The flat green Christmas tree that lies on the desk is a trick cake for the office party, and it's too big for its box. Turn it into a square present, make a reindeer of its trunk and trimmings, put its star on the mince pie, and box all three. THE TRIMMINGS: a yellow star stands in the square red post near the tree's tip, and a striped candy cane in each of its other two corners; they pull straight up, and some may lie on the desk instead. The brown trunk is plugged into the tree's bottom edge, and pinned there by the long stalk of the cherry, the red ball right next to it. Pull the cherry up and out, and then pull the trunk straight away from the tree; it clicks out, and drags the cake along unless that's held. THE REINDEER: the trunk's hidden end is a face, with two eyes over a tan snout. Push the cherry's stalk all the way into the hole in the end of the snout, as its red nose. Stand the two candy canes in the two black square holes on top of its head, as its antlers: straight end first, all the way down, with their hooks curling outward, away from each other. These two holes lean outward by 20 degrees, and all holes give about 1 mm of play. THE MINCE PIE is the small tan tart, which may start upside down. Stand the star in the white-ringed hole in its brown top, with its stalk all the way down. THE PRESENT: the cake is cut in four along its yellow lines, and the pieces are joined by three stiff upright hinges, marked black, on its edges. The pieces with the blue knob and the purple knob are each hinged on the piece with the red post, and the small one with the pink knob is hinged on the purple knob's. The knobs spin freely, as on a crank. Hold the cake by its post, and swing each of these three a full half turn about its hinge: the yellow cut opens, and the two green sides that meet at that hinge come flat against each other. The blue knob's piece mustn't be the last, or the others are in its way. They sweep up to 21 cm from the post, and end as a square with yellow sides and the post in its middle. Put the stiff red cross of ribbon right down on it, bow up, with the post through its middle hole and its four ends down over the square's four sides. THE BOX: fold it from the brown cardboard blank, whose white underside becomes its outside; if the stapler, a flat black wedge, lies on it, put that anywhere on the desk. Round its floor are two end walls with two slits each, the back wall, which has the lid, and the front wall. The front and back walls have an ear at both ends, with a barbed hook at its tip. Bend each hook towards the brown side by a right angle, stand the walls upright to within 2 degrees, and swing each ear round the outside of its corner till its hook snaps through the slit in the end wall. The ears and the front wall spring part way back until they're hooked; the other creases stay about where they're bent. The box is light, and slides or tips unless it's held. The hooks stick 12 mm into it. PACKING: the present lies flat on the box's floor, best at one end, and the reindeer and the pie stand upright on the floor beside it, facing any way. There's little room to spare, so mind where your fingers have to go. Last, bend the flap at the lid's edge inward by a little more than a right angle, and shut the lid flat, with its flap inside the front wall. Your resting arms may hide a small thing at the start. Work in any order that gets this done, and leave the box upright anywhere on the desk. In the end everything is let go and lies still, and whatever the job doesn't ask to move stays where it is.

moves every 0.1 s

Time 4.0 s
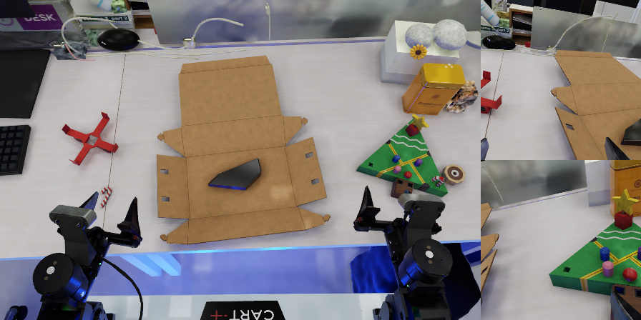C565 R573681320498519598598520498088 L435674314522512597596482480088

R506479502500500500473 L494478503500500500472
R512457504500500500473 L488455506499500500472
R512454504494499499478 L488454506494499503478
R510469502486499498491 L491472504486499505492
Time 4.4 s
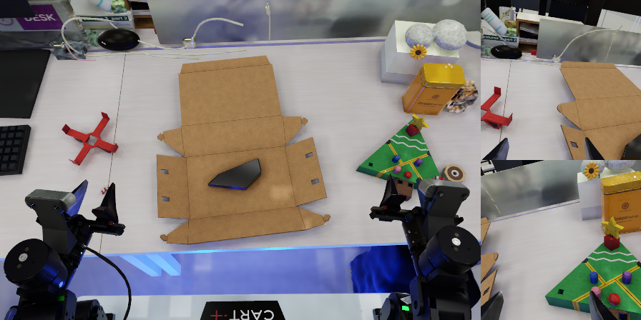C565 R578667321500524597598520495057 L431660315520518596597482483056

R511482500480499498490 L490489504479498506491
R513484499478500498494 L488490504477497506494
R513484499479500498491 L488489503478497506492
R513485498479500498494 L486489502478496506494
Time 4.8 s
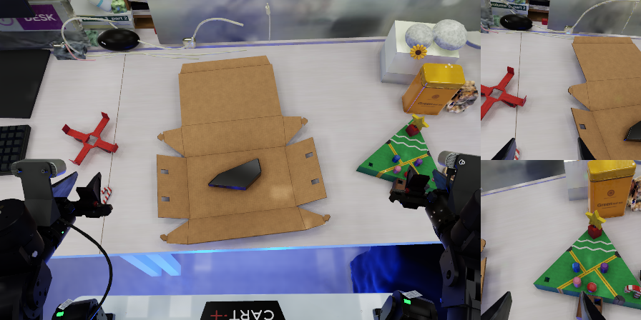C565 R584659322503548588598515489045 L427654317515545588598484491046

R514484497478500499491 L485490502478496506491
R514483497478500499494 L485490501478496507494
R513484496479499499491 L486490500478496507491
R514484495478500498494 L485489500478496506494
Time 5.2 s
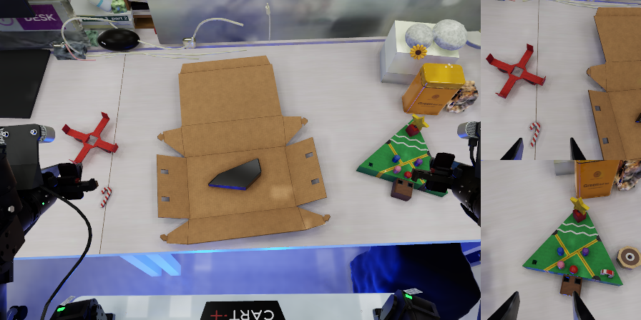C565 R589652323504567574598511486036 L422649319508565575599489499036

R514484495478501498491 L486489500478496506491
R515483494478501498494 L486489499477496506494
R515484493478501498491 L485489497477495507491
R515483493477501498494 L486489497477496506494
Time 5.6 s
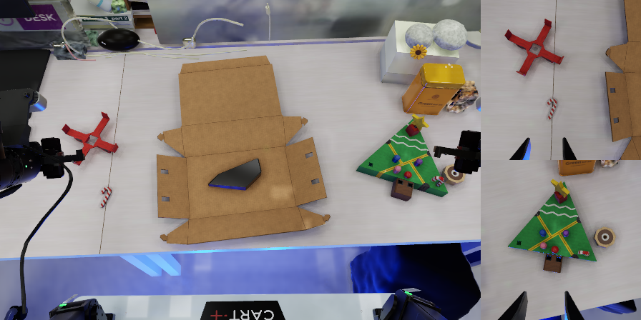C565 R595643323507585552598502482024 L416643321499586552600497507024

R508492493485500499500 L491494495485497504500
R502500492492500500500 L496500493493499502500
R499501494 L499501494
R500499497 L499499497
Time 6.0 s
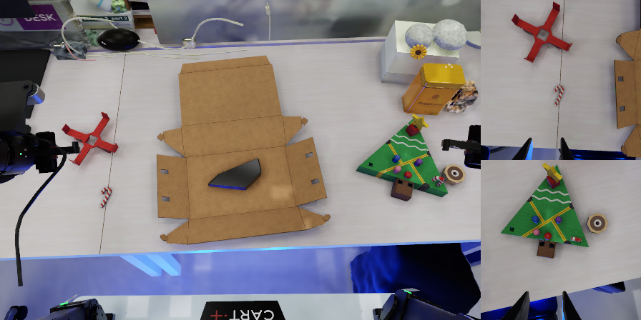C565 R597642321508590543598500482022 L415642320497590544600499509022

L499500497
L499500497
L499500498
L499500498
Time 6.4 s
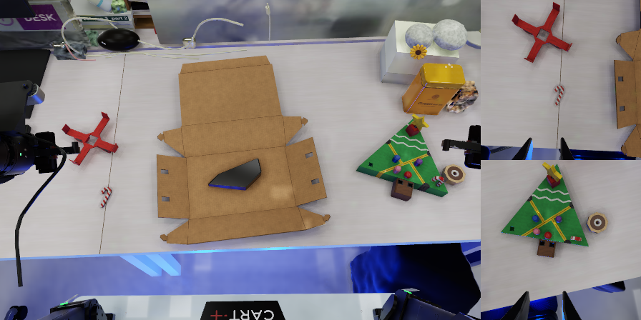C565 R597642321508590543598500482022 L415642320497590544600499508022

L499500498
L499500498
L499500498
L499500498
L499500498
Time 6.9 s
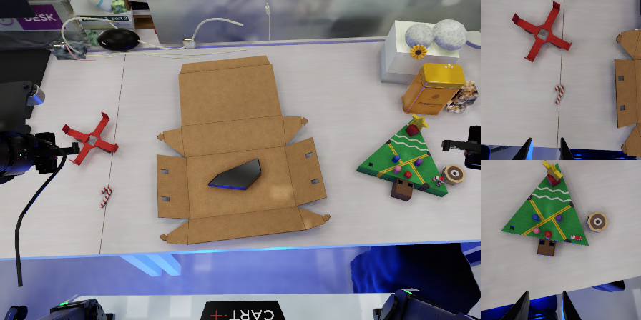C565 R597642321508590543598500482022 L415642320497590543600500508022

hold
hold
hold
R502506502498494499500 L513506502499506501523
R504512503497488498500 L527513504498511501523
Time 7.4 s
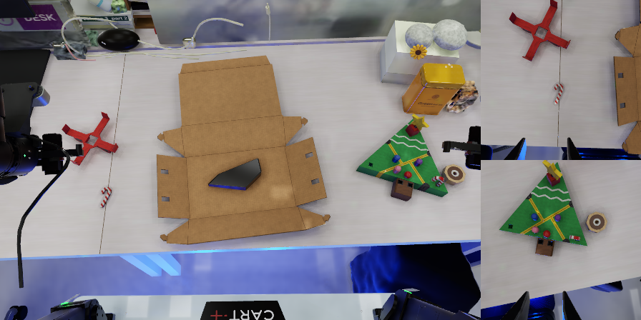C565 R598643321507591542599498486022 L418643320498591542600501504038

R504514503496486498500 L530516506498513501513
R503514505497485498500 L530515507499513501524
R503514506497485498500 L531516508499513501523
R503514505497485498500 L531516507499513501513
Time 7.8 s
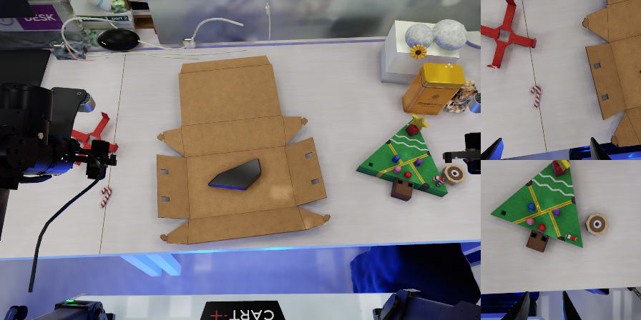C565 R600649322504593537600495503022 L430649322504592539599502486067

R503514505497485498500 L531516507499513501520
R503515505497485498500 L533516507499513501518
R503515506497485498500 L532516508499513501510
R503514505496485499500 L532517508499514501500
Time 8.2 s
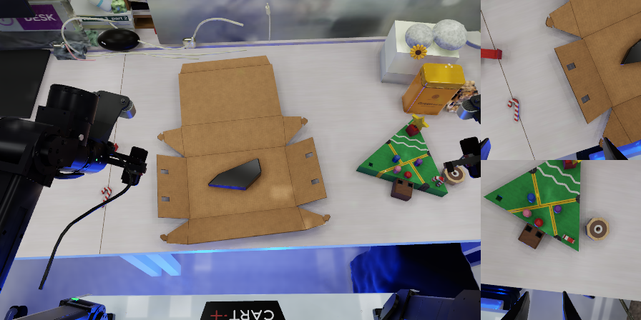C565 R602654323501595532597492521022 L442656324510593536595502468085

R503514505496484498500 L533517507499515502500
R502512504497485499500 L529515506499513501500
R502512504497485499500 L530514506499513501500
R502514504496485499500 L533516506499514501500
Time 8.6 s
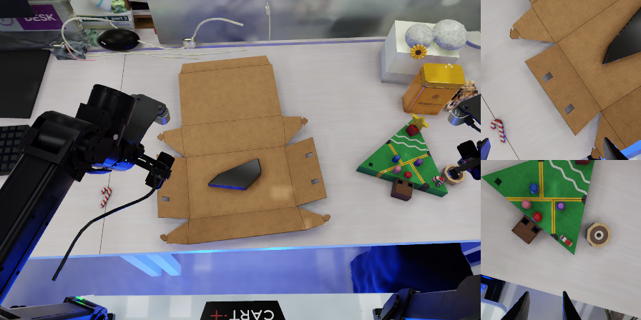C565 R603658324498596528593491536022 L451661326513594533589504454085

R502513504496486498500 L532516506499514500500
R503514503496485498500 L532515506499514500500
R504515503496484498500 L534516506498515500500
R503514503496486498500 L532514505499514500500
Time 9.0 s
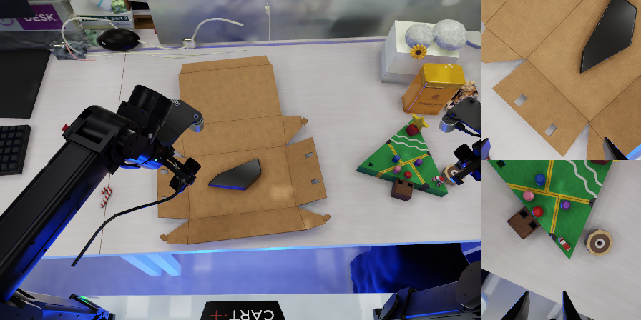C565 R605663326496598522584492553022 L463667329516595527579504439085

R504513502496486498500 L532513505499514500500
R504513502496485497500 L534513506499514500500
R503513502496486498500 L534514505498514500500
R503514503496486498500 L534514505499514500500
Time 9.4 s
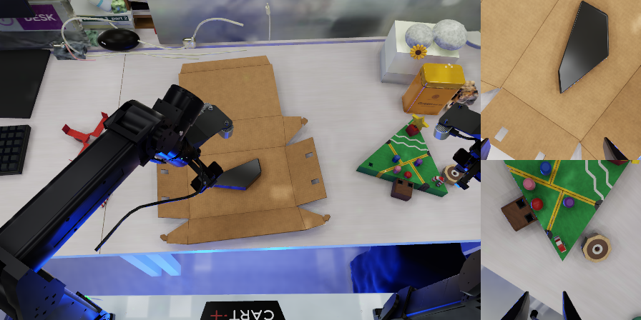C565 R607668327496599515572492569022 L476674331519596521565503424085

R503516503495485498500 L535514505499515500500
R504515503495485497500 L534514504499514499500
R504515503495485497500 L534515504498515500500
R504516503495484498500 L536515505498516500500
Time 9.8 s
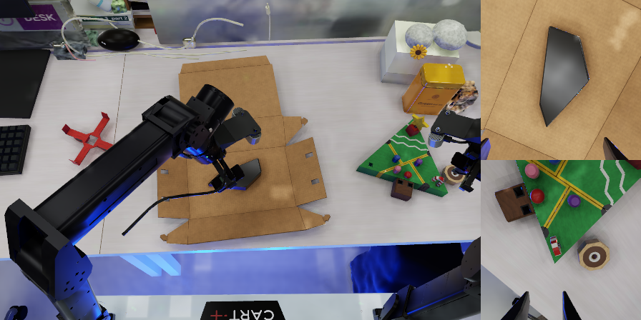C565 R609674328497600509558495581022 L488680334522596516550503414085

R503514502496486498500 L531514503498514500500
R503514501496485498500 L521518500498510500500
R502513501495485498500 L514520500499506500500
R502512501495486498500 L512520501499504499500
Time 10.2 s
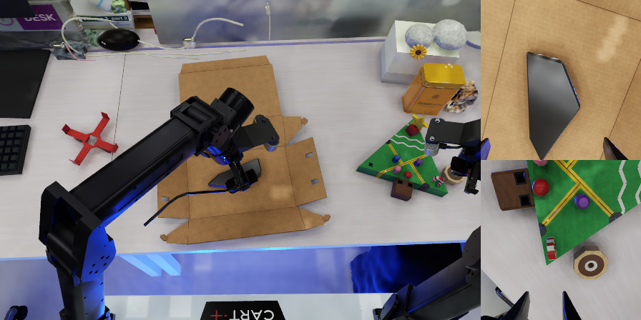C565 R611679329499600503543498590022 L496687335522597512540502408085

R500507500497491499500 L509513500499503499500
R500508500499495499500 L505506499
R499511500499497500500 L503501498
R499513500 L502501498
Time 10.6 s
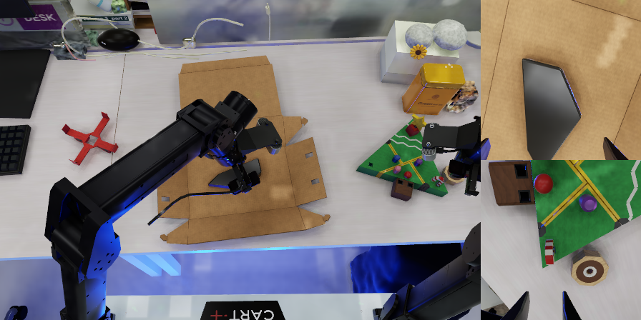C565 R612682330500600501537499593022 L497689336522597511539502408085

R499510500499498500500 L502501498
R499509500 L502501498
R499509500 L502501498
R499510499499498500500 L502501498
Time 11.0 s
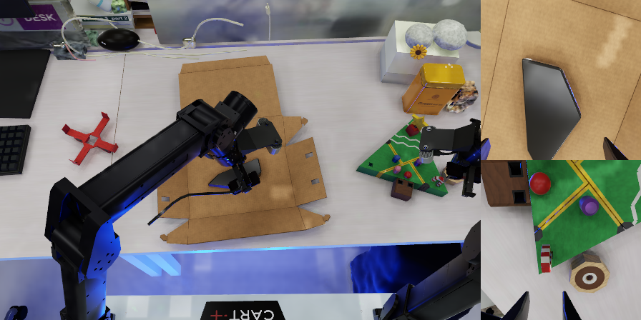C565 R612685330500600501536499593022 L497689336522597511539502408085

R499509499 L502500497
R499505499 L502500498
R498503499
R498502499
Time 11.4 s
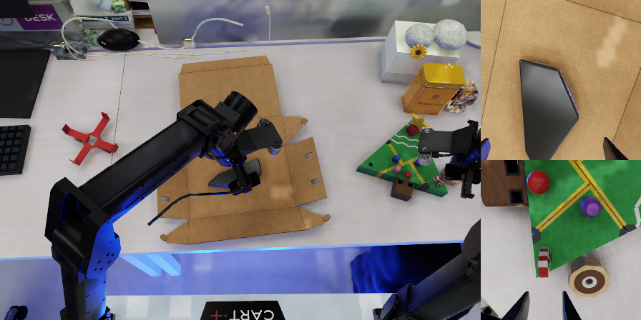C565 R612687330501600501534499594022 L497689335523597511538501408085

R498501498
R498501498
R498501498
R498501498
R498501498
R498501499
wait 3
R499507499499500501500 L499512501500499500500
R499514499 L499524502500498500500
R500516499 L499532503
R501513501 L501532504
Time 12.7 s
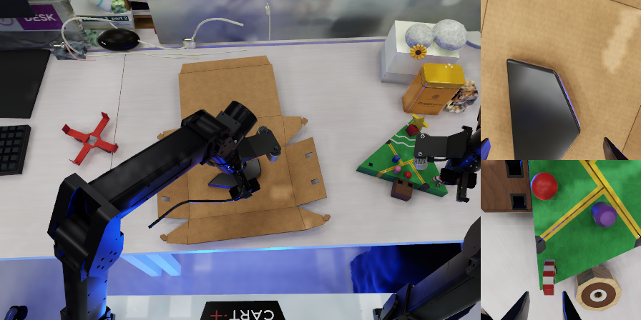C565 R612692329500600499534501594022 L497698335523597510539500408085

R501511502 L501523503
R501512501 L501515503
R500510501 L500509503
R500507501 L499507502
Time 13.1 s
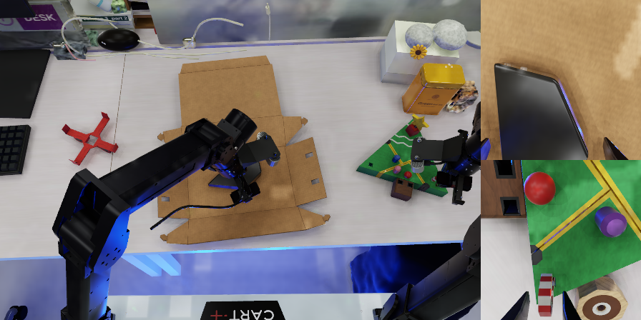C565 R612695329500600499534501594022 L497703335523597511539501408085

R501503501 L499504501
L499502501
L499501501
R500500500 L498501501
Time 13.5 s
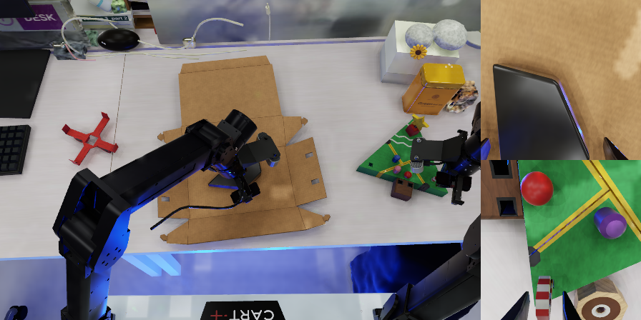C565 R612696330500600499534501594022 L497704336523597511539501408085

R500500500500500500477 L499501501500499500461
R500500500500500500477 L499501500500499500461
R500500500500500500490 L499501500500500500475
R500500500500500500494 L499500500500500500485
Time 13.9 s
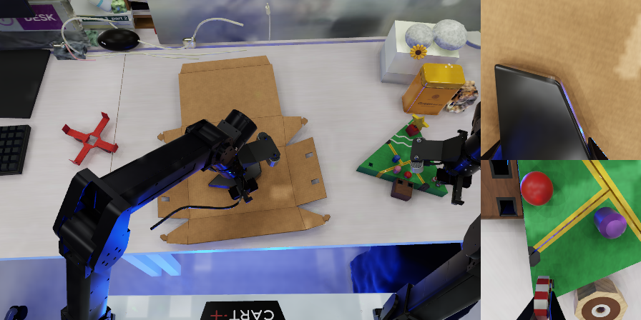C565 R612696330500600499534501594006 L497704336524597511540501408062

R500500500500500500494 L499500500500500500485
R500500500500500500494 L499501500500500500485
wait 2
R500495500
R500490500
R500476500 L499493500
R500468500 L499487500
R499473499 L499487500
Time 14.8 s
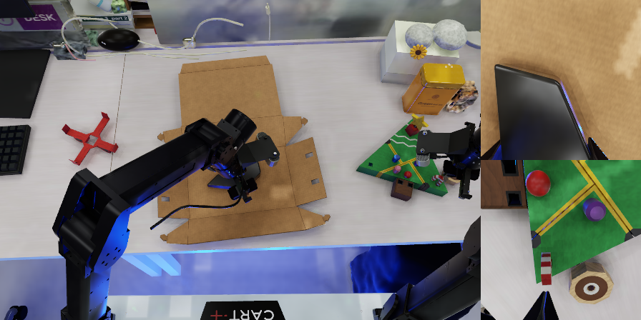C565 R612688330500600500534500594000 L497703335523597510540500408062

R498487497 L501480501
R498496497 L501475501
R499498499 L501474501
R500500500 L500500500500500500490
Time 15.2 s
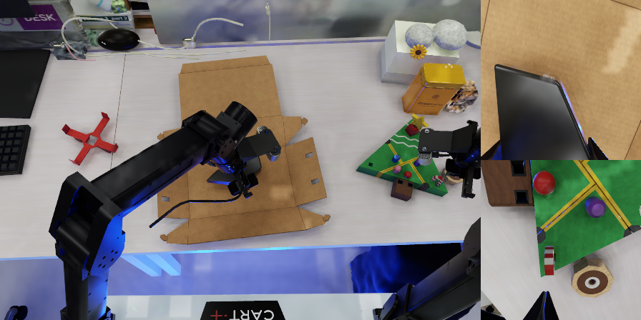C565 R612687330500600499534501594000 L497698336523597510540500408062

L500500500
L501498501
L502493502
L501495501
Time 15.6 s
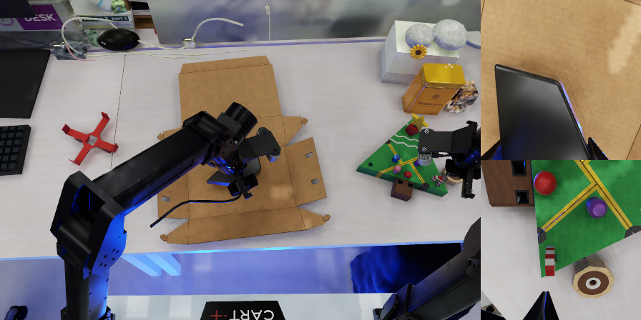C565 R612687330500600499534501594000 L497699335522597509540500408062

L501495501
L501496501
L501495501
L501495501
L501496501
R500501500500500500526 L486492499501498499490
R499502501500500501526 L472489497501495499490
R499502501500500501518 L463485497502493499490
R499502501 L479488499502496499490
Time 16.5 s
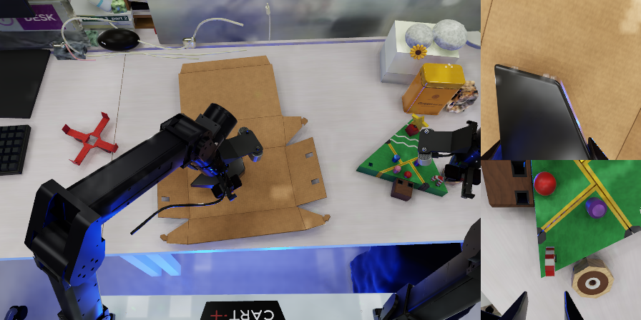C565 R612687330500600499534501594025 L487696334522597511546499411062

R499504501 L479490498502496499490
R499505501 L472490496501495500490
R499506501 L463487496501494500490
R499504501 L477489499502496500490
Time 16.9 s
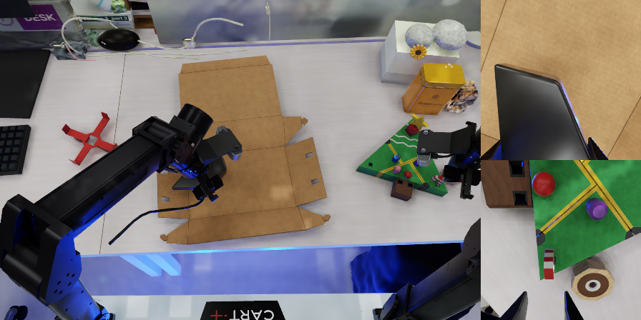C565 R612688330500600500534500594025 L476693332521597513552500415062

R499506500 L477492496501497500490
R499508500 L471492495501496500490
R499510501 L462489495501494500490
R499507502 L476491497501496500490
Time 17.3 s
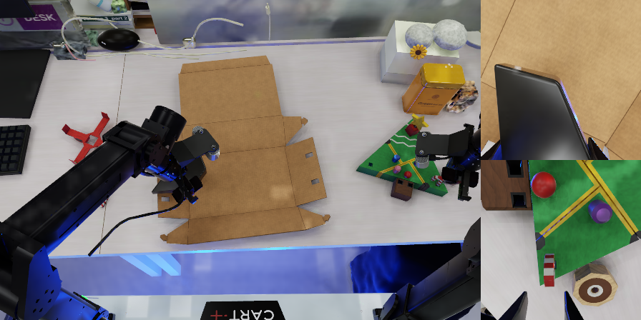C565 R612690330500600499534501594025 L465691330520597515558501418062

R499507501 L477493496500497500490
R499507501 L471494495500496500490
R499509501 L462493494501494500490
R499507501 L476494496501496500490
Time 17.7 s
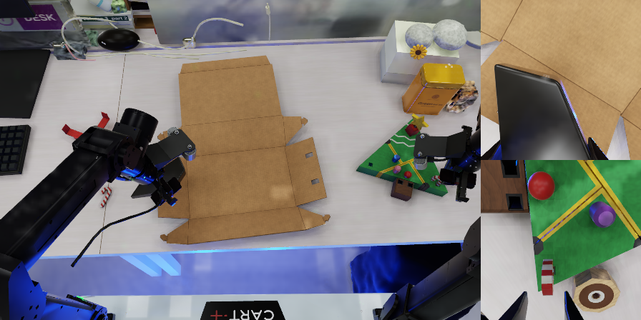C565 R612692330500600500534500594025 L454690328519597516563501423062

R499507501 L477495495500497500490
R499508501 L471496495500496499490
R499510501 L462495494501494500490
R499507501 L477496495501497500490
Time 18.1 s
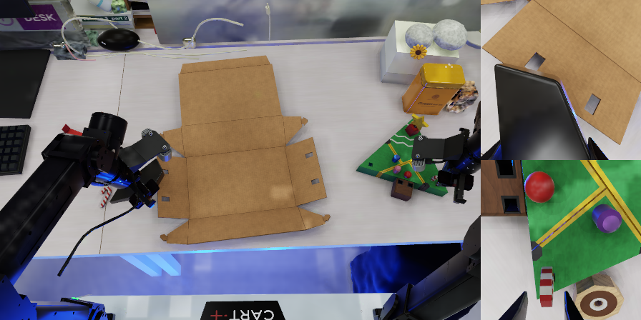C565 R612694330500600499534501594025 L443689325518597518569501427062

R499505501 L478496495500498500490
R499505500 L471496494500496500490
R499506500 L462496493500494500490
R499504501 L477496495
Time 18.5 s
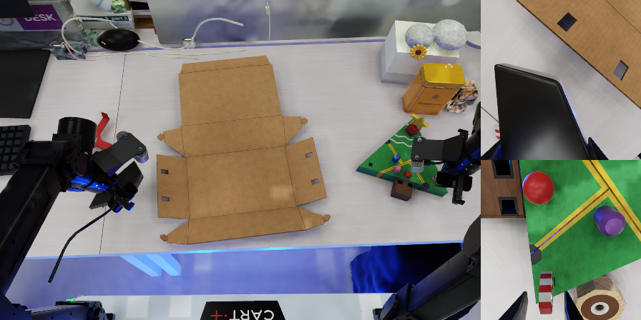C565 R612695330500600500534500594025 L431688323516597519574501432062

R499503501 L478497495500498500490
R499503500 L472497494501497499490
R499502500 L462498493500494500490
R499502500 L477498495
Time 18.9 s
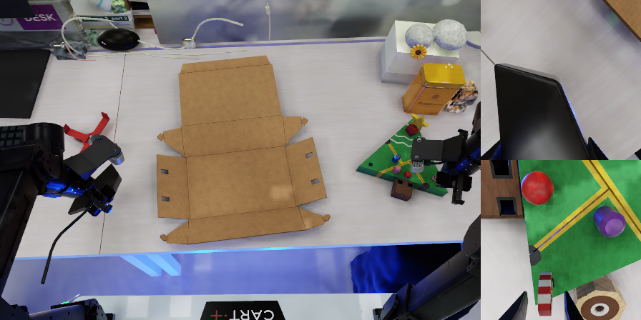C565 R612696330500600500534500594025 L420688321515597521578501438062

R499502500 L479499495500498500490
R499501501 L472500495501497499490
L463500493500494500490
L477499495
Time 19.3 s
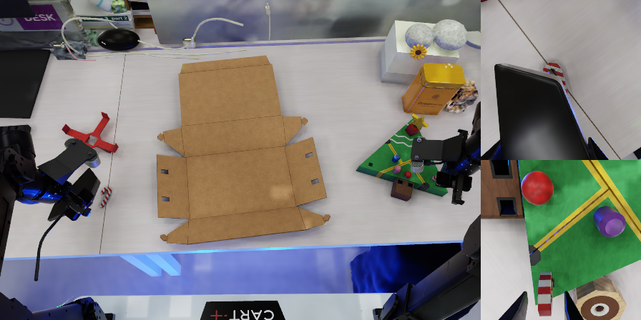C565 R612696330500600500534500594025 L410688319514597522582501443062

R499501501500500500475 L478500496500498499490
R499501501500500500475 L472501496501497499490
R499501501500500501488 L463502495501495500490
R499501500500500501494 L477500498
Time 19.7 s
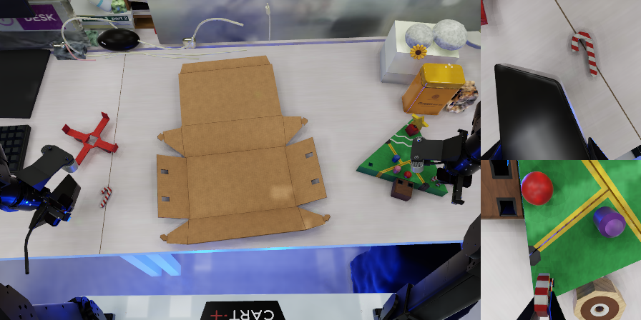C565 R612696330500600500534500594006 L398690316513597522586500449062

R499501500500500501494 L477500499502497500490
R499501501500500500494 L471502498501495500490
L467503498501494500490
L479512500
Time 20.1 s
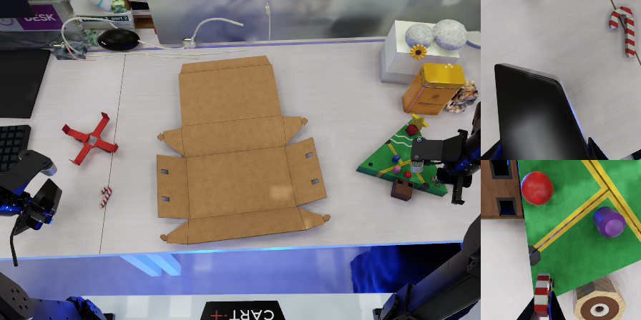C565 R612696330500600500534500594006 L389692314512597523589500454062

L489519501
L497515502
R499498500 L499505503
R499496500 L500498503
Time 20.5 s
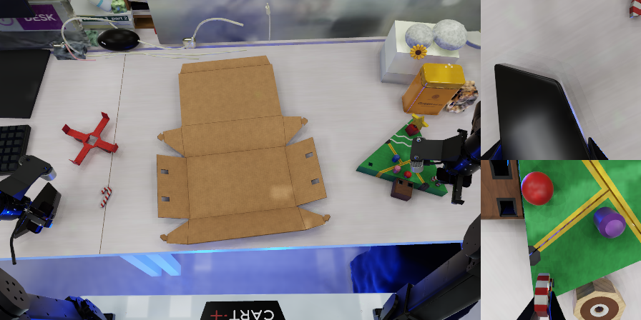C565 R612696330500600500534500594006 L386697314511597523589501455062

R499490500 L501498502
R500486500 L501498501
R500484499 L501498501
R500485499 L501498501
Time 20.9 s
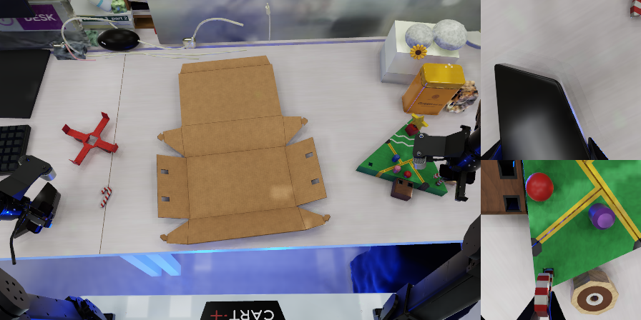C565 R612692330500600500534500594006 L386697314511597524589501455062

R500487499 L502498502
R499489498 L502498502
R499490498 L501499501
R500489499
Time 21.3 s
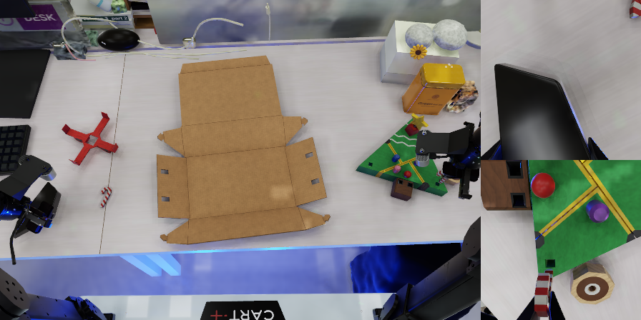C565 R612688330500600500534500594006 L386697314511597524589501454062

R500489499
R500492499 L501499501
R499496498 L501499501
R500497499
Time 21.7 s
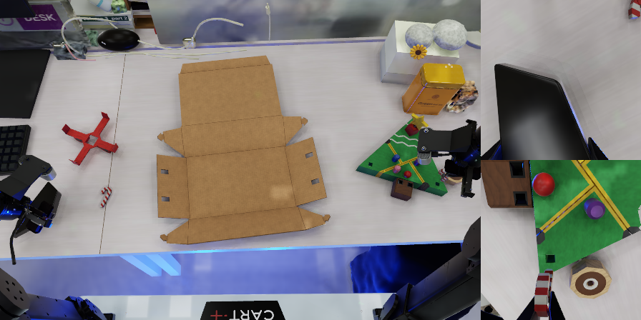C565 R612687330500600499534500594006 L386697314511596524589501454062

R500497499
R500497499
R500497499
R500497499
R500497499
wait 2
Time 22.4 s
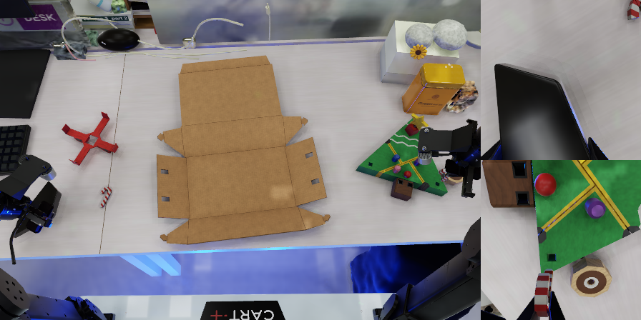C565 R612686330500600500534500594006 L386697314512596524589501454062

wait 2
R486498503498500496494 L500506500
R471497505496500492494 L500512500
R464497506495500490494 L500516500
R467498503494502489494 L499513501
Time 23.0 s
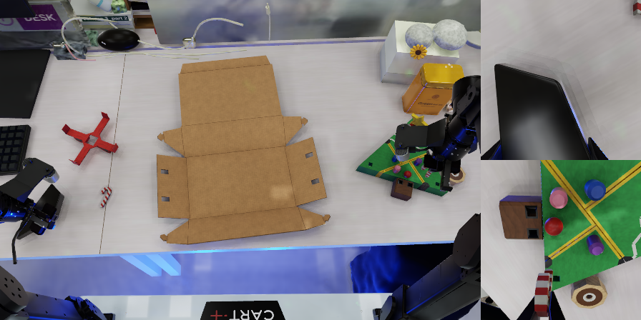C565 R601684332508600497532501595006 L386701314512596524589500454062

R468497503494503487494 L499510501
R470497503494502488494 L499508501
R473501503494502488494 L500508500
R475506502494503487494 L500508500
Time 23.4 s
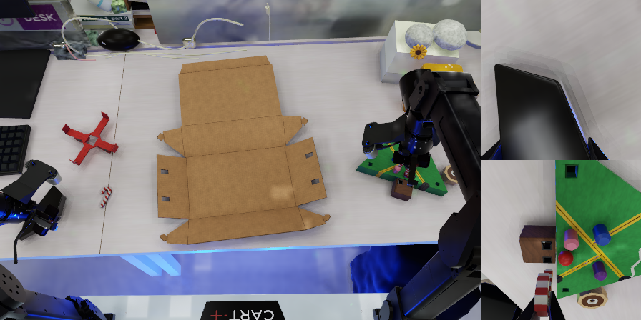C565 R588683334522597491532502595006 L386703314512596524589501454062

R488515500496502491494 L500506500500500501522
R503523498499502495494 L499503500500500501522
R509517498500502497494 L499502500500500501516
R506507501 L500502499
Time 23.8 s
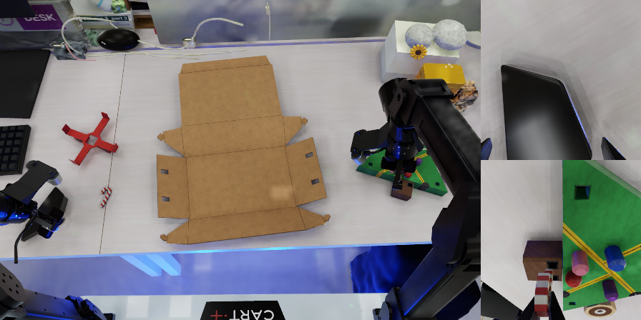C565 R587689333526596488534503594006 L386704314511596525589501454083

R502502502 L500502499
R502502500 L500502498
R502502500 L500496498
R502502500 L500490499
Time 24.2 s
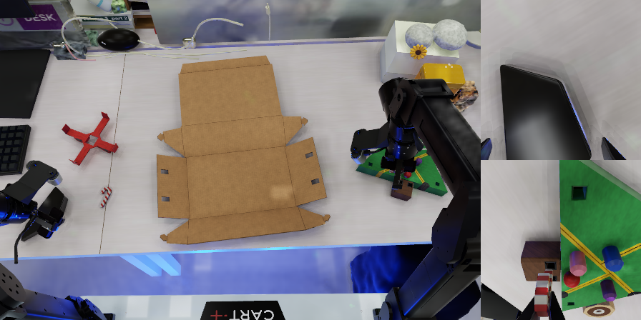C565 R587689333526596488534502594006 L386703314511596525589501454083

R502502500 L500478499
R502502500 L501470498
R502501500 L516478497503498498460
L532490497506497496460
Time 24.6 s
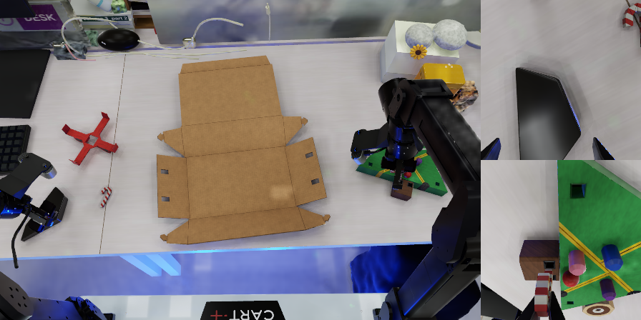C565 R587689333527596488534502594006 L389695315511595528589503454060

L541497498508495494460
L527498501506495496476
L526498502507495496488
L529498501508495496500
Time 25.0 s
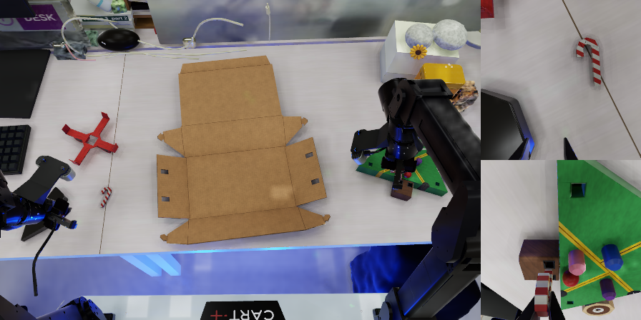C565 R587689333527595488534502594006 L402694314515592537591502458026

L531497501508495495500
L523498502507495496500
L516499502505496497500
L511503504503497498500
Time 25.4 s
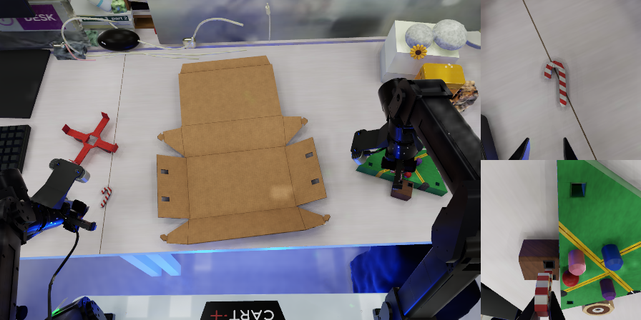C565 R587689333527595488534502594006 L411693315517588544592501462026

L508506506502498499500
L506507506
L504506505502498500500
L503507504
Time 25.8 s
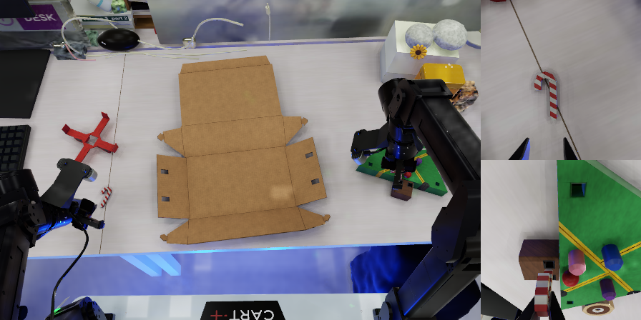C565 R587689333527595488534502594006 L414695316518587546593500463026

L503506504
L502505504501498501500
L502506503
L500504502
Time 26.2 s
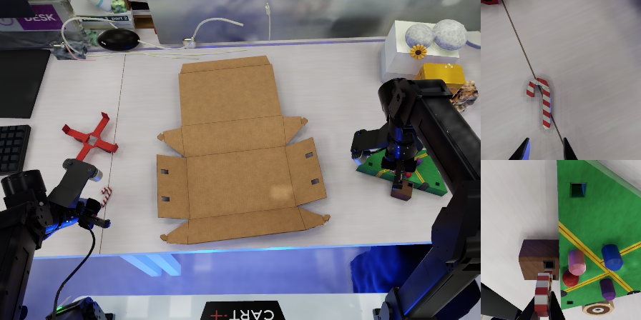C565 R587689333527595488534502594006 L416697317519586547593500463026

L498502502
L497502501
L497502501
L497501501
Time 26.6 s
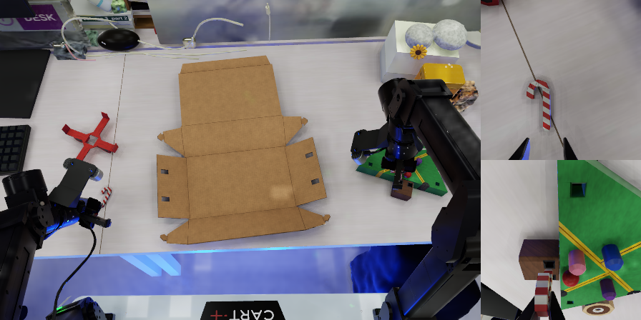C565 R587689333527595488534502594006 L416697318518586547593500463026

L497501500
L497501500
L497501500
L497501500
L497501500
L498501500
hold
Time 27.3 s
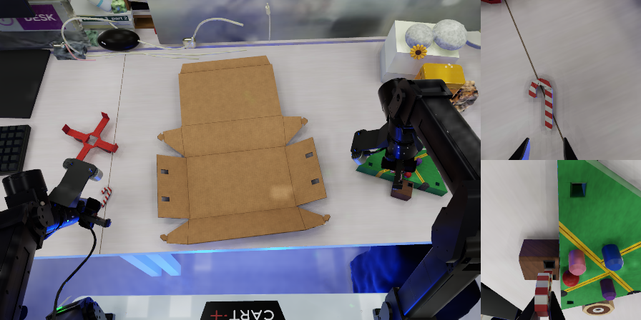C565 R587689333527595488534502594006 L415697318517587547593501464026

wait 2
R500503500
R501506500499500499494
R501506500
R501505500
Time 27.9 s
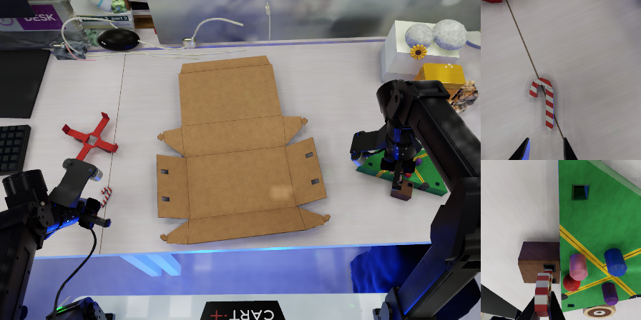C565 R587691333528595487534503594006 L415697318517587547593501464026

R501503500
R501502500
R501502500
R501502500
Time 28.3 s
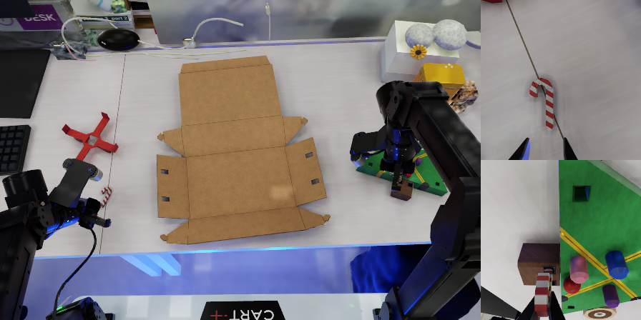C565 R587691333528595487534503594006 L415697318517587547593501464026

R501503500
R502503500
R502502501
R502502501
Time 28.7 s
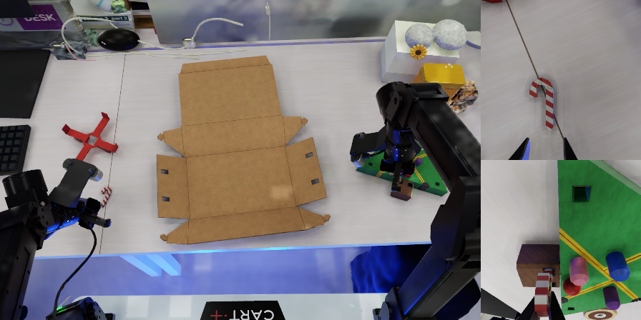C565 R588692333528595487534502594006 L415697318517587547593501464026

R502504500
R502505500
R502506500
R501507500
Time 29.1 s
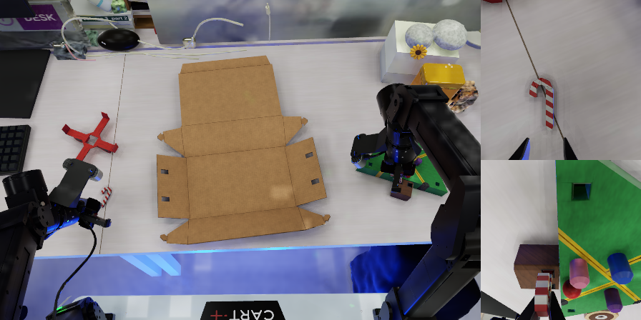C565 R588693333529595487535502594006 L415697318517587547593501464026

R502508500
R502509500
R502507500
R501506500
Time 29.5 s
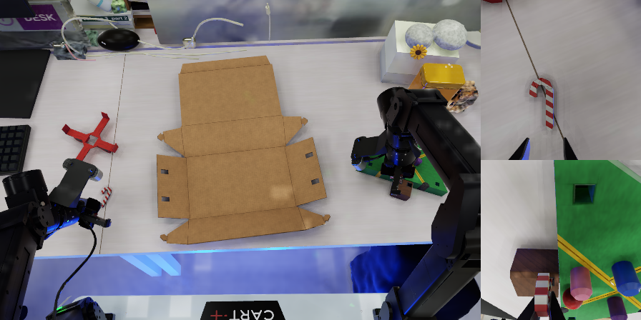C565 R589696332529595487535502594006 L415697318517587547593501464026

R501505500
R501506500
R501506500
R500500500
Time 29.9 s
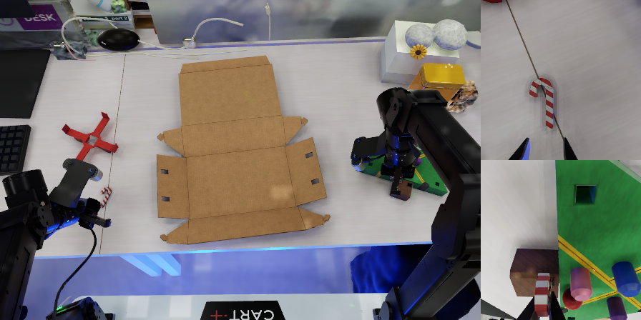C565 R589696332529595487534502594007 L415697318517587547593501464026

R500500500500500500494
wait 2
R501501500500500500515 L500509503
R501501500500500500515 L501517505501499500500
R501501500500500500511 L502517506
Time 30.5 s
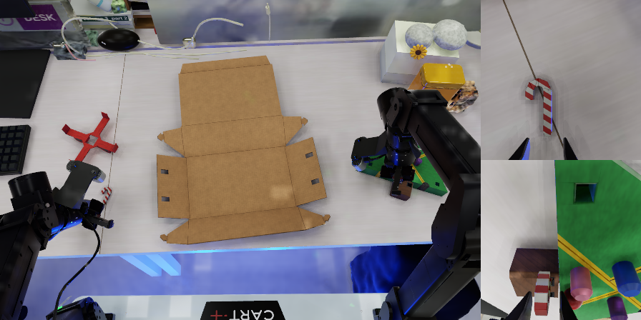C565 R589696332529595487535502594019 L416702318517587547594501465026

L502511508
R499495501 L501509508
R497489502 L501510507
R493477503 L501508505
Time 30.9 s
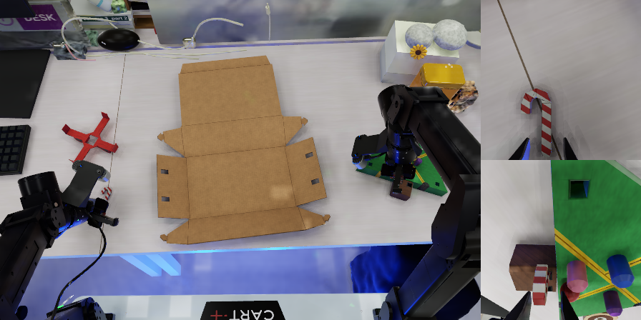C565 R589693333529595488534502594020 L416705321517586548594501465026

R490469503 L501505504
R482473499500507504500 L500503502
R477480495499515508500
R472485493499520512505 L500500500
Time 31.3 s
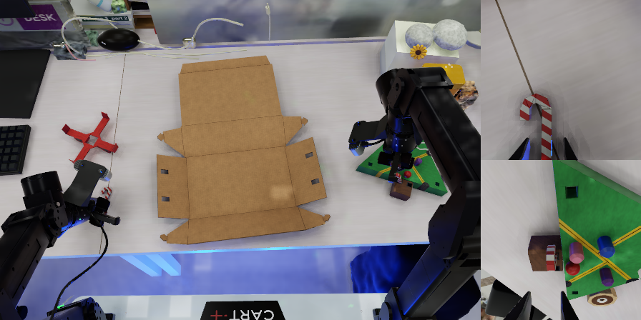C565 R583684334523596486544503590021 L416706322516586548594502465026

R471486493499521512500
R470485494500520512505 L500500499499500500474
R469484494500520512500 L500500499499500500474
R469484495501520513500 L500500499499500500487
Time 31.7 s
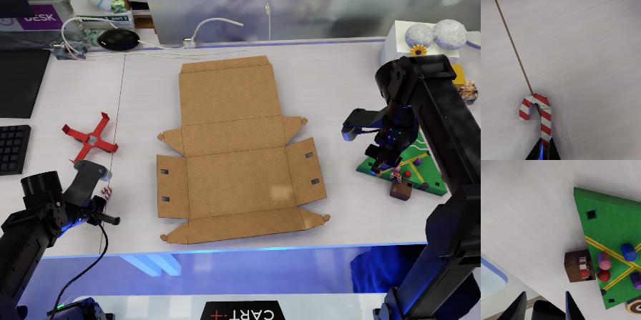C565 R573678332506598482563510577026 L416706322516586548594502465006

R470484495501520514500 L500500500499500500494
R471484496502519516500 L500500500499500500494
R472483496502518517500 L500500500500500500494
R472483497501517518500 L500497500
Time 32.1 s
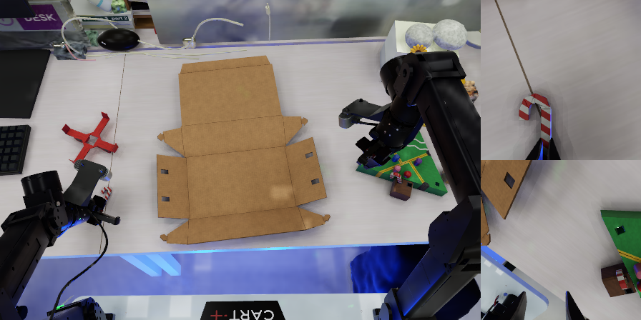C565 R564674331485598485576521561026 L416706321516586548594502465006

R472483497500517518500 L500494500
R472483497499517518500 L500488500
R472482497498517518500 L500483500
R477486497497514514500 L500482499
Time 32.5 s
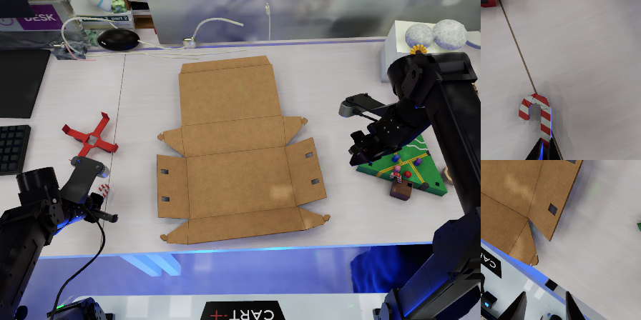C565 R555668329464593488582538544026 L416701322516586548594502465006

R483489498497510510500 L500485498
R488492499498507507500 L500488498
R490493499498505506500 L500490499
R491493499499504506500 L500491500
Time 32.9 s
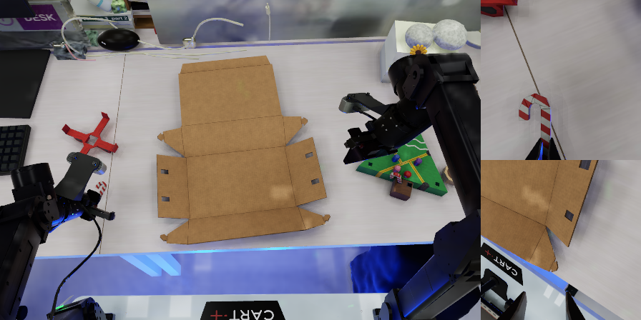C565 R552667329457590488583544535026 L416697321516586548594502465007

R491493499499503506500 L500491500
R491493499499503506500 L500491500
R491493499499504505500 L500491500
R493494499500503504500 L500494499
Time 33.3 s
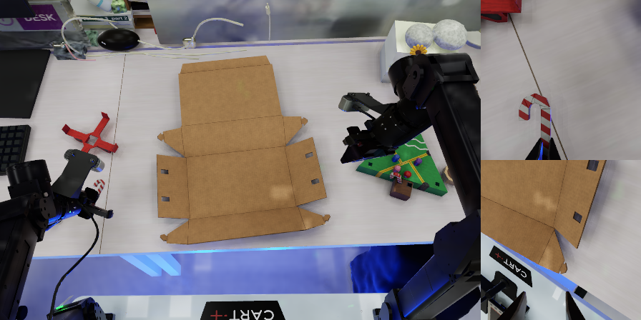C565 R551666329454588488582547531026 L416694321516586548594502465007

R494495499500502503500 L500497499
R495496499501501503500
R495496500501500503500
R495496500501500503500
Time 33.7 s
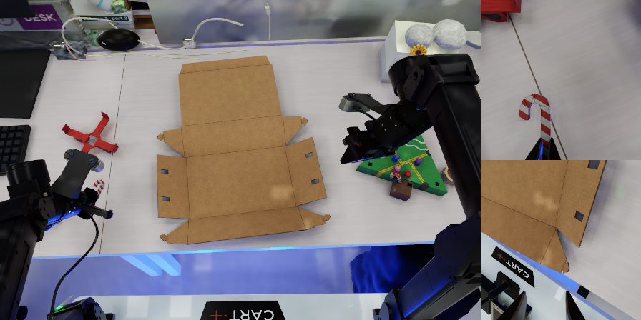C565 R550665329454588488583548530026 L416694321516586547594501465007

R495496500501500503500
R495496501501500503500
R496496501501500503500
R496496501501500503500
R496496501501500503500
R496496501501500503500
R496496501
R497497500
R498498500
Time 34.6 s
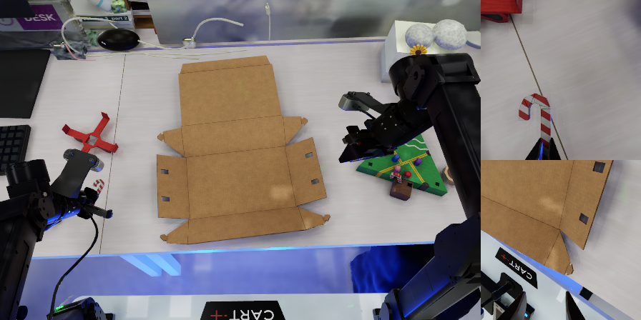C565 R549665329452587488582549530026 L416694321516586548594502465007

hold
hold
R493495499498504503500 L515496500501505495494
R486491498495508506500 L530492500501509491494
R483490498494510507500 L536491499501511490494
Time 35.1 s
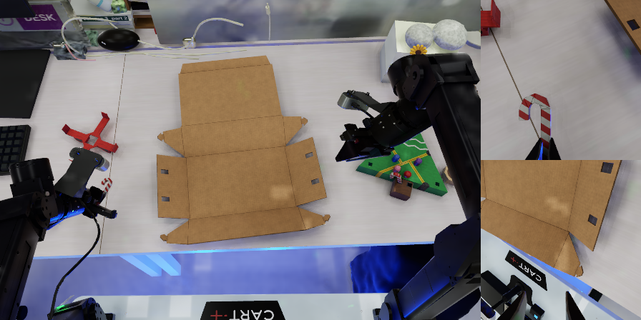C565 R547663329447584488581554524026 L423692322525584547591496458007

R483489497493511506500 L537491498501511490494
R483489497492512506500 L538490498501511489494
R484490498492511506500 L537490499501511489494
R484490498491511505500 L537490499501510490494
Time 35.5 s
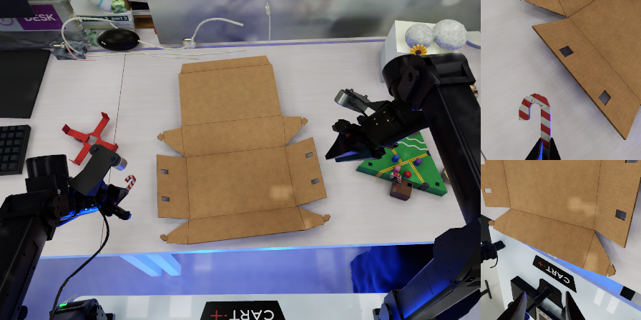C565 R541660328441580488579560509026 L435689322541580545584487447007

R484490498491511505500 L538490499501511490494
R484490498491511505500 L537489500502511489494
R488491499491509504500 L538489500502511489494
R490493499492508503500 L539488500502512488494
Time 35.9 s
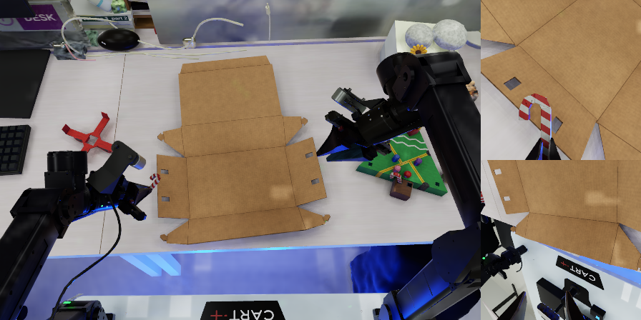C565 R536656327435575487576564491026 L450685321558572538572477434007

R492496499493506503500 L535489500502510489494
R492497498493506502500 L534489500502510489494
R492497499493506502500 L537488500502511489494
R492498499493505502500 L536489500502511490494
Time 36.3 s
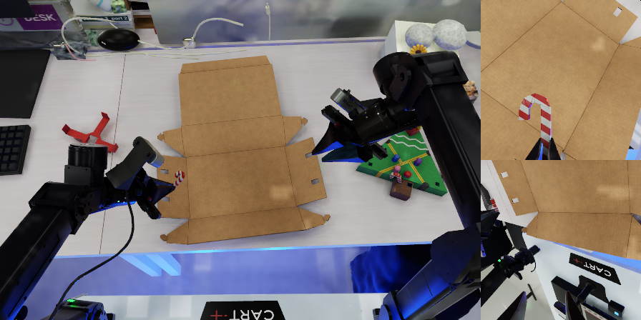C565 R533655327433573486574565481026 L463681321572563530558470425006

R486502497491505501500 L536488500503511489494
R479507496488506499500 L537488499503512489494
R477509496487506498500 L535487499502511489494
R487507499492504499500 L536487500502511489494
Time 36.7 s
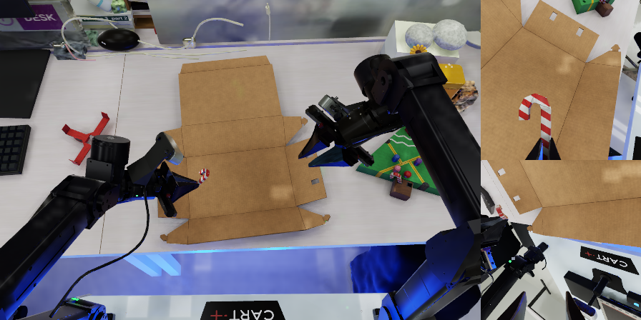C565 R527657325433572481573560469026 L476677321583552521543465417006

R496503500496502500500 L538487500502512488494
L534488499503511489494
L534487499503511489494
L536486499503511489494
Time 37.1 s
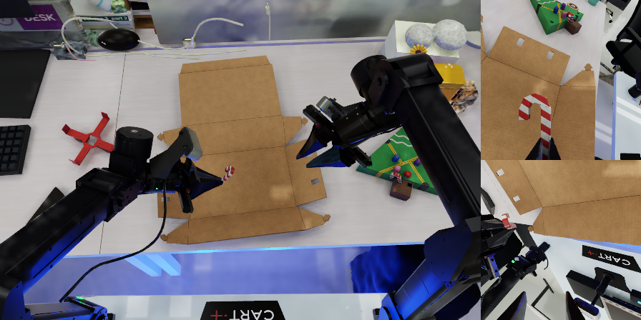C565 R526657325433571481573560467026 L490674321591541510526463411006

L537486499502511489494
L537485498502511489494
L536486498503511489494
L533487498503510490494
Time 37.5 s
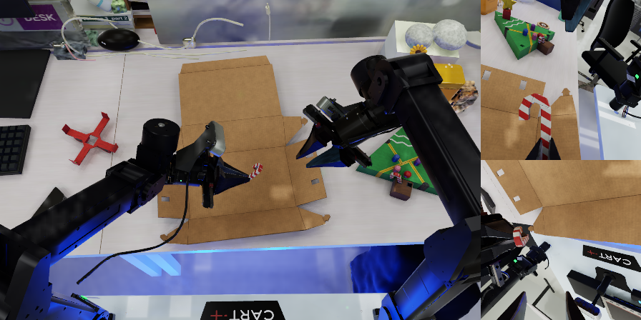C565 R526657325433571480573560467026 L503670321596529497509462408006

L522490499502507492494
L517492499502506494494
L516493499501506494494
L516494499501505495494
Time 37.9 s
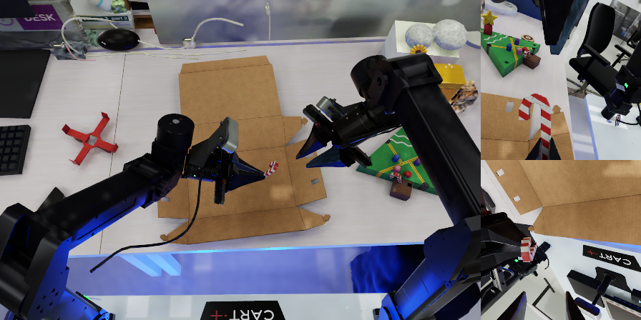C565 R526657325433571480573560467026 L510668321597522490499463407006

L514495499501504495494
L511496499502503496494
L510496499502503497494
L509496499502503497494
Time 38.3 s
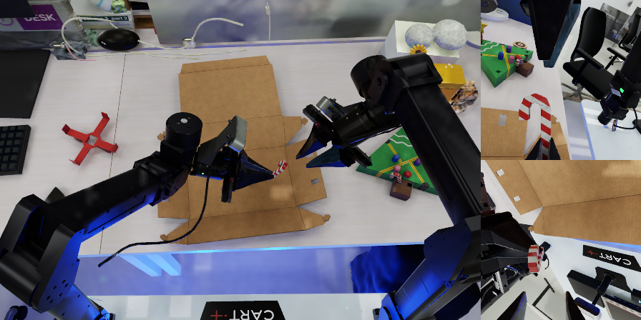C565 R526657325433571480573560467026 L514666321597518487494464407006

L509497499501503497494
L508497499501503497494
L506497500501502498494
L503498500
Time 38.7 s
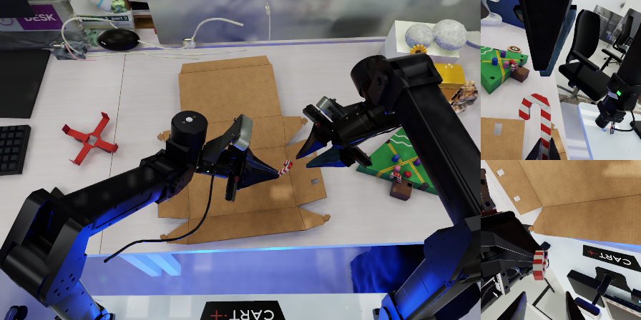C565 R526657325433571480573560467026 L516666321597516484490465407006

L502499500
hold
hold
hold
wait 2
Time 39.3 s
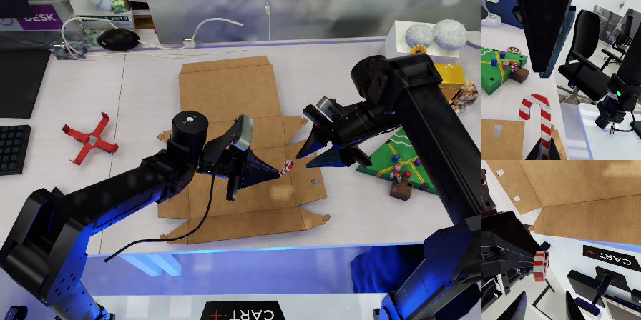C565 R526657325433571480573560467026 L517666321597515484490465407006

hold
hold
R493503500501499499500
R487506500
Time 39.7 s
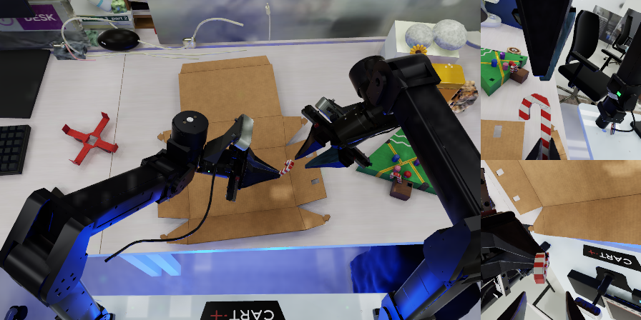C565 R525658325433571480573560467026 L517666321597515484490465407006

R488506500501498498500
R492506500
R494507500
R495508500
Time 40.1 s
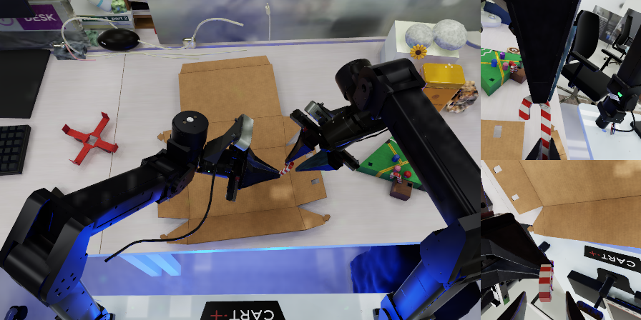C565 R521660324433571478574559467026 L517666321597515484490465407006

R498505500
R498504500
R497504500
R496505500
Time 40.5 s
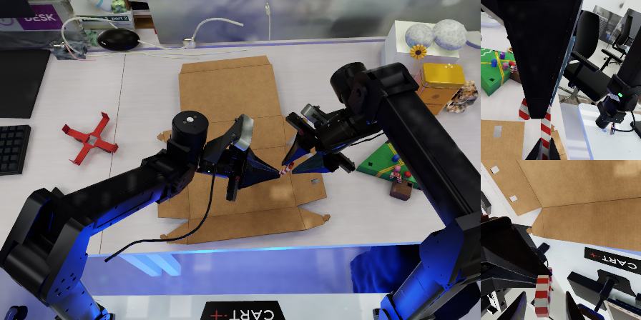C565 R520662324433571478574559467026 L517666321597515484490465407006

R497504500
R498503500
hold
hold
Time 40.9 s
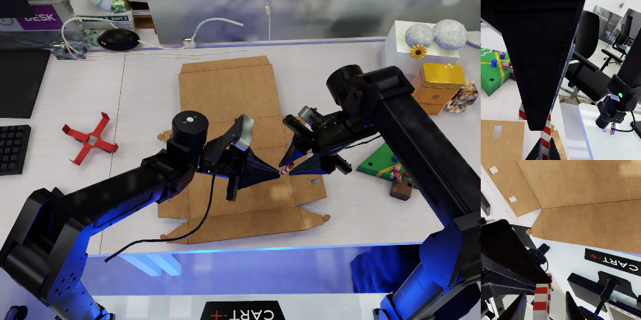C565 R519663324433571478574559467026 L517666321597515484490465407006

R501499500502500499473
R501499500502500499473
R501500500502500499486
R500500500501500499494
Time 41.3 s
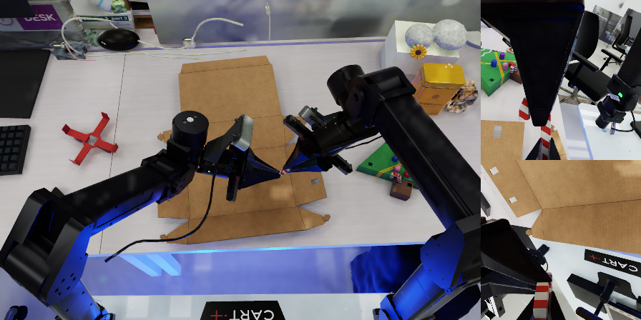C565 R519663324434572479574559467006 L517666321597515484490465407006

R500500501501500499494
R500500501501500499494
hold
hold
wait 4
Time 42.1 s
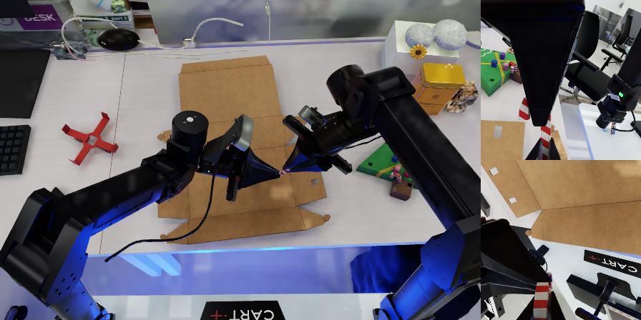C565 R519663324434572479574559468006 L517666321597515484490466407006

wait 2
L500500500500500500520
L500500500500500500520
L500500499500500500515
hold
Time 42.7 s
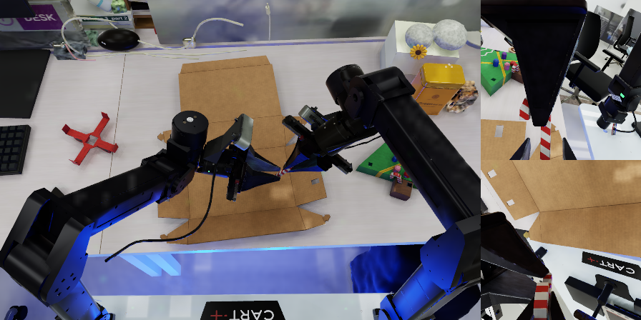C565 R519663324435573480575558468006 L517666322598515485491465407025

hold
L500499498
L500499498
hold
L500499498
L493498500
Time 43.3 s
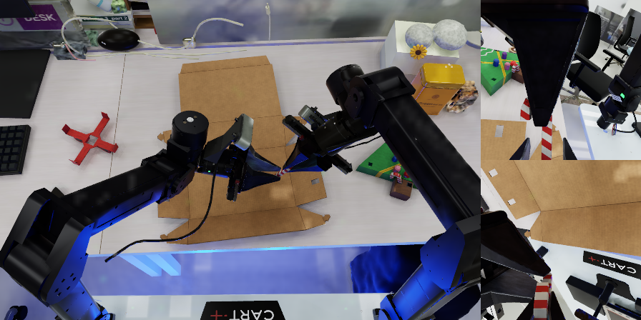C565 R519663324434573480575558468006 L517666322598515485491465407026

L486498501
L474497503
L466496505
L474497502
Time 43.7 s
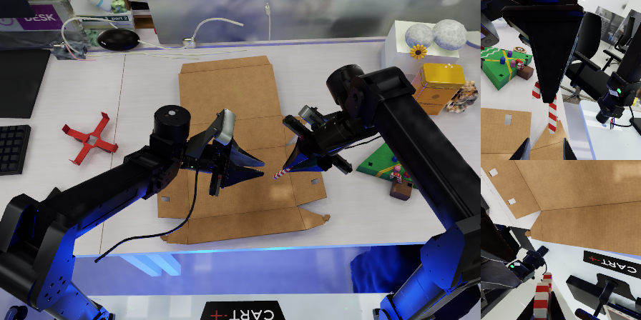C565 R519663324434573480575558468006 L507664324598515486492465407026

R515504500497507498494 L481502498508501502500
R529507501494515497494 L483507496516500504500
R538509502492519495494 L480509499520498505500
R538511502492520494494 L479511501522497505500
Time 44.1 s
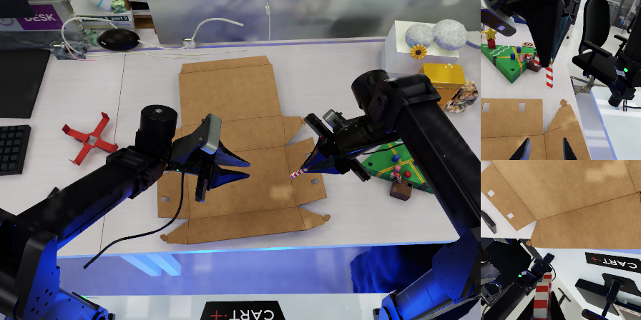C565 R529664324433573487569553451006 L501665323597522490494483402026

R538512501492519493494 L479511500521497505500
R539512501492519493494 L480510500521498505500
R527510501494512495494 L487507500514499504500
R527510500494513495494 L486508500515499504500
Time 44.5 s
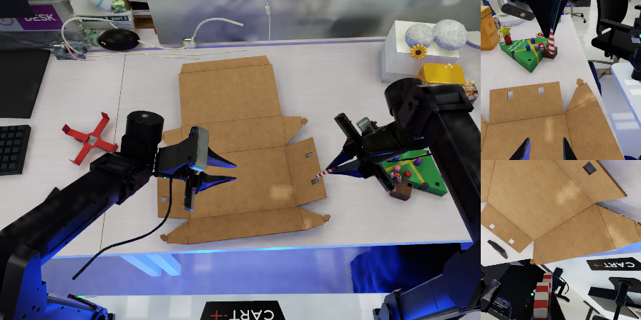C565 R541667325435576494560545434006 L495668323596529499497506400026

R532511500492516495494 L481509501518498504500
R539512501491520493494 L478509501520498506500
R538512500490519493494 L478509501520500507500
R537512499490519493494 L479510500520503509500
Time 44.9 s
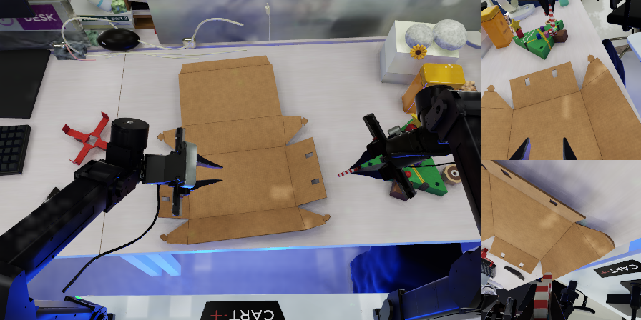C565 R555670327440580502544535417006 L487670324593536508497530405026

R538513499490520493494 L480511499519505511500
R538513498490520493494 L480510499518506512500
R539512499490520493494 L480508499519506512500
R538512499490520494494 L479509499518507512500
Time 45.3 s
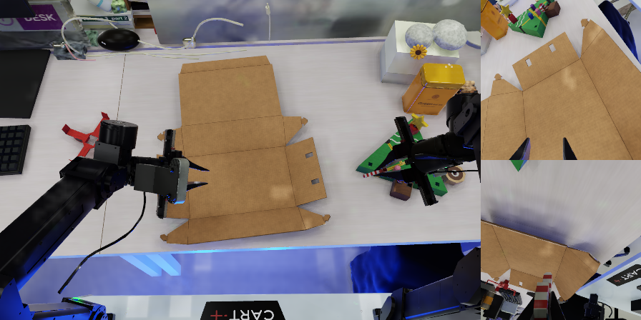C565 R567673327445584507526525407006 L480673324588546512487547413026

R537512499489520494494 L479509499518507513500
R538513500490519494494 L480509499517506512500
R540513500490518493494 L481508498517506511500
R529510500493513495494 L487506499511505508500
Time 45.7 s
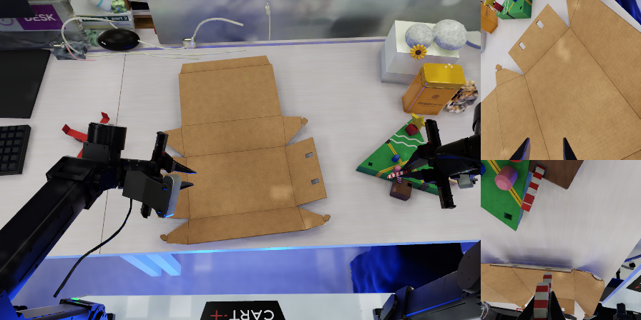C565 R582677328454588511501513401006 L473675324581556518471564428026

R529510499492513495494 L486507498511505508500
R534510499491516495494 L484508498514505510500
R527509498493512495494 L488506498510504507500
R527510498493513495494 L487507498509506508500
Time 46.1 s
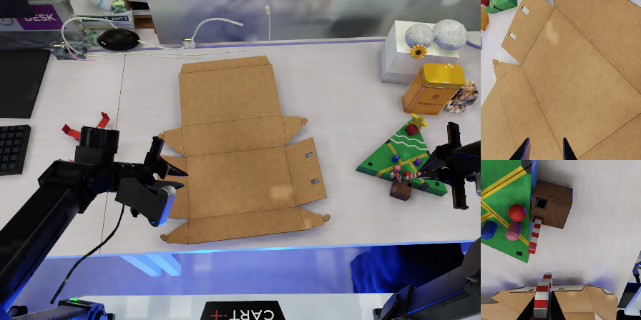C565 R591679328459591512485506401006 L468677324575562523461570441026

R531510500492516495494 L483508498510508510500
R532516500491517494494 L478510498511511513500
R526520500492514494494 L477509498511513513500
R510527501494508497494 L478510498510515514500
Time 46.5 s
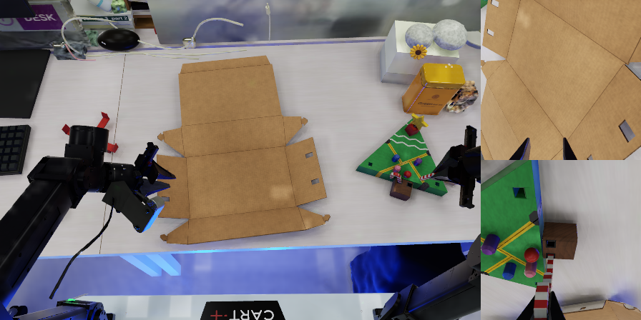C565 R600683329466593512469501405006 L461679325569568523446571455026

R500533502496504498494 L479510497510515514500
R498523501497501498494 L479510497510515514500
R502510501 L479510497509515514500
R504504499 L482510497509515514500
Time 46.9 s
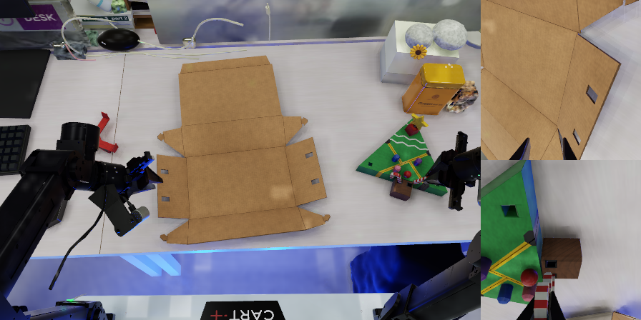C565 R600690330466593511466499406006 L453683324559578522425562478026

R503504498 L485510497509515514500
R503504498 L490513497505510509500
R503504498 L495514498501505504500
R502503498 L498514498
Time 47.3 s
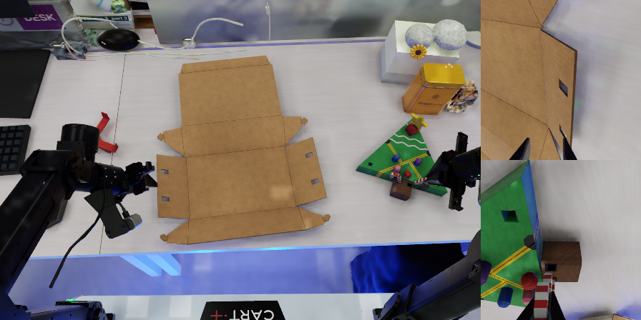C565 R600690330467594511466499406006 L449686324553582521417555491026

R500502499 L498512498
L498511498
L499511498
L499510498
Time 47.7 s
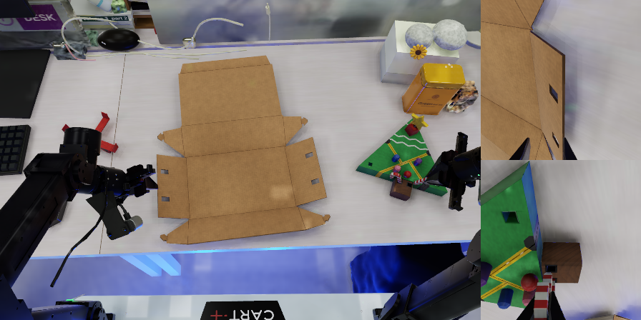C565 R600691330468594510466498406006 L449690325553582521417555491026

L499509498499501500500
L499507498
L500504498
L500503497
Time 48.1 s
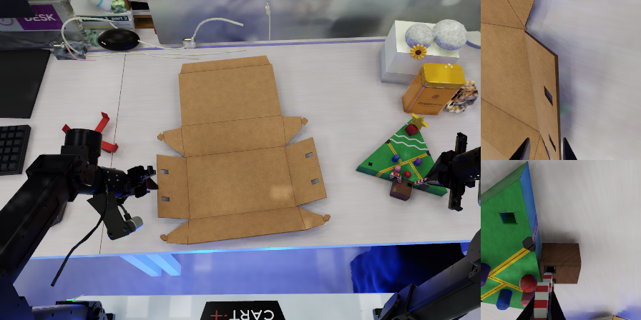C565 R600691329468594510466498406007 L449691325553582521417555492026

L500503496
L500503497
L500503497
L500503497
L500502497
L499502497
L499503497
L500503496
L500502496
L500502496
L500502497
L500502497
L500502497
L500502496
L500502497
L500502497
L500502497
L500502497
L500502497
L500502497
L500502497
L500501498
hold
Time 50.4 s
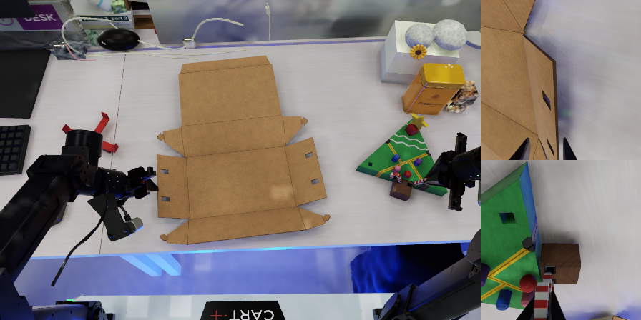C565 R600691329468594510466498406007 L449692324553583520417555492026

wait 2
R500502500501500502494
R499505500502500504494
R499505500502500503494
R499502502
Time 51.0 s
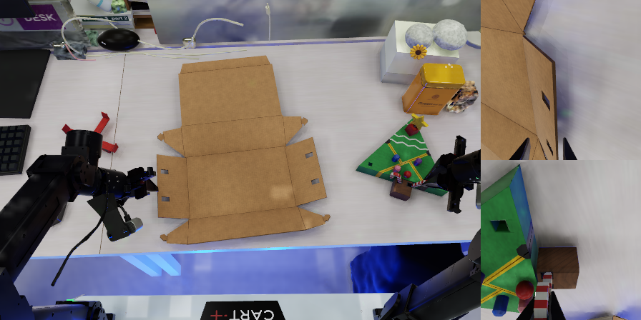C565 R600693329466593510465497406007 L449692324552583520417555492026

R500500502
R499500502
R498501501
R498501501
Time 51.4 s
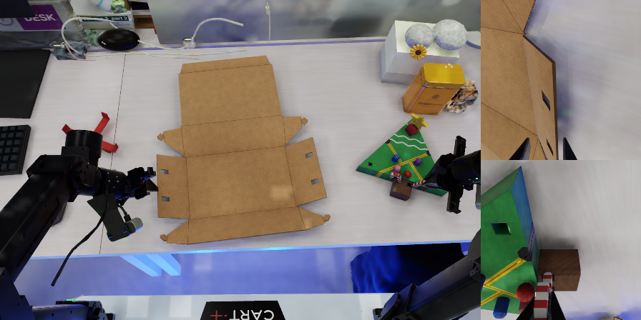C565 R600693329466593511465498406007 L449692324553583520417555492026

R498501502
R498501502
R498502502
R497502502
R497503502
R497505502
R500500500500500500494
hold
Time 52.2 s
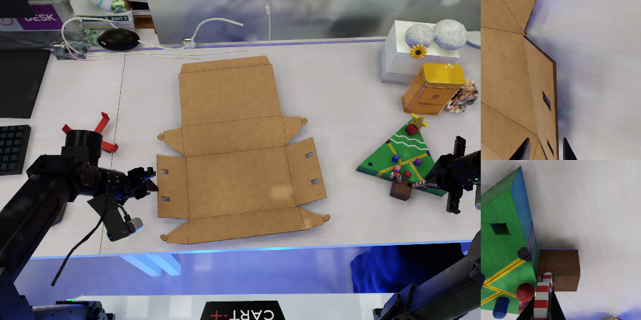C565 R600693329466593511465498406007 L449692324553583520417555492026

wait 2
R500496501
R500491501501499501494
R500492501
R499495500
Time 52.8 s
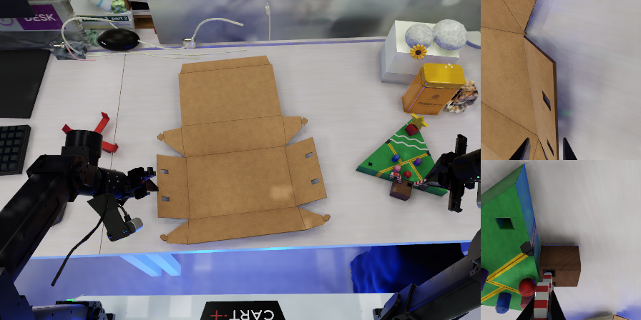C565 R600692329466593510465498406007 L449692324553583520417555492026

R499498500
R499499500
hold
hold
R499498501
R499498501
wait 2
R499498501
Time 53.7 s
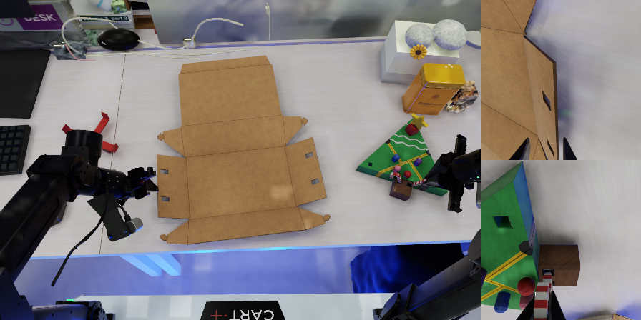C565 R600692329465593511465498406007 L449692324553583520417555492026

R498498502
R498499501
R498500501
hold
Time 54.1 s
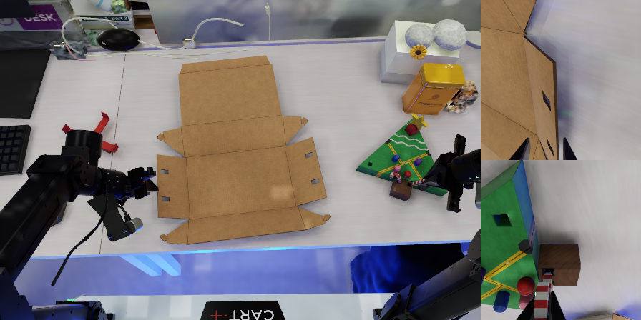C565 R600692329465593511466498406007 L449692324553583520417555492026

R499500501
R499501501
R498501501
R498501501
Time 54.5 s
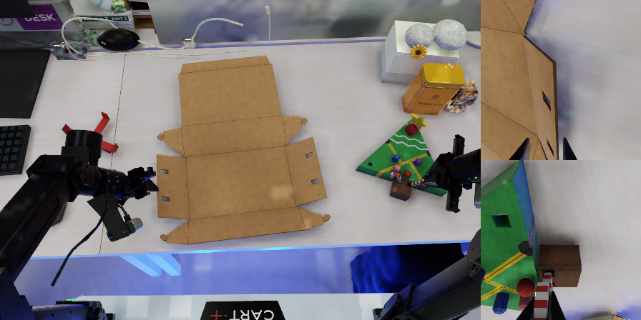C565 R599693330465593511466498406007 L449692324553583520417555492026

R498501501
R499501501
R499501501
R499502501
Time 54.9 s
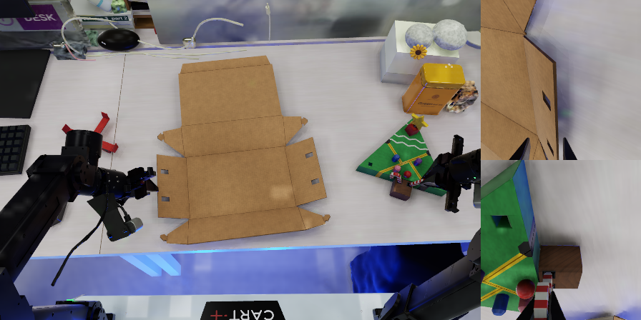C565 R599693330465593511466499406007 L449692324553583520417555492026

R498502500
R498503501
R498503501
R498504501
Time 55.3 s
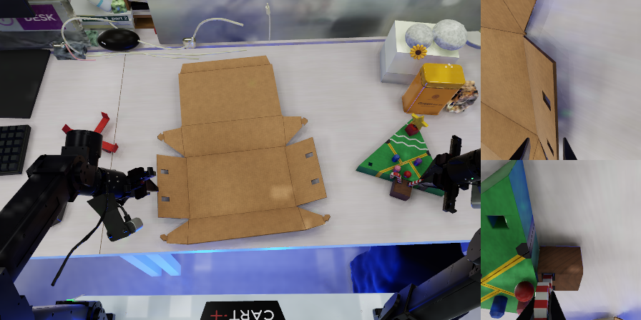C565 R598694330465593511466499406007 L449692324553583520417555492026

R498506501
R498507501
R498507501
R498507501
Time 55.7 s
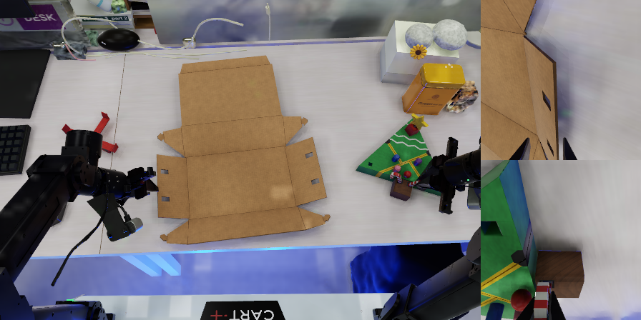C565 R598696330465593512466499406007 L449692324553583520417555492026

R498506501
R498505501
R498505501
R498505501
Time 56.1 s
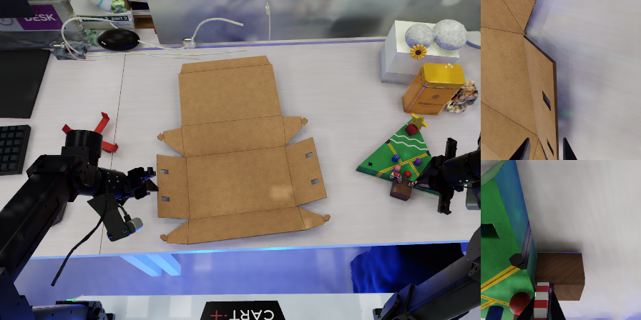C565 R598697330465593512466499406007 L449692324553583520417555492026

R500500500
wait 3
R500501500500500500515
R500501500500500500515
R500500500500500500511
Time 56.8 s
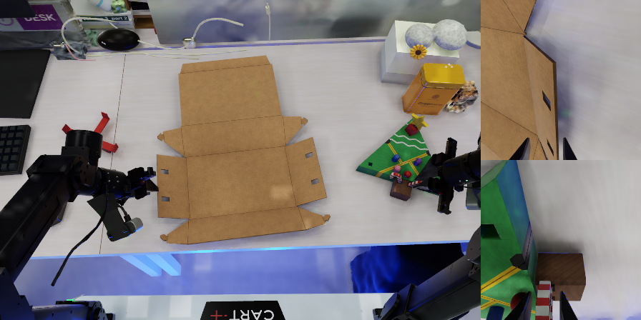C565 R598697330465593512466499406019 L449692324553583520417555492026

hold
hold
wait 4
R502495499
R504489498
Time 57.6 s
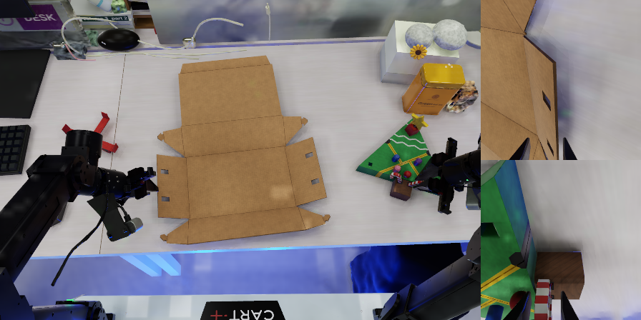C565 R598696330465593511465498406020 L449692324553583520417555492026

R509478497
R511469495
R500478498503492500500
R487490501506484500500
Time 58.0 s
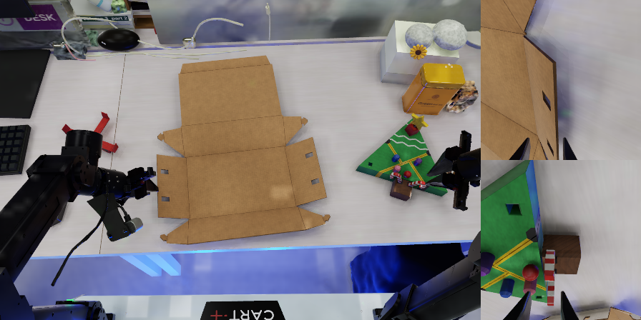C565 R600688330464593511470500405020 L449692324553583520417555492026

R479497504507479500500
R478497506509479500500
R479497506509479500500
R479497507509479500500
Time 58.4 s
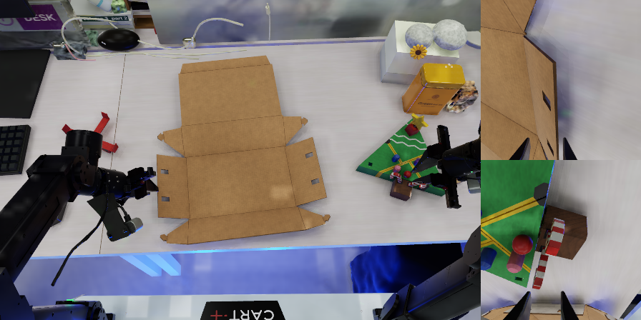C565 R591688331461591509496508400020 L449692324553583520417555492026

R479497507509478500505
R478498507509478500505
R479498507510479500500
R480498507510479501500
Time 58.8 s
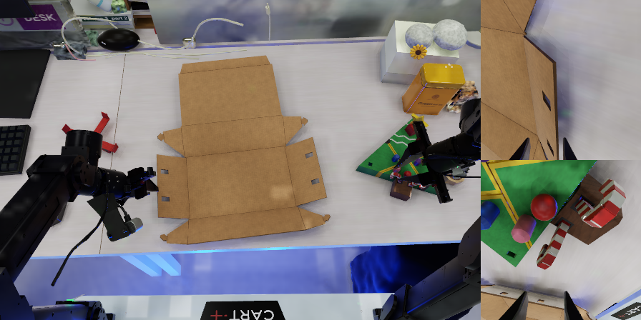C565 R583687333457590507522518404024 L449692324553583520417555492026

R481497507510479501500
R481497507511479501500
R480498508511479501500
R480498508510479502500
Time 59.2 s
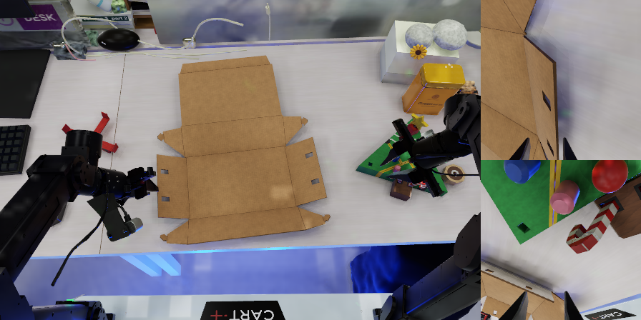C565 R576687334454589506545529416024 L449692324553583520417555492026

R480498508510479502500
R480498508510479502500
R480497508511479502500
R480498507511479502500
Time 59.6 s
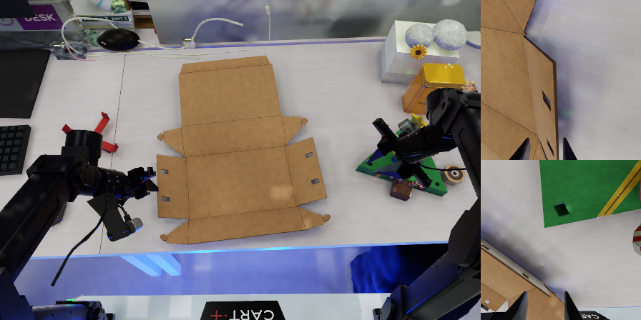C565 R568687336451587502564538434024 L449692324553583520417555492026

R481497507511479502500
R480497508510479502500
R479497508511479502500
R477497508511479503500
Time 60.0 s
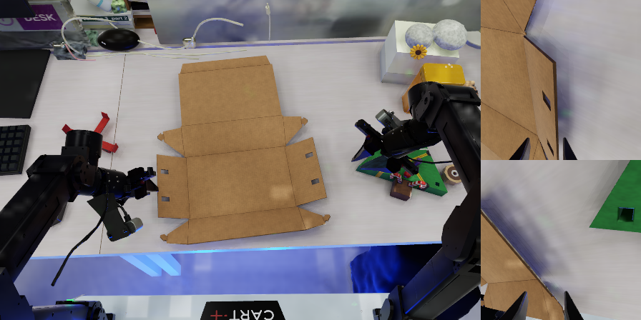C565 R561686338449586499578546458024 L449692324553583520417555492026

R477497508511479504500
R477497508511480504500
R478497507511480504500
R478497508511479504500
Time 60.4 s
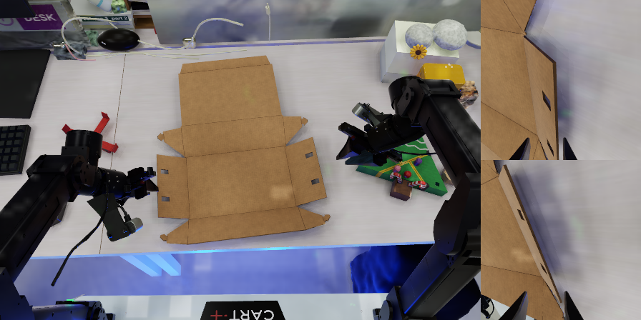C565 R553686340446584496584553484024 L449692324553583520417555492026

R480499507511479504500
R483501505510479504500
R488504504507487503500
R491507503504494502500
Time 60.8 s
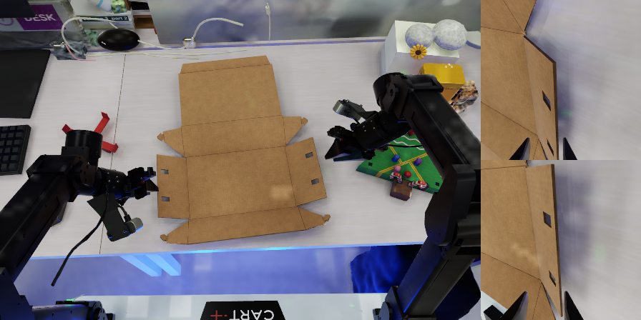C565 R548687341445583492583556505024 L449692324553583520417555492026

R493508502502498502500
R494508502
R495506502
R495505503
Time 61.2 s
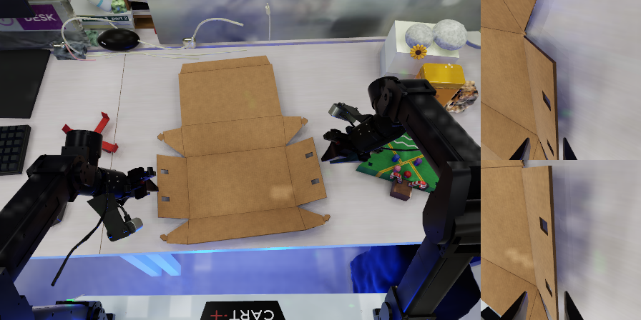C565 R546691341445583492583556508024 L449692324553583520417555492026

R494506502
R495505502
R496502502
R497500502
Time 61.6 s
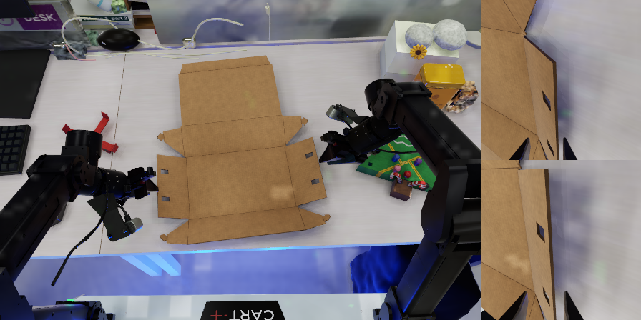C565 R545693341445583492583556508024 L449692324553583520417555492026

R497499501
R497499501
R498499501
R498499501
R498499501
R498499501
R498499501
R498499501
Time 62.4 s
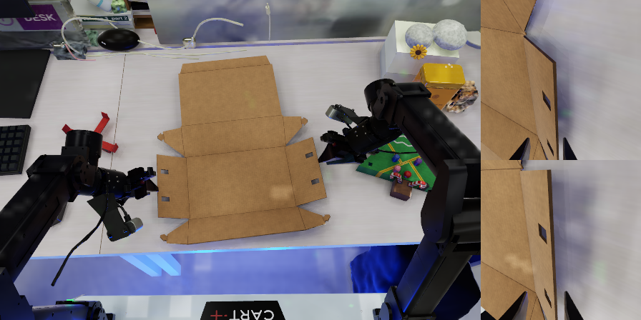C565 R545693341444582492582557508024 L449692324553583520417555492026

hold
hold
hold
R496506499 L503507501
R493512499 L506514502
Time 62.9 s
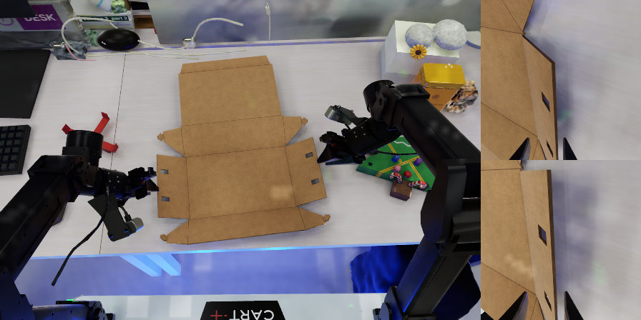C565 R544694341444582492582557508024 L449693324553583520417555492026

R491514499 L508517503
R491514501 L508515504
R493512501 L506512504
R494509501 L504511504
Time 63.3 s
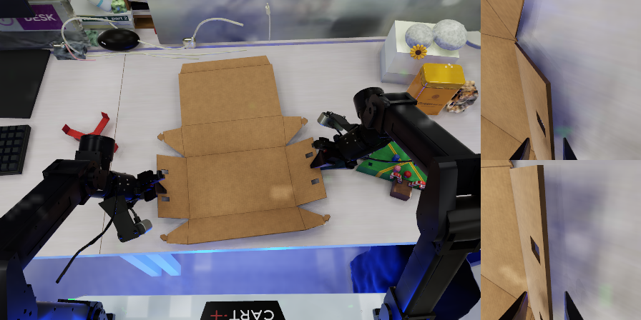C565 R541699341444582492582557508024 L452698325554582519417556492026

R497505501501500500482 L501506503500499501481
R499502501501500500482 L499503501500499501481
R500500501501500500490 L499502500500499501491
hold
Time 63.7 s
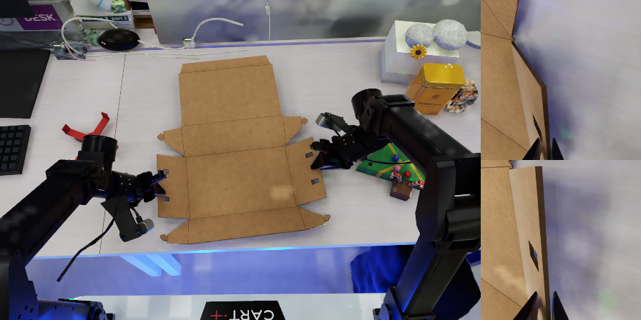C565 R541700341443582492582557509010 L453699325553582519417556491010

hold
hold
R501500500500500500490 L499501500501499501490
R500500500 L499501500500500501490
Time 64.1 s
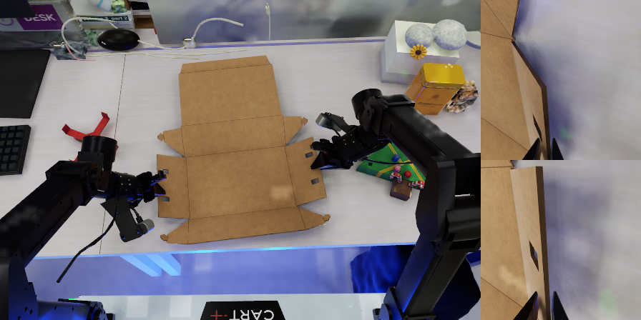C565 R540700341443582492581558509009 L453699325554582520418556491010

L499502500500500501491
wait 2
R499498500 L501498500
R497494500 L503495501
R494492500 L506493501
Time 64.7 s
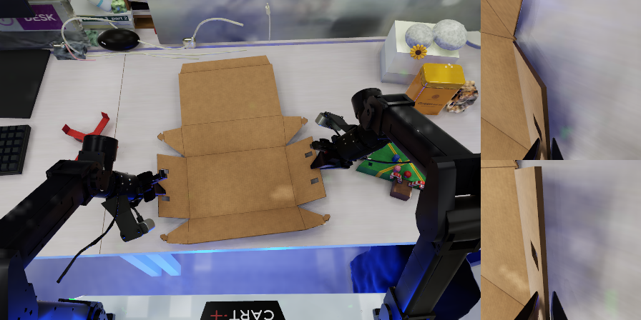C565 R540699341443582492581558509008 L453698326553583520417555491009

R493491499 L507491501
R493492499500500499493 L509490500
R493493499500500499494 L510491500
R493494499500500495500 L510492500500500502494
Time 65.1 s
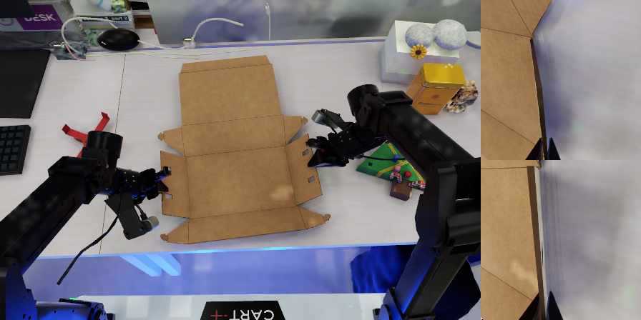C565 R537696341443582493581557509004 L456695326552583520417554491006

R492494499500500492500 L510493500499500506495
R491494499501500487500 L510494501499500511495
R493495499501500483498 L508496500498500515500
R493496499502500481498 L507497500498500517500
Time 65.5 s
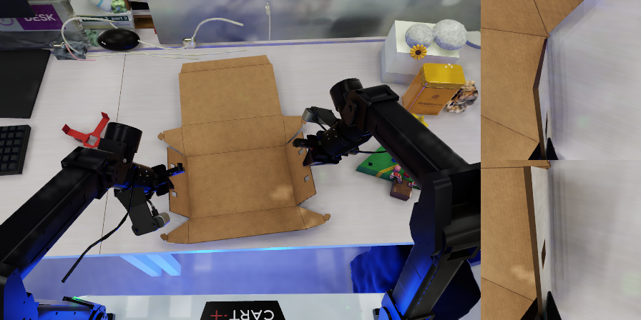C565 R534694340457590494590543510002 L460692327540590519410542490003

R493496498502501481498 L506498500498499518500
R493497498502501481498 L506499499498499518498
R492497499501501481498 L506499499498499519498
R492497499501500482498 L506500499497499519498
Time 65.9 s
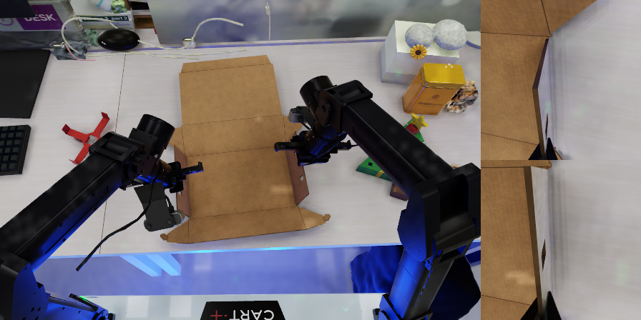C565 R530693340480598497597520511002 L463691327519597517403521490003

R493498499501500482498 L506500499497499518498
R496498499501500488498 L502501499498499512498
R497499499501500489498 L502501499498499510498
R496499499501500489498 L503501499498499512498
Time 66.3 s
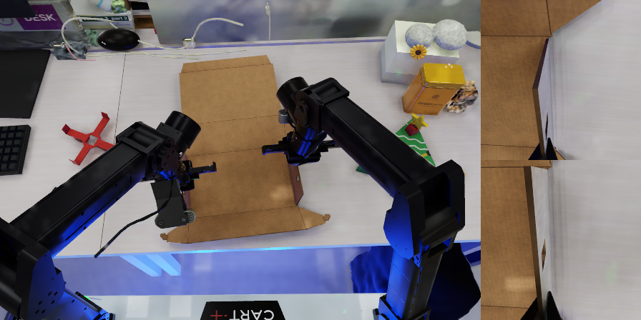C565 R528692339496600499599504511002 L466691327503599515401505489003

R495499499501500488498 L503501499498499512498
R495499499501500488498 L502502499498499511498
R495499499501500488498 L502502499498499511498
R496499499501499490498 L501502499499499510498
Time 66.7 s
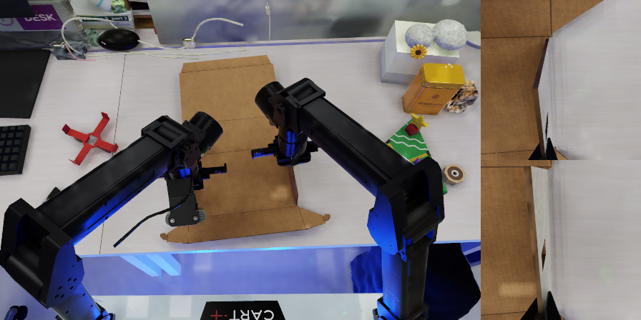C565 R526693339510599501599490511002 L468691328490599513401491489003

R497499499501499493498 L500502498499499507498
R499499499500500496498 L499502498499499505498
R499499499500499497498 L499502498499499504498
L498502499
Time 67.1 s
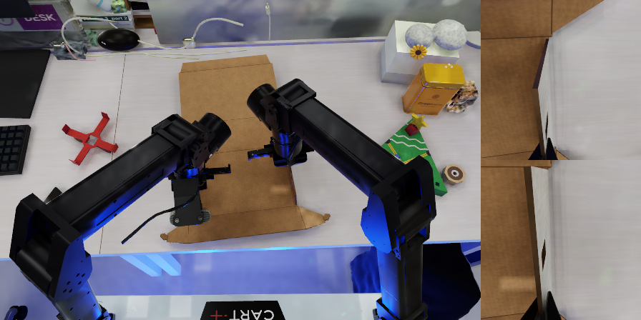C565 R525693339514599502598486511002 L468691328486598513401487489003

L498502498
L498502498
L498502499
L498502499
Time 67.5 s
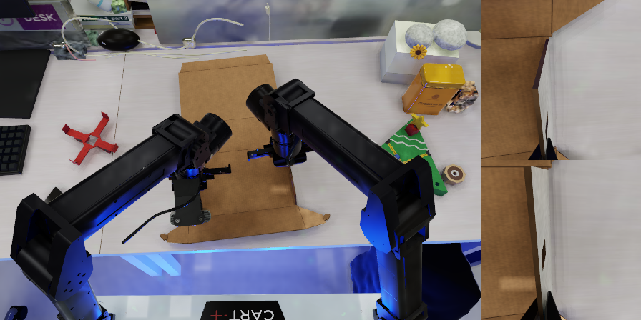C565 R525693339515599502598485511002 L468691328485598513402487489003

L498502498
L498502499
L498502499
L498502499
R503499500499500504498 L495502498499500496498
R506499500499500509498 L492501498500500491498
R507499500499500512498 L492501498500500489498
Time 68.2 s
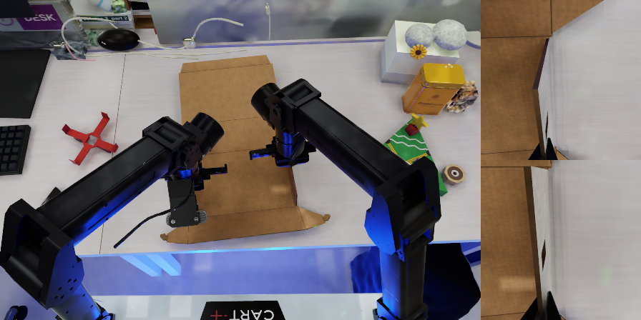C565 R526693339511599501599488511002 L468691327491599514401492489003

R504499501499500508498 L495501499500500494498
R502499501500500503498 L497502499
R501499500500500501522 L498501499
R501499501500500501522 L498501499
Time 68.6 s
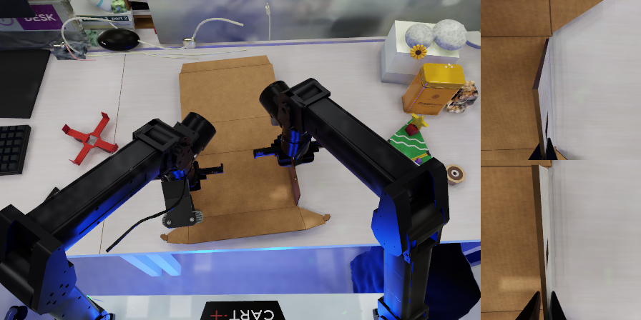C565 R527693339506600500599494512007 L467691327496599514401498489003

R501499501500501501516 L498502499
R501499501 L498502499
R501499502 L498502499
R501499502 L498501499
R501499502 L498501499
R501499502 L498502499
R501499502 L498501499
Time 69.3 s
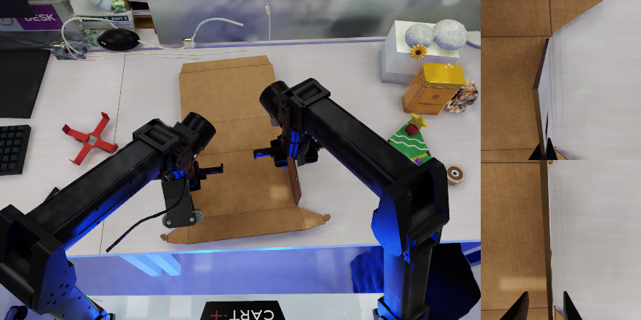C565 R527692339506600499599494512023 L467691327496599514401498489003

R501499502 L498501499
R501499502 L498501499
L498501499
L498501499
L498502499
L498501499
L498501500
L498502499
L498501499
L498501499
L498501499
R500485500 L498501500
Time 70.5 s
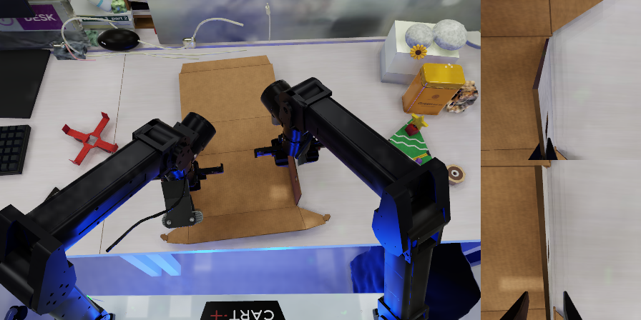C565 R527692339505600500599495511023 L467691327496599514401498489003

R500470500 L498502500
R501476498 L498502499
R505483494 L500501494499497501498
R507484492498500500500 L502501488499493501498
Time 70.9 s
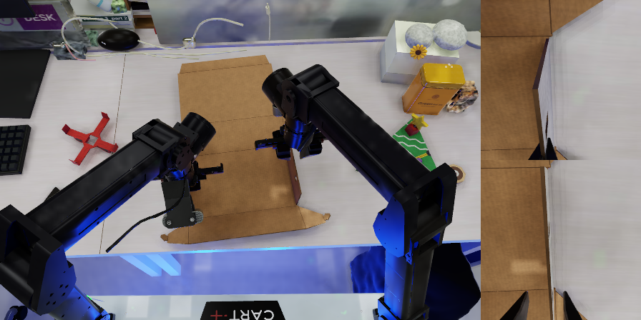C565 R527683339504600500599496511023 L467691327496599515401498487003

R507486494499500503500 L505501481499489500498
R505492495499500506500 L507501478498487500498
R504499496498500507500 L509501476498486499498
R503501496499499508500 L510501475498485499498
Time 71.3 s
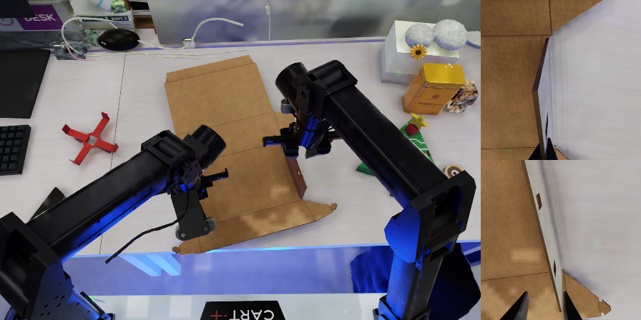C565 R530680338497600499599503510023 L470691321493599515404498472003

R502501497499499508500 L512501473497484499498
R502500497499500508500 L513501472497483499498
R503502496499500507500 L515501472497482499498
R504502496500500508500 L516501472497481499498
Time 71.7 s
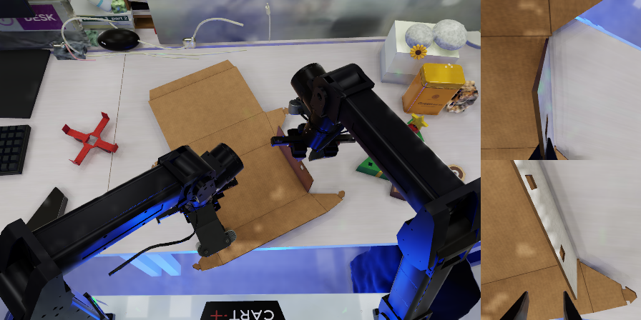C565 R531680336488599498599512509023 L476691312492599513411499454003

R504502496500499508500 L518501473497480499498
R503502496500499508500 L519501473497479499498
R503503496499499508500 L521500474497479499498
R503503496499500508500 L523500475497479499498
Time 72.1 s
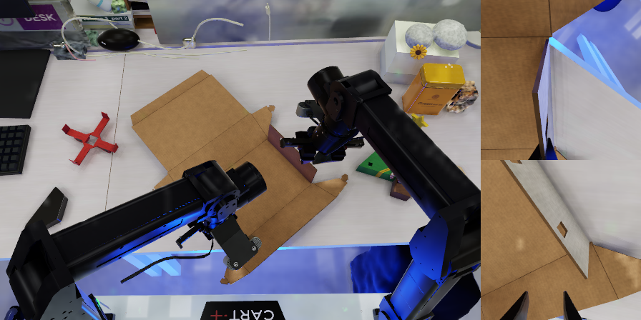C565 R534680335478598498597522508023 L483691304489599511425499434003

R503503496499500508500 L524500477497479499498
R503502496500500508500 L525500479497479499498
R503502496500499509500 L525500481497478499498
R503503496499499509500 L525500482497478499498
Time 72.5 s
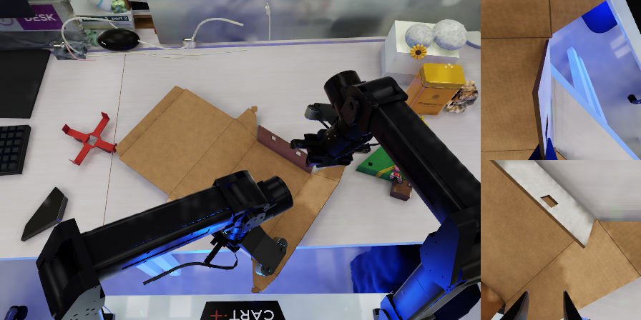C565 R536681333469595497595532507023 L492691298486599506443497418003

R503503496499499508500 L524499484498479498498
R503503495499499508500 L523499486498480498498
R503502495500499509500 L522499488498480499498
R502502496500500509500 L520499490498481499498
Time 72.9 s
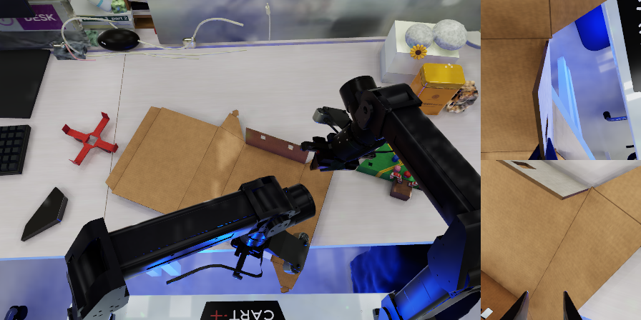C565 R538681332461592496592539506023 L500691294486599503462497408003

R500501498500499506500 L512499493499487499498
R500501497500499506500 L510499495499488499498
R502502496499499507500 L511499495499487499498
R501502497499500506500 L509499496499489500498
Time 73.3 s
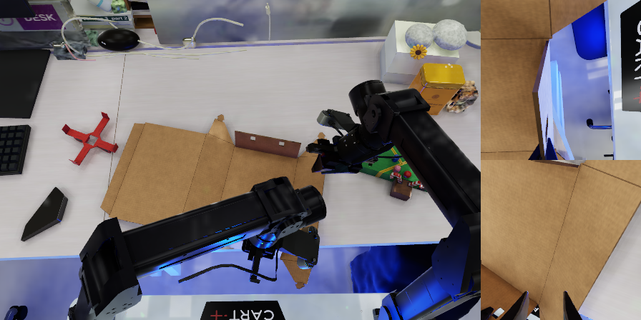C565 R539682331454588496588547505023 L505691293486599500479498402003

R501501497499500506500 L508499496499489499498
R501501496500499507500 L507499497499488499498
R501501496500499506500 L506499497499490499498
R501502496500499506500 L506499497498490500498
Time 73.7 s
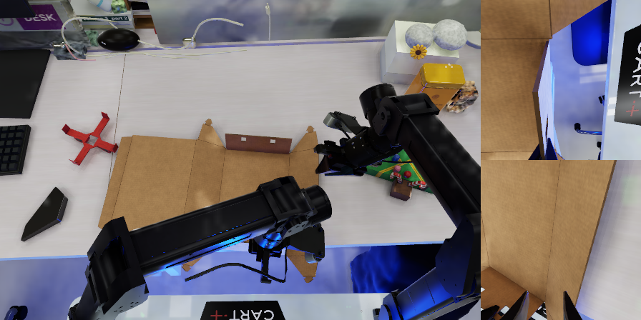C565 R541682330448586496585552505023 L507691293487599499491498400003

R502501496499500508500 L506499498498489500498
R500501497499499506500 L505499499498488499498
R498500498500499503500 L504499499499488499498
R497500498 L503499499499492499498
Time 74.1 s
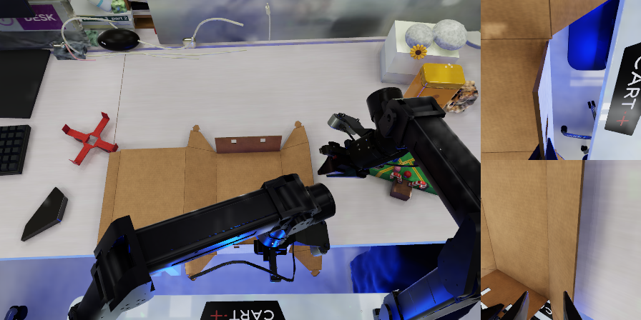C565 R542682329444583496583556504023 L509691293487599498502498400003

R497501499 L502499499499496500498
R497501499
R498501499
R498501499
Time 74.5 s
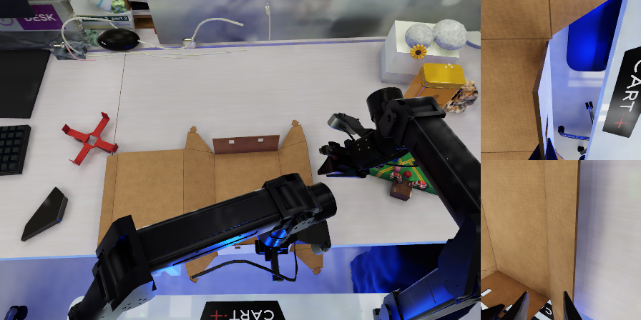C565 R541682329444583497583556505023 L509691293487599497505498400003

R497501499
R498501498
R498501498
R498501499
R498501499
R497501499
R497501499
R498501499
R498501499
R498501499
R498501499
R497501499
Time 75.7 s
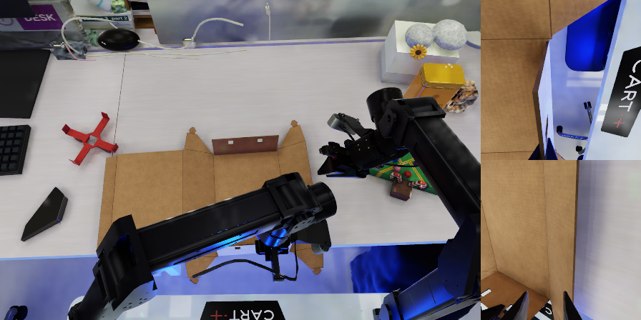C565 R541682329444583497583556505023 L509691293487599497506497400003

R498501499
R498501499
R499501499
R499501499
R499501499
R499501499
R499501499
R499501499
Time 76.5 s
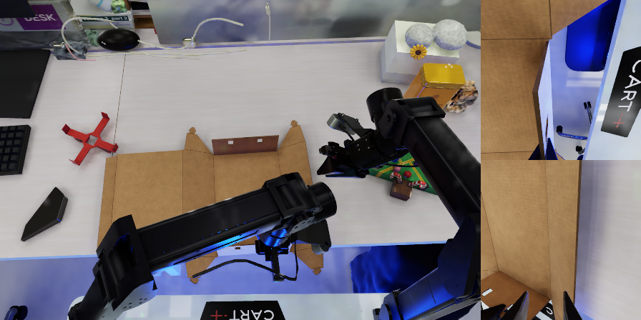C565 R541682329444583496582556505023 L509691293487599497506497400003

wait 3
R498515500
R497530500
R497534502
R498519504
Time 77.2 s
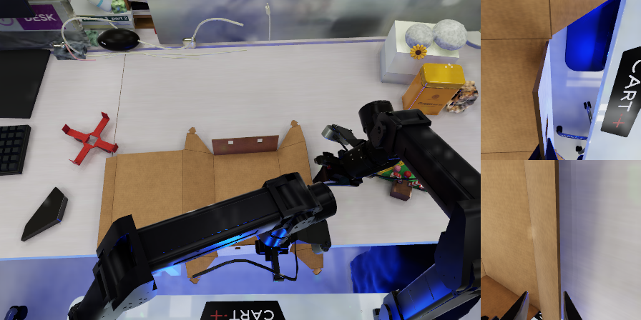C565 R540692328444582494582557504023 L509691292487599496506497400003

R499505505
R496506504
R493513502
R491516502
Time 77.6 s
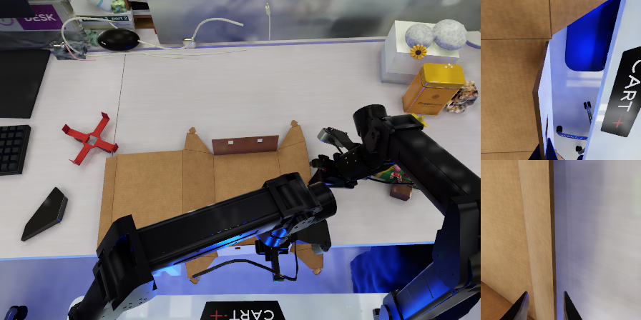C565 R538696328443582495582557505023 L509691292487599496506497400003

R492515503
R494512503
R495509503
R498505503501501500483
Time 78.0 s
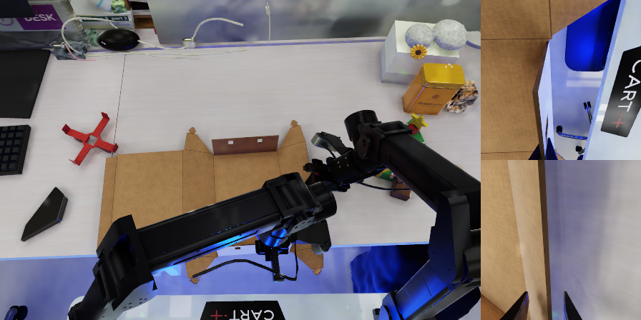C565 R536700328443582495582557505019 L509691292487599496506497400003

R499502503501501500483
R500500502500501500491
R501501502
R501501502
R501501502
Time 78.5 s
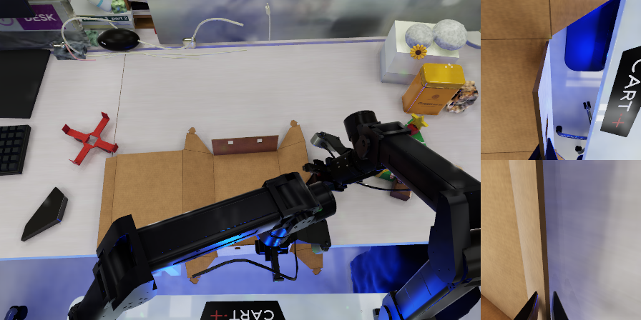C565 R535700328443582495582558505009 L509691292487599496506497400003

R501501502500501499490
R501501502500501499490
R503502502501501498491
R504503502
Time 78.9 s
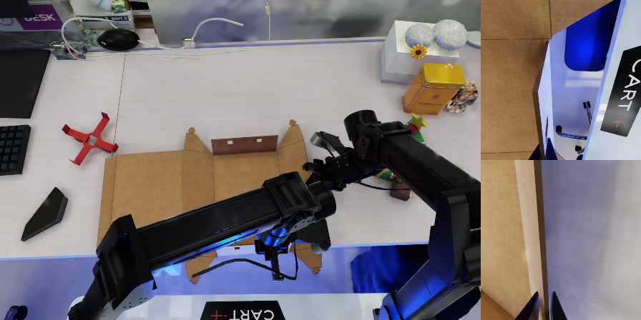C565 R535699328441581495581559505008 L509691293487599496506497400003

R504503502
R502500502
R500497501501501497492
R498495501500501497492
R497495501500500497493
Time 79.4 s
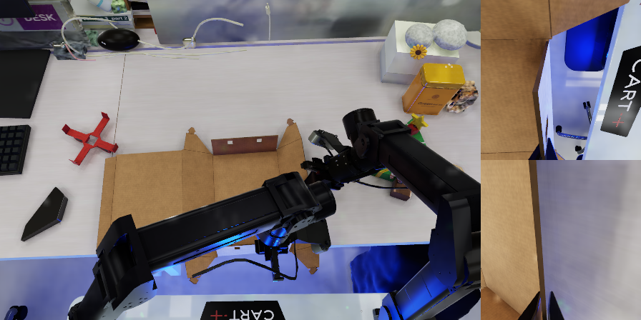C565 R533697328440580495579560505005 L509691293487599496506497400003

R497496501500500496495
R498497501501501496500
R498497501501501490500
R498497501501501485500
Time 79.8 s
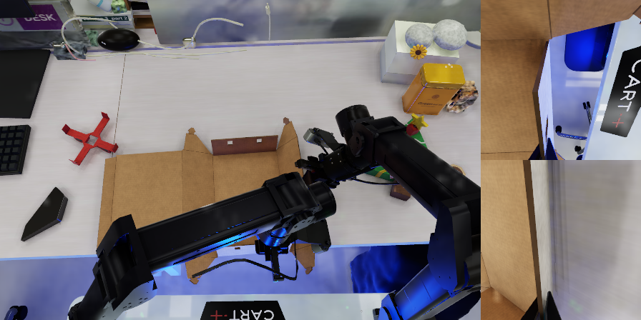C565 R531695328442581494581558505002 L509691293488599496507497400003

R496497501501501481498
R497497501501502480498
R497497501502502480498
R497497501502502481498
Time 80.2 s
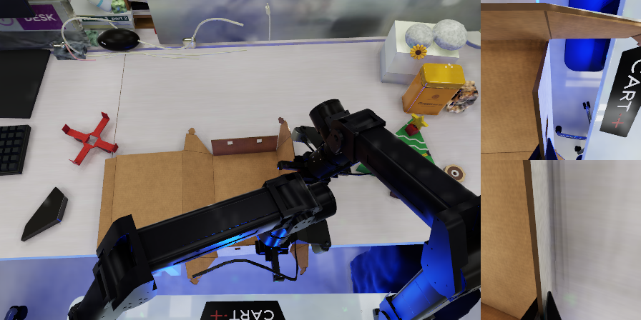C565 R527693327464593496593536506002 L509691292487599496507497400003

R496498501502502480498
R496498502502501480498
R496498502502501480498
R496498502502501481498
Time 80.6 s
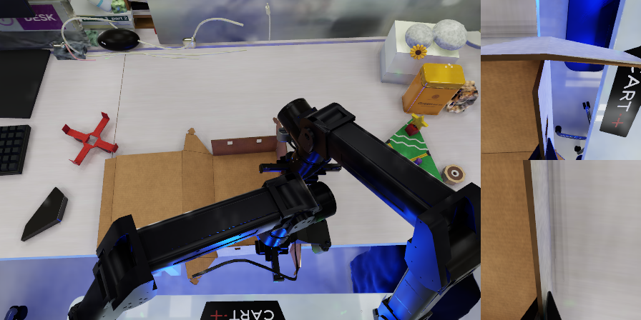C565 R524692327486599498599514507002 L509691292488599496507497400003

R497499501502501483498
R498499501502501486498
R499499501501501489498
R501499502501501491498
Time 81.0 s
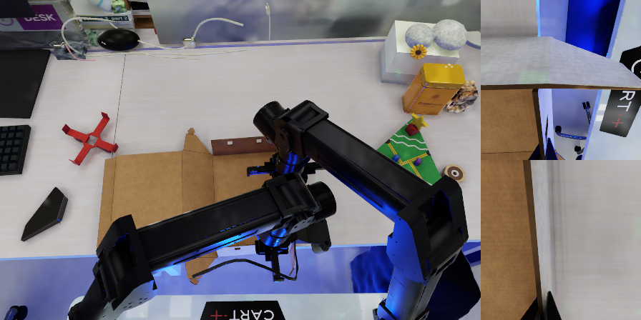C565 R522692327501600499600499507002 L509691292488599496507497400003

R502499502501501494498
R503499501501501496498
R502502501502501497498
R500504501502501497498
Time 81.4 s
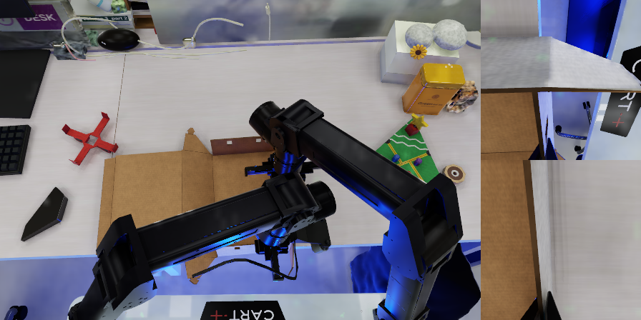C565 R521692327502600499600498507002 L509691293487599496507497400003

R500505501
R501507501
R501510502
R501511502
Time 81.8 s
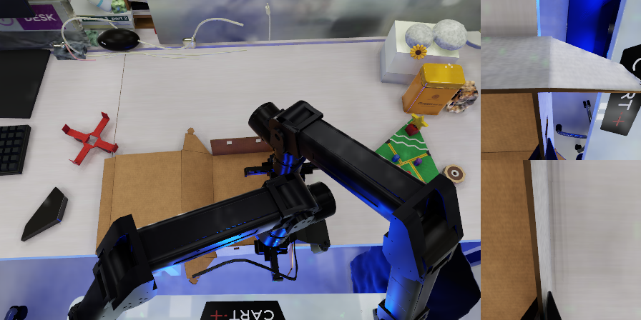C565 R521692327503600499600497507002 L508691292487599496506497400003

R501510502
R501510502
R501510502
R501510502
R501510502
R501510502
R501510502
R501510502
R501510502 L500500500500500499520
R501510502 L501500500499500499520
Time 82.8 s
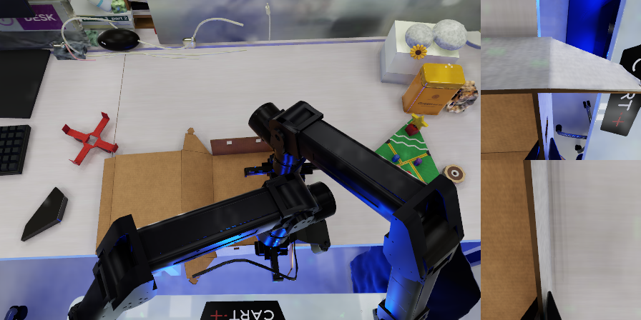C565 R521692327503600500600497507002 L509691292487599496506497400013

R501510502 L500500500500500500514
R501510502
R501510502 L496497499
R501510502 L495492499
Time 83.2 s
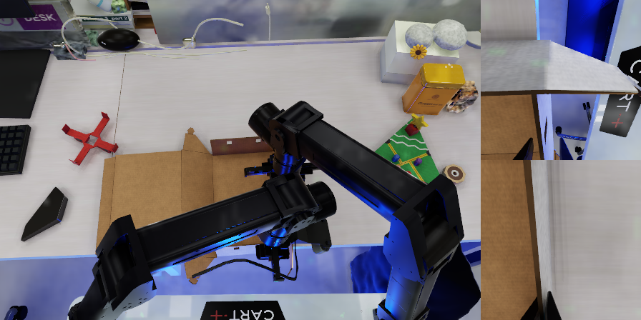C565 R521692327503600500600497507002 L509690292488599496506497400021

R501510502 L492483497
R501510502 L489475495
R501510502 L495481492501492500500
R501510502 L503491491501484499500
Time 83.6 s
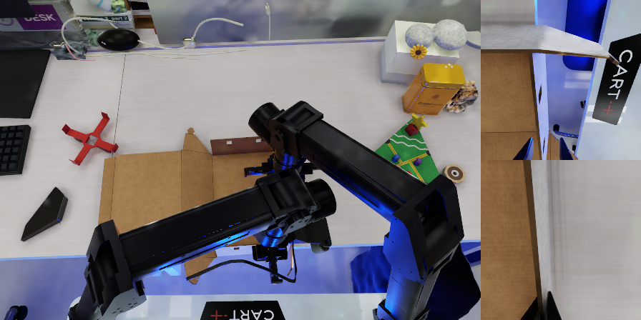C565 R521692327503600500600497507002 L508683290489599496511497401021

R501510502 L508497490501480499500
R501510502 L510497490501478498500
R501510502 L510498491501478499500
R501510502 L510499492501478499500
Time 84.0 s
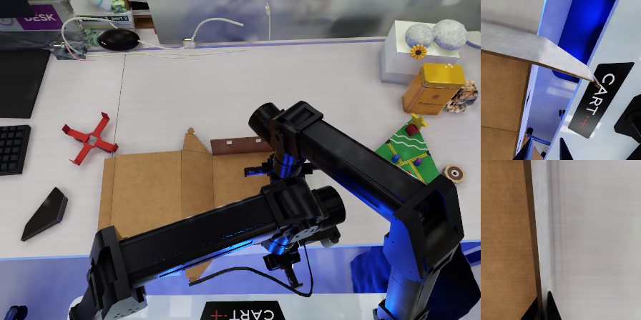C565 R521692327503600500600497507002 L512681286493600496535499406021

R501510502 L509500492502478499500
R501510502 L509500491502478499500
R501510502 L510499492502478498500
R501510502 L510499493502477498500
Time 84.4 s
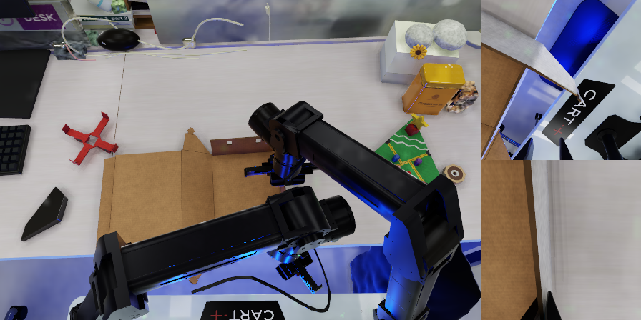C565 R521692327503600500600497507002 L516680283497600497558500419021

R501510502 L510499493502477498500
R501510502 L511499492502478499500
R501510502 L510501493502478499500
R501510502 L508503494502478499500
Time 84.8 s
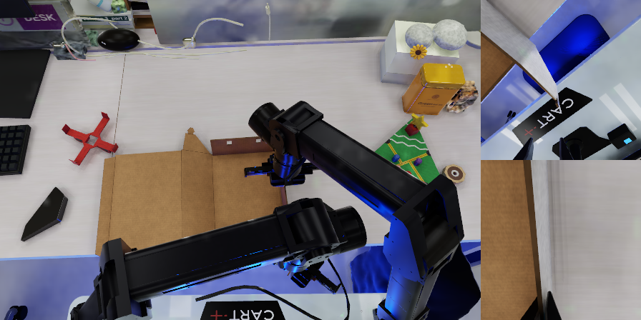C565 R521692327503600500600497507002 L520678279500600498577499436021

R501510502 L505508498502485500500
R501510502 L503511501502492500500
R501510502 L500513503502496501500
R501510502 L500512503502498501500
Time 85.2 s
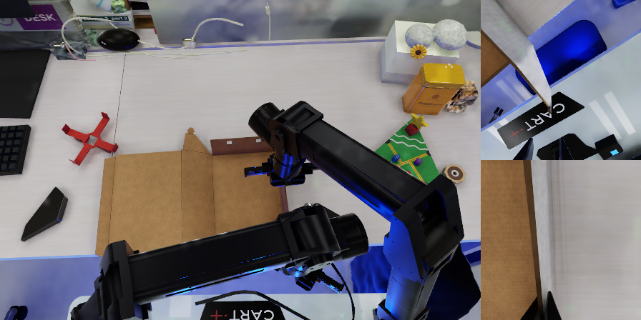C565 R521692327503600500600497507002 L521681278501600499583499444021

R501510502 L501510502
R501510502 L500510502
R501510502 L500510502
R501510502 L499507503
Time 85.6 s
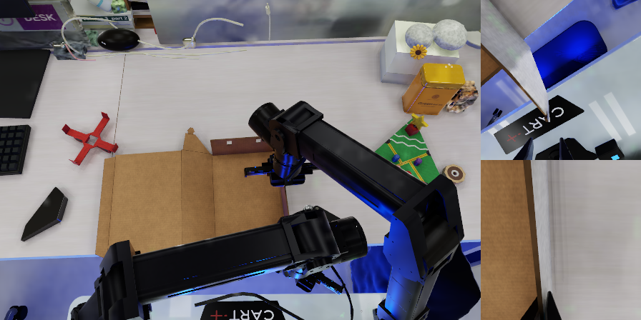C565 R521692327503600500600497507002 L522684278501600499583499444021

R501510502 L499504503
R501510502 L499503503
R501510502 L499503503
R501510502 L498503503
R501510502 L498502503
R501510502 L498502503
R501510502 L498502503
R501510502 L498510502
R501510502 L498518501
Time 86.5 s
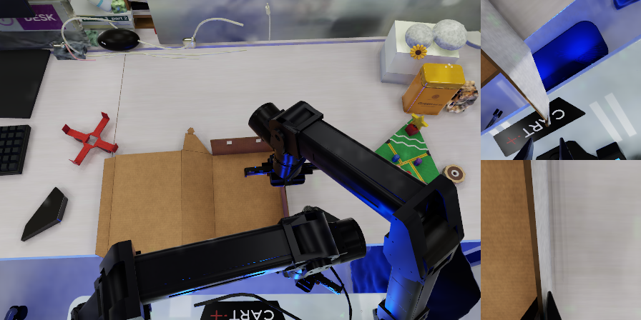C565 R521692327503600500600497507002 L522686278500600500583500444021

R501510502 L499519501
R501510502 L501516502
R501510502 L501511502501500499488
R501510502 L501507502501500499487
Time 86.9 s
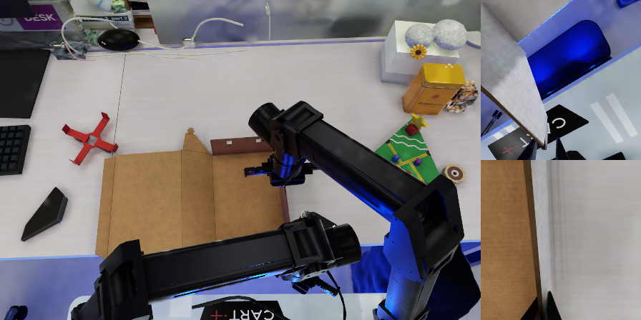C565 R521692327503600500600497507002 L522692278500600500583500444013

R501510502 L500503502501499500484
R501510502 L500501502501499500491
R501510502
R501510502
R501510502
R501510502 L498501502501508500498
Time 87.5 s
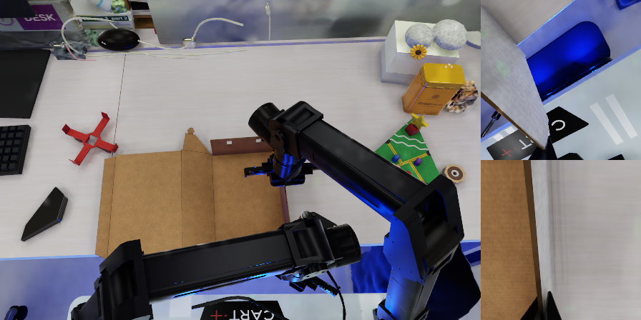C565 R521692327503600500600497507002 L522692278500600500583500444003

R501510502 L498501502501516500498
R501510502 L497501503501521500498
R501510502 L497501503501522500498
R501510502 L498501503501523500498
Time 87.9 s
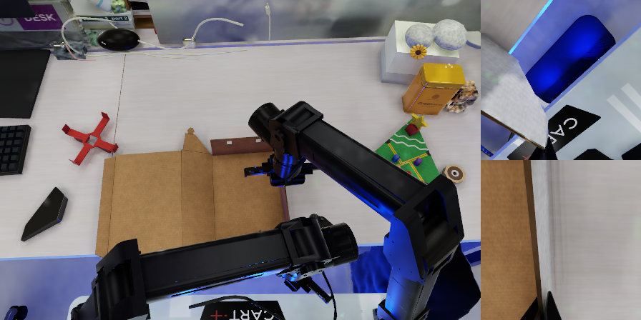C565 R521692327503600500600497507002 L521692278501600500570500428003

R501510502 L498501503501523500498
R501510502 L498501503501523500498
R501510502 L499501502501523500498
R501510502 L499501502501523500498
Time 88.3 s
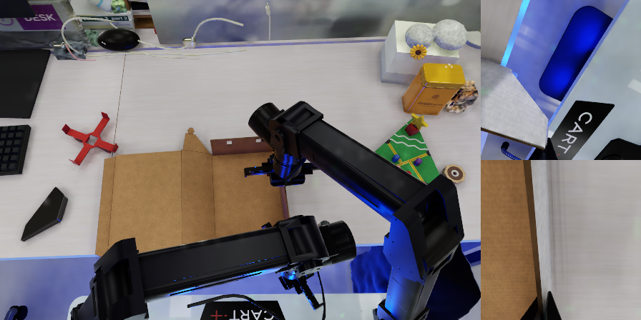C565 R521692327503600500600497507002 L520692279501600501545500410003

R501510502 L499501503501523500498
R501510502 L499501503501523500498
R501510502 L499501503501523500498
R501510502 L499501503500523500498
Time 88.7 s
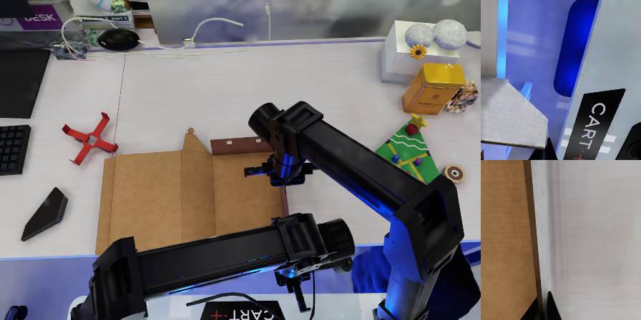C565 R521692327503600500600497507002 L520692280501600501522501402003

R501510502 L500501503500523500498
R501510502 L500501502500523500498
R501510502 L500501502501523500498
R501510502 L500501502500523500498
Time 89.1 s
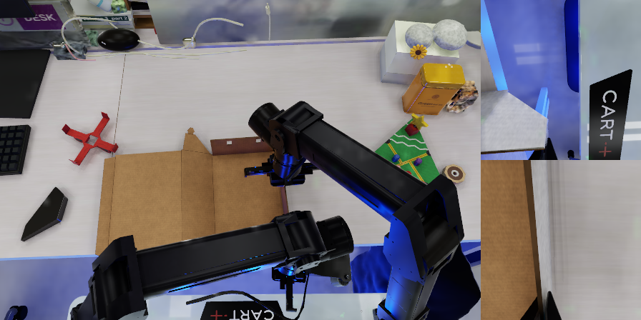C565 R521692327503600500600497507002 L519692281501600501491501400003

R501510502 L500501503500523500498
R501510502 L501501502500523500498
R501510502 L501501502500523500498
R501510502 L501500501500515500498
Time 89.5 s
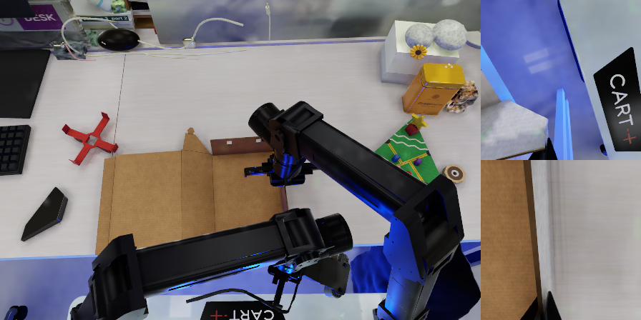C565 R521692327503600500600497507002 L519692282501600501467501406003

R501510502 L501500500500507500498
R501510502 L501501499499502500516
R501510502 L501501500499501500516
R501510502 L501501500499501500512
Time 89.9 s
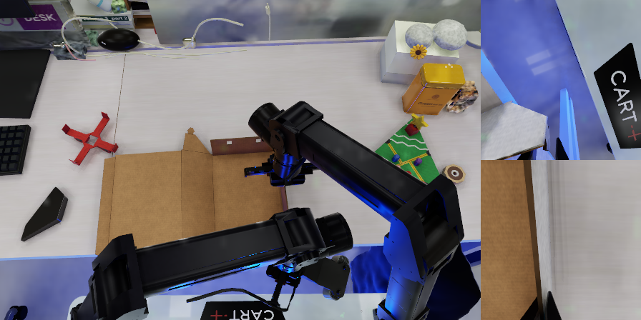C565 R521692327503600500600497507002 L520692283501600501462502408017

R501510502
R501510502
R501510502
R501510502
R501510502
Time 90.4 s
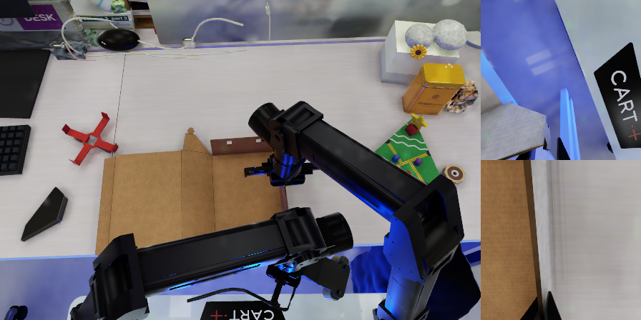C565 R521692327503600500600497507002 L520692283501600501461501408017

R501510502
R501510502
R501510502
R501510502
R501510502 L500496499
R501510502 L500492499
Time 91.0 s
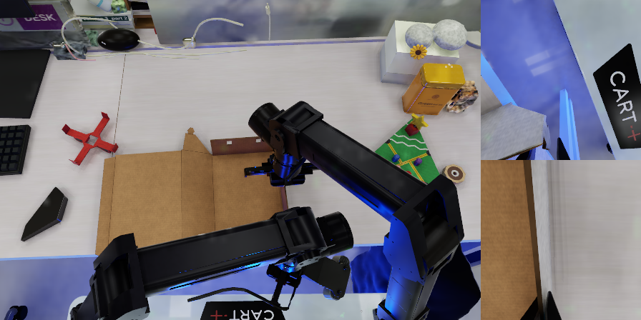C565 R521692327503600500600497507002 L520692282502600500461501408018

R501510502 L499482500500500500508
R501510502 L497475500500499501508
R501510502 L496482500
R501510502 L495494499
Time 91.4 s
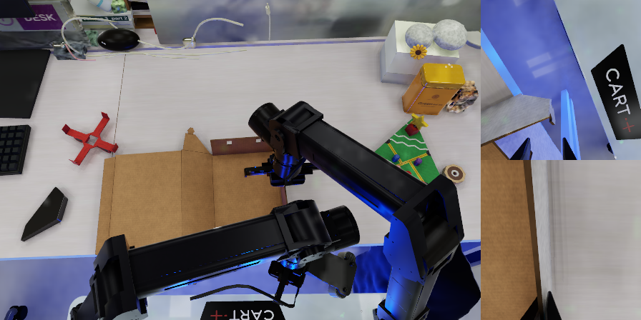C565 R521692327503600500600497507002 L521685283503600500461501408025

R501510502 L495500499
R501510502 L497501500
R501510502 L497501500
R501510502 L497500500
R501510502 L497501500
R501510502 L497501500
R501510502 L497500500
R501510502 L497500500
R501510502 L497501500
R501510502 L497501500
R501510502 L497500500
R501510502 L497500500
R501510502 L497501500
R501510502 L497501500
R501510502 L497501500
R501510502 L497500500
R501510502 L497500500
R501510502 L498500500
R501510502 L498500500
R501510502 L498500500
R501510502 L498500500
R501510502 L498500500
R501510502 L498500500
R501510502 L499500503501492499509
R501510502 L500499505501484497509
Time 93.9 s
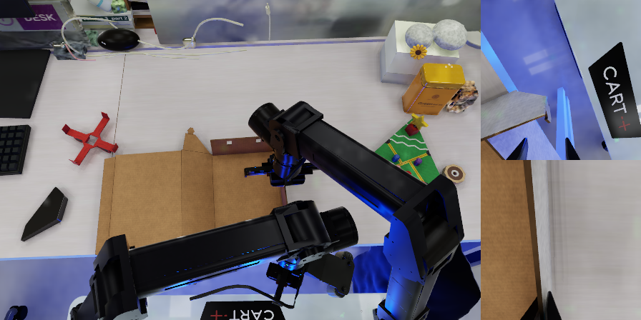C565 R521692327503600500600497507002 L520686282501600500467500406031

R501510502 L503497507501480495514
R501510502 L504496508502478493510
R501510502 L504497508502478494511
R501510502 L505496508502478494507
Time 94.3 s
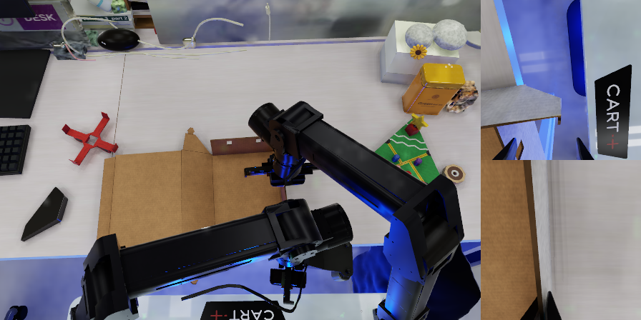C565 R521692327503600500600497507002 L520685284506600502489503401045

R501510502 L505496508502478494500
R501510502 L504496509502478494500
R501510502 L504496509502477493500
R501510502 L504497509502477493500
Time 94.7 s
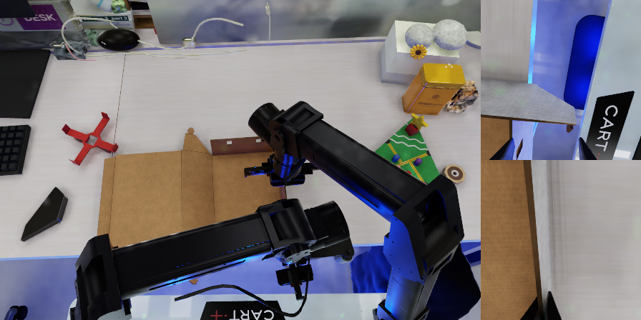C565 R521692327503600500600497507002 L521685286511599506520504402049

R501510502 L504496508502478493500
R501510502 L504496508501478494500
R501510502 L504496509502477494500
R501510502 L504496509502477494500
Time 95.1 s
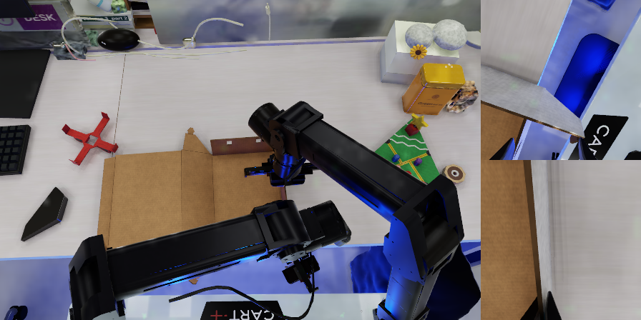C565 R521692327503600500600497507002 L522685288515598511545503411049

R501510502 L504496510502477494500
R501510502 L504496509502478493500
R501510502 L503499509502479494500
R501510502 L503501509502481494500
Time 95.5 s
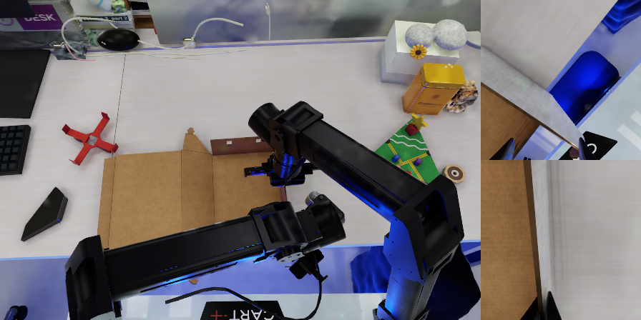C565 R521692327503600500600497507002 L522685290517597516567501426049

R501510502 L503500507502487496500
R501510502 L503498505502493497500
R501510502 L502497504502497498500
R501510502 L502497504503499499500
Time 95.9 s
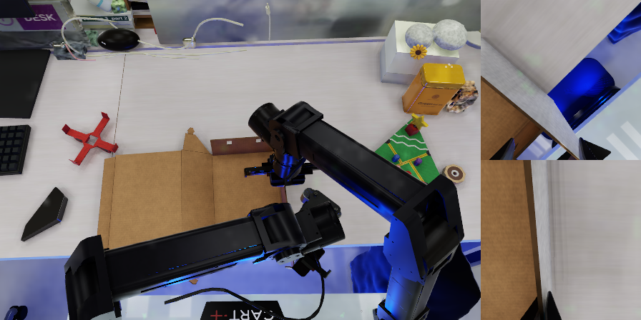C565 R521692327503600500600497507002 L523686291517597518573499432049

R501510502 L501497503
R501510502 L501497503
R501510502 L501497503
R501510502 L501497503
R501510502 L501497503
R501510502 L502505503502498499500
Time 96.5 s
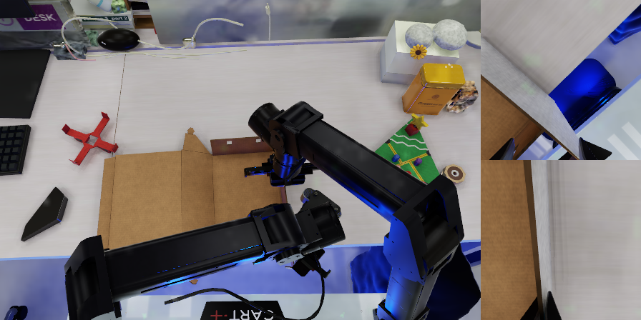C565 R521692327503600500600497507002 L523686291517597519573500432049

R501510502 L503513504502496499500
R501510502 L503517503501497499500
R501510502 L503517502
R501510502 L502511502
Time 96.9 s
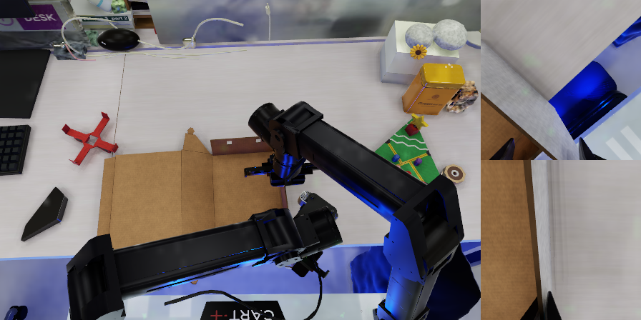C565 R521692327503600500600497507002 L523692292517597520575500434049

R501510502 L502506502
R501510502 L501502501501505499500
R501510502 L499502500501511500500
R501510502 L498500499501515500493
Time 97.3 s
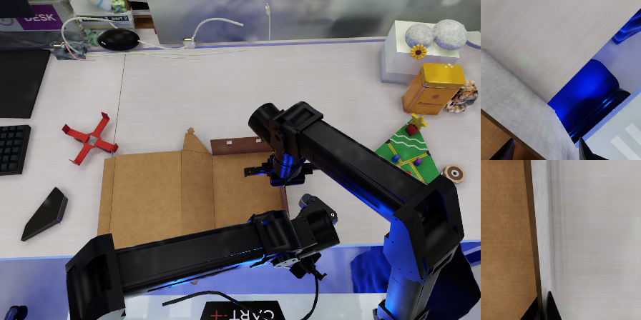C565 R521692327503600500600497507002 L522693292518597519570501429048

R501510502 L498498498501516499493
R501510502 L497498498501516500490
R501510502 L496499499501516500493
R501510502 L496499499500516500490
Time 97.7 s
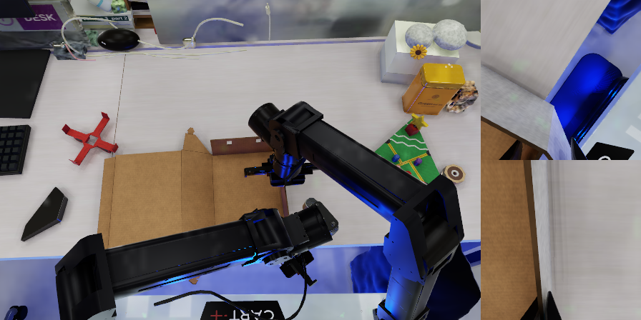C565 R521692327503600500600497507002 L521693291522596515555500417036

R501510502 L496499499500517500493
R501510502 L496499500501518500488
R501510502 L496499501501518500491
R501510502 L497499501501520500491
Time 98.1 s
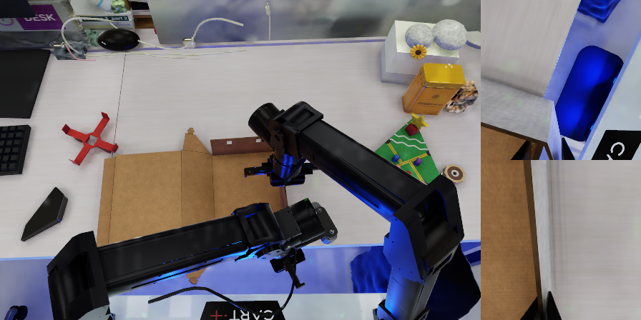C565 R521692327503600500600497507002 L520693291525596511539500408024

R501510502 L498500500501522500495
R501510502 L499500501501524500493
R501510502 L499499501501524501495
R501510502 L498499501501516501494
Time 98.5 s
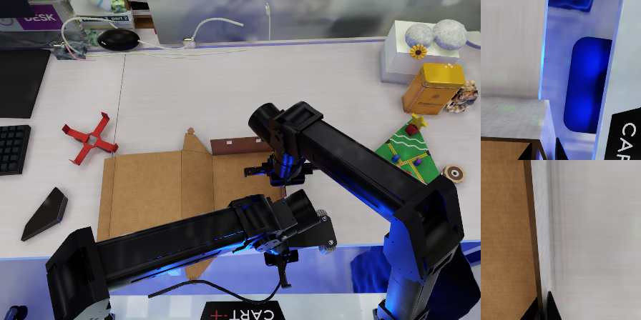C565 R521692327503600500600497507002 L520693291527596503511500401015

R501510502 L498500501501507500500
R501510502 L498500502
R501510502 L498500502
R501510502 L498500503
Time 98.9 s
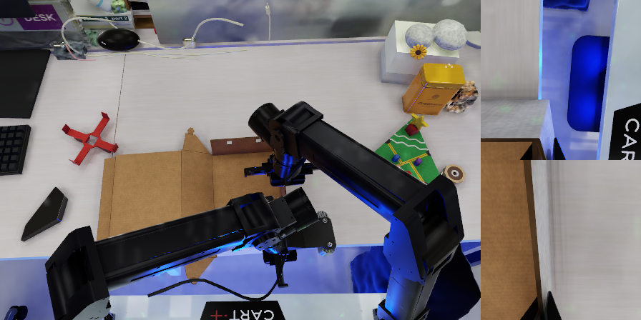C565 R521692327503600500600497507002 L520693291527596502507500400012

R501510502 L498500503
R501510502 L497500503501500501488
R501510502 L497500503501500501488
R501510502 L497500500
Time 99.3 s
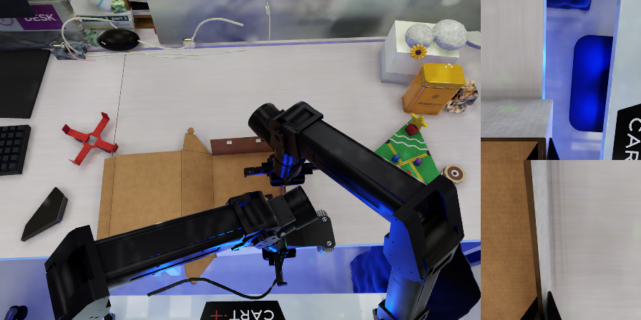C565 R521692327503600500600497507002 L519693292527596503507501400005

R501510502 L497500500500500501495
R501510502 L497503500500500501495
R501510502 L497506500
R501510502 L498508500
R501510502 L498507500
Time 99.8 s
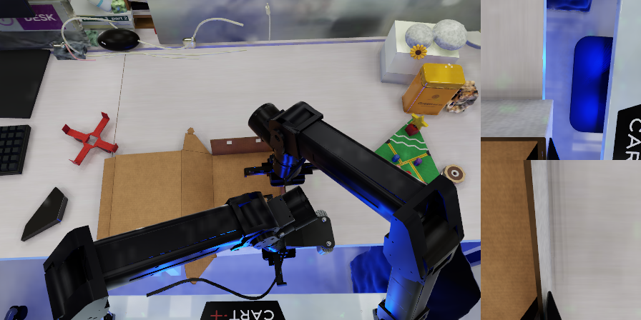C565 R521692327503600500600497507002 L519693292528596503507502400005

R501510502 L498507500
R501510502 L498507500
R501510502 L498507500
R501510502 L498507500
R501510502 L498507500
R501510502 L498507500
R501510502 L498507500
R501505501500500499498 L498507500
R500501500500500500498 L498507500
R500501500500500500520 L498507500
R501502500500500500520 L498507500
R501502501500500499515 L498507500
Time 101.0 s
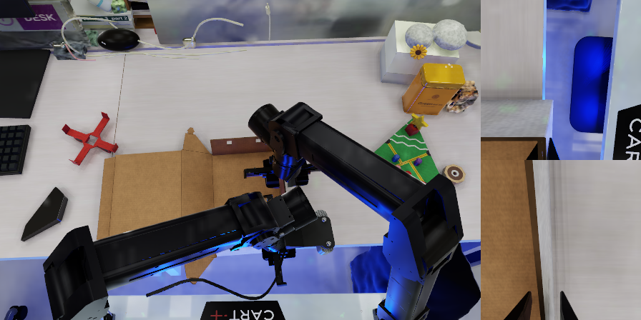C565 R521693326502600498600498507020 L519693292528596503507502400005

R501500503 L498507500
R501499503 L498507500
R502498502 L498507500
R502498502 L498507500
R502498502 L498507500
R502498502 L498507500
R502493502 L498507500
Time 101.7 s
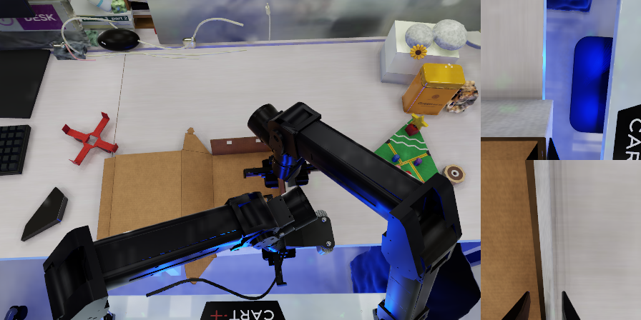C565 R521693327502600498600498507021 L519693292528596503507502400005

R502487502 L498507500
R502477502 L498507500
R503469501 L498507500
R502476515504494500500 L498507500
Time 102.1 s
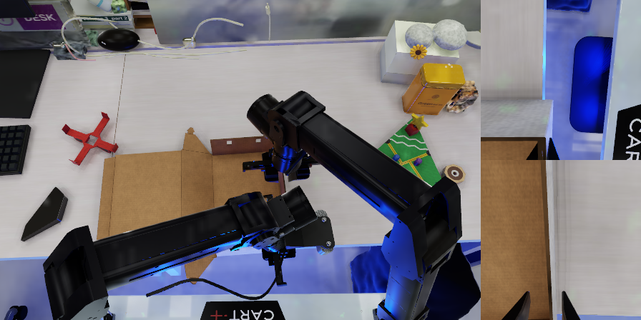C565 R520685328502600499600498508021 L519693292528596503507502400005

R500486529506488500500 L498507501
R500495529506488499500 L498507501
R501498531506487499500 L498507500
R500495536507485500500 L498507500
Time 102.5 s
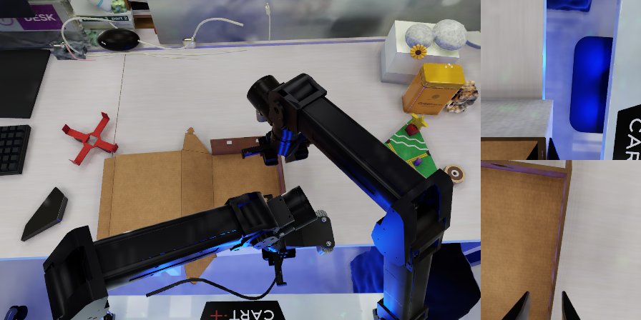C565 R519683338499600505597500522021 L519693292528596503507502400005

R500495531507487500500 L498507500
R500495531507486499500 L498507500
R498494536508484500500 L498507500
R500496529506487499500 L498507500
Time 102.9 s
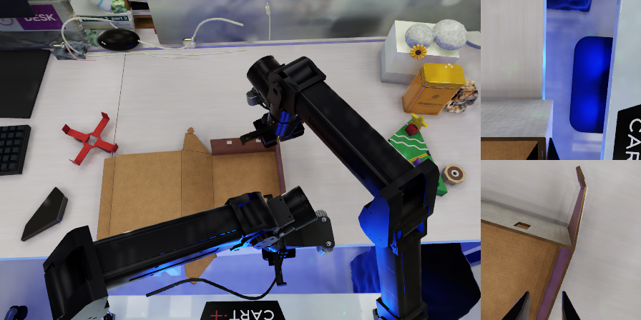C565 R517682350496599512592499539021 L519693292528596503507502400005

R500496529506487499500 L498507500
R500494535507485500500 L498507500
R500495529506487500500 L498507500
R499497525505487500500 L498507500
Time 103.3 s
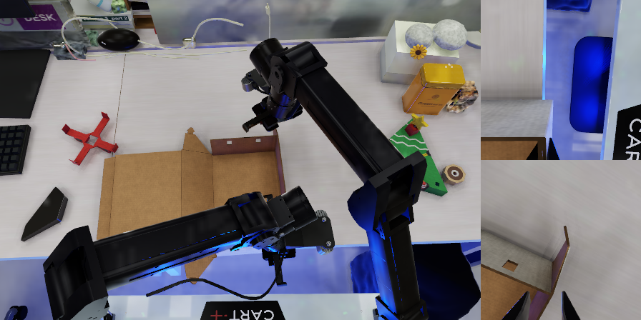C565 R516681361493598518585496553021 L519693292528596503507502400005

R499497524505488500500 L498507500
R498498522505488501500 L498507500
R500498516504491500500 L498507500
R500502511502495500500 L498507500
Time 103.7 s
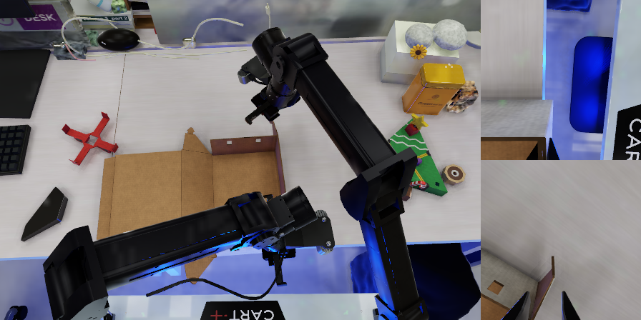C565 R515681368489597521577495563021 L519693292528596503507502400005

R500506507500498499500 L498507500
R501508505499499499500 L498507500
R502506504499499499500 L498507500
R501505505499499499500 L498507500
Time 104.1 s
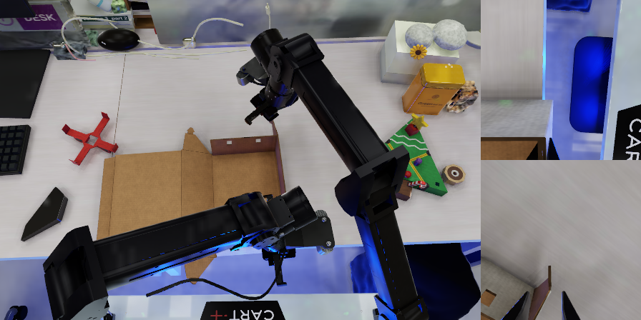C565 R515684369490598519576495565021 L519693292528596503507502400005

R501505504 L498507500
R501506503499500499500 L498507500
R501503503 L498507500
R501501503 L498507500
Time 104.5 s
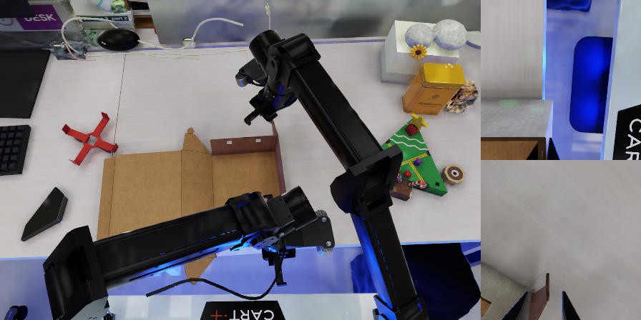C565 R515686370491598517576495565021 L519693292528596503507502400005

R502499502 L498507500
R502498502 L498507500
R502498502 L498507500
R501498502 L498507500
R501497502 L498507500
R501497502 L498507500
R501498502 L498507500
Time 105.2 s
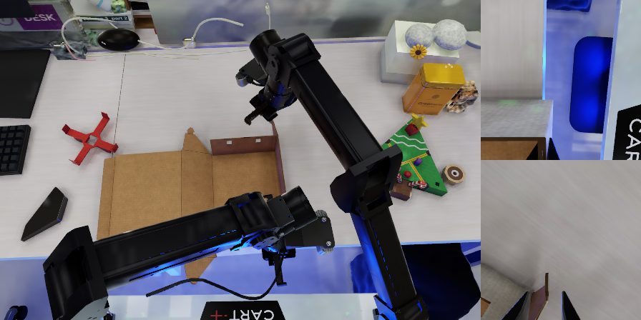C565 R515686370491598517576495565021 L519693292528596503507502400005

R501498502 L498507500
R501498502 L498507500
R501499502 L498507500
R501499502 L498507500
R501499502 L498507500
R501499501 L498507501
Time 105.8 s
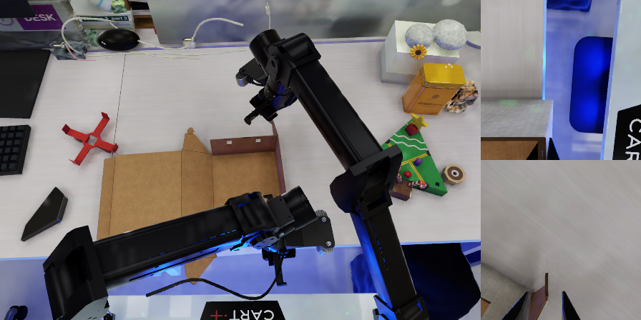C565 R515686370491598517576495565021 L519693292528596503507502400005

R501499502 L498507500
R501498502 L498507500
R501496503 L497507500
R501497503 L498507500
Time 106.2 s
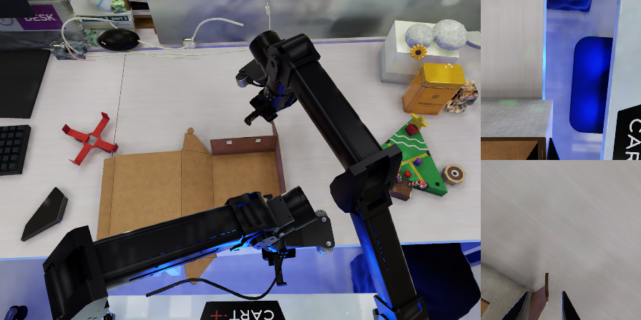C565 R515686370491598517576496565021 L519693292528596503507502400005

R501497502 L498507500
R501497502 L498507500
R501496502 L498507500
R501495503 L498507500
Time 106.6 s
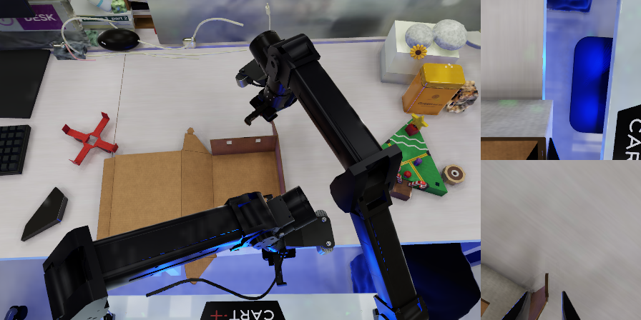C565 R515687370491598517576496565021 L519693292528596503507502400005

R501497502 L498507500
R501497502 L498507500
R501497502 L498507500
R501496503 L498507500
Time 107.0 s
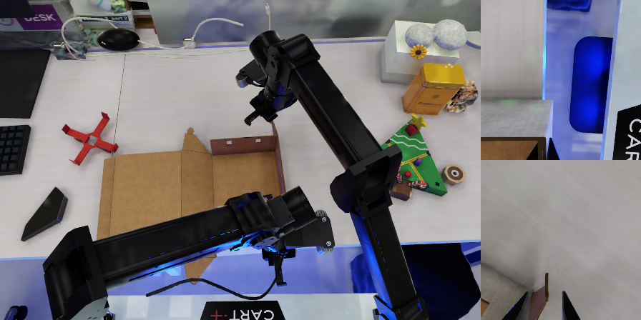C565 R515687370491598517576496565021 L519693292528596503507502400005

R501496503 L498507500
R501497502 L498507500
R501498502 L498507500
R501497502 L498507500
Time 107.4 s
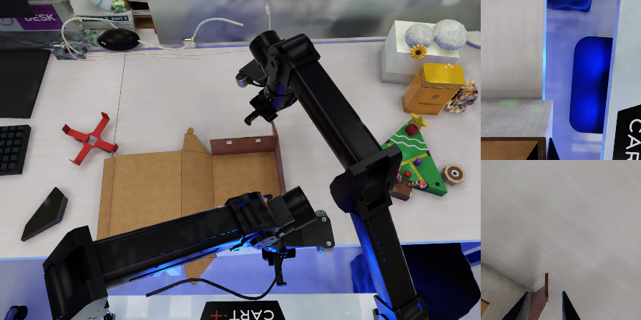C565 R515687370491598517576496565021 L519693292528596503507502400005

R501496502 L497507500
R501497502 L498507500
R501497502 L498507500
R501497502 L498507500
R501498502 L498507500
R501498502 L498507500
R501498502 L498507500
R501498502 L498507500
R501506503499500499500 L498507500
R500514504 L498507500
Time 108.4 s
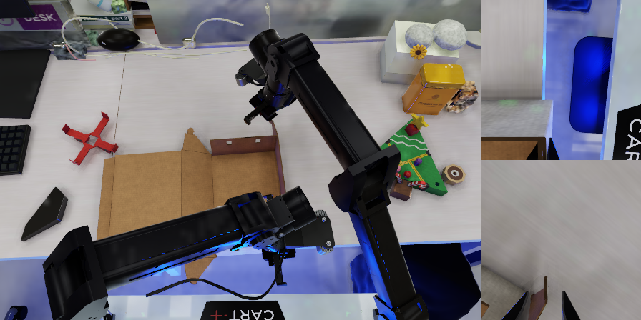C565 R515686371491598517576495565021 L519693292528596503507502400005

R501518502497500498500 L498507500
R501516503 L498507500
R501510502499500499487 L498507500
R501504503500500500487 L498507500
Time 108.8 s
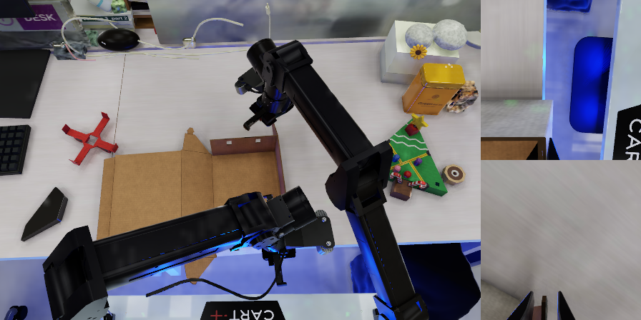C565 R515694370493599513575497566013 L519693292528596503507502400005

R500499503501500500483 L498507500
R501499502500500500490 L497507500
R501499502 L498507500
R502499502 L498507500
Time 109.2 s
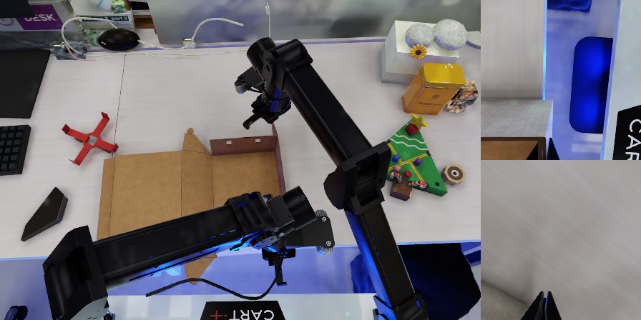C565 R514694371493599512575498566002 L519693292528596503507502400005

R502499502 L497507500
R501499501502493498498 L498507500
R500499500502485497498 L498507500
R499499500503480496498 L498507500
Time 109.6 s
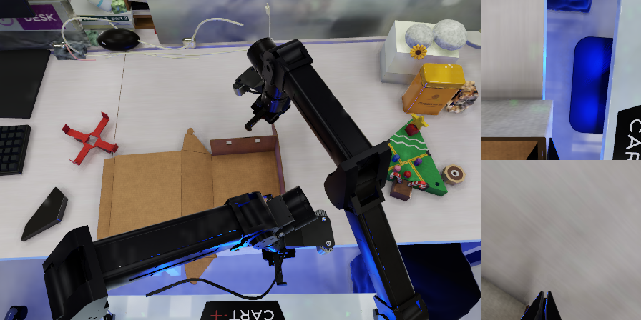C565 R514694370492599511568497573002 L519693292528596503507501400005

R499499499503478496498 L497507500
R500499499503477495498 L497507500
R500499499503477495498 L498507500
R500499499503477494498 L498507500
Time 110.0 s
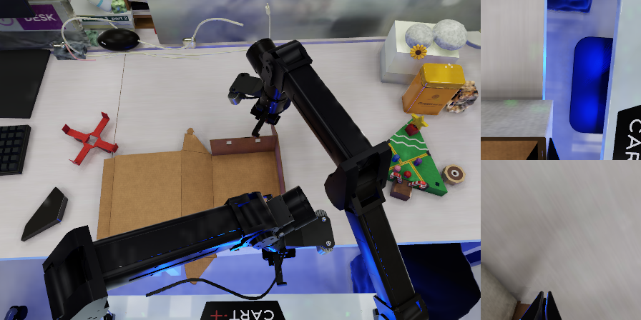C565 R513694369490599510546495589003 L519693292528596503507501400005

R501499499503477494498 L498507500
R502499499503478493498 L497507500
R503500499503478493497 L498507500
R503499499503477493497 L498507500
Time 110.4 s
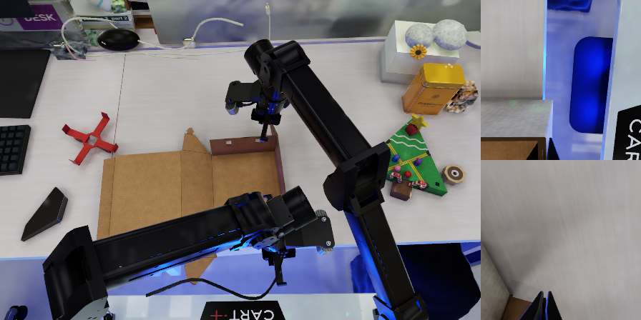C565 R513694368490599509520493598003 L519693292528596503507501400005

R503499499503477493497 L498507500
R504499499503478493497 L498507500
R504500499503478493497 L498507500
R504500499503477493497 L498507500
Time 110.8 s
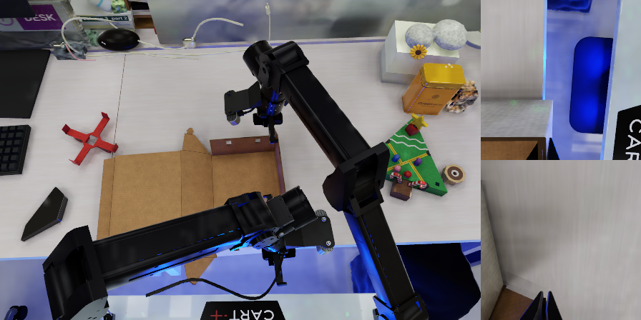C565 R513694368490599508496491600003 L519693292528596503507501400005

R504499499503477493497 L497507500
R504499499503477494497 L497507500
R505499499503478494497 L498507500
R505499499503478494497 L498507500
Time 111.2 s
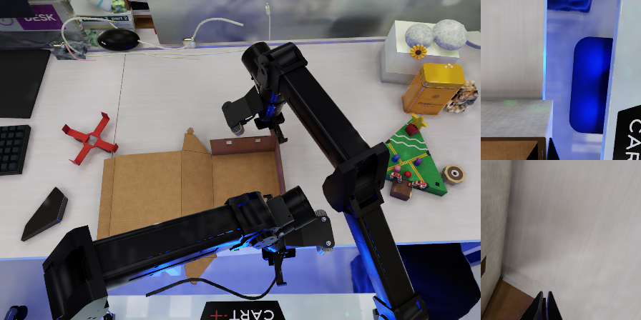C565 R512694366490599507466490593003 L520693292529596503507501400005

R506499500503477493497 L498507500
R508499502503485494497 L497507500
R509499504503493494497 L497507500
R509499505503499495515 L497507500
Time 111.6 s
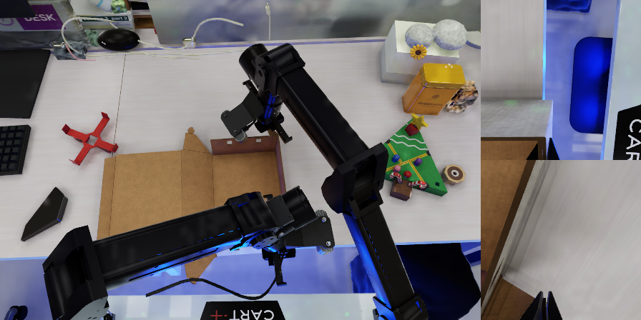C565 R511694365491599506450491586005 L520693292529596503506502400005

R509499505503500495515 L497507500
R506499504502500497511 L497507500
R503499501 L497507500
R503500501 L497507500
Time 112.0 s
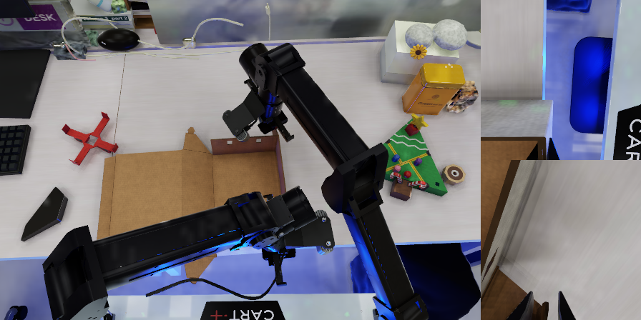C565 R513694366494600508450490586017 L520693292529596503506502400005

R503500500 L497507500
R502499501 L497507500
R502498501 L497507500
R502498501 L497507500
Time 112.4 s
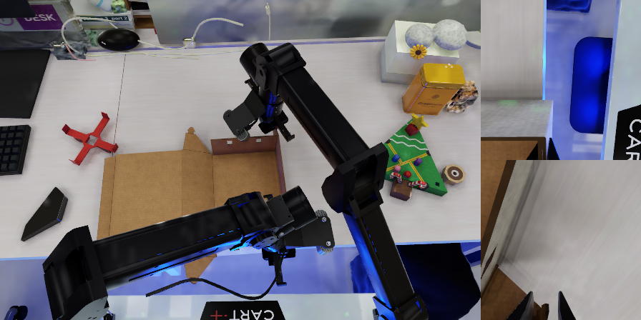C565 R513694367494599508450490586017 L520693292529596503506502400005

R503499500 L497507500
R503499500 L497507500
R502499500 L497507500
R502495500 L497507500
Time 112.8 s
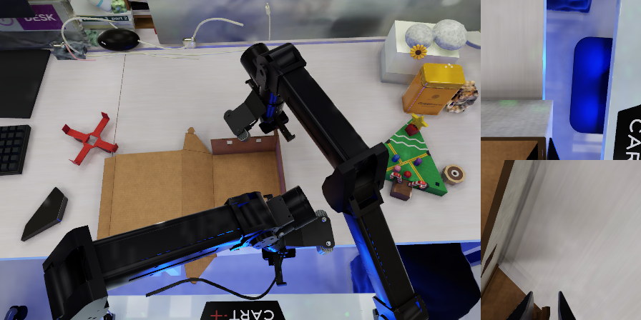C565 R514694367494600508450490586017 L520693292529596503506502400005

R503491500502501500500 L497507500
R502482500504501501508 L497507500
R501472501506500502508 L497507500
R501471500505508504514 L497507500
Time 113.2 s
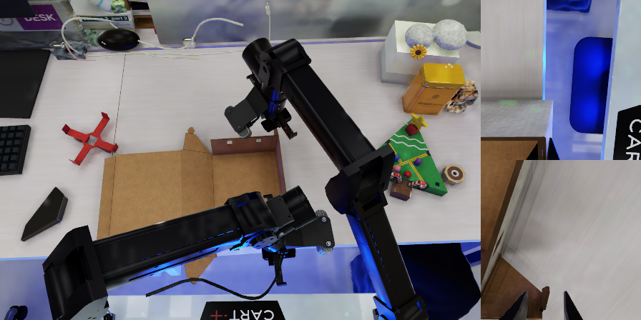C565 R514688367493599512451486586026 L520693292529596503506501400005

R503478496502516504510 L497507500
R504484494499521504514 L497507500
R503485494498522504510 L497507500
R503486494498522504512 L497507500
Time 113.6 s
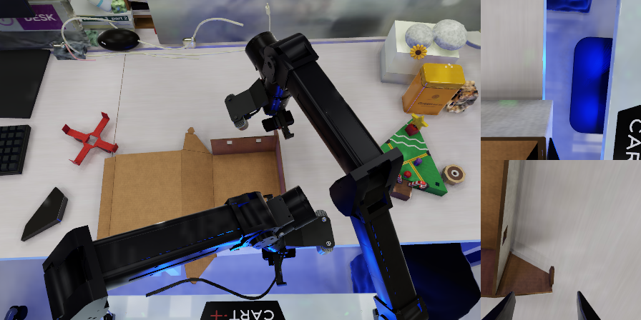C565 R515683365492599513472485595043 L520693292529596503506501400005

R503487493498522505507 L497507500
R502491495499515503500 L497507500
R500493498500508502500 L497507500
R499496499500503501500 L497507500
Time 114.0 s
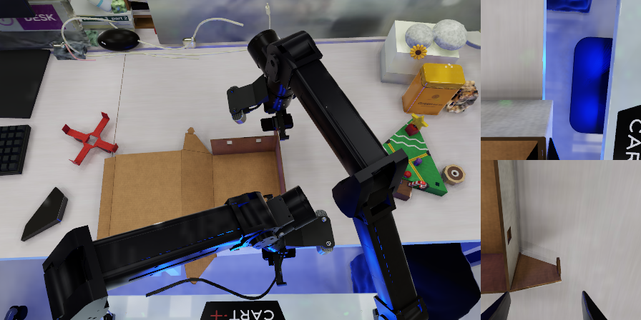C565 R516681364492599513488486598048 L520693292529596503506501400005

R499497499 L497507500
L497507500
L497507500
L497507500
L497507500
R500498497499508502500 L497507500
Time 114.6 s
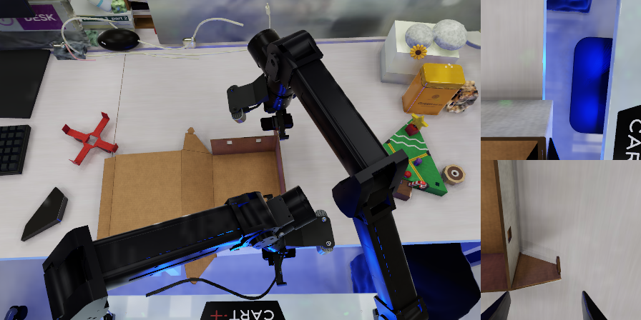C565 R516681364492599513490486599048 L520693292529596503507501400005

R501497496497515502500 L497507500
R502495495497520503500 L497507500
R502497494496522503500 L497507500
R503500494495522503500 L497507500
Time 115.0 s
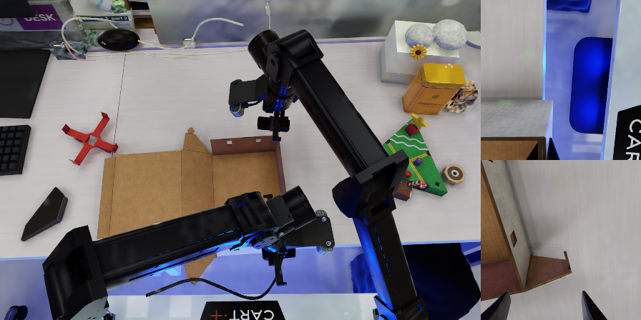C565 R516680362492599511513490599048 L520693292529596503507501400005

R502499495496522503500 L497507500
R503501495496522503500 L497507500
R503503494496523503500 L497507500
R503504495497523503500 L497507500
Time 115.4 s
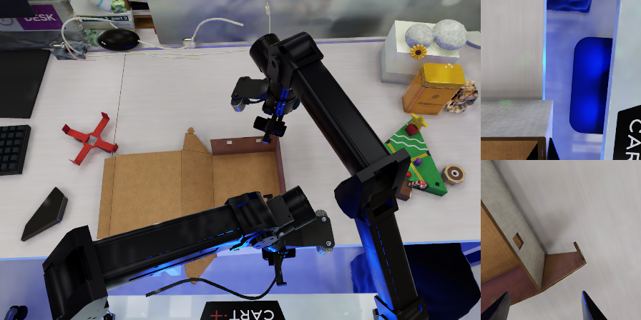C565 R517682359493600506540497592048 L520693292529596503507501400005

R502505497499521503500 L497507500
R501503500500514502500 L497507500
R500502501501510502500 L497507500
R501502500500509502500 L497507500
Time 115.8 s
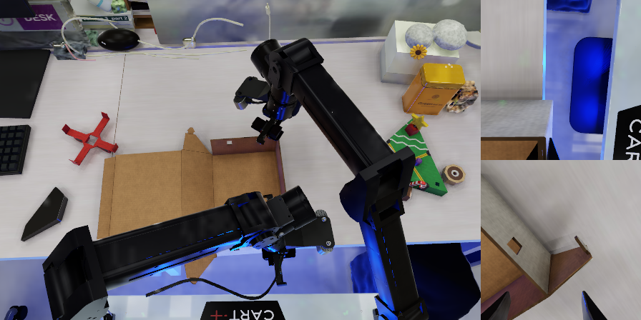C565 R517685358493600506555499583048 L520693292529596503507501400005

R501504500500509502500 L497507500
R501504501500508502500 L497507500
R501503501501508501500 L497507500
R500500501501505501500 L497507500
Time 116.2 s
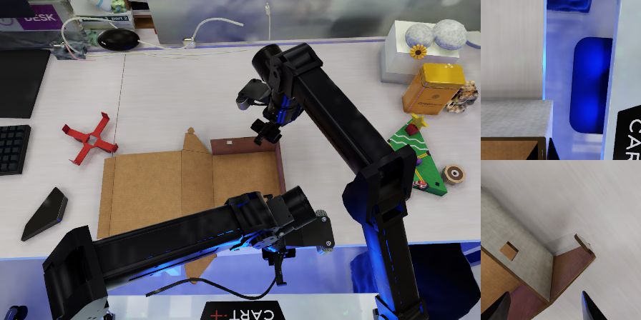C565 R518687357493600505562501578048 L520693292529596503507501400005

R500498502 L497507500
R500497502 L497507500
R500496501 L497507500
R500497501 L497507500
R500497502 L497507500
R500497502 L497507500
R500497501 L497507500
R500497501 L497507500
R500496501 L497507500
R500496501 L497507500
R500496501 L497507500
R500496501 L497507500
R500496501 L497507500
R500497501 L497507500
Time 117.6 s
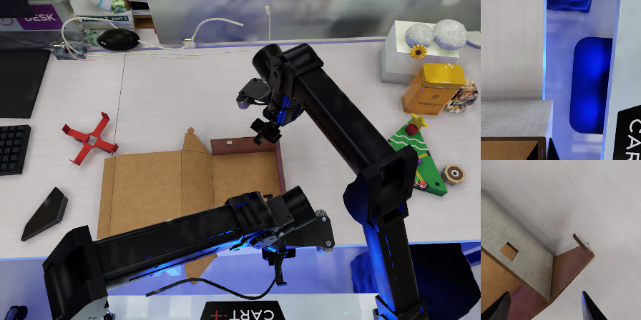C565 R518687357493600506564500577048 L520693292529596503507501400005

L497507500
L497507500
L497507500
L497507500
R501508500 L497507500
R502516499500502500500 L497507500
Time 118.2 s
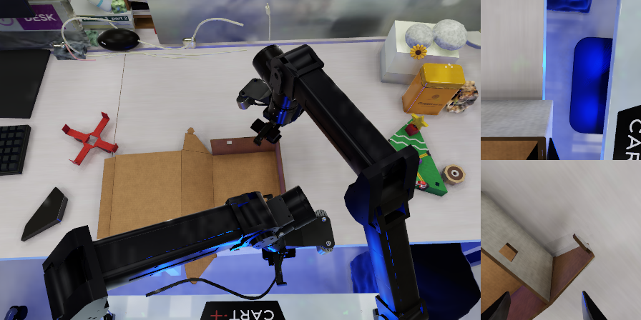C565 R518688357492600506564500577048 L520693292529596503507501400005

R501519500 L497507500
R500517502 L497507500
R500509503 L497507500
R500504502 L497507500
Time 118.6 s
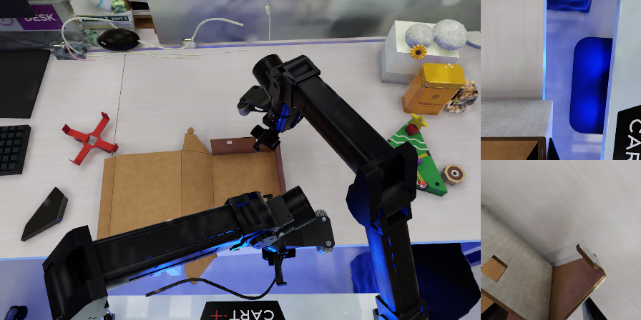C565 R518694357492600506565500576048 L520693292529596503507501400005

R501502501 L497507500
R500502500500495500500 L497507500
R498501501500489500500 L497507500
R497501502500485500493 L497507500
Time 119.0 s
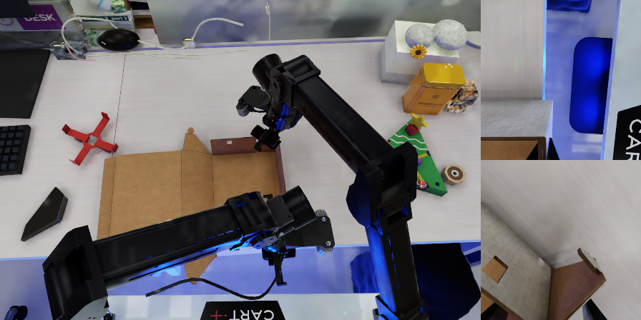C565 R517693358491599507560499580047 L520693292529596503507501400005

R496502501499484500493 L497507500
R496505499498484499490 L497507500
R495505498498484499493 L497507500
R494505497498483500490 L497507500
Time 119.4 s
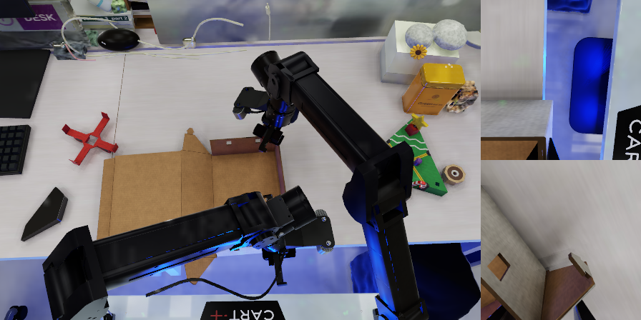C565 R517693359492599506546498589037 L520693292529596503507501400005

R493505496498483500493 L497507500
R492504495498482501489 L497507500
R492504495498482501491 L497507500
R493504496498479501491 L497507500
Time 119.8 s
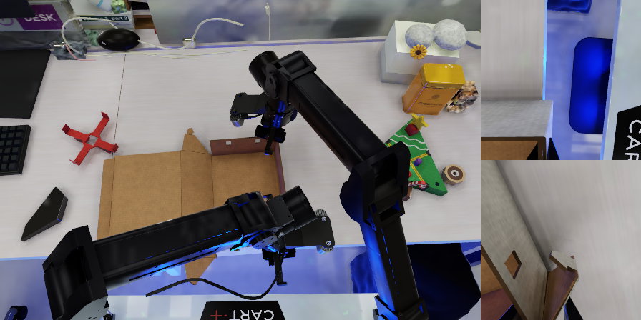C565 R516693358491600504525499597023 L520693292529596503507501400005

R494504497498477501494 L497507500
R495504496499476501493 L497507500
R496504496499476501495 L497507500
R495504497498484501493 L497507500
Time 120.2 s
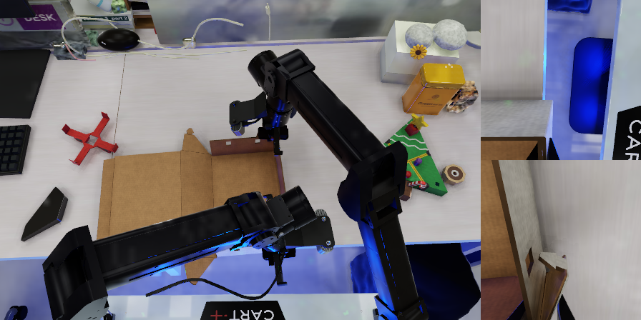C565 R515693358491600501499499600015 L520693292529596503507501400005

R495504497498492501495 L497507500
R495504497498497501495 L497507500
R495504497 L497507500
R495504497 L497506500
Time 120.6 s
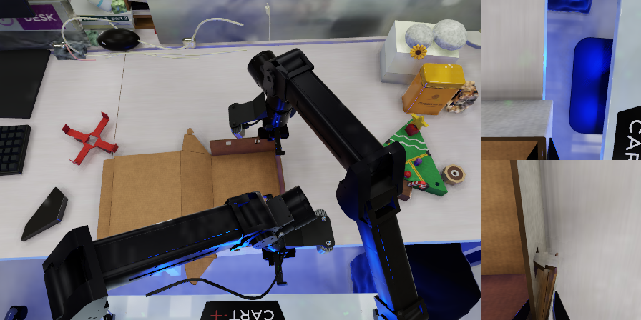C565 R515693357491600500495500600011 L520693292529596503507501400005

R495504497 L497507500
R494504497499498502489 L497507500
R494504497499498502489 L497507500
R494503499500499502495 L497506500
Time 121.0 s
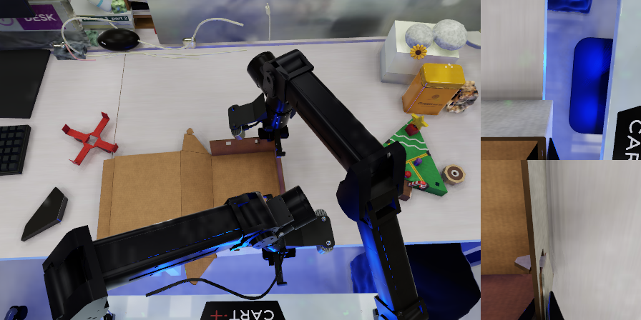C565 R515693356491600499493500600005 L520693292529596503507501400005

R494503499500500502495 L497507500
R494503499499500501495 L497507500
R494503499 L497506500
R494504499 L497507499
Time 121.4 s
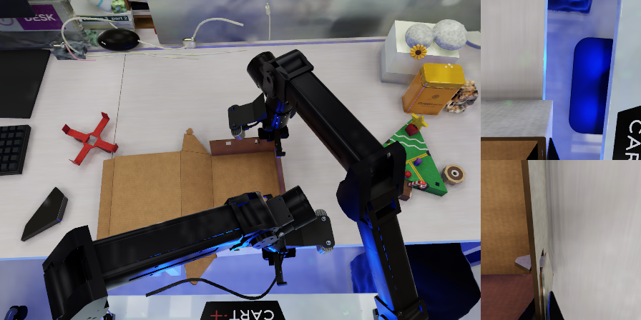C565 R515693356491600499493500600005 L520693292529596503507501400005

R495503499 L497507499
R495503499 L497507500
R495504499 L497506500
R494504499 L497506500
R494503499 L497507500
R495503499 L497507500
R495504499 L497506499
R495504499 L497507499
R495503499 L497507500
R495503499 L497507500
R495504499 L497506500
R495504499 L497507500
R495503499 L497507500
R494503499 L498506499
R495503499 L497506499
R495503499 L497506500
R495504499 L497507500
R495503499 L497507500
R495503499 L497507500
R495504499 L497506500
R495504499 L497506500
R495503499 L497507499
R495503499 L497507499
R495504499 L497507500
R497502500 L499503500500500500495
R500501501500500500495 L500500500501500498495
R500501500500500500521 L500501500501500499521
R500501500500500500521 L500501500500500500521
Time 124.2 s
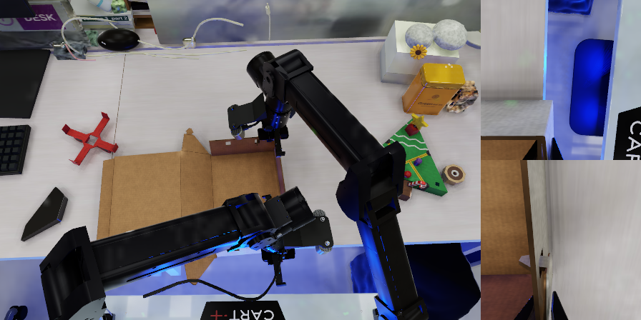C565 R515693357491600500493500600016 L519693293529596504508502400016

R500501500499500500516 L500500501500500500515
hold
L501498500
R501504498 L502498499
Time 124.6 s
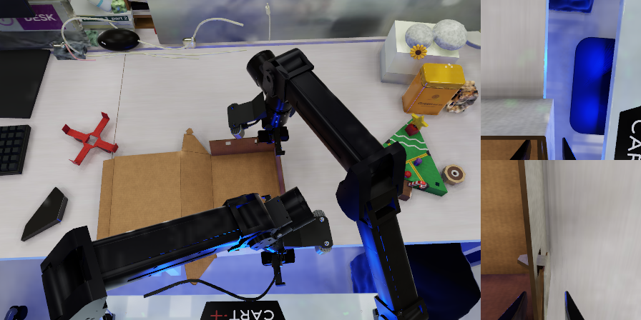C565 R515692357491600500493499600025 L519694293529596504508502400025

R500504498 L502498500
R500503499 L502498500
R500503499 L502498500
R500498499 L502493500
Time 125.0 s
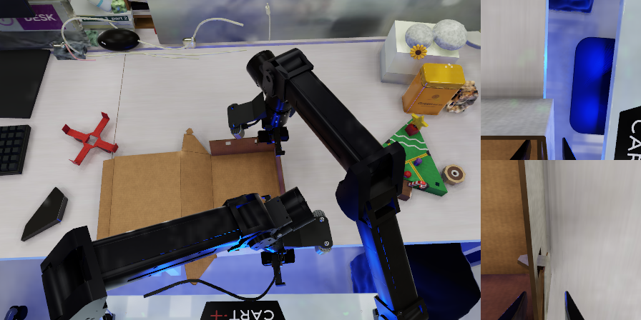C565 R515692357491600500493500600025 L519694293529596504508502400025

R500493498 L501487500
R501483498 L502476500
R501476497 L502468500
R502483492498507499500 L487475503500494496500
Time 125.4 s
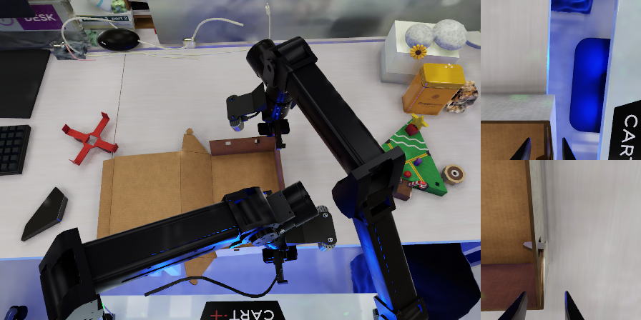C565 R515685357490600501494499600025 L518687293529596504508502400025

R504495486497514498500 L471487506499487495500
R502500489497513499500 L474495507498487495500
R501496492500515500495 L477495509499487493500
R502496490500517500495 L474495509499485492500
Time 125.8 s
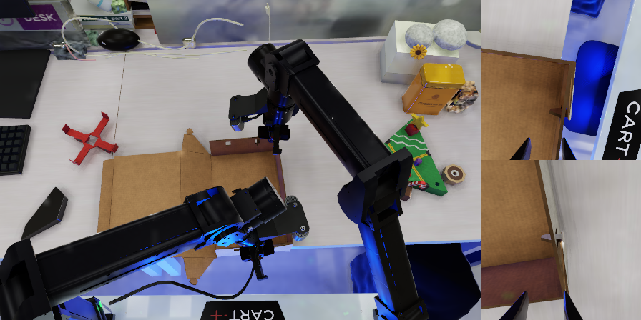C565 R516684353492600499512502599023 L506686295532594508525500403025

R501496492500514499500 L478493507499488493500
R501496493500514499500 L479493507499487493500
R503497490499517499500 L474495508499486492500
R503497491500515499500 L477495508499487493500
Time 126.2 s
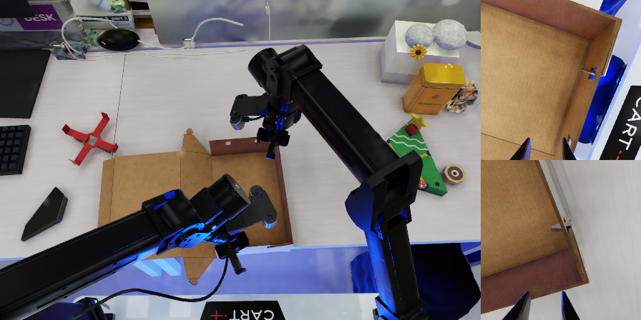C565 R517683349493600500530503595021 L495685297536592513542497409025

R502496492500515499500 L477494508499487493500
R502497491500516499500 L473494508498486492500
R502497492500514499500 L477495508499488494500
R501497493500515499500 L477495508499487493500
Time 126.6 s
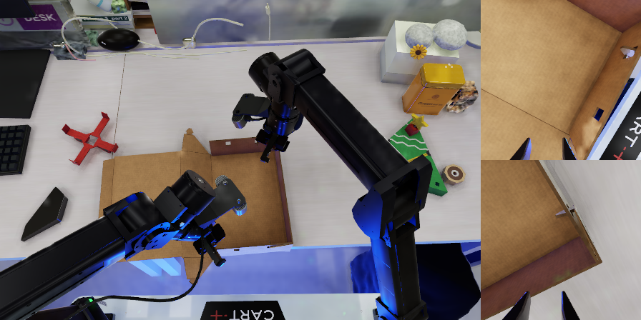C565 R517681346494600500547502588021 L484684299539590518557493418025

R502497491500518499500 L472495508499485492500
R502498493500514499500 L478495507499488494500
R502497493500514499500 L479495507499488494500
R502497491500517499500 L472496507499486493500
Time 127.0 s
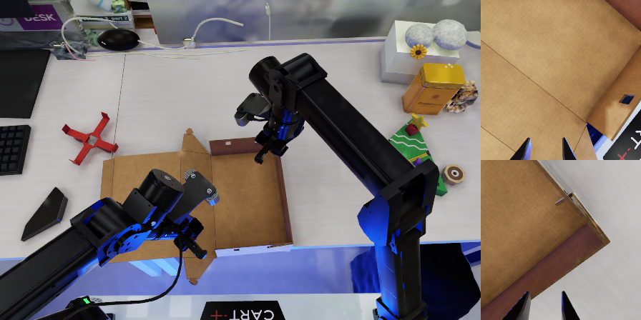C565 R518681342495600500563503578021 L473683302541588525570488430025

R502497492500514499500 L476496507499488494500
R502497492500515499500 L476496506499488494500
R503498491499517499500 L472496507498487493500
R503498492499514499500 L476496506499489495500
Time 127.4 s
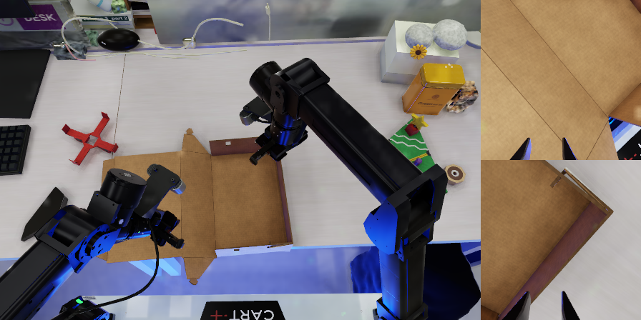C565 R518679339496600501577503564021 L462682304541586532581482444025

R502497492500515498500 L476497506499489494500
R503497490500517498500 L471496507499486493500
R503498491499514498500 L477496506499489495500
R504498492499515499500 L477496506499490495500
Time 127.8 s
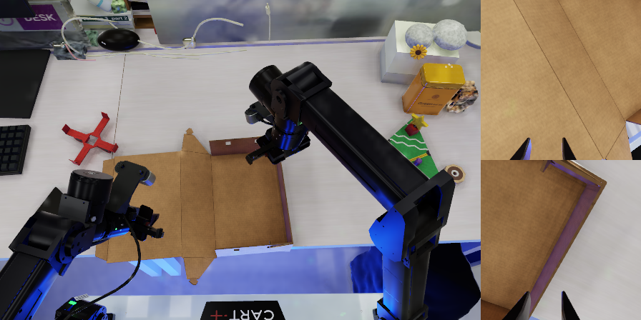C565 R519678336497600501587502549021 L451682306540584537588476459025

R504498489499517498500 L471496507499488494500
R503497490500514498500 L475497506500490495500
R503497491500514498500 L477497506500490495500
R504499491499516498500 L472496507500488494500
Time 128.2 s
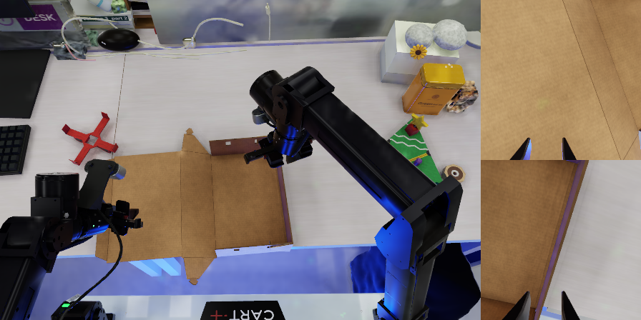C565 R519677333498600500594502535021 L442682308538583542592471473025

R504499492499514498500 L475496507500490495500
R503500492499515498500 L475495507500490494500
R504501492499517498500 L471494509501488493500
R504501494500514498500 L476493508501490495500
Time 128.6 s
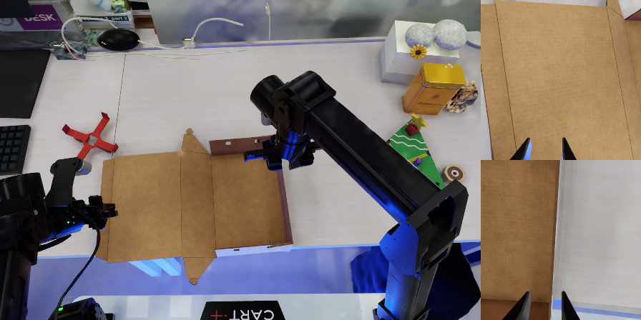C565 R520677329499600499599501513021 L428681311534581548593464494025

R503510496500508498500 L480495508501491495500
R502518497501503499500 L481495508501490495500
R501520498 L481496508502490495500
R500512501 L488495507502494496500
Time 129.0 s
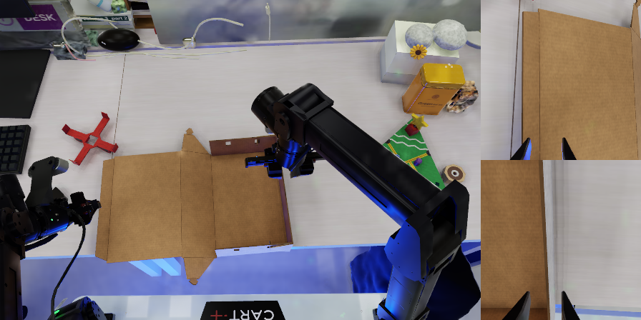C565 R521682328500600498600500509021 L421682312531580551591460507025

R500505502 L495500507503498498500
R501502502 L499503507503500499500
R501501501 L499505506
L499504506
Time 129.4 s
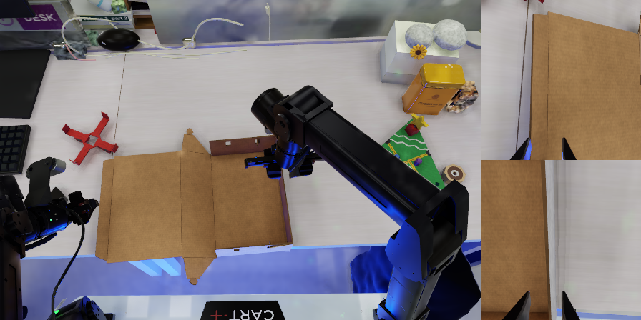C565 R521683328499600499600501509021 L419684313531580552591459508025

L500504506
L500504506
L500504505
L500502505
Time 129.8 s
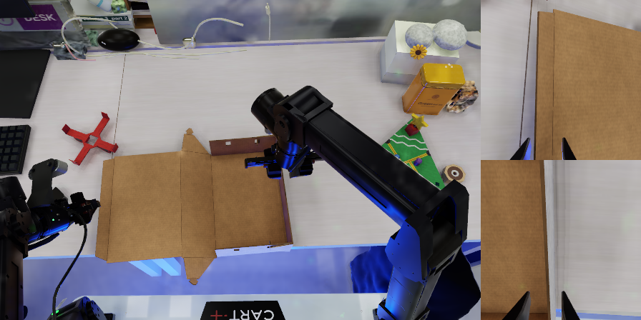C565 R521683328500600500600500509021 L419687314531580552591459509025

L501499504
L501497504
L501497503
L501496503
L502496503
L502497503
L502497503
L502496503
L501496503
L501496503
L502496503
L502496503
L502496503
L502496503
L501496503
L501496503
L502496503
L502496503
L502496503
L502496503
L501496503
L501496503
L502496503
L502496503
L502496503
R500508498 L500503502502501496500
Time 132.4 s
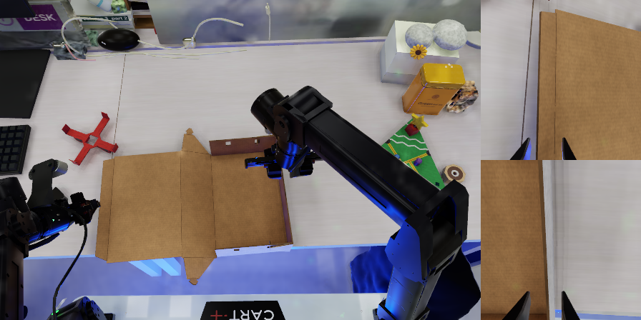C565 R521684328500600500600500509021 L418688314531579552591459509025

R499516496500501500500 L498510501502501492500
R498518497 L499507501503501494500
R498516500 L501499503504502498500
R499512502 L504501508504502499500
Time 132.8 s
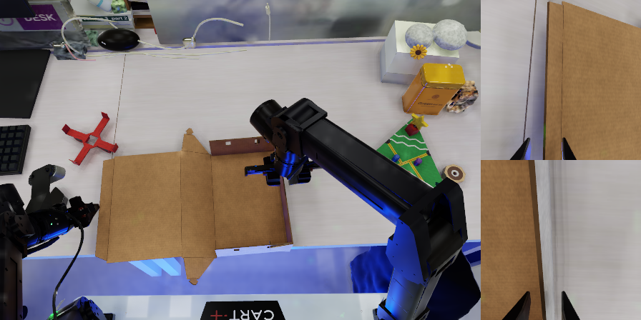C565 R521690326501600499600500508021 L418691313535578553588454509025

R499510502 L507508511503502499500
R500506502500500500486 L508512512
R500503501500500500486 L506510512
R500501501500500500493 L502505509
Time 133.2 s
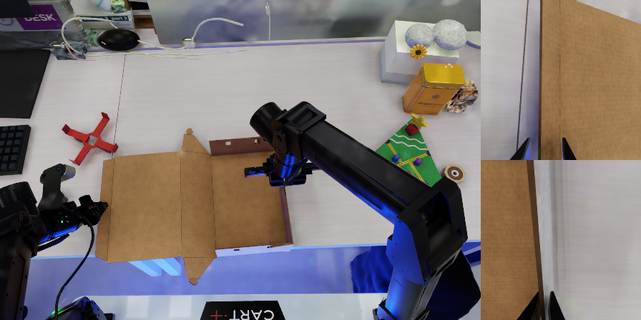C565 R521692327500600500600500508005 L420696316537577552588453507025

R500501500500500500494 L501502508
R501501500499500500495 L502503507
R501504500499500503500 L502502505501500500482
R502507500499500505500 L500499504501500500482
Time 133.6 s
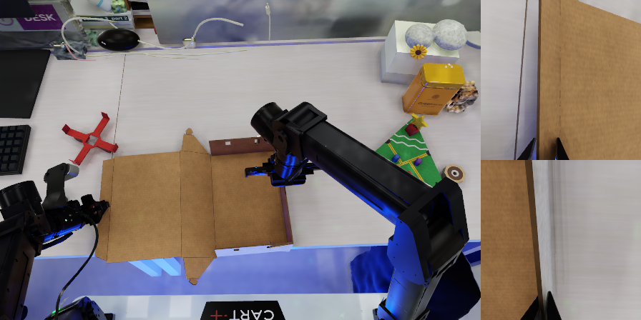C565 R521692327499600500600501508002 L421698317537577552588453507012

R501507500499500505500 L499498504502500500491
R500509500499500503498 L498498503502500501492
R499512500 L498498504502500501493
R499514500 L496499503
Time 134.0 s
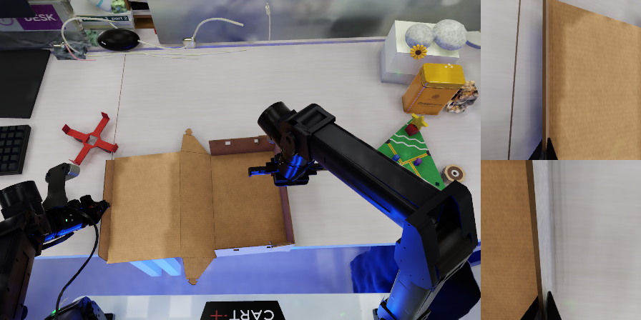C565 R522692327495600501600505508002 L422697317539576553587451506003

R499514500 L496499503501499503500
R499513500 L496499503501499503500
R499513500 L496499503
R499513500 L496499503
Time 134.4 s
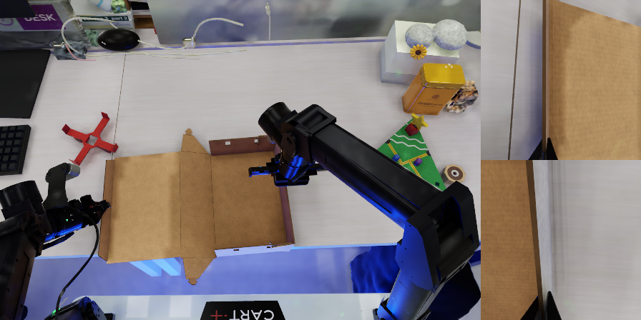C565 R522692327494600502600505508002 L422697317538576553587452506003

R499513500 L496499503
R499513500 L496499503
R499513500 L496499503
R499513500 L496499503
R499513500 L496499503
R499513500 L496499503
R499513500 L496499503
R499513500 L497499502
R499513500 L497499502
R499513500 L497499502
R499513500 L497499502
R499513500 L497499502
R499513500 L497499502
R499513500 L497499502
R499513500 L497499502
R499513500 L497499502
R499513500 L497499502
R499513500 L497500501
R500513500 L498500500
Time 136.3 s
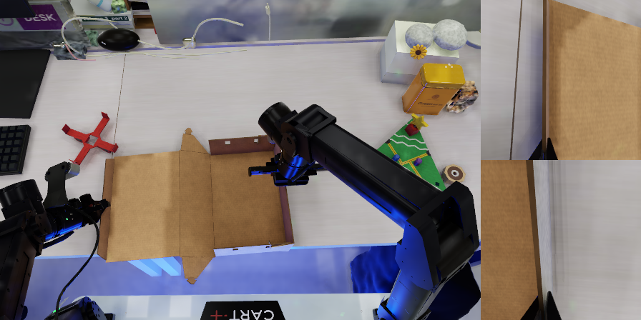C565 R521692327494600502600506507002 L422697318537576553588452506003

R500513500 L498501500
R500513500
R500513500 L504487500500499504498
R500513500 L509473501500499508498
R501513499497500498498 L514466500499500508498
R502513498497500497498 L520465497497500505498
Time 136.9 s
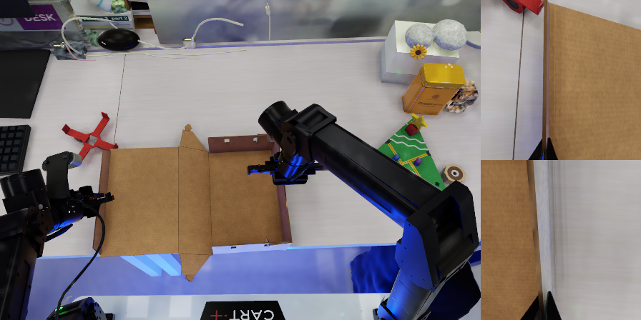C565 R521692328492600502599508507002 L422687319524580555594468506003

R503513497497499497498 L523466495497500504498
R503513497497499497498 L521475494496500501498
R503513497497499497498 L523477494496500501498
R503513497497499497498 L527474494496500502498
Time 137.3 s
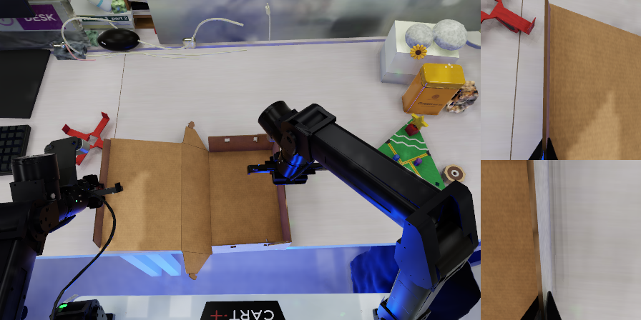C565 R520692328492600502600508506002 L427676320513583555598480507003

R503513497497499497498 L525479494496500500498
R503513497497499497498 L527480494496500500498
R504513497497499497498 L531479494495500502498
R503513497497499497498 L528483494495500501498
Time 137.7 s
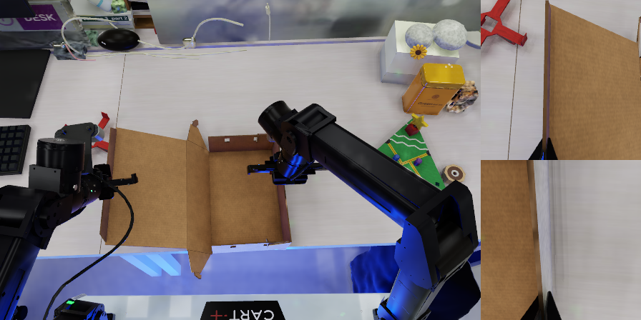C565 R520692328492600502600508506002 L434665321504584554599491507003

R503513497497499497498 L530485494495500501498
R504513497497499497498 L535483494495500502498
R504513497497499497498 L531487494495500501498
R503513497497499497498 L532490494495500501498
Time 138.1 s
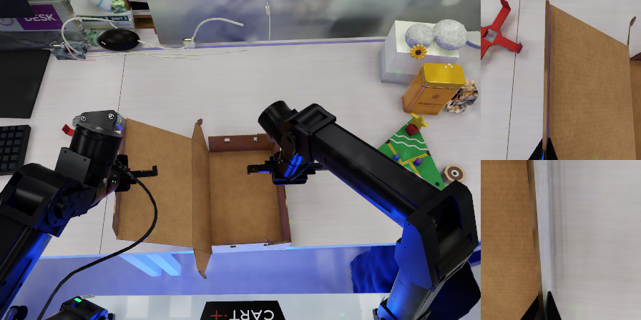C565 R520692328492600502600508506002 L442657321495584554600501507003

R503513497497499497498 L536488495495500503498
R504513497497499497498 L532492494495499502498
R504513497497499497498 L532494494494499503498
R504513496497498497498 L537493494494499504498
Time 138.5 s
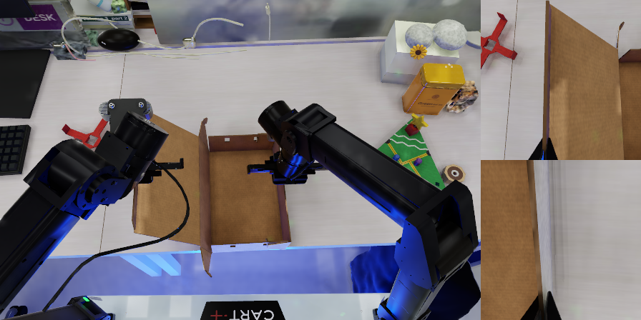C565 R520692328492600502600508506002 L453650322487583554599511507003

R503513496497498497498 L531497494494499504498
R504513496497498497498 L531500493494498504498
R504513496497498497498 L536499493494498506498
R504513496497498497498 L530502493494498505498
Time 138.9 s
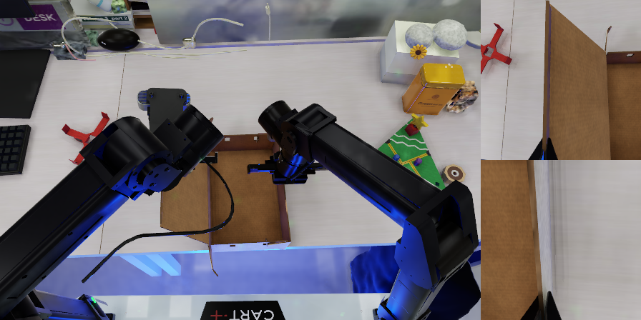C565 R520692328492600502600508506002 L465646323479582553598521506003

R502513496497498497498 L504519492494498504498
R500513496497498497498 L486533492494498502498
R500513496497498497498 L486533492494499500498
R499513495496498497498 L495538492494500500498
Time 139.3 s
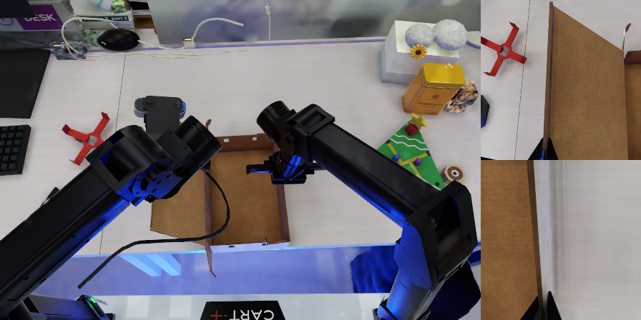C565 R520692328493600503600507506002 L457650323470579554595529509003

R497513495496498498498 L503547493493500499498
R496513495496498498498 L505550493491501497497
R496513495496498499498 L509549493490501492497
R496513495496498500498 L514549492490502489497
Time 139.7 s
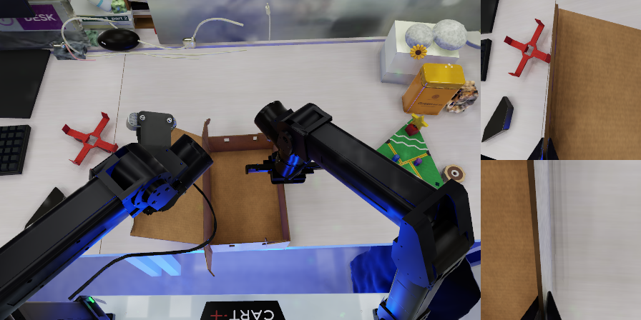C565 R520692328495600503600505506002 L448659323457572554589544512004

R496513495496498500498 L517550491489502488497
R495513495496498500498 L520552491489502487497
R495513495496498500498 L523554491489502486497
R495513494496498500498 L526555491489503485497
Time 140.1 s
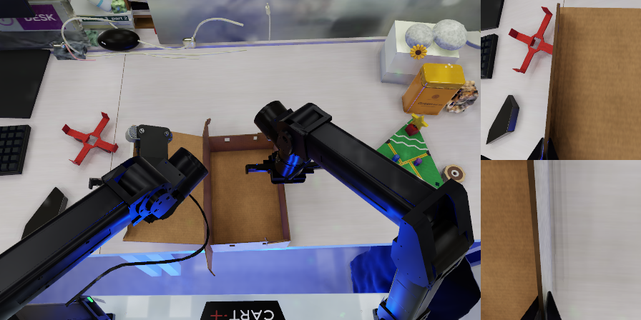C565 R520692329496600503600504506002 L442669323450569553585551513004

R495513494496498500498 L529556491489503484497
R495513494496498501498 L533556491489503484497
R494513494496498501498 L535555490489503484496
R491513494496498501498 L537549490490503483496
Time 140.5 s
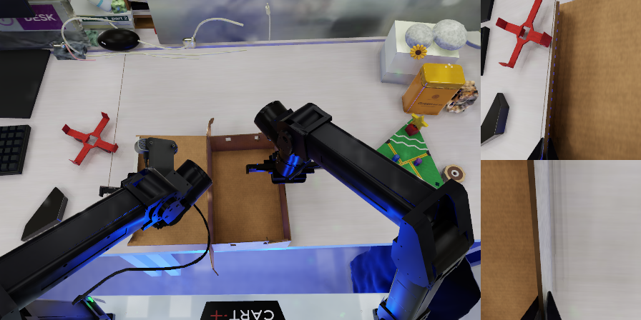C565 R521692329497600504600503505002 L442681323447567552582555512004

R488513493496498501498 L540543490491503482496
R487513493496498502498 L539526489491503481496
R485513493495498503498 L537510489491502482496
R485513493495497504498 L537502488491502481496
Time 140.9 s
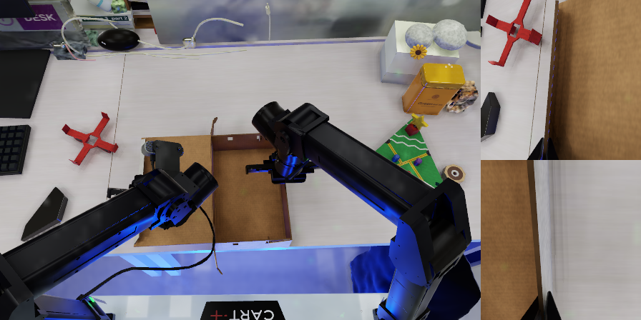C565 R521692329500600505600500505002 L444682323447568551583555512004

R483512492495497505498 L534499488492503482497
R483512492495497506498 L533501488492503482497
R483512492495498506498 L533502488492503482497
R485512492495498506498 L526506488492503483497
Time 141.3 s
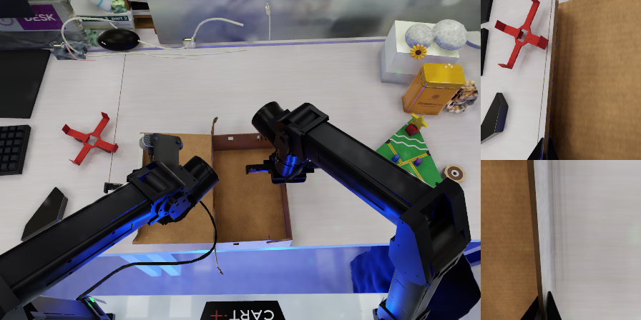C565 R522692329500600505600499505002 L445677323448569551583554512004

R487513492495497506498 L521510488492503483497
R488512492495497506498 L520513488492503484497
R490513492494498505498 L517514488492503487497
R492513492494498505498 L514515488492503489497
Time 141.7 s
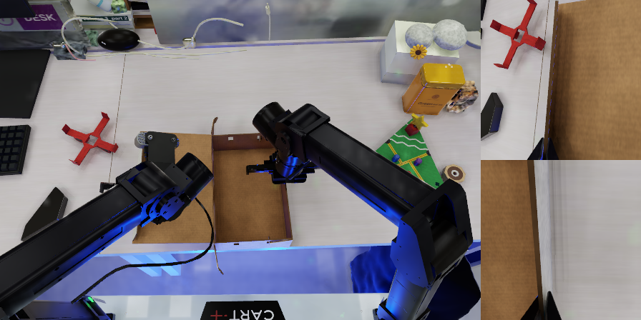C565 R522692329500600506600500505002 L445675323453571552587548512004

R495513493494498505498 L511514488492503490497
R497512493494498505498 L508514488492503491497
R498512493494498504498 L506513488491502493497
R498513493494498503498 L506513488491502494497
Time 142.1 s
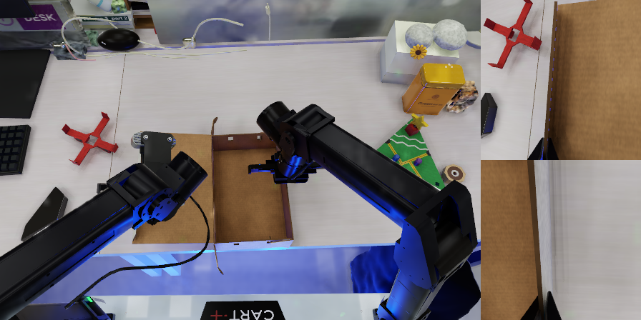C565 R522692329497600505600503506002 L445675323457573552589545511004

R498513493494498502498 L506513488491502495497
R498512493494498501498 L506513488492502495497
R498512493494498501498 L506513488492502496497
R498513493494498501498 L507513488492502496497
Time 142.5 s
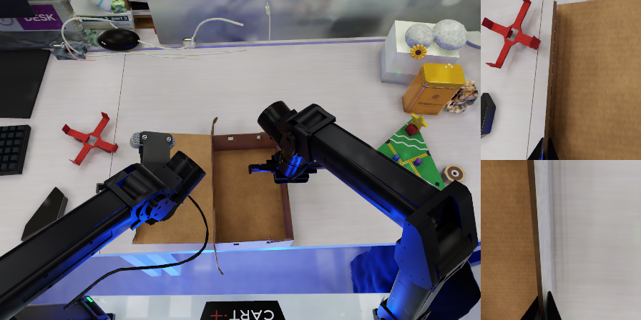C565 R522692329496600505600503506002 L445676323458574552589544511004

R497512493494498501498 L506513488492502497497
R497512493494498501498 L506512488492502497497
R498513493494498501498 L506512488492502496497
R498512493495498501498 L506512488492502497497
R497512493495498501498 L503506494497501499497
R498513493495498501498 L499500501501500501497
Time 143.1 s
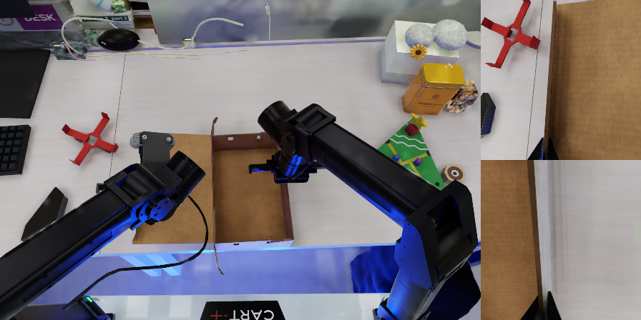C565 R522692329496600505600504506002 L444676323458574552589544511004

R497513493495498501498 L500500501501500501519
R497513493495498501498 L500501500501500500519
R497512492495498501498 L501504495498501500513
R497512492495498501498 L500509489493502501500
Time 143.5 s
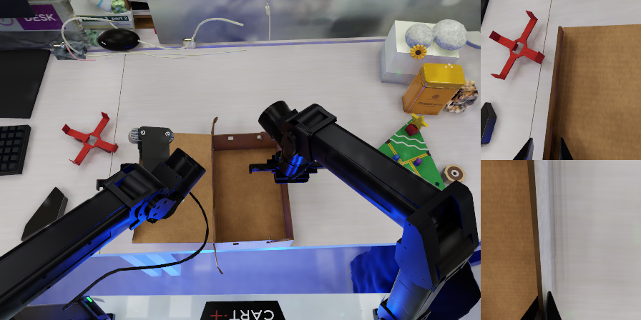C565 R522692329496600505600504505002 L445673326457570558589542515021

R497513492494498501498 L499510488492502501500
R497513492494498500498 L499511488492502501500
R497512492494498500498 L500511488492502501500
R497512492494498501498 L500511488492502501500
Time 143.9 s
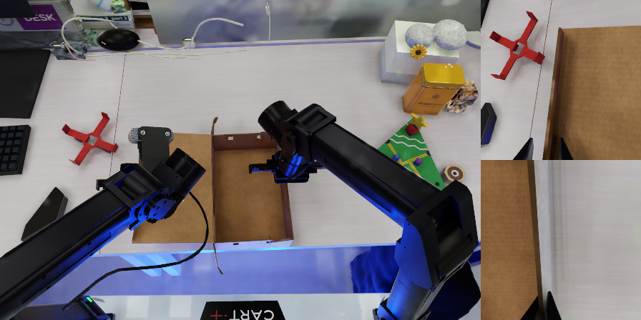C565 R522692329496600505600504505002 L445673326457569558589542516021

R498512492495498501498 L499511488492502501500
R497513492495498501498 L501507485492502501500
R497513492494497501498 L504503482492502501500
R497507492494497500498 L507495476491502501500
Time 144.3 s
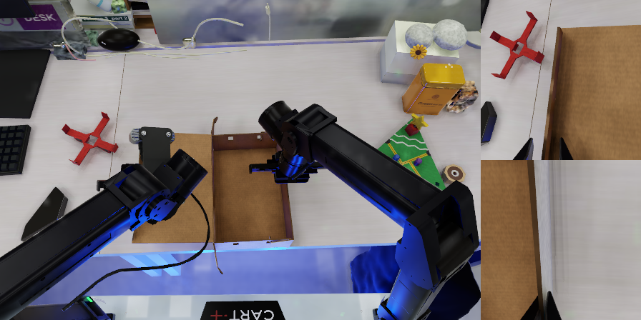C565 R522692329496600505600504505002 L446671325458570558590542515021

R497501492494497500498 L509490472492502502500
R497502491495498501498 L509498471487508505500
R496503489495498501498 L508508472483514507500
R496503490495498502498 L509513473480519508500
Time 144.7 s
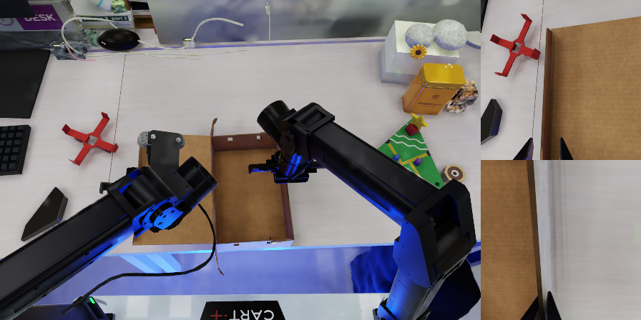C565 R522692329497600504600503506002 L450667320461571558589545505021

R496503490495498502498 L511514472479521508500
R497503491496499502498 L510514472479521509500
R497503491496499502498 L510514472479521509500
R497506492496499501498 L510513472479522508500
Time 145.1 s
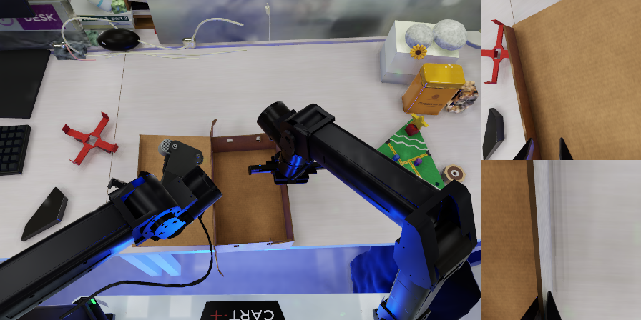C565 R522692328497600504600503506002 L455669316468577556583551477021

R497509493496499501498 L511513471479522508500
R497511492496499501498 L511513470479522509500
R497513492496499501498 L511514470479521509500
R497513493495499501498 L509514471480522509500
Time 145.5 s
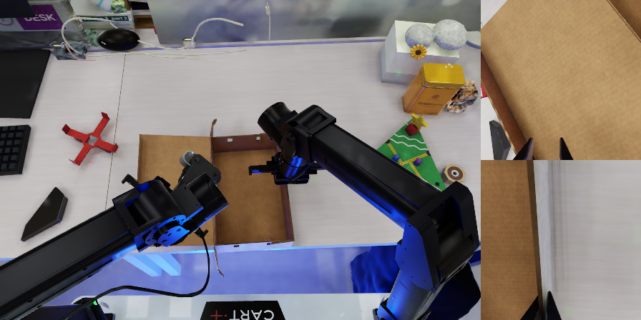C565 R522692328496600505600504506002 L460670311475582551570552451021

R497512492495499501498 L508514471481522508500
R497512492495499501498 L508513471482523508500
R497512492495499501498 L507512471482523507500
R497512492494499501498 L507512471482524507500
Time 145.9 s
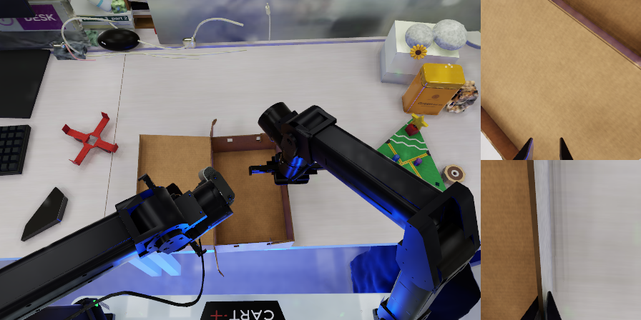C565 R522692329496600505600504506002 L465671306482586547551549430021

R497513492494499501498 L507512471482524507500
R497512492494499501498 L508512470482524508500
R497512492494499501498 L508511470482524507500
R497512492494499501498 L507511470482524508500
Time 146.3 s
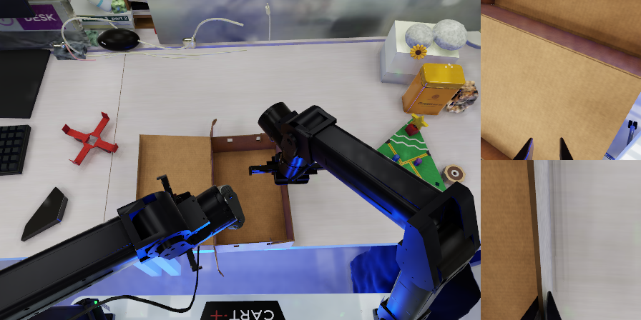C565 R522692329496600505600504506002 L469672302489590542528543414021

R497512492494499501498 L507512469482524508500
R497512492494499501498 L507512469482524508500
R497512492494499501498 L506511469482523508500
R497512492494499501498 L505510470482523508500
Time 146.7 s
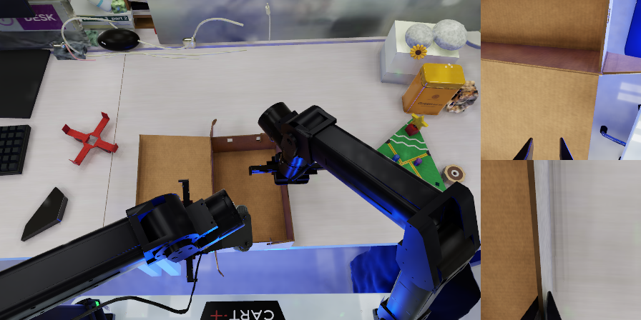C565 R522692329496600505600504506002 L474673298494594534502534406021

R497512492494499501498 L504511470482524508500
R497512492494499501498 L505511468483524507500
R497512492494499501498 L506510466484525506500
R497512492494499501498 L507509466484525505500
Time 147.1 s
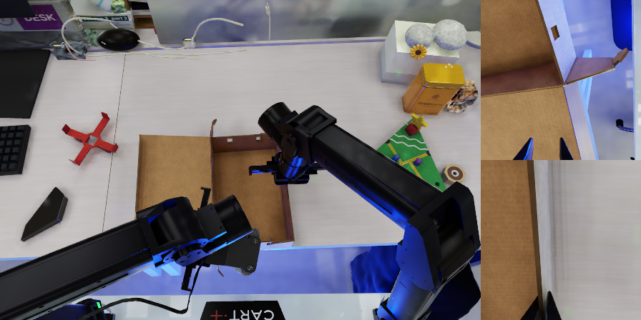C565 R522692329496600505600504506002 L479675293498596526474525407021

R497512492494499501498 L507509467484525505500
R497512492494499501498 L506510468484525505500
R497512492494499501498 L506509468484524504500
R497512492494499501498 L505509468484524504500
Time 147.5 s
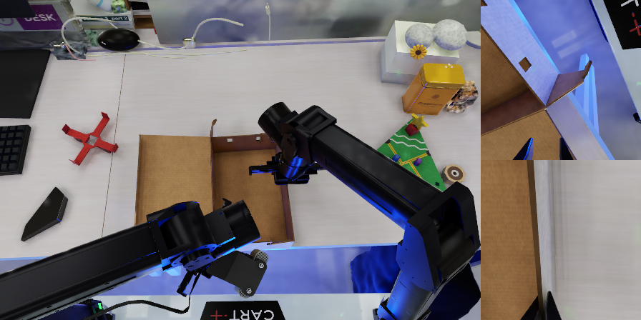C565 R522692329496600505600504506002 L483676288502598519449517416021

R497512492494499501498 L505508468484525504500
R497512492494499501498 L503509469484525505500
R497512492494499501498 L502509471484525505500
R497512492494499501498 L499513473486517504500
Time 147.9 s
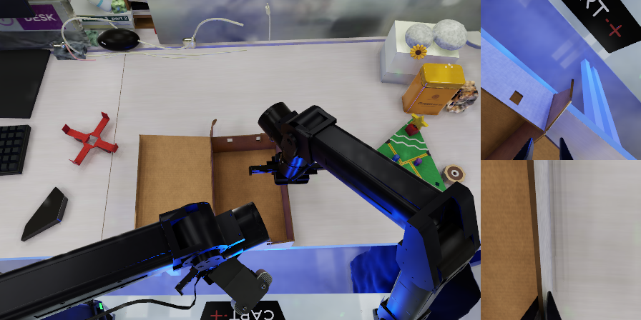C565 R522692329496600505600504506002 L487678284504599511428510431021

R497512492494499501498 L496514475488510504500
R497512492494499501498 L495515477489505504500
R497512492494499501498 L494514478490504504500
R497512492494499501498 L494513479490503504500
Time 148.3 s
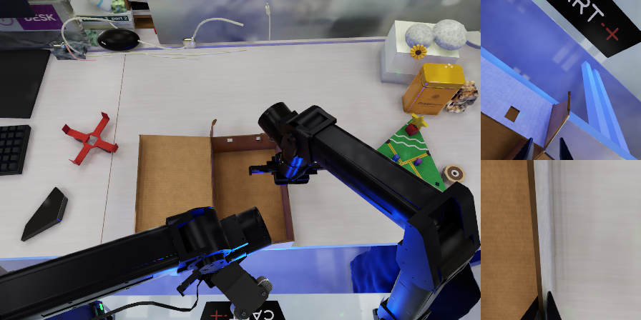C565 R522692329496600505600504506002 L489681283504599509425509435021

R496512492494499501498 L494512479490503504500
R497512492494499501498 L494513479490503504500
R497512492494499501498 L493512478490503504500
R497512492494499501498 L492509479490503504500
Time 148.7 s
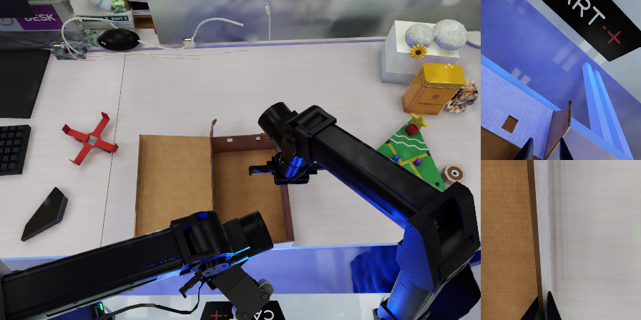C565 R522692329496600505600504506002 L489684283504599509424509435021

R497512492494499501498 L491506480490503504500
R497512492494499501498 L491505480490502504500
R497512492494499501498 L491505480490502504500
R496512492494499501498 L491505480490502504500
R497512492494499501498 L491505480490502504500
R497512492494499501498 L491505480490502504500
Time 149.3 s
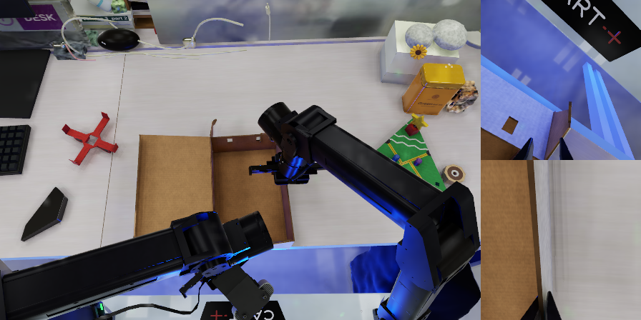C565 R522692329496600505600504506002 L489684282504600508424509436021

R497512492494499501498 L491505480490502504500
R497512492494499501498 L493504484491501503500
R497512492494499501498 L496502490494501502500
R497512492494499501498 L497501494497501501500
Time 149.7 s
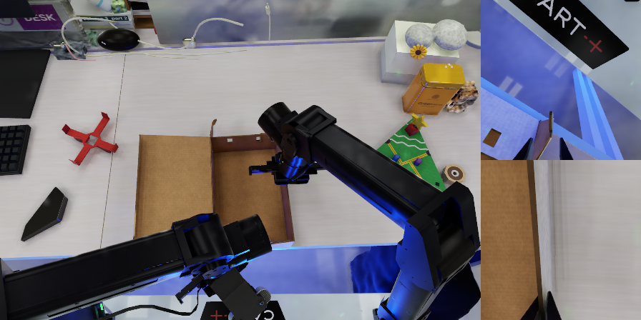C565 R522692329496600505600504506002 L488685279502600502423503436021

R497512492494499501498 L498501496
R497512492494499501498 L498501496
R497512492494499501498 L498501496
R497512492494499501498 L498501496
R497512492494499501498 L499500497
R497512492494499501498 L499500497
R497512492494499501498 L499500496
R497512492494499501498 L499500496
R497512492494499501498 L499500497
R497512492494499501498 L499500497
R497512492494499501498 L499500497
R497512492494499501498 L499500496
R497512492494499501498 L499500496
R497512492494499501498 L499500497
R497512492494499501498 L501508498
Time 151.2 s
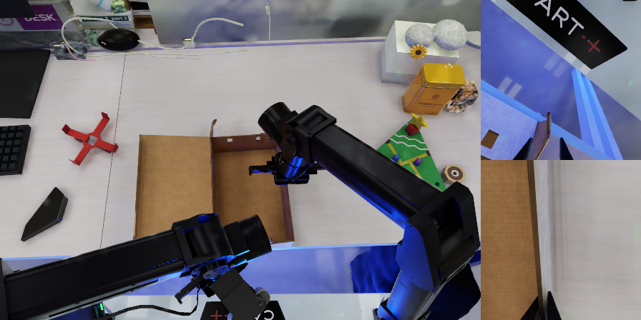C565 R522692329496600505600504506002 L487685279502600502423502437021

R497512492494499501498 L503516498498502501500
R497512492494499501498 L503519498
R497512492494499501498 L502518498
R497512492494499501498 L501512498499501499488
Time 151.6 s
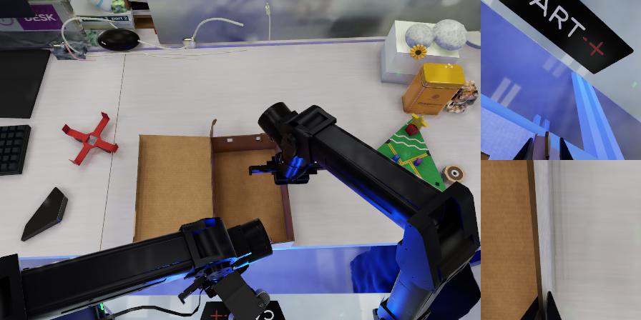C565 R522692329496600505600504506002 L488691279501600501422501438019

R497512492494499501498 L501508498499500499488
R496512492494499501498 L501504498499500500484
R497512492494499501498 L501502497499500500490
R497512492494499501498 L500501498
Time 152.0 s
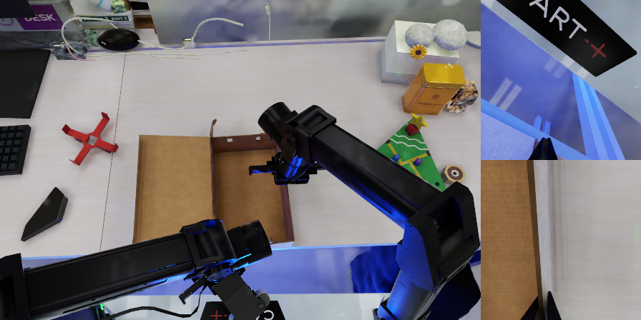C565 R522692329496600505600504506002 L488693279502600501422502438003

R497512492494499501498 L500501498
R497512492494499501498 L500501498
R497512492494499501498 L501501499499492500498
R497512492494499501498 L502501499498484500498
R497512492494499501498 L502501500498479500498
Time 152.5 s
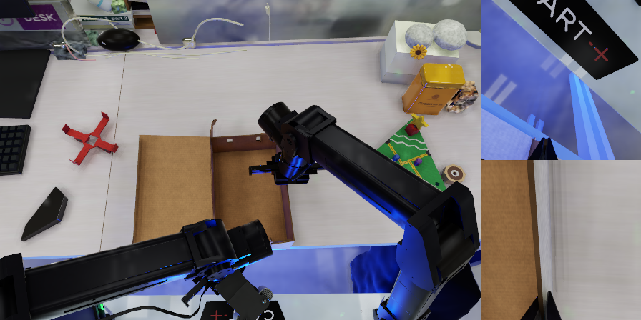C565 R522692329496600505600504506002 L488693279501600501429502430003

R497512492494499501498 L502501500498477500498
R497512492494499501498 L502501500498476500498
R497512492494499501498 L503501501498476500498
R497512492494499501498 L503501501499477500498
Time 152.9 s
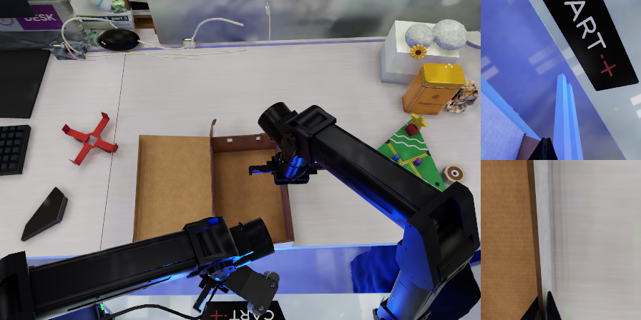C565 R522692329496600505600504506002 L489693279501600501452501413003

R497512492494499501498 L502501501499477499498
R497512492494499501498 L501501501499477499498
R497512492494499501498 L502501501499476500498
R497512492494499501498 L502501502499476500498
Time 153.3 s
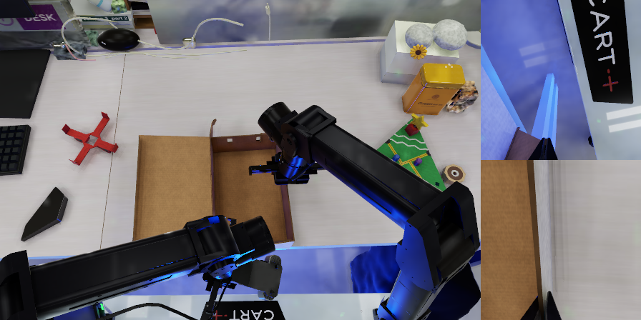C565 R522692329496600505600504506002 L489693280501600501478502403003

R497512492494499501498 L501501502499476500498
R497512492494499501498 L500501502499477500498
R497512492495499501498 L500501502499477500498
R497512492494499501498 L500501502499476500498
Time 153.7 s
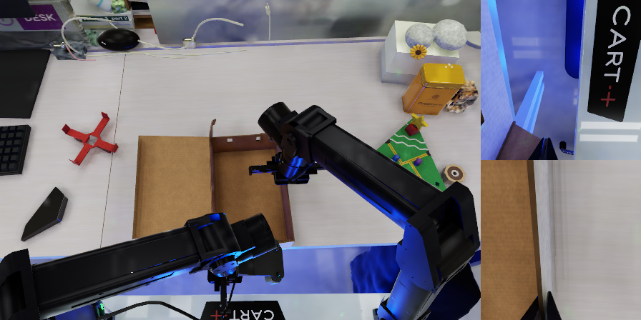C565 R522692329496600505600504506002 L490693281502600502505501400003

R497512492494499501498 L499501502499476501498
R497512492494499501498 L498502502499476501498
R497512492494499501498 L497502502498476501498
R497512492494499501498 L497502501498476501498
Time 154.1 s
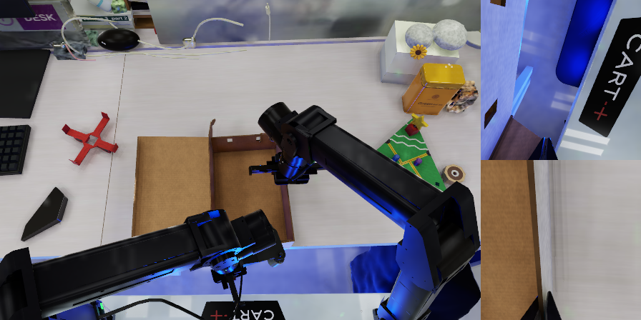C565 R522692329496600505600504506002 L490692282503600501533500406003

R497512492494499501498 L496502501499476502498
R497512492494499501498 L496502500499484502498
R497512492494499501498 L495502499499492502498
R497512492495499500498 L494503499499496503516
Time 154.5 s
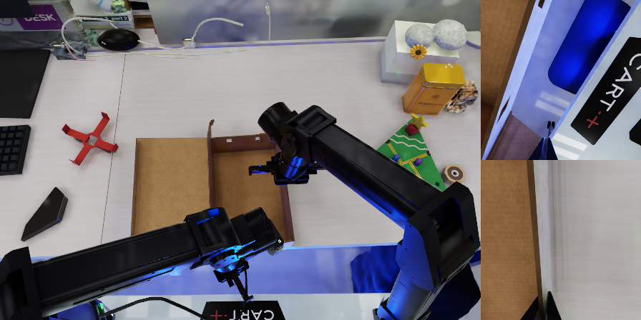C565 R522692328495600505600504507002 L491692283504600501547499412003

R497512492494499500498 L494503498499498503516
R497512493495499500498 L495502498500499503512
R497512492495499500498 L497501499
R497512492495499500498 L497501500
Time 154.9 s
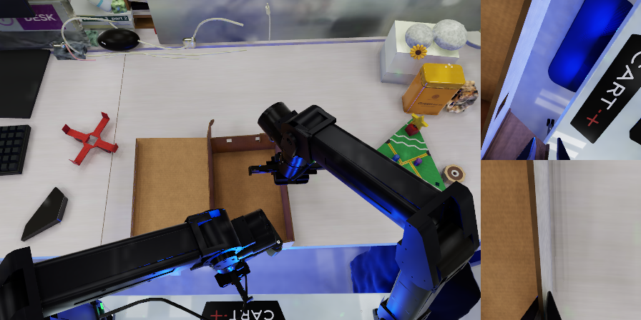C565 R522692328496600505600504507002 L490693282502600501548500412017

R497512493495499500498 L497501500
R498512493495499500498 L497501500
R497512492495499500498 L497501500
R497512493495499500498 L497501500
R498512493495499500498 L497501500
R498512492495499500498 L497501500
R497512493495499500498 L498501500
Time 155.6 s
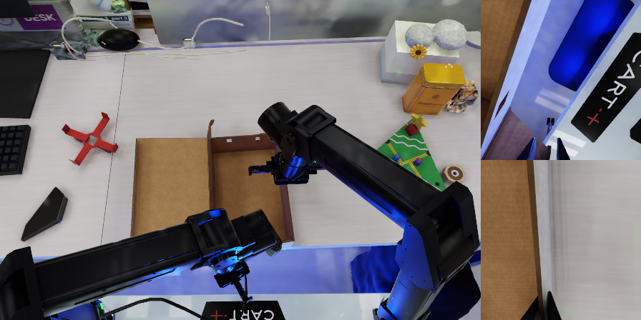C565 R522692328496600505600504507002 L490693282501600501549500413017

R497512493495499500498 L498496500
R498512493495499500498 L499492500
R497512492495499500498 L500482500500500500508
R497512492495499500498 L501473501500500499508
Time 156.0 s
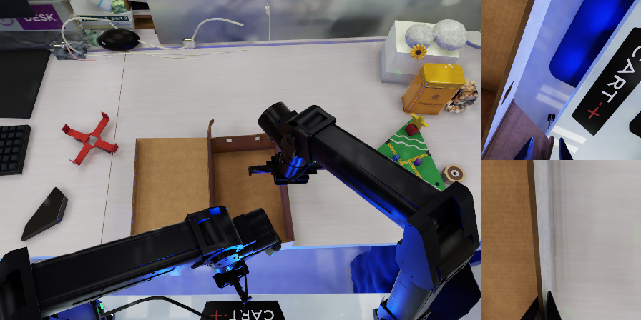C565 R522692328496600505600504507002 L489689282500600501549501413023

R497512493495499500498 L501480501500500499505
R497512493495499500498 L500491500
R498512492495499500498 L501497499
R498512492495499500498 L502497500
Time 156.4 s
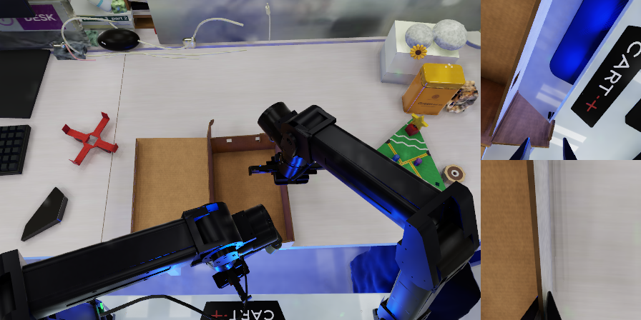C565 R522692328496600505600504507002 L489686282499600500549501413025

R497512493495499500498 L503498501
R497512493495499500498 L502498501
R498512493495499500498 L503498501
R498512492495499500498 L503498500
R497512492495499500498 L502498503500508498509
R497512493495499500498 L501497505501515498509
R497512493495499500498 L500497506501521498514
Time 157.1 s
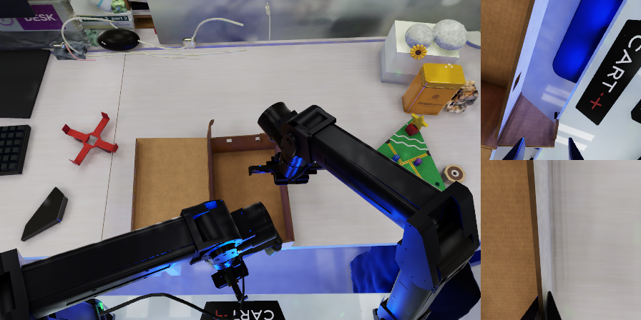C565 R522692328496600505600504507002 L488686283499600500542501409034

R498512492495499500498 L500497506501523498510
R498512492495499500498 L500497506500523498511
R497512493495499500498 L501497506500523499507
R497512493495499500498 L501497505500523499500
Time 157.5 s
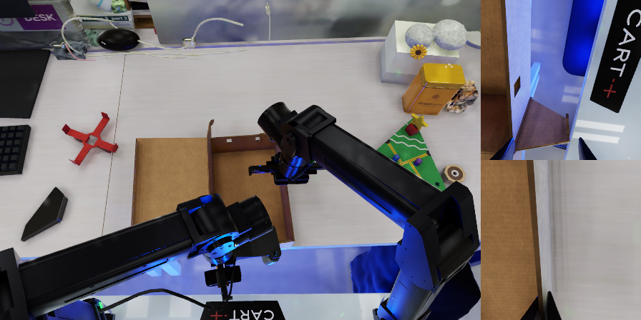C565 R522692328496600505600504507002 L487686285499600501517501401049

R498512493495499500498 L501497505500524498500
R498512492495499500498 L500498505500523498500
R497512492495499500498 L501498505500523498500
R497512493495499500498 L501497504500523498500
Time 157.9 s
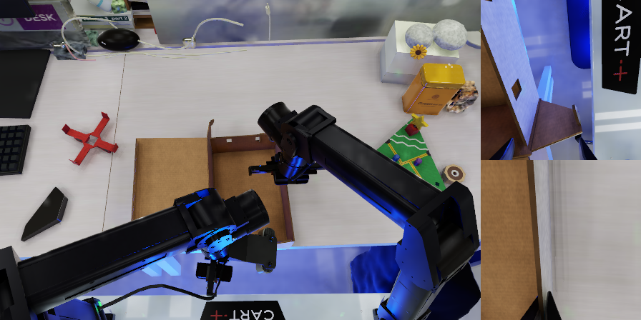C565 R522692328496600505600504507002 L486685287499600501486501401049

R497512493495499500498 L501497504500524498500
R498512493495499500498 L501497504500524498500
R498512493495499500498 L501497504500523498500
R497512492495499500498 L501496505500523498500
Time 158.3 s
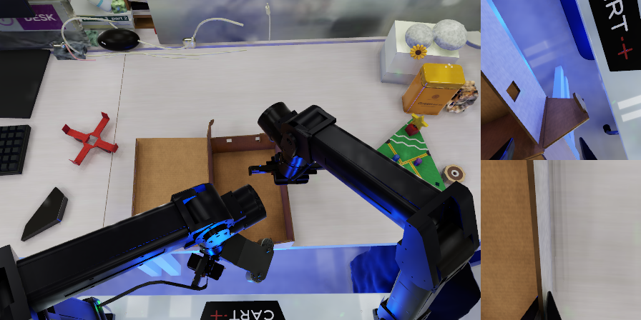C565 R522692328496600505600504507002 L485685289499600501462501407049

R497512492495499501498 L501496505499523498500
R497512493495499500498 L501499504499522498500
R497512493495499500498 L502503503499520499500
R498512492494499500498 L503503501499514499500
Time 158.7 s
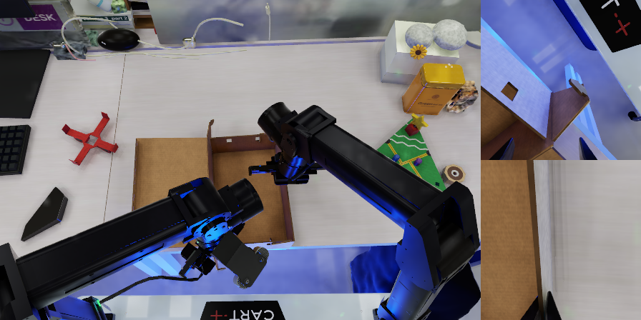C565 R522692328496600505600504507002 L484685291499600501438500421049

R498512492495499500498 L503502500499507498500
R497512492495499501498 L503500500500503498500
R497512493495499500498 L504499499
R497512493494499500498 L504498499
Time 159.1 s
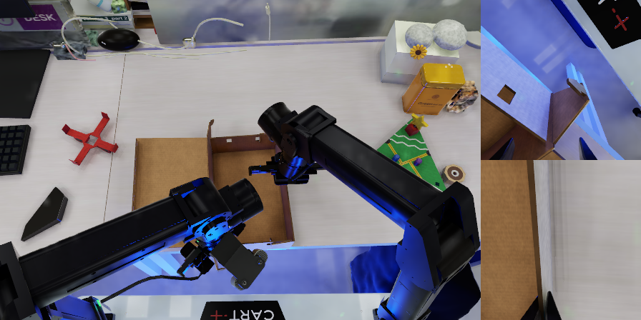C565 R522692328496600505600504507002 L484686291499600501435500424049

R497512492494499500498 L503498500
R498512492495499501498 L503498500
R498512492495499501498 L503498500
R497512493495499501498 L503498500
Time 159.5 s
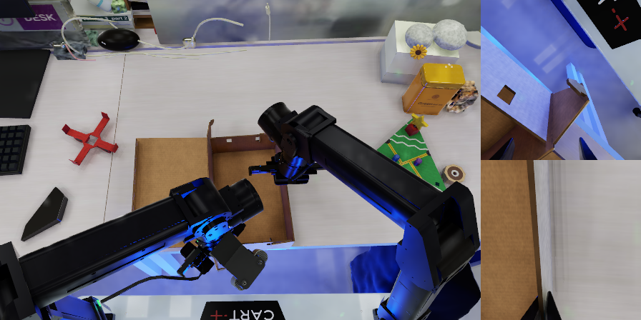C565 R522692328495600505600504507002 L484686291499600501435500424049

R497512493494499500498 L503498500
R497512492494499500498 L503498500
R498512492495499501498 L502499499
R498512493495499501498 L502499499
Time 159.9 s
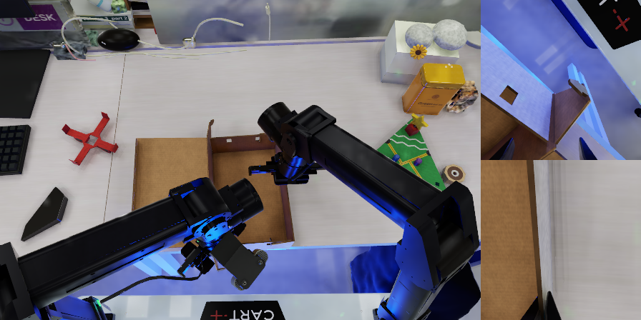C565 R522692328496600505600504507002 L485686291500600501435501424049

R497512493495499500498 L502499499
R497512492495499500498
R498512493495499500498
R498512493495499500498
R498512493494499500498
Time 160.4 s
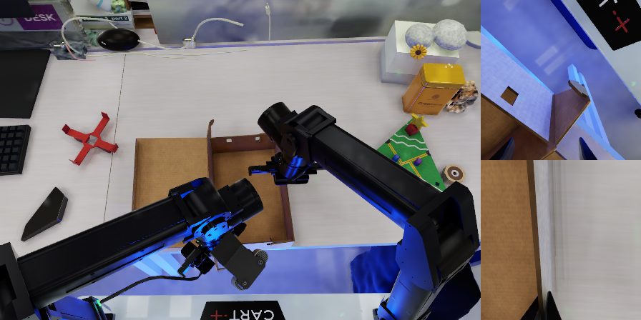C565 R522692328496600505600504507002 L485686291501600501435501424049

R498512492494499500498
R498512493495499501498
R498512493495499501498
R497512493495499501498
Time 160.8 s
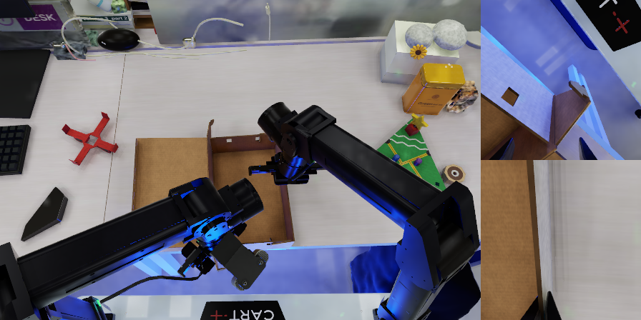C565 R522692328496600505600504507002 L485686291501600501435501424049

R497512492495499500498
R497512492495499500498
R498512493495499500498 L499500498500508500494
R498512493495499500498 L499500495500517500494
R498512493495499500498 L498501493500522500489
R498512493495499500498 L497502492500523501492
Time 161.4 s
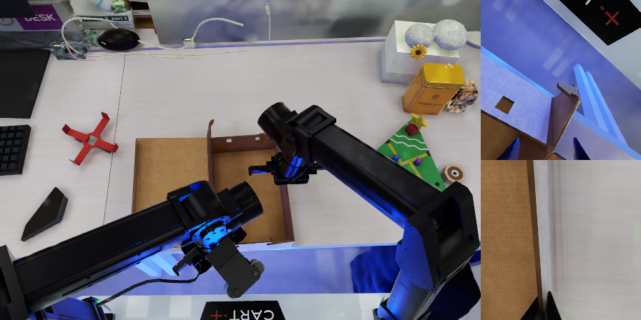C565 R522692328496600505600504507002 L485685289502600501422502438039

R498512493495499500498 L497501492500523501490
R498512493495499500498 L497501492500524501493
R497512493495499500498 L497501492500524501490
R498512493495499500498 L496502492500524501493
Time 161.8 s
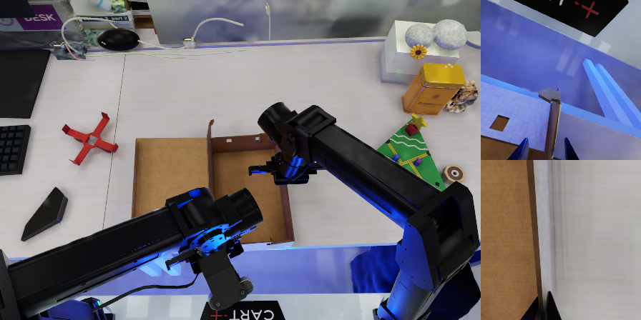C565 R522692328496600505600504507002 L485685287502600500407502463026

R498512493495499500498 L497511494500515501500
R498512493495499500498 L498520497500507501500
R498512493495499500498 L499521500
R498512493495499500498 L500517501
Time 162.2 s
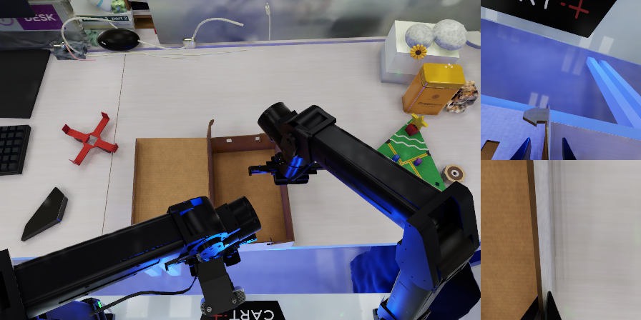C565 R522692328496600505600504507002 L485691286502600500404502472024

R498512492495499500498 L500511501500500501485
R498512492495499500498 L499507501499500501485
R498512493495499500498 L498505500499500501482
R497512493495499500498 L498504499499500501490
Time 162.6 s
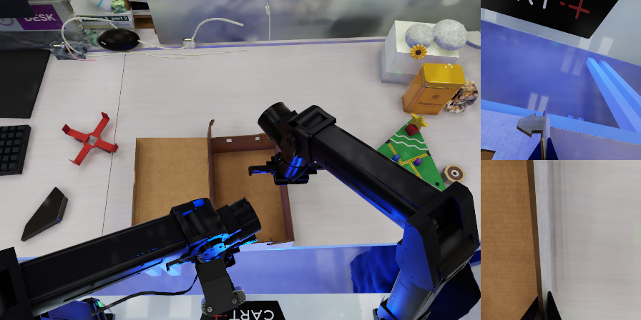C565 R522692328496600505600504507002 L485692286502600500404502472003

R498512493495499500498 L500503500
R498512493495499500498 L500503500
R498512493495499500498 L500503500
R498512493495499500498 L502503501500498500497
R498512492495499500498 L504502501500496500497
R498512493495499500498 L506502501500496500497
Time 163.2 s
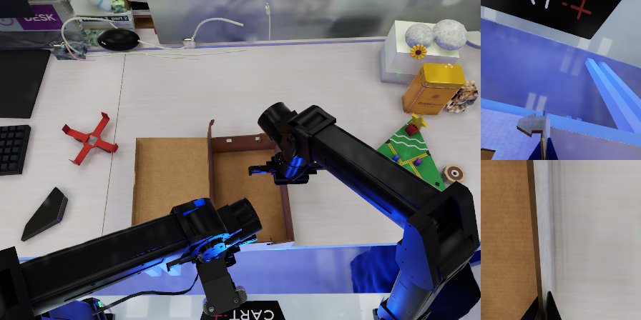C565 R522692328496600505600504507002 L485692286502600500405501470003

R497512493495499500498 L507502501
R498512493495499500498 L508502501
R498512493495499500498 L509502501
R497512493495499500498 L509502501
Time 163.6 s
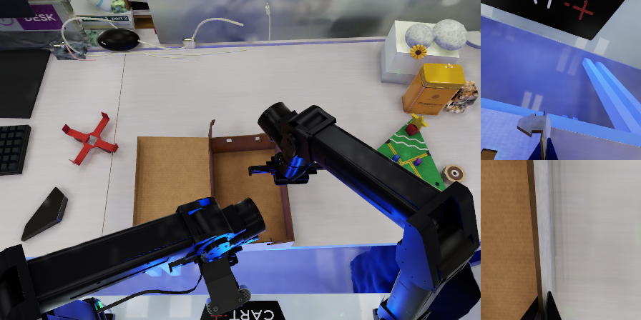C565 R522692328496600505600504507002 L485692286499600500405499468003

R498512493495499500498 L508502501
R498512492495499500498 L506502501500501498518
R498512492495499500498 L504502501500501498518
R497512493495499500498 L502502500500501498515
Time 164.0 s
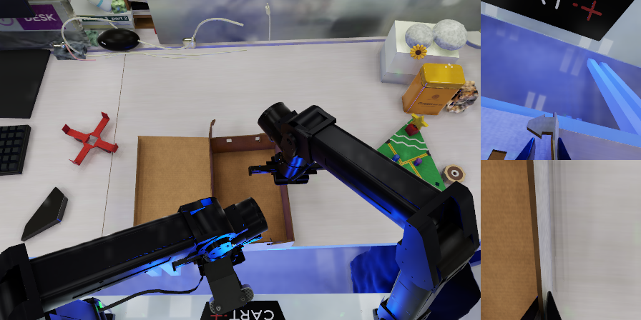C565 R522692328496600505600504507002 L487693286502600500405502468019

R498512493495499500498 L498501499
R498512493495499500498 L498500499
R497512492495499500498
R498512493495499500498
R498512493495499500498
R498512493495499500498 L498495500
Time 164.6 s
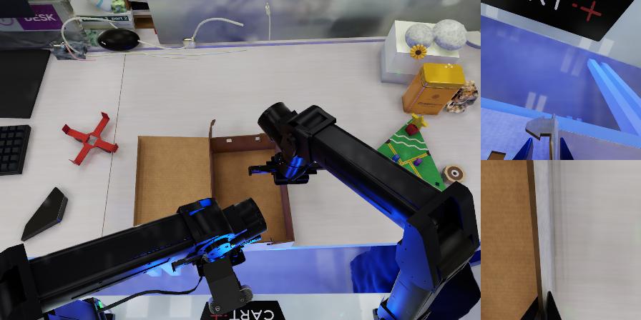C565 R522692328496600505600504507002 L487693286502600500405502469022

R498512492495499500498 L498491500
R497512492495499500498 L499482500
R498512493495499500498 L498476499
R498512493495499500498 L497483501500493501507
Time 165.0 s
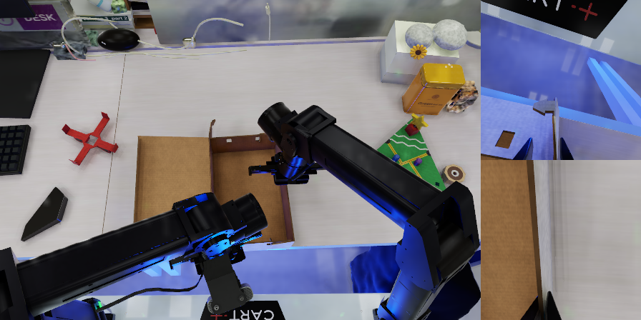C565 R522692328496600505600504507002 L487686286502600500405502468023

R498512493495499500498 L497494503499486501507
R497512493495499500498 L497500505499482501509
R497512492495499500498 L498500506499481501506
R498512492495499500498 L499500506499480500508
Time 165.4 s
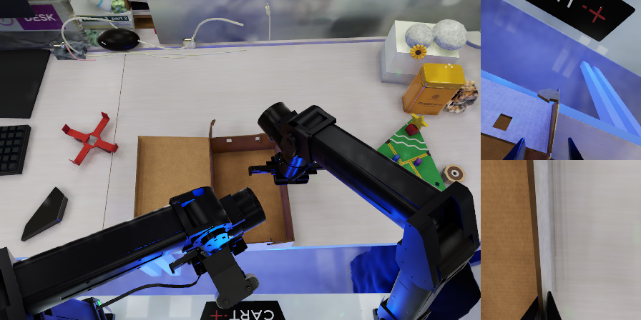C565 R522692328496600505600504507002 L486686288502600500413502450034

R498512493495499500498 L499500506500480500505
R498512493495499500498 L500500505500480500508
R498512492495499500498 L500500506500480500506
R497512493495499500498 L500500507500480500508
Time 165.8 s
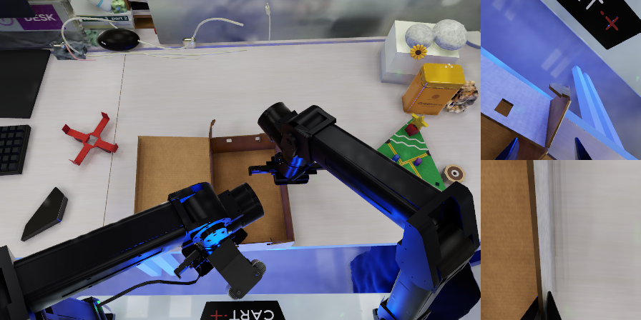C565 R522692328496600505600504507002 L485685289502600500428501431044

R497512493495499500498 L500500507500481500505
R498512493495499500498 L500500505500487500500
R498512493495499500498 L500500503500494500500
R498512492495499500498 L501500502
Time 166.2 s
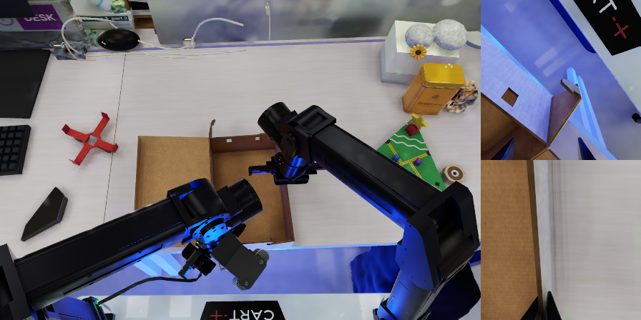C565 R522692328496600505600504507002 L485685290502600500437501422047

R498512493495499500498 L501500502
R497512493495499500498
R498512492495499500498
R498512493495499500498
R498512493495499500498
R497512493495499500498
R497512493495499500498
R498512493495499500498
R498512492495499500498 L501508500500498500500
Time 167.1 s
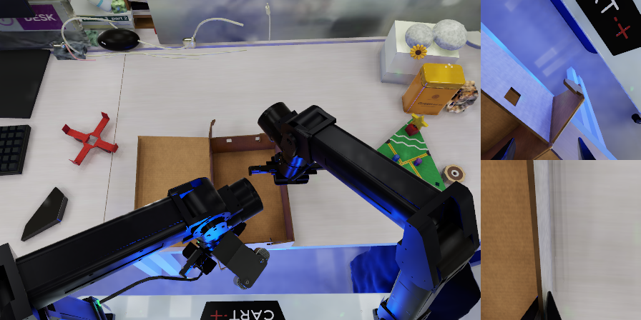C565 R522692328496600505600504507002 L486686291502600500438501421047

R498512492495499500498 L501517499500496500500
R498512493495499500498 L501514499500497501500
R497512493495499500498 L501512500
R498512492495499500498 L501513500
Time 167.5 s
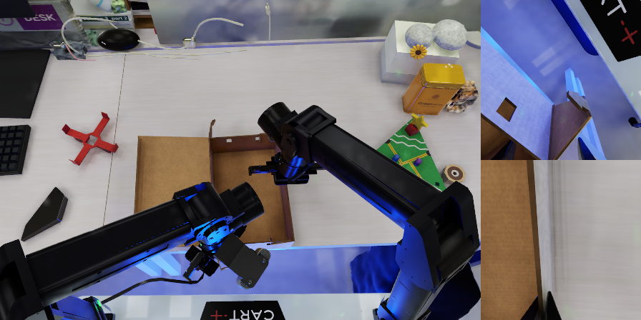C565 R522692328496600505600504507002 L486691291501600500441501419047

R498512493495499500498 L500510500
R498512493495499500498 L500506500
R498512492495499500498 L500503500
R498512493495499500498 L501503499501495500495
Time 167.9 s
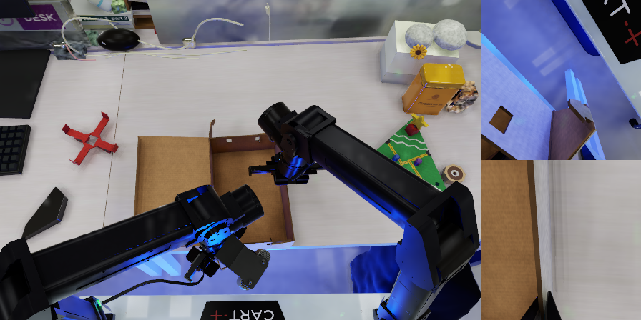C565 R522692328496600505600504507002 L486693291502600500442501419047

R497512493495499500498 L502502498500489500495
R498512493495499500498 L503502499500486500491
R498512493495499500498 L503501499500485500494
R498512493495499500498 L505500500500484500490
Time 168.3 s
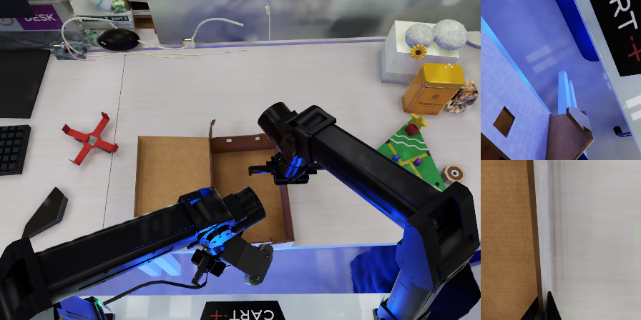C565 R522692328496600505600504507002 L487693290501600500456500410036

R498512493495499500498 L506499501500483500492
R497512492495499500498 L506499501501483499488
R498512492495499500498 L506499502501483499492
R498512493495499500498 L505499503501481499491
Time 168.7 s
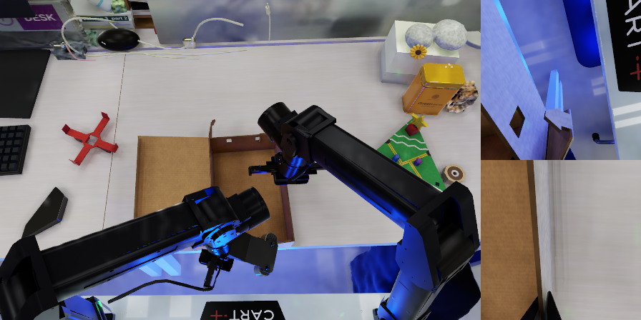C565 R522692328496600505600504507002 L488693290500600500476500403023

R498512493495499500498 L504499502500478498495
R498512493495499500498 L504500502500477498493
R498512493495499500498 L504500502500477498495
R498512493495499500498 L504499502501485499493
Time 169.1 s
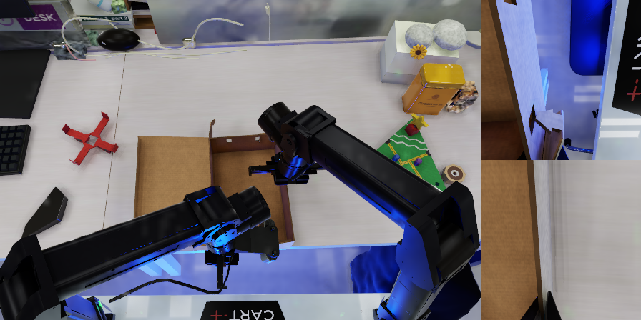C565 R522692328496600505600504507002 L488693291500600500503500400015

R498512493495500500498 L505499502501493499500
R498512493495499500498 L504499503501498499495
R498512493495499500498 L504500502
R498512493495499500498 L504499502
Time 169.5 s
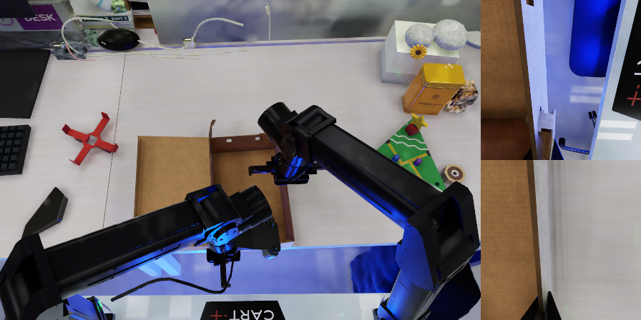C565 R522692328496600505600504507002 L488693291500600501507501400010

R498512493495499500498 L504499502
R498512493495499500498 L505500502500500498490
R498512493495499500498 L505500502500500498490
R498512493495499500498 L505499500
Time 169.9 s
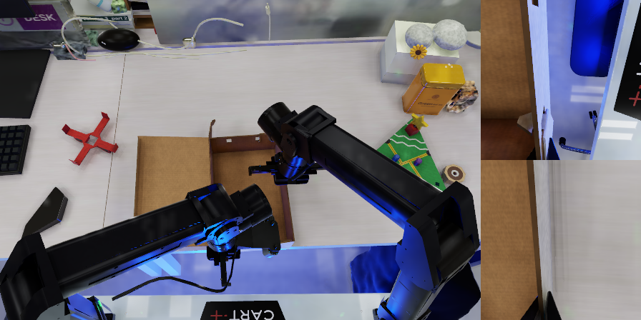C565 R522692328496600505600504507002 L488693292499600501507501400005

R498512492495499500498 L505499500500501498495
R497512493495500500498 L505500500500501498495
R498512493495500500498 L505500500
R498512493495499500498 L505500500
R498512492495499500498 L505500500
R498512492495499500498 L505499501
R497512493495499500498 L505500501
R497512493495499500498 L505500500
R498512493495499500498 L505500500
R498512493495499500498 L505500500
R498512493495499500498 L505500501
R497512493495499500498 L502500500
R498512492495499500498 L500500500
R498512493495499500498 L500500500501500499521
R498512493495499500498 L500500500500500499521
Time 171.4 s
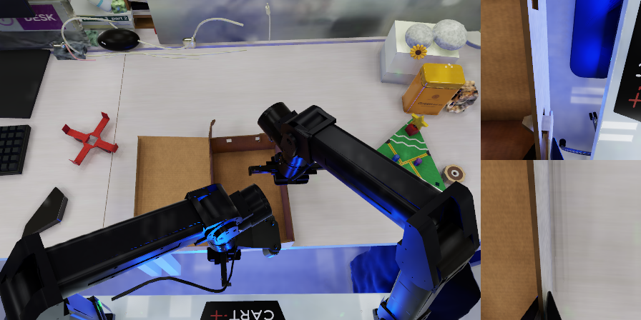C565 R522692328496600505600504507002 L489693292501600501507501400016

R498512492494499500498 L499500500500500500516
R498512493495499500498 L495500500
R498512492495499500498 L494500500
R498512493495499500498 L494500500
R498512493495499500498 L494500500
R498512492495499501498 L494500500
R498512492495499501498 L494500500
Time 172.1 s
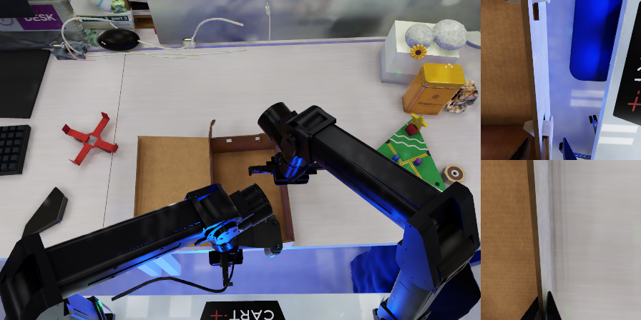C565 R522692328496600505600504507002 L490693292502600501507501400026

R497512493494499500498 L494495500
R497512492494499500498 L495490500
R498512492494499500498 L498479500
R498512493495499501498 L498471500
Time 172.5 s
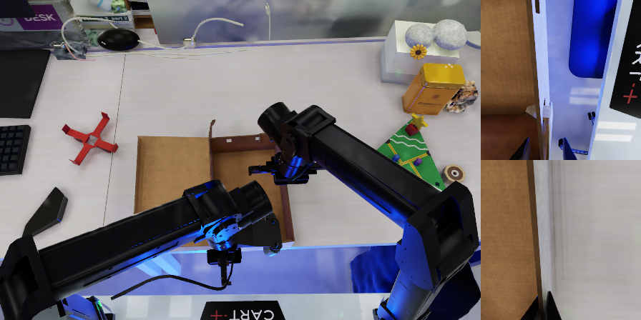C565 R522692328496600505600504507002 L489688292501600500507500400026

R498512493495500501498 L491478514502493499500
R497512493495499501498 L483489527503487498500
R497512493495499500498 L484496527503487498500
R497512492495499500498 L488497528503487497494
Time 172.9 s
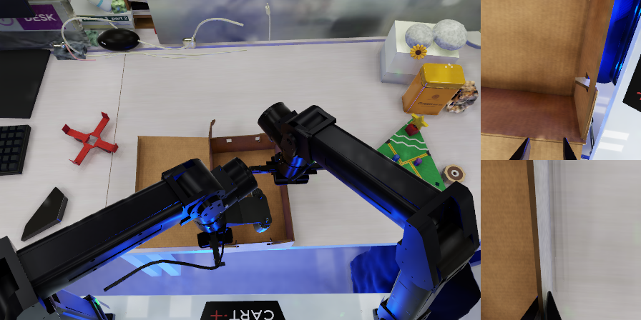C565 R522692328495600505600504507002 L484684300503600504520503402025

R498512492495499500498 L490496532503486496494
R498512493495499500498 L490495535503486496500
R497512493495499500498 L494495536503486496500
R498512493495499500498 L496496537503485496500
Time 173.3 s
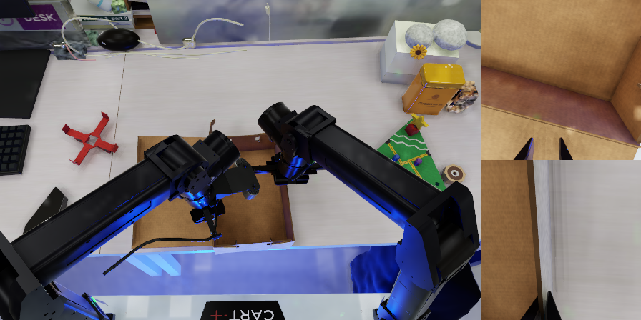C565 R522692328495600505600504507002 L480682312507599508537505407020

R498512493495499500498 L497497535503486496500
R498512493495499500498 L498497536503487496500
R497512493495499500498 L499496538503487496500
R498512493495499500498 L500496540503486496500
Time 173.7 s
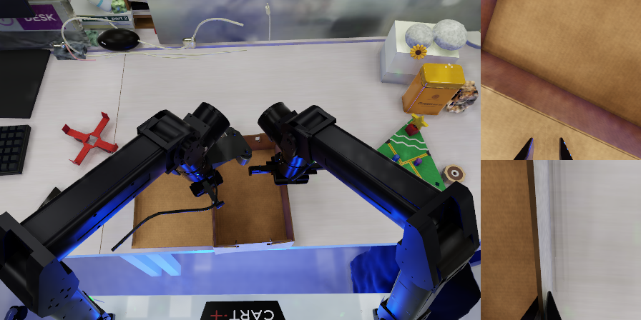C565 R522692328496600505600504507002 L478681325509599513551506414020

R498512493495499500498 L501497527502490497500
R497512493495499500498 L502497526502491497500
R498512493495500500498 L503496532502490496500
R498512493495499500498 L502496539502488496500
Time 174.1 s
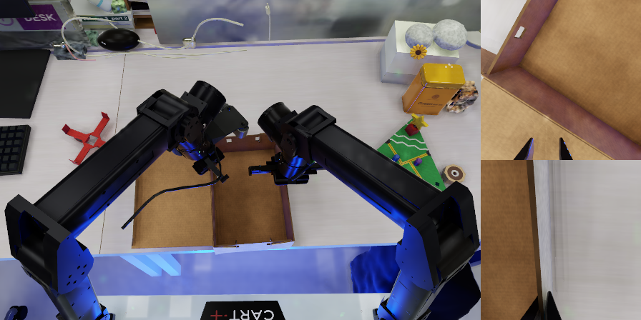C565 R522692328496600505600504507002 L479680336511598517562506422020

R498512493495499500498 L501497527501491497500
R497512493495499500498 L503497526501492498500
R498512493495499500498 L505497531501491497500
R498512493495499500498 L505497537502489497500
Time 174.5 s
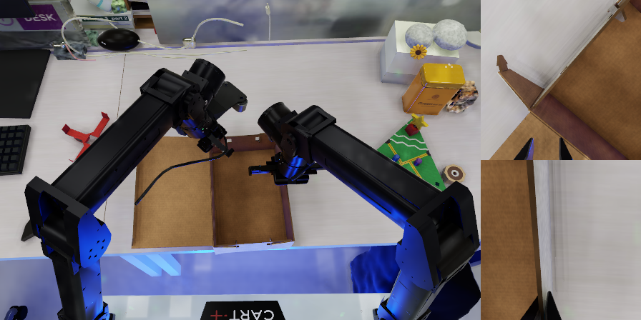C565 R522692328496600505600504507002 L480679351512597521572506431020

R498512493495499500498 L502498526501492498500
R497512493495499500498 L503498525501492498500
R498512493495499500498 L504498527501492498500
R498512492495499500498 L504499528501491498500
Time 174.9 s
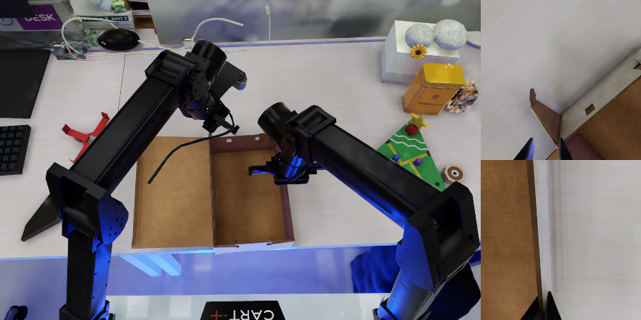C565 R522692328496600505600504507002 L481678361513596524578505438020

R498512492495499500498 L501499523500492499500
R498512493495499500498 L501499515500495499500
R497512493495499500498 L500505508499497501500
R498512493495499500498 L500508506498498501500
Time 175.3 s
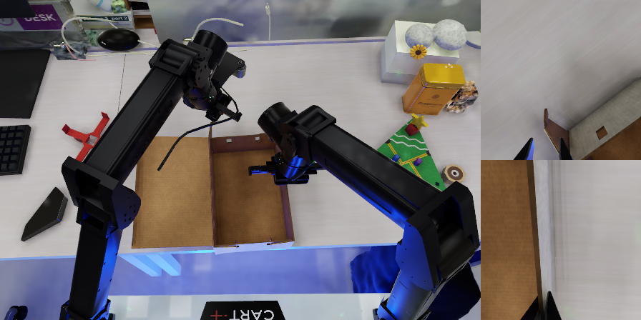C565 R522692328496600505600504507002 L482679367513596524582504442020

R498512493495499500498 L500509505498498501500
R498512493495499500498 L499508504
R498512493495499500498 L499506504499498501500
R497512492495499500498 L500506505
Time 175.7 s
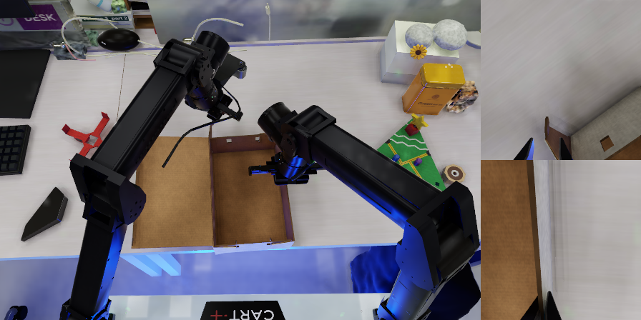C565 R522692328496600505600504507002 L482682368512597522582503443020

R498512493495499500498 L500508504498498502500
R498512493495499500498 L499506503
R498512493495499500498 L498504501
R498512493495499500498 L498500501
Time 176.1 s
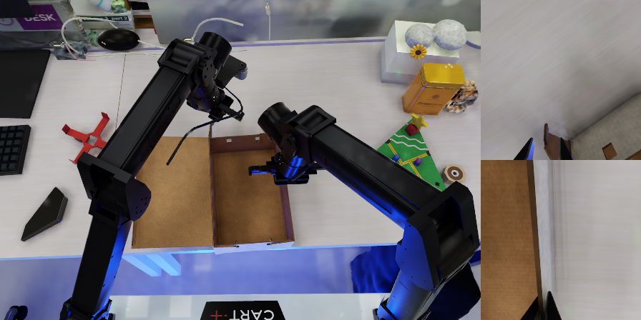C565 R522692328496600505600504507002 L482684369511597521583503444020

R498512493495499500498 L498499501
R498512493495500500498 L499500501
R498512493495499500498
R498512493495499500498 L498500501
R498512493495499500498 L498500501
R498512492495499500498
R498512493495499500498 L499500502
R498512493495499500498 L499500502
R498512493495499500498
R498512492495499500498
R498512492495499500498
R498512493495499500498 L498508501499499501500
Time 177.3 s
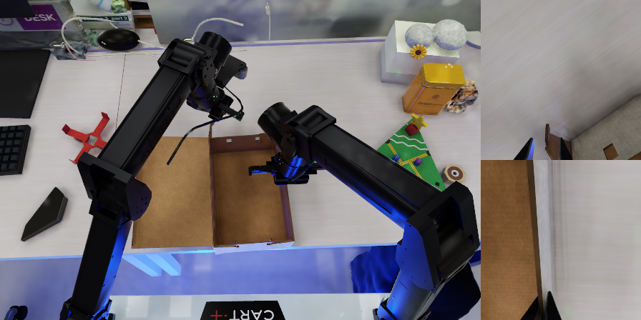C565 R522692328496600505600504507002 L482684369510597521583503444020

R498512493495499500498 L497517502497498502500
R498512493495499500498 L497520502496498502500
R497512493495500500498 L498519501496499502500
R497512492495499500498 L500510501498500501489
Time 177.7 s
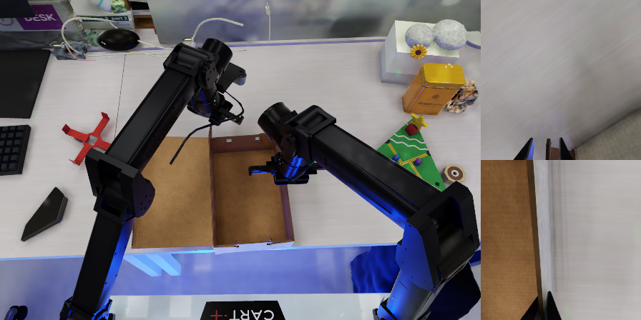C565 R522692328496600505600504507002 L481691369508598516584502445020

R498512493495499500498 L501506500499500500489
R498512493495499500498 L500502500500500500485
R498512493495499500498 L500501500500500500490
R498512492495499500498
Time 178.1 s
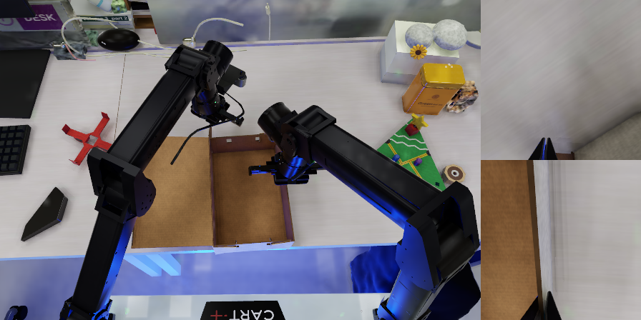C565 R522692328495600505600504507002 L481693369507599515584502445003

R498512492495499500498
R498512493495499500498
R498512493495499500498 L501499500502507501498
R498512492495499500498 L502499500502515503498
R498512493495499500498 L502499500503521504498
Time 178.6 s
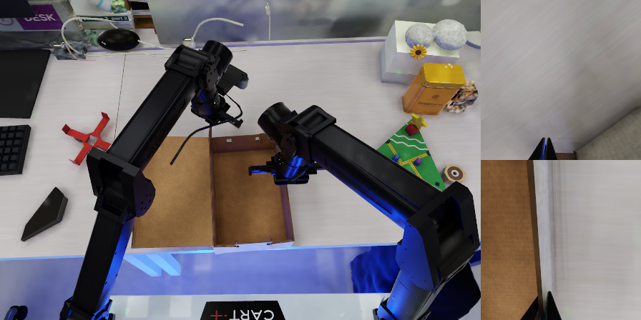C565 R522692328495600505600504507002 L482693369509599515578502438003

R497512493495499500498 L501499499503522505498
R498512493495499500498 L501499500503523505498
R498512493495499500498 L500499500503523506498
R498512492495499500498 L500500499503523506498
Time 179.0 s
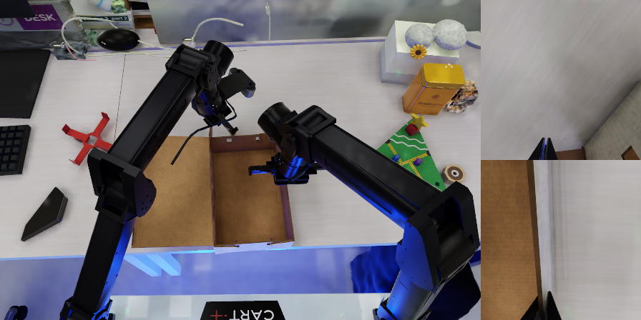C565 R522692328495600505600504507002 L483692368510599514559505419003

R498512493495499500498 L499500499504523506498
R497512493495499500498 L499500499504523506498
R498512493495499500498 L498500500504523506497
R498512492495499500498 L498500499503523507497
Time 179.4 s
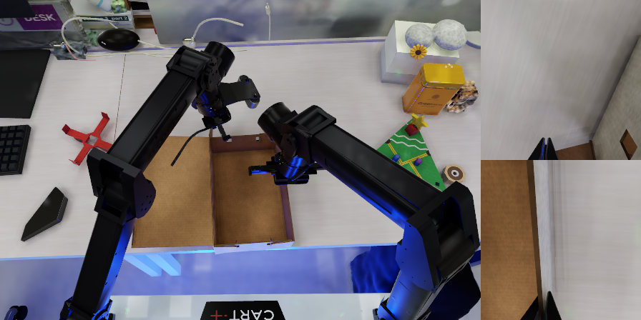C565 R522692328495600505600504507002 L484692368511599513535509407003

R498512493495499500498 L498500499503522507497
R497512493495499500498 L497500499503522507497
R498512492495499500498 L497501499503523507497
R498512493495499500498 L497501499503523507497
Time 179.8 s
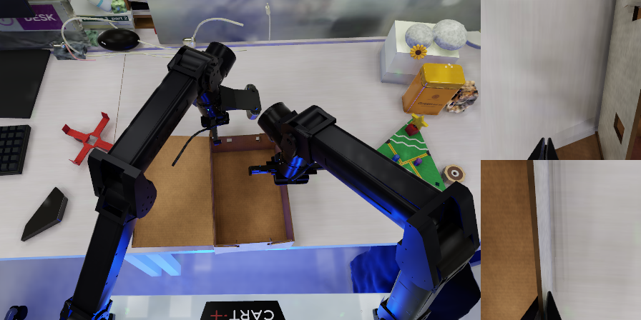C565 R522692328495600505600504507002 L484692367511599512512511401004

R498512493495499500498 L497501499503523507497
R498512493495499500498 L497501499503523507497
R498512493495499500498 L497501499503523507497
R497512493495499500498 L496501500503523506497
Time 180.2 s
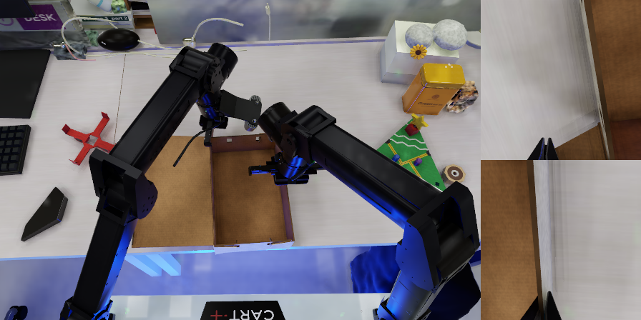C565 R522692328495600505600504507002 L485692366510599511481513403004

R498512492495499500498 L494501500503523507497
R498512492495499500498 L493501501502515506497
R498512493494499500498 L491500503502507505497
R498512493494500500498 L491500505502502505515
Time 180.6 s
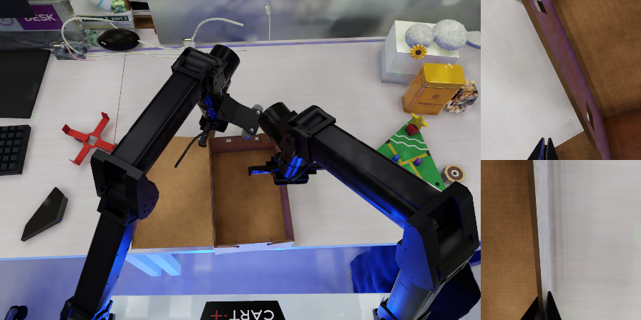C565 R522692328495600505600504507002 L485692365510599510465513407005

R498512492495500500498 L491500505502500504515
R498512492495499500498 L493500503501500503511
R498512493495499500498 L498501499
R498512493495499500498 L499500498
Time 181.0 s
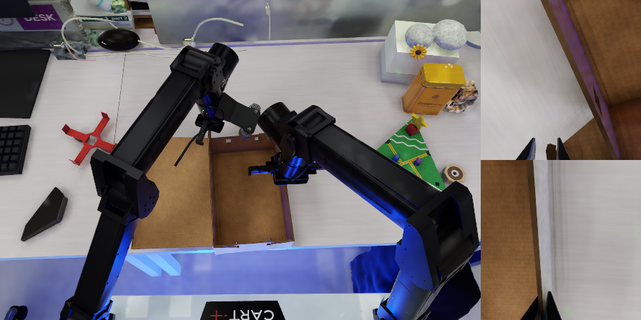C565 R522692328495600505600504507002 L483692366507599512465514407017

R499512492495499500498 L499501498
R499512492495499500498 L500502498
R498512493495500500498 L500502498
R498512493494500500498 L500502498
R498512493494499500498 L500502498
R498512492495499500498 L500502498
R498512492495499500498 L500502498
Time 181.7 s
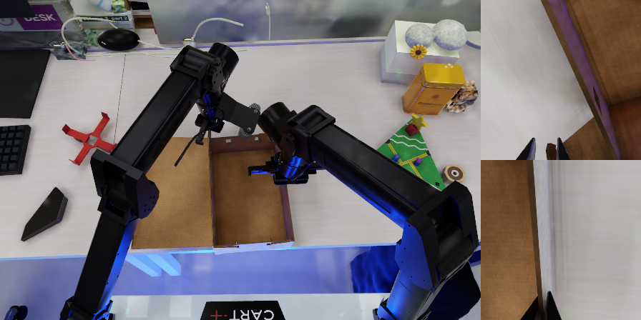C565 R522692328496600505600504507002 L483692366507599512465514407017

R498512493495500500498 L500498498500500499500
R498512493495499500498 L500494498501501499500
R498512493495499500498 L500482499503501498508
R498512492495499500498 L501471499505500496508
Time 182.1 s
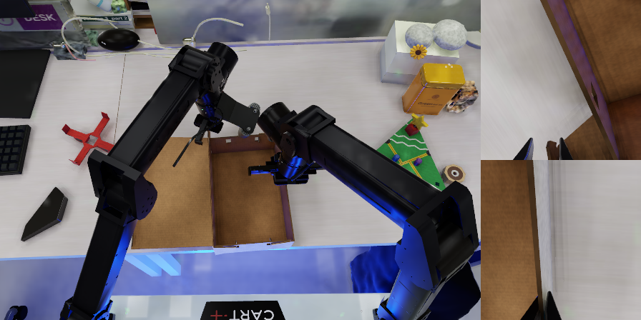C565 R522692328496600505600504507002 L483689366507599514464516408023

R498512493495499500498 L501478499504500497505
R498512493495499500498 L500489498
R498512492495499500498
R499512492495500500498
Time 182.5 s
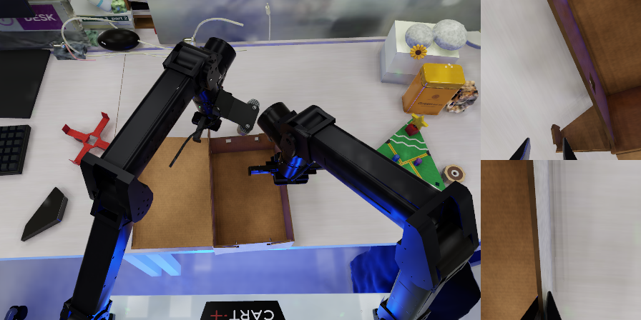C565 R522692328495600505600504507002 L483686366509598516465518408025

R498512493495500500498 L501497500
R498512493495499500498 L501497500
R499512492494499500498 L501497500
R498512493495499500498 L501497499
R498512492495500500498
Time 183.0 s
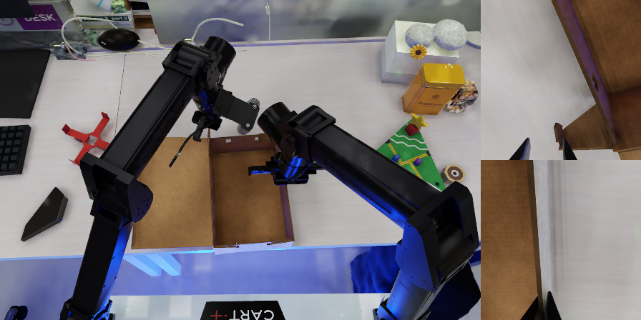C565 R522692328495600505600504507002 L483685366509598517465519408025

R498512493495500500498
R498512493495499500498
R498512493495499500498
R498512493495499500498
R498512492494499500498 L500500497497493498509
R498512492495499500498 L499500495495485496509
R498512492495500500498 L499500494494480495514
R498512493495499500498 L498501494494478496510
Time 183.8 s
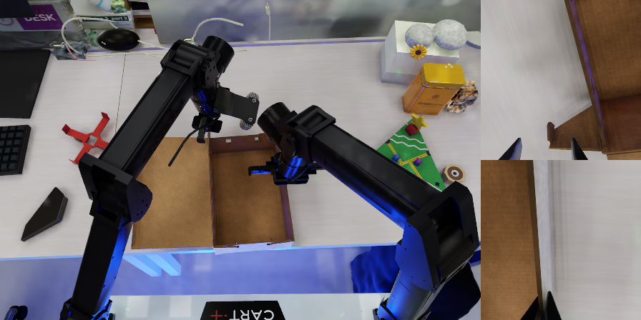C565 R522692328495600505600504507002 L483685365510598515478517404038

R498512493495499500498 L498500493495478495511
R498512493495499500498 L499500493496478495507
R498512493495499500498 L500498496498478494500
R498512493495500500498 L501498498499478493500
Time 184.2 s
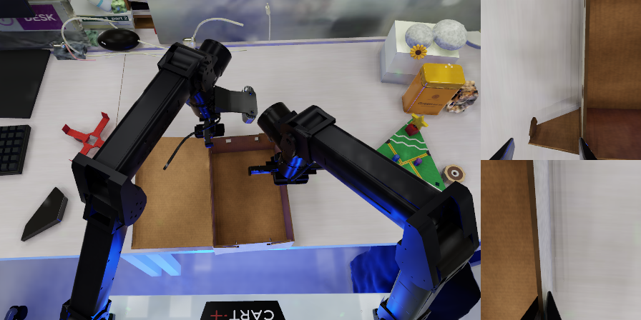C565 R522692328495600505600504507002 L482685361511599512508511401049

R498512493495500500498 L500498498499478493500
R498512492495499500498 L500498498500478493500
R498512493495499500498 L500499498500478493500
R498512493495499500498 L501499498500478493500
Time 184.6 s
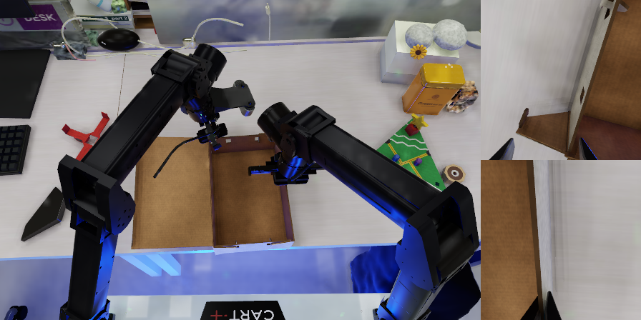C565 R522692328495600505600504507002 L481685359513598514532509406049

R498512493495499500498 L501499498499478493500
R498512492494499500498 L501499498499477493500
R498512493495499500498 L501498498499477493500
R498512492495500500498 L501498498499478494500
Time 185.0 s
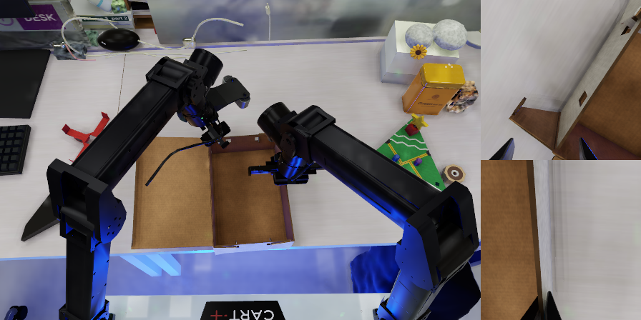C565 R522692328495600505600504507002 L480684357516597517560505420049

R498512493495500500498 L500501498500480494500
R498512493495499500498 L500505498500481495500
R498512493495499500498 L501504501500487496500
R498512493495499500498 L502501503501493498500
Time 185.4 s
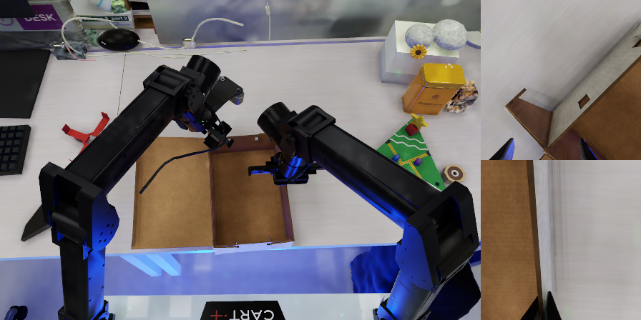C565 R522692328495600505600504507002 L480685356517597519574500433049

R498512493495499500498 L501499503501497499500
R498512493495499500498 L501499502
R499512492495499500498 L501500502
R498512492495500500498 L501500502
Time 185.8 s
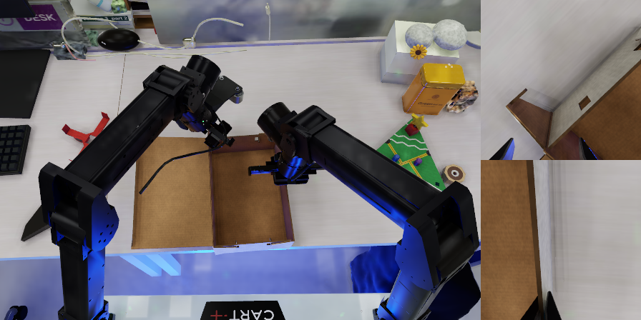C565 R522692328495600505600504507002 L480685356517597520575500434049

R498512493495500500498 L501500502
R498512493494499500498 L501500502
R498512492494499500498 L501500502
R498512492495499500498
R498512493495500500498
R498512493495499500498
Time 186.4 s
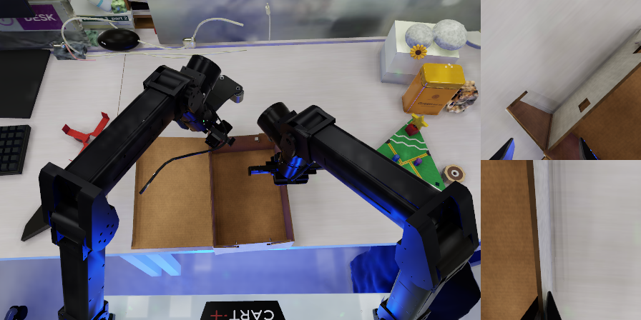C565 R522692328496600505600504507002 L481685356517596520575500434049

R498512492495499500498
R498512493495499500498 L499509500
R498512493495499500498 L499517499500499500500
R498512492495499500498 L499518499
R498512493495499500498 L500514501
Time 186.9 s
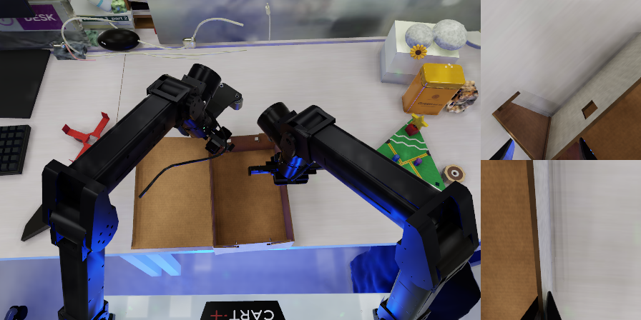C565 R522692328496600505600504507002 L480691355517597520576500435049

R498512493495499500498 L501508502
R498512493495499500498 L501504502
R498512493495500500498 L502501502501505500500
R498512492495500500498 L504500502501511500500
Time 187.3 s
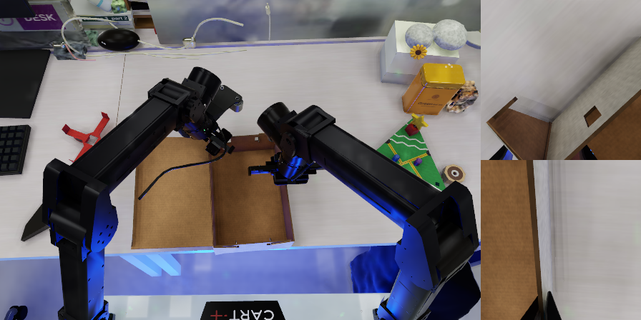C565 R522692328496600505600504507002 L480693356517596521574501433049

R498512493495499500498 L504500502500515501493
R498512493495499500498 L505501501499516500493
R498512492495499500498 L504502500499516500490
R498512493495499500498 L507502499499517499493
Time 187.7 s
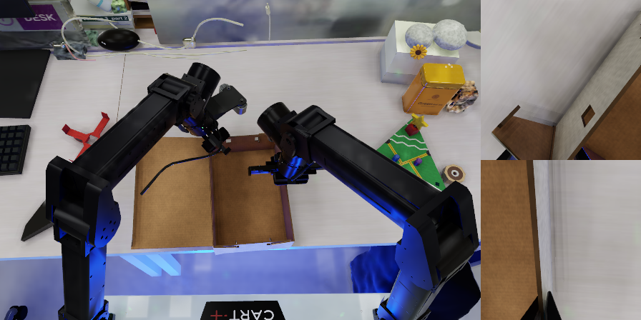C565 R522692328496600505600504507002 L481692357520596518561502421039

R498512493495499500498 L508502498499518500490
R498512492495499500498 L508501498499518499492
R498512492495499500498 L508501498499518499488
R498512493495499500498 L508501498499518499491
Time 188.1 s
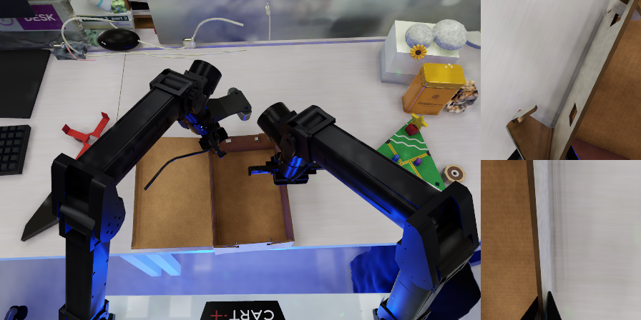C565 R522692328496600505600504507002 L482693357522597513543502410026

R498512493495499500498 L506501499500521499491
R498512492495499500498 L505501499500523498495
R499512493495500500498 L505501499500524498493
R498512493495500500498 L505501498499525498495
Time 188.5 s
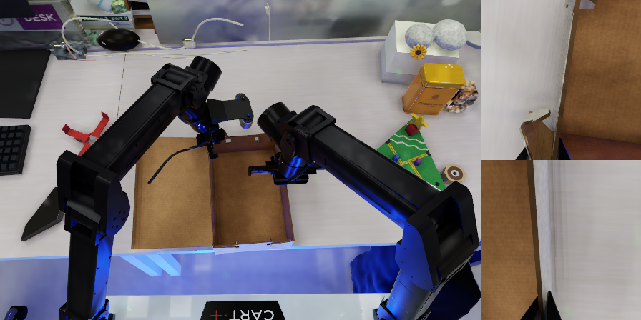C565 R522692328495600505600504507002 L483692356524597507522502402018

R498512492495499500498 L504501498499517499493
R498512493495499500498 L504501498499508498495
R498512493495499500498 L504501498499502499495
R498512493495499500498 L504501499
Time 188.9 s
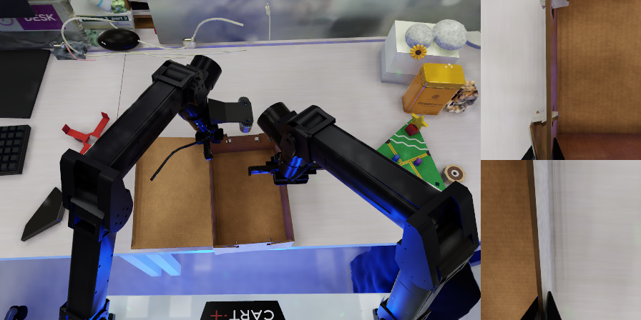C565 R522692328495600505600504507002 L484692356525597503508501400011

R498512493495499500498 L503501499
R498512492495499500498 L503501499
R498512492495499500498 L504502499500501499490
R498512493495499500498 L504501499500501499490
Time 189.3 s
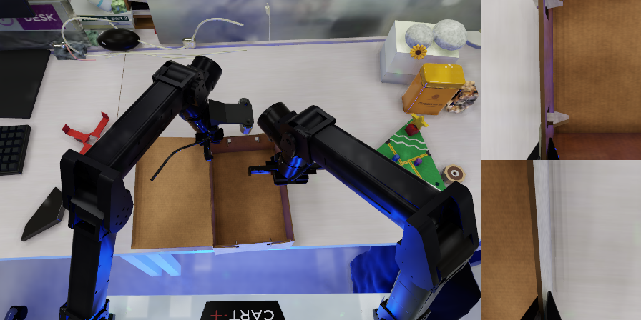C565 R522692328495600505600504507002 L484692355525597502508501400005

R499512493495500500498 L504501501
R498512493495499500498 L504501501501500498495
R498512493495499500498 L504501501501500498495
R498512492495499500498 L504501501
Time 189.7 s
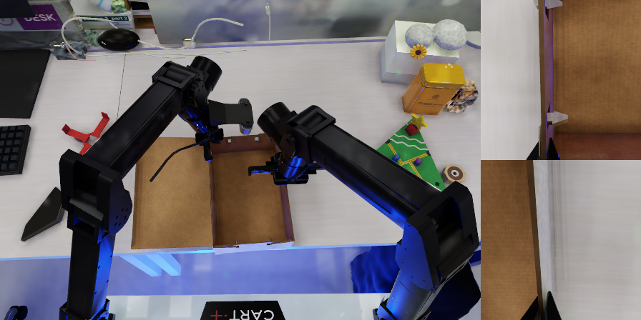C565 R522692328495600505600504507002 L484692355525597503508501400005

R498512493495500500498 L504501501
R498512493495499500498 L504501501
R498512492495499500498 L504501501
R498512493495499500498 L504501501
R498512493495499500498 L504501501
R498512492495499500498 L504501501
R498512493495499500498 L504501501
R498512493495499500498 L504501501
R499506496497500500498 L502500501
R500501500500500500498 L500500501
R500502500500500500520 L500500501501500499521
R499502499499500500520 L500500500500500499521
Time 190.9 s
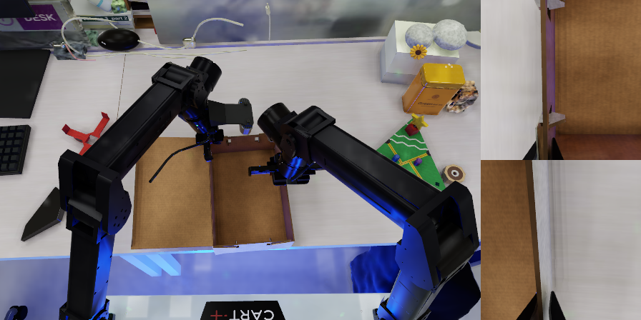C565 R522693328496600505600504507013 L484693355526596505508503400016

R499502499499500500514 L499500500500500499516
L499499498
L499498498
L498498497
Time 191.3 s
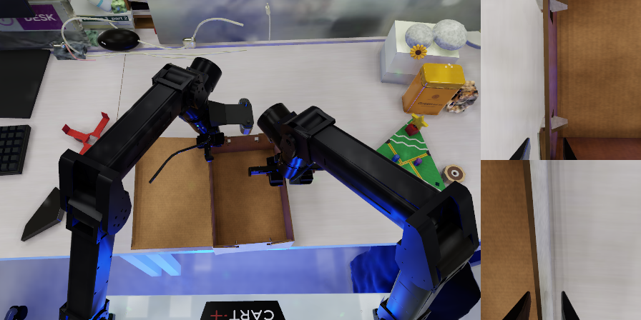C565 R522693328496600504600504507021 L484693356526596505508503400025

L498498497
L498497498
L498498498
R500494500 L498493498
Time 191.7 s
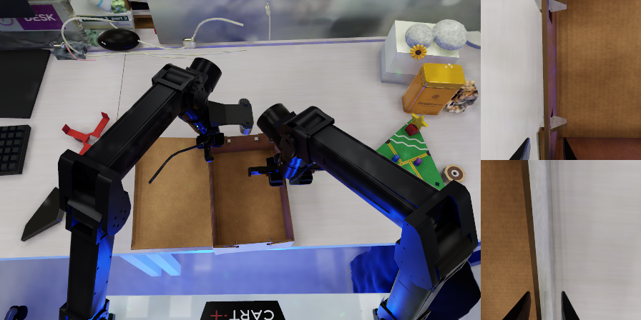C565 R522693328496600504600504507021 L484693356527596505508503400025

R500489500 L499488498
R500478499 L498477497
R501471499 L497471496
R507478501500505501500 L488474486498497501506
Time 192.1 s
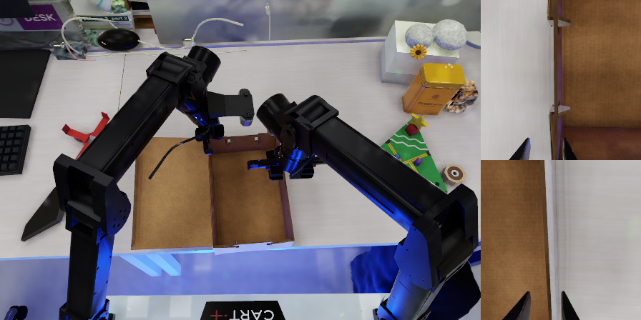C565 R521686329496600504600504507021 L485685356527596507508505400025

R514490502499511501500 L479480476498494502506
R518497504499514501500 L474480471499491503500
R513498503499510501500 L482484483500493502500
R511497504499510501500 L482486484501494502500
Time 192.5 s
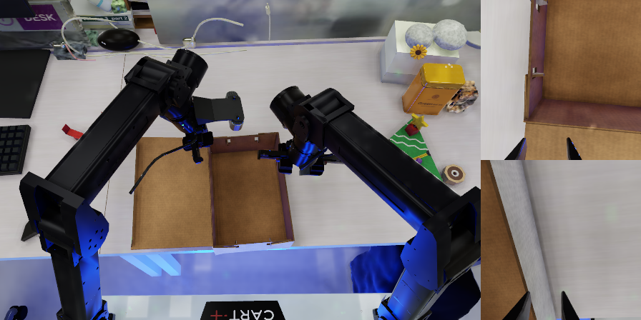C565 R526684330495600504600505493021 L478678347525596509517505401031

R512497504499511502500 L477487479500493502500
R516497506500514502500 L473480476501491502500
R513497504500510501500 L481484483501493501500
R513498505500511501500 L480486482500493502500
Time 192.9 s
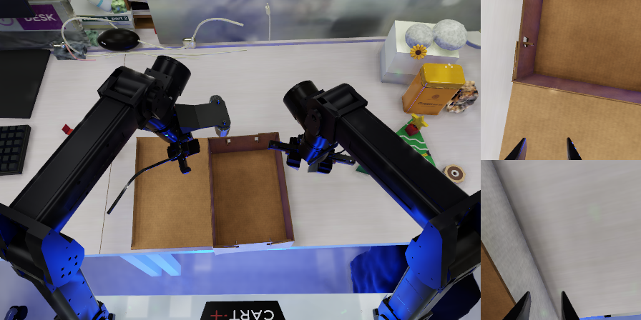C565 R531683333494600503598506479021 L472671340524596513525507404031

R514498505499513501500 L477486477499492503500
R517497506499515501500 L473481474500490503500
R519497506499515501500 L473481474500490503500
R518496507500515502500 L473482474500490503500
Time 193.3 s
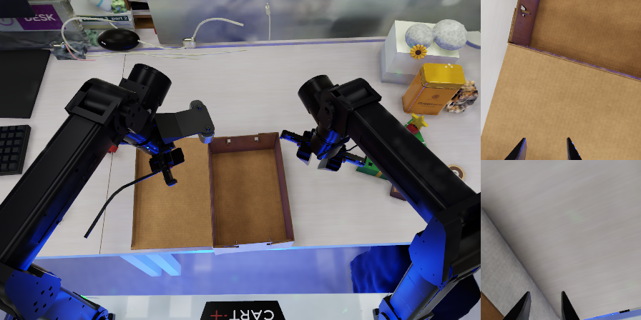C565 R537683335494600503592506461021 L464664331520596518536510407031

R517496507500515502500 L473483473500490503500
R517496507500515502500 L473483473499490503500
R518496507500514501500 L473483473499490504500
R518496506500514501500 L473483473499491504500
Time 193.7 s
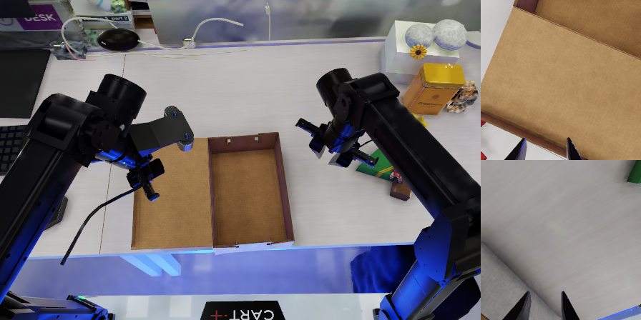C565 R544682338494600504583507445021 L455656322516596522546513412031

R513496504500510501500 L479488479499493503500
R512497504500511501505 L479488479499493503500
R513496505500512502505 L477486476499492503500
R516497506499514502500 L473483472499491503500
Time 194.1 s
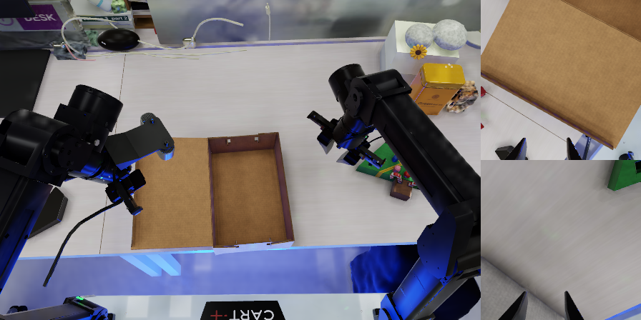C565 R548681340493600504575508434025 L448650314512596525554515417031

R511497504500510501500 L480488481499493503500
R514498505499513501500 L489496491498497503500
R519498507499518501500 L495501497498499502500
R525498510498522502500 L497501498
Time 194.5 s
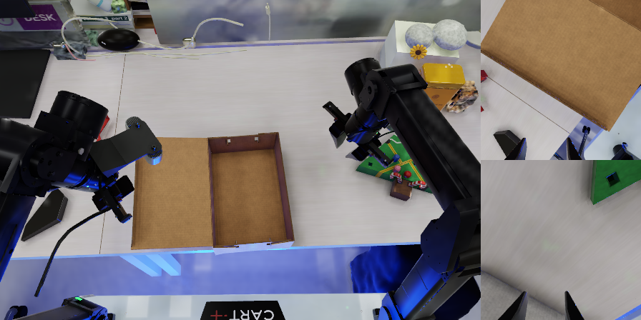C565 R554680343492600505560509421025 L445648310510596526557516420031

R525498510498523502500 L497501498
R525498509498523502500 L497501498
R524497508499523502500 L497501498
R525497509499523502500 L497501498
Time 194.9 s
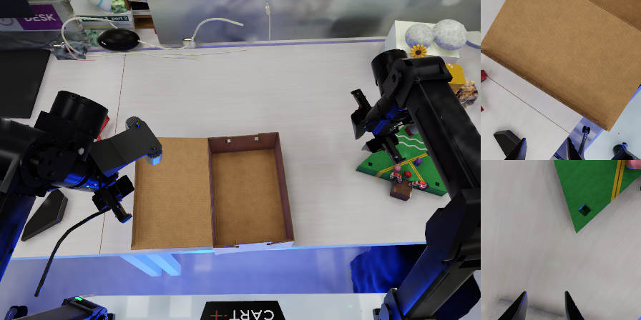C565 R564680348492599506534508406025 L445648310510596526557516420031

R525498509498523502500 L497501498
R525498509498522503500 L497501499
R524498508498522503500
R524497508499523502500
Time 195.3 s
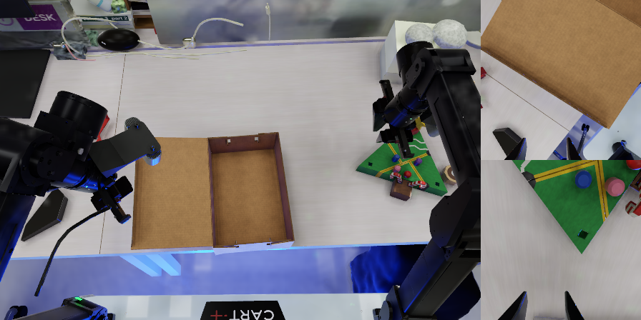C565 R573679352490599507507507400025 L445648310509596525558515420031

R523498508498523502500
R525498509498523502500
R527498509498523503500
R528497509498523503500
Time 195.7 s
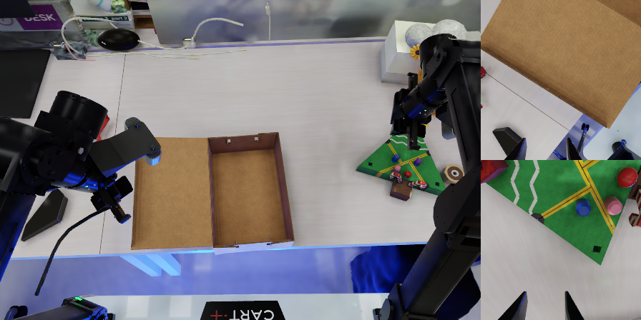C565 R583678356490599508478505403025 L445648310509596525558515420031

R527497509498523503500
R526498508498523503500
R525498508499523503500
R525498508499523503500
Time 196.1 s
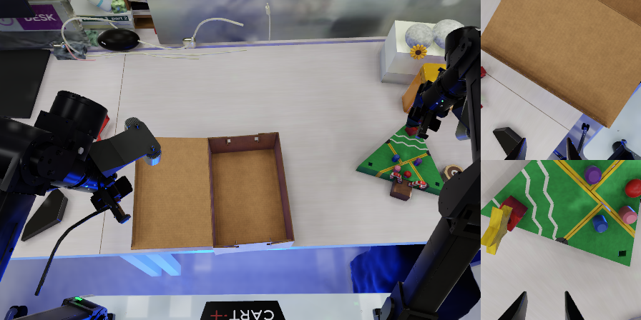C565 R593677361490599510451503413025 L445648310509597525558515420031

R525497508498522503500
R516499504498514502500
R513500503498514502500
R513499504499515502500
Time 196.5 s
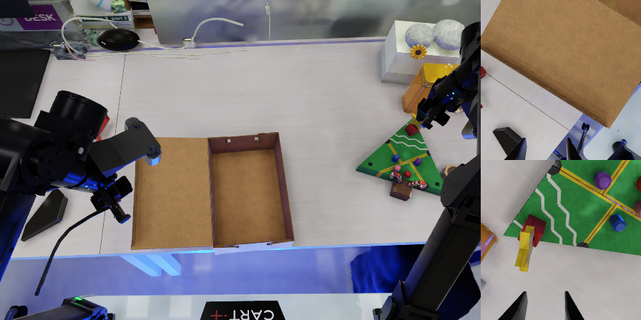C565 R599676364489599510434501425025 L445648310509597525558515420031

R513500504499514502500
R510504501499510502500
R506507500499505501500
R503508501499503501500
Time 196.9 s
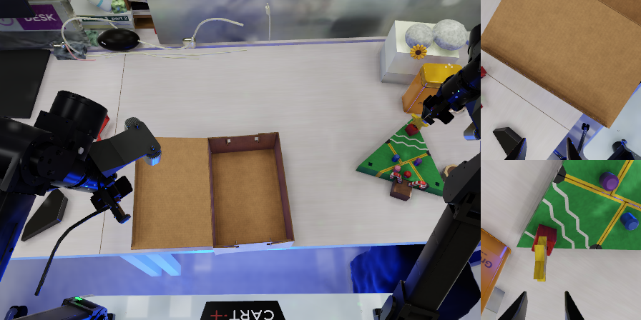C565 R603677365489599511426499433025 L445648310509597525558515420031

R503509503
R503509502500503500500
R504508502
R504506502
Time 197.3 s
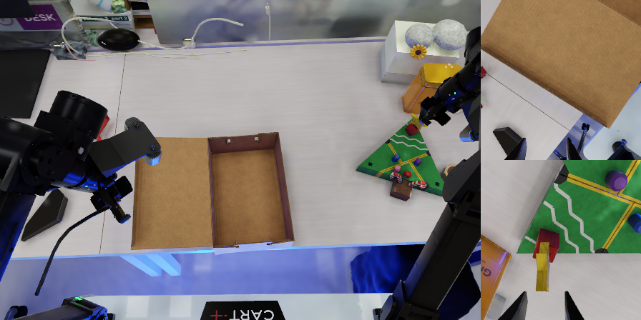C565 R603680366489599510425499434025 L445648310509597525558515420031

R503503501
R502502499
R502501499
R502501499
R502500499
R502500499
R502500499
R502501499
R502500499
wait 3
R501507501
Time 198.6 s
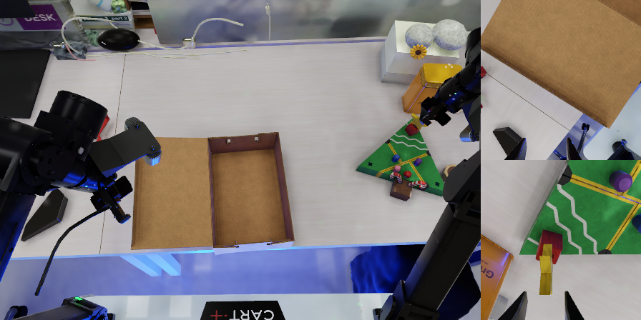C565 R604681366489599511424499435025 L445648310509597525558515420031

R500514503
R499516503
R499513503
R498512503
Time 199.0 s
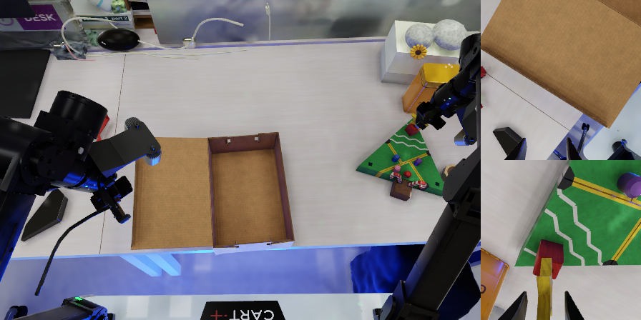C565 R604687367489599510424498435025 L445648310509597525558515420031

R498511503
R499508503
R499505502
R500503501
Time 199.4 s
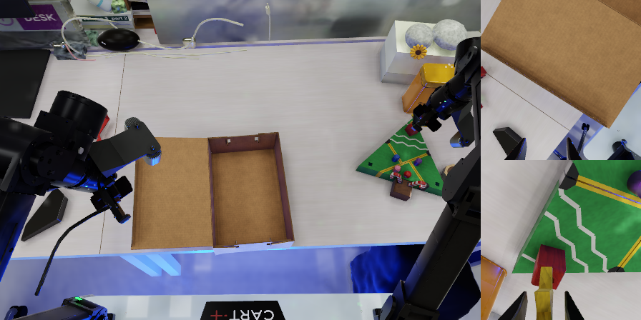C565 R604690367489599511424499435025 L445648310509597525558515420031

hold
R499499501
R499499500
R500499500500500500474
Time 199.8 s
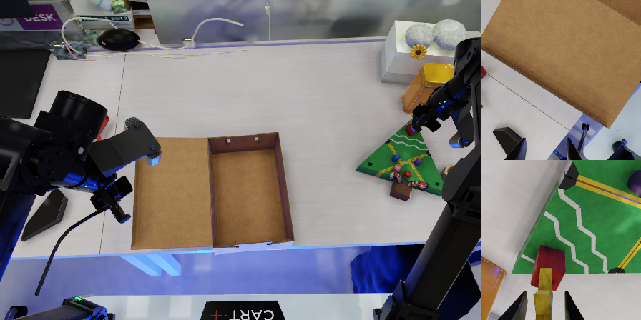C565 R603690367489599511424499435019 L445648310509597525558515420031

R500499500500500500474
R500499500500500500487
R500500500500500500493
R500500500500500500493
R500500500500500500493
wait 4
R500498500
R500496500
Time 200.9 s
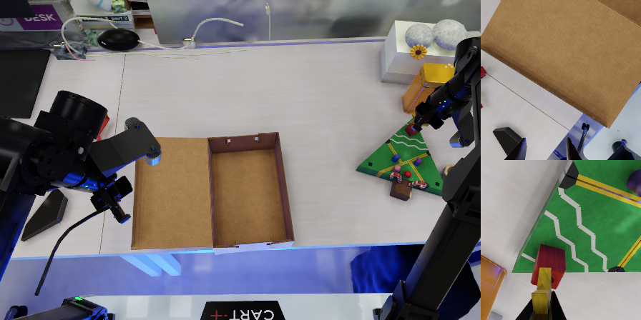C565 R603689367489599511424499435007 L445648310509597525558515420031

R500493500
R500491499
R500486499
R500481499
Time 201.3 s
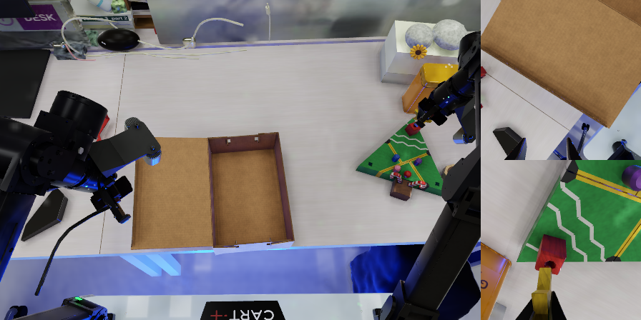C565 R604685368489599512424500435007 L445648310509597525558515420031

R499487498
R499496497
R499501498
hold
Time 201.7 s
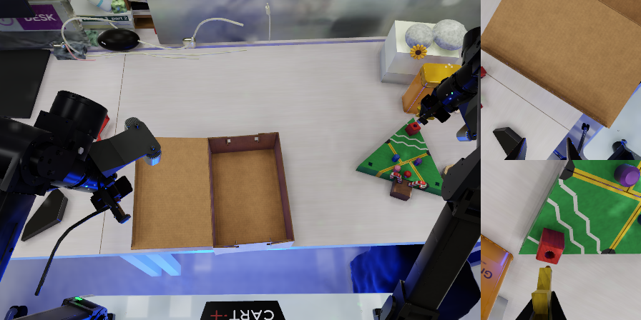C565 R604682367489599511424499435007 L445648310509597525558515420031

hold
R507502490499497500493
R514503479499493500493
R518501474500491500493
R521497475502490499493
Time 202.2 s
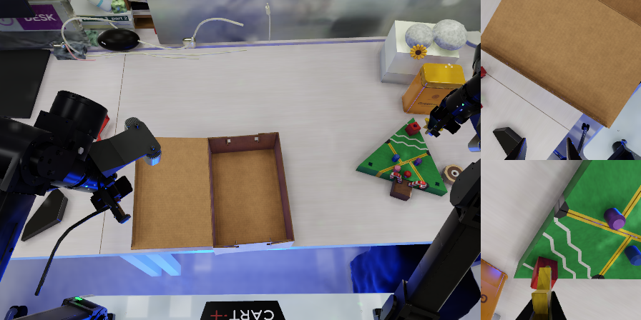C565 R608684361488599508427497431007 L445648310509597525558515420031

R520498474502488499493
R520500472502486499493
R521500470502485499493
R513499482502489499493
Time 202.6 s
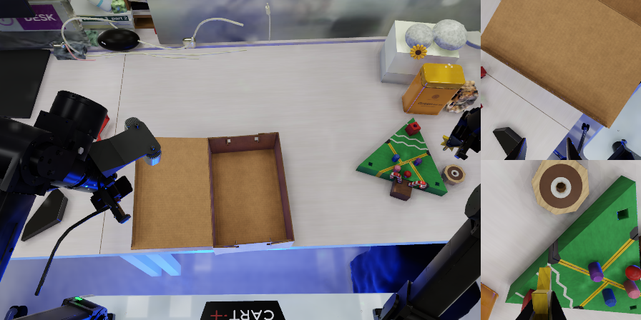C565 R616685350487599507438497422007 L445648310509597525558515420031

R512500483501490500493
R513502482501489500493
R514502479501490500493
R513501482501491499493
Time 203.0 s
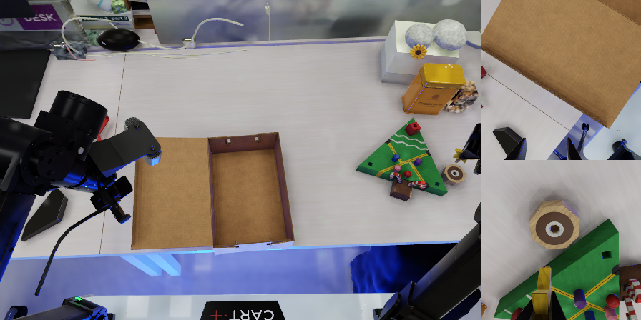C565 R622686342485599505447497415007 L445648310509597525558515420031

R509500487501493499493
R504503494501495499493
R503506497
R502507499
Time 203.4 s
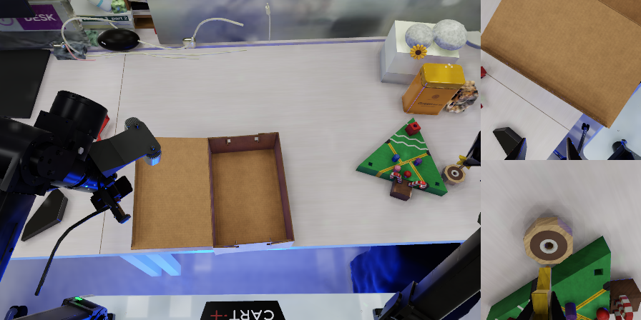C565 R624689339485599505451497413007 L445648310509597525558515420031

R502506499
R502506499
R502506499
R502505499
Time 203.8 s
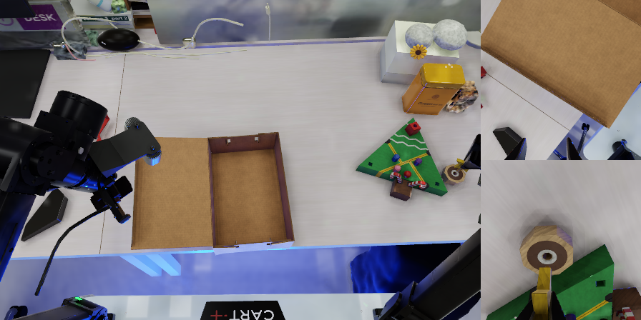C565 R624691339485599505451497413007 L445648310509597525558515420031

R502502499
hold
R501498500
R501498500
R501498500
R501498499
R501498499
R501498500
R500498500
R500498500
R500498500
R500498500
R500498500
R500498500
R500498500
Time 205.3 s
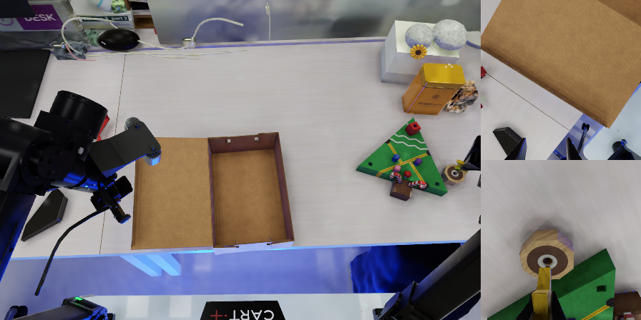C565 R625692339485599505451498413008 L445648310509597525558515420031

hold
hold
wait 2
R500501500500499500493
R501503500501498500493
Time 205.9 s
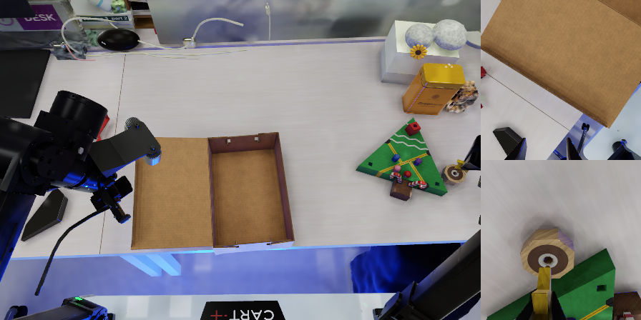C565 R625692339486599506452498412008 L445648310509597525558515420031

R500504500
R500503500
R501502500
R501502500
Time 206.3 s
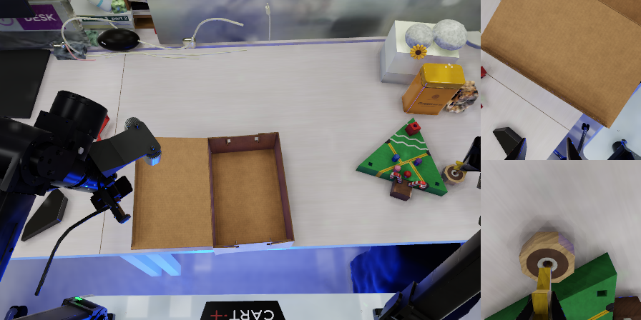C565 R624693339486599506453499412008 L445648310509597525558515420031

R501502500
R500502500
R500502500
R500502500
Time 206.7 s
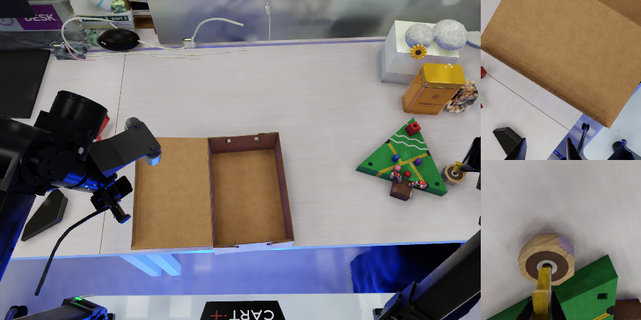C565 R625694339486599506453499411008 L445648310509597525558515420031

R500502500
R500503500
R500503500
R501503501
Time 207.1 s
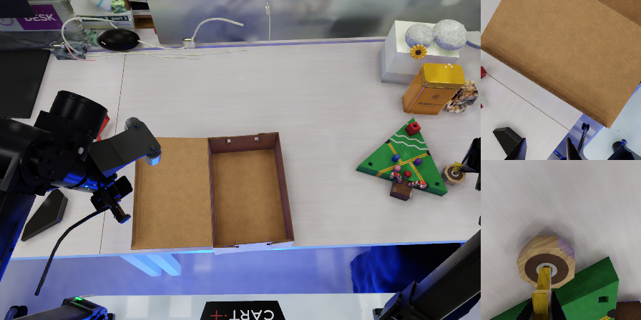C565 R625695339486599506454499411008 L445648310509597525558515420031

R501505501
R500507500
R500508500
R500508500
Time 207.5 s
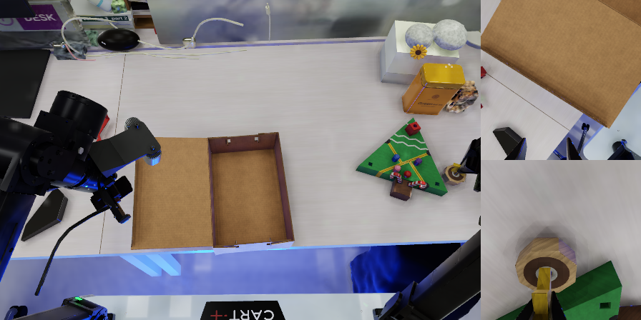C565 R625697339486599506453499411008 L445648310509597525558515420031

R500507500
R500507500
R500506501
R500507500
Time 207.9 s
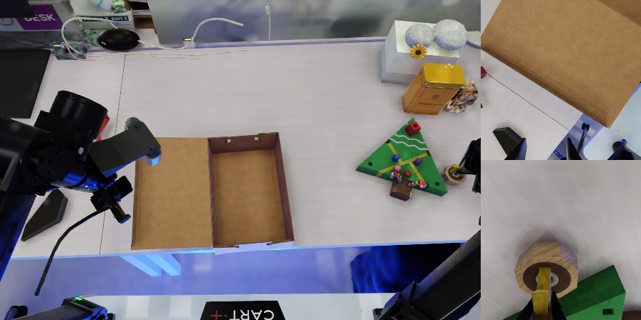C565 R625698339487599507454500411008 L445648310509597525558515420031

R500506500
R500505500
R500505500
R500505500
R500505500
R500505500
R500504500
R500504500
R500504500
R500501500500500500540
R500499500500500500540
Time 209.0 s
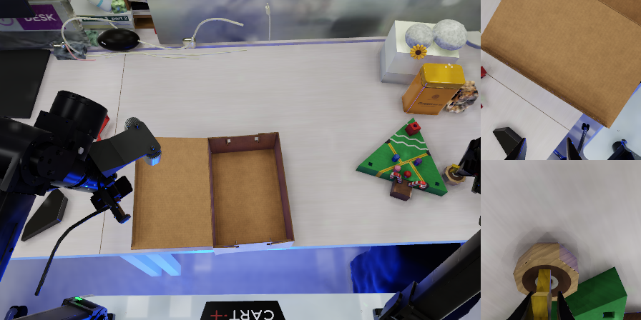C565 R625698339486599507453500412026 L445648310509597525558515420031

R500498500500500500540
R500497500500500500526
R500497500498500496512
R501498500496501492500
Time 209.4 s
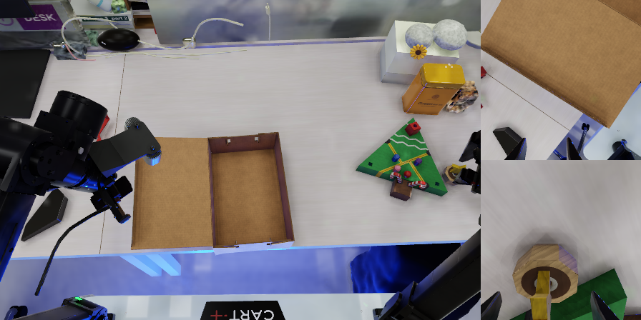C565 R625699339489599505454499411061 L445648310509597525558515420031

R501498500494501490500
R502497500494501489500
R503498499496501493500
R502500499499501496500
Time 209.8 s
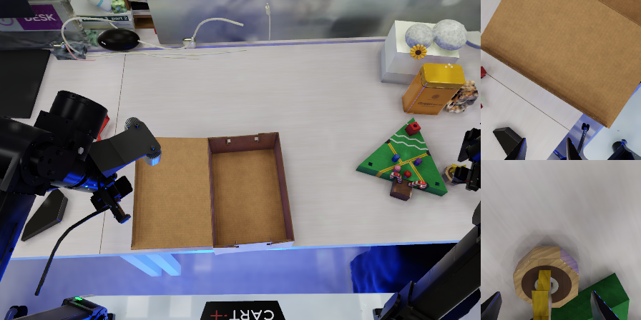C565 R624700339498600499454499411061 L445648310509597525558515420031

R502505499
R502509499
R503508500
R502508500
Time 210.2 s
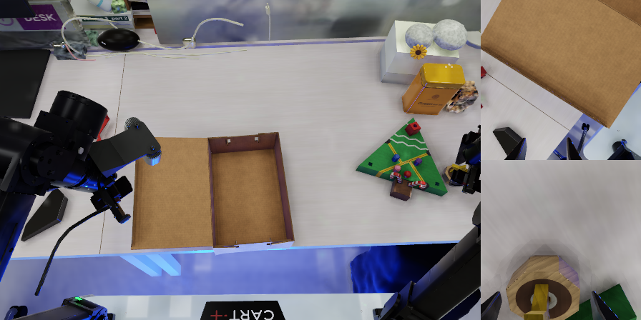C565 R625703339499600500454500411061 L445648310509597525558515420031

R502506500
R502504499
R502501499
hold
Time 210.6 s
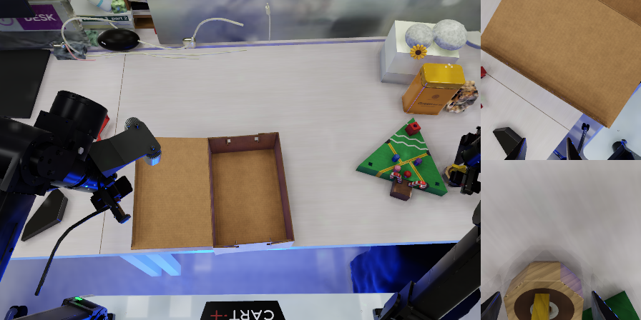C565 R625704339499600500454500411061 L445648310509597525558515420031

R501500499499501500470
R501500499499501500470
R501499499499501500482
R501499499499501500487
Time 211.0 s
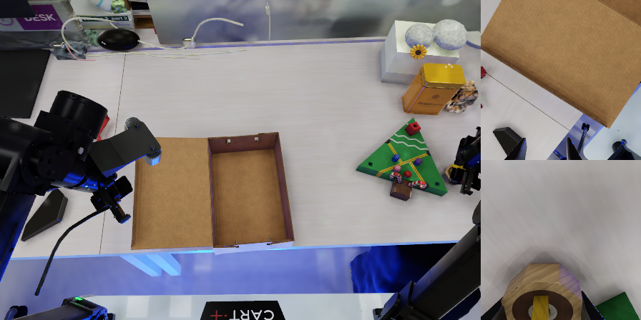C565 R625704339499600500454500411045 L445648310509597525558515420031

R501499500500500499487
R501498500500500499487
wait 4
R501496499
R501493499
R501485500
R500479501
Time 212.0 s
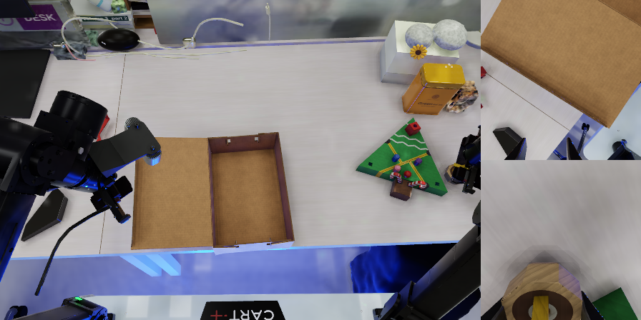C565 R625702339500600499454499411045 L445648310509597525558515420031

R500467500
R499459499
R498471498
R498488497
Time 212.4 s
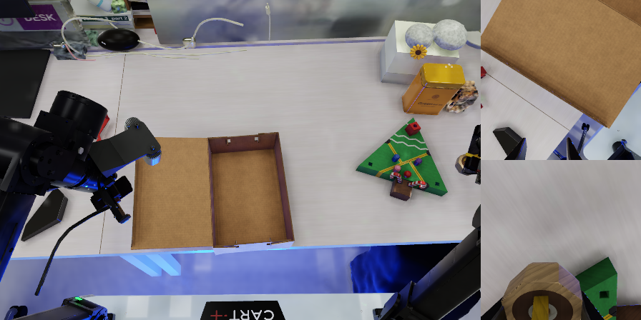C565 R625691339501600500454500411045 L445648310509597525558515420031

R498499498
hold
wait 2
R485496501500499501490
R470492502501497501490
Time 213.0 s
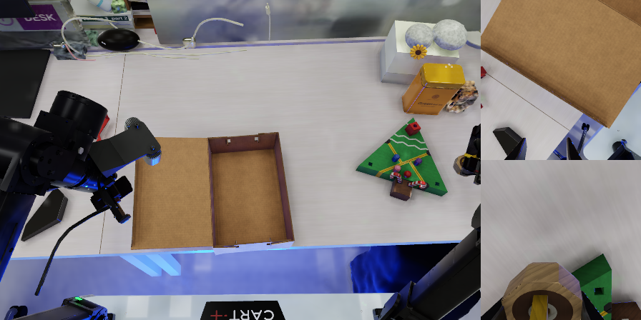C565 R622690339500600499455499411045 L445648310509597525558515420031

R460489502501495501490
R471492502502497501490
R472493501501498502490
R467492502501497502490
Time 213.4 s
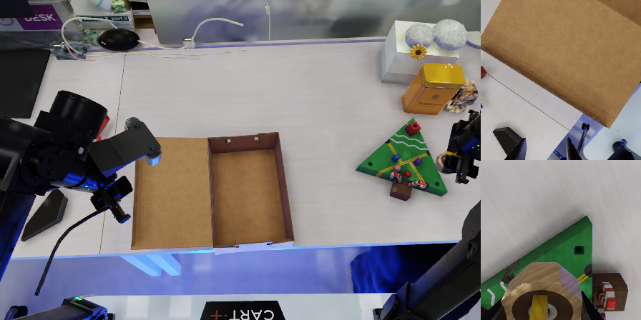C565 R612688339500600500459500409045 L445648310509597525558515420031

R460490503502496502490
R470493502502497502490
R472493501501498502490
R467493501501497502490
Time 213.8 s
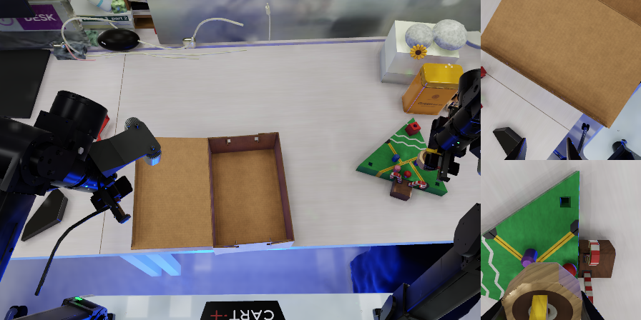C565 R599684339499600501464501407045 L445648310509597525558515420031

R460491502502496502490
R470493501501498502490
R471494501501498502490
R466494501501497502490
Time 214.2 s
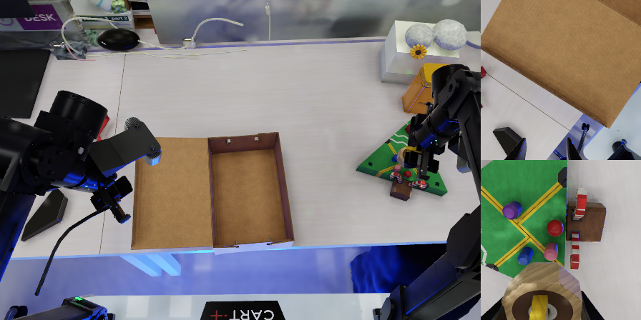C565 R587682340498600503469502405045 L445648310509597525558515420031

R459493501502496502490
R471495500
R471496501501498502490
R466496501500497502490
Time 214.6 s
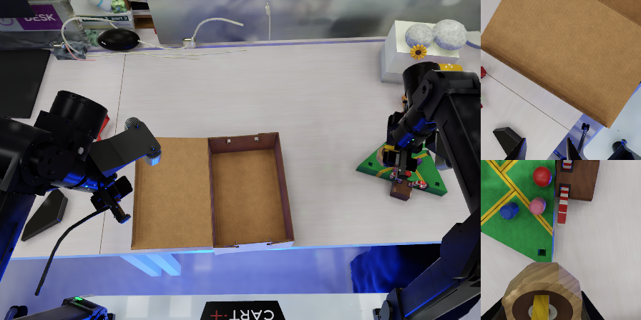C565 R577680340498600504472503404045 L445648310509597525558515420031

R459495501501496502490
R471495501
R472496502501498502490
R467495502501497502490
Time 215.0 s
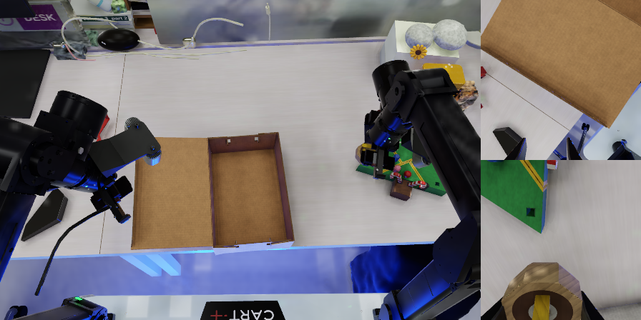C565 R563678340497600505478504403045 L445648310509597525558515420031

R459495502501496502490
R470498501
R471498501501498501490
R467497502501497501490
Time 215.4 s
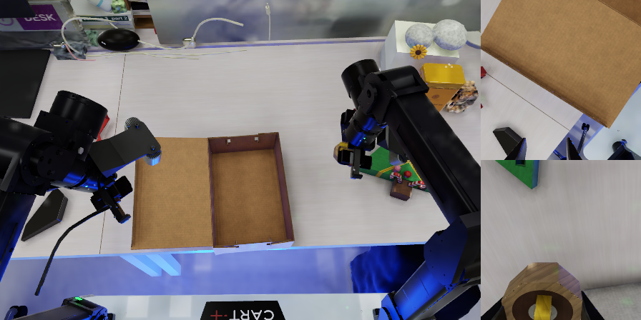C565 R551677340496600506483505402045 L445648310509597525558515420031

R460496502501496501490
R472498502
R473499501500498501490
R468499502500497501490
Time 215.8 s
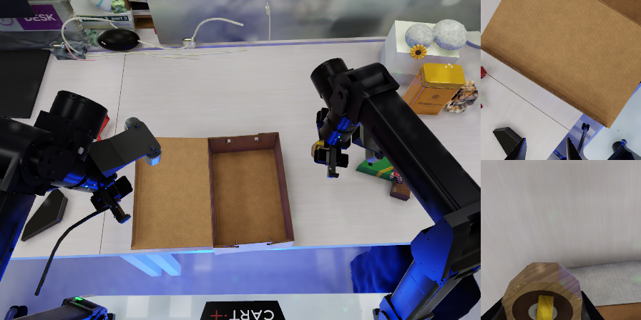C565 R541676341495600507486506401045 L445648310509597525558515420031

R461498502501495501490
R472499501501497501490
R473500501501498501490
R468500502501497501490
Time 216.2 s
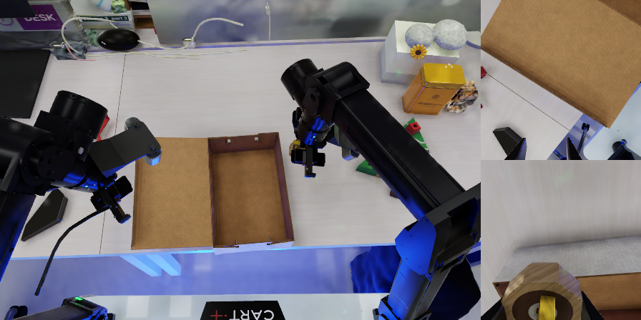C565 R527675341493599508492508401045 L445648310509597525558515420031

R460501502501496501490
R472501500
R473501501500498500490
R469501502500497500490
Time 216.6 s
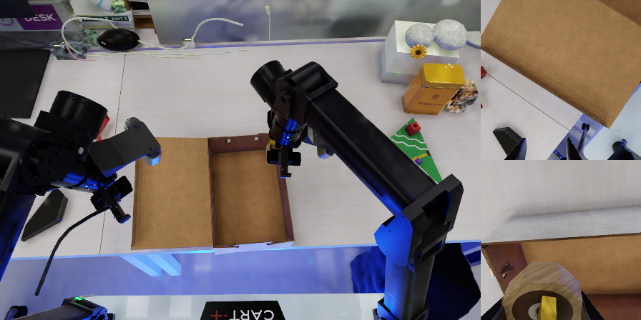C565 R514676341492599509497509400045 L445648310509597525558515420031

R461502502501495501490
R472502499500497501490
R473501500500497501490
R472501501500497500490
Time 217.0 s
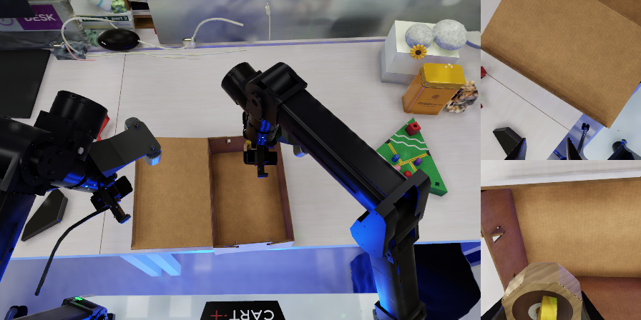C565 R503676342491599510502510401045 L445648310509597525558515420031

R470503500501497500490
R475503499500497500490
R483501501
R489503501
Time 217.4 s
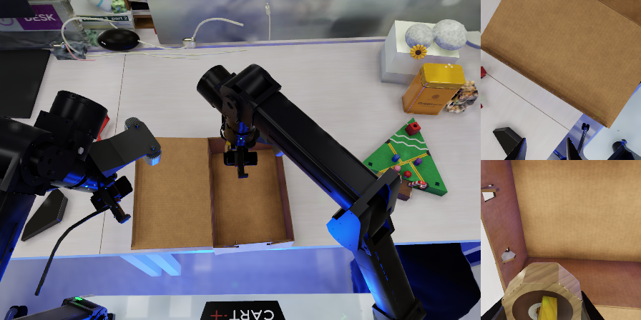C565 R494677342490599510505511401045 L445648310509597525558515420031

R491506499499499499490
R491506499
R492506499
R492505500499499499490
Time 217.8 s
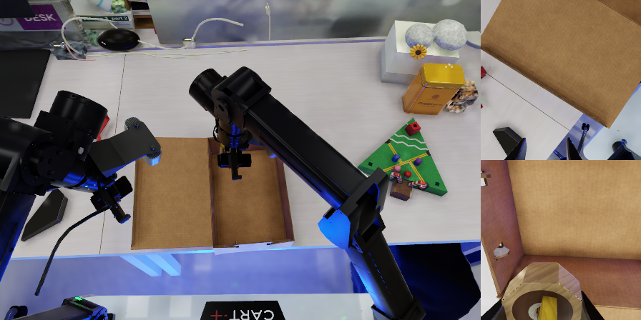C565 R491679342491599509507510401045 L445648310509597525558515420031

R493504501
R493505499
R495504499
R496502499
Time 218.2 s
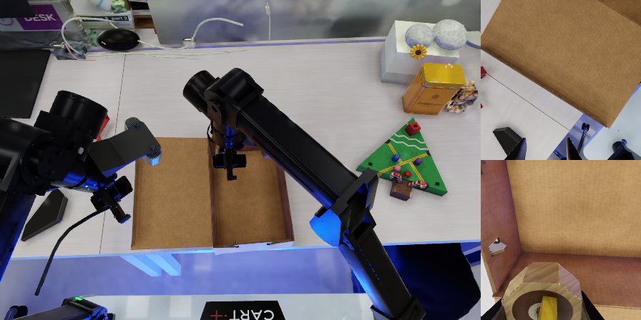C565 R489680342492599508507509401045 L445648310509597525558515420031

R498501500
hold
hold
hold
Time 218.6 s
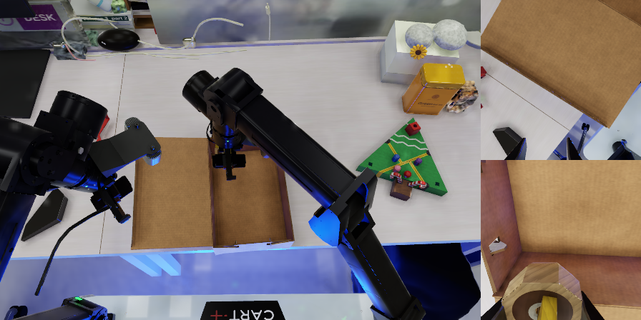C565 R488680342492599508507509401045 L445648310509597525558515420031

R499506498498500499490
R499511496497500498490
R499522496495500496490
R499531497494500495490
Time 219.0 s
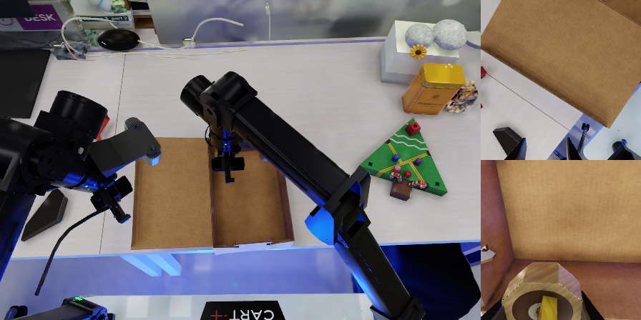C565 R488684341494600506507506400045 L445648310509597525558515420031

R500523498495500496490
R500520499497500497490
R499518500498500498490
R499519500
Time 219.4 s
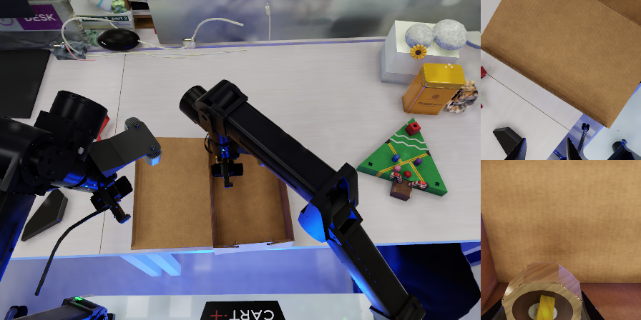C565 R488694341500600500508500400045 L445648310509597525558515420031

R499518500
R499514501
R498509501
R498503501
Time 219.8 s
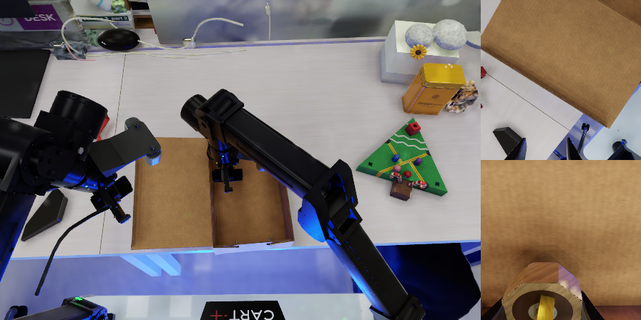C565 R488701341501600499508499400046 L445648310509597525558515420031

R499502501
R499502501
R499503501
R499502501
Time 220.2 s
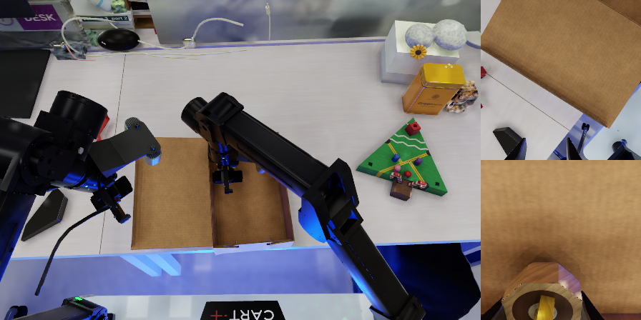C565 R488703341501600499508499400046 L445648310509597525558515420031

R499503501
hold
hold
hold
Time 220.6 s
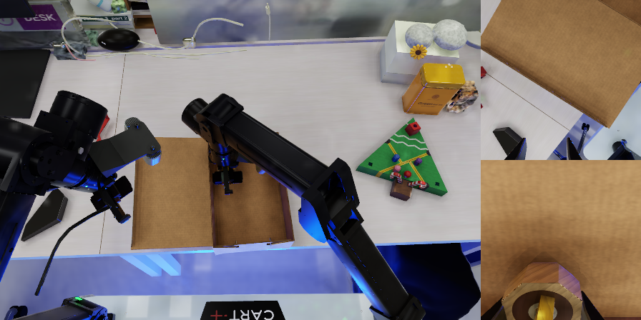C565 R488704341501600500508499400046 L445648310509597525558515420031

hold
hold
R500499500500500500514
R500499500500500500508
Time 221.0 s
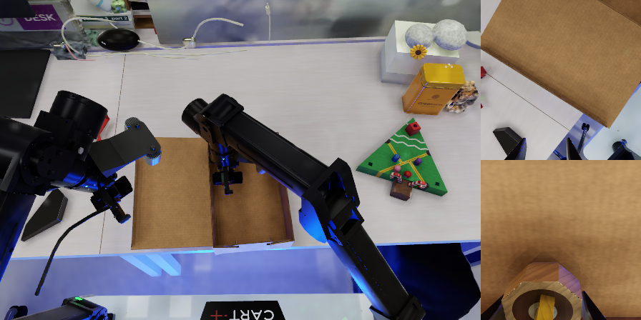C565 R488704341500600500508500400051 L445648310509597525558515420031

hold
hold
hold
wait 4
R501487500
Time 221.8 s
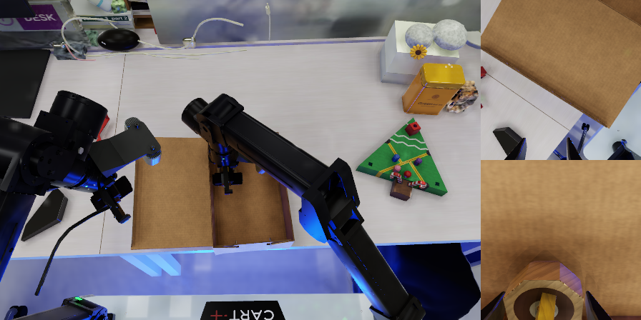C565 R488704341500600500508500400053 L445648310509597525558515420031

R501474500
R501467499501500501500
R503468497502500502500
R503466497503500504500
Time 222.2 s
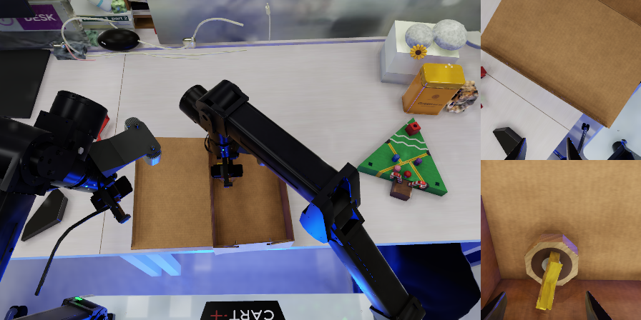C565 R488693341498600502508502400053 L445648310509597525558515420031

R501460499505500505500
R515474502502499501500
R530492504498498496500
R539502506496497493500
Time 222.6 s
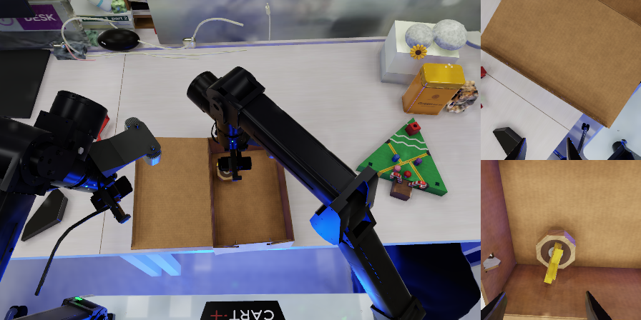C565 R492682341496600505508505400053 L445648310509597525558515420031

R528502507498498495500
R527500505498497496495
R530501504498496496495
R538501506497496495500
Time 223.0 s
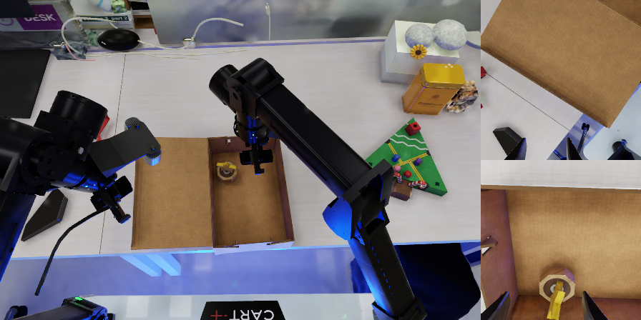C565 R505682344503600501511501401049 L445648310509597525558515420031

R527500507499498496500
R526500505500497497500
R529501504500496498500
R537500508501496498500
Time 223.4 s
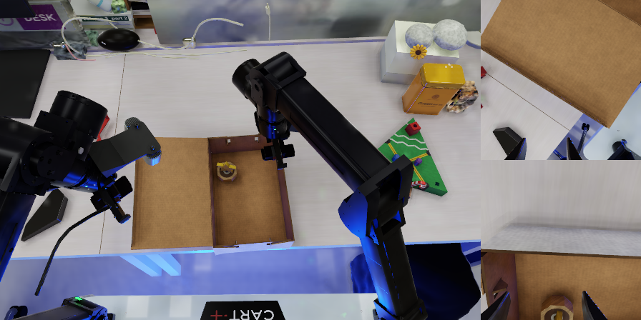C565 R517682346507600500514499401049 L445648310509597525558515420031

R527500509502497498500
R525500508501497498500
R528501506501496498500
R537501508501496498500
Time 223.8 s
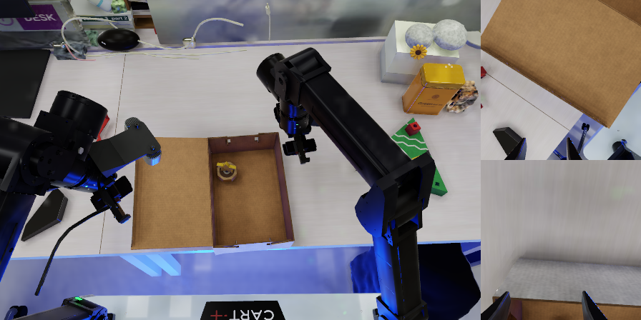C565 R528682349509600501516500401049 L445648310509597525558515420031

R527500508501497498500
R525501507501496498500
R528502506500495498500
R537501508501496498500
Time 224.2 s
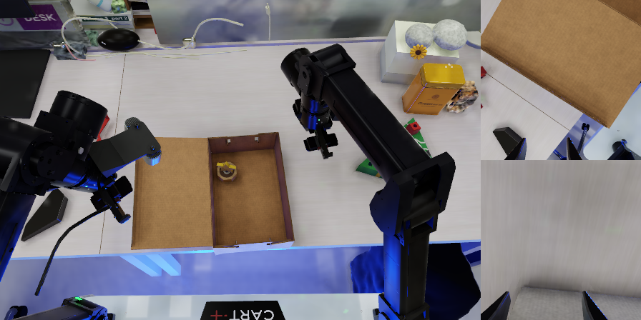C565 R539683352511599502520500402049 L445648310509597525558515420031

R528500507501498498500
R526500506501497498500
R528501507501495498500
R538501509501496497500
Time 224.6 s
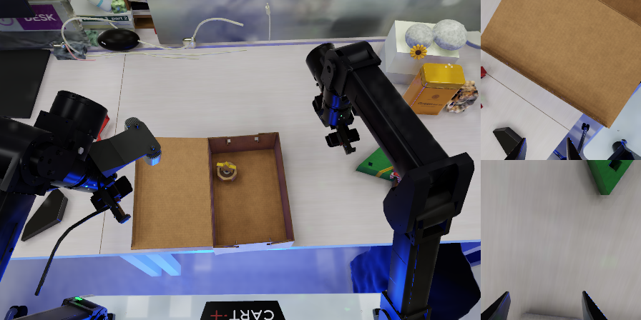C565 R550682355513599503522500403049 L445648310509597525558515420031

R528501507501497497500
R526501506501497498500
R528501506501496498500
R538500509501496498500
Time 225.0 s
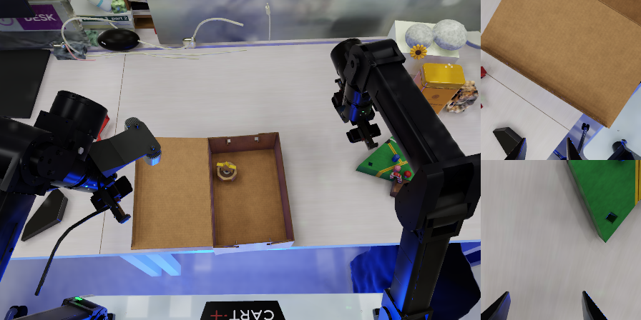C565 R562683357515599504525500403049 L445648310509597525558515420031

R527500506501497498500
R525500506501496498500
R528501507501495498500
R538501509501496497500
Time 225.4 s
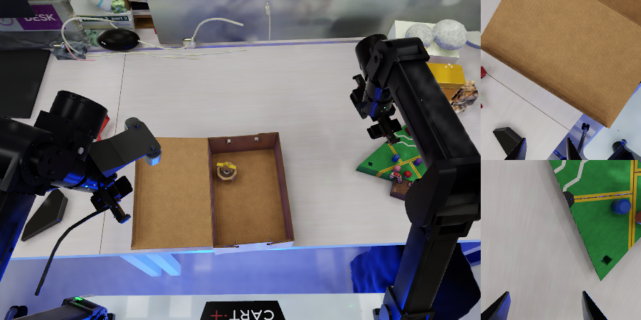C565 R573682360517598506528500404049 L445648310509597525558515420031

R528501507500497497500
R526501507500497497500
R529503508500496498500
R539503509500496497500
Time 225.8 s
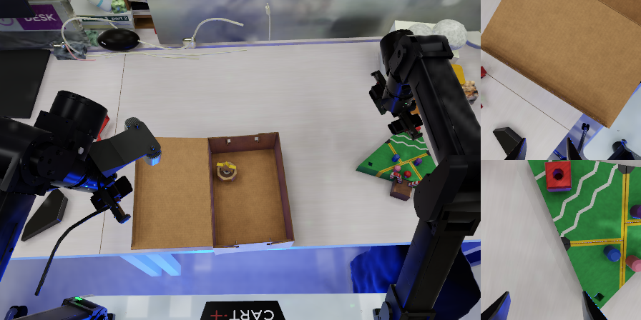C565 R584682362520598507531500405049 L445648310509597525558515420031

R528503507501497498500
R525503507501497498500
R524503508500496498500
R528503508500497498500
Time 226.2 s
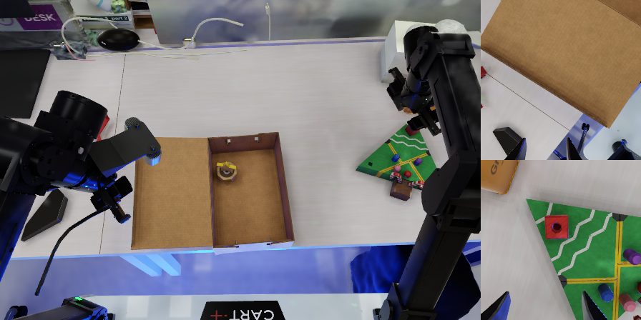C565 R592682364522597508533500406049 L445648310509597525558515420031

R525504506500497498500
R517503506500497498500
R510507506
R508510504
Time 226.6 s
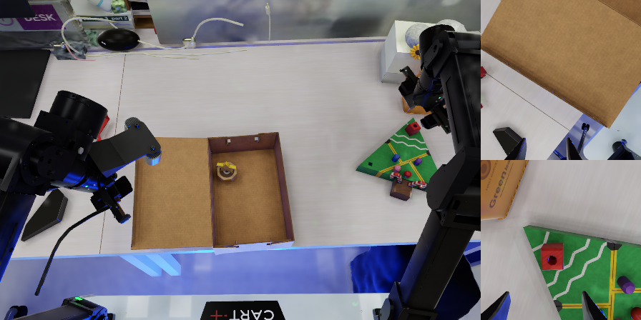C565 R600683366523597509535500406049 L445648310509597525558515420031

R508511503
R507511503
R506511503
R505511503
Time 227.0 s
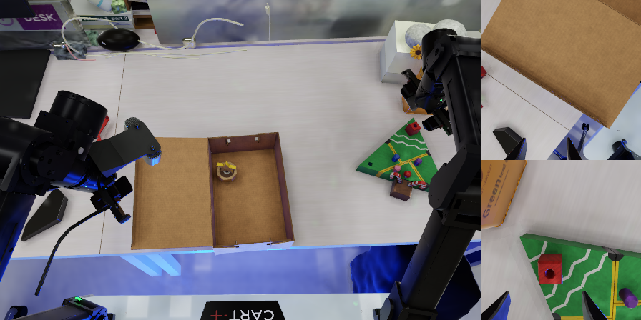C565 R602686366523597509535500406049 L445648310509597525558515420031

R506511503500499499500
R505509503
R503506502
R502505501
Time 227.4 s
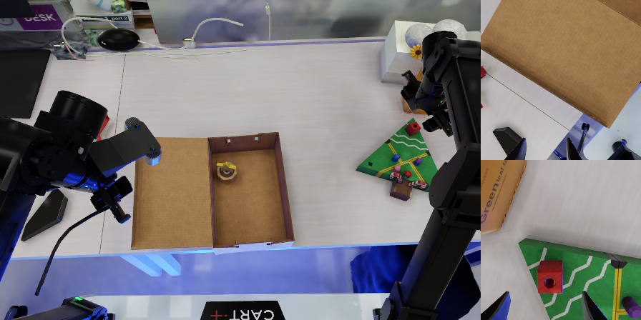C565 R603687367524597509536500407049 L445648310509597525558515420031

R502504501
R502503502
R502503502
R502503502
R502502502
R502502502
R502503502
R502503501
R502503501
R502503501
R502503502
R502503502
R502502501
R502502501
R502503502
R502503502
R502502501
R502502501
R502503501
R502503501
R502503501
R502502502
R502502502
R501502501
R501502501
R501510501
R501519500
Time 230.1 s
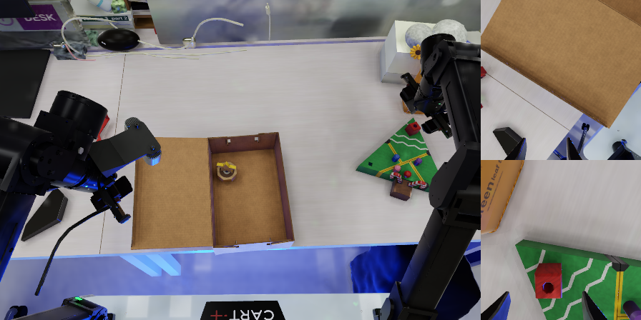C565 R603689367524597508536499407049 L445648310509597525558515420031

R501520501
R501516503
R501513503
R501514502
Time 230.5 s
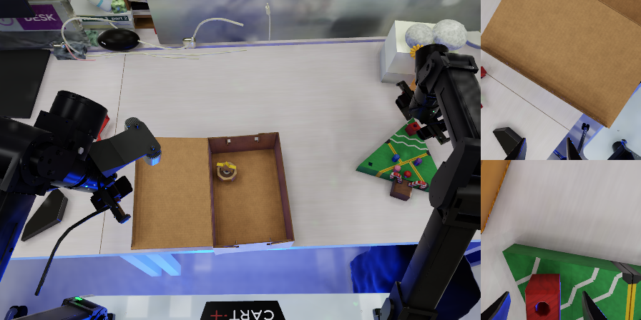C565 R603696366524597508536499407049 L445648310509597525558515420031

R501511502
R501508502
R501505501
R501504501
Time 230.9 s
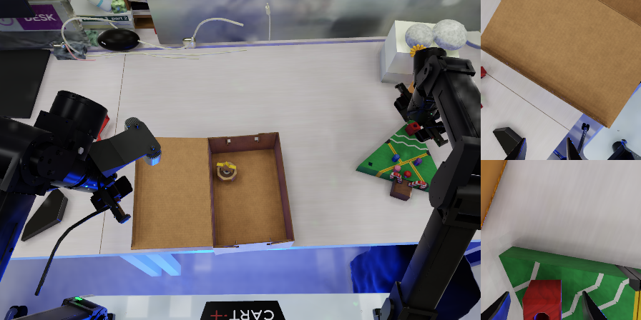C565 R603698367524597509536500407049 L445648310509597525558515420031

R501503501
R501502501
R501502500500500500460
R501502500500500500460
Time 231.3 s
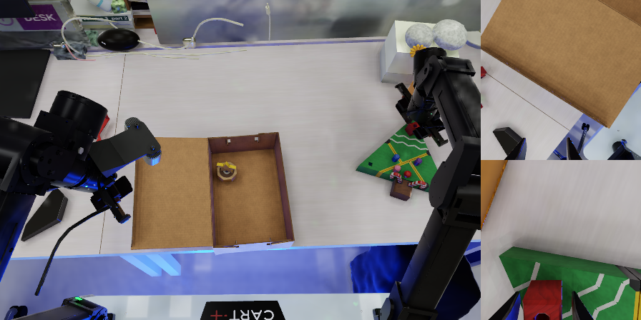C565 R603698367524597509536500407028 L445648310509597525558515420031

R501502501500500500473
R501502501500500500487
R501502501500500500487
R501502501500500500487
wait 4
R500500501
R500498501
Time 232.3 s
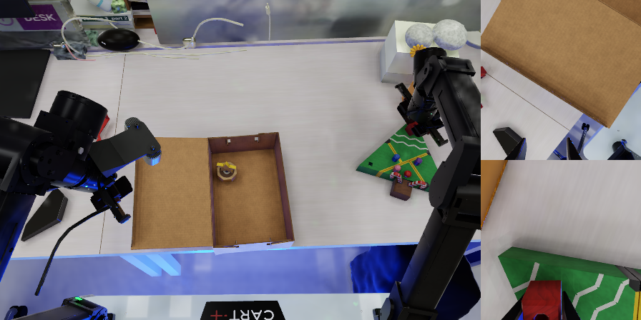C565 R603698367524597509536500407022 L445648310509597525558515420031

R500493500
R500487500
R499489499
R499493498
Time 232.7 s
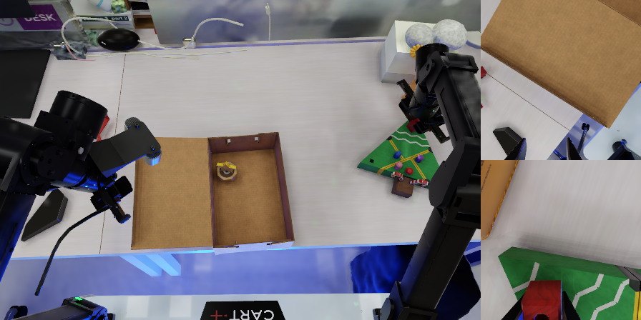C565 R604696368524597510536500407022 L445648310509597525558515420031

R499497496
R499496497
R499496498
R499497497
R499496498
R499496498
R499496498
R499497498
R499496498
R499496498
R499496498
R499496498
R499496498
R499496498
R499496498
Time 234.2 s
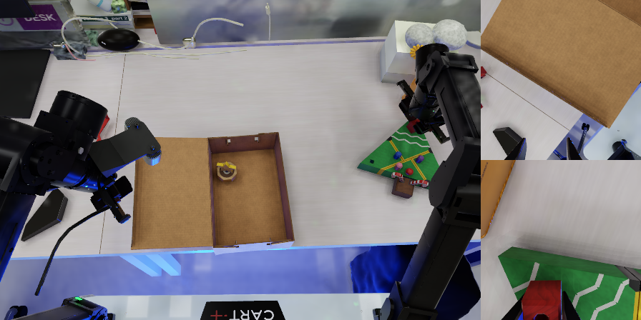C565 R604696367524597509536499407022 L445648310509597525558515420031

R499497498
R499498499
R500498500
R500498500
R499498500
R500497500
R500497500
R500498500
R499498499
R500498500
R486498494500506500490
R472498487500512500490
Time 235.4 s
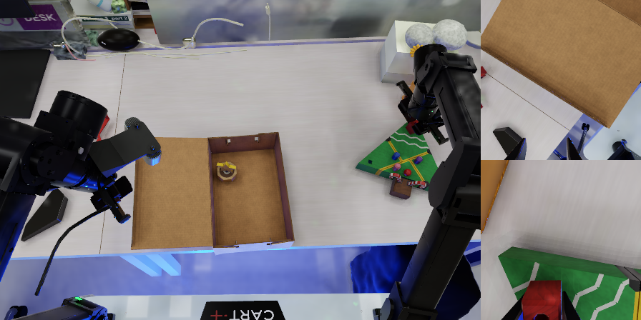C565 R603696366524597508534499406022 L445648310509597525558515420031

R475498489500510500490
R475498489501512500490
R474499486501515499490
R481498489500512499490
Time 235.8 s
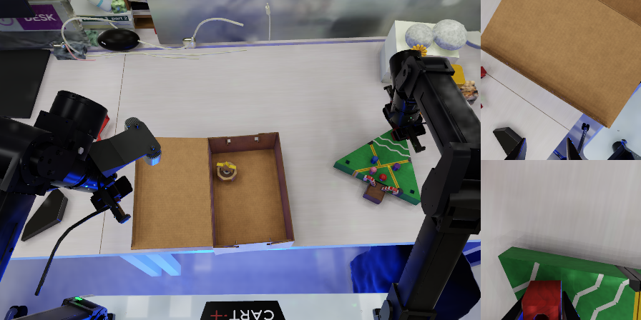C565 R591696361525597504519499402022 L445648310509597525558515420031

R476498489500511500490
R475499487500513500490
R479498487500512500490
R479499489500510500490
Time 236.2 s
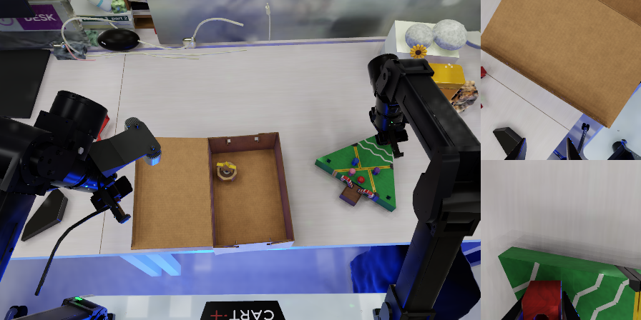C565 R583695358526597501506500400022 L445648310509597525558515420031

R484501490500509500490
R485501490500508500490
R487501492500507500490
R490500493500506500490
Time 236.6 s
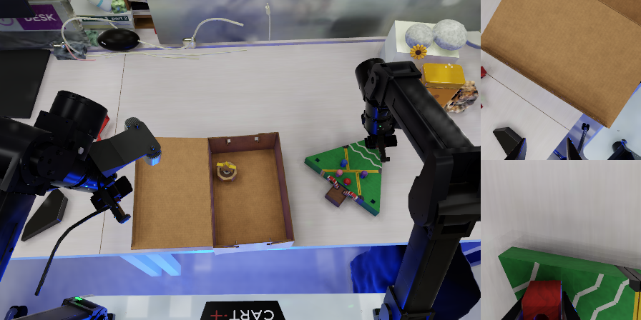C565 R578696356526597499496500400022 L445648310509597525558515420031

R492500493499505500490
R495502494
R497505496
R499505497
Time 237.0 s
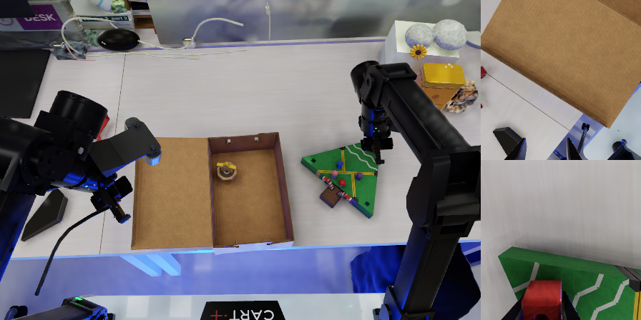C565 R576697354526596498493500400022 L445648310509597525558515420031

R499505499
R499506499
R499505498
R499504498
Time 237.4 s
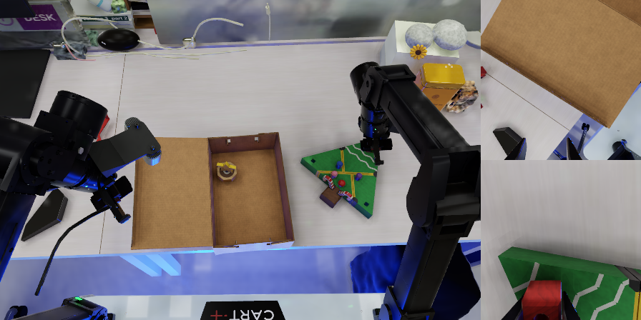C565 R576698354526597498493500400022 L445648310509597525558515420031

R499504498
R499504498
R499504498
R499503498
R499503498
R499503498
R499503498
R499503498
R499503498
R499503498
R499503498
R499502499
R499502499
R500501500
R500500501
R500500501501500500518
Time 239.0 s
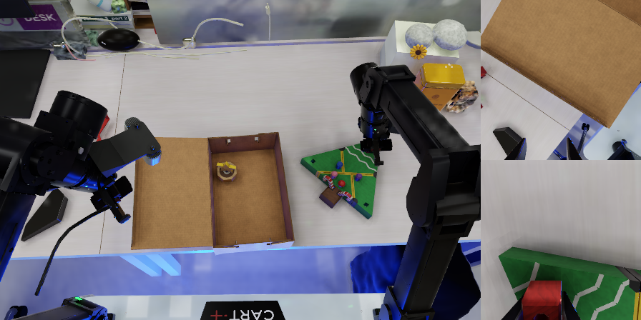C565 R576698354526596498493500400023 L445648310509597525558515420031

R500500501500500500518
R500500501500500500514
hold
hold
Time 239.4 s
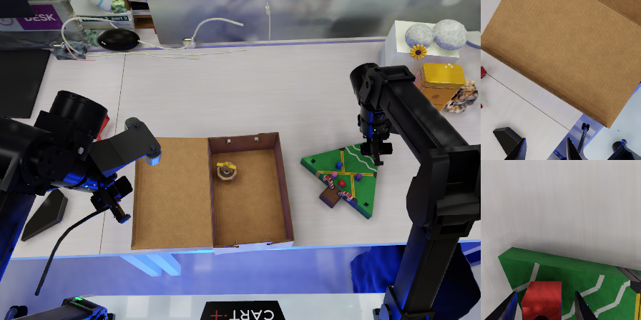C565 R576698354526596498493500400039 L445648310509597525558515420031

hold
hold
hold
hold
R500494500
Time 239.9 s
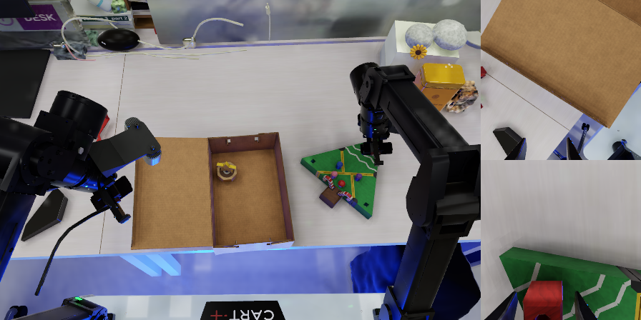C565 R576698355526596498493500400039 L445648310509597525558515420031

R500489500
R500479499
R500471498
R497477495499492501500
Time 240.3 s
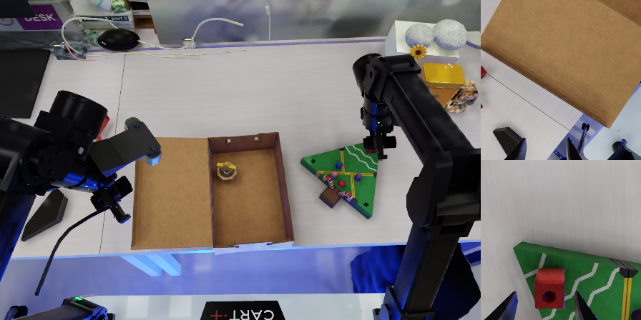C565 R576692355526596498493500400039 L445648310509597525558515420031

R495488493497485502500
R493497492496479502495
R492499492495478503495
R491498493496477504495
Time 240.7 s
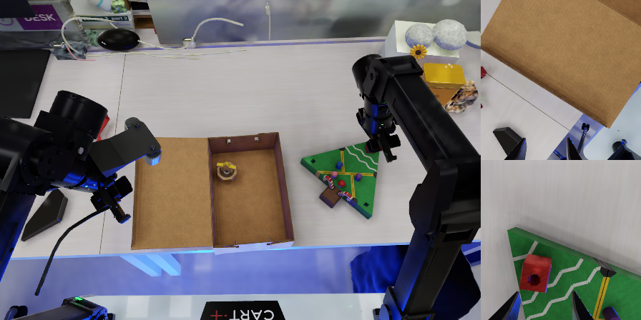C565 R574689352525597498517494402034 L445648310509597525558515420031

R491497494496477504500
R491498493497477504500
R491498493497477503500
R491497493496477503494
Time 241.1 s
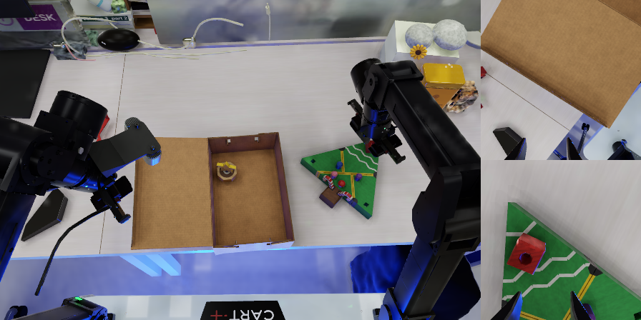C565 R572689348522598499543489410031 L445648310509597525558515420031

R491497494496477503494
R492498493497477504500
R492498493497477504500
R492498494498477504500
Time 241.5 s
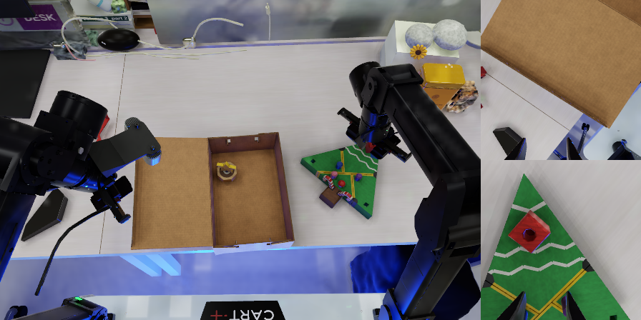C565 R569689345519598499566487426027 L445648310509597525558515420031

R491498495498477503500
R491498495498477503500
R491498495498477503500
R492498494498477504500
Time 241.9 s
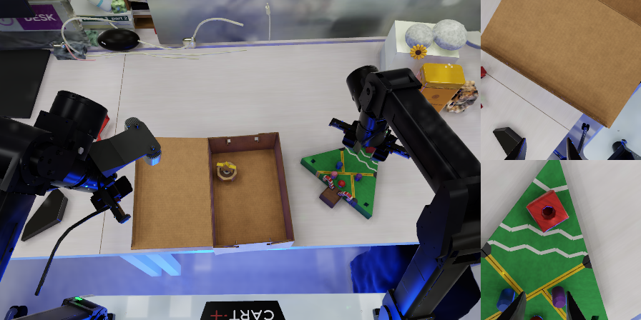C565 R567688343516599500584486448027 L445648310509597525558515420031

R491498494498477504500
R491498494498477504500
R491498494499477504500
R491498494499477504500
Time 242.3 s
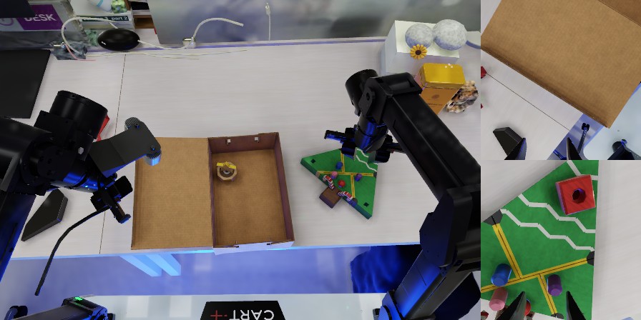C565 R565688340513599500596488473027 L445648310509597525558515420031

R491498494498477504500
R491499495498476504500
R492499494498476504500
R491498493499477503500
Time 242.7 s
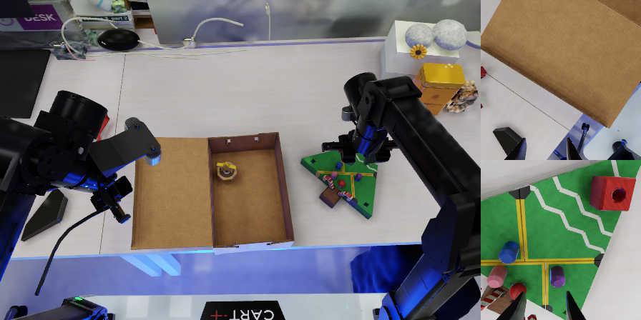C565 R563688338510600500599490498027 L445648310509597525558515420031

R490498492499477503500
R490498493499477504500
R490498493500477504500
R490498493500477504500
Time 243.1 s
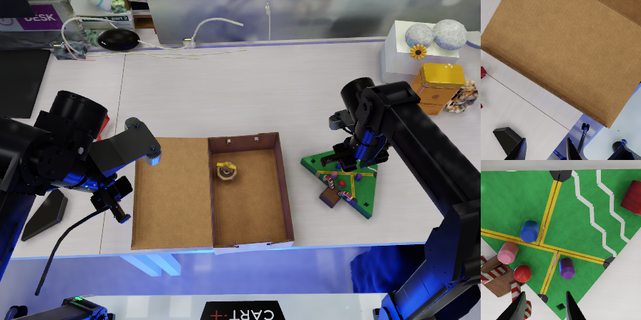C565 R560687334507600500596493529027 L445648310509597525558515420031

R490498494500476504500
R491499495500477504500
R491500495500477504500
R491500495500477505500
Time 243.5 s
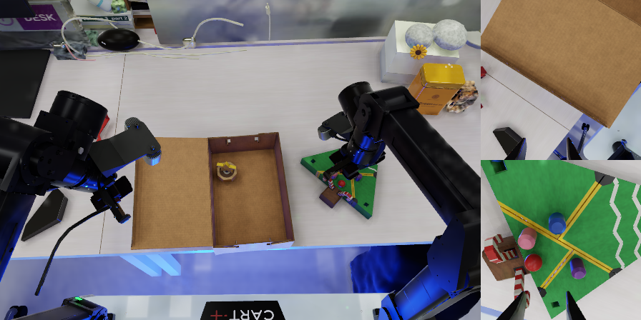C565 R558687332505600500586496551027 L445648310509597525558515420031

R492500495499476505500
R493504497500483504500
R494507497500491503500
R494508499501496502500
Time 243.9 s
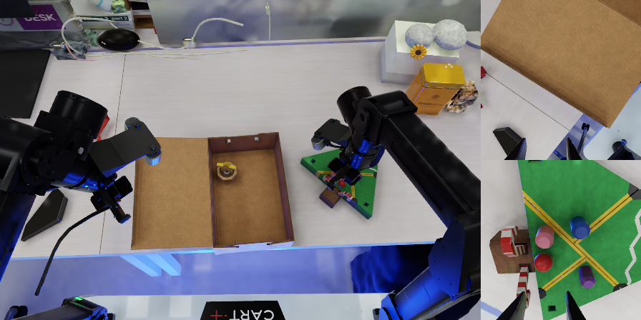C565 R557689330502600499574499568027 L445648310509597525558515420031

R495507500501497502500
R495506500501497502500
R496507499501497502500
R496505499501498502500
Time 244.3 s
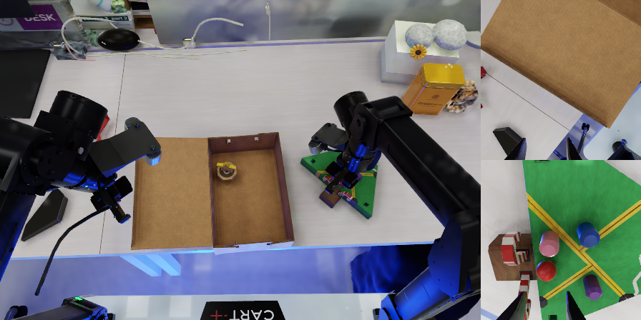C565 R556692329502600499572499570027 L445648310509597525558515420031

R496502500
R496499501
R497499501
R497499500
R497499500
R497499500
R497500500
R497500500
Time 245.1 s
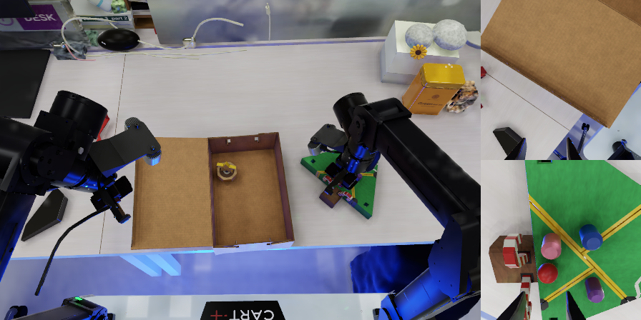C565 R556692329502600500571499570027 L445648310509597525558515420031

R498500501
R498499501
R498499500
R498499500
R498499500
R498500500
R498500500
hold
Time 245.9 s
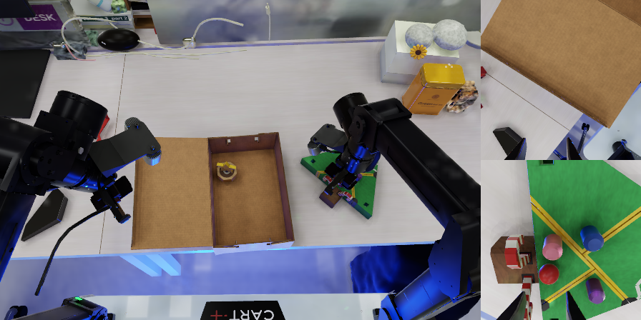C565 R556692329501600500571499570027 L445648310509597525558515420031

hold
R499508501
R500516502
R500515502
R500511502
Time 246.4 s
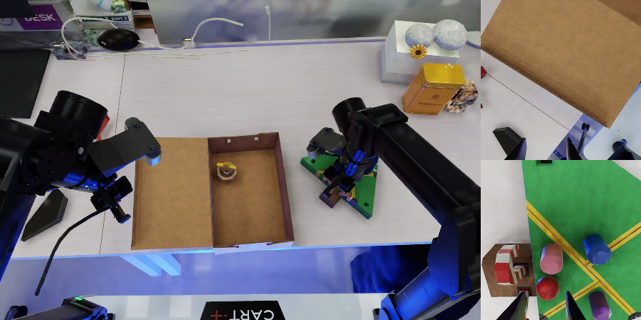C565 R556696329501600500571500570027 L445648310509597525558515420031

R500507502
R500507501
R500507500
R500507500
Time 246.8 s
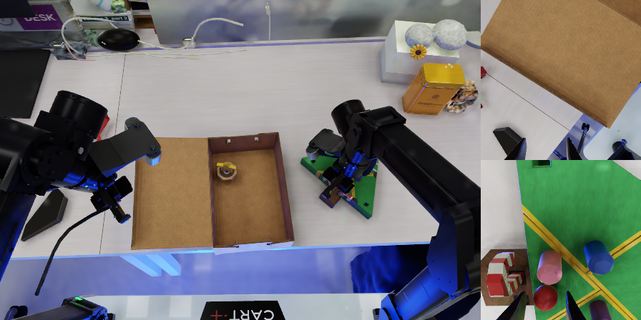C565 R556698330501600500571499570027 L445648310509597525558515420031

R500506501
R500506501
R500504500
R500502500
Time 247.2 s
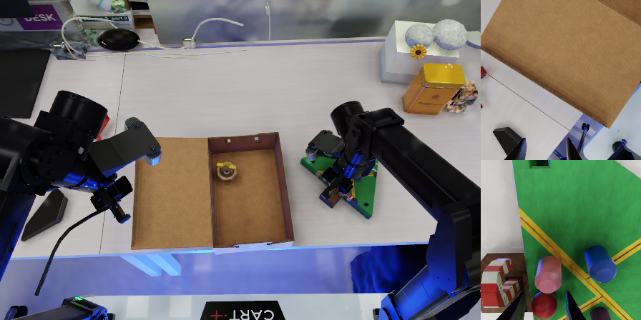C565 R556699330501600500571499570027 L445648310509597525558515420031

R500501500499500501478
R500501500499500501478
R500501500499500500490
R500501500499500500490
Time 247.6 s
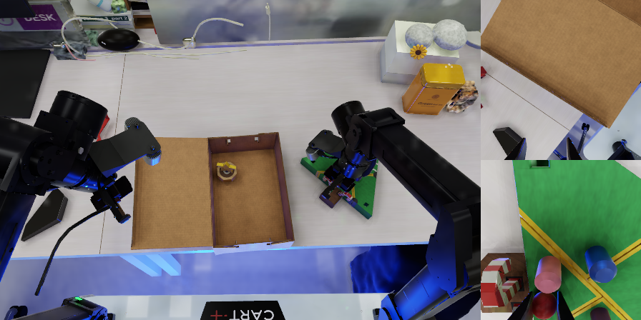C565 R556699330500600500571500570016 L445648310509597525558515420031

R500501500499500500490
hold
hold
hold
hold
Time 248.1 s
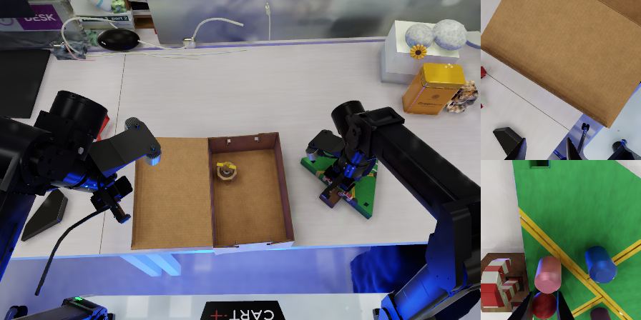C565 R556699330500600500571500570016 L445648310509597525558515420031

R500498500
R500496499
R500491499
R500486499
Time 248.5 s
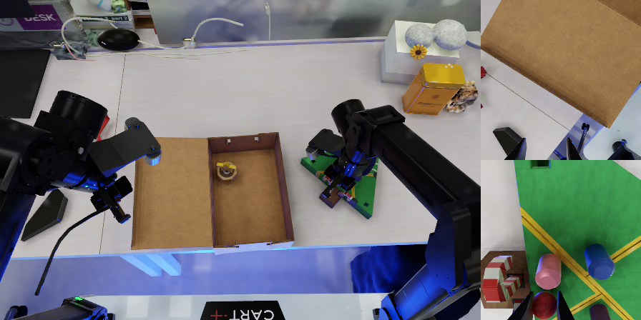C565 R556698330500600499571501570016 L445648310509597525558515420031

R500480500
R500477499
R500484499
R501492498
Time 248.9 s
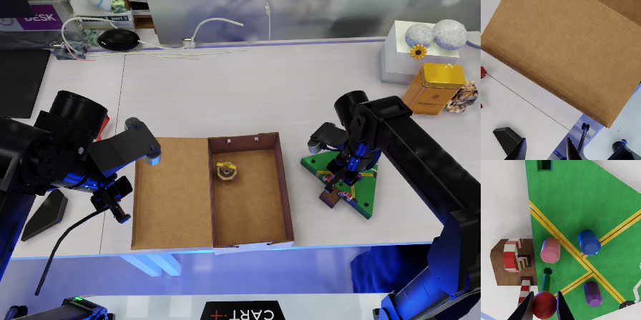C565 R556692330500600499571501570016 L445648310509597525558515420031

R501497498
R500498499
R500498500
R500498500
R500498500
R500498500
R500498500
R500498500
hold
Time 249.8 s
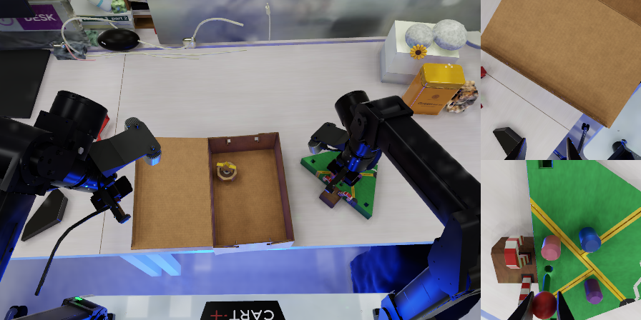C565 R556691330500600499571501570016 L445648310509597525558515420031

hold
hold
R501499501500505500490 L514506500500499499512
R502500501499511500490 L528511501500499497512
R502500502498515500490 L536514503501498496507
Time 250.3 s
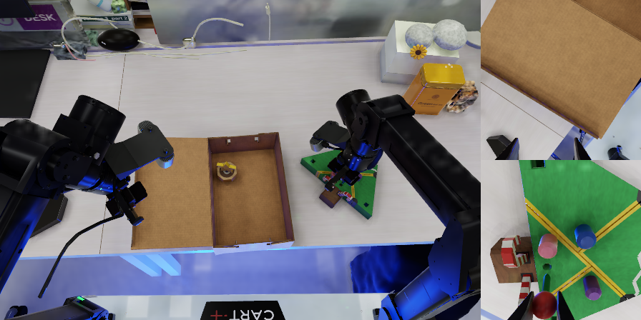C565 R556691330500600499576501565016 L451651310511596524557514419043

R501501501498510500490 L523509504501497497500
R501502501497510500490 L523509504501497497508
R502501501497512500490 L529512503501497497508
R503502501497515500490 L537515503501498497505
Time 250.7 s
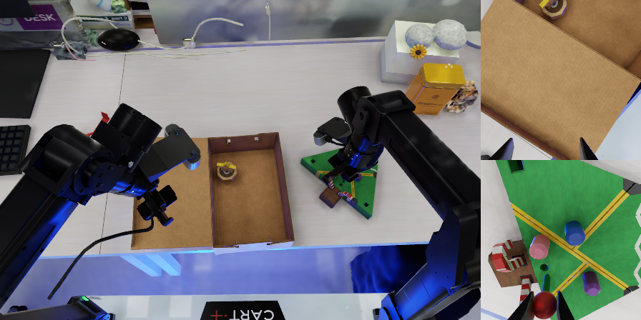C565 R557691331500600497584502554016 L462655311514596525559512420050

R502502501498511500490 L524509503501497498500
R501502501498511500490 L523509504501497497507
R501501502497513500490 L528511504502497497507
R502502502497515500490 L537515503501497496500
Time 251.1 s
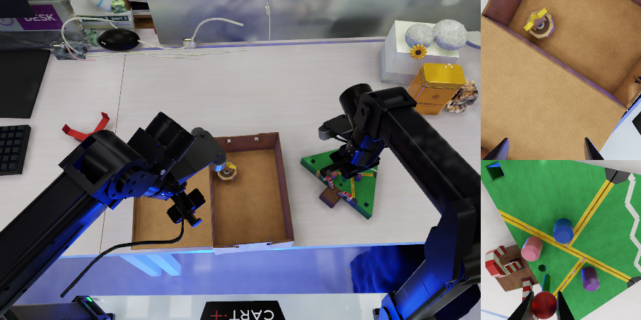C565 R557690332499600495591503541016 L472659311516595526560511421057

R502502500498510500490 L524509503501497497500
R502502500498511500490 L524509504501497497500
R502501501497513500490 L529511504502497497500
R503501502497515500490 L537514503502498496500
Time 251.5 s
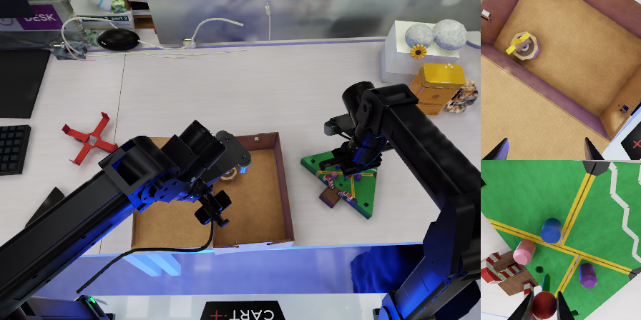C565 R558690332498600493596504528016 L483664312519595526562509422058

R503502502496515500490 L537513504502497496500
R502502501496516500490 L537513504502497496500
R502502501497516500490 L537512504502497496500
R501502500498511500490 L524506504502497496500
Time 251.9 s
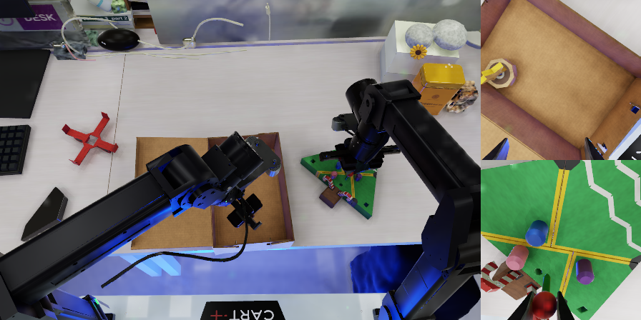C565 R558690333496599490599505510016 L496670313522594527564507423058

R502502501498511499490 L524506505502497496500
R502502502497513499490 L530508505502497496500
R503501502497515500490 L538512503502498496500
R502502501497510500490 L524506503502498497500
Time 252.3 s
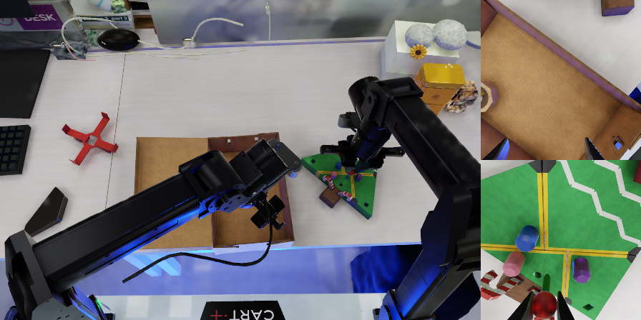C565 R559690334495599489600505496016 L507674313524593528565506425058

R502501501497510500490 L524505504502498497500
R502502501497512500490 L530507505502497496500
R502502501497515500490 L537512504502498496500
R502502500498511499490 L525507503502498497500
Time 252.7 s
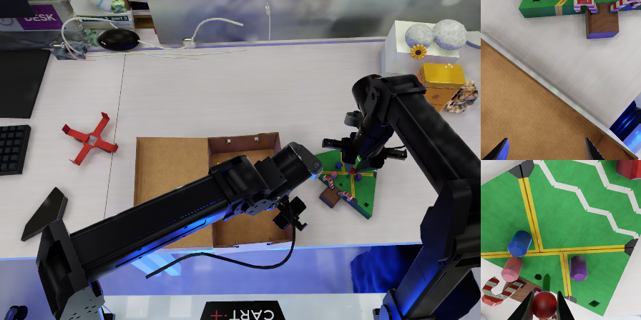C565 R559690335493599487598505482016 L517679314527592529567504426058

R502502501497510499490 L524505504502498496500
R502501501497512500490 L530507504502497496500
R503502501497515500490 L537511504502497496500
R502502500498511500490 L525507502502498497500
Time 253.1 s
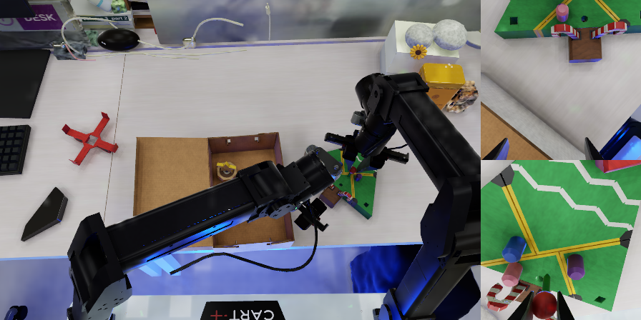C565 R560690335491599486595504468016 L528683315529591531568503427058

R502502501497511500490 L525505504502498496500
R502502502497513500490 L531506505502498496500
R502502502496515500490 L536511504502498496500
R502502500497510499490 L523507501502498497500
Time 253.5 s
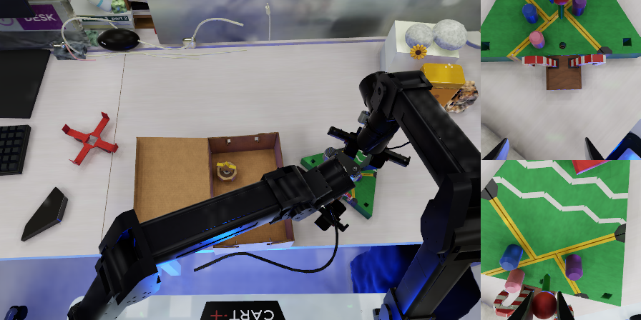C565 R561690336489598485589503454016 L538688316532589532569501428058

R502502500497510499490 L516508505502498497500
R502501500497512500490 L515510508502498498500
R502501501497512500490 L515513509
R502502501498510500490 L512510507
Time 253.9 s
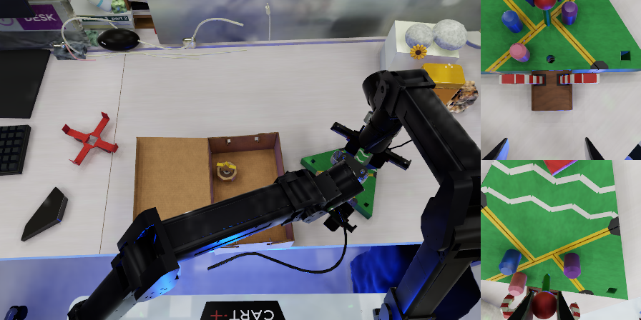C565 R561690337487598485582502443016 L543693318532589532570501428058

R502502501497514499490 L508502506
R503502502496519500490 L504498504
R503506502497515500490 L501496503
R501509500498507500490 L501496503
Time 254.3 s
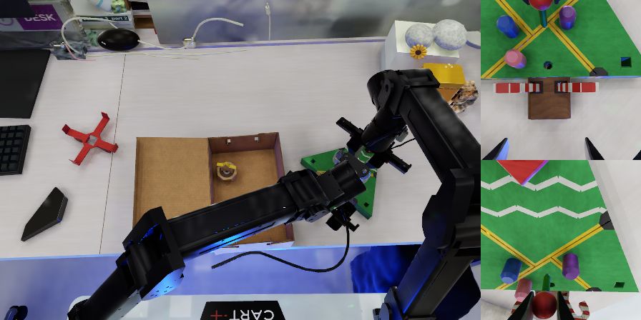C565 R562690337484598485572501431016 L545694318532589532570501428058

R501508500 L501497503
R500508500 L501497503
R500510500 L501497503
R500509500 L501497503
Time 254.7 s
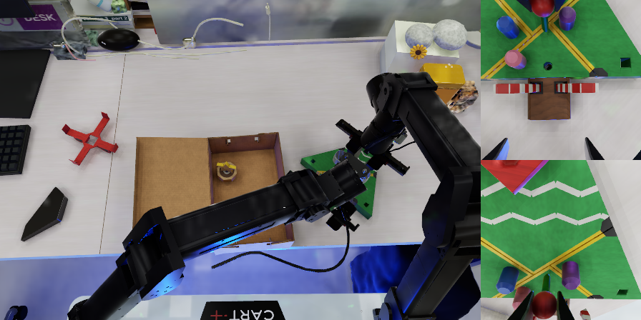C565 R562693337484597485571501430016 L545694318533589532570501428058

R500509500 L501497503
R500510499 L501497502
R500509499 L501497502
R500509499 L501497503
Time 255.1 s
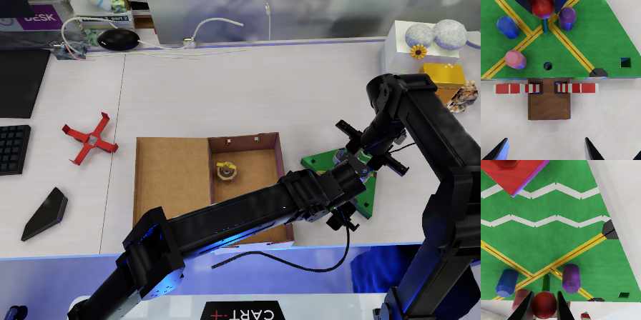C565 R562693337484598485571501430016 L545694318533589532570501428058

R500509499 L501497503
R500509499 L501497503
R500509499 L501497503
R500509499 L501497503
R500509499 L501498502
R500509499
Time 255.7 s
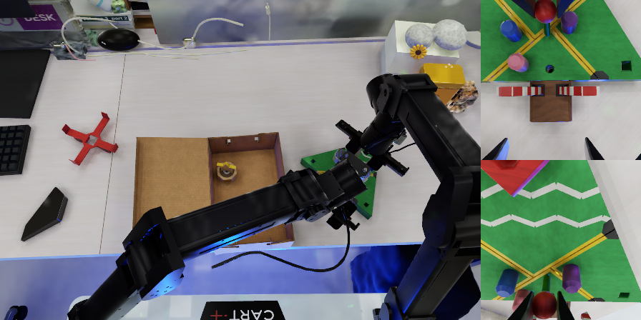C565 R562693337484598485571501430016 L545693319533588534570501429058

R500509499
R500509499
R500509499 L503506503
R500509499 L507514505500499499500
R500509499 L507518506
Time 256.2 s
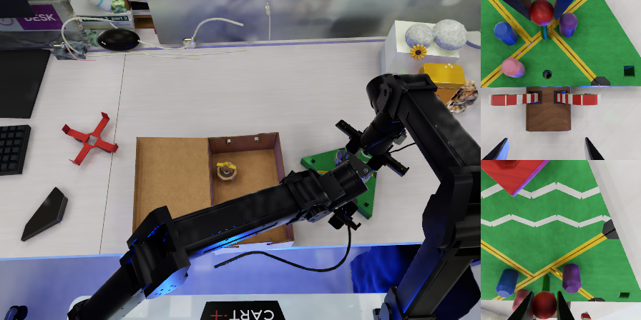C565 R562693337484598485571501430016 L546697320533588534571501429058

R500509499 L506516506
R500509499 L505511506
R500509499 L506510504
R500509499 L505507503
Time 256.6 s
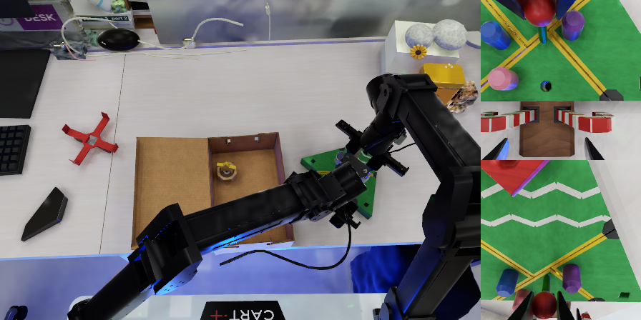C565 R562693337484598485571501430016 L548701322533588534571501430058

R501509499 L503505502
R500509499 L502502501
R500509499
R500509499
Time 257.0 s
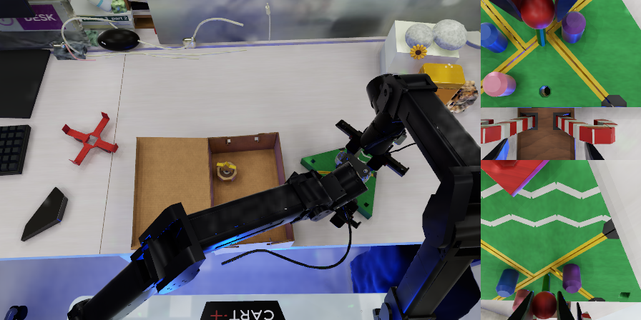C565 R562693337483597485571501430016 L549702322533588534571501430058

R500509499 L500499499
R500509499 L500499499500500500467
R500509499 L500499499500500500467
R500509499 L500500500500500500480
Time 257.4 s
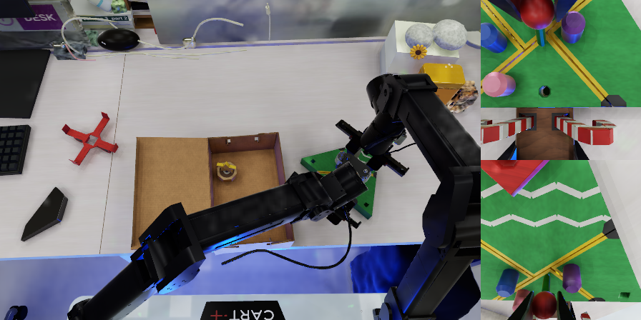C565 R562693337483597485571502430016 L549702322533588534571501430040

R500509499 L500500500500500500486
R500509499 L500499500500500500486
R500509499 L500499500500500500486
R500509499
R500509499
R500509499
R500509499
R500509499 L498500499
R500509499 L497500497
R500509499 L495500495
R500509499 L493500494
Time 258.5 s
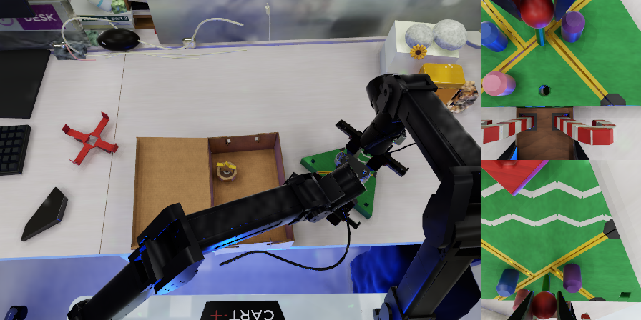C565 R562693337483597485571502430016 L549702322534587535571500430040

R500509499 L490500492
R502509499498500497490 L489501490
R504509500498500496490 L488501488
R507509501499500495490 L487501486
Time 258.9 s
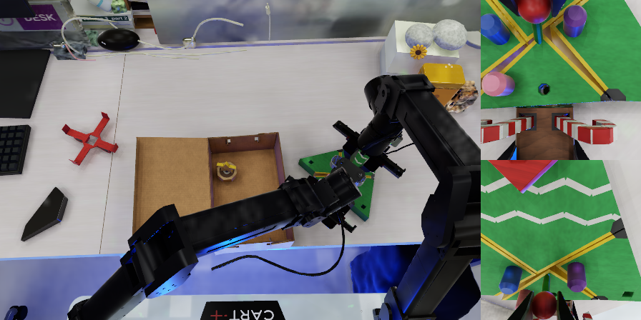C565 R559693337480597484571503429016 L546702320534587536572500430040

R509509502500500495490 L487496486
R510509503500500494490 L488491487498501502490
R510509503500500494490 L490475489
R510509504501500494490 L493460490
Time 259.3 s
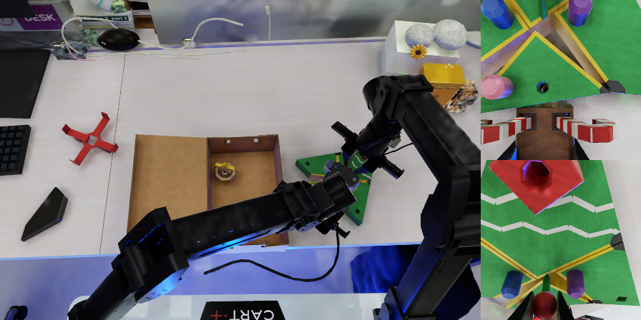C565 R558693336479596482571503430016 L542702317531589534572501431040

R511509505501500493490 L498464493
R515512507502500491490 L505470496502502496490
R517515507502499490490 L509475498503502494490
R517515507502499490490 L509476498503502494490
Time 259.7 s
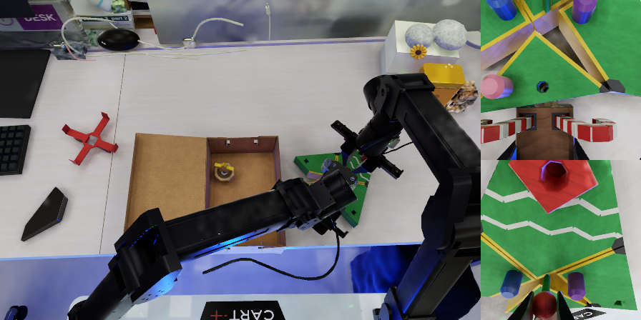C565 R557691335476595482570505429016 L539699315527591532573503431040

R517515507502499490490 L510476498503502494490
R517515507502499490490 L510476498503502494490
R517515507502500490490 L509476498503502494490
R517515507502500490490 L510476498503502494490
R517515507502499490490 L511480499503502494490
R517515507502499490490 L511483500503502494490
R517516507502499490490 L514488502503502494490
R517516507502499490490 L517492505503502494490
R517515507502499490490 L519496507503502493490
R516513507501500491490 L520498509503502493490
R512511505501500493490 L519499510503502494490
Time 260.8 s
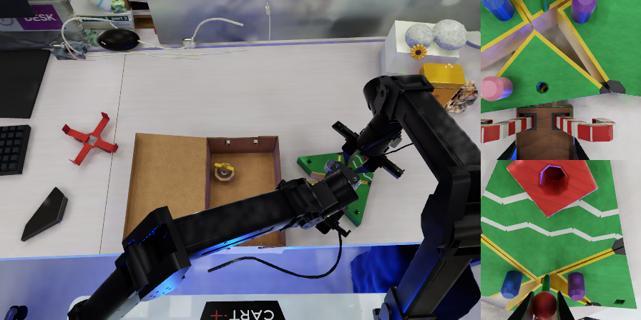C565 R559693336479596483571503429016 L542702317528590532572502431040

R509509504501500494490 L517500510503501495490
R509508503501500495490 L515500509503501495490
R509509503500500495490 L513501507502501496490
R508504502500500495490 L511500506501501497490
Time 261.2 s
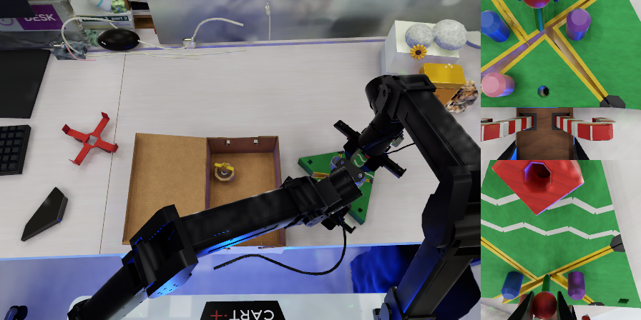C565 R560693337480597484570503429016 L545702319531589534572501430040

R507498501500499495490 L509500505
R506492500499500496490 L506500504
R503486499 L503500502
R502481498 L503500502
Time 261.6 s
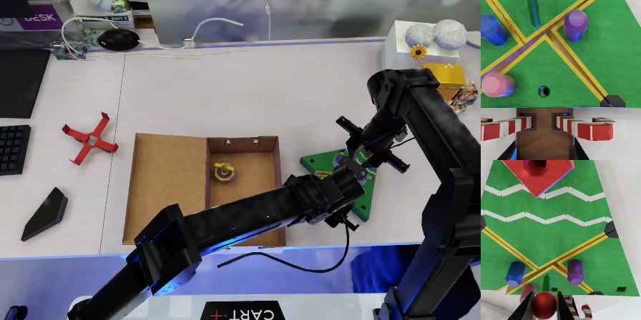C565 R561690338483597485571501429016 L547702321532588534572501430040

R502478497 L504500502
R511484507501505495490 L505500504
R520492517503510491490 L505500504
R526497524504514489490 L505500505
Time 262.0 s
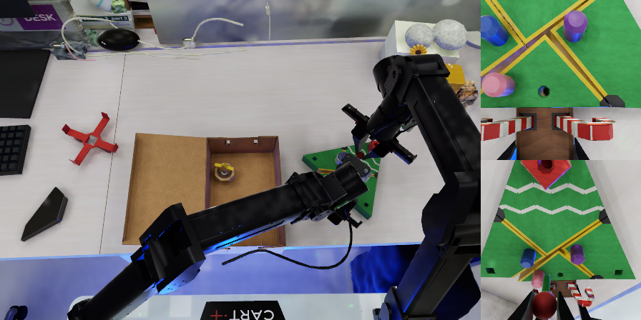C565 R564683342487599489566500425016 L549702322533588534572500430040

R526500524503515489490 L505500505
R518501516502510492490 L503500503
R515501513502508492490 L502500502
R514501514503508493490 L502500501
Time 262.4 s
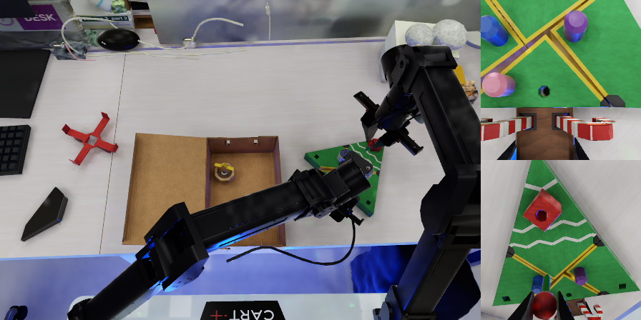C565 R570683348494600494556498417016 L550702324533588534572501430040

R516501514503508493490 L502500501
R514501512502507494490 L502500501
R512502510501506494490
R510503508501505495490
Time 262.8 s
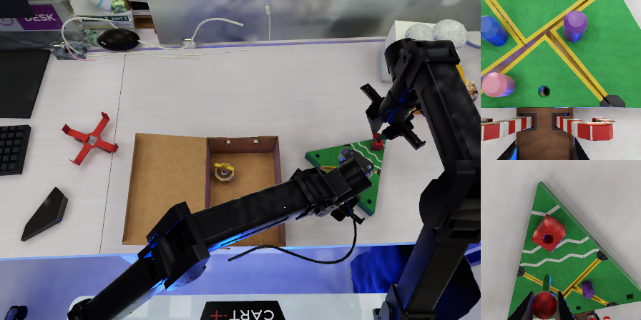C565 R574682353499600497549498413016 L551702324533588534572501430040

R509504506501504496490
R509503507501504496490 L500500501
R509503508501504495490
R510504508501504495490 L501500500
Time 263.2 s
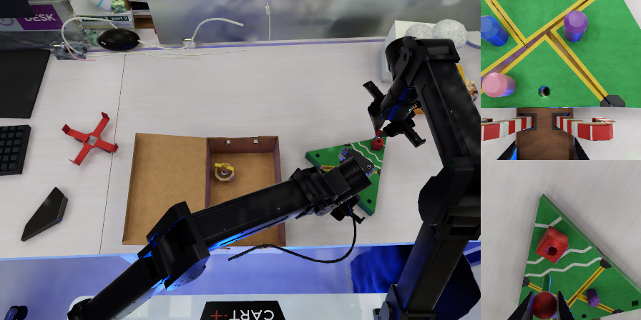C565 R576683355502600499545498411016 L551702324533588534571500430040

R508503505501503496490
R506502503500502497490
R504502501
R504502500
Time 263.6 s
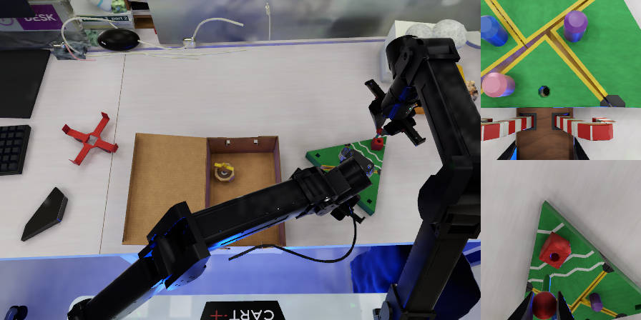C565 R577683356503600500544498410016 L551702324533588534571500430040

R504502500
R504502500
R504503500
R504502500
R504502500
R504503500
R504502500
R504502500
R504503500
R504502500
R504502500
R504503500
R504502500
R504502500
R504502500
R504503500
R504503500
R503502500
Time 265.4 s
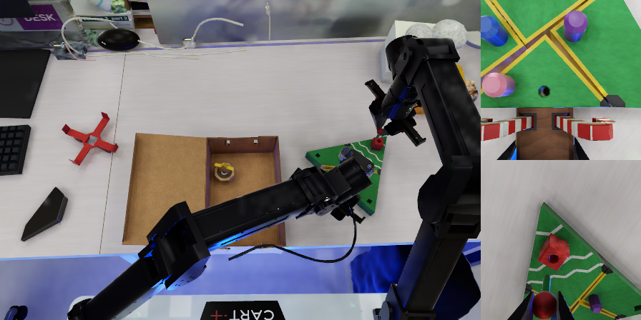C565 R577683356504600499544498410016 L551702324533588534571500430040

R502502500
R502502500
R501501500
hold
R504503500
R507504500
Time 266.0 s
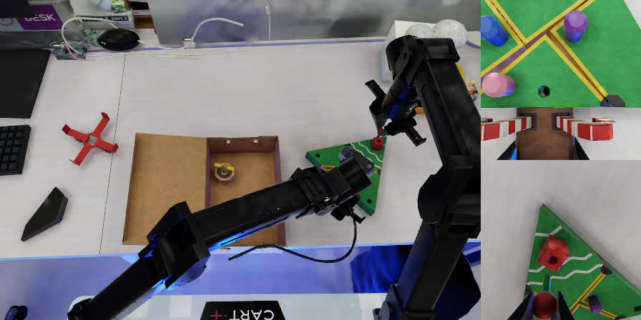C565 R578684356504600499543497410016 L551702324533588534571500430040

R508504500
R505505500
R502505500
R501505500
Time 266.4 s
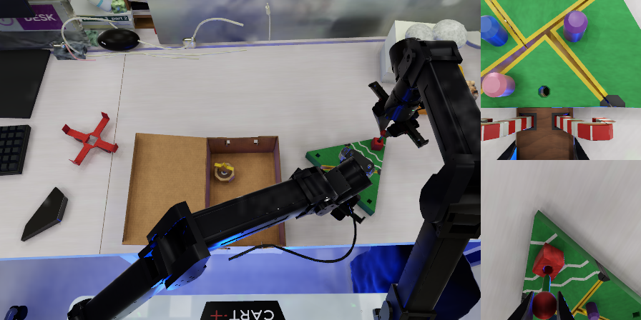C565 R579685356505600499542497409016 L551702324533588534571500430040

R501504501
R500504501
R500503501
R500503500
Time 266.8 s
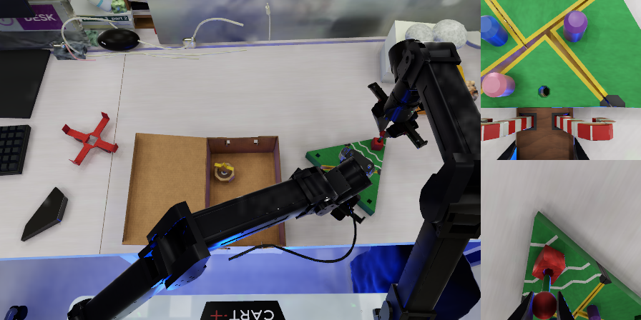C565 R579686356505600499542497409016 L551702324533588534571500430040

R501503500
R500503500
R500503501
R501503501
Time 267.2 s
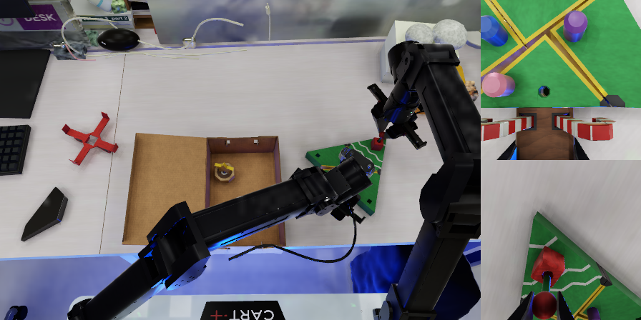C565 R579687356505600499542497409016 L551702324533588534571500430040

R501502501
R500503500
R500503500
R501504500
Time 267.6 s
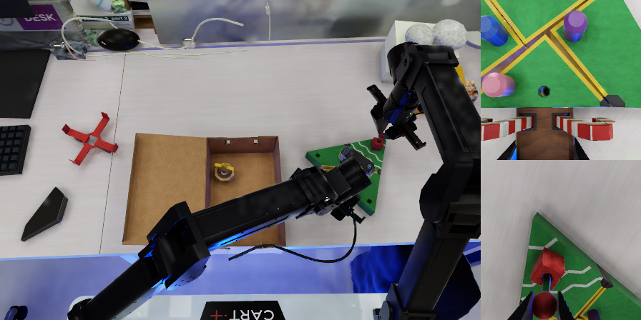C565 R579688356505600499542497409016 L551702324533588534571500430040

R501504501
R500505501
R500506501
R500507500
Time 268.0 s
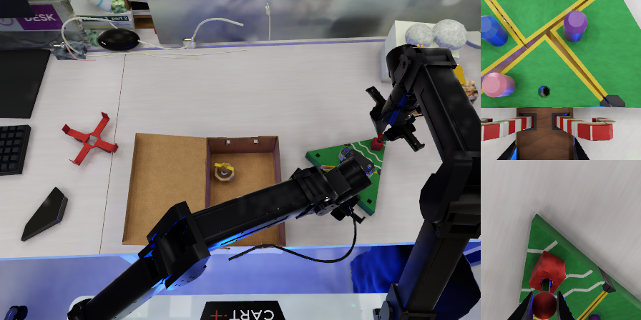C565 R579689356505600499542497409016 L551702324533588534571500430040

R500506501
R500505501
R500506501
R500506501
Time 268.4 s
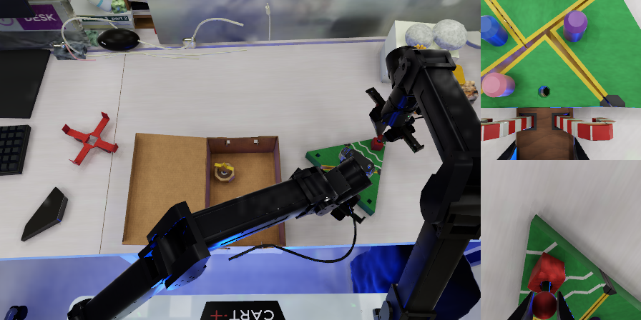C565 R579690356505600499542497409016 L551702324533588534571500430040

R500500500
hold
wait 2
R500501500500500500514
R500501500500500500513
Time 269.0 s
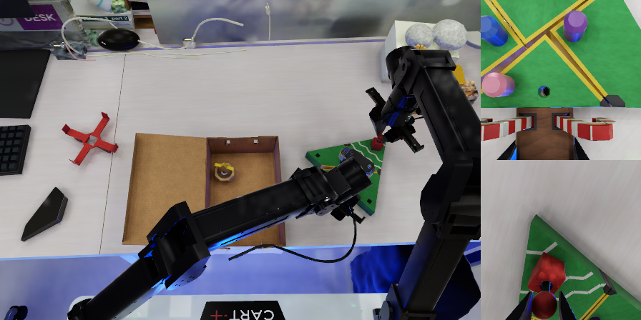C565 R579690356505600499542497409022 L551702324533588534571500430040

R500501500500500500509
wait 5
R500496500
R500492500
R500483500
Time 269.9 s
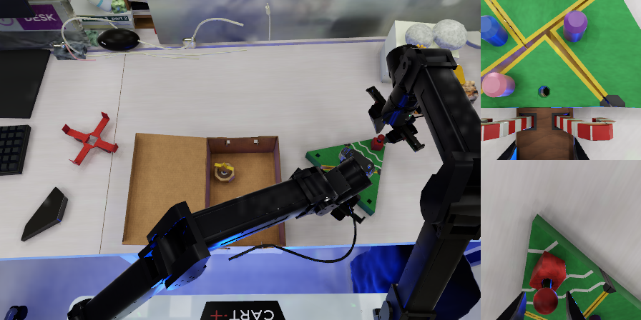C565 R579688356505600500542498409027 L551702324533588534571500430040

R500476499
R491487486497501505500
R482501473495501510500
R474507467495502514500
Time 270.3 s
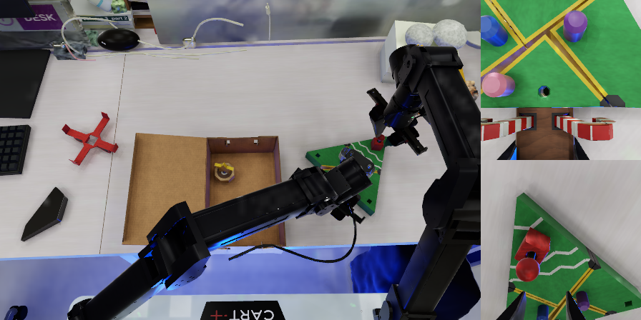C565 R576686350498600495542496409027 L551702324533588534571500430040

R473504470497502515500
R473504472497503515500
R474505473497503514500
R477513477497503512500
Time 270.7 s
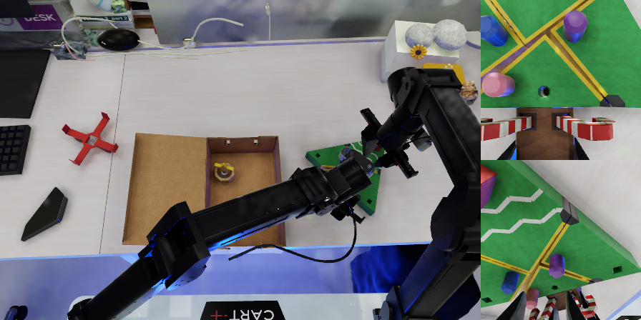C565 R568689338482598489540497408027 L551702324533588534571500430040

R482519483498502510500
R489514492500501506500
R494510499501501503500
R496510502
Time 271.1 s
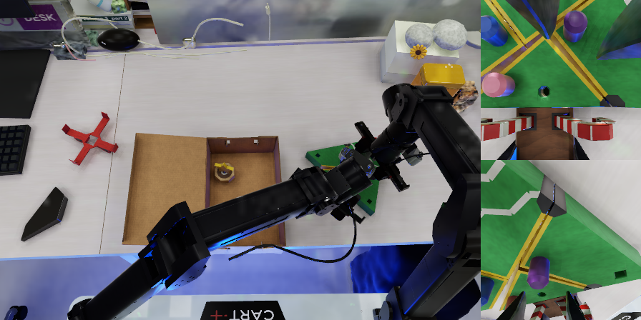C565 R565695335477597488539498408027 L551702324533588534571500430040

R497512501
R497511501
R497509501
R497509501
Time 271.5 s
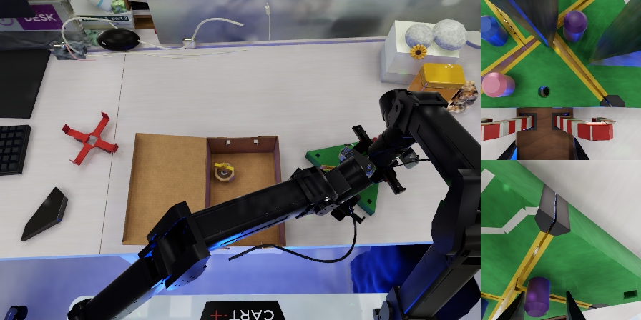C565 R565699335477597488539498408027 L551702324533588534571500430040

R497509500
R497509500
R497510500
R497513500
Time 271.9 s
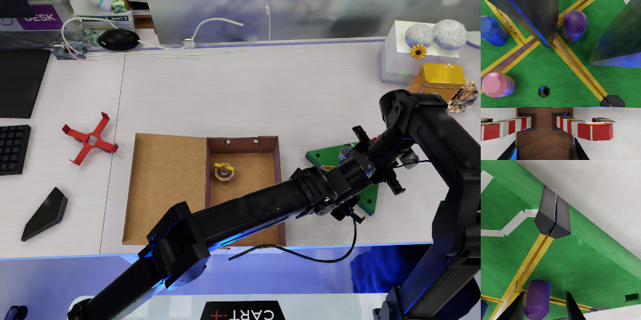C565 R565699335477597489539499408027 L551702324533588534571500430040

R497516500
R497517500
R497517501
R497516502
R497516502
R497516502
R497516502
R497516502
R497516502
R497516502
R497516502 L498500499
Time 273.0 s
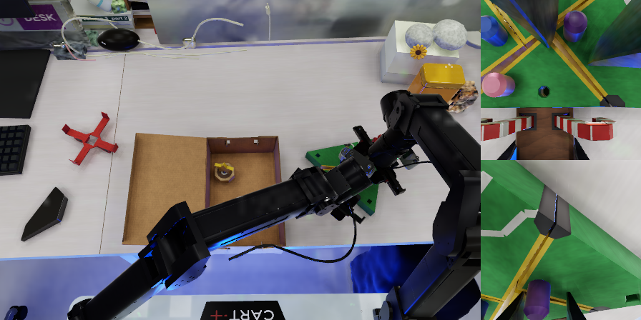C565 R565699335476596490538500408027 L551702324533588534571500430040

R498516503 L497500498
R499516504 L495500496
R500516505 L493500494
R501516506 L491500492
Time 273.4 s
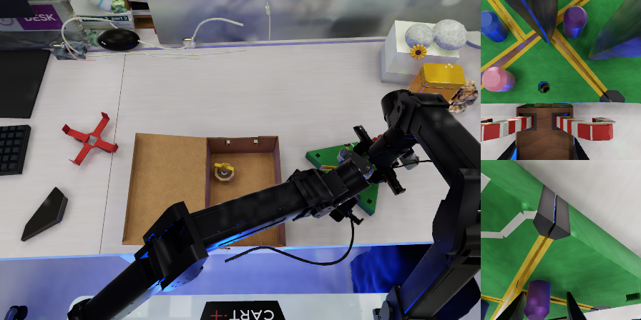C565 R565699335475596489537499407028 L550702324534587534571500430040

R502516506 L490500492
R502516506 L490500492
R503517506 L491500492
R502517505 L491500492
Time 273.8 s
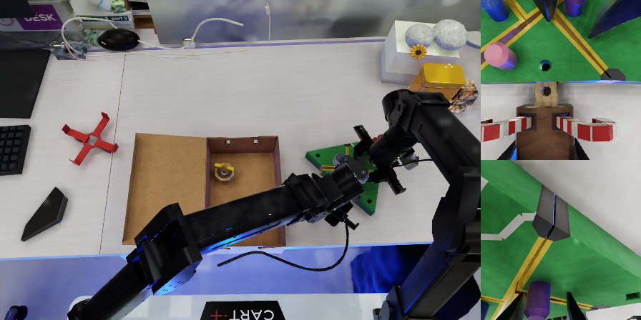C565 R565699335473596488537498407028 L547702321534588534571500430040

R501517505 L492500492
R501517505 L494500494
R500517504 L494500494
R499516503 L492500493
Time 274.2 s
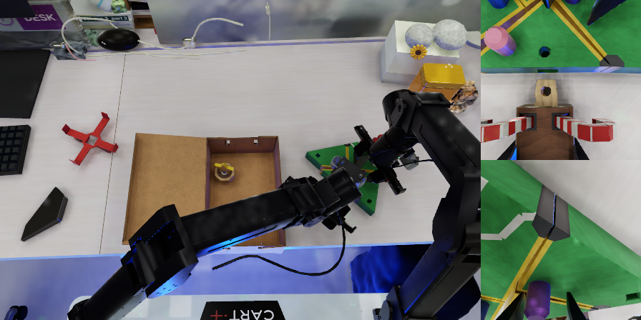C565 R565699335473596488537499407028 L546702319534588534571500430040

R499516504 L493500494
R499516503 L496500496
R499517503 L497500497
R499516503 L497500497
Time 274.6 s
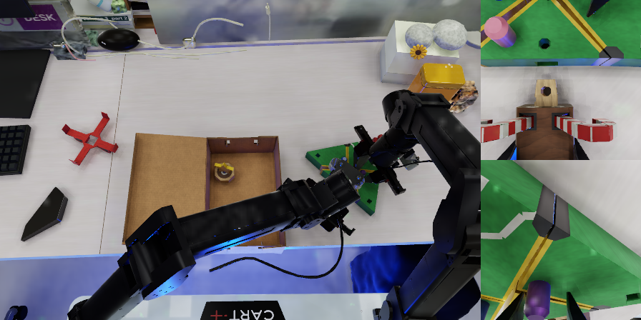C565 R565699335474596489537499407028 L545702318534588534571500430040

R499516503 L497500497
R499516503 L497500498
R499516503 L497500498
R499516504 L497500498
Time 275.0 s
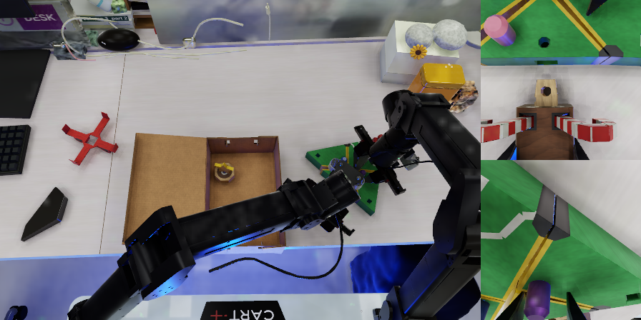C565 R565699335474596489537500407028 L545702318534588534571500430040

R499516504 L497500498
R499516503 L498500498
R499516503 L498500499
R499516503 L498499499
R499517502 L498500499
R499517502 L498500499
R499516503 L498500499
R499516504 L498500499
R499516503 L498500499
R499516503 L498500499
R499516503 L498500499
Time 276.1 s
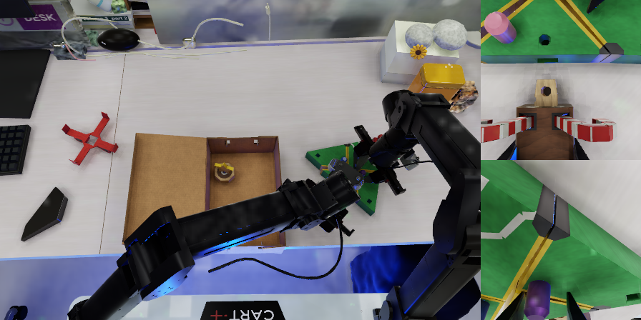C565 R565699335474596489537500407028 L544702318533588534571500430040

R499516503
R499517503
R499517502
R499509501500499500500 L500496500
R500501501 L500492500
R500496499 L500483500
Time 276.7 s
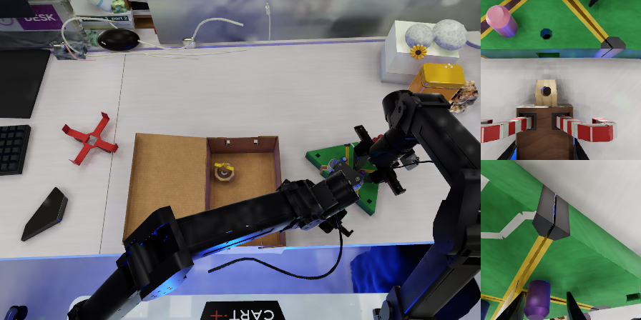C565 R565699335474596489537500407028 L544701317532589533571501430040

R500491499 L501475501
R500480499 L502467501
R499471498 L501464501
R502476502501493499500 L494474502503506495490
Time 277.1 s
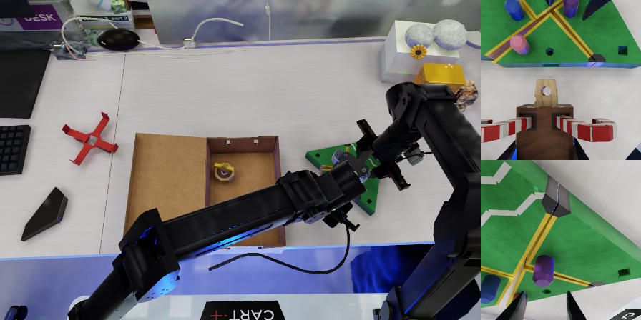C565 R566693336474596489538500408028 L543691317533588534571500429040

R505484506502485498500 L486484504505513490490
R507490508503480498500 L485489507506517487490
R508491508503478498500 L488486511507518485490
R508491509504477498500 L491484508507519484490
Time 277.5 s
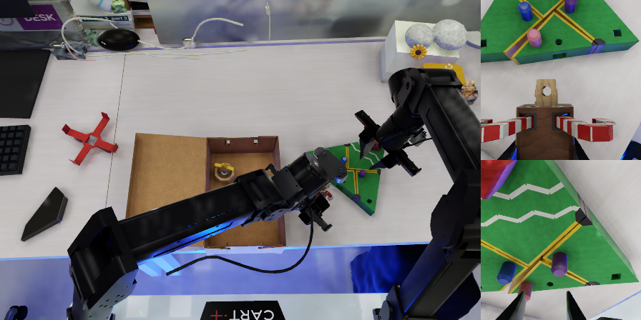C565 R568688340480597489559503419028 L535688319550581530557496418040

R509491510504477497500 L492485506507520484490
R509491509503478497500 L492485505508520484490
R508491509503478497500 L490485506508520484490
R507492509503478497500 L490484506508520484490
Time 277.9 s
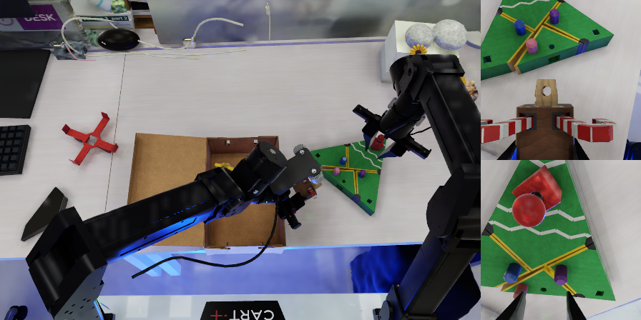C565 R571686344486598489576504435028 L529685320566571523539494408040

R507492509504477498500 L490484505508520484490
R508491509504477498500 L488485503508520484490
R508491509504478497500 L487484503508520484490
R509491510504478497500 L487486503508520484490
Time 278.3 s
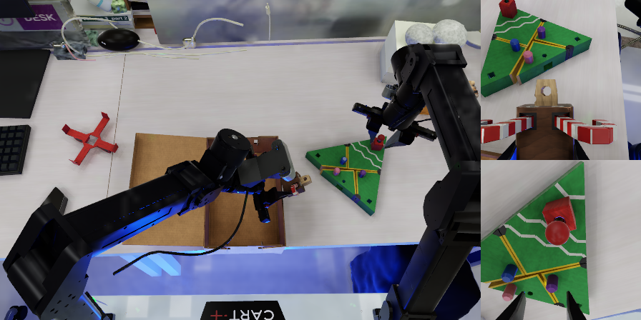C565 R574682348493599493592504462028 L522682322583555510515496401040

R508491510504478497500 L487488502508520484490
R508491511503478497500 L493491499505514489490
R509491511503478497500 L500493498503508494490
R509493510503477498500 L504497497502504497490
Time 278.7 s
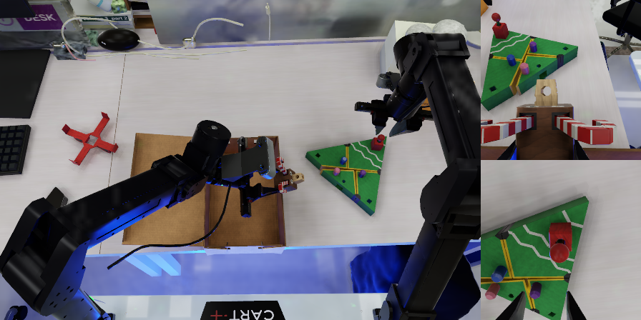C565 R577680353498600496599502488028 L519679323588547503503500400040

R508494508504477498500 L503498498501503498490
R504497504503485499500 L503498499501503498490
R502501503502493499500 L503498499501503498490
R501504503501497500500 L503498499501502498490
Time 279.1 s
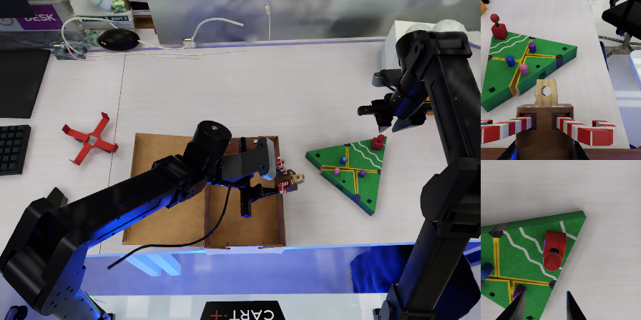C565 R579680354500600498600500504028 L519679323589546502503500400040

R501505503 L502498499500502498490
R501506503501498500500 L502498499
R502507503501497500500 L502498500501502498490
R502507503 L503498499501502498490
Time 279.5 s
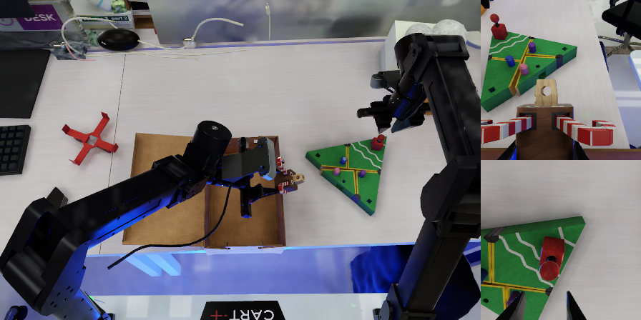C565 R579682355500600499600500507028 L519679323589546502502500400040

R501504502 L502498499
L502498499
L502498500
L503497500501502498490
L503497500501502498490
L503497500501502498490
L503497500501502498490
L502497500
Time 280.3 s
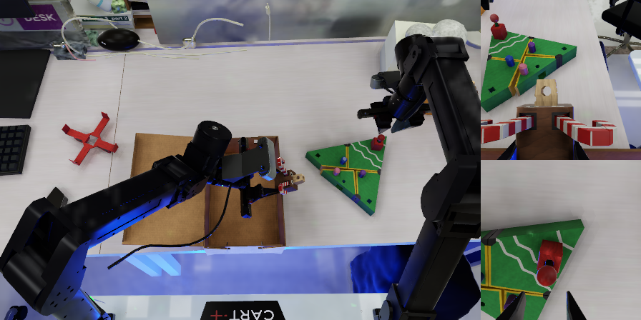C565 R580683355500600500600500508028 L519679323589546502502500400040

L502497500
L502498500
L501498500
hold
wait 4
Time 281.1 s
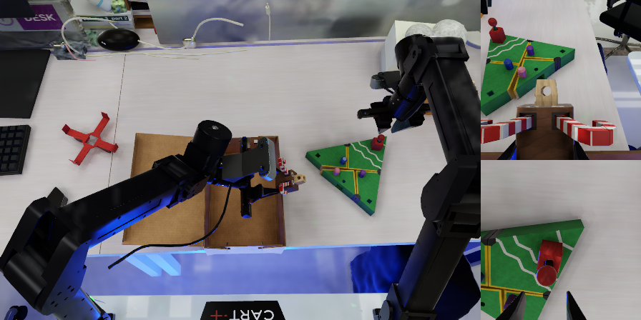C565 R580683355500600500600500508028 L519679323589545501501501400040

hold
hold
hold
R499508500
R499517499500499500500
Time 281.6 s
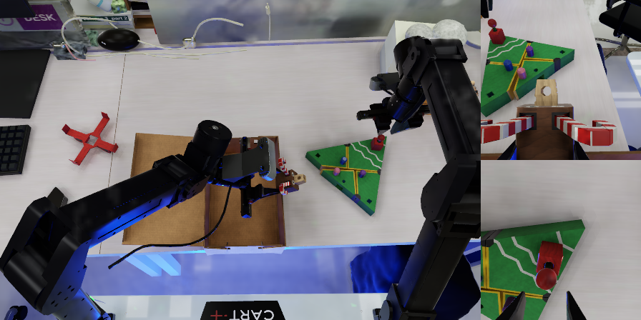C565 R580685355500600499600500508028 L519679323589545501501501400040

R499514500
R499507502
R499503503
R499503501
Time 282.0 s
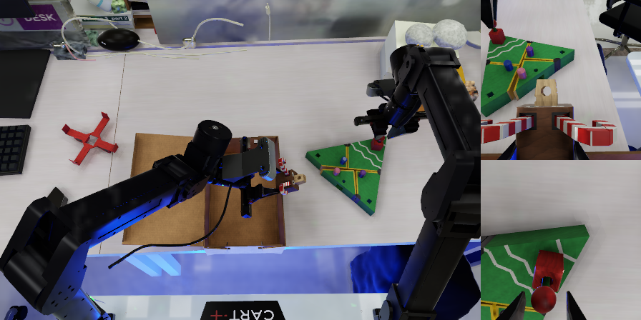C565 R580690355500600499600500509028 L519679323589545501501501400040

R499502501
R499502501
R499501501
R499501500
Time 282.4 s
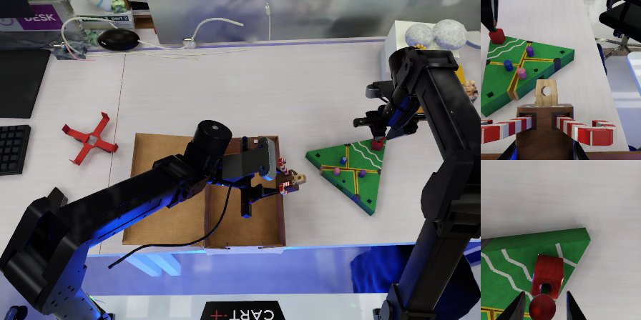C565 R580691355500600499600500509028 L519679323589545501501501400040

hold
R499497501
R499496501501500500478
R499496501501500500478
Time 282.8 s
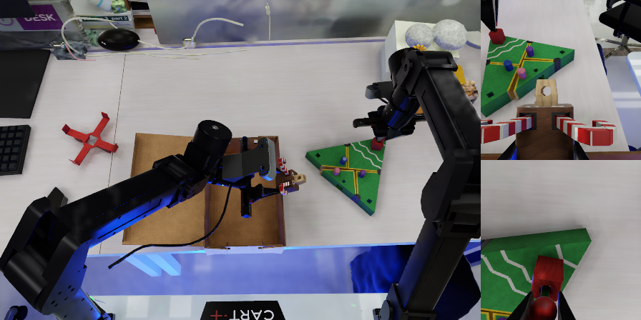C565 R580692355500600499600500509017 L519679323589545501501501400040

R499497500501500500489
R499497500501500500490
R499497500501500500490
R499497501501500500490
R499497501
R499497501
R499497501
R499497500
R499495500
R499494500
R499490500
R499486500
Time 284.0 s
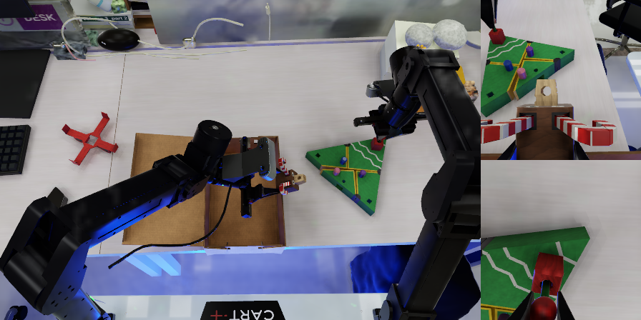C565 R580689355500600500600500509016 L519679323589545501501501400040

R499483500
R499482499
R499488499
R499495498
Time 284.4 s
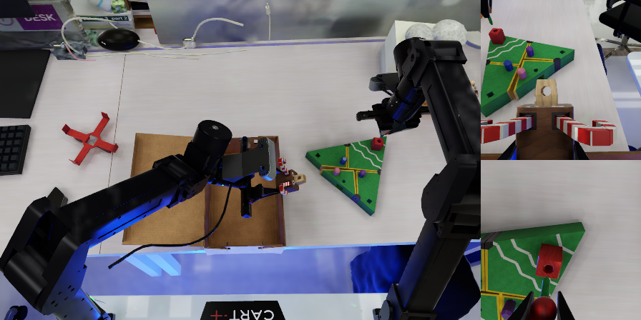C565 R580685355500600500600500509016 L519679323589545501501501400040

R499498498
R499498499
R499498499
R499498499
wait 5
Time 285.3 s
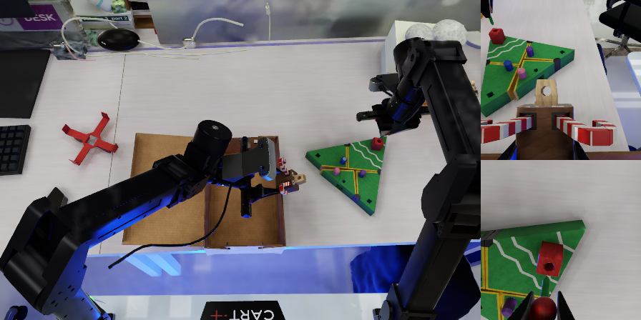C565 R580685355500600499600500509016 L519679323589545501501501400040

hold
hold
hold
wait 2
R490494492502494505490
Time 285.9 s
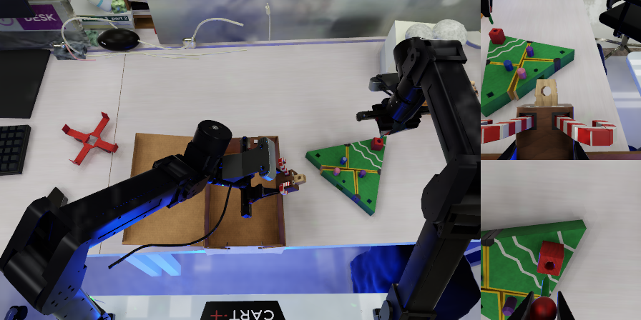C565 R579684354500600500600500510016 L519679323589545501501501400040

R480488485504489511490
R473484480505486515490
R471486480506486516490
R472487480506485515490
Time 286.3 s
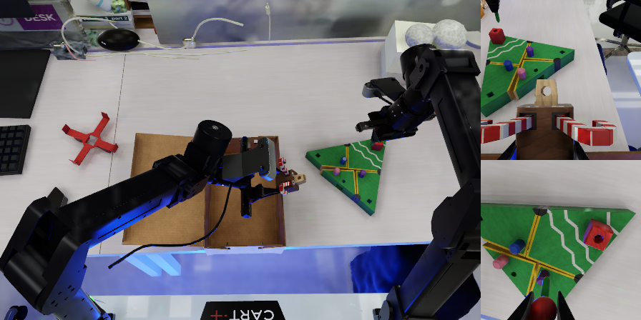C565 R570678346482598504595516525016 L519679323589545501501501400040

R472487482506485515490
R472487482506485516490
R472487481505485516490
R473486481505485516490
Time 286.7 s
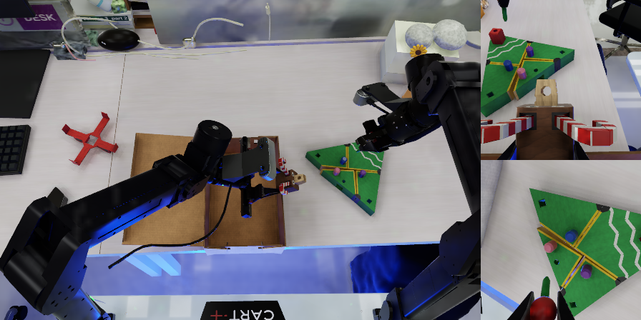C565 R561672339463593506585531543016 L519679323589545501501501400040

R473486480505485516490
R471486478505485517490
R470485477505485517490
R470485477505485517490
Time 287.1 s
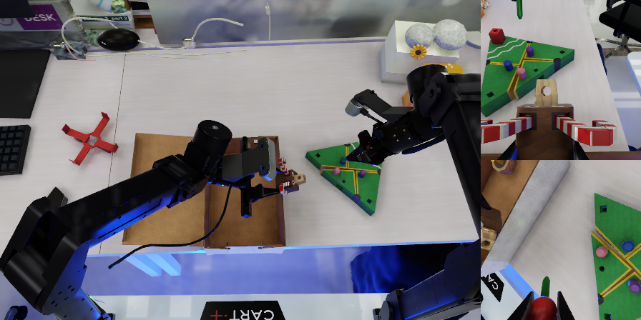C565 R552666330445583503568543559016 L519679323589545501501501400040

R472486480505486516490
R481491487503490511490
R482496490502493509490
R482501491501494508490
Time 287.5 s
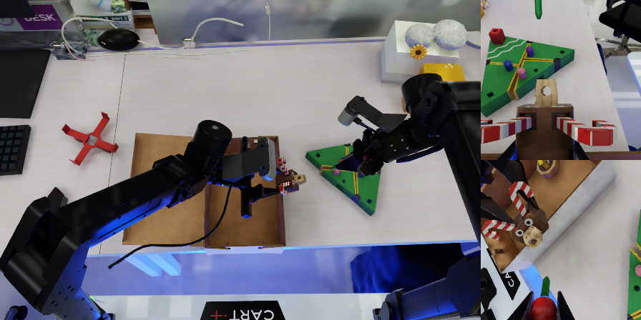C565 R545663324435576499555548568016 L519679323589545501501501400040

R482501493502495508490
R486503498501497505490
R489505501501499503490
R491507501
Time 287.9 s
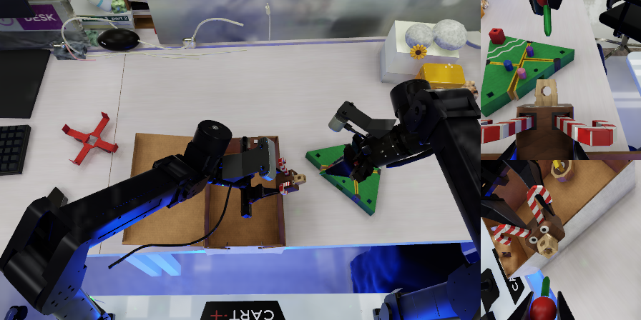C565 R540664323432574498551549571016 L519679323589545501501501400040

R492506501
R492505501
R492506501
R492506501
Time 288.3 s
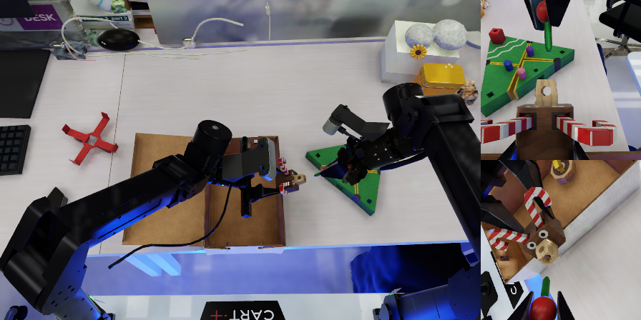C565 R538666323432573498551549571016 L519679323589545501501501400040

R494504501
R496502501
R498501501
R498500501
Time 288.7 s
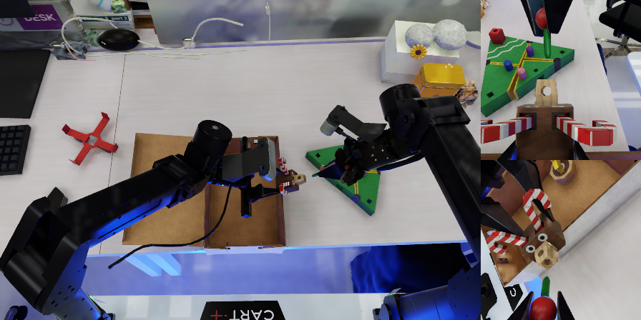C565 R537667323432573498551549571016 L519679323589545501501501400040

R498500501
R498501500
R498500500
R498500501
R498500501
R498501501
R498501500
R498500501
R498500501
R498500501
R498501501
R498501500
R498501501
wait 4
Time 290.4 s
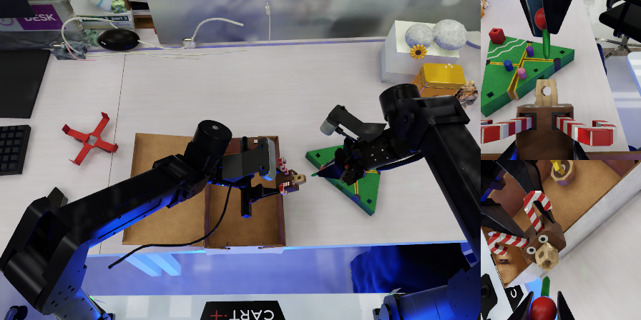C565 R537667323431573498551549571016 L519679323589545501501501400040

hold
hold
hold
hold
hold
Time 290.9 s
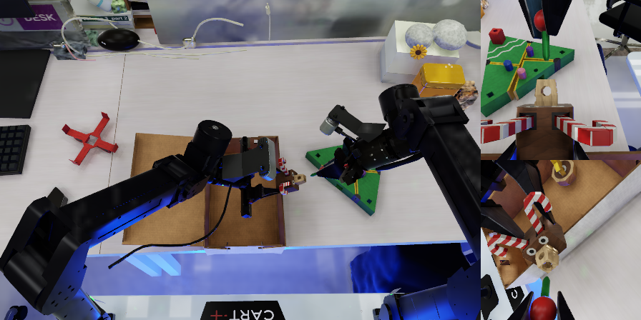C565 R537667323431572498550550571016 L519679323589545501501501400040

R499502499501501502506
R499504499503502503500
R499503500503502502500
R498500502
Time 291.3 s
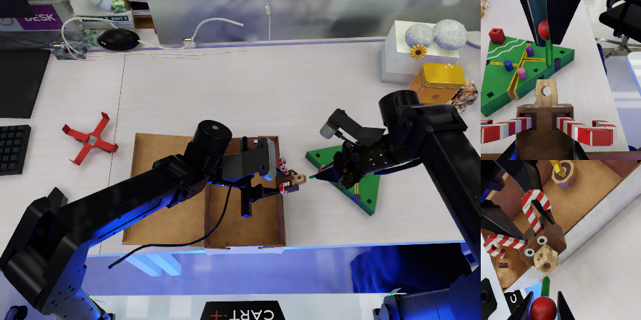C565 R536669323429571500550550571016 L519679323589545501501501400040

R498500502
hold
hold
hold
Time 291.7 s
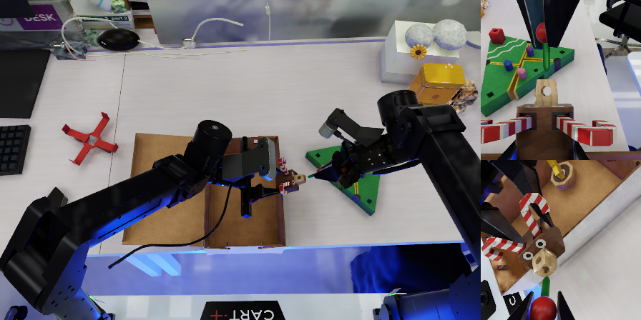C565 R536669323429570501550550571016 L519679323589545501501501400040

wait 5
R498501500
R497502500500500501500
R497502500
R498502500
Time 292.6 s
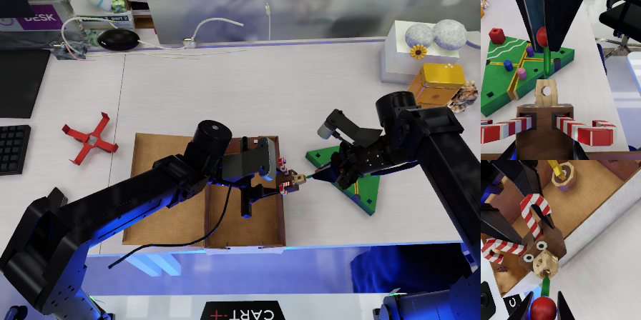C565 R535670323429570501550550571016 L519679323589545501501501400040

R498501500
R499501501
R499501501
hold
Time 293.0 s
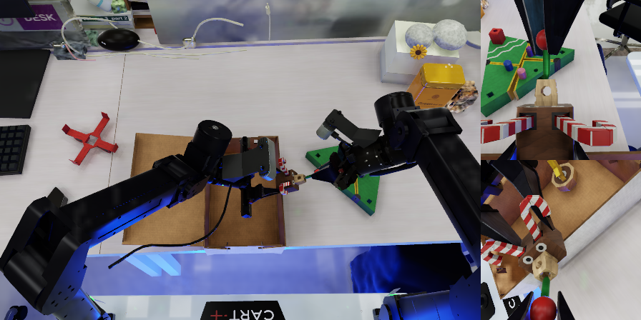C565 R535670323429570501550550571016 L519679323589545501501501400040

R498501500
R498502500
R498502500
R499501501
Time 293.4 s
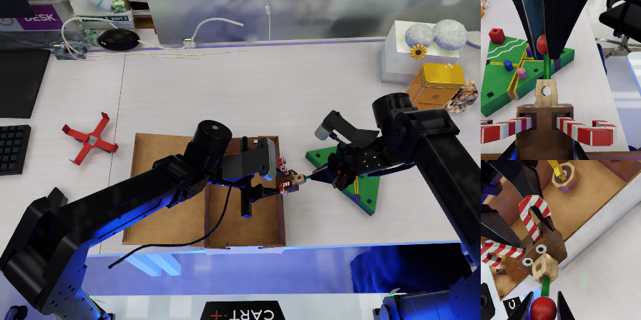C565 R534671323428570501550550571016 L519679323589545501501501400040

R498502501
R498503500
R497504500
R496504501
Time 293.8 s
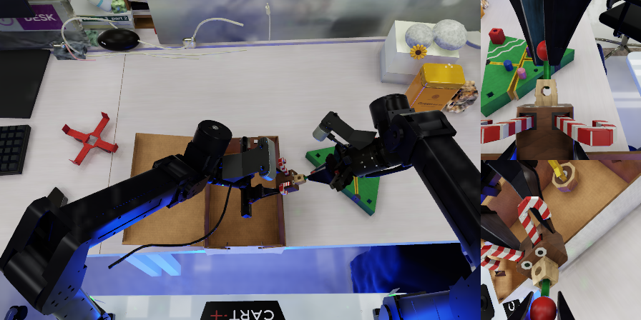C565 R533672323428570501550550571016 L519679323589545501500501400040

R495505501
R496505501
R496505501
R496505501
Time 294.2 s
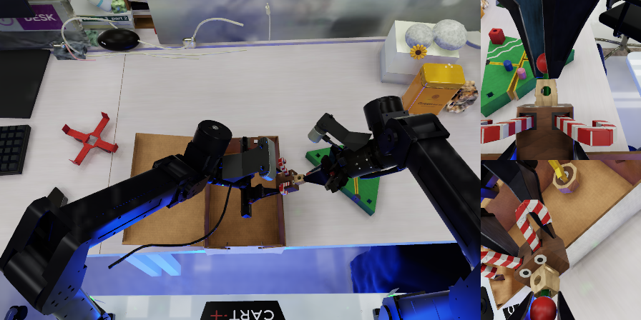C565 R531673323428569501549551571016 L519679323589545501500501400040

R497505501
R498504501
R498504500
R497505500
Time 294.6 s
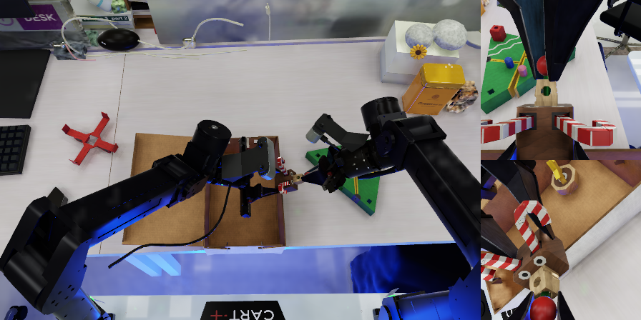C565 R530674323428569502550550571016 L519679323589546501501500400040

R497504499 L502499499
R498503499 L502498499
R498502498 L502497499
R498501498 L502496499
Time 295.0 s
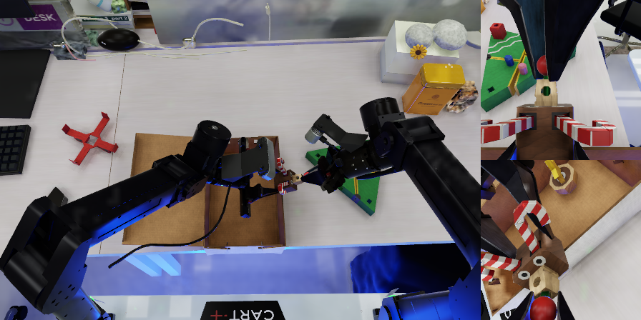C565 R530674324428570502550550571016 L519680323589546501502500400040

R498501499 L503496499
R498501499 L502497499
R498501498 L502497499
R498501498 L503497499
R498502498 L502497499
R498501499 L502496499
R498501499 L502496499
R498501498 L502496499
R498501498 L502496499
R498501499 L502497499
R498501499 L502497499
R498501498 L502497499
R498501498 L502497499
R498502499 L502497499
R498502499 L502497499
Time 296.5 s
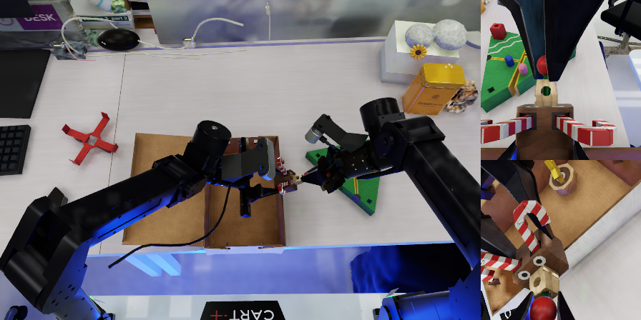C565 R530674324428570502551550571016 L519680323589546502502500400040

R498501499 L502497499
R500500500500500500500 L502497499
L502497499
L502497499
L501498499
L501498499
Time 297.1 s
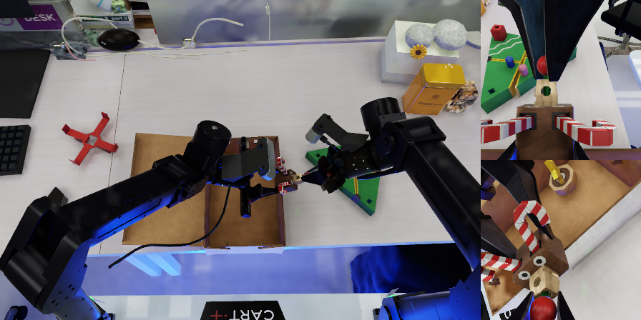C565 R530674324428570503551549571016 L519679323589546502502501400040

R500500500500500500514 L501498499
R502499500 L501498499
R502497499499499500496
R501495498499499501491
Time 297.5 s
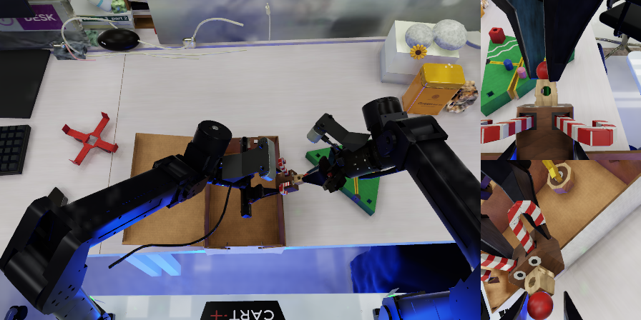C565 R531674324429570503551549570024 L519679323589545501501501400040

R501496499500499501495
R502499501
R502499501501500500493 L499502500
R502500501500500500493 L498502500
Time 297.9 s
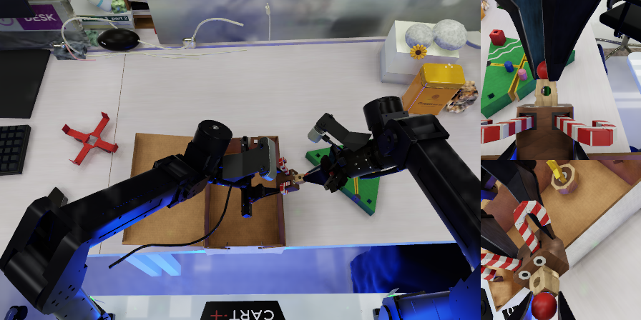C565 R531673323428569502550550570016 L520678323589545501500502400040

R502500501501500499495 L498502500
R502500501 L498502500
R502500501 L498502500
R501500501501500499506 L498502500
R501501501 L498502500
R500502501 L499502500
R498504501 L499502500
R497504501 L499502500
R497504501
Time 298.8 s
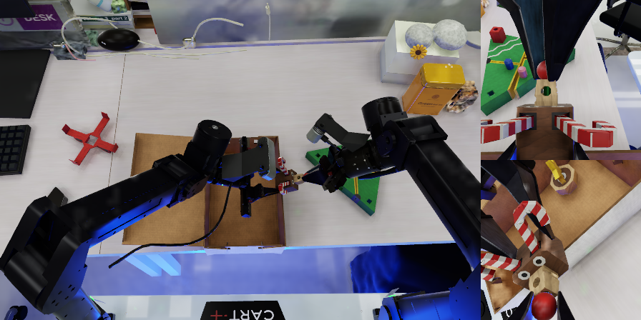C565 R531674323428570502550550571016 L519679323589545501501501400040

R497504501
R497504500
R497503500
R498502500 L502498499
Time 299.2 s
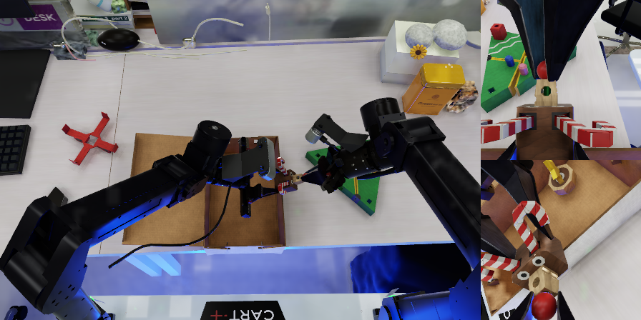C565 R530674324429570503551549571016 L519680323589546502502501400040

R498502500 L502498499
R498502499 L502498499
R498501499 L502497499
R498501500 L502497499
R498501499 L502498499
R498501499 L502497499
R498501500500500500514 L502497499
R498501499500499500514 L502497499
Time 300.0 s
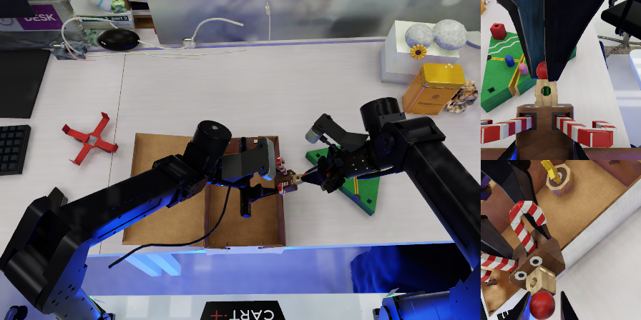C565 R530675324429570503551548571024 L519679323589546501501501400040

R497501498499499501509 L502498499
R498501499
R506497501 L496506502498498502490
R512493501 L496506502498498502490
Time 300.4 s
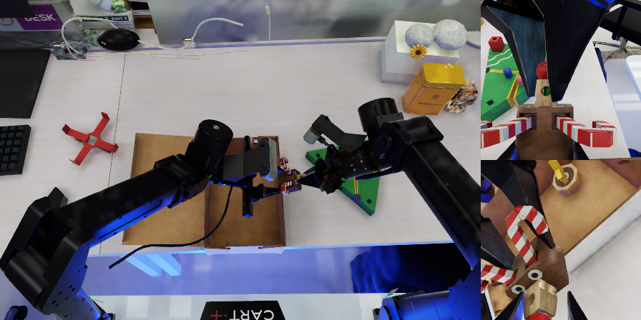C565 R530674323428569501550550571029 L521677322591542500499503400040

R521483500 L495507502498498503490
R527477500 L494509503498498504490
R519483498 L494509503498497504490
R518497504497505495507 L491509506495490507490
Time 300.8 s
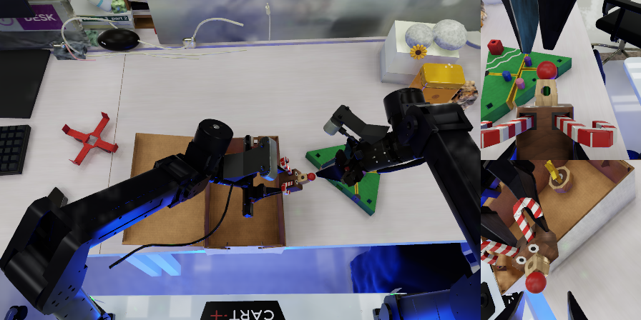C565 R538667324429570503551549570030 L521676322591542500499502400040

R522507513494511491507 L487508509493482510490
R529511520492516486510 L485509511491477512490
R532513520491517485507 L483511512490476513490
R532512519492517485507 L482513513490475513490
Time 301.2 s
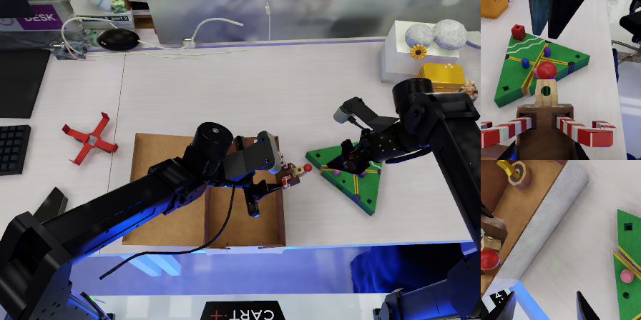C565 R545670330439579507567547558041 L519674324587548513516497401040

R531512519492517485500 L481513513491475513490
R531511519492517485500 L481512513491475513490
R531511518491518485500 L481511512491475513490
R531511518491518485500 L480509512491475513490
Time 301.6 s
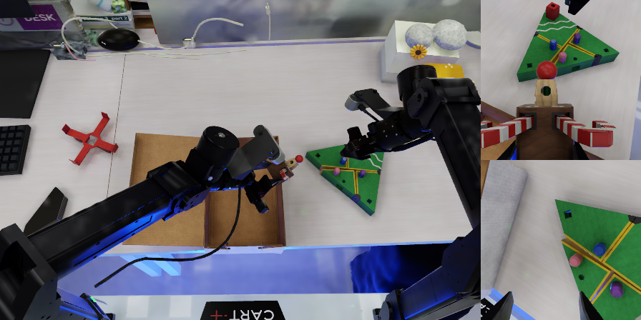C565 R555674338456589510584537539045 L516675326576559528541491409040

R531511517491518485500 L479509512492475513490
R532511517492518485500 L479510512492475513490
R532510517492518485500 L478510512492475513490
R533510518492518484500 L478510511492475514490
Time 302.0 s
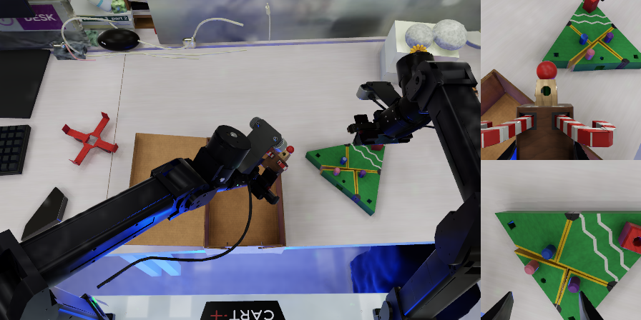C565 R565679346476597508596523515045 L513673329560569541565488425040

R534510518491518484500 L477512511492475514490
R533510516491518484500 L475512510492475515490
R532510514491518485500 L473511511492475515490
R525515509494513489500 L474511510493476514490
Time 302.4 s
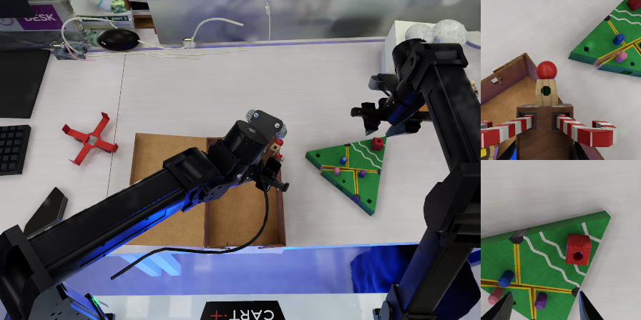C565 R574682353492600503600508496045 L510672331544577546581488442040

R519519505496508492500 L475511508494479513490
R514518504498505494500 L477511507495483512490
R510512503499503496500 L479509506497488511490
R508504501500502497500 L478510506496485512490
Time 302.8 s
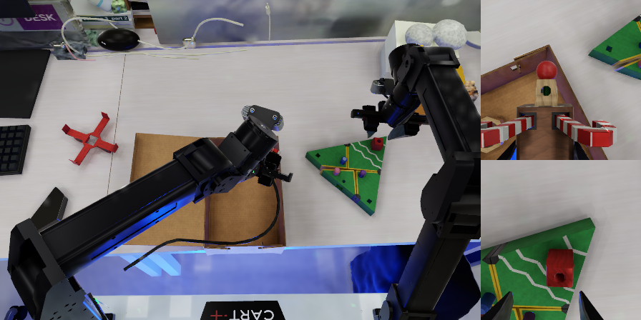C565 R577689355497600499599503489045 L508673332530583547590490458040

R507500500500501497500 L477510507495480514490
R507500500500501497500 L478514506496483513490
R507500500500501497500 L478517504498489511490
R506500500 L480516504500494509490
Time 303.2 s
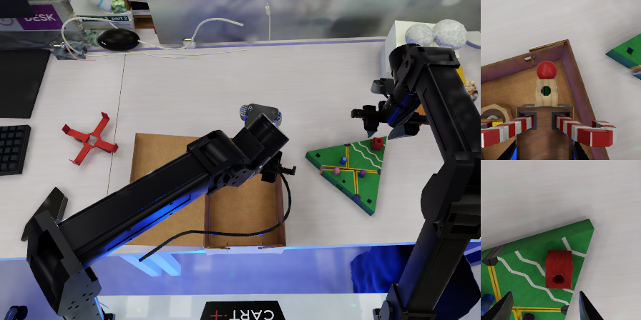C565 R577689355497600500599503489045 L506674333520587545595493470040

R506500499 L481515505501495508490
R506500499 L482515506501495508490
R506500499 L482514506501495508490
R506499500 L482512506501495508490
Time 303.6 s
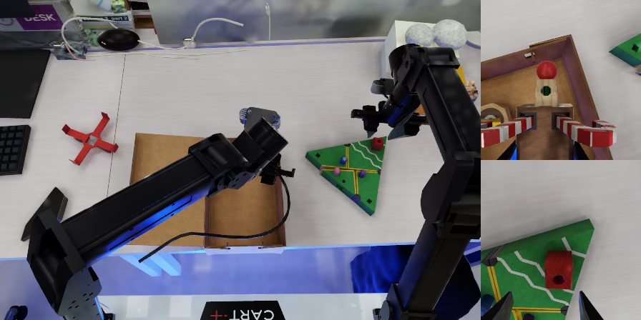C565 R578689355498600499599502489045 L506677333520587545595493471040

R506499499 L482511505501495508490
R505499499 L482509505502496508490
R504499500 L483508505502496508490
R504499500 L483507505502496508490
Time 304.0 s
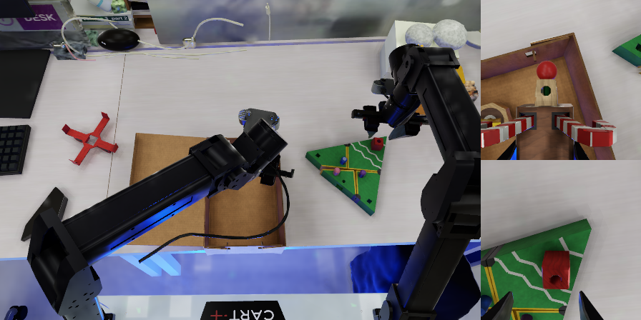C565 R578689355498600499599502489045 L506678333519587545596493472040

R504499500 L483506505502496508490
R504499500 L483506505501496508490
R504499500 L482506505501496508490
R503499500 L483506505501496508490
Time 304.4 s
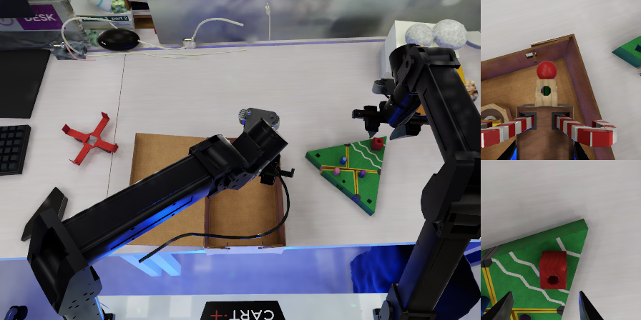C565 R578689355499600499599501488045 L506678333519587545596493472040

R502499500 L483507504501496508490
L483507504501496508490
L482507504501496508490
L482507504501496508490
L483507504501496508490
L483507504501496508490
L482507504501496508490
L482507504501496508490
L483507504501496508490
L483507504501496508490
L482507504501496508490
L482507504501496508490
L483507504501496508490
L483507504501496508490
L482507504501496508490
L482507504501496508490
L483507504501496508490
L481513505501496508490
L479519506502496508490
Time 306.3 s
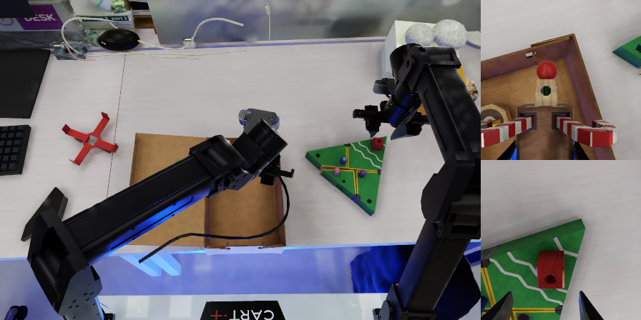C565 R579689355500600499599500488045 L506680333519587545596494472040

L480517506502496508490
L482513506502496507490
L483512506502496507490
L481515505502496508490
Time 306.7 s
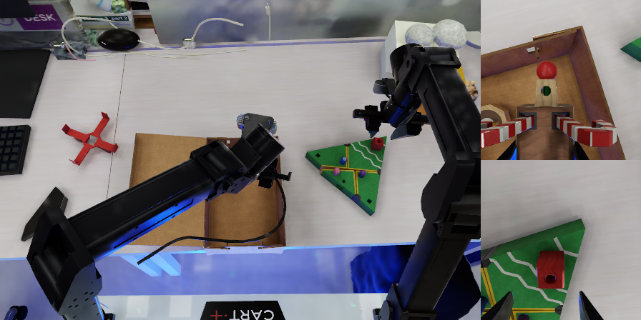C565 R579689355500600499599500488045 L505683333519587545596493472040

L481514505502496508490
L482512505502497508490
L482512505502497508490
L482513505501496508490
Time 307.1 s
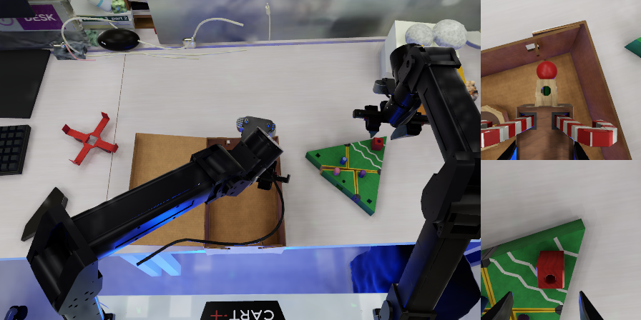C565 R579689355500600499599500488045 L505686333519587546596494472040

L482513505501496508490
L483511505501496508490
L483510504501496508490
L482508504501496508490
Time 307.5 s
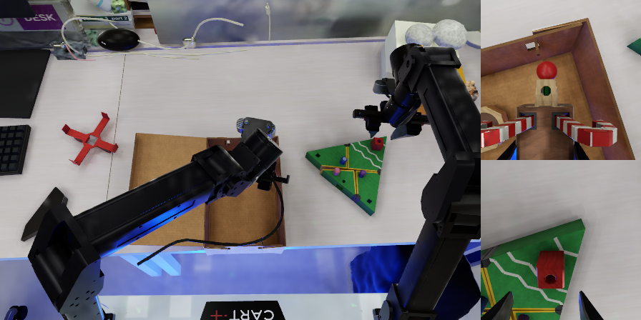C565 R579689355500600499599500488045 L505687334519587546596494472040

L482508504501496508490
L482508503501497508490
L482508504501496508490
L483507504501496508490
L483507504501496507490
L483507504501496508490
L483507504501497508490
L482507504501497508490
L482507504501496508490
L483507503501496508490
L483507503501496508490
L482507504501496508490
L482507504501496508490
L482507504501496508490
L482507504501496508490
L482507504501496508490
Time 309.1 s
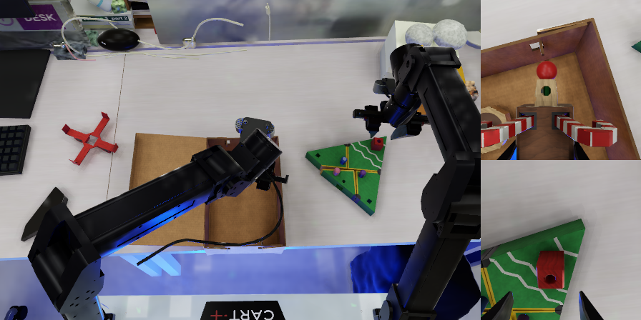C565 R579689355500600499599500488045 L503687334517587546596496473040

L486506502501497506490
L491504501500499504490
L496502500
L497501500
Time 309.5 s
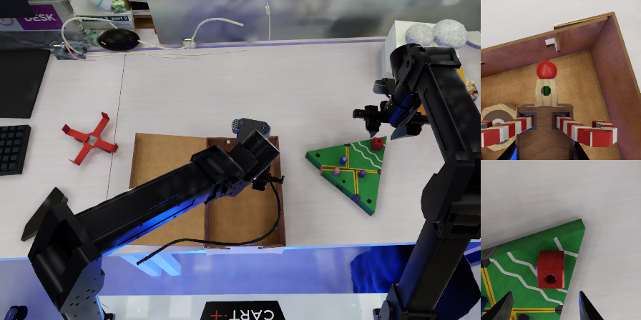C565 R579689355500600499599500488045 L501689334513588547597499475040

L497501500
L497501500
L500507500
L502513499
L502518501
L502518502
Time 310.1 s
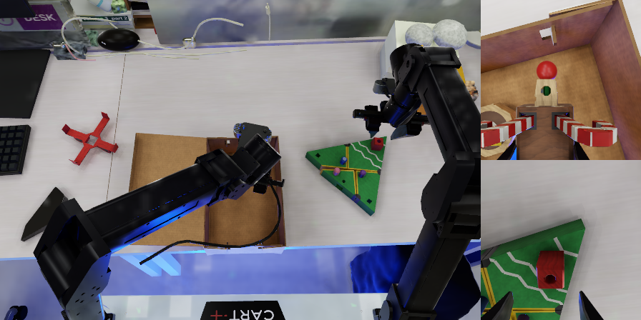C565 R579689355500600499599500488045 L501693334512588546597500474040

L501511502
L500508503
L500508505
L500510505
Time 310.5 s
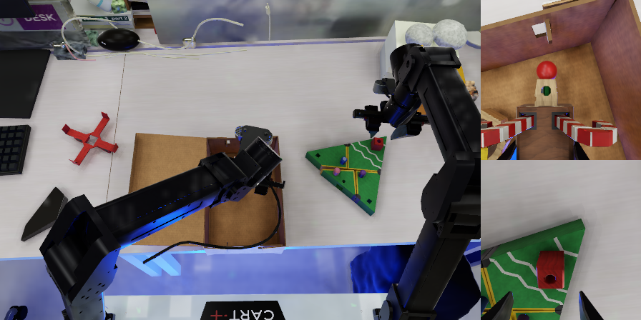C565 R579689355500600499599500488045 L502697335513588546597499474040

L499507504
L499506504
L499507504
L499507503
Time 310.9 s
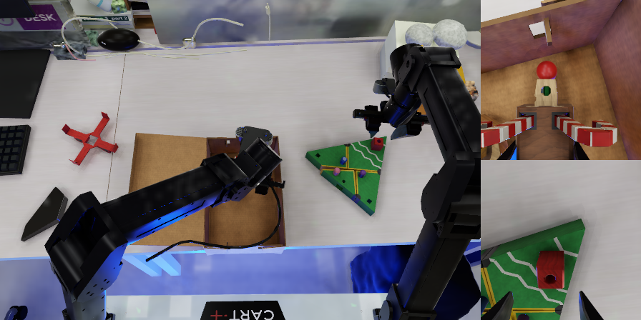C565 R579689355500600499599500488045 L502699336513588546597499475040

L499506502
L499506502
L498505501
L498503501
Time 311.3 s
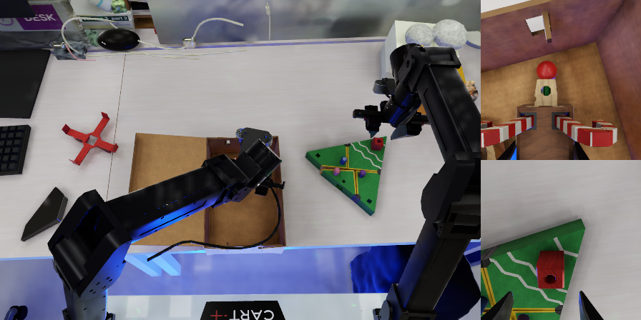C565 R579689355500600499599500488045 L503701336512588546597500475040

hold
hold
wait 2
R500508500 L499501500501500501514
R501516500 L499501500501500501513
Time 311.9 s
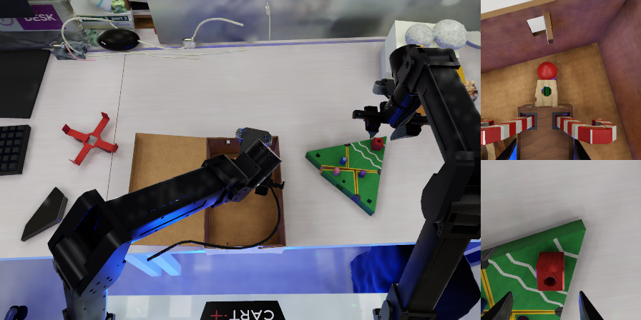C565 R579690355500600499599500488045 L502701337512588547597500475046

R501520500 L499500500500499501509
R501518502
R500515502 L498495497
R500514502 L497490494
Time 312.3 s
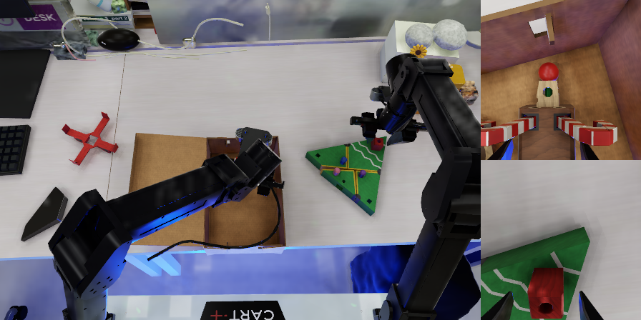C565 R579696355500600500599500488045 L502701336511588547597501475051

R500512501 L495479489
R500509501 L495471486
R500506500 L497476489
R500504500 L497481492
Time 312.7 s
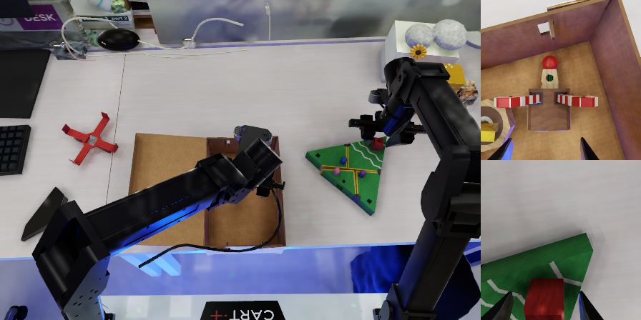C565 R579698355500600500599500488045 L501693333512588547597500475051

R500503500 L496484494
R500502500 L497482495
R500502500 L498484495
R500502500 L498487495
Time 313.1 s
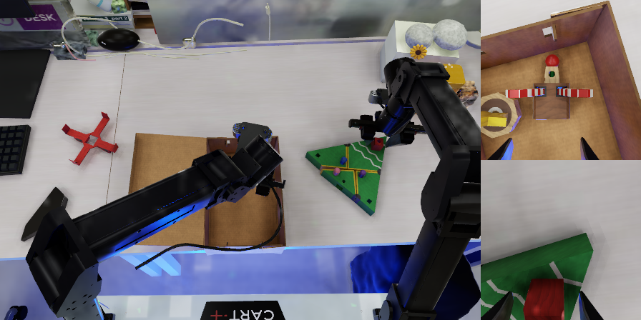C565 R579698355500600500599500488045 L501687331511588547597501475051

R500502500 L497489496
R500502500 L498489497
R500502500 L498490497
L498493497
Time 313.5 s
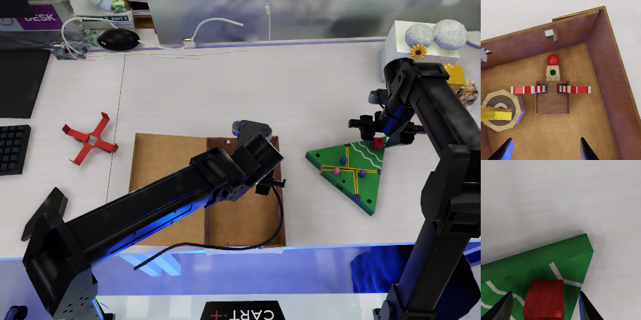C565 R579699355500600500599500488045 L501685331511588547597501475051

L498496498
R500500500500501500463 L499497499
R500500500500501500463 L499497499
R500500500500501500476 L499497499
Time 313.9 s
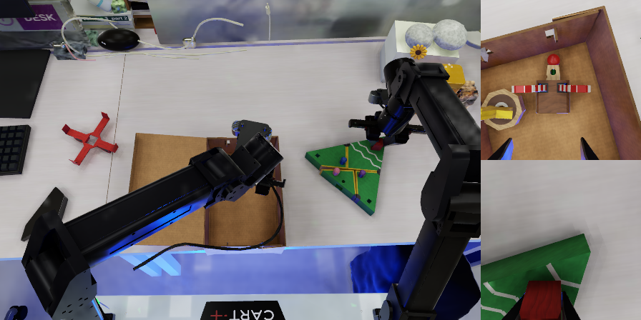C565 R579699355500600500599500488022 L501684331511588547597501475051

R499500500500500500487 L499497499
R499500500500500500487 L499497499
R499500500500500500487 L499498499
L499498499
L499498499
L500498499
hold
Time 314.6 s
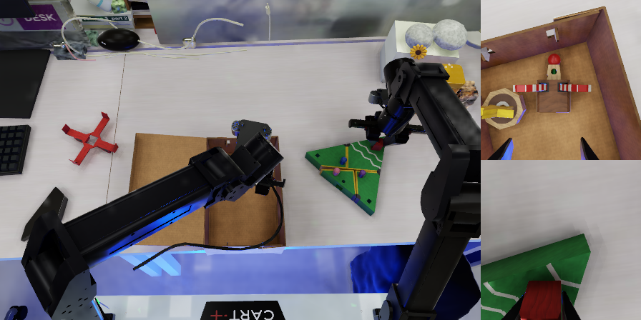C565 R579699355500600500599500488022 L500684331511588547597501475051

hold
R500499500
R500498500
R500496500
R500496500
R500497499
R500498499
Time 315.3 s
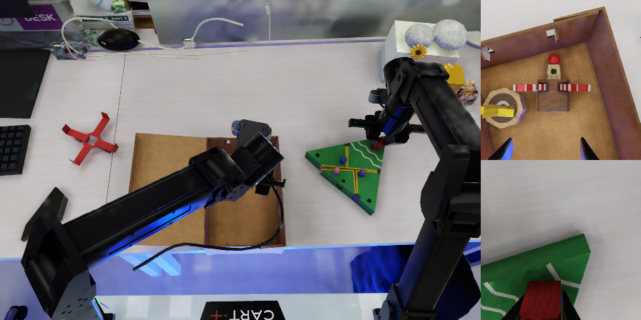C565 R579698355501600500599499487022 L500684330511588547597501476051

R500498499
R500498499
R500498499
R500498499
R500498499
hold
R500498500
R500498501
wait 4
R502500485500505501490 L510500498501509499493
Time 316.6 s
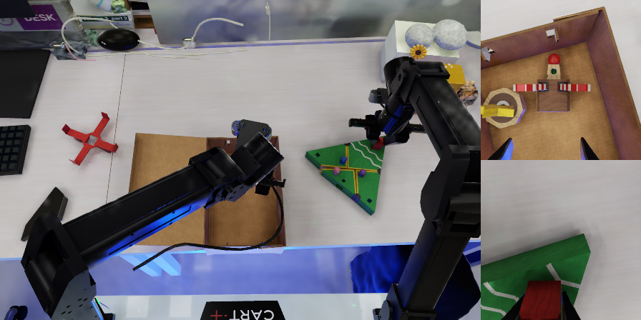C565 R579698355501600500599499487022 L501683330511588547597501475050

R505501471500510501490 L521500496501517499493
R506500463500513500490 L530500494501522498488
R507500465501514500490 L533501494501524498492
R507501465501515500490 L534502494501524498489
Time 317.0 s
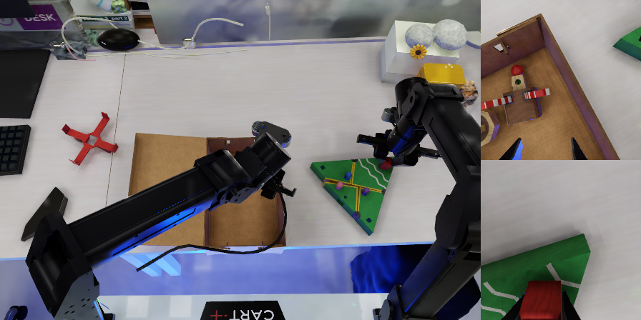C565 R582698340500600498596499472022 L510683329524586544588500452036

R506501465501514500490 L534501494501524498492
R504503480501509500490 L533501494501524498500
R501505494501504500490 L531501494501524498500
R500510501 L530501494501524498500
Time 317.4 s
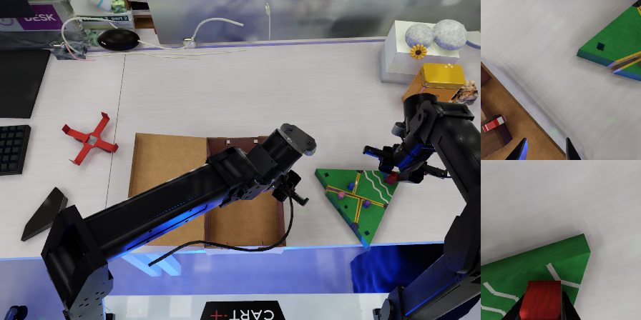C565 R584698333500600499593499463022 L521682328537585536571499430030

R500512501 L531501494501524498500
R499511501 L531501493501524498500
R499510501 L530502493501524498500
R499510501 L530502492501525498500
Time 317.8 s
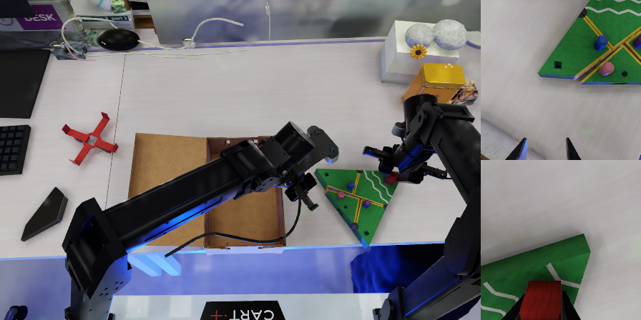C565 R584699333500600500593500463022 L531682327548584527549500413030

R500510501 L529502492501525499500
R500510501 L529502491501525499500
R499510501 L530502490500525499500
R499510501 L530503489500525499500
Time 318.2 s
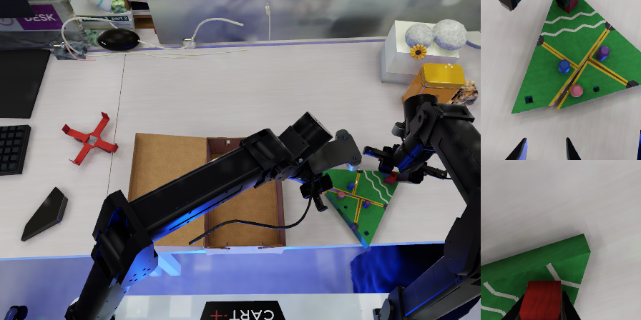C565 R584699333500600500593500463022 L543681326555583514522501403030

R499510501 L528504488500524499500
R499510501 L525507489500522499500
R499510501 L522510490499520499500
R499510501 L513510492498514499500
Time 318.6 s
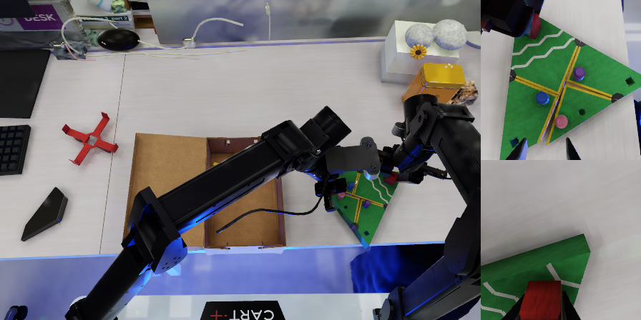C565 R584699333500600500593500463022 L552683324557582501499503400030

R499510501 L508512493498507500500
R499510501 L507511495498503499500
R499510501 L507511496499502499500
R499510501 L507511497
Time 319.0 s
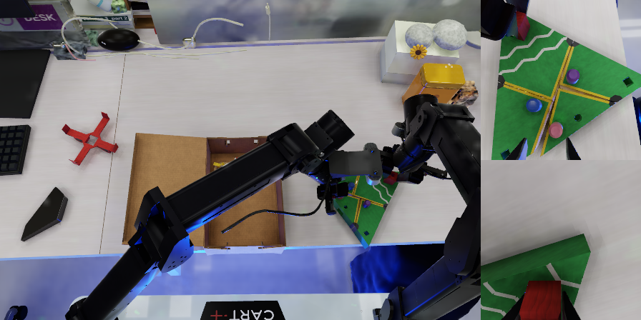C565 R584699333500600500593500463022 L553686323557582499495502400030

R499510501 L506511498
R500510501 L505512498
R499510501 L505511498
R499510501 L505510498
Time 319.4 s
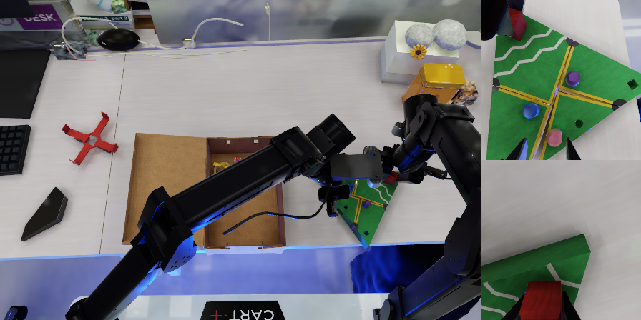C565 R584699333500600500593500463022 L555689323557582499495502400030

R500510501 L504508498
R499510501 L503505499
R499510501 L502504499
R500510501 L502504499
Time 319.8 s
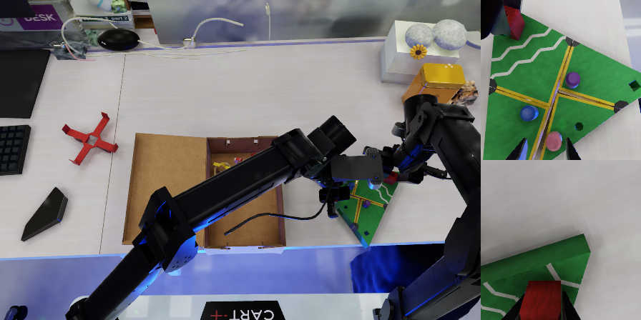C565 R584699333500600500593500463022 L555690323557582499495502400030

R500510501 L502503499
R499510501 L502503499
R499510501 L502503499
R500510501 L502503499
R499510501 L501502498
R499510501
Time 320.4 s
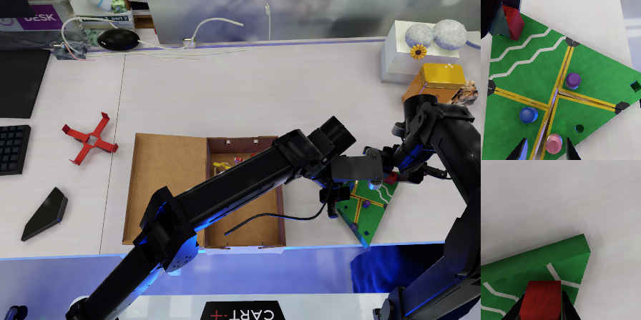C565 R584699333500600500593500463022 L555691323557582499495502400030

R500510501
R500510501
R499510501
R499510501
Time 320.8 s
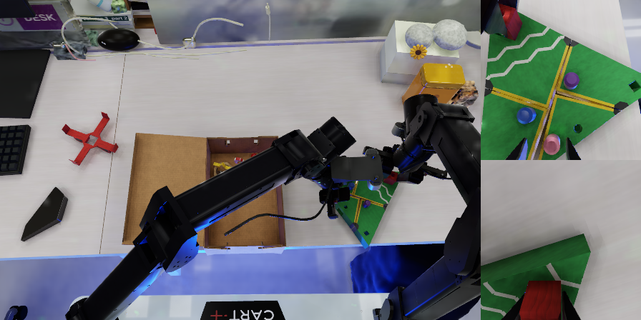C565 R584699333500600500593500463022 L555691323557582498494502400030

R500510501
R500510501
R499510501
R499510501 L500506499
R500510501 L500512498
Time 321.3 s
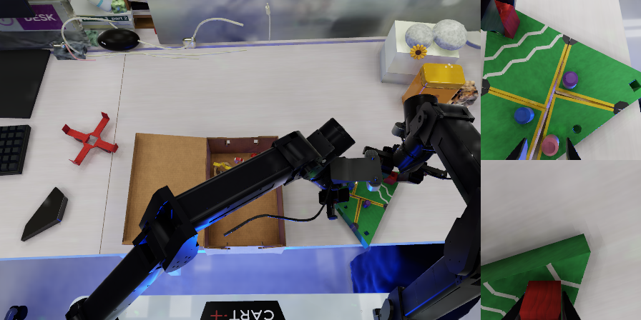C565 R584699333500600500593500463022 L555693322557582497494501400030

R499510501 L501513499
R499510501 L502510500
R499510501 L502506500
R499510501 L501505500
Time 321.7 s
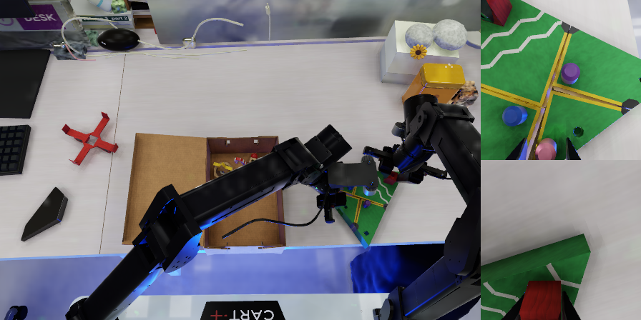C565 R584699333500600500593500463022 L555698322557582497494501400030

R500510501 L501502500
R500510501
R499510501 L501498500500501499470
R499510501 L501498500500500500470
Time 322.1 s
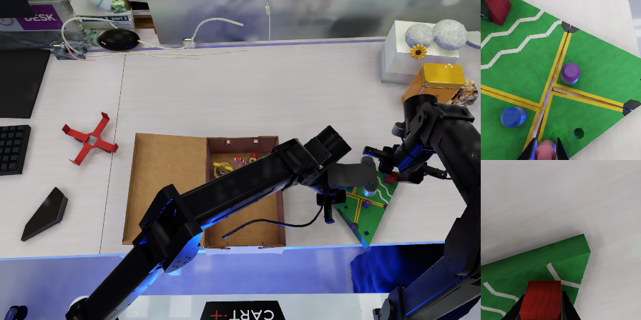C565 R584699333500600500593500463022 L555698322558582497494501400015

R500510501 L501498500500500500484
R499510501 L500498500500500500487
R499510501 L496498499500500500487
R500510501 L493497497500500500487
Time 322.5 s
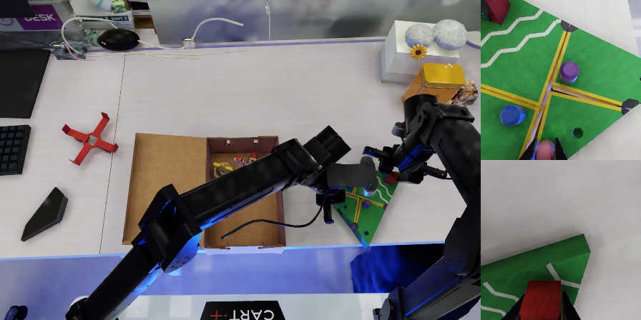C565 R584699333500600500593500463022 L555698322558582497494501400014

R500510501 L486498492
R499510501 L481498489
R500510501 L481498485
R500510501 L482498483
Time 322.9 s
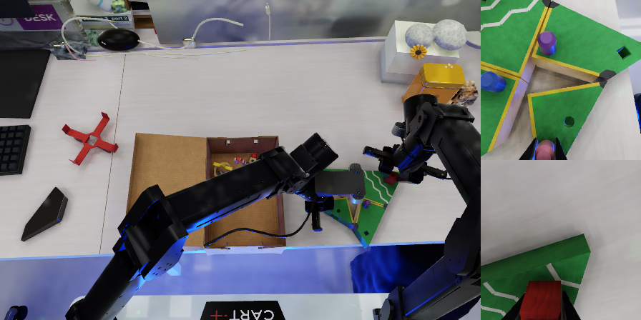C565 R584699333500600500593500463022 L548698317557582497494501400014

R499510501 L486498481
R499510501 L488498479
R500510501 L492498478
R500510501 L494498477
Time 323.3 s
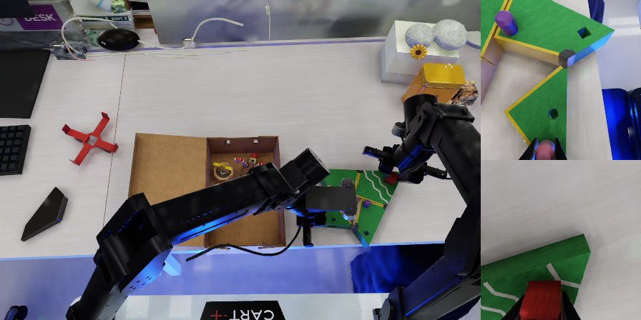C565 R584699333500600500593500463022 L543698309557582497494501400014

R500510501 L498498476
R500510501 L500498475
R499510501 L504497475
R499510501 L507497475
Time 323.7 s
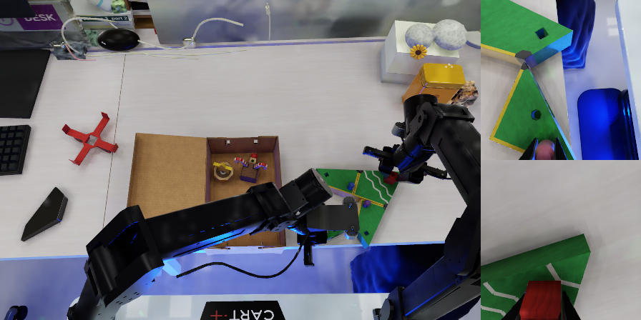C565 R584699333500600500593500463022 L544698300557582497493501400014

R500510501 L510497477
R500510501 L512497479
R499510501 L515497481
R499510501 L518497481
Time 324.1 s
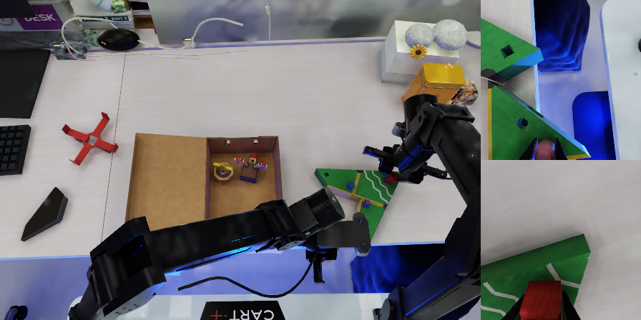C565 R584699333500600500593500462022 L548698292557582498495501400014

R499510501 L522497482
R499510501 L524497485
R499510501 L525496489
R499511501 L526496492
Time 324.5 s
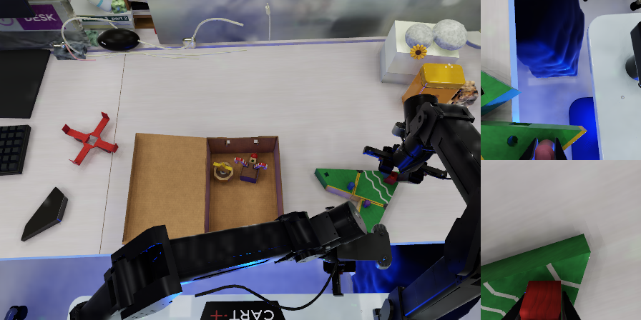C565 R584699333500600500593500462022 L555698287557582497494501400014

R499510501 L526496495
R499510501 L523497498
R499510501 L517497500
R499511501 L515497501
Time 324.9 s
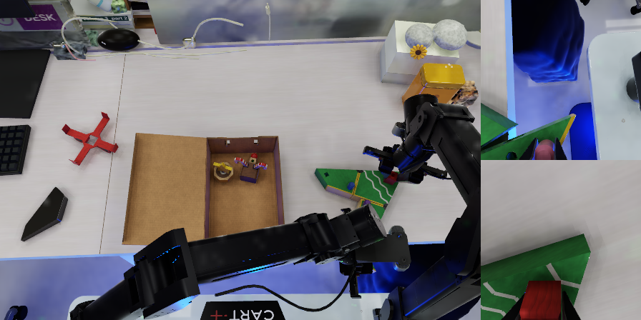C565 R584699333500600500593500462022 L564698287557582497494501400014

R499510501 L513497502
R499510501 L512497502
R499511501 L511497503
R500510501 L510497503
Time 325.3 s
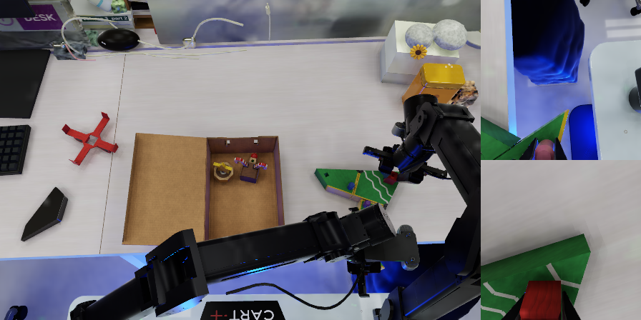C565 R584699333500600500593500463022 L567698287556583497493500400014

R500510501 L508497503
R500510501 L508497505
R500510501 L509497506
R500510501 L508497507
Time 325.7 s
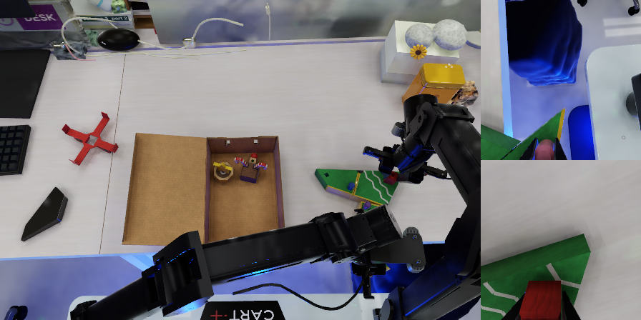C565 R584699333500600500593500463022 L570698286556583496492500400014

R500510501 L505497508
R499510501 L504497508501498498490
R500510501 L503497508501498498490
R500510501 L503497508501498498490
R500510501 L503497508501498498490
R499510501 L503497508501498498490
R499510501 L504497509501498498490
R500510501 L503497508501498498490
R500510501 L503497508501498498490
R499510501 L502498505501498498490
R499510501 L500500501501498498490
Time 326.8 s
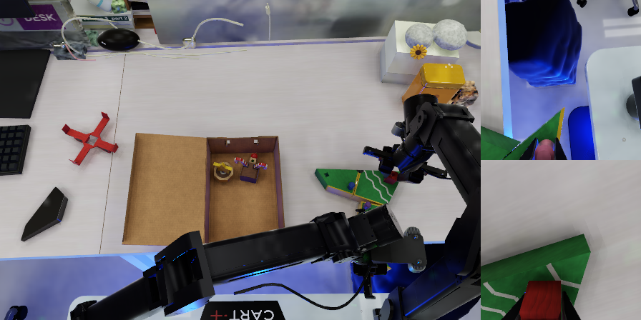C565 R584699334501600500593499463022 L570698286557582495492500400014

R500510500 L500500501501498498515
R499510500 L500499502501498499515
R499510500 L499499501501499500512
R499510500 L498500498
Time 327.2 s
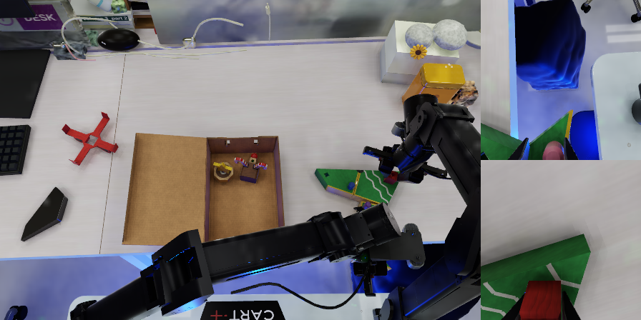C565 R584699334501600500593500463022 L570698287559581497494501400027

R499510500 L498501497
R499510500 L498500497
R500510500 L498500497
R499510500 L498500497
R499510500 L498500496
R499510500 L498495496
R500510500 L498491497
R499510500 L495478497
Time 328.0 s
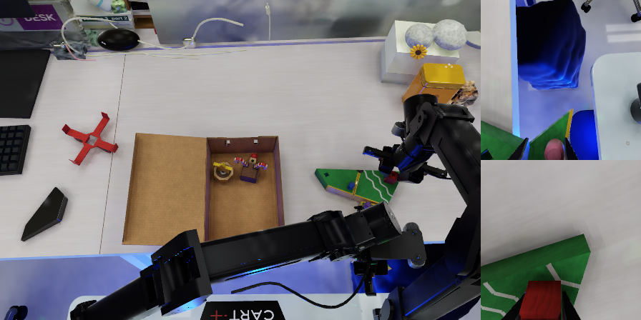C565 R584699334501600500593500463022 L570696287558581497495501400027

R499510500 L493469497
R499503500499493500490 L486475502501493498500
R499496499499485500490 L479488507502486495500
R499497499499479500490 L482496512502481493500
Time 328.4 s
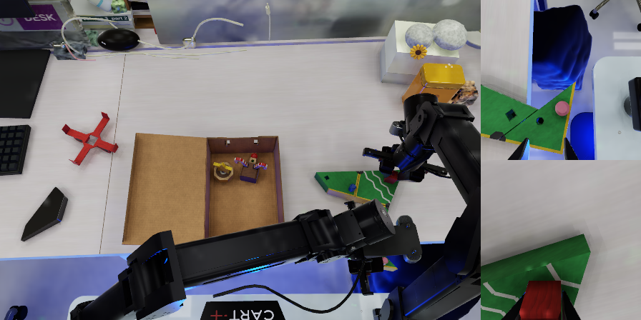C565 R584698334501600500596499472022 L564689289561579505505502400027

R499499498499477500490 L489495515503479491500
R499501499499477500490 L497492516503479490500
R499501500500477500490 L502492516503479490500
R499501500500478500490 L507493517503479490500
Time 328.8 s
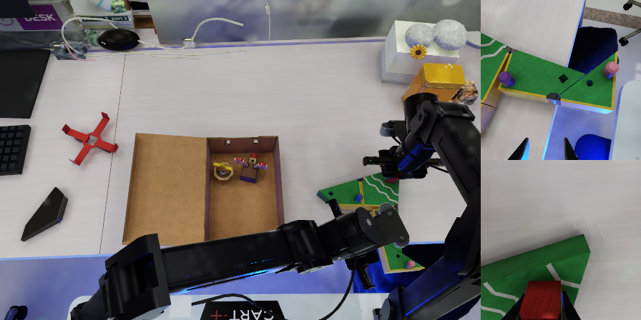C565 R584698333500600500600500499022 L563686295566571525531504405027

R499501500500478500490 L510494518503479491500
R499501500500478500490 L517494522503479491500
R499501500500477500490 L523497525502478492500
R499501500500477500490 L527501525502479492500
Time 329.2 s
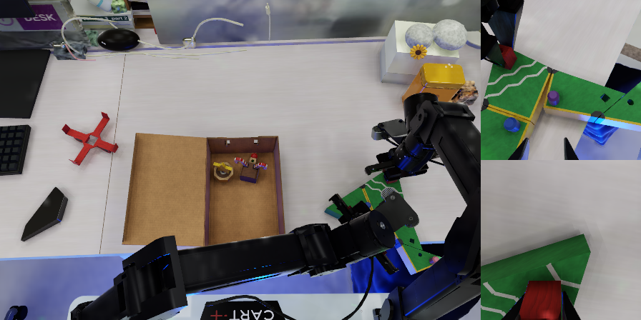C565 R584698333500600500598500522022 L569684303566562542552503415027

R499501500499479500490 L525504521502482493500
R499501500500485500490 L515506513501488496500
R499501500500488500490 L509511509501494499500
R499501499499489500490 L508514507
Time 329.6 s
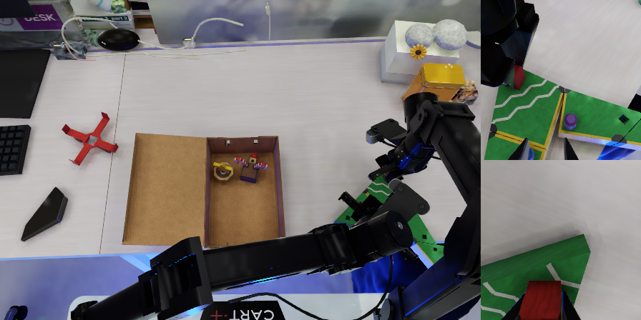C565 R584698333500600500590500543022 L577685309563557554566499424027

R499501499499490500490 L508517505
R499501499499491500490 L506515505
R499502499500492500490 L505511504
R499502499500487500490 L503507502
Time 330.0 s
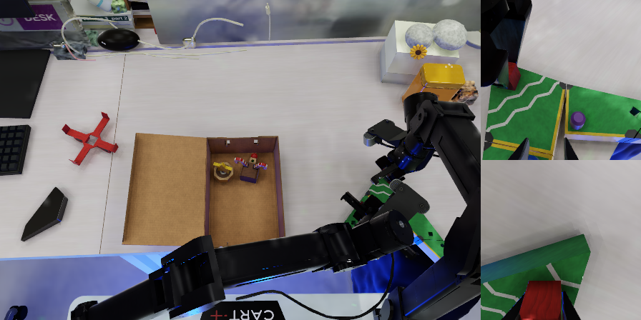C565 R584698333500600500585500552022 L579690311562557554566500425027

R499502499499482500490 L501505500
R499504499499487500490 L501503499
R499506500500493500490 L501502499
R499509500 L500503499
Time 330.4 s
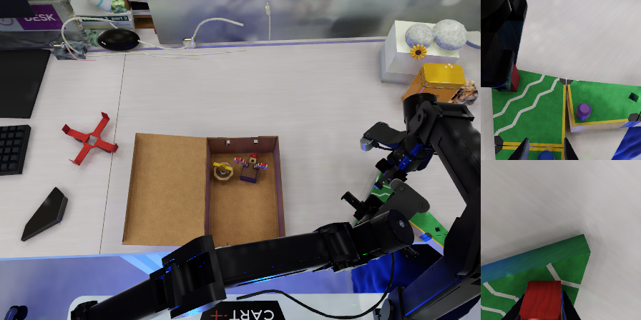C565 R584698333500600500578500563022 L579690311562557554566499425027

R499510499 L500504499
R499511499 L500504499
R499511499 L500504499
R499510500 L500504499
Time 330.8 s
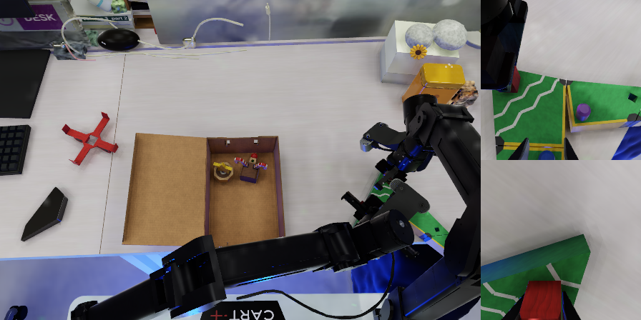C565 R584699333500600501577499563022 L579690311562557554566499425027

R499510500 L500504499
R499510499 L499503499
R499510499
R499510500
R499510500
R499510499
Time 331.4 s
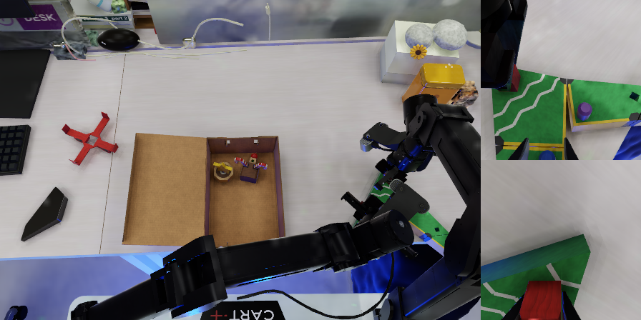C565 R584699333500600501577499563022 L579690311562557555566500425027

R499510499
R499510500
R499510500
R499510499 L500508500
R499510499 L500514500
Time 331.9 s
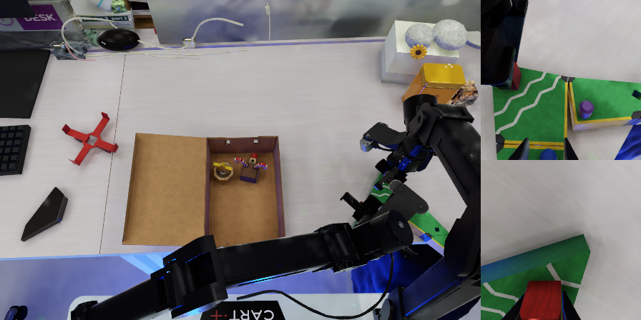C565 R584699333500600501577499563022 L578692311561557555566501425027

R499510500 L500516501
R499510500 L501514501
R499510499 L502509501
R499510499 L502506501
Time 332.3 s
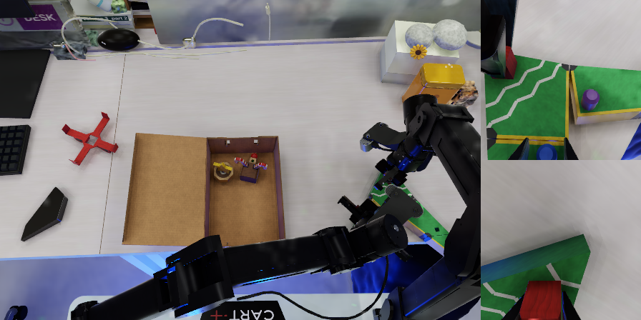C565 R584699333500600501577499563022 L578697311561557555566501425027

R499510499 L501504501
R499510500
R499510500 L501500501500500500472
R499510499 L501499501500500500472
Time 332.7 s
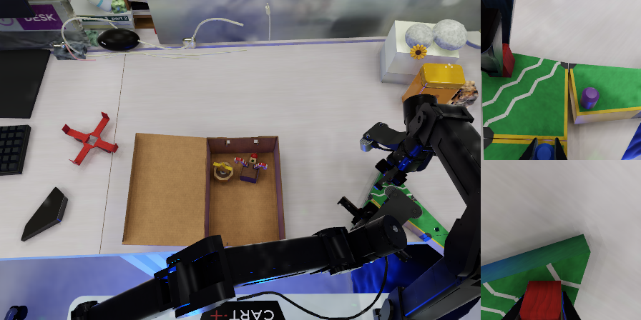C565 R584699333500600501578499563022 L578697311561557554566501425014

R499510499 L501499501500500500486
R499510499 L500499501500500500487
R499510499 L496499499500501499487
R499510499 L493499496
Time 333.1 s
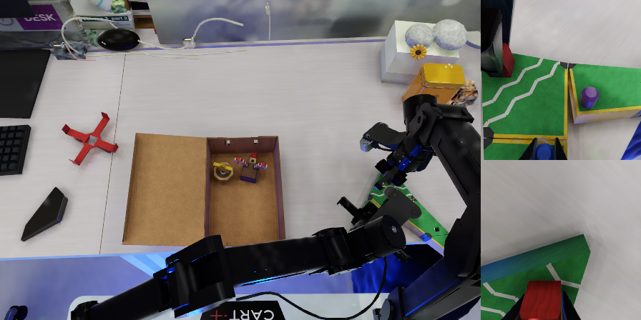C565 R584699333500600501577499563022 L578697311562557554566501425014

R499510499 L483499493500503500490
R499510499 L476499491501505499490
R499510500 L472500494501508499490
R499510500 L472499496501510498490
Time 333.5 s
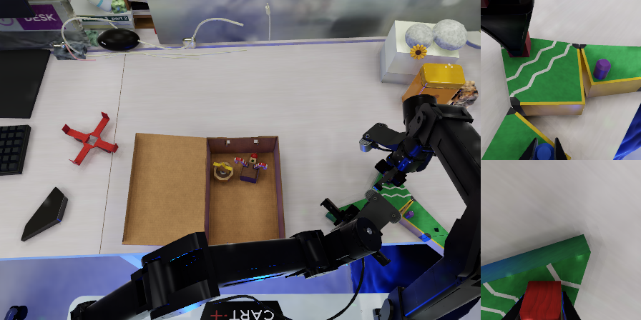C565 R584699333500600501577500563022 L568697310565555553563501422014

R500510500 L473499502501511499490
R501510500 L475499503501513498490
R502510501 L480500507500514499490
R504510503 L481500513500513499490
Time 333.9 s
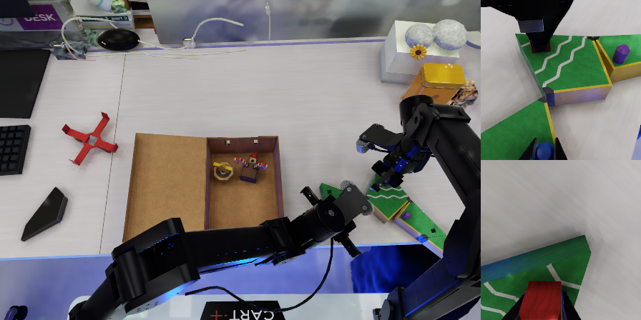C565 R581699332497600500577502564022 L559697314573552544552500414014

R506510503 L485500522500512499490
R508510503500500497490 L488500527501510500490
R509510503500500496490 L495500533501508500490
R509510503500499496490 L500500537501507499490
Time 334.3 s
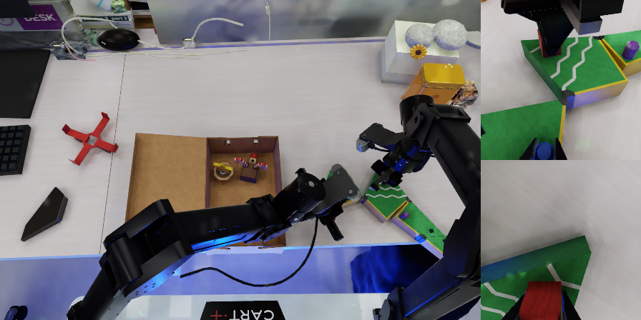C565 R581699333496600500578503563022 L556697323579551533538500408014

R509510502500499496490 L508500535501507498490
R508510501499499496490 L514499530501508498490
R507510499498499497490 L510498518501505498490
R504510496497498498490 L512498513501505498490
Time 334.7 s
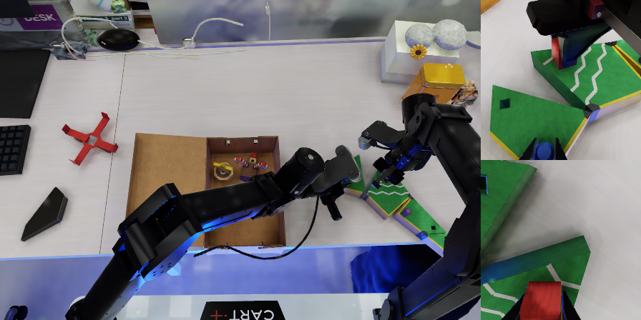C565 R583699335498600503578500562022 L560697331583550526530500405014

R503510495497498498490 L515497513501504498490
R501510494496498499490 L515497512501504498490
R500510494496498499490 L514498506501505498490
R500510493496498499490 L514498503501505498490
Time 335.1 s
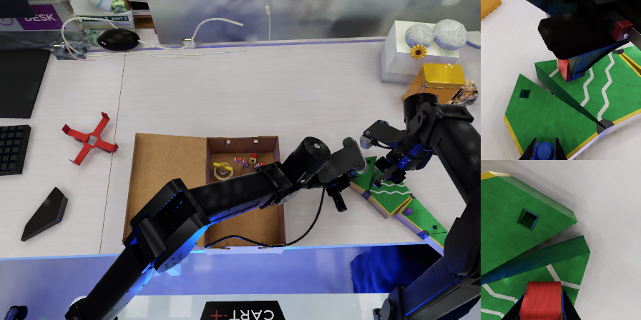C565 R584699335499600503578499562022 L564697335584549522525500403014

R499510493496498499490 L513497501501504498490
R499510493496498500490 L512498500501504498490
R499510493496498500490 L511498498501505498490
R499510493496498500490 L509498497501504498490
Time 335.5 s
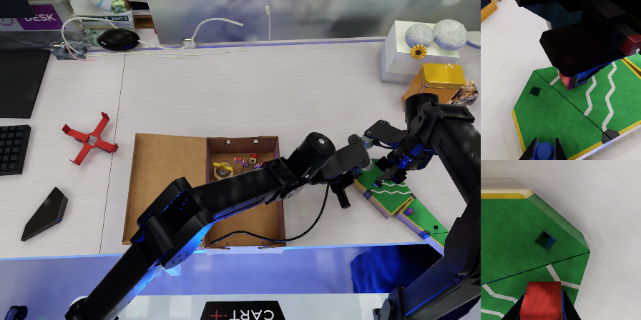C565 R585699335500600504579498561022 L567697336585549520523501403014

R497510493496497500490 L510497498500503498490
R497510493496497500490 L512497499500502498490
R495510493496497501490 L510498499500502498490
R493509492495497502490 L507498498501501497490
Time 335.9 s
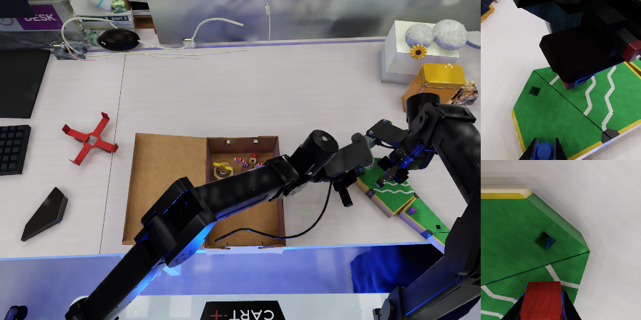C565 R586699336502600504579495561022 L569697337585549519521501402014

R491510492495497502490 L506497497501501497490
R491510491495497503490 L506497497501501497490
R491509491495497503490 L506497497
R491510492495497503490 L506497497
R491509492495497503490 L506497497
R491509491495497503490 L506497497
R491510491495497503490 L506498497
R491510491495497503490 L506497497
R491510491495497503490 L498499495
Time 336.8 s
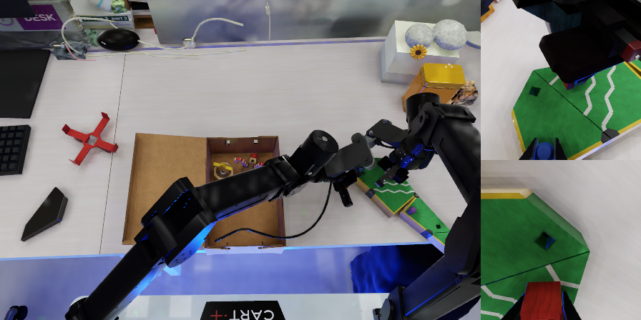C565 R587699336503600504579495561022 L569697337585549519521501402014

R491510491495497503490 L491501492
R491510491495497503490 L492501493500501499515
R494510491495499502490 L497501495499502500515
R495509492496500502490 L499501497499502500512
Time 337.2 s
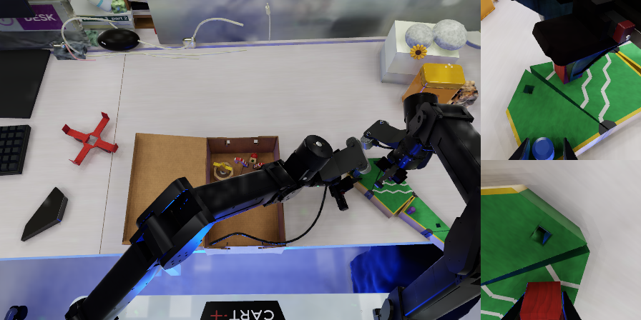C565 R585699335502600504577496564022 L566698336586547520522501402027

R495509492496500502490 L501497498
R495510492496500502490 L501497498
R495510492496500502490 L501497498
R495509492496500502490 L501497498
R495510492496500502490 L501497498
R495510492496500502490 L501497497
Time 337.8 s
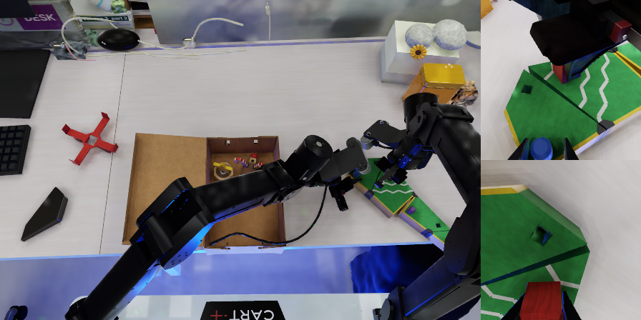C565 R585699335502600504577496564022 L567698335586547519521501402027

R495509492496500502490 L501492498
R495509492495500502490 L500488499
R495510492496500502490 L496477499
R495510492496500502490 L494466498
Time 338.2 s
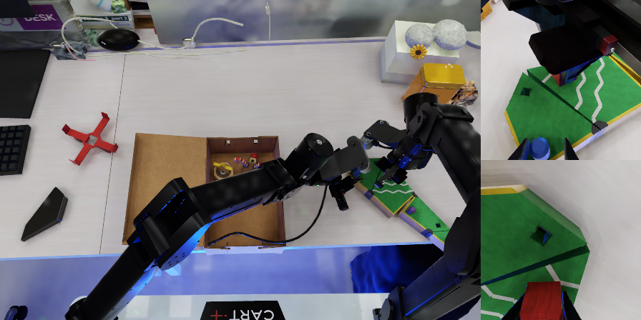C565 R585699335502600504577496564022 L566694335586547518520500402027

R495502492496508502490 L489468491500492499500
R495495492496517502490 L485478483499484500500
R496496493496522502490 L488488480499480500500
R498499497498522501490 L492489482500480498500
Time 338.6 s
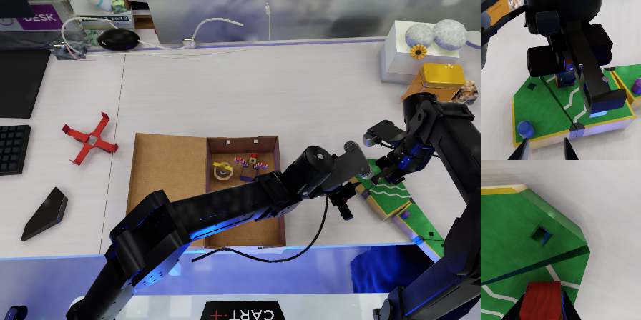C565 R584698333501600500588499548022 L561687327581549532536501407027

R499501499499519501490 L498498496500486497500
R499501500499516501490 L504506505500493498500
R499501500500512501490 L506510509500497499500
R499502499500510501490 L506511507
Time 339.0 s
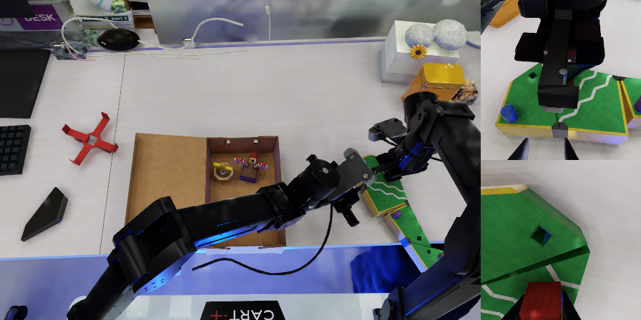C565 R584698333500600500595500532022 L562690327579548539544501410027

R499502499499507501490 L505505505
R499502499499512500490 L503501504
R499501499500517500490 L502499503
R500502500500521500490 L502498502
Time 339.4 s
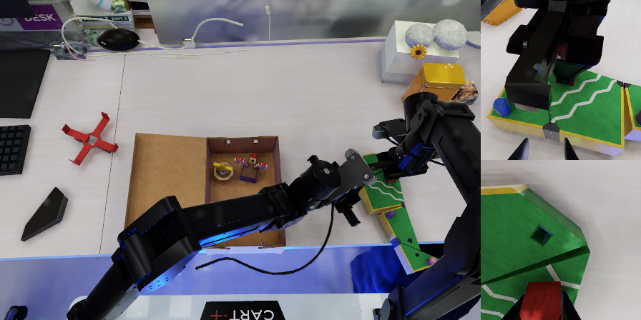C565 R584698333500600500599500516022 L563691328579548539544501410027

R500502499499522500490 L502498502
R500502499500523500490 L501498503
R500502499500523500490 L501499503
R500501500500523501490 L501499502
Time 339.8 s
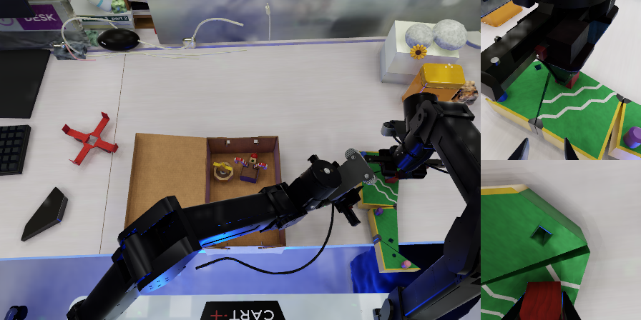C565 R584698333500600499599499489022 L563691328579548539544501410027

R500501500500523501490 L501499502
R499501500500522500490 L501499503
R499501500500522500490 L501499503
R499501500500522500490 L501499502
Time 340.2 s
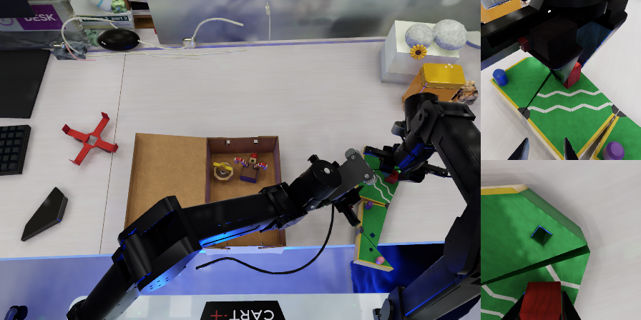C565 R584698333500600499594499465022 L563691328579548539544501410027

R499501500500523501490 L501499502
R499501500500523501490 L500499502
R499501500500523501490 L500499502
R499501500500522500490 L500499503
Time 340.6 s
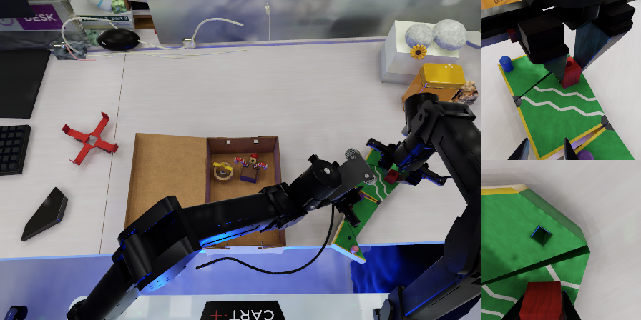C565 R584698334500600499579499438022 L563691328579548539544501410027

R499501500500522500490 L501499502
R499501500500523501490 L501499502
R499501500500523501490 L500499502
R499503500500515501490 L500499502
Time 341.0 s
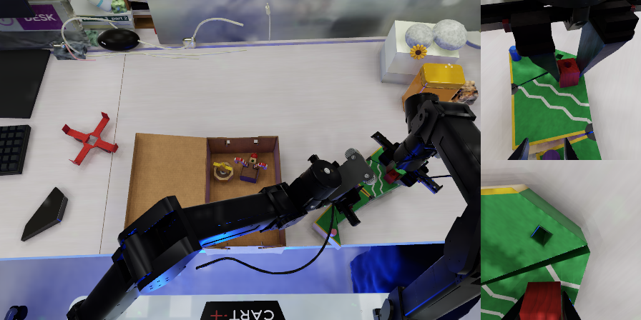C565 R584698334500600499560499420022 L563691328579548539544501410027

R499506500500507500490 L500499502
R499508500 L500499502
R499509500 L500499502
R500511500
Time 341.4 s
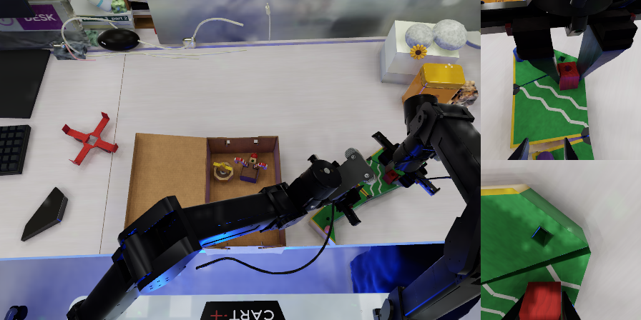C565 R584699334500600500557500418022 L563691328579547539544501410027

R500510500
R500509500
R500510500
R500510500
R500509500
R500509500
R500510500
R500510500
R500509500
R500509500 L500507501
R500510500 L500513502
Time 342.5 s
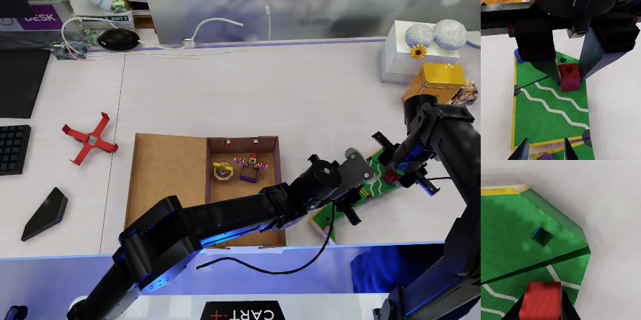C565 R584699334500600500557500418022 L564691328579547540544501410027

R500510500 L499517502
R500509500 L499515500
R500509500 L500510499
R500510500 L501508499
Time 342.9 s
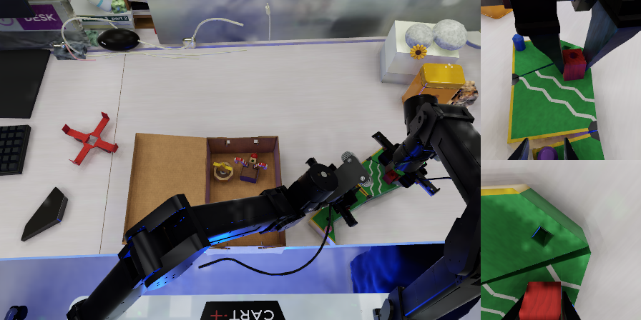C565 R584699334500600500557500418022 L563696329579547540545501411027

R500510500 L500505499
R500509500 L500503499
R500506500 L500501499500500500472
R500503500 L500500499500500500472
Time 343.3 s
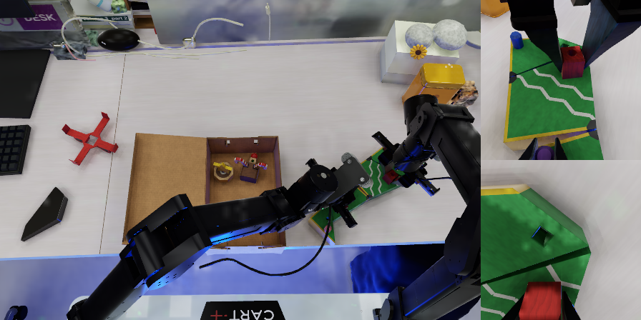C565 R584699334500600500557500417022 L563697329579547540545501410014

R500501499 L499500500500500500486
R500498499 L500500500500500500487
R500492499 L499494500500500500487
R500487499 L499488499
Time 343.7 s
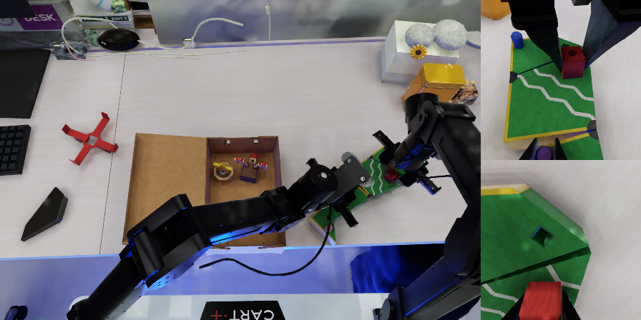C565 R584697334501600500556499417022 L564696329579546540545500411014

R499484499 L498485499
R499483499 L498484499
R499490499 L494491495
R499496499 L490497492
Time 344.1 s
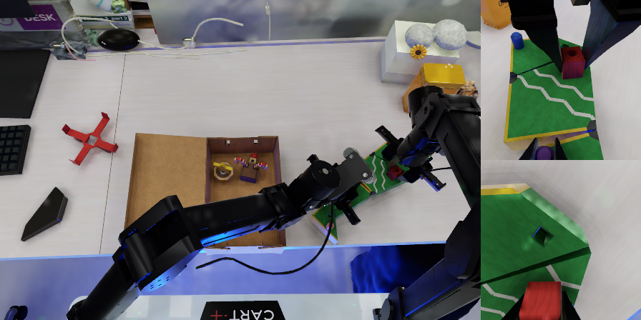C565 R583692334500600499557499418022 L563691328579546540545500411014

L485501484
R502499501 L482502477
R506500503 L485502469
R508500504502501497490 L489503466
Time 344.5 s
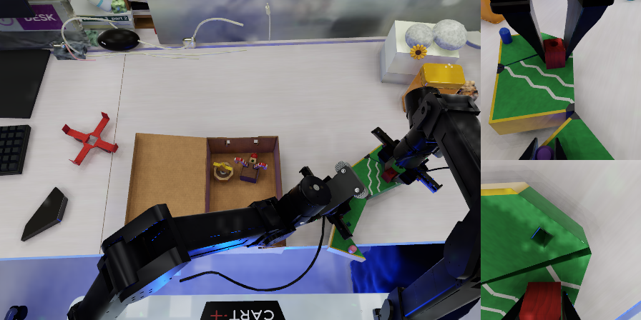C565 R580692332495600496558500419022 L558690320580545541545501411014

R510500505502501496490 L498503465
R513500506503501494490 L505503462
R514500508504501494490 L516504461498502502490
R514500509504502494490 L526504459498504502490
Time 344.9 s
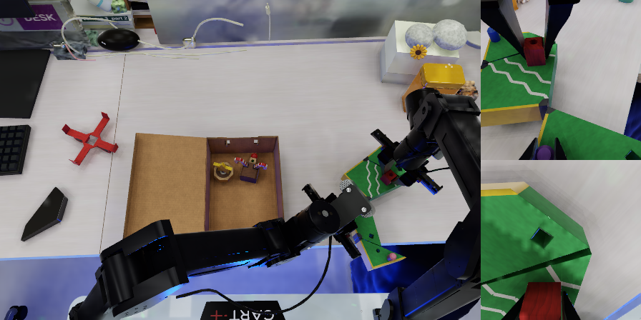C565 R580692331494600495559499419022 L561690311577544545550501414014

R514500510504502493490 L535504466498506502490
R510500511504502494490 L539504471499507502490
R506500511505502496490 L540503483499506502490
R502501509504502499490 L538502492499506502490
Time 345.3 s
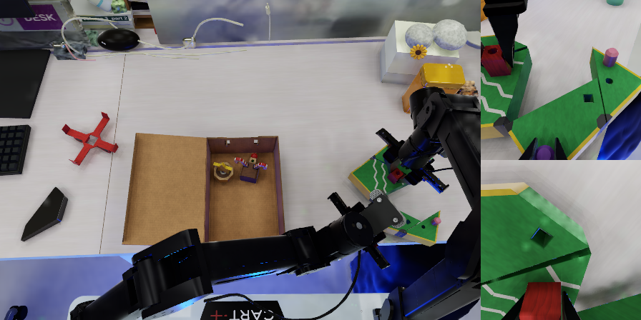C565 R584692332500600497558497419022 L574691308577545545549501413014

R500501508503502500490 L524501493499506502490
R498501505 L518500499499505501490
R497501504 L517500504499505501490
R496501504 L517499506499505500490
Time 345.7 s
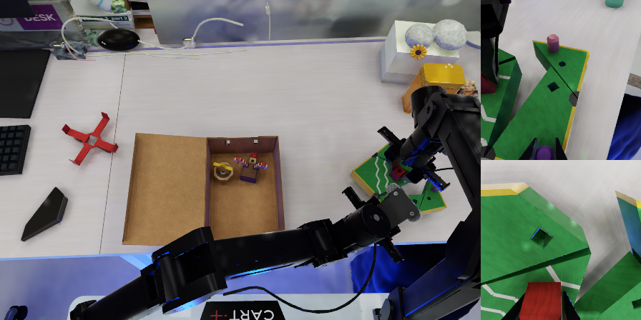C565 R585692334502600499558498419022 L581691311577547543548501412014

R495501502 L511499508499504500490
R495501501 L506499508500503500490
R494501500 L504499507
R494501499 L503499508
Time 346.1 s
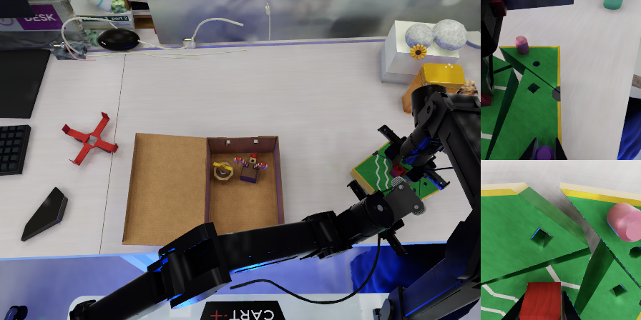C565 R585692334502600500558499418022 L583691313579547540545502411014

R494502498 L502499509
R494502498 L501499509
R494502498 L502499510
R494502498 L503499511
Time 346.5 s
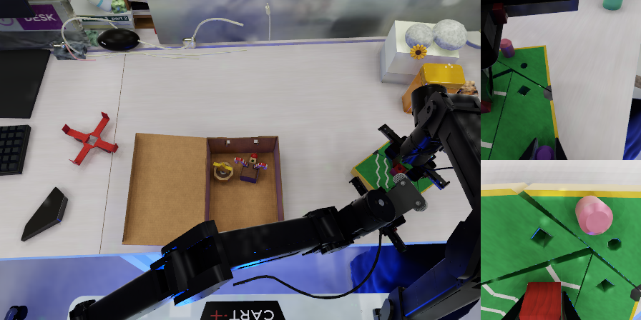C565 R585692335503600501557499418022 L584691315579547539544502410014

R493502497499501503490 L502499509
R492502495498501504490 L501499507
R491502494497501504490 L500498506
R491501494497501504490 L500498505
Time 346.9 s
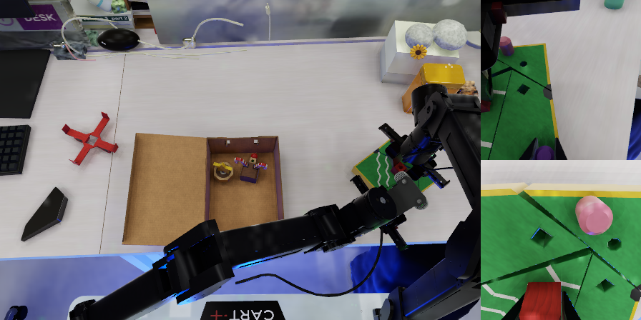C565 R586692336504600502557499418022 L585691316579547539544502410014

R491501493497501504490 L499498505
R491501493497501504490 L499498505
R491501493497501504490 L499498505
R491502493497501504490 L499498505
R491501494497501504490 L500498505
R491501494497500504490 L500498505
R491501494497500504490 L496499500
R491501494497501504490 L492500495
R492501494497500504490 L493500495500499499515
R495501496498500503490 L497500498500499500515
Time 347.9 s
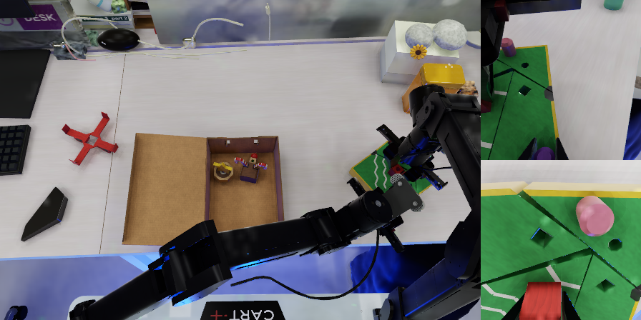C565 R583692334500600499557499418022 L583692315579546540544501410021

R497501498 L498500500500500500511
R504501502
R505501503
R505501503
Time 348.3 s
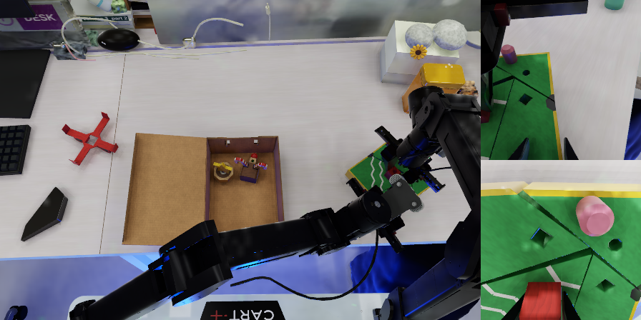C565 R582692333498600498556500417022 L583692315579546540545501410027

R506501503
R506501504502499498490
R506501504502499497490
R506501503501499497490 L500494499
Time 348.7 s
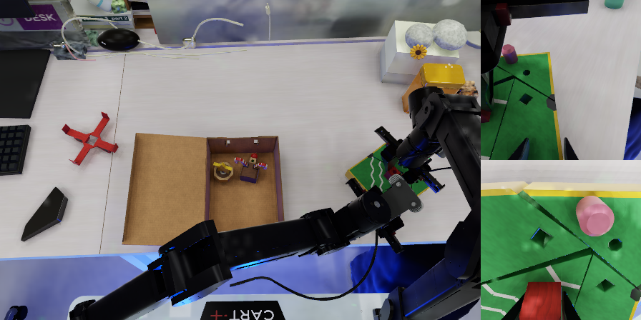C565 R582692333497600498556500417022 L583692315579547540545501410027

R506500504502499497490 L500489499
R506500504502499497490 L497478498
R506500504502499497490 L495468497
R506500504502499497490 L482475500500502500492
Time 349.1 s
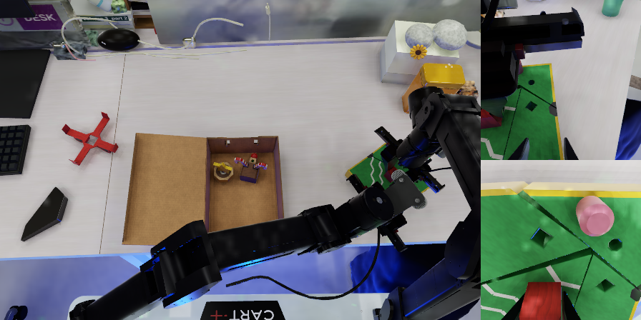C565 R582692333497600498556500417022 L581684314579547539544501410026

R506500504502499497490 L469490504500504501492
R506500504502499497490 L463499508500505501495
R506500503501500497490 L476498508501504500500
R505500502 L478493505501505499489
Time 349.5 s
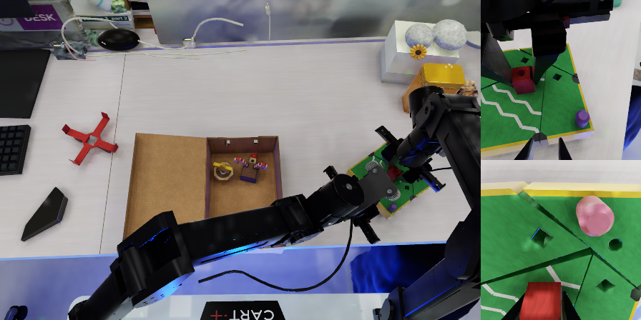C565 R583692333499600499556500417022 L568683316579549536540501409017

R503500501 L472494502501506499489
R502500501 L466496505501506499495
R502500501 L476495506501504499500
R491494494500495499490 L477495504501505499492
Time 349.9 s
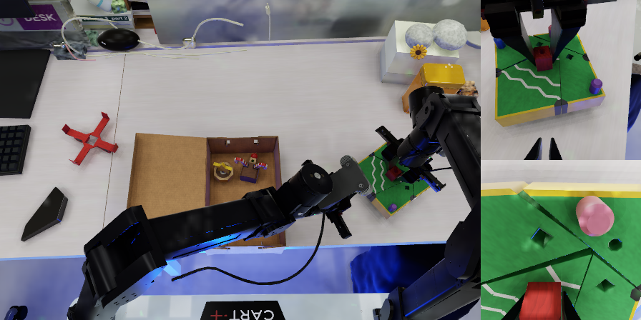C565 R583692333499600499557500418022 L556682318581550531536501407004

R479488487500491499490 L472496503501506500492
R471484482500488500490 L466496506501507500500
R479489485499491500490 L475496506502505499500
R479491486499492500490 L476497503501505500500
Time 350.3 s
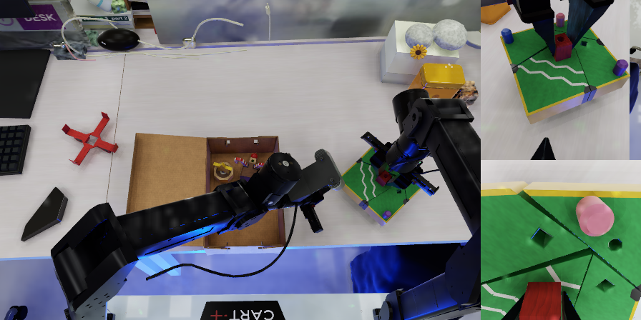C565 R574687328500600499567500425022 L544681320583550526530501405000

R474489485499490500490 L472498502501506500500
R468486482499488500490 L466498506501507500500
R477490486499492500490 L475499505501505501500
R477492488499492500490 L475500502500506501500
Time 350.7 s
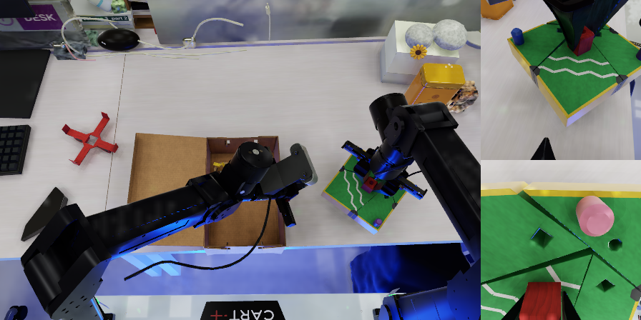C565 R564682322500600499576500435022 L533679322584550522525501403000

R473491489498491500490 L470500501500507501500
R467489488499489500490 L463500505500507501500
R477492492499493500490 L475501503500505501500
R476493494499492500490 L475501501500506501500
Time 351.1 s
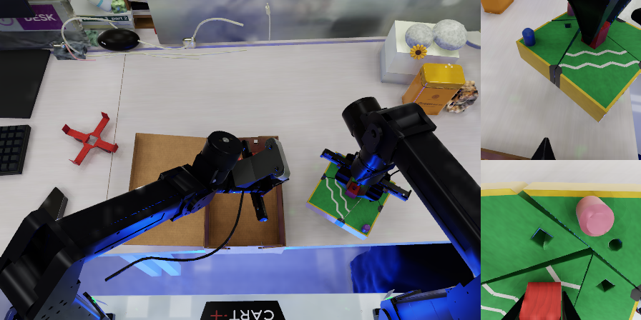C565 R554679318500600498584499446022 L521679324585550517519502402000

R470492494499490500490 L470501501500507502500
R464492493499488501490 L463500505500507502500
R475495494499493500490 L475502501499506501500
R475496495499493500490 L475503500499506501500
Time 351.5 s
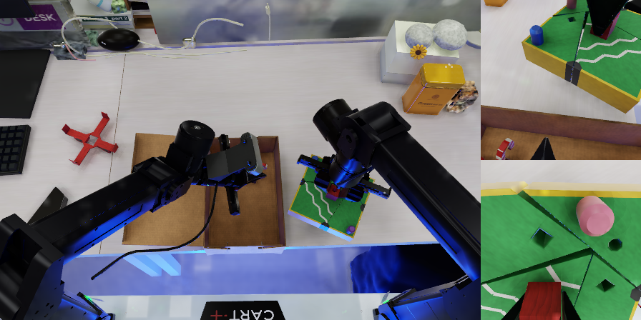C565 R543676316500600498590499457022 L509678326585551513514502401000

R470495496499491500490 L470501501499507501500
R465495497499488500490 L463500504499507501500
R475496498499492500490 L474500500499507501500
R474498498499492500490 L475499499500507500500
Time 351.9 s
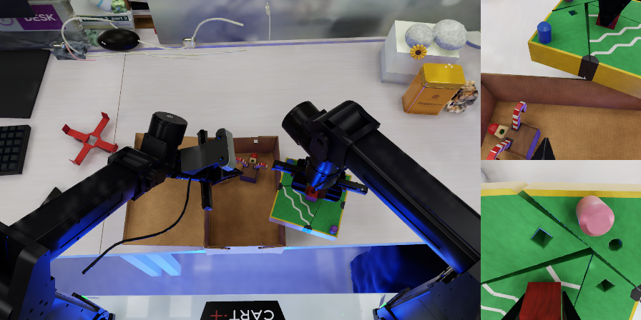C565 R532675315500600498595499469022 L497678327585553508508501400000

R469497499499491500490 L471498501500508500500
R462498500499489500490 L464498504499508501500
R473499500499493500490 L475499500499507500500
R473500501499493500490 L476502498498507500500
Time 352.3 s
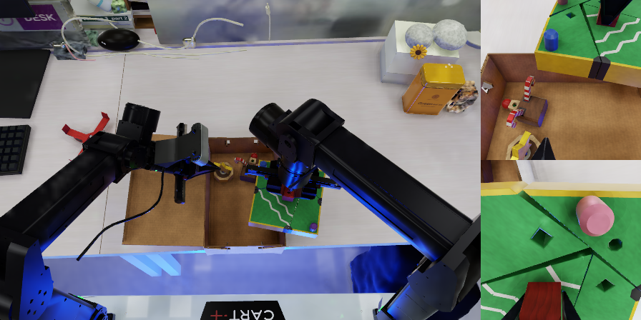C565 R520674314501600497598499481022 L485676329584554503502502400000

R469500503499492500490 L472501500498507500500
R464501504499490500490 L469500502498507500500
R473501503499492500490 L477500499498506499500
R480501502499493500490 L492502497498505499500
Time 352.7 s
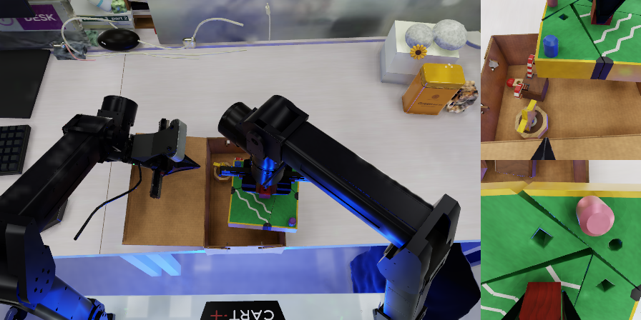C565 R509674316501600498600499491022 L475676331583555499497502400000

R483501501499494500490 L502503497498504498500
R484502501499495500490 L506504498498503498500
R486503501499496500490 L506503498498502498500
R489502500499497500490 L506502498
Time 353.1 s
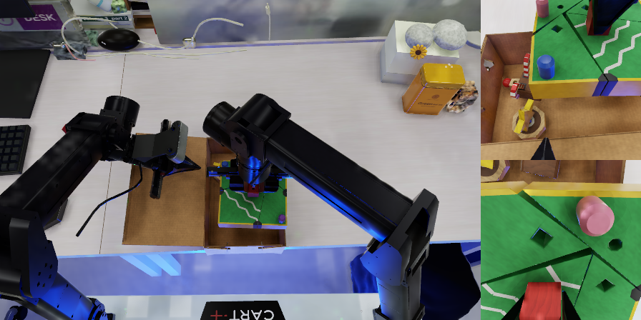C565 R503675317501600497600499496022 L476678331583555497494503400000

R491502500499497500490 L505502499
R491501500499497500490 L504503498498501498500
R491501500499497500490 L504503498497501498500
R491502499499497500490 L504504498497501498500
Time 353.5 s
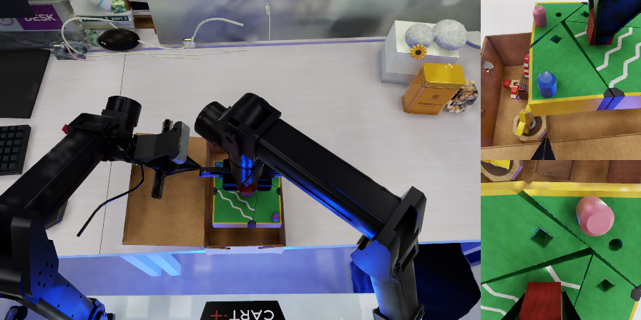C565 R500675317501600497600499499022 L476678331583555497494504400000

R493502499 L504503498497501498500
R496501499 L504501498497500498500
L503501497497500498500
L503501497497501498500
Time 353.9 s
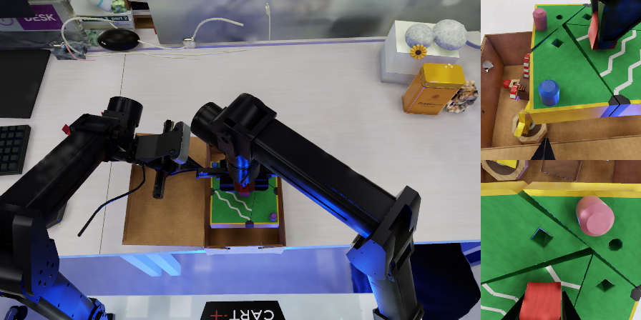C565 R499675317501600497600499500022 L477679331583555497494503400000

L503500497
L502500498
L502500498
L503500498
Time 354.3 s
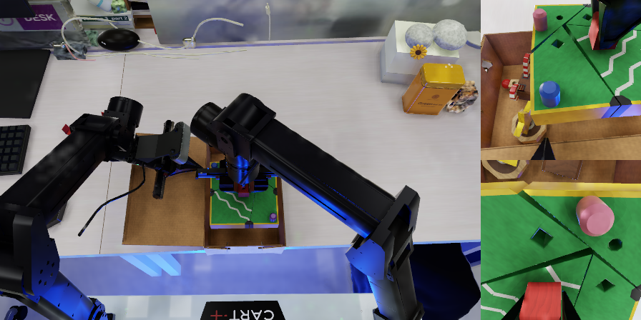C565 R499675317501600497600499501022 L477679331583555496494503400000

L503499497
L502499498
L503499498
L503500498
L503500498
L502500498
L502500498
L503500498
L503500497
L502500498
L503500498
L503500498
L502500498
L503500498
L503500498
L502500498
L502500498
L503500498
L507500496
L510501495
L513501495
L512499497
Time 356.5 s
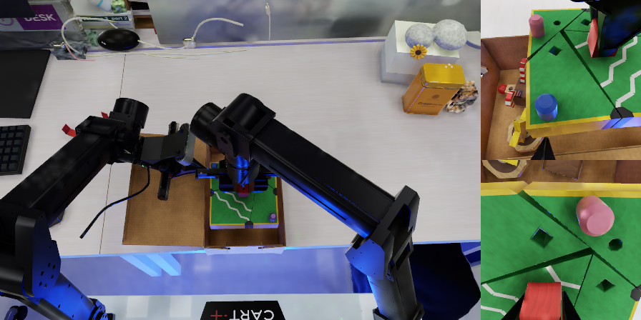C565 R499675317501600497600499501022 L480679330584555496493502400000

L508499498
L507500498
L509500498
L509500498
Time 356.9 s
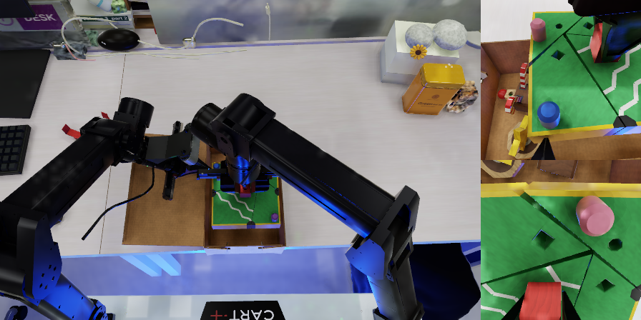C565 R500675317503600497600497501022 L482679330584555496494502400000

R498500501 L509500498
R497500501 L510500497
R497500500 L510499497
R495500500 L508499497
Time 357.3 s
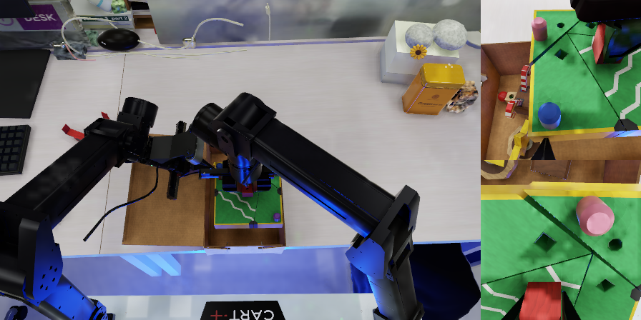C565 R501675317504600497600496500022 L483679331583555497495502400000

R493500500500499503490 L506499496
R493500500500499503490 L505499496
R493500500500499503490 L505498496
R493500500500499503490 L506498496
R493500500500499503490 L506498496
R493500500500499503490 L506498496499502498500
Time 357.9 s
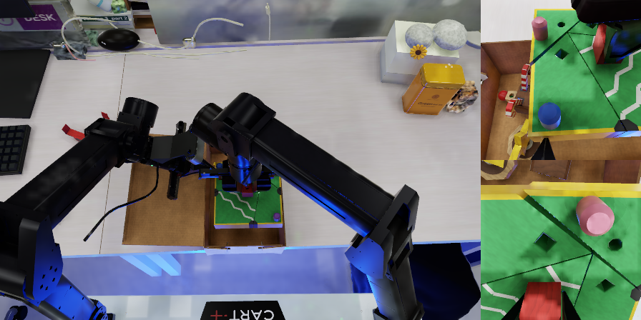C565 R501675317504600497600496500022 L483680331583556497495502400000

R494499500500499503490 L506498496499502497500
R494499499500499503490 L506498496499502497500
R495499499 L506497496499502497500
R494499499 L506497495498502497500
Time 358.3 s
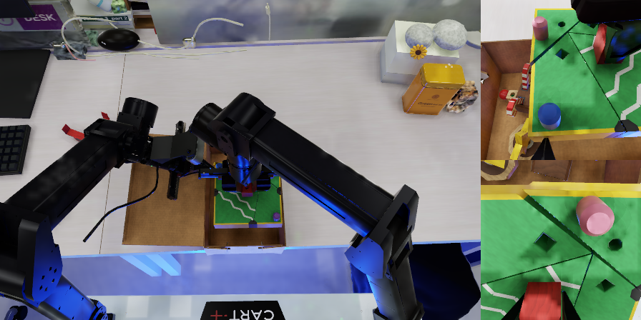C565 R501676317504600497600496500022 L483680331583556498496502400000

R495499499 L506497495498502497500
R495499499 L507498495498503497500
R495499499 L507498495498503497500
R495499499 L499498495498503497500
R495499499 L492498495498503497500
R496499499 L483498496498502497500
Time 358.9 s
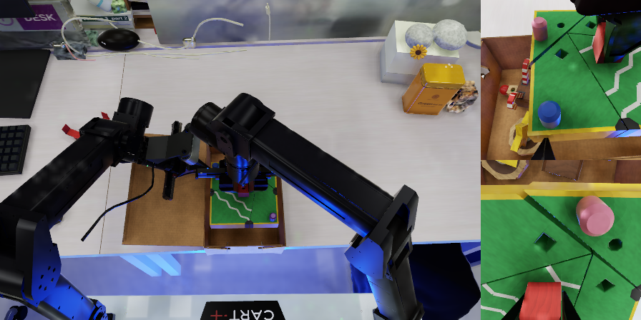C565 R498676317500600496600500501022 L480680331583556497495502400000

R502499499 L478498496498502497500
R507500500500501497490 L473492500496496502514
R513500502501502494490 L469487503493490506511
R514500502501502494490 L480490502494492506507
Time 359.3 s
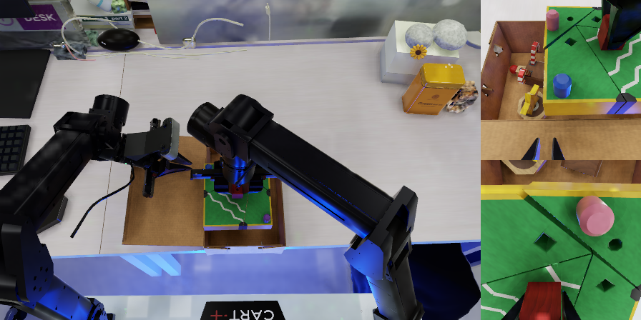C565 R495675316496600496600504503022 L471677331581558501500500400011

R514504500503502494490 L478491502493491507510
R513509498505502493490 L473490503491488509510
R513506500505502493490 L478491503493490507506
R513509502506503494490 L478494503492490507512
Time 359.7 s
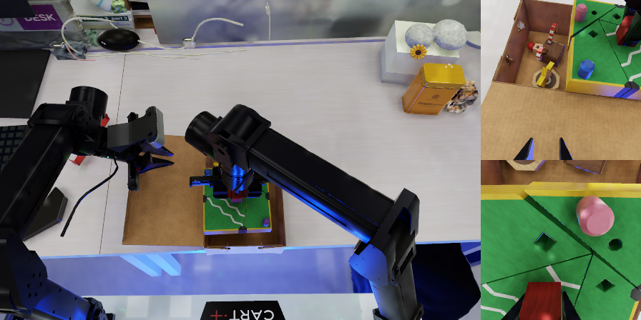C565 R495678315497600498600503505022 L462672333575566507514495401020

R515515503508504494490 L472494504491488509511
R514512503507503494490 L476495504493490507506
R512513503508503494490 L476498502492490508505
R512516503509503495490 L473498503491488509505
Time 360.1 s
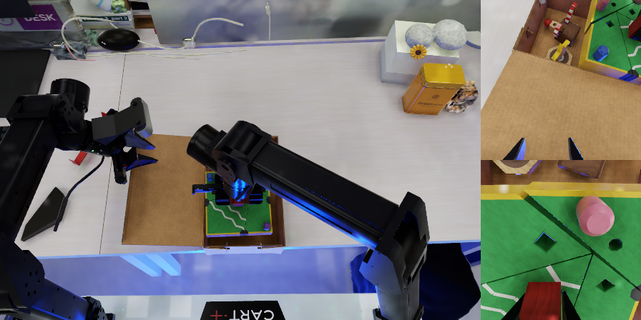C565 R496684314497600505600502504022 L451669335565575512529490405034

R512519503507503495490 L466499506490484511500
R512518506505504495490 L466502506489484512500
R513515505504504495490 L466504506489484512500
R513513502503503494490 L465505505489484512500
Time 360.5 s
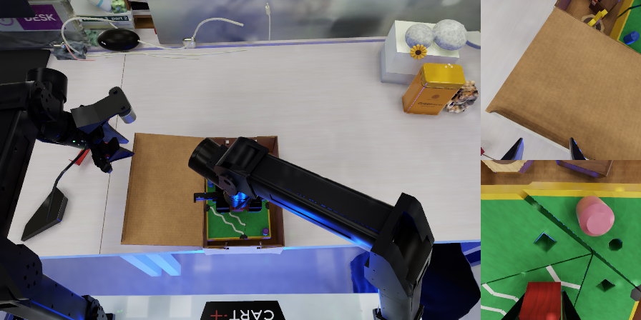C565 R495690314497600508600503504022 L440669338552584516547488412036

R513510499502503494490 L465507505489483512500
R514508497501503494490 L465509505490483512500
R514508497499503495490 L466511505490483511500
R513507497497503495490 L466511506490484511500
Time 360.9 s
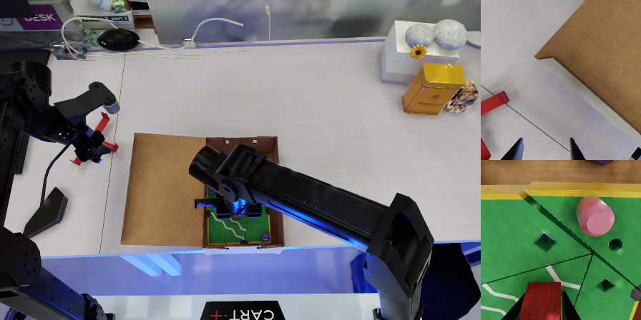C565 R496694312497600507600502504022 L425671341533593516568489427036

R513507500495503495490 L465514506490484511500
R514509502493503494490 L464516506490485511500
R514508503494503494490 L475513503492489508500
R515507503495502494490 L476515503493489508500
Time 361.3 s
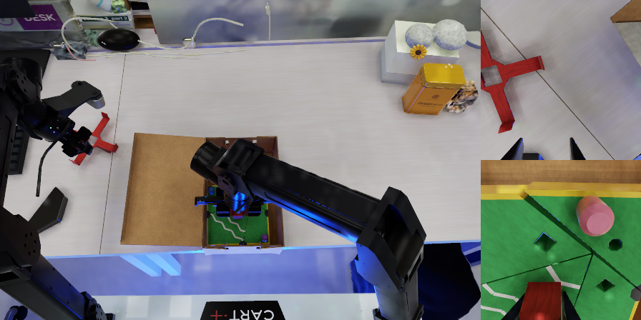C565 R495696312497600499600503503022 L413675343518598512580492441036

R515507503495502494490 L472518504493487509500
R515506502496502494490 L477516504494490507500
R514506501497502493490 L478515504494490507500
R514505501498502493490 L480514504494490507500
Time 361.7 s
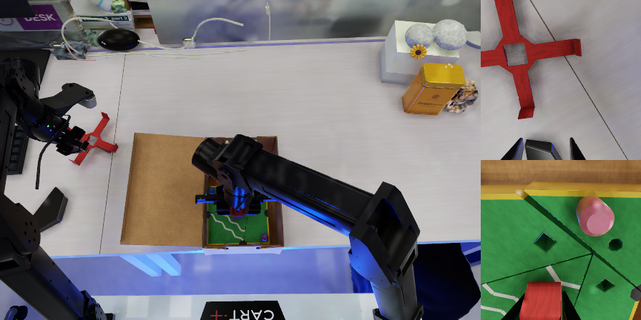C565 R495697312497600494600503503022 L405680344508599507588497452036

R514506501499502494490 L480516503494490507500
R515505501499502494490 L486511502496493505500
R515504501499502494490 L492511501497496503500
R515504501499502494490 L495512501498498501500
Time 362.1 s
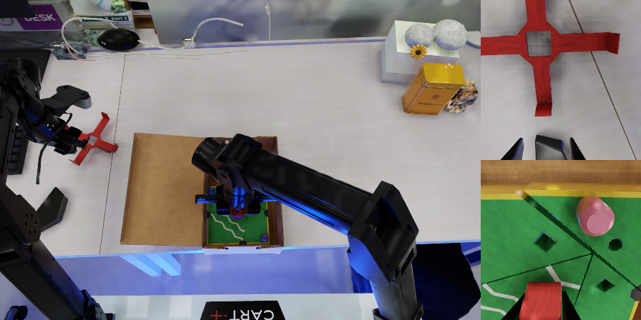C565 R495698312497600494600503503022 L400684345501600504591500459036

R515505501500502494490 L496514500498498501500
R515505501500502493490 L496513500498498501500
R514504501500502493490 L497512500497498501500
R515504501499502494490 L497512499497499501500
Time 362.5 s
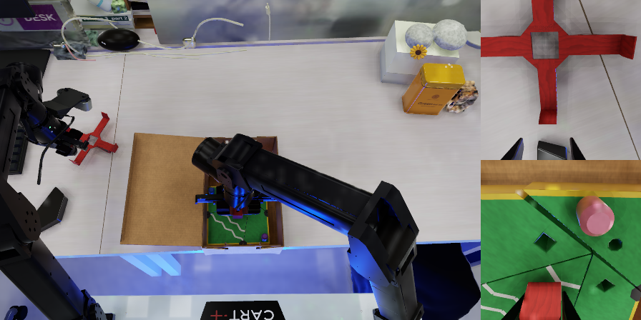C565 R495698312497600494600503503022 L399687346500600503592501460036

R515505501499502494490 L497512498497499500500
R515505501500502494490 L497511499
R514504501500502493490 L498509499
R514504501500502493490 L500506498
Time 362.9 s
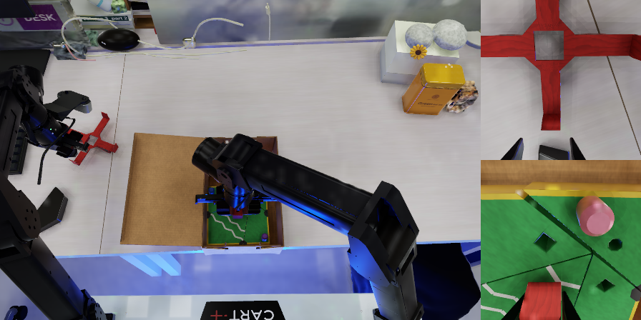C565 R495698312497600494600503503022 L398689346500600503592501461036

R515505501499502494490 L500505498
R515505501499502494490 L500504498
R514504501500502494490 L500504498
R514504501500502493490 L500504498
R515505502500502494490 L500504498
R515504501499502494490 L500504498
R514504501499502494490 L500503498
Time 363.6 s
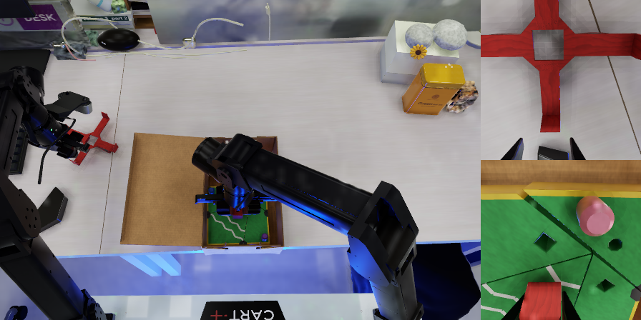C565 R495698312497600494600503503022 L398690346500600502592500461036

R514505501500502494490 L500501498
R515505501500502493490
R515504502500502494490
R515504501500502494490
R514504501499502494490
R514505501499502494490
R515504501500502493490
R515504502500502493490
R515505502500502494490
R514504501499502494490
R514504501499502494490
R514504501500502494490
R515505501500502493490
R515504502500502493490
R514504502500502494490
R514504501499502494490
R513502501499503494490
R512499501500503494490
R513500502500503494490
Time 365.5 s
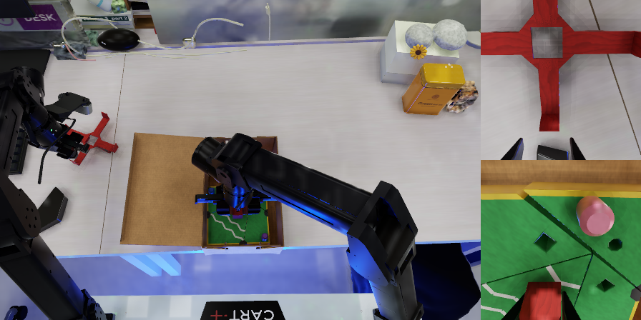C565 R495697312497600494600503503022 L398690345500600501592500461036

R513501502500503494490
R513501501500502494490
R513501501500502494490
R513501501500502494490
R513502501500503494490
R513502501500503494490
R513502501500503494490
R513502501500502494490
R513502501500502494490
R513502501500502494490
R513502501500503494490
R513502501500503494490
R512501501500502495490
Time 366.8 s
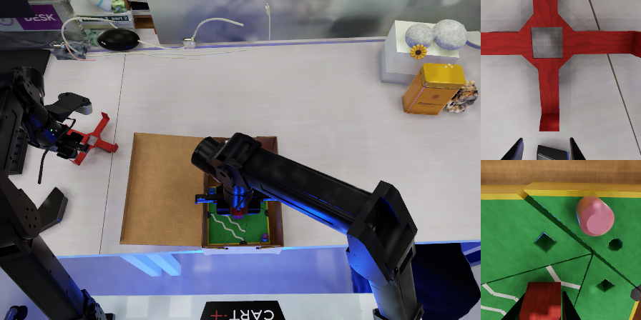C565 R495697312498600493600502503022 L398690345500600501592500461036

R511501502500502495490
R511501502500502495490
R511501502500502495490
R511501501500502495490
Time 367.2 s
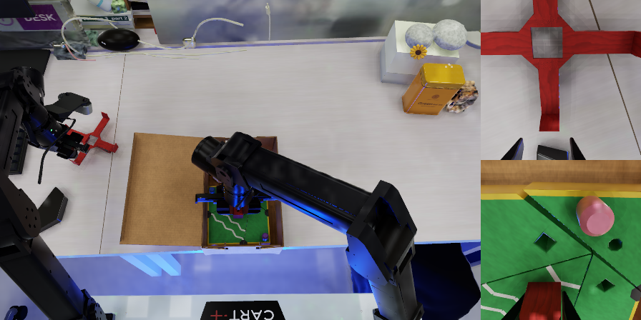C565 R496697312498600493600502503022 L398690345500600501592500461036

R511501501500502495490
R510501501501502495490
R510501501501502495490
R511501501501501495490
R511501501500501495490
R511501501500501495490
R511501502501502495490
R511501502501502495490
R511501502501502495490
R514501502501502494490
R517501502501502493490
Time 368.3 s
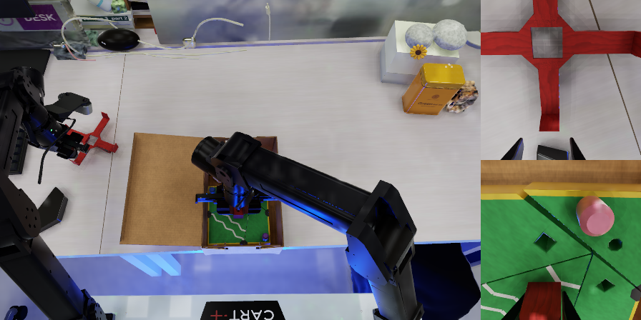C565 R496697312499600493600502503022 L398690345500600501592500461036

R519501502501503492490
R517502502501502493490
R514503502501502494490
R513503502501502495490
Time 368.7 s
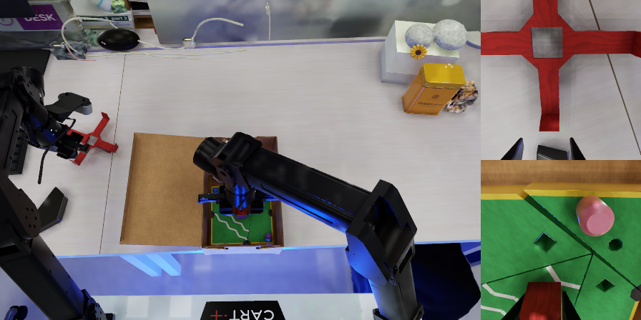C565 R497698312501600493600499502022 L398690345500600501592500461036

R512504502501502495490
R512503502501502495490
R512503502501502495490
R512503502501502495490
R512503502501502495490
R512503502501502495490
R512503502501502494490
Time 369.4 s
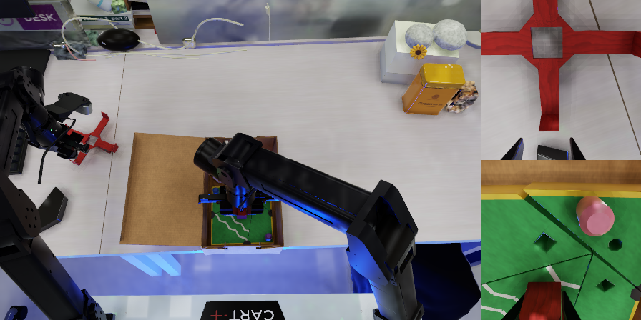C565 R497698312501600493600499502022 L398690345500600501592500461036

R512503502501502494490
R512502502501502494490
R512502502501502494490
R512503502501502494490
R511502502501502495490
R512502502501502495490
R512503502501502494490
R512503502501502494490
R512502502501502494490
R512503502501502494490
R512503502501502494490
R512502502501502495490
R512503502501502494490
R512503502501502494490
R512502502501502494490
R512502502501502494490
R512503502501502494490
R512503502501502495490
R512502502501502495490
R512503502501502494526 L500509500
R512503502501502494526 L500517500
R512502502501502495519 L499521502
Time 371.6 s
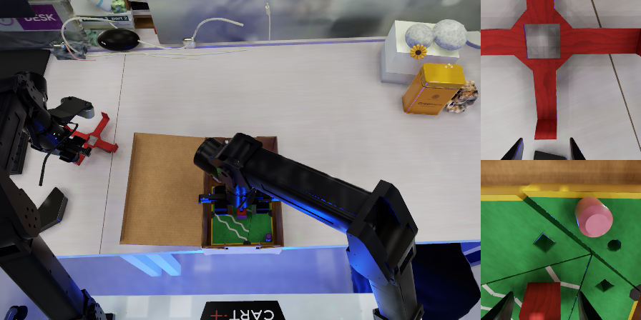C565 R498698312501600494600499502043 L398693345501600500592500461036

R512502501500502495500 L499520503
R510496501500502495500 L499517503
R508488501500502495500 L499514503
R508476501500501495500 L499510503
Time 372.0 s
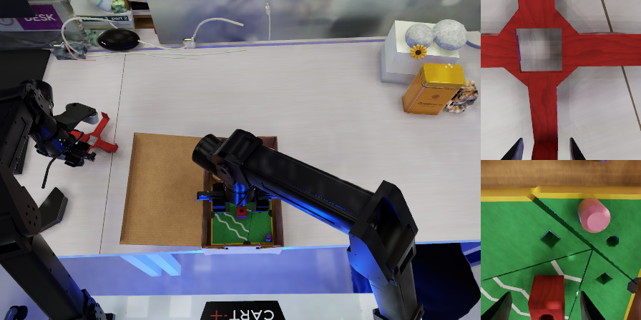C565 R497694313500600494600500502046 L398700345500600501592500461036

R509468499500501494500 L499508502
R510471498500501494500 L499505501
R516481499498506500500 L500503501
R522487501496510507500 L500501501
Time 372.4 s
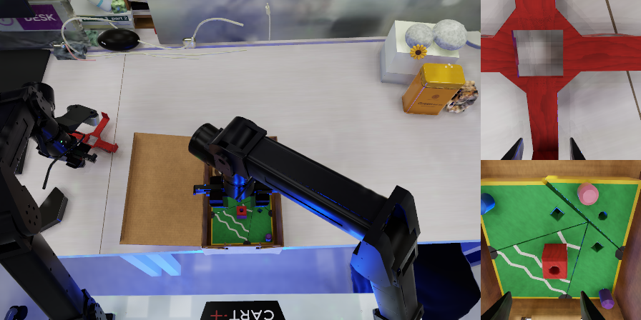C565 R496685312499600494600501502046 L398701345500600501592500461036

R522486504495512512493 L500500501500499501471
R519486506496512514493 L500500501500499501471
R518488504496512514492 L499500501500500500484
R517487502495512515495 L500500501500500500490
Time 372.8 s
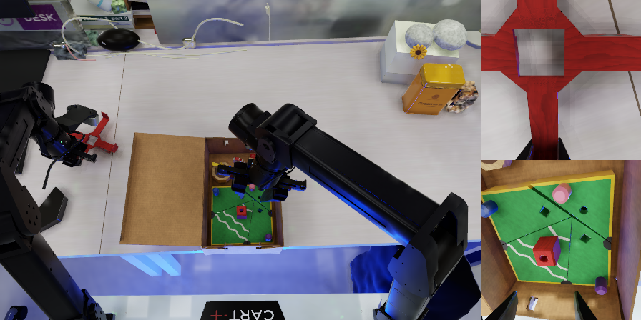C565 R502679315478597489597521486038 L397701345500600501592500462018

R517487504495512515495 L500500501500500500490
R517488504495512515500 L500500501500500500490
R516489503495512515500 L500496501
R515488502495512516500 L500492501
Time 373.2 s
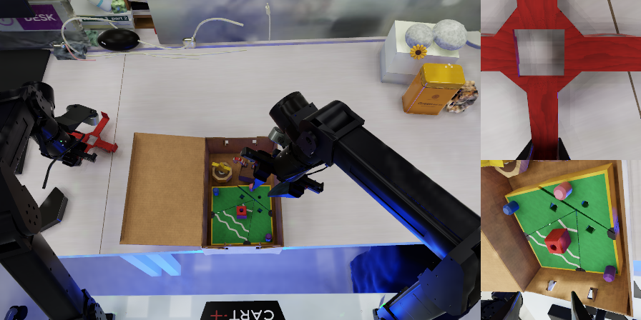C565 R508673317452587489585543470034 L397701345500600501592500462018

R514489502494512515500 L500479500
R514489503494512515500 L500467499
R510494502495508509500 L500472499
R509494501496507508500 L501470498
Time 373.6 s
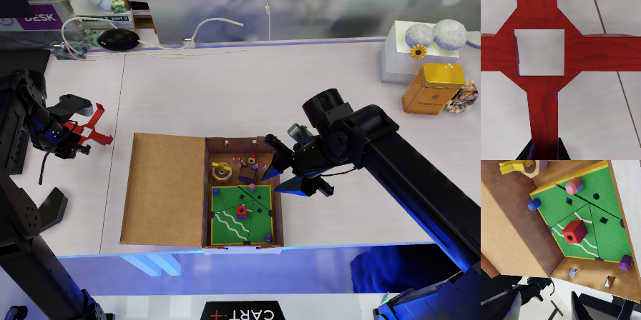C565 R511668318437577491573555459034 L397692346500600501592501462018

R510495500495508509500 L501467498
R512494501495509510500 L500465498
R512492502495510512500 L501479497
R513491502494510514500 L501493497
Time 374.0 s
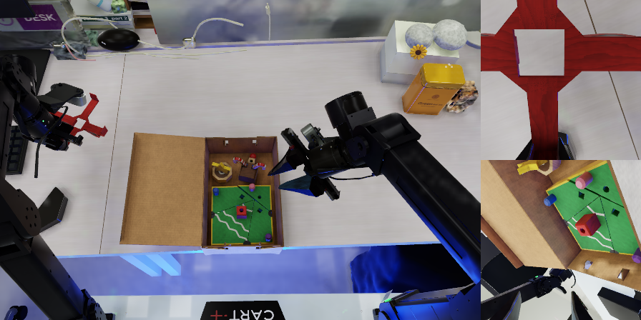C565 R514664319424565495557564449034 L397682345500600500592500462018

R514488503493511516500 L501498499
R514488503493512517500 L500498500
R514487503493512517500 L500498500
R514486504493511517500 L500498500
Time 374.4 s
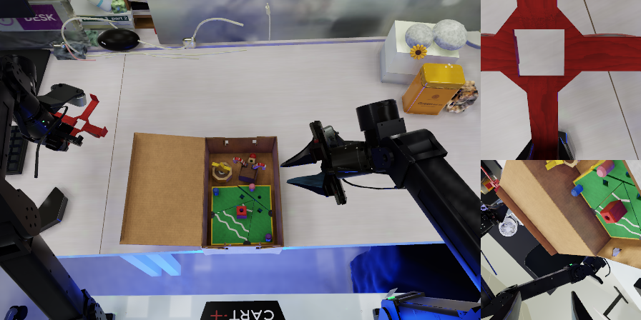C565 R519659321411546503534571439034 L398682345500600500592500462018

R509492503495508511500 L500498501
R508493502495507510500 L500498501
R509494502495507510500
R510493503494507510500
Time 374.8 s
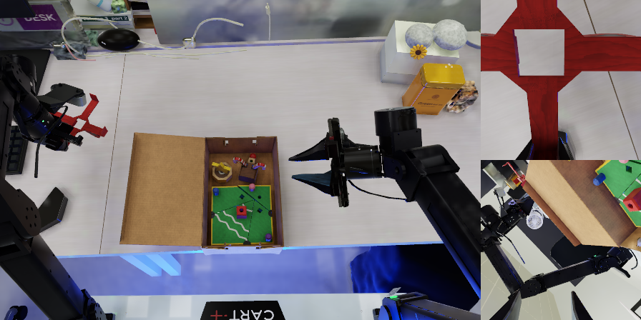C565 R522655322406533509519573434034 L397682345500600500592500462018

R507497503495506506500
R505498502496505505500
R506498502496505506500
R507497502495506507500
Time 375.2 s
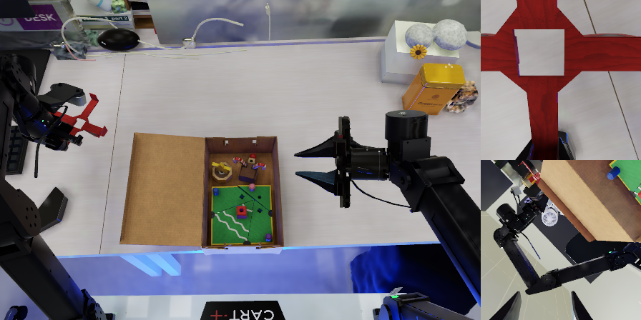C565 R523653323404525513509572432034 L397682345500600500592500462018

R507497503495506507500
R507497503496506507500
R506499503496504504500
R504501503497502501500
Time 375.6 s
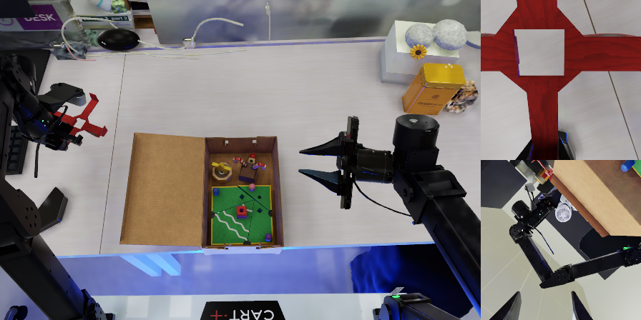C565 R525651323403518517501571430034 L397682345500600500592500462018

R502503502497502500500
R502504502497502500500
R502504502497502500500
R502505501497502499500
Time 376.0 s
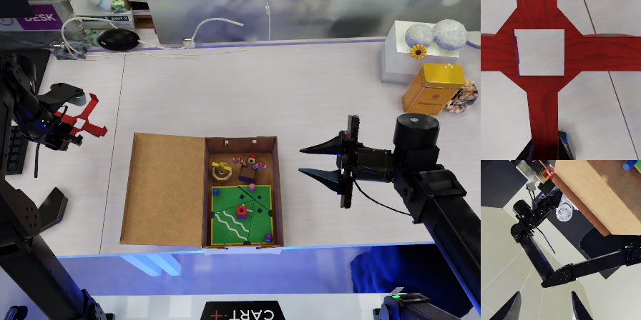C565 R525650323403518517501571430034 L397682345500600500592500462018

R502505501497502499500
R502506501497502499500
R502505501498502499500
R502505501498502499500
R502505501498502499500
R502506502497502499500
R502505502497502499500
R502506502497502499500
R502506502497502499500
R502505502497502499500
R502505502498502499500
R502505502498502499500
R502505502497502499500
R502506502497502499500
R502506502497502499500
R502505502498502499500
R502505502498502499500
R502505502497502499500
R502505502497502499500
R502505502497502499500 L514495495502501494490
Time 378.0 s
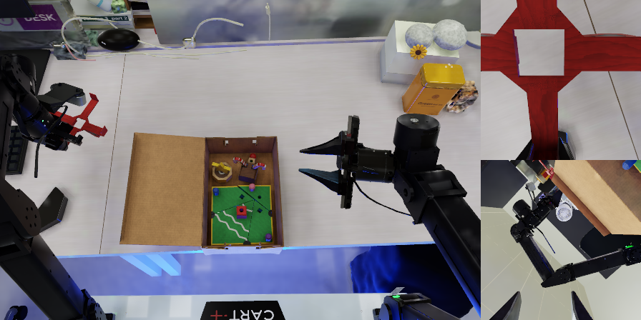C565 R525650323403518517501571430034 L398681345501600501592500462018

R502505502498502499500 L528489491503502488490
R502505502498502499500 L531488491503503486490
R502505502 L534490491502503485490
R502505502 L535490489502503483490
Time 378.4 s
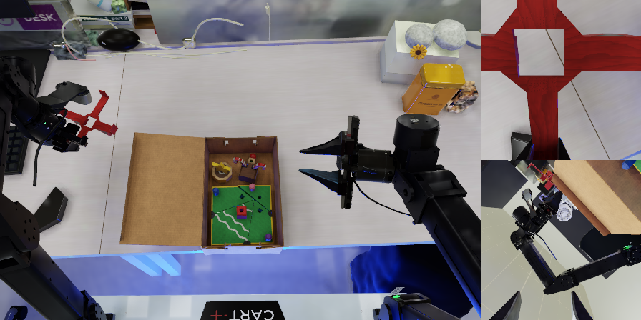C565 R525650323403518517501571429034 L408677342516599505590487459018

R502505502 L533490490502503485490
R502505502 L534489490502503484490
R502505502 L536490489502504483490
R502504502 L534490490502503484490
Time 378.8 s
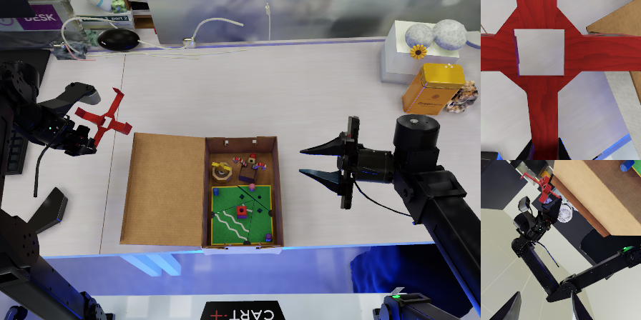C565 R525651323403518518500570429034 L420672338534594508585473456018

R501502501 L535490490503503484490
L537490490503503483490
L533491493503503484490
L534491493503503483490
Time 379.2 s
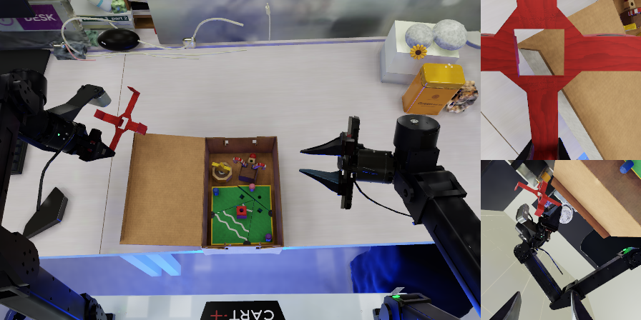C565 R525651323403519518500570429034 L432669335550586510578460452018

L537491491503503482490
L532492492503503484490
L532491493503503483490
L536492492503503482490
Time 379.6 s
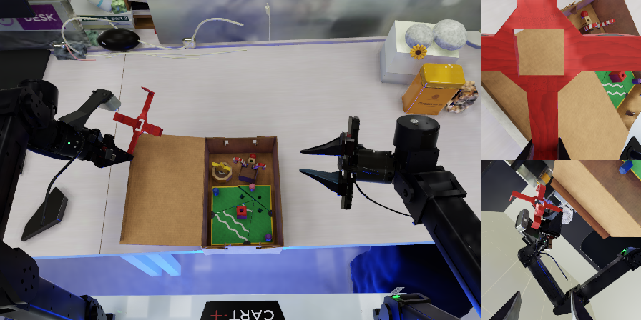C565 R525651323403519518500570429034 L443666331565575511568449447018

L533492493503502484490
L533491493503502483490
L536490492503503481490
L532491493503503483490
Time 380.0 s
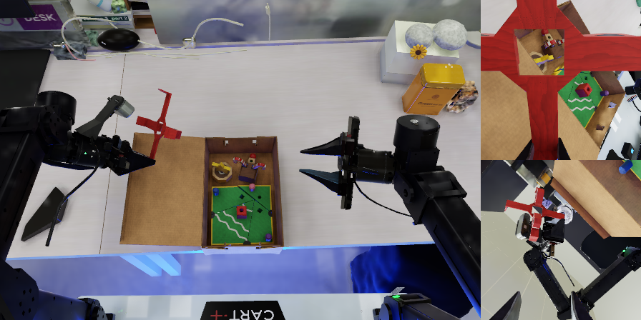C565 R525651323403519518500570428034 L455664328578561511556439443018

L532491493503503483490
L535491491503503481490
L530492493503503483490
R499498500 L531491494503502483490
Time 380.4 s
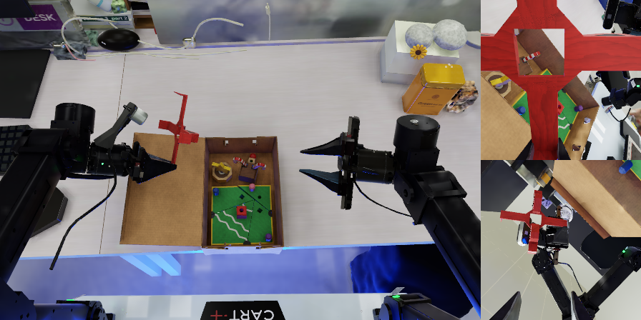C565 R525651323404519518500570428034 L466662324588546511543433440018

R497496500 L535492492503503482490
R496495500 L532491492503503483490
R496493501 L531491493504503483490
R496491502 L534492491504504481490
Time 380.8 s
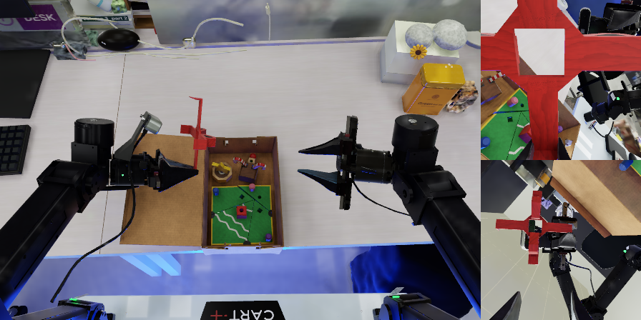C565 R524651323404519518500569427034 L476662322594531511531429437018

R496491501 L530492492503504484490
R496491501 L530489493504504483490
R495491501 L534491491505504482490
R496492501 L529494491504503485490
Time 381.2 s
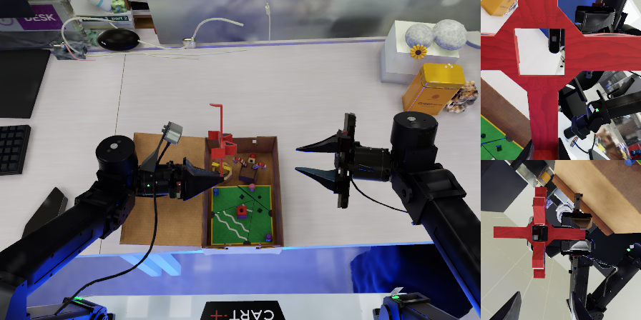C565 R523649323404519518500569427034 L489662318599511506513426433018

R496492501 L526492495504501487490
R496492502 L526495497504500489490
R496492501 L526498496503500490490
R498493501 L516497498503500493490
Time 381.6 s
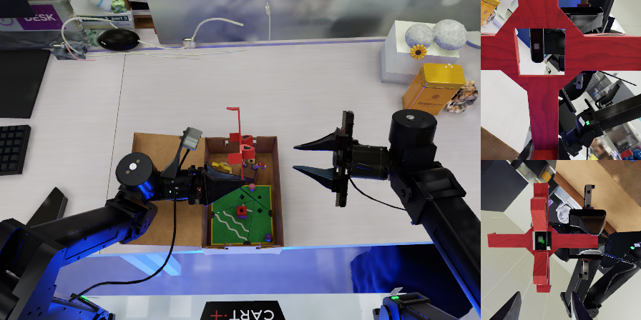C565 R522647323404519518500569427034 L500661316600497504501428431018

R498494501 L512498499502499496490
R498494501 L512500500
R497494501 L513501501
R498495501 L511500502
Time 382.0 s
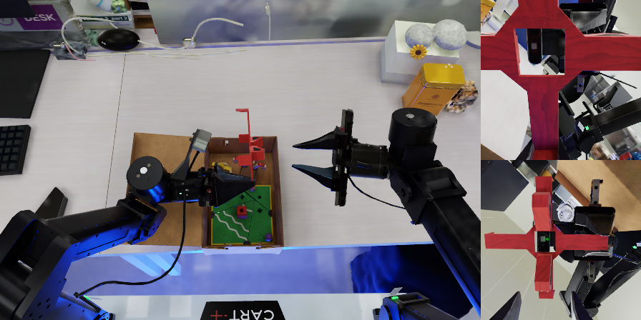C565 R521646323404519518500569427034 L505661315600496504500428431018

R498495501 L509500502
R498495501 L508500501
R498495501 L508501501
R499495501 L509501501
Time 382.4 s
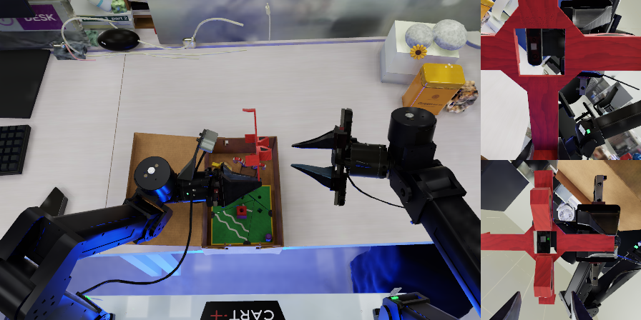C565 R521645323404519518500569427034 L508661315600496505500428431018

R499495501 L507501501
R499496501 L504500502
R499497500 L501500502
R499497500
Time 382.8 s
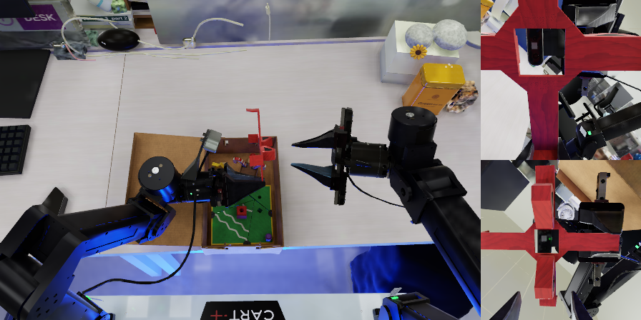C565 R521645323404519518500569428034 L509662315600496505500428431018

R499497500
R499498501
R499498501
R500498501
R500498501
R500498501
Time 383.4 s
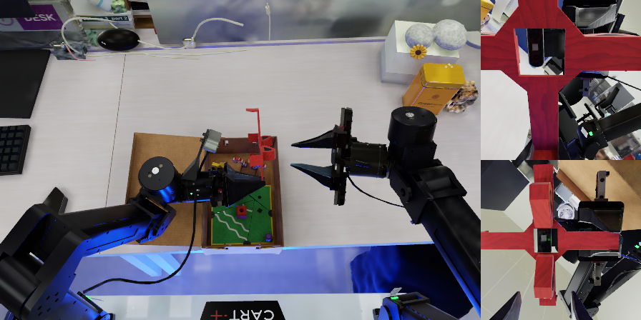C565 R521645323404519518500569428034 L509662316600495505500429430018

R500498501
R500498501
hold
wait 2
R490498502500497498500
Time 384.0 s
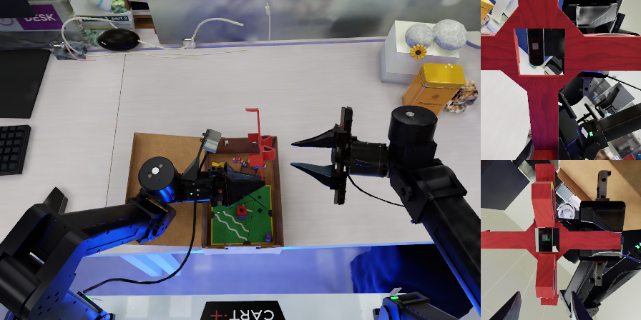C565 R521644323404519518500570428034 L509662316600495505500429430018

R483497503500495496500
R484498501500495496500
R487502500499497497500
R488503499
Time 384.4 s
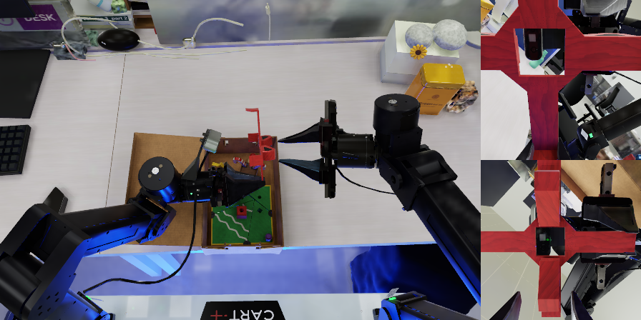C565 R514643324403523512508570429034 L509662316600495505500429430018

R489503499
R493501500
R494502500
R493502500
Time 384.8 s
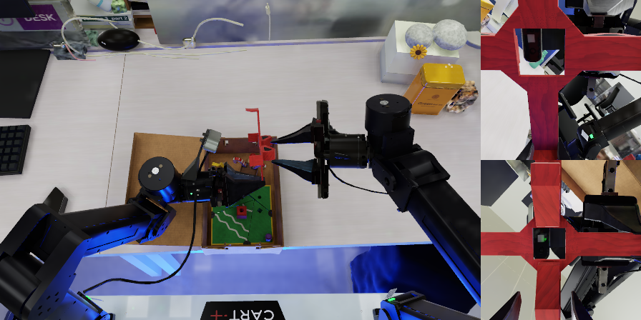C565 R512643324403523512508570429034 L509662316600495505500429430018

R493503500
R494503500
R494503500
R496503500
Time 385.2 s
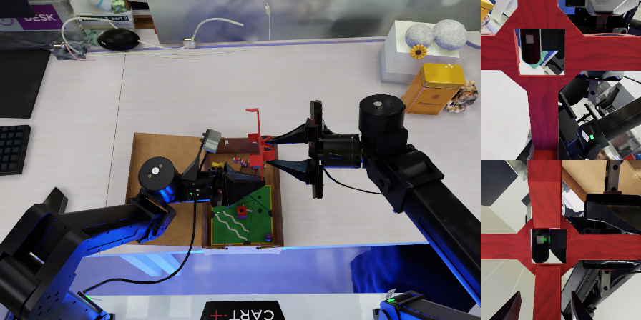C565 R509643324403523512508570429034 L509662316600495505500429430018

R499503499
R500503499499501500471
R500502499499501500471
R500501500499501500484
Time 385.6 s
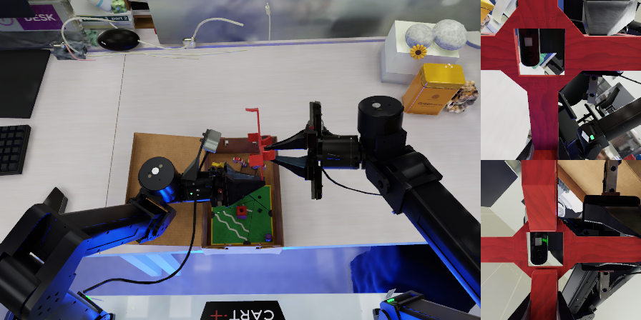C565 R509643324403523512508570429015 L509662316600495505500429430018

R500500500499500500491
R500500500500500500491
R500500500500500500491
R500501499
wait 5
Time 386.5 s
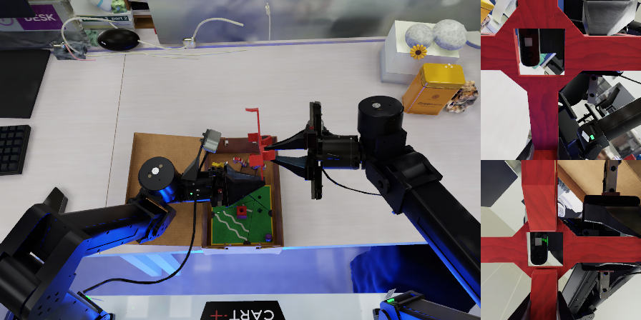C565 R509643324403523512508570429015 L509662316600495505500429430018

hold
hold
L500500499500500500519
L500500500500500500519
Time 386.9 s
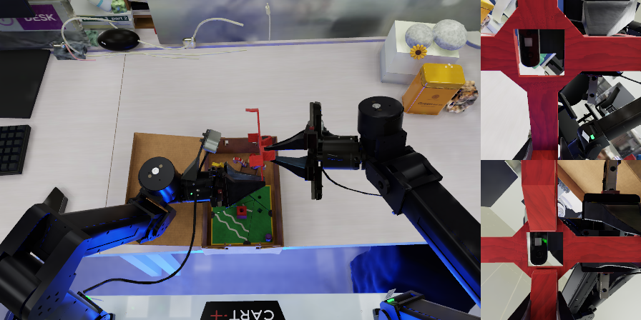C565 R509644324403523512508570429015 L509662316600495505500429429028

L500500500500500500513
hold
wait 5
L493500500
L486500500
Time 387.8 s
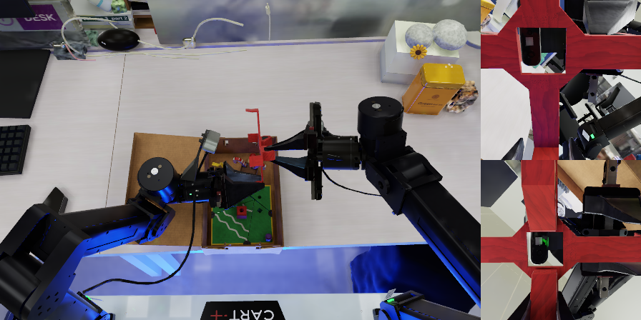C565 R509644324403523512508570429016 L508662316600495505500429430035

L474499499
L466497498
L471497498
R497505497503498493490 L474497500505498505490
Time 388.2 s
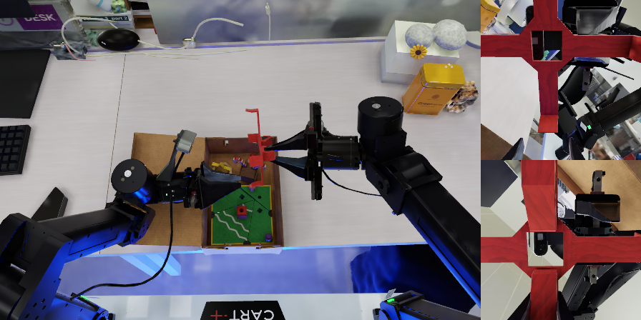C565 R509644323404524512509570429016 L497661316600496506501430429033

R495511494506495486490 L472498502509495511490
R494516492507493482490 L469501504511492515483
R495520491507492480490 L469505504511491516488
R495520490508492480490 L468507504511492516486
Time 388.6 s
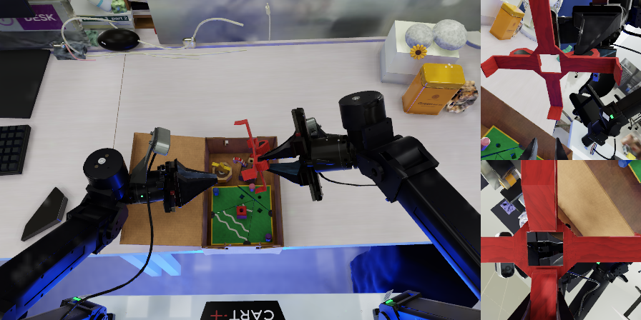C565 R506648320410543507530573438016 L485659317598510517520442421012

R496519490508492480490 L467507504512492515491
R496518492507492481490 L465509504511494515490
R497517493507493482490 L463509504511497515500
R498513495505495487490 L472508502508500511500
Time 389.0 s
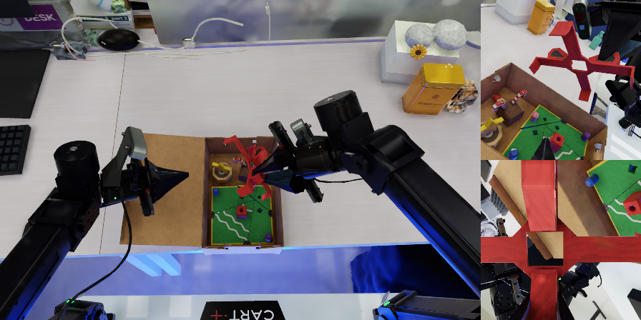C565 R504654317421562504552569449016 L471661319593525528536459416000

R499510495505495488490 L473509499508502510500
R498510496505495488490 L469509500509502511500
R498510495505495488490 L468509500508502510500
R498512495504495487490 L468511498508504510500
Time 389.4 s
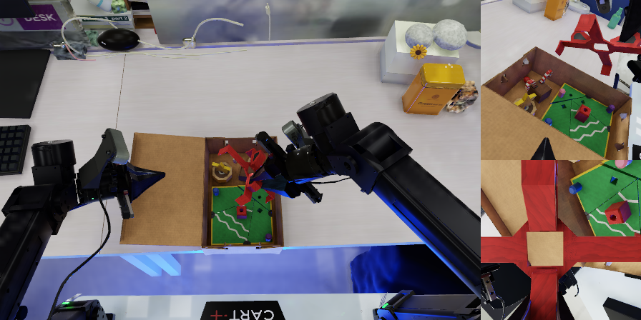C565 R503657315431572504564564458016 L459665321588535532542473413000

R498512495505495486490 L467512499509504509500
R498512495505495487490 L470511498509504508500
R499510496505495488490 L472511498509504505500
R499510496504496488490 L470513500509505502500
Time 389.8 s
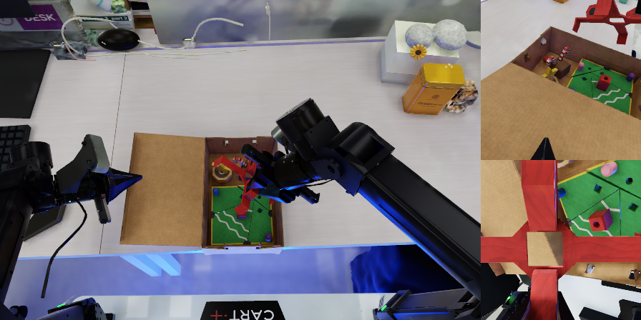C565 R502661313442582505576556467016 L446670322585541533542487410000

R498510496505496487490 L468515501509505500500
R499508497503497491490 L480508499507504499500
R500508498503497490490 L483509498508504499500
R500510497504496488490 L478516500508504500500
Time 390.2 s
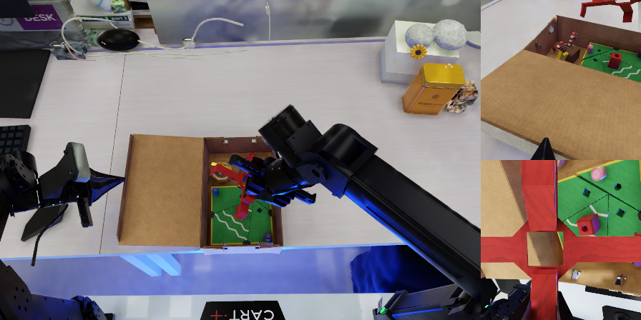C565 R501663311452588506584548475016 L436675323586539534538498407000

R499511496505495487490 L475520500506503500500
R499512495505495486490 L486525499504502500500
R499512495506495485490 L495528498
R499511495505496486490 L499528498
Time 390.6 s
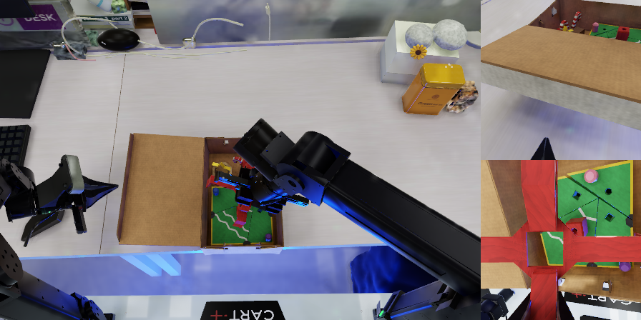C565 R499667308466594510592535485016 L431686323586538534536503407000

R499513496506495485490 L499515499
R499515495507494482490 L500503499
R499515494508493480490 L501498498
R501513495508494480490 L502498498
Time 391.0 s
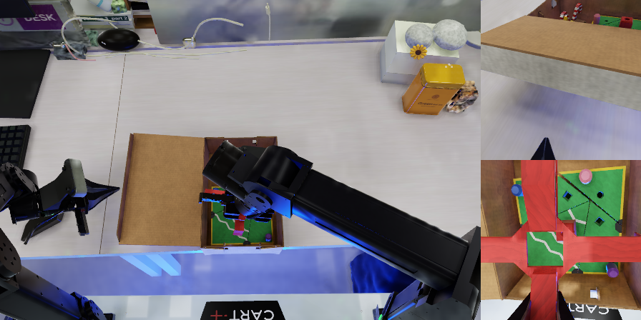C565 R497672306485597516599516496016 L430688323586538534536504407000

R503508499506497486490 L502498498
R505507501504499491490 L502498498498500498500
R504507501503500494490 L502498498498500498500
R502508500503499494490 L501498498498500497500
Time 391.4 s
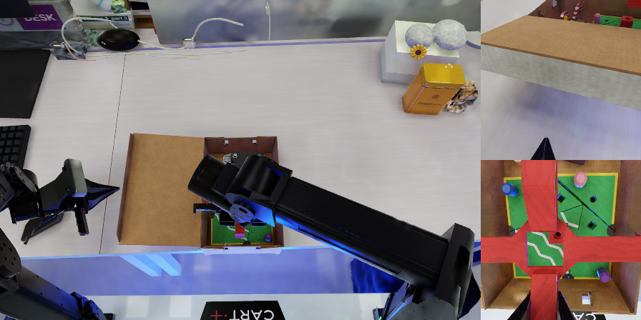C565 R497675305493598521600507500016 L430688323586538534535504407000

R502510499502499494490 L501498498498500497500
R502510500502499494490 L502498497498500497500
R502510500502500495490 L502497497498499498500
R503507501502500496490 L502497498497499498500
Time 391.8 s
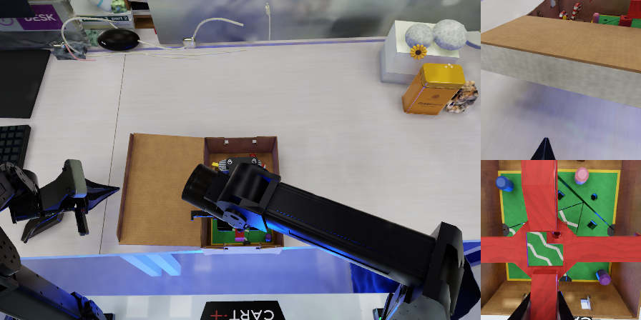C565 R496678304497598522600502503016 L430689323586538534535505406000

R503503502502501497490 L502497498498499498500
R503502503502501498490 L502497498498499498500
R503502502 L502497498498499498500
R503501502 L502497497498500497500
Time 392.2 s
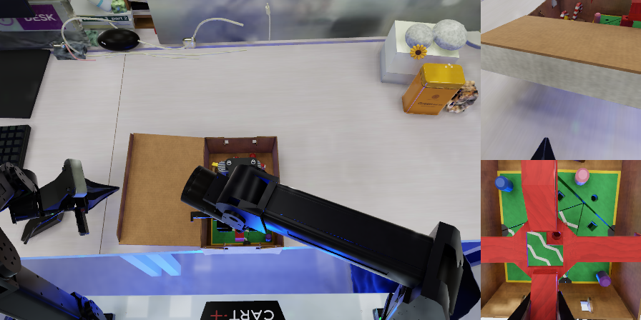C565 R496678304497597523600502503016 L430689324586538535535505407000

R504501502 L502498497497500497500
R504501502 L502498497497500497500
R504501502 L502497498498499498500
R503501502 L502497498498499498500
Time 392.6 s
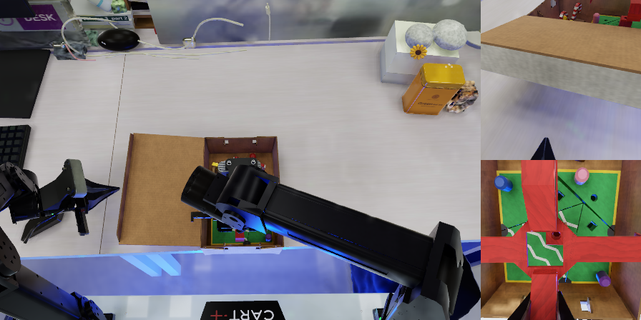C565 R496678304498597523600502503016 L430689323586538534535505406000

R503501502 L502497498498499498500
R503501501 L502498497497500497500
R503501501 L502498497498500497500
R502500501 L502497497498499497500
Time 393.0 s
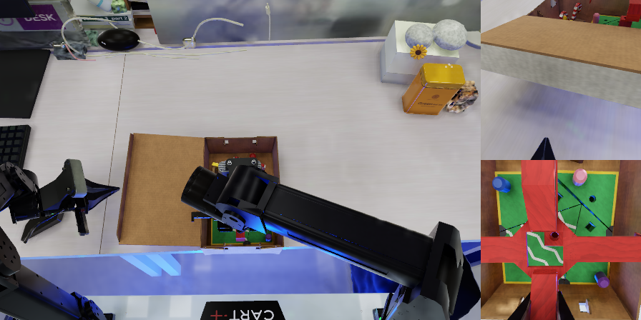C565 R497678304498597523600501503016 L430689323586538534535505406000

R502500501 L502497498498499498500
R502500501 L502497498498499498500
R502500501 L502497498498499498500
R502500501 L502497498497499497500
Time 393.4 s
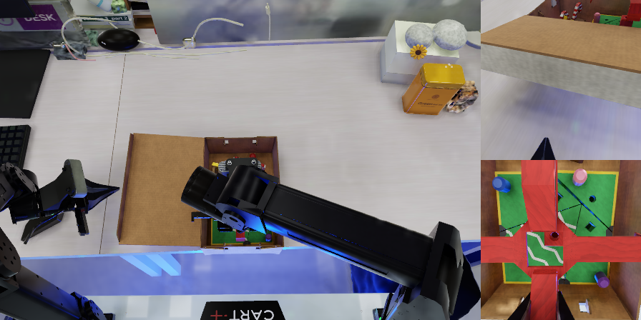C565 R497678304498597523600501503016 L430689323586538534535505407000

R502500501 L502497498497500497500
R502500501 L502497497498500497500
L502497497498499497500
L502498497498499498500
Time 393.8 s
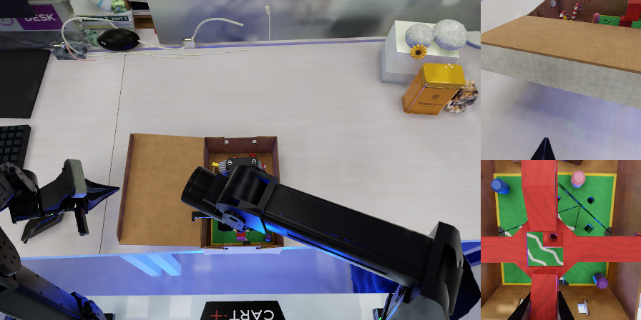C565 R497678304499597524600501503016 L430689323586538534535505406000

L502497498498499498500
L502497498498499498500
L502497498497500497500
L502497498497500497500
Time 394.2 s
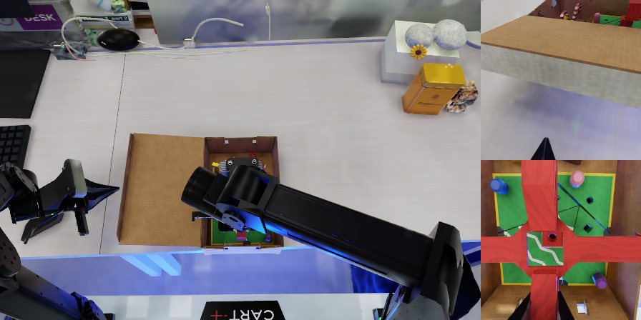C565 R497678304499597524600500503016 L430689324586538534535505407000

L502497497497500497500
L502498497498499498500
L502498498498499498500
L502498498498499498500
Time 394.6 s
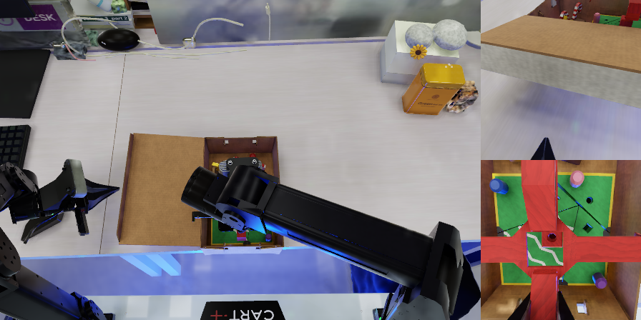C565 R497678304499597524600500503016 L430689323586538534535505407000

L502497498498500497500
L502497497498500497500
L502497497497499497500
L502497498497499498500
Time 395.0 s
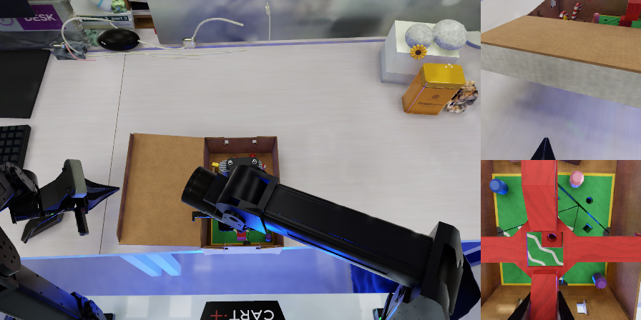C565 R497678305499597524600500503016 L430689323586538534535505406000

L502497498498499498500
L502497497498499498500
L502498497498500497500
L502498498498500497500
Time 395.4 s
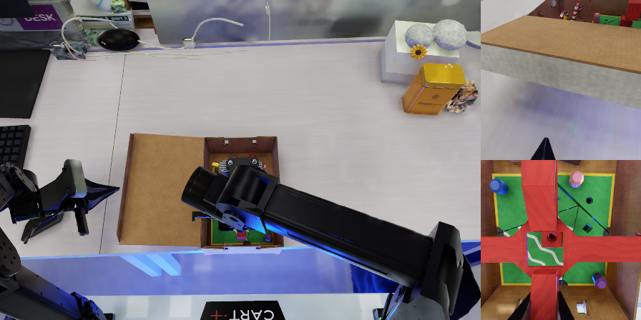C565 R497678305499597524600500502016 L430689323586538534535505406000

L502497498497499497500
L502496498498499498500
L502497498498499498500
L502497498498500498500
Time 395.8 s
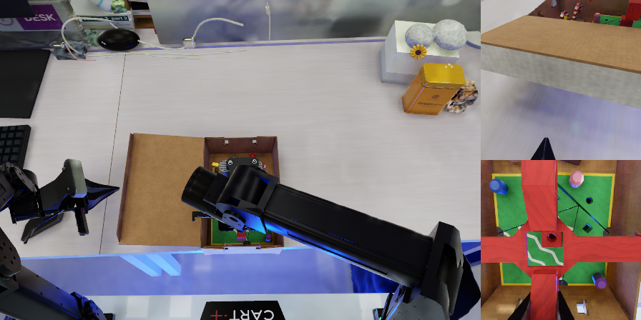C565 R497678305499597524600500502016 L430689324586538534535505407000

L502498497497500497500
L502497497497499497500
L502498497498499497500
L502497497498499498500
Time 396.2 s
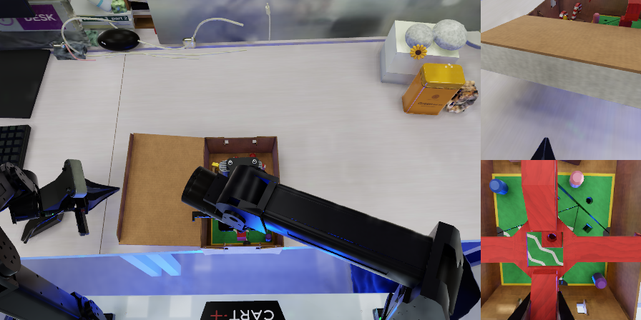C565 R497678305499597524600500502016 L430689323586538534535504406000

L502497498
L502497498498500498500
L502498498498500497500
L502498498497499497500
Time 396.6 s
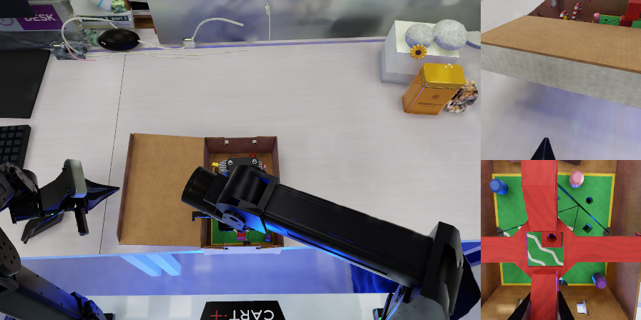C565 R497678305499597524600500502016 L430689323586538534535505406000

L502497497497499497500
L502497498498499498500
L502497497498500498500
L502497498498500498500
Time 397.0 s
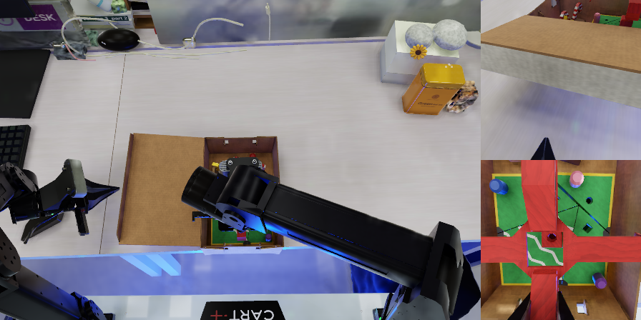C565 R497678305499597524600500502016 L430689323586538534535505407000

L502497497497500497500
L502498497497499497500
L502498497497499497500
L502498498498499498500
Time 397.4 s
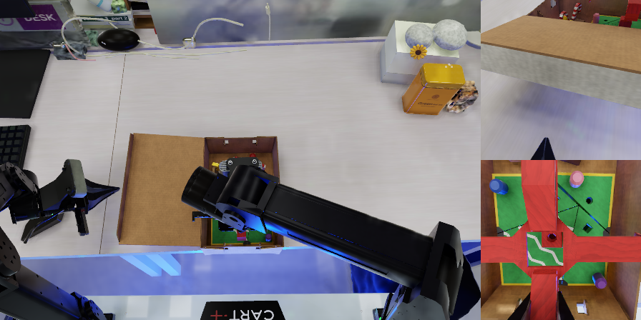C565 R497678305499597524600500502016 L430689323586538534535504406000

L502497498
L502497498498500498500
L502497497498500497500
L502497497497499497500
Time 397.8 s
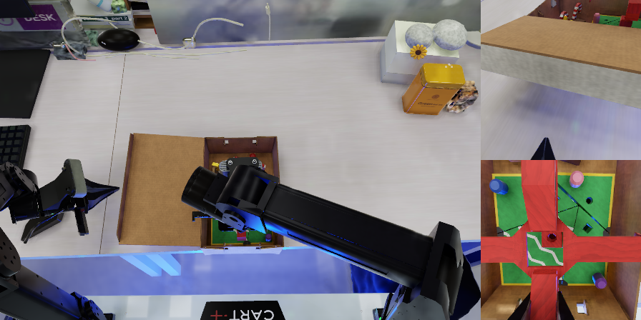C565 R497678305499597524600500502016 L430689323586538534535505406000

L502498497497499497500
L502498498498499498500
L502497498498499498500
L502497498498500498500
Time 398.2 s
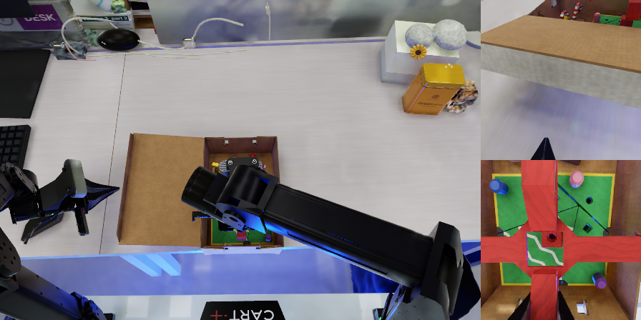C565 R497678305499597524600500502016 L430689323586538534535505407000

L502497497497500497500
L502497497497500497500
L502498497497499497500
L502498498498499498500
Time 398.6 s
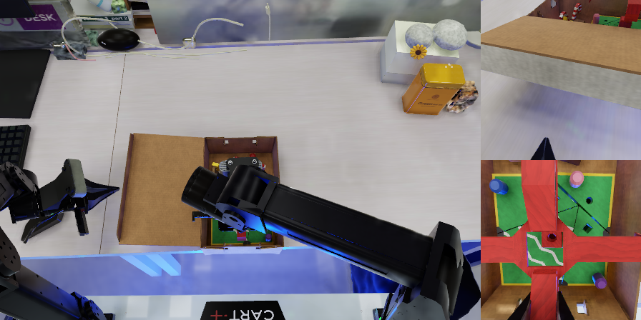C565 R497678305499597524600500502016 L430688323586538534535504406000

L502498498498499498500
L502497498498500498500
L502497497498500497500
L502497497498499497500
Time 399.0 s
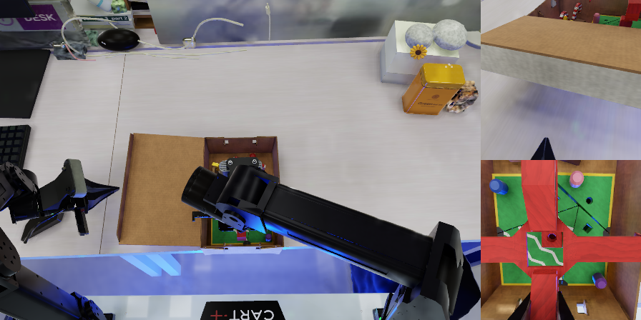C565 R497678305499597524600500502016 L430689323586538534535505406000

L502498497497499497500
L502497498497499498500
L502497498498499498500
L502497498498499498500
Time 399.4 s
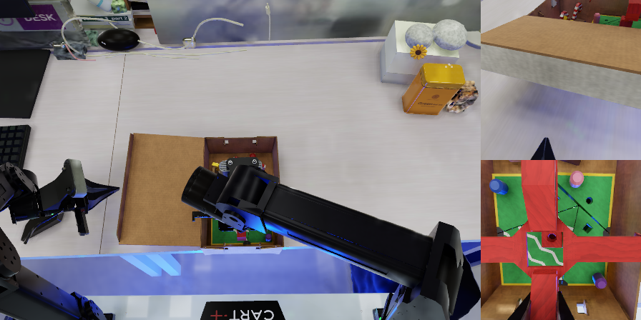C565 R497678305499597524600500502016 L430689323586538534535505407000

L502498498498500497500
L502497498498500497500
L502497497498500497500
L502497498498499498500
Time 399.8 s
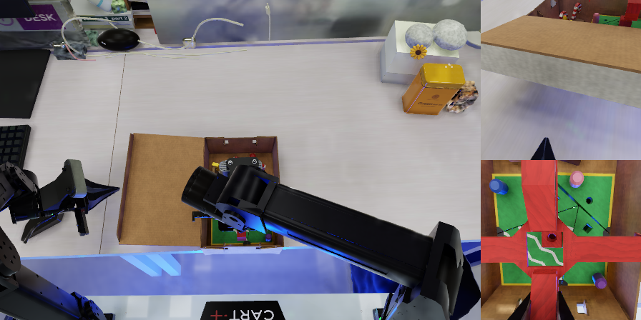C565 R497678305499597524600500502016 L430689323586538534535505406000

R500509499499500499490 L502497498497499498500
R500516499498500499490 L502497498497499498500
R499516499 L502497497498499497500
R498513499 L502497497498500498500
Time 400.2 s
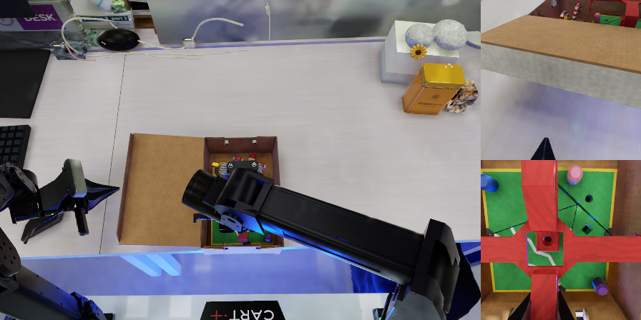C565 R498683305501597523600498502016 L430689323586538534535504407000

R498512499 L502497498498500498500
R498511498 L502497498498500497500
R498509498 L502498497498499497500
R498508498 L502498497497499497500
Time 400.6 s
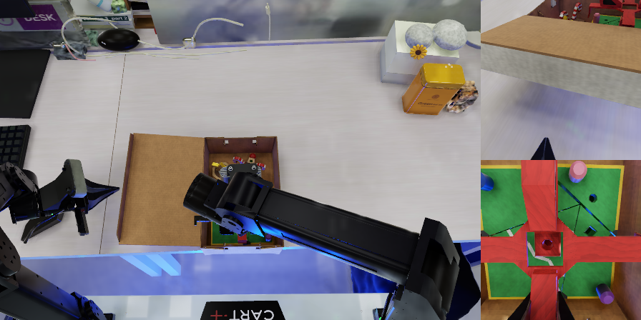C565 R498686305501597523600499502016 L430689323586538534535505406000

R499509498 L502497498498499498500
R498509498 L502496498498500498500
R498507498 L502497498498500498500
R498504499 L502497498497499497500
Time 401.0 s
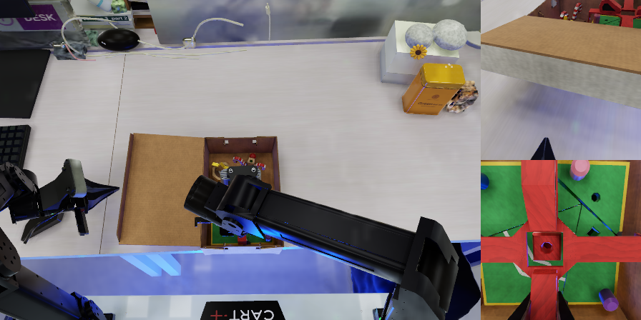C565 R497688305501597523600499502016 L430688323586538534535505407000

R499504498 L502498497497499497500
R499503498 L502498497498499497500
R499503498 L502498497498500498500
R499502498 L502497498498500498500
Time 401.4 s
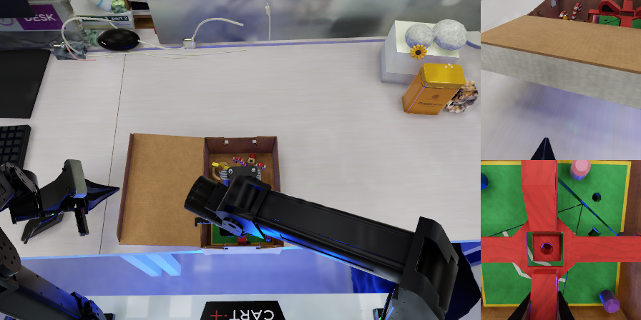C565 R497689305501597523600499502016 L430689323586538534535505407000

R499502498 L502497498498499498500
R499502498 L502498498497499497500
R499502498 L502498498498499497500
R499502498 L502497498498500497500
R499502498 L502497498498500497500
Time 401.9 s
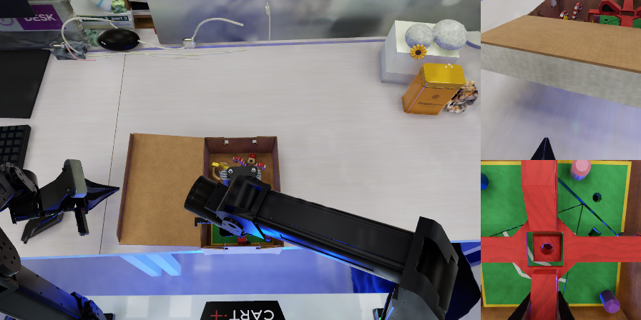C565 R497689305501597523600499502016 L430689323586538534535505407000

R499502498 L502497498497499497500
R499501498 L502497497497499497500
L502497498498499498500
L502497498498499498500
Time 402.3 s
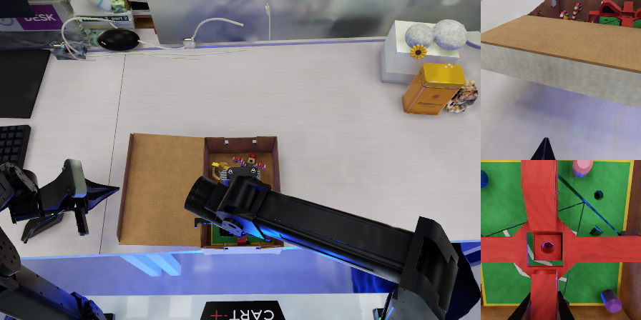C565 R497689304500597522600499502016 L430689323586538534535505406000

L502497497498500498500
L502498497498500497500
L502497497497500497500
L502497498497499497500
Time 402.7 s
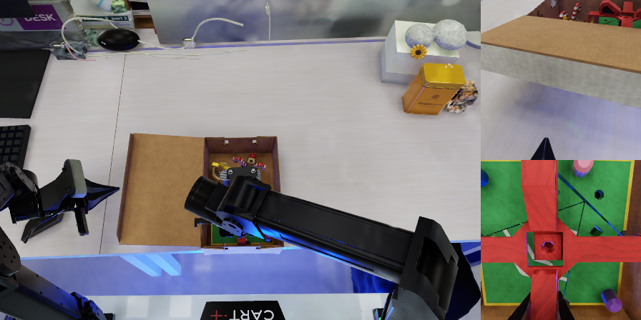C565 R497689304500598522600499502016 L430689323586538534535505406000

L502497498498499498500
L502498498498499498500
L502497498498499498500
L502497497498500497500
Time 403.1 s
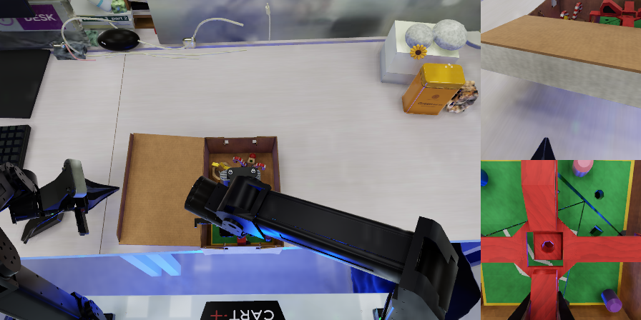C565 R497689304500598522600499502016 L430689324586538534535505407000

L502497497498500497500
L502497497497499497500
L502497498497499498500
L502497498498499498500
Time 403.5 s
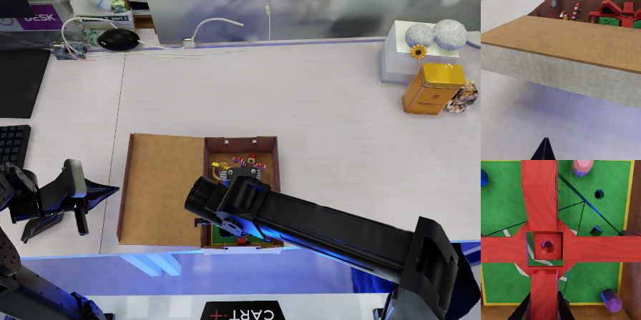C565 R497689304500598522600499502016 L430689323586538534535505406000

L502498498498499498500
L502498498498500497500
L502497498498500497500
L502497497497499497500
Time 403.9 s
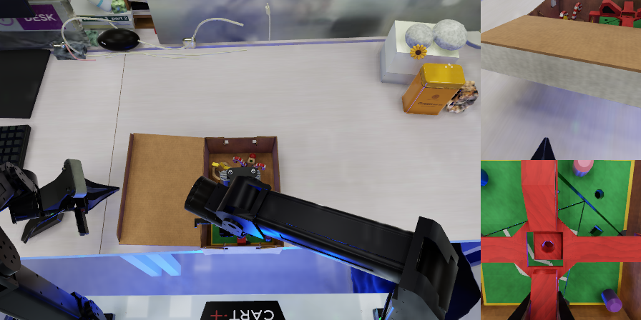C565 R497689304500598522600499502016 L430689323586538534535505406000

L502497497497499498500
L502497498498499498500
L502497498
L502498497498500497500
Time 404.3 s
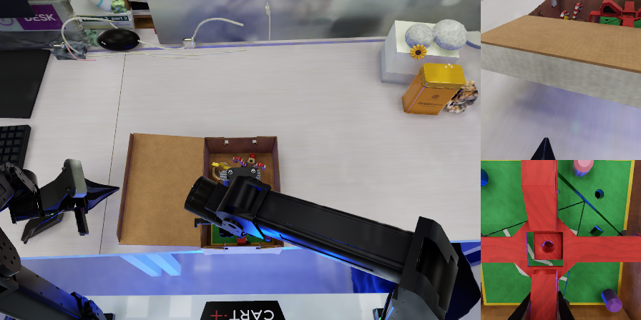C565 R497689304500598522600499502016 L430689324586538534535505407000

L502497497498500497500
L502497497497500497500
L502497498497499498500
L502497498498499498500
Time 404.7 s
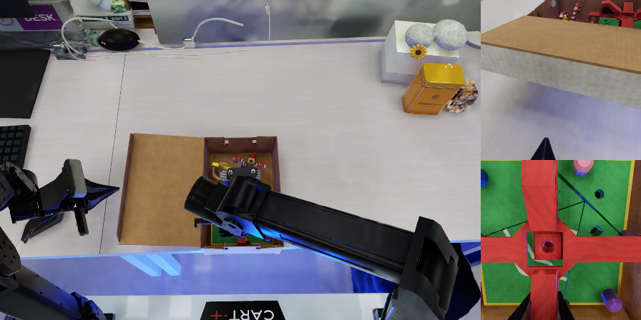C565 R497689304500598522600499502016 L430689323586538534535504406000

L502498498498499498500
L502498497498499497500
L502497497498499497500
L502497498498500497500
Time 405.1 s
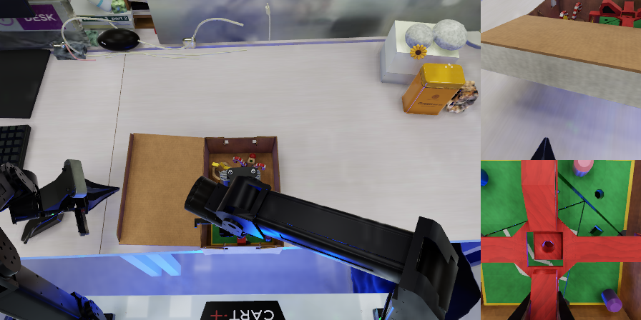C565 R497689304500598522600499502016 L430689323586538534535505407000

L502497498497500497500
R501502501 L502497498497499497500
R501503501501500501490 L502497497498499498500
R501503501 L502497498498499498500
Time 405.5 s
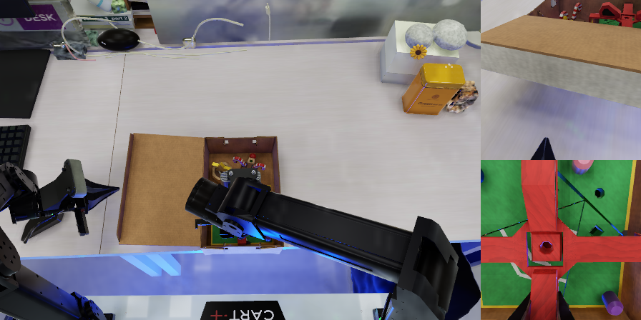C565 R498691304500598522600499502016 L430689323586538534535505406000

R500501501 L502497498498499498500
R500499502 L502497498498500497500
L502497497498500497500
R500499501 L502497497497499497500
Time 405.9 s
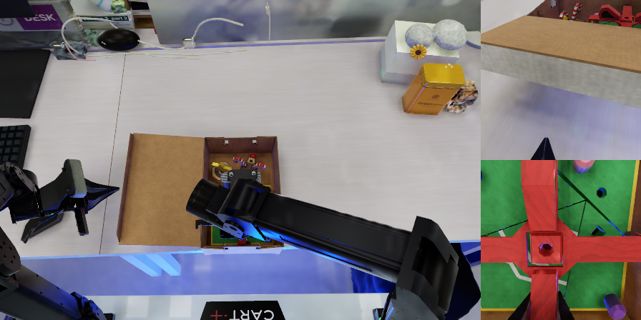C565 R497691304500597522600500502016 L430689323586538534535505406000

R500500501 L502497498497499498500
R501501501 L502497498498499498500
R501501501 L502498498498499498500
R501501501 L502498497498500497500
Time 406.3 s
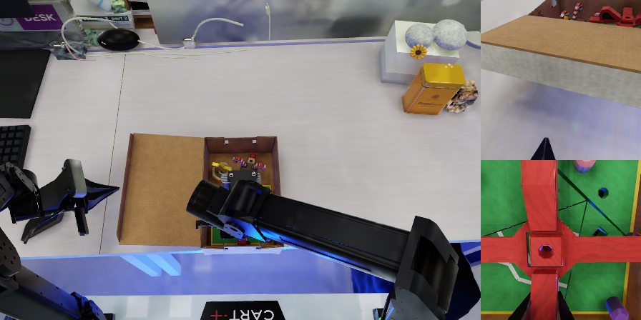C565 R497692304499597523600500502016 L430689323586538534535505407000

R501501501 L502497497498500497500
R501502501 L502497497497500497500
R501502501 L502497498498499498500
R501503501 L502497498498499498500
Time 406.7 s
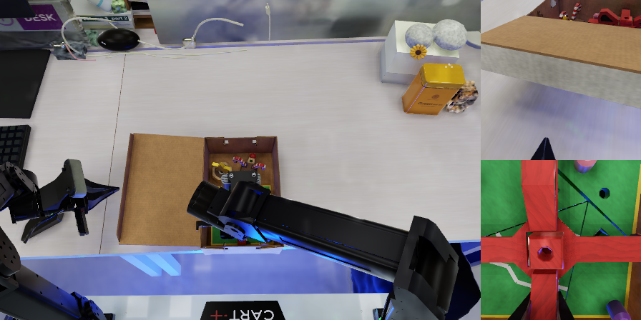C565 R497693304499597523600500502016 L430689323586538534535505406000

R501504501 L502498498498499498500
R501506501 L502498498497499497500
R501507500 L502497497497499497500
R500507500 L502497497498500497500
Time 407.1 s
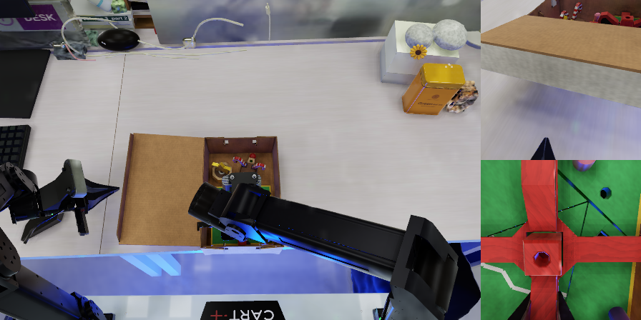C565 R498695304499597523600500502016 L430689323586538534535505407000

R500506501 L503497497498500497500
R500506501 L502497498497499497500
R500506501 L502497498497499498500
R500506500 L502497498498499498500
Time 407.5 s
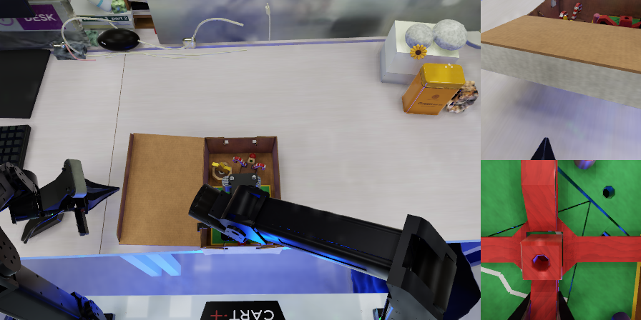C565 R497697305499597524600500502016 L430689323586538534535504406000

R500507500 L502497498498499498500
R500508500 L502498498498500497500
R499508499 L502498497498500497500
R500500500500500500490 L502497497498499497500
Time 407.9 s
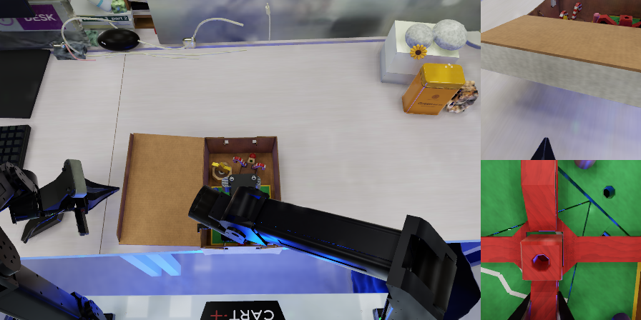C565 R497697305499597524600500502016 L430689323586538534535505406000

L502497498497499498500
L502497498498499498500
L502497498498499498500
L502497498498500497500
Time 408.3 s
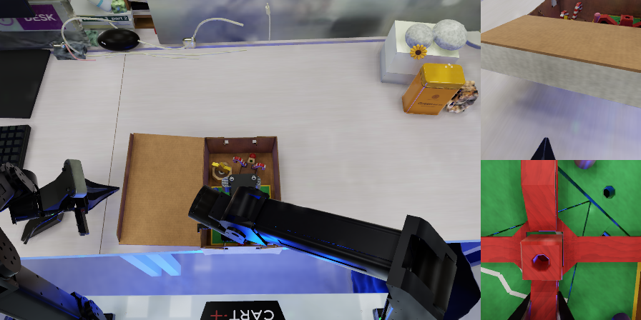C565 R497697305499597525600500502016 L430689323586538534535505407000

L502497498498500497500
L502497497497499497500
L502497497497499498500
L502497498498499498500
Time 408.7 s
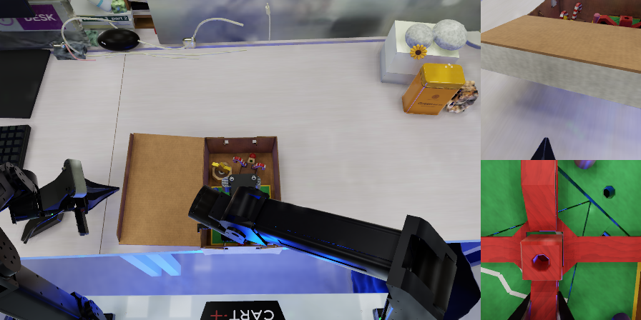C565 R497697305499597525600500502016 L430689323586538534535504407000

L502497498498500498500
L502498497498500497500
L502498497497499497500
L502498497497499497500
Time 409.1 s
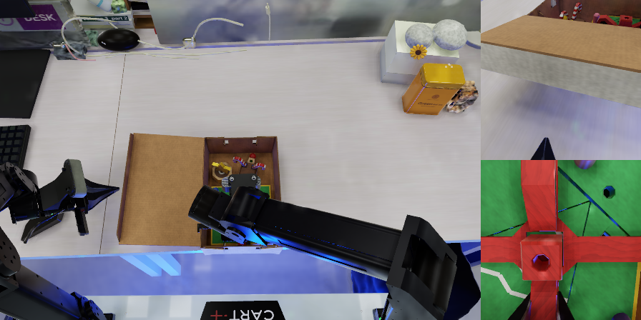C565 R497697305499597525600500502015 L430689323586538534535505406000

L502497498498499498500
L502497498498500498500
L502497498498500498500
L502497497498500497500
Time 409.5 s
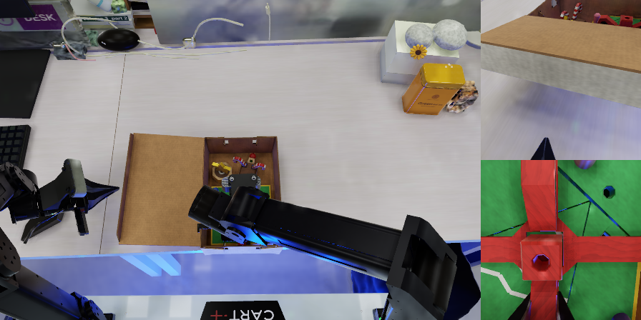C565 R497697305499597524600500502015 L430688324586538534535505407000

L502498497497499497500
L502498498497499497500
L502497498498499498500
L502497498498499498500
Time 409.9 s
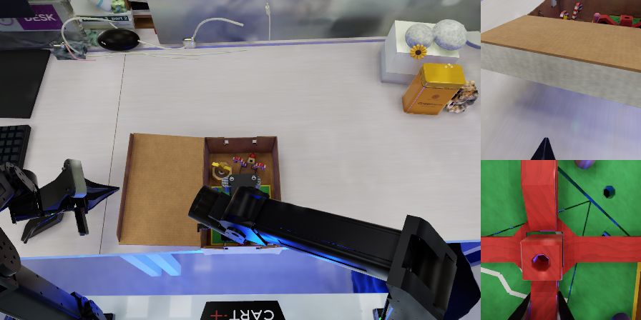C565 R497697305499597524600500502015 L430689323586538534535505407000

R500502500498500500490 L502497497498499497500
R500503500496500500490 L502498497497500497500
R499505499495499500490 L503497497497500497500
R499507499494499500490 L502497498498500497500
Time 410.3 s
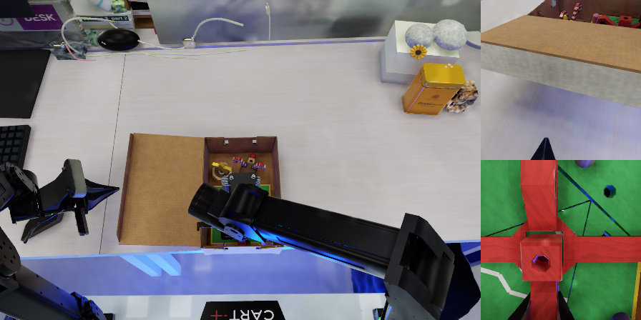C565 R497697305500597522600500502016 L430689323586538534535504406000

R500506498496500500490 L502497498498499498500
R500506498 L502497498498499498500
R500503498499500500490 L502497498498499498500
R500501498500500500490 L502498497497499497500
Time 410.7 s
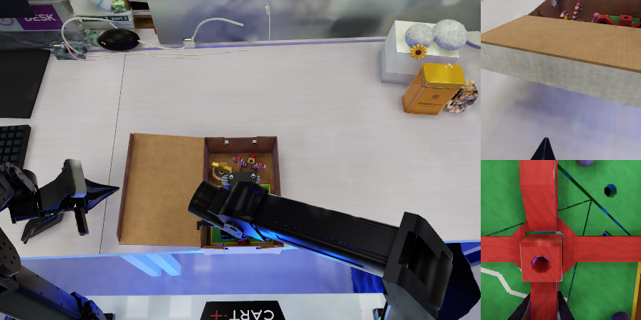C565 R497697305500598521600500503016 L430689324586538534535505407000

R500500498500500500514 L502498497497500497500
R500500498500500500513 L502497497498500497500
R501500499500500500511 L502497498498499498500
R499498499 L502497498498499498500
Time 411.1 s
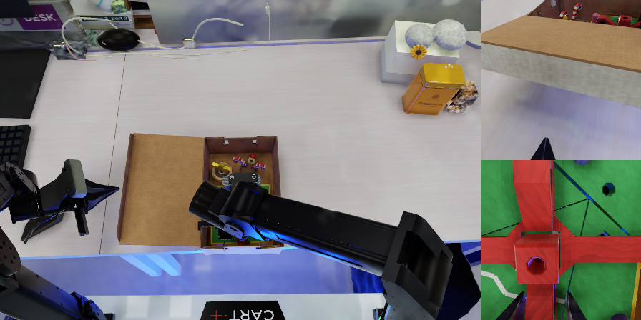C565 R498698305500598521600499502028 L430689323586538534535505407000

R499491499 L502497498498499498500
R499483500 L502498497497500497500
R500468499 L502498497497500497500
R501456499 L502498497497500497500
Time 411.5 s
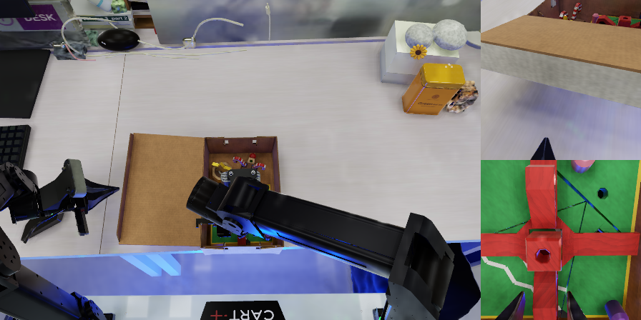C565 R497691305500598521600499502028 L430689323586538534535504406000

R503467499498507503500 L502497498498499498500
R505484500496515504500 L502497498498499498500
R506494501494520505505 L502497498498499498500
R504494502494521506505 L502498497498500497500
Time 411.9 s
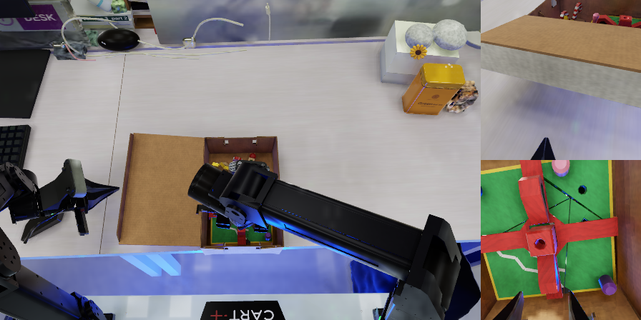C565 R498685306499599516599504485032 L430689323586538534535505407000

R504494502494521507500 L502497497498500497500
R504494502494521507500 L503497497497499497500
R503493502494521507500 L502497498497499498500
R504492502494521507500 L502497498498499498500
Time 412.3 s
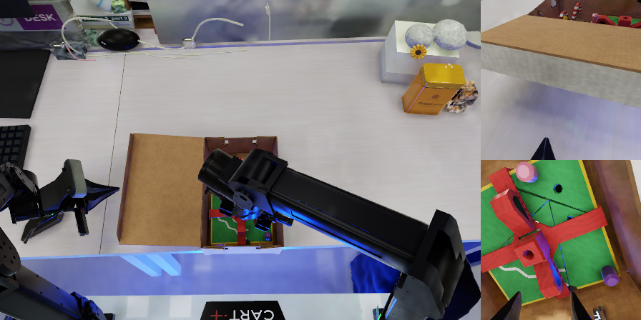C565 R500685308495599509591508459033 L430689323586538534535504407000

R503492502494521507500 L502497498
R503492502494521507500 L502497498498499498500
R503493501494521506500 L502497498498500497500
R503492502494521506500 L502497498498500497500
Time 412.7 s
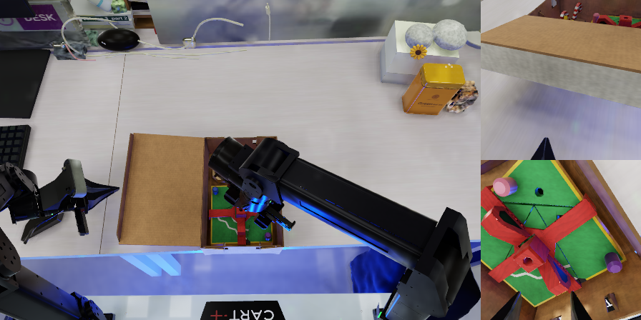C565 R501683309490599504578510439033 L430689323586538534535505407000

R503493501494521507500 L502497497498499497500
R504493501494521507500 L502497497497499498500
R503493502494521507500 L502497498498499498500
R502493502494521507500 L502497498498500498500
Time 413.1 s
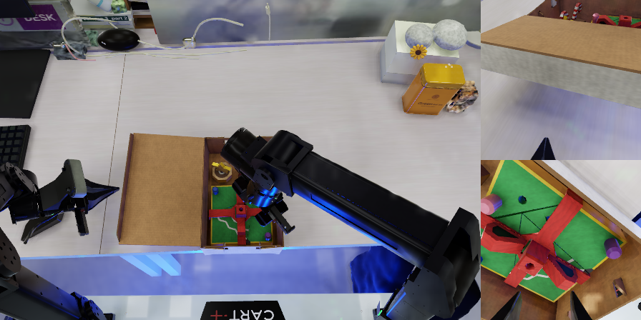C565 R503682311483599499556509418033 L430689323586538534535505407000

R502493502494522507500 L502498498498500497500
R502493503494522507500 L502498498497499497500
R502493503494521507500 L502497498497499497500
R502493503494521507500 L502497498498499498500
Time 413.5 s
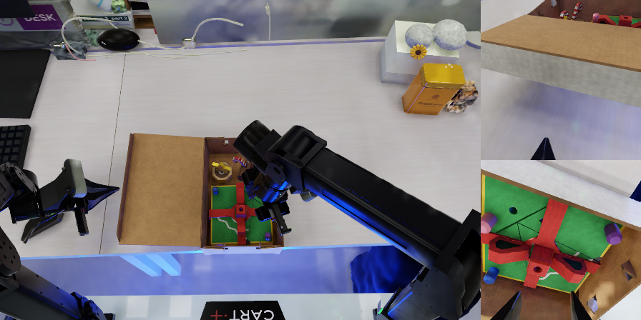C565 R504681312477597498535506406033 L430689323586538534535504407000

R502493502494521507500 L502497497498499498500
R502494502494521507500 L502497497498500498500
R501498502496515506500 L502497497498500497500
R500501501498510504500 L502497498497500497500
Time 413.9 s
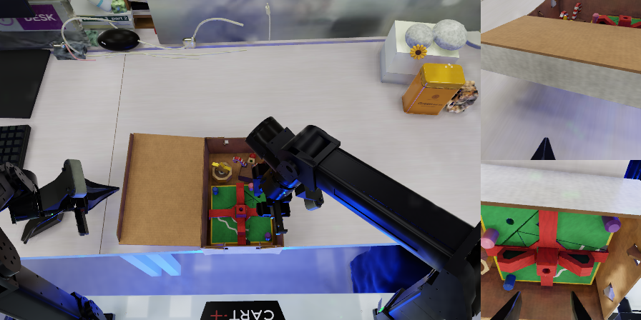C565 R506681313470595498510501400033 L430688323586538534535505406000

R499503501499507503500 L502498498497499497500
R499503501499507503500 L502498498498499498500
R499502501499506503500 L502498497498499498500
R499499500499503503500 L502497498498499498500
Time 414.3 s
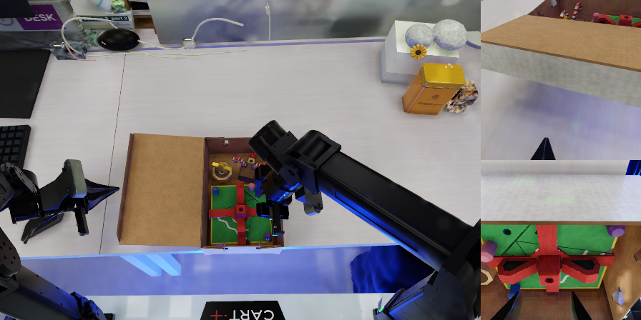C565 R506684314468595498502499400033 L430689323586538534535505407000

R499496500 L502497498498500497500
R499495499 L502497498498500497500
R499496499 L502497497497500497500
R499496499 L502497497497499498500
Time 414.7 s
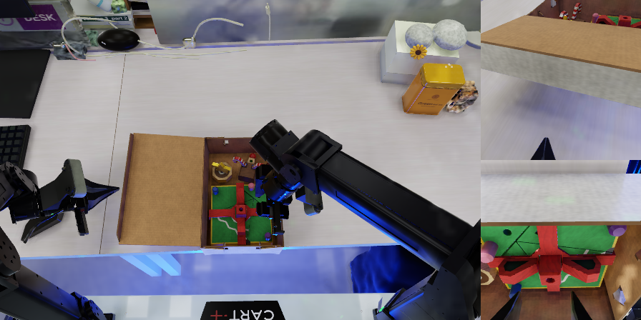C565 R506684314467594498501498400033 L430689323586538534535505406000

R499496499 L502497498498499498500
R499496499 L502498498498499498500
R499496499 L502498497498500497500
R499497499 L502497497497500497500
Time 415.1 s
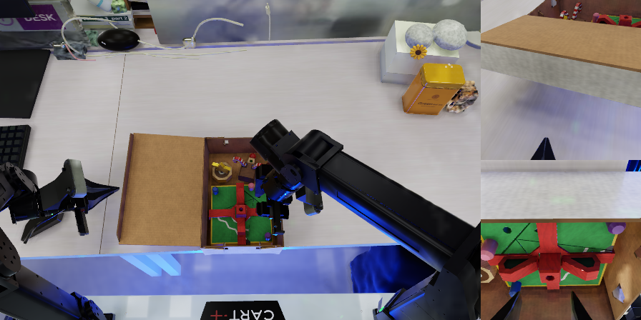C565 R506683314467594498501499400033 L430689323586538534535505406000

R499498499 L503497497497499497500
L502497498498499498500
L502497498498499498500
L502497498498499498500
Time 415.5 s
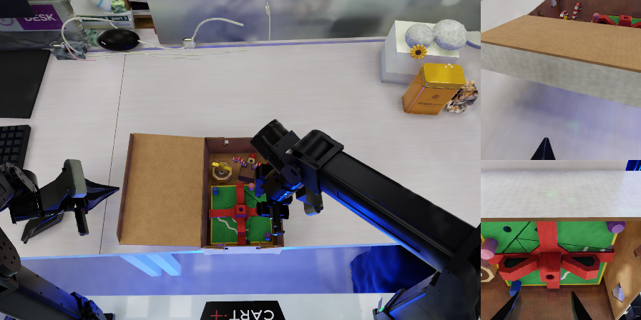C565 R506683314466594498501499400033 L430689323586538534535505407000

L502497498498500498500
L502498498498500497500
L502498497497499497500
L502497497497499497500
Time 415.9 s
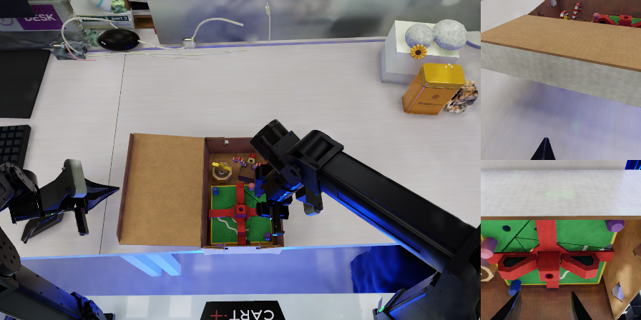C565 R506683314466594498501499400033 L430689323586538534535505407000

L502497497498499497500
L502497498498500498500
L502497498498500498500
L502497498498499498500
L502497497498499497500
L502497497498499497500
L503497497497500497500
L503497497497500497500
L502497498498499497500
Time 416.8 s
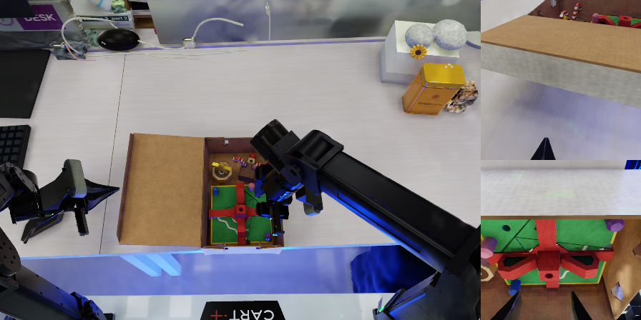C565 R506683314466594498501499400033 L430689323586538534535504407000

L502497498498499498500
L502497498498499498500
L502497498498500497500
L502497498498500497500
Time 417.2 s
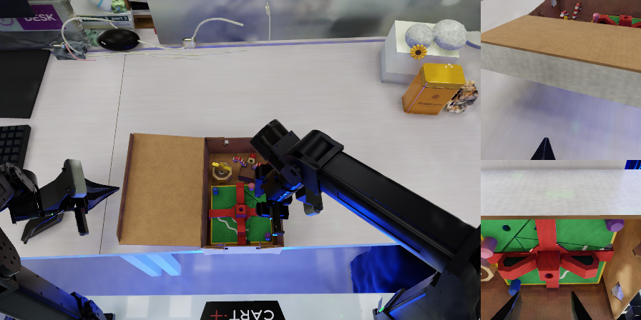C565 R506683314466594498501499400033 L430689323586538534535505407000

L502497497497499497500
L502497497498499498500
L502497498498499498500
L502497498498500498500
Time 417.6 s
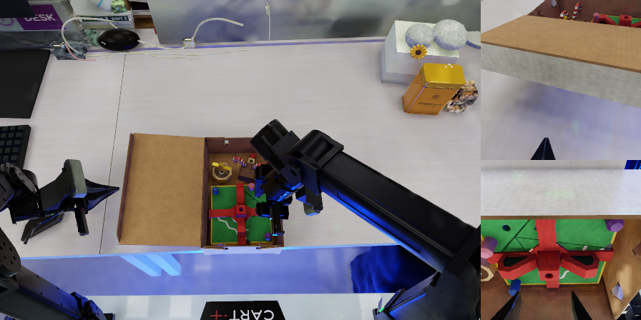C565 R506683314466594498501499400033 L430689323586538534535505407000

L502497498497500497500
L502497497497499497500
L502498497498499497500
L502498497498499498500
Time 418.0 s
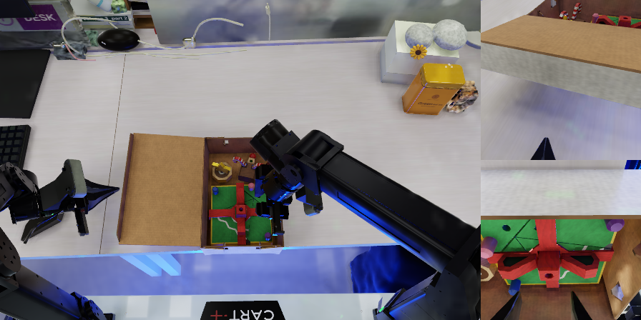C565 R506683314466594498501499400033 L430689323586538534535504407000

L502497498
L502497498498500498500
L502497498498500497500
L502497498497500497500
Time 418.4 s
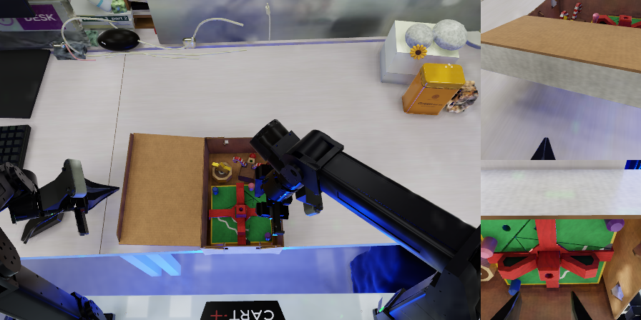C565 R506683314466594498501499400033 L430688323586538534535505407000

L502498497497499497500
L502498497498499498500
L502498498498499498500
L502497498498500498500
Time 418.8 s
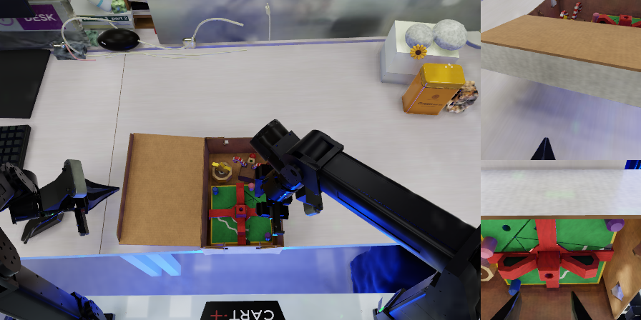C565 R506683314466594498501499400033 L430689323586538534535505407000

L502497498498500497500
L502497498497499497500
L502497497497499497500
L502497497498499498500
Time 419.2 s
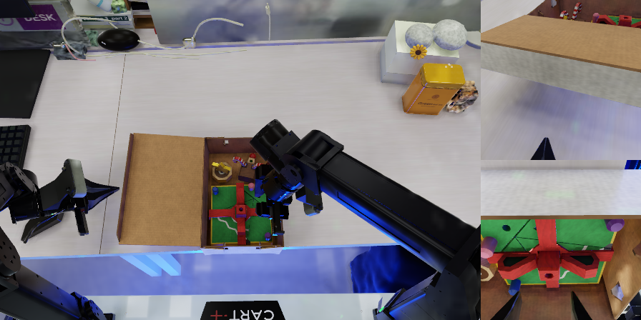C565 R506683314466594498501499400033 L430689323586538534535505407000

L503497497498500498500
L502497498498500498500
L502498498498499497500
L502498498497499497500
L502498498497499497500
L502497498498499497500
L502497498498500497500
L502497498498500497500
L502497498497499497500
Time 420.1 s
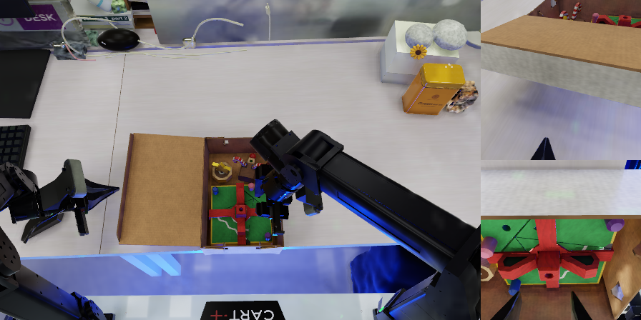C565 R506683314466594498501499400033 L430689323586538534535505406000

L502497498497499498500
L502497498498499498500
L502497497498499498500
L502498497498500497500
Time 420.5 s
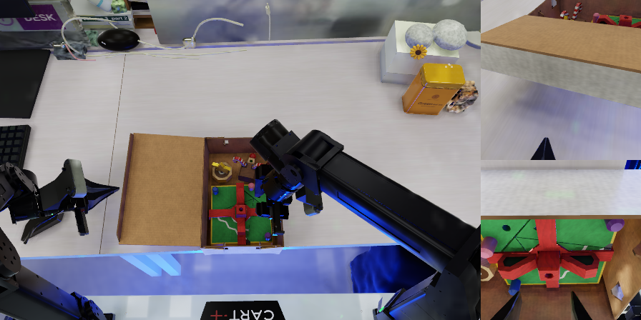C565 R506683314466594498501499400033 L430689323586538534535505407000

L502498498498500497500
L502497498497500497500
L502497498498499498500
L502497497498499498500
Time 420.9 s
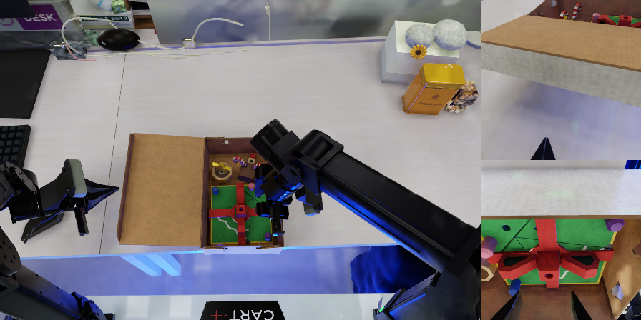C565 R506683314466594498501499400033 L430689323586538534535505406000

L502497497498499498500
L502497498497499497500
L502498498497499497500
L502498498498500497500
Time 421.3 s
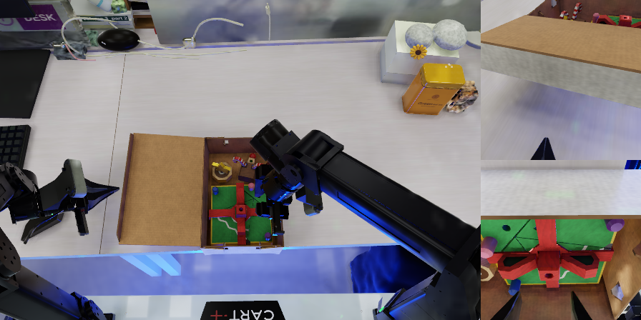C565 R506683314466594498501499400033 L430689323586538534535505407000

L502497498498500497500
L502497498498499497500
L502497498498499498500
L502497498498499498500
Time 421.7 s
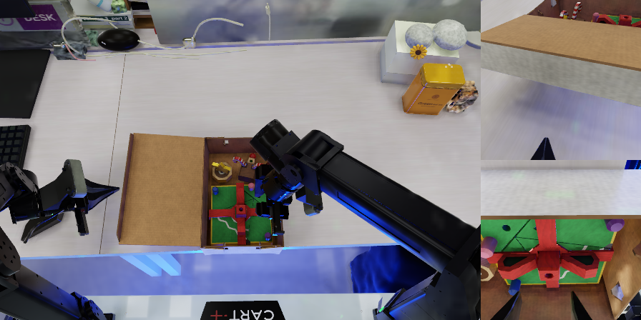C565 R506683314466594498501499400033 L430689324586538534535505407000

L502497498498499497500
L502497497497500497500
L503497497497500497500
L503497497497499497500
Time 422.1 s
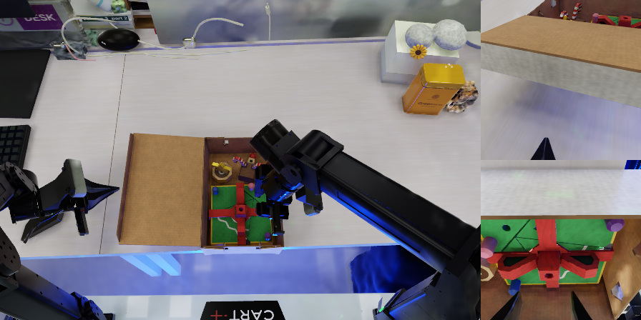C565 R506683314466594498501499400033 L430689323586538534535504406000

L502497498498499498500
L502497498498499498500
L502497498498499498500
L502497497498500497500
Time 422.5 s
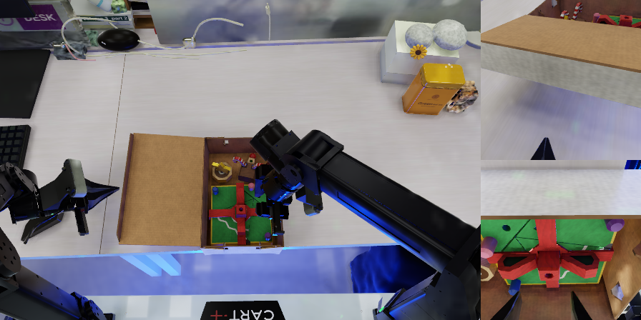C565 R506683314466594498501499400033 L430689323586538534535505407000

L502497497498500497500
L502497497498500497500
L502497498498499498500
L502497498497499498500
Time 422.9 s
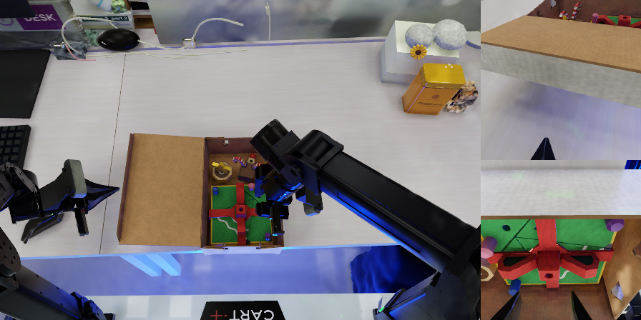C565 R506683314466594498501499400033 L430689323586538534535505406000

R499514501 L501503497497499498500
R498528502 L500508495498500497500
R498535502 L503507495498500498500
R498534502 L507501496
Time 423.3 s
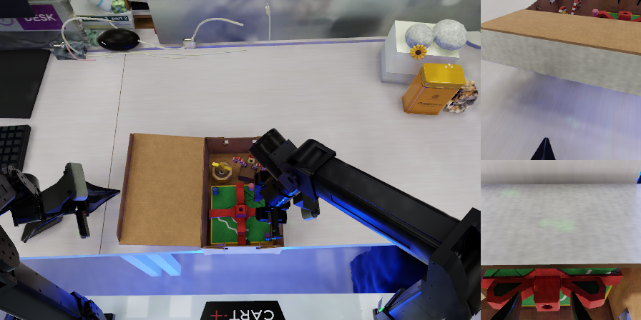C565 R505692314467594498501498400033 L430691323586538534535504406000

R498529502 L510497498
R499525502 L512497498498499497500
R499518502 L513497498497499497500
R500514501 L513495499498499496500
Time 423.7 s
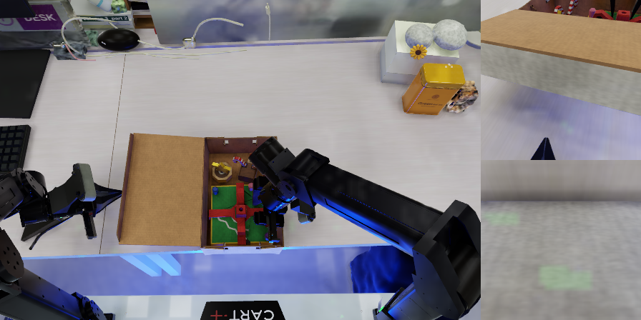C565 R504698314465594499502499400033 L434691322586539533534505406000

R501512500 L515486499498499496500
R503512499 L518479498498499496500
R504512499499501497500 L516468499498499496500
R504512499499501497500 L511462498497498496500
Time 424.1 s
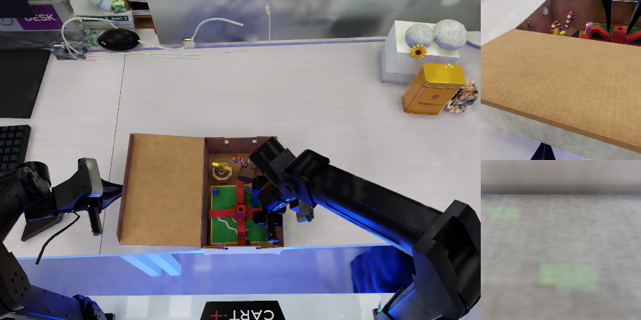C565 R504698315463593499502499400033 L438686322586540533534506406000

R505512499499501497500 L508464498497498495500
R505512498499500496500 L512464497497499495500
R505512498499500496500 L517462496497500496500
R505512498499500496500 L518464496497500496500
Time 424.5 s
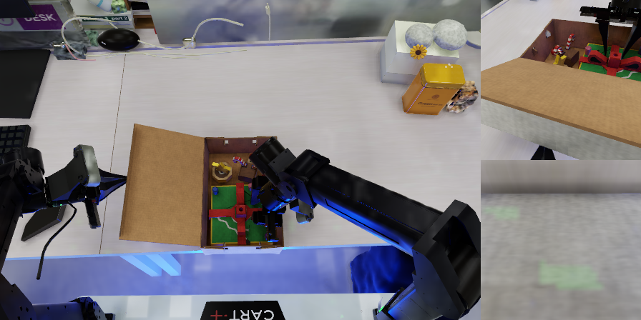C565 R504698315463593499501499400033 L442672323585540534535506407000

R505512498499500496500 L521467496495501498500
R505512498499500496500 L524468496494502501500
R505512498499500496500 L523470497495503502500
R505512498499500496500 L526473496495503503500
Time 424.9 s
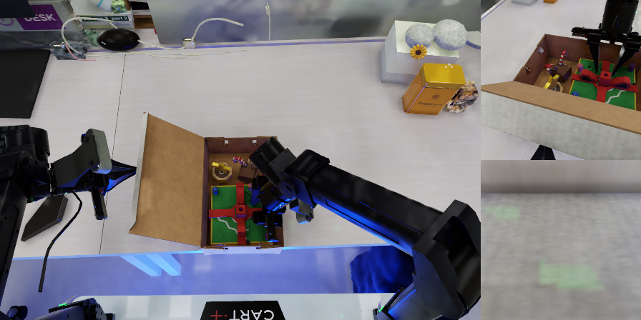C565 R503698315463593499501499400033 L450661323584545530532505405000

R505512498499500496500 L530474496495503503500
R505512498499500496500 L529475496495502502500
R505512498499500496500 L530479497495502502500
R505512498499500496500 L534480497496503503500
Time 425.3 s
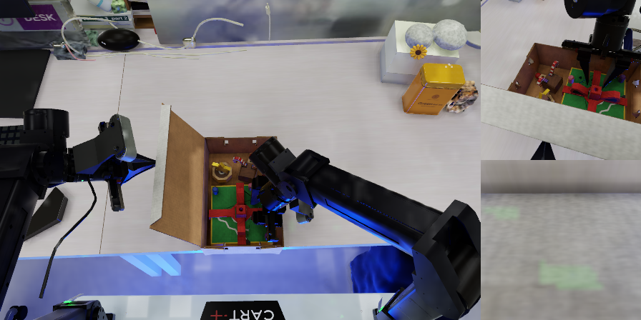C565 R503698315463593499501499400033 L461654323581553525528503404000

R505512498499500496500 L532482497497503503500
R506512498499500496500 L534487497497503503500
R506512498499500496500 L537491497496503504500
R505512498499500496500 L535492497497503504500
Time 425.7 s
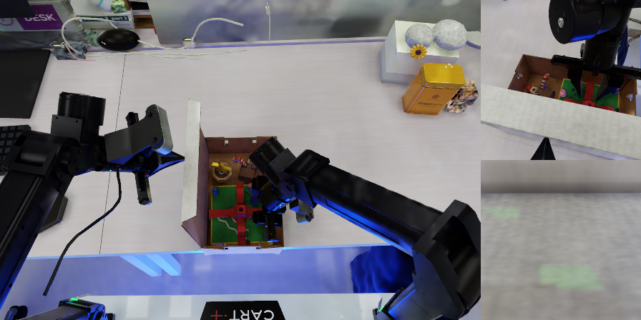C565 R503698315463593499501499400033 L473650323578560521524503403000

R505512498499501496500 L534497497497503504500
R505512498499501496500 L537500497497504504500
R505512498499500496500 L534501498497504504500
R507500498499500496500 L526502498498503503500
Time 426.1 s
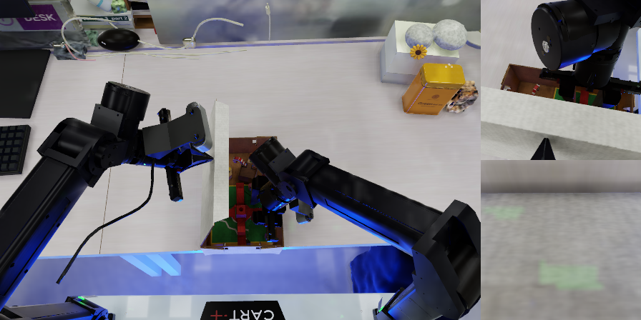C565 R504698315463593499501499400033 L485651323574566516520502402000

R508488498499500496500 L520502498498502502500
R512476498499500496500 L514502498
R513466500 L509502498499500501500
R514471500 L505501498
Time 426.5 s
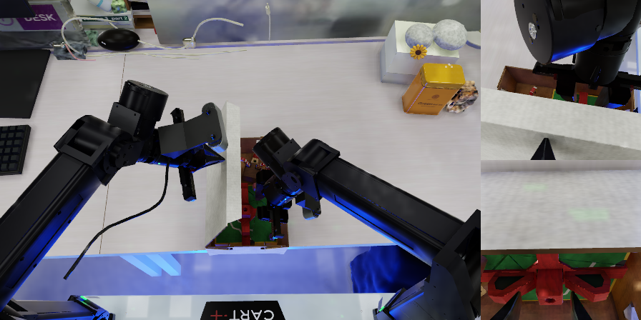C565 R507689314465594498500498400033 L490652323572567515519502402000

R523480498 L505502499
R532484498 L504502499
R529487498 L504502499
R531497497 L503502498498500501500
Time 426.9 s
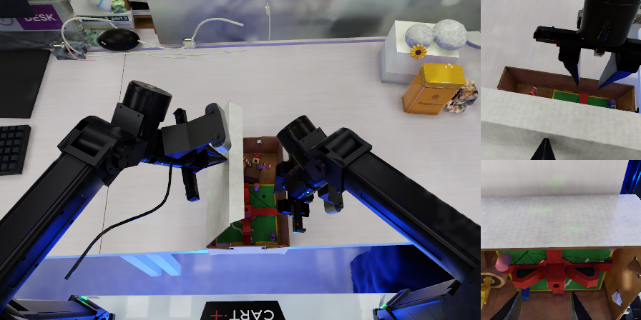C565 R516682315466594499500499400033 L491652323572567515519502402000

R534503497 L504503498
R525504498 L503502498
R508514508500499505522 L503502498
R497525518500499511522 L503502498
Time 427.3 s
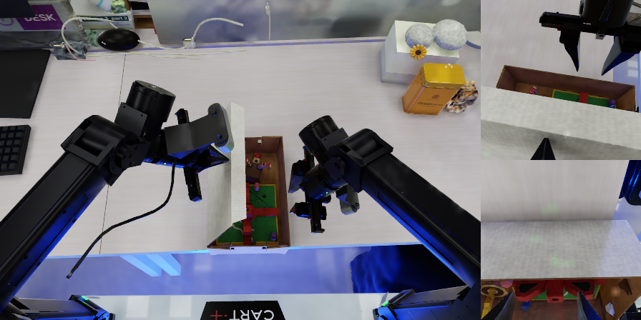C565 R523685316463593498500498400048 L491653323572568515519502402000

R495531526501499514513 L503502498499501501500
R495519518502498509500 L502502498
R492516509502498504500 L504503498
R489517502 L505504498498500502500
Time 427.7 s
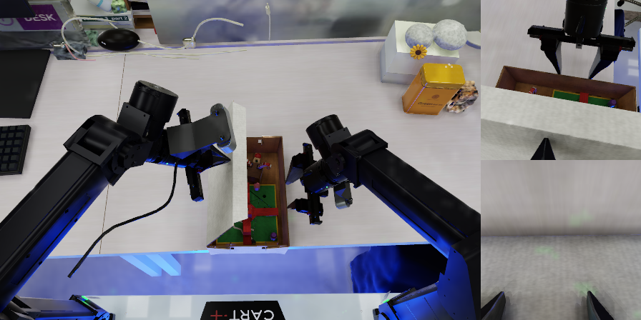C565 R523693322455589499500499400055 L492653323571569515519502402000

R489515501 L515511498498500505500
R492507501 L523517497498500507500
R494502501 L527524497497500509500
R494502500500499503500 L526529498497500510500
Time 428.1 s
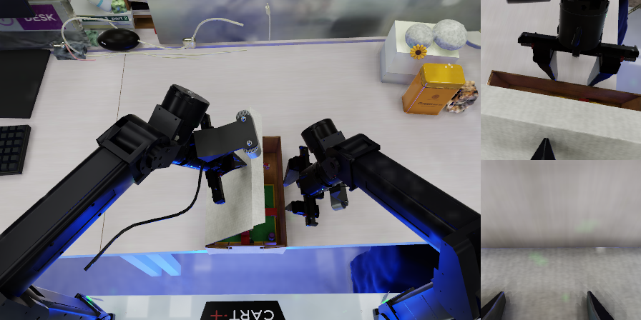C565 R522696322456590499500499400055 L501659323565575514518503402000

R494501500500499503500 L522532498497499510500
R494501500 L517532499497499510500
R494501500 L511529499497499510500
R494500500 L507528499497499510500
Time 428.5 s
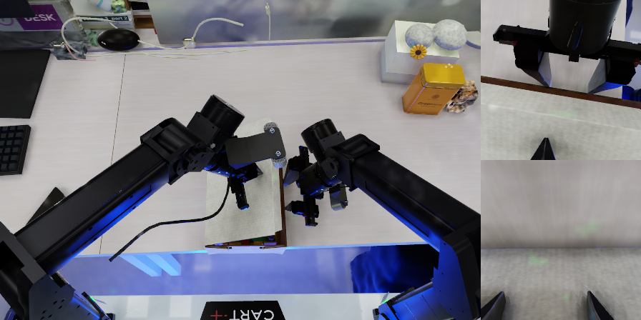C565 R522696322456590499500499400055 L508669323557582511517502401000

R505495499 L504524499498499508500
R516491499 L501522499498498508500
R514493498 L498516499498498506500
R514492498 L496511499498499505500
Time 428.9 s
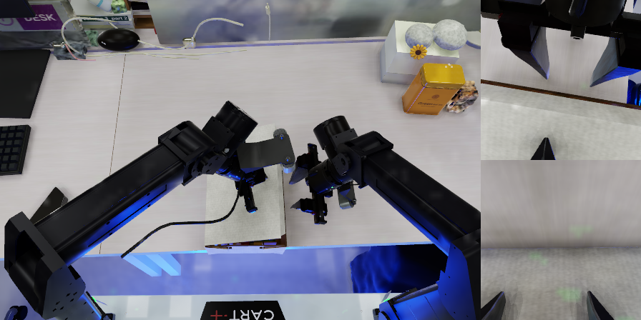C565 R525693322454589499500499400055 L510674323553584511517502401000

R512490498 L495508499498499504500
R513488498 L495508499498499504500
R512491498 L495508499498499504500
R509493498 L495508498498499503500
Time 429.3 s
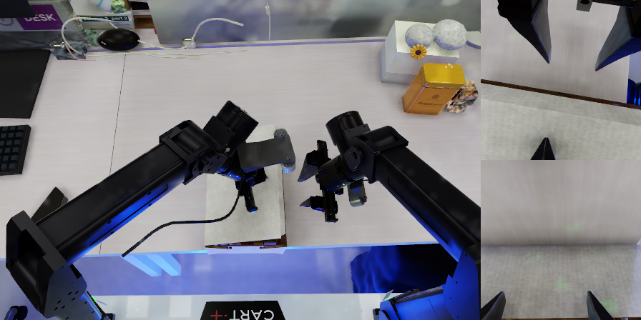C565 R530689322454589499500499400055 L510674323552584511517502401000

R508494499 L495508498498499503500
R507495499 L495508499499499503500
R506495499 L495508499499499504500
R506495499 L495507499499499504500
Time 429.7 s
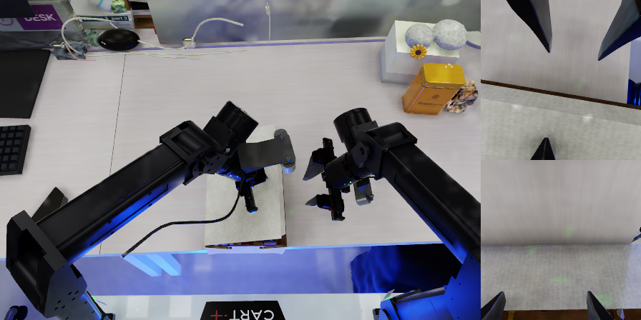C565 R533687322454589499500498400055 L510674323553584511517502401000

R506495499 L495507499499499504500
R504497499 L495507498498499504500
R501499499 L495507498498499503500
L495507498498499503500
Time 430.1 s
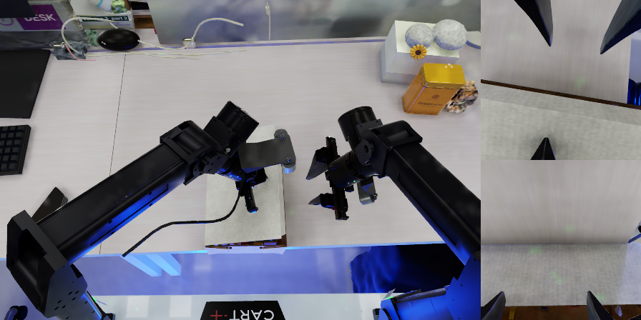C565 R534686322454589498500498400055 L510675323552585511517502401000

L495507499499499503500
L495507499499499503500
L495507499499499504500
L495507499499499504500
L495507498498499503500
L495507498498499503500
L495507498498499503500
L492495499498499503500
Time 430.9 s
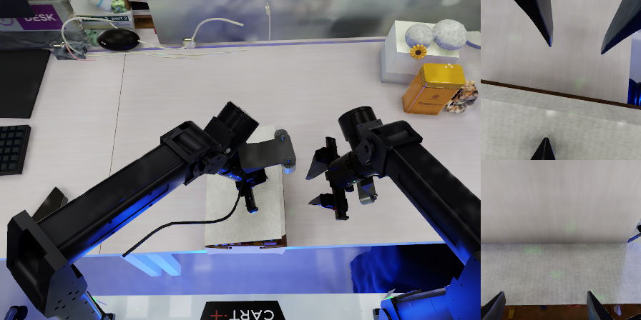C565 R534686322453588498501498400055 L510675323552585511517502401000

L488483498499499503500
L476486499499499501514
L465496499500500500514
L459504499499500499510
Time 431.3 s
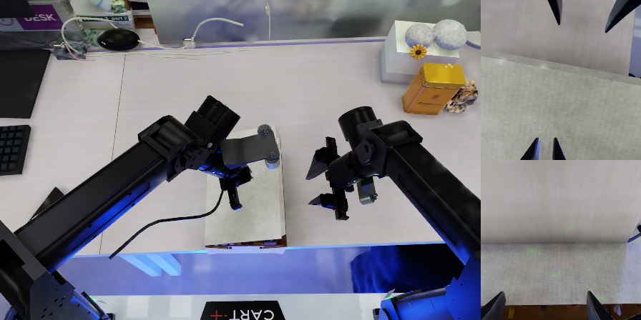C565 R534686322453588498501498400055 L500672323550586511519502402013

L474503498
R497498501 L477501498500502497514
R494495502500500501500 L471503497500502497514
R491493502 L463503499500502497507
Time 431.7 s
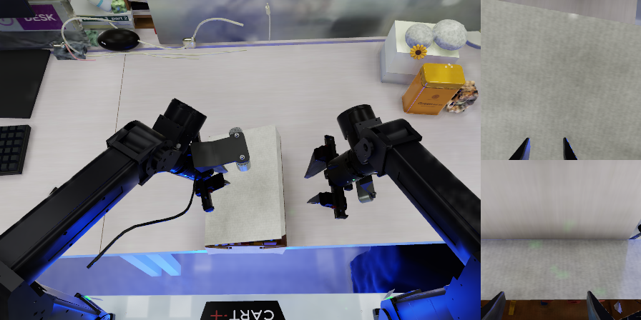C565 R532685322453588499502499400055 L488673323552585512520501402026

R493495501 L476501499500502497500
R493496501499501502500 L476502497500502497514
R492495502 L471504496499502497514
R490493503 L464505498500502497508
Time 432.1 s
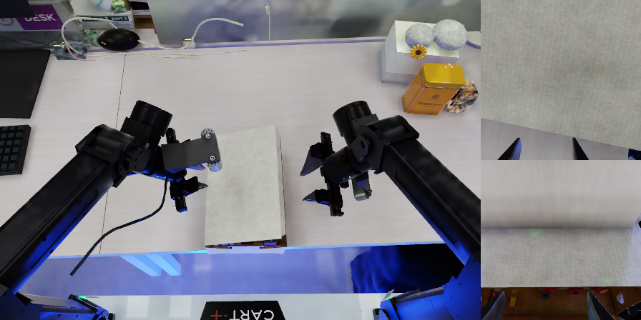C565 R530683323451587498501499400055 L479674324554583513520502402039

R493495502 L478503496499502498500
R493495501500501502500 L492512495499502498500
R491494502 L499519495499502498500
R490493503 L499521497
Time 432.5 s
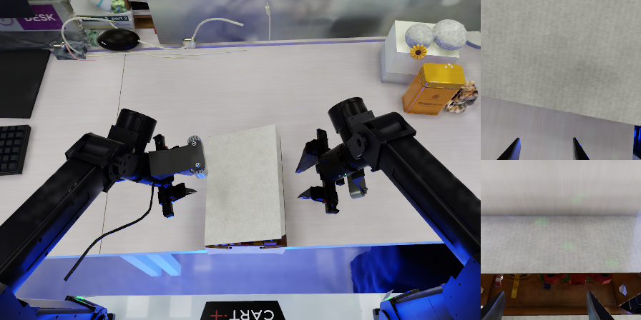C565 R527680324450586499501499400055 L472680323555582512519502402040

R493496502 L501510500
R495498501499500501500 L504508499
R495497502 L506509498
R495497501 L506510497
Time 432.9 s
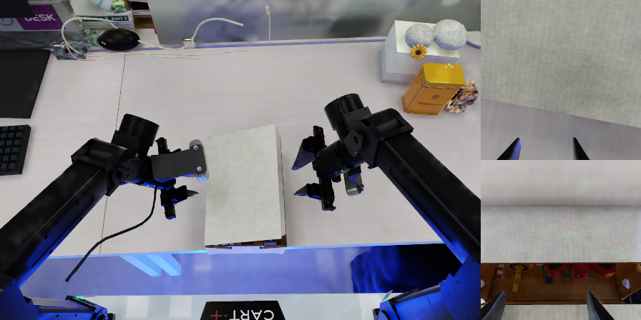C565 R525679325449586499501499400055 L473684323556582513518503402040

R495497500500501501500 L506508497
R496498500 L505507498
R496497501 L505508498
R496496502 L504508498
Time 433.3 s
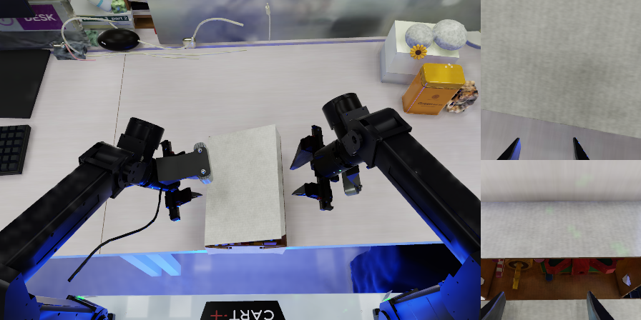C565 R524678325448586499501499400055 L475687323556582513518503402040

R495497502500500501500 L504508498
R497499501 L502505498
L501502498
L500501498
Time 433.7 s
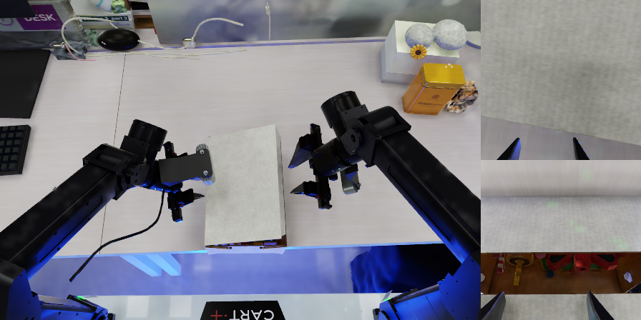C565 R523677325448585499501499400055 L476688323557582512518503402040

L500501498
L500501498
L500501498
L500501498
L499501498
L499501498
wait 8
R496501500 L504500500
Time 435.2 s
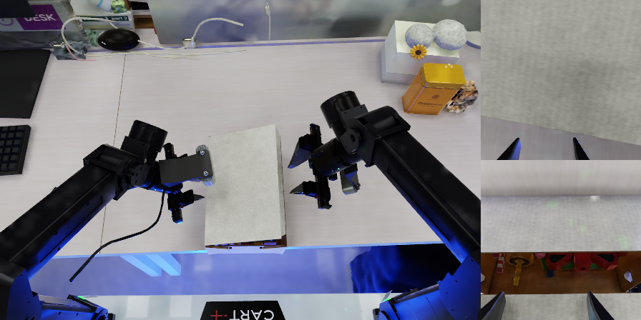C565 R523677325448585498501499400055 L476688323556582511518502402040

R492501500 L508499500
R490502501 L508499500
R491502502 L506499502
R492502502 L507498503
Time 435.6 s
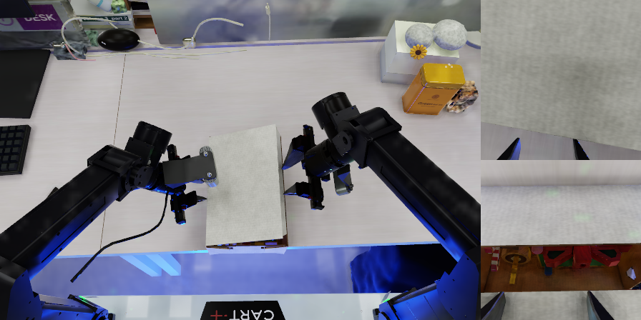C565 R520678325447585498501498400055 L477689322556582511518501402040

R492502502 L507498503
R493502502 L507497502
R493501502 L509496502501501497500
R492501501 L511496502501501497500
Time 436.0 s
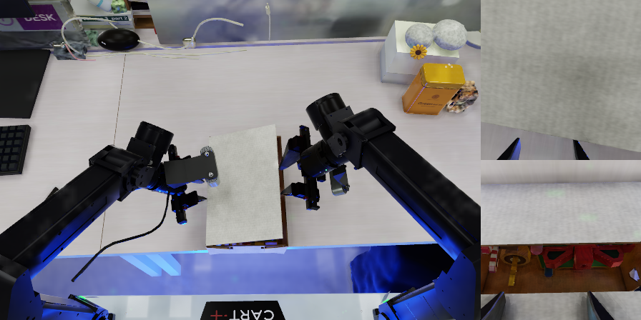C565 R518679325449586498500498400055 L477689322554583511519501402040

R491501501 L512496502501502496500
R491500502 L512495502501502496500
R492499501 L511494501501502496500
R493498501501500503500 L511494501501502496500
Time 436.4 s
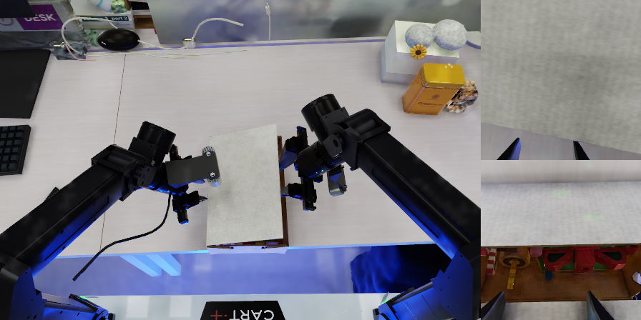C565 R517680325450587498500498400055 L477690322553584511519501402040

R493497501501499503500 L511494501501502495500
R493497501501499504500 L511494501501502495500
R493497501501499504500 L511493501501502495500
R493497501501499504500 L511493501501502495500
R493497501501499504500 L511494501501502495500
R493497501501499504500 L511494501501502495500
R494497500501499503500 L511493501501502495500
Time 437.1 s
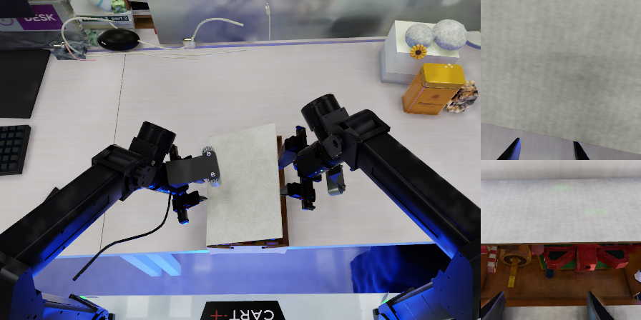C565 R516680325449586499500499400055 L477690323553584512520501402040

R495497499 L511493501501502495500
R497499499 L511493501501502495500
R499499498 L512493501501502495500
R499499498 L512493501501503495500
R499499499 L512493501501503495500
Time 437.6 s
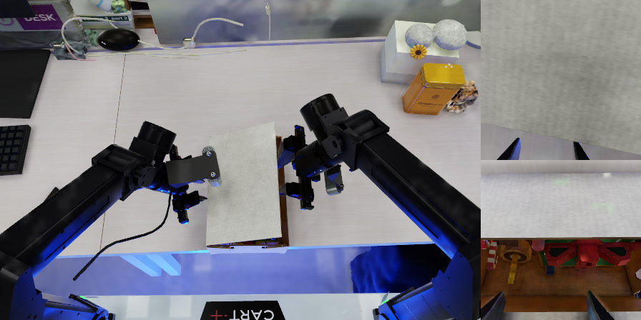C565 R516679325448585499500499400055 L477690323552584512520501402040

R499499498 L512493500501503495500
R499499498 L512493501501502494500
R499499498 L512493501501502494500
R499499499 L512493501501503494500
R499499498 L512493500501503494500
R499499498 L512493500501503494500
L512493501501503494500
R499499499 L512493501501503494500
L512493501501503494500
L512493500501503494500
L512493500501503494500
R506498498 L506493501501502494500
R513497498 L501493501501502494500
R527495498 L493493501501502495500
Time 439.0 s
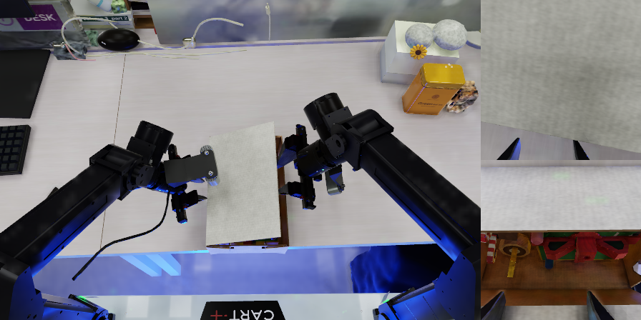C565 R516678325445584499501499400055 L477689323555583511520500402040

R539497499499501497500 L486495501501502497500
R531501501505499497500 L485484500
R518504503512496499500 L489470498
R509504504513496499500 L495468499
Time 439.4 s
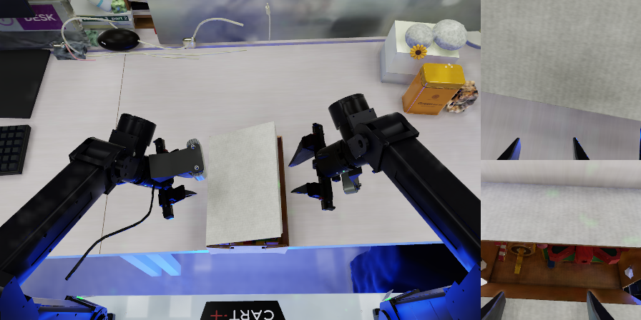C565 R523676325442581503503506400055 L472682323557582512519501402040

R508503508514497500495 L512477497500501499467
R509504509515497500495 L527484497499501499467
R509503509514497500500 L531486499500500499481
R508503510515497500500 L530487501500498499491
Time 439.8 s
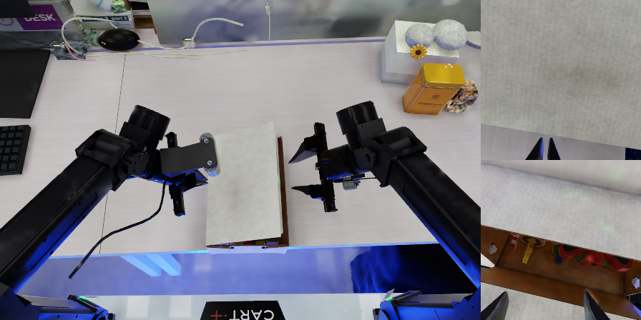C565 R524676327437576513508523403051 L481676322558581510516500401003

R508503510517497500500 L532485502501498499494
R508503510515497500500 L528486503
R508502510515497500500 L529486503
R508503510516497500500 L532486503
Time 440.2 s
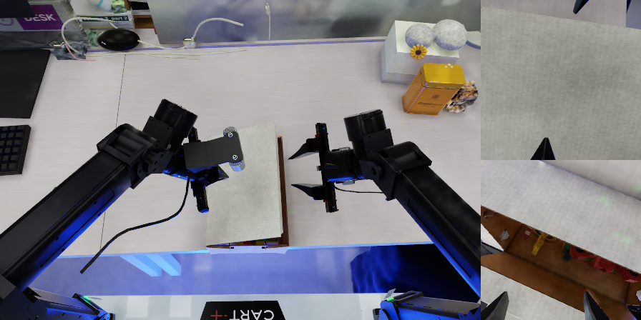C565 R524676329431569522511541409051 L492671322559580511517501401000

R508503509515498500500 L529487501500499499500
R507502511517498501500 L529490501
R507502512518498501500 L530492502
R507501511514499500500 L524494501501499499500
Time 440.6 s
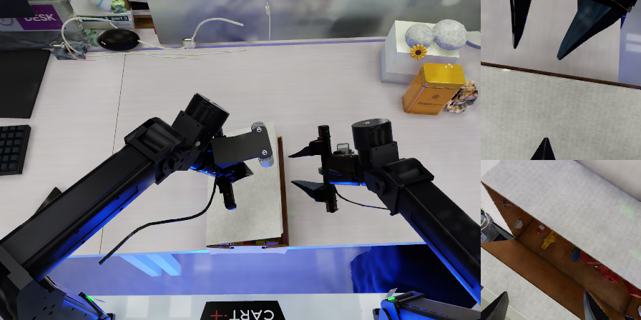C565 R524676331427561530513555418051 L503667322559580510516500401000

R508501511516498501500 L510496502
R508502511519497502500 L502497505
R507502513522496502500 L502497505
R506499514524496503500 L502498504
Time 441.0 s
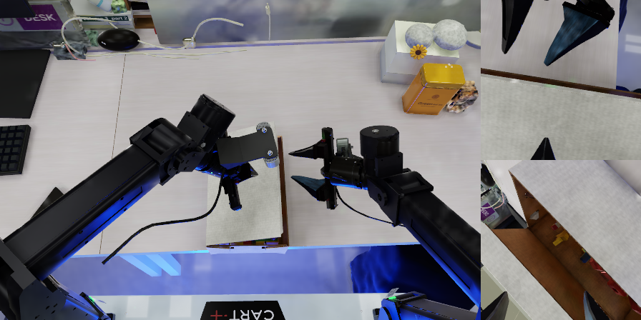C565 R524676332421549536513571431051 L505667322559580510517500401000

R507499514524497503500 L502498504
R507500514523497503500 L501498504
R507499515523497503500 L501498504
R506499515524497504500 L501498504
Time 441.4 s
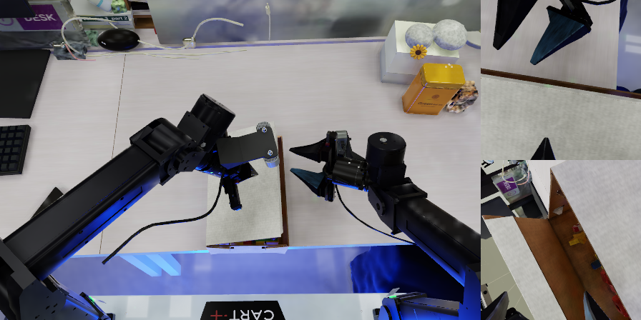C565 R524675335413529539510589456051 L505667322560580510517500401000

R506499514524497504500 L501498504
R506498514524498504500 L501498504
R506497514524498504500 L501498504
R506497513524498504500 L501498503
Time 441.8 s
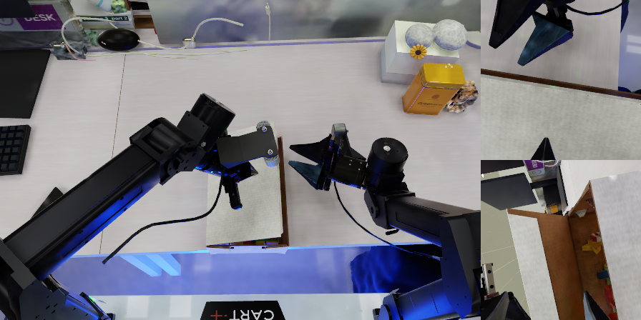C565 R524675338408511537505598482051 L505667322560580511517501401000

R503496511517500503500 L501499502
R500497509510503502500
R498498509506504501500
R498500511505505501500
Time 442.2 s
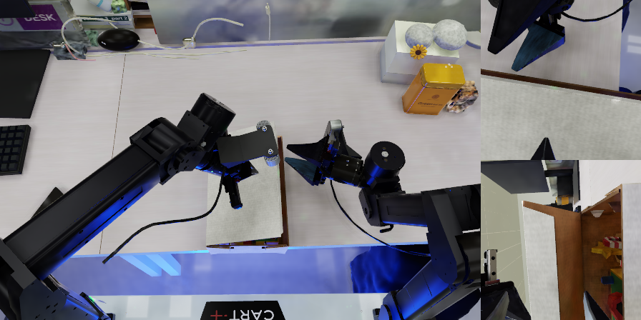C565 R522674338406503533501600495051 L505667323560579511517501401000

R499500512505505500500
R502500512503506500500
R505501511502506500500
R506502511501507500500
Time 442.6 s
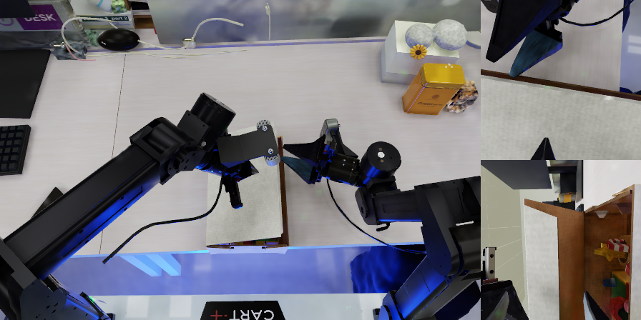C565 R520674338405501532501600498051 L505667323560579512517501402000

R506501510501507500500
R506501510500507499500
R507502510500507499500
R507502510500507499500
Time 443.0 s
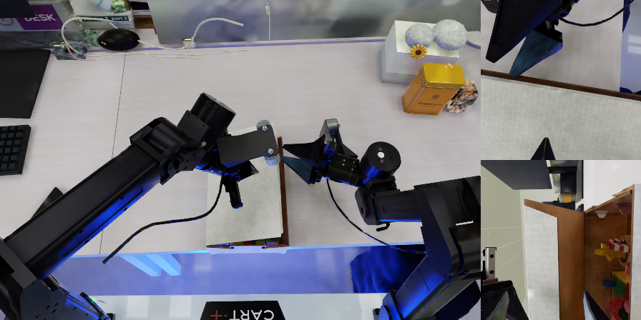C565 R520674338405501532501600498051 L505667323560579512517501402000

R507501510501507499500
R507501510501507499500
R507501510501507499500
R507502511500507499500
R507502511500507500500
R507501510500507500500
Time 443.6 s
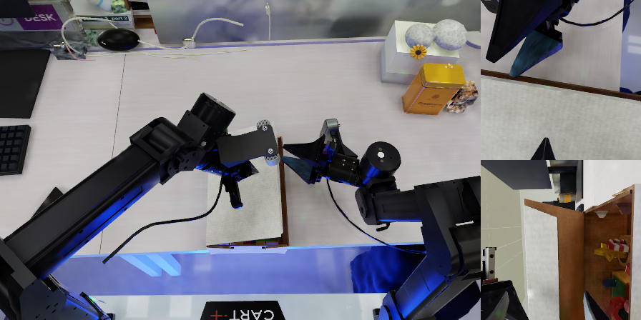C565 R520674338405501532501600498051 L505666323560579512517501402000

R507501510501507499500
R507502510501507499500
R507502510501507499500
R507501510500507499500
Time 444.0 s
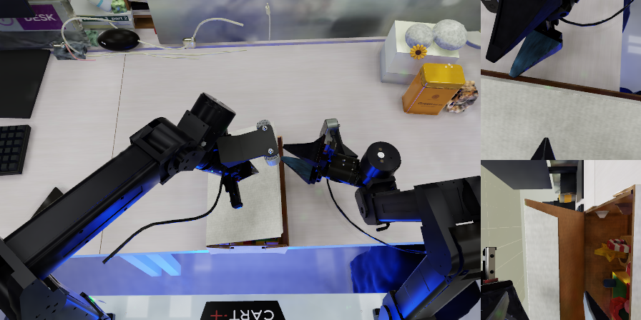C565 R520674338405501532501600498051 L505666323560579512517501402000

R507501510500507499500
R507502511500507499500
R506502511501507500500
R507502511501507500500
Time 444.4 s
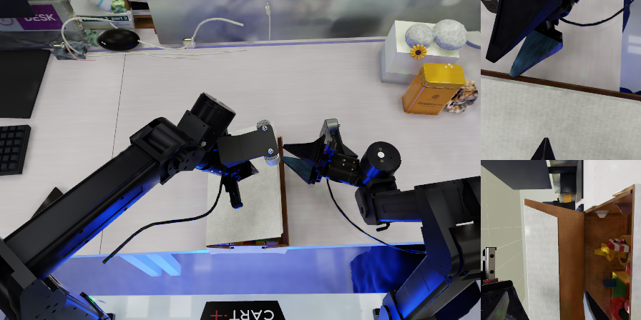C565 R520674338405501532500600498051 L505666323560579512517501402000

R507501510501507499500
R507501510500507499500
R507502510500507499500
R506502510500507499500
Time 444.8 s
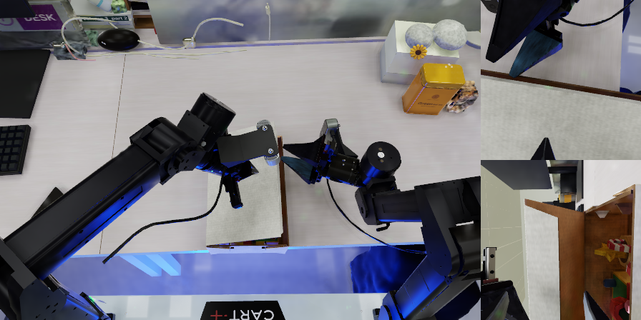C565 R520674338405501532501600498051 L505666323560579512517501402000

R507502510501507499500
R507501510501507499500
R507501510501507500500
R507501510501507500500
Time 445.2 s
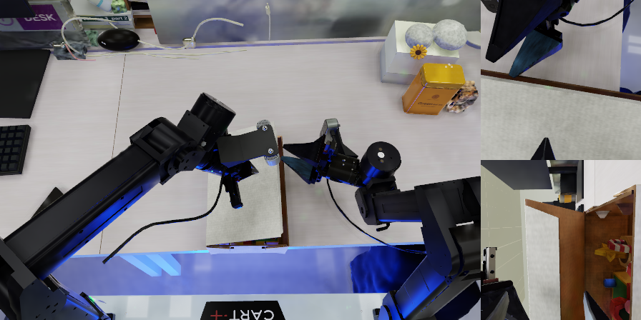C565 R520674338405501532500600498051 L505666323560579512517501402000

R507502510500507499500
R507503510500507499500
R507503510500507499500
R506502510501507499500
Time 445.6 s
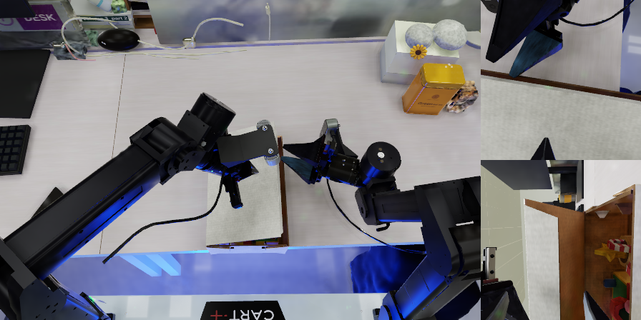C565 R520674338405501532501600498051 L505666323560579512517501402000

R507502510501507499500
R520502506500507499484
R532502502500506499484
R527507499498505493468 L499505500500500501500
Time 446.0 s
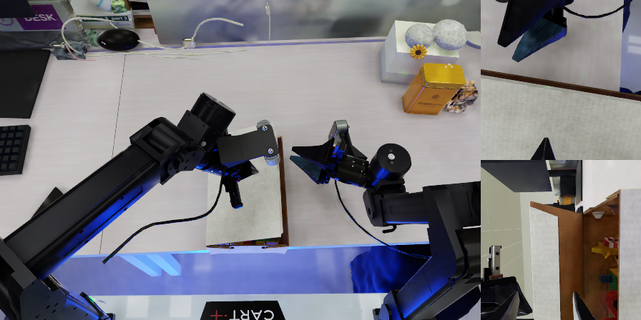C565 R525674338406501533501600497037 L505666323560579512517501402000

R514513497496504486476 L498510500499499502500
R507519495493503482474 L499516500
R507524496492503480485 L500518499
R507526495492504479500 L502518500
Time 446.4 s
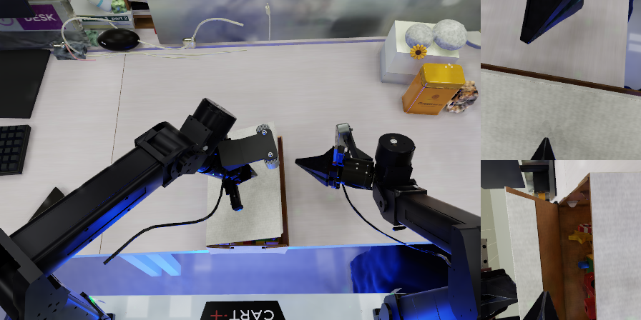C565 R527677334407522530520598491000 L505671323558580512518501402000

R508526494493503478500 L504516500
R509525494493503477500 L505516500
R509524494493502477500 L505515499
R509524493493502477500 L504516499
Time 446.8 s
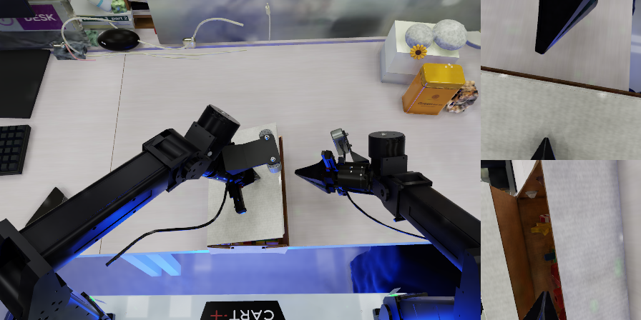C565 R527683330414545526542589484000 L507676323559580512518501402000

R509524492493501477500 L503518499
R504525495495502482500 L502517499
R500524498497502488500 L501516499
R500520501499503492500 L500515499
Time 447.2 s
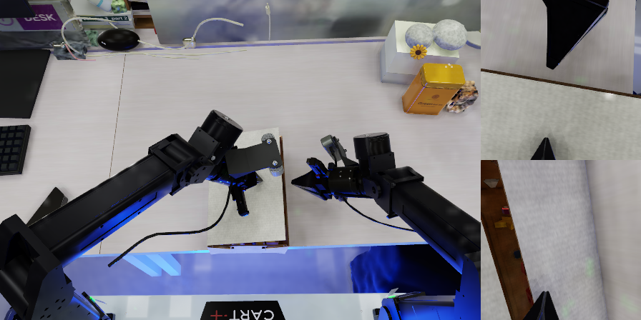C565 R525689327422558522555581481000 L508679323560579512518501402000

R505514503500504494500 L499516499
R507509504500504495500 L499517499
R508508504500503495500 L499515499
R508508504500503495500 L498515499
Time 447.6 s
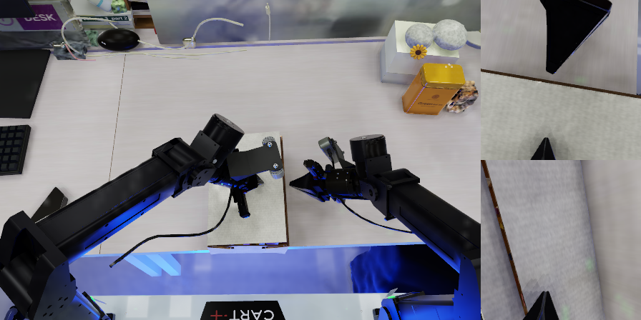C565 R525690327422559522556581481000 L509682323560579512518501402000

R508507504500503495500 L497515499
R508507504500503495500 L497515499
R508507504500503495500 L497515499499500503500
R508507504500503495500 L496516499499500503500
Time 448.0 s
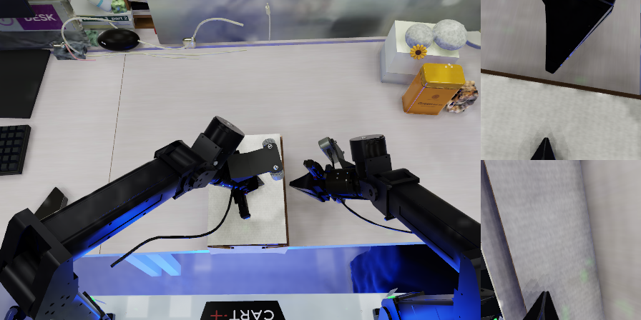C565 R525690327422559522556581481000 L509684324561579512518501402000

R508507504500503495500 L496514498499500503500
R508507504500503495500 L495512498499499503500
R506505503500502496500 L495510498499499503500
R504503502 L495510498499499503500
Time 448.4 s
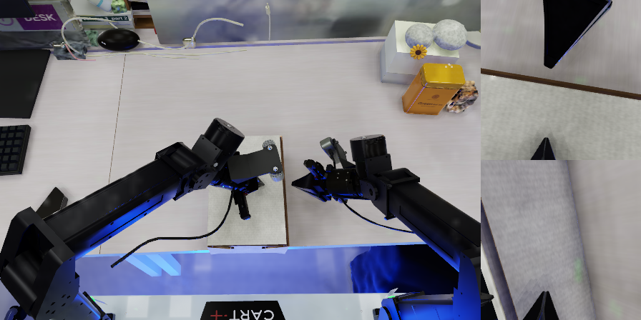C565 R526692328425562523558579480000 L509685324561578512518501402000

R502501501 L495509498499500503500
R502501501 L495509498499500503500
R502501501 L495509498499499504500
R502501501 L495508498499499504500
R502501501 L495508498499499503500
L495509498499500503500
L495509498499500503500
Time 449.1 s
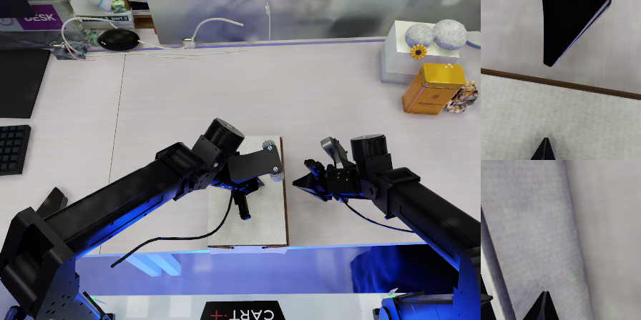C565 R527692328425562523559578479000 L509685324561578512518502402000

L495508498499499503500
L495509498499499503500
L495509498499499503500
L495508498499500503500
L495508498499500504500
L495508498499499504500
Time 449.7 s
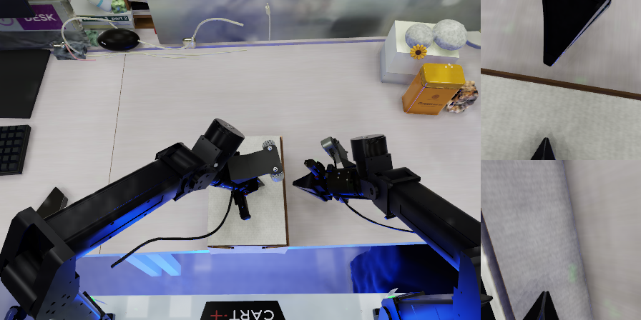C565 R527692328426563524559578479000 L509685324561578512518502402000

R495500497 L495512499499499504500
R490499494 L496515500499499503500
R488499495 L498517500499500503500
R490499498 L499518499499500503500
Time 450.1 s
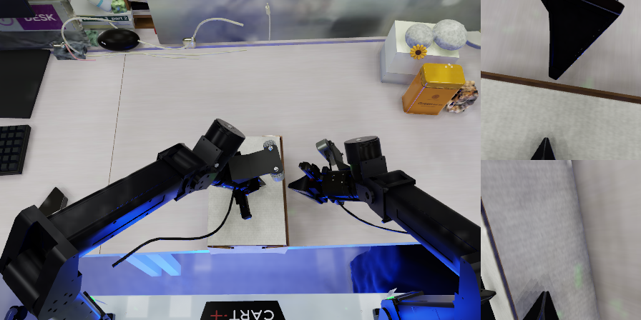C565 R524692327426563523560578480000 L510686324562577513517502402000

R493499500 L498518498498499504500
R495500500 L497520496497499505500
R497500500 L495519495497499506500
L493519494497499507500
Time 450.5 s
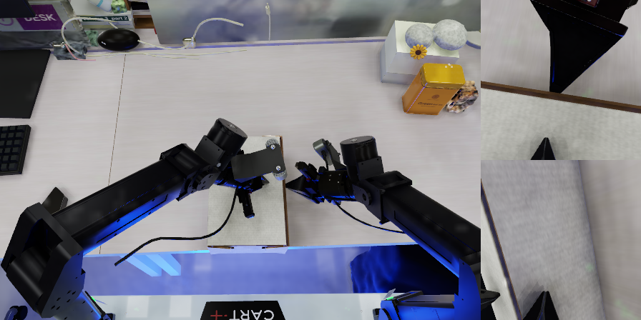C565 R523692327426563524559578480000 L512686325564576513517503402000

R500500499 L490514494497499507500
R502500500 L488509494496499507500
R506500500 L488503494496499507500
R507500499 L488499494496499506500
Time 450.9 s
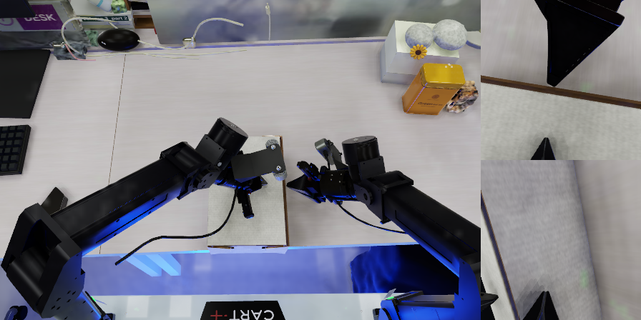C565 R524692327426563524560578479000 L510686324561579512518502402000

R506500497 L491497495498499504500
R504499497 L493494497
R504499497 L496492498
R504498497 L496491499
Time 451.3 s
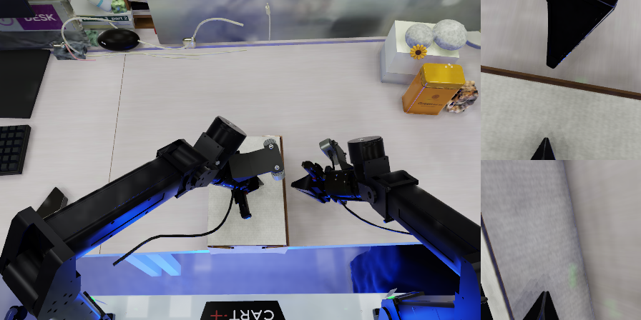C565 R526692327427563525560577479000 L509684324558580512519501402000

R503498497 L496491499
R503498497 L496491499
R502498497 L497493498
R501498498 L498496498
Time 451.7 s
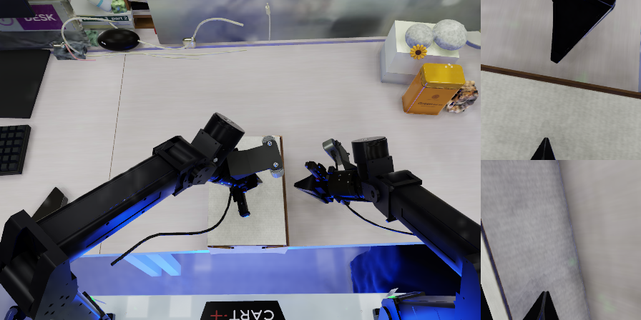C565 R528692327427563524560577479000 L508682324558580512519501402000

R499498498 L498498498
R499498498 L498498499
R498498498 L499498499
R498498498 L499498498
R498498498 L499498498
R498498498 L499498498
R498498498 L499499498
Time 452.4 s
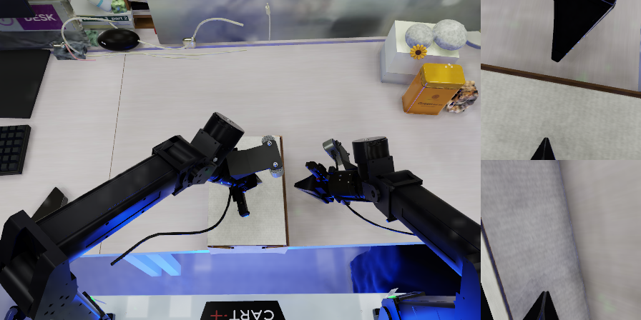C565 R528692327426563524560578479000 L508682324558580512519501402000

R499499498 L499498498
hold
hold
hold
R515485494500500500521 L486484496500501500525
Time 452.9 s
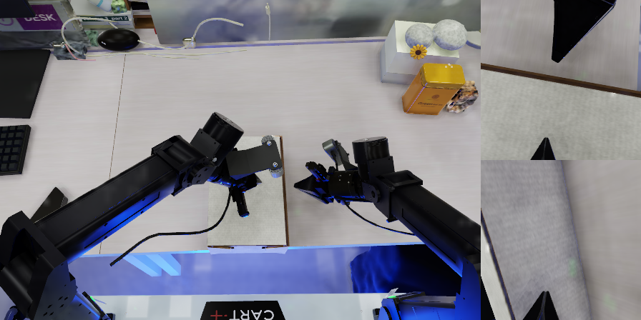C565 R528691326426563524559578479002 L507681323558581512519501402003

R530470489500500500521 L474468493500501500525
R531465486500500500535 L468468492499496502526
R523469482499499500522 L468479490497492505511
R517474482499498500511 L470490491496490507505
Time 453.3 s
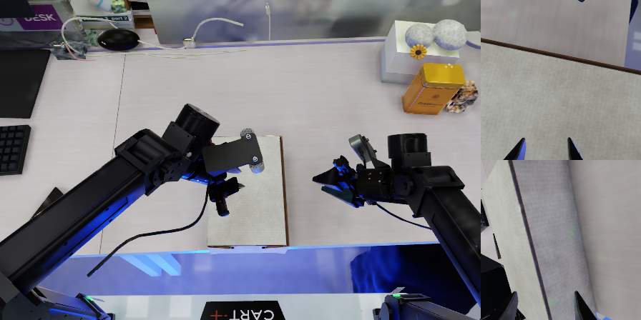C565 R539679322426562525559578480039 L496670320555582515524501403032

R516472484499499500521 L468491493496489507510
R517471484499499500520 L466490493496488507510
R516471484499499501511 L466490493496488506505
R509483488 L465489493496488507509
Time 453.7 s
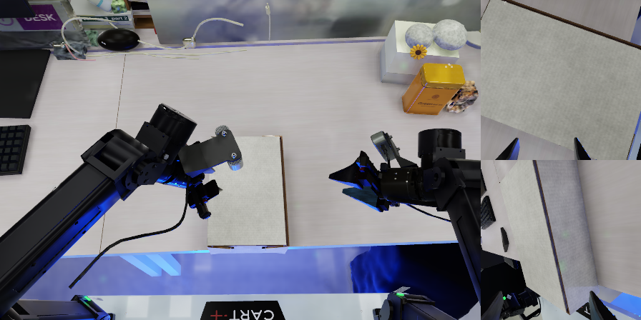C565 R545668318426562525559578480058 L484665318547586519537500407044

R502494493 L466490493497488507509
R500499498 L468491493497489506505
L479495495497493504500
L483497496498494504509
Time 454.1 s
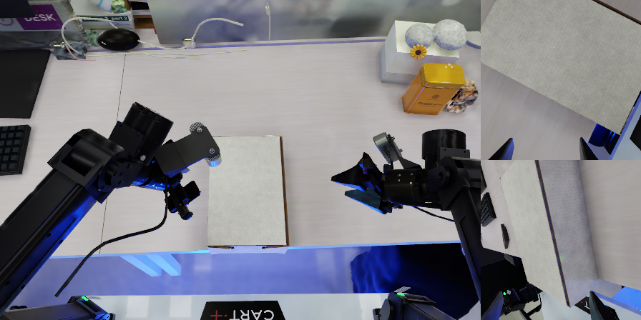C565 R545668317426562524559578480058 L474661315539589521547500412052

L484497496498494504509
L484496496498494504505
L486497497498495503500
L489499498498496503500
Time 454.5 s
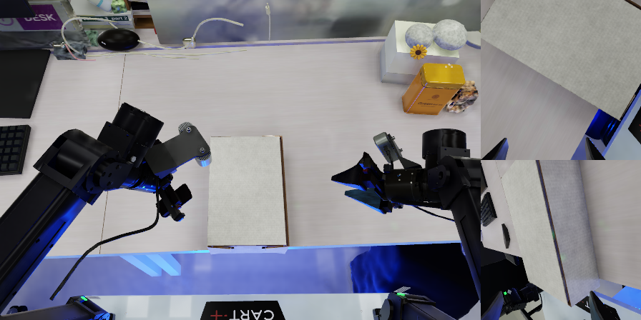C565 R545668317425562524559578480058 L470659314535591522552501415059

L490499499499496502500
L491499499499496502500
L491499498499496502500
L491499498498497502500
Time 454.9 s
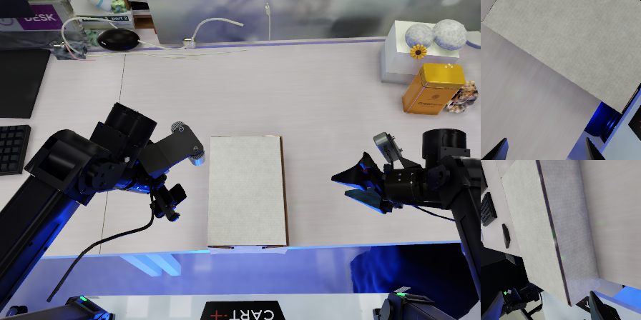C565 R545667317425562524558579480058 L467658313533592523555501417059

L493499499499497502500
L496501499
L498502500
L499502500
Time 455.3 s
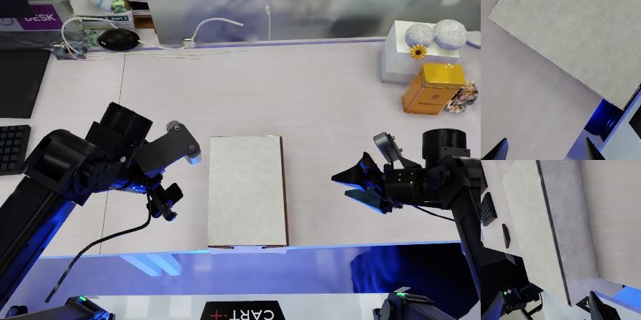C565 R545667317425562524558579480058 L465657313531592523557501418059

L499502500
L499502500
L499502500
L499502500
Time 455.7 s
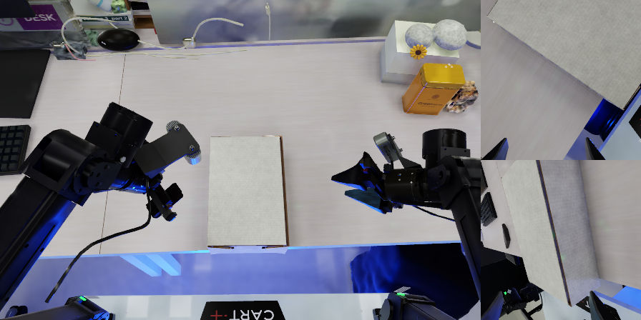C565 R545667317425562524558579480058 L465657313531592523557501418059

hold
hold
hold
hold
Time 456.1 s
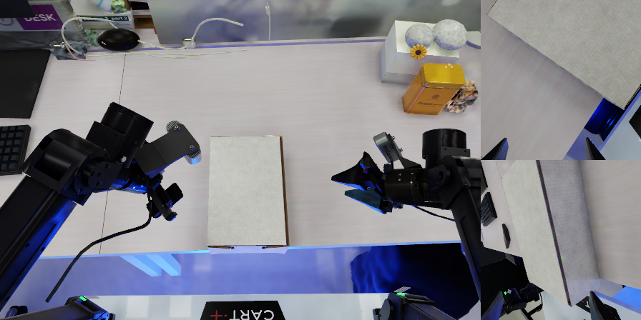C565 R545667317425562524558579480058 L465658313531592523557501418059

hold
hold
hold
hold
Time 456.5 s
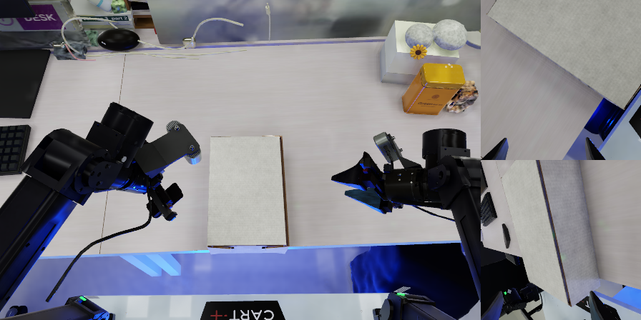C565 R545667317425562524558579480058 L465658313531592523557501418059

done
